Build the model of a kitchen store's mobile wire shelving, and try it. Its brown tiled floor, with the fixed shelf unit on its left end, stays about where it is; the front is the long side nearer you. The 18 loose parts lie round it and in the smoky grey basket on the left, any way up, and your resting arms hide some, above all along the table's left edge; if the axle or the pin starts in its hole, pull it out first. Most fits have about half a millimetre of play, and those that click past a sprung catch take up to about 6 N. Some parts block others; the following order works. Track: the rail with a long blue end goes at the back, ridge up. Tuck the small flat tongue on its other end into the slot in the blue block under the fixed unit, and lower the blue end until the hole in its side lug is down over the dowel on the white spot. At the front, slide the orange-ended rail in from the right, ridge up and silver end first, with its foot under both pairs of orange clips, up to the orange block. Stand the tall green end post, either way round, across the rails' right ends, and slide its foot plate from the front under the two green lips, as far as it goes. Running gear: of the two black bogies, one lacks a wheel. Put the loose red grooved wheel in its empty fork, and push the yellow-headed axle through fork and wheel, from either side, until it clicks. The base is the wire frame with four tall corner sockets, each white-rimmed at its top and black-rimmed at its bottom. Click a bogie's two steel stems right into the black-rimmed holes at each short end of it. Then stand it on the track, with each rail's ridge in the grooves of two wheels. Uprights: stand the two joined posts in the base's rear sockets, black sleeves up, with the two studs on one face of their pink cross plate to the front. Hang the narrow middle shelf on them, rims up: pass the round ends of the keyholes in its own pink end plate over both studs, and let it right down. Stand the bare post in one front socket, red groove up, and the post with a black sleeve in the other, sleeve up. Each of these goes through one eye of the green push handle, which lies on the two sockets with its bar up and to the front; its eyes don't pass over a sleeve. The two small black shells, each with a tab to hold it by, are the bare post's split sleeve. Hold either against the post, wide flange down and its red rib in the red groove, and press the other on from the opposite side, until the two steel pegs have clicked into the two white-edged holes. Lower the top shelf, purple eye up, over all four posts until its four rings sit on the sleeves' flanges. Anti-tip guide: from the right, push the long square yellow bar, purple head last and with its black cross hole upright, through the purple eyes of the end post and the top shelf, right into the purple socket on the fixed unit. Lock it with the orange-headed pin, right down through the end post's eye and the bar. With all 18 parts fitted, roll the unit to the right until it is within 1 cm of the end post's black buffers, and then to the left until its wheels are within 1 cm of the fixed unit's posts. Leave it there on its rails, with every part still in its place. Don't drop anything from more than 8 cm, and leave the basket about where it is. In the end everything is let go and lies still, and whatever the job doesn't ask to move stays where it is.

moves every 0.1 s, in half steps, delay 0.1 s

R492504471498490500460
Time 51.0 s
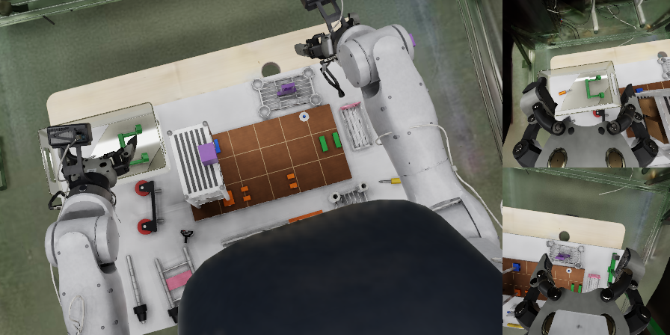C582 R532742357477583551591500541121e577698252 L424737301489559580599500513121e448699173

R485508441496480499460
R489510444497482497460
R491512444499482498460
R487512435499476498460
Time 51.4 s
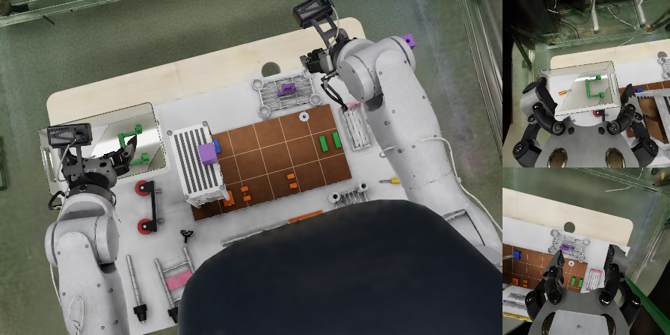C582 R529743348472584547586500551071e580700247 L424737301489559580599500513121e448699173

R487518427497474497460
R489518427497476497473
R489518427499476498486
R489520425499474498500
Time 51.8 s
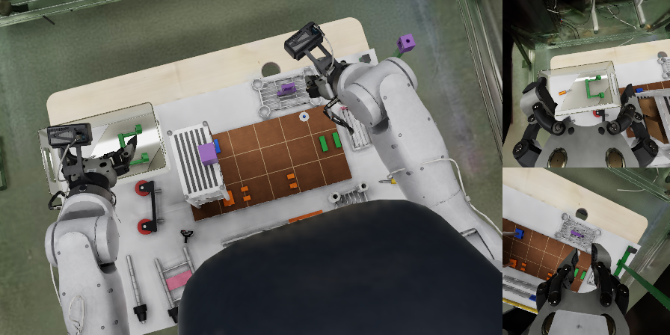C582 R526746335466585540576500565023e586702240 L424737301489559580599500513121e448699173

R489518425498474500500e542496469
R489518425499476498500e544494471
R491518426499474496500
R491512451499484498500
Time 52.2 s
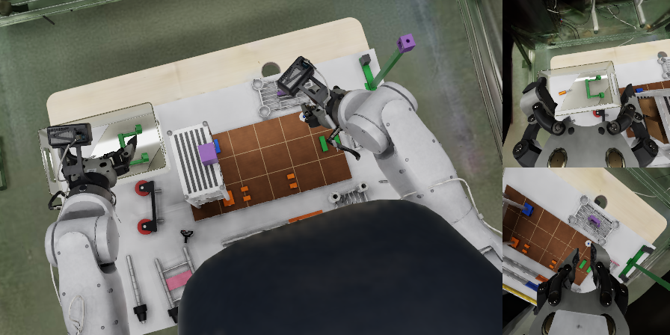C582 R524749320460586533563499578021e593701234 L424737301489559580599500513121e448699173

R493512453498486500500
R490512440500480500500
R488518423499474498500
R494512449499484498500
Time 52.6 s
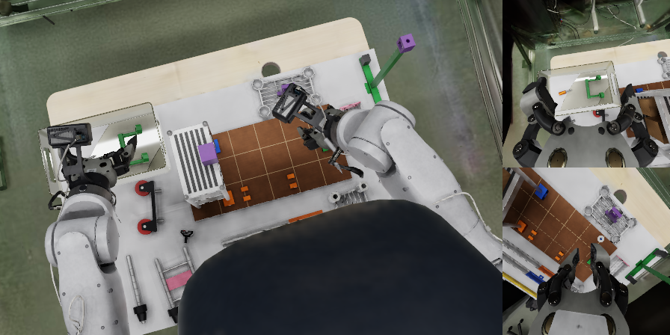C582 R521751309457586527552499585021e597701229 L424737301489559580599500513121e448699173

R491510453500486500500
R488510439500480500500
R486516423499476498500
R493512451499484498500
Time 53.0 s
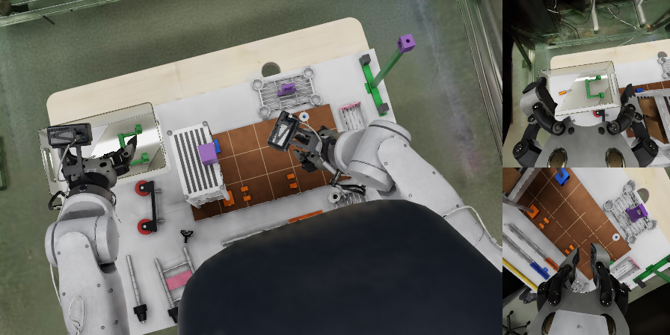C582 R519753297454586521541499591021e601700225 L424737301489559580599500513121e448699173

R491510451500484500500
R488512438500480500500
R486516421499476498500
R492510449499484498500
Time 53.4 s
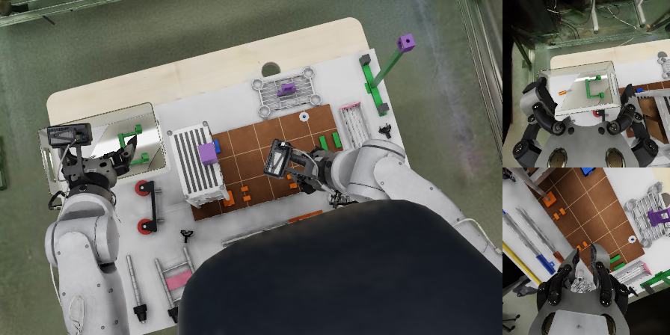C582 R517756286453587515528499596021e604698222 L424737301489559580599500513121e448699173

R489510450500482500500
R486512439500478500500
R484516422498474500500
R489510450498484500500
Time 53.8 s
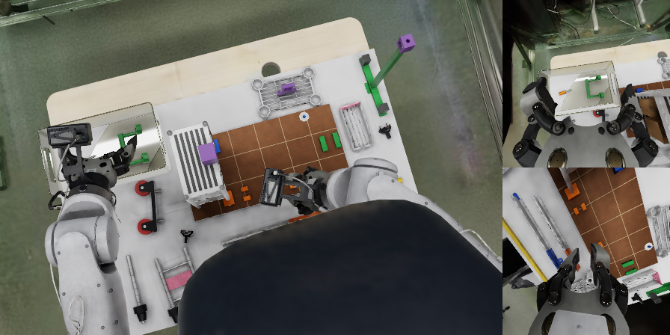C582 R514758274451587508514499599021e607697220 L424737301489559580599500513121e448699173

R491512453498484500500
R487514441500478500500
R483518424498474500500
R483522426498474500500
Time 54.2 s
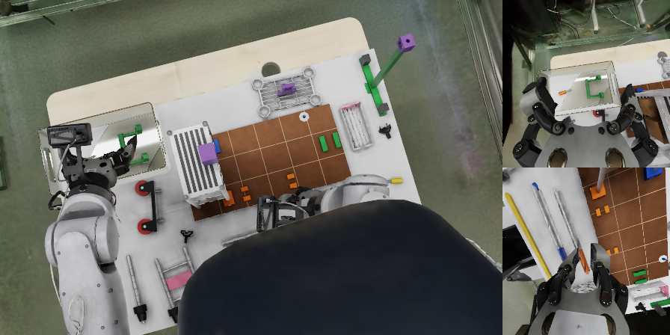C582 R512761263451587501500499600021e608696219 L424737301489559580599500513121e448699173

R483520434500478500500
R488520446498482500500
R488516454498484501500
R494510474500490500500
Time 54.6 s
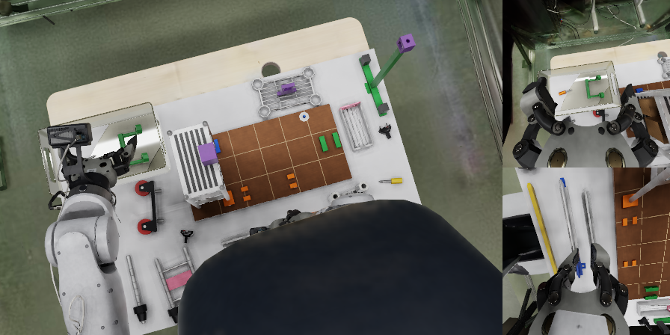C582 R509764251451587493486500599021e608696218 L424737301489559580599500513121e448699173

R494510480500492500500
R494510480500492500500
R493510480498492501500
R492508484498494501500e503500515
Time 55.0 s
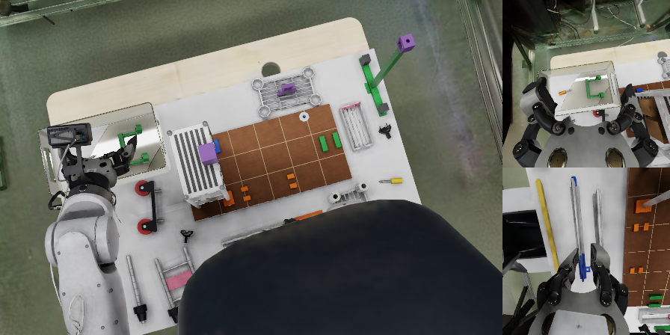C582 R508766247452587490480500598021e608696218 L424737301489559580599500513121e448699173

R495508488500496500500e504498517
R498506489500494500500
R498506489
R498508489500494500500
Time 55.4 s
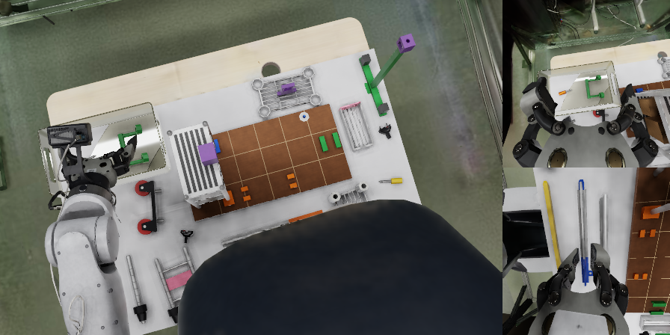C582 R507768244451586488476501597021e608696220 L424737301489559580599500513121e448699173

R498506491
R499502498
hold
hold
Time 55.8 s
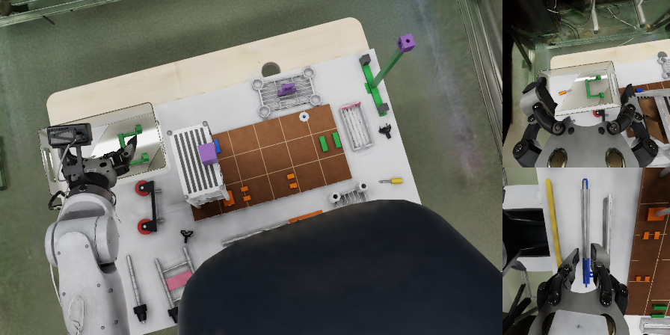C582 R507768243452587487474501597021e608696220 L424737301489559580599500513121e448699173

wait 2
R489516495
R483528492
R486526490
R489520493
R489518495
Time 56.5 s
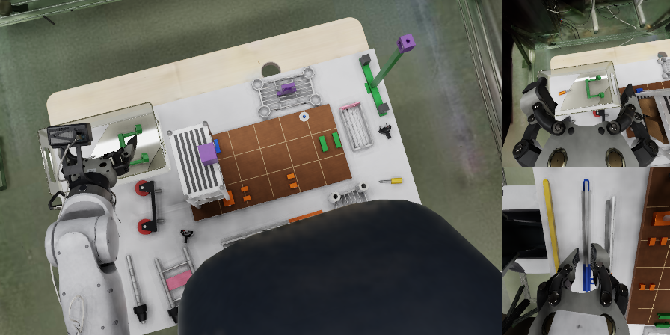C582 R504773242452586486474501597021e605698220 L424737301489559580599500513121e448699173

R490516498
R492512498
R494510501
R492510498
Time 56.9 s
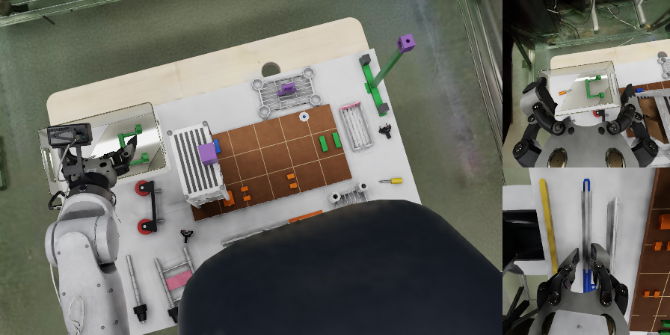C582 R502776241452586486474501597021e603699220 L424737301489559580599500513121e448699173

R492512500
R492512498
R496508501
hold
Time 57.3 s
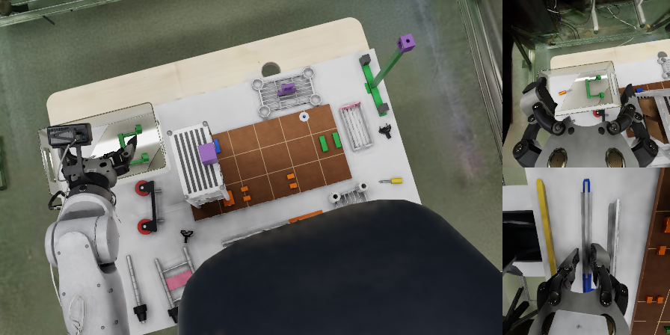C582 R501778241452586486474501597021e602699220 L424737301489559580599500513121e448699173

hold
R500500500500502502479
R500500500500502502479
R504502499500500500491
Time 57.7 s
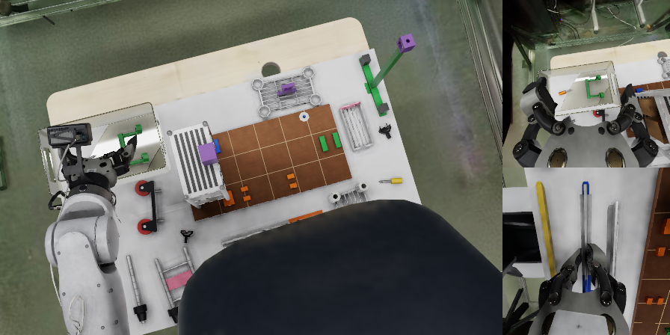C582 R500778241451586486474501597007e602699220 L424737301489559580599500513121e448699173

R506502499
R506502499
R504502499
R504502499
R504502499
R504502499
R504502499
R504502499
R504502499
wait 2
R504476499
R506450499500498500496
R516418512494490515496
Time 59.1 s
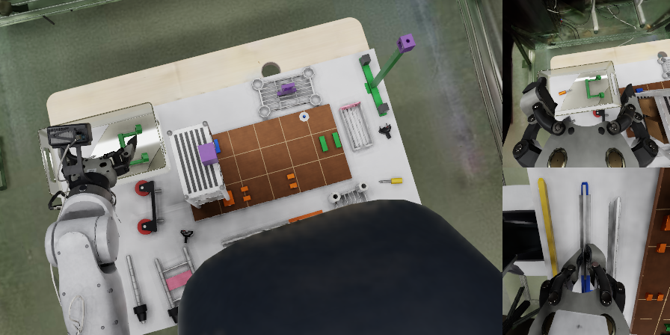C582 R502775240452587486474501597005e604698221 L424737301489559580599500513121e448699173

R532402522492484525496
R549416563496484518496
R548428583498484510496e553452589
R536452597503492503496e535458595
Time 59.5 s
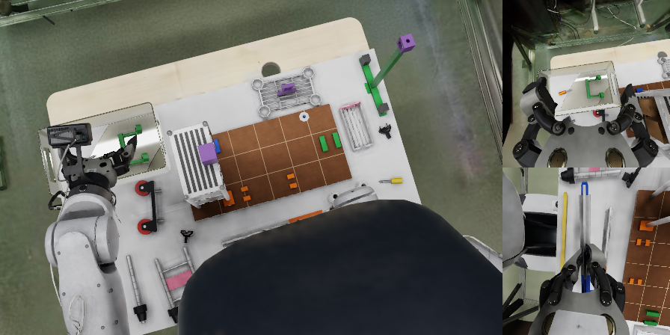C582 R509759245444579474463505593005e613692227 L424737301489559580599500513121e448699173

R532472588507494498496
R525482576503496497496
R514486555
R511494558505500495496e503476554
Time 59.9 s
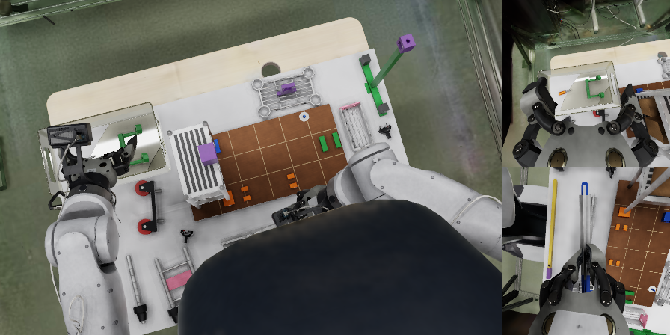C582 R516754260446580473459504591005e617687240 L424737301489559580599500513121e448699173

R512502562504500493496e500472562
R519504583506502491496
R509500558505502495496
R498508553505504495496
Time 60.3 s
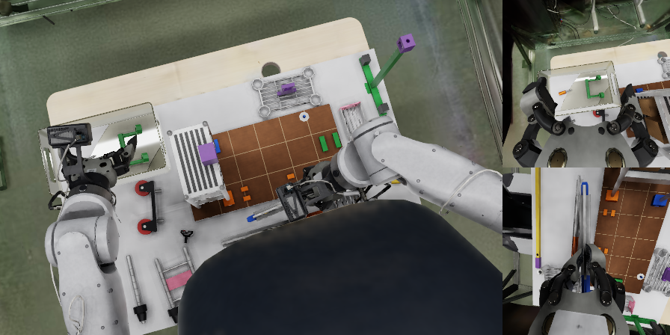C582 R519755272451584475460504592005e616683249 L424737301489559580599500513121e448699173

R488516559503504495496e474492547
R487520573504506493496e468488556
R489510555505504495496
R478512550505504497496
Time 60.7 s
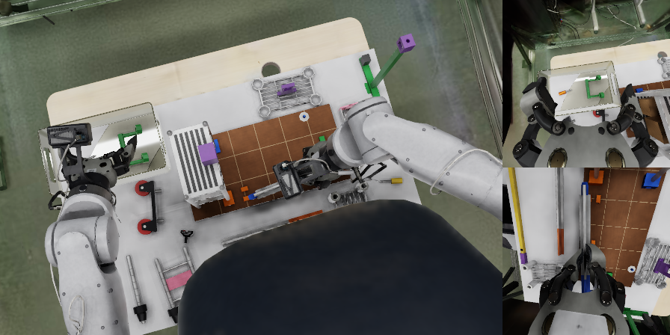C582 R520759284455587479463504593005e612682256 L424737301489559580599500513121e448699173

R468520554502504499496
R464522565504506499496e450498546
R468512546e467486543
R468512546504502499496
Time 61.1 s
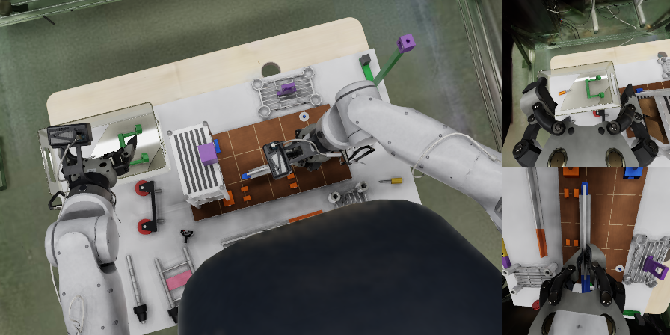C582 R516764294456588482467503594005e605683262 L424737301489559580599500513121e448699173

R461516552502504499496
R455514549502504500496
R460510540501504502496e455490532
R472504524e475484529
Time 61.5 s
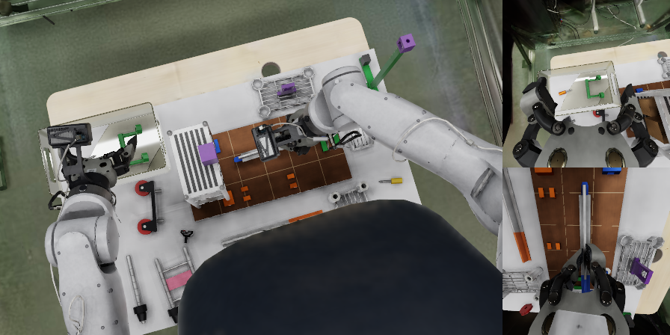C582 R511768303457589485470502595005e596683267 L424737301489559580599500513121e448699173

R480502524
R478502523
R475502519501502502496
R476500515e481486520
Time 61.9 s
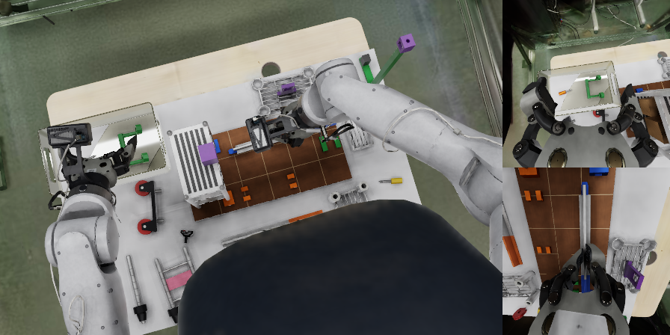C582 R508769308457589486471502596005e592681271 L424737301489559580599500513121e448699173

R481500512e482482522
R486498515
R484498515
R481498512
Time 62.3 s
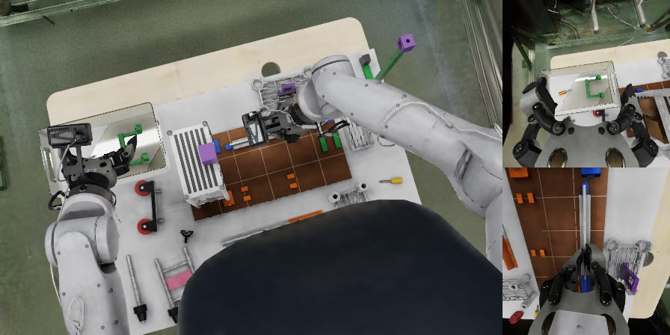C582 R507771310457589486472501596005e589679274 L424737301489559580599500513121e448699173

R481498510
R484498506e491488512
R487496501e495488511
R491494502
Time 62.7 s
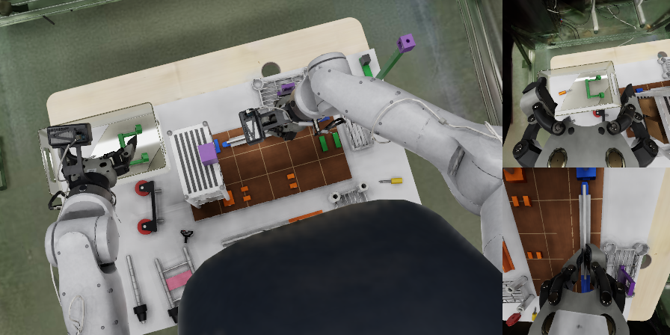C582 R505771312457589486472501596005e586679275 L424737301489559580599500513121e448699173

R491494502
R491494502
R491494502
R491494502
R491494502
R491494502
R492496500
R494496499
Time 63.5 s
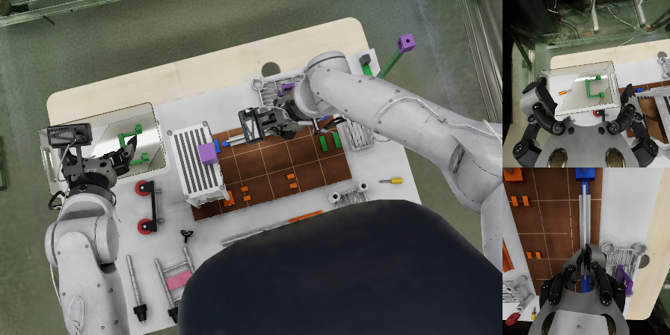C582 R505771312457589486472501596005e586678276 L424737301489559580599500513121e448699173

R496498499
hold
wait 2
R500504500
R500510500502502500496
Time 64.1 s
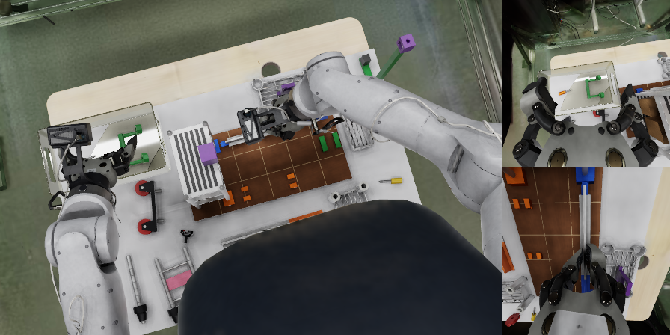C582 R504771312456589486472501596005e586678276 L424737301489559580599500513121e448699173

R502514500
R503516497
R503510497e496492507
R501506496e498492508
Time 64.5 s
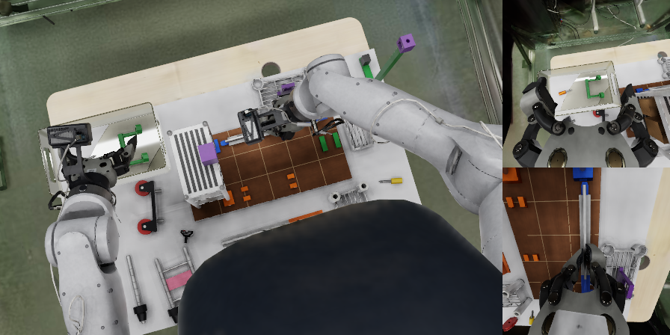C582 R504773312456589487473500596005e586678275 L424737301489559580599500513121e448699173

hold
R503500503
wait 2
R500504502500500502496
R498508501
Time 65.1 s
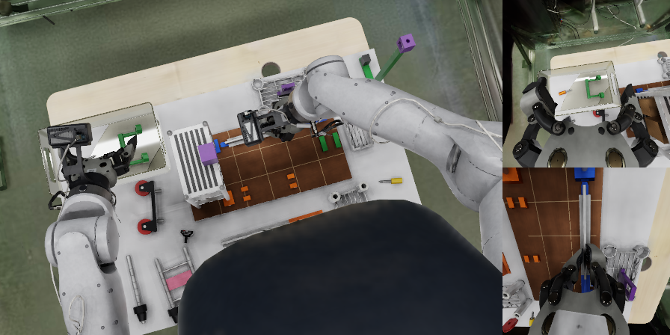C582 R504773312455589487472500596005e585678276 L424737301489559580599500513121e448699173

R495508497
R491504494
R489502493
R489502495e489490510
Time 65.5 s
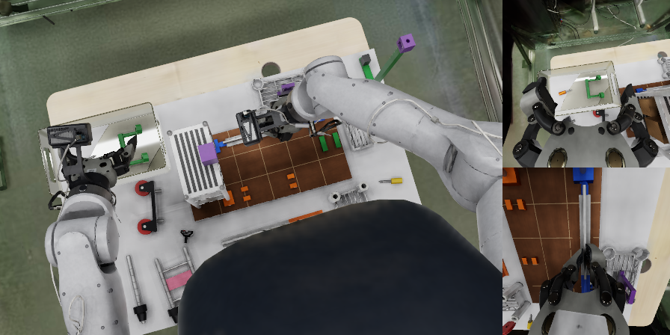C582 R503774312455588487472500596005e584678276 L424737301489559580599500513121e448699173

R485502494e487488511
R486500499
R492500498
hold
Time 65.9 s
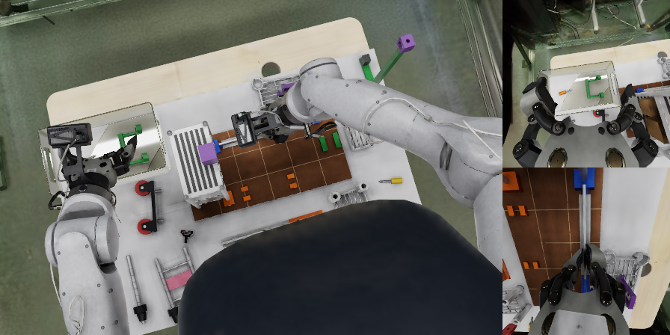C582 R500774311455588487472500596005e582677278 L424737301489559580599500513121e448699173

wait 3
R500502500500500502496
R502504500
R502506500499500506496
R502508500498500510496
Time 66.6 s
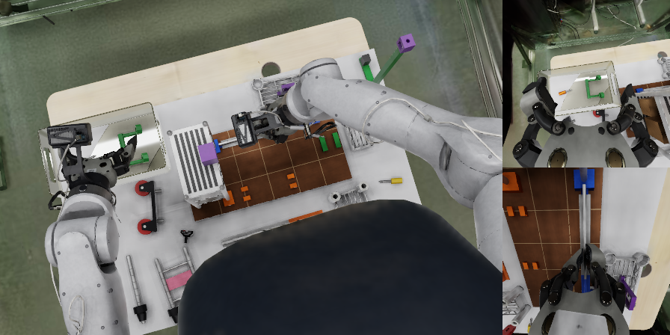C582 R500774311454588487472500596005e582677278 L424737301489559580599500513121e448699173

R502506500497500505496
hold
hold
hold
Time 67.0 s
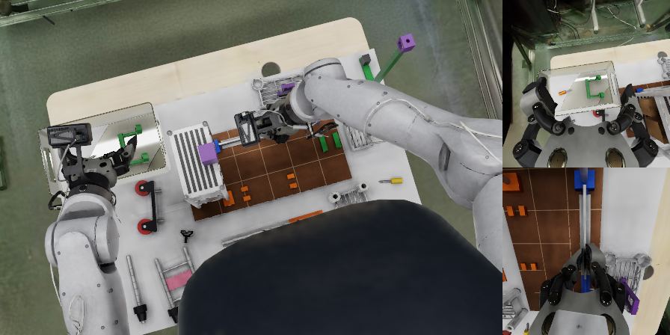C582 R500775311451586485472500596005e582677277 L424737301489559580599500513121e448699173

hold
R502502500500500500514
R502502500500500500508
R502502500500500500505
hold
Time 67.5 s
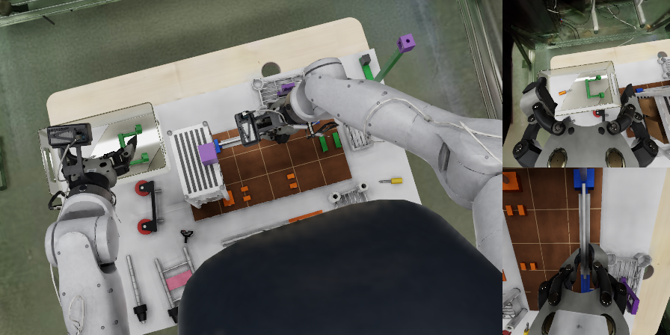C582 R501775311451586486472500596013e582677277 L424737301489559580599500513121e448699173

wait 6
R508484500
R518468504
R530448511502496500500
R537440515504492499500
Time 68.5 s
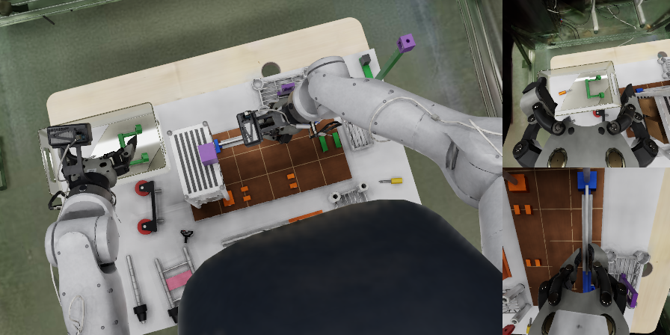C582 R502772311451586485471501596013e585676278 L424737301489559580599500513121e448699173

R529456507509480498508
R520474501511468497508
R514484491511464497505e498462524
R512484493513464499500e496458526
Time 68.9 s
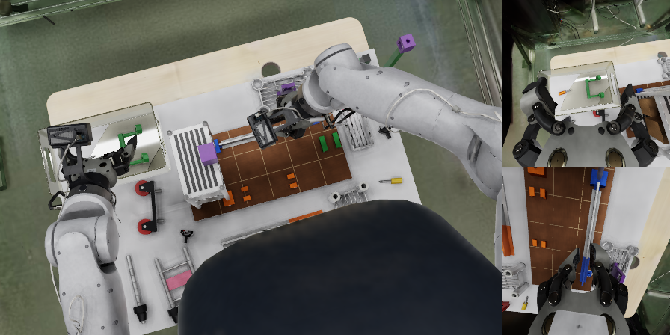C582 R507765310455588481455496589019e590670280 L424737301489559580599500513121e448699173

R516486494513462497500
R516488492511462497500
R511488488511464498500
R508488485512464501500e491458520
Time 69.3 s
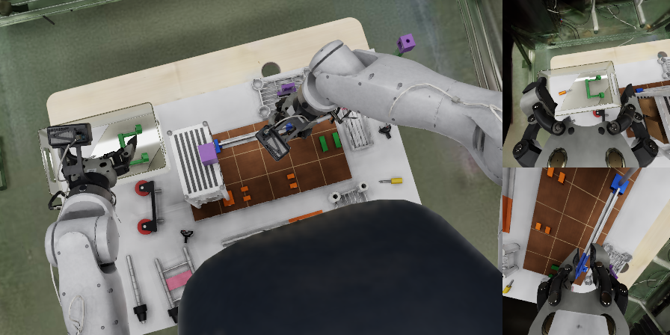C582 R510763308462590478433490573019e590664284 L424737301489559580599500513121e448699173

R508488483512462501500e489454522
R513490487513460499500
R510490486512462501500
R508492483510462500500
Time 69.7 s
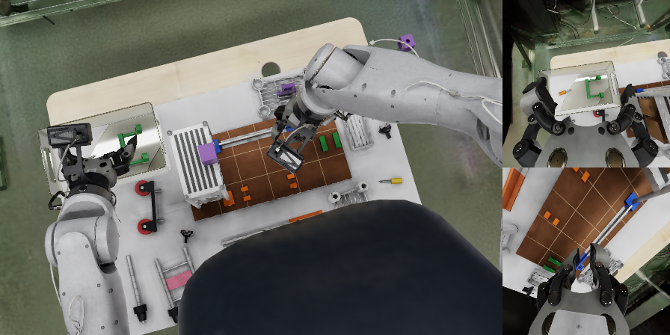C582 R513761304468592476416484551019e588657287 L424737301489559580599500513121e448699173

R507492481510462502500e487464513
R506494483512462503500e487464513
R511494482512462501500
R509494478512464503500
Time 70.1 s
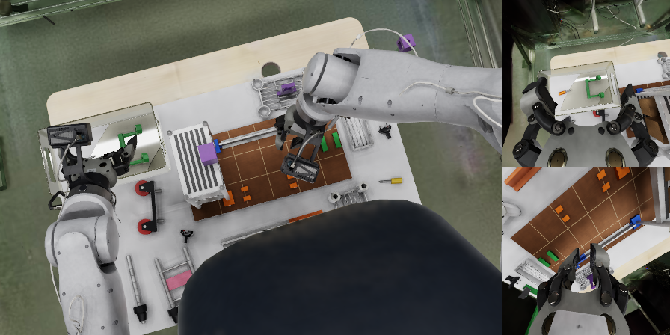C582 R515760301474593475405480525019e586651289 L424737301489559580599500513121e448699173

R508496475511462505500
R510496476509462504500
R509496478512464503500
R508496475512464503500
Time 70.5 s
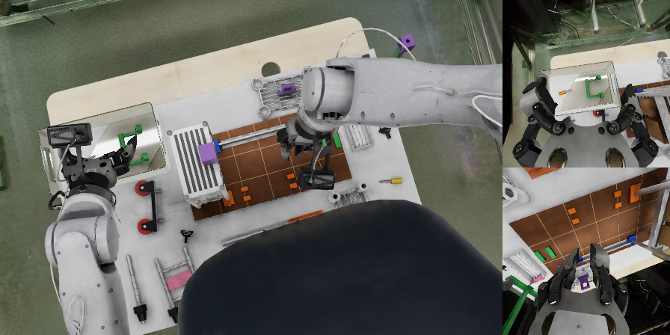C582 R517760296478594476403477497019e586647290 L424737301489559580599500513121e448699173

R509498471511462505500
R509498471511462505500
R509500471512464503500
R508500473512464503500
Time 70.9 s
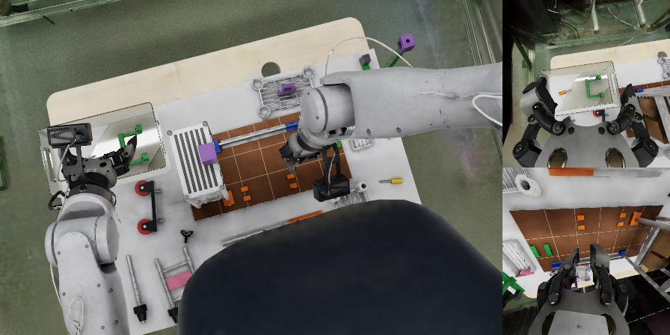C582 R519760291481596479408475470019e585644291 L424737301489559580599500513121e448699173

R508500473511462505500
R508500473513462505500
R509500471514464503500
R507500469512464503500
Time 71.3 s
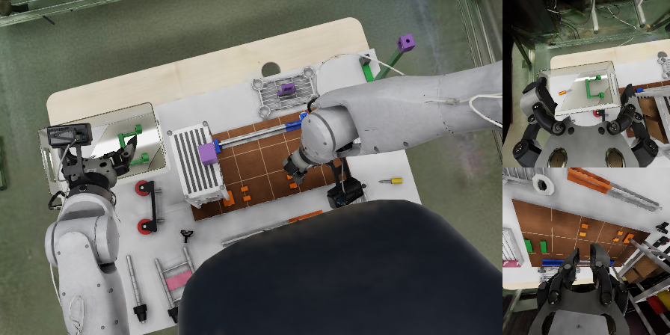C582 R521761286484597483420477444019e584641291 L424737301489559580599500513121e448699173

R507502469512464503500
R509504469512464503500
R510504467512462501500
R511502470512462501500
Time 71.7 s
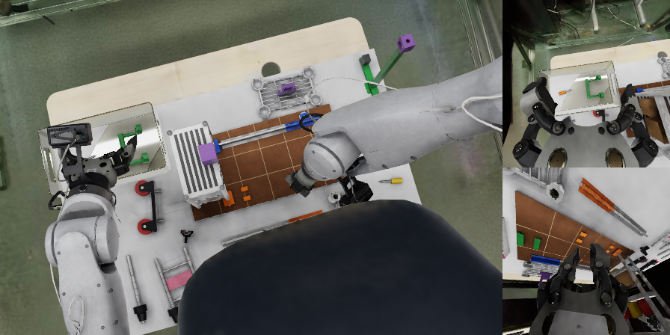C582 R523762280486598488438482423019e582638292 L424737301489559580599500513121e448699173

R509502469512462501500
R509504471512462501500
R509506471511462498500
R510506474511462498500e440476502
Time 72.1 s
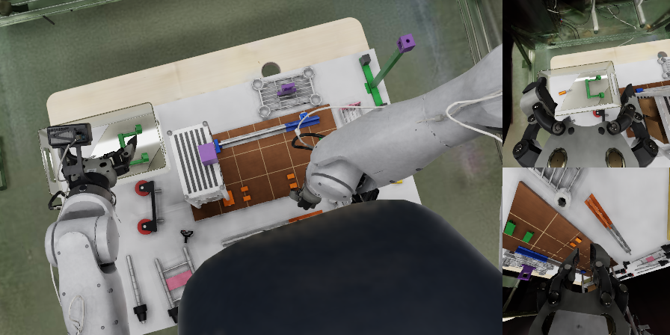C582 R525763275488599493462489408019e576635292 L424737301489559580599500513121e448699173

R508506473509462496500e426470499
R512506474510460494500
R508508473509460496500
R510508474505464495500e419482487
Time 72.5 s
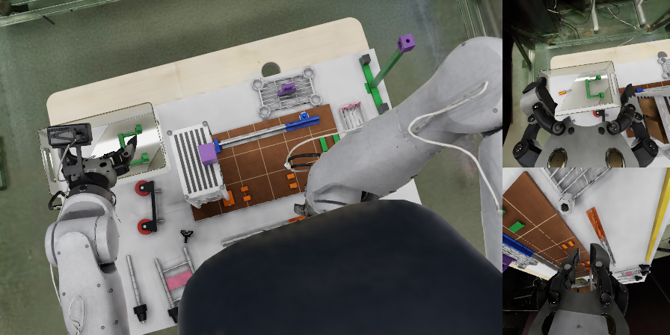C582 R527765270492600498488497401019e564632292 L424737301489559580599500513121e448699173

R506506483503478497500e424478484
R506504491505478495500
R507506489503476495500
R505506487501476494500e436488476
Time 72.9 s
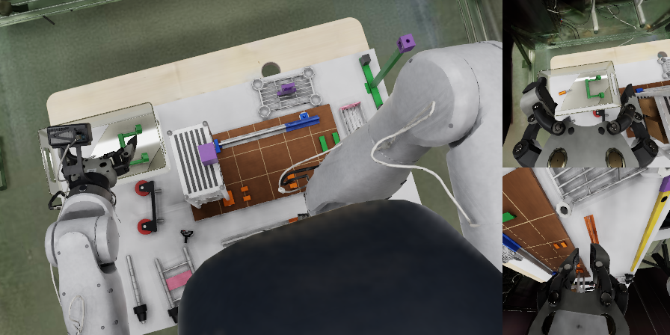C582 R529766267495600499506500400019e552629289 L424737301489559580599500513121e448699173

R504504491501484496500e438486475
R501502496503482497500
R503504495501478494500
R502506490501476494500
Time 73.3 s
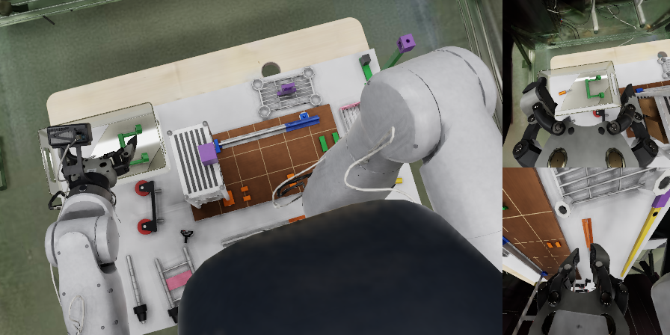C582 R529767265498600500519500402019e542628286 L424737301489559580599500513121e448699173

R501506494503484497500e460498478
R501504494500494498500e473498485
hold
hold
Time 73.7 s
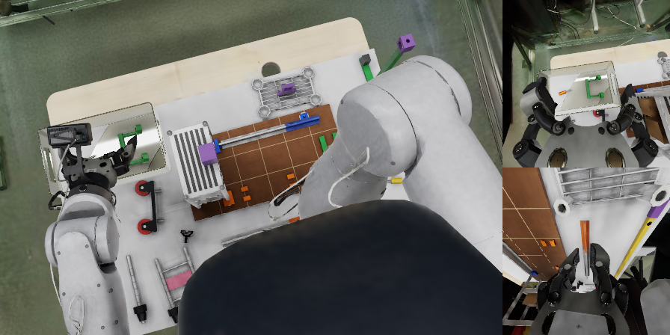C582 R530768263500600500528500404019e537628283 L424737301489559580599500513121e448699173

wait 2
R500516502
R500530502
R501532496
R499526494
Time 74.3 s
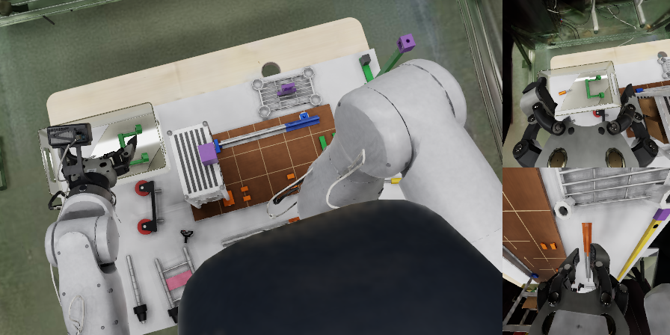C582 R530771264500600501528501404019e536631283 L424737301489559580599500513121e448699173

R499524496
R499520498
R501514496
R499512496e489510493
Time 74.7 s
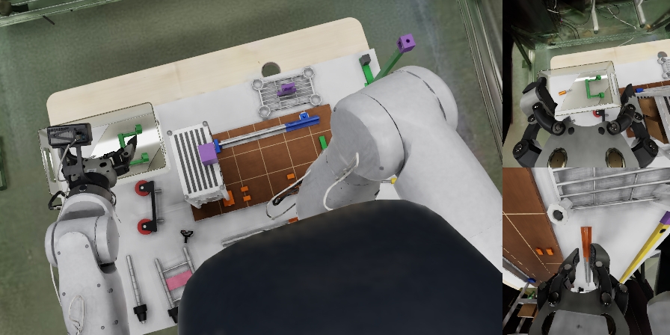C582 R530776264500600501528500404019e536635283 L424737301489559580599500513121e448699173

R499514498e489512493
R500516498
R501516496
R501510496
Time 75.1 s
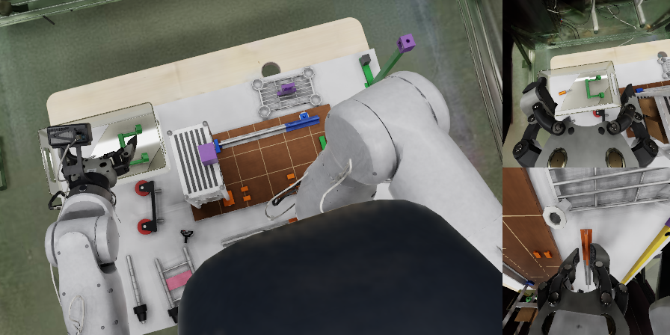C582 R529778264500600501528501404019e535637282 L424737301489559580599500513121e448699173

R499504496
hold
R500500498500498502480
R500500498500498502480
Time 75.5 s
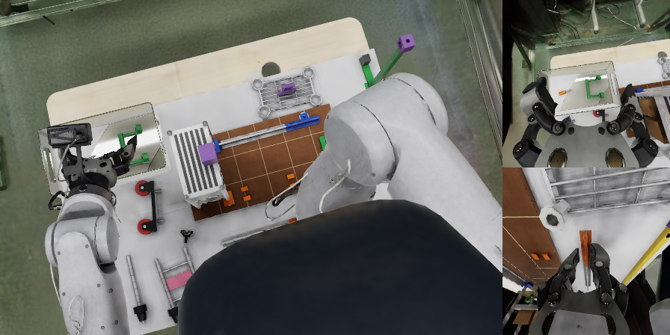C582 R529779264500600501528500404014e535638282 L424737301489559580599500513121e448699173

R502500499500500500491
hold
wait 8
R503476497
R503452497
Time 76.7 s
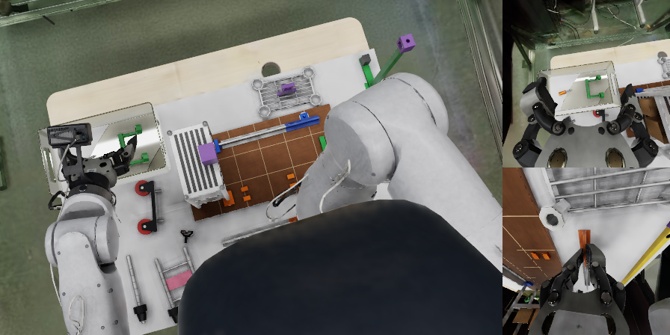C582 R530778264500600500528500404005e535637282 L424737301489559580599500513121e448699173

R521428491501502504496
R539416483502504509496
R558432491500506508496
R560452514500506508496
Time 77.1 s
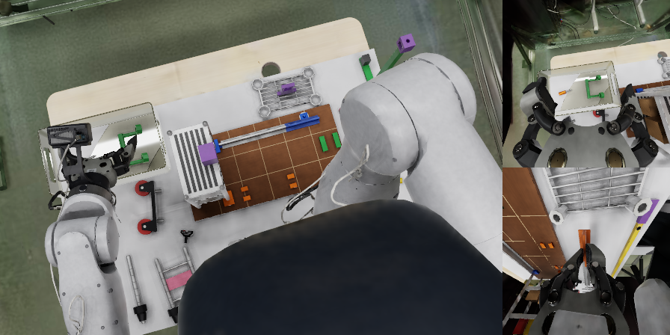C582 R535765261496600501527502404005e538626283 L424737301489559580599500513121e448699173

R565464530501506506496e516460502
R540478520e492476492
R538490530502500500496
R544496539501500504496
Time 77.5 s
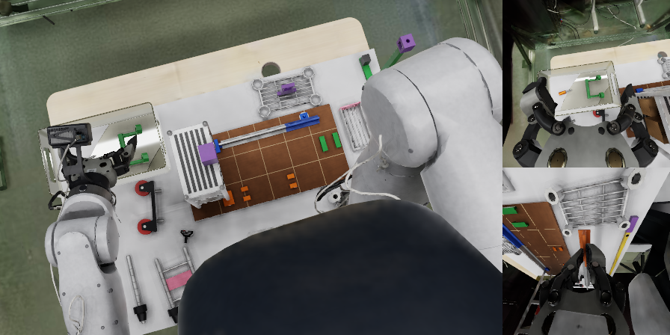C582 R545759264492600501524502403005e542620284 L424737301489559580599500513121e448699173

R559496553503504505496
R538498538e485502492
R534500539e470506489
R540504547
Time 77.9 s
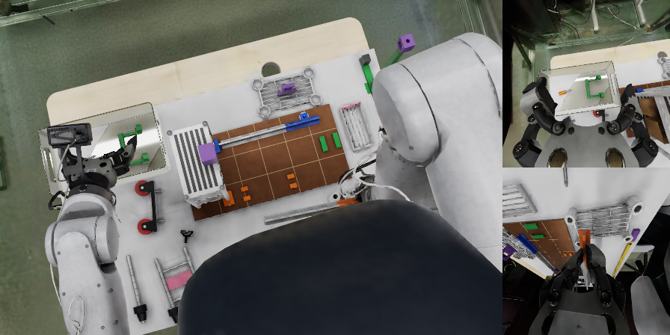C582 R554759272489599502521504402005e544619285 L424737301489559580599500513121e448699173

R553504560
R533504541
R531508540e481522495
R536512546500500498496e475530494
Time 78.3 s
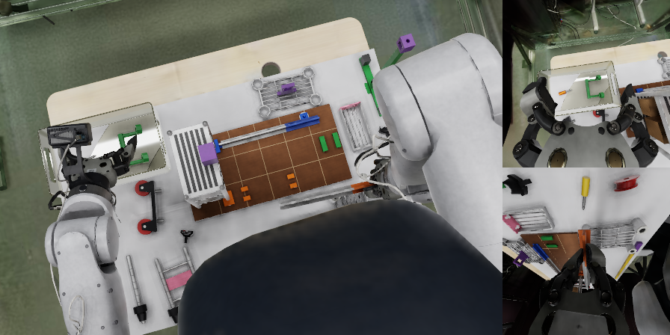C582 R562759281490599502521504402005e544621285 L424737301489559580599500513121e448699173

R549514561501496494496
R529510540
R524522539501498496496e490534498
R522532536499496494496e482546496
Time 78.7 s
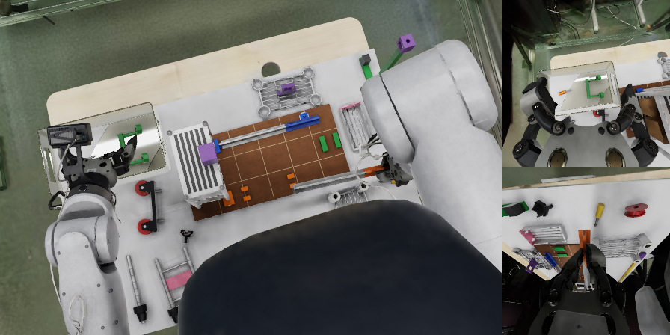C582 R569762290492600502522504403005e542626285 L424737301489559580599500513121e448699173

R522532538499494494496
R517526531499496496496
R514518520e491528496
R507518512499498496496e483530492
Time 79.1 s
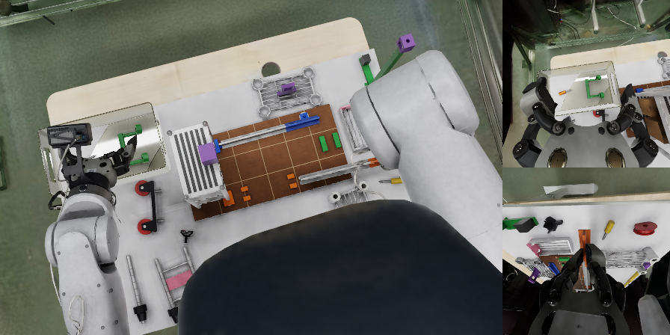C582 R573767297496600502524503403005e541633285 L424737301489559580599500513121e448699173

R502520509497496495496
R498518510
R502514509
R505514505499498498496e489520493
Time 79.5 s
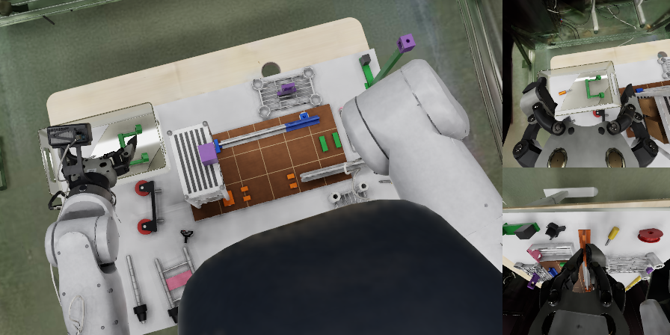C582 R574771299498600501526501403005e539638284 L424737301489559580599500513121e448699173

R502514507e488522491
R499514506
R499512506500498498496
R499508504
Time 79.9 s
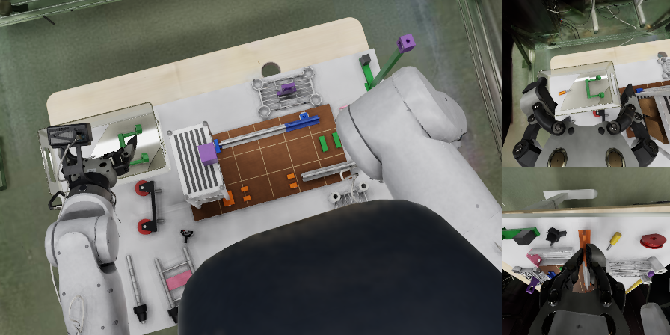C582 R575773300499600500526500404005e538641284 L424737301489559580599500513121e448699173

hold
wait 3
R494502501
R490506498500500498496
R490508498
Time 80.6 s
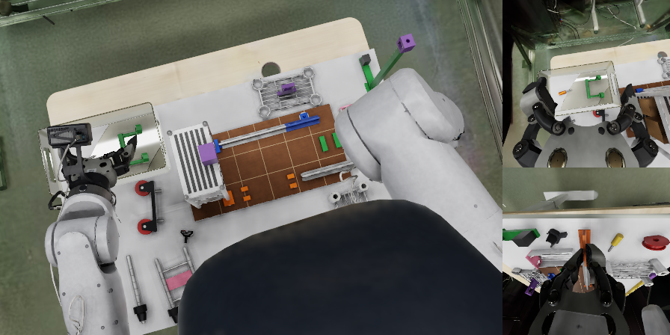C582 R575774300500600501526501404005e538642283 L424737301489559580599500513121e448699173

R487508495500498498496
R489506495
R489504495
R493502496
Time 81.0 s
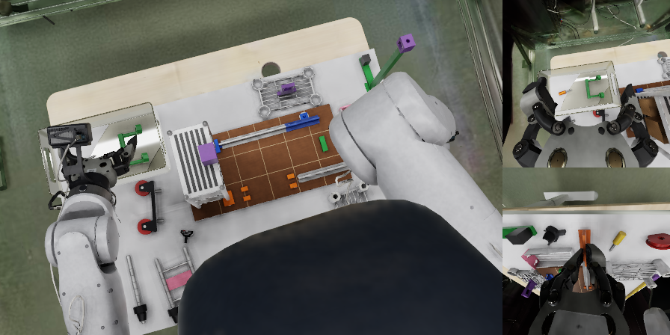C582 R573776300502600501527501404005e537643282 L424737301489559580599500513121e448699173

R490500498
R487500495
R485500494
R484500496
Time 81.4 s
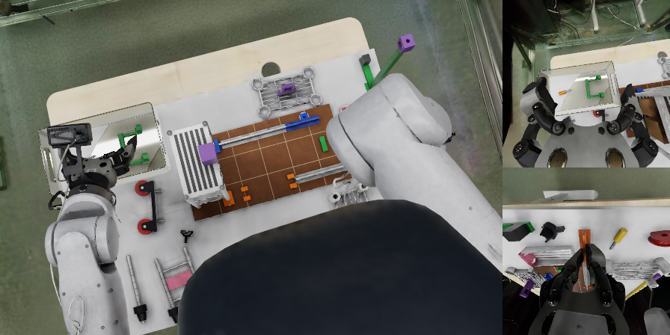C582 R571776299502600501527501404005e536642282 L424737301489559580599500513121e448699173

R484500496
R488500497
R489500495e505490505
R486498497e507488506
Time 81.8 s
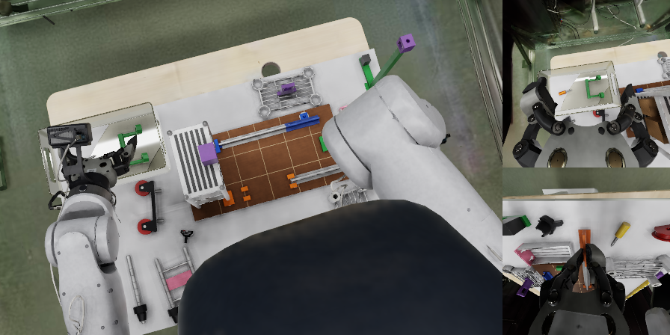C582 R568776298502600501527501404005e535642281 L424737301489559580599500513121e448699173

R486498497
R494498499
R498500500
hold
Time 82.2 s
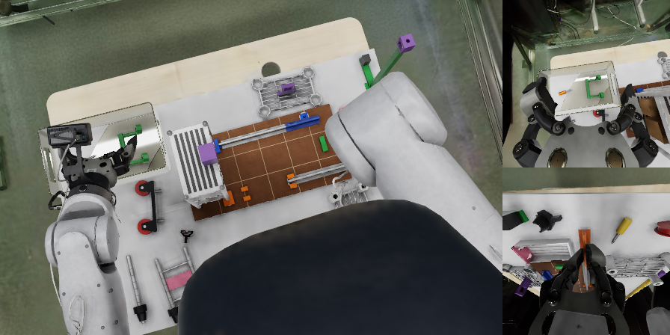C582 R567776298502600501527501404005e535641282 L424737301489559580599500513121e448699173

hold
R483500494
R469500491
R460500488
R461498491
R462498489e505482505
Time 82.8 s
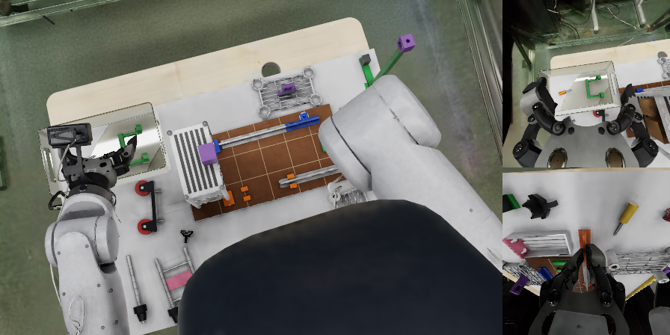C582 R561776296502600501527501404005e533640281 L424737301489559580599500513121e448699173

R461500491e510480509
R462500489
R467500490
R475498494500500502496
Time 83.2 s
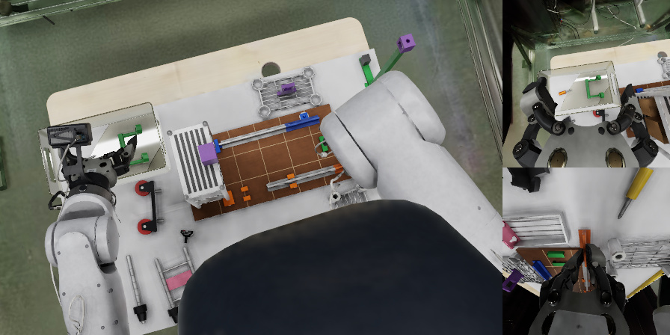C582 R554776294502600501527501404005e533637281 L424737301489559580599500513121e448699173

R486498497e514492510
R488498497e518490512
R486500497
R484500496
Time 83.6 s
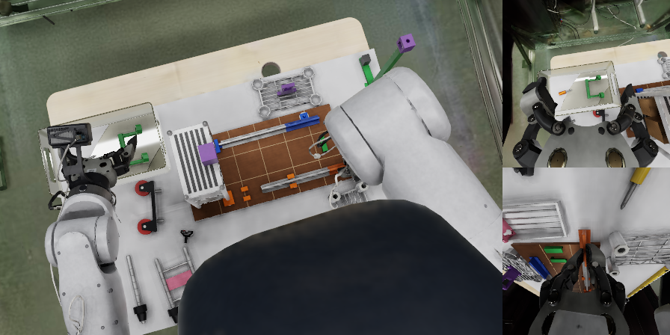C582 R551776293501600501527500404005e534636282 L424737301489559580599500513121e448699173

R486500497
R484498496
R486498497e509494506
R492500498e511496507
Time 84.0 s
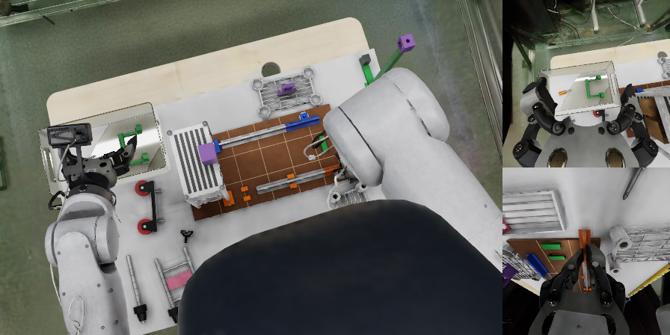C582 R549776293501600501527501404005e534636281 L424737301489559580599500513121e448699173

hold
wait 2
R494500499
R490500498
R488500497
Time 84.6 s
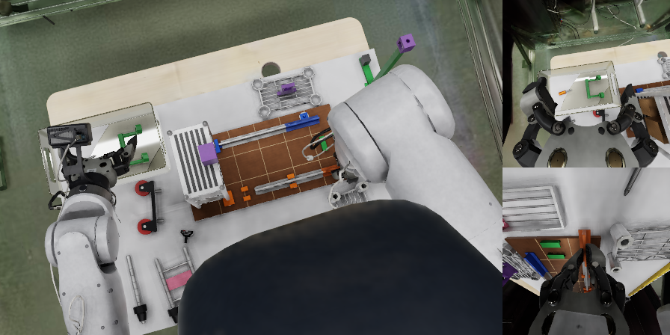C582 R548776292501600501527501404005e535635282 L424737301489559580599500513121e448699173

R488498497
R488498497
R488498497e507496504
R488498497e509496506
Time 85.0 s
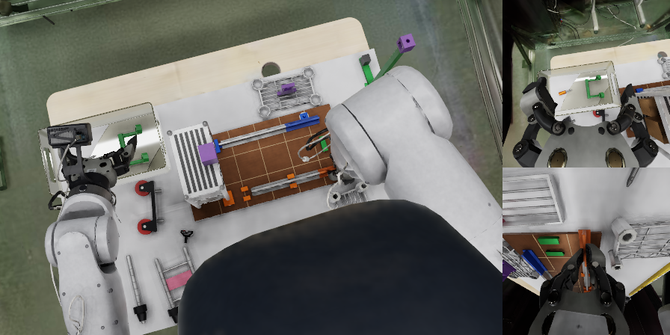C582 R546776292501600501527501404005e534635282 L424737301489559580599500513121e448699173

R488500497
R488500497
R490500498
R494498499
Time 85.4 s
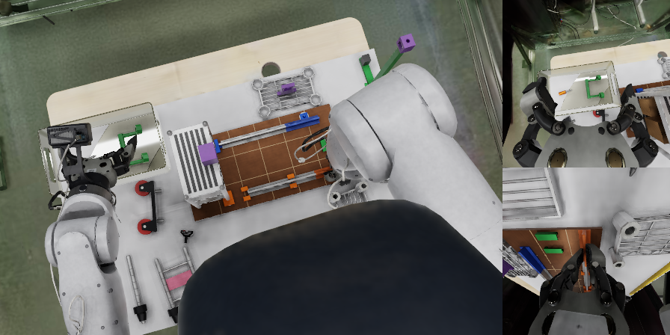C582 R544776291501600501527501404005e535634282 L424737301489559580599500513121e448699173

hold
hold
hold
R498500500500500500514
R498500500500500502507
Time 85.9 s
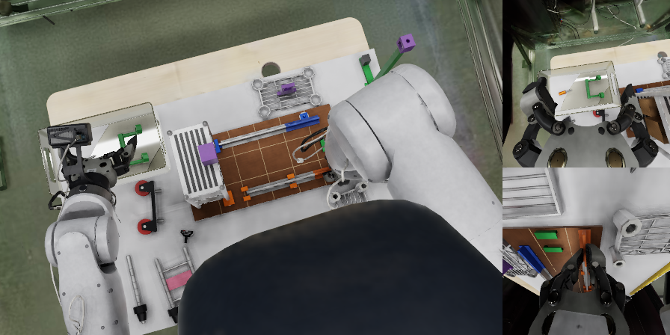C582 R543776291501600501527501404005e535634282 L424737301489559580599500513121e448699173

hold
hold
hold
hold
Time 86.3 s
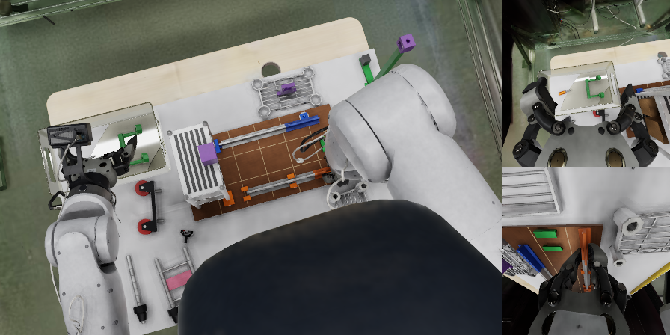C582 R543776291500600501527501404012e535634282 L424737301489559580599500513121e448699173

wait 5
R521500507
R542500512
R558500516
R558500514
R548500507
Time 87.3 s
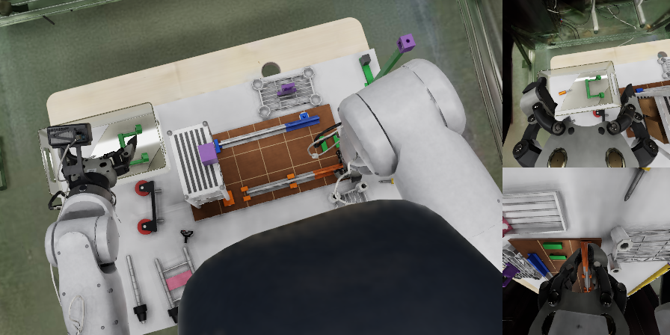C582 R551776294500600501527501404012e538635284 L424737301489559580599500513121e448699173

R536500503e496510499
R518502492e485508492
R508502485
R490502483
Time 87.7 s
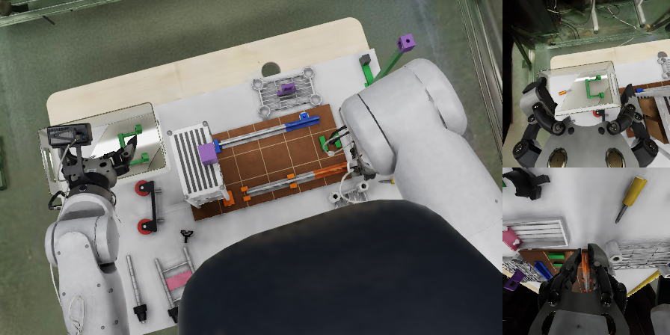C582 R557776294500600501527501404012e539636284 L424737301489559580599500513121e448699173

R478500489
R473500492
R477500494
R481500493
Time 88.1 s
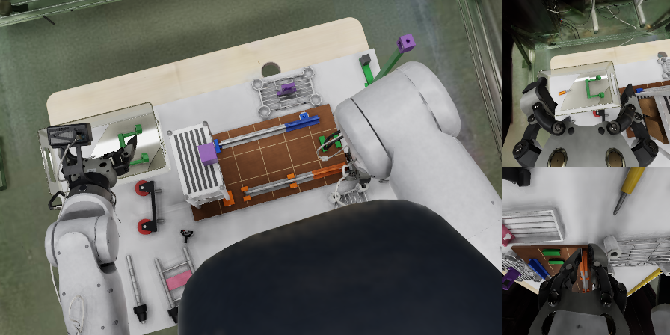C582 R554776292500600501527501404012e537636283 L424737301489559580599500513121e448699173

R486500497
R488500497
R486500497
R482500496
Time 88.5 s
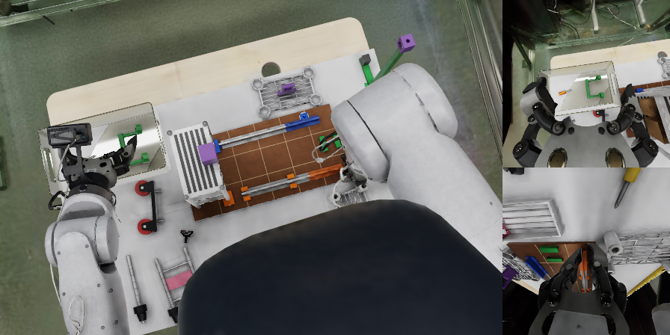C582 R552776291500600501527501404012e536635283 L424737301489559580599500513121e448699173

R482498496
R488498499
R494500501
hold
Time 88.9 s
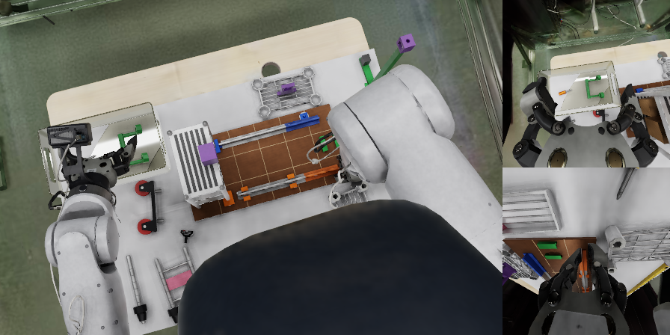C582 R550776291500600501527501404012e535635282 L424737301489559580599500513121e448699173

hold
R495500497
R491500496
R487500495
R486500497
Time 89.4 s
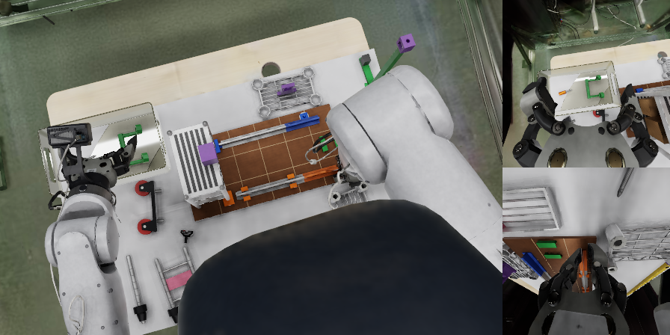C582 R549776290500600501527501404012e535635282 L424737301489559580599500513121e448699173

R486500497e507496504
R486500497e509496506
R490498500
R492498500
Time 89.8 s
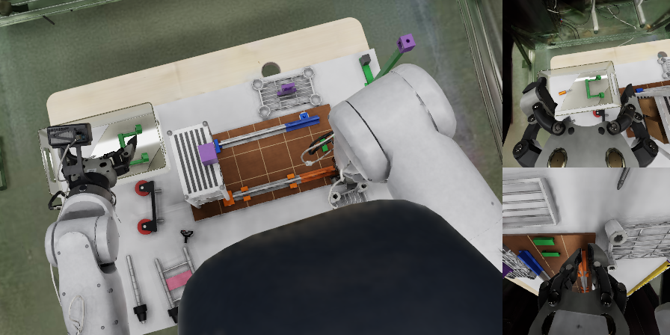C582 R547776290501600501527500404012e535634282 L424737301489559580599500513121e448699173

R492500500
R492500500
R494500501
R494500501
R492500500
R492500500
R494500501
R494500501
R492500500
R492500500
R494500501
R494500501
R492500500
R492500500
R494500501
R494500501
R492500500
R492500500
R494500501
R494500501
R492500500
R492500500
R494500501
R500484502 L495494476493504488460
R507468504 L492490455485508476460
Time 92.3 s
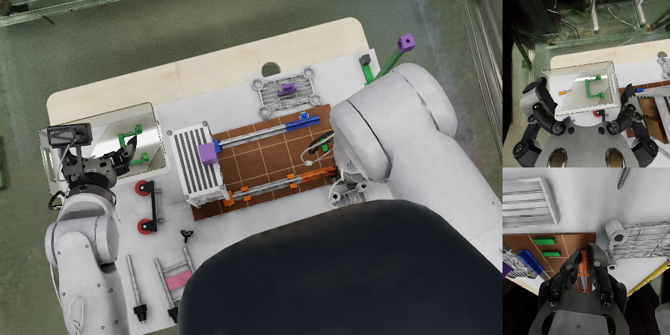C582 R547776290501600501527500404012e535633282 L424737300491560580599498512115e448699173

R521448499500498498500 L479486452483506475460
R530436493502494492500 L481490460485504476460
R525448492502494492500 L485492476490502483460
R535466482504492491540e498468493 L486492480491504486461
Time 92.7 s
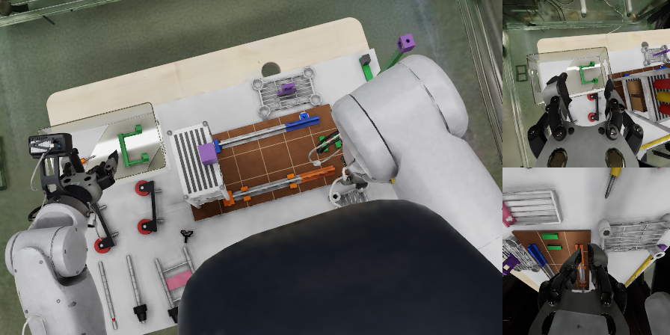C582 R551766288503600501529500404012e534626281 L422736291507569572598481509056e444698171

R551478469505490487540e499482496 L489494479490506483476
R557480458501492486528 L482498479488504483489
R555490458501494488508 L485500478485502484500
R560496457502496490500 L485502476483502486500
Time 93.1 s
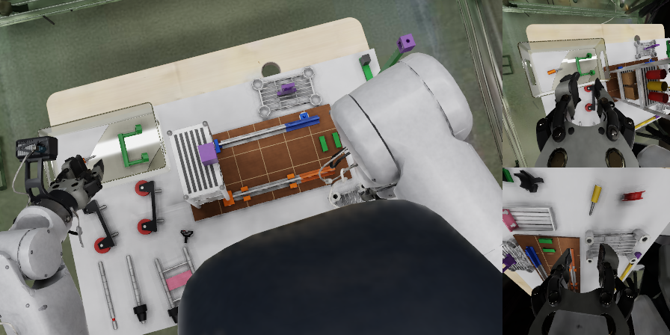C582 R561762283511599504534500406050e534622280 L421735287518573566595469508024e440698173

R561502451502496492500 L485504476483502486500
R563508451502494490500 L482508473480502489500
R563516453503492488500 L483512469477500494500e439478496
R558516454501492488500 L484510472479500495500e433472488
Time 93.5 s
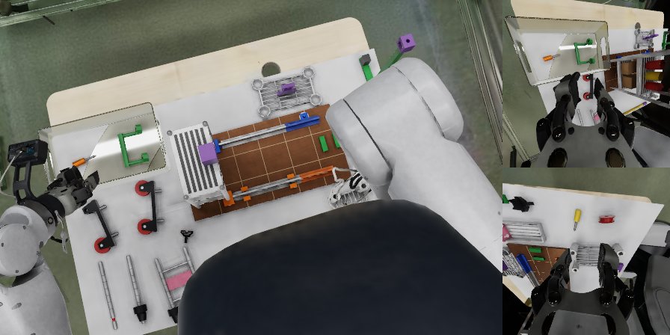C582 R572762275516598508538501408051e533627280 L418737281526579555592462512024e434697175

R551524461500494490500 L486524457473500502500
R544532471502492490500 L485534451466496504500
R525524481501496494500 L490538454465494508500e453476497
R509510490 L491540461466492512500e448472496
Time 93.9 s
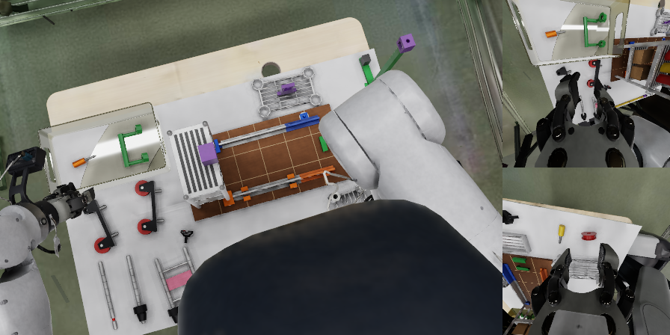C582 R582767269522597511543500410051e532636280 L416742272525589538591466522024e425693174

Re489504493 L491550459468492515500
Re490504491 L495556462470490515500
L499556469474490514500e472486512
L501548480479492511500e465482516
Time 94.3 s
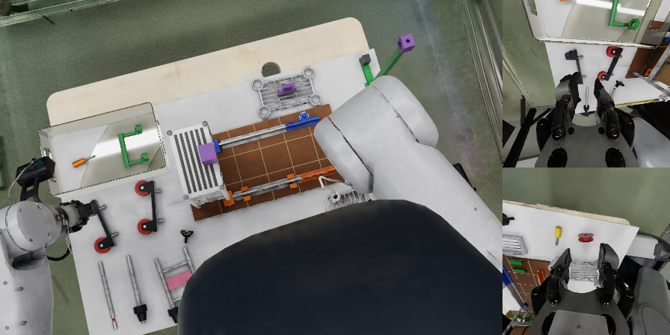C582 R582767268523597511542500409051e531638280 L414752265513598518591481536024e419689175

L496540483483496512500
L498526491490498508500
L501522494493496504500e478488513
L501520496493496504500e473484516
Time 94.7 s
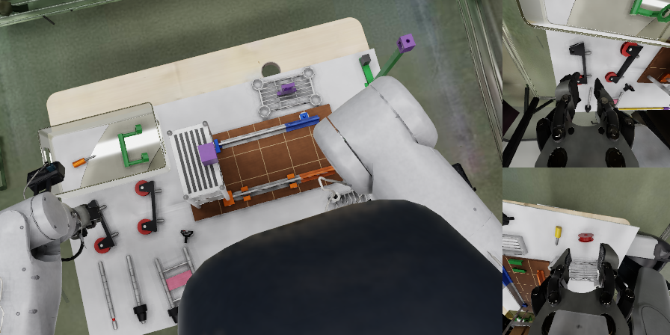C582 R582768268523597511543500410051e531638280 L414760262506599508591491541024e415687178

L495518495490498506500
L499516498493498504500
L500514498495498505500
L502514499e478484513
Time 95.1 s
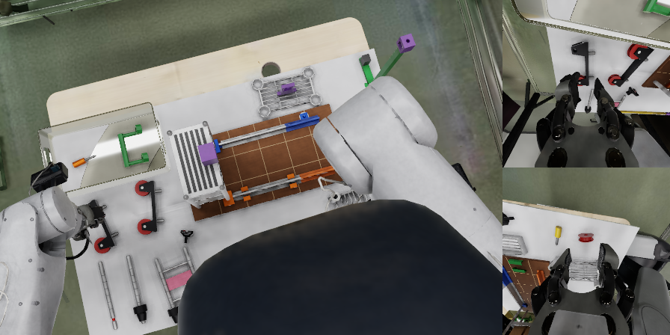C582 R582768268523597511543500410051e531638279 L413764261502600503590497544024e412686181

L502512499495498503500e474480514
L493512494493498504500
L498508500
hold
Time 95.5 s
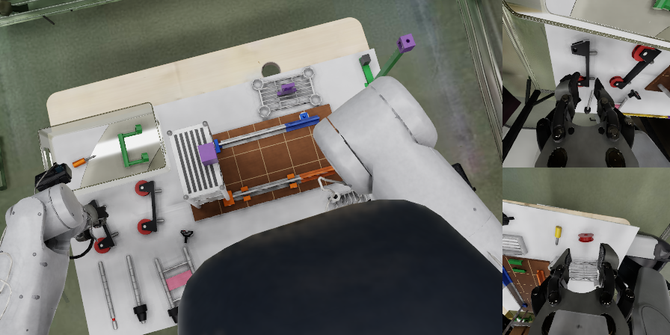C582 R582768268523597511543500410051e531638279 L414766260501600500589500545024e409684183

hold
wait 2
R504516501 L502518500
R507530504 L502532500
R510530502 L504530499
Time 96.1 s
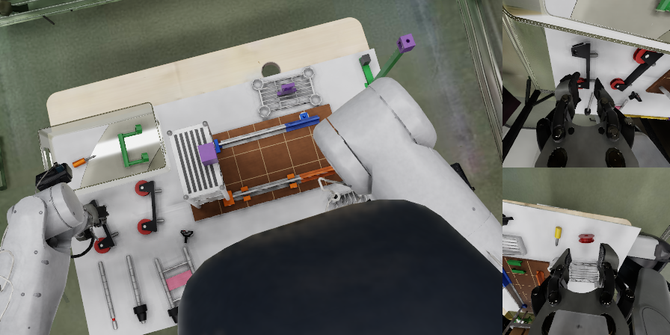C582 R582769269523597511543500410051e532640280 L413768261501600500589500545024e410685184

R510524500 L502524500
R508522500 L502522500e492494508
R506518499 L500520498e488490507
R506514499e496516493 L494514499
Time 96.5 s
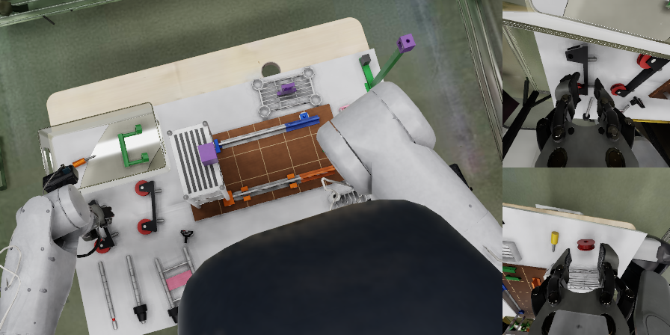C582 R583774269523597511543500410051e533644280 L415774261501600500589499545024e411685185

R506512499e494516492 L496512499
R504512501 L500512500
R504512501 L502514500
R504514501 L502514500
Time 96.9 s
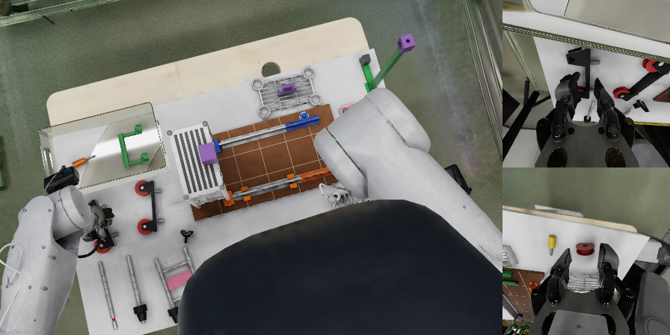C582 R584777269523597511543500410051e533647279 L414776260501600499589500545024e411685186

R504510501 L500508500
R502504500 Le491492502
Le491492502
R502500499500500498460 L496500501501502502476
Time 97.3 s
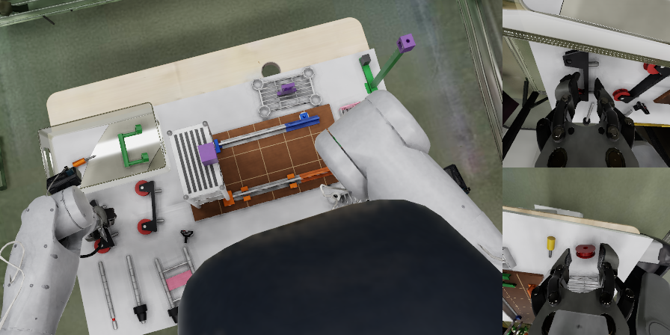C582 R584778270523597511543500410051e533649279 L414778260501600499589499545024e411685187

R502500499500500498460 L498500501501500502476
R500500498500500500462 L498500500500500500488
R500500500500500500466 L499500498500500500494
R500500500500500500466 L499500498500500500494
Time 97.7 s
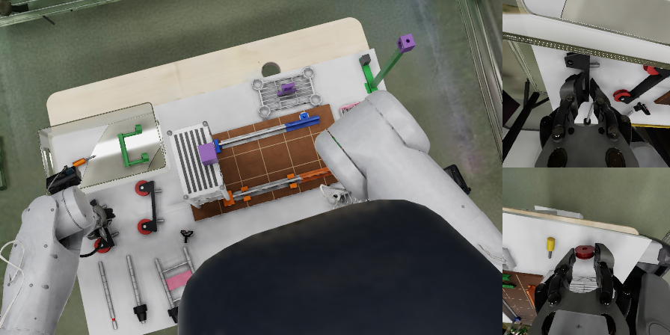C582 R585778270523597511543500410035e533648279 L414778261500600500589500545007e410685186

R500500500500500500466 L499500498500500500494
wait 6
R498476500 L502472499
R498450500498502500490 L502446499
R493446502494512499490 L513432499504508499494
R488456505490520498490 L522432495507516498494
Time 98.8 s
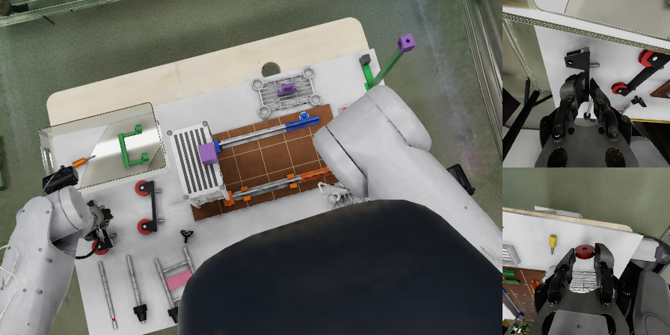C582 R585773269524597509541498409035e532644279 L415771260501600500590499544007e407682184

R484462508490522498490 L529432491507516498494
R490474508496514499490 L516456494506510499494e471466485
R488474507496514499490 L518456502508514500494e469464491
R488468499490520498490e525450514 L523444508512520501494
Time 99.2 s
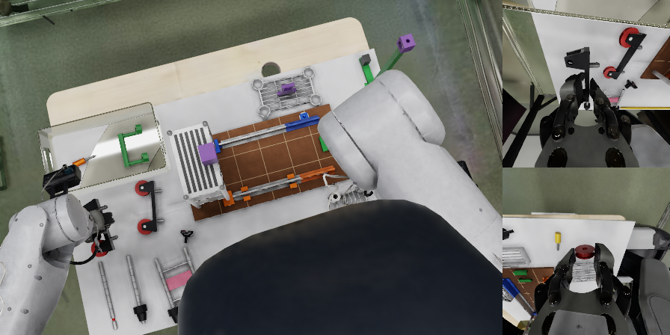C582 R583766269527596499529491405035e533634281 L419760259502600505593496535008e402676180

R484464506490522498490e533442516 L531430516516522500494
R482464508490524498490 L532434514515522499494
R480466507490524498490 L531434518514522501494
R479468509490522498490 L530436520516520502494e477466501
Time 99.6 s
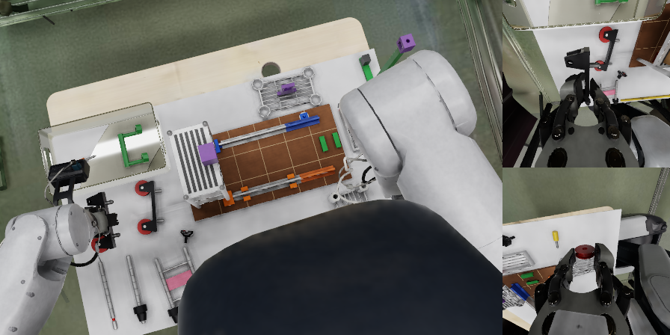C582 R581759268528595486513482403035e537624283 L425747261504599514598493520008e398670178

R482470508490522498490e535460510 L533436524516522502494e478468505
R481472510490524498490e540464514 L533438526516522502494
R480476507490524498490 L532440528518520502494
R480476507490524498490 L532442530518520502494
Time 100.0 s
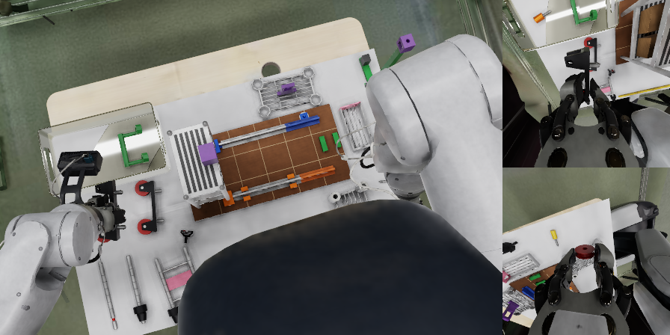C582 R577753268528592473496473404035e542618284 L432734265506597525600493504008e394666178

R478474505488524497490 L535442535519522505494
R480476507490522498490e533482508 L531446534518520504494
R480478507490522498490e535486510 L535448533518522502494e491488519
R476478505488528497490 L537448536520524503494e491488520
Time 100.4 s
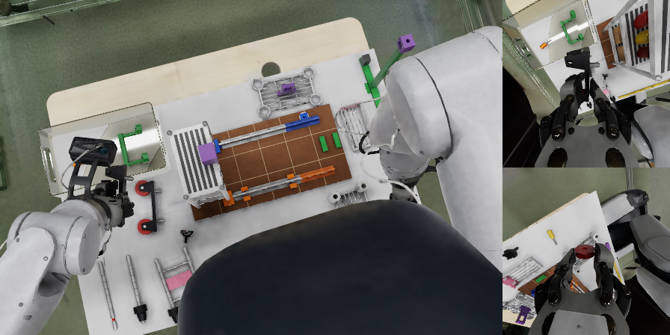C582 R574748268525588461480465408035e546614285 L439724271508593535599496489007e393664180

R482484506490522498490 L530456530516520504494
R484484506490520498490 L531456532516518504494
R483480504487524495490 L539450536519522505494
R484484506491522496490 L537454534518520504494
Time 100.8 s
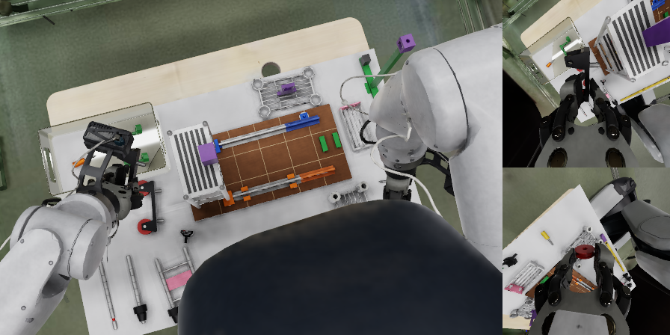C582 R570744267520584449464458417035e550614286 L445715277512589545596501474008e393663184

R483484504490522498490 L537456534518520504494
R482480500484526496490 L543452537519524505494
R487486503489520495490e532504512 L534462529516520502494e499496522
R485486505489522495490e540504514 L536462529518520504494e499496522
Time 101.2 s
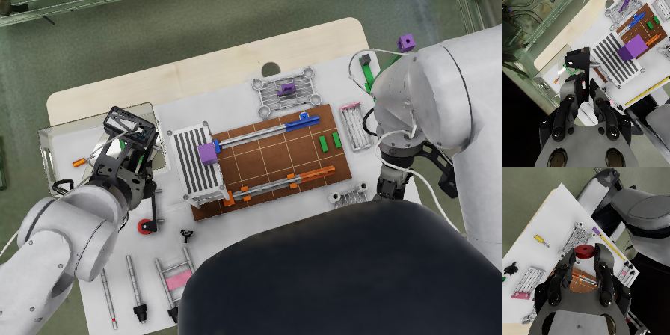C582 R566740268513578439449452428034e552614287 L453706283517583553591508459007e393665188

R473480502484532496490 L540456532521526507494
R483488504490520498490 L533464524516518504494
R487490503490520498490 L531468524516518504494
R480484499485528494490e547510511 L544462529519526507494
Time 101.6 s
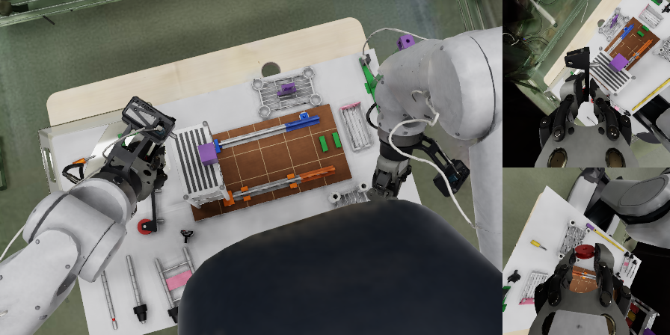C582 R562737268504572431437448442034e558616289 L459700288522577559584516448007e393665193

R487490503490520498490e547508511 L533468524514518503494
R479488501490522500490 L534470522514520503494
R475482500485530494490 L543464527519528507494
R475482502483534494490 L551458529522530509494
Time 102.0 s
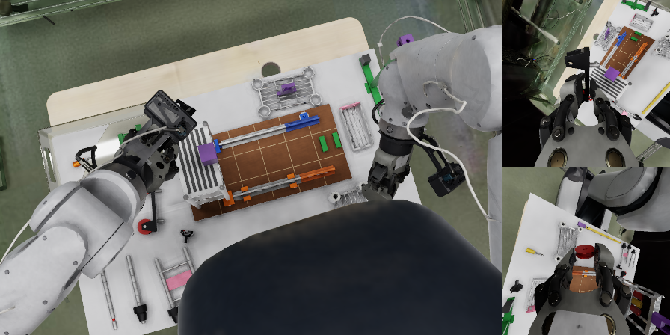C582 R558734268494565424427446459034e565618290 L467693293530572563573526436007e395666197

R479484501481534495490 L551462527522530509494
R479484501481534495490 L550466522520532509494
R477484503481534493490 L547470518519532509494
R475484502481534493490 L546472513518532511494
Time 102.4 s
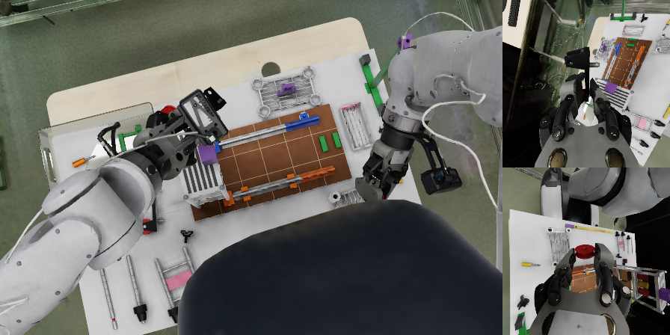C582 R553730268478555420417446486034e571621291 L477687297540565565554540426007e396667203

R475486502483534494490e545514501 L545476511518532511494
R477484503483534494490e548512499 L545480509518534511494
R473482502481536495490 L544484506518534511494
R475484500481534495490 L543486502516532512494
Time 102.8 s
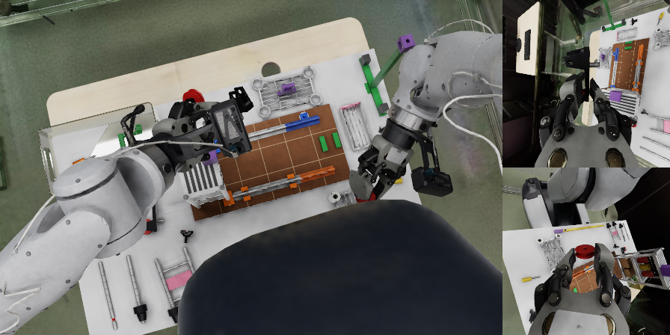C582 R548726268461546421414450513034e578623292 L486683298551560562531554422007e398666208

R477486501481534495490 L542490498516532512494
R475484500481534495490 L541494493516534512494
R476484498479534495490e547506493 L535500490513534513494
R476486498479534495490e552506490 L536504488513532515494
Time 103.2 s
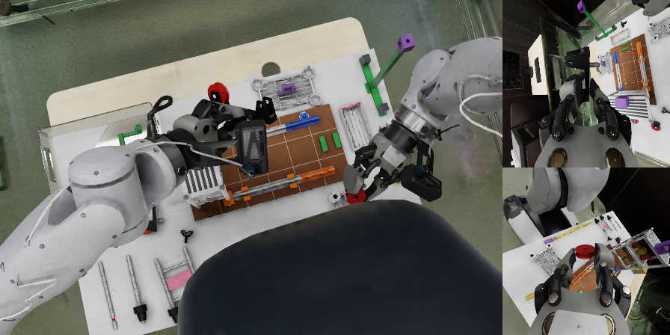C582 R543723269444538427419457540034e584624291 L494682296560559554506564423007e399666213

R473486502481536495490 L536506486513532515494
R473486500481534493490 L535510482511534515494
R471486499481532493490 L529514480511534515494e493464529
R473488500481534495490e544502486 L526520477510534517494e489456530
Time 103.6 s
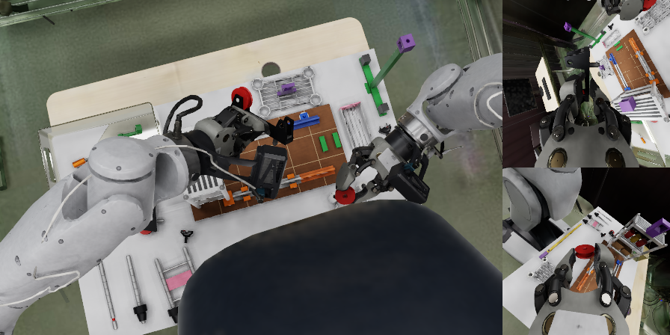C582 R537720269428531438430468564034e592625289 L501685292566562543481569430007e400664217

R473490500479534495490e549504483 L518528478509532521494
R467488500479534495490 L520536476507532520494
R463488499481534495490 L523540471508534518494e503466532
R462490497479532495490 L522548470507532520494e500456533
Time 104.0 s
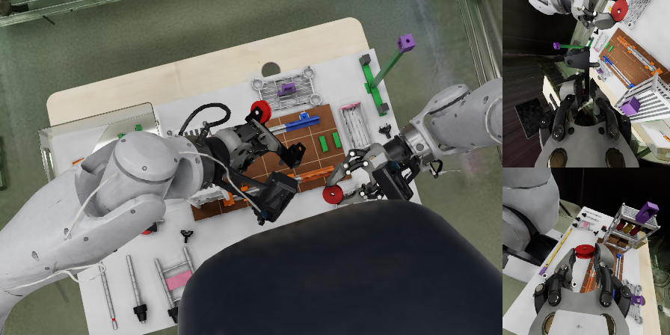C582 R530719270416527453447482583034e599626287 L505691286566568531456569442007e400659223

R460492496479532493490 L513554470509532523494
R460496496479530493490 L511560472507532522494
R461494493479530495490e525510490 L507566473505530522494
R475498494486518497490e521510491 L504544484505518515494e507458530
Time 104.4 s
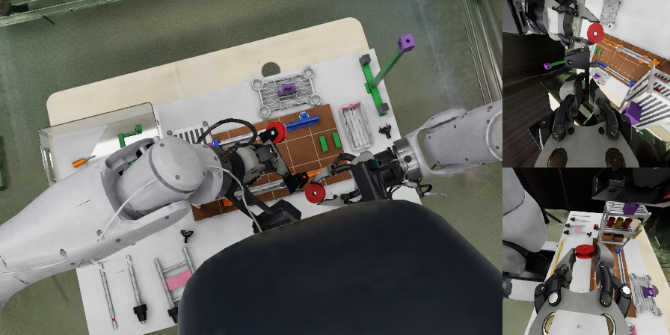C582 R522718270409526469467497594034e602626286 L507703280561577520434563458007e401652229

R489496493494506501490 L503544488503514513494e509456531
L498552491506516516494
L500556490505516515494
L502540492502512511494
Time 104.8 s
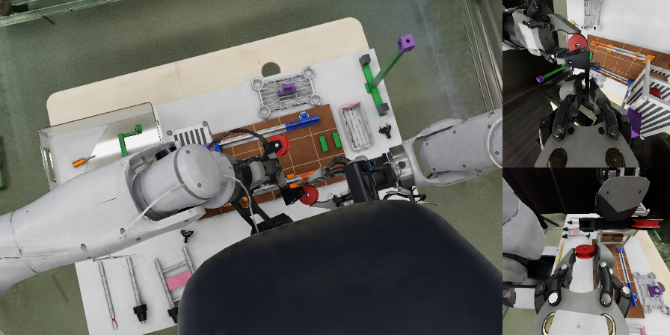C582 R520718270407526473472501596034e605627285 L507713277555582516424557468007e403647234

L500532498502508507494e515472524
L500528500502506507494e513468524
L494524501502504509494
L500516502501504504494
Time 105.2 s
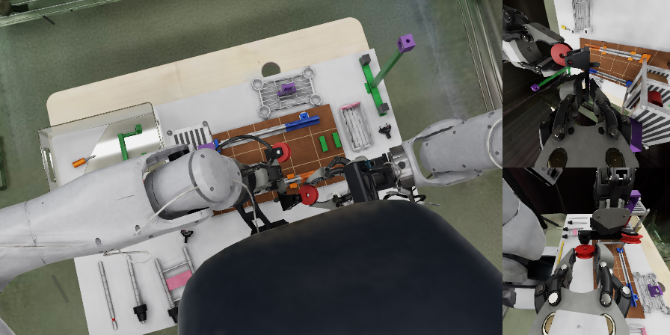C582 R520718270407526473472501596034e605627285 L507720276551585513419553473007e406644238

L500514502
L500516502503502505494e511478515
R498494500 L498518501503502505494e512474517
R498494500 L496518501501504506494
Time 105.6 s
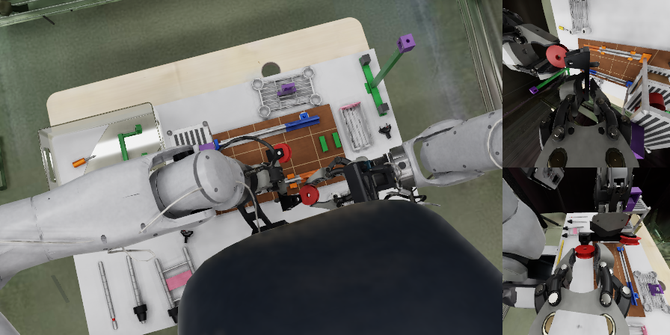C582 R520719270407526473473501596034e605627285 L507722276550586513418552475007e407642240

R498496500 L496516499
R498496500 L498510500
hold
hold
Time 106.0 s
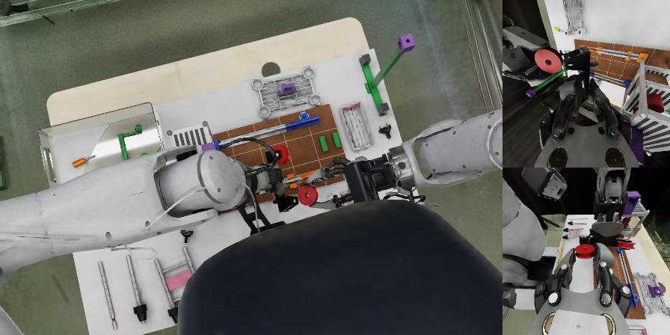C582 R520717269407525473473501596034e605627285 L506724276548587512417550475007e409641241

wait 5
R498504500
R496506499498500500490
R497504497
R499502498
hold
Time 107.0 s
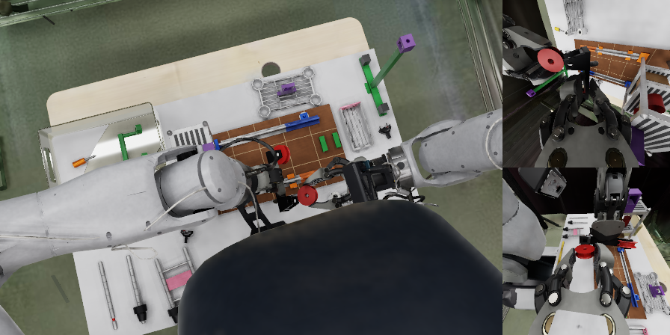C582 R520718269407526473473502596034e604628285 L507725276548587512417550476007e409641241

hold
R497502497
R495502497
R494500499
R496498499
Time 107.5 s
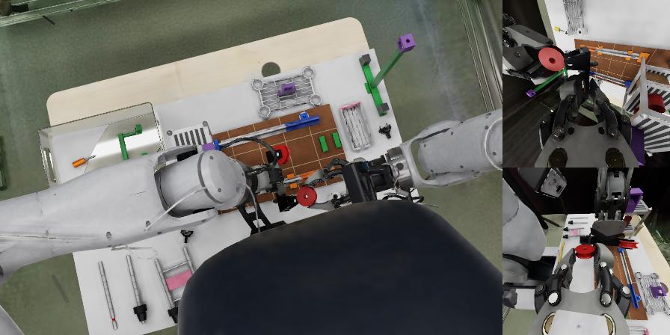C582 R519719269407525473472502596034e604628285 L507725276548587513417550476007e409641241

R496500499
R498502500
hold
R500504500
R498502500
hold
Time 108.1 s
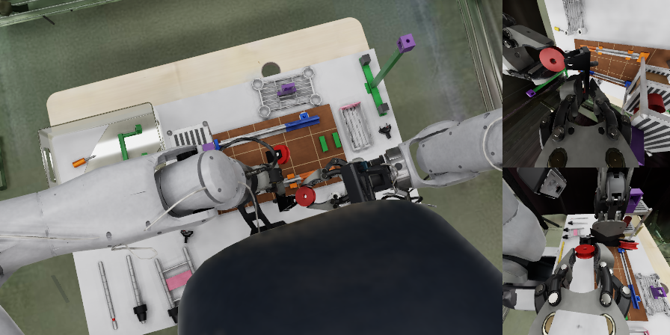C582 R519719269407525473472502596034e604628285 L506725276548587513417550476007e409641241

R499500498
R497500497
R498500500
R498502500
R500504500
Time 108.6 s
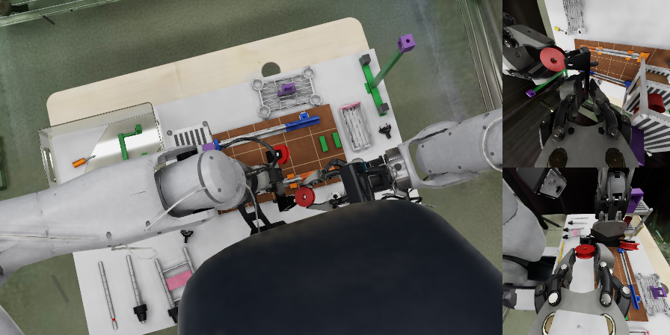C582 R518719269407525473472502596034e604628285 L506725276548587513417550476007e409641241

R500504500
R498502500
hold
R496500499
R496500499
R492502498
R488504497
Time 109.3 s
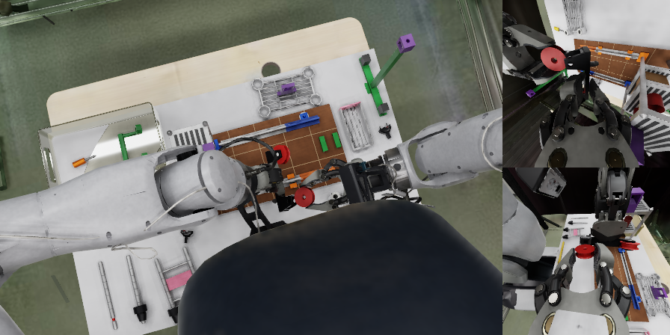C582 R518719269407525473472502596034e604629285 L506725276548587513417549475007e409641241

R500500500
R500500500 L506496501
L506496501
L504496501
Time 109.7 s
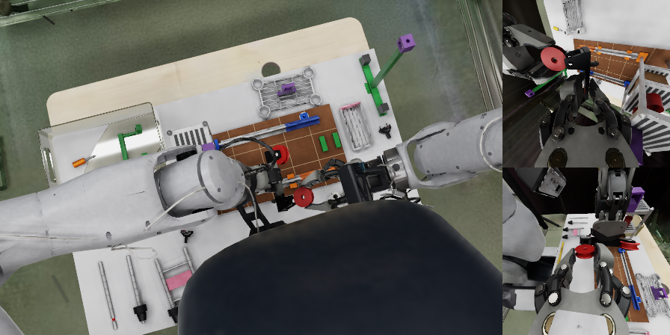C582 R518720269407525473472502596034e603629286 L506725276548587513417549475007e409641241

L504496499
L504496499
R502498500 L504496499
R505494503497502497490 L504496499
R503496503 L504498501
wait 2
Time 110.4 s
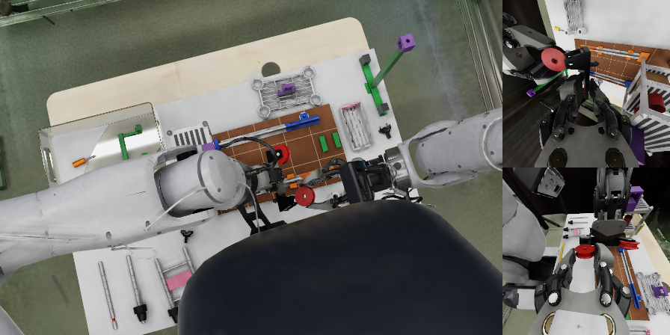C582 R518719269407526473473503596034e604628285 L507724277548587513417550476007e409641241

hold
R500498500
R500496498
R500494498
R498494500
R498498500
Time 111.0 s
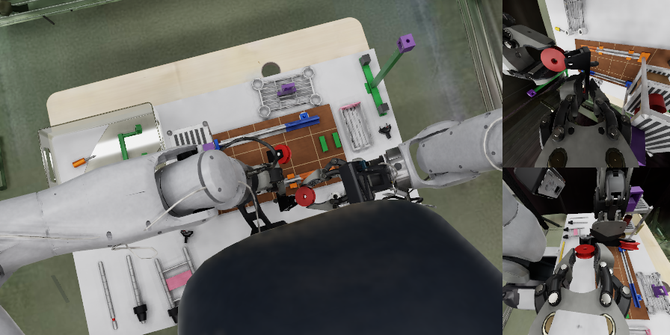C582 R519719269407526473473504596034e604628285 L507724276548587513417550476007e409641242

R498502500
R500502500
R500504500
R498502500
R496498499
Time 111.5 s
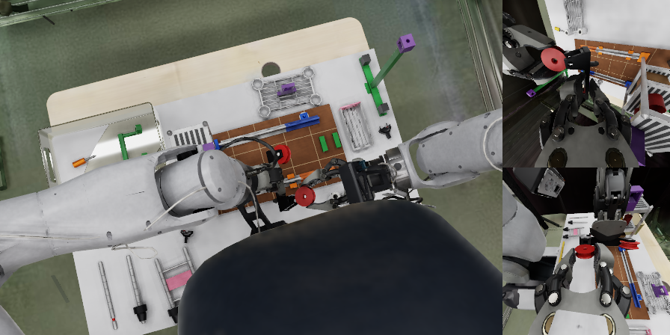C582 R519719269407526474474504596034e604628285 L507725276548587512417550476007e409641242

R496496499
R496496499
R496498499
R498500500
R498502500
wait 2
R497500497
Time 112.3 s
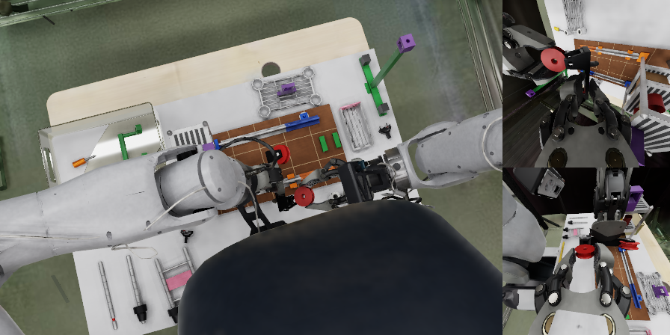C582 R518719269407526474474504596034e604628285 L506725276548587512417550476007e409641241

R497498497
R497498497
R493500496
R489504495
R489504495 L504496499
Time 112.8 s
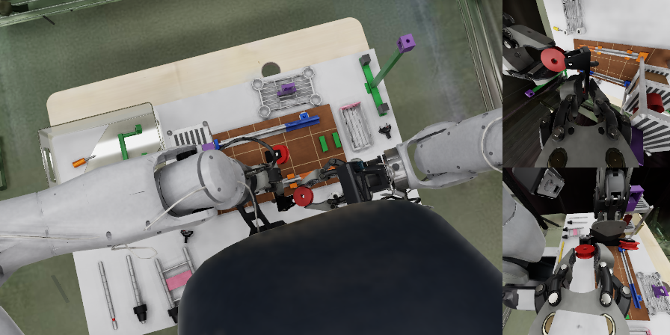C582 R518720269407527474474504596034e603628285 L506725276547587512416549475007e409641241

R500500500 L506494499
R500500500 L508492500
L508494500
L508494500
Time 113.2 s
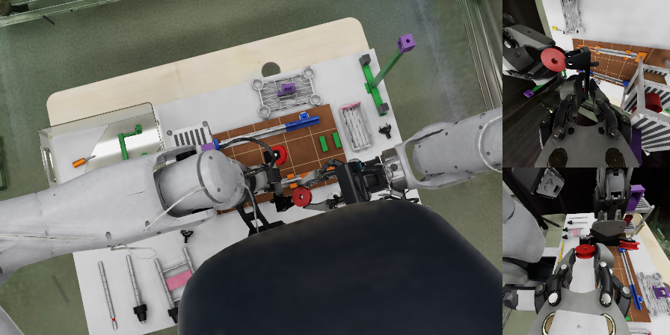C582 R517720269407526474474504596034e603629286 L505725276547587512416549475007e409641241

L508494500
R502498500 L508494500
R506494501 L508494500
R506494501 L508494500
R504498499 L506496499
L505498497
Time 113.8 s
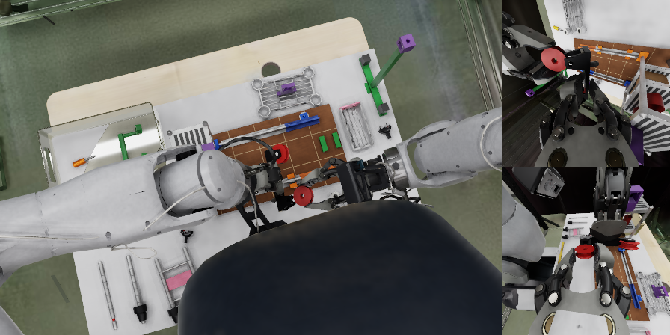C582 R518719269407526473473503596034e603628285 L506725277548587513417549475007e409641241

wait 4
R502498499
R502496499500500498490
R500494500
R498494500
R498498500
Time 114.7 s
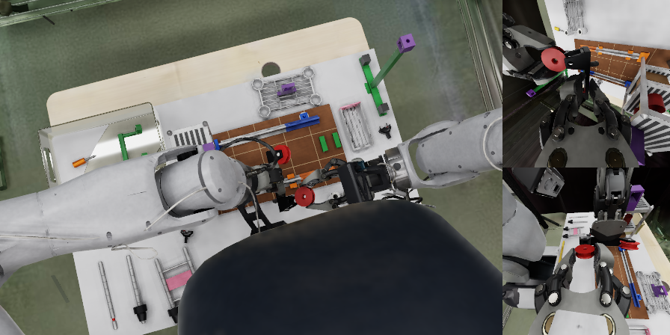C582 R518719269408527473473503596034e604627285 L507725276548587513417550476007e409641241

R498500500
R500502500
R500504500
R498502500
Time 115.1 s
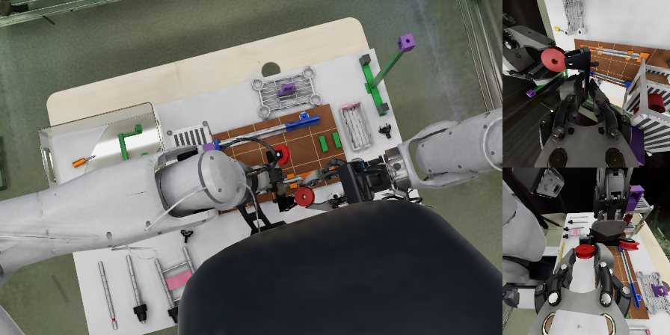C582 R518719269407527473473504596034e604628285 L507725276548587513417550476007e409641241

R498500500
R496498499
R494496499
R496498499
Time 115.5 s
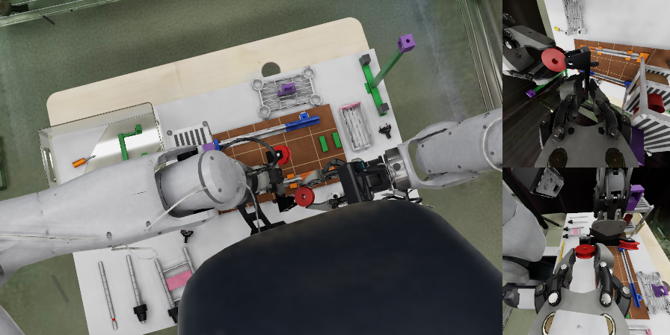C582 R518719269408527474473504596034e604628285 L507725276548587512417549476007e409641241

R496500501
R498502501
R498504500
R498500500
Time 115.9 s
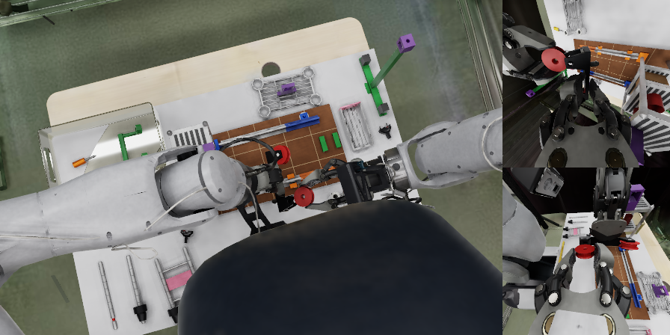C582 R518719269407527474474504596034e604628285 L506725276548587512417549475007e409641241

R496498499
R494496499
R494494499
R490498498
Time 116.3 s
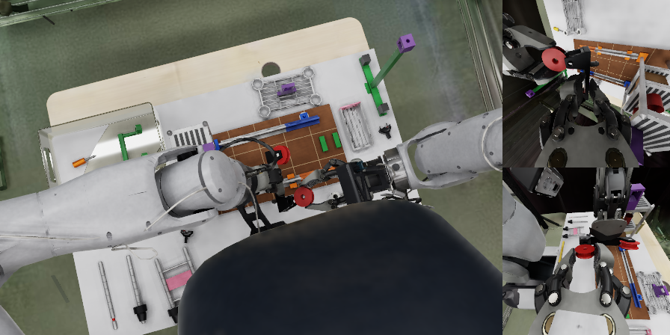C582 R518720269408528474474504596034e604628285 L506725276548587512416549475007e409641241

R500500500
R500500500 L501498502
L501496502
hold
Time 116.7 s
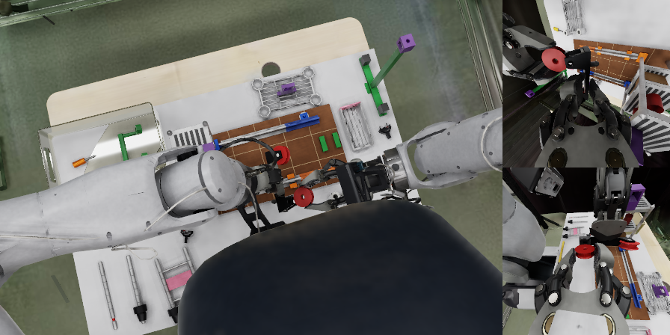C582 R518720269408527473473504596034e603628285 L506725276548587512416549475007e409641241

L501498502
R502496500 L501498502
R506492499 L501498502
R506492501
R502496500
L496502501
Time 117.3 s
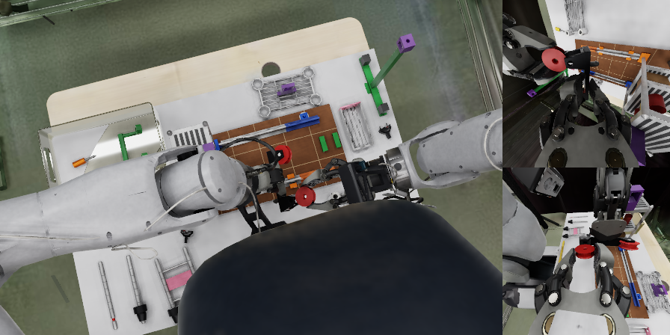C582 R519719269408527474473503596034e604627285 L507724276549587513417550476007e409641241

L496502501
L496502501
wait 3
R500496498499498498490
R502494499
R500494500
R496494499
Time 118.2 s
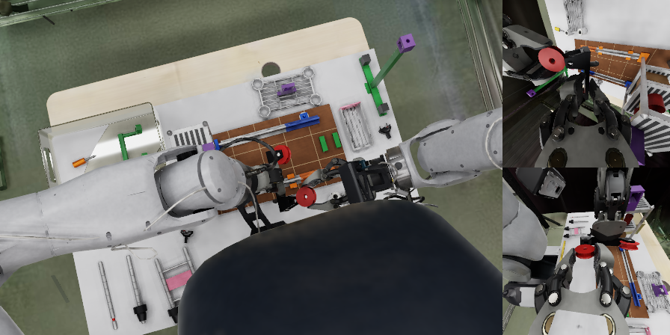C582 R519718269408528473473504596034e604626285 L507724276548587512417550476007e409641241

R498500500
R500504500
R502508500
R502508500
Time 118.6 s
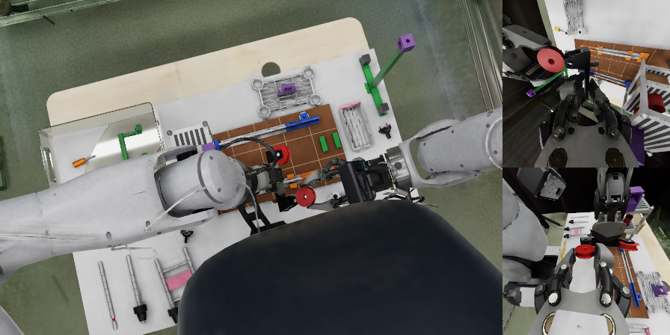C582 R519718269408528473473504596034e604626285 L506725276548587512417550476007e409641241

R500504500
R496498499
R494496499
R494496499
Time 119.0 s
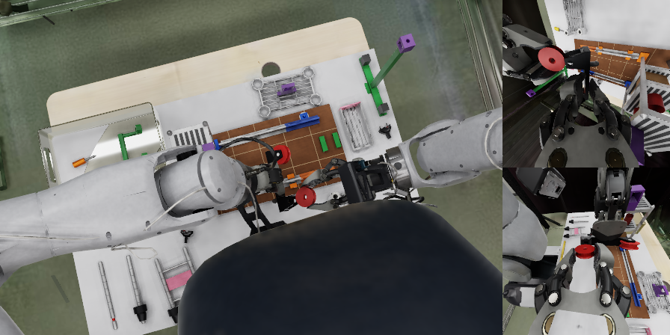C582 R519718269408528473473505596034e604627285 L506725276548587512417550476007e409641241

R496498499
R498500500
R498502500
R500504498
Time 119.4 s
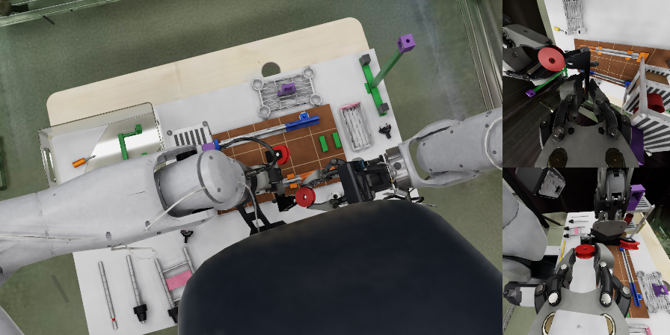C582 R519719269408528473473505596034e604626285 L506725276548587513417550475007e409641241

R499502498
R496498499
R494496499
R492494498
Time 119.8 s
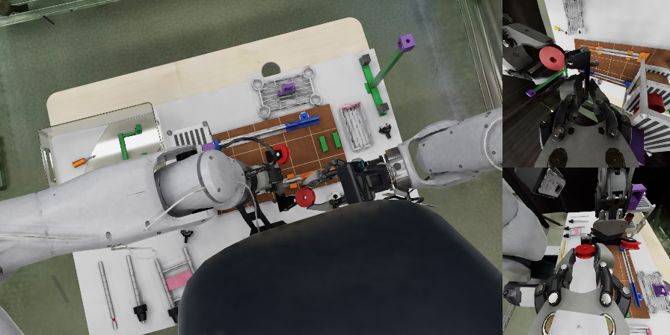C582 R519719269408528473473505596034e604627285 L506725276548587513417550476007e409641241

R490498498
R486500497
R486500497
R500500500 L504498501
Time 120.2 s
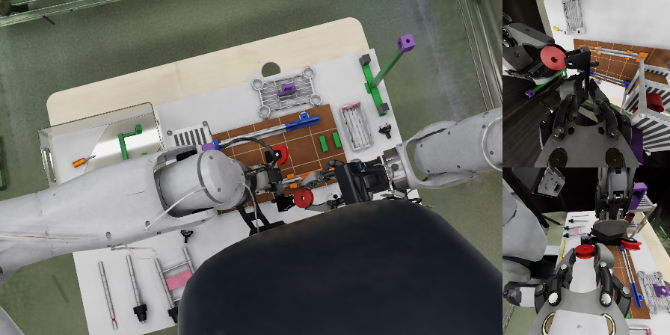C582 R518720268408529473473505596034e603627285 L506725276547587512416549475007e409641241

R500500500 L506496501
L506496501
L504496499
L504496499
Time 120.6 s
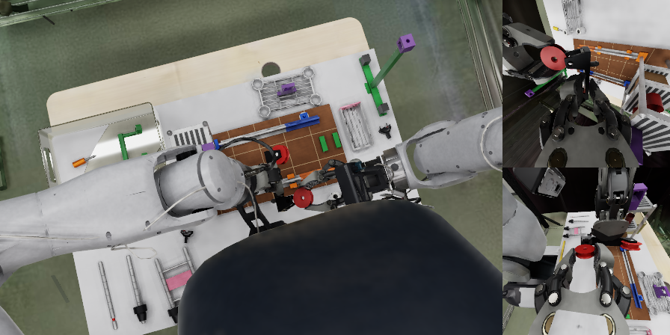C582 R518720268408528473473504596034e603627286 L506725276547587513416549475007e409641241

L504496499
R501496502 L504496499
R505492503 L504496499
R505494503 L504498499
R501496502
hold
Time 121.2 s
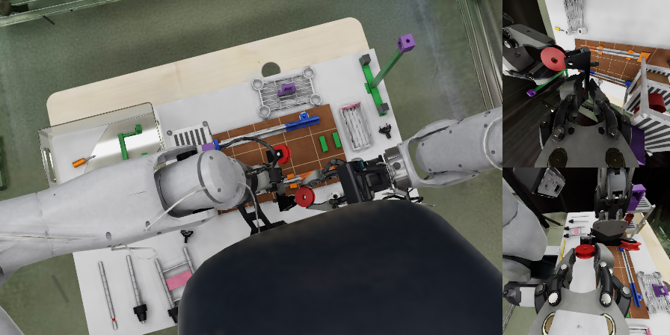C582 R518719269408528472473504596034e604627285 L507724277548587513417550476007e409641241

hold
R502496500499500498490
R502494500
R498492500
R496492499
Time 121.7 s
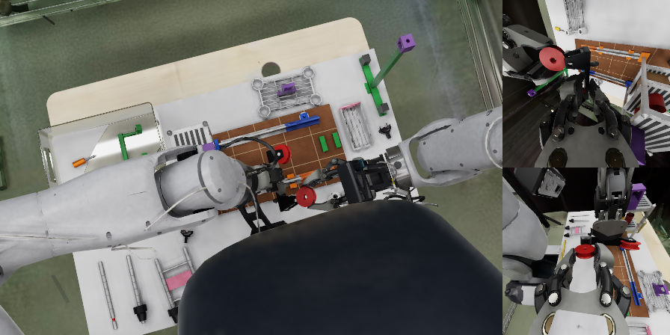C582 R519718269409529472472505596034e604626285 L507724276548587513417550476007e409641241

R496496499
R498500500
R502506500
R503510503
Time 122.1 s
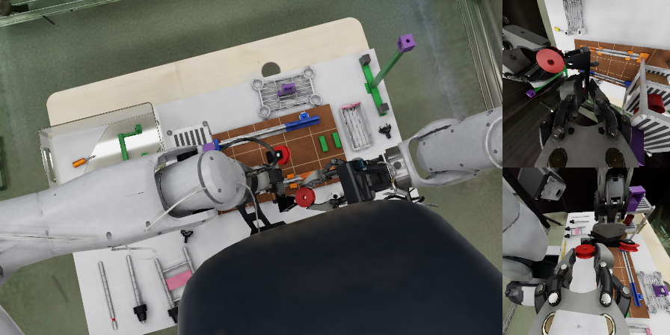C582 R519718268408529472472505596034e604625285 L507725276548587512417550476007e409641241

R500506502
R498500500
R496496499
R494494499
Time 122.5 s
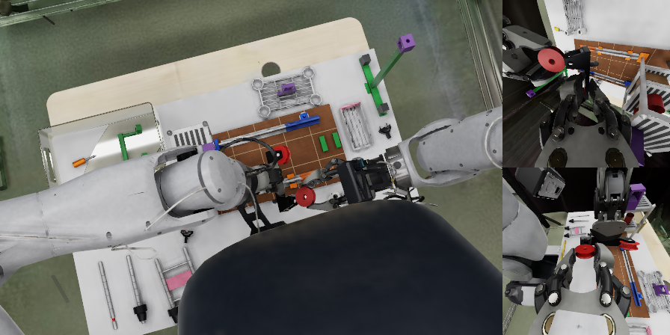C582 R519718269408529472473505596034e604626285 L506725276548587512417550476007e409641241

R494498499
R496500499
R498502500
R500506500
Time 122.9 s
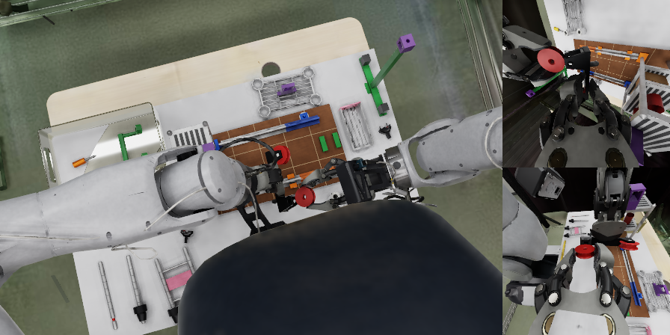C582 R519718269408529472473506596034e604626285 L506725276548587512417549475007e409641241

R496502499
R495498497
R494494499
R492492498
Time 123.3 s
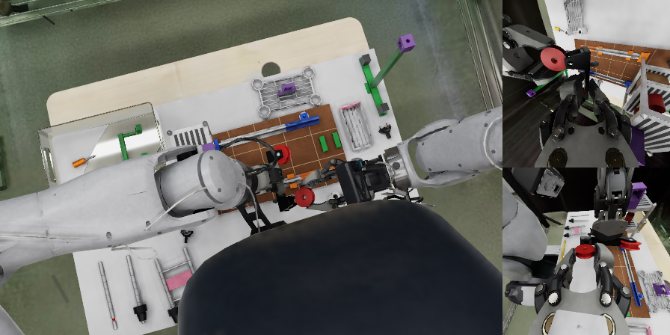C582 R518719269409529472473505596034e603626285 L507725276548587513417550476007e409641241

R488496497
R486500497
R500500500500500500490
R500500500 L504496501
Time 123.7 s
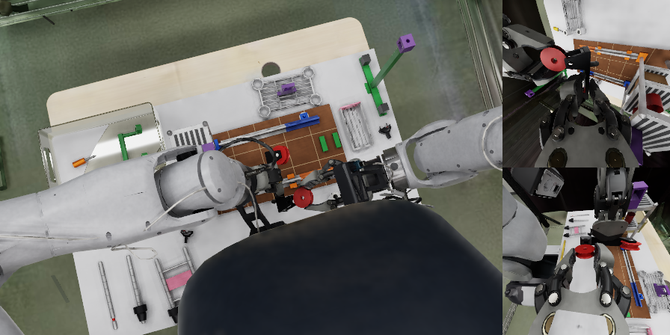C582 R518719268409530472473506596034e603626285 L506725276548587512416549475007e409641241

L504496501
hold
hold
R504496501
R510494502
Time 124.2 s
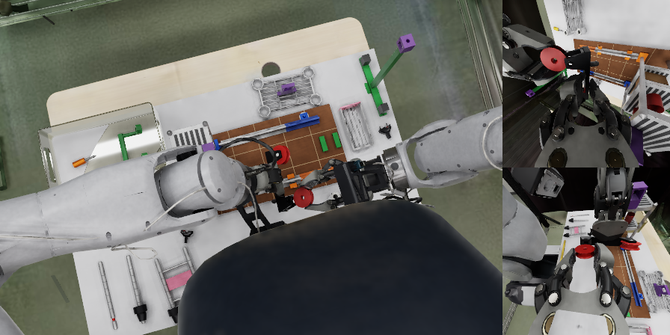C582 R518719268409530473473506596034e603626285 L506725276548587512417549475007e409641241

R510494502
R505498503
L496502501
L496502501
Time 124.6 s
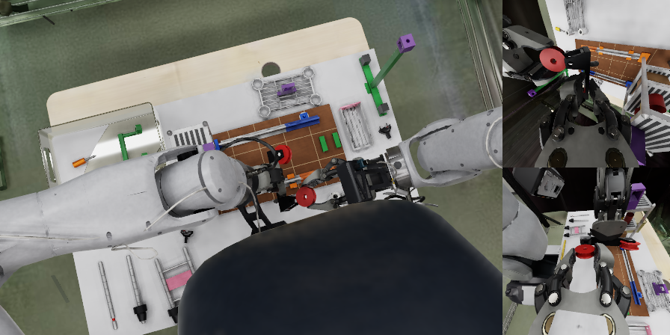C582 R519718269409530472473506596034e604625285 L507724276549587513417550476007e409641242

L498502501
L498504501
L498504500
L496502499
L496502499
L496504499
L496504499
L496502501
L498502501
L498502501
L496502501
L496502501
L498502501
L498502501
L496502501
L496502501
L498502501
L498502501
L496502501
L498502501
L498502501
R510494502 L496502501
R519488505 L496502501
R536476511 L498502501
R550466514 L498502501e504484507
R549466518 L501522480496498509495e519492517
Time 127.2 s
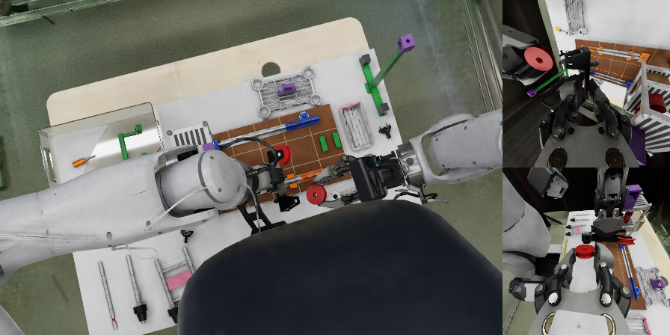C582 R525715270409530472472506596034e607622283 L507724276549586512417550476007e409641242

R541472516 L502542459489494520495
R522484509 L507556446486494525495
R507494504e514498491 L506562450488494526495
Re510502494 L504546466493496519495e544500529
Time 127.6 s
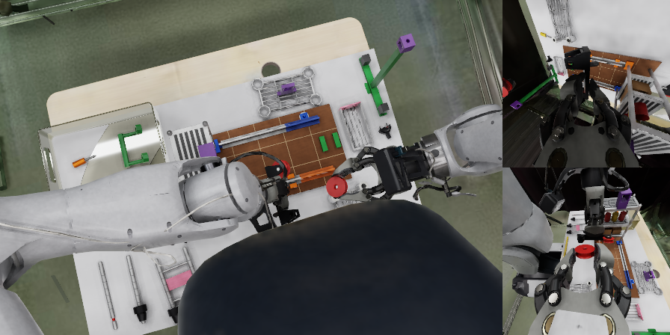C582 R532711272409530472473506596034e611617279 L507732269535593509412536469007e415643246

L502548467493496519495e552492533
L489558471497498530495
L494548474497500522495
L499548469495502519495e556504524
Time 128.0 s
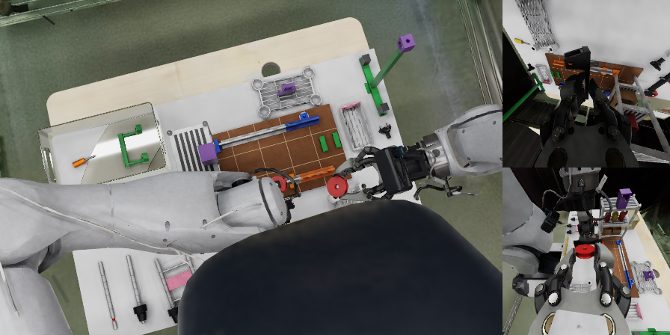C582 R532711272409530473473506596034e612617279 L507742263520598506408520466007e426645252

L491560471496500526495e574502528
L492552475498502524495
L491554479499502522495
L490564473498504526495e579516513
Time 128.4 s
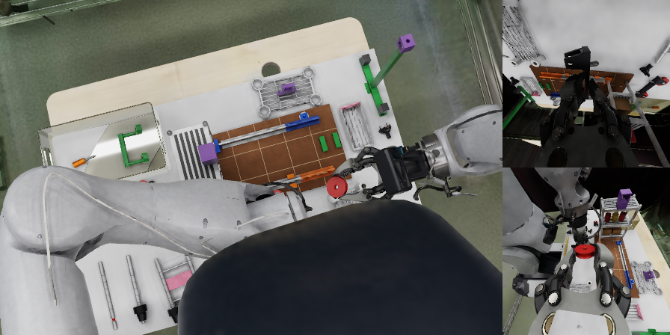C582 R532711272409530472473506596034e612617279 L506752258504600504406505465007e438647256

L491558471497504522495e581506513
L490556483499508520495
L485556492500506518495
L491554486498504516495
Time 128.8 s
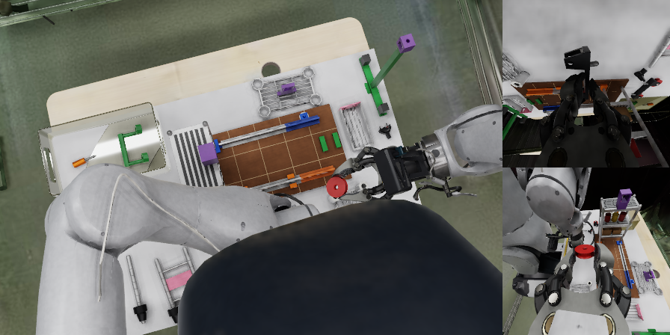C582 R532711272409530472473506596034e612617279 L505763254490599503406491469006e451650257

L493538488499504512495e552504498
L494532490500502508495e545496501
L490526500501504506495
L490524500501502506495
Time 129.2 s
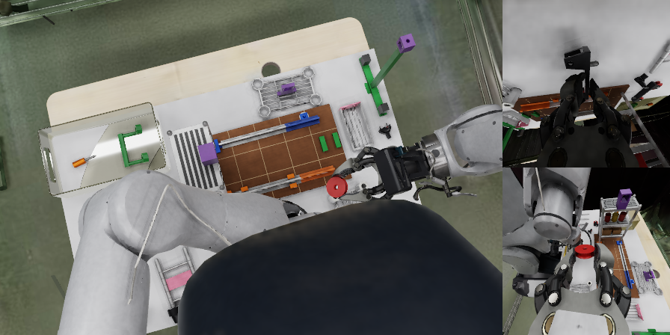C582 R532711272409530472473506596034e612617279 L504770252483598502406484471006e460653256

L495520497
L497512497
L496512499e513500499
L498514500e515500497
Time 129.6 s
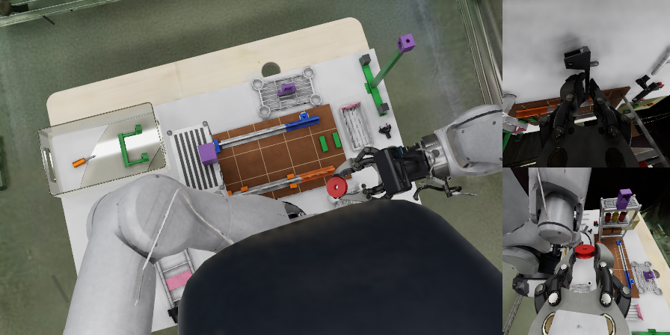C582 R531711272409530472473506596034e612617279 L503773251481598502406482471006e462655255

L496514501
L495514503
L496514499
L498508500
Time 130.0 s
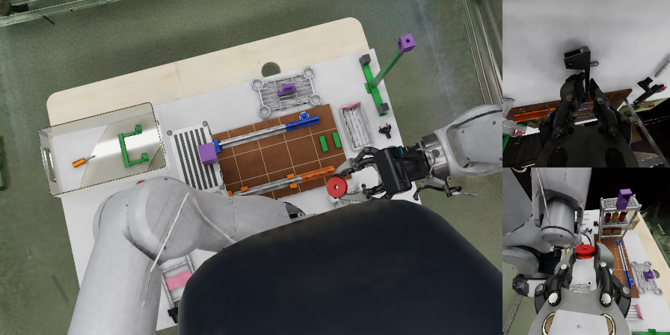C582 R531711272409530472473506596034e612617279 L503776251481598503406482471006e464655255

L499504498
hold
hold
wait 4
L498500501500500502514
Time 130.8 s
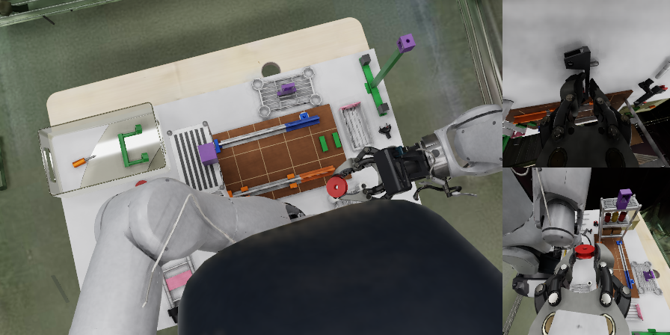C582 R531711272409530472473506596034e612617279 L503776251481598502406482471006e464656255

L498500501500500500511
L500500500500500500508
hold
hold
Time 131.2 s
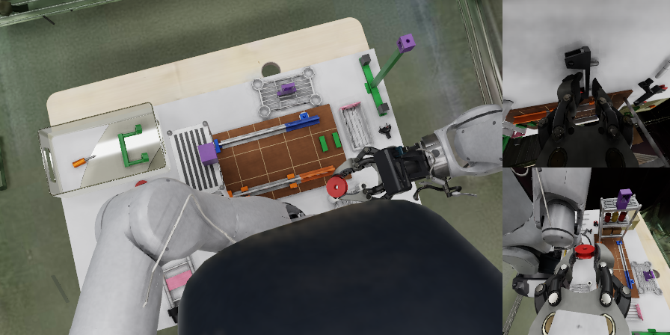C582 R531711272409530472473506596034e612617279 L503776251480598502406482471016e464656255

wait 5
L500504500498502489500
L500508500497502477500
L491508502498502475500
L491508502497502477500
L494504501497500487500
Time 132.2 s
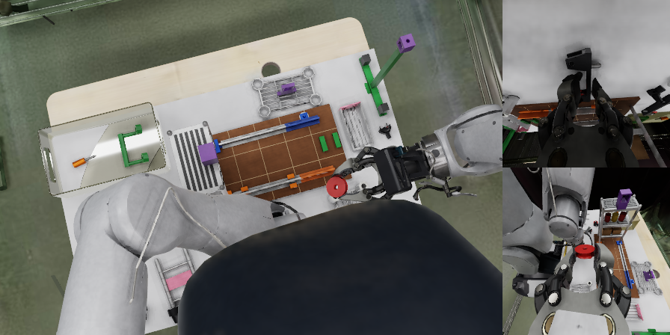C582 R531711272409530472473506596034e612617279 L504778251496600501404496473016e458655256

L493500502e482504498
L500500500500500500484
L503500497500500498484
L502500499500500498493
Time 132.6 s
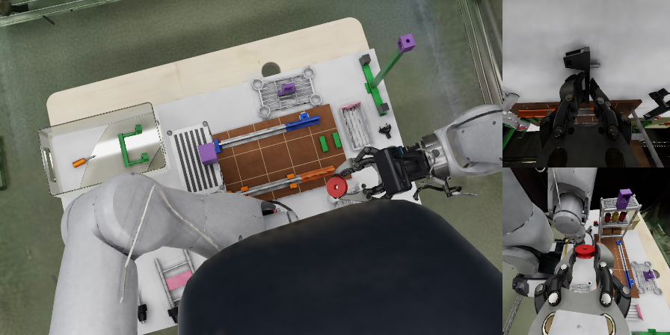C582 R531711272409530472473506596034e612617279 L503779252499600501404499473008e454655256

L500500498498500500493
L500500500498500500493
hold
hold
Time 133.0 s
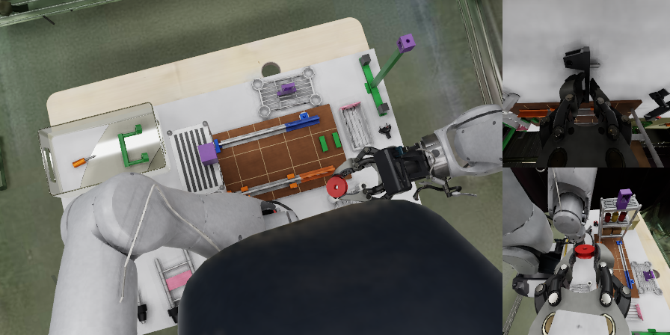C582 R531711272409530472473506596034e612617279 L503778251499600500404499474008e454654256

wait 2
L500478500
L500456500
L505438512503500495493
L509430521505502489493
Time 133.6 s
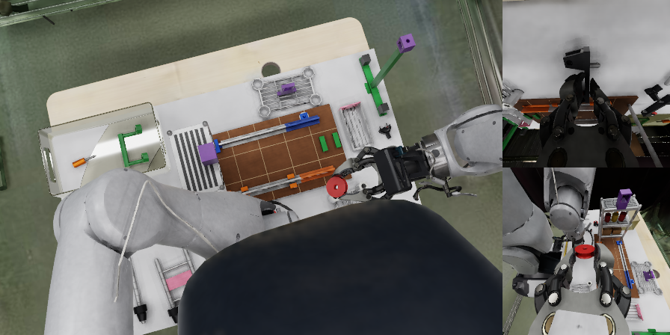C582 R531711272409530472473506596034e612617279 L503773251499600500404499474008e452651257

L507442520502502490493
L508442525503502488493
L512436528504504484493
L511434529504504482493
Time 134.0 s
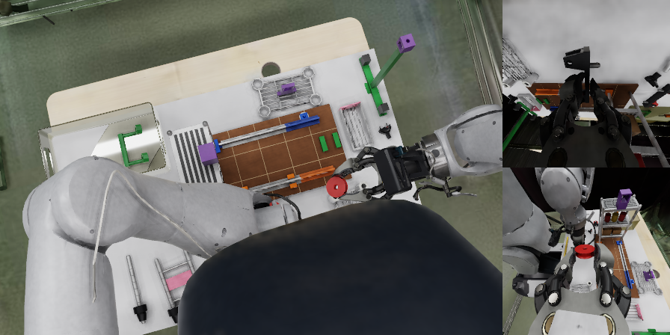C582 R531711272409530472473506596034e612617279 L505761255507600502403508475008e446642258

R487508495500506502490 L509434531505506481493
R474514490500510502490 L508432535503508480493
R471516483500510502490 L506436536504508482493
R467516482499512504490 L505436538505508481493
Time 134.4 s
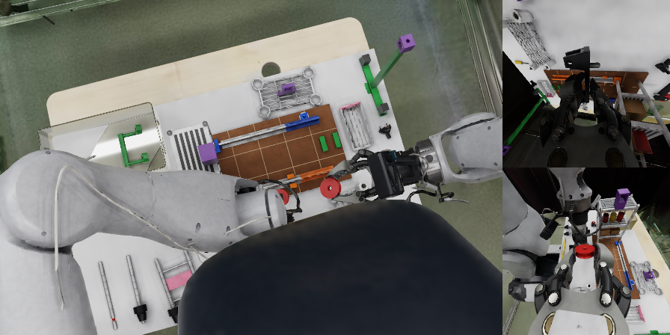C582 R528712272407529477477504597034e612619279 L507749260521598503404521480008e439631258

R461520480499516504490 L503434538503510478493
R462522479497516503490 L500438541505508481493
R472516481497510503490 L498444541504506482493
R481512485500506502490 L498452534504506484493
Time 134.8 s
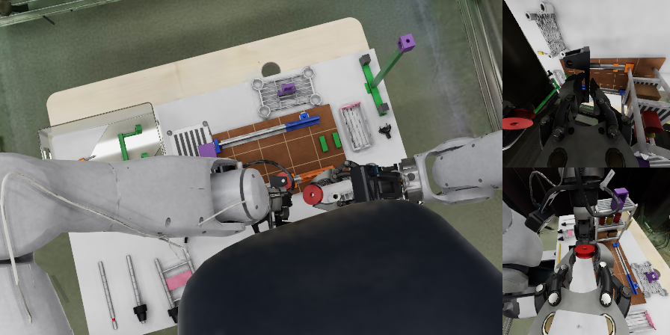C582 R521716269405527487488503599034e612626280 L508737267535594503407535487008e431622255

R486510490500506502490 L496458534505506487493
R487508493e504520499 L498466526503504488493
R491508494500502500490 L497476520502502492493e480496489
R497504497 L497482520501502494493
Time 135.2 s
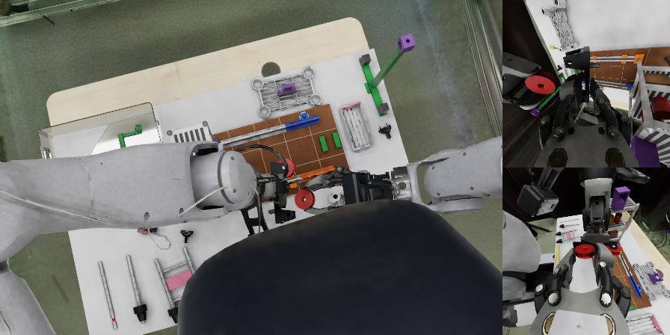C582 R518718268404526491491503600034e612630280 L507730273543590503410543491008e427618253

L498484518502502492493
L498488516501502494493
L497490514501502496493
L497488514501502494493
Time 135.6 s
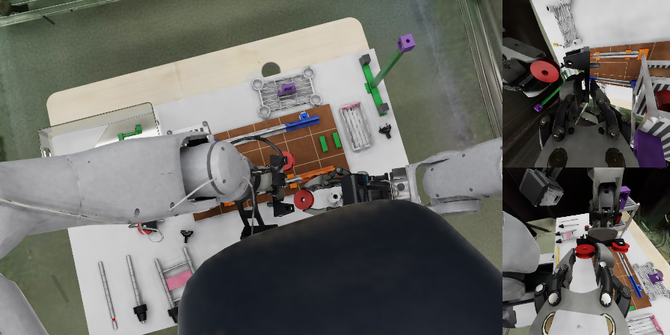C582 R518718268404526491491503600034e613630280 L507728275546589502412546493008e424618252

L494488515
L494490515501500496493
L498492510
L499496506
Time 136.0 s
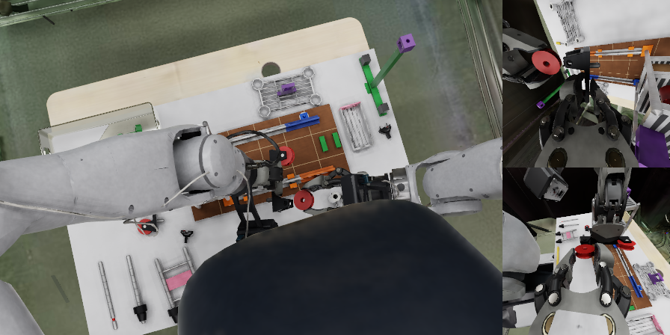C582 R518718268404526491491503600034e613630280 L506726277549587502413549494008e423617251

hold
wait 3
R496502499500502502490
R490504498498502501490
R494504499
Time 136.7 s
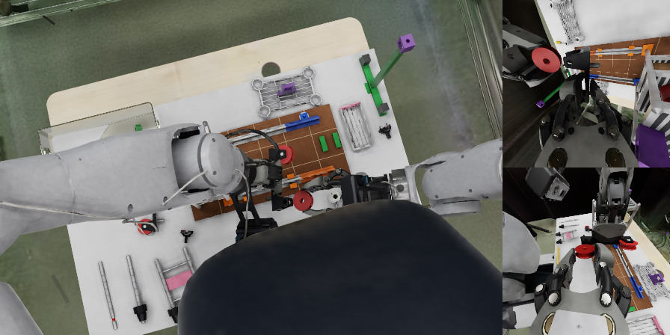C582 R517718267404526491492503600034e613631280 L506726278549587502413549494008e423617251

hold
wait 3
R500502502
R497502503
R495500503
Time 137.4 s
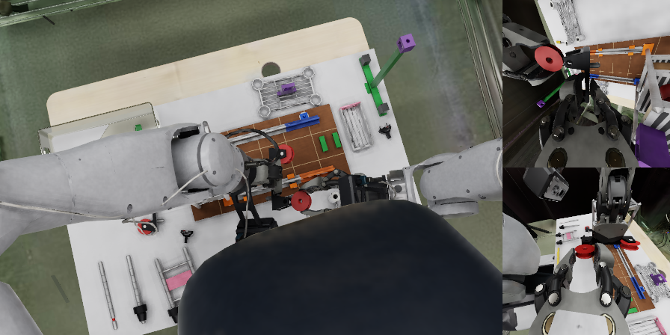C582 R517719267404526491492504600034e612632281 L506726278549587502413549494008e423617251

hold
R498500500
R500502500
hold
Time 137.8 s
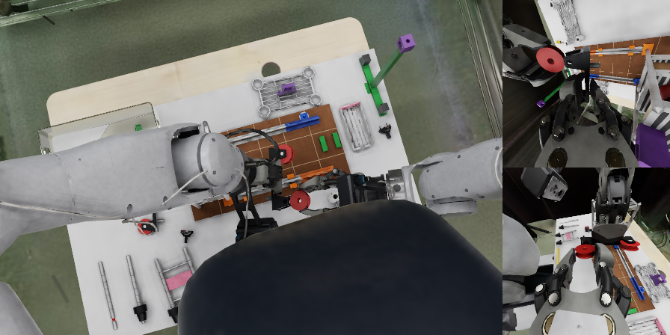C582 R516719267404526491492504600034e612632281 L506726278549587502413549494008e423617251

R500502502
R498500500
R498498500
R496498499
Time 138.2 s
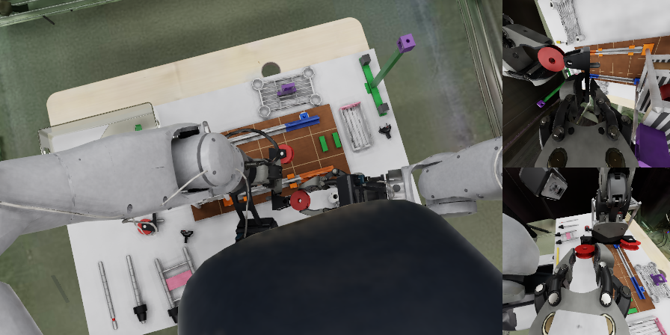C582 R516719267404526491492504600034e612632281 L506726278549587502413549494008e423617251

R496496499
R496498499
hold
R498500500
R498502501
R498500501
R496500501
R496498499
R496498499
R500500500
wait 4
R500498500
hold
R498498500
hold
R498496500
R496496499
R496496499
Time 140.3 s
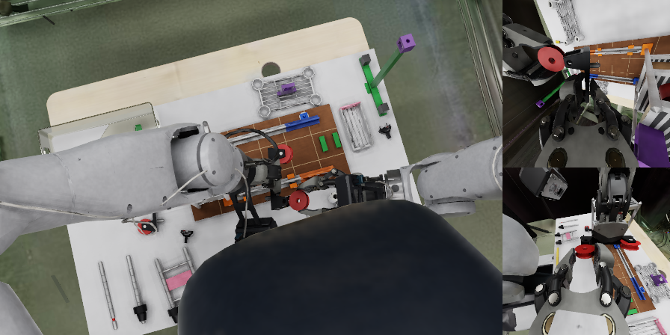C582 R516719267404526491492504600034e611632281 L506726278549587502413549494008e423617251

R496496499
R496498499
R494500499
R494500499
R500500500
L504498499
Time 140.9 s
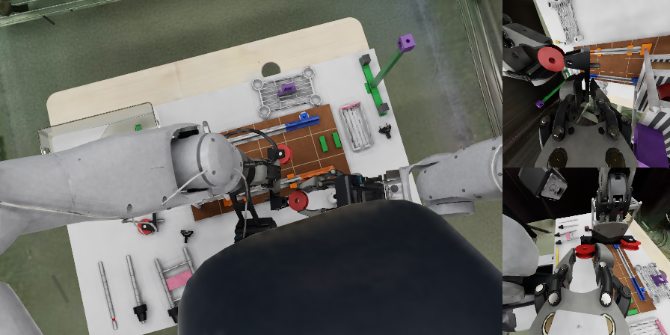C582 R516720267404526492492504600034e611633281 L506726278549587502413549494008e423617251

L504498499
L502498499
L502498499
L504498499
R500498500 L504498499
R500496500 L504498499
R500494500
R500496500
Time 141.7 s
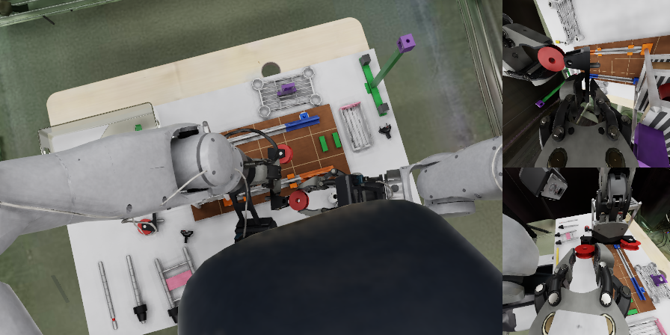C582 R516719267404526492492504600034e611632281 L506726278549587503413549494008e423617251

R500496500
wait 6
R500496500
R500496500
R500496498
R500494498
R500494500
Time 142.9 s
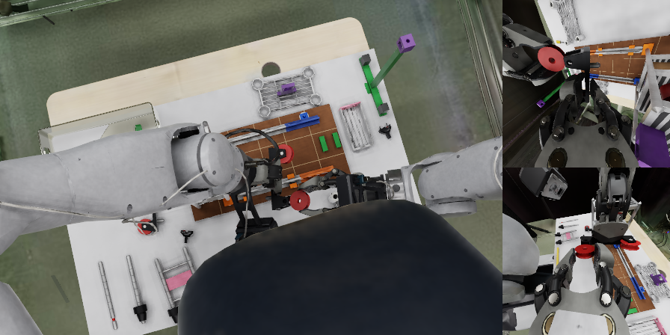C582 R516719267404526491492504600034e612632281 L506726278549587502413549494008e423617251

R500496500
hold
hold
hold
hold
hold
hold
L496502501
L496502501
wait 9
R498500500
R498502500
hold
R498502501
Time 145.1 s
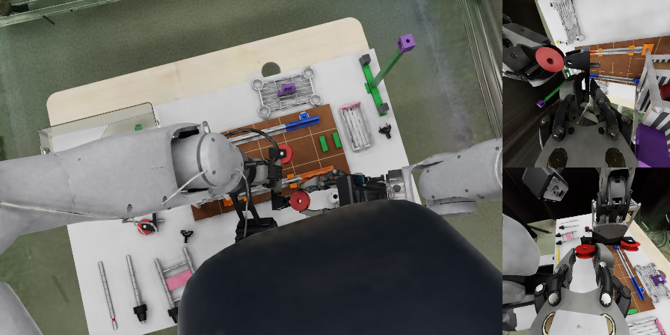C582 R516719267404526491492504600034e612632281 L506726278549587502413549494008e423617251

R496502501
R494506501
R492508500
R489508502
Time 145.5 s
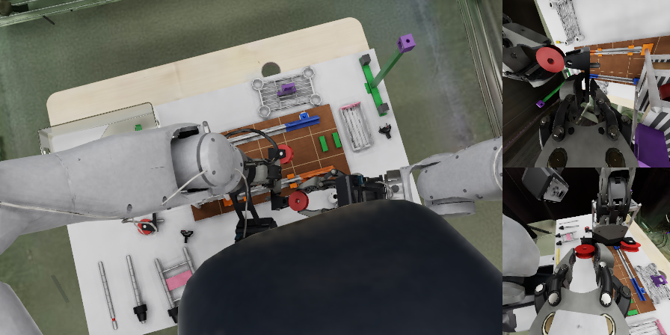C582 R515719267404525491492504600034e611632281 L506726278549587502413549494008e423617251

R487510501 L504496499
R500500500 L508496500
R500500500 L513492499
L511494498
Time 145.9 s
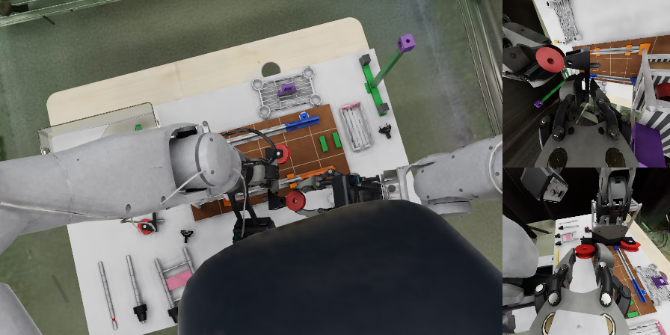C582 R514719267404525492492504600034e610633282 L505726278548588502413548493008e423617251

L509494498
L509494498
R498502500499500506490 L511494498
R500502502499500512490 L511494498
R500504500499500514490 L509494498
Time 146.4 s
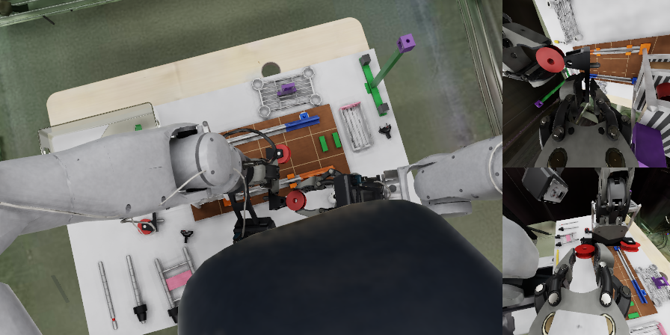C582 R515719267403522492492504600034e611634282 L505726278548588502413548493008e423617251

R500504500499500514490 L509496498
R500506500499500514490 L509496498
R500506500499500514490 L507496498
R500506500501500506490 L507498498
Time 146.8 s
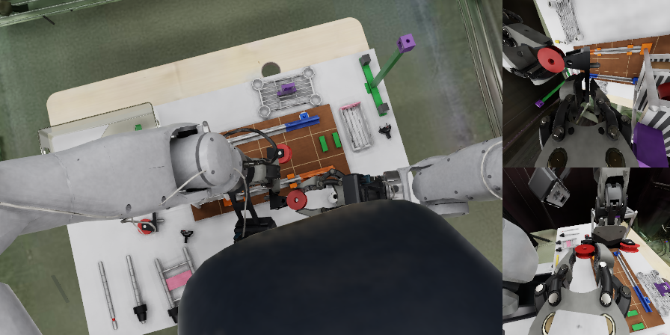C582 R515719268401511492492504600034e610640282 L505726278549587503413549494008e423617251

R500506500 L507498498
R500504500 L507498498
R500504500 L507498498
R500504500 L507498498
R498504500 L504498499
R498504500 L504496499
R498504500 L504496499
R500504500 L504498499
R502506500 L504498499
R504506501 L504496499
R504508501 L504496499
R504508501 L504498499
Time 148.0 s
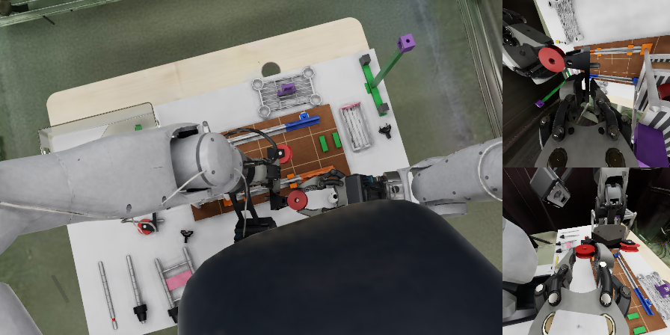C582 R515719268401509492492504600034e610642282 L506726278549587503413549494008e423617251

R504508499 L504498499
R502508499
R502508499
R502510500
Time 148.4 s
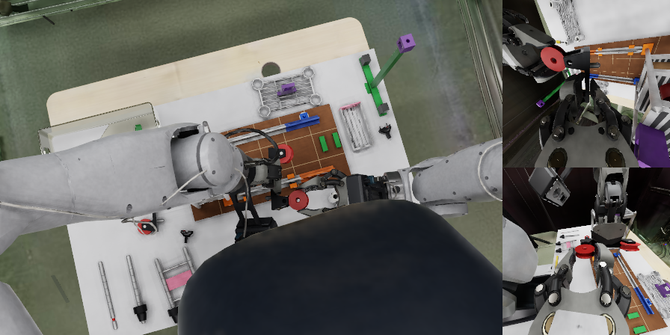C582 R516720268401509492492504600034e610642282 L506726278549587502413549494008e423617251

R502510500
R502510500
R502510500
R502510500
R502510500
R502510500
R502510500
R504510501
R504510501
R504510501
R502510500
R502510500
R502510500
R504510501
R504510501
R502510500
R502510500
R504510501
R504510501
R504510501
R502510500
R502510500
R504510501
R504510501
R502510500
R502510500
R502508500500500492490
R502508500500500484490
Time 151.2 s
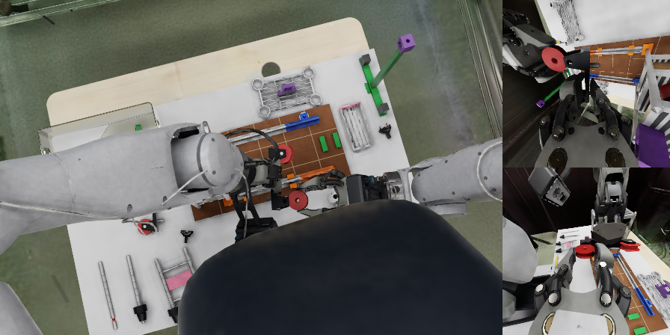C582 R515720268401509491492504600034e610642282 L506726278549587502413549494008e423617251

R502506500500500482490
R502504500502500482490
R502504500500500482490
R502502500500502482490
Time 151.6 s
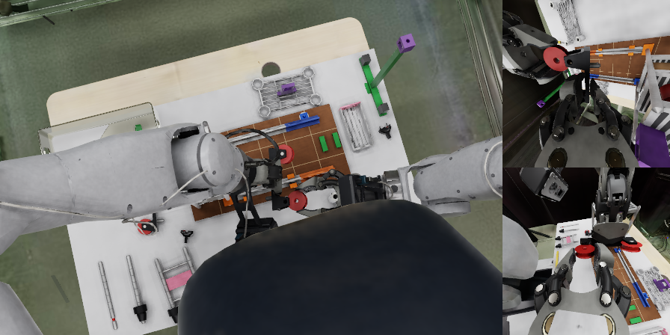C582 R515720267403520491492504600034e610637282 L506726278549587502413549494008e423617251

R498502501500500490490
R492504500
R487504501502500500490
R485506501
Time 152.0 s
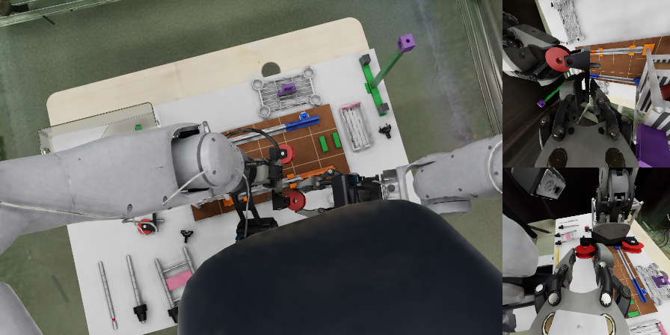C582 R514720267404526491492504600034e610634282 L506725278550587502413550494008e423617251

R486506499
R490504500
R488504499
R500500500 L504496499
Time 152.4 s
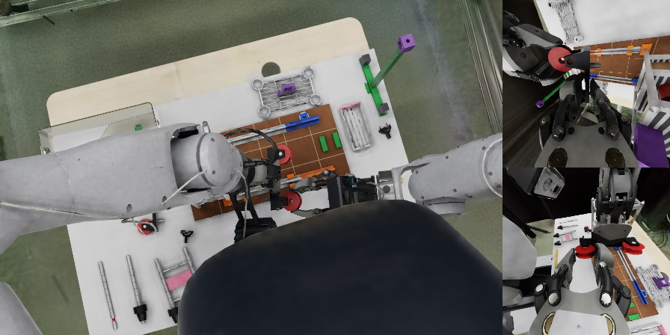C582 R513721267404526492492504600034e609635283 L505726278549587502413549494008e423617251

R500500500 L506496499
L506496499
hold
hold
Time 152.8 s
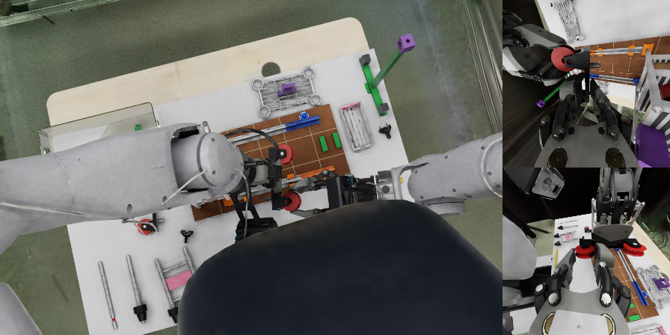C582 R512721267404525492492504600034e609635283 L506725278549587502413549494008e423617251

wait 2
R496502501
R494504501
R492504500
R492504500
R494502501 L504498501
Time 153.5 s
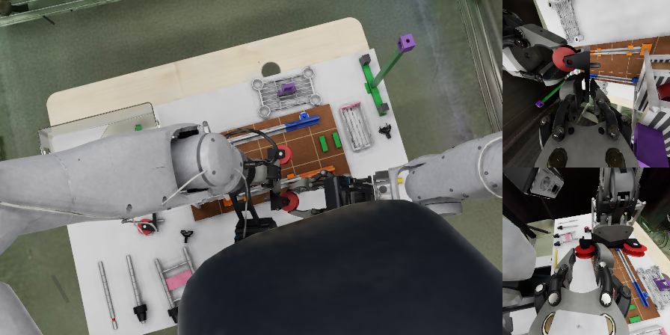C582 R511722267404526491492504600034e608636283 L505726278549587502413549494008e423617251

R500500500 L506496501
R500500500 L506496501
L506496499
hold
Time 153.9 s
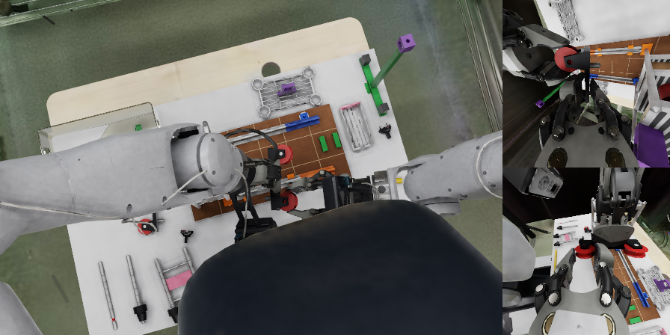C582 R511722267404526492492504600034e608636283 L506726278549587502413549494008e423617251

hold
hold
R500500500500500500514
R500500500500500500507
R500500500500500500505
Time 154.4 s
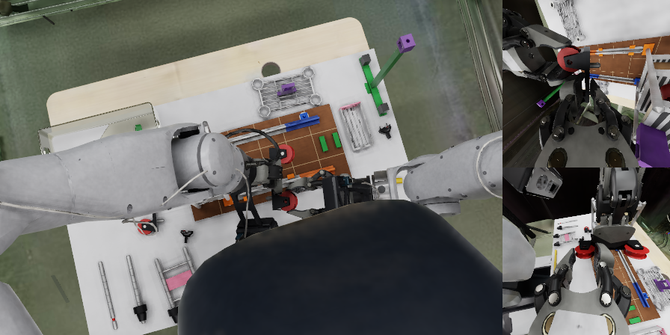C582 R511722267404526492492504600038e608636283 L506725278549587502413550494008e423617251

hold
hold
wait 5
R518496500
R534492502
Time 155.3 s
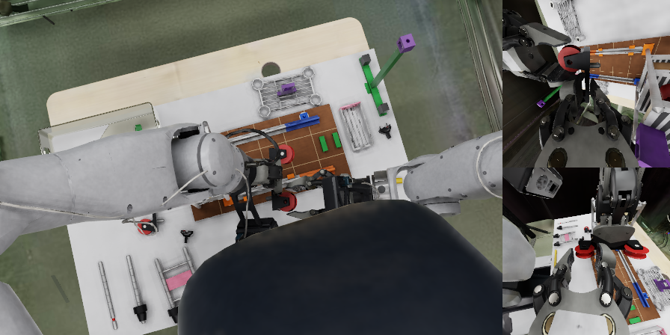C582 R511722267404526491492503600041e608636283 L506725278549587502413549494008e423617251

R556488507500500498500
R567484512501500494500
R554488513501502494500
R554502515503502488488e536470470
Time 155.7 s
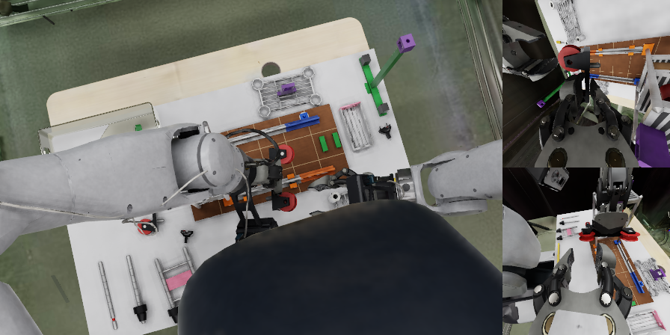C582 R522720268405528491491504600041e614630279 L506725278549587502413549494008e423617251

R562516515503500480488e532466471
R563520519504500476492
R559526520504500476500
R559534518504500474500
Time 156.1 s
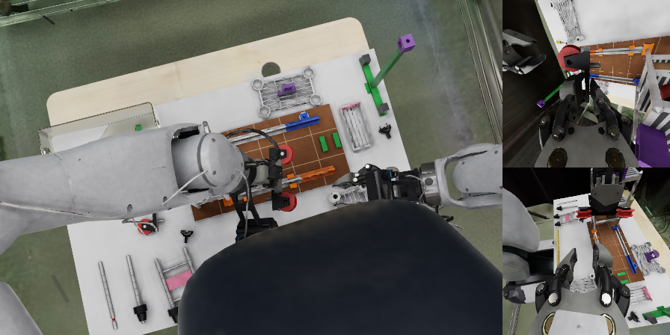C582 R534724270410542491492504600030e619624275 L506725278549587502413549494008e423617251

R556536515504500476500
R554538517504500476500
R555544517504500476500
R552542517504500476500
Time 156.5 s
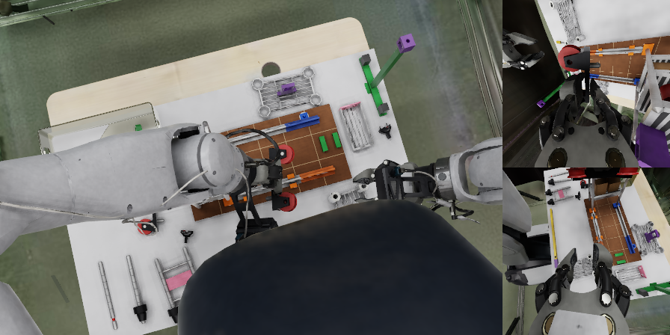C582 R545732273418557492492503600029e618620275 L506725278549587502413549494008e423617251

R554544517504500476500
R554544517504500474500e498500501
R554544517502500476500e500502502
R552542517501500478500
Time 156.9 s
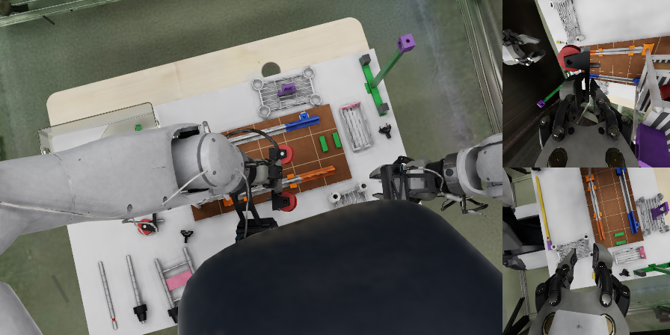C582 R556742277430571494493502600029e616619276 L506725278549587502413549494008e423617251

R555546517504502474500
R550540516504502476500
R550540514502500476500
R555544517502500474500
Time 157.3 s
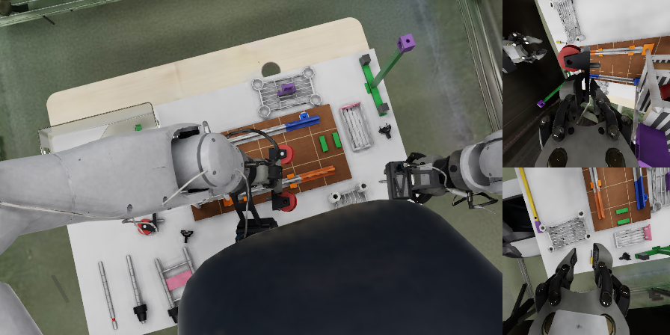C582 R567750280443582496494501600029e615620277 L506725278549587502413549494008e423617251

R550542516502500476500
R544540513502500476500
R536538511501500478500
R531534507500500482500
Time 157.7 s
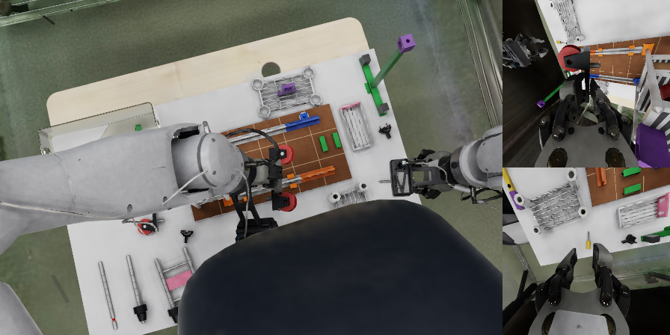C582 R577759283459591497495500600029e612623280 L506725278549587502413549494008e423617251

R525528506501500486500
R514516503500500492500
R508514502499500494500
R510516502499498494500e502512500
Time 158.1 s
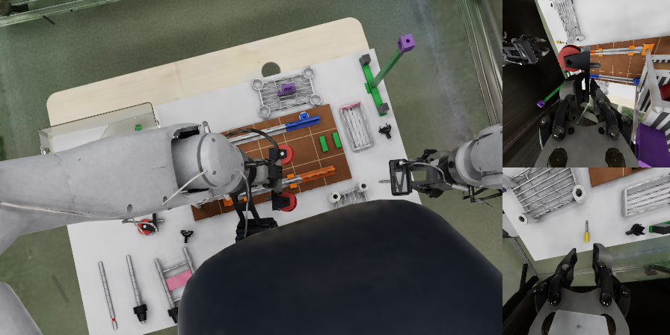C582 R581764284467594498495501600029e610625282 L506725278549587502413549494008e423617251

R510516502499498494500e502512500
R508514502501500494500
R506512501
R506512501499500496500
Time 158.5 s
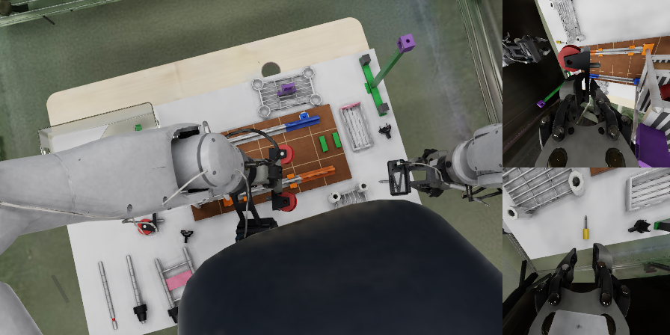C582 R583767285471596498494500600029e609627282 L506725278549587502413549494008e423617251

R508512502499500494500
R506510501
R502506500
hold
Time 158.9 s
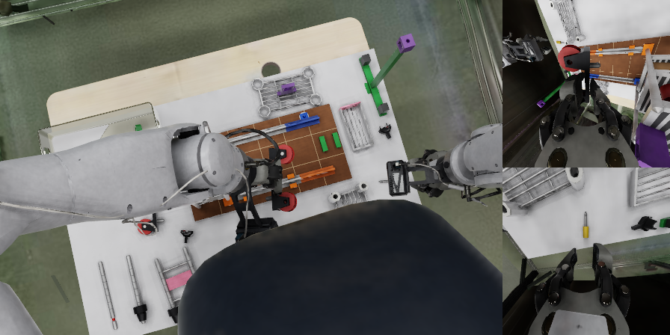C582 R584769285474597498494501600029e608629283 L506725278549587502413549494008e423617251

hold
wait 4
R494516499500502500500
R490530500
R493530496
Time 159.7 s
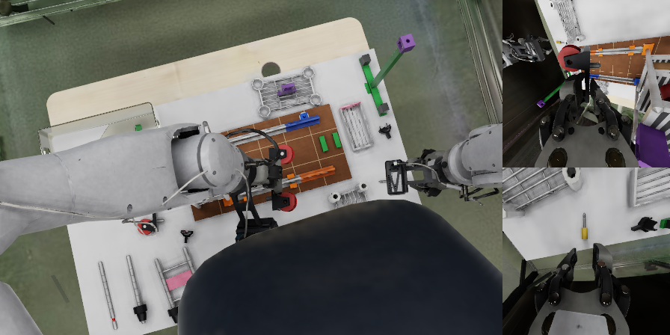C582 R583771285474596498495500600029e608631283 L506725278549587502413549494008e423617251

R495524497500502498500
R495522497
R495520497
R499514498
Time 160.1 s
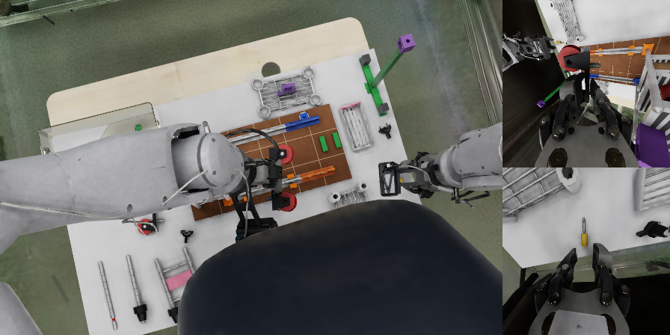C582 R582776285474597499496500600029e607635284 L506725278549587502413549494008e423617251

R498512500
R496512499
R496512499
R496514499
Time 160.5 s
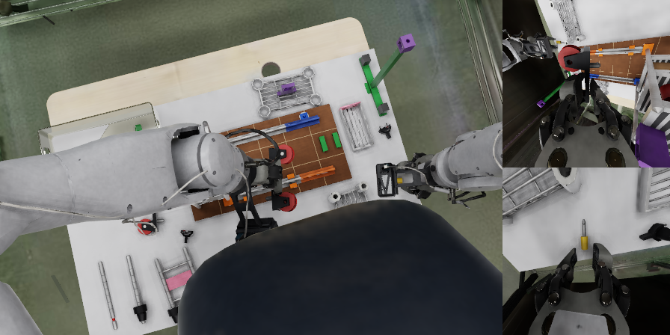C582 R582778285474597499496500600029e606638284 L506725278549587502413549494008e423617251

R498510500
R499504498
hold
R500500500500500500471
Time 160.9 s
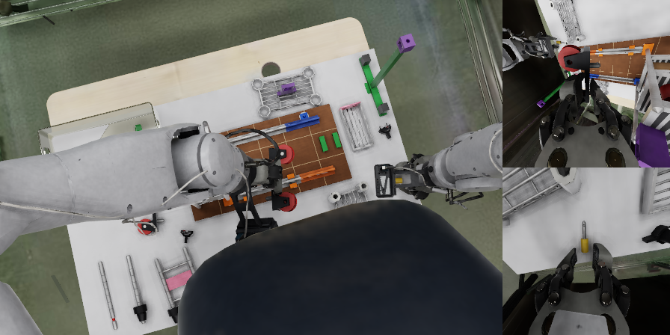C582 R581780285475597499496500600029e605639285 L506725278549587502413549494008e423617251

R500500500500500500471
R500500500500500500483
R500500500500500500489
R500500500500500500489
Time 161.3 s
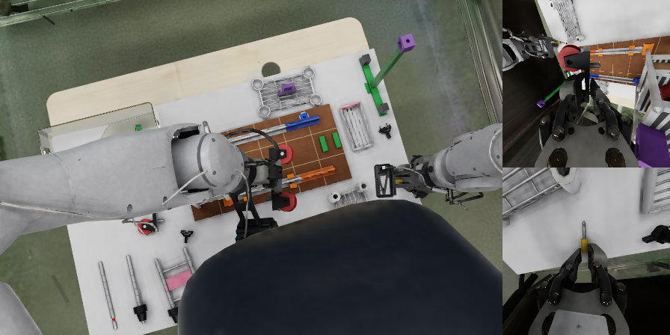C582 R581780285475597499496500600011e605639284 L506725278549587502413549494008e423617251

R500500500500500500489
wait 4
R500476500
R500452500500500502490
R493428502505506515490
R487418503511512529490
R470418497512514534490
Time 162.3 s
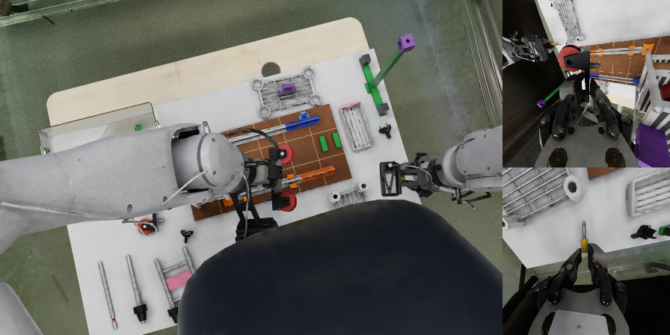C582 R580770285467594501498498600011e610631282 L506725278549587502413549494008e423617251

R453420491513512532490
R429428487514510534490e555478450
R418438480514510534490e552498453
R421454479513510532490
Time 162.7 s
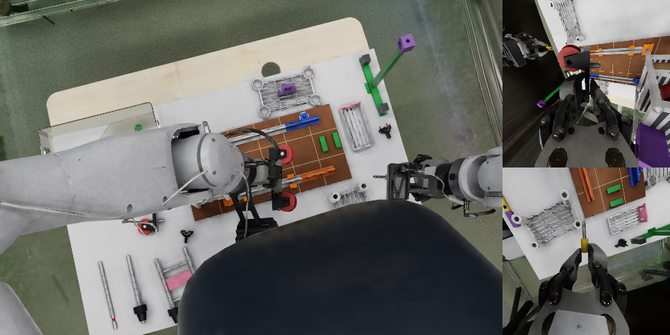C582 R569755283447584513506488599011e620625273 L506725278549587502413549494008e423617251

R428466476510506527490
R435474478507504522490
R434476476507504524490
R432478475508506525490
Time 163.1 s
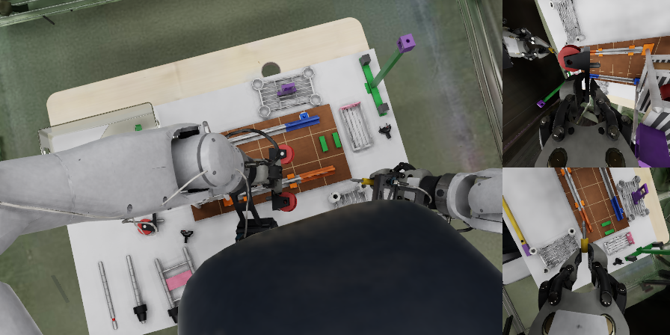C582 R555747280433571522513482597011e626629269 L506725278549587502413549494008e423617251

R439482473507506522490
R438484469507504524490
R433484470509506529490
R451492472505504522490
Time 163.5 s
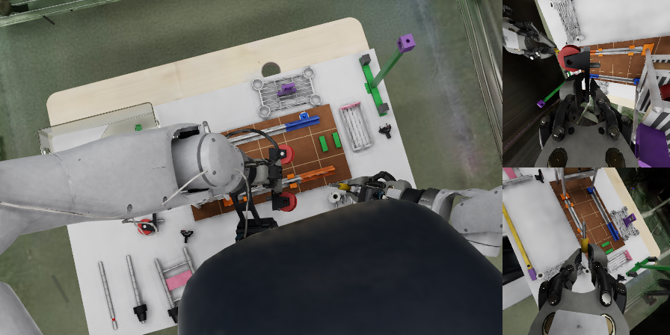C582 R541743276423556530521477595011e626638268 L506725278549587502413549494008e423617251

R454496470505504522490
R448488477510506527490
R461496474504502519490
R468498478502504517490e492546492
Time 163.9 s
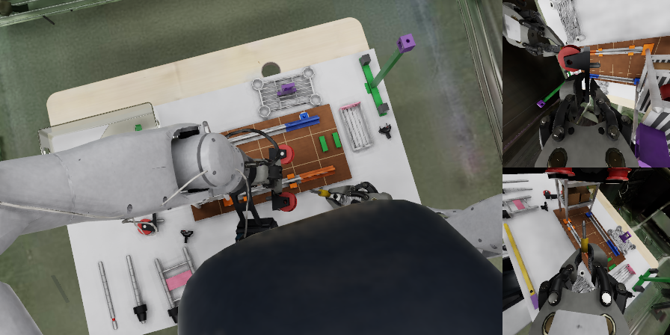C582 R531740272416540536528475593011e623649269 L506725278549587502413549494008e423617251

R468492486506506520490e493550488
R469494482506504520490
R480498487503502511490
R482498489501502506490
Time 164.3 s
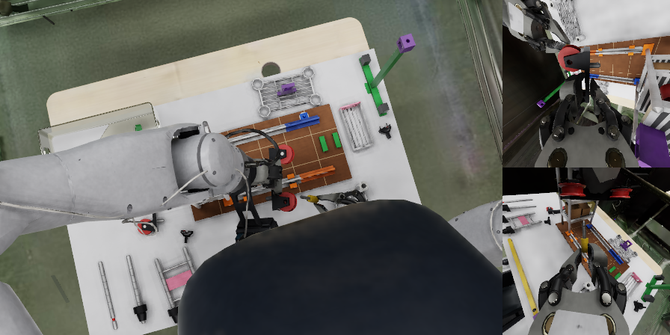C582 R526738270413527540534475591011e621657268 L506725278549587502413549494008e423617251

R483494494501504506490
R483494492501502506490e503518488
R487494493501500504490e506516485
R491496496501502504490
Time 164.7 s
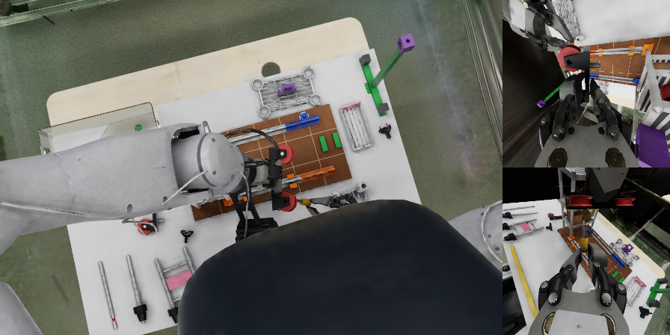C582 R522737269412523542536476590011e620661267 L506725278549587502413549494008e423617251

R490496498501504504490
R489496495501502504490
R491498496
hold
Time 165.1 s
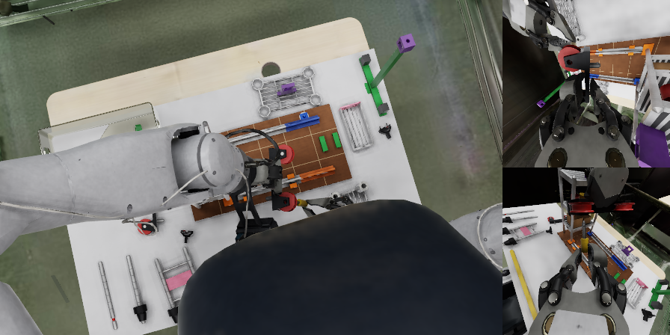C582 R520736268412520543539476589011e620663266 L506725278549587502413549494008e423617251

Re509502490
Re509502490
R504500501
hold
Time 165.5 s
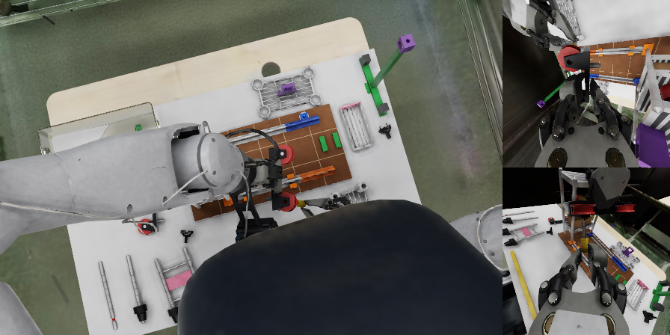C582 R520736268412520543539476589011e620663265 L506725278549587502413549494008e423617251

hold
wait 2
R498498501500494508490
R493496504498486516490
R496502507500492510490
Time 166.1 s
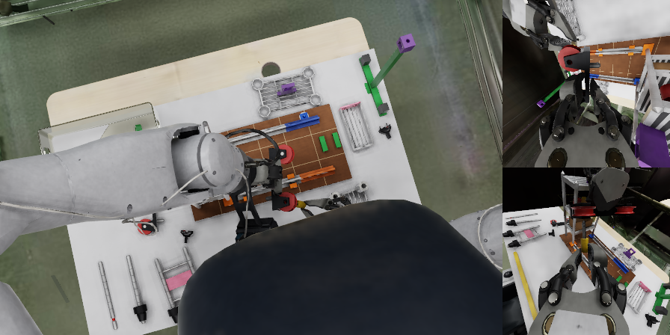C582 R519735268410516540536479591011e621663265 L506725278549587502413549494008e423617251

R499502506
hold
hold
hold
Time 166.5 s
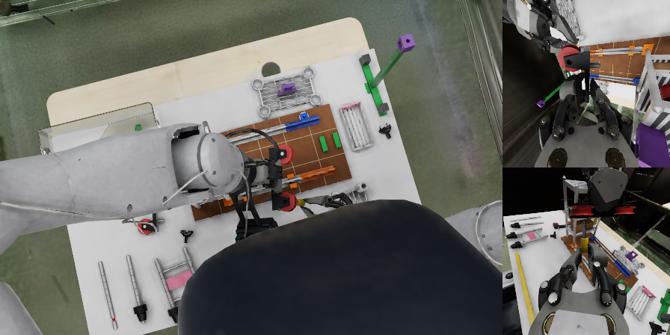C582 R519735268409514538535480591011e620664265 L506725278549587502413549494008e423617251

R498500501
R498498501
R496496499
R496494499
R496492499
R496492501
R494488501
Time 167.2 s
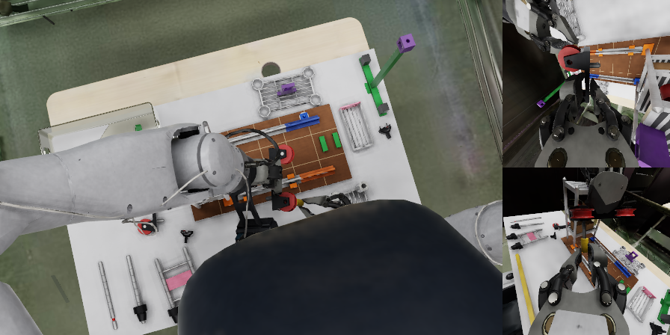C582 R518735268409514538535480591011e620664266 L506725278549587502413549494008e423617251

R492484500
R492480500
R488476499e510496492
R486472499503496505490e510496492
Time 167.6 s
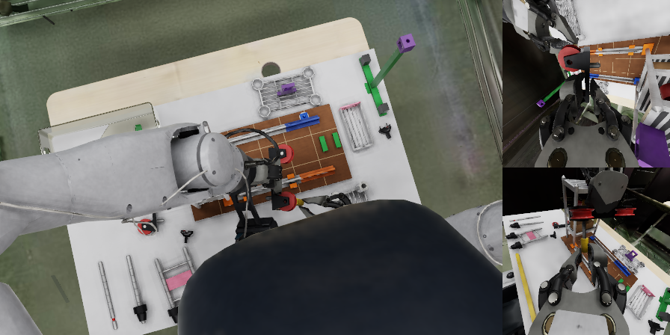C582 R519735269409516539535480591011e621663265 L506725278549587503413549494008e423617251

R500500500500500500490
R500500500
hold
hold
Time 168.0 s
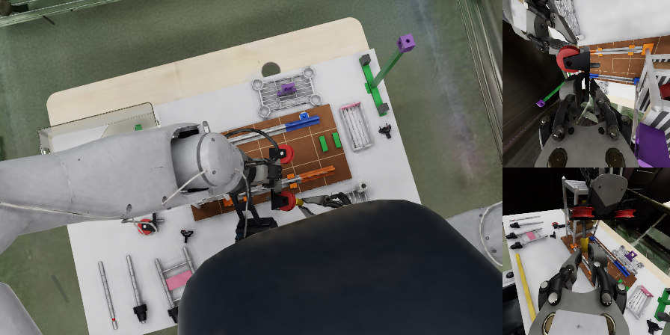C582 R518734268409517539535479591011e622663264 L506725278549587503413549494008e423617251

hold
hold
R502502500503496505490
R505504503504494507490
R503506503503496505490
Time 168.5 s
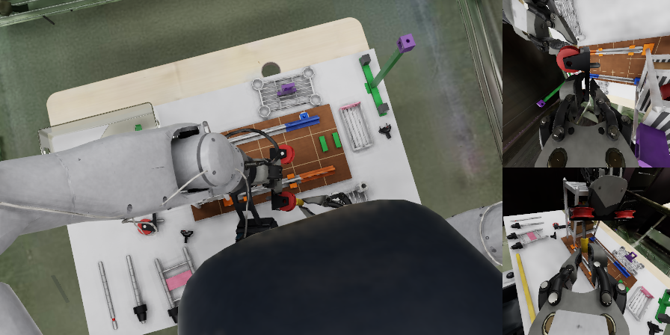C582 R519734269408514538534479592011e622663264 L506725278549587502413550494008e423617251

R502506500
R500504498
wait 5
R501500496497500497490
R499498494495500495490
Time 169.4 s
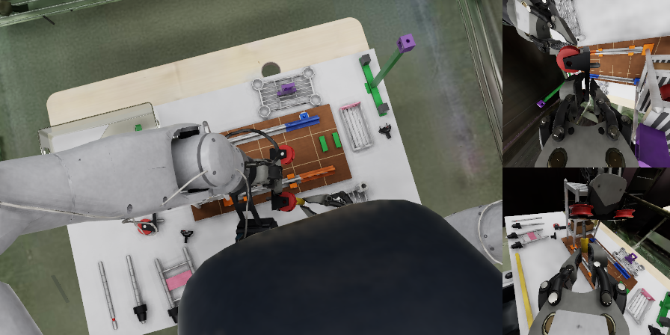C582 R519735269408513537534479592011e621663264 L506726278549587502413549494008e423617251

R501496494495502495490
R501496496495502495490
R502498499
hold
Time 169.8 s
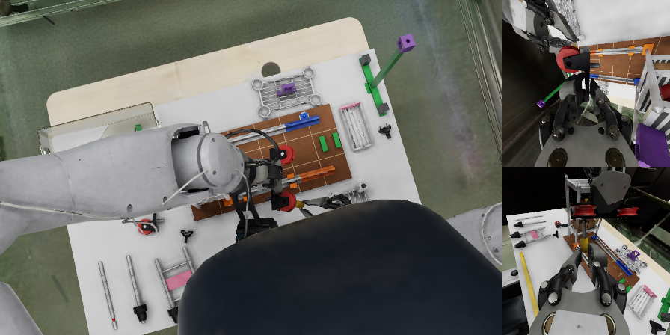C582 R519734267409518537533481592011e622662264 L506726278549587502413549494008e423617251

hold
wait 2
R500498500
R498494500
R498492501
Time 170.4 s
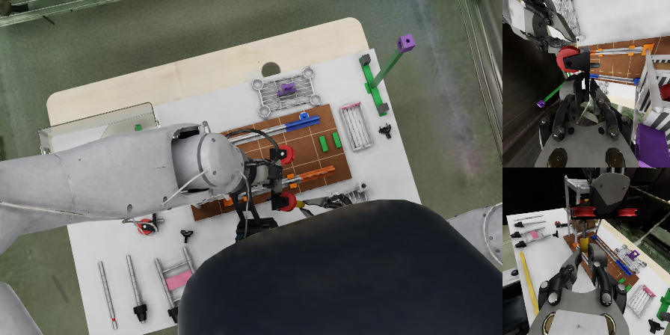C582 R519734267409518537533481592011e623661264 L506726278549587502413549494008e423617251

R498494501
R496492501
R494490501
R500500500500500500490
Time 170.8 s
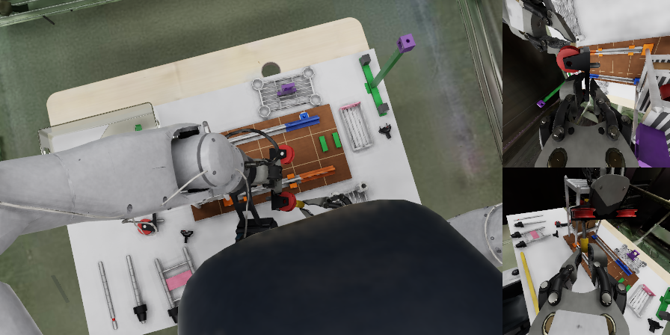C582 R519734268409519537534482592011e623661264 L506725278549587502413549494008e423617251

hold
hold
hold
hold
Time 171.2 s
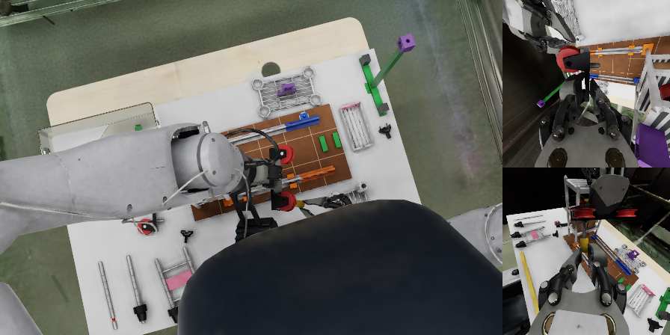C582 R519734268409519537534482592011e623661264 L506725278549587502413549494008e423617251

hold
R498500501
R496502501
R496500501
R496500501
R496498501
R498496501
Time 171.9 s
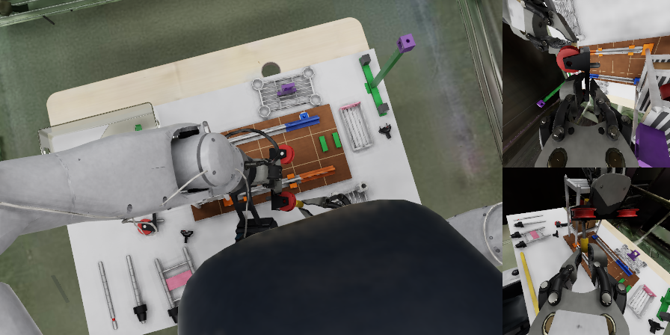C582 R518734268409519537533482592011e623661264 L506725278549587502413549494008e423617251

R498494501
R498494501
R498492501
R496490501
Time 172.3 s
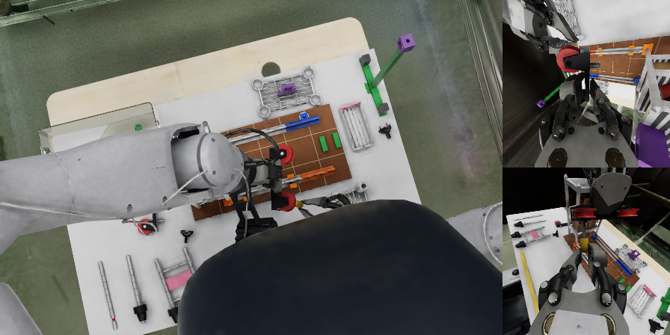C582 R518734268409520537533482592011e623661264 L506725278549587502413549494008e423617251

R496488501
R494488501
R500500500500500500490
hold
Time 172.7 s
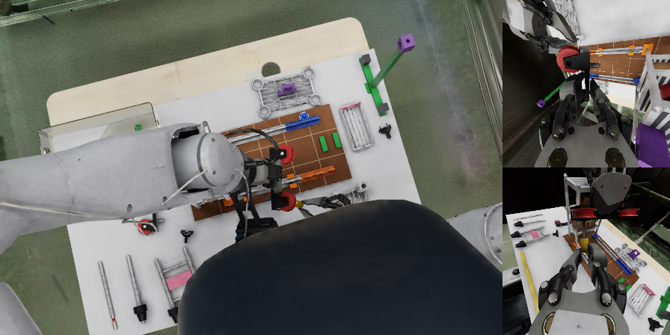C582 R518734268409521537534482592011e623661264 L506725278549587502413549494008e423617251

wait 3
R502502492
R505504487
R505504489
R505504489
R503502488
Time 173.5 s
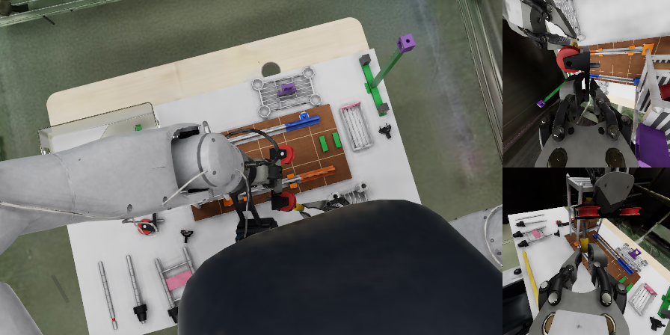C582 R519734266409520537534482592011e623661264 L506725278549587502413549494008e423617251

R504502484
R502500484
R504500484
R502500490e507504489
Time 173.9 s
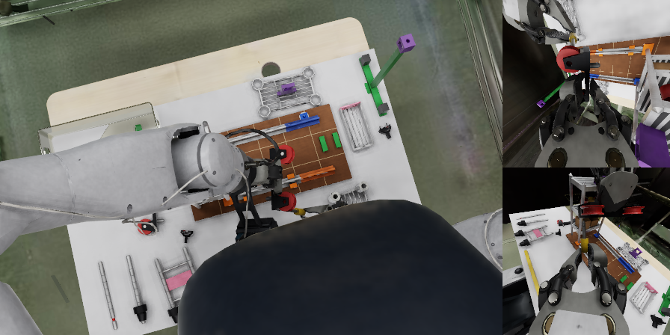C582 R519734263409520537534482592011e623662264 L506725278549587502413549494008e423617251

R501500496e507502489
hold
hold
hold
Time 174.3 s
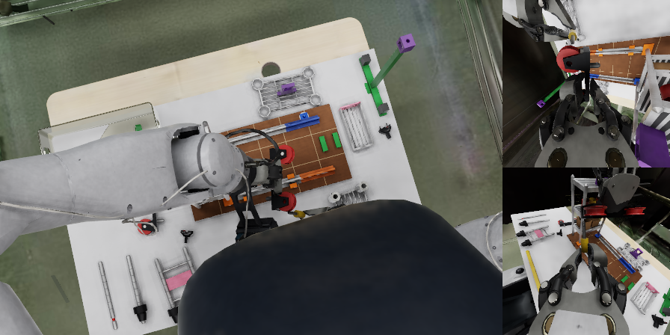C582 R519734263409520537533482593011e624662262 L506725278549587502413549494008e423617251

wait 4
R501500506501500502490
R501500513502500507490
R500502516502500507490
R498502510
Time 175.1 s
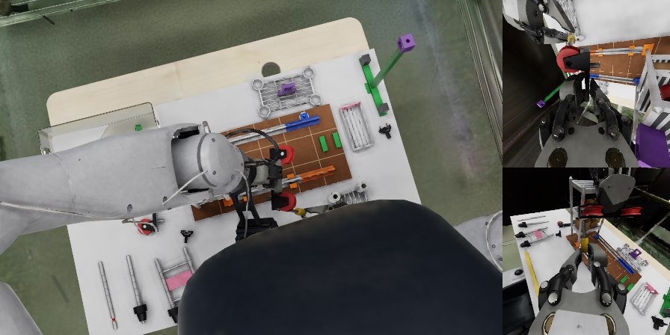C582 R520734264409517537534482592011e624663262 L506725278549587502413549494008e423617251

R498500510501498502490
R499500512501498504490
R498500518502500507490
R499500514
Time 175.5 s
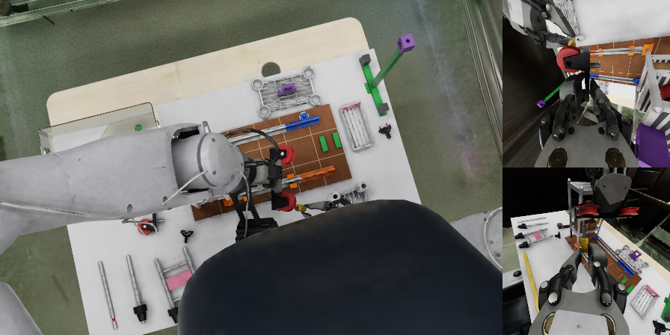C582 R520734266408515536534482593011e623663262 L506725278549587502413549494008e423617251

R499502506
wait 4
R496496501
R494494501
R494490501
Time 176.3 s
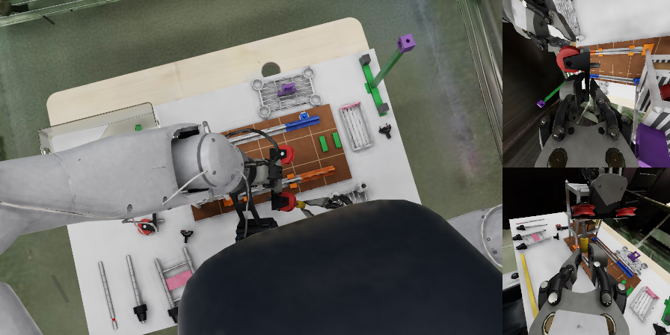C582 R519734267408513536534483592011e623664263 L506725278549587502413549494008e423617251

R493490502
R493488502
R493486502
R494486501
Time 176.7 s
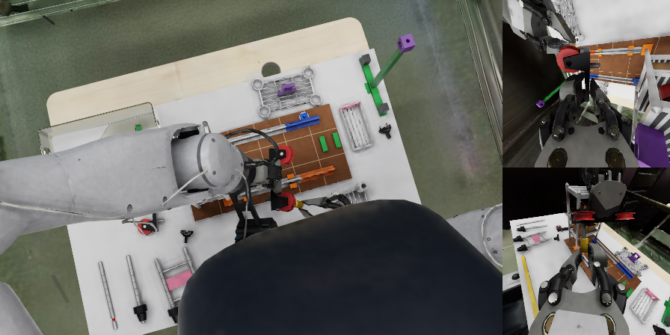C582 R518733267408514536534483592011e623663263 L506726278549587502413549494008e423617251

R493486502
R494488501
R494488501
R494488501
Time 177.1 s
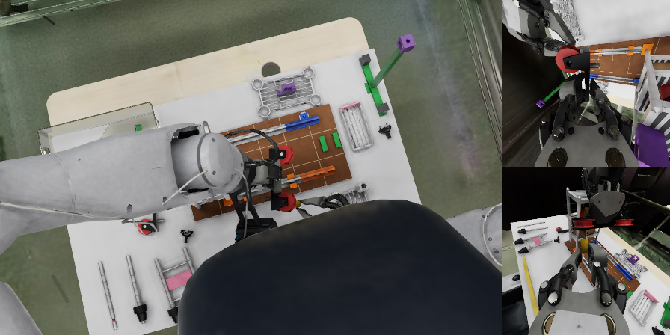C582 R517730267408513536534483592011e623662263 L506726278549587502413549494008e423617251

R494486501
R494488501
R494490501
R494490501
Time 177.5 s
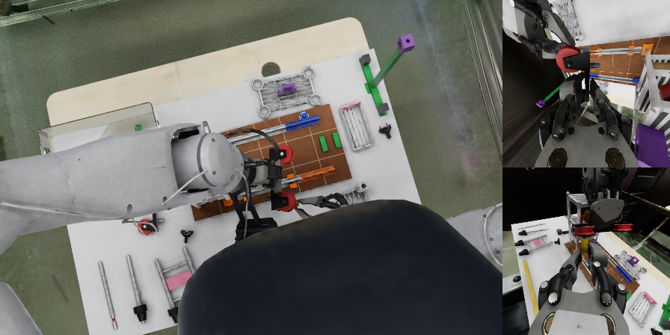C582 R515729267408513536534483592011e623661263 L506726278549587502413549494008e423617251

R494488501
R494488501
R496492501
R496492501
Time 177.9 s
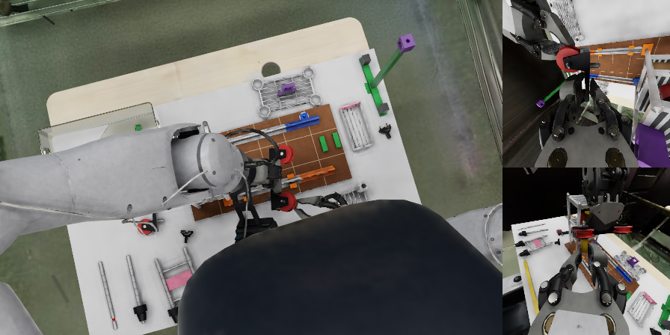C582 R515728267408514537534483592011e623661264 L506726278549587502413549494008e423617251

R496492501
R496492501
R496492501
R496492501
R496492501
R496492501
R496492499501498502514
R496492499501498502510
R496494501501500502508
L496504499
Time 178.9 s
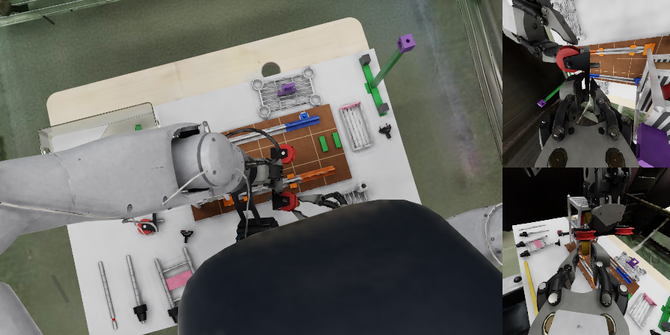C582 R515727267408513536534483593021e623661264 L507725278550587503414550494008e423617251

L496504499
L496502499
L496502499
L496502499
L496502499
L496502501
L498502501
hold
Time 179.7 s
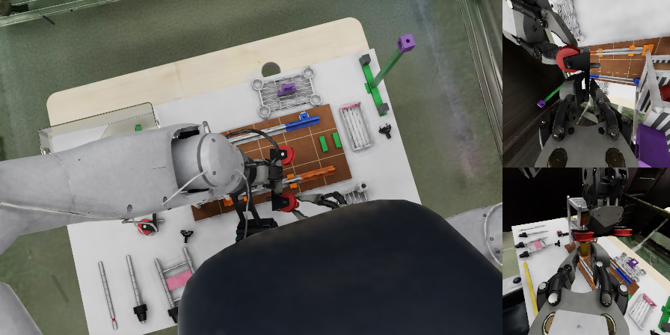C582 R514727268408513536534483592021e624661263 L506725278550587502413550494008e423617251

hold
R518498492
R536494486
R559498479495500497500
R569496479491500496500
R550498489495500497500
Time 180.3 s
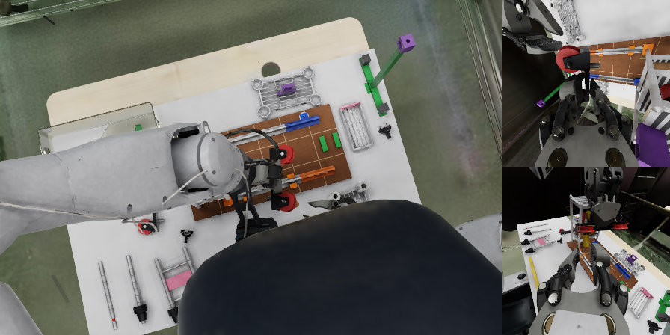C582 R522726264407514535533484593021e628657260 L506725278549587502413549494008e423617251

R541504500483502492540
R541510500470502487540
R548516507467510484540
R545518511469514482538
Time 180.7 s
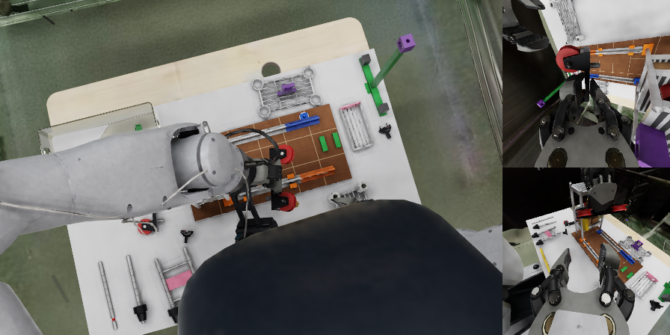C582 R531728263409526533533497594058e635649253 L506726278549587502413549494008e423617251

R539520507471516483527
R535520510471518483512
R529522507471520483500
R524520510473522483500
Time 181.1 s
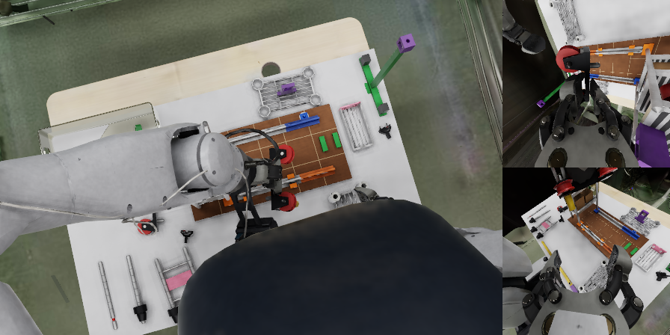C582 R538734264418545535545513589090e639643245 L506726278549587502413549494008e423617251

R519522507475522484500
R517522506475522484500
R514522503475522484500
R511520505477524484500
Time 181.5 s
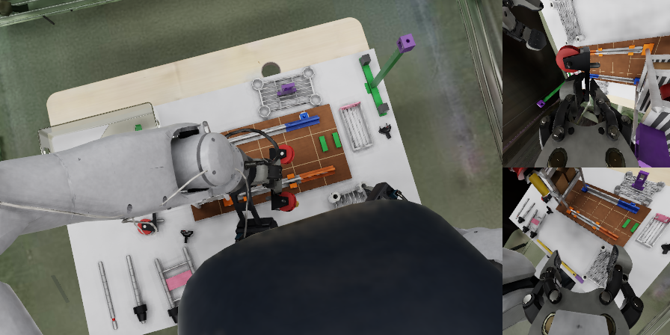C582 R543740265431562537561522576090e640642243 L506726278549587502413549494008e423617251

R508522502477522486500
R504522499475522486500
R504524499475522484500
R499522498477520486500
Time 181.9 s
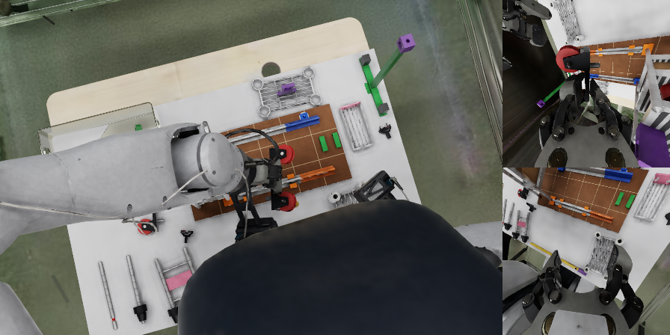C582 R547746266447577536577526559090e639643247 L506726278549587502413549494008e423617251

R499522496477520484500
R501524496475520484500
R498526493473518483500e478528530
R503530495474516479500e477530529
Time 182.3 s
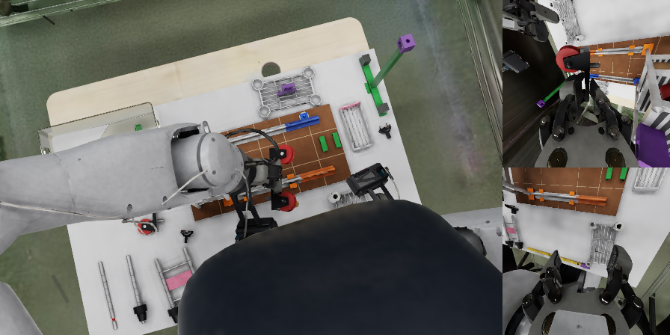C582 R548751265463589528588525540090e635647254 L506726278549587502413549494008e423617251

R504532491474512479500
R506534491475508477500
R511536498479502476500
R509532504484498480500
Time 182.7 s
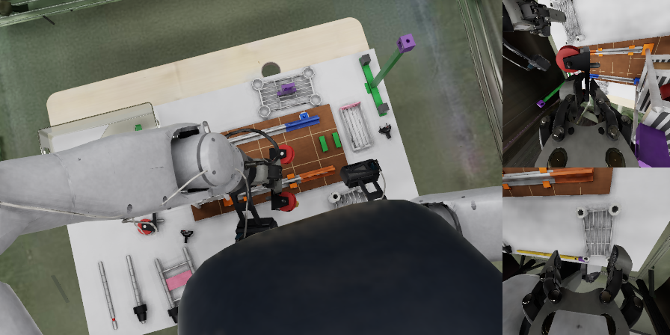C582 R551759263481597512595515528090e629653260 L506726278549587502413549494008e423617251

R509528504488496483500
R503516505494496490500
R503512505496496493500
R508514502496494491500
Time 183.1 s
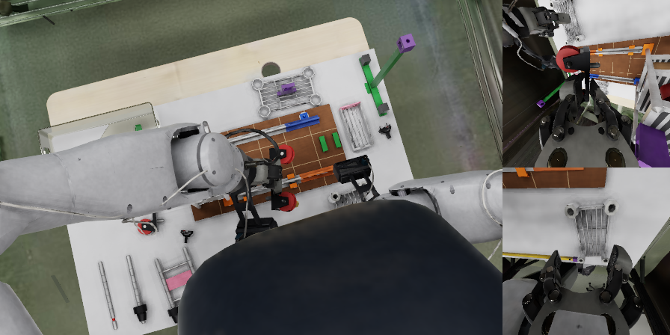C582 R553764263491599504595508529090e624656266 L506726278549587502413549494008e423617251

R507514504498494491500
R506512501498494493500e477494525
R508510502498494493500e477492525
R506510508499494494500
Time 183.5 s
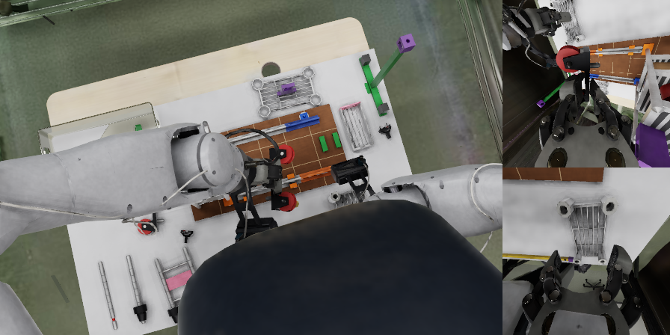C582 R555767263497600501595503533090e620656270 L506726278549587502413549494008e423617251

R507510506498494493500
R506506501497496495500
hold
hold
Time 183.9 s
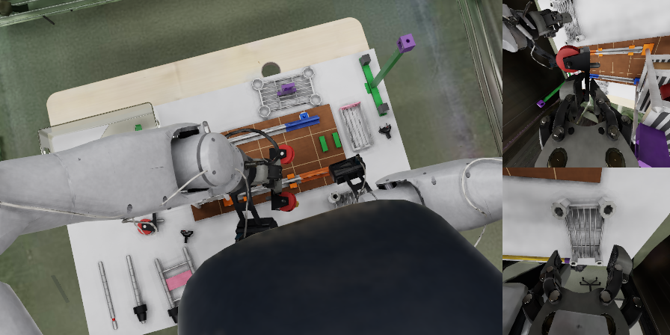C582 R556768264500600500594500535090e617656273 L506726278549587502413549494008e423617251

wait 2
R500518502
R498532501
R499532498
R499526496
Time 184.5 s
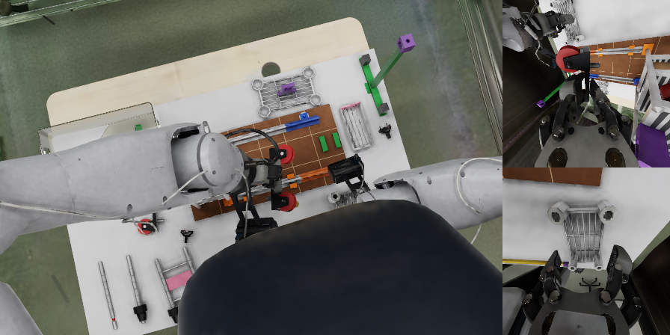C582 R556772265500600500593500536090e616657273 L506726278549587502413549494008e423617251

R499522498501500502500
R499520498
R499514498e487502509
R498512500e485500513
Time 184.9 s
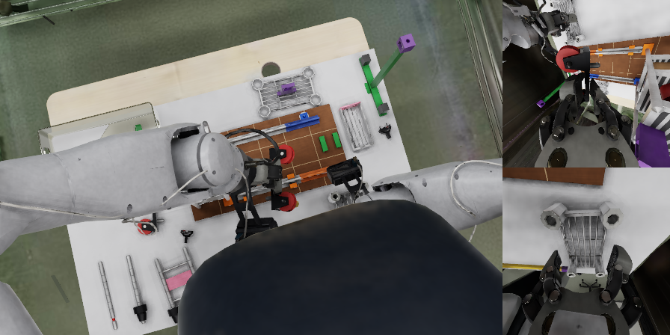C582 R556776264499600501594500535090e614660273 L506726278549587502413549494008e423617251

R500512502
R500514500
R500514498
R499510498
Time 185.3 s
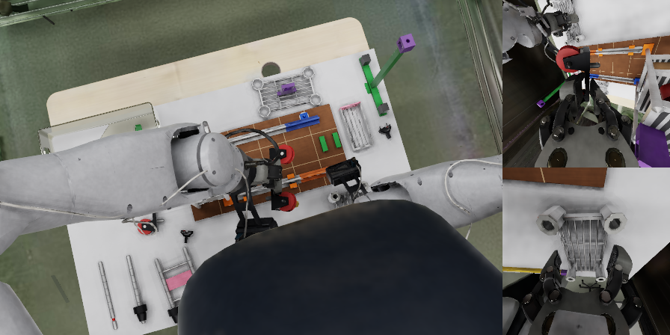C582 R556779264499600501593500536090e612660275 L506726278549587502413549494008e423617251

R499504498
Re492496506
R499500498500500500460e494496507
R498500501500500500460
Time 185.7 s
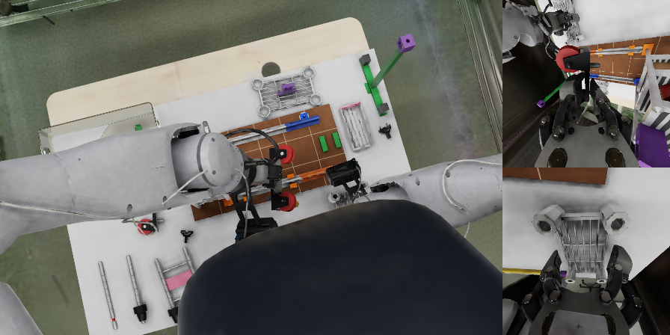C582 R556779264500600501594500535084e611660275 L506726278549587502413549494008e423617251

R498500501500500500460
R500500500500500500460
R500500500500500500460
R500500500500500500460
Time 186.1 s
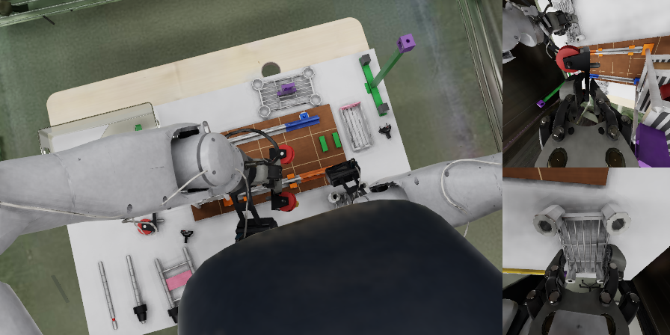C582 R556779264500600501593500536072e611660275 L506726278549587502413549494008e422617251

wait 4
R500476500 L488466497502498499493
R500452500501500502490 L477432492503496497493
R494436501512492511490 L478422497499484498493
R492436498523484516490 L486430499492474498493
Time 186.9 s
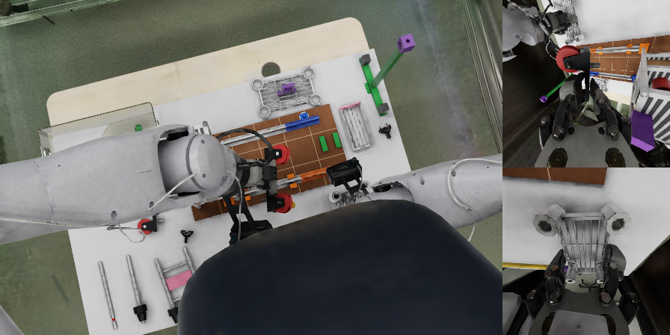C582 R555774264498600503593501537073e614657275 L503718277550587504414550491008e419613247

R492438492524482518490 L494448499488470497493
R492440492524482518490 L498462500486468497493
R489444495526482519490 L500472498486466497493e477510484
R487448495524484518490 L502472499486466499493e479512487
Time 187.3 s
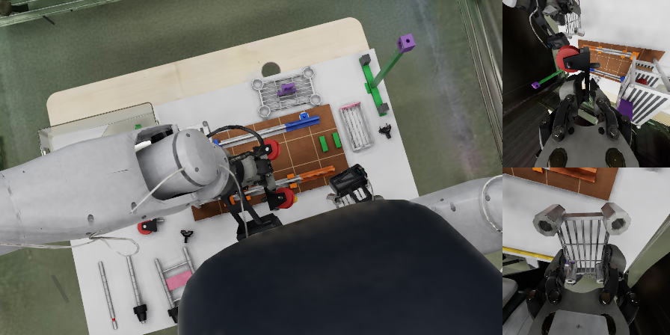C582 R553761264484597520586504551073e622651270 L502709276549587507419549467008e413609243

R487454495524484518490 L505476497484466498493
R486456497524482518490 L507478498484466496493
R487460495524482518490 L505482497484466496493
R484462498524484518490 L505484497484468498493
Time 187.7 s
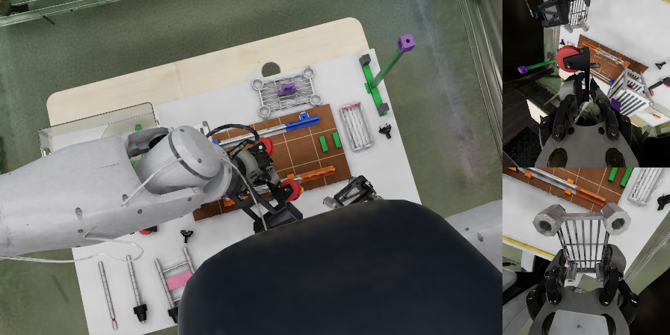C582 R549752264467588535578504563073e627647265 L502705276548587510431544442008e411610241

R484468498525482516490 L505488497484468498493
R484468498527482517490 L506488499484466498493
R484472498525482516490 L507490498484466500493
R486476499525482516490 L507490498485468501493
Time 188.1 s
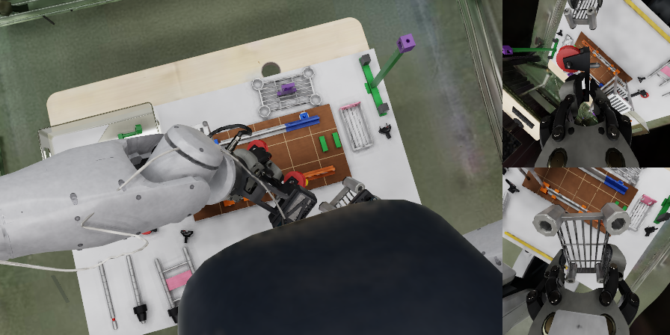C582 R545744264451575545568500573072e630646262 L503703275546588511449536422008e411610241

R485478501525482516490e513506480 L505492497485468501493e500506502
R486482499525482516490e511508480 L505494497486468499493e500510502
R487484501525482516490 L507498496484468498493
R488486499525480516490 L505500495484466500493
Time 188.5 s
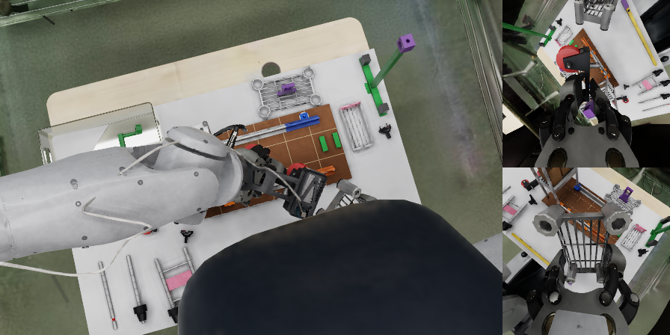C582 R541739264436559550557493582072e631647260 L504701275543590512470526408008e411610242

R486486499526480519490 L505500495484466498493
R484488496524480518490 L505500495484468498493
R464480497520482513490e494518501 L504504493484468500493
R444468501514486510490e493514504 L505504495485468501493
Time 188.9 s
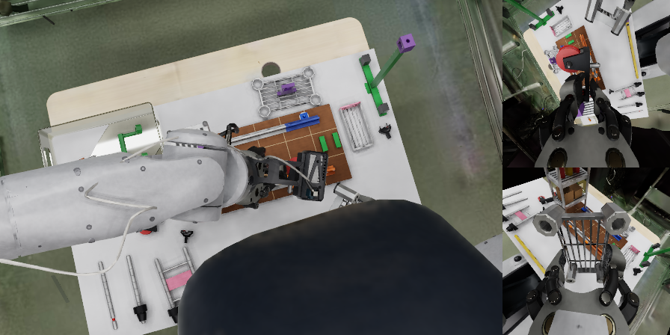C582 R538736264423541549547484587072e630650261 L505702274540591511494515401008e413611243

R458474504507494506490 L503502497492482500493e497516503
R458484504508490508490 L503504495490480498493e495520503
R447488506512484511490 L503506495486470497493
R460490505510488509490 L504508493484466498493
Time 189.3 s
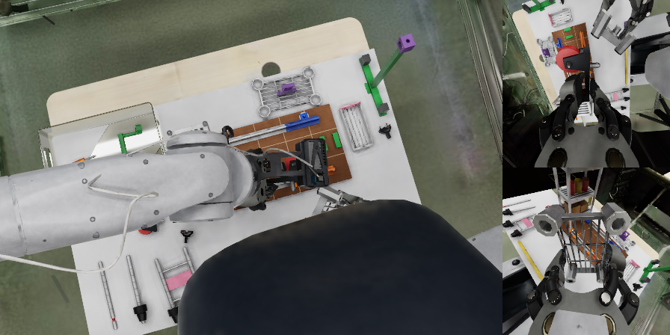C582 R529732265418534546541480589072e628652262 L506703273538592511513507401008e413613244

R484494498503496503490e504508491 L504510493484468500493
R499498498e515504479 L504512493484468500493
L504512493484466498493
L506512491484466498493e495532503
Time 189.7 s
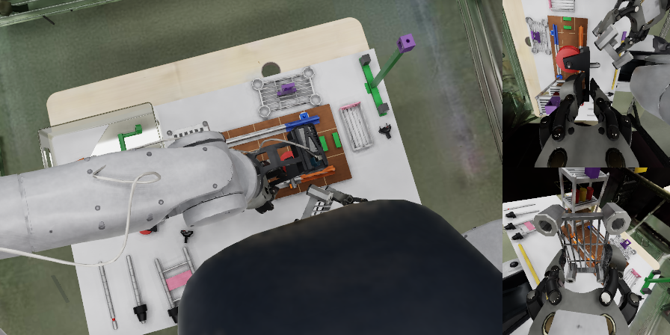C582 R525731265415531544538478590072e627654263 L506705272535593509537495407008e414616245

L504512491484468498493e495536503
L506514491482466496493
L503514495484466496493
Re510502486 L506516493484466498493
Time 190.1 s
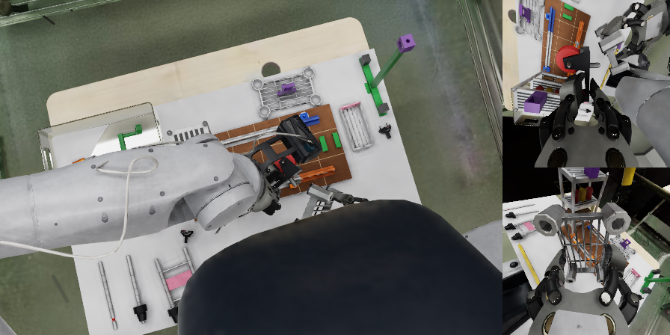C582 R526731265416531544538478590072e627654262 L507708271534594507559485420008e413622246

Re510502484 L506516493484466498493
L510516492484468496493
L510518492482468496493
L513522491482468496493
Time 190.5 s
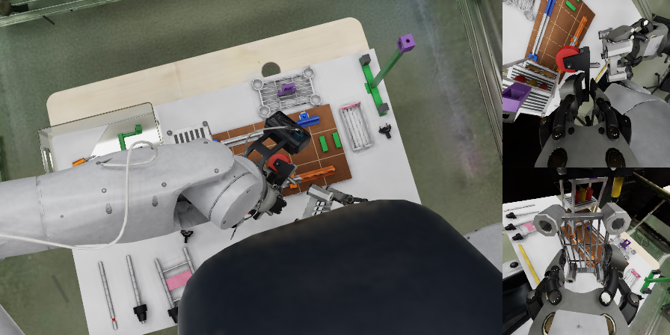C582 R526731265415530544539478590072e629655261 L508711270534594505576476440008e413627246

L514526491484470496493e500552498
L512516493491484496493e499538498
Re507502487 L514512493495494495493
Re510502486 L513512497
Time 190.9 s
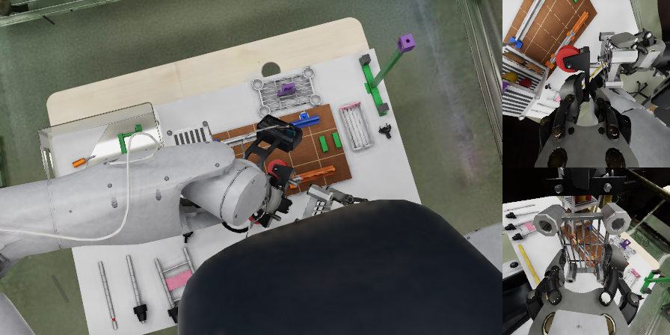C582 R525731265415530544538478590072e629655260 L510715268535594502584469455008e414635246

L512516495
L511514497
L509512498499500498493
L509510498
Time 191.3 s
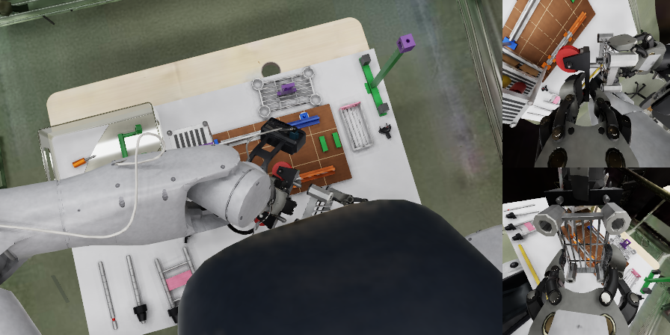C582 R526731265415530544539478590072e630655259 L512718268536593502584468456008e415637247

L507512498
L507512498499498498493
L504508499
Re504502491
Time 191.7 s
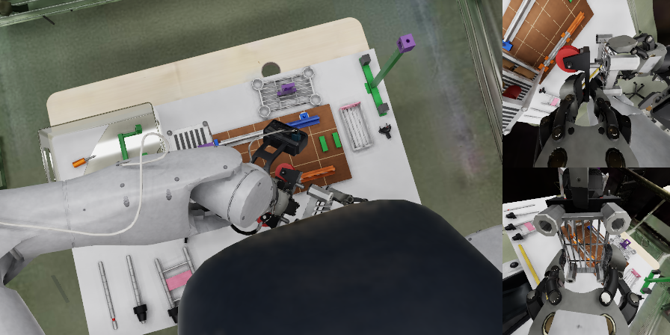C582 R526731265415530544539478590072e630655259 L514720267538593501584467456008e415639247

Re504502491
hold
hold
hold
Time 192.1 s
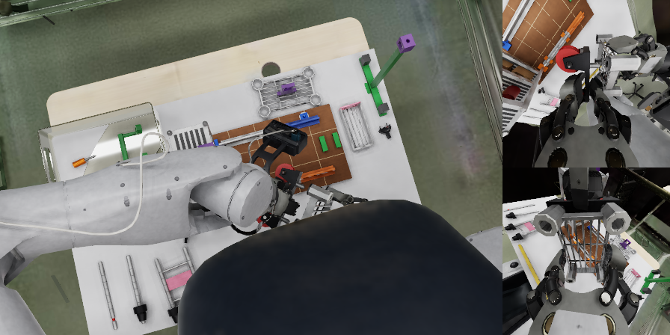C582 R526731265415530544539478590072e630655258 L514720267538593501584466457008e415639247

hold
L504496499
L511494498500500498493
L513494499
L507496498
hold
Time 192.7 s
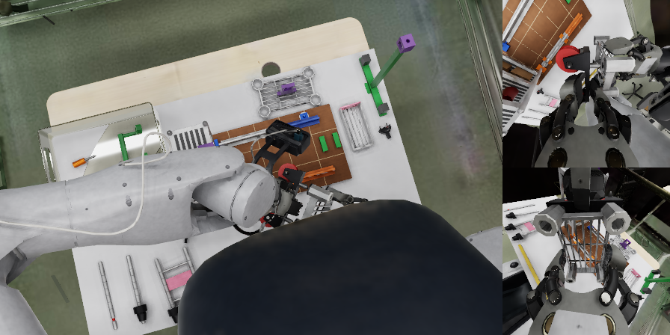C582 R526731265415530544539478590072e630655258 L515719267539592501583466457008e416640247

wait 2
L503498497500500498493
L507498496
L507498496
L507496496
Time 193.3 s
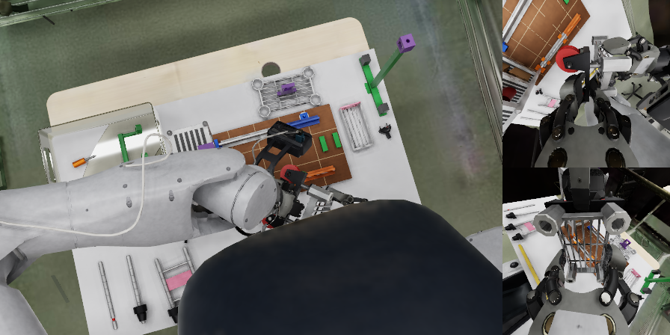C582 R526731265415530544539478590072e630655258 L516719267539592502583465457008e416640247

L510496494
L512496495
L514494493
L514494491
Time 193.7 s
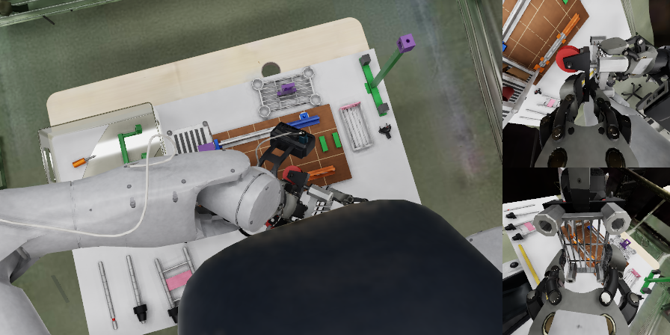C582 R526731265415530544539478590072e630655258 L518719266539592502584465457008e417640248

L512496495
L509496496
L507498496
L505498497
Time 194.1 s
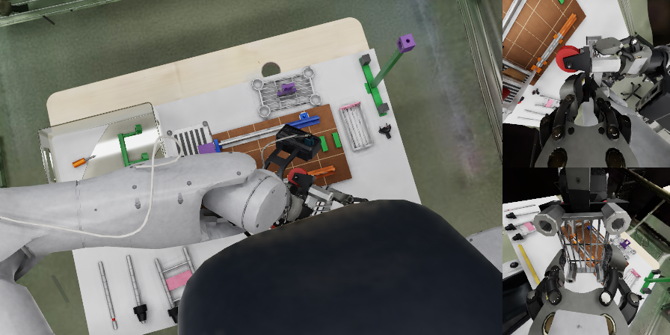C582 R526731265415530544539478590072e630655258 L519718265539592502583465457008e418640249

L507498496e505488505
L510496494e507486506
L507496496
L505496497
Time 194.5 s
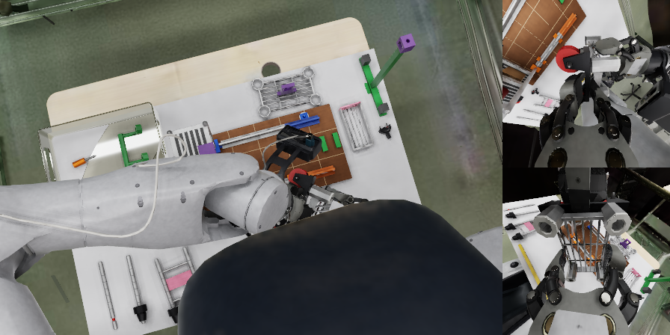C582 R526731265416531544539478590072e630655258 L520718265539592502584465458008e419639249

L505496497
L505496497
L505496497
L505496497
L505496497
L505498497
L505498497499502498514
L505498497499502498505
L505498497
hold
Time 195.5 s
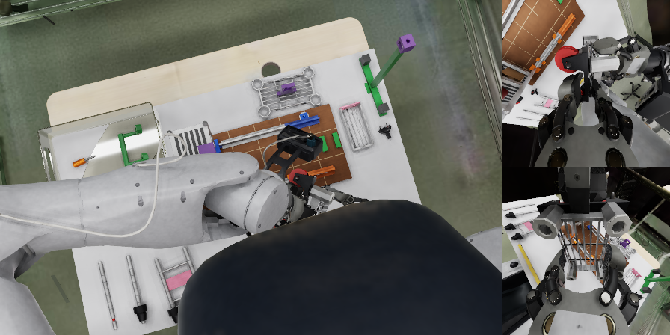C582 R526731265416531544539478590072e630655258 L520718265540592501583465457014e419639249

hold
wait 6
L494492501
L487484501
L479462503
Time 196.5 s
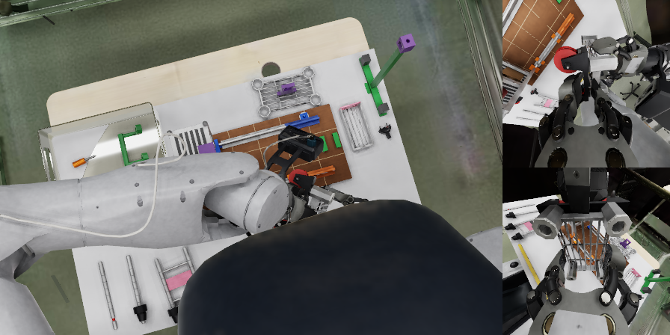C582 R526731265416531544539478590072e630655258 L520717264540592501583464457013e418638249

L472446504
L443438513511496497500
L418438517518496492500
L408466513515488495512
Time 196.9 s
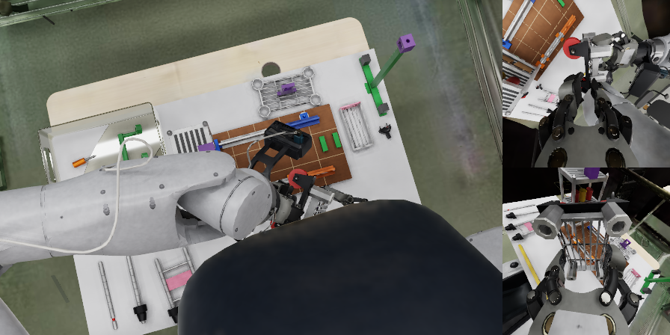C582 R526731265415530544539478590072e630655258 L513706265542590504582464456013e410633243

L416494507510482500511
L420510497508482502507
L445508499506488501500
L445514497501488502500
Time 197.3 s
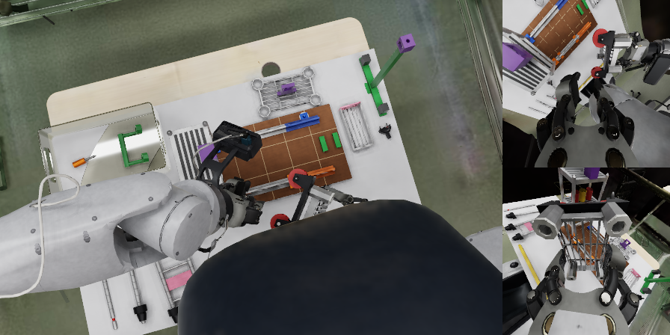C582 R526731265415530544539478590072e630655258 L497704266543589515585466461023e397630229

L435520497500486502500
L423526496500482502500
L446518495500486502500e474514446
L446522493497488503500e479514450
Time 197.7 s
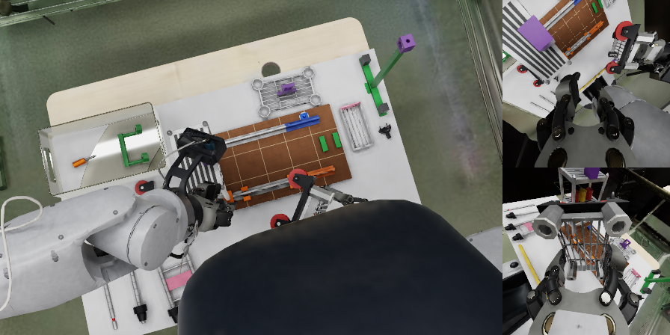C582 R526731265415530544539478590072e630655258 L486707265540589519589467469023e391630218

L438526493497488503500
L426532492497484503500
L448524494497488503500
L448526494495490505500
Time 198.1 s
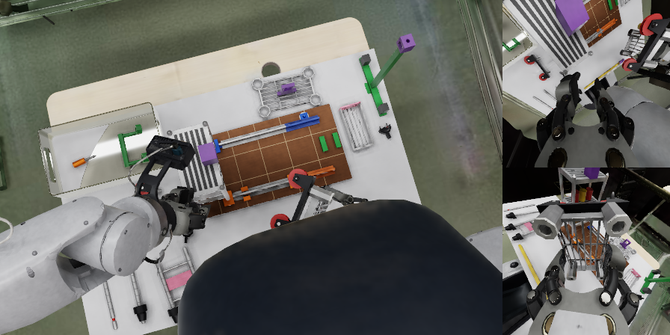C582 R526731265415530544539478590072e630655258 L475712264537590521592468476023e387632208

L437532495495490505500
L425538496492486506500
L446528495495488505500
L449532498494488507500
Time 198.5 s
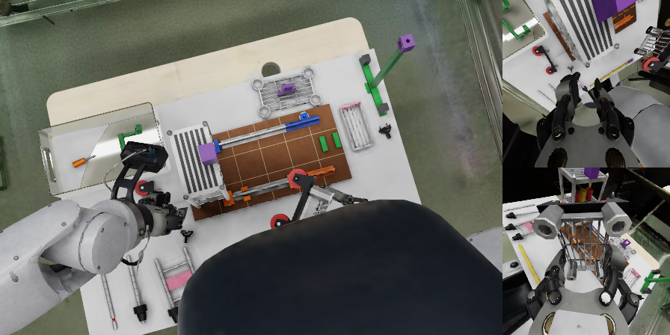C582 R526731265415530544539478590072e630655258 L464717263533592520594470483023e385632202

L443542499492488508500
L435548499489486510500
L453534497492490506500e499514487
L457540500492490508500e500518498
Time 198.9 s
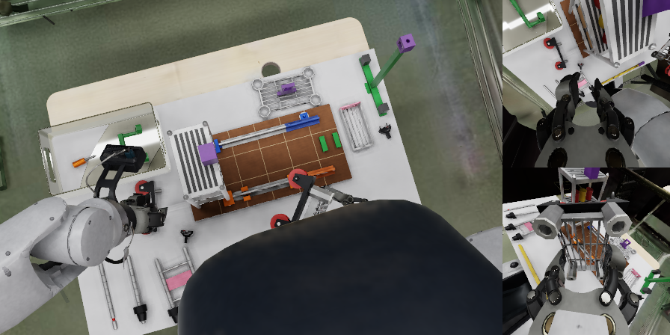C582 R526731265415530544539478590072e630655258 L454724263527594518596474492023e385633201

L454554503491488512500
L450562502488488514500
L467544500492492508500
L474548504491492510500
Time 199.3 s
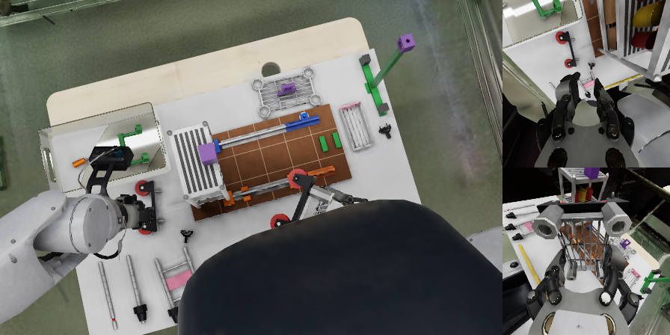C582 R526731265415530544539478590072e630655258 L446734264520597514598480500023e386636203

L476564507490490514500
L476574507488490516500
L481552502491494510500
L488552505492496508500
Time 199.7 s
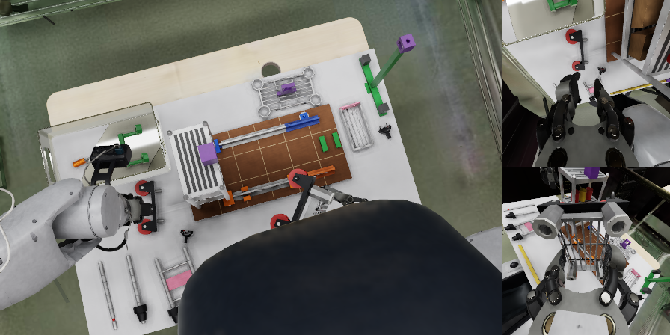C582 R526731265415530544539478590072e630655258 L442745266511599509599489507023e389641211

L492562508491494510500
L494564507491494510500e525544535
L495552505494496509500e521540524
L493532502497498505500
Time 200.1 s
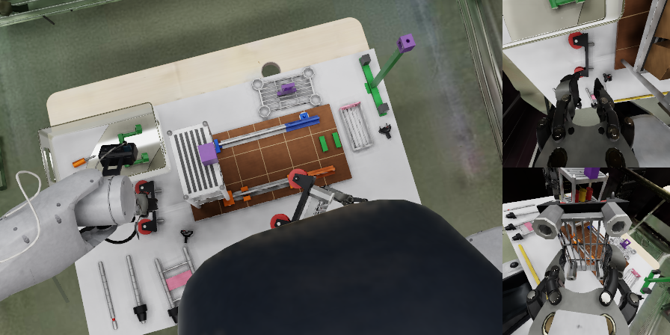C582 R526731265415530544539478590072e630655258 L441756268505600504599495510023e393647218

L497526503497500503500
L495526505497498505500
L498526501
L498520501
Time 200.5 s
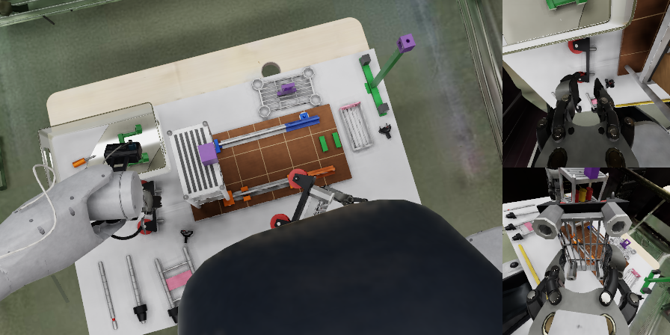C582 R526731265415530544539478590072e630655258 L442762269502600502599498511023e395651221

L496518501497500503500
L496516501
L496516499
L496516499497500503500
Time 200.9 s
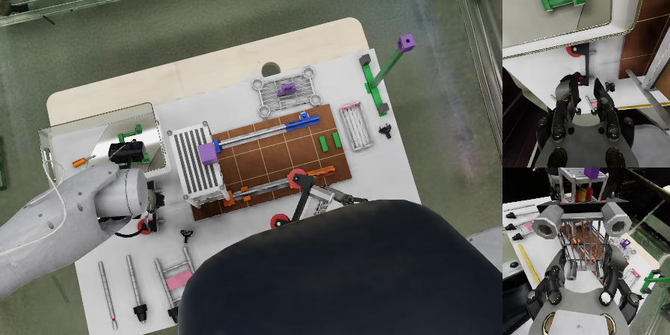C582 R526731265415530544539478590072e630655258 L442765270501600501599499511023e397653223

L496514499
L494508499
L492506498
L492504498
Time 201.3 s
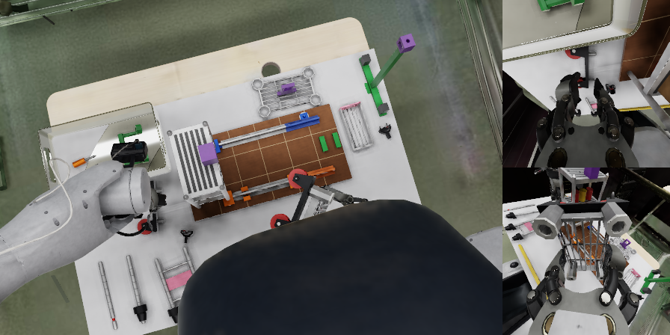C582 R526731265415530544539478590072e630655258 L442767270500600500599500511023e399654224

L495502497
L495502497
L495502497
L492502498
L492502498
L492502498
L492502498
L492502498
L494500499
L496500499
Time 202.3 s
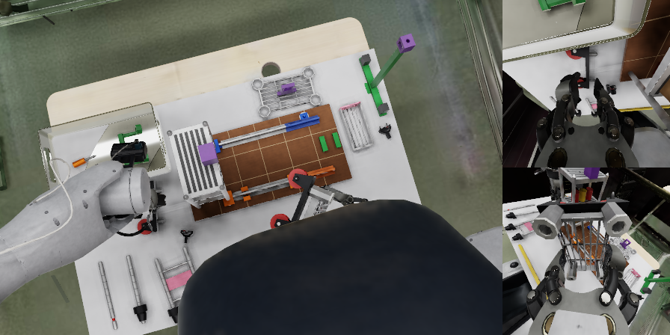C582 R526731265415530544539478590072e630655258 L442767270500600500599500511023e399654224

hold
hold
L500518500
L502532500
L505532497
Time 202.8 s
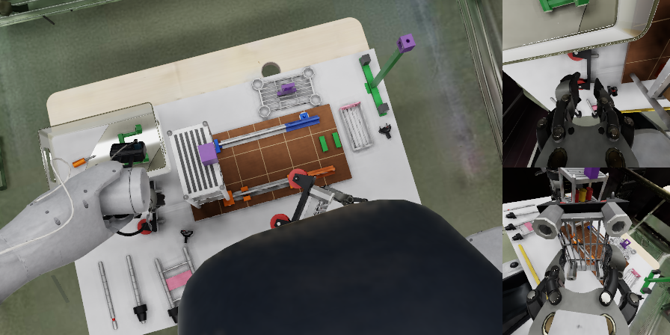C582 R526731265415530544539478590072e630655258 L441769270500600500599500511023e399655225

L504526499
L502524499
L504520499
L502514499
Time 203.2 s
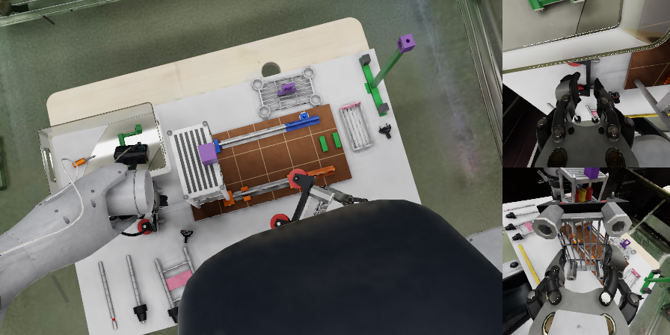C582 R526731265415530544539478590072e630655258 L442774270499600500599501511023e401658225

L502514500
L502514500
L504516499
L504514499
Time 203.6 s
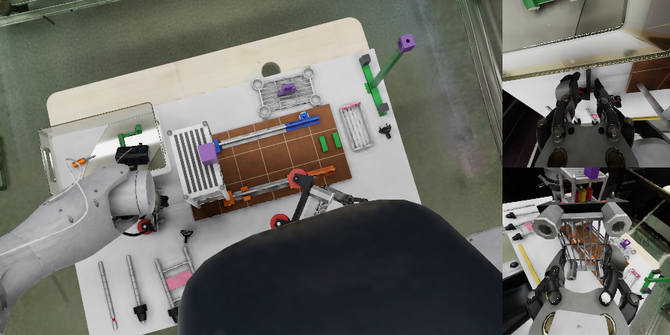C582 R526731265415530544539478590072e630655258 L442777270499600500599501511023e402660226

L502510499
L502504499
L502500499500500500477
L502500500500500500477
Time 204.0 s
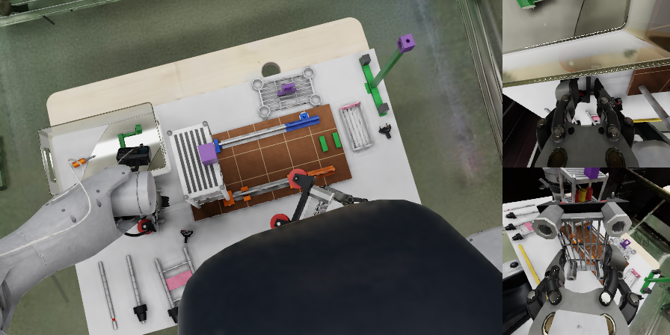C582 R526731265415530544539478590072e630655258 L442778270499600500599501511018e403661226

L502500500500500500488
L502500500500500500493
L502500500500500500493
L502500500500500500493
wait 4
R491498502486506499490 L503478495
R485496503470512497490 L505456489
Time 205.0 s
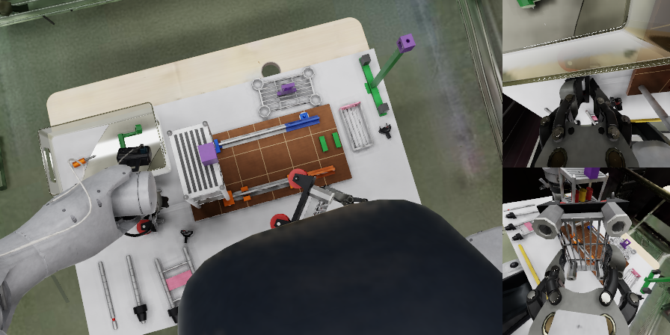C582 R526732265416532544539480590072e630655258 L442778270499600500599501511008e403660226

R481488504467512498490 L502436492
R484488506471512499490 L499428496
R488492505479510501490 L498444501
R487492503479508501490 L498442501
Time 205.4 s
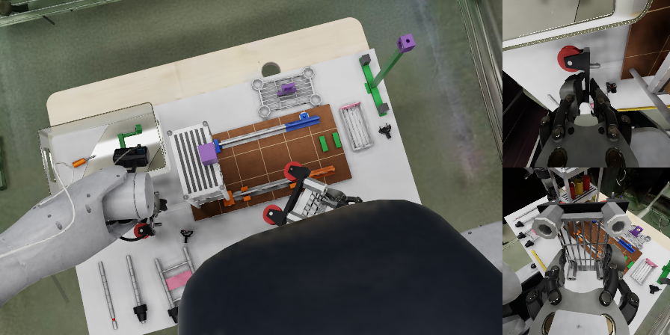C582 R523731266421543543547498588072e631653258 L443766268499600499599501511008e398654224

R487496501475510500490 L498432500
R487490503479508501490 L499440504
R485492501475508502490 L502452499508498485493
R485494501468512503490 L506456491510498474493e463484430
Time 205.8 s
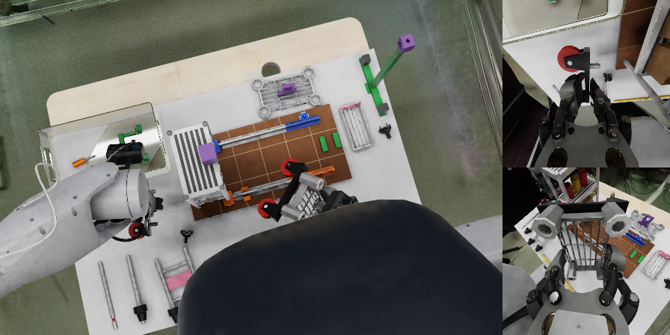C582 R521731266423551539552513584072e631653258 L444755267501600500599498511008e394648220

R484492500466512504490 L501460480510496467493
R482492498466512504490 L507464473508496465493
R482494500466512504490 L503470464508494467493
R481494495466510504490e501506496 L505472462508494467493
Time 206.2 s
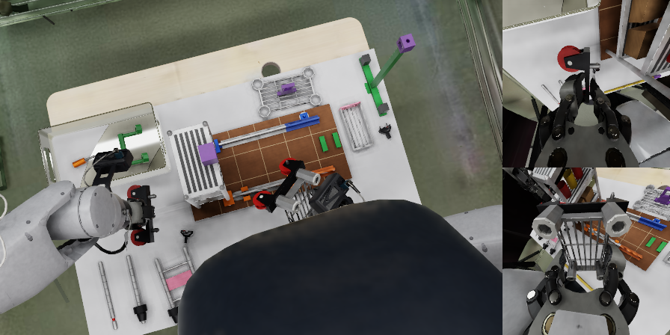C582 R518731265426559532559535573072e631652258 L446747263525597507596474511008e388644205

R481492495466510504490e501506496 L505478454506494466493
R483494494466514506490 L505482452508494467493
R483496494466514506490 L506486450506492466493
R481498491464512504490 L509488447506492466493
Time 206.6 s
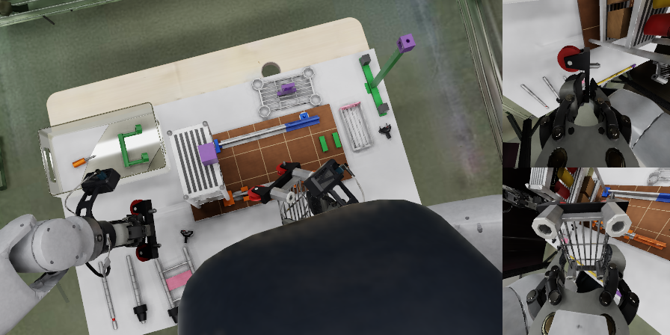C582 R515731264427564523564553555072e631653258 L448742255548586514586450511008e385640191

R483500492466512504490 L508488449506494466493
R483498494468512505490 L508488450506494466493
R483500492466514504490 L508486457507494469493
R483500492464514504490 L511482455509496469493
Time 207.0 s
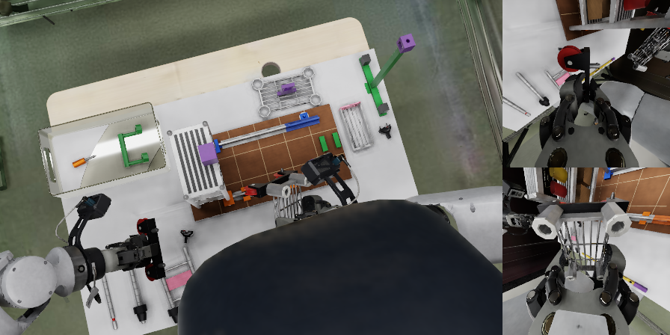C582 R512732263427567514567566533072e629654260 L451738246568570521570429510008e385638182

R484500490467514502490 L513476462509498469493
R485500492467516500490 L514476466509498469493
R486500490467516500490 L507488481506498483493
R486502490467518500490 L498502489
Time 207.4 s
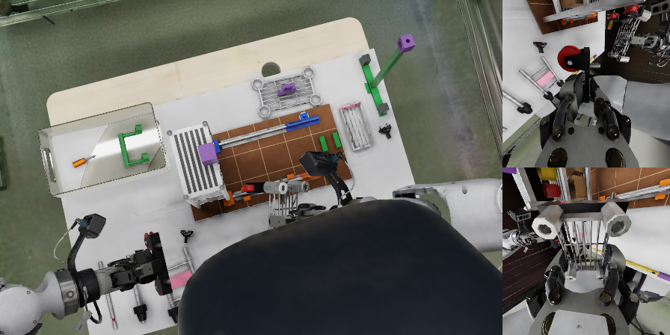C582 R510732261428569505569572507072e628656261 L454733239581552527553415504008e385637179

R486502488467518498490
R486502490467518498490
R484502490470520497490
R486504490470522495490e490526498
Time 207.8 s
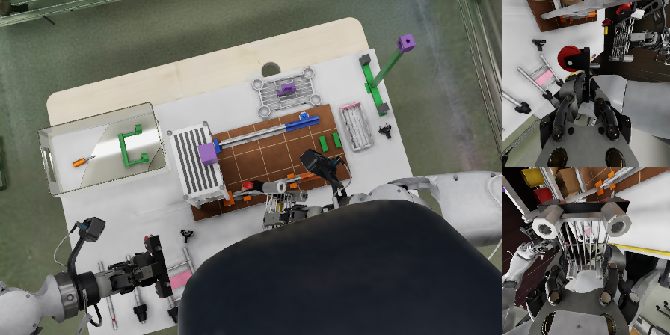C582 R507733259429571498569569480072e626658262 L454733238582551527552415505008e385637179

R485502486470522495490e491526496
R486502488471524493490
R487504487473524492490
R484502488475524492490
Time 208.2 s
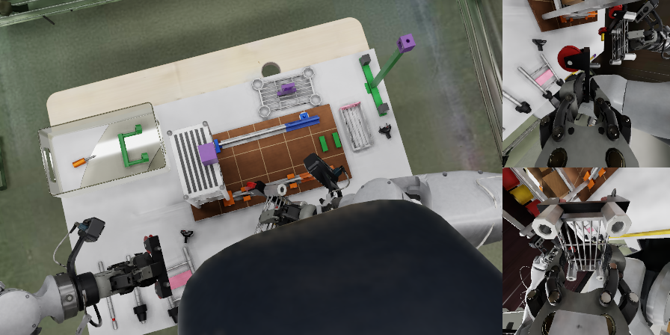C582 R506735257433574495567558455072e623663263 L454733238581551527552415505008e385637179

R485502486476526490490
R484502488476526488490
R481498485476526488490
R479498487478526489490
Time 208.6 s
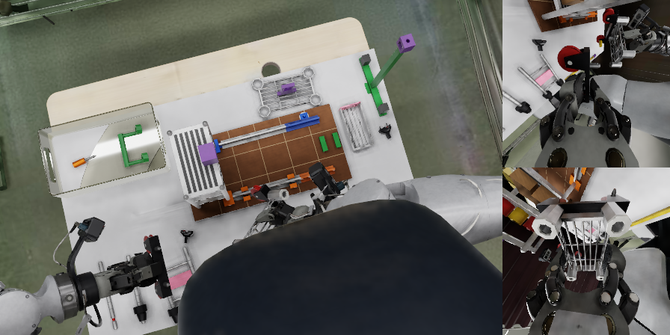C582 R504736255439579495561542433072e619667264 L454733238582551527552415504008e385637179

R477500484480526487490
R476500482481528485490
R452498476483522494490
R431496471487514503490
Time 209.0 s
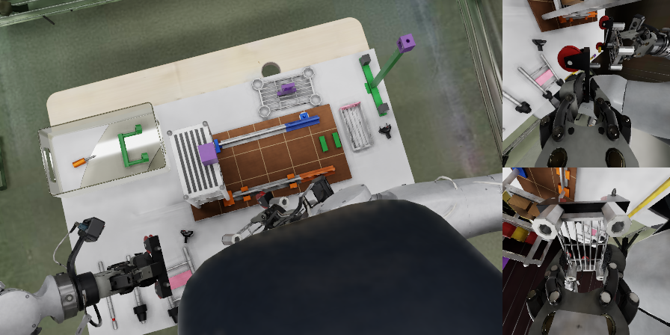C582 R500737252447584495549526417072e612674266 L454733238582551527552415504008e385637179

R424496467486512505490
R423494469485514505490e432554490
R428490474487516503490e436550485
R438490477487514503490
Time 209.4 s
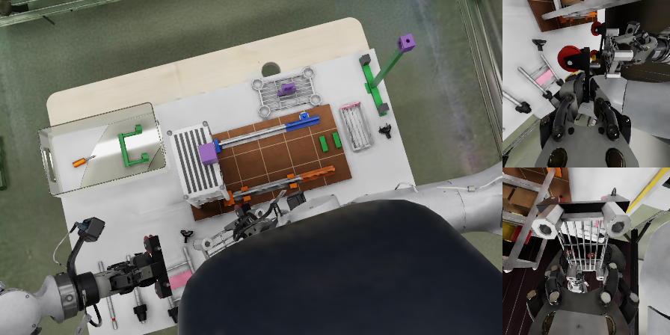C582 R487737248445583494539519410072e600683266 L454733238582551527552415504008e385637179

R449490480489510503490
R469494491493508502490
R473494492496506501490
R475496492496506501490
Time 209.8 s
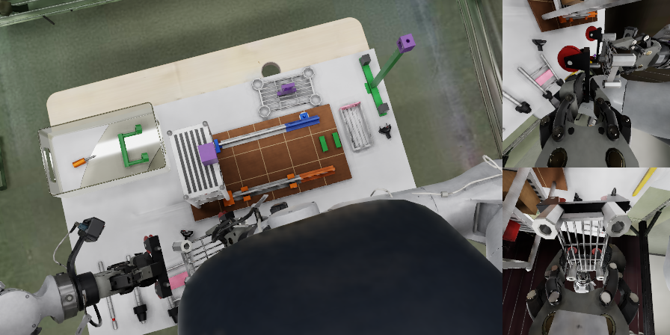C582 R479736245444582493532514406072e592688264 L454733238582551527552415504008e385637179

R474492490493506502490
R480494491494506501490
R483496494
R483496494498504501490
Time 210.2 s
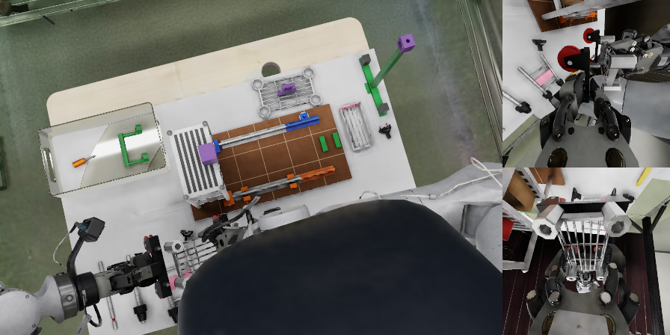C582 R475735244444582493529511405072e588689264 L454733238582551527552415504008e385637179

R484496496
R483496494496504501490
R486496497
R493496496
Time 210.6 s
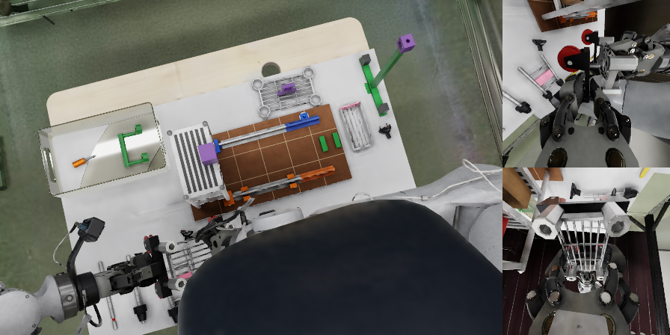C582 R472734243443582493526510404072e585690263 L454733238582551527552415504008e385637179

R496498499
hold
hold
R499498498
R499498498
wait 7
L504494501
L508488502
L506490501
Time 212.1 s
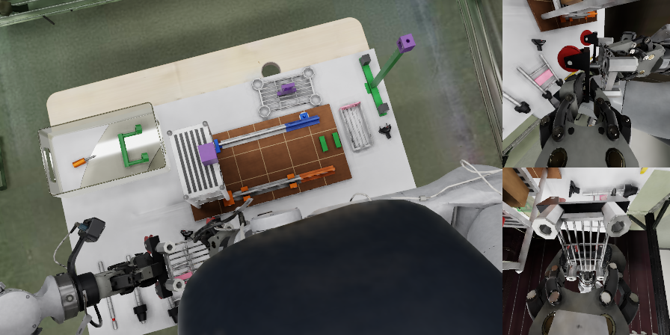C582 R471734243443582493526509404072e584691263 L455732238582551527552415505008e385637178

L501496502
hold
hold
L499500504500498502493
hold
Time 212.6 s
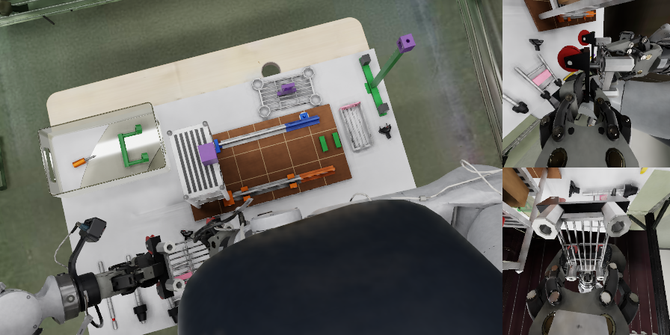C582 R471734243443582493526509404072e584691263 L455731238581552527552415505008e385636178

L501494502
L501494502
L503492503
L504492501
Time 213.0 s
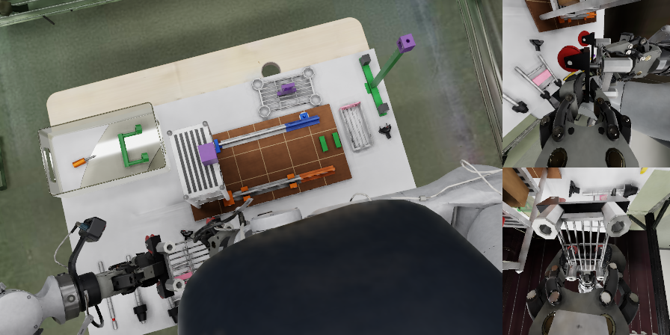C582 R471734243443582493526509404072e584691263 L456731239581552527553415505008e385636177

L506490501
L506490501
L508488502
L510486502
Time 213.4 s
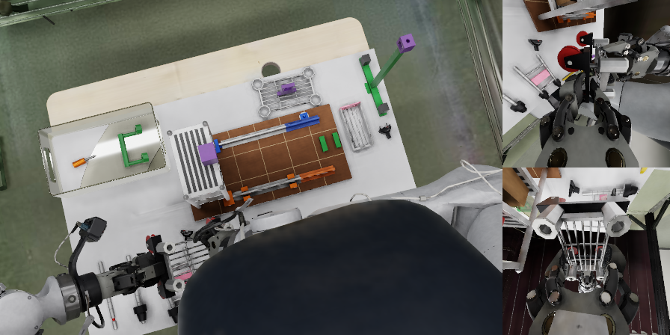C582 R471734243443582492526509404072e584691263 L456729239581552527553415505008e385635177

L508488502
L506490501
L504492501
L504492501
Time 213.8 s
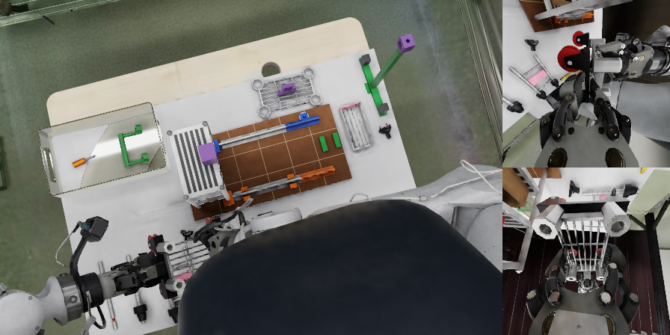C582 R471734243443582493526509404072e584691263 L457727239581552527553415505008e385634176

L504494501
L506494501
L503494503
L503494503
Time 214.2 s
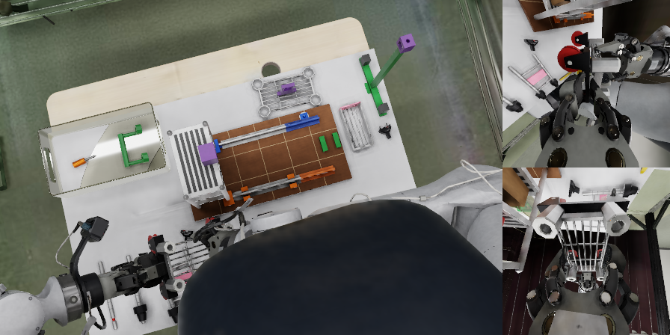C582 R471734243443582493526509404072e584691263 L458727239581553527553416505008e385634175

L503496503
L503496503
L503496503
L503496503
L503496503
L503496503
L502496500
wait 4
L502498500500500502493
L504498501499500506493
L504496501500500508493
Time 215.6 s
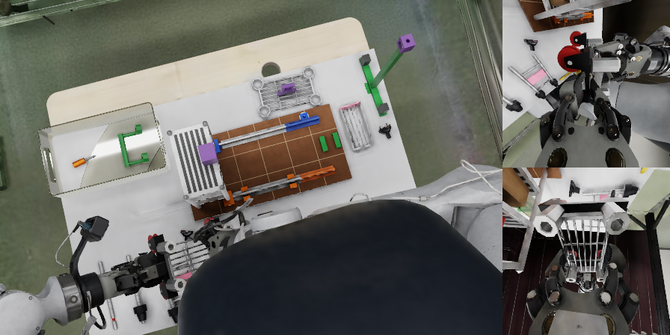C582 R471734243443582493526509404071e584691263 L458727239580554527554416506008e385633175

L504494501501500506493
L504496501
hold
hold
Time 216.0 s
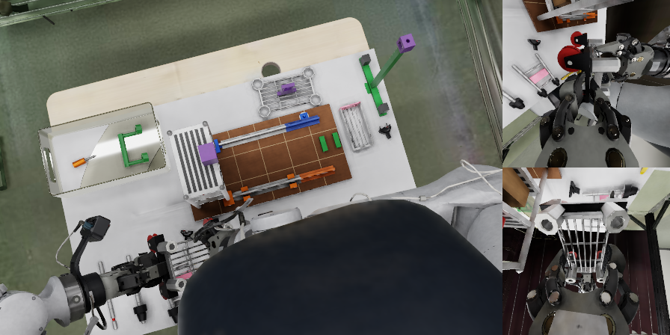C582 R472734243443582493526509404071e584691263 L458726239578557527557418506008e385632174

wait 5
L502500500500500500514
L500500500500500500505
L498504500
L496506499
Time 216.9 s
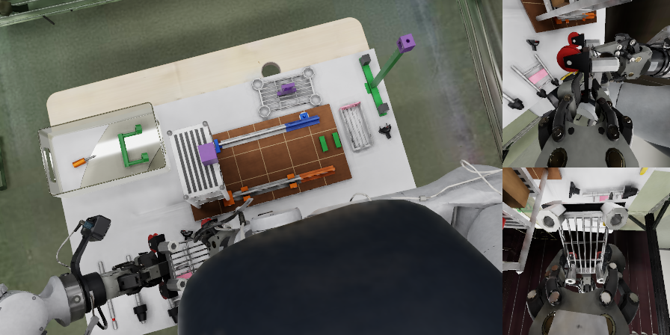C582 R472734243443582493526509404071e584691263 L458726239578556527557418506014e385632174

L494508499
L494508499
L494508499
L495508497
L495508497
L497506497
L497506497
L497506497
L497506497
L497506497
L497506497
L497504497
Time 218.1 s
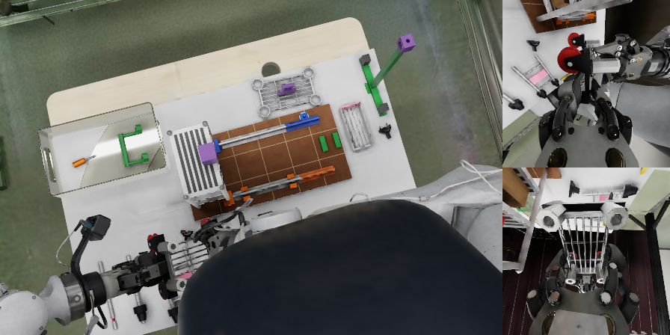C582 R471734243443582493526509404071e584691263 L458726239578556528557418506013e385632174

hold
hold
R516504500504486499490 L485492492
R533510500511470498490 L472482489
R544516506513466497490 L449472488
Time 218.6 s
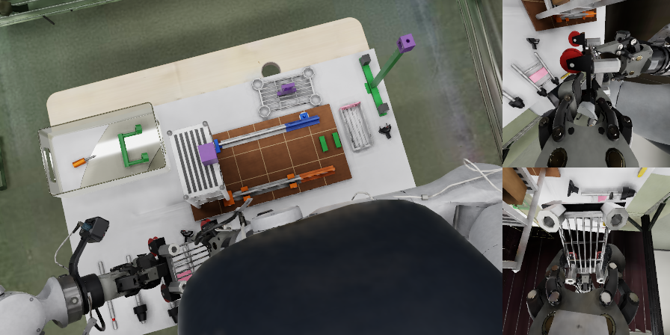C582 R473734242444582490533511406070e586690264 L457725238578556527557418506013e386631172

R545518511513468497490 L439464487501500504500
R535514510509478496490 L449474492501498506500
R531514509509482496490 L445486497502496511500
R529514507511478498490 L435492495503498515500
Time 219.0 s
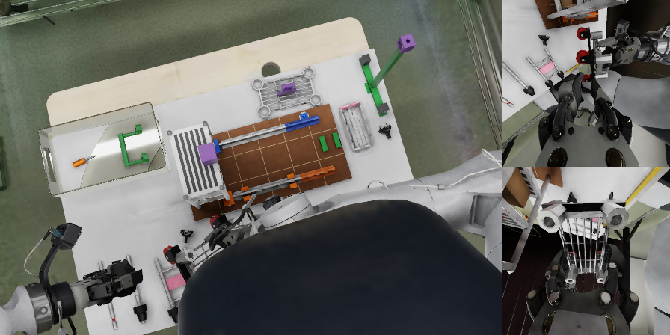C582 R480737243448584485551517416070e591685268 L447720235577559527559420507013e388626165

R535516508511476497490 L423496496502498519500
R536516513511478497490 L422504498502498519500
R536516513513478497490 L422510500503498521500
R538518513513478497490 L422514500501498521500
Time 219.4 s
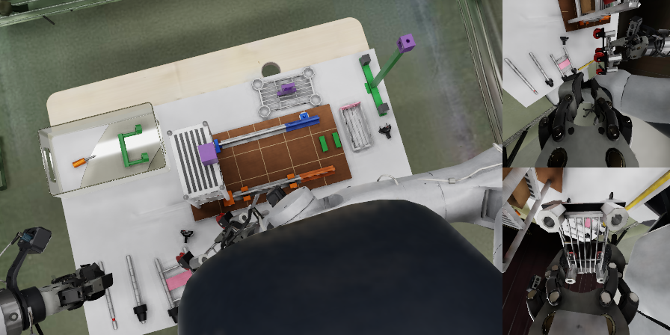C582 R486740244451586483565522427070e595681270 L433720234569567528569428506013e390622161

R536516511511478497490 L424514500501496521500
R534516512512478495490 L423516502501496521500
R534516514514478495490 L423516502502498519500e499490504
R534514514514478495490 L421514502502498519500e499490506
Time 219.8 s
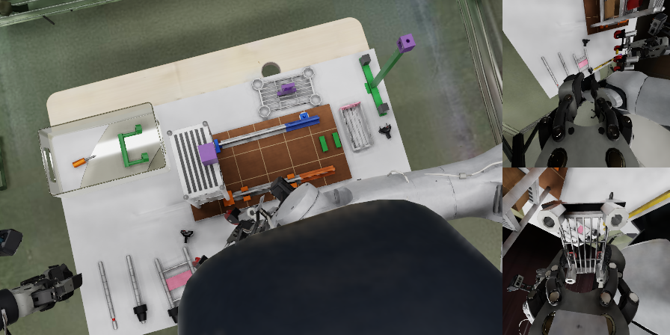C582 R493742246456588483577526441070e598678271 L418724234558576530578438507013e391621159

R536514515514478495490 L425516496501498521500
R532514514514478495490 L429514495502498519500
R537516517516474494490 L433510496500498516500
R540516520518470492490e501458529 L435508497500498516500
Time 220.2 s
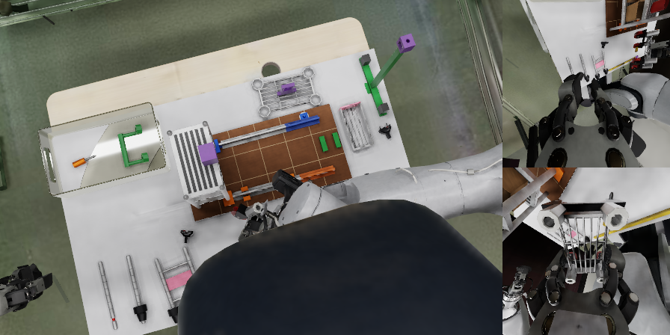C582 R499745248462591484586529458070e600674273 L404727233547583531586449507013e390620160

R541516526521468491490e495450538 L461502499502498511500
R540512530523466491490 L485498501
R534510531523468491490
R532510528521470489490
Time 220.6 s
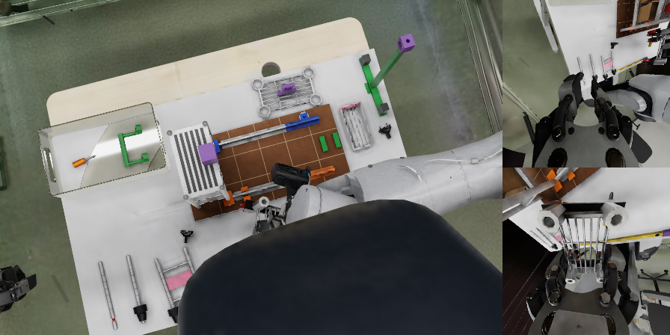C582 R506748253470595489595528484070e599667279 L397727233542585531588454508013e391620159

R527508533523470489490e473448537
R523506534523468489490e463438543
R521504542524466487490
R516502543522468487490
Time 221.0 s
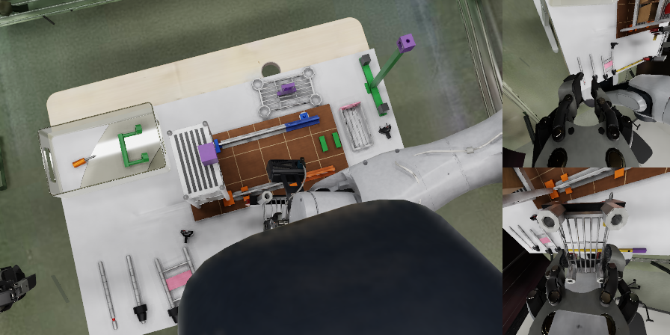C582 R512749258479598498597521509070e594659284 L397727233542585531588454508013e391620159

R512504554522470487490
R509506566522472485490e441432533
R504508579515486487490e442432527
R496508585509496490490
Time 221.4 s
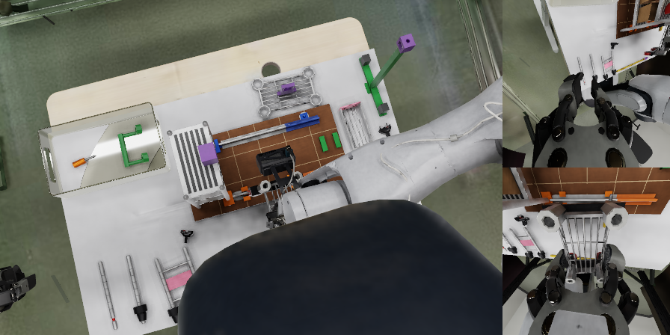C582 R514750267488599506595510530070e586650289 L397727233542585531588454508013e391620159

R493510591504502491490
R493506564503504495490
R491510562505504495490e457464508
R491516562501502494490e445460507
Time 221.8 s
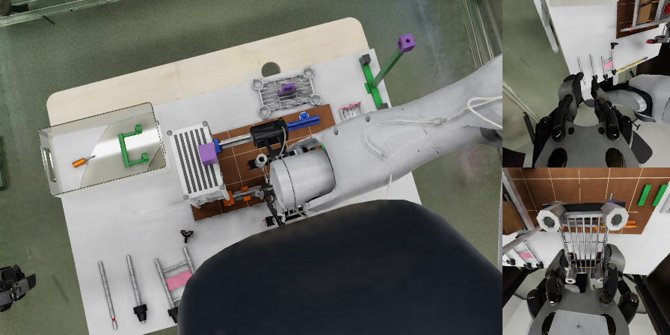C582 R513752280493599507595505529070e579642292 L397727233542585532588454508013e391620159

R490514574504502493490
R493510564506502493490
R495506538
R495506530503502497490e463476499
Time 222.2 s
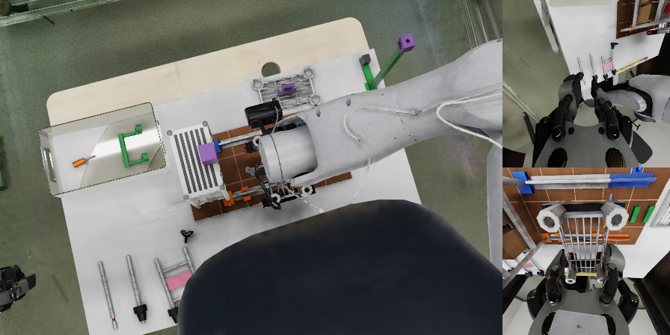C582 R511755290497600507596501528070e570638292 L397727233542585532588454508013e391620159

R497508530e459474498
R497506538
R498504533503502497490
R498504524
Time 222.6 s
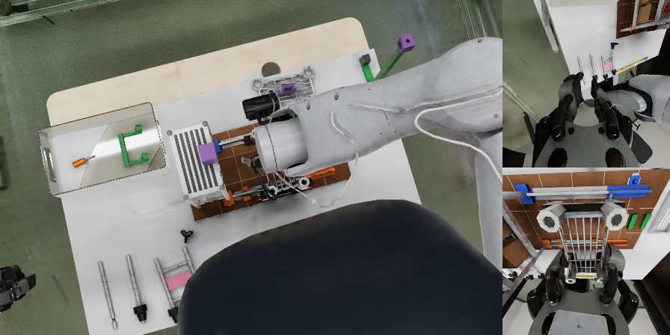C582 R510756294498600507596500527070e565635292 L397727233542585532588454508013e391620159

R499506522e474488496
R499506520e472486495
R500502525
R499502522503500497490
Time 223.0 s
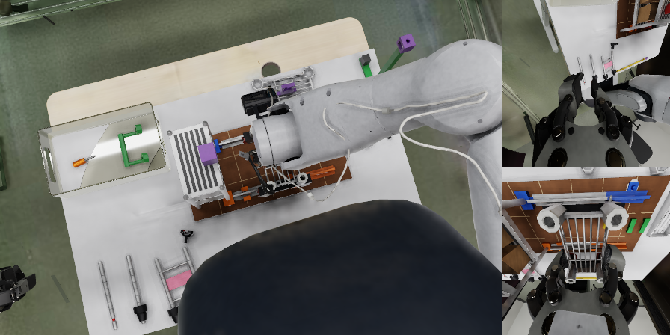C582 R509757296499600507596499527070e561633292 L397727233542585532588454508013e391620159

R501502515
R502500511
R502500509
R502500509
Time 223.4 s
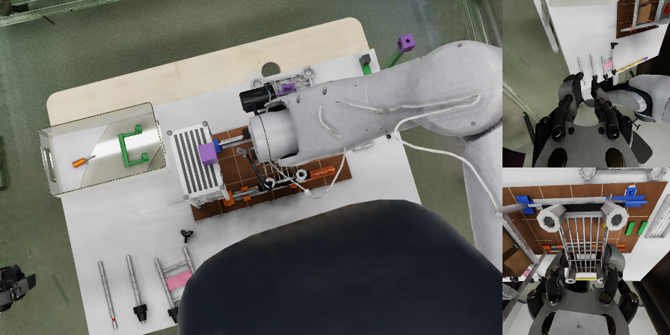C582 R509758298500600507596498527070e560633291 L397727233542585532588454508013e391620159

R502500509
R502500509
R502500509
R502500507
R503500505
R503500505
R501500504
R501500504
R501500504
R501500504
R501500504
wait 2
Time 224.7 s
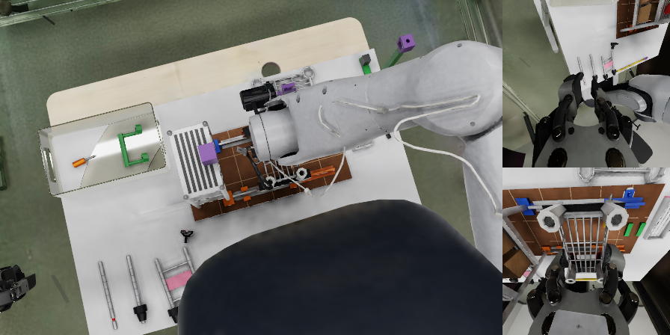C582 R509758299500600508596498527070e560633291 L397727233542585532588454508013e391620159

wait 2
R500506500
R500510498
R501514496498500500490
R499512496
R499506498e484496496
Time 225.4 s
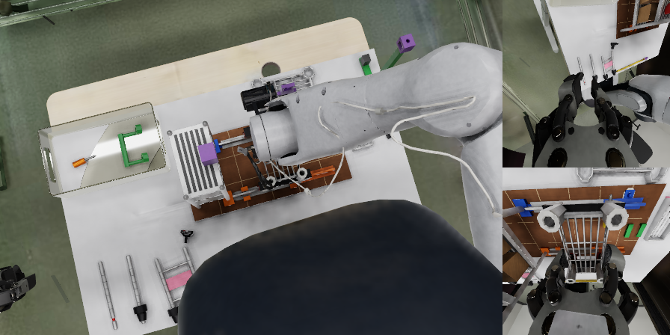C582 R510759299501600508596497527070e559634291 L397727233542585532588454508013e391620159

Re486494497
hold
hold
hold
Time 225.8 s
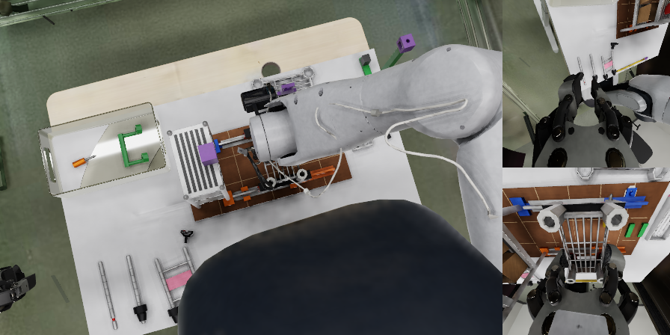C582 R510760299501600507596498527070e558634291 L397727233542585532588454508013e391620159

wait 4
R500502500
R500506500
R500508500
R500508498
R500504498
Re490498498
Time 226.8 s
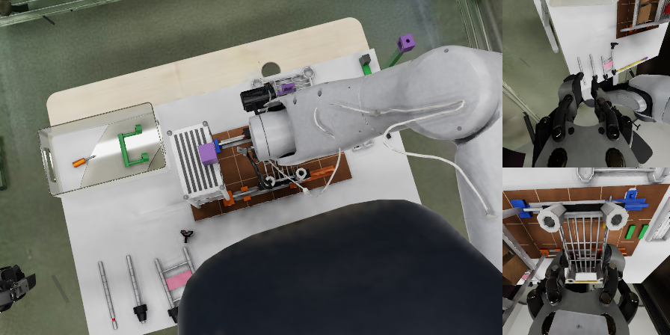C582 R509761299500600507596498527070e557635291 L397727233542585532588454508013e391620159

Re490496498
hold
hold
hold
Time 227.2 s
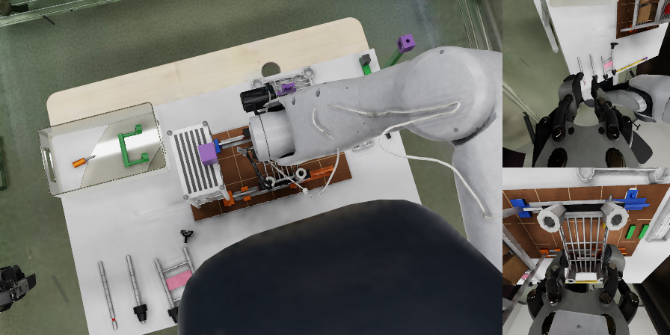C582 R509761299500600507596498527070e556634291 L397727233542585532588454508013e391620159

hold
hold
R500502498
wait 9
R500502498500500500514
R500502498500500500514
R501502496500500500512
hold
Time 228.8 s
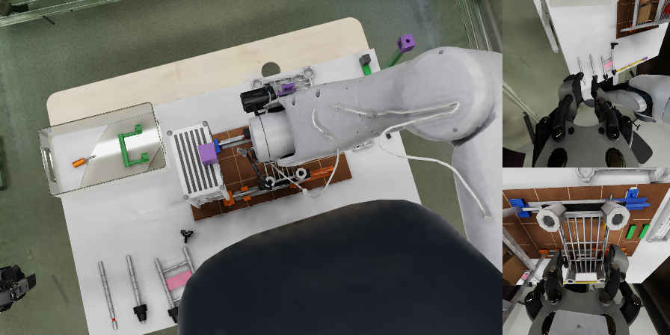C582 R509761299500600508596498527081e556634291 L397727233542585532588454508013e391620159

hold
hold
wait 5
R502486500 L521498480501498504540
R500472500 L541494458502494511540
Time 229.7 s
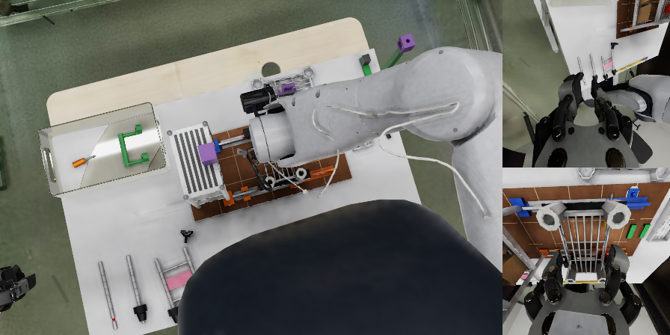C582 R509761298500600507596498527082e556634291 L398727233541586532589455508019e391619158

R498470501 L546494453498494508540
R501462502 L550498456503490505540
R506452499 L555502458507484504538
R506444501 L564506448505482503524
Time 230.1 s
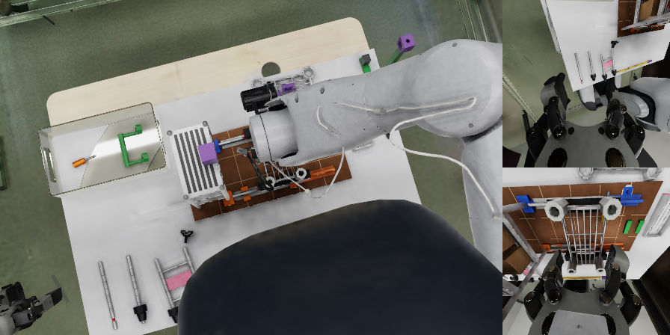C582 R510755298501600507596497527082e558629291 L406726225532587537591461513078e396612152

R503464503 L543504465504490501509
R525468508 L545510468504488499500
R550462508499500498500e528452496 L549518467508480502500
R558456514e537444492 L565522454506478499500
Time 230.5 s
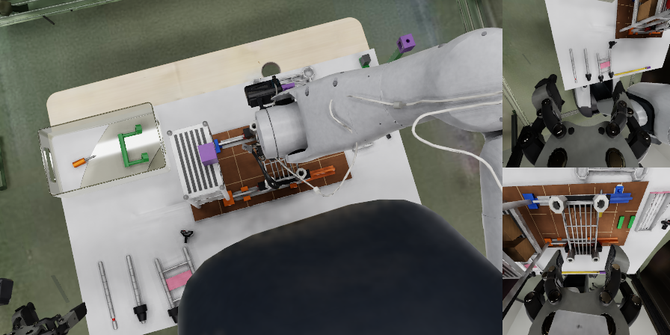C582 R513747298501600507596498527082e562622291 L415728219525585545590462521094e400608148

R562464515 L563532462505478497500e486504515
R569472512 L561542469503478497500e470524530
R573478511 L564546472501480494500
R571482511502502499500 L563550484497480495500
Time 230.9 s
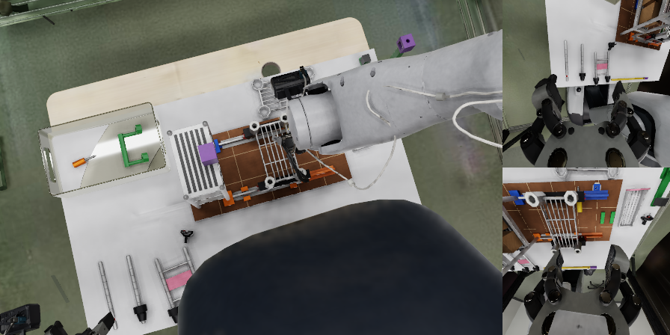C582 R526740300501600507596497527082e571613289 L425734213517583553586461533094e398611151

R574488510 L558554498492482498500
R573490505 L562552509493486496500
R546492505e545492492 L542532506495492497500
R547494503502502500500e547496491 L537528517489500502500
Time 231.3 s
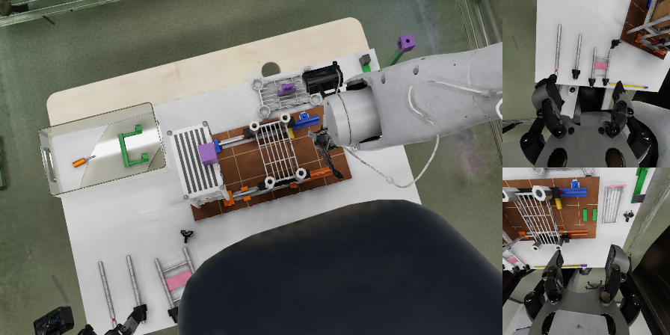C582 R539738301502600508596496527082e581608287 L435744213510585552580462546094e390624162

R561496502 L540536530482500508500
R576498502 L555536544482502506500
R575496504502502499500 L552534548484506508500
R575494504 L546532550485510511500
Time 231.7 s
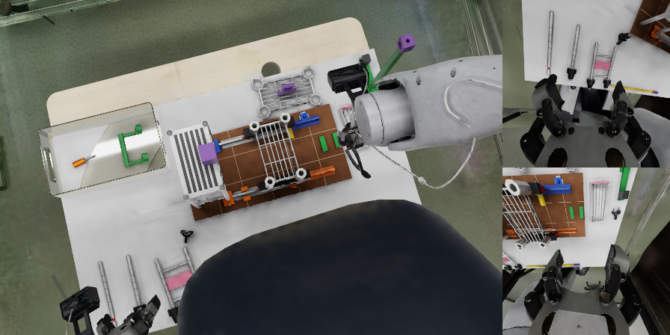C582 R551737302502600509596496527082e590607285 L442752218504592540582474551094e386637176

R576494502e560492473 L543530552487512511500
R575494504e562492472 L537534550487514513500
R576496502 L534538547487514513500
R573494503 L532540547487512511500
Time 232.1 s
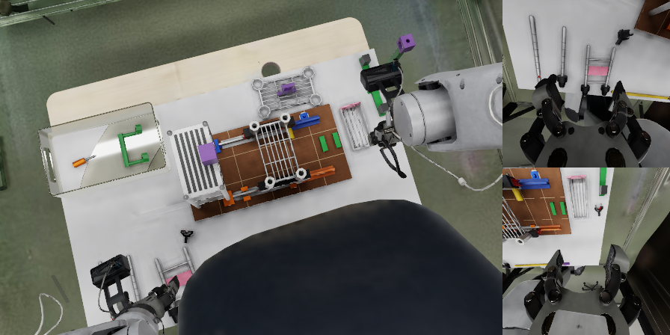C582 R566736302502599510596495527082e600604280 L448759227497596529588489546094e387650195

R571492505500502502500 L528536540489510510500
R564492507 L521530532492508506500
R555492509498500500500 L515524522495508505500
R543492508 L510520517497506505500e520508552
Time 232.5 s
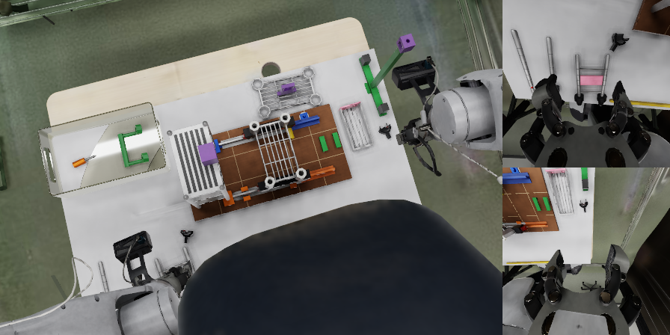C582 R579735303501600509596496527082e607602275 L453766234492597522591498541094e393658207

R531494507e520498484 L509512514e518498552
R525496506e520500486 L504506509
R521498505
R519498507500500502500
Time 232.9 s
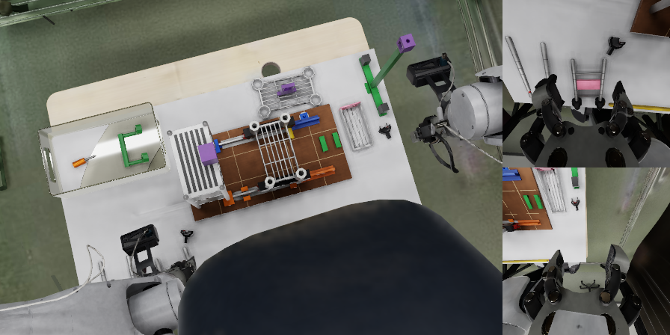C582 R585734304502600508596496527082e610601273 L454768236491597521592500539094e396659215

R518498504 Le509486533
R517496506 Le511482540
R516496504 L497498503
R515498506
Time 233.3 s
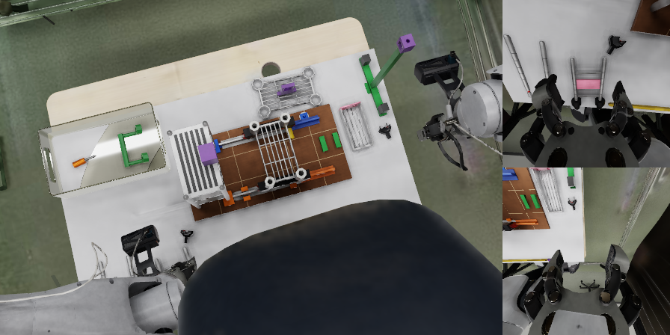C582 R588734304501600508596497527082e611600271 L454768236491597521592500539094e397657219

R514498503 Le508488525
R510498502 Le508488525
R506500501
R501500502
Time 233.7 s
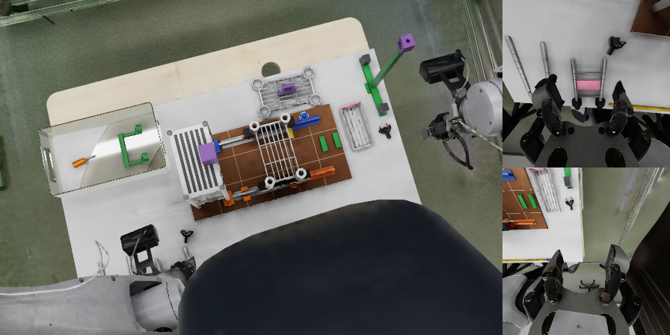C582 R590734305501600508596497527082e612600271 L454768236491597521592500539094e398656222

hold
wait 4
L499518504
L500532508
L499530506498502501500
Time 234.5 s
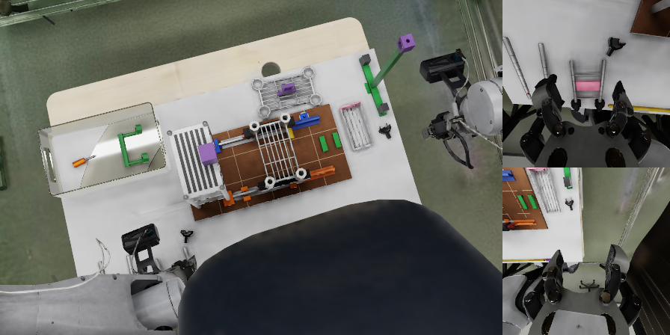C582 R590734305501600508596497527082e612600271 L454770237491597521592500539094e399656223

L499526504e520502527
L499522506e520500529
L494518507
L497514505
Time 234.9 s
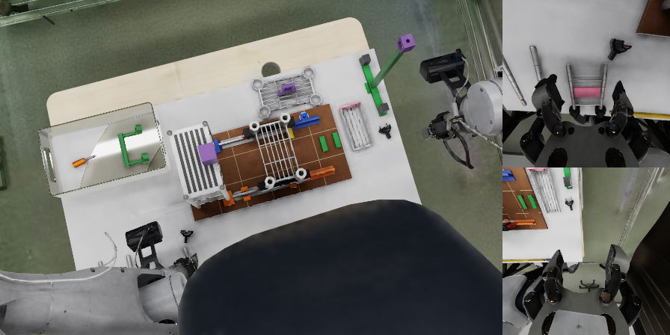C582 R590734305501600508596497527082e612600271 L455775238491598520592500539094e402658227

L498514501
L500514500
L498516501e513500515
L498516501e514500518
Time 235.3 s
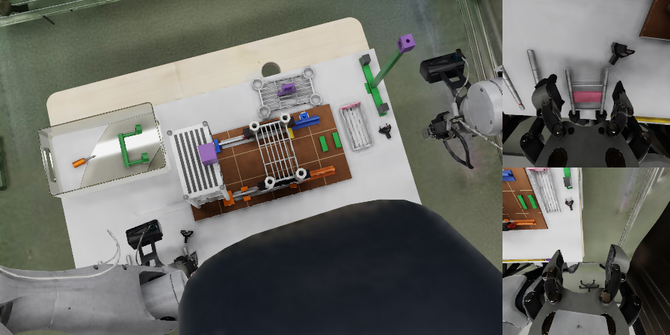C582 R590734305501600508596497527082e612600271 L454778238491598520592500539094e404659228

L495508503
L498502501
L498500500500500500460
L498500500500500500460
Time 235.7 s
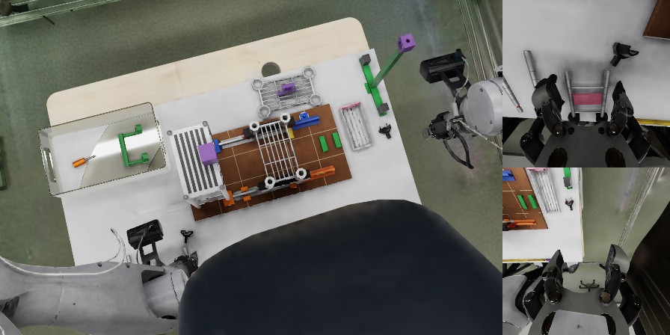C582 R590734305501600508596497527082e612600271 L454779238491598520592500538088e405659230

L500500500500500500460
L500500500500500500460
L500500500500500500460
L500500500500500500460
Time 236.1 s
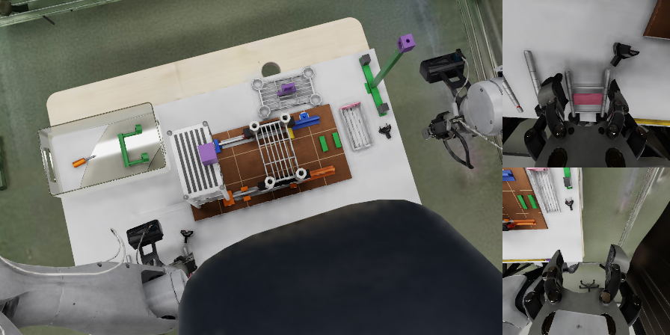C582 R590734305501600508596497527082e612600271 L454779238491598520592500538078e405659230

hold
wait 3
R488498491508490508511 L500476500500500498490
R475496484517478516511 L500452500501498496490
R466496469518476521507 L502440509503488486490
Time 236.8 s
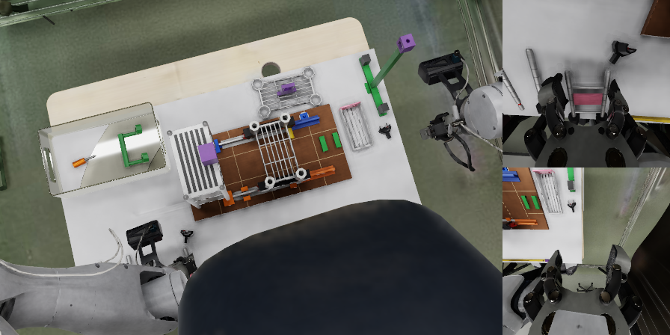C582 R588733305497599513594499533089e613599269 L454776238492598520592500538078e403657229

R462496468520476521500 L505440512504478474490
R458496467522476520500 L505446514507476471490
R457496465522476520500 L505454514507476471490
R456496463520476519500 L508462510505478470490
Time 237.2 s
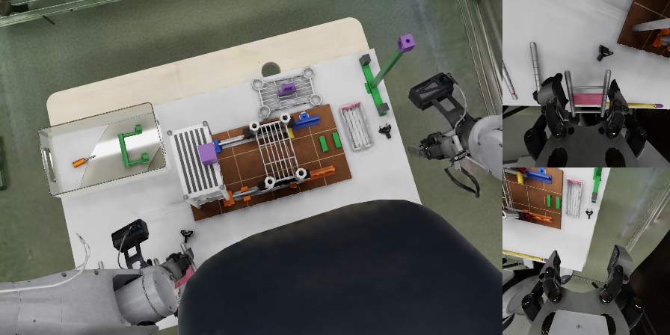C582 R580732300479594526586505551093e617599265 L456765240507597524584482551078e395648222

R456496463520476519500 L505466512505478470490
R452496462522476520500 L505470512505478470490
R450500459520476519500 L506472510505478470490
R451500457520476519500 L508476510505478470490e480492440
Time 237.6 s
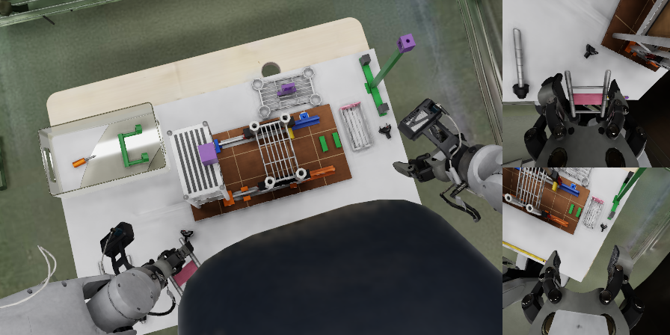C582 R570731293461585536573506568093e620602264 L458758243524592530569462562078e389642211

R452500460521476517500 L506478510505476470490e483496440
R449502457521478517500 L506478510507476471490
R443500455522478518500 L506480508505478470490
R439500454521476517500 L507482506505478470490
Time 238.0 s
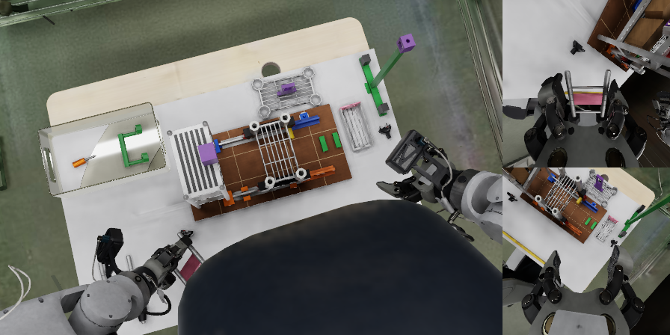C582 R560730286444572541559500581093e624610265 L460752245539584539548446569078e386641201

R437500456521476517500 L504482507505478470490
R438500460522476518500 L507482506506478468490
R438500458522476518500 L506480508507478469490
R439502461523478516500 L505482505507478471490
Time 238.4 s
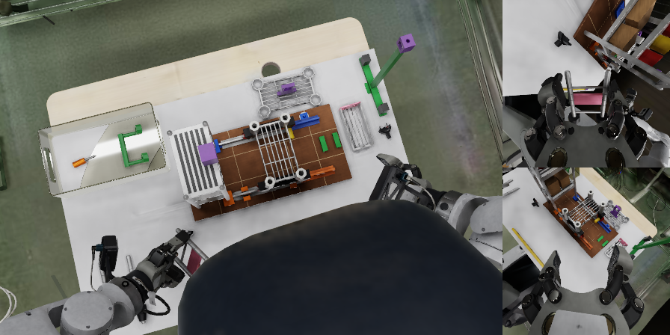C582 R546729278428557539542491590093e627622266 L462747247550571550523434571078e385641196

R438502460521478515500 L505482505505478472490
R463504475510486509500 L504490501502488484490
R463504475512486509500 L505488503504488482490
R445500470521478513500 L506478510508480473490
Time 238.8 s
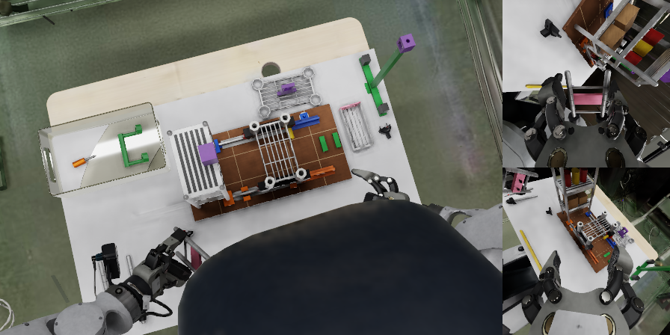C582 R536728272418545536531482593093e627634267 L463744249554560559502429570078e385643193

R461502474512484509500 L504490501504488482490e503514488
R459504472511484507500 L508490500504488484490e503514488
R443500470520478511500 L508476508508482475490
R455502473514482510500e480538514 L510486502504488482490
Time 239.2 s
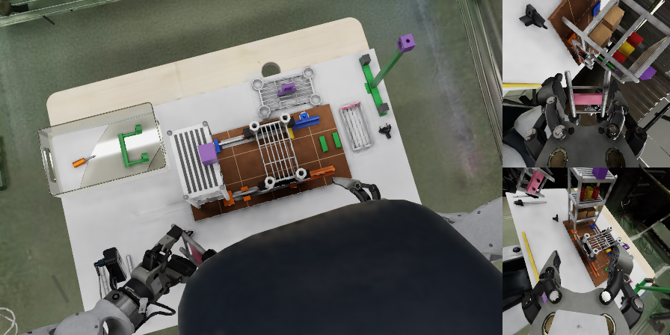C582 R527728267411535530520472594093e622641272 L464740250555548568483426565077e386646192

R455504473513482507500e482536508 L505500497499496496490
R444502474518478511500 L500500500
R456500479514482510500
R454502477515482508500
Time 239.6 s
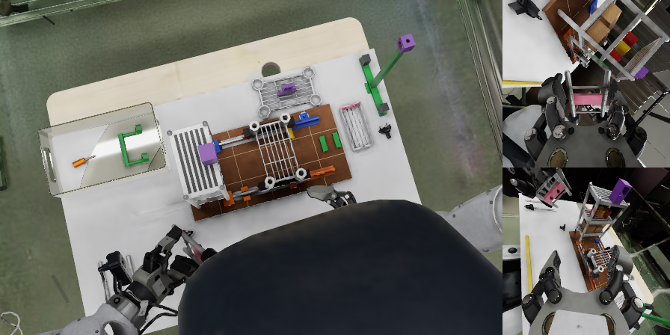C582 R517728262406526520509462592093e616649276 L465739250555545571477427564077e386647192

R441502471520476509500e469538511
R452500478515482508500e484532500
R455504483512484509500
R443504474518474511500
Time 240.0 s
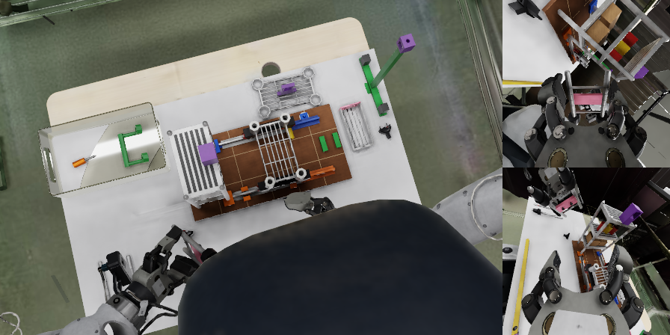C582 R508729257402519510499452588093e610655279 L465739250555545571477427564077e386647192

R429502471523468514500
R429502471523470514500e454536510 Le501504488
R455500481512482509500e485528494 Le501504488
R464502487509486506500
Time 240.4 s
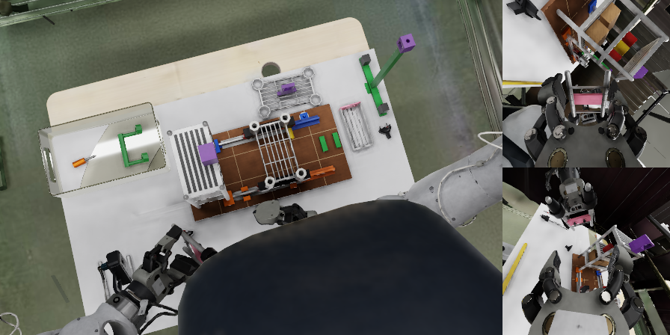C582 R495729252401511492487439578093e600660282 L465739251555545571477427564077e386647191

R461504482513482507500
R457500481512480509500
R472500487507486506500e486516497
R478500491507490504500e495516495
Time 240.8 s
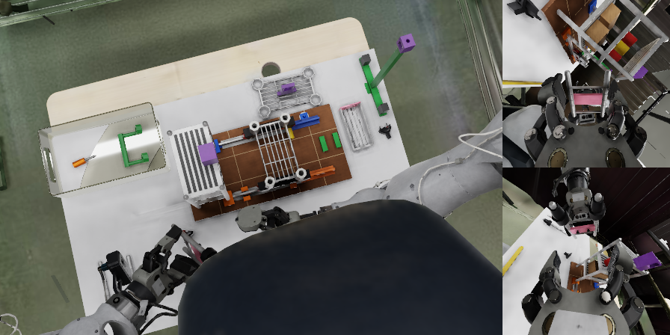C582 R488730248402508481481433572093e594663283 L465739250555545571477427564077e386648190

R481502495505492503500
R481502493505492503500
R483500492505492505500
R485500492503494505500
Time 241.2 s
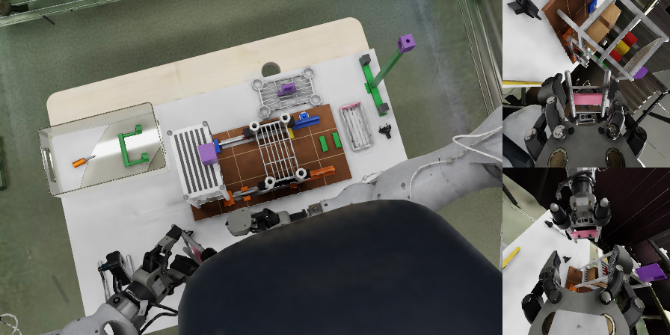C582 R485731247403506476478430568093e592665282 L465739250555545571477427564077e386648190

R487500495503494503500
R487498493503494503500
R487498493503492503500
R491498496503494503500
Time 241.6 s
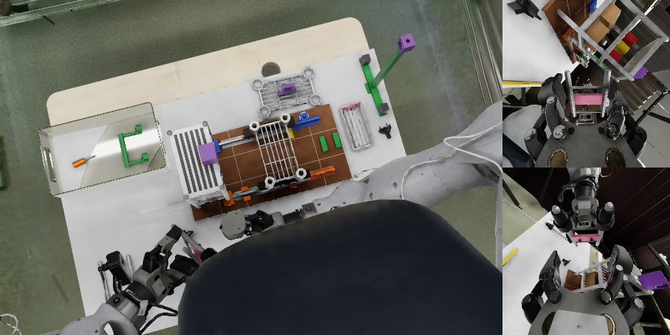C582 R482731246404505472477428565093e589666283 L465739250555545571477427564077e386648190

R494498499
Re507504496
Re507504496
R501500504
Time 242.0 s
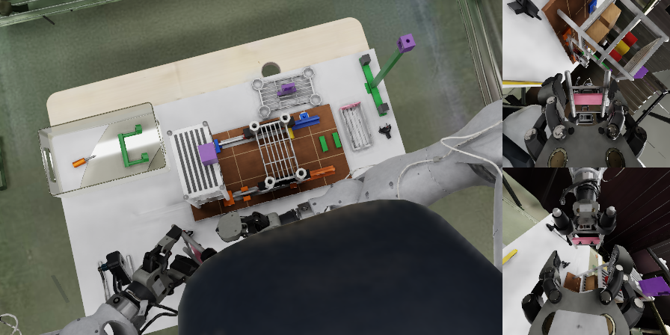C582 R481731245405504469476427564093e588667283 L465739250555545571477427564077e386648190

hold
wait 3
R484500496
R471502491
R468500486
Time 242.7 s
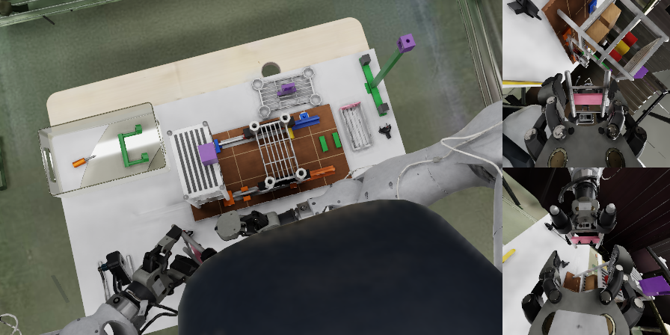C582 R480731245405505470477427564093e588667282 L465739250555545571477427564077e386648190

R474500488
R478500491498498500500
R480500491
R485500494
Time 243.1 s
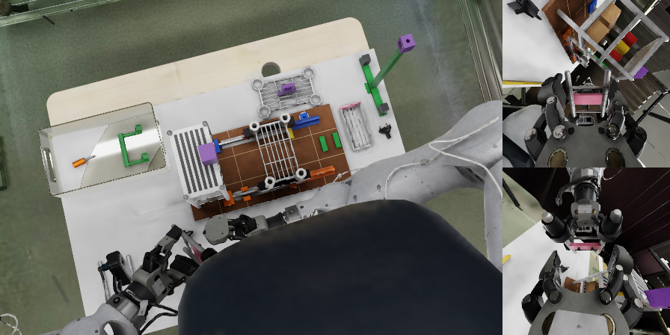C582 R475731243405505470476427564093e584669282 L465739250555545571477427564077e386648190

R487500495
R487500495
R485500492
R485500492
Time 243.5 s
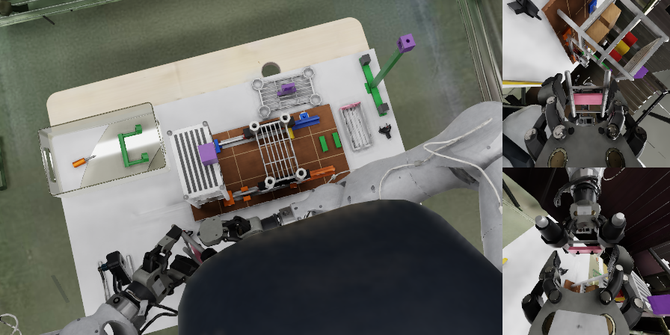C582 R473731243405504469476427564093e582670282 L465739250555545571477427564077e386648190

R491500496
R495500497
hold
R499500498500500502460
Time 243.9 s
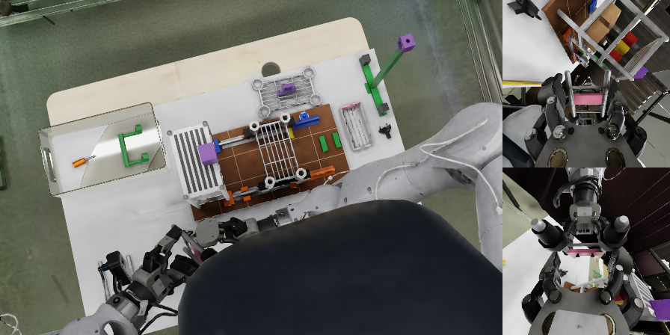C582 R471731242405504469476427564093e581670282 L465739250555545571477427564077e386648190

R498500500500500502460
R499500498500500500460
R499500498500500500460
R500500498500500500460
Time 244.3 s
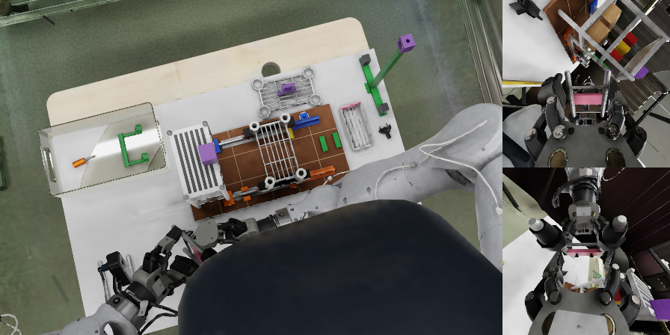C582 R471731242405504470477427564080e581671282 L465739250555545570477427565077e386648190

R500500498500500500460
hold
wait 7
L502498500500500498514
L502498500500500498510
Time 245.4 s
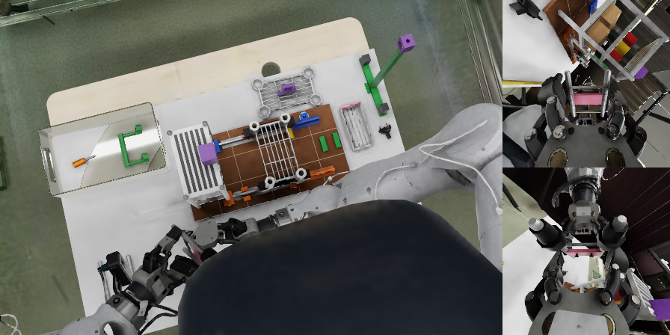C582 R471731242405504470477427564080e581671282 L465739250555545571477427564078e386648190

R501500496 L502500500500502500508
R499498496 L499506498
L499504498
L497504497
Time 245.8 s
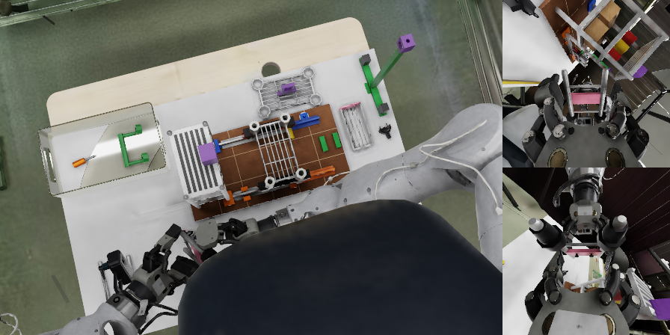C582 R471732242405504470477427564080e581671282 L465738251555544571476427564087e386648190

L497504497
L497504497
L497504497
L497504497
L497504497
L499504498
L498504500
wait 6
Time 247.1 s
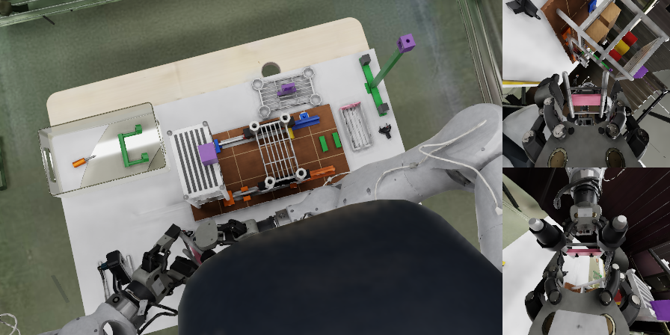C582 R471731242405504470477427564080e581671282 L465739251555545570477427564087e386647190

R488474514501512506490 L493494488
R478448523499524512490 L483486477
R483456519500518510490 L484490480
R483448529500522510490 L476494463
R482446533498526510490e528512486 L467476459
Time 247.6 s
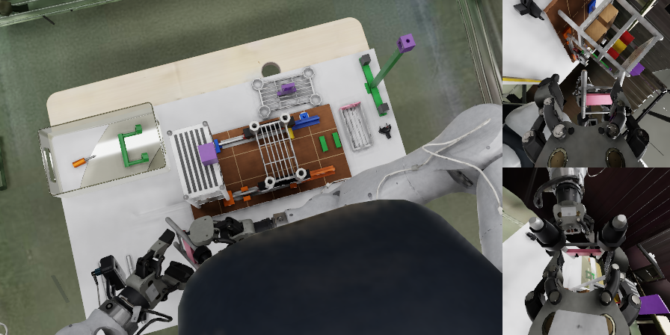C582 R467723245402498482489426567080e582671281 L462736247556544570477427564087e386644186

R484448523498520510490e531520483 L461480464
R489454530496522509490 L451484482
R488450534494524509490 L436486491
R486446532494524509490 L422490498
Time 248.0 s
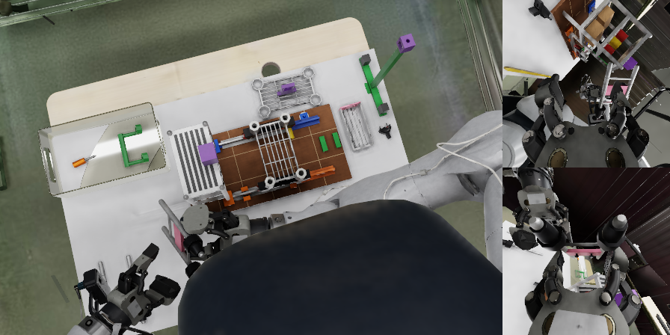C582 R464713251400491498505427568080e586673279 L454732241557544570477428565087e385637177

R489448530494522509490e525526475 L422494508
R490450533491522510490e530534468 L424498515
R495456540489524510490 L424500519
R498456541490524508490 L425500521
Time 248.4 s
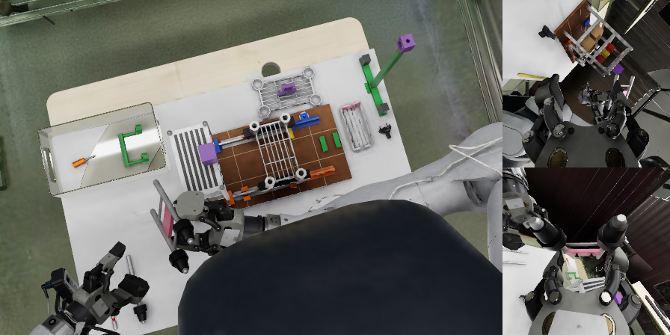C582 R461702258402485514521431569080e589677276 L440731243556544570477428565087e386632172

R500454543488522507490e519524474 L425500523
R500454541488522507490e522530466 L426502523
R509464549486524505490 L425502521
R511466550486522507490 L427502522
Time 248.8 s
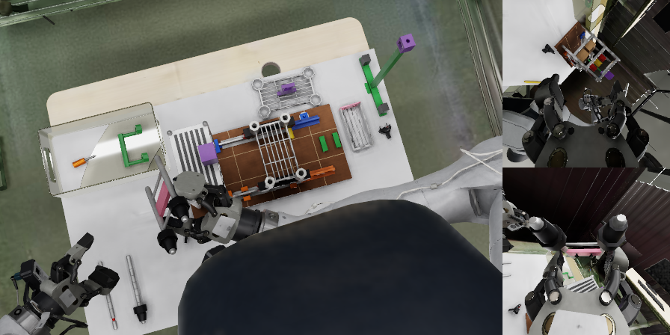C582 R461693266407482530535438570080e591681271 L426732247556545570477428565087e386632171

R511466550486522507490e515524471 L429502522
R513474548485522505490e518530461 L427500520
R519480550483522504490 L425500519
R519484548485520505490 L430500518
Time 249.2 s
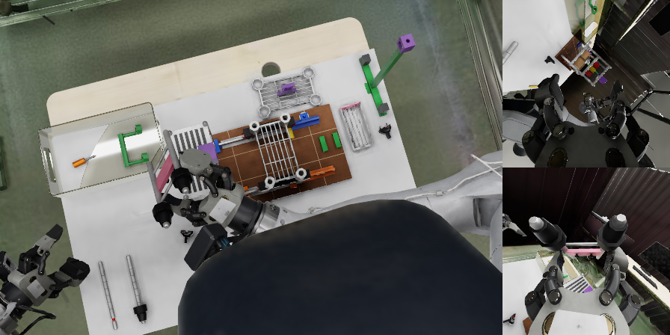C582 R463687276413482546548446569080e593685267 L411732250556544570477427565087e385633174

R526484556481522504490e512524466 L439500514
R530488563477526503490e515530456 L444498511
R526494545485518505490 L463500508
R527502541483516504490 L486500505
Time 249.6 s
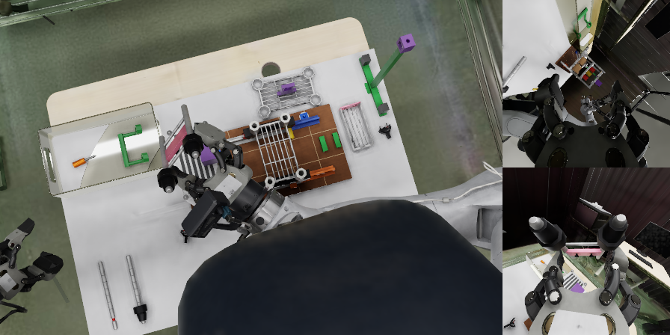C582 R467683288422487561560457567080e595689261 L399731253555545570477427565087e385634177

R536508554477522503490e507522463
R528504540485518501490e506526456
R531516534483518502490
R539526542475522502490
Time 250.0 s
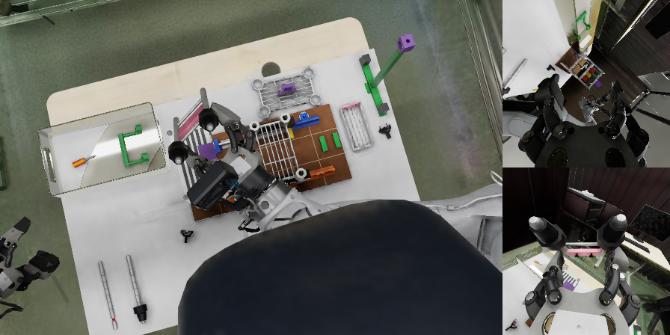C582 R473684296430493571569466564079e596692255 L399731253555545570477427565087e385634177

R529516534484516500490e501520461
R528520529484514500490e500526449
R541538535475520502490
R531530526481516502490
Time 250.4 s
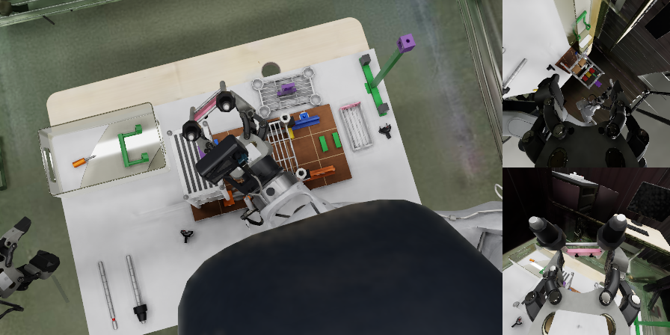C582 R480689304440504580577475559079e596696248 L399731253555545570477427565087e385634177

R528532521483514502490e494518457
R537544527477518501490e493522445
R536546523480516499490
R533546518482514500490
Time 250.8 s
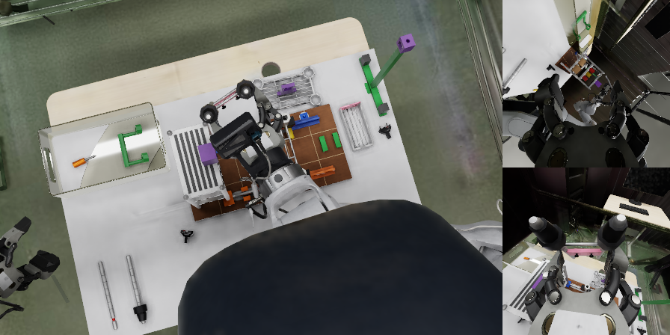C582 R486696310449514585583483553079e595699241 L399731253555545570477427565087e385634177

R537556519477518501490e489516452
R533552516480516499490e483518442
R531558507479516501490
R535566508479516501490
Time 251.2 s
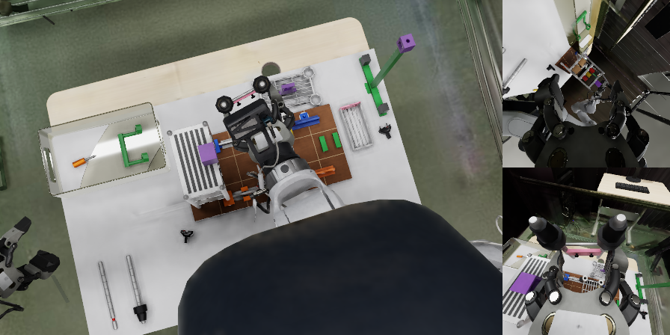C582 R493705313458526587589490545079e594701233 L399731253555545570477427565087e385634177

R533566508480514499490
R532564506480514497490e478512445
R528564503482514500490e470514437
R526564496481514502490
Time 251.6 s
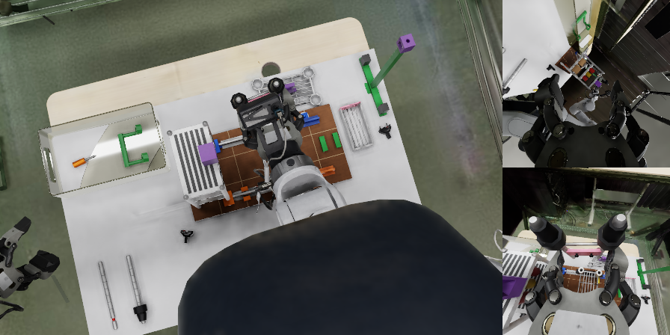C582 R499717315467537587593495537079e591703227 L399731253555545570477427565087e385634177

R517548496485508501490
R513536497490506500490
R513532497492506500490e478504464
R509528496492506500490e475504459
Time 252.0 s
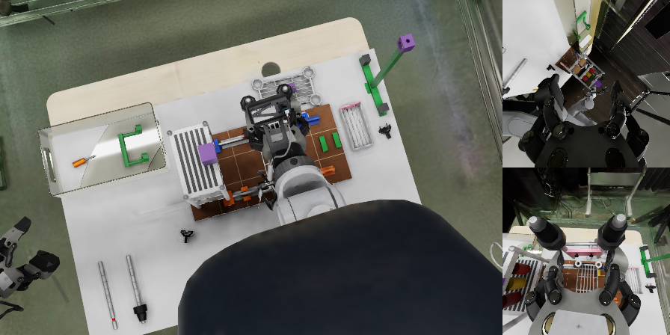C582 R503726315472544585595498532079e589704221 L399731253555545570477427565087e385634177

R510526494492506500490
R505520495494502499490
R505518497496502499490
R503516497496502499490e485502478
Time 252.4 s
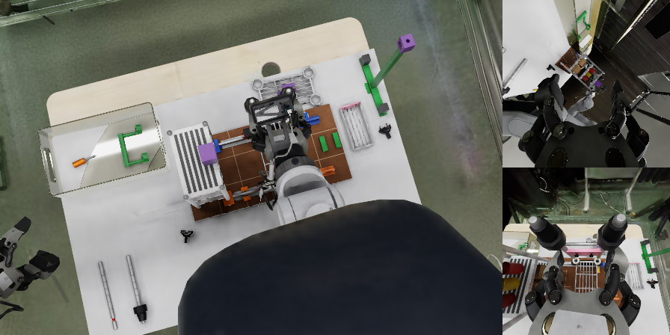C582 R505730315475548584596499529079e586704217 L399731253555545570477427565087e385634177

R505516497496502501490e481502475
R505518495494504501490
R503512497
R500504498
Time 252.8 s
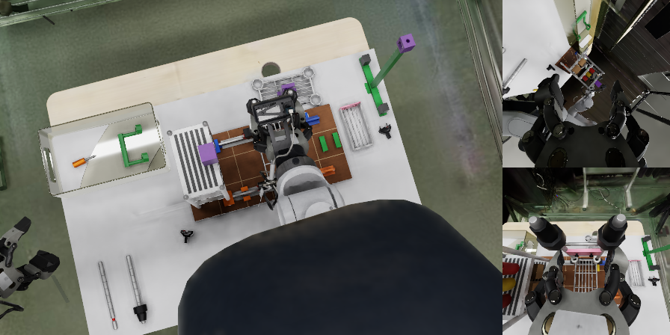C582 R506732315476550583596500527079e584704214 L399731253555545570477427565087e385634177

hold
hold
R500506498
R499512498501498502490
R499516496
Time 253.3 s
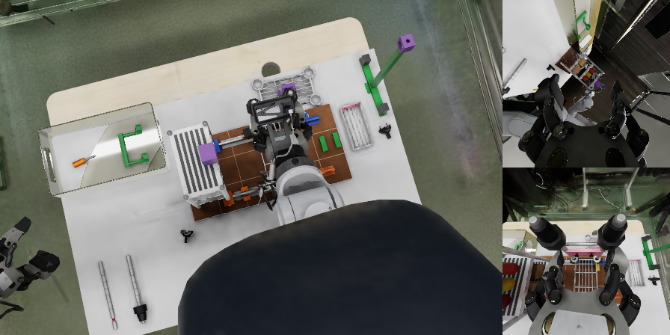C582 R505733315476550583596500527079e583704213 L399731253555545570477427565087e385634177

R501516494502500500490
R500508498e493500486
R500506498e494500490
hold
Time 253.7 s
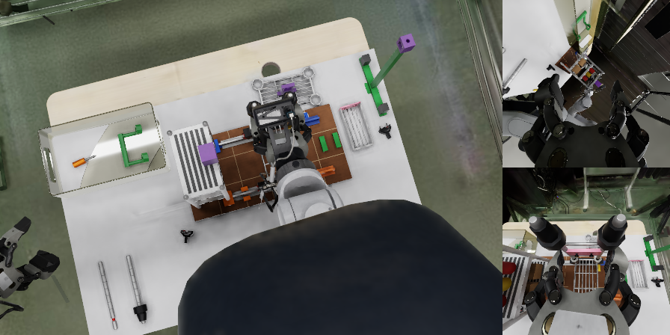C582 R506734314476548584596501527079e583704212 L399731253555545570477427565087e385634177

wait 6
R500502498
hold
R500506498
R500506500
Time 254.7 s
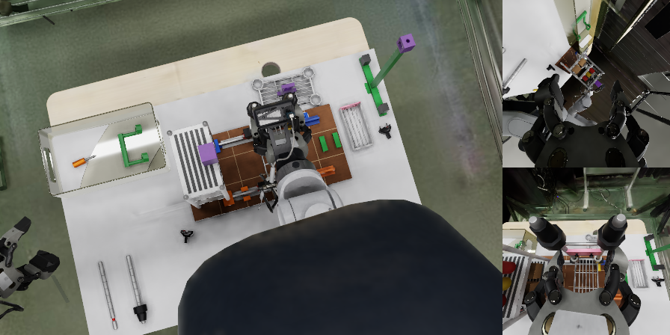C582 R506735314476548584596501527079e583704211 L399731253555545570477427565087e385634177

R500508500
R500508500
R500510500
R500512500
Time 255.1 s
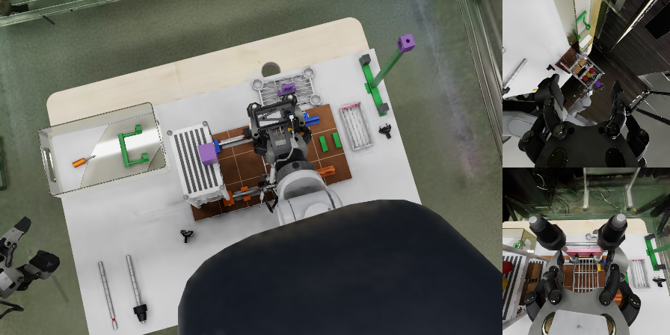C582 R506736314476548584596501527079e583704211 L399731253555545570477427565087e385634177

R498514500
R498514500e490500491
R498514500e490500489
R500512500
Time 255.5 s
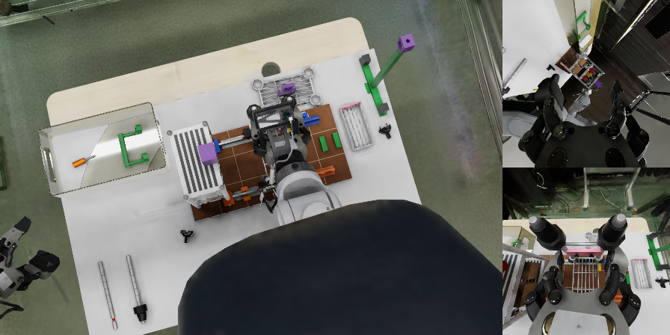C582 R506739314476548584596501527079e582704210 L399731253555545570477427565087e385634177

R500508500
R500504500
hold
hold
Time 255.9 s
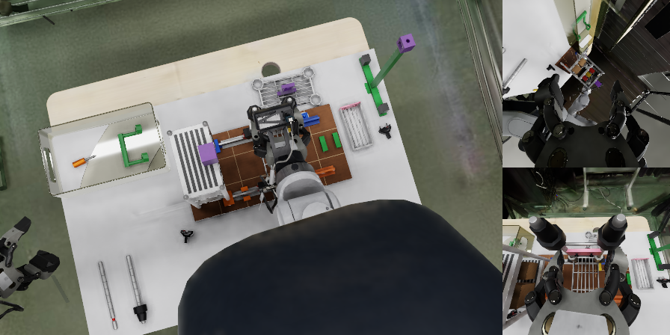C582 R506740314476548584596501527079e582704210 L399731253555545570477427565087e385634177

hold
hold
R498502500498500500514
R498502500498500500507
R500502500500500500506
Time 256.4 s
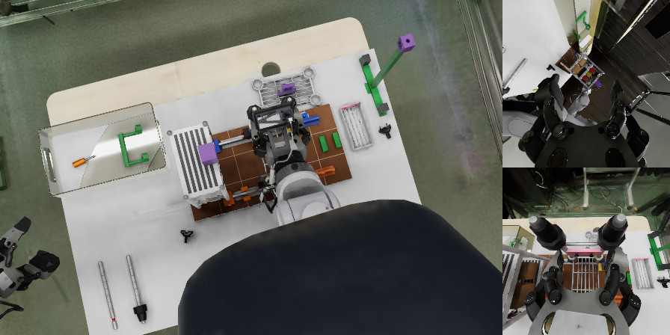C582 R506741314476549584596501527083e581704210 L399731253555545570477427565087e385634177

hold
hold
hold
hold
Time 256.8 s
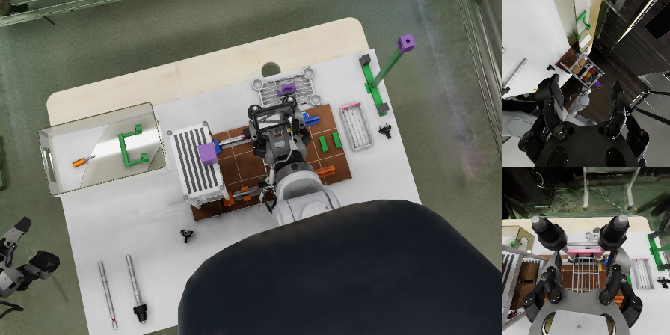C582 R506741314476548584596501527087e582704209 L399731253555545570477427565087e385634177

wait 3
R504492484
R509482469
R519472453498498500500
R528468445494496499500
R522476460
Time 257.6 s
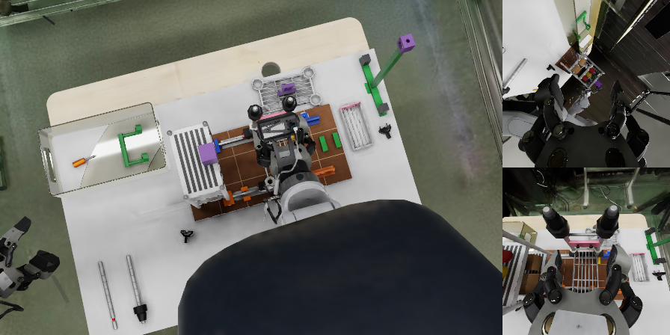C582 R508737307475550583596501528087e586703206 L399731253555545570477427565087e385634177

R540492481490496498480
R562508492482494496480
R574506499485494494488
R569518502489496493500
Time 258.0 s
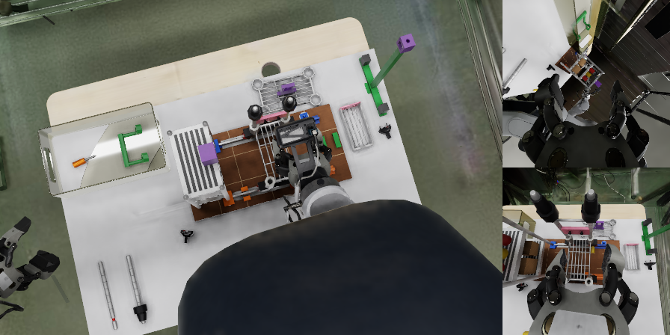C582 R517737303473558577595503531068e594700203 L399731253555545570477427565087e385634177

R569530504491500494500
R569536504493502494500e530482485
R544522504e515488487
R545526501497502497500
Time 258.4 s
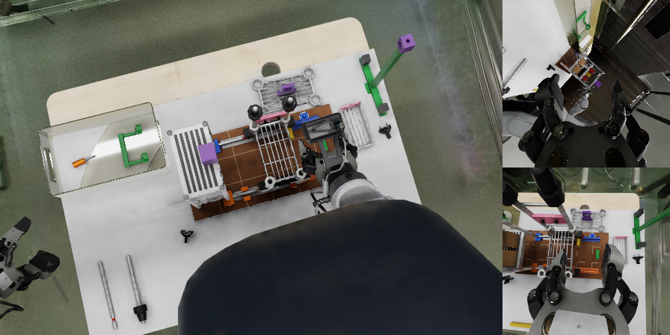C582 R529742304474563573595502532068e602696202 L399731253555545570477427565087e385634177

R553532500494502499500
R569540502495504497500
R545524502
R541530502499502496500
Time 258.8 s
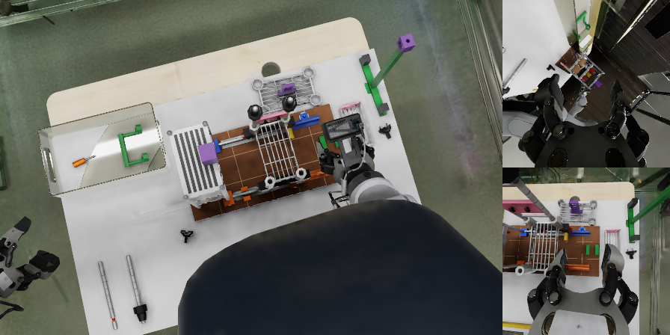C582 R539748304476566571595502530068e606694200 L399731253555545570477427565087e385634177

R547538503
R563550503497504497500
R541532502
R534532506499500496500
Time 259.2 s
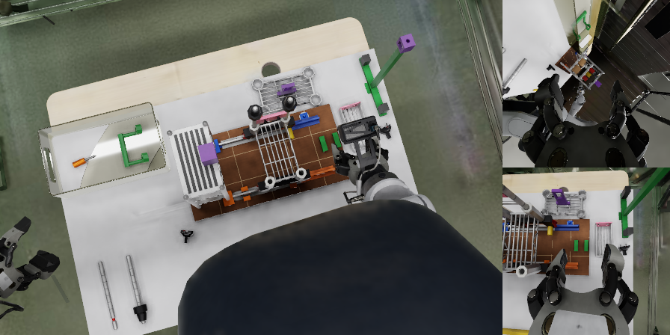C582 R548755304478567571596501529068e609692199 L399731253555545570477427565087e385634177

R533536508499498498500
R541540510
R533530510499500498500
R521520507
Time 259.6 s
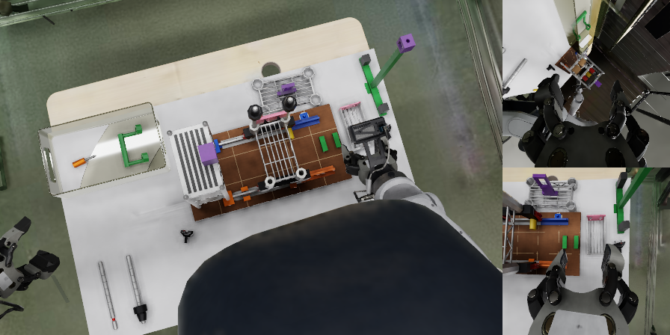C582 R554763305478568570596501529068e610691199 L399731253555545570477427565087e385634177

R514516510499500498500
R512514511
R512514509
R510510509498500500500
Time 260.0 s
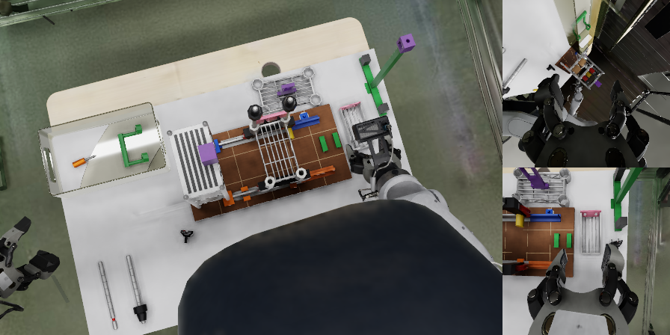C582 R557766306479570569596500529068e610692201 L399731253555545570477427565087e385634177

R506510508
R508508510
R507510506
R507508506498500500500
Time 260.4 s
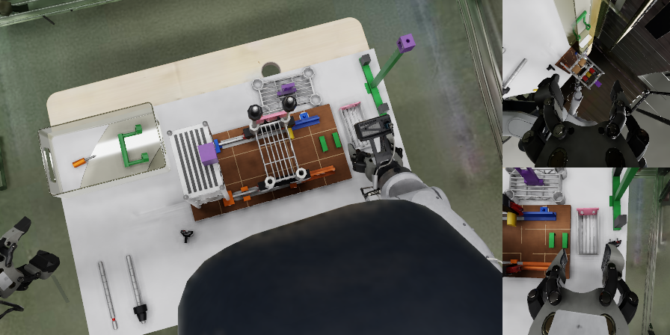C582 R559769307479570568596500529068e610692202 L399731253555545570477427565087e385634177

R505502505
R502498507
R499498504
hold
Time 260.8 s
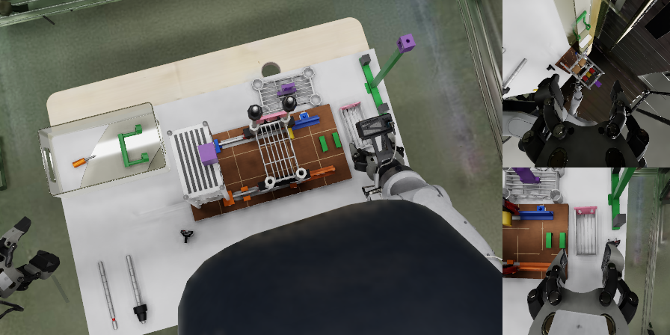C582 R559770308479571567596501529068e610693203 L399731253555545570477427565087e385634177

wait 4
R497512514
R494522523
R494520523
R493516519
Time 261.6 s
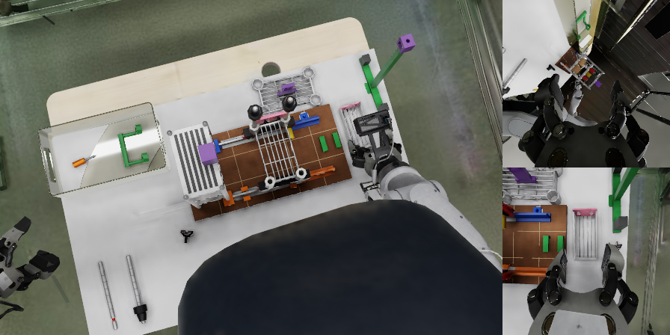C582 R559772310479571567596500530068e608694205 L399731253555545570477427565087e385634177

R494514515
R493512513
R493508511
R494508509
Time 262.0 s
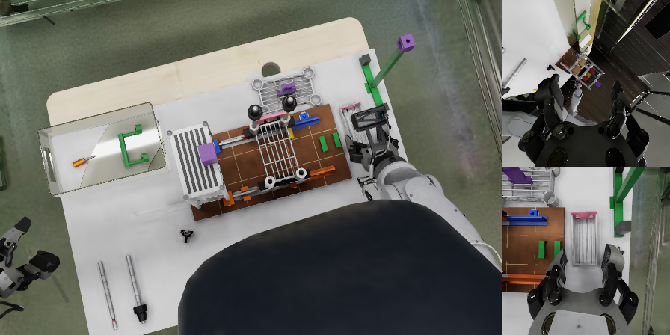C582 R558775313479571567596500529068e606696208 L399731253555545570477427565087e385634177

R496508509
R496510509
R495508511
R494506507
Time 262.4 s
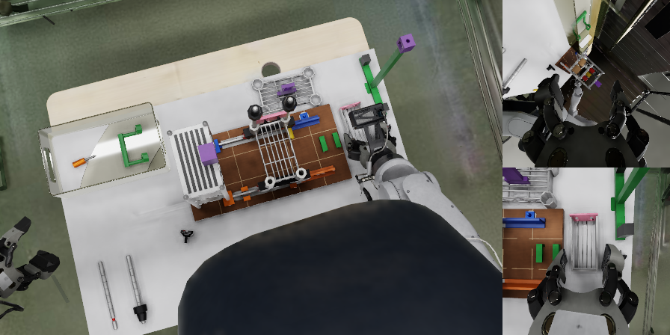C582 R558777315479571567596500529068e605697209 L399731253555545570477427565087e385634177

R497502503
hold
R498498500502500500460
R498498500502500500460
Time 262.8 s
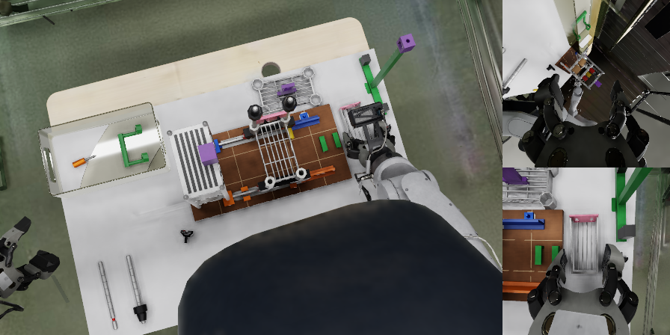C582 R557777316479571567596500529061e604697210 L399731253555545570477427565087e385634177

R499500498500500500460
R499502498500500500460
R499500498500500500460
R498500500500500500460
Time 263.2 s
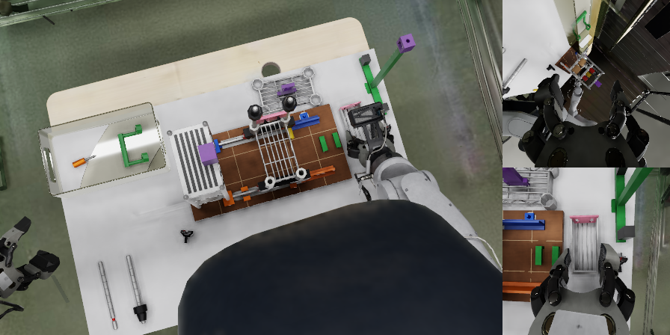C582 R557777316479571568596500530053e605697210 L399731253555545570477427565087e385634177

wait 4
R498474500
R498448500
R497410505499498498490
R496390507496498493490
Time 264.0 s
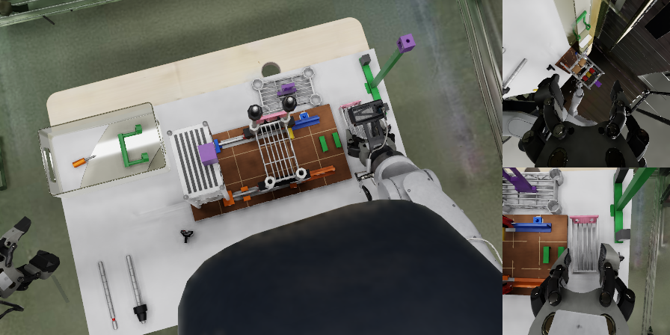C582 R557771315480572566596500530053e606696209 L399731253555545570477427565087e385634177

R489374512498496493490
R485376511498496493490
R479378509498496493490
R472374512499496496490
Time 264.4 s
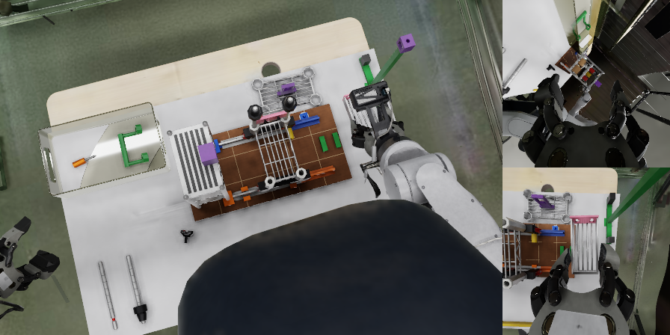C582 R555749315483577562595496531053e612693213 L399731253555545570477427565087e385634177

R465376510501494496490
R459378509503494497490
R444386503506494499490
R432392500507494504490
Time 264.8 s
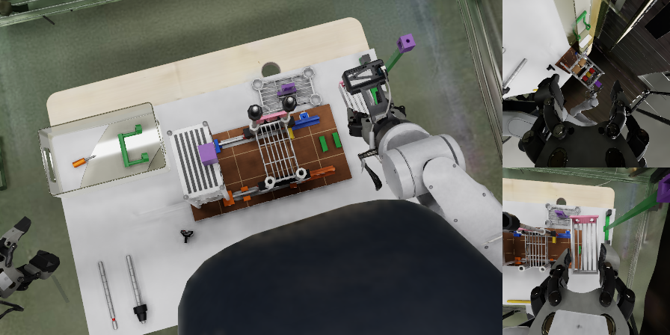C582 R548726316484579560594494534053e612694222 L399731253555545570477427565087e385634177

R415410486510494509490
R404422481514494512490
R407452469511494513490e465514527
R421470469511498513490e471512509
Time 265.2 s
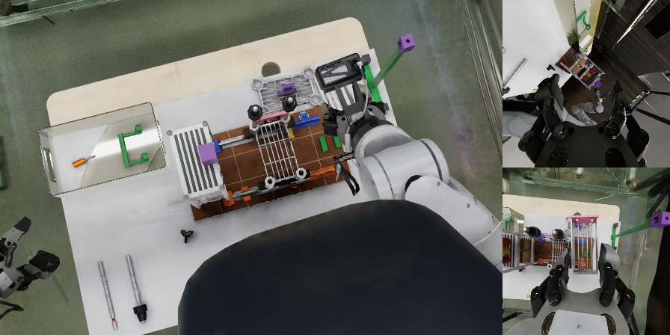C582 R532710312479574564593496536053e605697231 L399731253555545570477427565087e385634177

R430480467510498511490
R450488476506498508490
R456500471504502507490
R452508460502506507490
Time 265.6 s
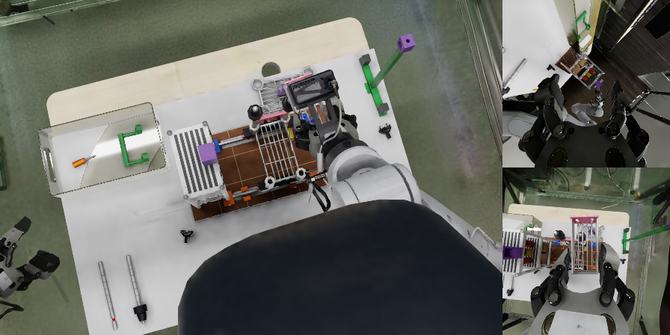C582 R520707307475568569594499535053e599700231 L399731253555545570477427565087e385634177

R441518445501504506490e432528430
R459512464e440524426
R475536459489506502490
R488550462489512495490
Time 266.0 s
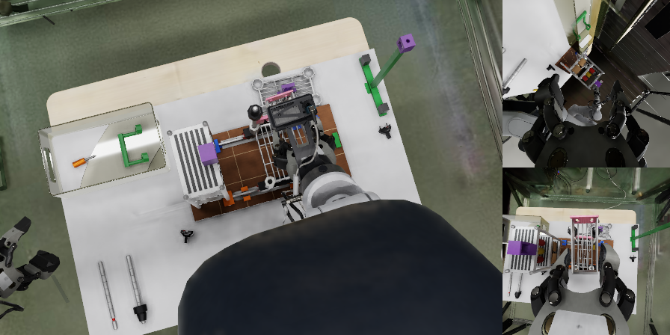C582 R512709300475566571595501532053e589703221 L399731253555545570477427565087e385634177

R486554457489510493490e455504430
R490554475493504496490e468498427
R495564486493502502490
R503568497
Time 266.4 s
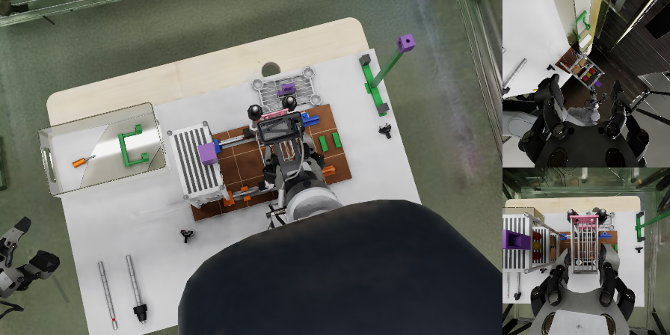C582 R510719294481570568596501527053e583704210 L399731253555545570477427565087e385634177

R507566498e506492465
R506542499e496494466
R503540497
R500536500
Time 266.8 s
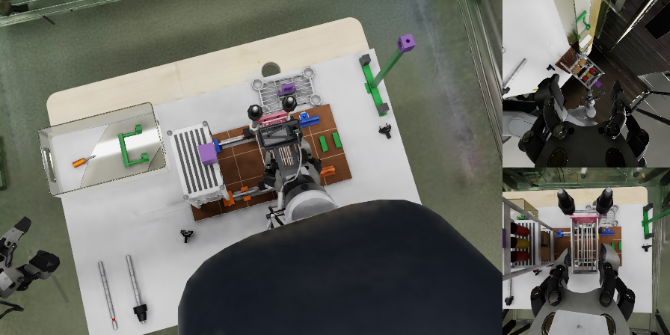C582 R510729294481571568596501527053e584703205 L399731253555545570477427565087e385634177

R504540499
R504528499
R504522501e494496484
R503520503e492498484
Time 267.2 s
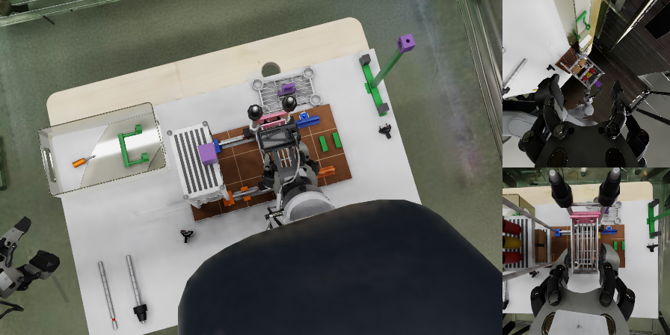C582 R510735294481571568596501527053e585703204 L399731253555545570477427565087e385634177

R501520502
R501516502
R500514502
R500514502
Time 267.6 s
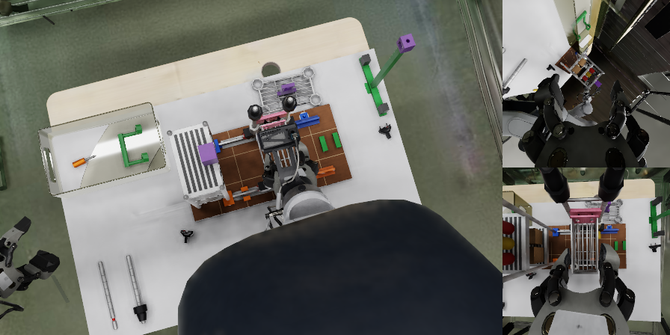C582 R510739295481571568596501526053e584702202 L399731253555545570477427565087e385634177

R500514502
R501510502
R501504502
hold
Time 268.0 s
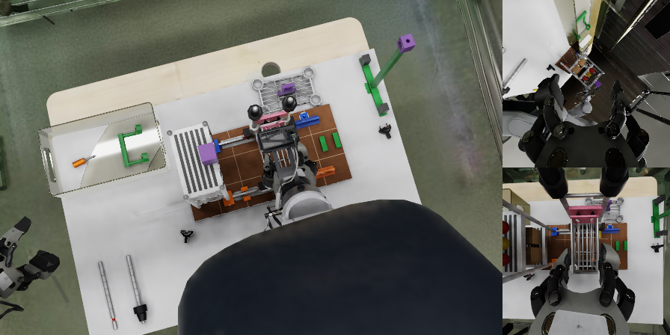C582 R510741295481571568596501526053e584702202 L399731253555545570477427565087e385634177

Re494498492
Re494498492
hold
hold
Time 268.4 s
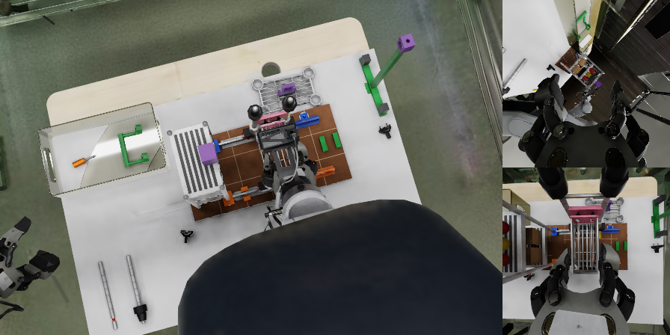C582 R510741295481571568596501526053e583702202 L399731253555545570477427565087e385634177

hold
R501498504499500498490
R500496510497500497490
R498496510
R499496506
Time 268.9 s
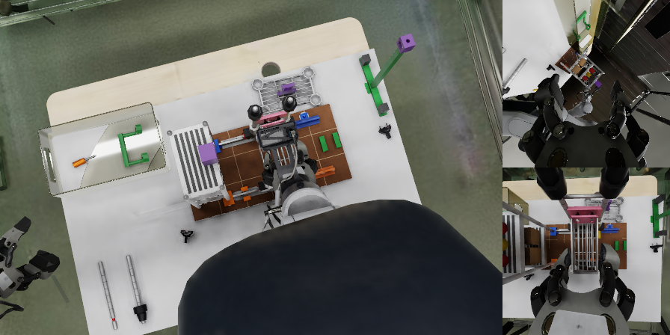C582 R510741296482572567596500526053e582703202 L399731253555545570477427565087e385634177

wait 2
R499500504
R499498506
R498498508
R496500507
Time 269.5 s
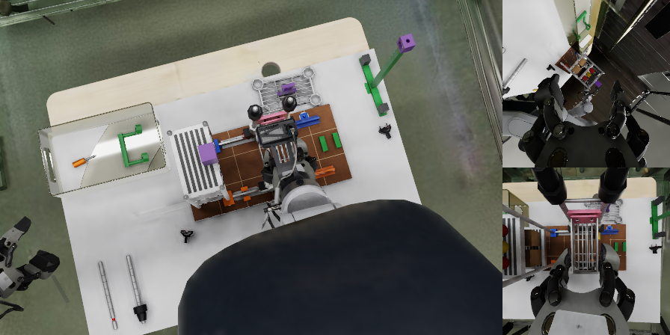C582 R510740297482572567596500526053e581703203 L399731253555545570477427565087e385634177

R496500507
R498500508498500500490
R498500508
R498500508496500499490
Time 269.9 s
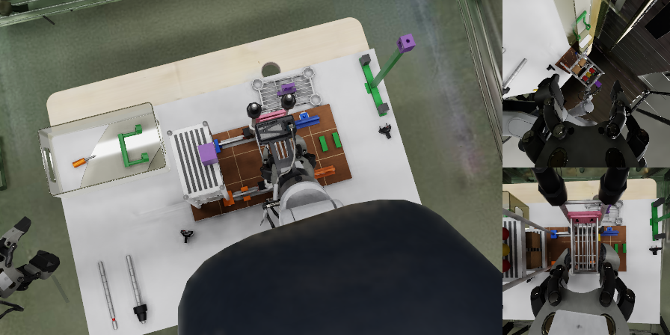C582 R510740298482573567596500526053e581703204 L399731253555545570477427565087e385634177

R499500504
hold
hold
hold
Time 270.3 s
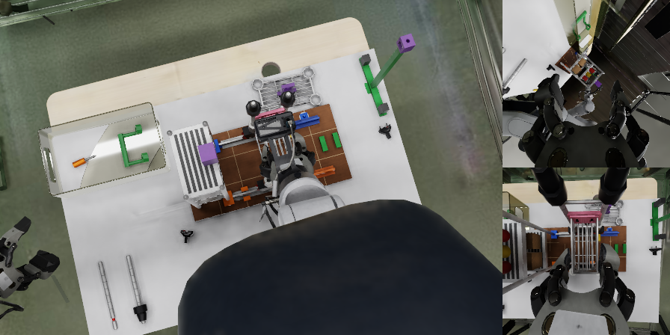C582 R509740299482574565596500526053e580704206 L399731253555545570477427565087e385634177

hold
hold
R500500500
R500500498
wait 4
R500498498
R500496500
hold
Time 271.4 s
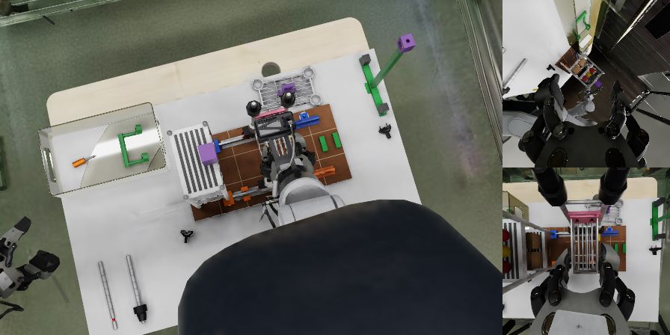C582 R510740299482574565596500526053e580704206 L399731253555545570477427565087e385634177

hold
hold
hold
hold
R500496500
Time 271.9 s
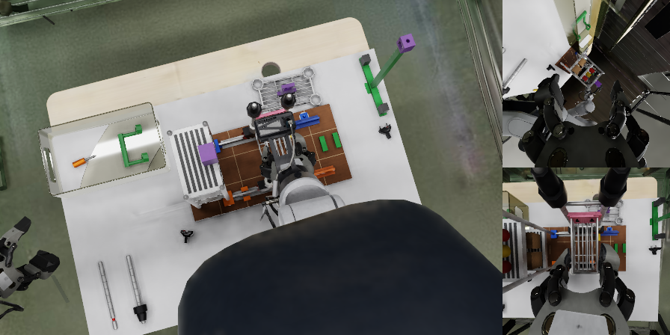C582 R510740299482574565596500526053e580704206 L399731253555545570477427565087e385634177

hold
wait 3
R500502502
R499504504
R499508504
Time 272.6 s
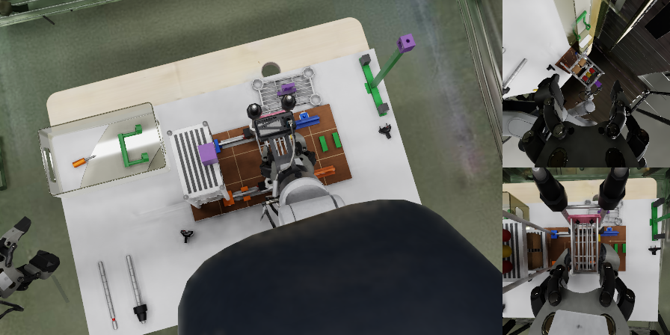C582 R510739299482574565596500526053e580704206 L399731253555545570477427565087e385634177

R500512502
R500512498
R500512498
R500510498
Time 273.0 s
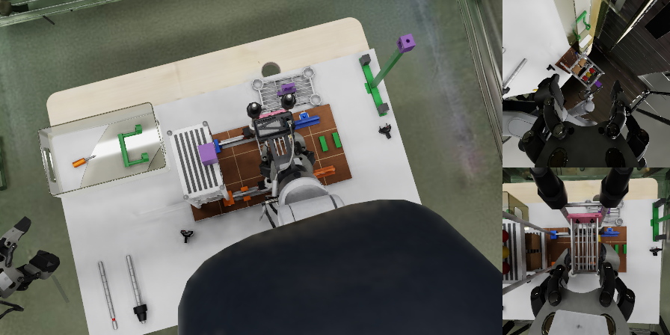C582 R509741299482573566596500527053e580704206 L399731253555545570477427565087e385634177

R502508499
R502504499
R502504499
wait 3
R502504499
R500506498
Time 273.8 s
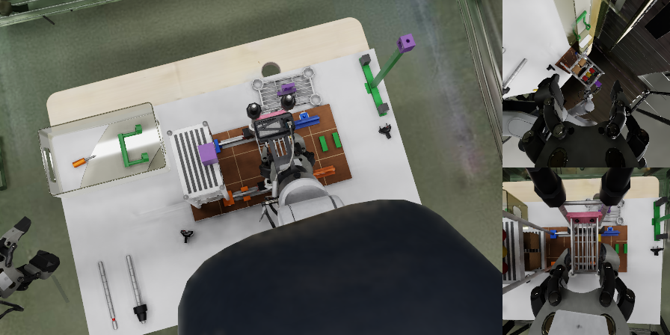C582 R509742299482574565596500526053e580704205 L399731253555545570477427565087e385634177

R500504498
hold
hold
hold
R500500498500500500514
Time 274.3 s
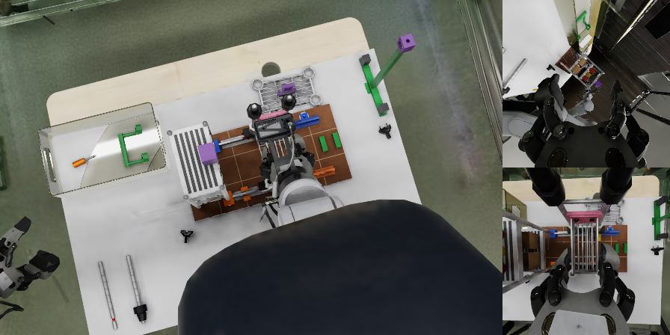C582 R510742299482574565596500526053e580704205 L399731253555545570477427565087e385634177

R500500498500500500507
R500500500500500500505
hold
hold
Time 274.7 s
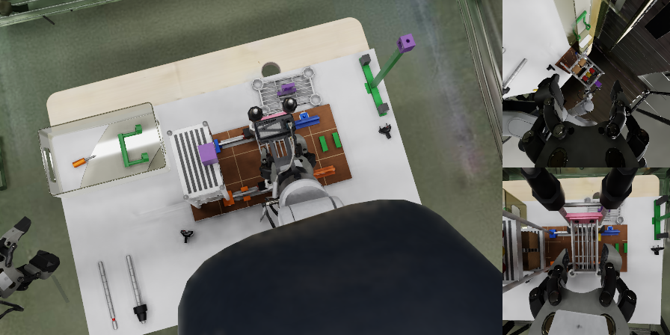C582 R510742298482574565596500526060e580703205 L399731253555545570477427565087e385634177

hold
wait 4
R503488488 L507510487499508512460
R506474477 L514520477496518526460
R517460465498496500500 L515520473497520530460
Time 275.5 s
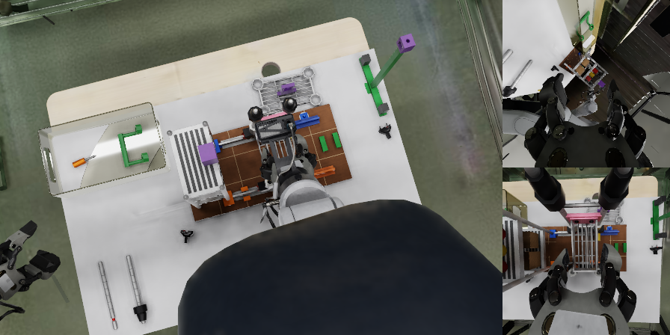C582 R510740298483573566597500526060e581703204 L400733251555549567485427566065e385634176

R526452459498494500500 L514518477497520528472
R521468474 L510510486498512516483
R537484492498488501500 L508506492501510513493
R558490506494478501500 L508512485500512516500
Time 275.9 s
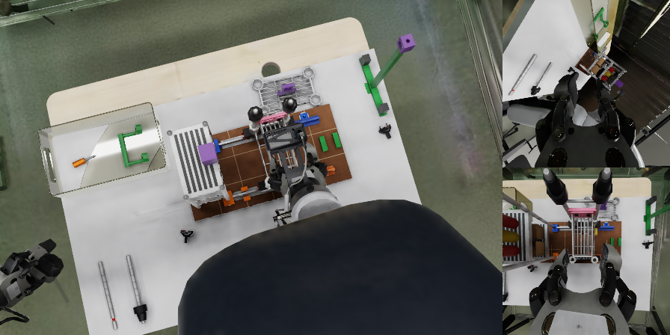C582 R514733292479574564595501530060e587701202 L402737247554560559505427569027e386632173

R582484518497478497500 L511514480498514518500
R554490513499488498500 L507506489499508512500
R553492513495486497500 L509508488499510514500
R559490510488476497500 L511518478497514522500
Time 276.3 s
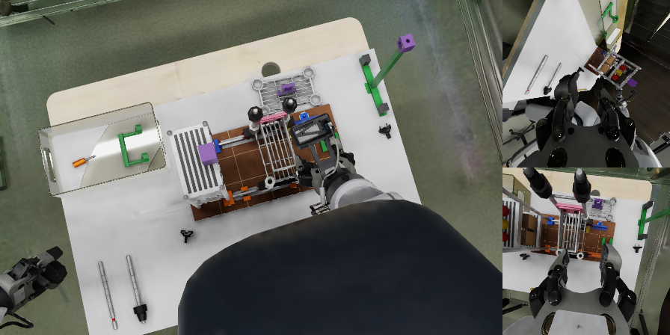C582 R524731293471577557590503543060e599698204 L404740243551567554519430569027e386630170

R563486519495482495500 L512514482498512518500
R563488519493480494500 L513512480500514518500
R566490516487474495500 L512518474499518522500
R560488523494484492500 L511514480498512516500
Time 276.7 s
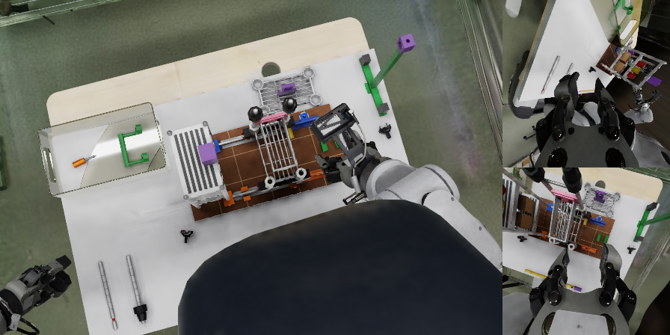C582 R535729295462581544581506558060e609694208 L406744238546575547537435567027e387629168

R560488525492484492500 L513514480498512516500
R563488519485476492500e560460558 L513518472497516522500
R561486529492484492500e563454556 L514514477498514518500
R563486528493490488500 L513514480498512516500
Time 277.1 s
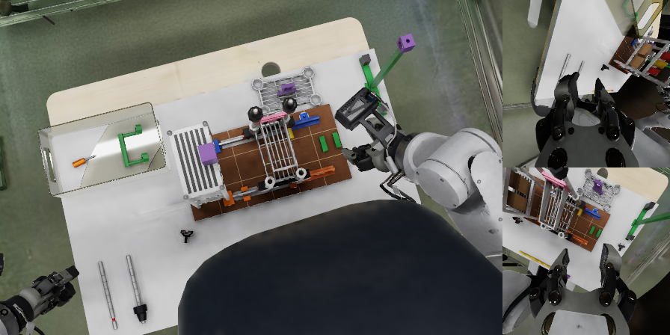C582 R545727298459586532573509568060e618689217 L409747234539582542552443563027e387628166

R567484522488492489500 L511518478498514518500
R571482529490494491500e551444545 L514516475498514518500
R572482526497508495500e554438515 L514518475497514520500
R581486522504522493500 L517520473495516521500
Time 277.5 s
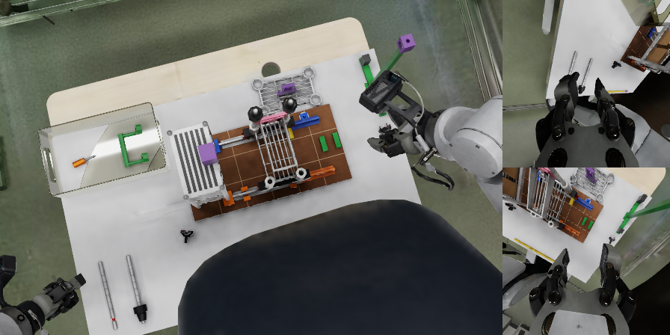C582 R557724303462589524570511570060e627681224 L411751229531588537566452558027e388628165

R564492507503522497500 L516516477496514518500
R561498502505524497500e519472457 L517518479498514518500
R568504500507530498500e515472444 L516524475497518522500
R557508493503520497500 L520520478496514516500
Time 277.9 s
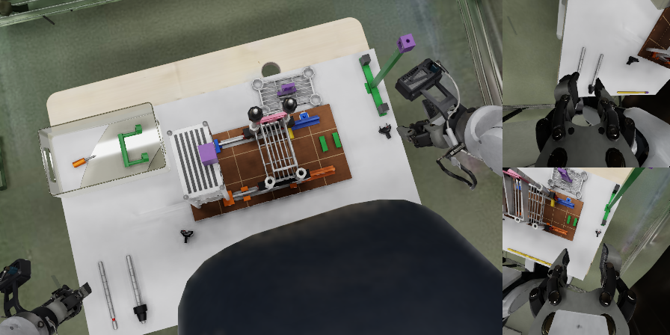C582 R571721306469589534582506557060e631675217 L412755225520593532578465552027e388628166

R551522494504516499500 L519518482497512514500
R556532497509516498500 L514520483498514518500
R560538492505518497500e490498446 L516520483498516518500
R537526492502512500500e495496468 L513512487498510510500
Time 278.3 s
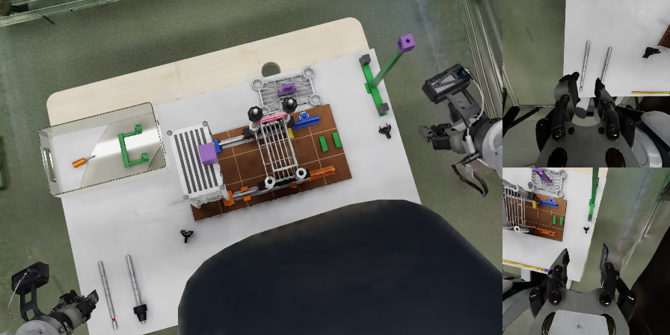C582 R582725306475587542588502547060e631674208 L414759221510595529587477544027e387630169

R526526496502506500500 L513516487498510510500
R523530499 L510522486496512516500
R521534497500502498500 L516524485497512514500
R515526497 L515518489498510510500
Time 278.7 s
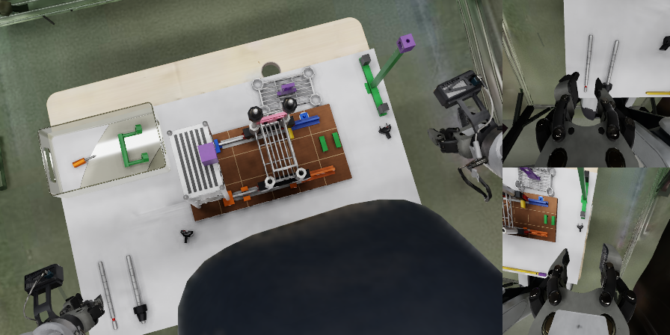C582 R588730306477586545590501544060e630674204 L416763219502596527592487538027e386633173

R507516496 L511518490498508508500
R503506497 L508516494498508508500
L506516491498508508500
L506514493499506506500
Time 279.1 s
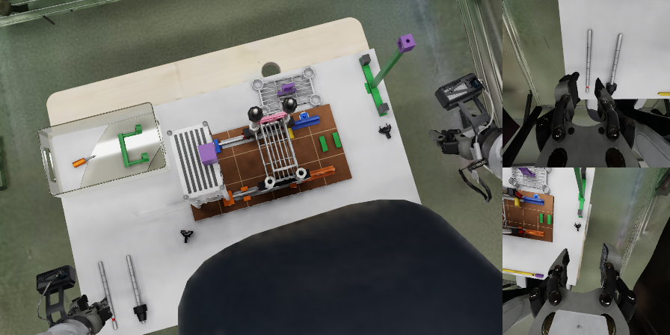C582 R589732306478586545590501543060e629674203 L417766218497596526594494533027e385636177

L506514493499506506500
L504514493498506508500
L506512493499504506500
L505506495e503510497
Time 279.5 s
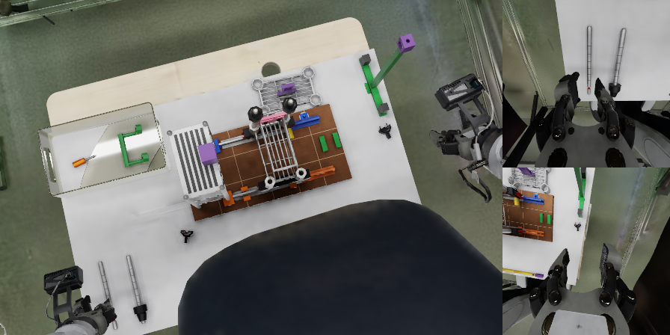C582 R589733306478587545590501543060e629674203 L418768217493596526596499529027e385639180

L503502497e502504492
hold
hold
hold
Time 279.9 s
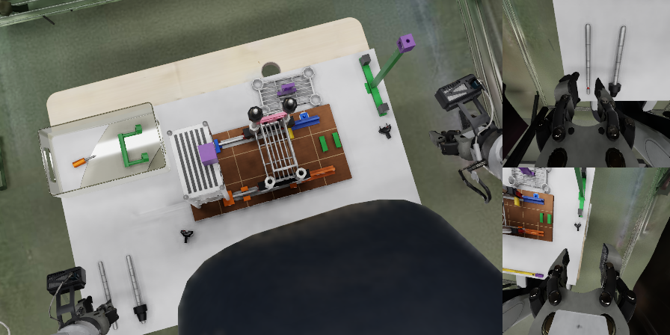C582 R589733306478587545590501543060e629674203 L418769216493596526596499529027e385640180

L499518504
L500532508
L502530511
L502524509
L501520506
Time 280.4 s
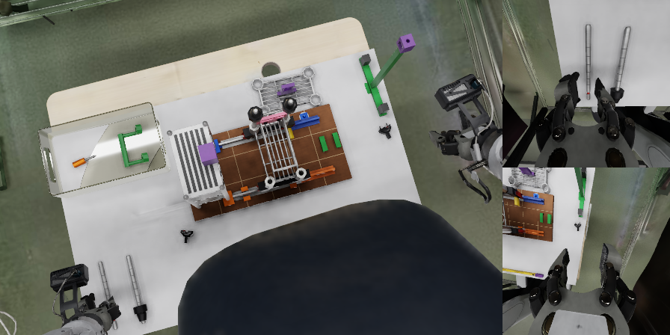C582 R589733306478587545590501543060e629674203 L418774218493596525596499529027e386644183

L501518506
L501514504
L501512504
L501514504
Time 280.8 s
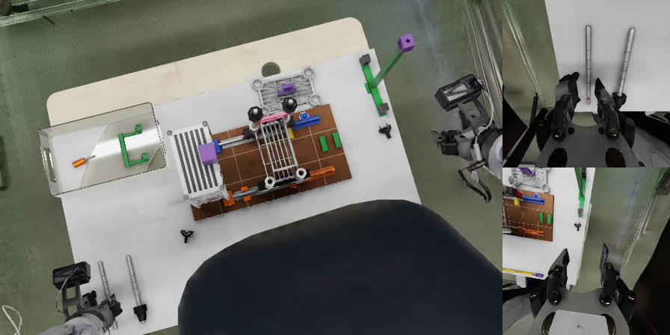C582 R589733306478587545590501543060e629674203 L418777219493596525596500529027e386646186

L501514506
L501514506
L501508504
hold
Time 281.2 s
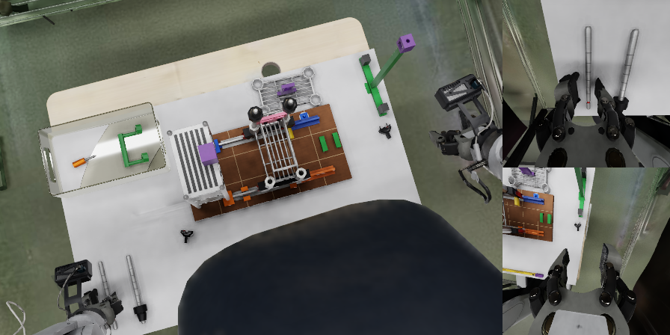C582 R589733306478587545590501543060e629674203 L418779219493596525596499529027e386648187

L502500500498500500474
L502500500498500500474
L501500504500500500486
L501500504502502500493
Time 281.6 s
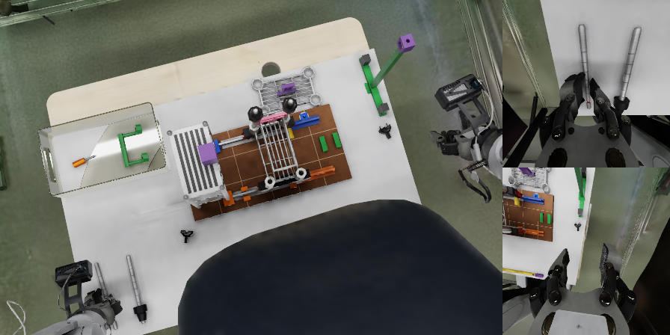C582 R589733306478587545590501543060e629674203 L418780219493597524596500529008e386648187

L501500504502502500493
L501500504500500500493
L501500504
L501500504
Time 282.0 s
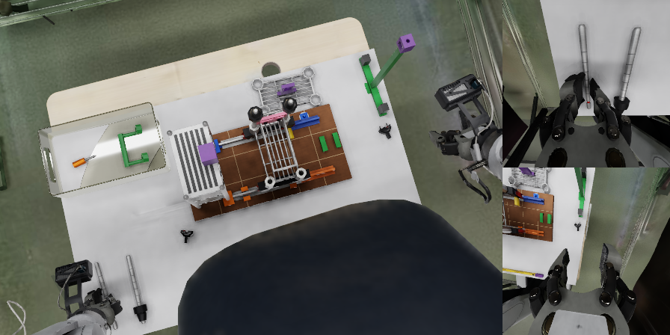C582 R589733306478587545590501543060e629674203 L418780219493597524596500529008e386648187

L501500504
L501500504
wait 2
L501474502
L503450505500498498493
L518434512498484489493
L532430522494472482493
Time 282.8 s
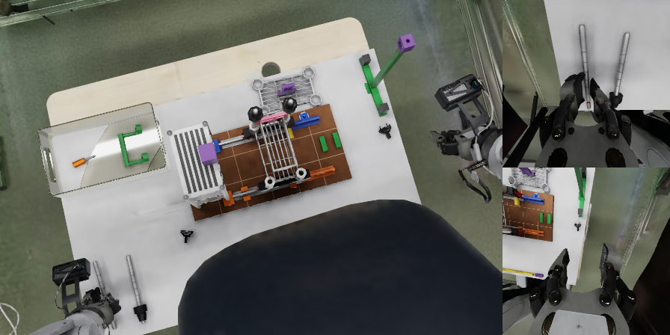C582 R589733306478587545590501543060e629674203 L419773220494597523595498531008e386644185

L545428534494468480493
L547430536496468481493
L552436533497470477493
L550442531497470477493
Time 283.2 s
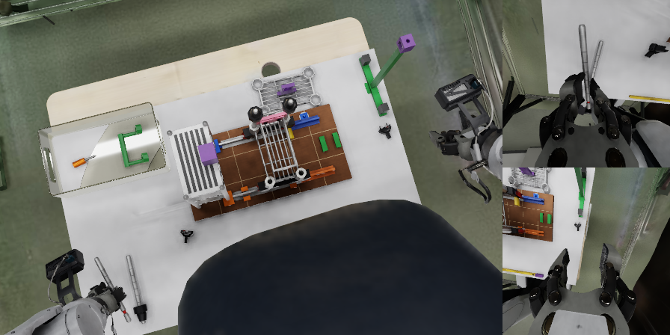C582 R589733306478587545590501543060e629674203 L428760225503598518584487552008e385638180

L556444532497470477493
L562444533497470477493
L562450533499472477493
L558456531500472475493
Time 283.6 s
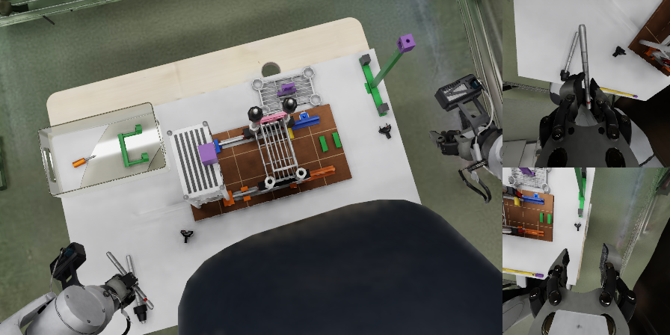C582 R589733306478587545590501543060e629674203 L439749231516597518567476570008e385635178

L559462529498474475493
L559464529498474475493
L539476520500486484493
L539478516500486484493
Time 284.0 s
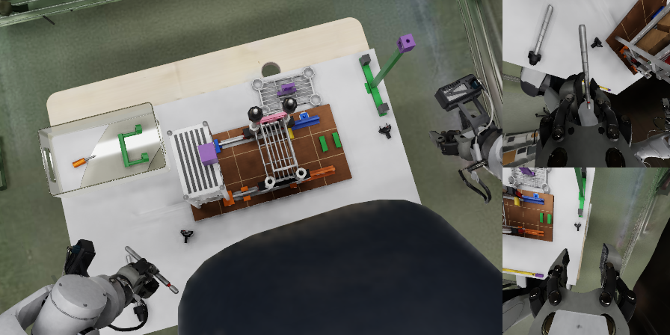C582 R589733306478587545590501543060e629674203 L450742237529593520549467581008e385636179

L554474523497478477493
L543480517498486483493
L539482516498486483493
L553478521497478477493
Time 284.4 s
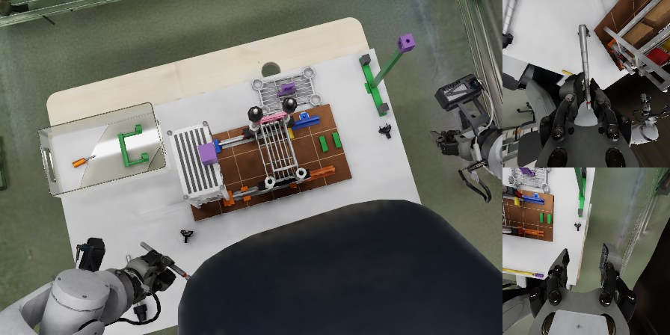C582 R589733306478587545590501543060e629674203 L458737241538589523534463587008e385637181

L564476524498476473493e502526509
L566478524496476472493e503530511
L540488512496486483493
L538490511498486483493
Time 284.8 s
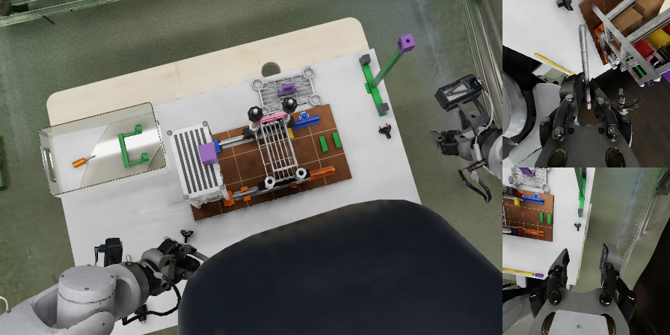C582 R589733306478587545590501543060e629674203 L469733246549582529512460591008e385641184

L549488520498478475493
L559486520495476470493
L555488521495476470493
L556488524495478470493
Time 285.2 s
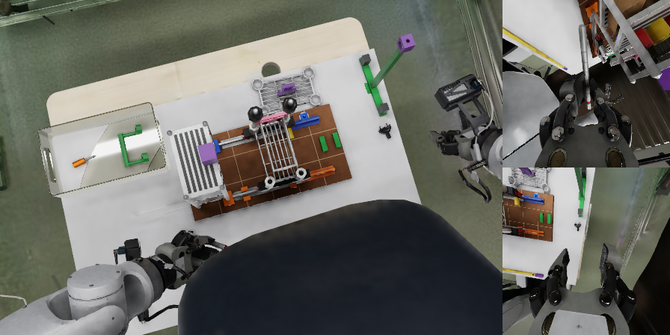C582 R589733306478587545590501543060e629674203 L479730251558573537490461592008e386645187

L558490524495478470493
L556492524495476470493
L553494521495476470493
L550494522494478472493
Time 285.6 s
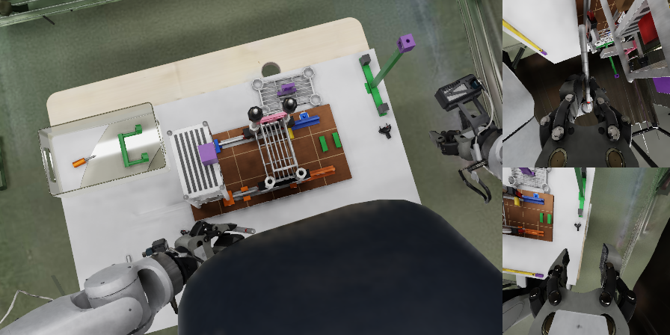C582 R589733306478587545590501543060e629674203 L490727257565560546467468589008e388653191

L550496522494478472493
L546496523495478470493e524554502
L543498519493478470493e528554496
L540500522493476470493
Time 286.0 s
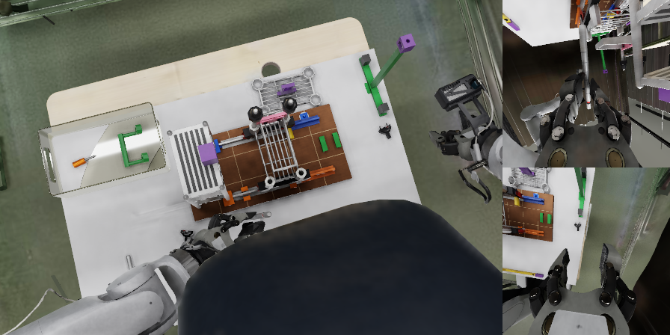C582 R589733306478587545590501543060e629674203 L499726263568548555447480582008e392663194

L542500522493476470493
L548502532496482474493
L555502538497488477493
L545500534498490483493
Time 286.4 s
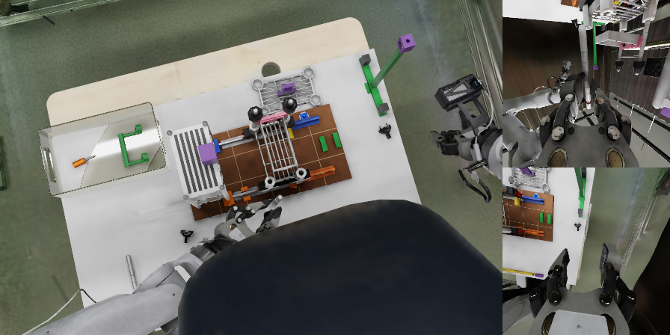C582 R589733306478587545590501543060e629674203 L507726269568536564433495574008e399673196

L541506536498496489493
L540508540500500492493
L535506543503500495493
L529504534e532526512
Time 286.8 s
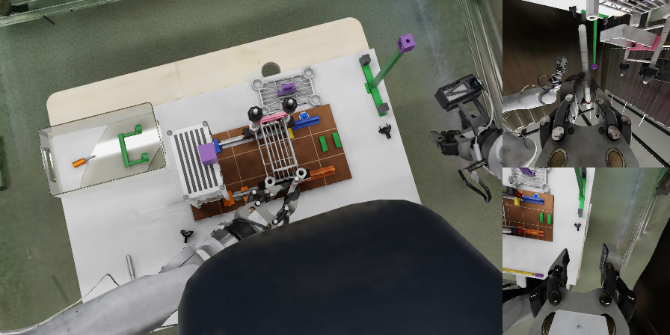C582 R589733306478587545590501543060e629674203 L516727277569531566431501572008e407680201

L519504523501500496493e524520504
L512506517
L509510514500498498493
L511508515
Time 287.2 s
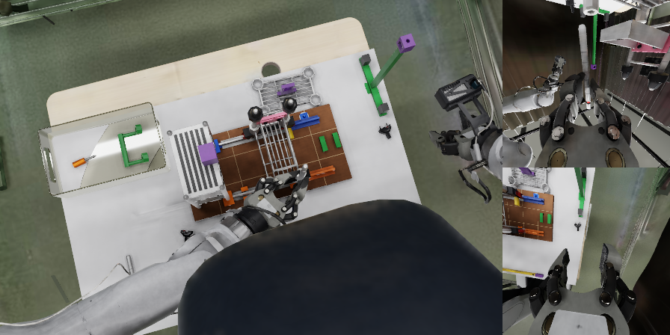C582 R589733306478587545590501543060e629674203 L520728282569529566431501572008e411684203

L509506513502498499493
L508504510
L506506510502498499493
L506506510
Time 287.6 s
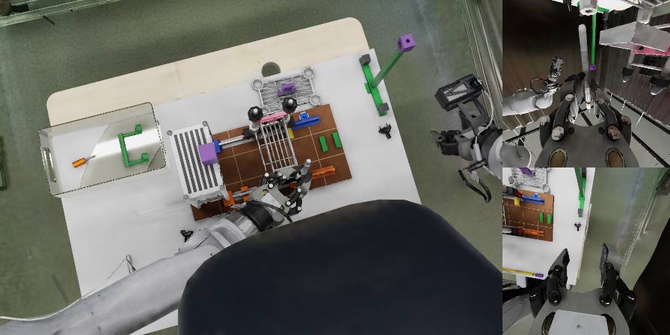C582 R589733306478587545590501543060e629674203 L521729285569527567430501571008e414685204

L506506508
L503502503
hold
hold
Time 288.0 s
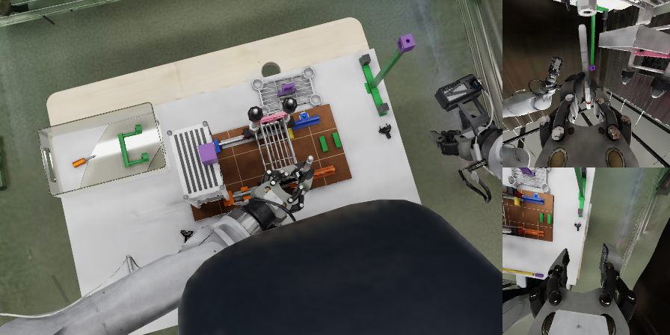C582 R589733306478587545590501543060e629674203 L522730286568527568429501571008e415686205

hold
L500506502503504503493
L498512501509510506493
L497512503508510508493
L498508501503506505493
L498504500
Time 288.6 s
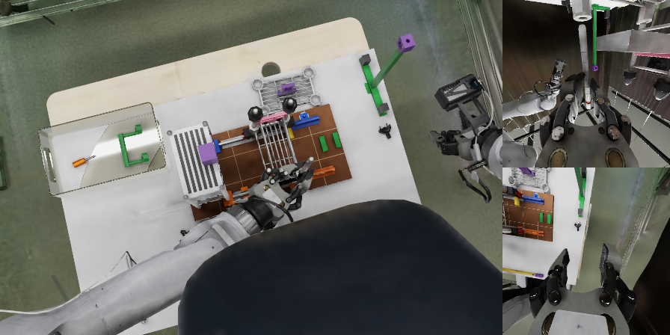C582 R589733306478587545590501543060e629674203 L522731287571526565433496574008e415685206

L499504498
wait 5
L498502500
hold
L498506500
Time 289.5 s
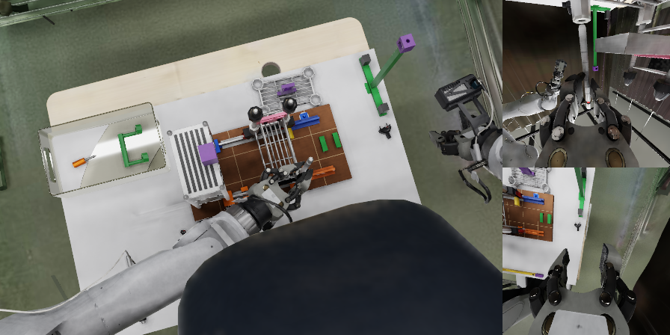C582 R589733306478587545590501543060e629674203 L522732287571526565434495575008e414685207

L500508500
L502508499
L505508497
L503512497
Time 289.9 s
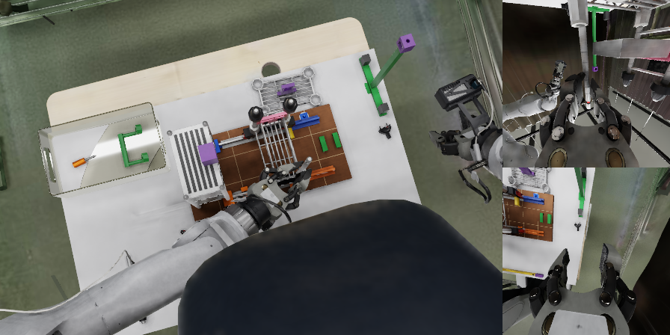C582 R589733306478587545590501543060e629674203 L521732287571526565434495575008e415685207

L501518496
L499522496
L500500500500500500493
L500500500
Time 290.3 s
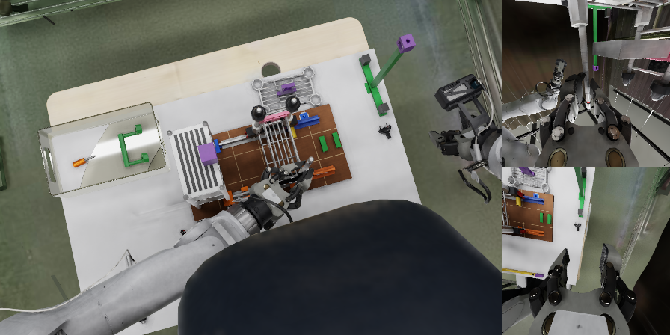C582 R589733306478587545590501543060e629674203 L522732287572524565434495575008e416686207

hold
hold
hold
hold
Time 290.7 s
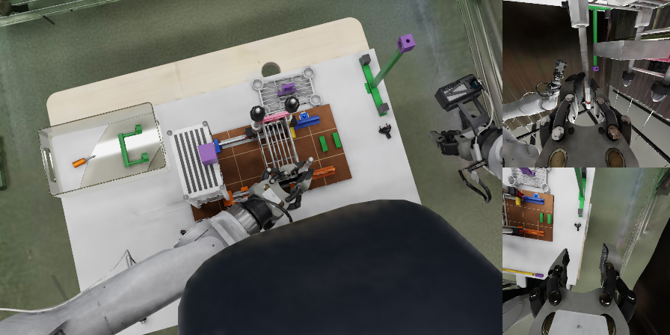C582 R589733306478587545590501543060e629674203 L522733287572525565434495575008e416686207

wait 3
L502500499
L504500499498496501493
L502502499
L503506497
L500506498
L500506498
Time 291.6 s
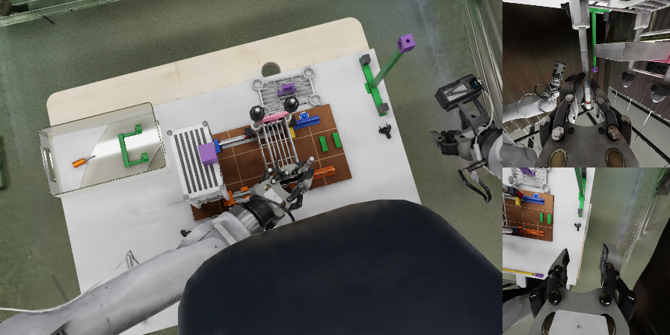C582 R589733306478587545590501543060e629674203 L523733287570526566433495574008e416686207

L500510498
L500514498
L500512498
L500512498
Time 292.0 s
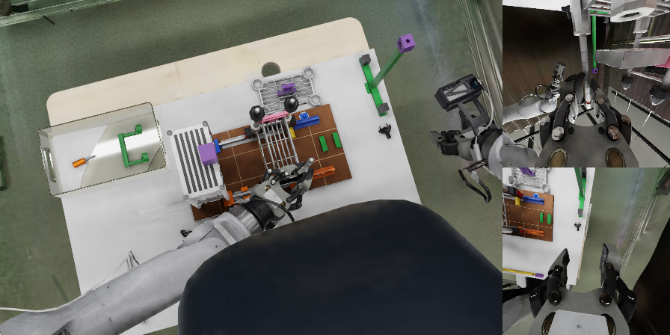C582 R589733306478587545590501543060e629674203 L523735287570526566433495574008e417687207

L502514499
L502512499
L500506498
L500502498
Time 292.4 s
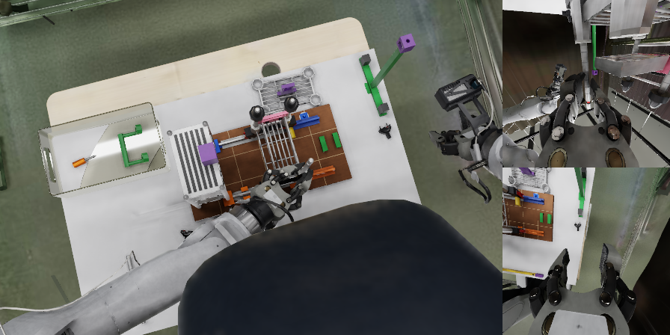C582 R589733306478587545590501543060e629674203 L523737287570526566433495574008e418687207

hold
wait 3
L500500498500502500514
L500500498500502500511
L500500500500500500509
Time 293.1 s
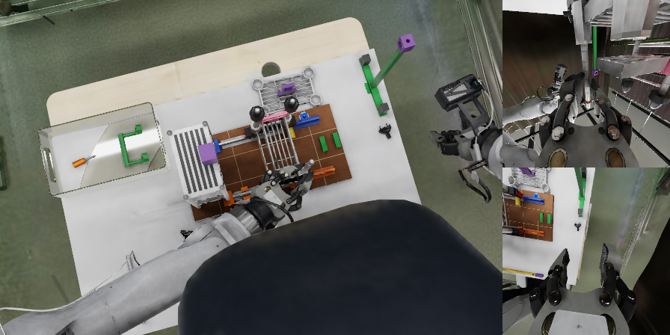C582 R589733306478587545590501543060e629674203 L523738287571526566433495574014e418687207

hold
hold
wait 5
L486496488
L473490475
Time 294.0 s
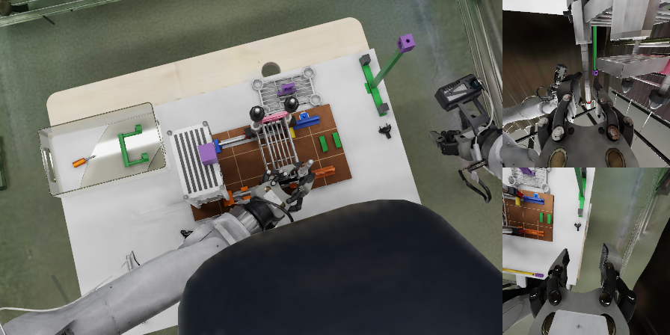C582 R589733306478587545590501543060e629674203 L522737287571526566433495574018e417687206

L463484458
L464476446500502498500
L472480452
L480466440494508507540
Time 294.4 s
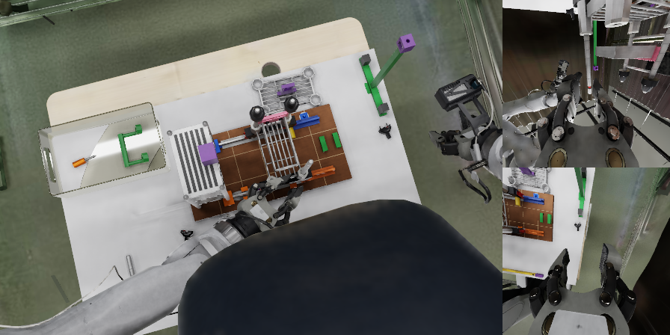C582 R589733306478587545590501543060e629674203 L516734279571525565433495574018e409682201

L484446420488516516540
L463432430485518521540
L445432448484516525540e436422466
L433446478486512525535e448428469
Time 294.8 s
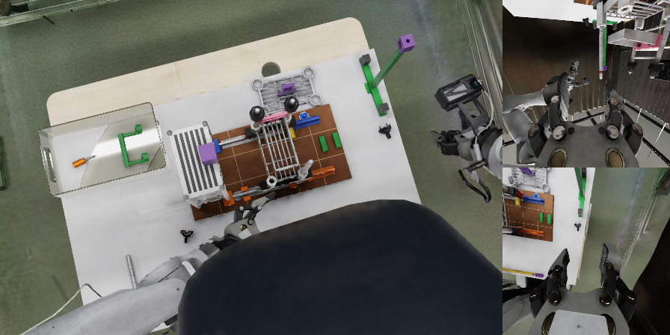C582 R589733306478587545590501543060e629674203 L510725264573541554442496581069e399672196

L433456498491508520520
L433464506493506519506
L430472510491506519500
L428476516491506519500
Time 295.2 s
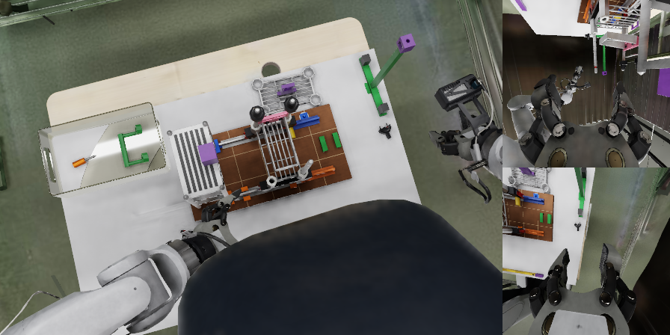C582 R589733306478587545590501543060e629674203 L497718262569557545449496586096e390659191

L425478521493504521500
L451482515497502514500
L453486517497502512500
L440492517492504515500
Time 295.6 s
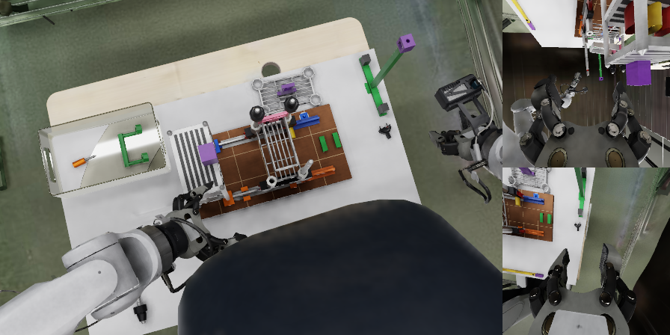C582 R589733306478587545590501543060e629674203 L485714264564567539452495588096e387650190

L423490529493504519500
L447492522497502514500
L449496523497500514500
L440502520494502515500
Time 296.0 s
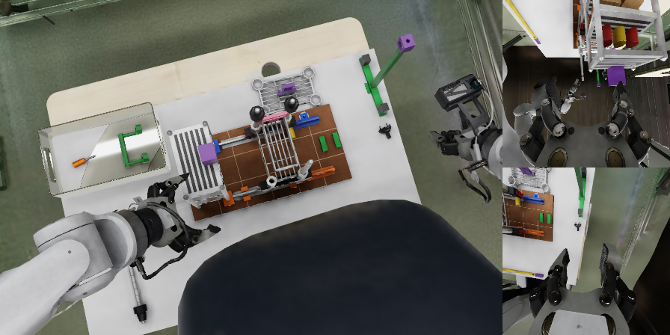C582 R589733306478587545590501543060e629674203 L473714267557575533455495589096e386645189

L425502531494502517500
L449500523495502511500
L453504526497502514500
L445512524494504517500
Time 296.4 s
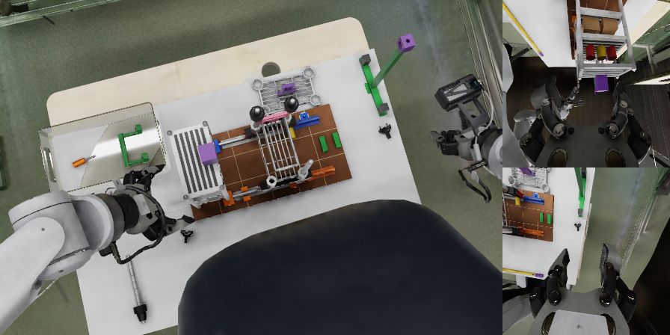C582 R589733306478587545590501543060e629674203 L462715271550582528458495590096e385644190

L434514534493502519500e504514519
L458508523495500511500e505514514
L464516522493502511500
L453530524492504517500
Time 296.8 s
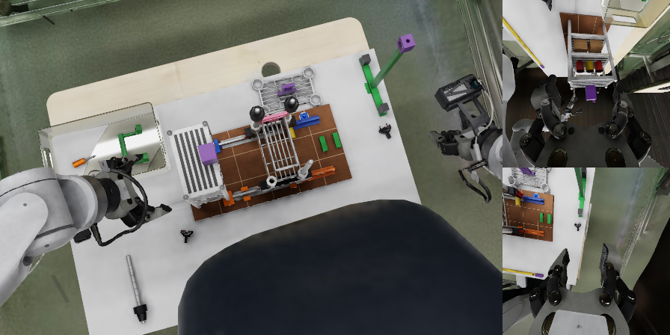C582 R589733306478587545590501543060e629674203 L451718276541588523460494592096e386646194

L444532536491502519500
L464522522495502511500
L470526524495502511500
L463540526492504515500
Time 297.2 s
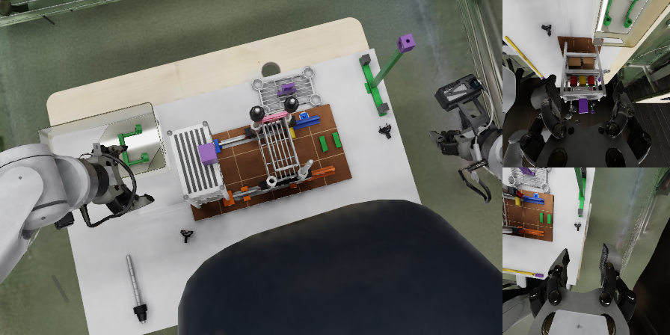C582 R589733306478587545590501543060e629674203 L442724281531593518463495593096e387648199

L457546533492504517500
L472530522495502511500
L476534523495502511500
L471548528492504515500
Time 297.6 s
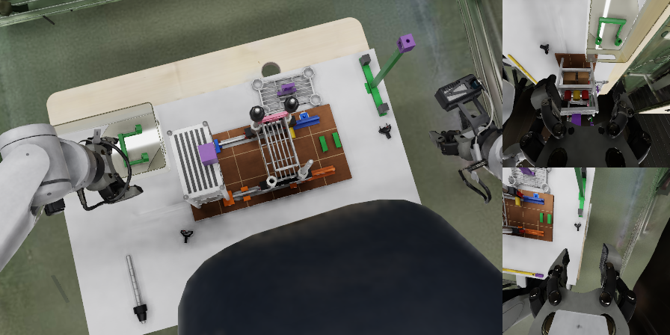C582 R589733306478587545590501543060e629674203 L435731285522597512465496594096e390652206

L470558532491504519500
L482536522495502511500
L487538521496504509500
L479552528495504513500
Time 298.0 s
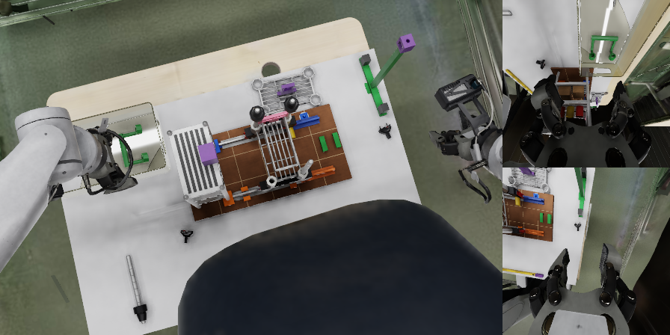C582 R589733306478587545590501543060e629674203 L429741291512599507468497595096e394656214

L480564530492504515500e536514556
L489540520494502509500e523500542
L489538520495502511500
L488550526495502511500
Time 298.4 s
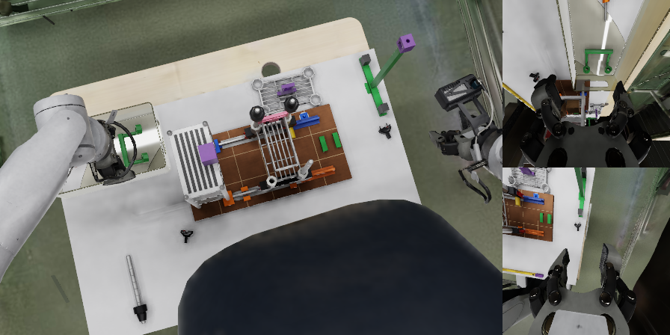C582 R589733306478587545590501543060e629674203 L426751295504600503470498595096e400659223

L492556523494504509500
L492542515496502507500
L495532511496502507500
L497530512497502505500e526496531
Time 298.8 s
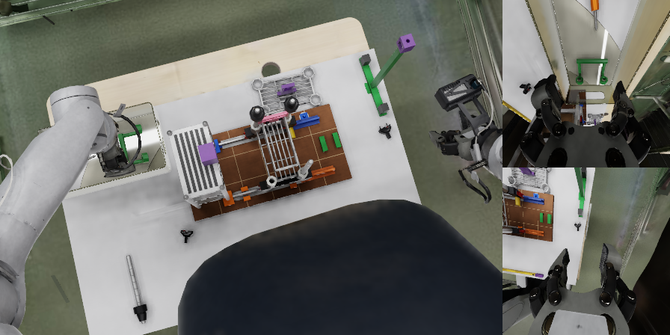C582 R589733306478587545590501543060e629674203 L424760300497600500472499596096e407662229

L500526510e524494530
L493518511499502506500
L494514509
L501514506499502504500
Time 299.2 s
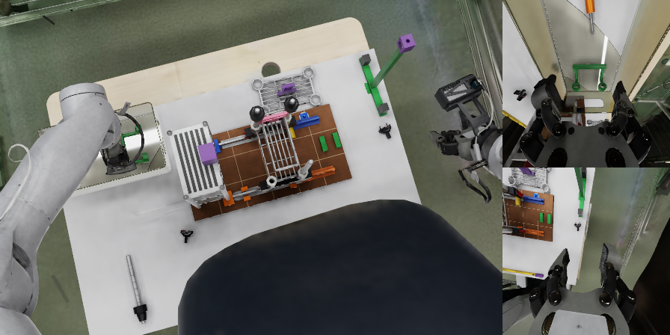C582 R589733306478587545590501543060e629674203 L423765302494600499473499596096e411662234

L499514506
L501514504498500501500e518494521
L499514504e518492521
L495506505
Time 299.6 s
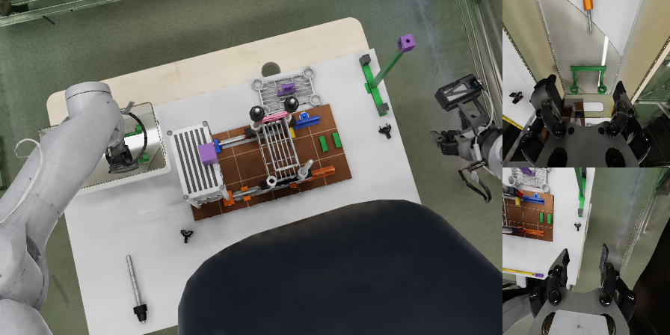C582 R589733306478587545590501543060e629674203 L423768303493600498473500596096e414663237

hold
hold
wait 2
L500516502500502502500
L500530500
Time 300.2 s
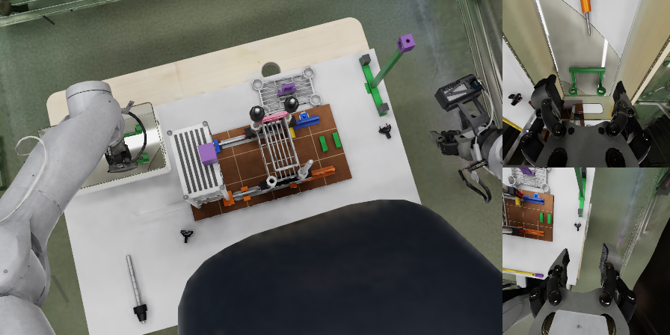C582 R589733306478587545590501543060e629674203 L422768303492600498473500596096e416662238

L503532495
L499528494
L499524496
L499522494
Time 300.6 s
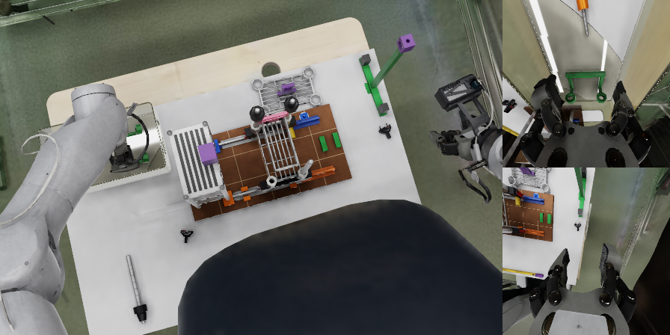C582 R589733306478587545590501543060e629674203 L423774304491600498474499597096e420665239

L499516496
L499514496e512498511
L499516496e514496512
L496514499
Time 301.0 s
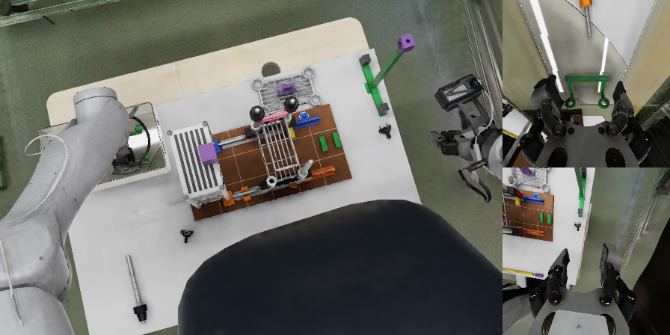C582 R589733306478587545590501543060e629674203 L423777303492600498474500596096e422666240

L496512499
L500508498
L501506496
L501502496500500500460
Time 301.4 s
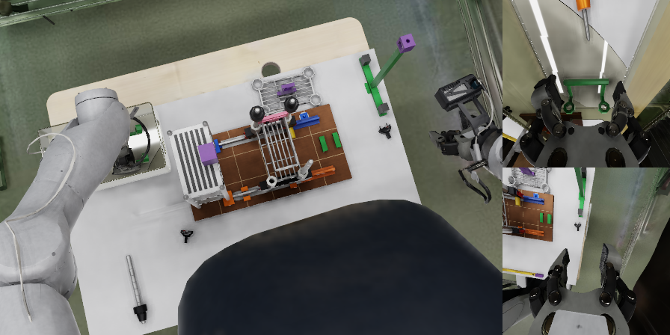C582 R589733306478587545590501543060e629674203 L422779303491600498474500597096e424666241

L501502496500500500460
L499502496498500500460
L499502498498500500460
L500502498500500502460
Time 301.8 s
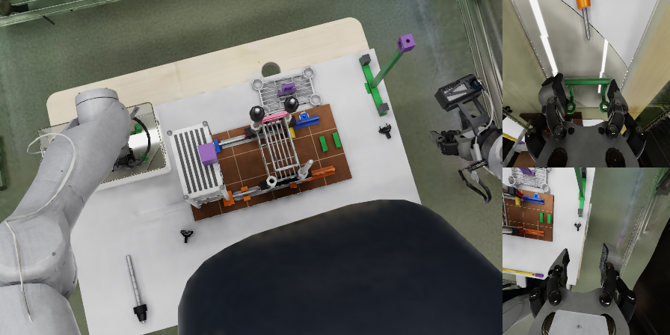C582 R589733306478587545590501543060e629674203 L422779303491600498474500597076e424666241

L501502496500500500460
L503502495
L499502496
L499502496
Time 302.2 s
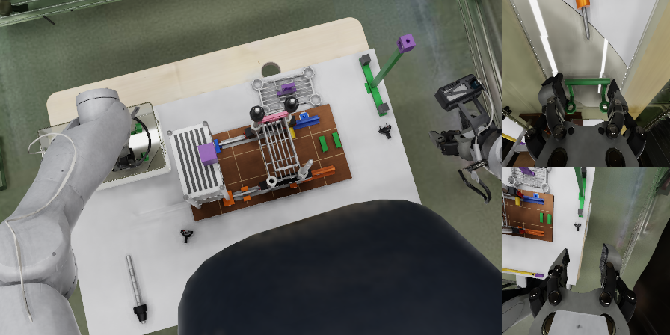C582 R589733306478587545590501543060e629674203 L422779303491600498474499597076e424666241

L499502496
L499502496
L499502496
L499502496
L499502496
L499484496
L499464496
L499450504
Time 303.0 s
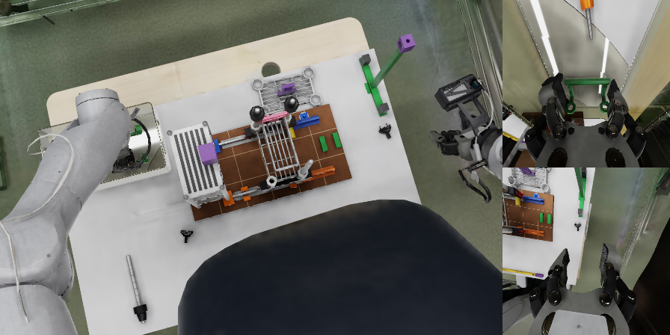C582 R589733306478587545590501543060e629674203 L422777302491600497474500597076e422665241

L501448506
L501448504
L499448504
L499452504
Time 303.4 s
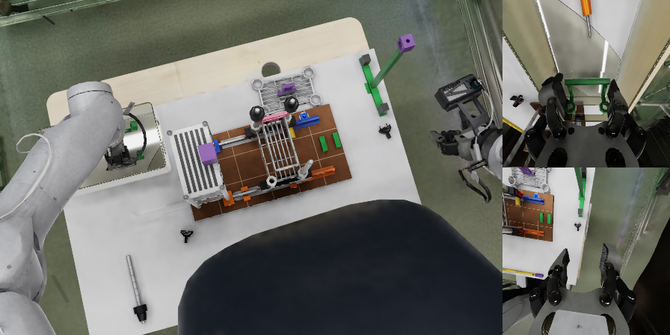C582 R589733306478587545590501543060e629674203 L422767302491600497474500597076e415659239

L501454504
L501472502
L501490502e497486505
Le501490506
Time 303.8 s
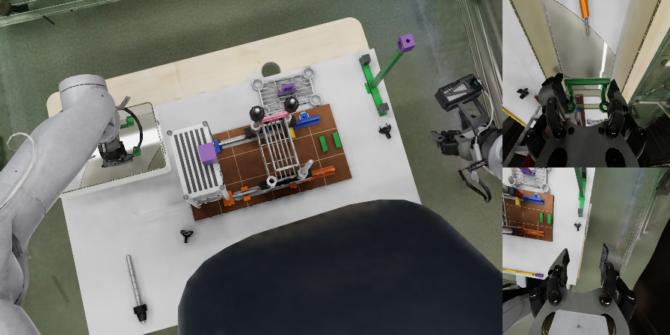C582 R589733306478587545590501543060e629674203 L422761303491600498474500597076e411655238

hold
L501498502
hold
hold
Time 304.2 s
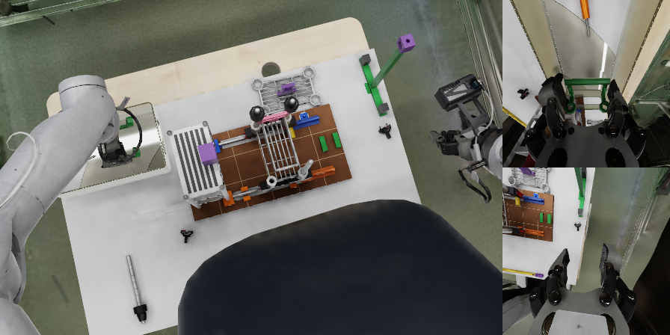C582 R589733306478587545590501543060e629674203 L422760303491600498474500597076e411654239

hold
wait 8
L510472492500498502490
L520444486
L524434487504500501490
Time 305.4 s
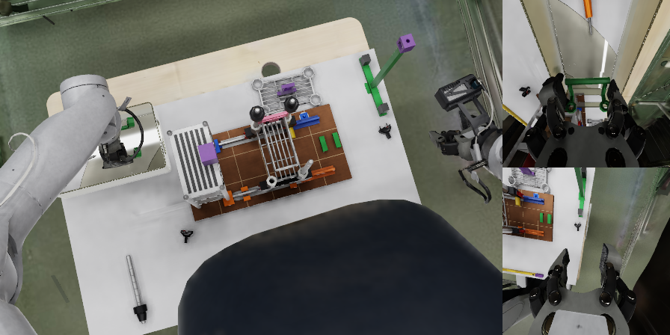C582 R589733306478587545590501543060e629674203 L423757301490599497473500596075e409653238

L522434485503498503490
L523434481503498503490
L527432484
L517452488
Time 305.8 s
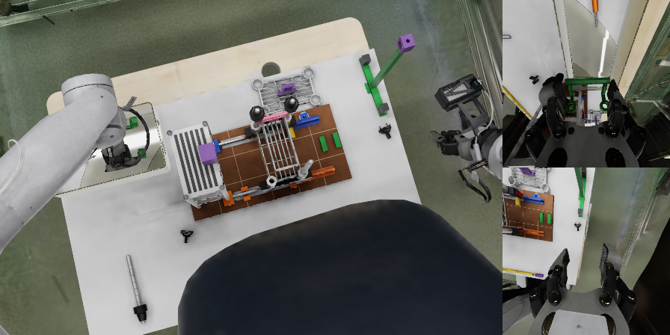C582 R589733306478587545590501543060e629674203 L428744298488599499472498596075e404646235

L519452488504496499490
L523444481504490499490
L530434478505490497490
L520454486504494499490
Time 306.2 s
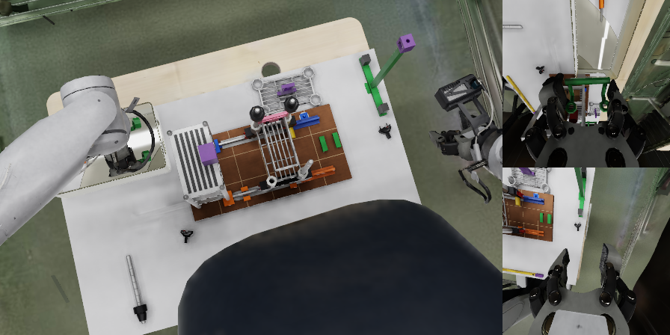C582 R589733306478587545590501543060e629674202 L433733294489599500467496594075e400641232

R482496496507496504468 L522456487505492497490
R465490492512492509468 L530448478506484493490
R456490485513490513479 L536436478508482492490
R470494489510494511495 L523456483506488493490
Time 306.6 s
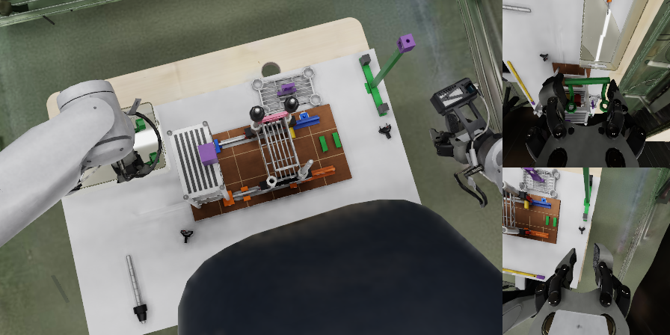C582 R584731305472583549588502547030e628674199 L439723290492600503458494591075e397637229

R470492487510492511500 L527460482506488491490
R458486488513488513500 L535454475509480490490e486480480
R454486485513488513500 L543448475511480490490e486478480
R451486482513486515500 L547452476511480488490
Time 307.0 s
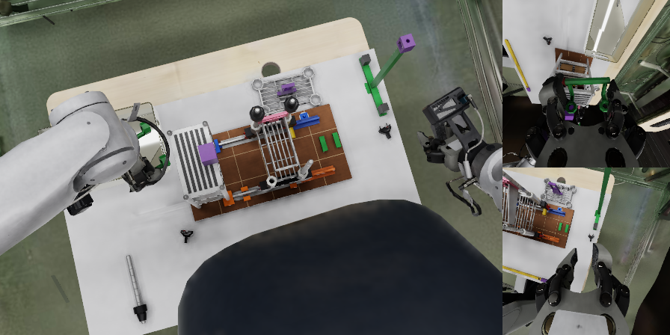C582 R577728303462575554584505554028e626674194 L445714286498600508447493584075e394634225

R445484481514484518500 L552456473512478484490
R459486484511488513500 L542466477512484486490
R457486483511488515500 L546472478512482486490
R449480482516484518500e480506479 L557472477512476482490
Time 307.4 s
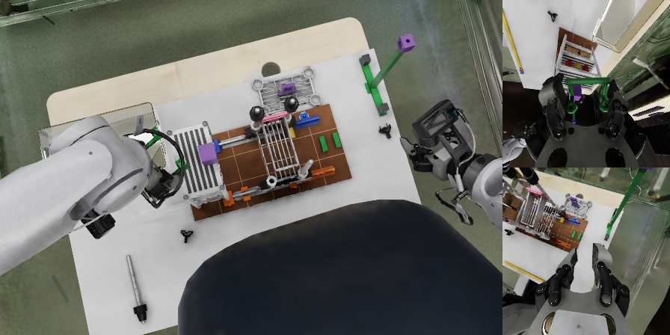C582 R567725300448565556578508563028e623674190 L455707281506599516434492574075e392633221

R463488485511488515500e482508481 L544482480508486485490
R463486485509488514500 L545488482508486485490e497532489
R448476483514484518500 L558486481511478480490e500544490
R460484486511488515500 L550490479506486483490
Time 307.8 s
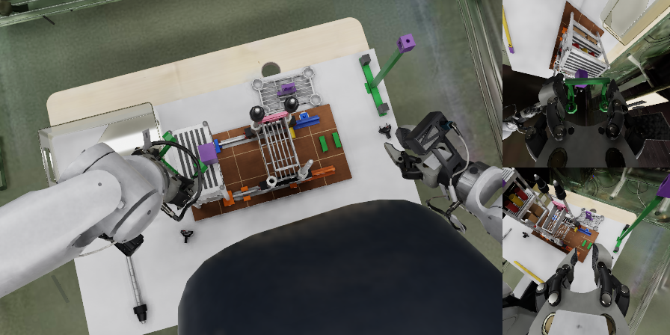C582 R558720297435552556569510572028e621675187 L465703278514596525423495563075e391636219

R461484484509488514500 L551494485506486483490
R449476482512484517500 L562492488508480477490
R460480486509486514500 L553496484504488482490e509550498
R462482487508486516500 L552496490503488480490e515566497
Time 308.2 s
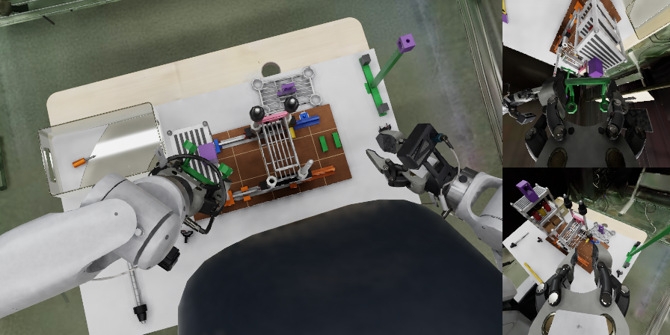C582 R548716293424540552560511579028e619676186 L475701276523592533415502553075e392642219

R452476484514484520500 L567496494503482472490
R464484487511488515500 L553498492501488480490
R460480486509488514500 L548496495494488480490e524560502
R447472481512484519500e511504523 L557490503492484473490e535578500
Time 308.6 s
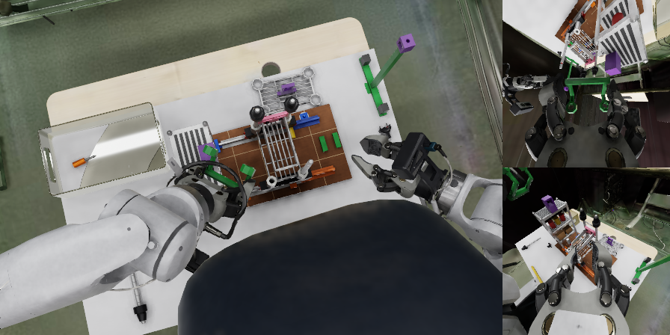C582 R540712290416527546551511586028e618678187 L486700275532587537411514544074e395652219

R456476485510488517500e519498525 L547494501495488478490
R459482484509486514500 L536492505490488481490
R447474479512484519500 L538486511483486477490
R456478485509488514500 L530488513488490481490e536558496
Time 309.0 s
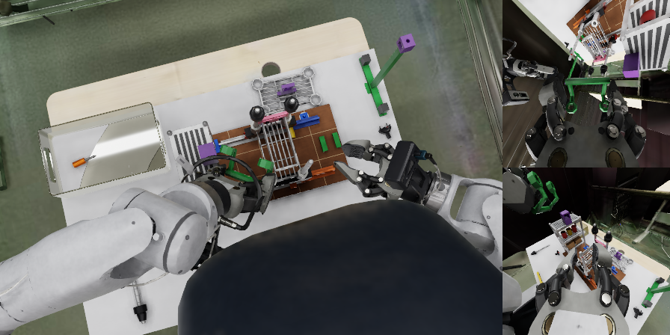C582 R531706287409512539540510591028e620679191 L495698275542584534411531534074e401663220

R456476487510490517500e510508533 L517486514485492484490e539558493
R445470483513486522500e513512542 L516484512476490480490
R451480480509486514500 L512482517481492483490
R454480487509490513500 L502482517481498491490
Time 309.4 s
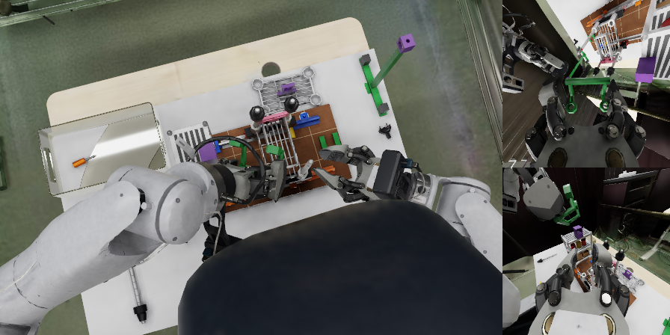C582 R521701283405497532532507595028e620682197 L499695278551582527414546524074e407671221

R453476489511492515500 L496482516480504497490e524506526
R457478490509492514500e496516532 L493478521484504498490e524504528
R465482494507494512500e504510534 L496482516486502497490
R479492493505496505500 L498490510492500498490
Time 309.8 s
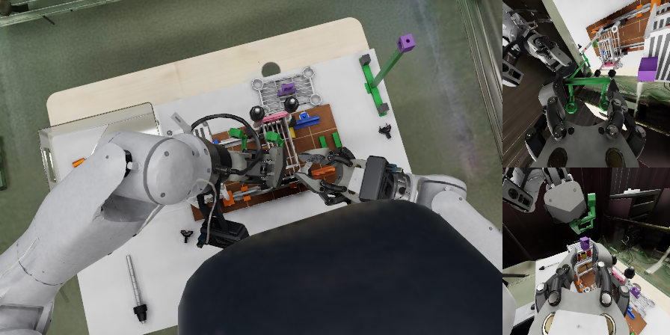C582 R513696281405486526526503596028e617686201 L499692280554583515416551519074e411672225

R482494496503498505500 L499494506
R482492498505498505500
R482492498505498505500e498506516
R486492499e502502517
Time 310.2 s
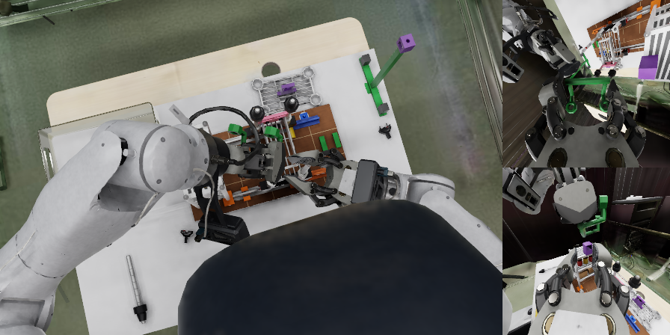C582 R509695280405482524524501597028e617688204 L499691281554583513416552518074e412671227

R488496497501498502500
R488494497503498503500
R488494497503498505500
R488494499
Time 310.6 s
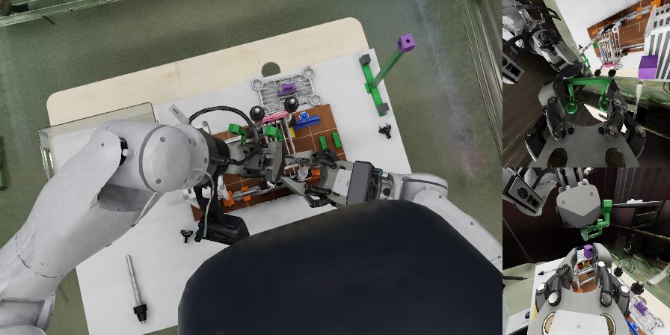C582 R507693279405479522523500597028e616689206 L499691281554583513416552518074e412671227

R492498500
hold
hold
hold
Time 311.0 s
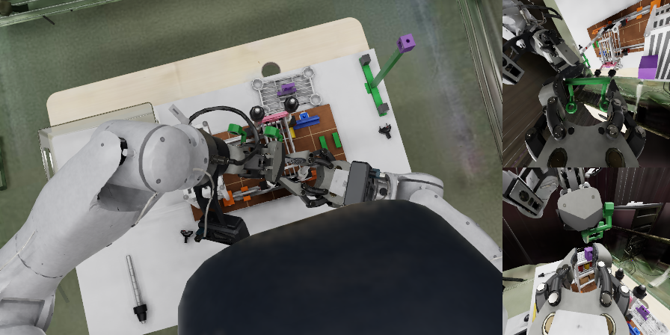C582 R505693279405478522523500597028e615690206 L499691281554583513416552518074e412671227

R484498506
R471494509
R473490510
R478490507
R482494508498500501500
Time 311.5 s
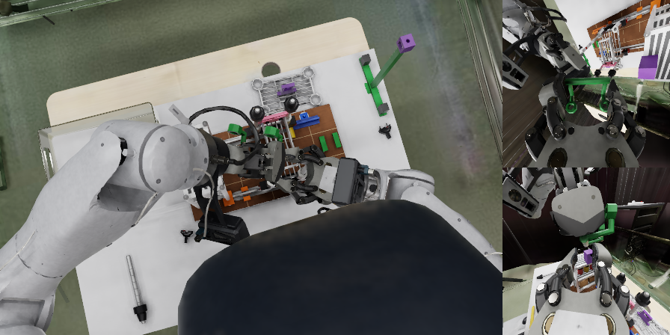C582 R501692281405478522523500597028e612692208 L499691281554583513416552518074e412671227

R484494506
R489496503
R489496503
R489496503
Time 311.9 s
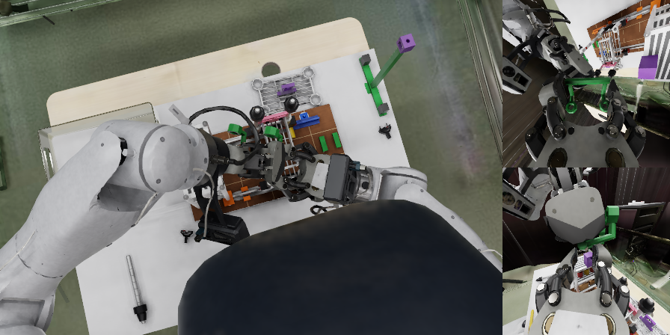C582 R498692281405478522522501597028e610694209 L499691281554583513416552518074e412671227

R487494503
R487494503
R493496502
hold
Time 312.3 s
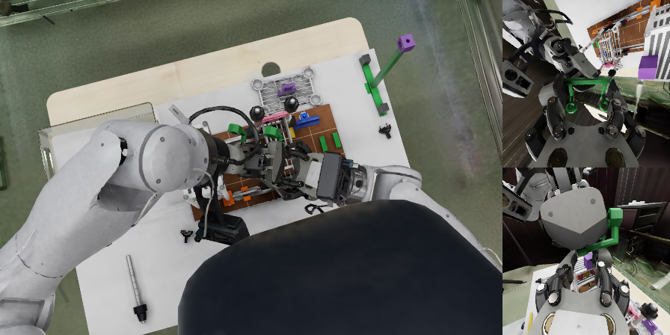C582 R496691282405478522522501597028e608695209 L499691281554583513416552518074e412671227

R500500502500500500472
R500498502500500500472
R500498500500500500485
R501492502500500502488 L496504501500500500460
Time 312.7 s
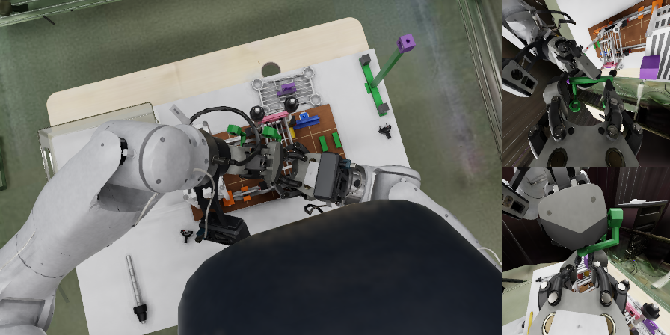C582 R495692282404480522522501598012e608695210 L500690281555583512417553519053e412671227

R505484505501502504488 L488508507500498502460
R505480505501502506488 L487512509499496504464
R505474503502500509490 L486514509499496504477
R505468503502500511490 L481518510499494506492
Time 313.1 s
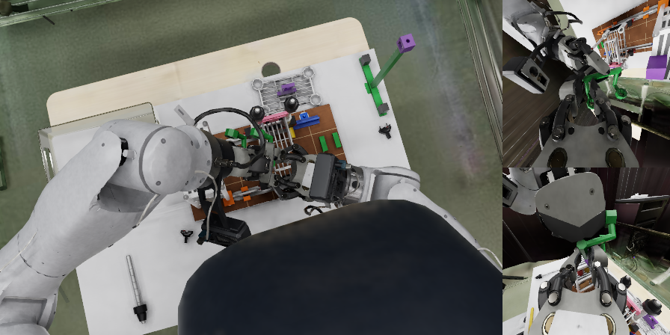C582 R495695282404483522522501597013e608695209 L501689280557581511419554521005e413671228

R505464503503500511490 L481520510499494506500
R505464503503500511490 L481520510499494506500
R505464503503500511490 L481520510499494506500
R505464503503500511490 L481520510499494506500
R505464503503502511490 L482520508499494506500
R503464503504502509490 L482520508499496506500
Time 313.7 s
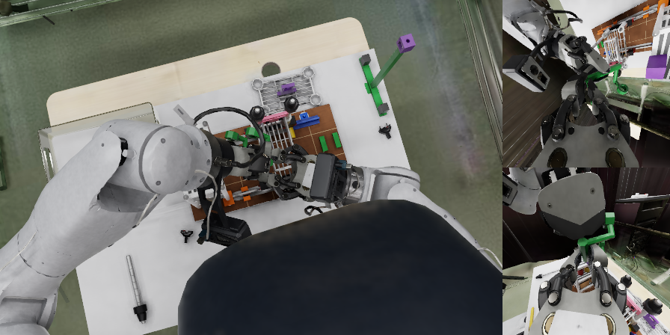C582 R495696282404483522522502597012e608695209 L501689280557581512418554520001e413671228

R503464503503500511490 L482520508499496506500
R503462505503500511490 L482520508499494506500
R503462505503500511490 L482518508499494506500
R503462503503500511490 L482518508499496506500
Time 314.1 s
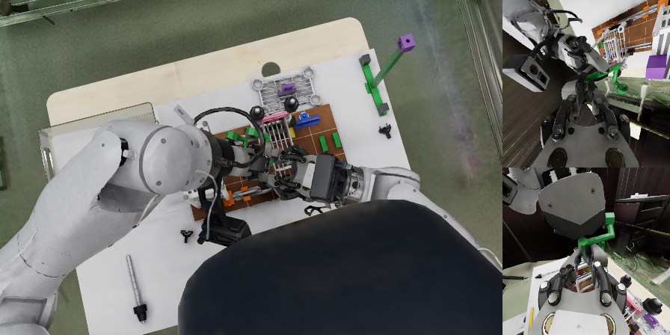C582 R495696282404483522522501597012e608695209 L501689280557582512418554520000e413671228

R503464503502500511490 L482520508499496506500
R503464503502500511490 L482520508499496504500
R503464503504500509490 L482520508499494504540
R503464503504500509490 L482520508497494505540
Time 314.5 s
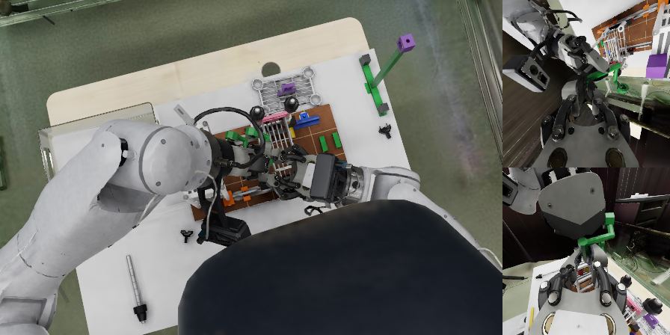C582 R495696282404483522522502597012e608695209 L501689281556582512418553521006e412671228

R502464500503500511490 L489516503497496503540
R500474500502500507490 L496512499498500501540
R500484500 L498508500500500502540
R502494500 L498504500500500502531
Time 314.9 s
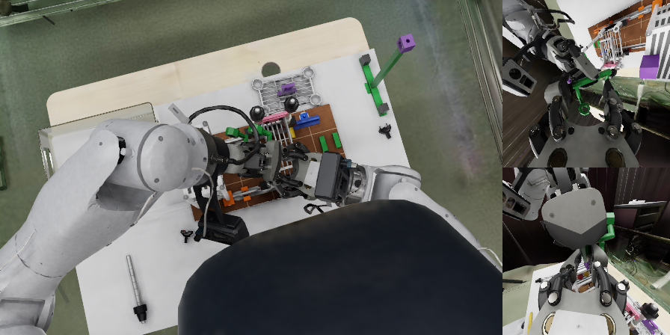C582 R495691282405479522522501597012e608695210 L499691281555583513417552518066e412671227

R502496500 L498502500500500500515
L500502500500500500505
hold
hold
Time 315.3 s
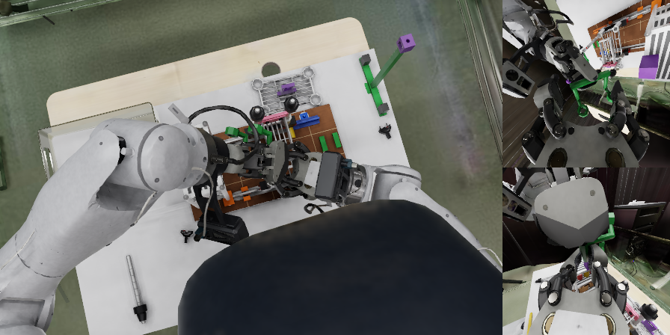C582 R495691282405479522523501597012e608695209 L499691281555583512417552518088e412671227

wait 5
R506504499486502507490 L490486498
R515506497471506511490 L479470495
R516512494464508514490 L467456492503498497500
R516508492466508514490 L462452489506496493500
R514510493466508514490 L466492479512500484500
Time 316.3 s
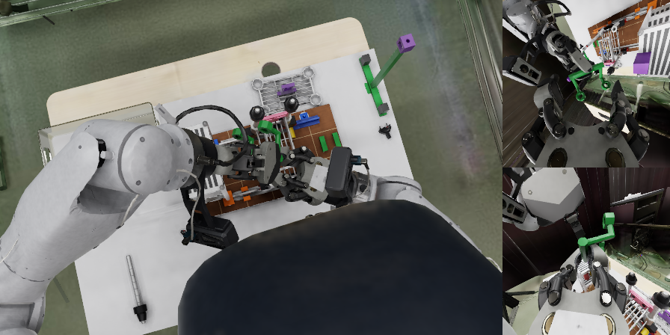C582 R498692282408476531526522594012e608694204 L494685280556582513417553518088e409670224

R514508495466508514490 L470530470520504476500
R514508493468508515490 L463556464520512484500e495560377
R514508493467510517490 L456556469524520495500e497538394
R514508493468510515490 L450552476524520502500
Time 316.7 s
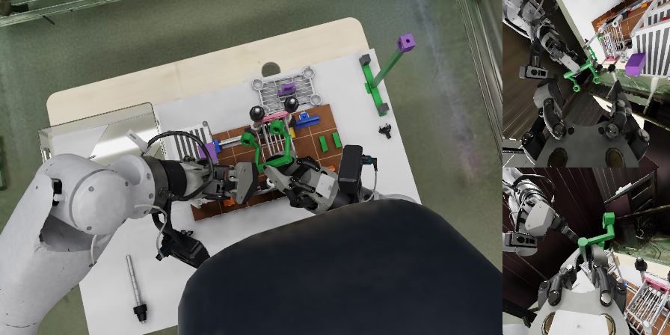C582 R502693281413475542527546584012e608691197 L488690276566572521426558534088e405677205

R512508493468508515490 L444550478523518506500
R508504494479506509490 L463532485515512506500
R505504495481506510490 L460532486513508507500e495498452
R507504496478506513490 L449534488520512509500e494492439
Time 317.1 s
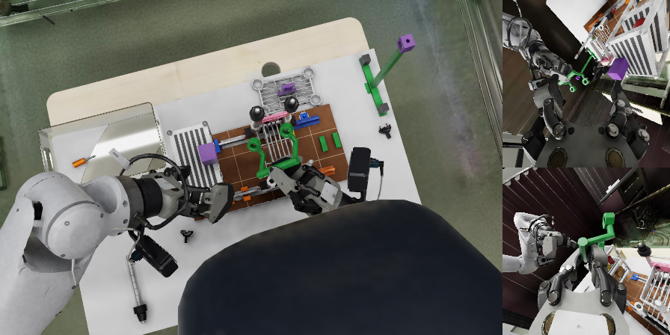C582 R504695281417477551527564572012e608689191 L479698272566571524429549551088e402676191

R506506493479506511490 L448536485517510508500
R508506494477506511490 L446534485518510512500
R510506494474506514490 L438536485521514517500
R507506496481506510490 L452526486513510513500
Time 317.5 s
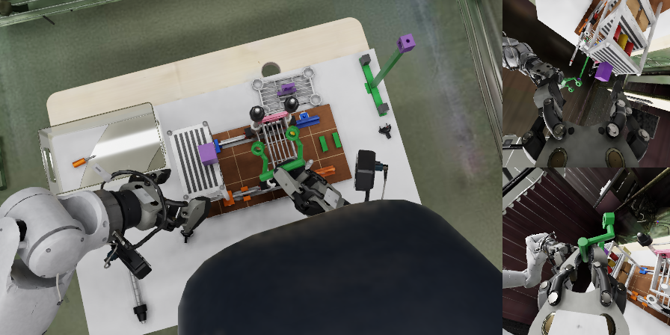C582 R506696280422479559524577560012e607687187 L469705270563572529432535564088e400673180

R507506496479506509490 L449524488513508515500
R509506496472508514490 L439526487520514519500e494476455
R506506493481506512490 L454522487513510515500e500486465
R506508493481506512490 L454518487513508515500
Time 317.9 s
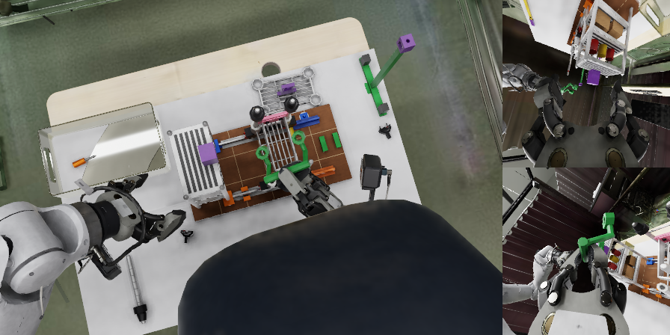C582 R508698280426483565520587545012e606684183 L458710268558575532434519573088e397667172

R511510497472508514490 L440518486517512523500
R507508496479504509490 L454516487510508517500
R508506494481504510490 L454512485510508517500
R511512497476508513490 L440512484515512522500
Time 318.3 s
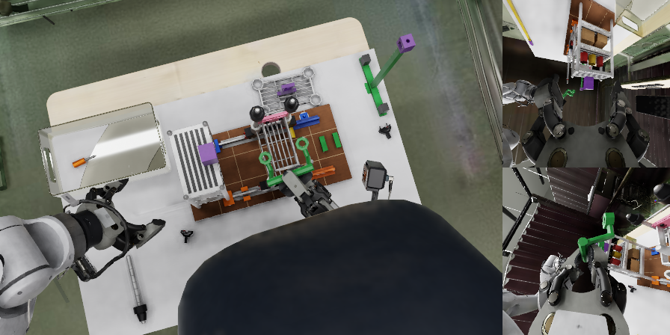C582 R510700279430488571515594530012e606682180 L449713266550578536438503579088e396663166

R507510496481506510490 L450510486510508519500
R508514494479506511490 L454508485509508521500e496468472
R514518495472508516490 L445506483514514526500e498464467
R516526494470510515490 L436506476513516532500
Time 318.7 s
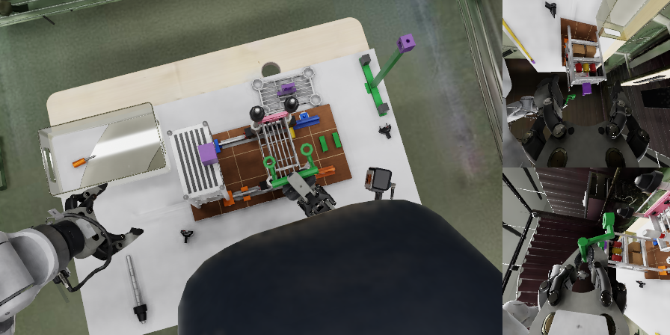C582 R513703279435494576507599514012e605680177 L438714264541582541445486583088e397658159

R518528494472508514490e489484477 L436504476513516532500
R512518495484504508490 L441496480513516532500e511476462
R504504499 L441494480511514531500e506466465
L440492475509516533500
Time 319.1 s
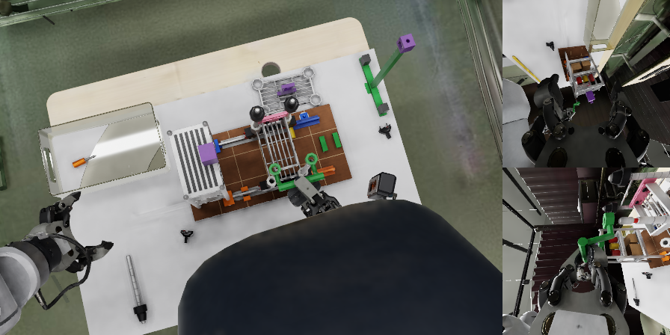C582 R515707278438501578500600498012e604677173 L425714260526585545461467586088e400655152

L439490473509516533500
L444486478509516531500e512468468
L447486479507516530500e502450474
L450488476502520533500
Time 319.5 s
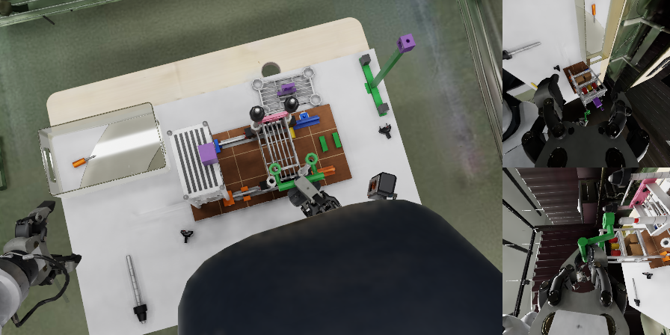C582 R515707278438501579500600498012e604677173 L413712256511587549481454587088e403650145

L452486476502520533500
L450482478503520532500
L450482478503518532500e507442479
L450482478502520533500e507444481
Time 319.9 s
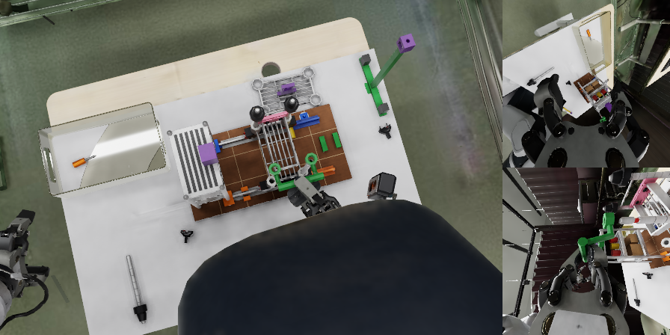C582 R515707278438501579500600498012e604677173 L403708252497586551505449586088e404642140

L455484475498522533500
L456484479499522531500
L457484483499522531500
L459486484497522530500e519494482
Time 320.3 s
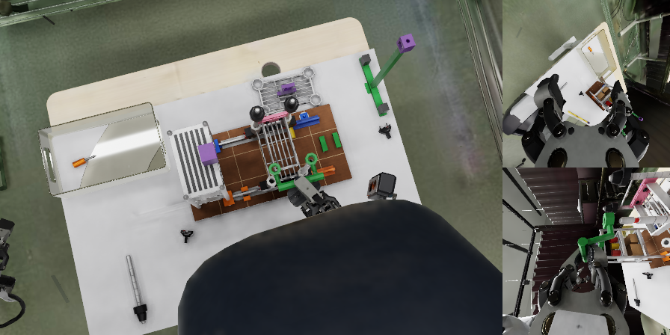C582 R515707278438501579500600498012e604677173 L393704248486584553531453583088e406634136

L459484484497524528500e521504480
L457482490500524527500
L455484489497522528500
L458490488495524528500e513502491
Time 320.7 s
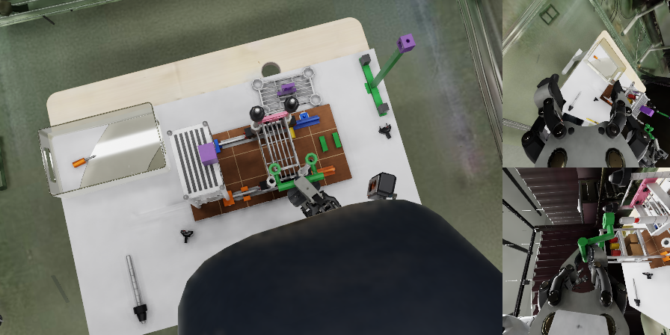C582 R515707278438501579500600498012e604677173 L385701246478581555554463575088e409632133

L458490488493526527500e513514489
L452490493494524525500
L453490497494524525500
L472496497494514515500e502518499
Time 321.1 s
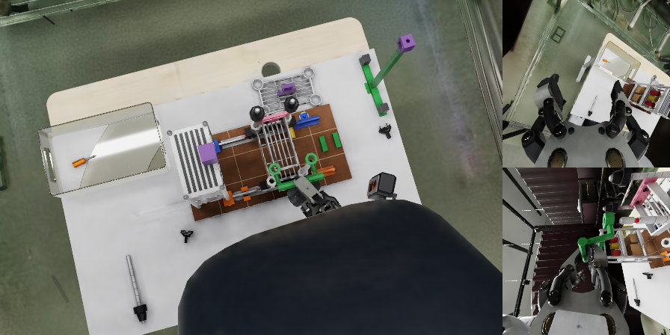C582 R515707278438501579500600498012e604677173 L377700244474578556574479564088e411632132

L478500499495514511500e505532497
L474496504499518514500
L471496501497516514500
L484498500498508508500e504526499
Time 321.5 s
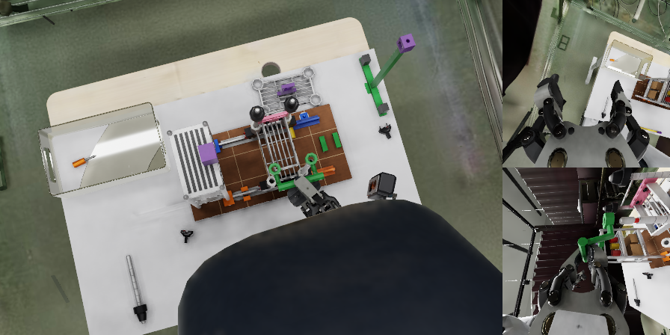C582 R515707278438501579500600498012e604677173 L372700243473578557583489555088e411635132

L487500501498506508500e506538499
L488498505501508506500
L486498505499510506500
L485498503496510507500
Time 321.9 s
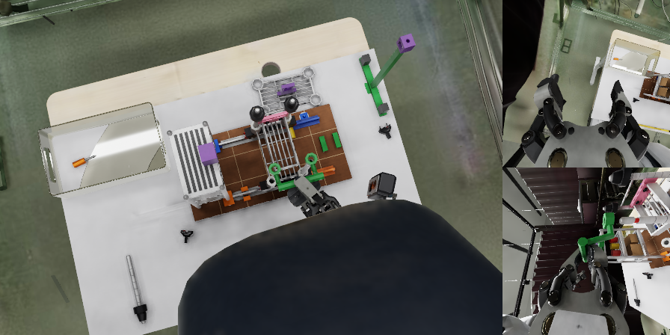C582 R515707278438501579500600498012e604677173 L369700243472577557587494550088e412639132

L485498503496510507500e499522504
L485500503498508508500e501526502
L490498506
L497498503
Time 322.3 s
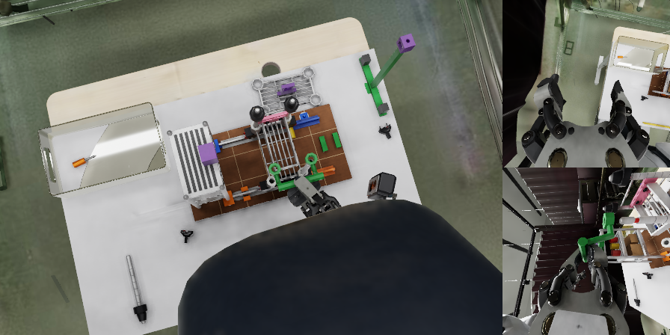C582 R515707278438501579500600498012e604677173 L367700243472577557590500544088e411641133

hold
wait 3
R502506500
R502512499
R502516499500502500490
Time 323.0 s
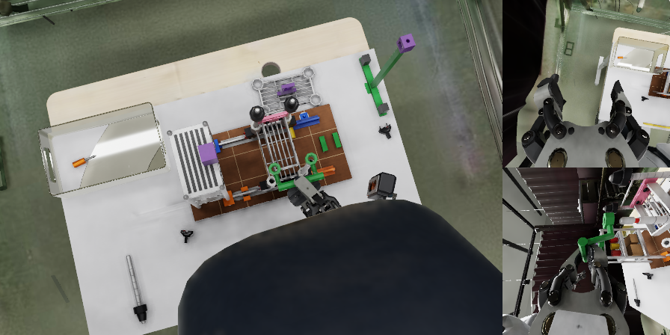C582 R515707278438501579500600499012e604677173 L367700244472577557590500544088e411641133

R502512500
R500512500
R500514500
R500516500
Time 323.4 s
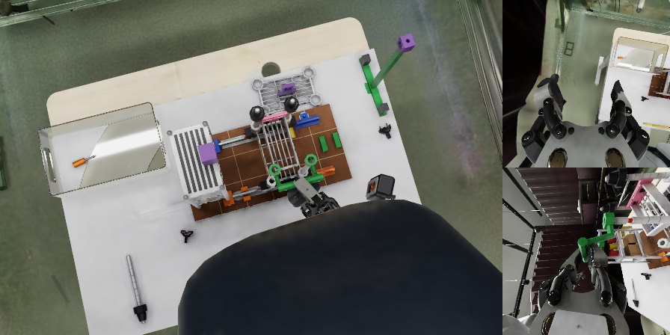C582 R515709278439501579500600499012e603678173 L367700244472577557590500544088e411641133

R502516500
R502516500
R502516500
R502516500
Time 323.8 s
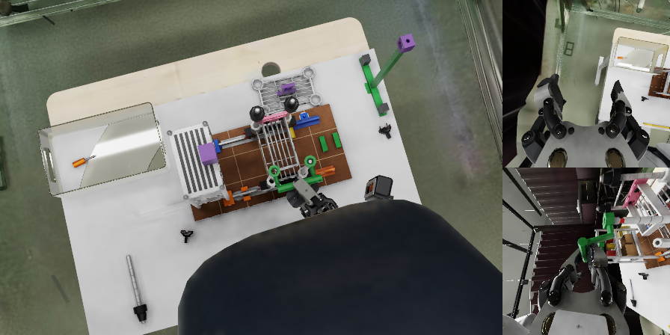C582 R515712277439501579500600499012e603679174 L367700244472577557590500544088e411641133

R502516500
R502516500
R502510500
R500512500
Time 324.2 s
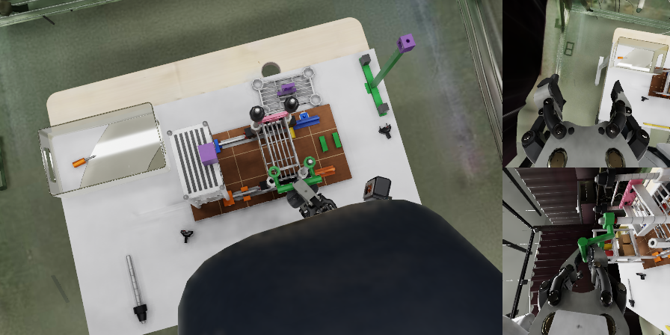C582 R515715277439501579500600499012e602680174 L367700244472577557590500544088e411641133

R500514500
R502516500
R502510500
R502506500
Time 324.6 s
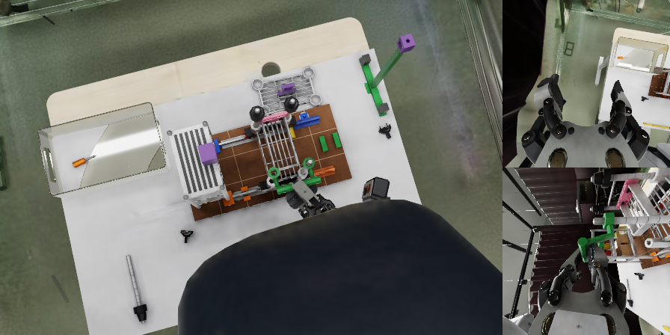C582 R515717277439501579500600499012e602681175 L367700244472577557590500544088e411641133

hold
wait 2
R502520500
R502538500
R500548500
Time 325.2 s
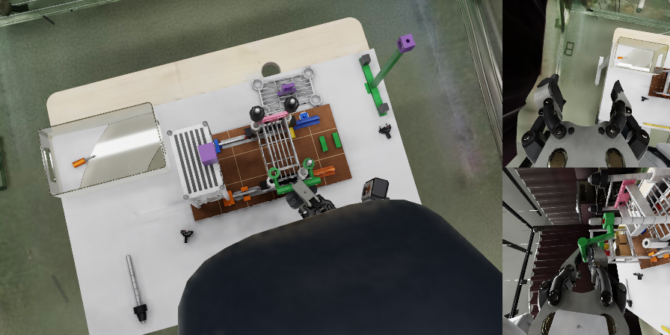C582 R515719277439500579499600499012e601682176 L367700244472577557590500544088e411641133

R500546500
R500546500
R500546500
R498528501
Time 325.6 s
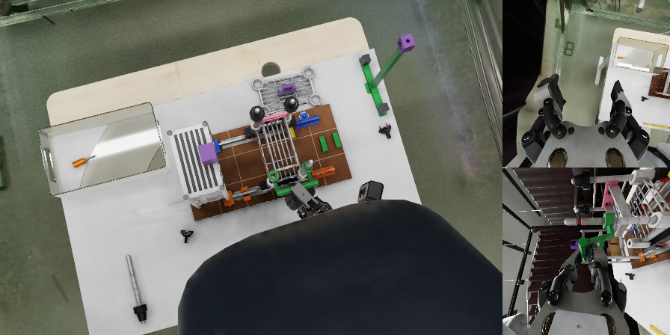C582 R516728277439501579500600499012e599685178 L367700244472577557590500544088e411641133

R498524501
R498526500
R500530498
R500518500
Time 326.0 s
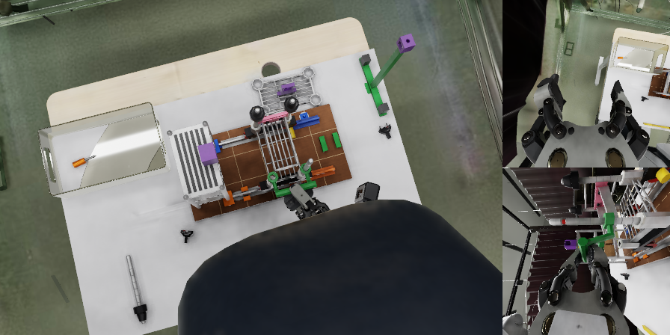C582 R516734277439501579500600499012e598687180 L367700244472577557590500544088e411641133

R500514500
R498514500
R498516500
R498514500
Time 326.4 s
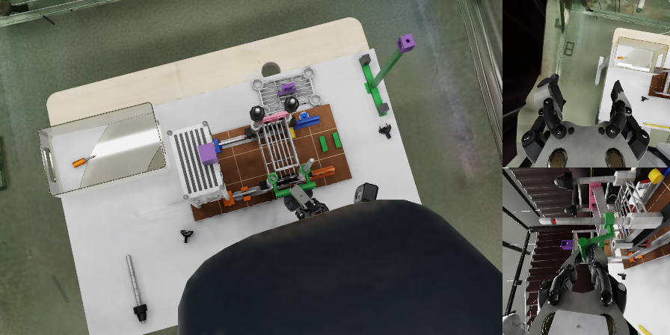C582 R516737278439501579500600499012e597688181 L367700244472577557590500544088e411641133

R498514500
R499514498
R500508498
hold
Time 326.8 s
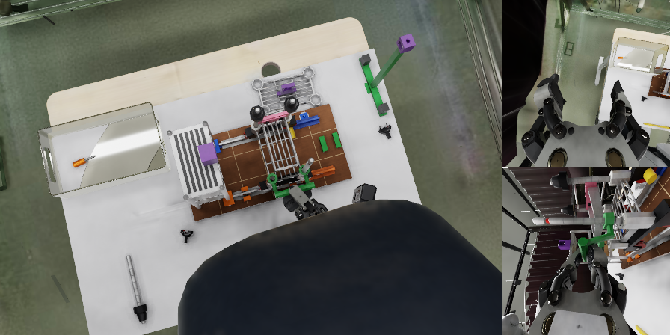C582 R515739277439501579500600499012e596689181 L367700244472577557590500544088e411641133

hold
hold
R500506500
R500512500
R500510500
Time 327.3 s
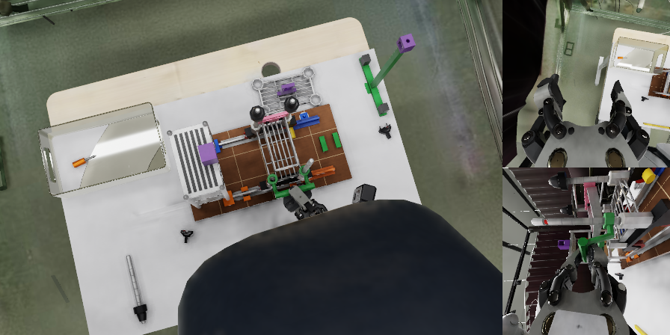C582 R516740277439501579500600499012e596689182 L367700244472577557590500544088e411641133

R498508500
R498510500
R500510500
R500504500
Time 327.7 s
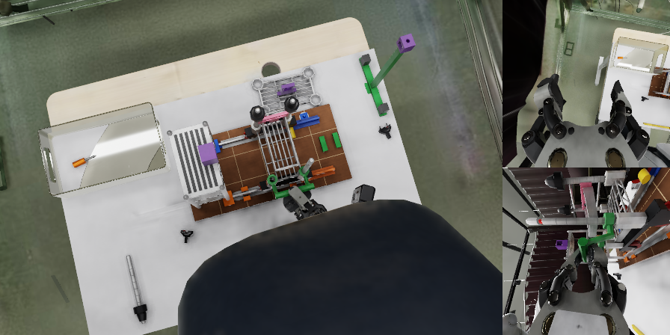C582 R516742277439501579500600499012e595690182 L367700244472577557590500544088e411641133

hold
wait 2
R500500500500500500514
R500500500500500500508
R500500500500500500506
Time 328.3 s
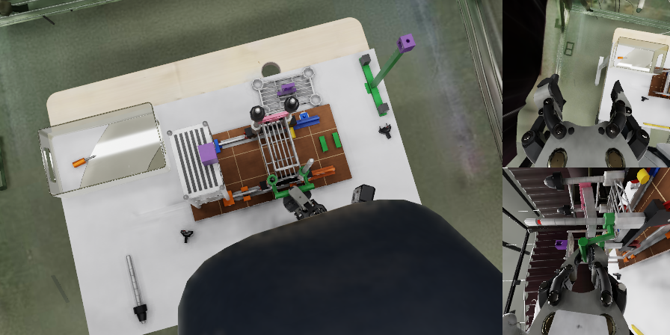C582 R516742277439501579500600499017e595690183 L367700244472577557590500544088e411641133

hold
hold
hold
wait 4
R506504491 L523518497500502500460
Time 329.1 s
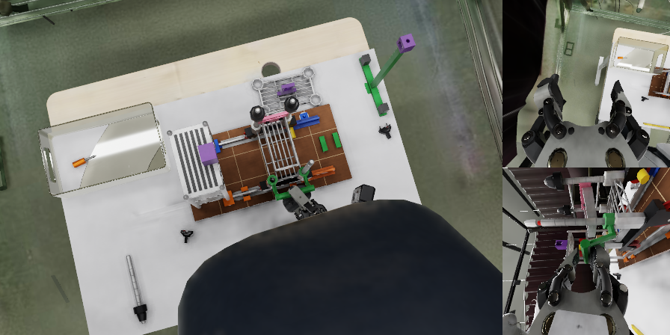C582 R516742277439501579500600499020e595690183 L367700244472577557590500544088e412641133

R512506484 L547536495502502500460
R512508482 L547538493500502500460
R520506478 L549538493498502500465
R526504469 L555542495500504500477e521520491
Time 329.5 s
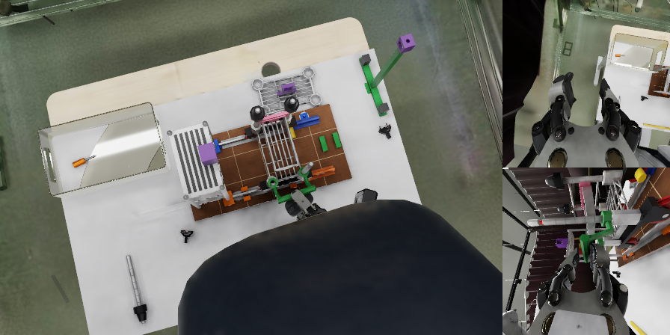C582 R517742275439500579499600499020e596689181 L373705243471576559590501544039e414642131

R529504464 L565548495500504498489e526524488
R534508469491504502500 L564546499
R541510477484508506500 L566544499500504498500
R540510481484508506500 L566546497501504496500
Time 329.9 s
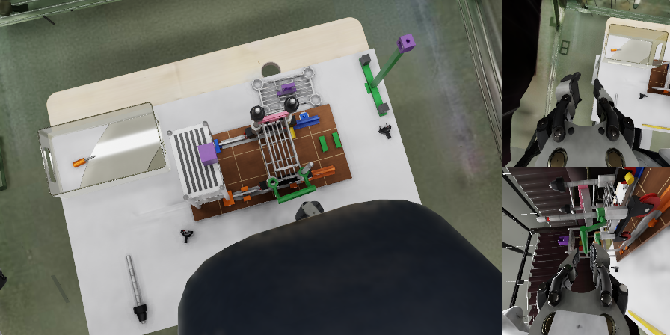C582 R523743269441502581497600495020e599685179 L385714243472575560591500542022e417644130

R536510488484508508500 L567546496499508496500
R532512495481510510500 L569546496497512495500e507510498
R530510497479510509500 L566546497497514497500e504512501
R527510498479510509500 L566544499499512496500
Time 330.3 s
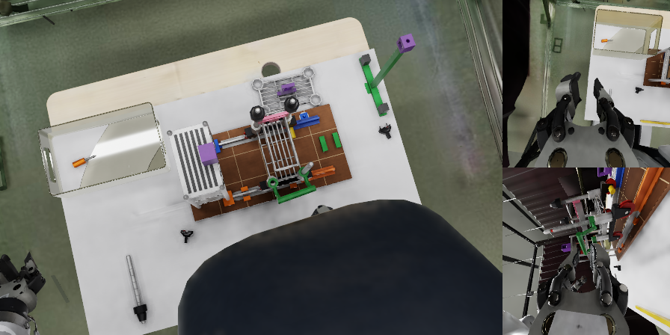C582 R530746268447509584489598483020e603682177 L397723242477576561593499537022e418645129

R528508503481512510500 L566542499499512496500
R528508505482512508500 L564542499497514497500
R529508507482510508500 L566542497497516497500
R531510509481510510500 L566542497497514495500
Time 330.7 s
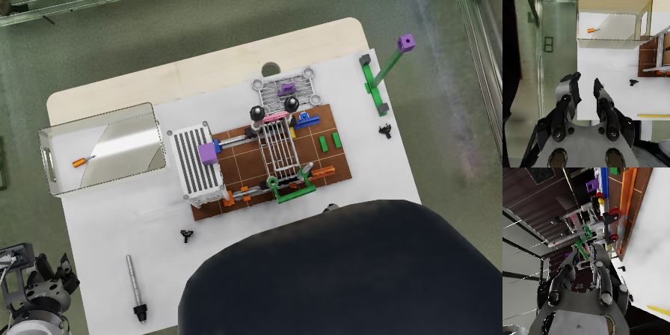C582 R536748269453518587480593470020e605679176 L410731242484577562596498528022e416647131

R532510512481512510500e506488493 L564542497497514495500
R532508514481512510500e504488493 L564542501497514497500
R533508516481512510500 L565542501497514497500
R531508518481512510500 L567540502497514497500
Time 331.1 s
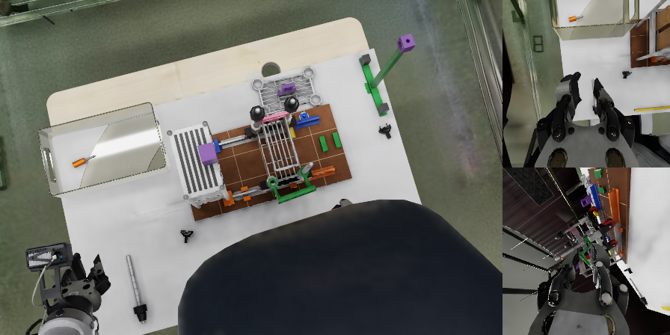C582 R542750271459527587470586459020e607677175 L423739241491579561598496519022e414651134

R530506520481510510500 L564540499494514499500e503538515
R530506520481512510500 L564542501494514499500e507542514
R530506520483512510500 L565542503497512497500
R530508520481512510500 L563544503496512499500
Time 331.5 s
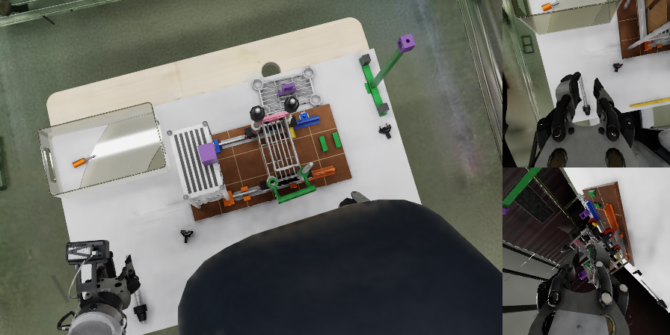C582 R548752275464536586459577451020e608676175 L435747241498581559599495510022e414658138

R531508524482512508500 L563544505494514501500
R533506526482512508500 L562544507494514501500
R533506526481512510500 L559546510493512502500
R534504531483512510500 L558548508493512502500
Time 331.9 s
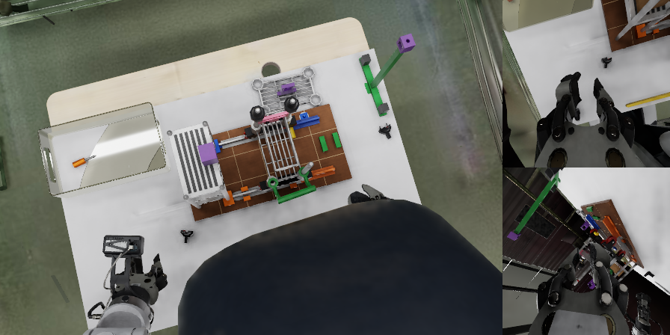C582 R554755279469546583449565444020e610676176 L447757242502583555600496501022e416667142

R532504530483512510500 L555546511493512502500
R535506533479514511500 L549546512493510504500
R538508538474516512500e490514506 L546544515493508504500
R543508545474518512500e487522511 L529526509
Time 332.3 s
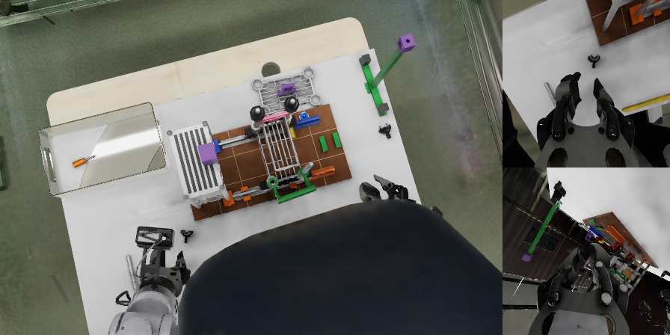C582 R561757284472557577438551440020e610677178 L457766244504586551600499494022e421677147

R546508548474520514500 L511508505
R544510548474520512500
R542510549474520512500
R538516546472520512500
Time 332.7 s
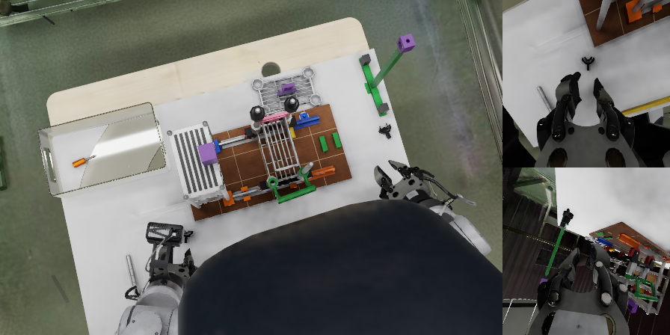C582 R569760292476570567425531441020e608682181 L460768244504587550600499492022e422680149

R538518546475520510500
R523508532486512507500
R518510527486512507500
R518518521480514507500
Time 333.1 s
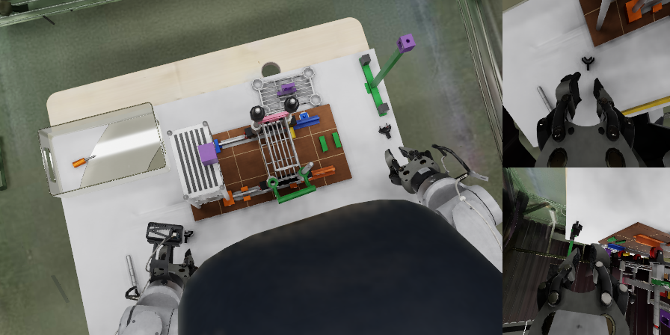C582 R575764298478578558417516446020e606689189 L460768244504587550600500492022e422680149

R518514527484512506500
R513512524488510505500
R510512517489508503500e484518523
R509510514491506502500
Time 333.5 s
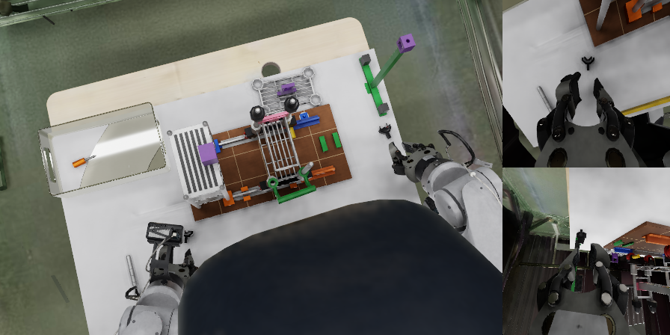C582 R577767302478584550413506452020e604693195 L460768244504587550600500492022e422680149

R507508512493506502500
R506510510493506502500
R506510510493506502500
R508508510493506502500
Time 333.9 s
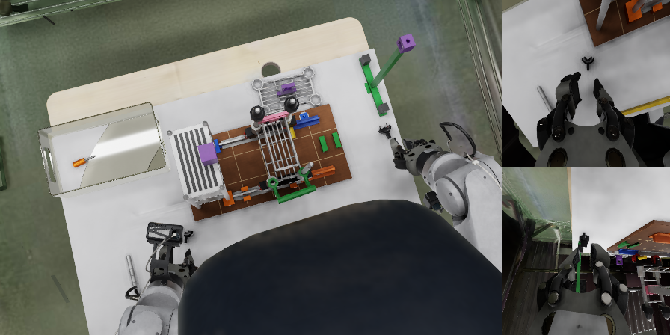C582 R579769304479586546411502455020e602695198 L460768244504587550600500492022e422680149

R506506508496504501500
R503502505
hold
hold
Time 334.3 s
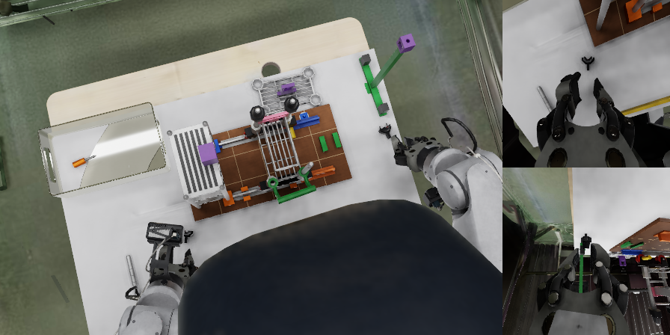C582 R579770305479587545410500457020e602696200 L460768244504587550600500492022e423680150

hold
R496516507 L502516509
R493530513 L503528515
R493528513500502500500 L503526515
R495522511 L503520513
R495518511 L503518513
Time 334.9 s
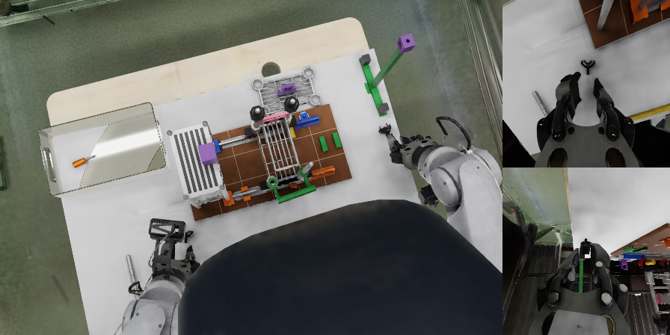C582 R578774307479587545409500458020e600698203 L460773247504587549600500492022e424683152

R496516509 L502516511
R496512507 L500512508
R497512505 L501510506
R497512505 L502510507
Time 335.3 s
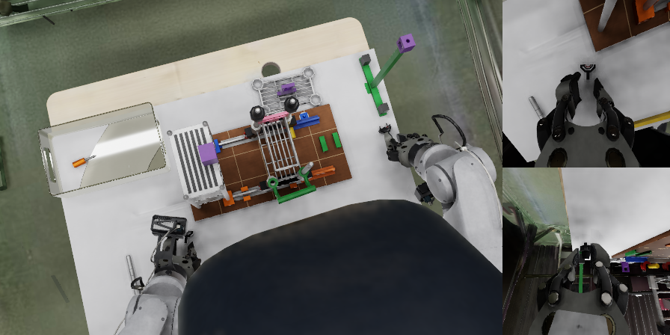C582 R577777308479587545409500458020e599699205 L460776248504587549600500492022e426685154

R497512505 L502510509
R496512507 L502510509
R499508506 L501506506
R500502502
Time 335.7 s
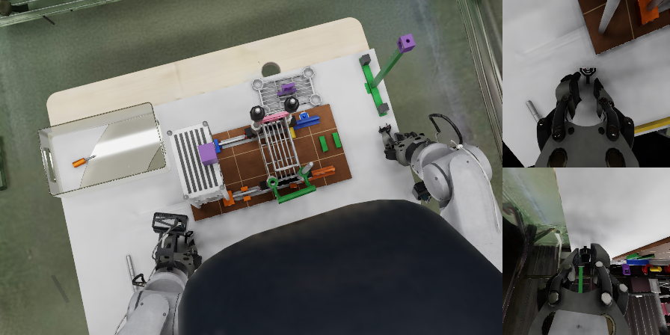C582 R577779309479587545409500458020e599699206 L461778250504587549600500492022e427686155

hold
R500500500500500500480 L502500500502502499478
R500500500500500500480 L502500500502502499478
R500500500500500500491 L499502498500500500490
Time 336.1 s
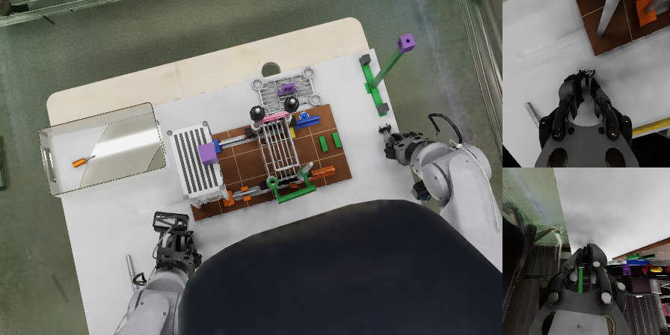C582 R577780310479587545409500458007e599699207 L461778250505586550600499492008e427686155

L497502495
L497502495
L497502495
L497502495
L497502495
L497502497
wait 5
R500474500 L499478498
R498448500500496500496 L499454496
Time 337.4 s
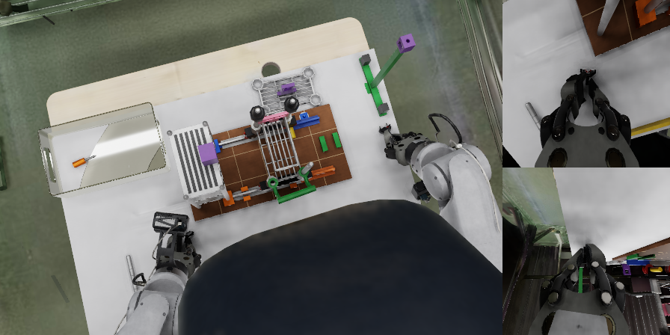C582 R577779309479587544409500458005e599699207 L461778250505586550600499492004e426685154

R493426496502480500496 L509424490501514496497
R488420489502466499496 L515408479502528492497
R492436490503466497496 L518412484501528494497
R492454492502470499496 L523422491499524494497
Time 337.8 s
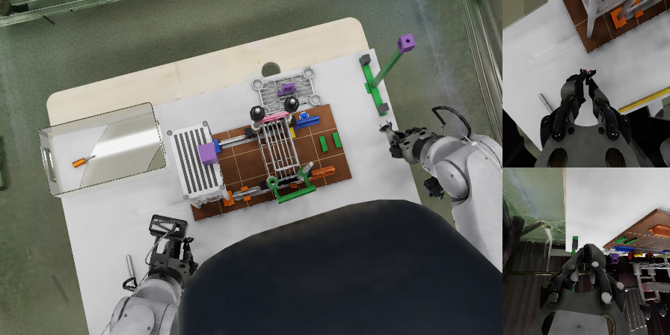C582 R574766308472587541417500444005e604696205 L462763246513587548598496480004e418679152

R492466490502474500496 L528430494498522493497
R494472492502474499496 L532434504498524493497
R494480492502472499496 L540434512496526491497
R493484494500474500496 L535438519498522493497
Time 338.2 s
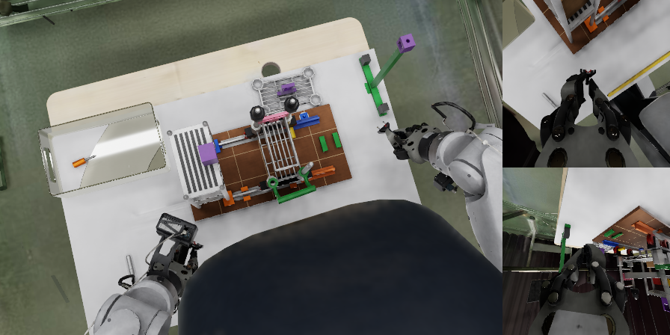C582 R572759306464586536430501429005e610693207 L469750244526587541593490464004e412674153

R491484494500474500496 L540444524498520493497
R489484495502472499496 L549446526496522493497
R489484495502474500496 L550448531496522493497
R485482492502474500496 L551450535496522493497
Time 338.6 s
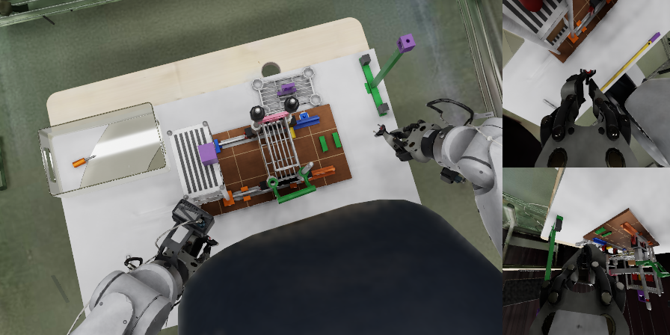C582 R569756305458586529445501417005e615691211 L477740246535588531585483451004e411678161

R483482492502472500496e546466532 L555452538496524493497
R483482492502474500496e551460535 L551458537498520493497
R482478488502470499496 L552460539498524493497
R469468482502464500496 L556460540497532495497
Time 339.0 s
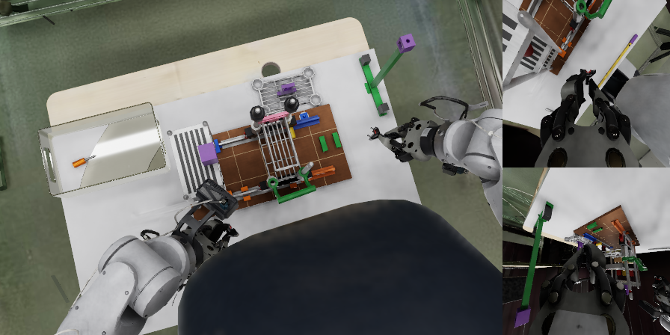C582 R566752303452585522461501408005e622685216 L487732251543588520576477439004e414686174

R476474490502476500496e541458536 L539468536501522496497e487502587
R472470487502476499496e545448544 L531474532504522499497e478488583
R465462473503466497496 L528480529505530505497
R467466482502474499496 L528480527506522501497
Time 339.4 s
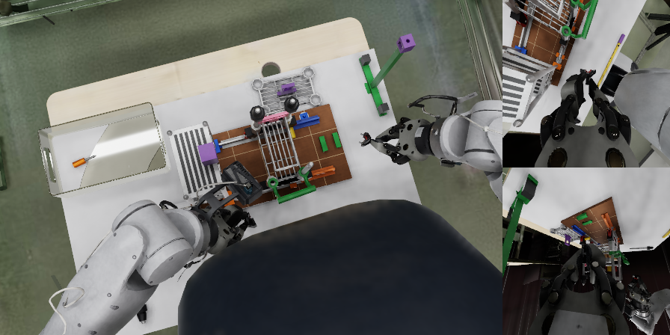C582 R559746300448585512480502402005e629678224 L494727257547588511563475426004e414687191

R466466486500478498496e526458547 L523482524506520501497e487482563
R456460477500472498496e527450560 L520488521505524503497e479472569
R461460480501472496496 L512488526509524504497
R460464480499474496496 L521492532510520502497
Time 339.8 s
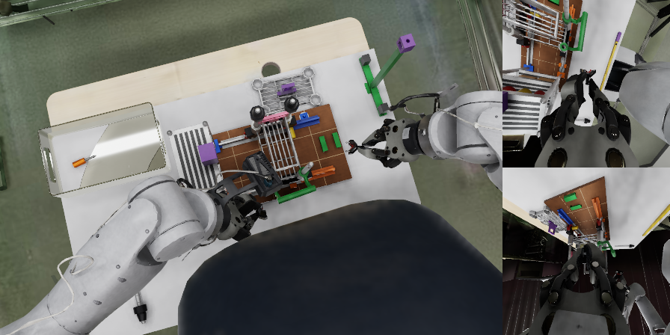C582 R551739296447585503498502400005e632672232 L498725261547588506550479416004e413685204

R449462480499472498496e492486558 L531492540512518503497e505480563
R448462483500474498496e492484558 L532492539512516501497e499472564
R462472489501478496496 L532498545514514501497
R465478490499480498496 L536504548515514499497
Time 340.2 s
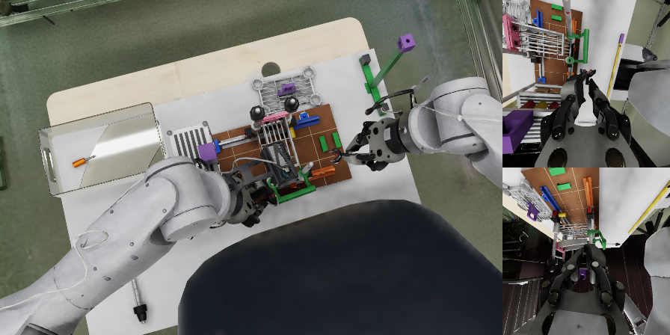C582 R542732291450586493516501401005e631670242 L503724268547588507540486410004e414682214

R467482492498484500496 L537502544513512499497e514484546
R472486495500488500496e490492533 L528502536510508500497e506478543
R482492496500494500496e498484526 L515500522508506500497
R498496500 L514500518506506499497
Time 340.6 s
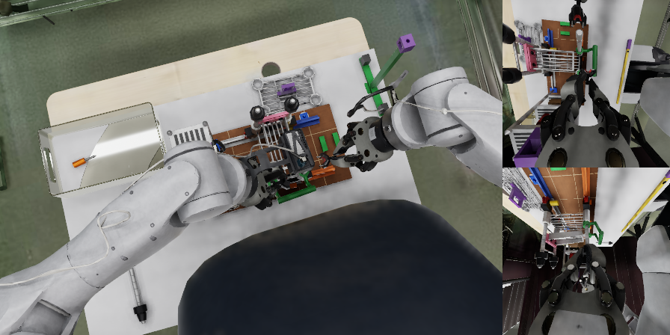C582 R536729290451586487526500403005e628671248 L509725275548587511534493406004e417680222

L514502520506506499497
L516502518506506499497e505486524
L513502513506506499497e501484521
Re505480512 L509500513506506501497
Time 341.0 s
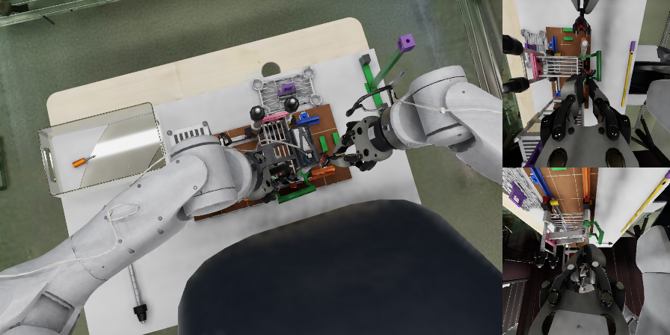C582 R536729290452587487526500403005e628669249 L511726279548587512531496405004e418678224

Re507478512 L509500513504504501497
R505502503 L511500513504504499497
L511500513504504499497
L508500508
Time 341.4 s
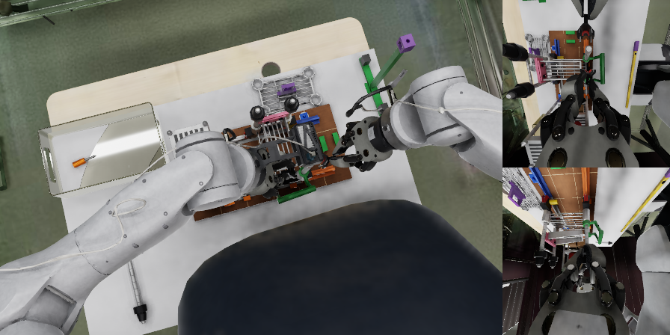C582 R536729289451586486526500404005e629667250 L512727281548587513528499404004e418678226

L507496504
Re502490507 L504496501
Re502490507 L504496501
L504496501
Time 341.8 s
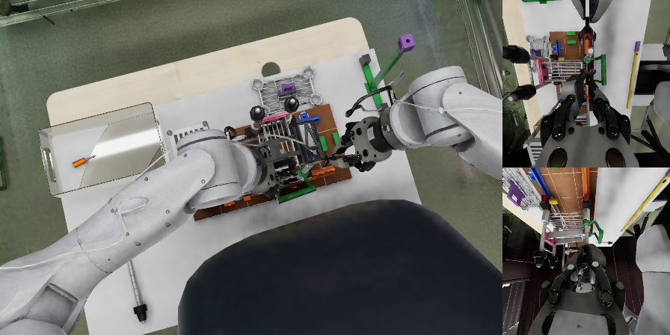C582 R536729289451586486526499404005e629666251 L513727281548587513528499404004e419678227

L504496501
L504496501
L504498499
hold
hold
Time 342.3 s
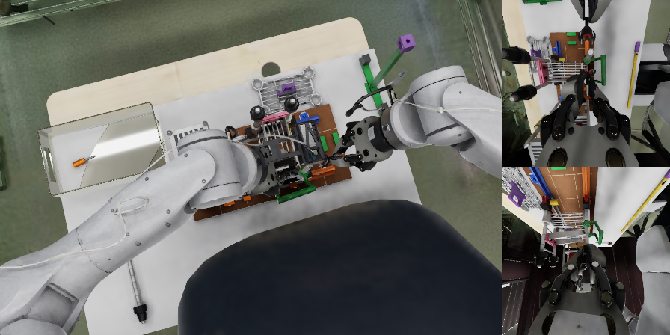C582 R536729290452586486526500404005e629666251 L513727282548586513528499404004e419678227

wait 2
R493498496 L508498500500498500497
R487498493 L512498501500496498497
R486496490 L510500500
R486498490 L509502498500496498497
R486498490 L510500500
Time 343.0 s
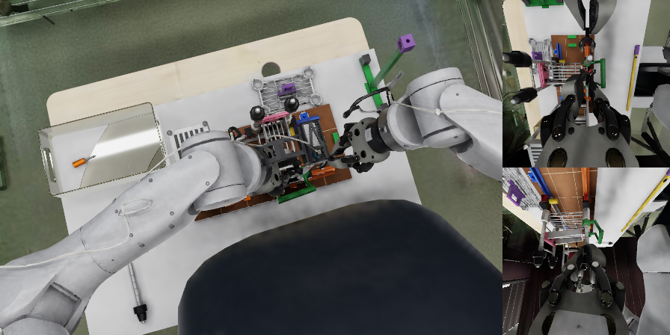C582 R535729289452587487526500403005e629666252 L515727282549586515530500405004e420678227

R484496490498498500496e497494514 L511500497500496498497
R489496493e499490514 L511500498
R496496499 L513502499500496498497
L512500501500496498497
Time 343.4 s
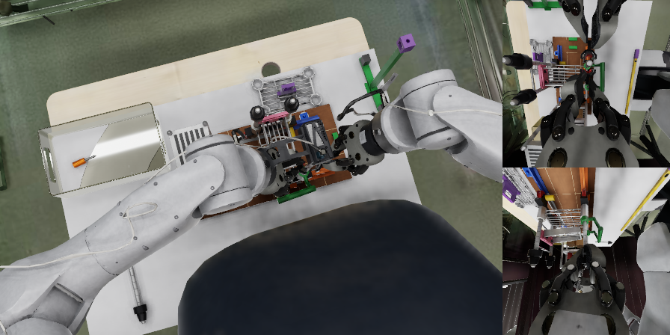C582 R533728288452587486526499404005e628666253 L517726282549585517532500405004e421679227

L505502497
hold
hold
hold
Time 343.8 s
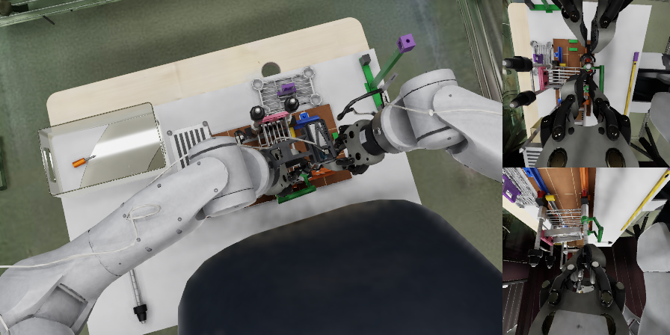C582 R532728288452587486526499404005e628665253 L518726282550585518533500406004e422680227

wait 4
R499500498
R497500497502502500496
R497500497
hold
R498500500
hold
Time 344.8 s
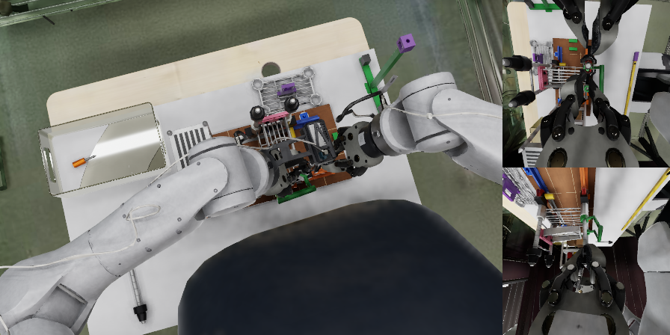C582 R532728287452587487526500403005e628665253 L518726282550585518534500406004e422680227

Re500490508
R498500500e500490510
R500500502
hold
R498500500
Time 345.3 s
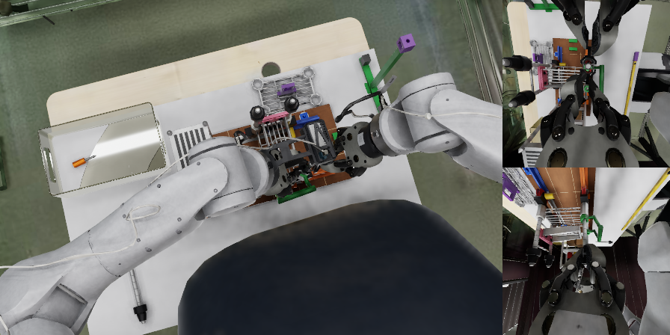C582 R532728287452587487526500403005e629664254 L518726282550585518534500406004e422680227

R496500499
hold
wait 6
R500500502500498500496 L502500500498498500497
R501500502498496500496
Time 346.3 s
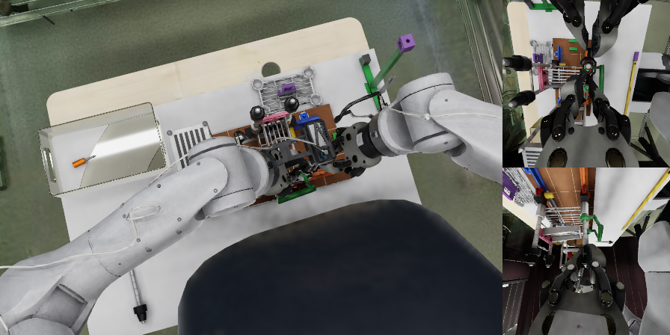C582 R531728287452587487526500403005e628664254 L518727282550585518534500406004e422680227

R501502502498496500496 L502500500
R499502504500496500496 L502500500
R498502500500500500496 L504500501
R500502500500506500496
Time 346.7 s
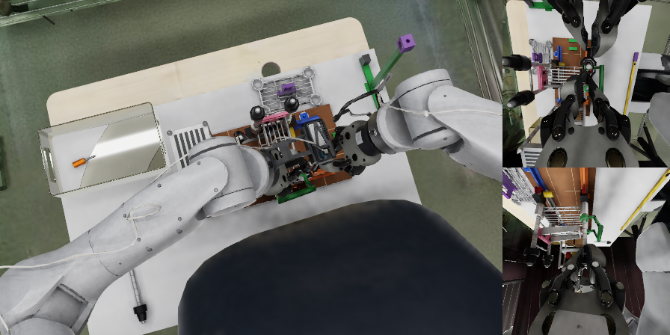C582 R531728287452587485528499404005e628665255 L518727282549585518534499406004e422680227

R500502500500500500496e503488505 L502500500
R502502500500492500496e497490512 L504500501
R502500500500500500496 L504500501
R500502498500510500496 Le498492508
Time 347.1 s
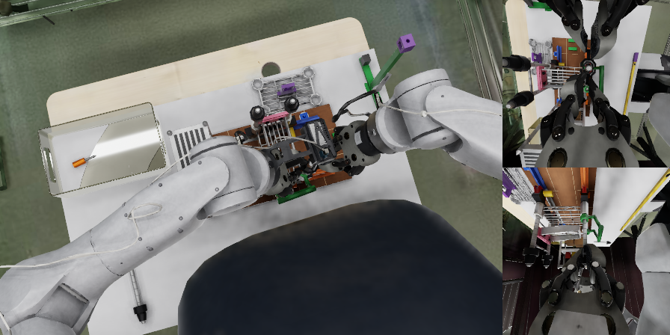C582 R531729287452587485529499404005e628664256 L518727282549585517535499406004e422680227

R500502498500502500496 L504500501e498492510
R498500500498490500496
R498500501498498500496
R496502499500508502496 L502500500
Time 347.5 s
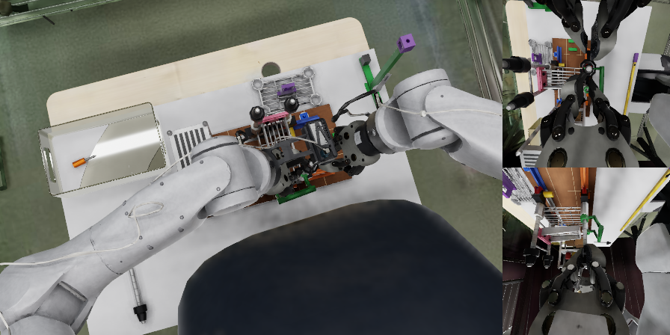C582 R531729287453587485529499404005e627664256 L519727282550585518535499406004e422679228

R499502496500504500496 L504500499
R500500498e502490507 L504498499
Re500490508 L504498499
L504498499
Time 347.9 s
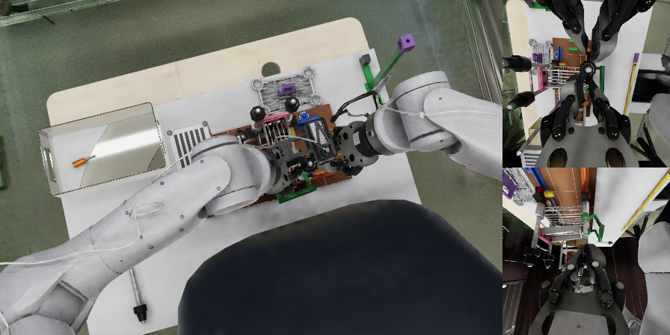C582 R530729287453587486527500404005e628663256 L519727282549585518535499406004e422679228

L504500499
L504500499
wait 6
R500500498498500501536 L502498499500500500537
R500500498498500501536 L500498498500500500537
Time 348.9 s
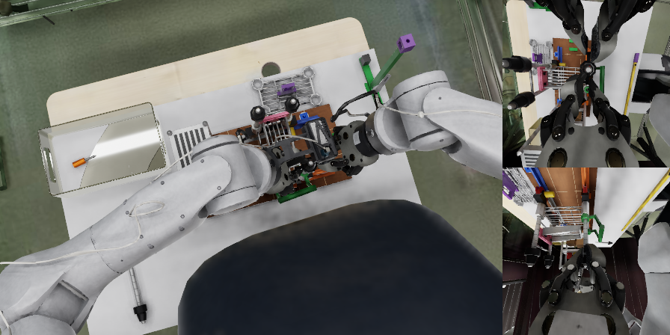C582 R530729287453587486527499404009e628663257 L519727283549585518535499406008e422679228

R502500499500500500527 L499498498500500500528
R502500499500500500508 L498500500500500500509
L496500501
L496502501
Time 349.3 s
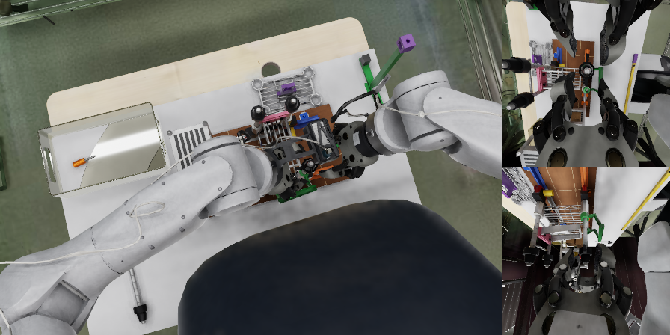C582 R530728287452587486527499404039e628662257 L520727282550585517534499406040e422679228

L496502501
L496502501
L496502501
L496502501
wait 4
R507488504 L492488498
R515476506 L486476497
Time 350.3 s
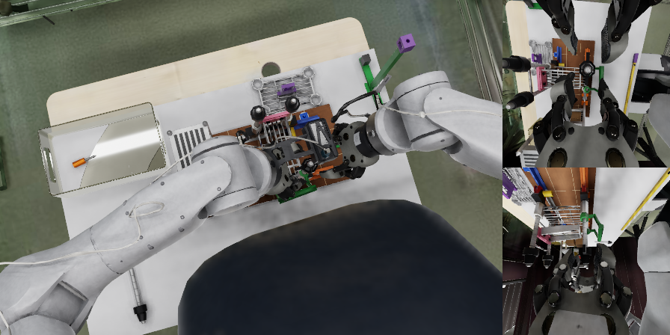C582 R530728287452587485527499404039e628662256 L519727282550585517535499406040e422679228

R520464511 L482466496
R522458509 L479460495
R544444515506498499500 L468442486503504505500
R564432517513498499500 L458426478504508509500
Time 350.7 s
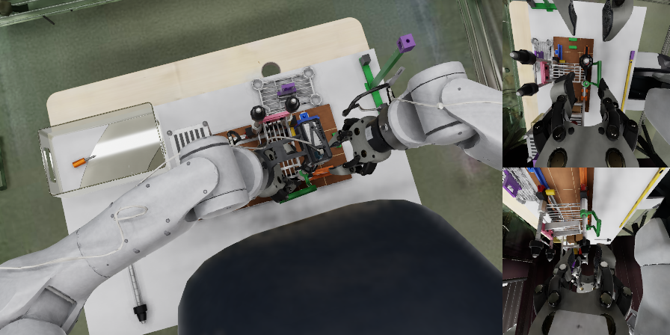C582 R535721288452586485528499404039e631656255 L515720280549586517534499406040e418676227

R566448518524498495500 L455442466506514516486e457446514
R557470512533496491500 L450468459509520523486e457440516
R539488501522496493500 L463486466506516520491
R533498500522492493500 L462502468504516517500
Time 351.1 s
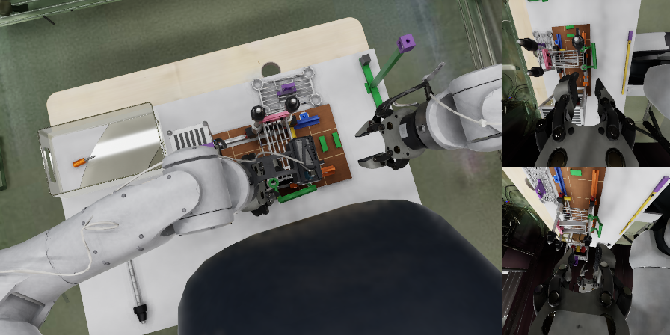C582 R546712291454589498530514406039e638643248 L506711273540590515524506403028e410667229

R534506504529490492500 L452516460506522520500e466456498
R528506496520492494500 L460516468505518515500e467450500
R527512498516490492500 L459518472505518515500
R529518507523486491500 L453526466504522517500
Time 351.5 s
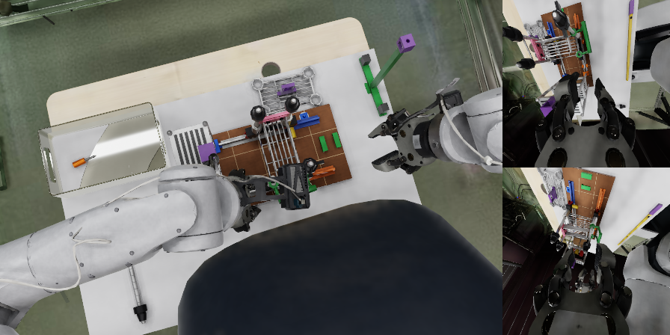C582 R551713292458590511537528411039e641635242 L498714266532594514510511401027e405660228

R523516506518488492500 L457526467503518515500
R529522507514486491500 L457528467503518515500e476466488
R531524516517482490500 L451534464505522515500e474464488
R533526516515484489500 L452532468505520515500
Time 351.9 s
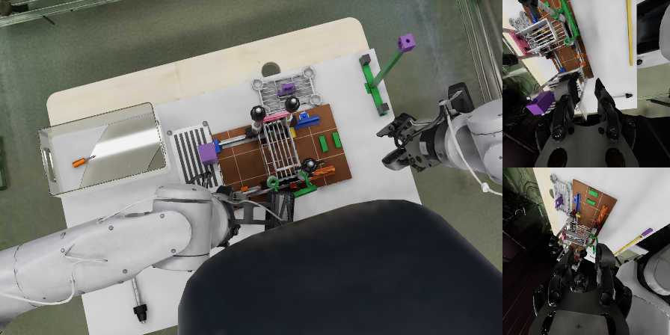C582 R556716295462590519549537421039e642631240 L489720259523596512494514401027e400657225

R537526519511482488500 L455534466503520515500
R544530523509478488500 L451536466503522515500
R542526522507482487500 L455536465501520513500
R547528519505482487500 L457536465503520513500e484486480
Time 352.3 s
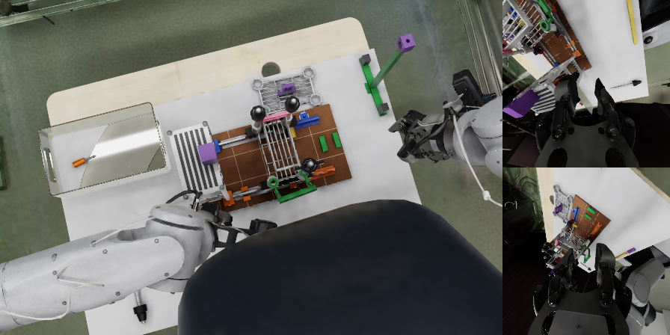C582 R564721299466592522563539433039e642630240 L479727253515598512477516404027e396654220

R554532523503476488500 L455538465503522515500e484486480
R553530521501480488500 L458532469503520513500
R555528517499480487500 L460530470503520511500
R556528514497476489500 L455536465503522513500
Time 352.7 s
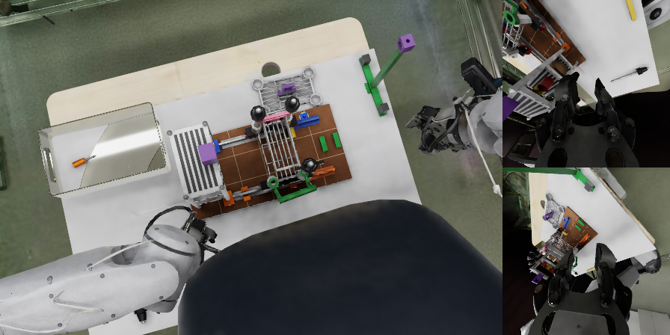C582 R575727303472594519576534445039e642631240 L470733247507599514461516409027e393652215

R560528516497480489500 L457536465501520513500
R553524511498482491500 L456538463501522513500
R550522506496482493500 L452540462505524514500
R543518502495488495500 L461534464503518511500e491484486
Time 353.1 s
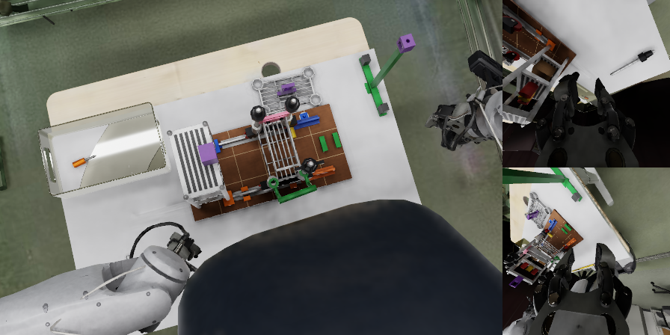C582 R586732305476596512586526457039e641632241 L460741242501598517445515418027e391651209

R519508505 L461534464502520511500e492480492
L454536470505526514500
L458532471503520513500
L458534467503520513500
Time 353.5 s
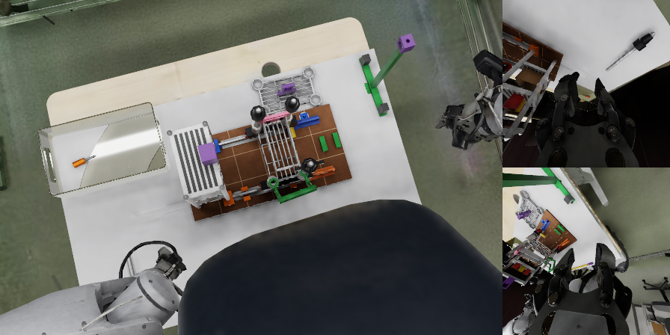C582 R590733305478597510588524459039e641632241 L452747236495598521432512428027e389648205

L455540466507526514500
L463532466503518511500e497486505
L465534467503520511500e501488515
L457538475509528514500
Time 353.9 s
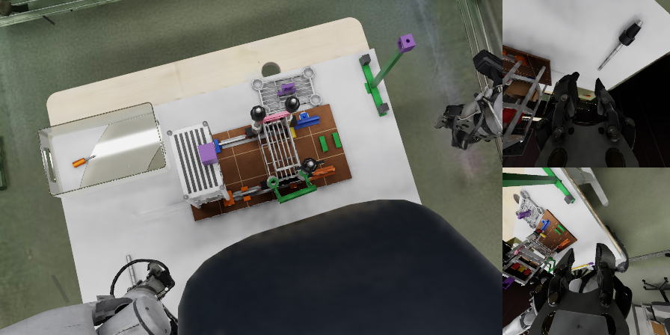C582 R590733305478597510588524460039e641632241 L444754230491596527421509440027e388647204

L465532473503520511500
L473530475502518509500
L476530482506520508500
L473532477506518510500
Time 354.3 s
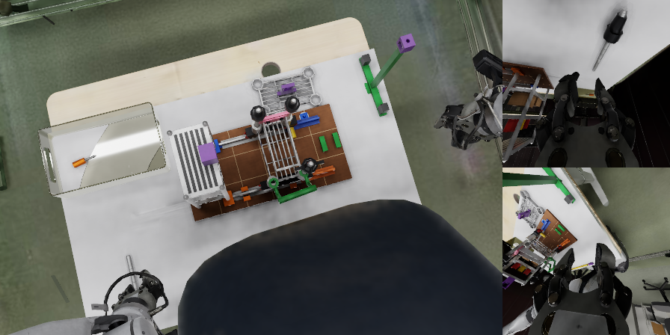C582 R590733305478597510588525460039e641632241 L438760226489594533412506454027e388647205

L484522482502512507500e507506520
L489518487503510505500e509506523
L489516493505512503500
L488516491503510505500
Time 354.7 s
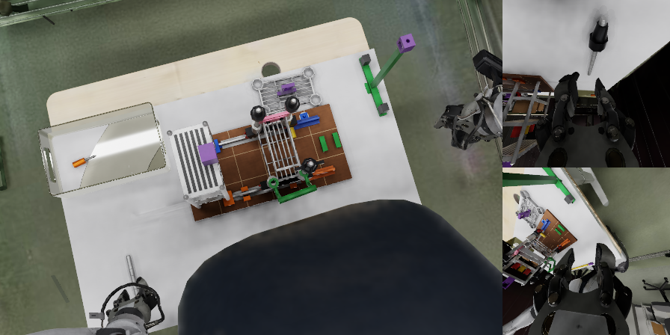C582 R590733305478597510588525460039e641632241 L434765223488592537408503462027e389649207

L490514489501508504500
L493512494501506502500
L493512494503506503500
L495510495503506503500
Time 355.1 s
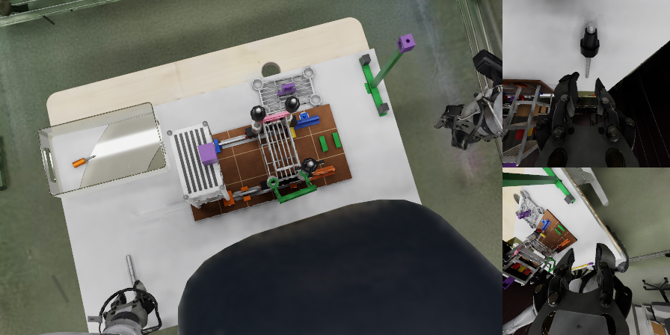C582 R590733305478597510588525460039e641632241 L432767222488591540406501467027e390651208

L496512491501506502500
L497508495
L499504498
Le503498511
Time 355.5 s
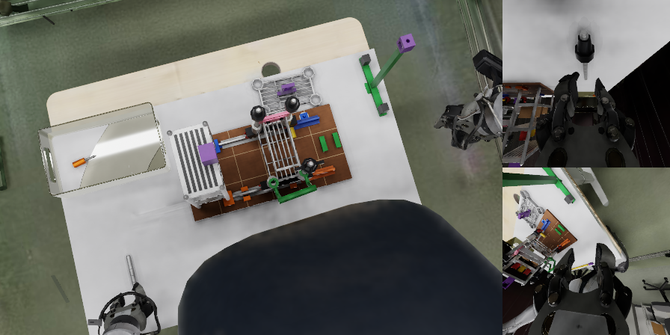C582 R590733305478597510588525460039e641632241 L431769221487590541405500470027e391652209

Le503498511
hold
hold
hold
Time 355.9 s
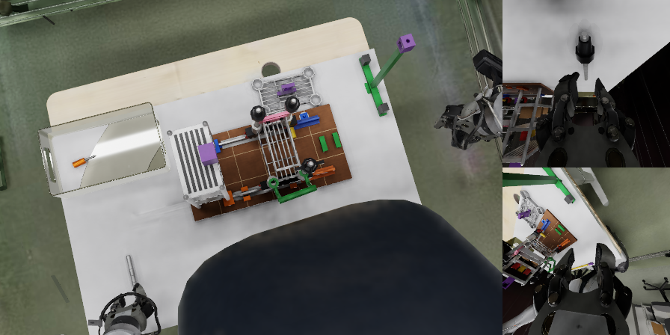C582 R590733305478597510588525460039e641632241 L431769221488590541405501470027e391652210

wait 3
L500516508
L498528516
L501526515
L500522508
L501520506
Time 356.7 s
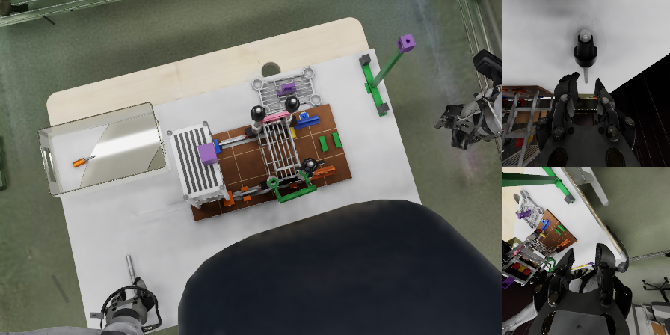C582 R590733305478597510588525460039e641632241 L431773224487590542405500470027e393655212

L501518506
L501514504
L501512502
L500512502
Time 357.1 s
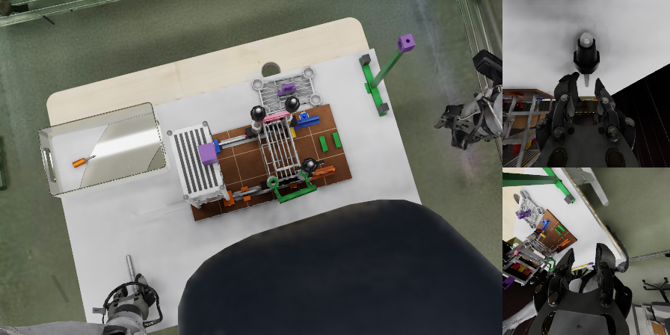C582 R590733305478597510588525460039e641632241 L431776225487590541405500470027e394657213

L501514504
L499514504
L502508500
hold
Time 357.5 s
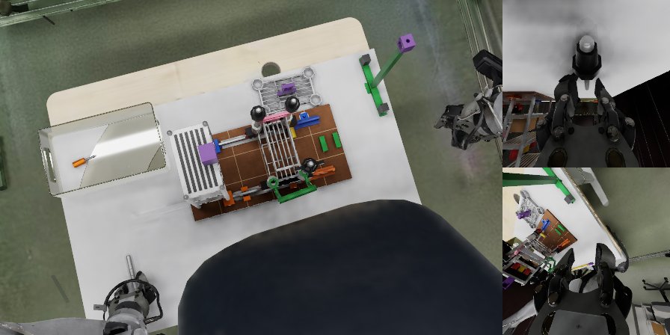C582 R590733305478597510588525460039e641632241 L430779226487590541405500470027e395658214

L502500499500502500474
L502500499500502500474
L500500498500500500486
L500500500500500500492
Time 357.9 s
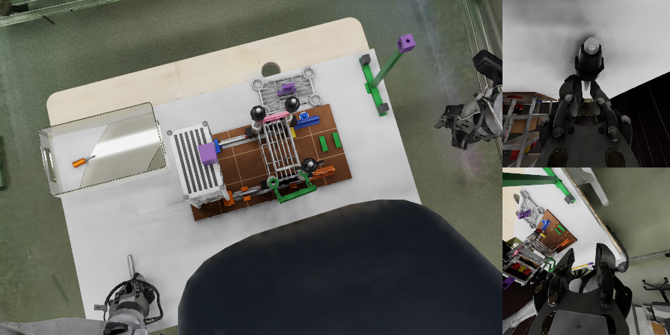C582 R590733305478597510588525460039e641632241 L430779226488590542404500471010e395658214

L500500498500500500492
L500500498500500500492
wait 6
L500478500499498498492
L502454500
L508452508498486489492
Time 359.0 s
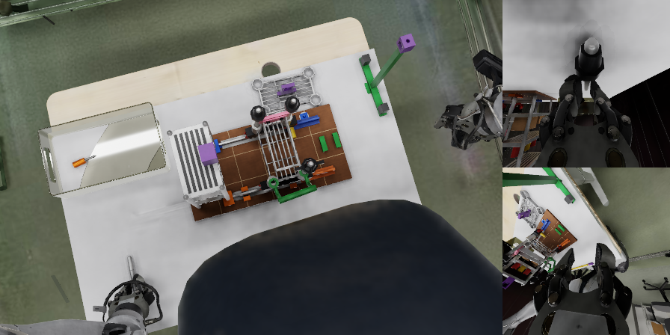C582 R590733305478597510588525460039e641632241 L431776226488591541405501470010e394656213

L518460511495474478492
L523464516495468476492
L526464521497468477492
L530468520496470474492
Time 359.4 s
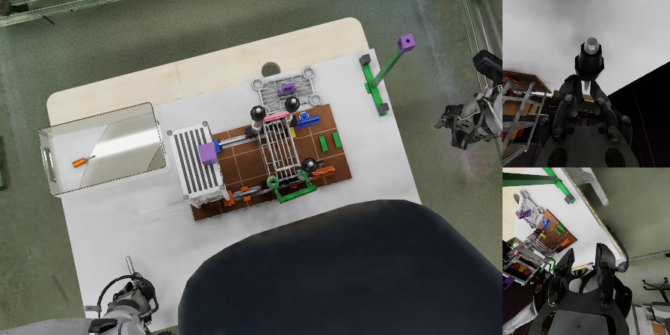C582 R590733305478597510588525460039e641632241 L435769227494593536412512453010e390648209

L532468520496472474492
L537468525498472475492
L541466524498470475492
L543468527498470475492
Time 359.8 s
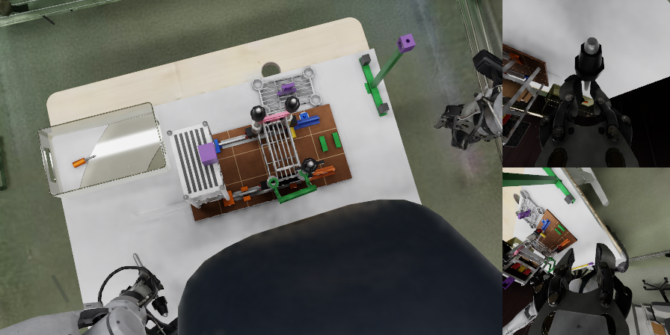C582 R590733305478597510588525460039e641632241 L442763230504595532428525435010e387644204

L545470527498472473492
L550470531498474473492
L552468531496472472492
L558466532497472470492e500506490
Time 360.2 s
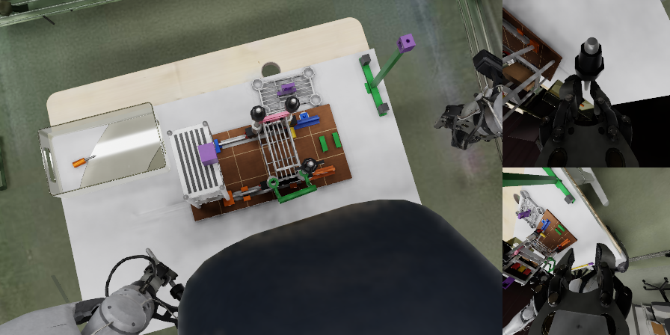C582 R590733305478597510588525460039e641632241 L452757235516593532449535422010e387643202

L560468533499474471492e500510492
L558470532499474471492
L557472530496474472492
L560472533496474472492
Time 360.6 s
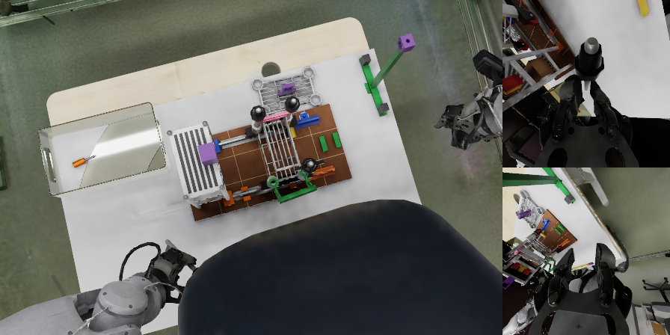C582 R590733305478597510588525460039e641632241 L464751241528590535474542413009e387645201

L563472536497476470492
L542482522498486481492
L536484523498486483492
L547480528497478477492
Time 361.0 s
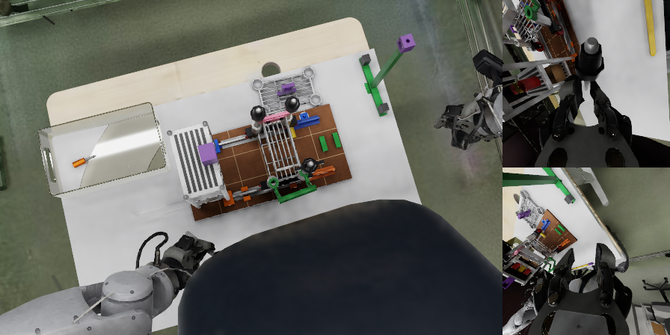C582 R590733305478597510588525460039e641632241 L474746247537585538494542410009e388647204

L559472539496476472492
L559474537496476472492
L537482525500486482492e508522502
L537486519498486481492e509524498
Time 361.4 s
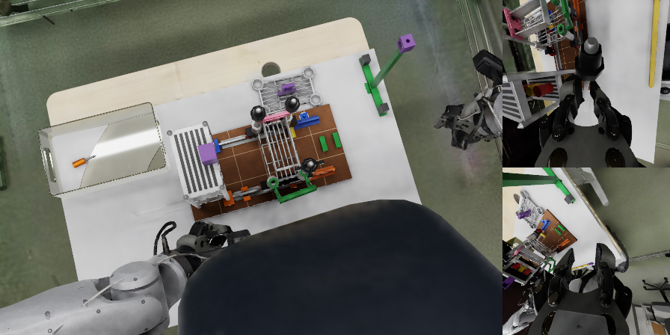C582 R590733305478597510588525460039e641632241 L484741254545578543517540410009e390651207

L540482530495476476492
L552476539494474472492
L554476540495474470492
L550478539496474472492
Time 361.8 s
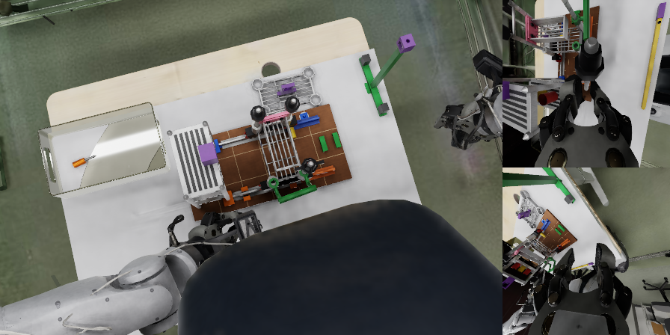C582 R590733305478597510588525460039e641632241 L493737260550572548538532413009e392657208

L545480534496474472492
L545482534496472472492
L543484535494472474492
L539486534494474472492
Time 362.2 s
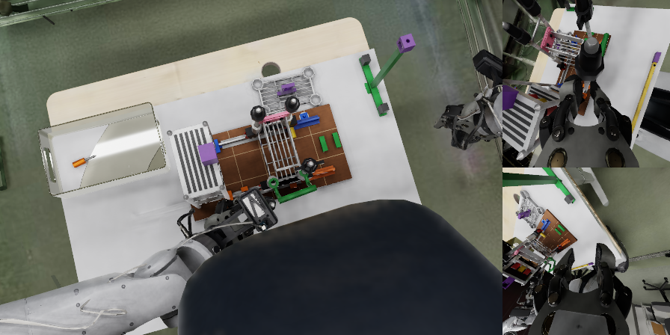C582 R590733305478597510588525460039e641632241 L501733268553563557560520423009e397664210

L529488532498474475492e526544488
L517496516497482485492e517532488
L518496512497484487492
L516494520497482485492
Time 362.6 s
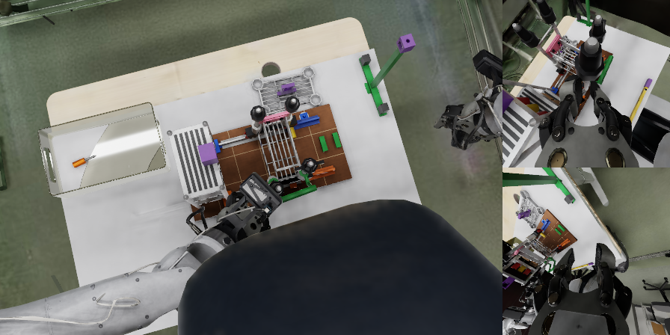C582 R590733305478597510588525460039e641632241 L506731273552557564574509433009e401671209

L517496516497482485492
L510498511498488489492
L508500508498490491492
L505500514500488492492
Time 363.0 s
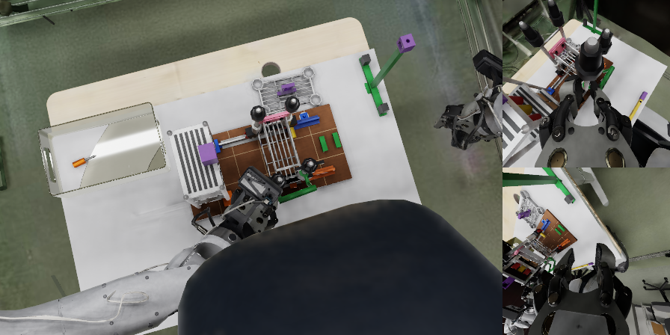C582 R590733305478597510588525460039e641632241 L508731276549554569581501441009e404675208

L509500514500486492492
L509502513498486491492
L510500511498488491492
L504500507499494494492e510516484
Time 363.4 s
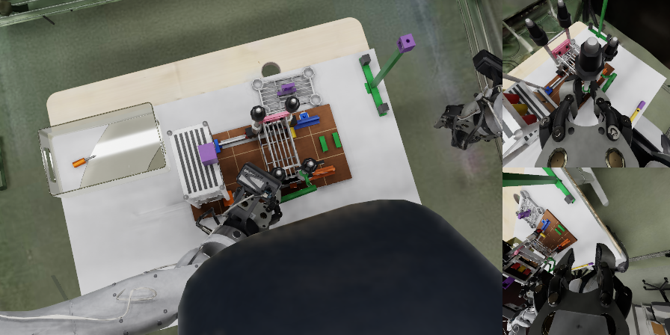C582 R590733305478597510588525460039e641632241 L509731279545552573586496450009e407678207

L503498503e505510487
hold
hold
hold
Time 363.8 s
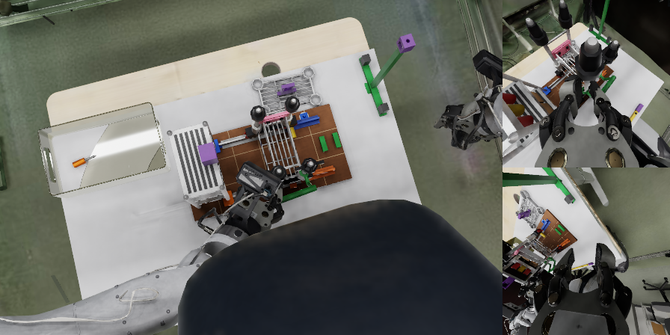C582 R590733305478597510588525460039e641632241 L510731279545551573587494451009e408680205

L498504501
L496510501501500502492
L496514501
L498510500
L502508500
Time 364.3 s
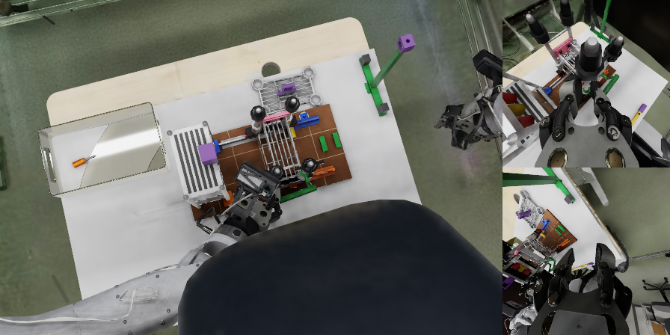C582 R590733305478597510588525460039e641632241 L509733280544551574587495451009e408680205

L502508499
L502508499e507510487
L502508499e508512485
L502508500
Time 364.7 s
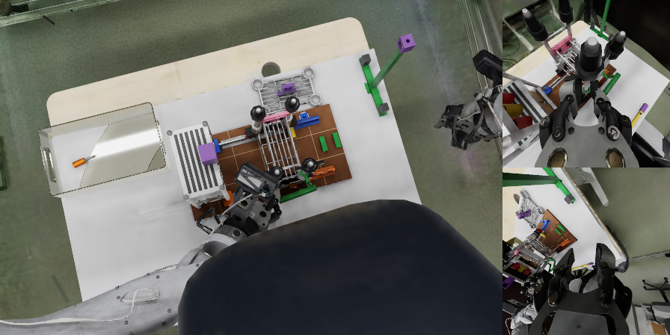C582 R590733305478597510588525460039e641632241 L509734280545551574587495451009e409681204

L501510502
L501506504
L501502506
L500500508
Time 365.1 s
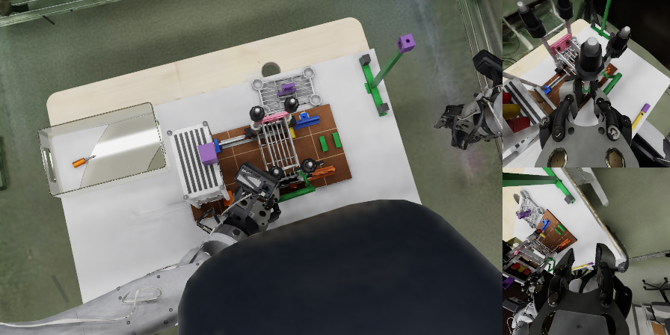C582 R590733305478597510588525460039e641632241 L509736280544551574587495451009e409682203

L500498510
L500498508
L503496505
L503498503
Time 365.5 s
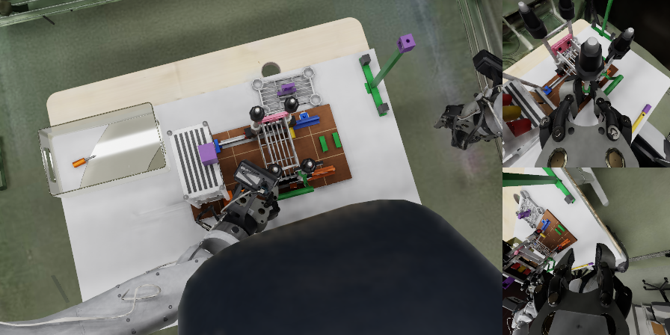C582 R590733305478597510588525460039e641632241 L508736281544551574587495451009e409682203

L501498502
hold
L501496502
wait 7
L500500498
L501502496
L501504496
L499508496
L499510498
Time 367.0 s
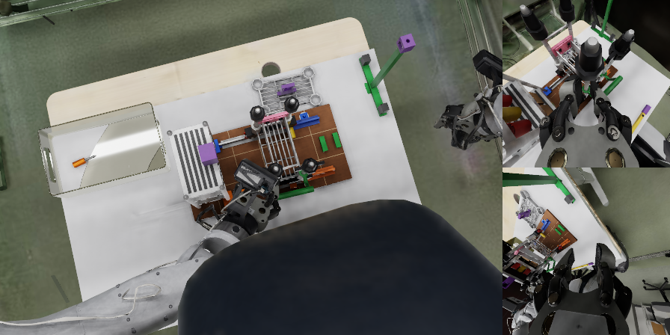C582 R590733305478597510588525460039e641632241 L509736281545550574587495451009e409682203

L500512498
L501514496
L501516496
L501518496
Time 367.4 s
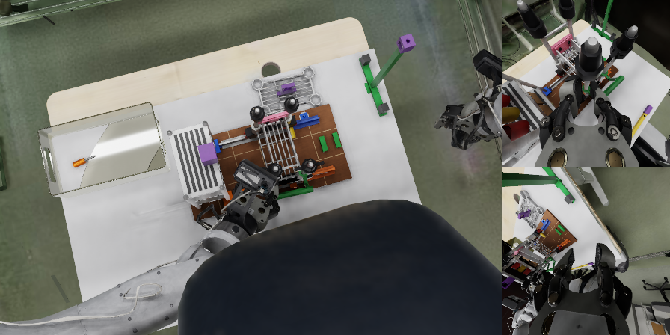C582 R590733305478597510588525460039e641632241 L509737282545550574587495451009e410683203

L497524495
L500500500500500500492
L500500500
hold
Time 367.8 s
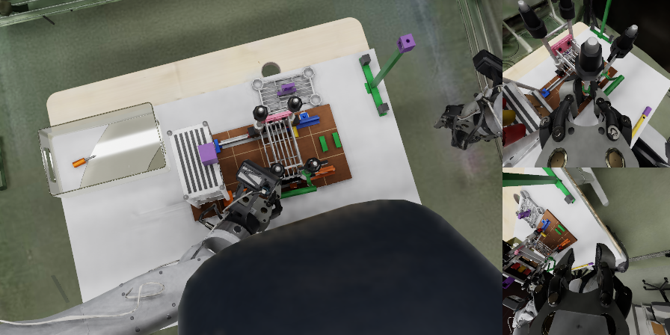C582 R590733305478597510588525460039e641632241 L510737282546549574587495450009e411683203

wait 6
L500502498
L501500496500498502492
L501500496
L503500497
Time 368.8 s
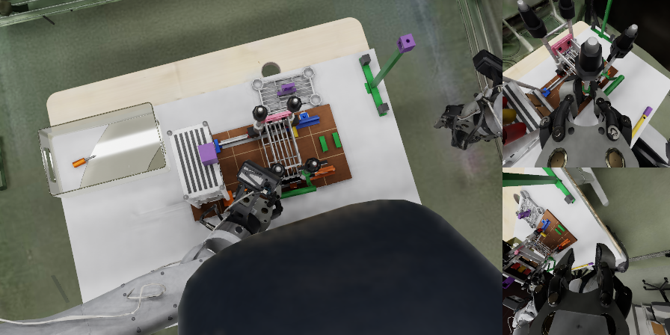C582 R590733305478597510588525460039e641632241 L510737282544550575587496451009e411683204

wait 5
L502502499
L500504498
L500506498
L499508498
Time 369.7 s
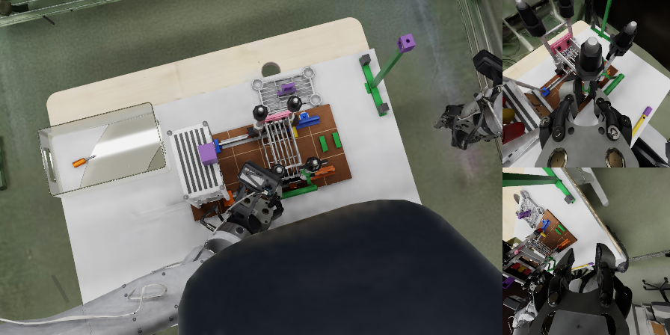C582 R590733305478597510588525460039e641632241 L510737281544550575587496451009e411684204

L500512498
L500514500
L500512500
L498512500
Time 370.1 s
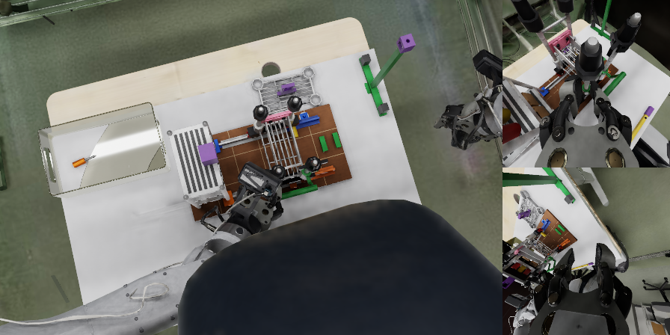C582 R590733305478597510588525460039e641632241 L510739281545550575587496451009e412684203

L498514500
L498514500
L498510500
L498506500
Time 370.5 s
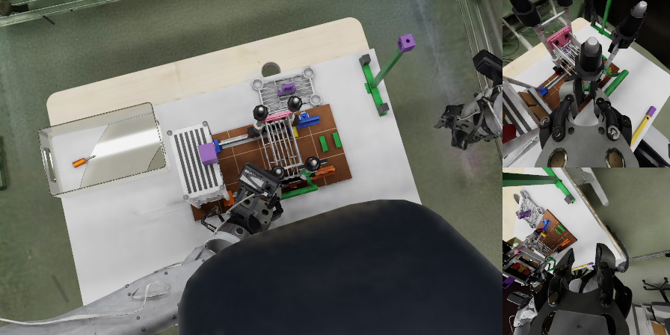C582 R590733305478597510588525460039e641632241 L510741281545549575587496451009e412685203

hold
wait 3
L500500500500500500514
L500500500500500500510
L500500500500500500507
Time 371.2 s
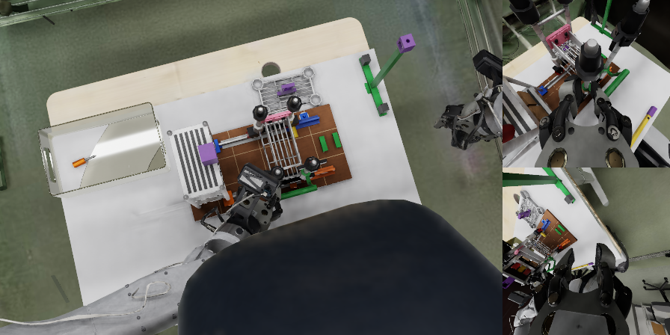C582 R590733305478597510588525460039e641632241 L510742281544550575587496451015e412685203

hold
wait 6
R474486506501490502506 L494494490
R450472513501482504506 L489486479
R442470517502482507500 L485486476
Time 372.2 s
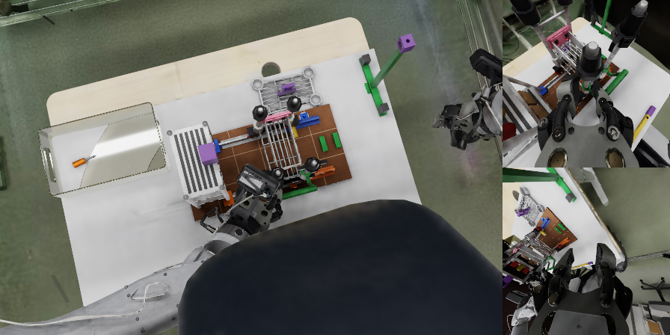C582 R588732306477597509590525464043e641634242 L509741280545549575587495451019e411684202

R439472522505482505500 L482486471499502498500
R435474523503480503500 L476482463
R426470527505476505500 L472480460499502496500
R445478524503484505500 L482486471
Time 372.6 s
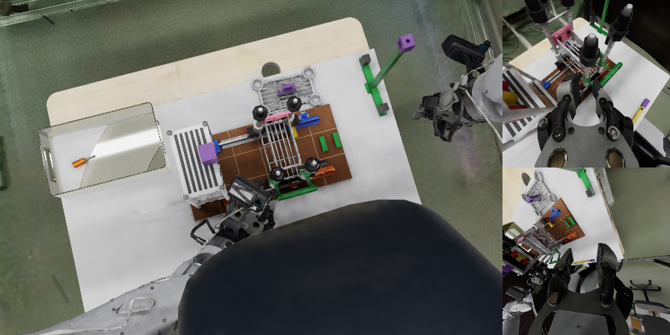C582 R576727309474596507594527477044e639642246 L506737274546549574586494450019e406681198

R448484527504486501500 L474494473500504490500
R441486533505484497500 L467494467502510482500
R425484538504480499500 L451500464502508482500
R444488528504486501500 L462502477501504488500
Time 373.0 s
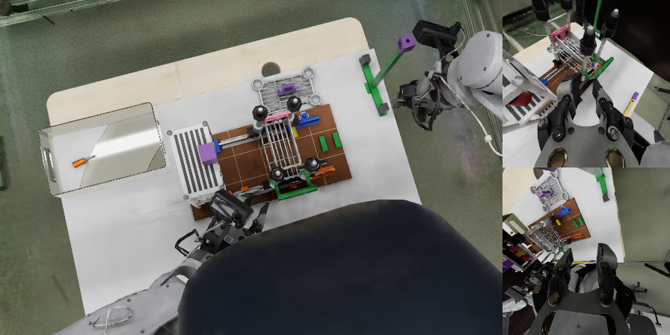C582 R566724315475597506596526489044e634651253 L501734268555542572582486445019e400675191

R445494530503488497500 L456506477500504492500
R445500534503486488500 L444500474502506490500
R427496540504484491500 L427508468500506490500
R445494530503488495500 L447506479499504494500
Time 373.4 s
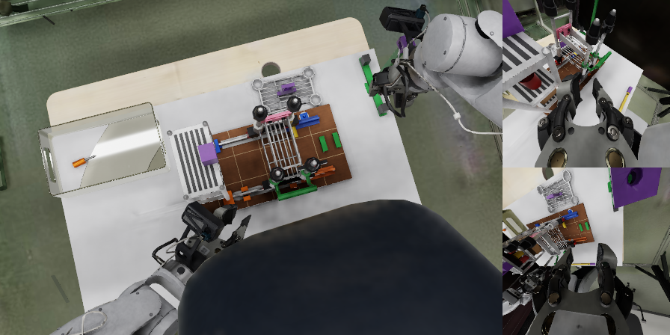C582 R555724321479598505598521499044e626658263 L492734262563535570578479441019e395668186

R450502529502488492500 L445508483500502500500e486472472
R445512534501486486500 L439504479500502498500e487466470
R430514537501484486500 L423512477500502498500
R446508526500488490500e443484548 L446508485
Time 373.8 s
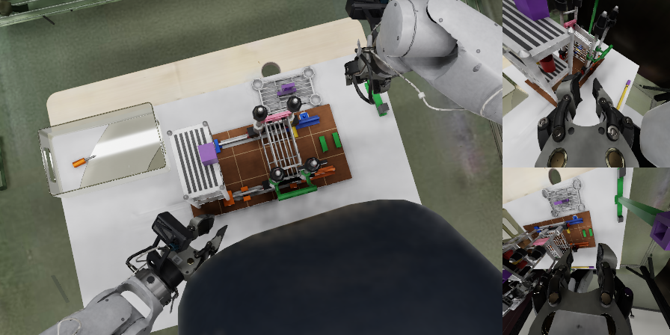C582 R545725327487599505599513508044e614660273 L481734257566533568575476438019e392661180

R451516523500490492500e444482544 L445508489
R452528530501488488500 L440504486499500504500
R440534529499486487500 L424510484498498508500
R455524518498490491500 L447506489
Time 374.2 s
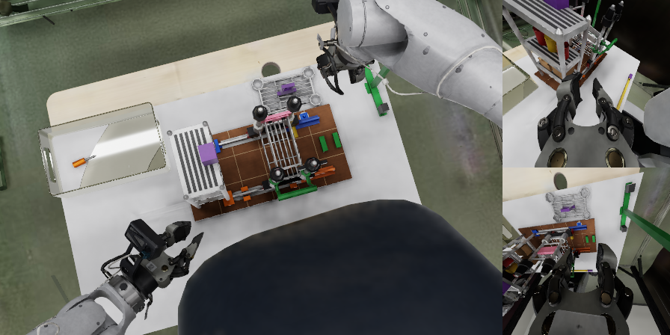C582 R535730332494600504599505516044e602658282 L470735254566533567575477438019e389655178

R460532513499496496500 L447504489501498506500
R459546515499498496500e440502517 L437502487501500506500
R452558513e428506516 L423506486500498510500
R467538510499498496500 L444504493500498508500
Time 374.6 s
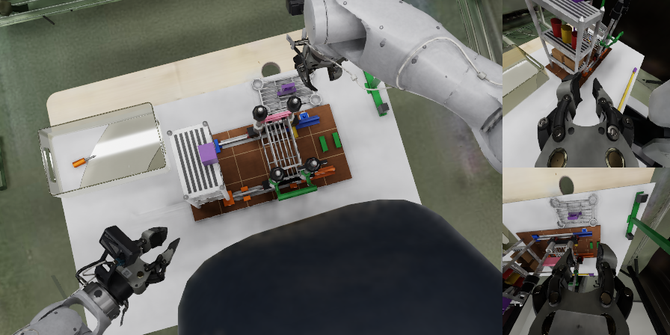C582 R527738336497600503598502519044e589660286 L458736252564536568576479439019e388649176

R472542506 L446502495498498508500
R470558505499498498500 L435500495499496512500
R467570500497496497500 L421500495501494515500
R476548498 L448498496500496508500
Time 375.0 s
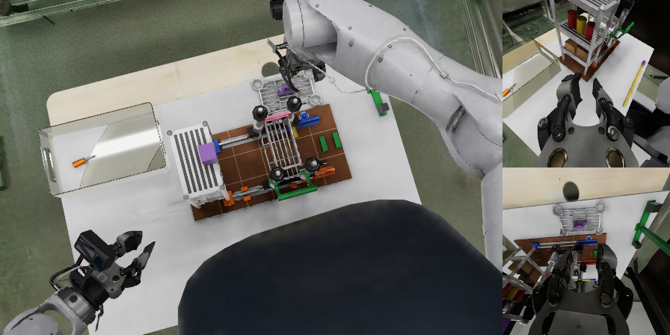C582 R521748338499600502598500521044e579663286 L447737250560540569579484440019e387643174

R484540498 L445498497498496510500
R487544503498496500500 L435494499499496512500
R484550498 L418494499500494516500
R488534497 L447496500500496510500
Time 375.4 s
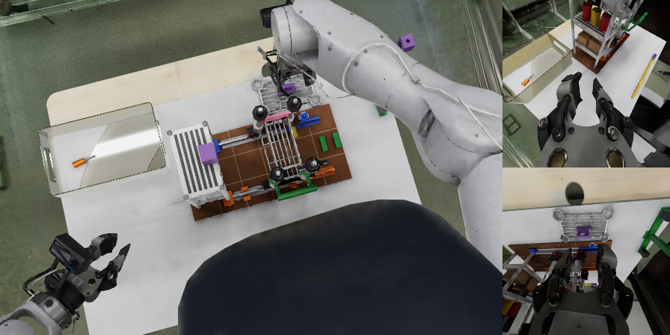C582 R517757338500600501597500523044e570666285 L435736249555545570581489443019e386637172

R493514494 L449494500498496508500
L436490503500494510500
L417488505501492513500
L448492504500494508500
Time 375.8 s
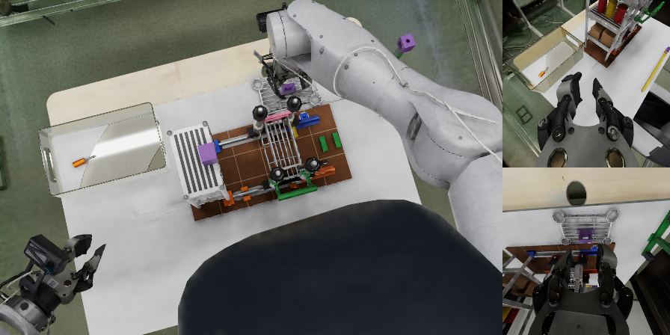C582 R516759338500600500597500523044e567667284 L423735249550549572584494446019e386633171

L449492506499496504500
L445490507500496502500
L434490511501494504500
L449490508
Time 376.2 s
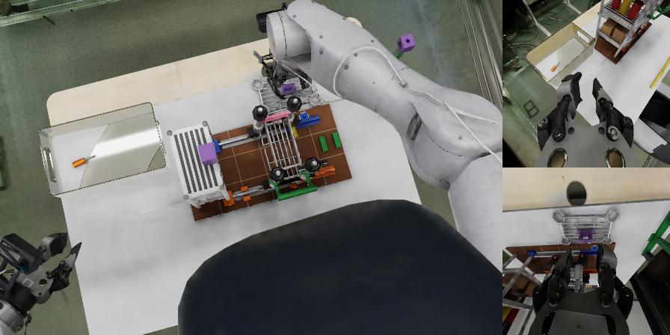C582 R516759338500600500597500523044e567667284 L413734249546551573586495449019e386630171

L466492506
L472494506
L476496507502498500500
L476496507
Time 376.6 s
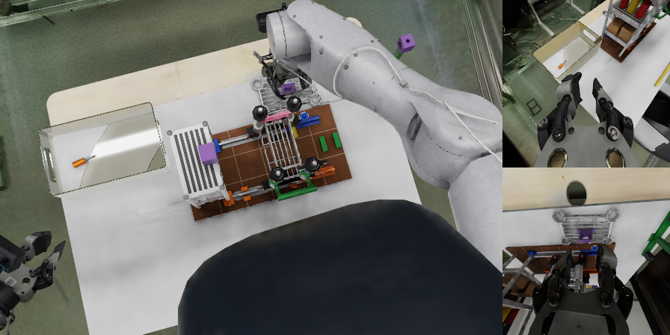C582 R516759338500600500597500523044e567667284 L406733250545551573586496450019e386630171

L482496506
L484496506
L484496506500498500500
L485498505
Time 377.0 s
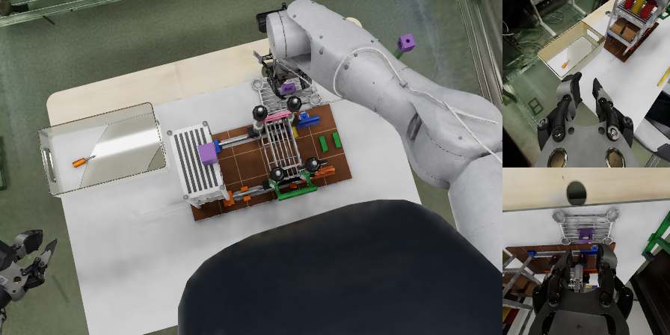C582 R516759338500600500597500523044e567667284 L403732251545550574587496450019e386630171

L485498505
L488498505
L495496505
L499498504
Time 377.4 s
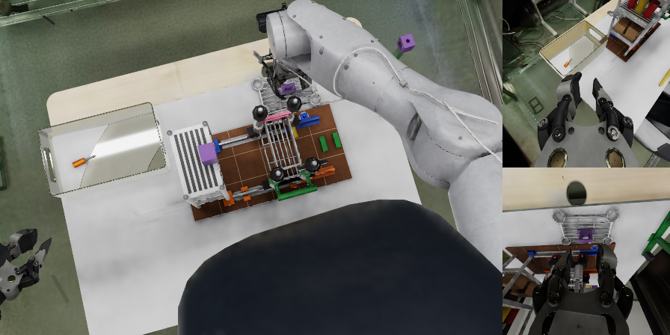C582 R516759338500600500597500523044e567667284 L400732251544551574587495451019e386631171

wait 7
R500518502
R500532502
R500532498
R499526498
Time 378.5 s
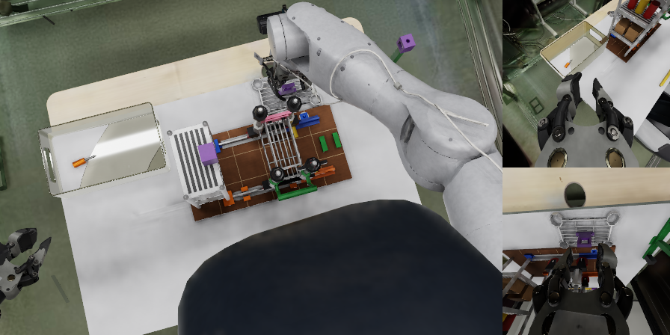C582 R516763338500600501597500523044e564668283 L400732252544550574587496451019e386631171

R498522500
R497520497
R497512497
R497510497
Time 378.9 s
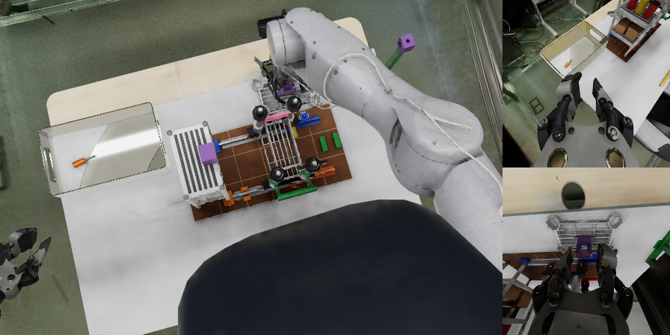C582 R517768338500600500597500523044e561670282 L400732252544550574587496451019e386631171

R498512500
R498514500
R498514500
R496508499
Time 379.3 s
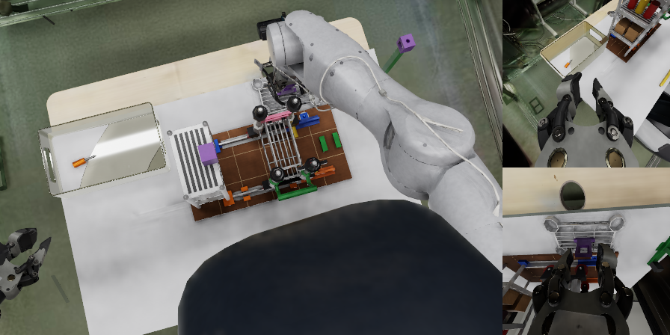C582 R517770338500600501597500523044e558671281 L400732252544550574587496451019e386631171

R496504499
hold
R498500500500498500460
R498498500500498500460
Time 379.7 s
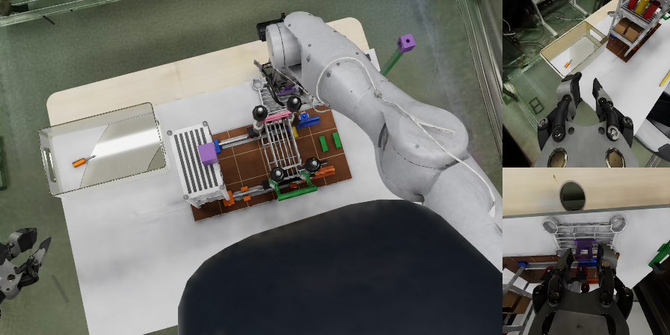C582 R516771338500600500597500523038e556671280 L400732252544550574587496451019e386631171

R500498500500500500468
R502500500500500500469
R502500500500500500469
hold
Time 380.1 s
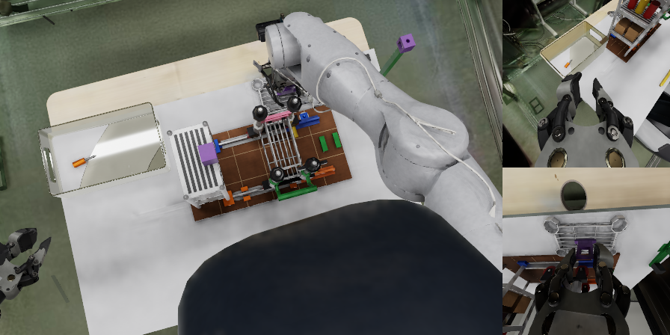C582 R516771338500600500597500524032e557670281 L400732252544550574587496451019e386631171

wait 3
R501472502
R499446504500498500490
R494412517503484503490
R490392526508472502490
R488380532510468502490
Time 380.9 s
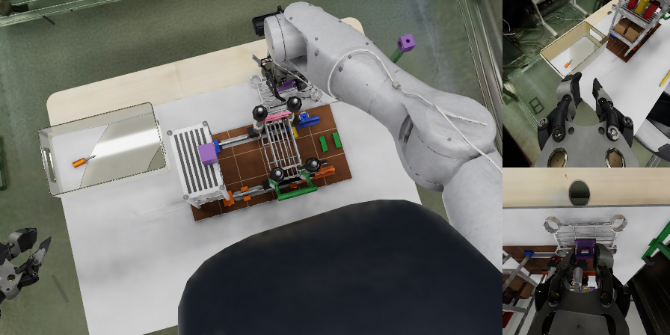C582 R515759338500600501595500530032e565667284 L400732252544550574587496451019e386631171

R487378530508466502490
R487380528508466502490
R488380526508466502490
R489384520508464502490
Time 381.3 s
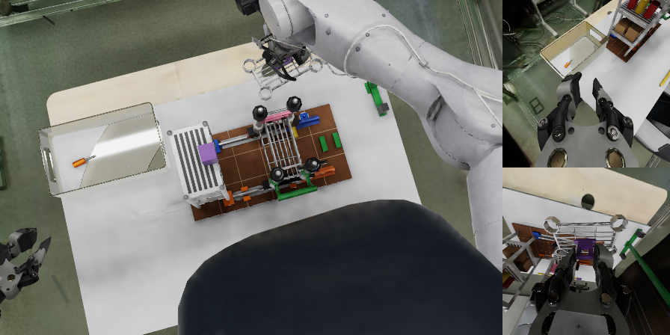C582 R512736342497600504585500553032e572656289 L400732252544550574587496451019e386631171

R490388516508462502490
R489398510506462501490
R491408504506462501490
R493416494504462501490e517440508
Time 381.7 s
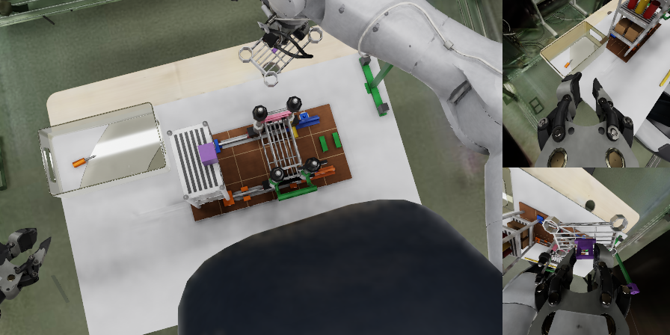C582 R509715344495600507567498574032e575646291 L400732252544550574587496451019e386631171

R495422486502462500490e519436505
R501430478504462499490
R502438466502462499490
R502452449500462498490
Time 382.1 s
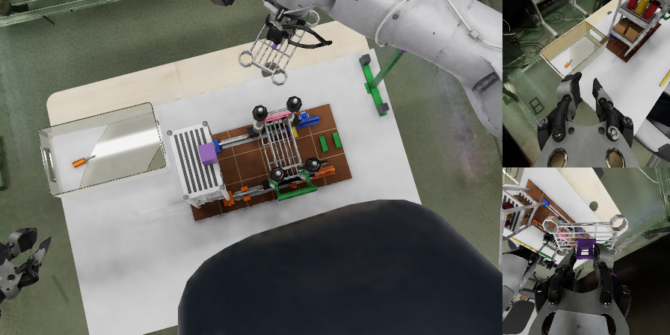C582 R508701339493600506544498590032e579636292 L400732252544550574587496451019e386631171

R501460443500462498490e532454495
R504474433500464498490e532452493
R512480435501468496490
R508490449499476498490
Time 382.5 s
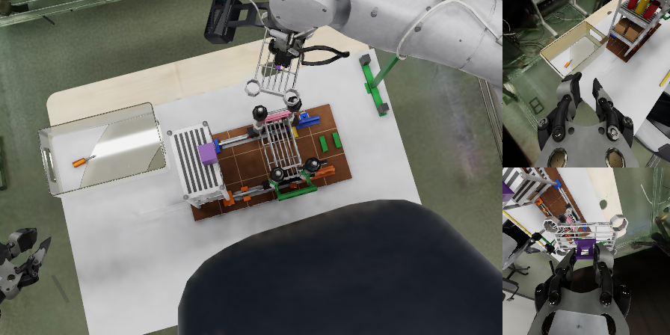C582 R508695326493600503519498598032e585629291 L400732252544550574587496451019e386631171

R507498446499476496490
R507504436499472496490e516468494
R507504438499474496490e512460493
R512510449501476496490
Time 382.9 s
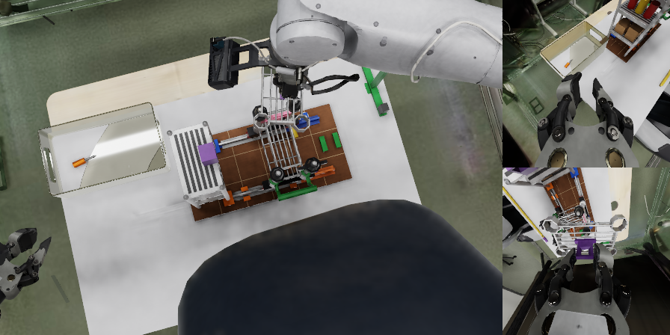C582 R509695314494600501501499600032e588626290 L400732252544550574587496451019e386631171

R507516454500478498490
R506518456499480496490e501476496
R505514464499484498490e495466495
R506512477501486496490
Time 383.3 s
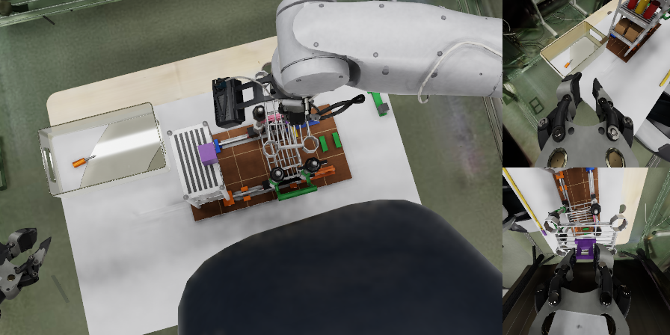C582 R511698304496600499486500599032e590622290 L400732252544550574587496451019e386631171

R504514484500488498490
R501514488500490498490
R503512488500492498490e491472496
R503510488500492498490e489464495
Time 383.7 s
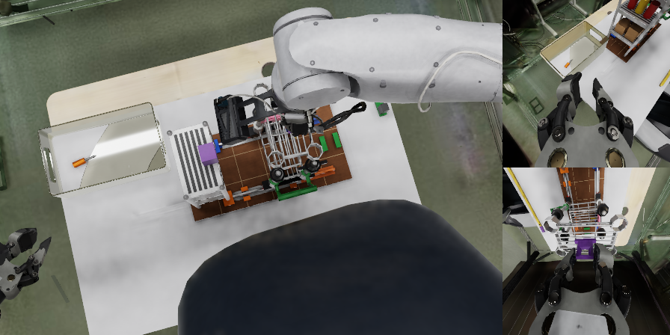C582 R511701301497600499479500598032e589620289 L400732252544550574587496451019e386631171

R506506493500492498490
R502508492500492498490
R502508492500494498490
R499506494e492486498
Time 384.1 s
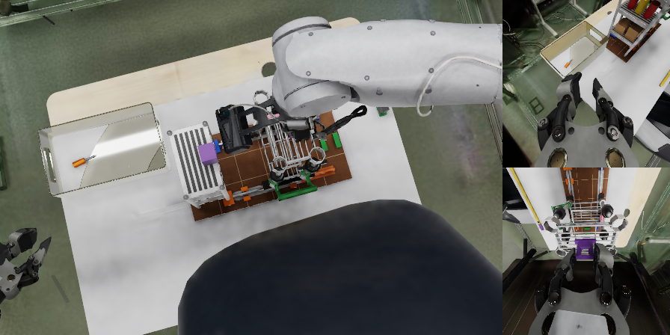C582 R512703299498600499474500597032e588616289 L400732252544550574587496451019e386631171

R499504498e492484498
hold
hold
hold
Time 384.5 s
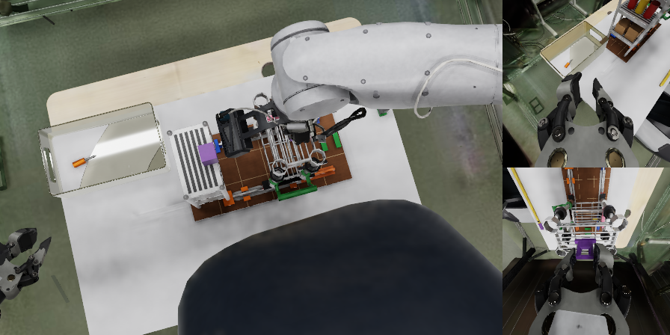C582 R512703299499600499473501596032e587615289 L400732252544550574587496451019e386631171

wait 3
R500504498
R499510498
R499514496
R501510496
R501510496e494490499
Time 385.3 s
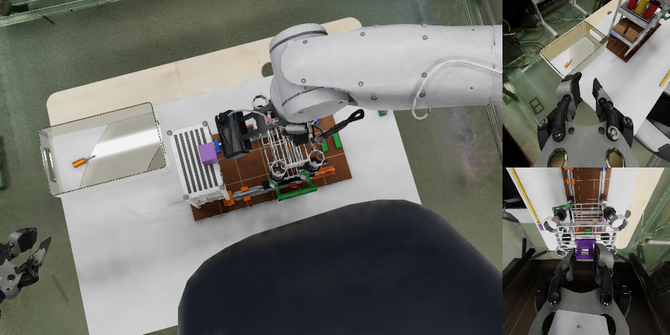C582 R512705298499600499473501596032e586615289 L400732252544550574587496451019e386631171

R499512496e492490498
R501512496
R500508498
R500510498
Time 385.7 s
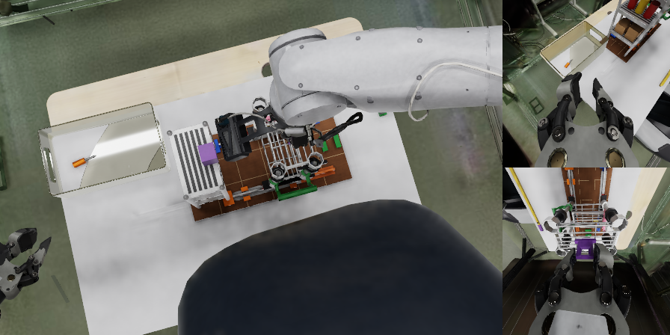C582 R511707298499600499473501596032e585614289 L400732252544550574587496451019e386631171

R500514498
R500514498
R500514498
R500514500
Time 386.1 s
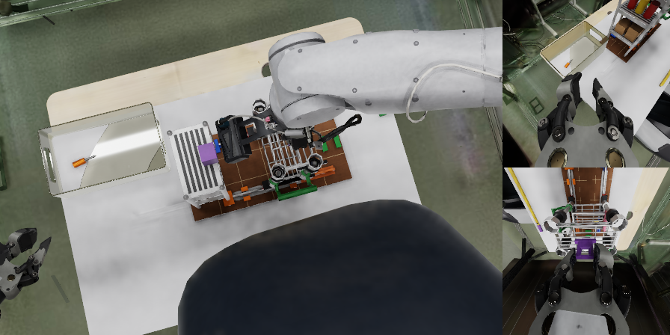C582 R511709297499600499473501596032e585615289 L400732252544550574587496451019e386631171

R502514500
R502512500
R500510500
R500508500
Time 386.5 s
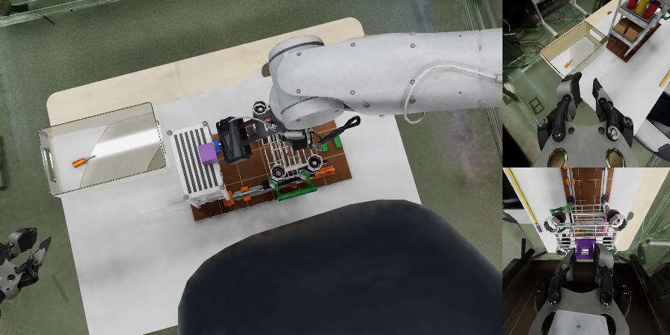C582 R512711297499600499473501596032e585616289 L400732252544550574587496451019e386631171

R500508500
R500512500
R500514500
R502512500
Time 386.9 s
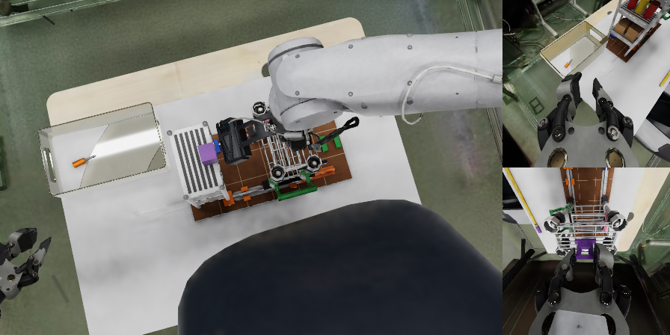C582 R511712297499600499473501596032e584617290 L400732252544550574587496451019e386631171

R502512500
R500514500
R500514500
R500510500
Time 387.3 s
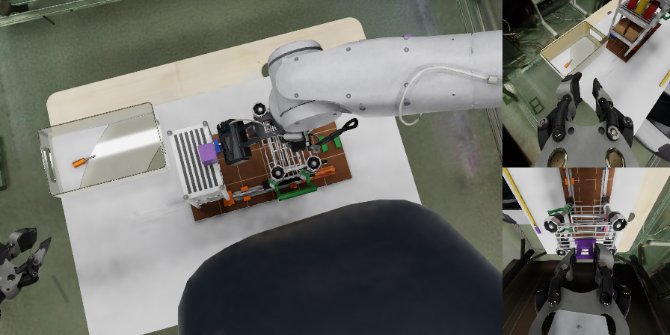C582 R512715298499600499473501596032e584618290 L400732252544550574587496451019e386631171

R500506500
R500504500
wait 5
R500500500502500500514
R500500500502500500510
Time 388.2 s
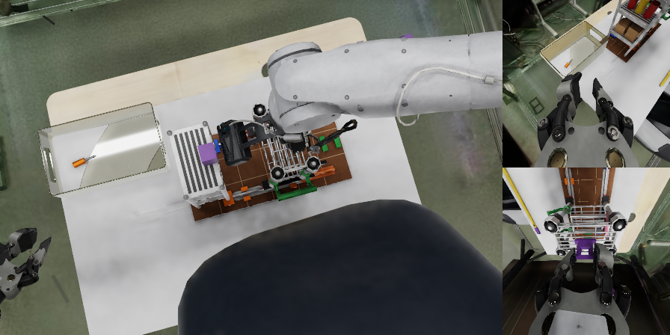C582 R511716298499600499473500596032e583618290 L400732252544550574587496451019e386631171

R500500498500500500509
hold
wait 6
R502482500
R502462500
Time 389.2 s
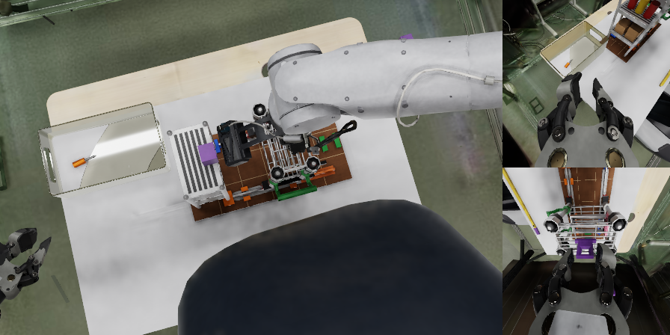C582 R512715297499600499474500596041e584618290 L400732252544550574587496451019e386631171

R501440504501496502500
R504428507503492503500
R516440518509480504487
R526458527513470505487
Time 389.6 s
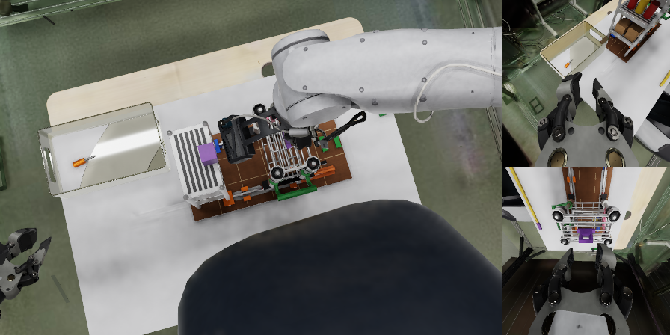C582 R513705298498600501468499595039e588613288 L400732252544550574587496451019e386631171

R538476530516468504491
R544486531516468502500
R547496528517468498500
R547504528520470494500
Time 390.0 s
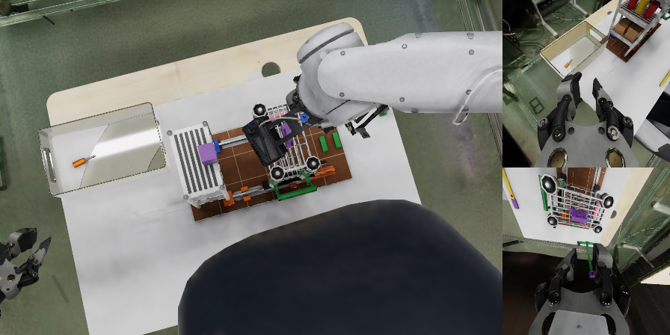C582 R520700304495599512447487584029e597612285 L400732252544550574587496451019e386631171

R550514524518472492500
R552520523518472492500e546528486
R554528523517472490500e544532486
R555536519517472488500
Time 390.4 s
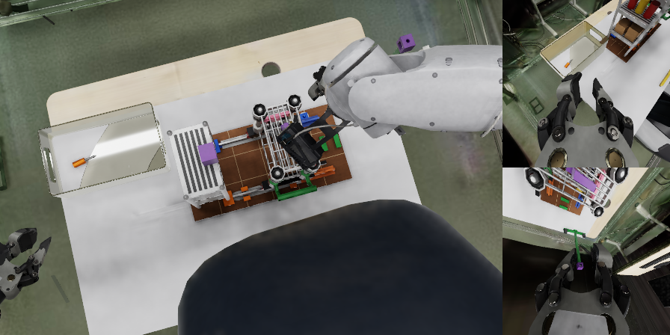C582 R530702311497596526429479567029e606615282 L400732252544550574587496451019e386631171

R554542517518472486500
R553546513516472485500
R553550513514474485500
R555554511514474485500e524512485
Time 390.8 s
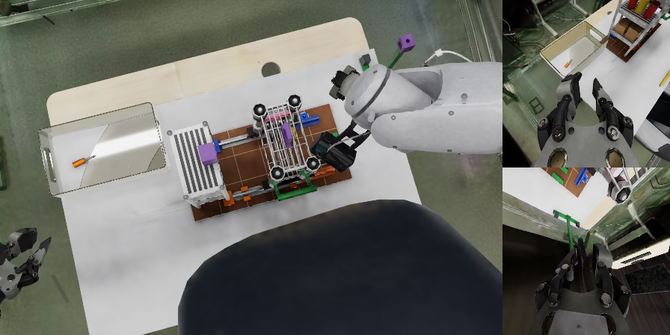C582 R541710316500592540414479547029e613621279 L400732252544550574587496451019e386631171

R536538503506484491500e508492492
R536536505508484492500
R539542520515476489500
R536544505507484489500e500494498
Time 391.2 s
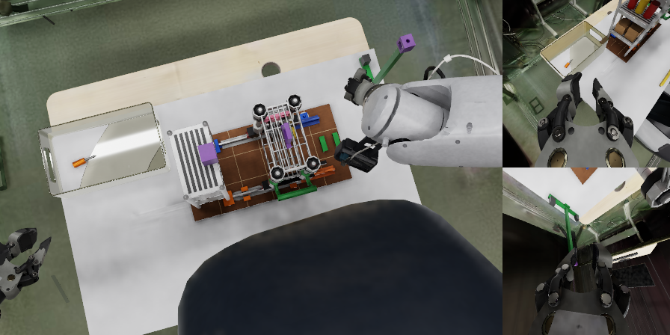C582 R548718320499587549407482531029e616622277 L400732252544550574587496451019e386631171

R536546505506486491500e491488504
R537546519515476489500
R536544511509482490500
R535550508507484489500
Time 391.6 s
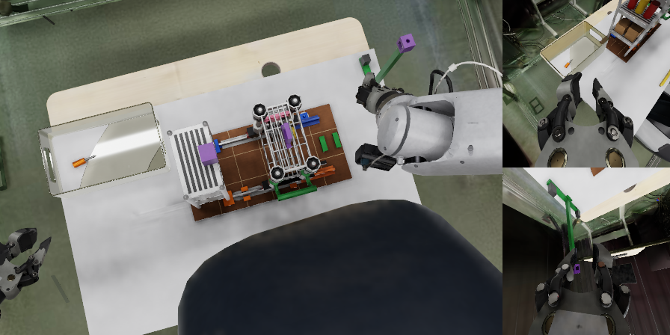C582 R555727322497583555402486517029e616622277 L400732252544550574587496451019e386631171

R535554517511478490500e485506513
R535554508509480490500e485506513
R534554512509480490500
R531560518510476492500
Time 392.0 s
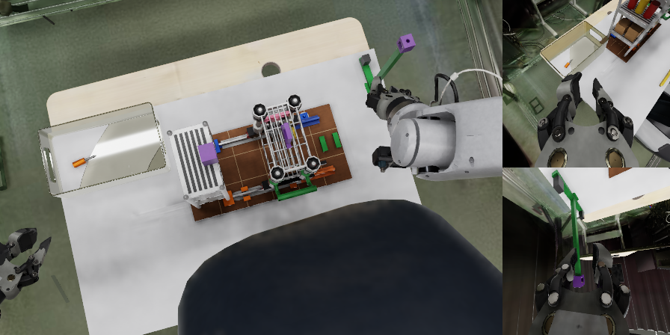C582 R561736325494579561400491502029e614624279 L400732252544550574587496451019e386631171

R532560514508480492500
R530558511506482491500
R523554516508480494500
R523552514507482496500
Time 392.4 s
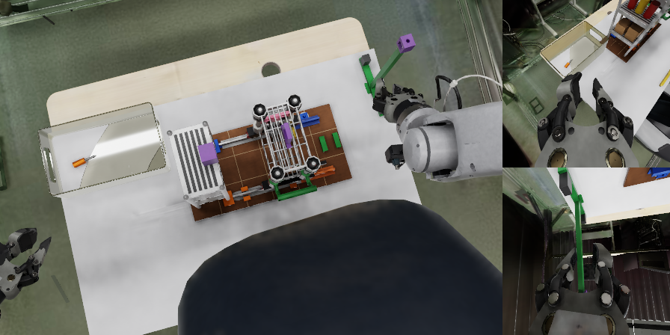C582 R566747329487575565401495486029e610629282 L400732252544550574587496451019e386631171

R518542511505486495500
R515534508505488497500
R508526508505490497500
R509524504503492497500
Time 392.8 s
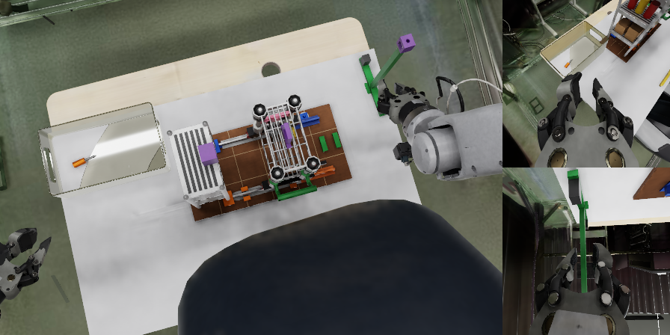C582 R569754332482573566403498477029e608634283 L400732252544550574587496451019e386631171

R503518505502494499500
R505514503502494499500
R503514503502494499500
R503514505
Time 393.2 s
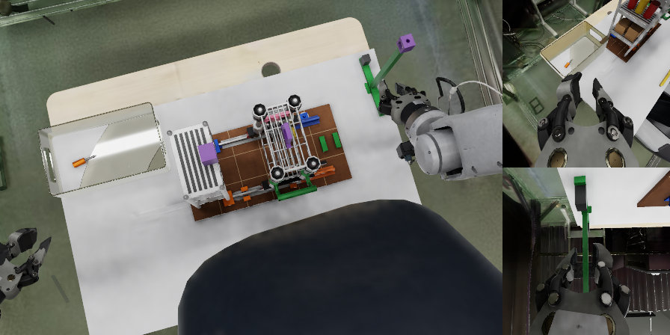C582 R570757333480572567404499473029e607636284 L400732252544550574587496451019e386631171

R501514504500494500500
R499510504
R504506501
R500504498
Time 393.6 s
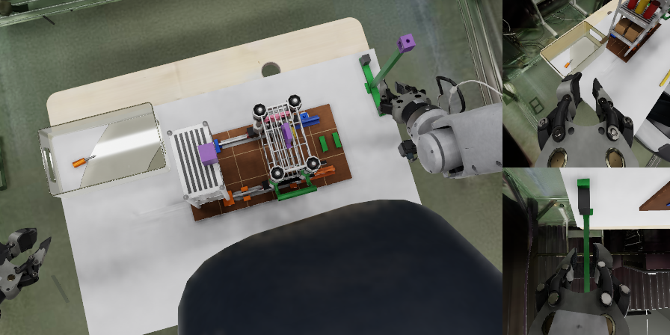C582 R571759334479571567405499470029e606638284 L400732252544550574587496451019e386631171

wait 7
R493512511
R491522520
R491522520
R494518515
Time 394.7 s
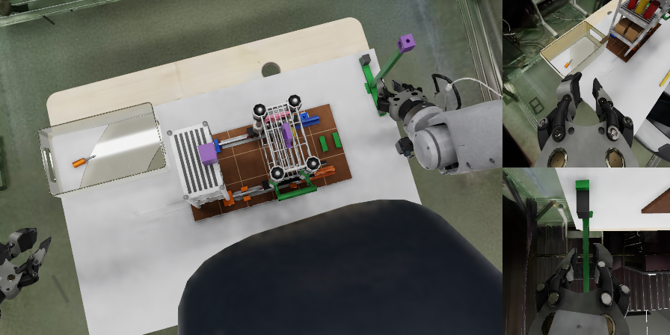C582 R570762336478571567405499470029e604641285 L400732252544550574587496451019e386631171

R495516513502500499500
R495514511
R496512507
R498508508
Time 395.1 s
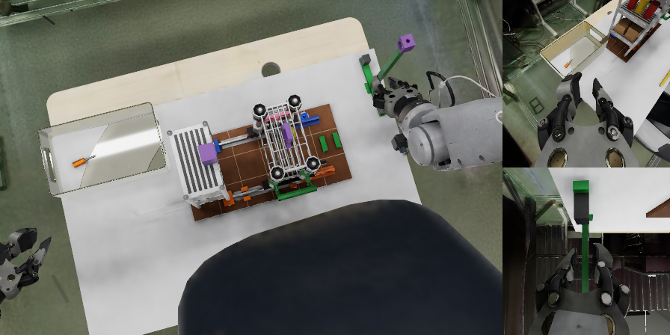C582 R569765339479571567405500469029e601644286 L400732252544550574587496451019e386631171

R498510510
R498510510
R498510510
R499506506
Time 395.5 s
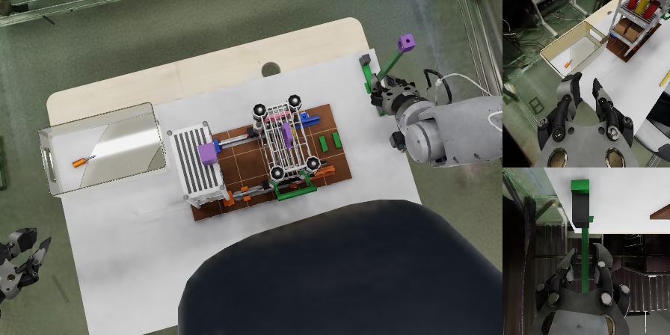C582 R568767341479571567405500469029e600645286 L400732252544550574587496451019e386631171

hold
hold
R500500500500500500471
R500500500500500500471
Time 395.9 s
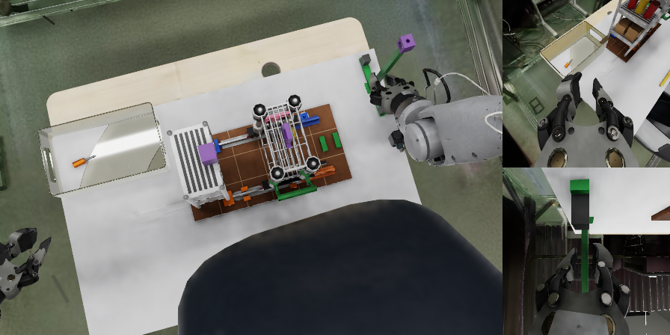C582 R568767341479571567405500469023e599646286 L400732252544550574587496451019e386631171

R500500500500500500484
R500500500500500500488
R500500500500500500488
R500500500500500500488
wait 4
R500478498
R500454498
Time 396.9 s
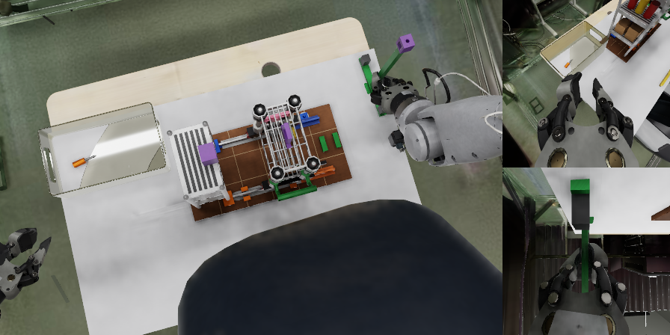C582 R568767341479571567405500469013e600645286 L400732252544550574587496451019e386631171

R486448480
R472456460
R469470451
R471480450499500504490
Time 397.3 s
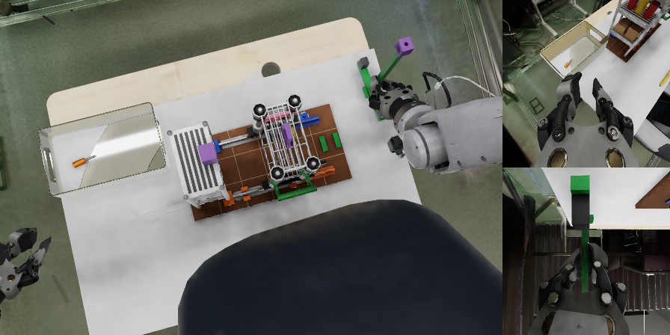C582 R564759335479571567405501469013e602639286 L400732252544550574587496451019e386631171

R468488443
R464492434
R461496433
R461496433500502502490
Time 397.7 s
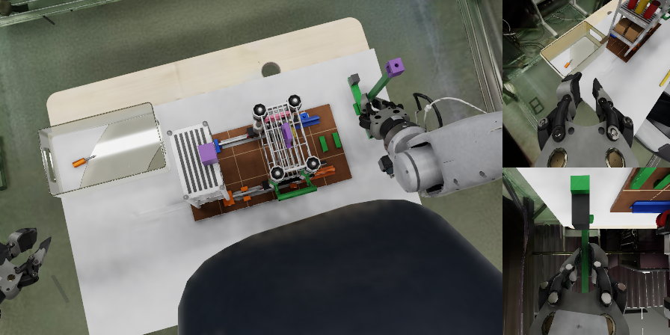C582 R558757324478571567405500469013e603639286 L400732252544550574587496451019e386631171

R461498433
R459500431
R461502431498502501490
R462502435
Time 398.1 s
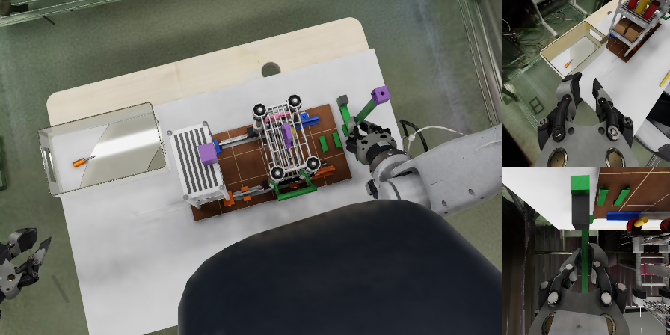C582 R551756311479570568404500471013e602644286 L400732252544550574587496451019e386631171

R473502457
R479508466500500500490
R484512472
R481516469500502500490
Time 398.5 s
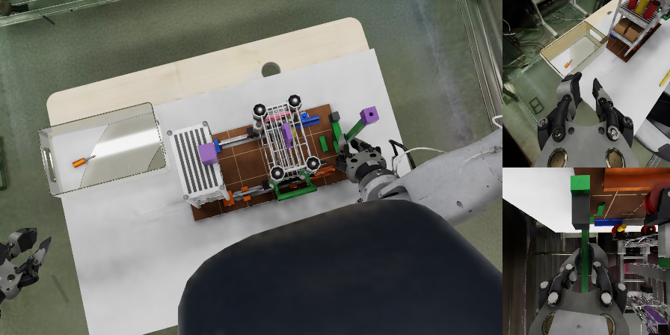C582 R546757303480571568404499472013e600649285 L400732252544550574587496451019e386631171

R487512476
R488508483
R495510495
R498512501
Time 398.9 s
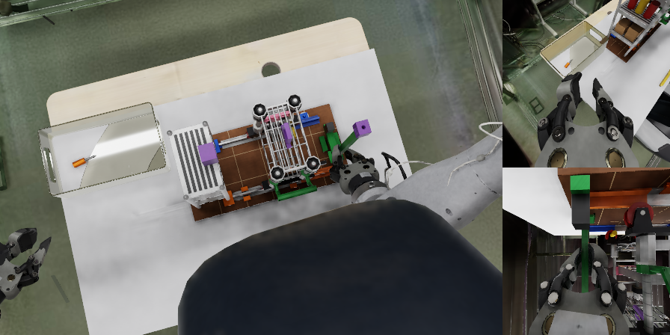C582 R544760298481571568404499473013e598654285 L400732252544550574587496451019e386631171

R498512501
R498512500
R498512501e483508504
R498510501e485506505
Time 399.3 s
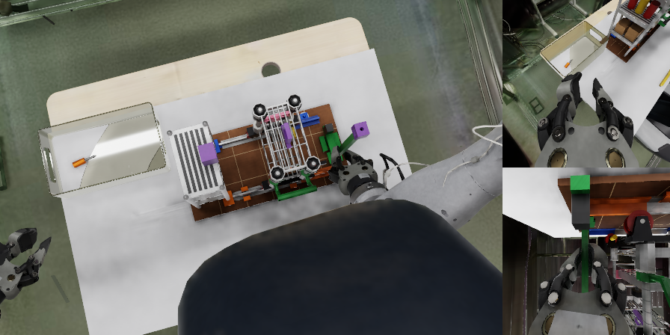C582 R544763298481571568404499473013e597656285 L400732252544550574587496451019e386631171

R498504501
hold
hold
hold
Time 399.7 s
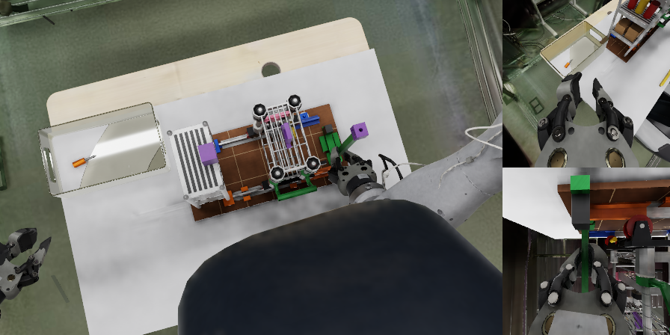C582 R544764298481571568404499473013e595657285 L400732252544550574587496451019e386631171

hold
R499502504502500499490
R499506506503500497490
R499508504
R500506502
R500504502
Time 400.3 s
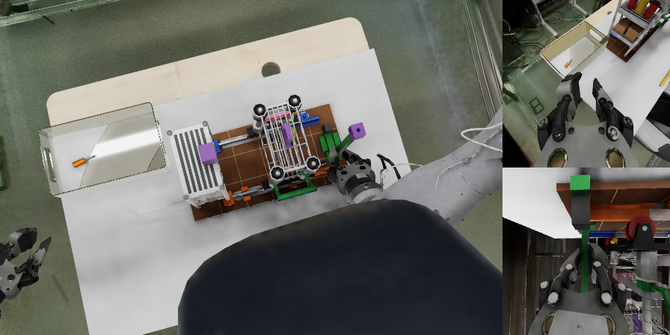C582 R544765299481570569404501473013e594658285 L400732252544550574587496451019e386631171

R500500500
R500500500
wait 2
R502500500
R503500503
hold
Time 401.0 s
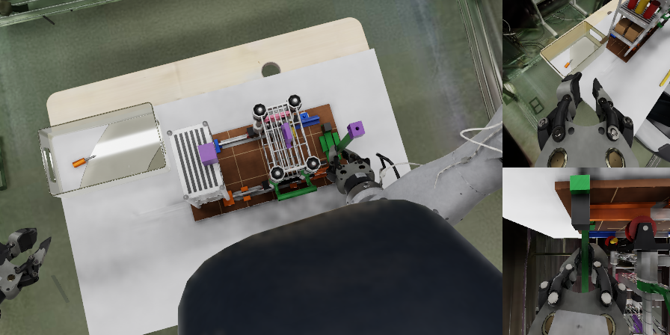C582 R543765299481570569404501473013e594658285 L400732252544550574587496451019e386631171

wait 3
R502502500
R501502502
R499502506
R498502510
R497502512
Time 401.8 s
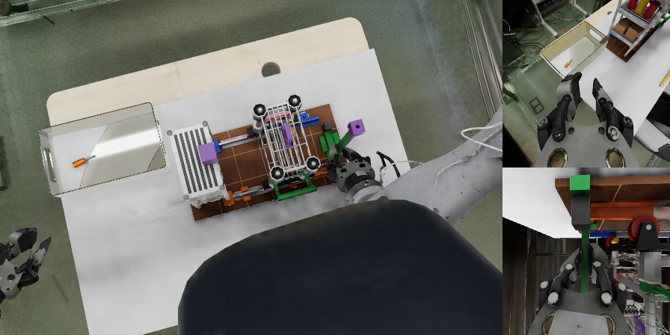C582 R544765301481570569404501473013e594657285 L400732252544550574587496451019e386631171

R497502512
R500500500
R500500500
hold
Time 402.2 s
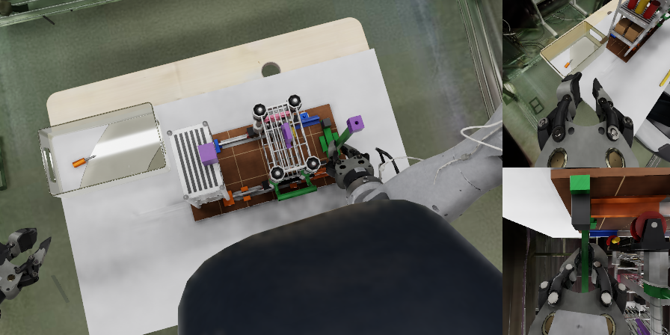C582 R543765302481570569404501473013e594657286 L400732252544550574587496451019e386631171

hold
hold
R500500500500500500514
R500500500500500500509
R500500500500500500507
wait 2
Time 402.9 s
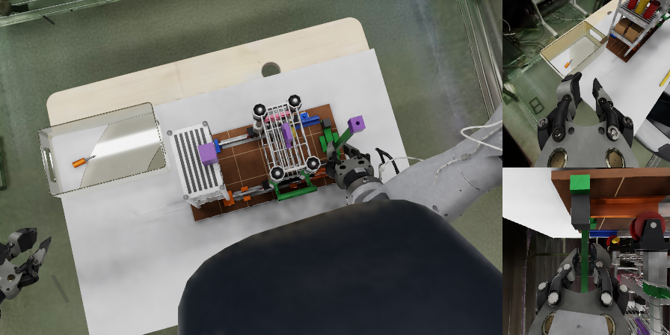C582 R543765302481570569404501473022e594657285 L400732252544550574587496451019e386631171

hold
R502502490
R504504482
R505504479
R507504481
R506504483
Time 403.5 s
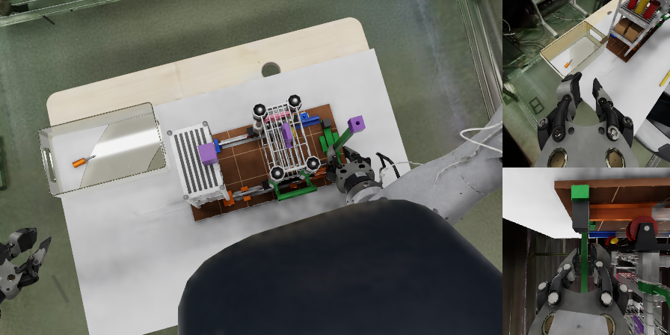C582 R543765300481570569404501473022e594658285 L400732252544550574587496451019e386631171

R507504481
R506504483
R506504483
R505504487
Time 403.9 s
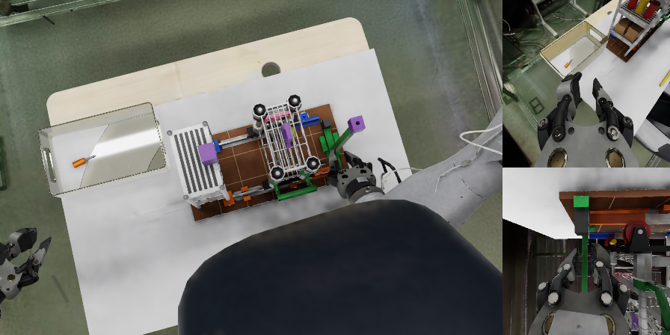C582 R544765297481570569404501473022e594659284 L400732252544550574587496451019e386631171

R504504491500500500478
R503502495500500500478
R503500497500500500490
hold
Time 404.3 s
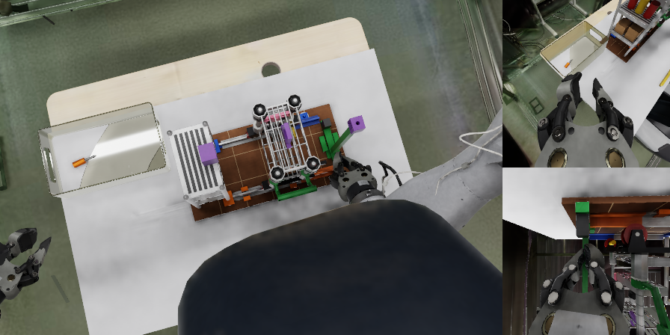C582 R545766296481570569404501473000e594660284 L400732252544550574587496451019e386631171

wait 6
R497502503
R496502509
R496500509
R495498513
R492498515
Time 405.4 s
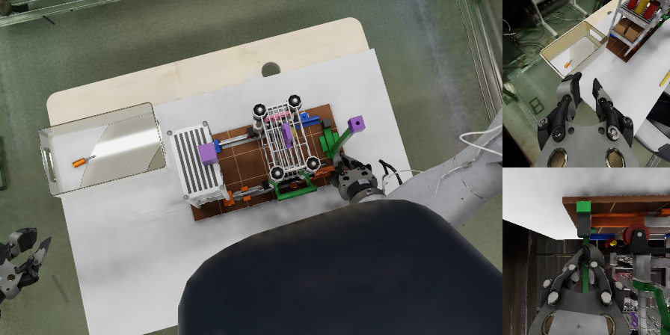C582 R545766296482570569404501473000e594659284 L400732252544550574587496451019e386631171

R493498513
R493498513
R494500515
R494498515
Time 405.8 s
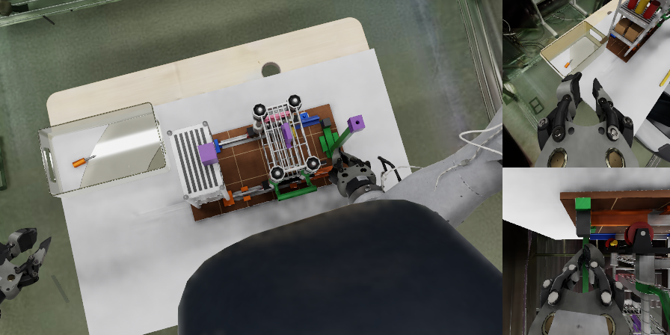C582 R544766298482570569404501473000e594659285 L400732252544550574587496451019e386631171

R493498513
R493498513
R493498513
R495498513
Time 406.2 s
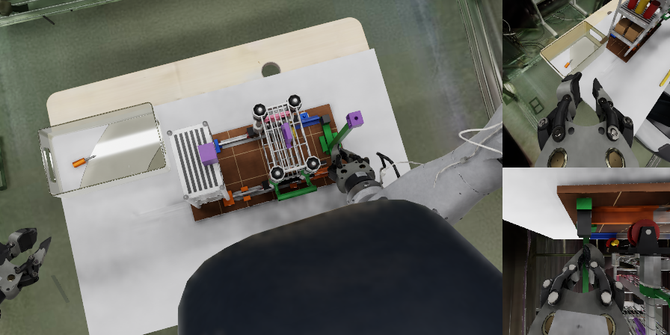C582 R544766300482570569404501473000e594658285 L400732252544550574587496451019e386631171

R493498511
R493498511
R493498511
R495498511
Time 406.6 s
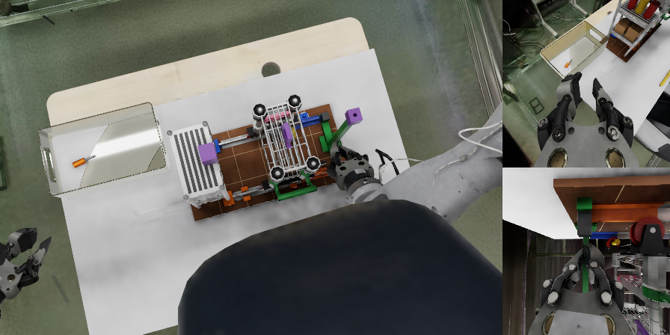C582 R543766302481570569404501473000e593658285 L400732252544550574587496451019e386631171

R496498509
R497498505
R495498503
R495498503
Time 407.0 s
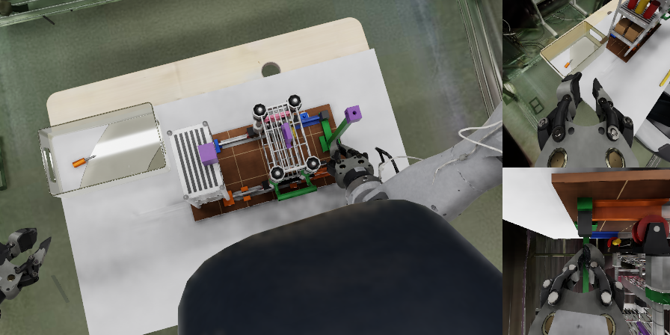C582 R543766302481570569404501473000e593657285 L400732252544550574587496451019e386631171

R495498503
R497498503
R497500503
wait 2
R497500503
R497500505
R496498507
R498498508
R498496510
R497496512
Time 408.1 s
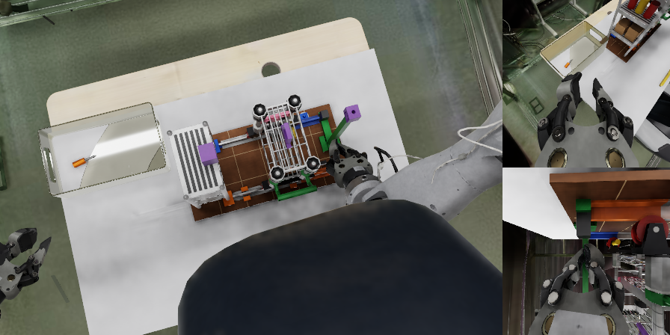C582 R543766303481571568404501473000e593657286 L400732252544550574587496451019e386631171

R500500500500500500500
hold
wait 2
R503492488 L530504497494504501500
R506486477 L559508494487508503500
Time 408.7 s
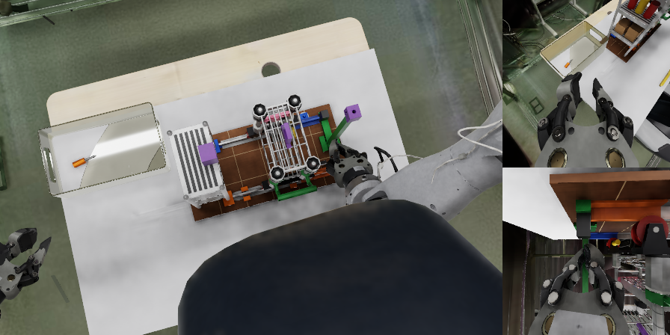C582 R543766302481570568404501473000e593657286 L401732251544552573587496450019e386630171

R510490476 L556502497489508503500
R514482475496504501500 L556502497488508505500
R515470471496506501500 L563506495486510507500
R516462469495506503500 L576506493484514506500
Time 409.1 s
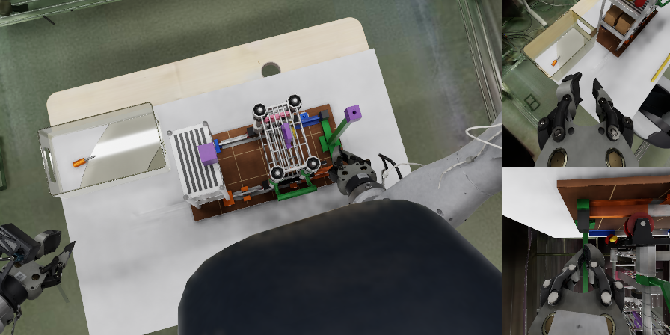C582 R544762298482571568403500474000e596656285 L413735250546560565584494446019e386628170

R511476480496504501500 L546502499491508504500
R515482489491510504500 L546500499493508504500
R519478490488516507500 L557508493488510507500
R521474491485518511500 L576506493486512505500
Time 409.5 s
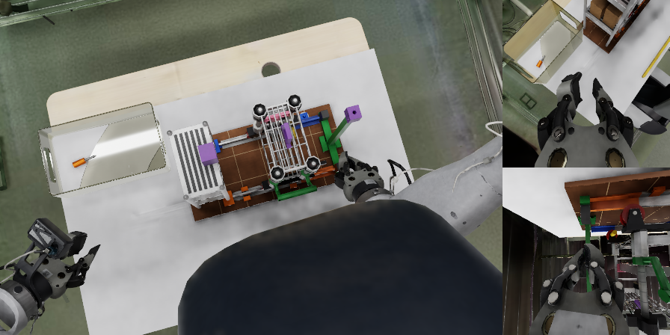C582 R547757294483574566402496479000e600653284 L424737248548568555580492441019e386628170

R514484493490512506500 L552502498493508502500
R514482495490512506530 L552502498493510504500
R513478491486516509530 L560508492487512509500
R514472491483518510522 L578504492486516507500
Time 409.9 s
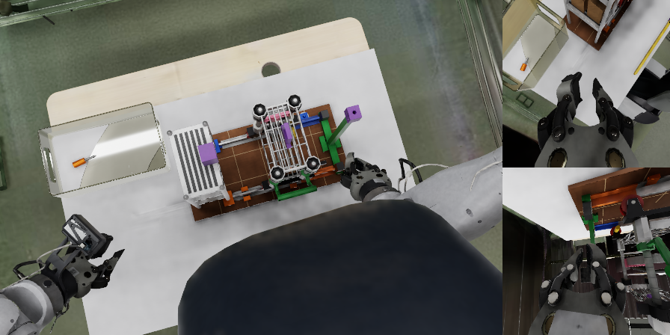C582 R549754292485578560401489489016e606648282 L435739246548575546576491436019e386630171

R510482494490512506505 L550502498493510502500
R511482497490512506500 L549502500493510504500
R512480493486516507500 L560510492487512509500
R514476493486520509500 L582504493488516507500
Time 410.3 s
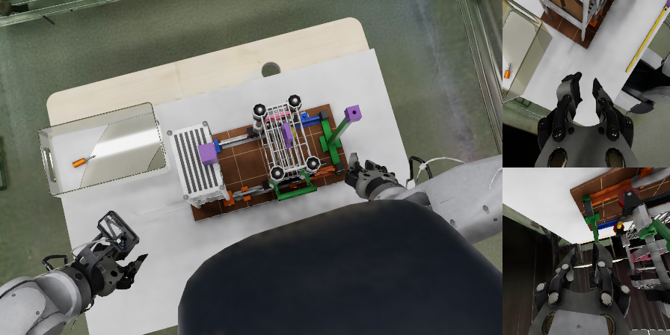C582 R551750290487583554401484500029e612644280 L446741244547581535572489431019e386635173

R507484496490512506500 L552502496493510504500
R505484497490512506500 L550502498495510503500
R508480494486516507500 L558510491490512508500
R508474494484518508500 L578508490488516507500
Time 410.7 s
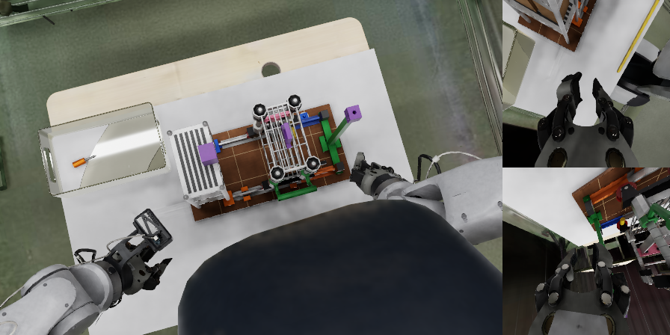C582 R553746288488587548403480512029e618640276 L457743242544586525566487426019e386643177

R505480497490512506500 L555504495493510504500
R502480500490512506500 L553506494495510505500e516554518
R506480493484516506500 L558512489489514510500e524570528
R505476497486518509500 L579510486486518507500
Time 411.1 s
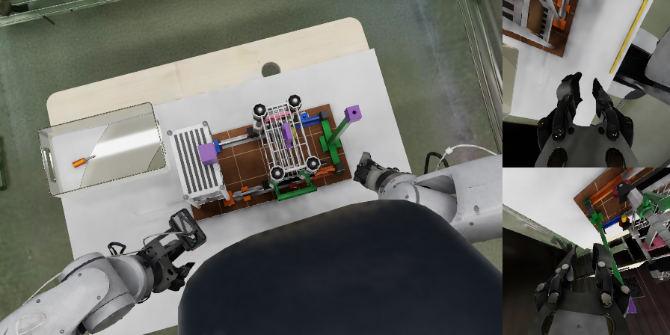C582 R554743287489591540405478524029e623637272 L468745240540590515561486422019e389654183

R502482500492512506500 L553506494493512504500
R500484498490512506500 L550510496495510505500
R501482494484516506500 L556518489489514510500
R500476498484518506500 L575516487487518509500
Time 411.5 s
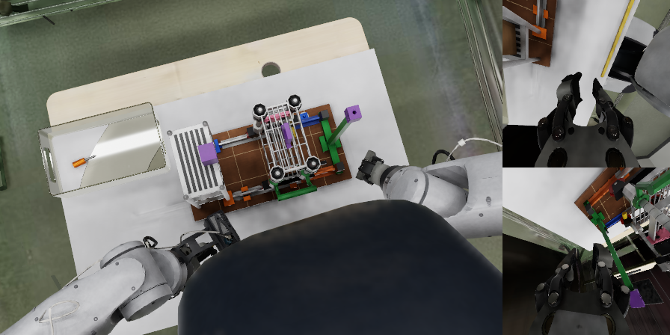C582 R555739286489594533409477535029e627635268 L480747237536593504554483418019e394666191

R500482502491510504500 L548510497494512507500
R498484500491512504500 L548512495494512507500
R499482496486516507500 L554522490491514510500
R498478500486518507500 L573522487489518510500
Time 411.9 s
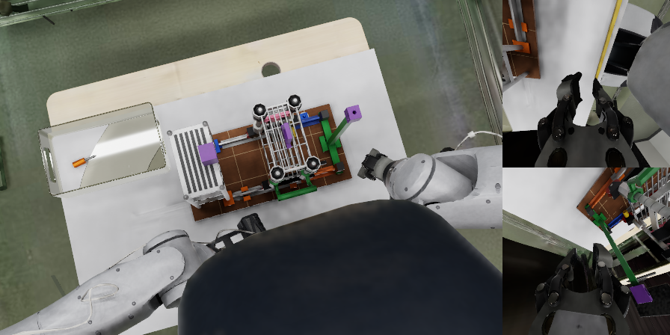C582 R555736285489596525414478546029e629633265 L490751235530595495547480414019e403676200

R500486502491512504500e503486497 L543514494494510507500
R499484506491512504500e500484500 L544516496494512507500
R496478501486516505500 L551528492491516512500e562518568
R495472503486518507500 L570530490489520512500e579516583
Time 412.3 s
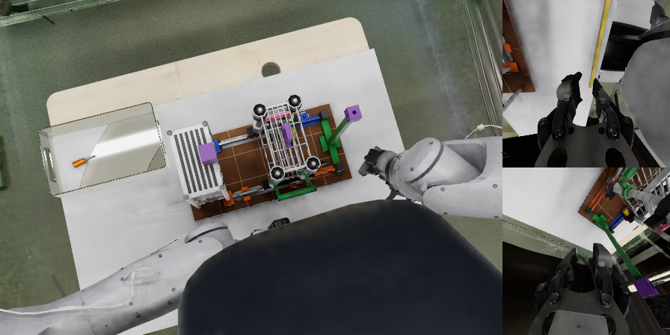C582 R555733284488598517420480557029e630632263 L501755233523596486540478411019e415684210

R495472505486520507500 L562536492490520514500
R495474505484522506500 L559540494493518513500
R494476507485520505500 L560540492493516511500e583502557
R491470510484524506500 L555542493496512507500e572496550
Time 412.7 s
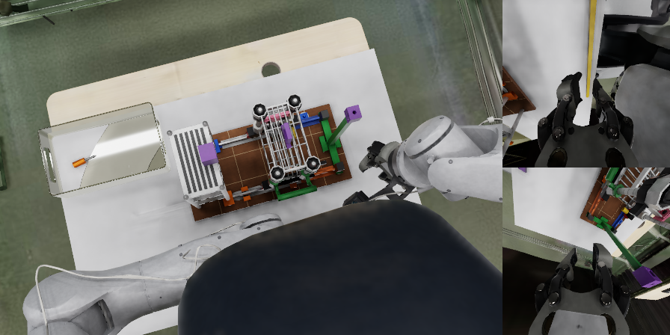C582 R553728284485599507430485570029e631630262 L514762230512597477530474408019e431687222

R489462512482528506500 L549544500503508505500
R486458515480530507500e495476505 L528528496
R486456517480530507500 L510508494e513488522
R485458519482532506500 Le502480527
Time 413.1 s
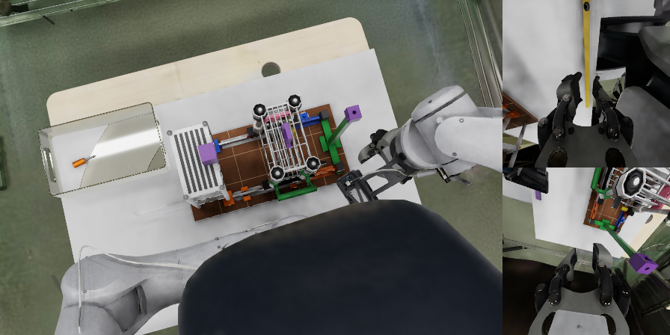C582 R551721284481598495447494585029e631627262 L522768229509597476527475407019e441687228

R485460519482532506500 L497500505
R483460519482530508500
R485458521484532508500
R484456523484534506500 Le503484521
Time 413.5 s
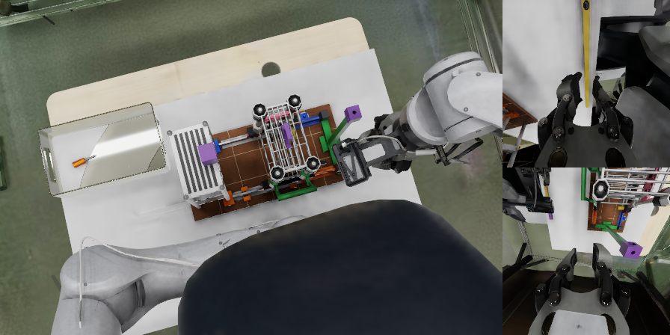C582 R548713287474595486468505595029e630624263 L521768230508597477527475407019e441685231

R484454525484532506500 Le504480526
R483452527484532506500 L497500505
R481450526484534508500
R481452526486534509500
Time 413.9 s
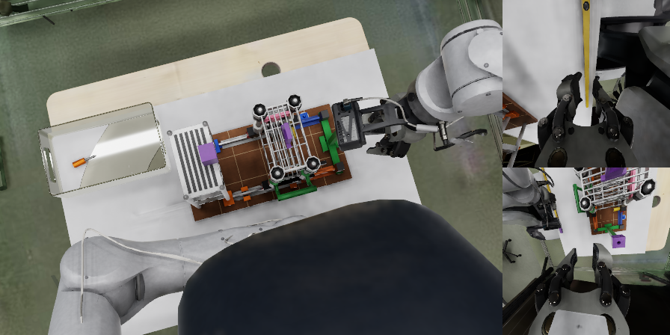C582 R544703291465592481491518598029e630621263 L522768230508597477527475407019e442683234

R483454527486532509500 Le504486517
R483452529484532508500 Le506484520
R482450531486534509500 L495502505
R480452530486534509500e505506497 L498502501
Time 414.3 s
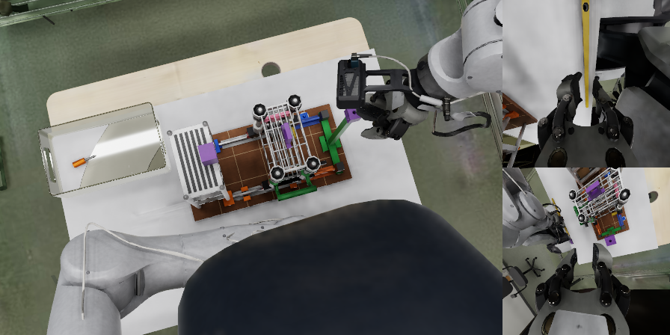C582 R540694296455587479514530594029e630619262 L522768230509597477527475407019e442681236

R481456526485534511500e505510497
R479458526483534512500
R481458526483534510500 Le505488514
R478456530485534511500 Le506486516
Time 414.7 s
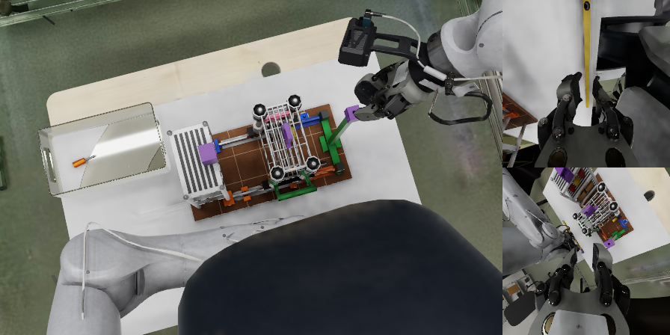C582 R536685301444581481534543584029e630620261 L522768230509597477527475407019e442680237

R477456529485532511500 L497500503
R474458531485532513500
R472460530485532513500
R471464528485532513500
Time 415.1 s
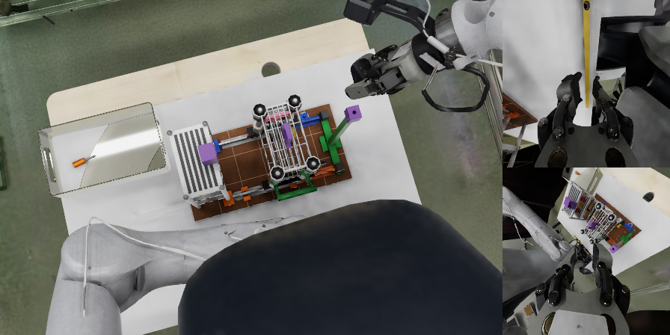C582 R532677307434574487548555568029e630619261 L521768230508597477527475407019e442679239

R468464529485532511500e500510502
R468466529485532513500e499510504 Le505490512
R467470527484532517500 Le505488512
R470478524485530513500
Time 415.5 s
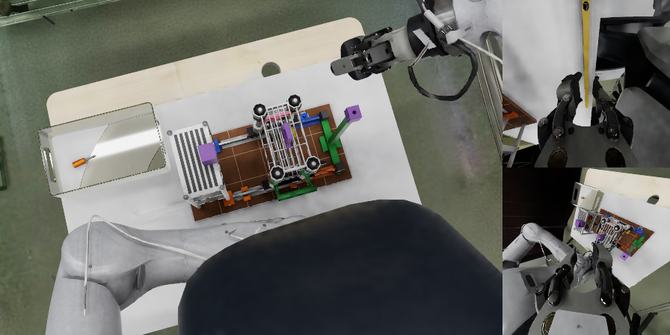C582 R525669313425566495557567548029e630620262 L522768230509597477527475407019e443678239

R471482518487524509500
R472486514490518508500
R482494508495510505500
R486496505495508505500
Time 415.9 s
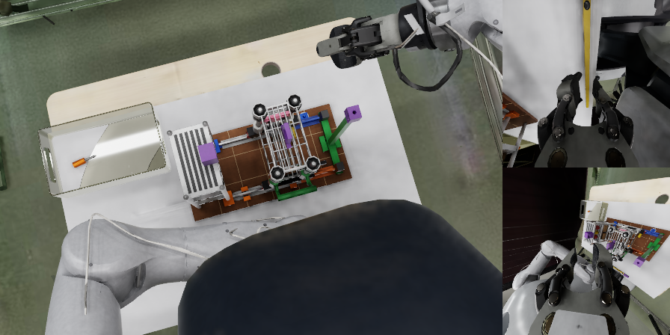C582 R520666318421561503558574533029e629620263 L521768230508597477527475407019e443677240

R486494505495510505500
R486494507495508505500
R486494505495508505500
R488496507497508503500
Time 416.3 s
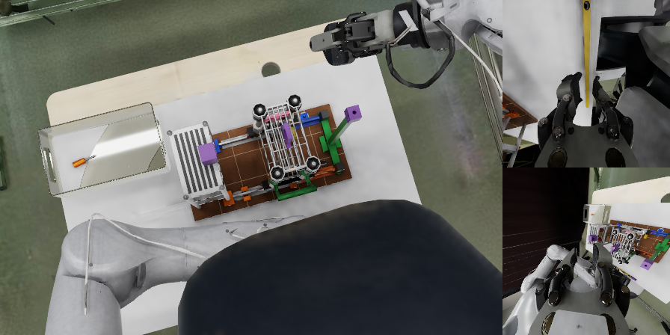C582 R518665319419558505558577526029e628620264 L521768230508597477527475407019e443677240

R486496505497508503500 Le504492509
R487496503495508505500 Le506492510
R492498500
hold
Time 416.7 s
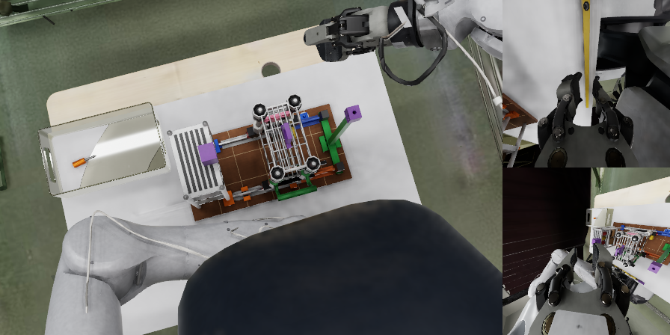C582 R516664320418556508557580521029e628620264 L522768230508597477527475407019e443676241

hold
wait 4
L501518496
L500530492500502502500
L498530489
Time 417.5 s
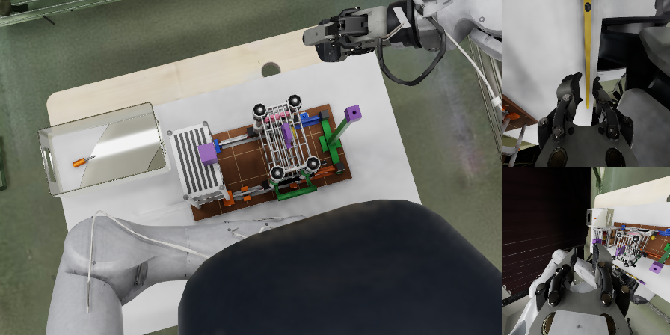C582 R515664320418556508557580520029e628620264 L522770230508597477527476407019e444677241

L502526492
L501524494
L499520494
L499514494
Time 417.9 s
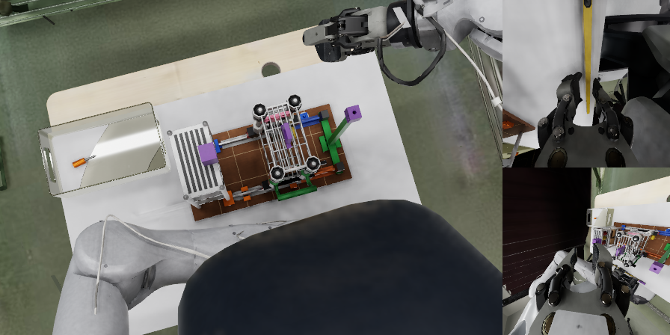C582 R515664320418556508557580520029e628620264 L522775228508597477526475407019e446679240

L499512494
L501514494
L501516496
L501514496
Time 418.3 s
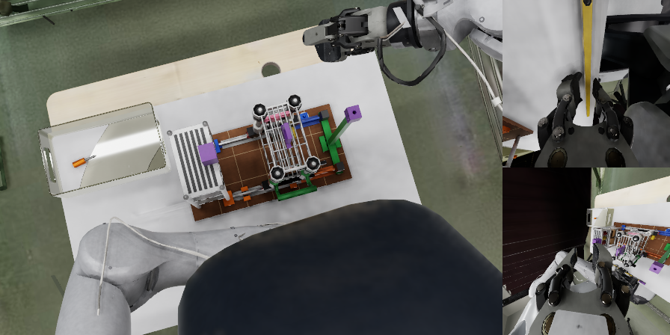C582 R515664320418556508557580520029e628620264 L522778228508597477526475407019e447680239

L499508496
L501504496
L500502498500500500482
L500502498500500500482
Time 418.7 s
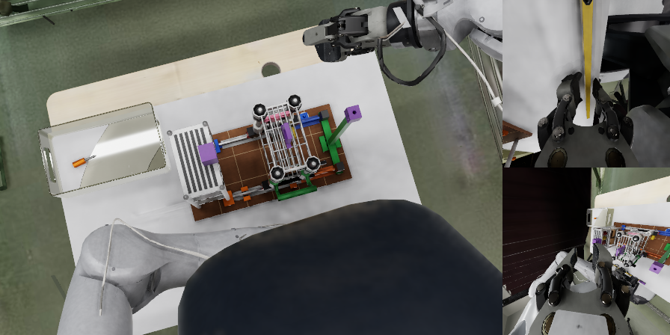C582 R515664320418556508557580520029e628620264 L522779227507597477526475407014e447680238

L499502498500500500492
L499502498500500500492
L499502498500500500492
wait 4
L500488500
L500474500
L500466502
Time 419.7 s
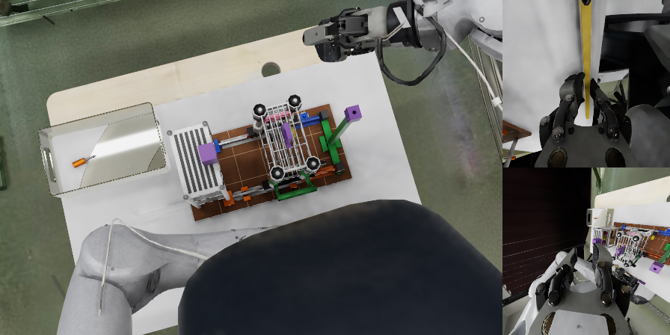C582 R515664320418556508557580520029e628620264 L522778227507597477526475407009e447680238

L499468504
L499482504
L501494504
hold
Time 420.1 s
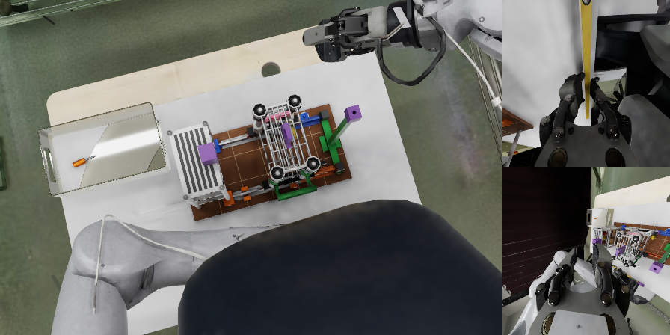C582 R515664320418556508557580520029e628620264 L522773227508597477526475407009e445678240

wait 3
L492466517499492494492
L484432531499486485492
L478408548501478480492
L478398550499476477492
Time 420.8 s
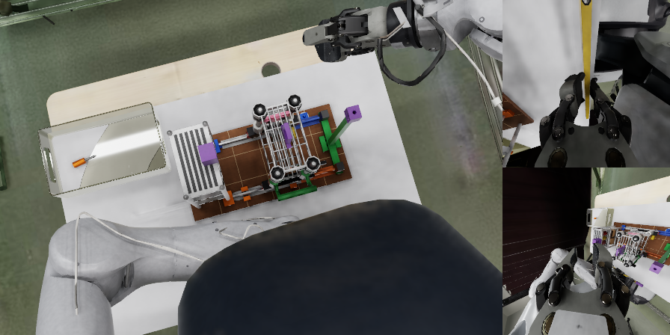C582 R515664320418556508557580520029e628620264 L520764230515596477531473409009e437675240

L475394552499474477492
L475392554501470480492e412474464
L475394554503468480492e420480456
L480396551501468480492
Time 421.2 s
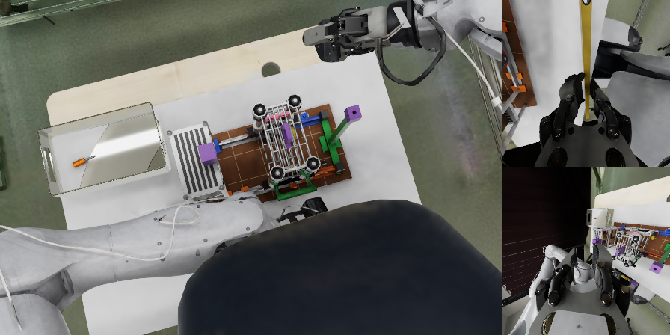C582 R515664320418556508557580520029e628620264 L515743241534592481544467416009e419668236

L477400552500468482492
L475400560502468484492
L474402566504466484492
L473404568504466484492
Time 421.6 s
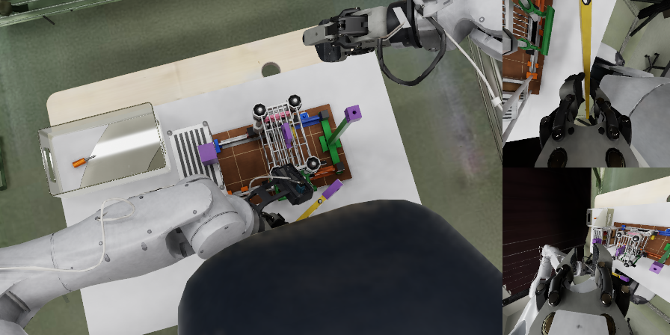C582 R515664320418556508557580520029e628620264 L511723252548587491558460429009e407663229

L473408570501466486492e471490468
L474410576501466486492e479494474
L475414578500468484492
L473416580500468484492
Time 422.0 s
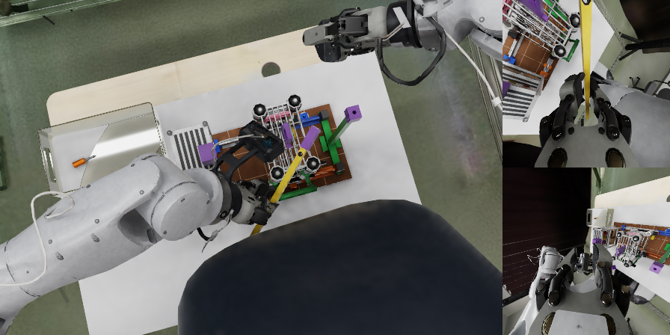C582 R515664320418556508557580520029e628620264 L506704266558581503569453444009e401660224

L473420588499468485492
L475424589497472485492
L482438576495478485492
L487450563495484486492
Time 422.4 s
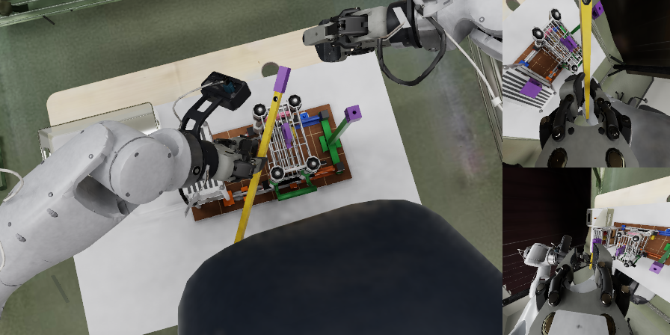C582 R515664320418556508557580520029e628620264 L501689283565575514573444460009e400657223

L494474534498492493492e510510509
L499490512e506510501
hold
hold
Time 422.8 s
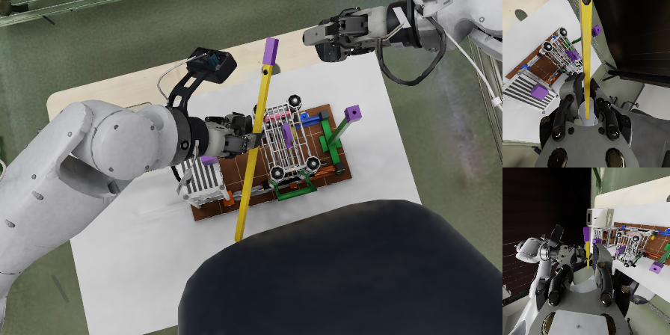C582 R515664320418556508557580520029e628620264 L499684289567572517573441465009e401658225

hold
R485510505
R470522507500500498500
R463528508
R468524507501500496500
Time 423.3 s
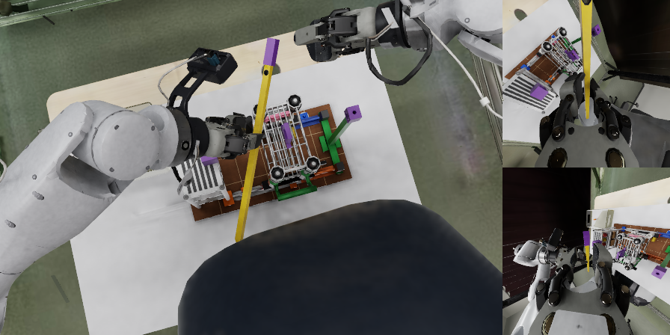C582 R512666321418557509557580520029e626619267 L500684289567572517572441465009e401658225

R476518505
R479514503
R483514504
R485512503
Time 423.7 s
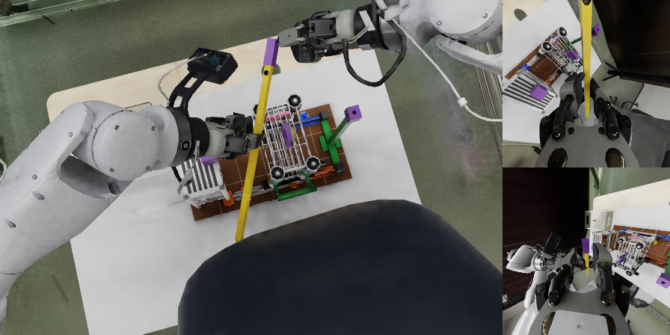C582 R507670322419558509558579521029e622618271 L500684289567572517572441465009e401658225

R489508502
R491506502
R491506504
R489508503
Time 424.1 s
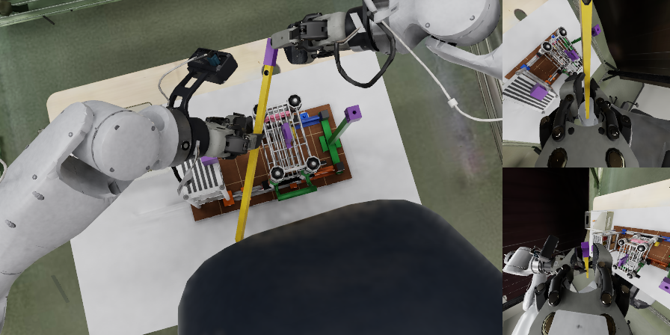C582 R504672322419558509558579521029e620618273 L500684289567572517572441465009e401658225

R489508502
R494504501
hold
R499498504500502500471
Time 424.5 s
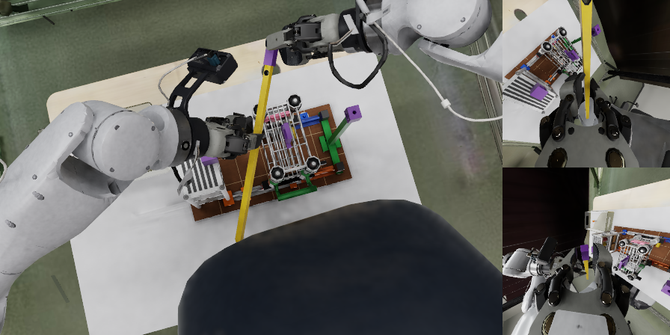C582 R503673322419558509558578521029e618618274 L500684289567572517572441465009e401658225

R500498502500502500471
R500500500500500500483
R500500500500500500486
R500500500500500500486
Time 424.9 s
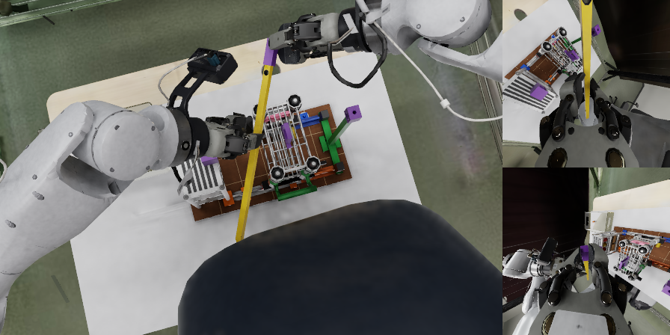C582 R503673323419558509559578520014e618617274 L500684289567572517572441465009e401658225

R500500500500500500486
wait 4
L500500500500500500514
L500500500500500500511
L500500500500500500508
hold
hold
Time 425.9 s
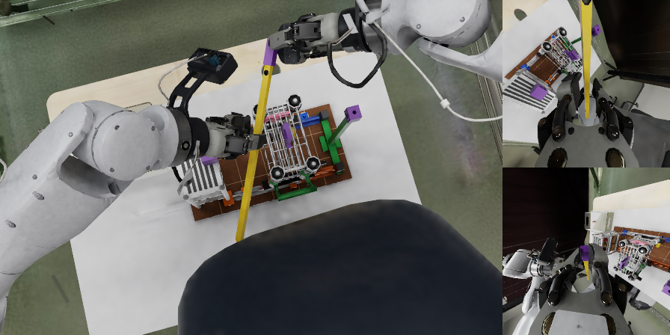C582 R503673323419558509559578520014e619618273 L500684289567572517572441465018e401658225

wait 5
R529508499497502503490 L488490497
R556518497495502505490 L479478495
R559518502493504504490 L476476498
R559514502495504505490 L474474498500500502500
R566516499496504507490 L468474494499502506500
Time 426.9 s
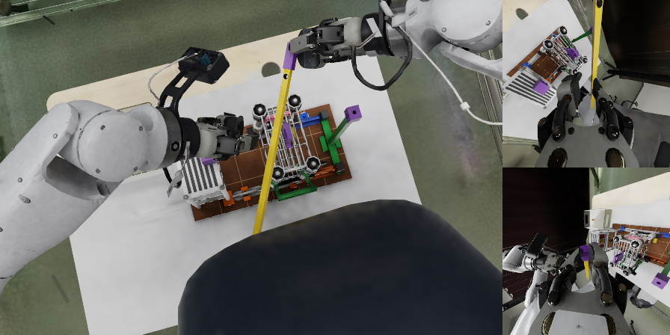C582 R512676322418556508557581517014e624621269 L496681287567572516572440465018e399656223

R576520500494504507490 L462468495499502506500
R551514502497502505490 L474478496
R550510506499506506490 L477492494495502511511
R562514500499506506490 L474502488491508519511
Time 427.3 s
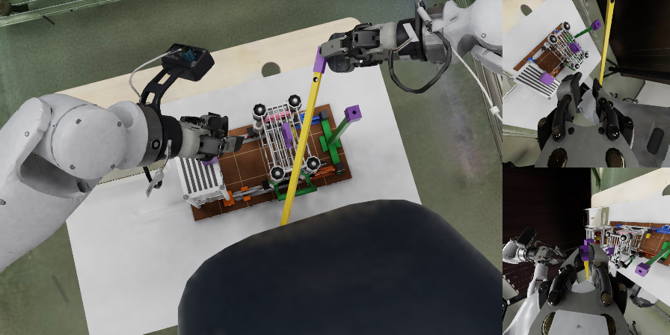C582 R523679322416553508554583514014e631626262 L491677286565575513574442465020e397652223

R576520500498508508490 L472502489491508520507
R549510501499506506490e523532464 L481500495495504513500e491454510
R550512504498510508490 L468502486497506514500e482450496
R561514502499516512490 L444508476496508518500
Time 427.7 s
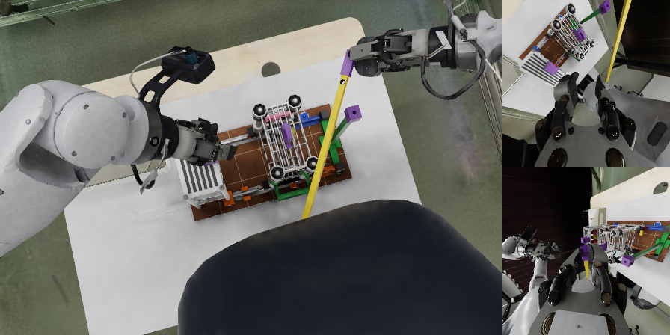C582 R534681322414549511550586512014e636632253 L487677283556582505578449464029e396646225

R578522502497520514490 L440510469493508519500
R551514500498514510490 L461506482497504512500
R551514500500514508490 L470504489498492508500e481464475
R562516500502516511490 L463508485499484506500e474460461
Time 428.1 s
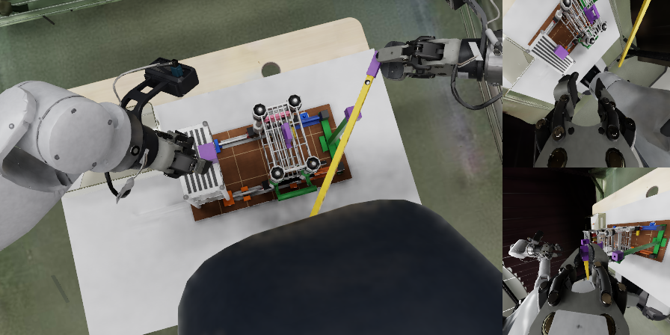C582 R546684322412543520545589506014e641638243 L478679278548588500581455463029e393641221

R576522502499518514490 L453508481500482508500
R553516500498512508490 L470506487499488506500
R553516502498514508490 L478504491499486504500
R561516502500514510490 L473506492499478504500
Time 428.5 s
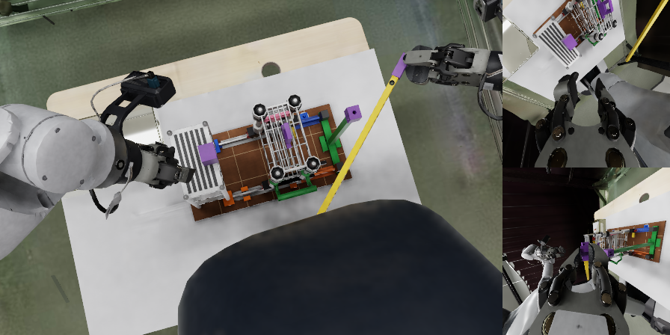C582 R557687323411536528538592503014e643642234 L471680275544590504587458472029e389636215

R578524502500518510490 L468508488499474504500e484480457
R553518500499512506490 L480504491500484502500e489480471
R551518500499512506490e503496478 L477504492500484502500
R561518502502514511490e503494480 L473506492500478502500
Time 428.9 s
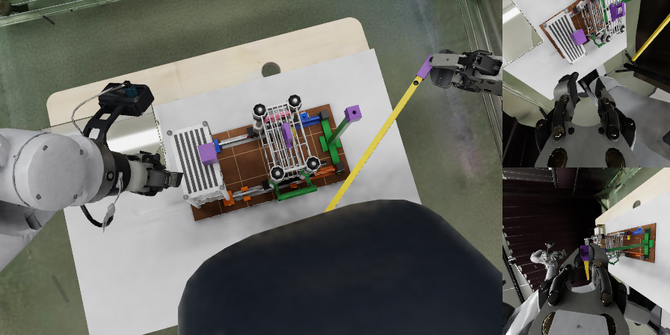C582 R568689323412530536533595500014e643644227 L467682273542590510590460485029e387633208

R578530502500518510490 L468510488498476501500
R553524500497512505490 L479506493498484500500
R551520502499512504490 L477506494500484500500
R561520504500514508490 L471508493500478500500
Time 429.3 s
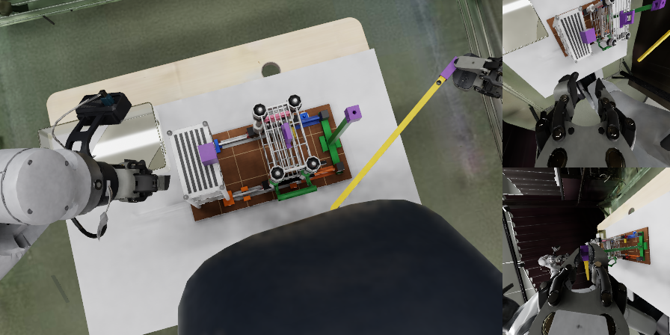C582 R580693324414525545527596498014e644644224 L462683272539591515592460498029e385633202

R575528504498518510490 L467510490498474500500
R551520502499512504490 L479506493498484500500
R549518501501512504490 L479508495500484498500
R559520504502516507490 L472510495500478498500
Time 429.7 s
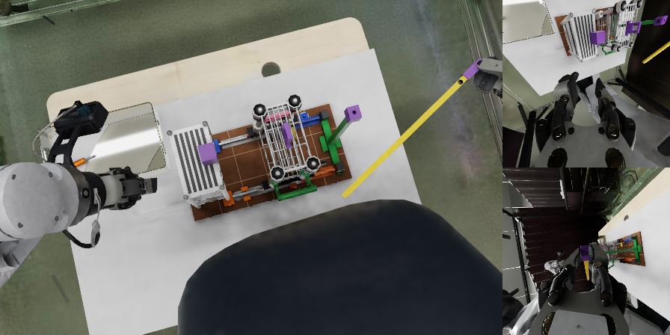C582 R591697325418521553521598495014e643645222 L457685271537591520591460511029e384632195

R575532506498520508490 L465514492499474498500
R549522503499512504490e500494508 L477508494498484500500
R546522505499512504490e502494511 L477510494498482500500
R556528507499518506490 L472512497499478498500
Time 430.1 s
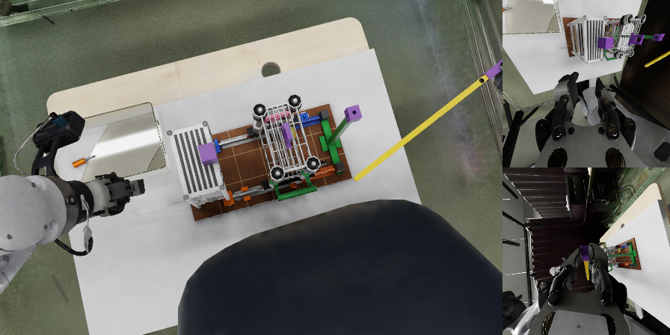C582 R603700326423516562516599494014e643645222 L452687270535590525588459525029e384632188

R570536507498522508490 L465516494497474495500
R542522504499514504490 L476510496499484498500
R539526507497516503490 L474512496499482498500
R552532515499524506490 L466518498497474495500
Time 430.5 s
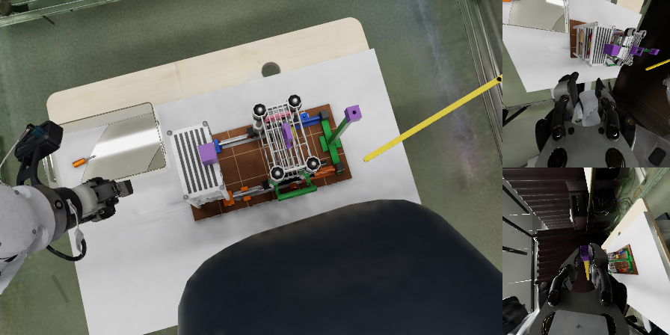C582 R613706327431513571511599492014e643646224 L446689270534590529582457537029e384630182

R549534512497522505490 L464518495495474497500
R536532515495526505490 L459524498495470495500
R534534521497532505490 L452530501496464493500
R517524508497520503490 L447536500491462494500
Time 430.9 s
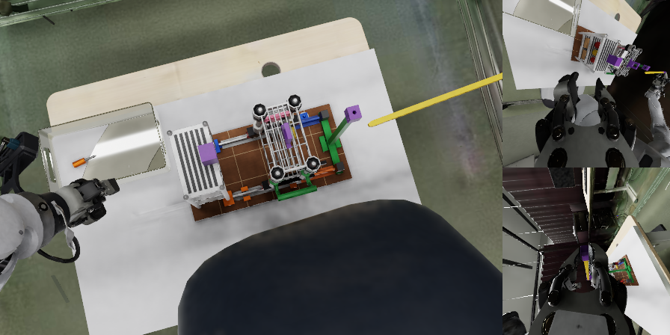C582 R623712331445513583505599488014e643647225 L439693270531589534571455554029e385629177

R500510500e497514487 L451536500491462494500
R496498501e497516485 L452540505492462492500
R502496500 L448546504490462491500
L447550508488462491500
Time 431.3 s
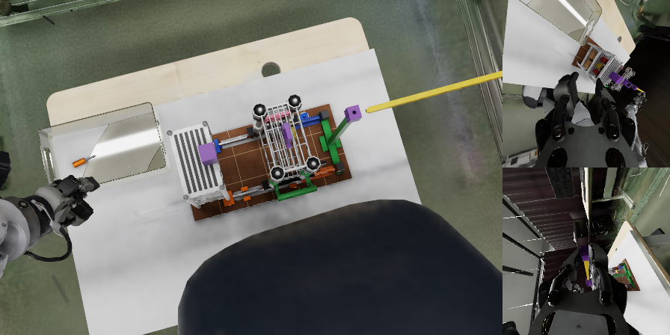C582 R624715331450514585503599486014e643649224 L429700271527589537551455573029e385628174

L448552510487462493500
L452556513487464493500
L455558516485466492500
Re498512491 L471540511491480496500
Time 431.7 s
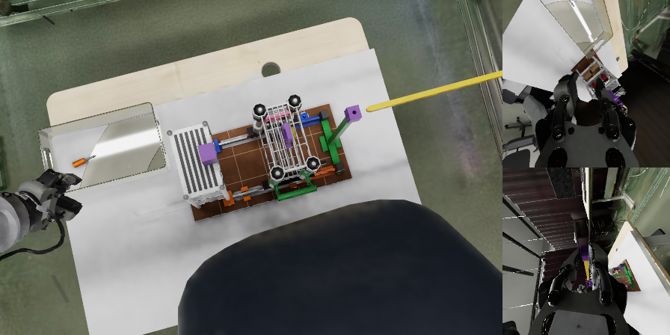C582 R624714331450513586503599487014e643650223 L419710274522591535527459587029e385630177

Re497514489 L472540512491480496500
L465552516489474495500
L471546511489478495500
L472546512488480497500
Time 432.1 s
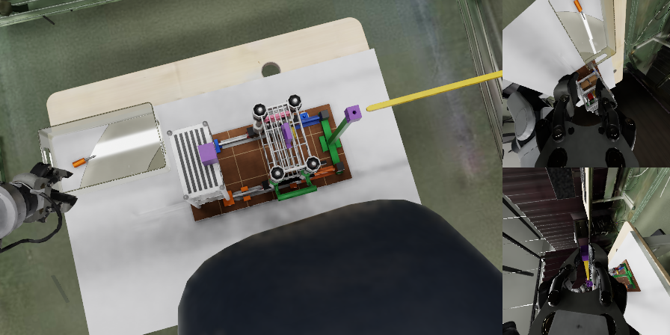C582 R624714331450513586503599487014e642651222 L413719277520592532511465593029e384634182

L467556519486476497500
L472554516488478497500
L473554516488478499500
L473560520486476499500
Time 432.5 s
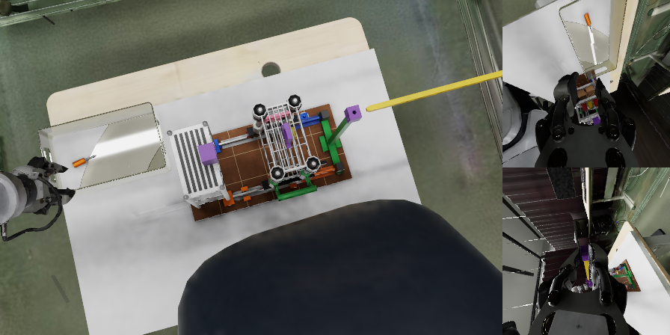C582 R624714331450513586503599487014e642651222 L407729280517595528496473596029e385640189

L474562521486478497500
L473562520486480499500
L473566520485480501500e514522561
Re498510493 L476568523485478501500e519522566
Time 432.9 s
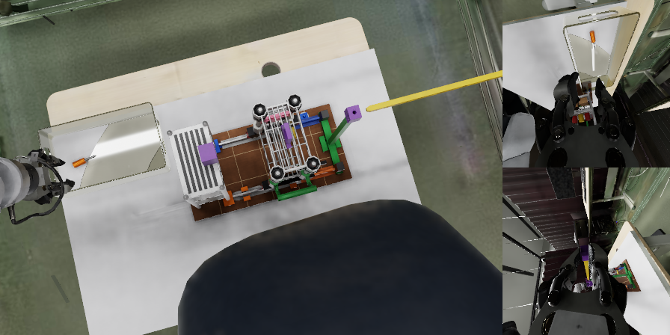C582 R624714331450513586503599487014e642651222 L402742285515597521480482596029e387646199

Re498510493 L480538516491488502500
L483538519491488502500
L479552520487484503500
L483558519487484503500
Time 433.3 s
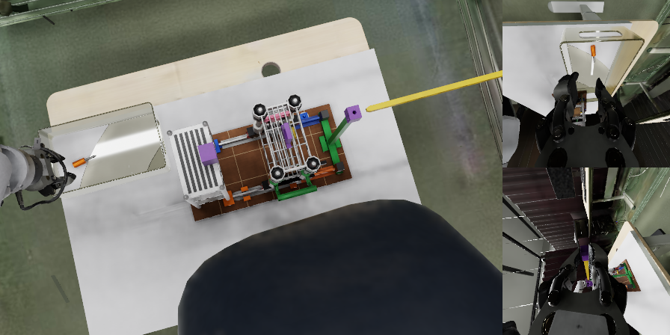C582 R624714331450513586503599487014e642652221 L398752288512598514469490595029e390650208

L487544513491488502500
L487534509491490502500e521508542
L490532508493492502500e521504540
L489524512495494503500
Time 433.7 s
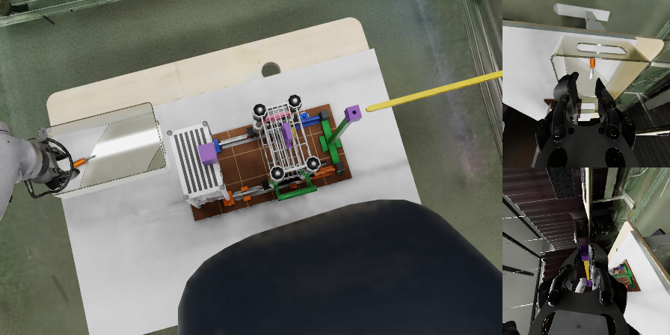C582 R624714331450513586503599487014e642652221 L396761291510599508462496592029e395655218

L489520510496494501500
L492516508496494501500
L493514502
L495514503498498501500
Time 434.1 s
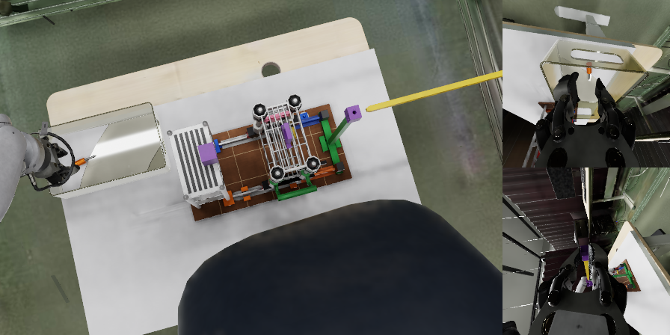C582 R624714331450513586503599487014e642652221 L394765293509599506458498591029e399657223

L493514502498496501500e513496524
L495514503496496501500e514496526
L491508504
L495502505
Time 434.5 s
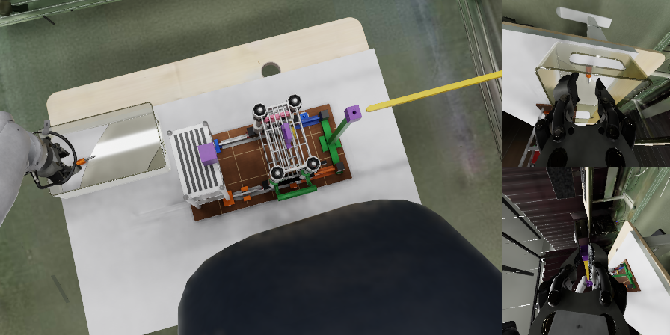C582 R624714331450513586503599487014e642652221 L394768293509600504456500590029e402657227

hold
L496500499
L496500499
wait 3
R494500499
R490502498502498500490
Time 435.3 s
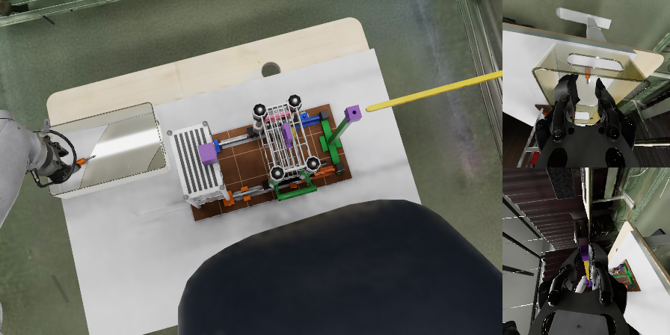C582 R624714331450513586503599487014e642652221 L393768293508600504456500590029e402657227

R493502496
R493502496
R490500498502500500490
R491502496
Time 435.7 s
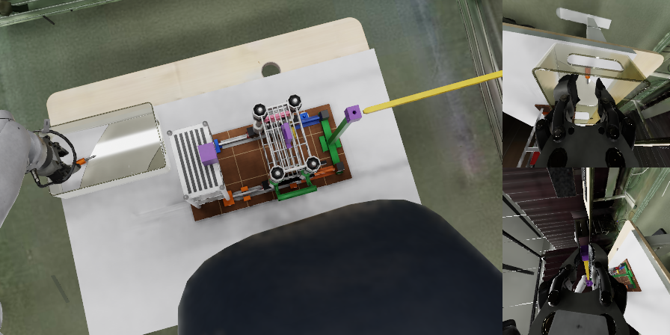C582 R622714331449512585503599488014e642652221 L393768293508600504456500590029e402657227

R493504496
R490502498
R489500495e497508487
R489500495e497508485
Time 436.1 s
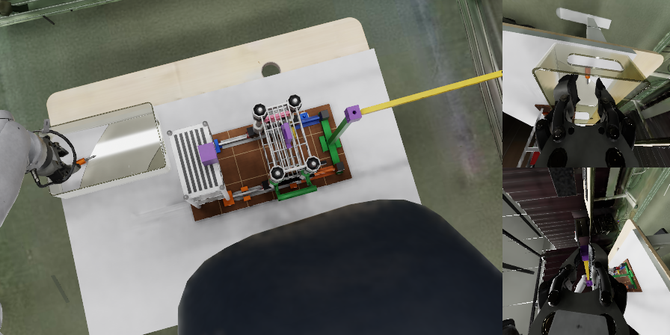C582 R621715330449512585503599488014e642653220 L393768293508600504456500590029e402657227

R492500498
R490500498
R487500495
R485502494
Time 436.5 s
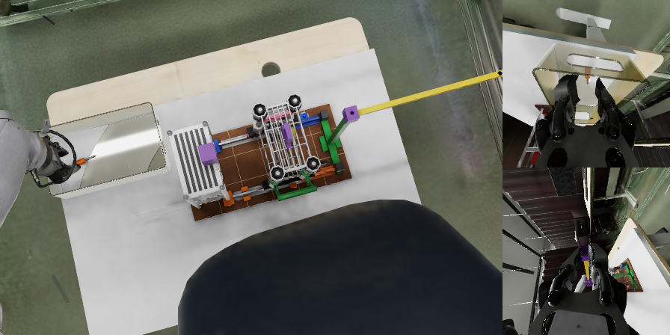C582 R619714330449511585503599488014e642654218 L393768293508600504456500590029e402657227

R489502495
R489502495
R487502495
R489502495
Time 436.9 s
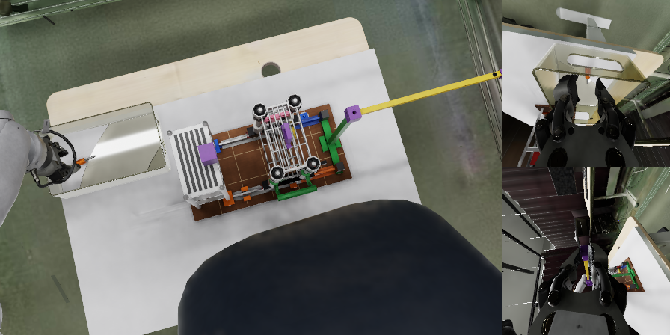C582 R616714329449511585503599488014e642653218 L393768293508600504456500590029e402657227

R489500495
R489500495
R489502495
R495502497
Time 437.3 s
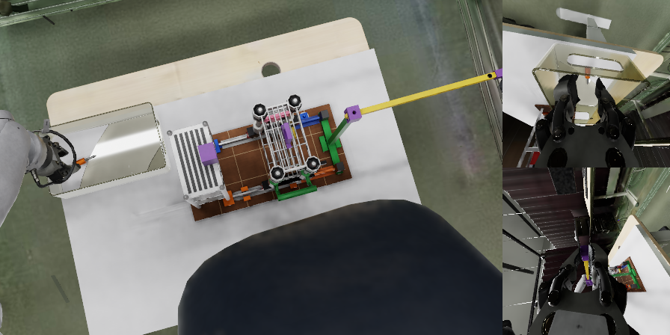C582 R614714329449511585503599488014e642653217 L393768293508600504456500590029e402657227

R497502497e498506491
Re498506491
hold
hold
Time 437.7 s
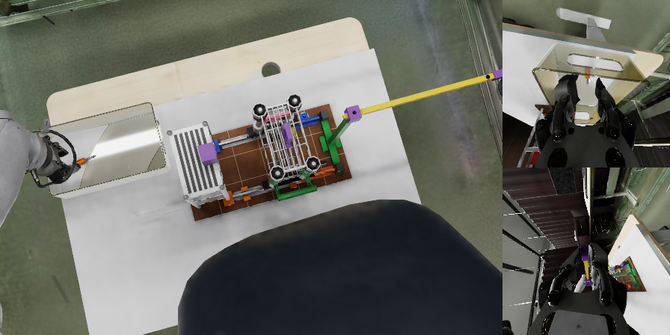C582 R614715328449511585503599488014e641654216 L393768293508600504456500590029e402657227

hold
R479500493
R460500488
R448500483
R448500483
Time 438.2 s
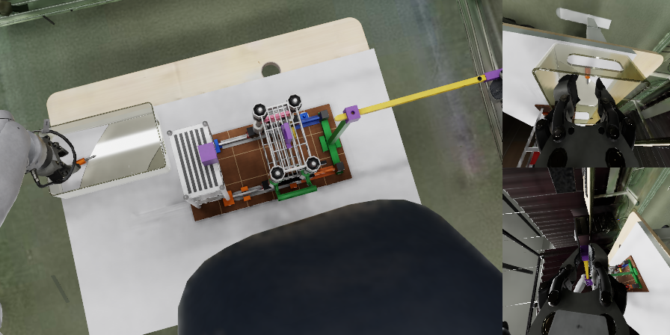C582 R608714327449512585503599488014e641653215 L393768293508600504456500590029e402657227

R448500483
R451502482
R449502482
R449502482
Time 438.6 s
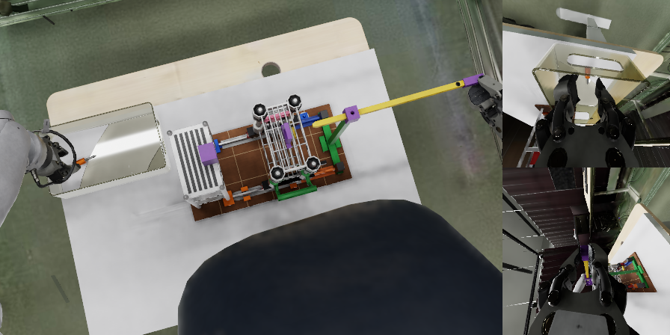C582 R598714324449511585503599489014e641653213 L393768293508600504456500590029e402657227

R449502482
R448502483
R448502483
R448502483
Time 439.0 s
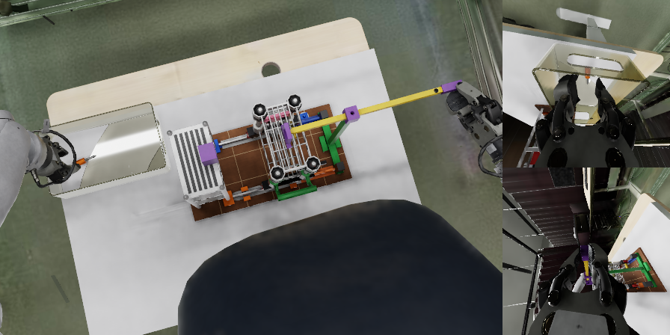C582 R588714321449511585503599489014e641654212 L393768293508600504456500590029e402657227

R446502483
R441502482
R426500474500494502490
R417500468500490502490
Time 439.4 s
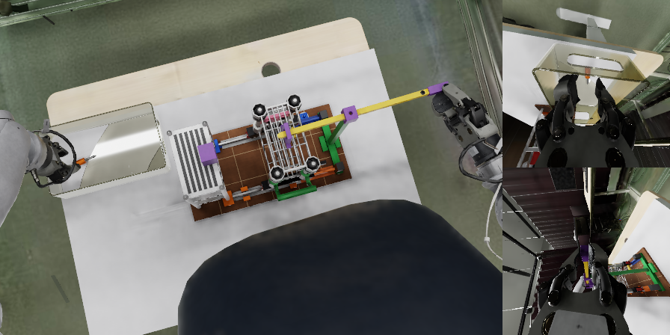C582 R580714320452511587503599489014e640656212 L393768293508600504456500590029e402657227

R445502481
R448502483
R467502490
R464500487
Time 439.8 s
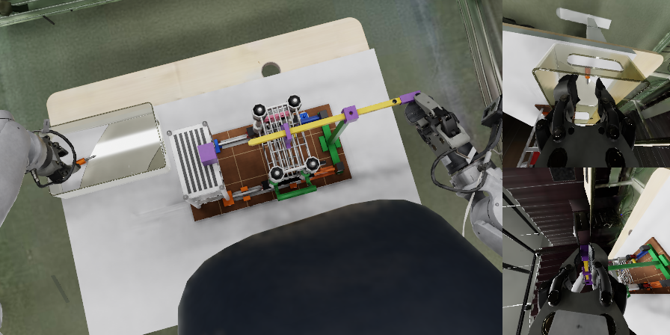C582 R570714317451511586503599489014e639659212 L393768293508600504456500590029e402657227

R455500481
R448500477498494501490
R454500477498492501490
R478502489
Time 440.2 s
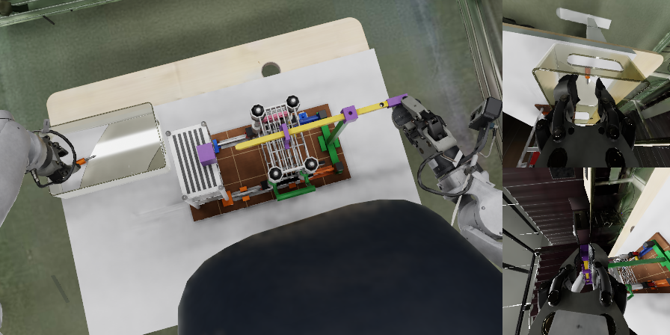C582 R564714315450511586503599489014e638661212 L393768293508600504456500590029e402657227

R481502493
R481502493
R483502494
R485502492
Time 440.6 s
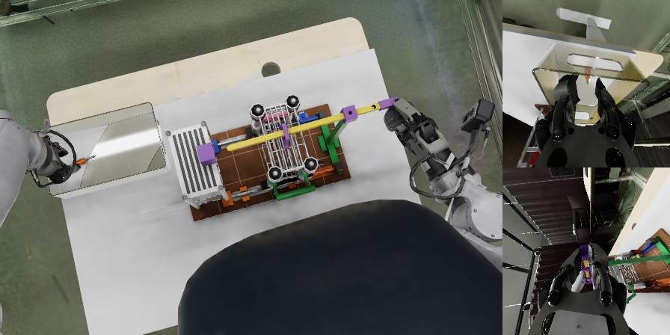C582 R561714314450511586503599489014e638663212 L393768293508600504456500590029e402657227

R485502492
R487502495
R491502496
R497502497
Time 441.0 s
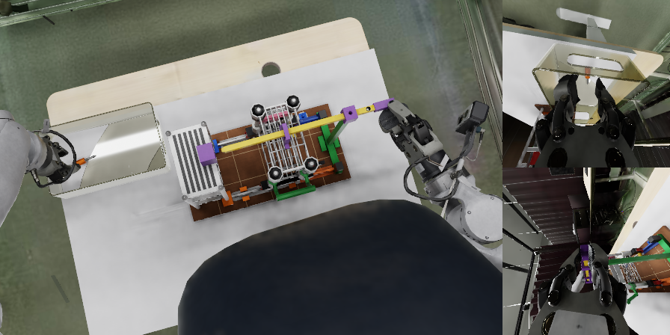C582 R558714313450511586503599489014e637664211 L393768293508600504456500590029e402657227

R497502497
R499502498
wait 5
R495502497
R493504496501502502490
R489504495
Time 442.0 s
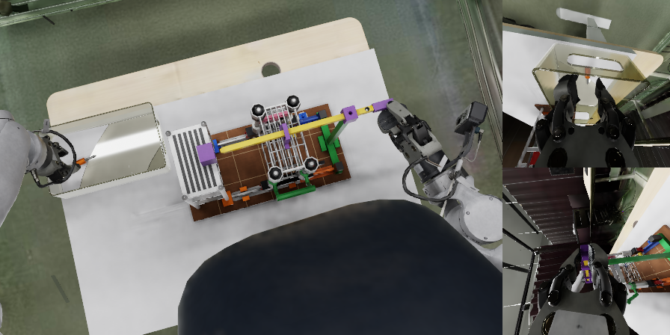C582 R558714313450511586503599489014e637665211 L393768293508600504456500590029e402657227

R485502494
R485502494
R500500500500500500490
R500500500
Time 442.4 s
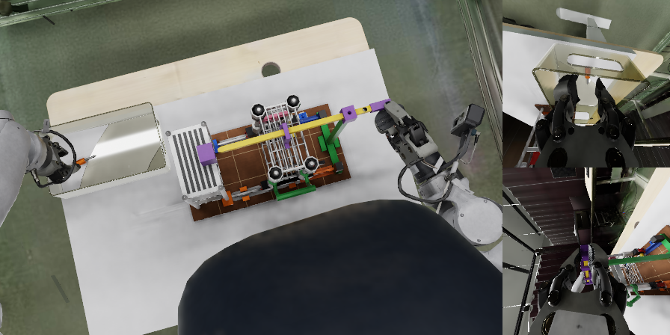C582 R557714313452510587502599490014e636667210 L393768293508600504456500590029e402657227

hold
hold
hold
R494500499
R490500498
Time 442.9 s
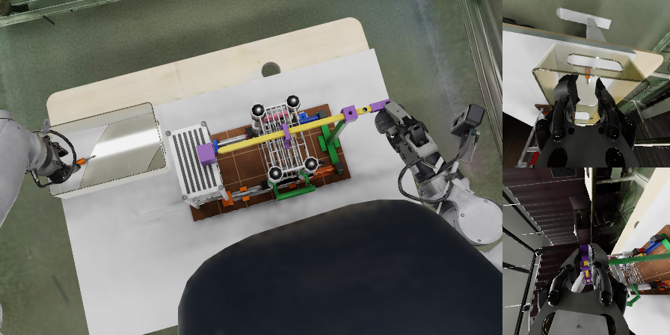C582 R557714313451510587502599490014e635667210 L393768293508600504456500590029e402657227

R486500497
R486500497
R486500497
R488500497
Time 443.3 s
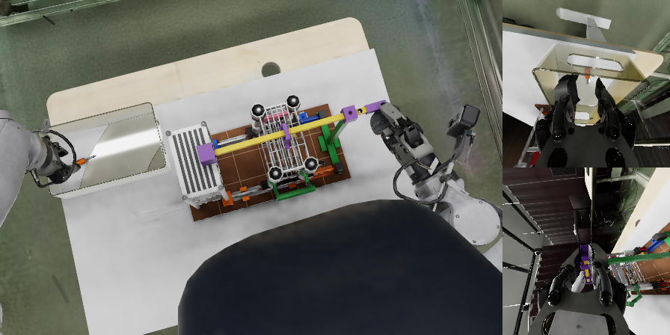C582 R555714312451510587502599490014e635668210 L393768293508600504456500590029e402657227

R488500497
R488500497
R488500497
R488500497500502500490
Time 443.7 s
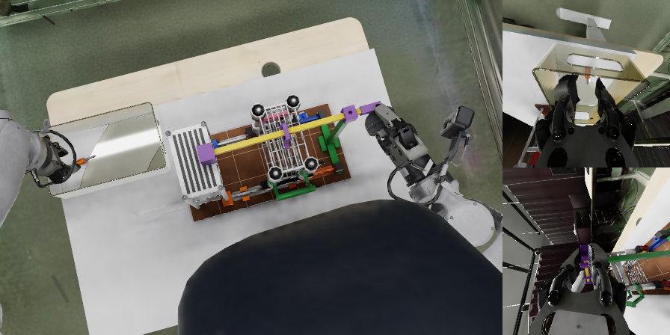C582 R552714311451510587502599490014e634669209 L393768293508600504456500590029e402657227

R489500495
R500500500
R500500500
hold
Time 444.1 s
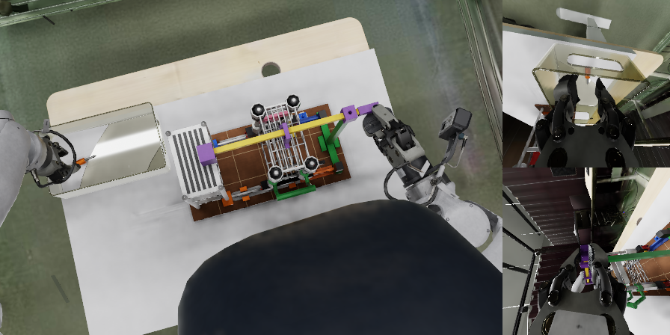C582 R551714311452510587502599490014e633670209 L393768293508600504456500590029e402657227

hold
hold
R500500500500500500514
R500500500500500500511
R500500500500502500509
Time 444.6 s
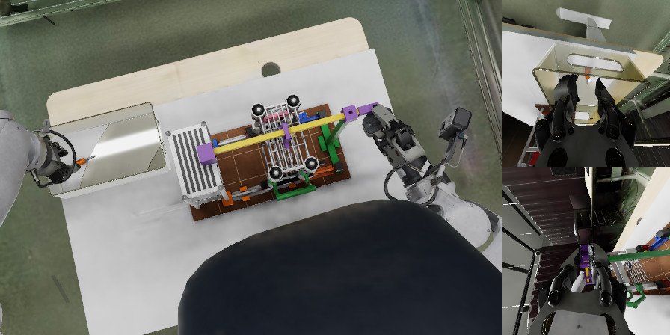C582 R551714311452510587502599490019e633670209 L393768293508600504456500590029e402657227

hold
hold
hold
hold
hold
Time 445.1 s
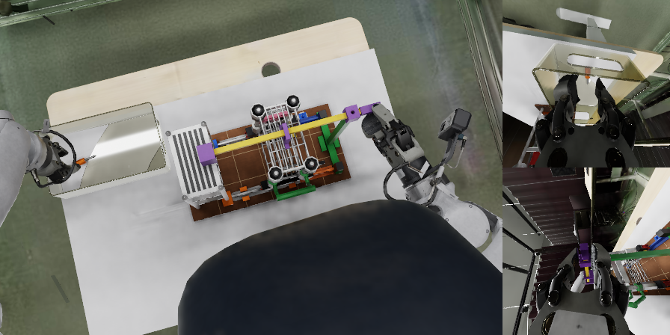C582 R551715311452510587502599490024e633670209 L393768293508600504456500590029e402657227

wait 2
R516500504
R527500507
R524504504
R520504503
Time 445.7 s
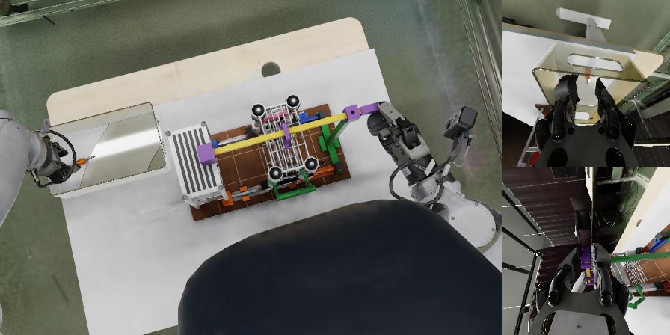C582 R554714312453509588501600490024e634669209 L393768293508600504456500590029e402657227

R518502504
R519502507
R516504504
R512504503
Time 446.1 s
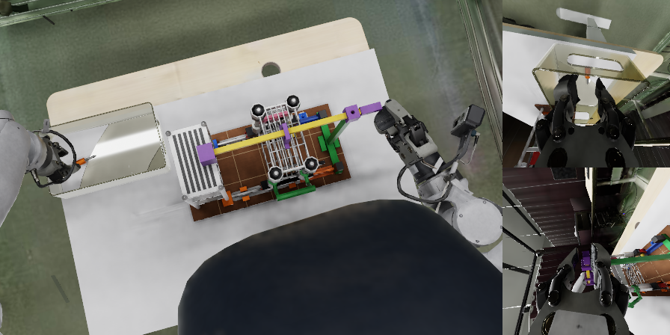C582 R557714313453509588501600490024e635667209 L393768293508600504456500590029e402657227

R509502504
R510500509
R512502509
R509502506
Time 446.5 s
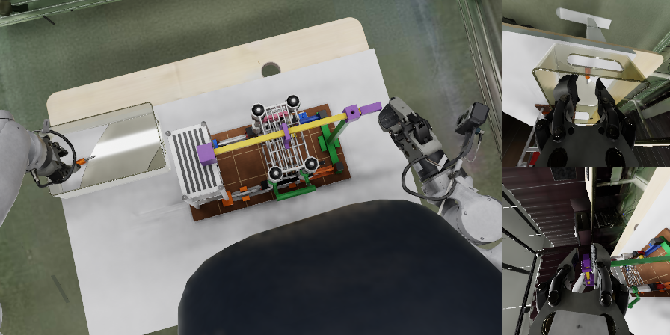C582 R559714314453509588501599490024e636666210 L393768293508600504456500590029e402657227

R503502503500498498476
R502500500500498498476
R502500500500500500488
hold
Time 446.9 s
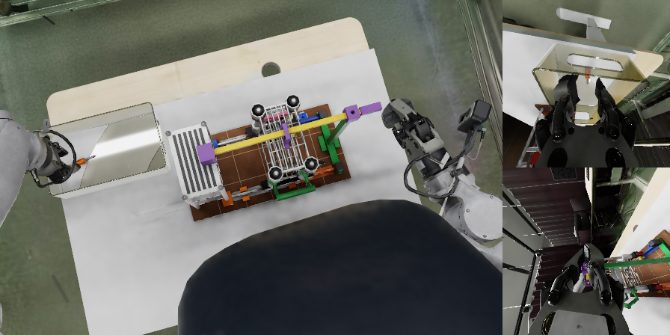C582 R560714315452510587502599490000e636666211 L393768293508600504456500590029e402657227

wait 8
R499500506
R498500510
R495500511
R494500507
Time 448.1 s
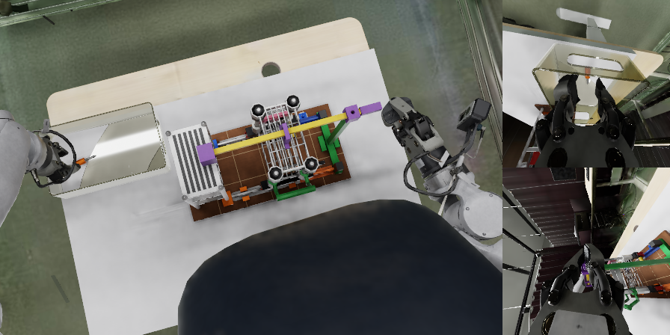C582 R560714316452510587502599490000e636666211 L393768293508600504456500590029e402657227

R494500501
R492500498
R492498498
R490496500
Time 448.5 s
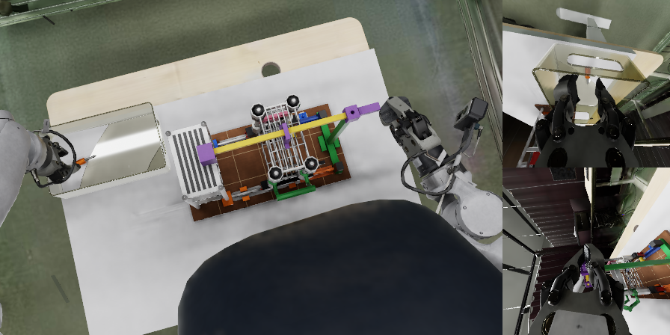C582 R559715316452510587502599490000e635667211 L393768293508600504456500590029e402657227

R490498500
R492498498
R490498498
R492498498
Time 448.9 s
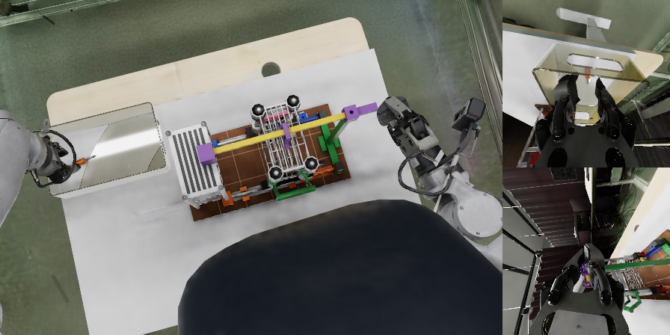C582 R558715316453510588502599490000e635668211 L393768293508600504456500590029e403658228

R493498496
R500500500500500500500
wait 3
R513500499 L500520502
R525498500 L499538504500504498500
R534500488 L504542499
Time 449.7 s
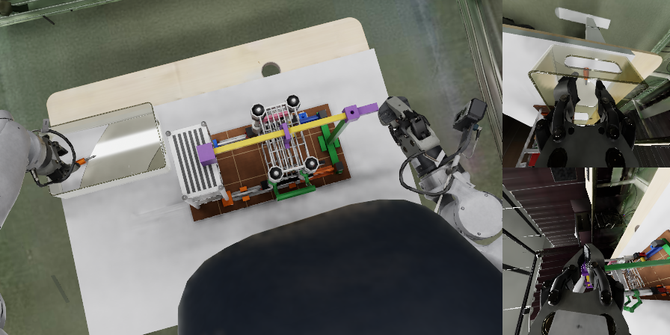C582 R559714316453509588501599490000e635667210 L393770294509599505457500590029e404659229

R530498476 L501530496
R525500473 L500522498
R517500479 L502516499
R514500485500500500540 L504514499
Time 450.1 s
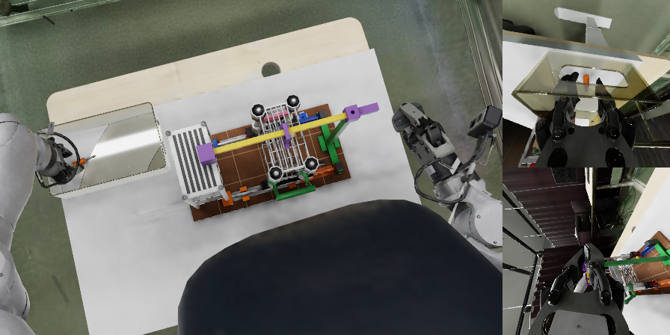C582 R565714312453509588501600490000e637662208 L393775294509599504458500591029e409663232

R512498486500500500540 L502512500
R511498488500500500540 L502510499
R509498490500498500520 L502510499
R509498490500500500508 L502510499e518504512
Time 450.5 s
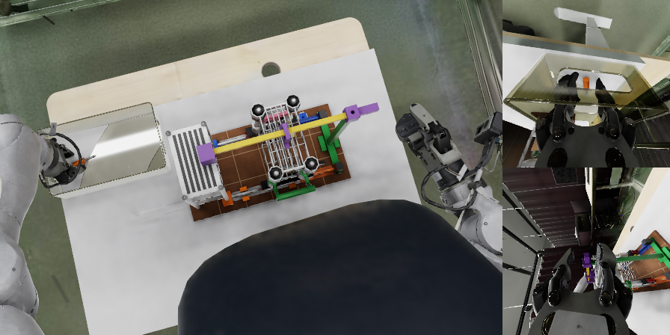C582 R567714310453509588501600490045e638659207 L393777294509599504458500591029e412665233

R509498490 L504510499
R508498492 L498506500
R505500495
hold
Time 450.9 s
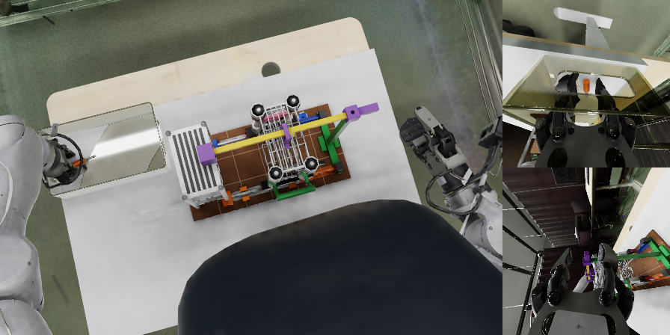C582 R569714308454509588501600490049e639658206 L393778294509599504458500591029e414665234

L502502499500502498472
L502502499500502498472
L500502498498500500484
L502502499498500500491
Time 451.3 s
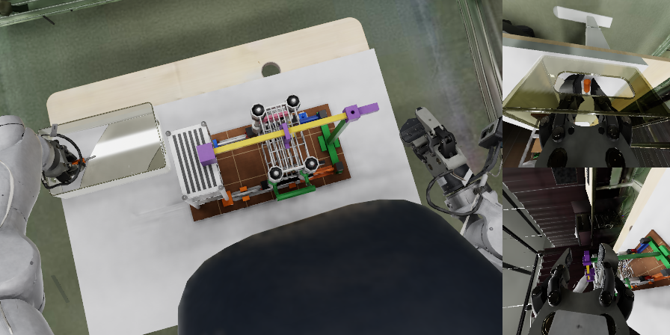C582 R569714308454509588501600490049e639658206 L393778294510599504458500591011e414666235

L502502500500500500491
L502502499500500500491
hold
hold
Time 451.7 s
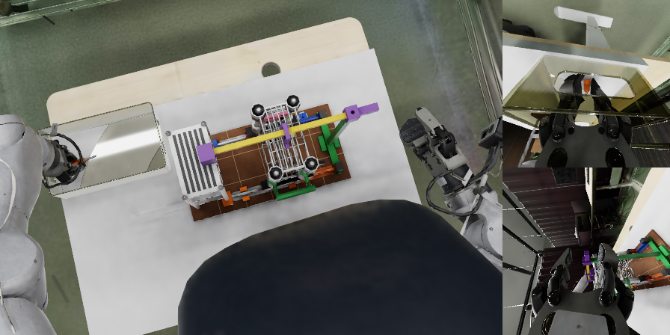C582 R569714308454509588501600490049e639658206 L393778294510599504458501591010e415666235

hold
hold
L502478499
L502452499
L499434506
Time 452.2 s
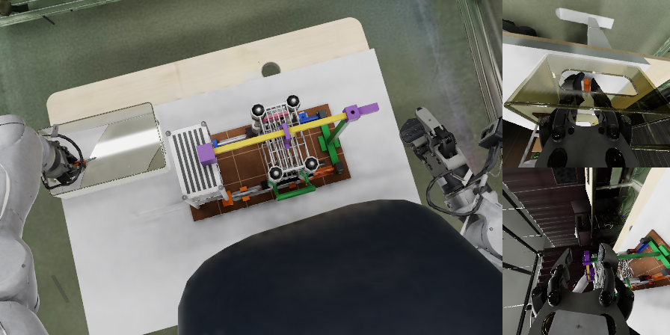C582 R569714308454509588501600490049e639658206 L394776293509600503458501591010e411663233

L500430508
L503432505
L502432507
L520426511512514503491
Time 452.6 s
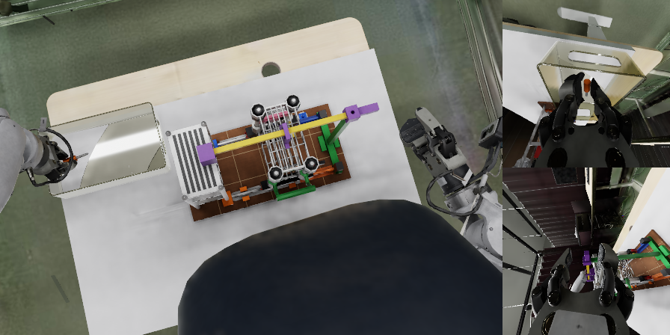C582 R569714308454509588501600490049e639658206 L393763293510599503458501591010e400653227

L535420517521526507491
L548418516524532510491
L552420515524530510491
L559422512524530510491e474452463
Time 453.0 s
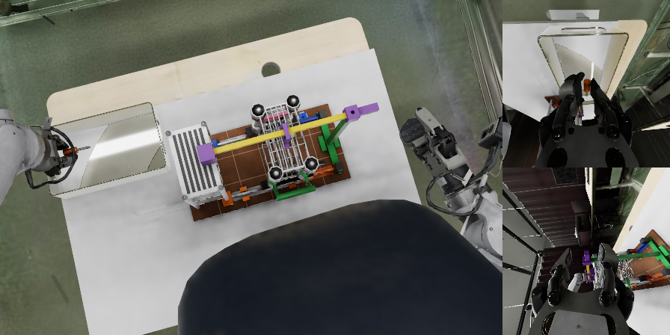C582 R569714308454509588501600490049e639658206 L400748296505599515475486596010e392643219

L561422513524530510491e479458466
L565424512524530510491
L567428514524528510491
L569432514526528510491
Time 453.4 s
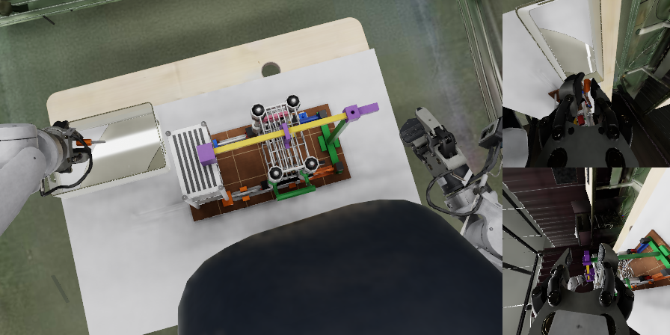C582 R569714308454509588501600490049e639658206 L413733299502595531497469595010e388636212

L569436514526526512491
L572440509526526512491
L576440510528528513491
L576442510526526512491
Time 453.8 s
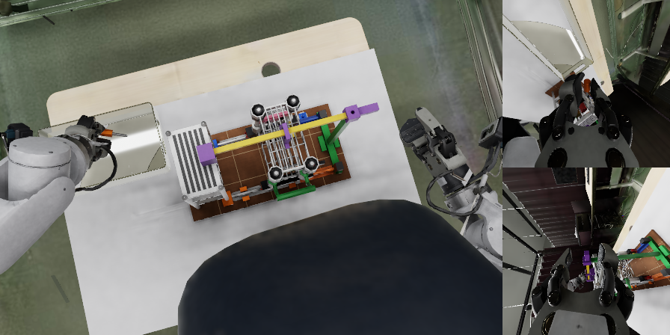C582 R569714308454509588501600490049e639658206 L427721302501588548518452586010e387633209

L576446508526526512491
L582448509528526513491e504512509
L587450506525526514491e506516516
L585456504522524511491
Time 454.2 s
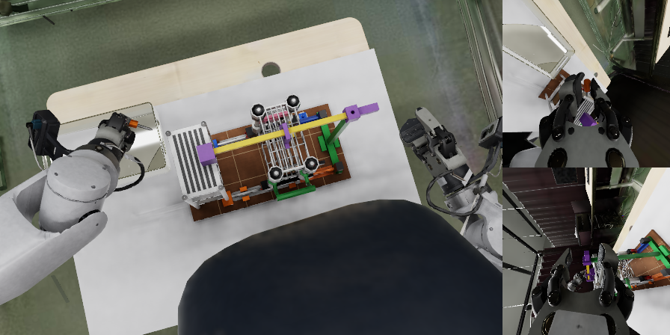C582 R569714308454509588501600490049e639658206 L442709304503577564538440570010e387633210

L577462504522522511491
L557472501517516508491
L560476500516516510491
L565472503521520513491
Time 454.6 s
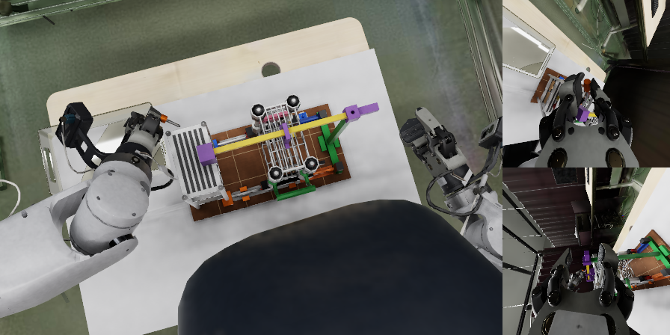C582 R569714308454509588501600490049e639658206 L455702305506567574552435555010e389635214

L556480499514516510491
L552484498514516510491
L561476502520518513491e516522528
L556484499514516510491e515522524
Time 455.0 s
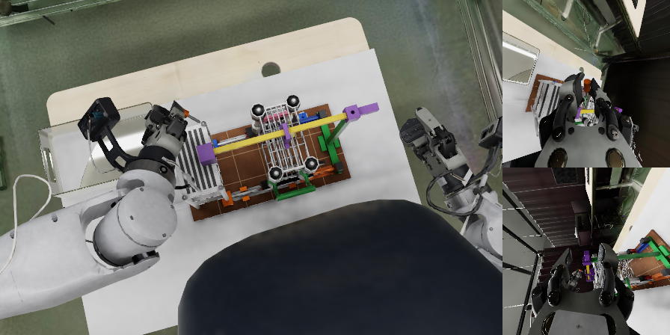C582 R569714308454509588501600490049e639658206 L466697306509557581564434539010e392636220

L558484499515516508491
L564478501520518513491
L554486499514516510491
L556488497514516510491
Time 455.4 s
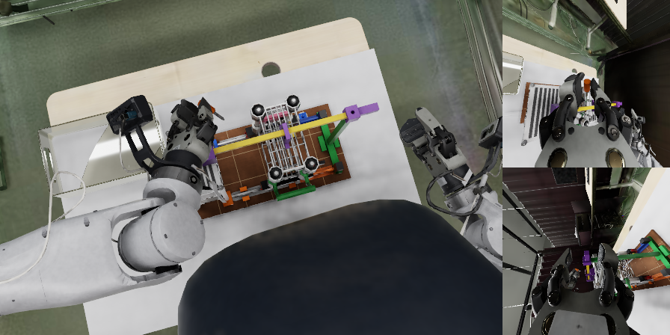C582 R569714308454509588501600490049e639658206 L478693306515548586572435523010e396640227

L564484501519518515491
L558486499516516512491
L557488501516516512491
L565486503521518515491
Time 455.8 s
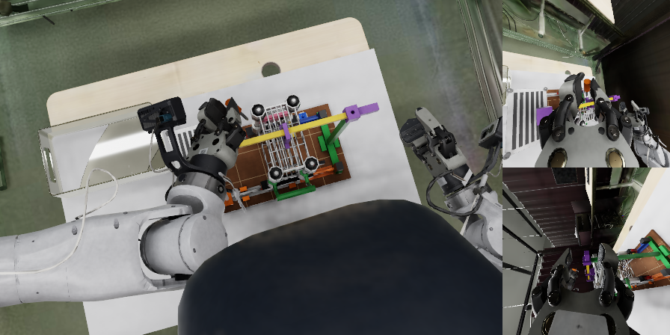C582 R569714308454509588501600490049e639658206 L489690305521540589580440508010e401641234

L553490500516514510491e528508529
L551494500516516512491
L564494501521520517491
L548496499514514512491
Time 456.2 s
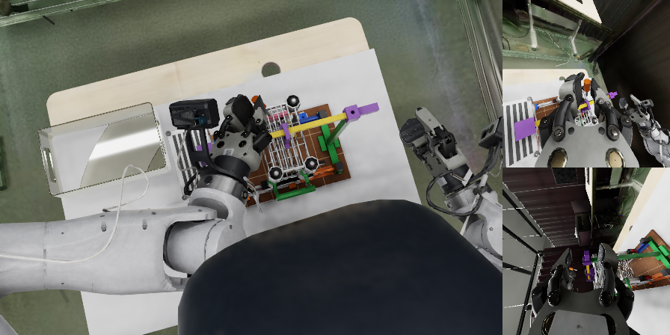C582 R569714308454509588501600490049e639658206 L501688306529530591585448490010e408642240

L545498501514514512491
L559496504521520517491
L576500502524526520491
L576504502524524520491
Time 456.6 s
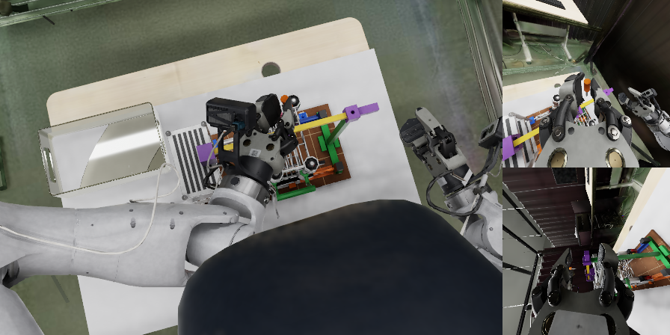C582 R569714308454509588501600490049e639658206 L513687306538522590587460473010e416641247

L545504501514514512491
L547508501513514513491
L561512504519520517491
L549508500514516512491
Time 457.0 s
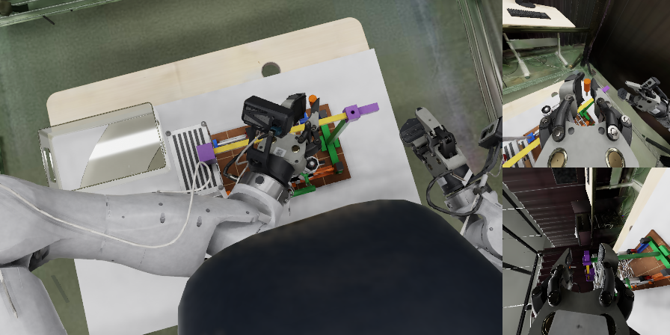C582 R569714308454509588501600490049e639658206 L524689306547515587587474458010e425639252

L539510501511512513491
L543512502513514513491
L545512502514516512491
L526510502508510508491
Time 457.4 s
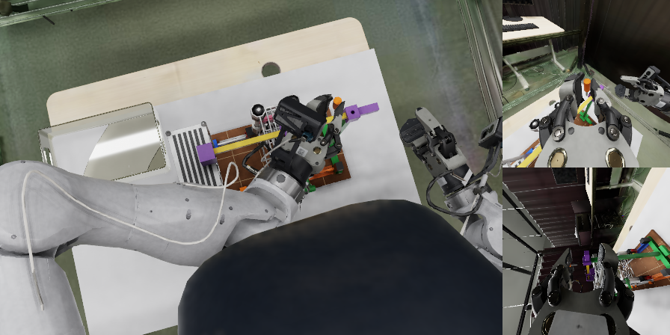C582 R569714308454509588501600490049e639658206 L533691306555512583583485447010e433638256

L520508503506508508491
L522508501508508508491e531486509
L520508501509506506491e531488509
L516506500505506505491
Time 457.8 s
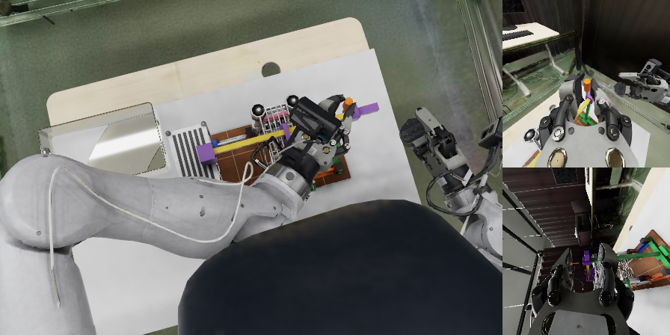C582 R569714308454509588501600490049e639658206 L538694306559511580581493441010e438636258

L514506501503506505491
L514502503505506503491
L514504501505506503491
L514506501505504505491
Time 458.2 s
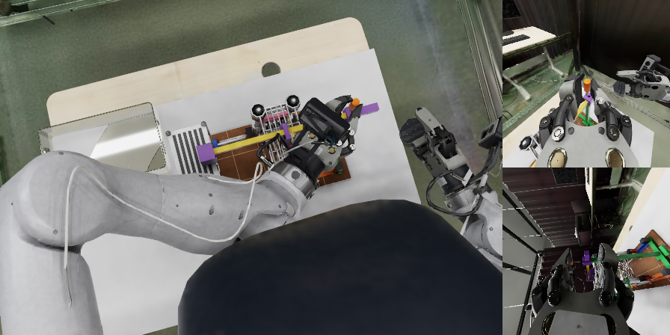C582 R569714308454509588501600490049e639658206 L541695306562510578578497438010e442635259

L510504500
L504500499
hold
hold
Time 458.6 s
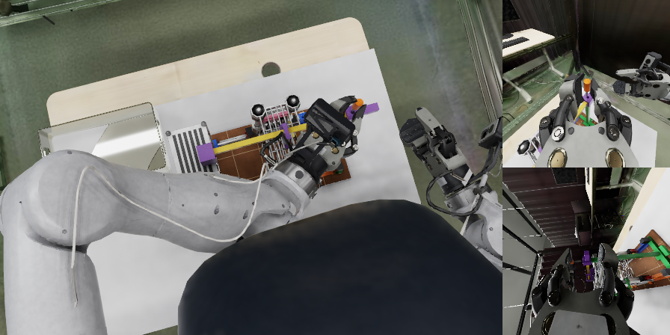C582 R569714308454509588501600490049e639658206 L542696306563510577578499437010e444635259

hold
L500502500497502495491
L502504499494500492491
L498504501497498495491
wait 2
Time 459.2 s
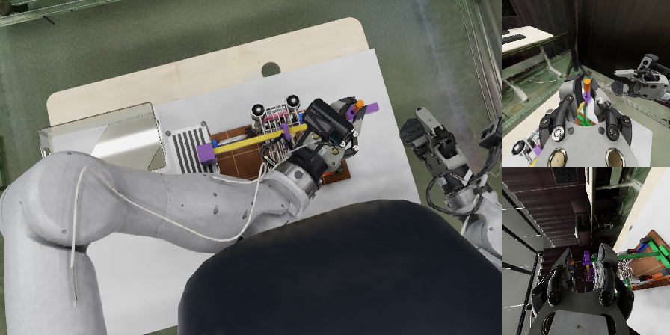C582 R569714308454509588501600490049e639658206 L542696306563510577577496437010e443636259

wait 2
L500504502
L500506502499500498491
L500508502
L500508500
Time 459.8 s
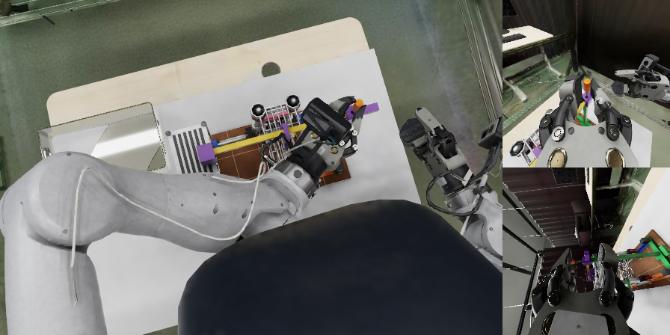C582 R569714308454509588501600490049e639658206 L542697306563509577577494437010e443637259

L500508500
L500508498
L500510498
L500514498
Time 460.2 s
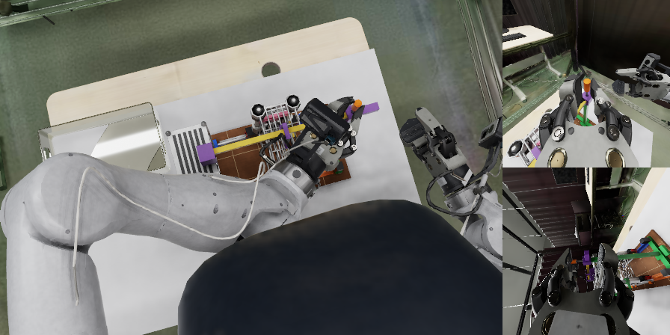C582 R569714308454509588501600490049e639658206 L542698306563509577578494437010e443638259

L502514499
L502514499
L502514500
L500516500
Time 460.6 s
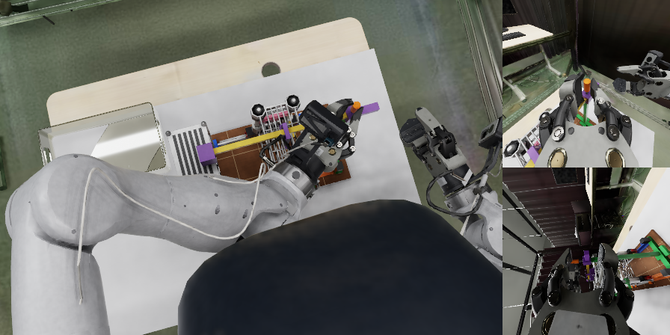C582 R569714308454509588501600490049e639658206 L542701306563509577577494437010e444640258

L500512498
L500512498
L502512499
L500512500
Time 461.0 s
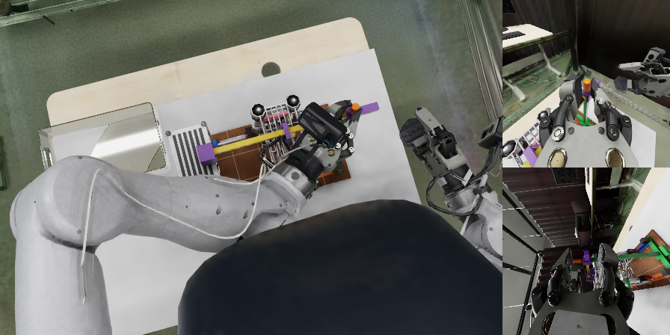C582 R569714308454509588501600490049e639658206 L542702306563509577577494437010e444641258

L500500500500500500491
L500500500
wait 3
L498502500
L496502499
L496504499
L494504499
L496506499
L496508499
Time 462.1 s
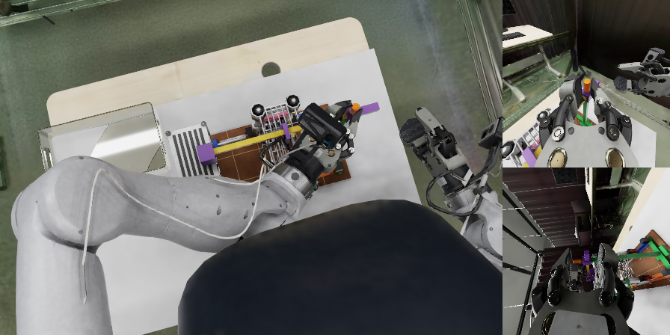C582 R569714308454509588501600490049e639658206 L542702306564508577577494437010e444642258

L498508500
L498510500
L498512500
L498512500
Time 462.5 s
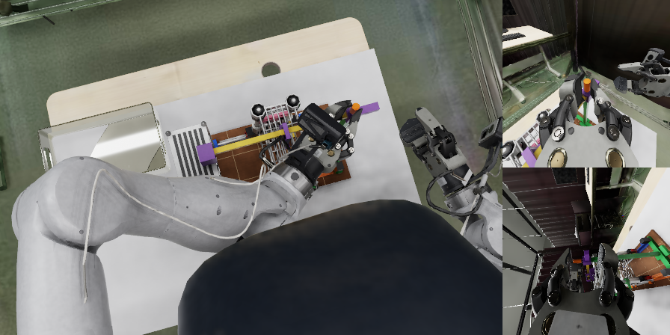C582 R569714308454509588501600490049e639658206 L542702306564507577577494437010e445642258

L496512499
L496512499
L496512499
L496512499
L496512499
L497512497
L497512497
L496512499
L496506499
L496498499
L496498499498500501515
L498498501500500500515
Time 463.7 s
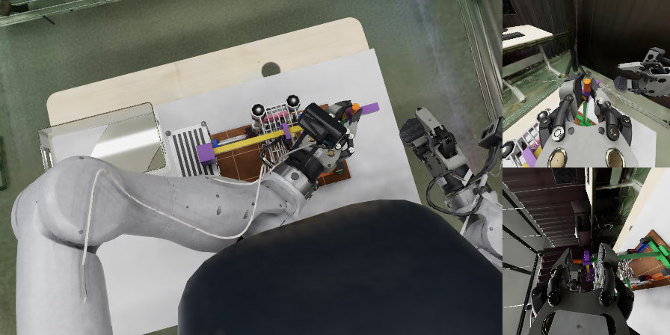C582 R569714308454509588501600490049e639658206 L542703306564508577577494437011e444642258

L500498502500500500512
hold
hold
hold
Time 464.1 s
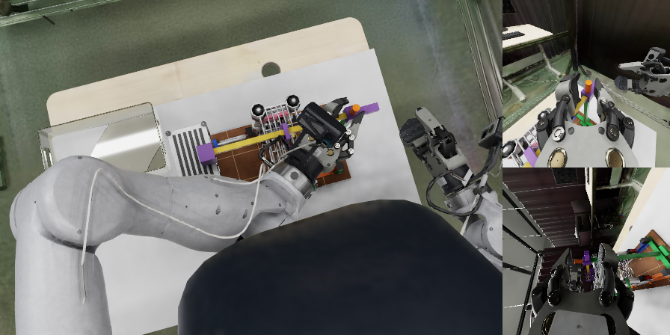C582 R569714308454509588501600490049e639657206 L542702306563509577577494437024e444641258

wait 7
R492492506495488488540 L489490487
R485482511489478477540 L479482474
R478472513490474475540 L466474461
R477476511491476477526 L458472453
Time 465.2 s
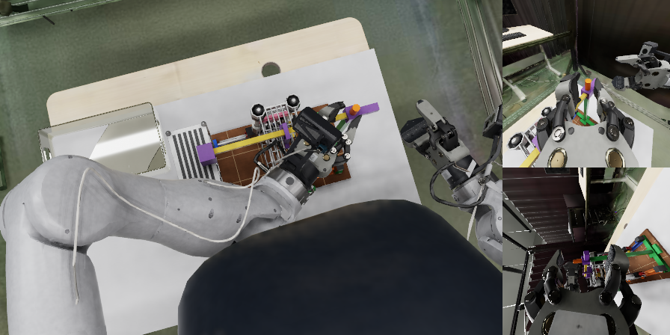C582 R568712310447519583512598486087e641652209 L539700303563508577577494437024e441639258

R482482508494484482514 L462478460
R484484506494486484505 L457486467
R484486506491484486500 L444490466
R483480510494484484500 L432494465502502500500
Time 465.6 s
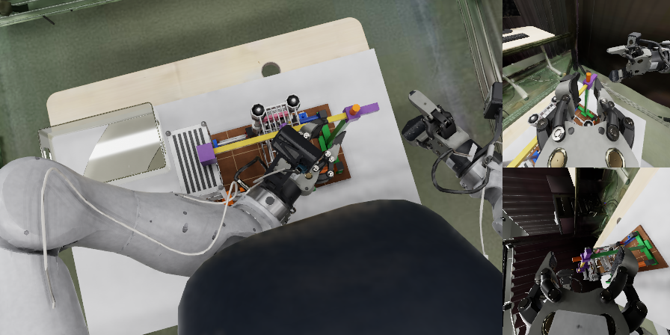C582 R564709311441532574527594482106e643646211 L530695295564508577577494437024e433636256

R488486507497490489500 L456496477
R486486505496488491500 L455502481497498503500e459492482
R486490505493484486500 L444502476495496503500
R483482510494484484500 L428506473493494502500
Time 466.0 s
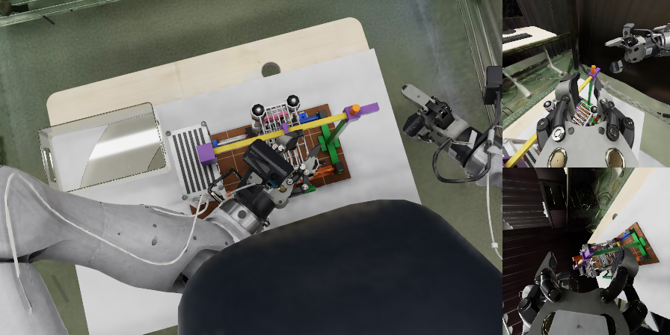C582 R562707312438541567538590480107e643645213 L520695290564509577577494437024e425633253

R488486507496490491500 L455502481
R484486506496488491500 L455504483495496503500
R482488508492486484500 L442506478493494504500
R478480513494484482500 L428512474490492506500
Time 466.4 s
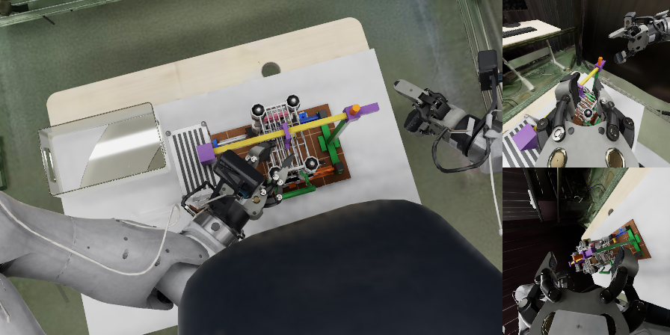C582 R560706314437550559548585479107e644644217 L509695286561513578579493440024e417630249

R481482510498488491500 L455506483493496502500
R484486508496488491500 L454508485493496502500e467490474
R486490509492486484500 L441510482493494502500e459488465
R480482514494484482500 L427516478491490504500
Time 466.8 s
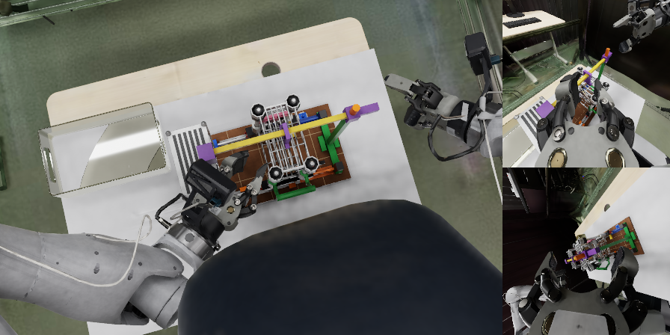C582 R557703315437559550558579480107e644643223 L498697282558519580582491443024e410626243

R485484511496490491500 L454510485495494503500
R483486510496490491500 L454510485495496503500
R481488510494488484500 L441514482493494502500
R474482512494484482500 L427518480493490504500
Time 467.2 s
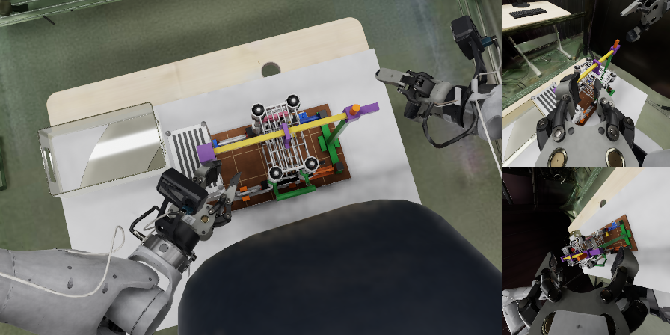C582 R554701317439567542567572481107e643641231 L487699278554524581584490447024e404623238

R481486510497488489500 L454510487495494503500e475490467
R479486511495490488500 L454512485495496503500e473488465
R475488510491488486500 L441514482493494502500
R468480515494484484500 L427522478490492506500
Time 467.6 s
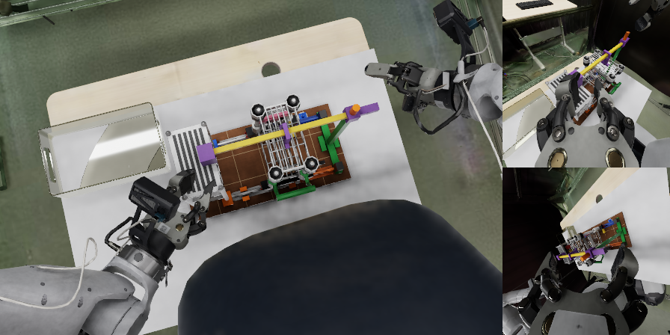C582 R550699318443575534575564483107e641638241 L476702275550528582587489451024e399620231

R479488509497488489500 L454512487495494505500
R477488511495490486500 L454514487495494503500
R473490510492488482500 L443518482493494502500
R462484513494484482500 L427522480491492504500e479480458
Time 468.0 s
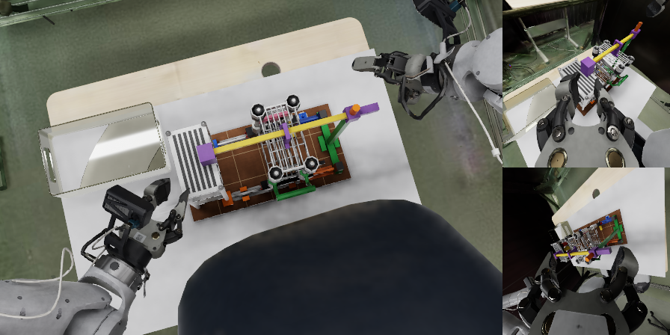C582 R546698320449582525582555486107e637634252 L466705272546533583589488455024e396616226

R473490510497490489500 L451512488495494503500e485488468
R473492510495490488500 L449514488495494503500
R467494509492488484500 L441520482493494504500
R458490511492486482500 L427524480492492506500
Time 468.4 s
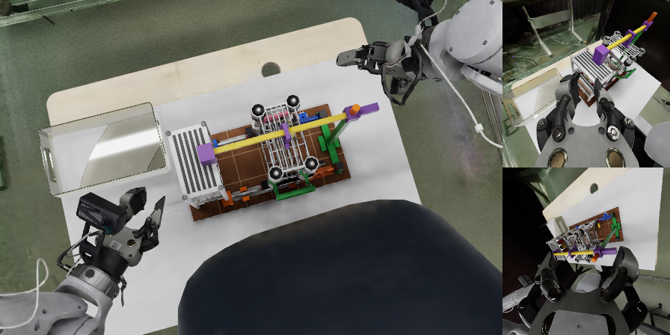C582 R541696322456588517588546490107e631629263 L455708268542538583591487460024e393613220

R470492507495490488500 L453514489495496503500
R468498507495490488500 L453516489495496503500
R460504505492488484500 L443520482493494502500e491492477
R450504504490484481500 L427526478490492506500e492492475
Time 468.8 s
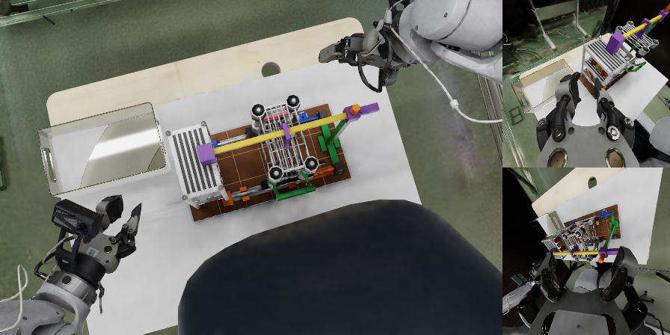C582 R534695323464593509593536495107e621623272 L444712265538542582592487464024e393611217

R467502502495488486500 L452516486495494505500
R468508503495490486500e439464531 L454516487495496503500
R464516497490488483500e422460535 L443522482493496502500
R455516499490484481500 L427528480492494506500
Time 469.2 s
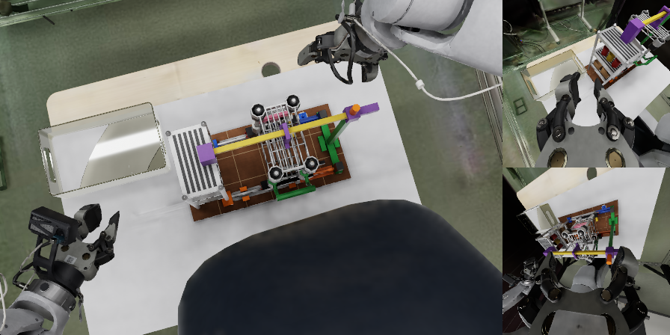C582 R527697323473596501596527500107e609617280 L434716262534547581594487468024e392610214

R469510501495490488500 L454518487495496505500
R470520497495490488500 L456520485495498503500
R465530490489486485500e417484521 L445524483496498501500
R454536487488482483500e398486523 L429532477495496503500
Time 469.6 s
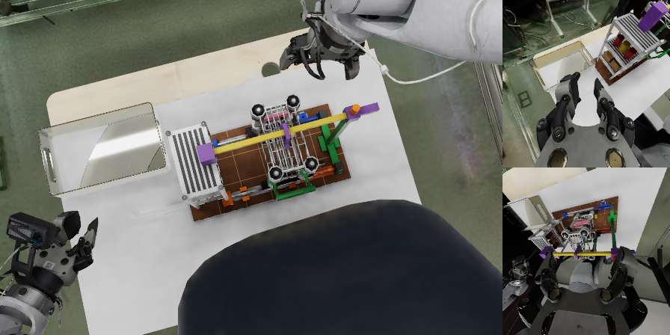C582 R520700322482598493598518507107e595614286 L423720259531551580595487471024e391610213

R472522495495490488500 L455522483
R473528492495490488500 L457522483
R474536488491488487500 L450524484498502500500
R469538484489486487500 L446528483
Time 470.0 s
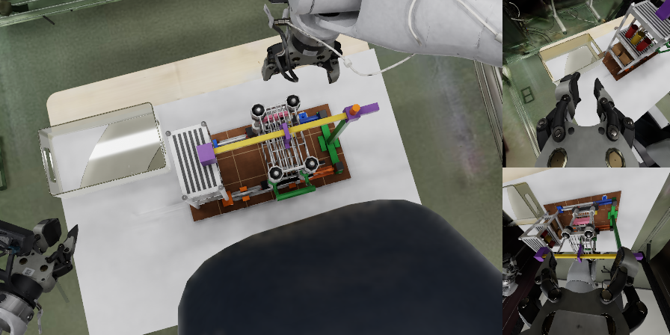C582 R514706320492599485598510514107e580613289 L413724256530552580595487473024e390613211

R476532488492488490500e433510504 L456524485
R485520494496494493500 L476514490
R489518493496494493500 L480512491
R489518493496494493500 L481512493
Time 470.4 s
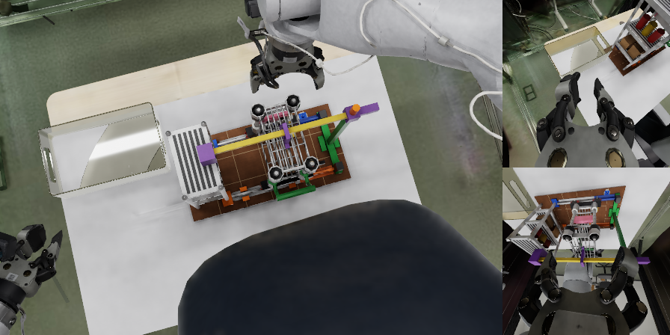C582 R510711318499598480598505520107e569615290 L406728254530553579595487473024e388616210

R488520491496494493500 L479512493
R489516493497494495500 L485510494
R491514494497496497500 L487508495498502501500
R493514494497496497500 L487508493
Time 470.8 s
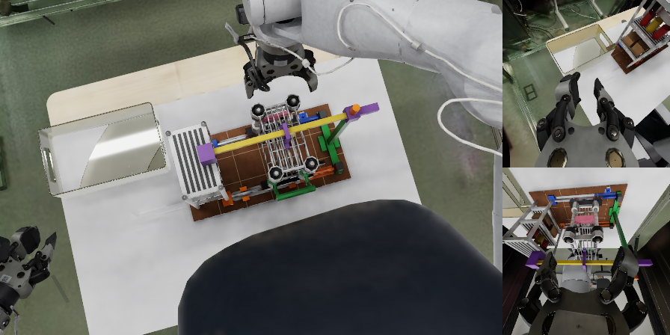C582 R508714317503597477597502524107e563618290 L402730253530553579595487473024e388618209

R493514494497496495500 L487508493
R493512494497496495500 L487508493
R493510494 L491506496
R497506497e484496496 L495504497
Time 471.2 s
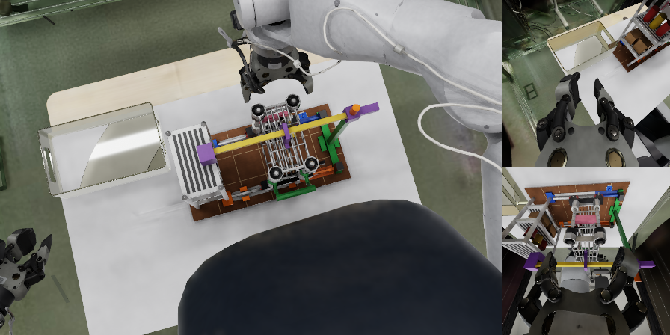C582 R507716316506597475597501526107e560619290 L400731252530554579595487472024e388619209

Re488494497
R501500504
hold
hold
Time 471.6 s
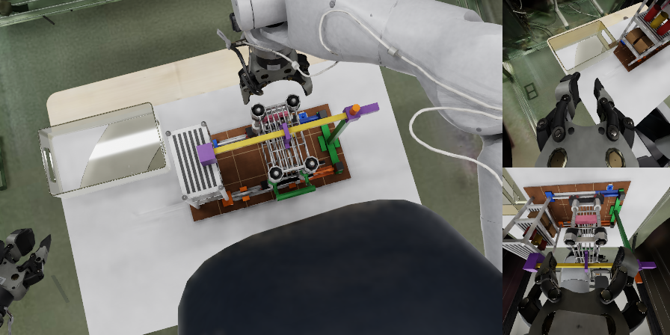C582 R506717316506597475597500526107e558619290 L400731252530554579595487472024e388619209

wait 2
R501516496
R502530492500498500500
R503532488
R504528491
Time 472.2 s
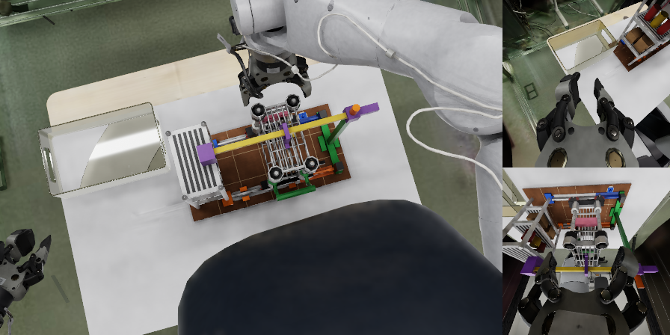C582 R506720315506597475596500527107e558621290 L400731252530554579595488472024e387619209

R502522492
R502520492
R504516493
R503514495499500498491
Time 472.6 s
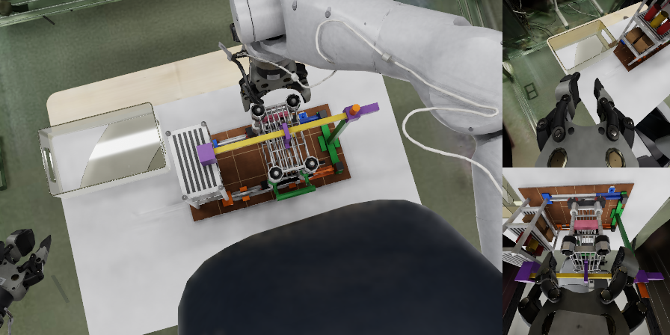C582 R507724314507597475596500527107e558623290 L400731252530554579595488472024e387619209

R503514495499500498491
R501514494500500500494
R501514494
R501510494
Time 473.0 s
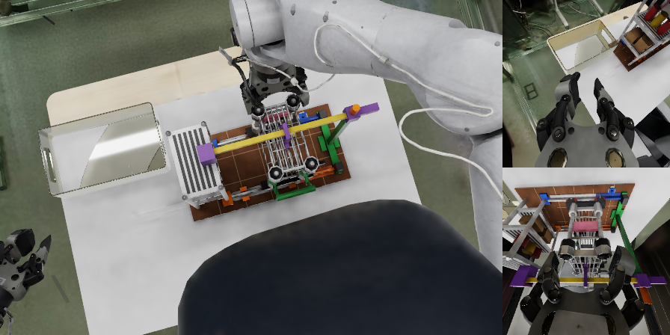C582 R507727314507597476596500528099e558624290 L400731252530554579595488472024e387619209

R501504496
R501502496
R501502496
R500502498
R500502498
R501502496
R501502496
R501502496
R501502496
R501502496
R501502496
R500502498498500500505
R500500500498500500505
R515498506
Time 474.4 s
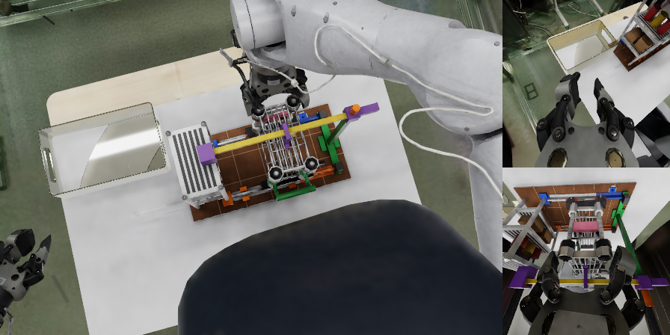C582 R507727313507596475596500527101e558625291 L400731252530554579595488472024e387619209

R530498511
R540498514
R536498513
R526498510
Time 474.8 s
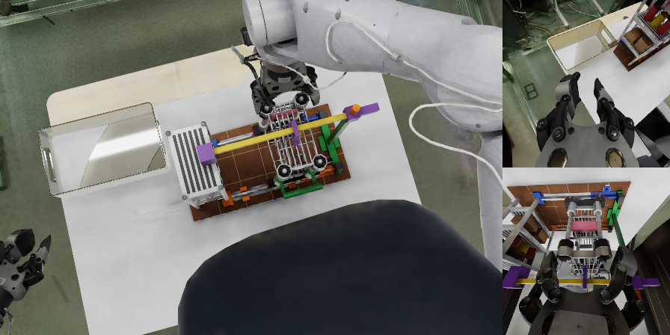C582 R512727314507596474596500527103e561624291 L400731252530554579595488472024e387619209

R520498509
R517498508
R515498508
R515498508
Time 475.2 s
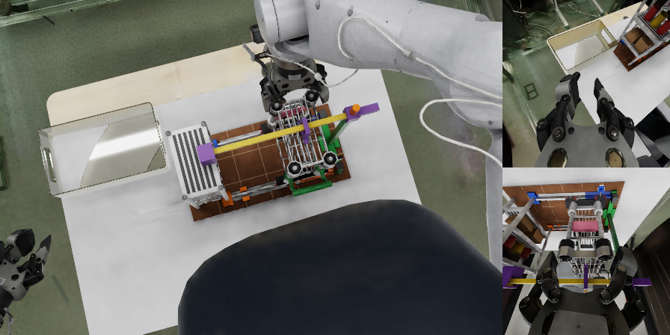C582 R516727315507596474596500527103e564623291 L400731252530554579595488472024e387619209

R515498508
R515498508
R511498507
R507498506
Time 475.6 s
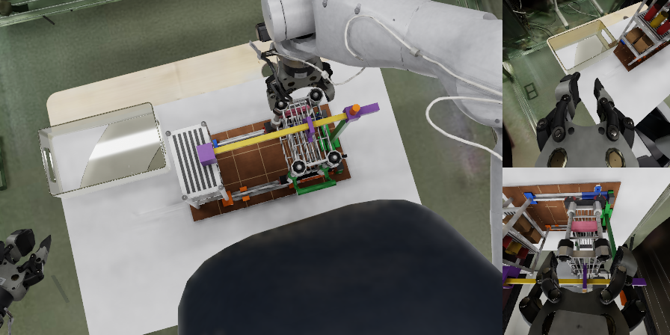C582 R518727316507596474596500527103e565623291 L400731252530554579595488472024e387619209

R503498503
R501498502
R501498504
R501498504
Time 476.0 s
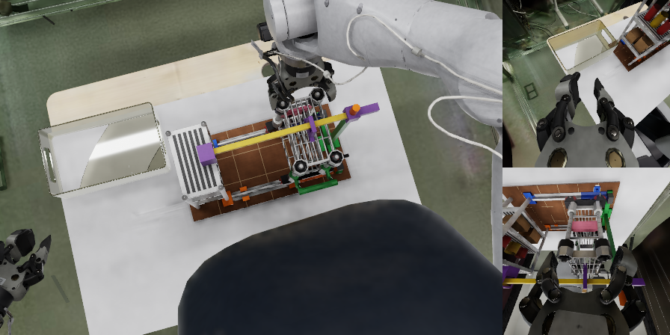C582 R519727316507596474596500527103e565623291 L400731252530554579595488472024e387619209

R501498504
hold
hold
R501498502
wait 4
R481500495
R459500490
R445500483
R442500478
R443502480
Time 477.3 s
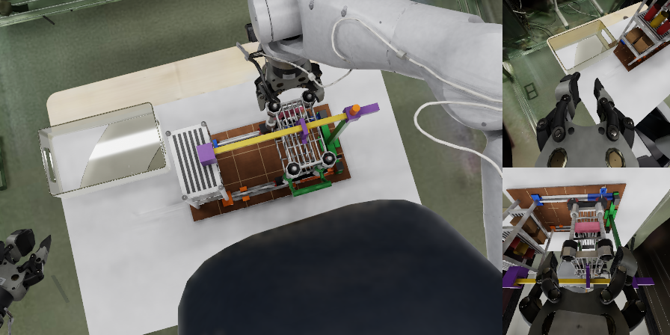C582 R512727315507597475596500527103e561624291 L400731252530554579595488472024e387619209

R445502483
R445502481
R447500481
R464502485
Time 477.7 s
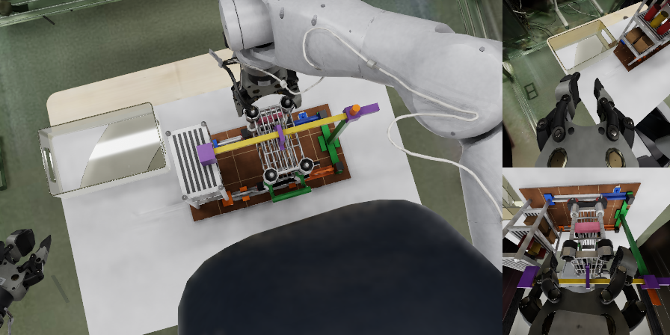C582 R502727312507597475596500527103e554626290 L400731252530554579595488472024e387619209

R470502489
R470502489
R468500488
R474500490
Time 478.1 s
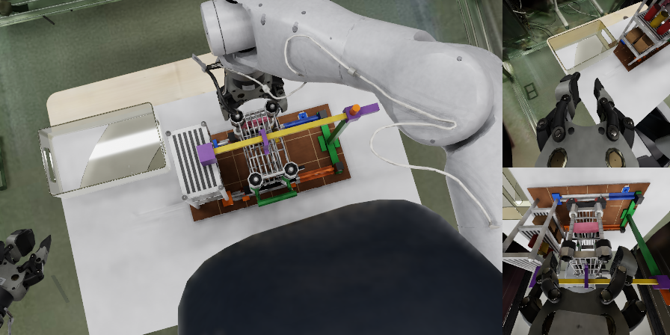C582 R496727311507597475596500527103e549628289 L400731252530554579595488472024e387619209

R480500491
R481502491
R483502492
R487502493
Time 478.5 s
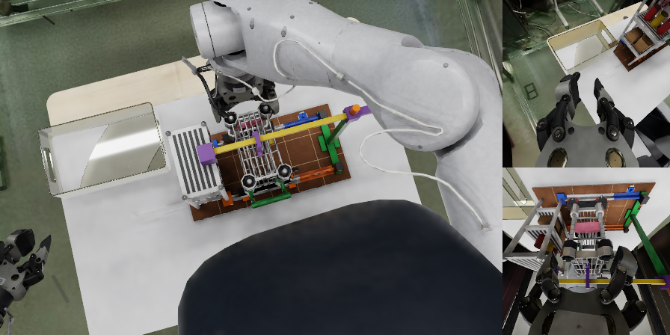C582 R493727310507597475596500527103e546629288 L400731252530554579595488472024e387619209

R487500493
R485500492
R485500492
R489500493
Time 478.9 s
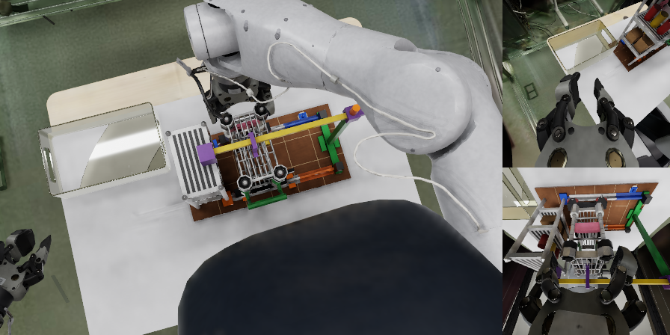C582 R491727309507597475596500527103e545629287 L400731252530554579595488472024e387619209

R495500495
R497500495
R497502495
R497502495
R497500497
R497500497
R497502495
R497502495
R497502495
R497500495
R497500495
R497502495
R497500497
R497500497
R497500495
R497502495
R497502495
R497500497
R497500497
R497500497
R497502495
R497502495
R499500498
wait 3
R497500497
R495500497
R493500496
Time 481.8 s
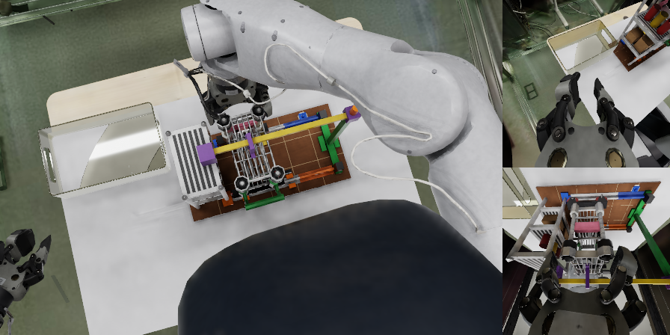C582 R490727309507596475596500527103e544630287 L400731252530554579595488472024e387619209

R493500496
R495500497
hold
hold
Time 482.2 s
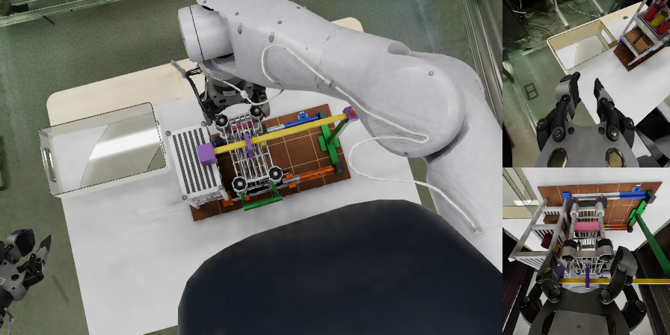C582 R489727309507597475596500527103e543630286 L400731252530554579595488472024e387619209

hold
R502500499
R506500499
R505488505
R502476511
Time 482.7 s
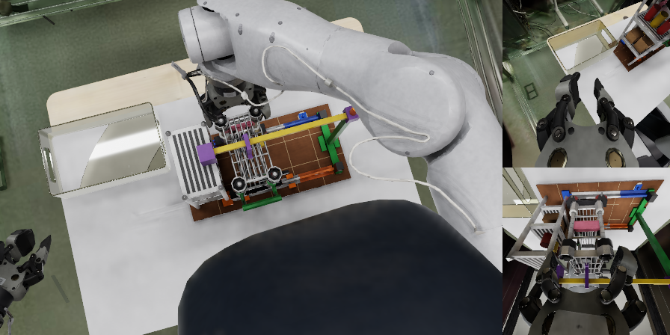C582 R489727308507596474596500528103e544629286 L400731252530554579595488472024e387619209

R499470514
R499470514
R498458516
R497446520
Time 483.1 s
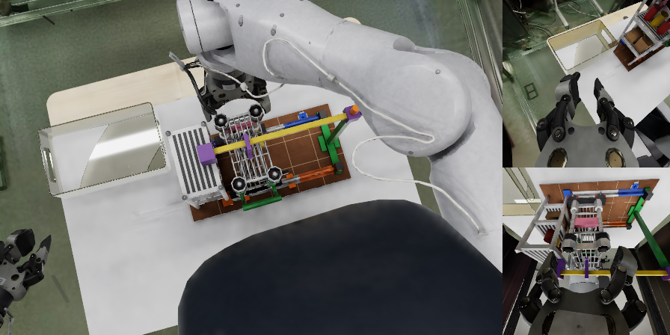C582 R489721309507596474596500527103e544627286 L400731252530554579595488472024e387619209

R497446522
R497452520
R499472512
R500490508
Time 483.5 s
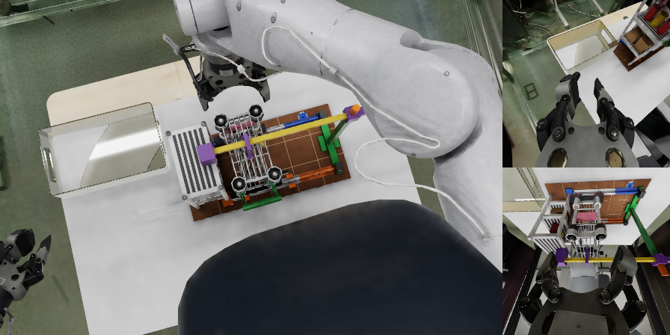C582 R488712312507596474596500527103e543622285 L400731252530554579595488472024e387619209

R503500505
R503500503
hold
hold
R501498504
R501498504
R501500504
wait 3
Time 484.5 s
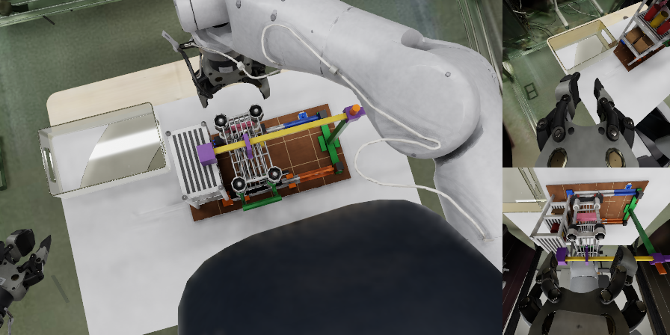C582 R488711313507596474596500527103e543622285 L400731252530554579595488472024e387619209

hold
hold
hold
hold
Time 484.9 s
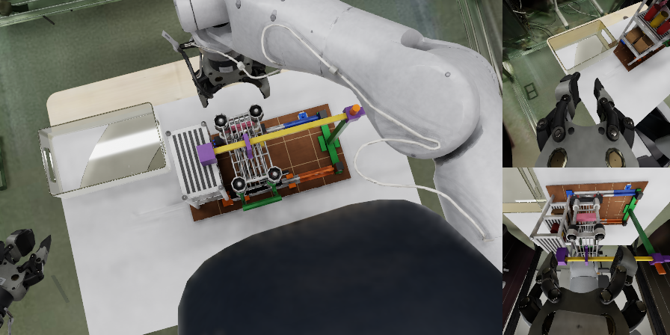C582 R488711313507596475596500527103e543622285 L400731252530554579595488472024e387619209

hold
hold
hold
hold
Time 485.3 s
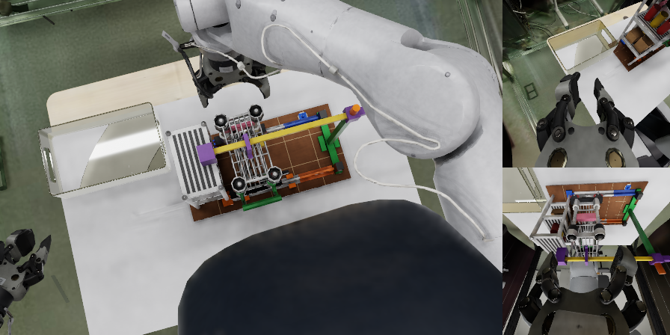C582 R488711313507596475596500527103e543622285 L400731252530554579595488472024e387619209

hold
hold
hold
hold
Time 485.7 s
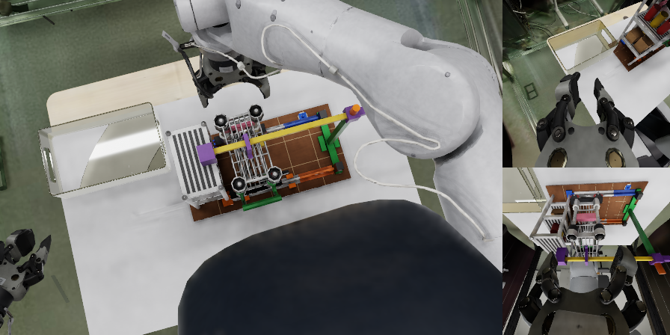C582 R488711313507596475596500527103e543622285 L400731252530554579595488472024e387619209

done
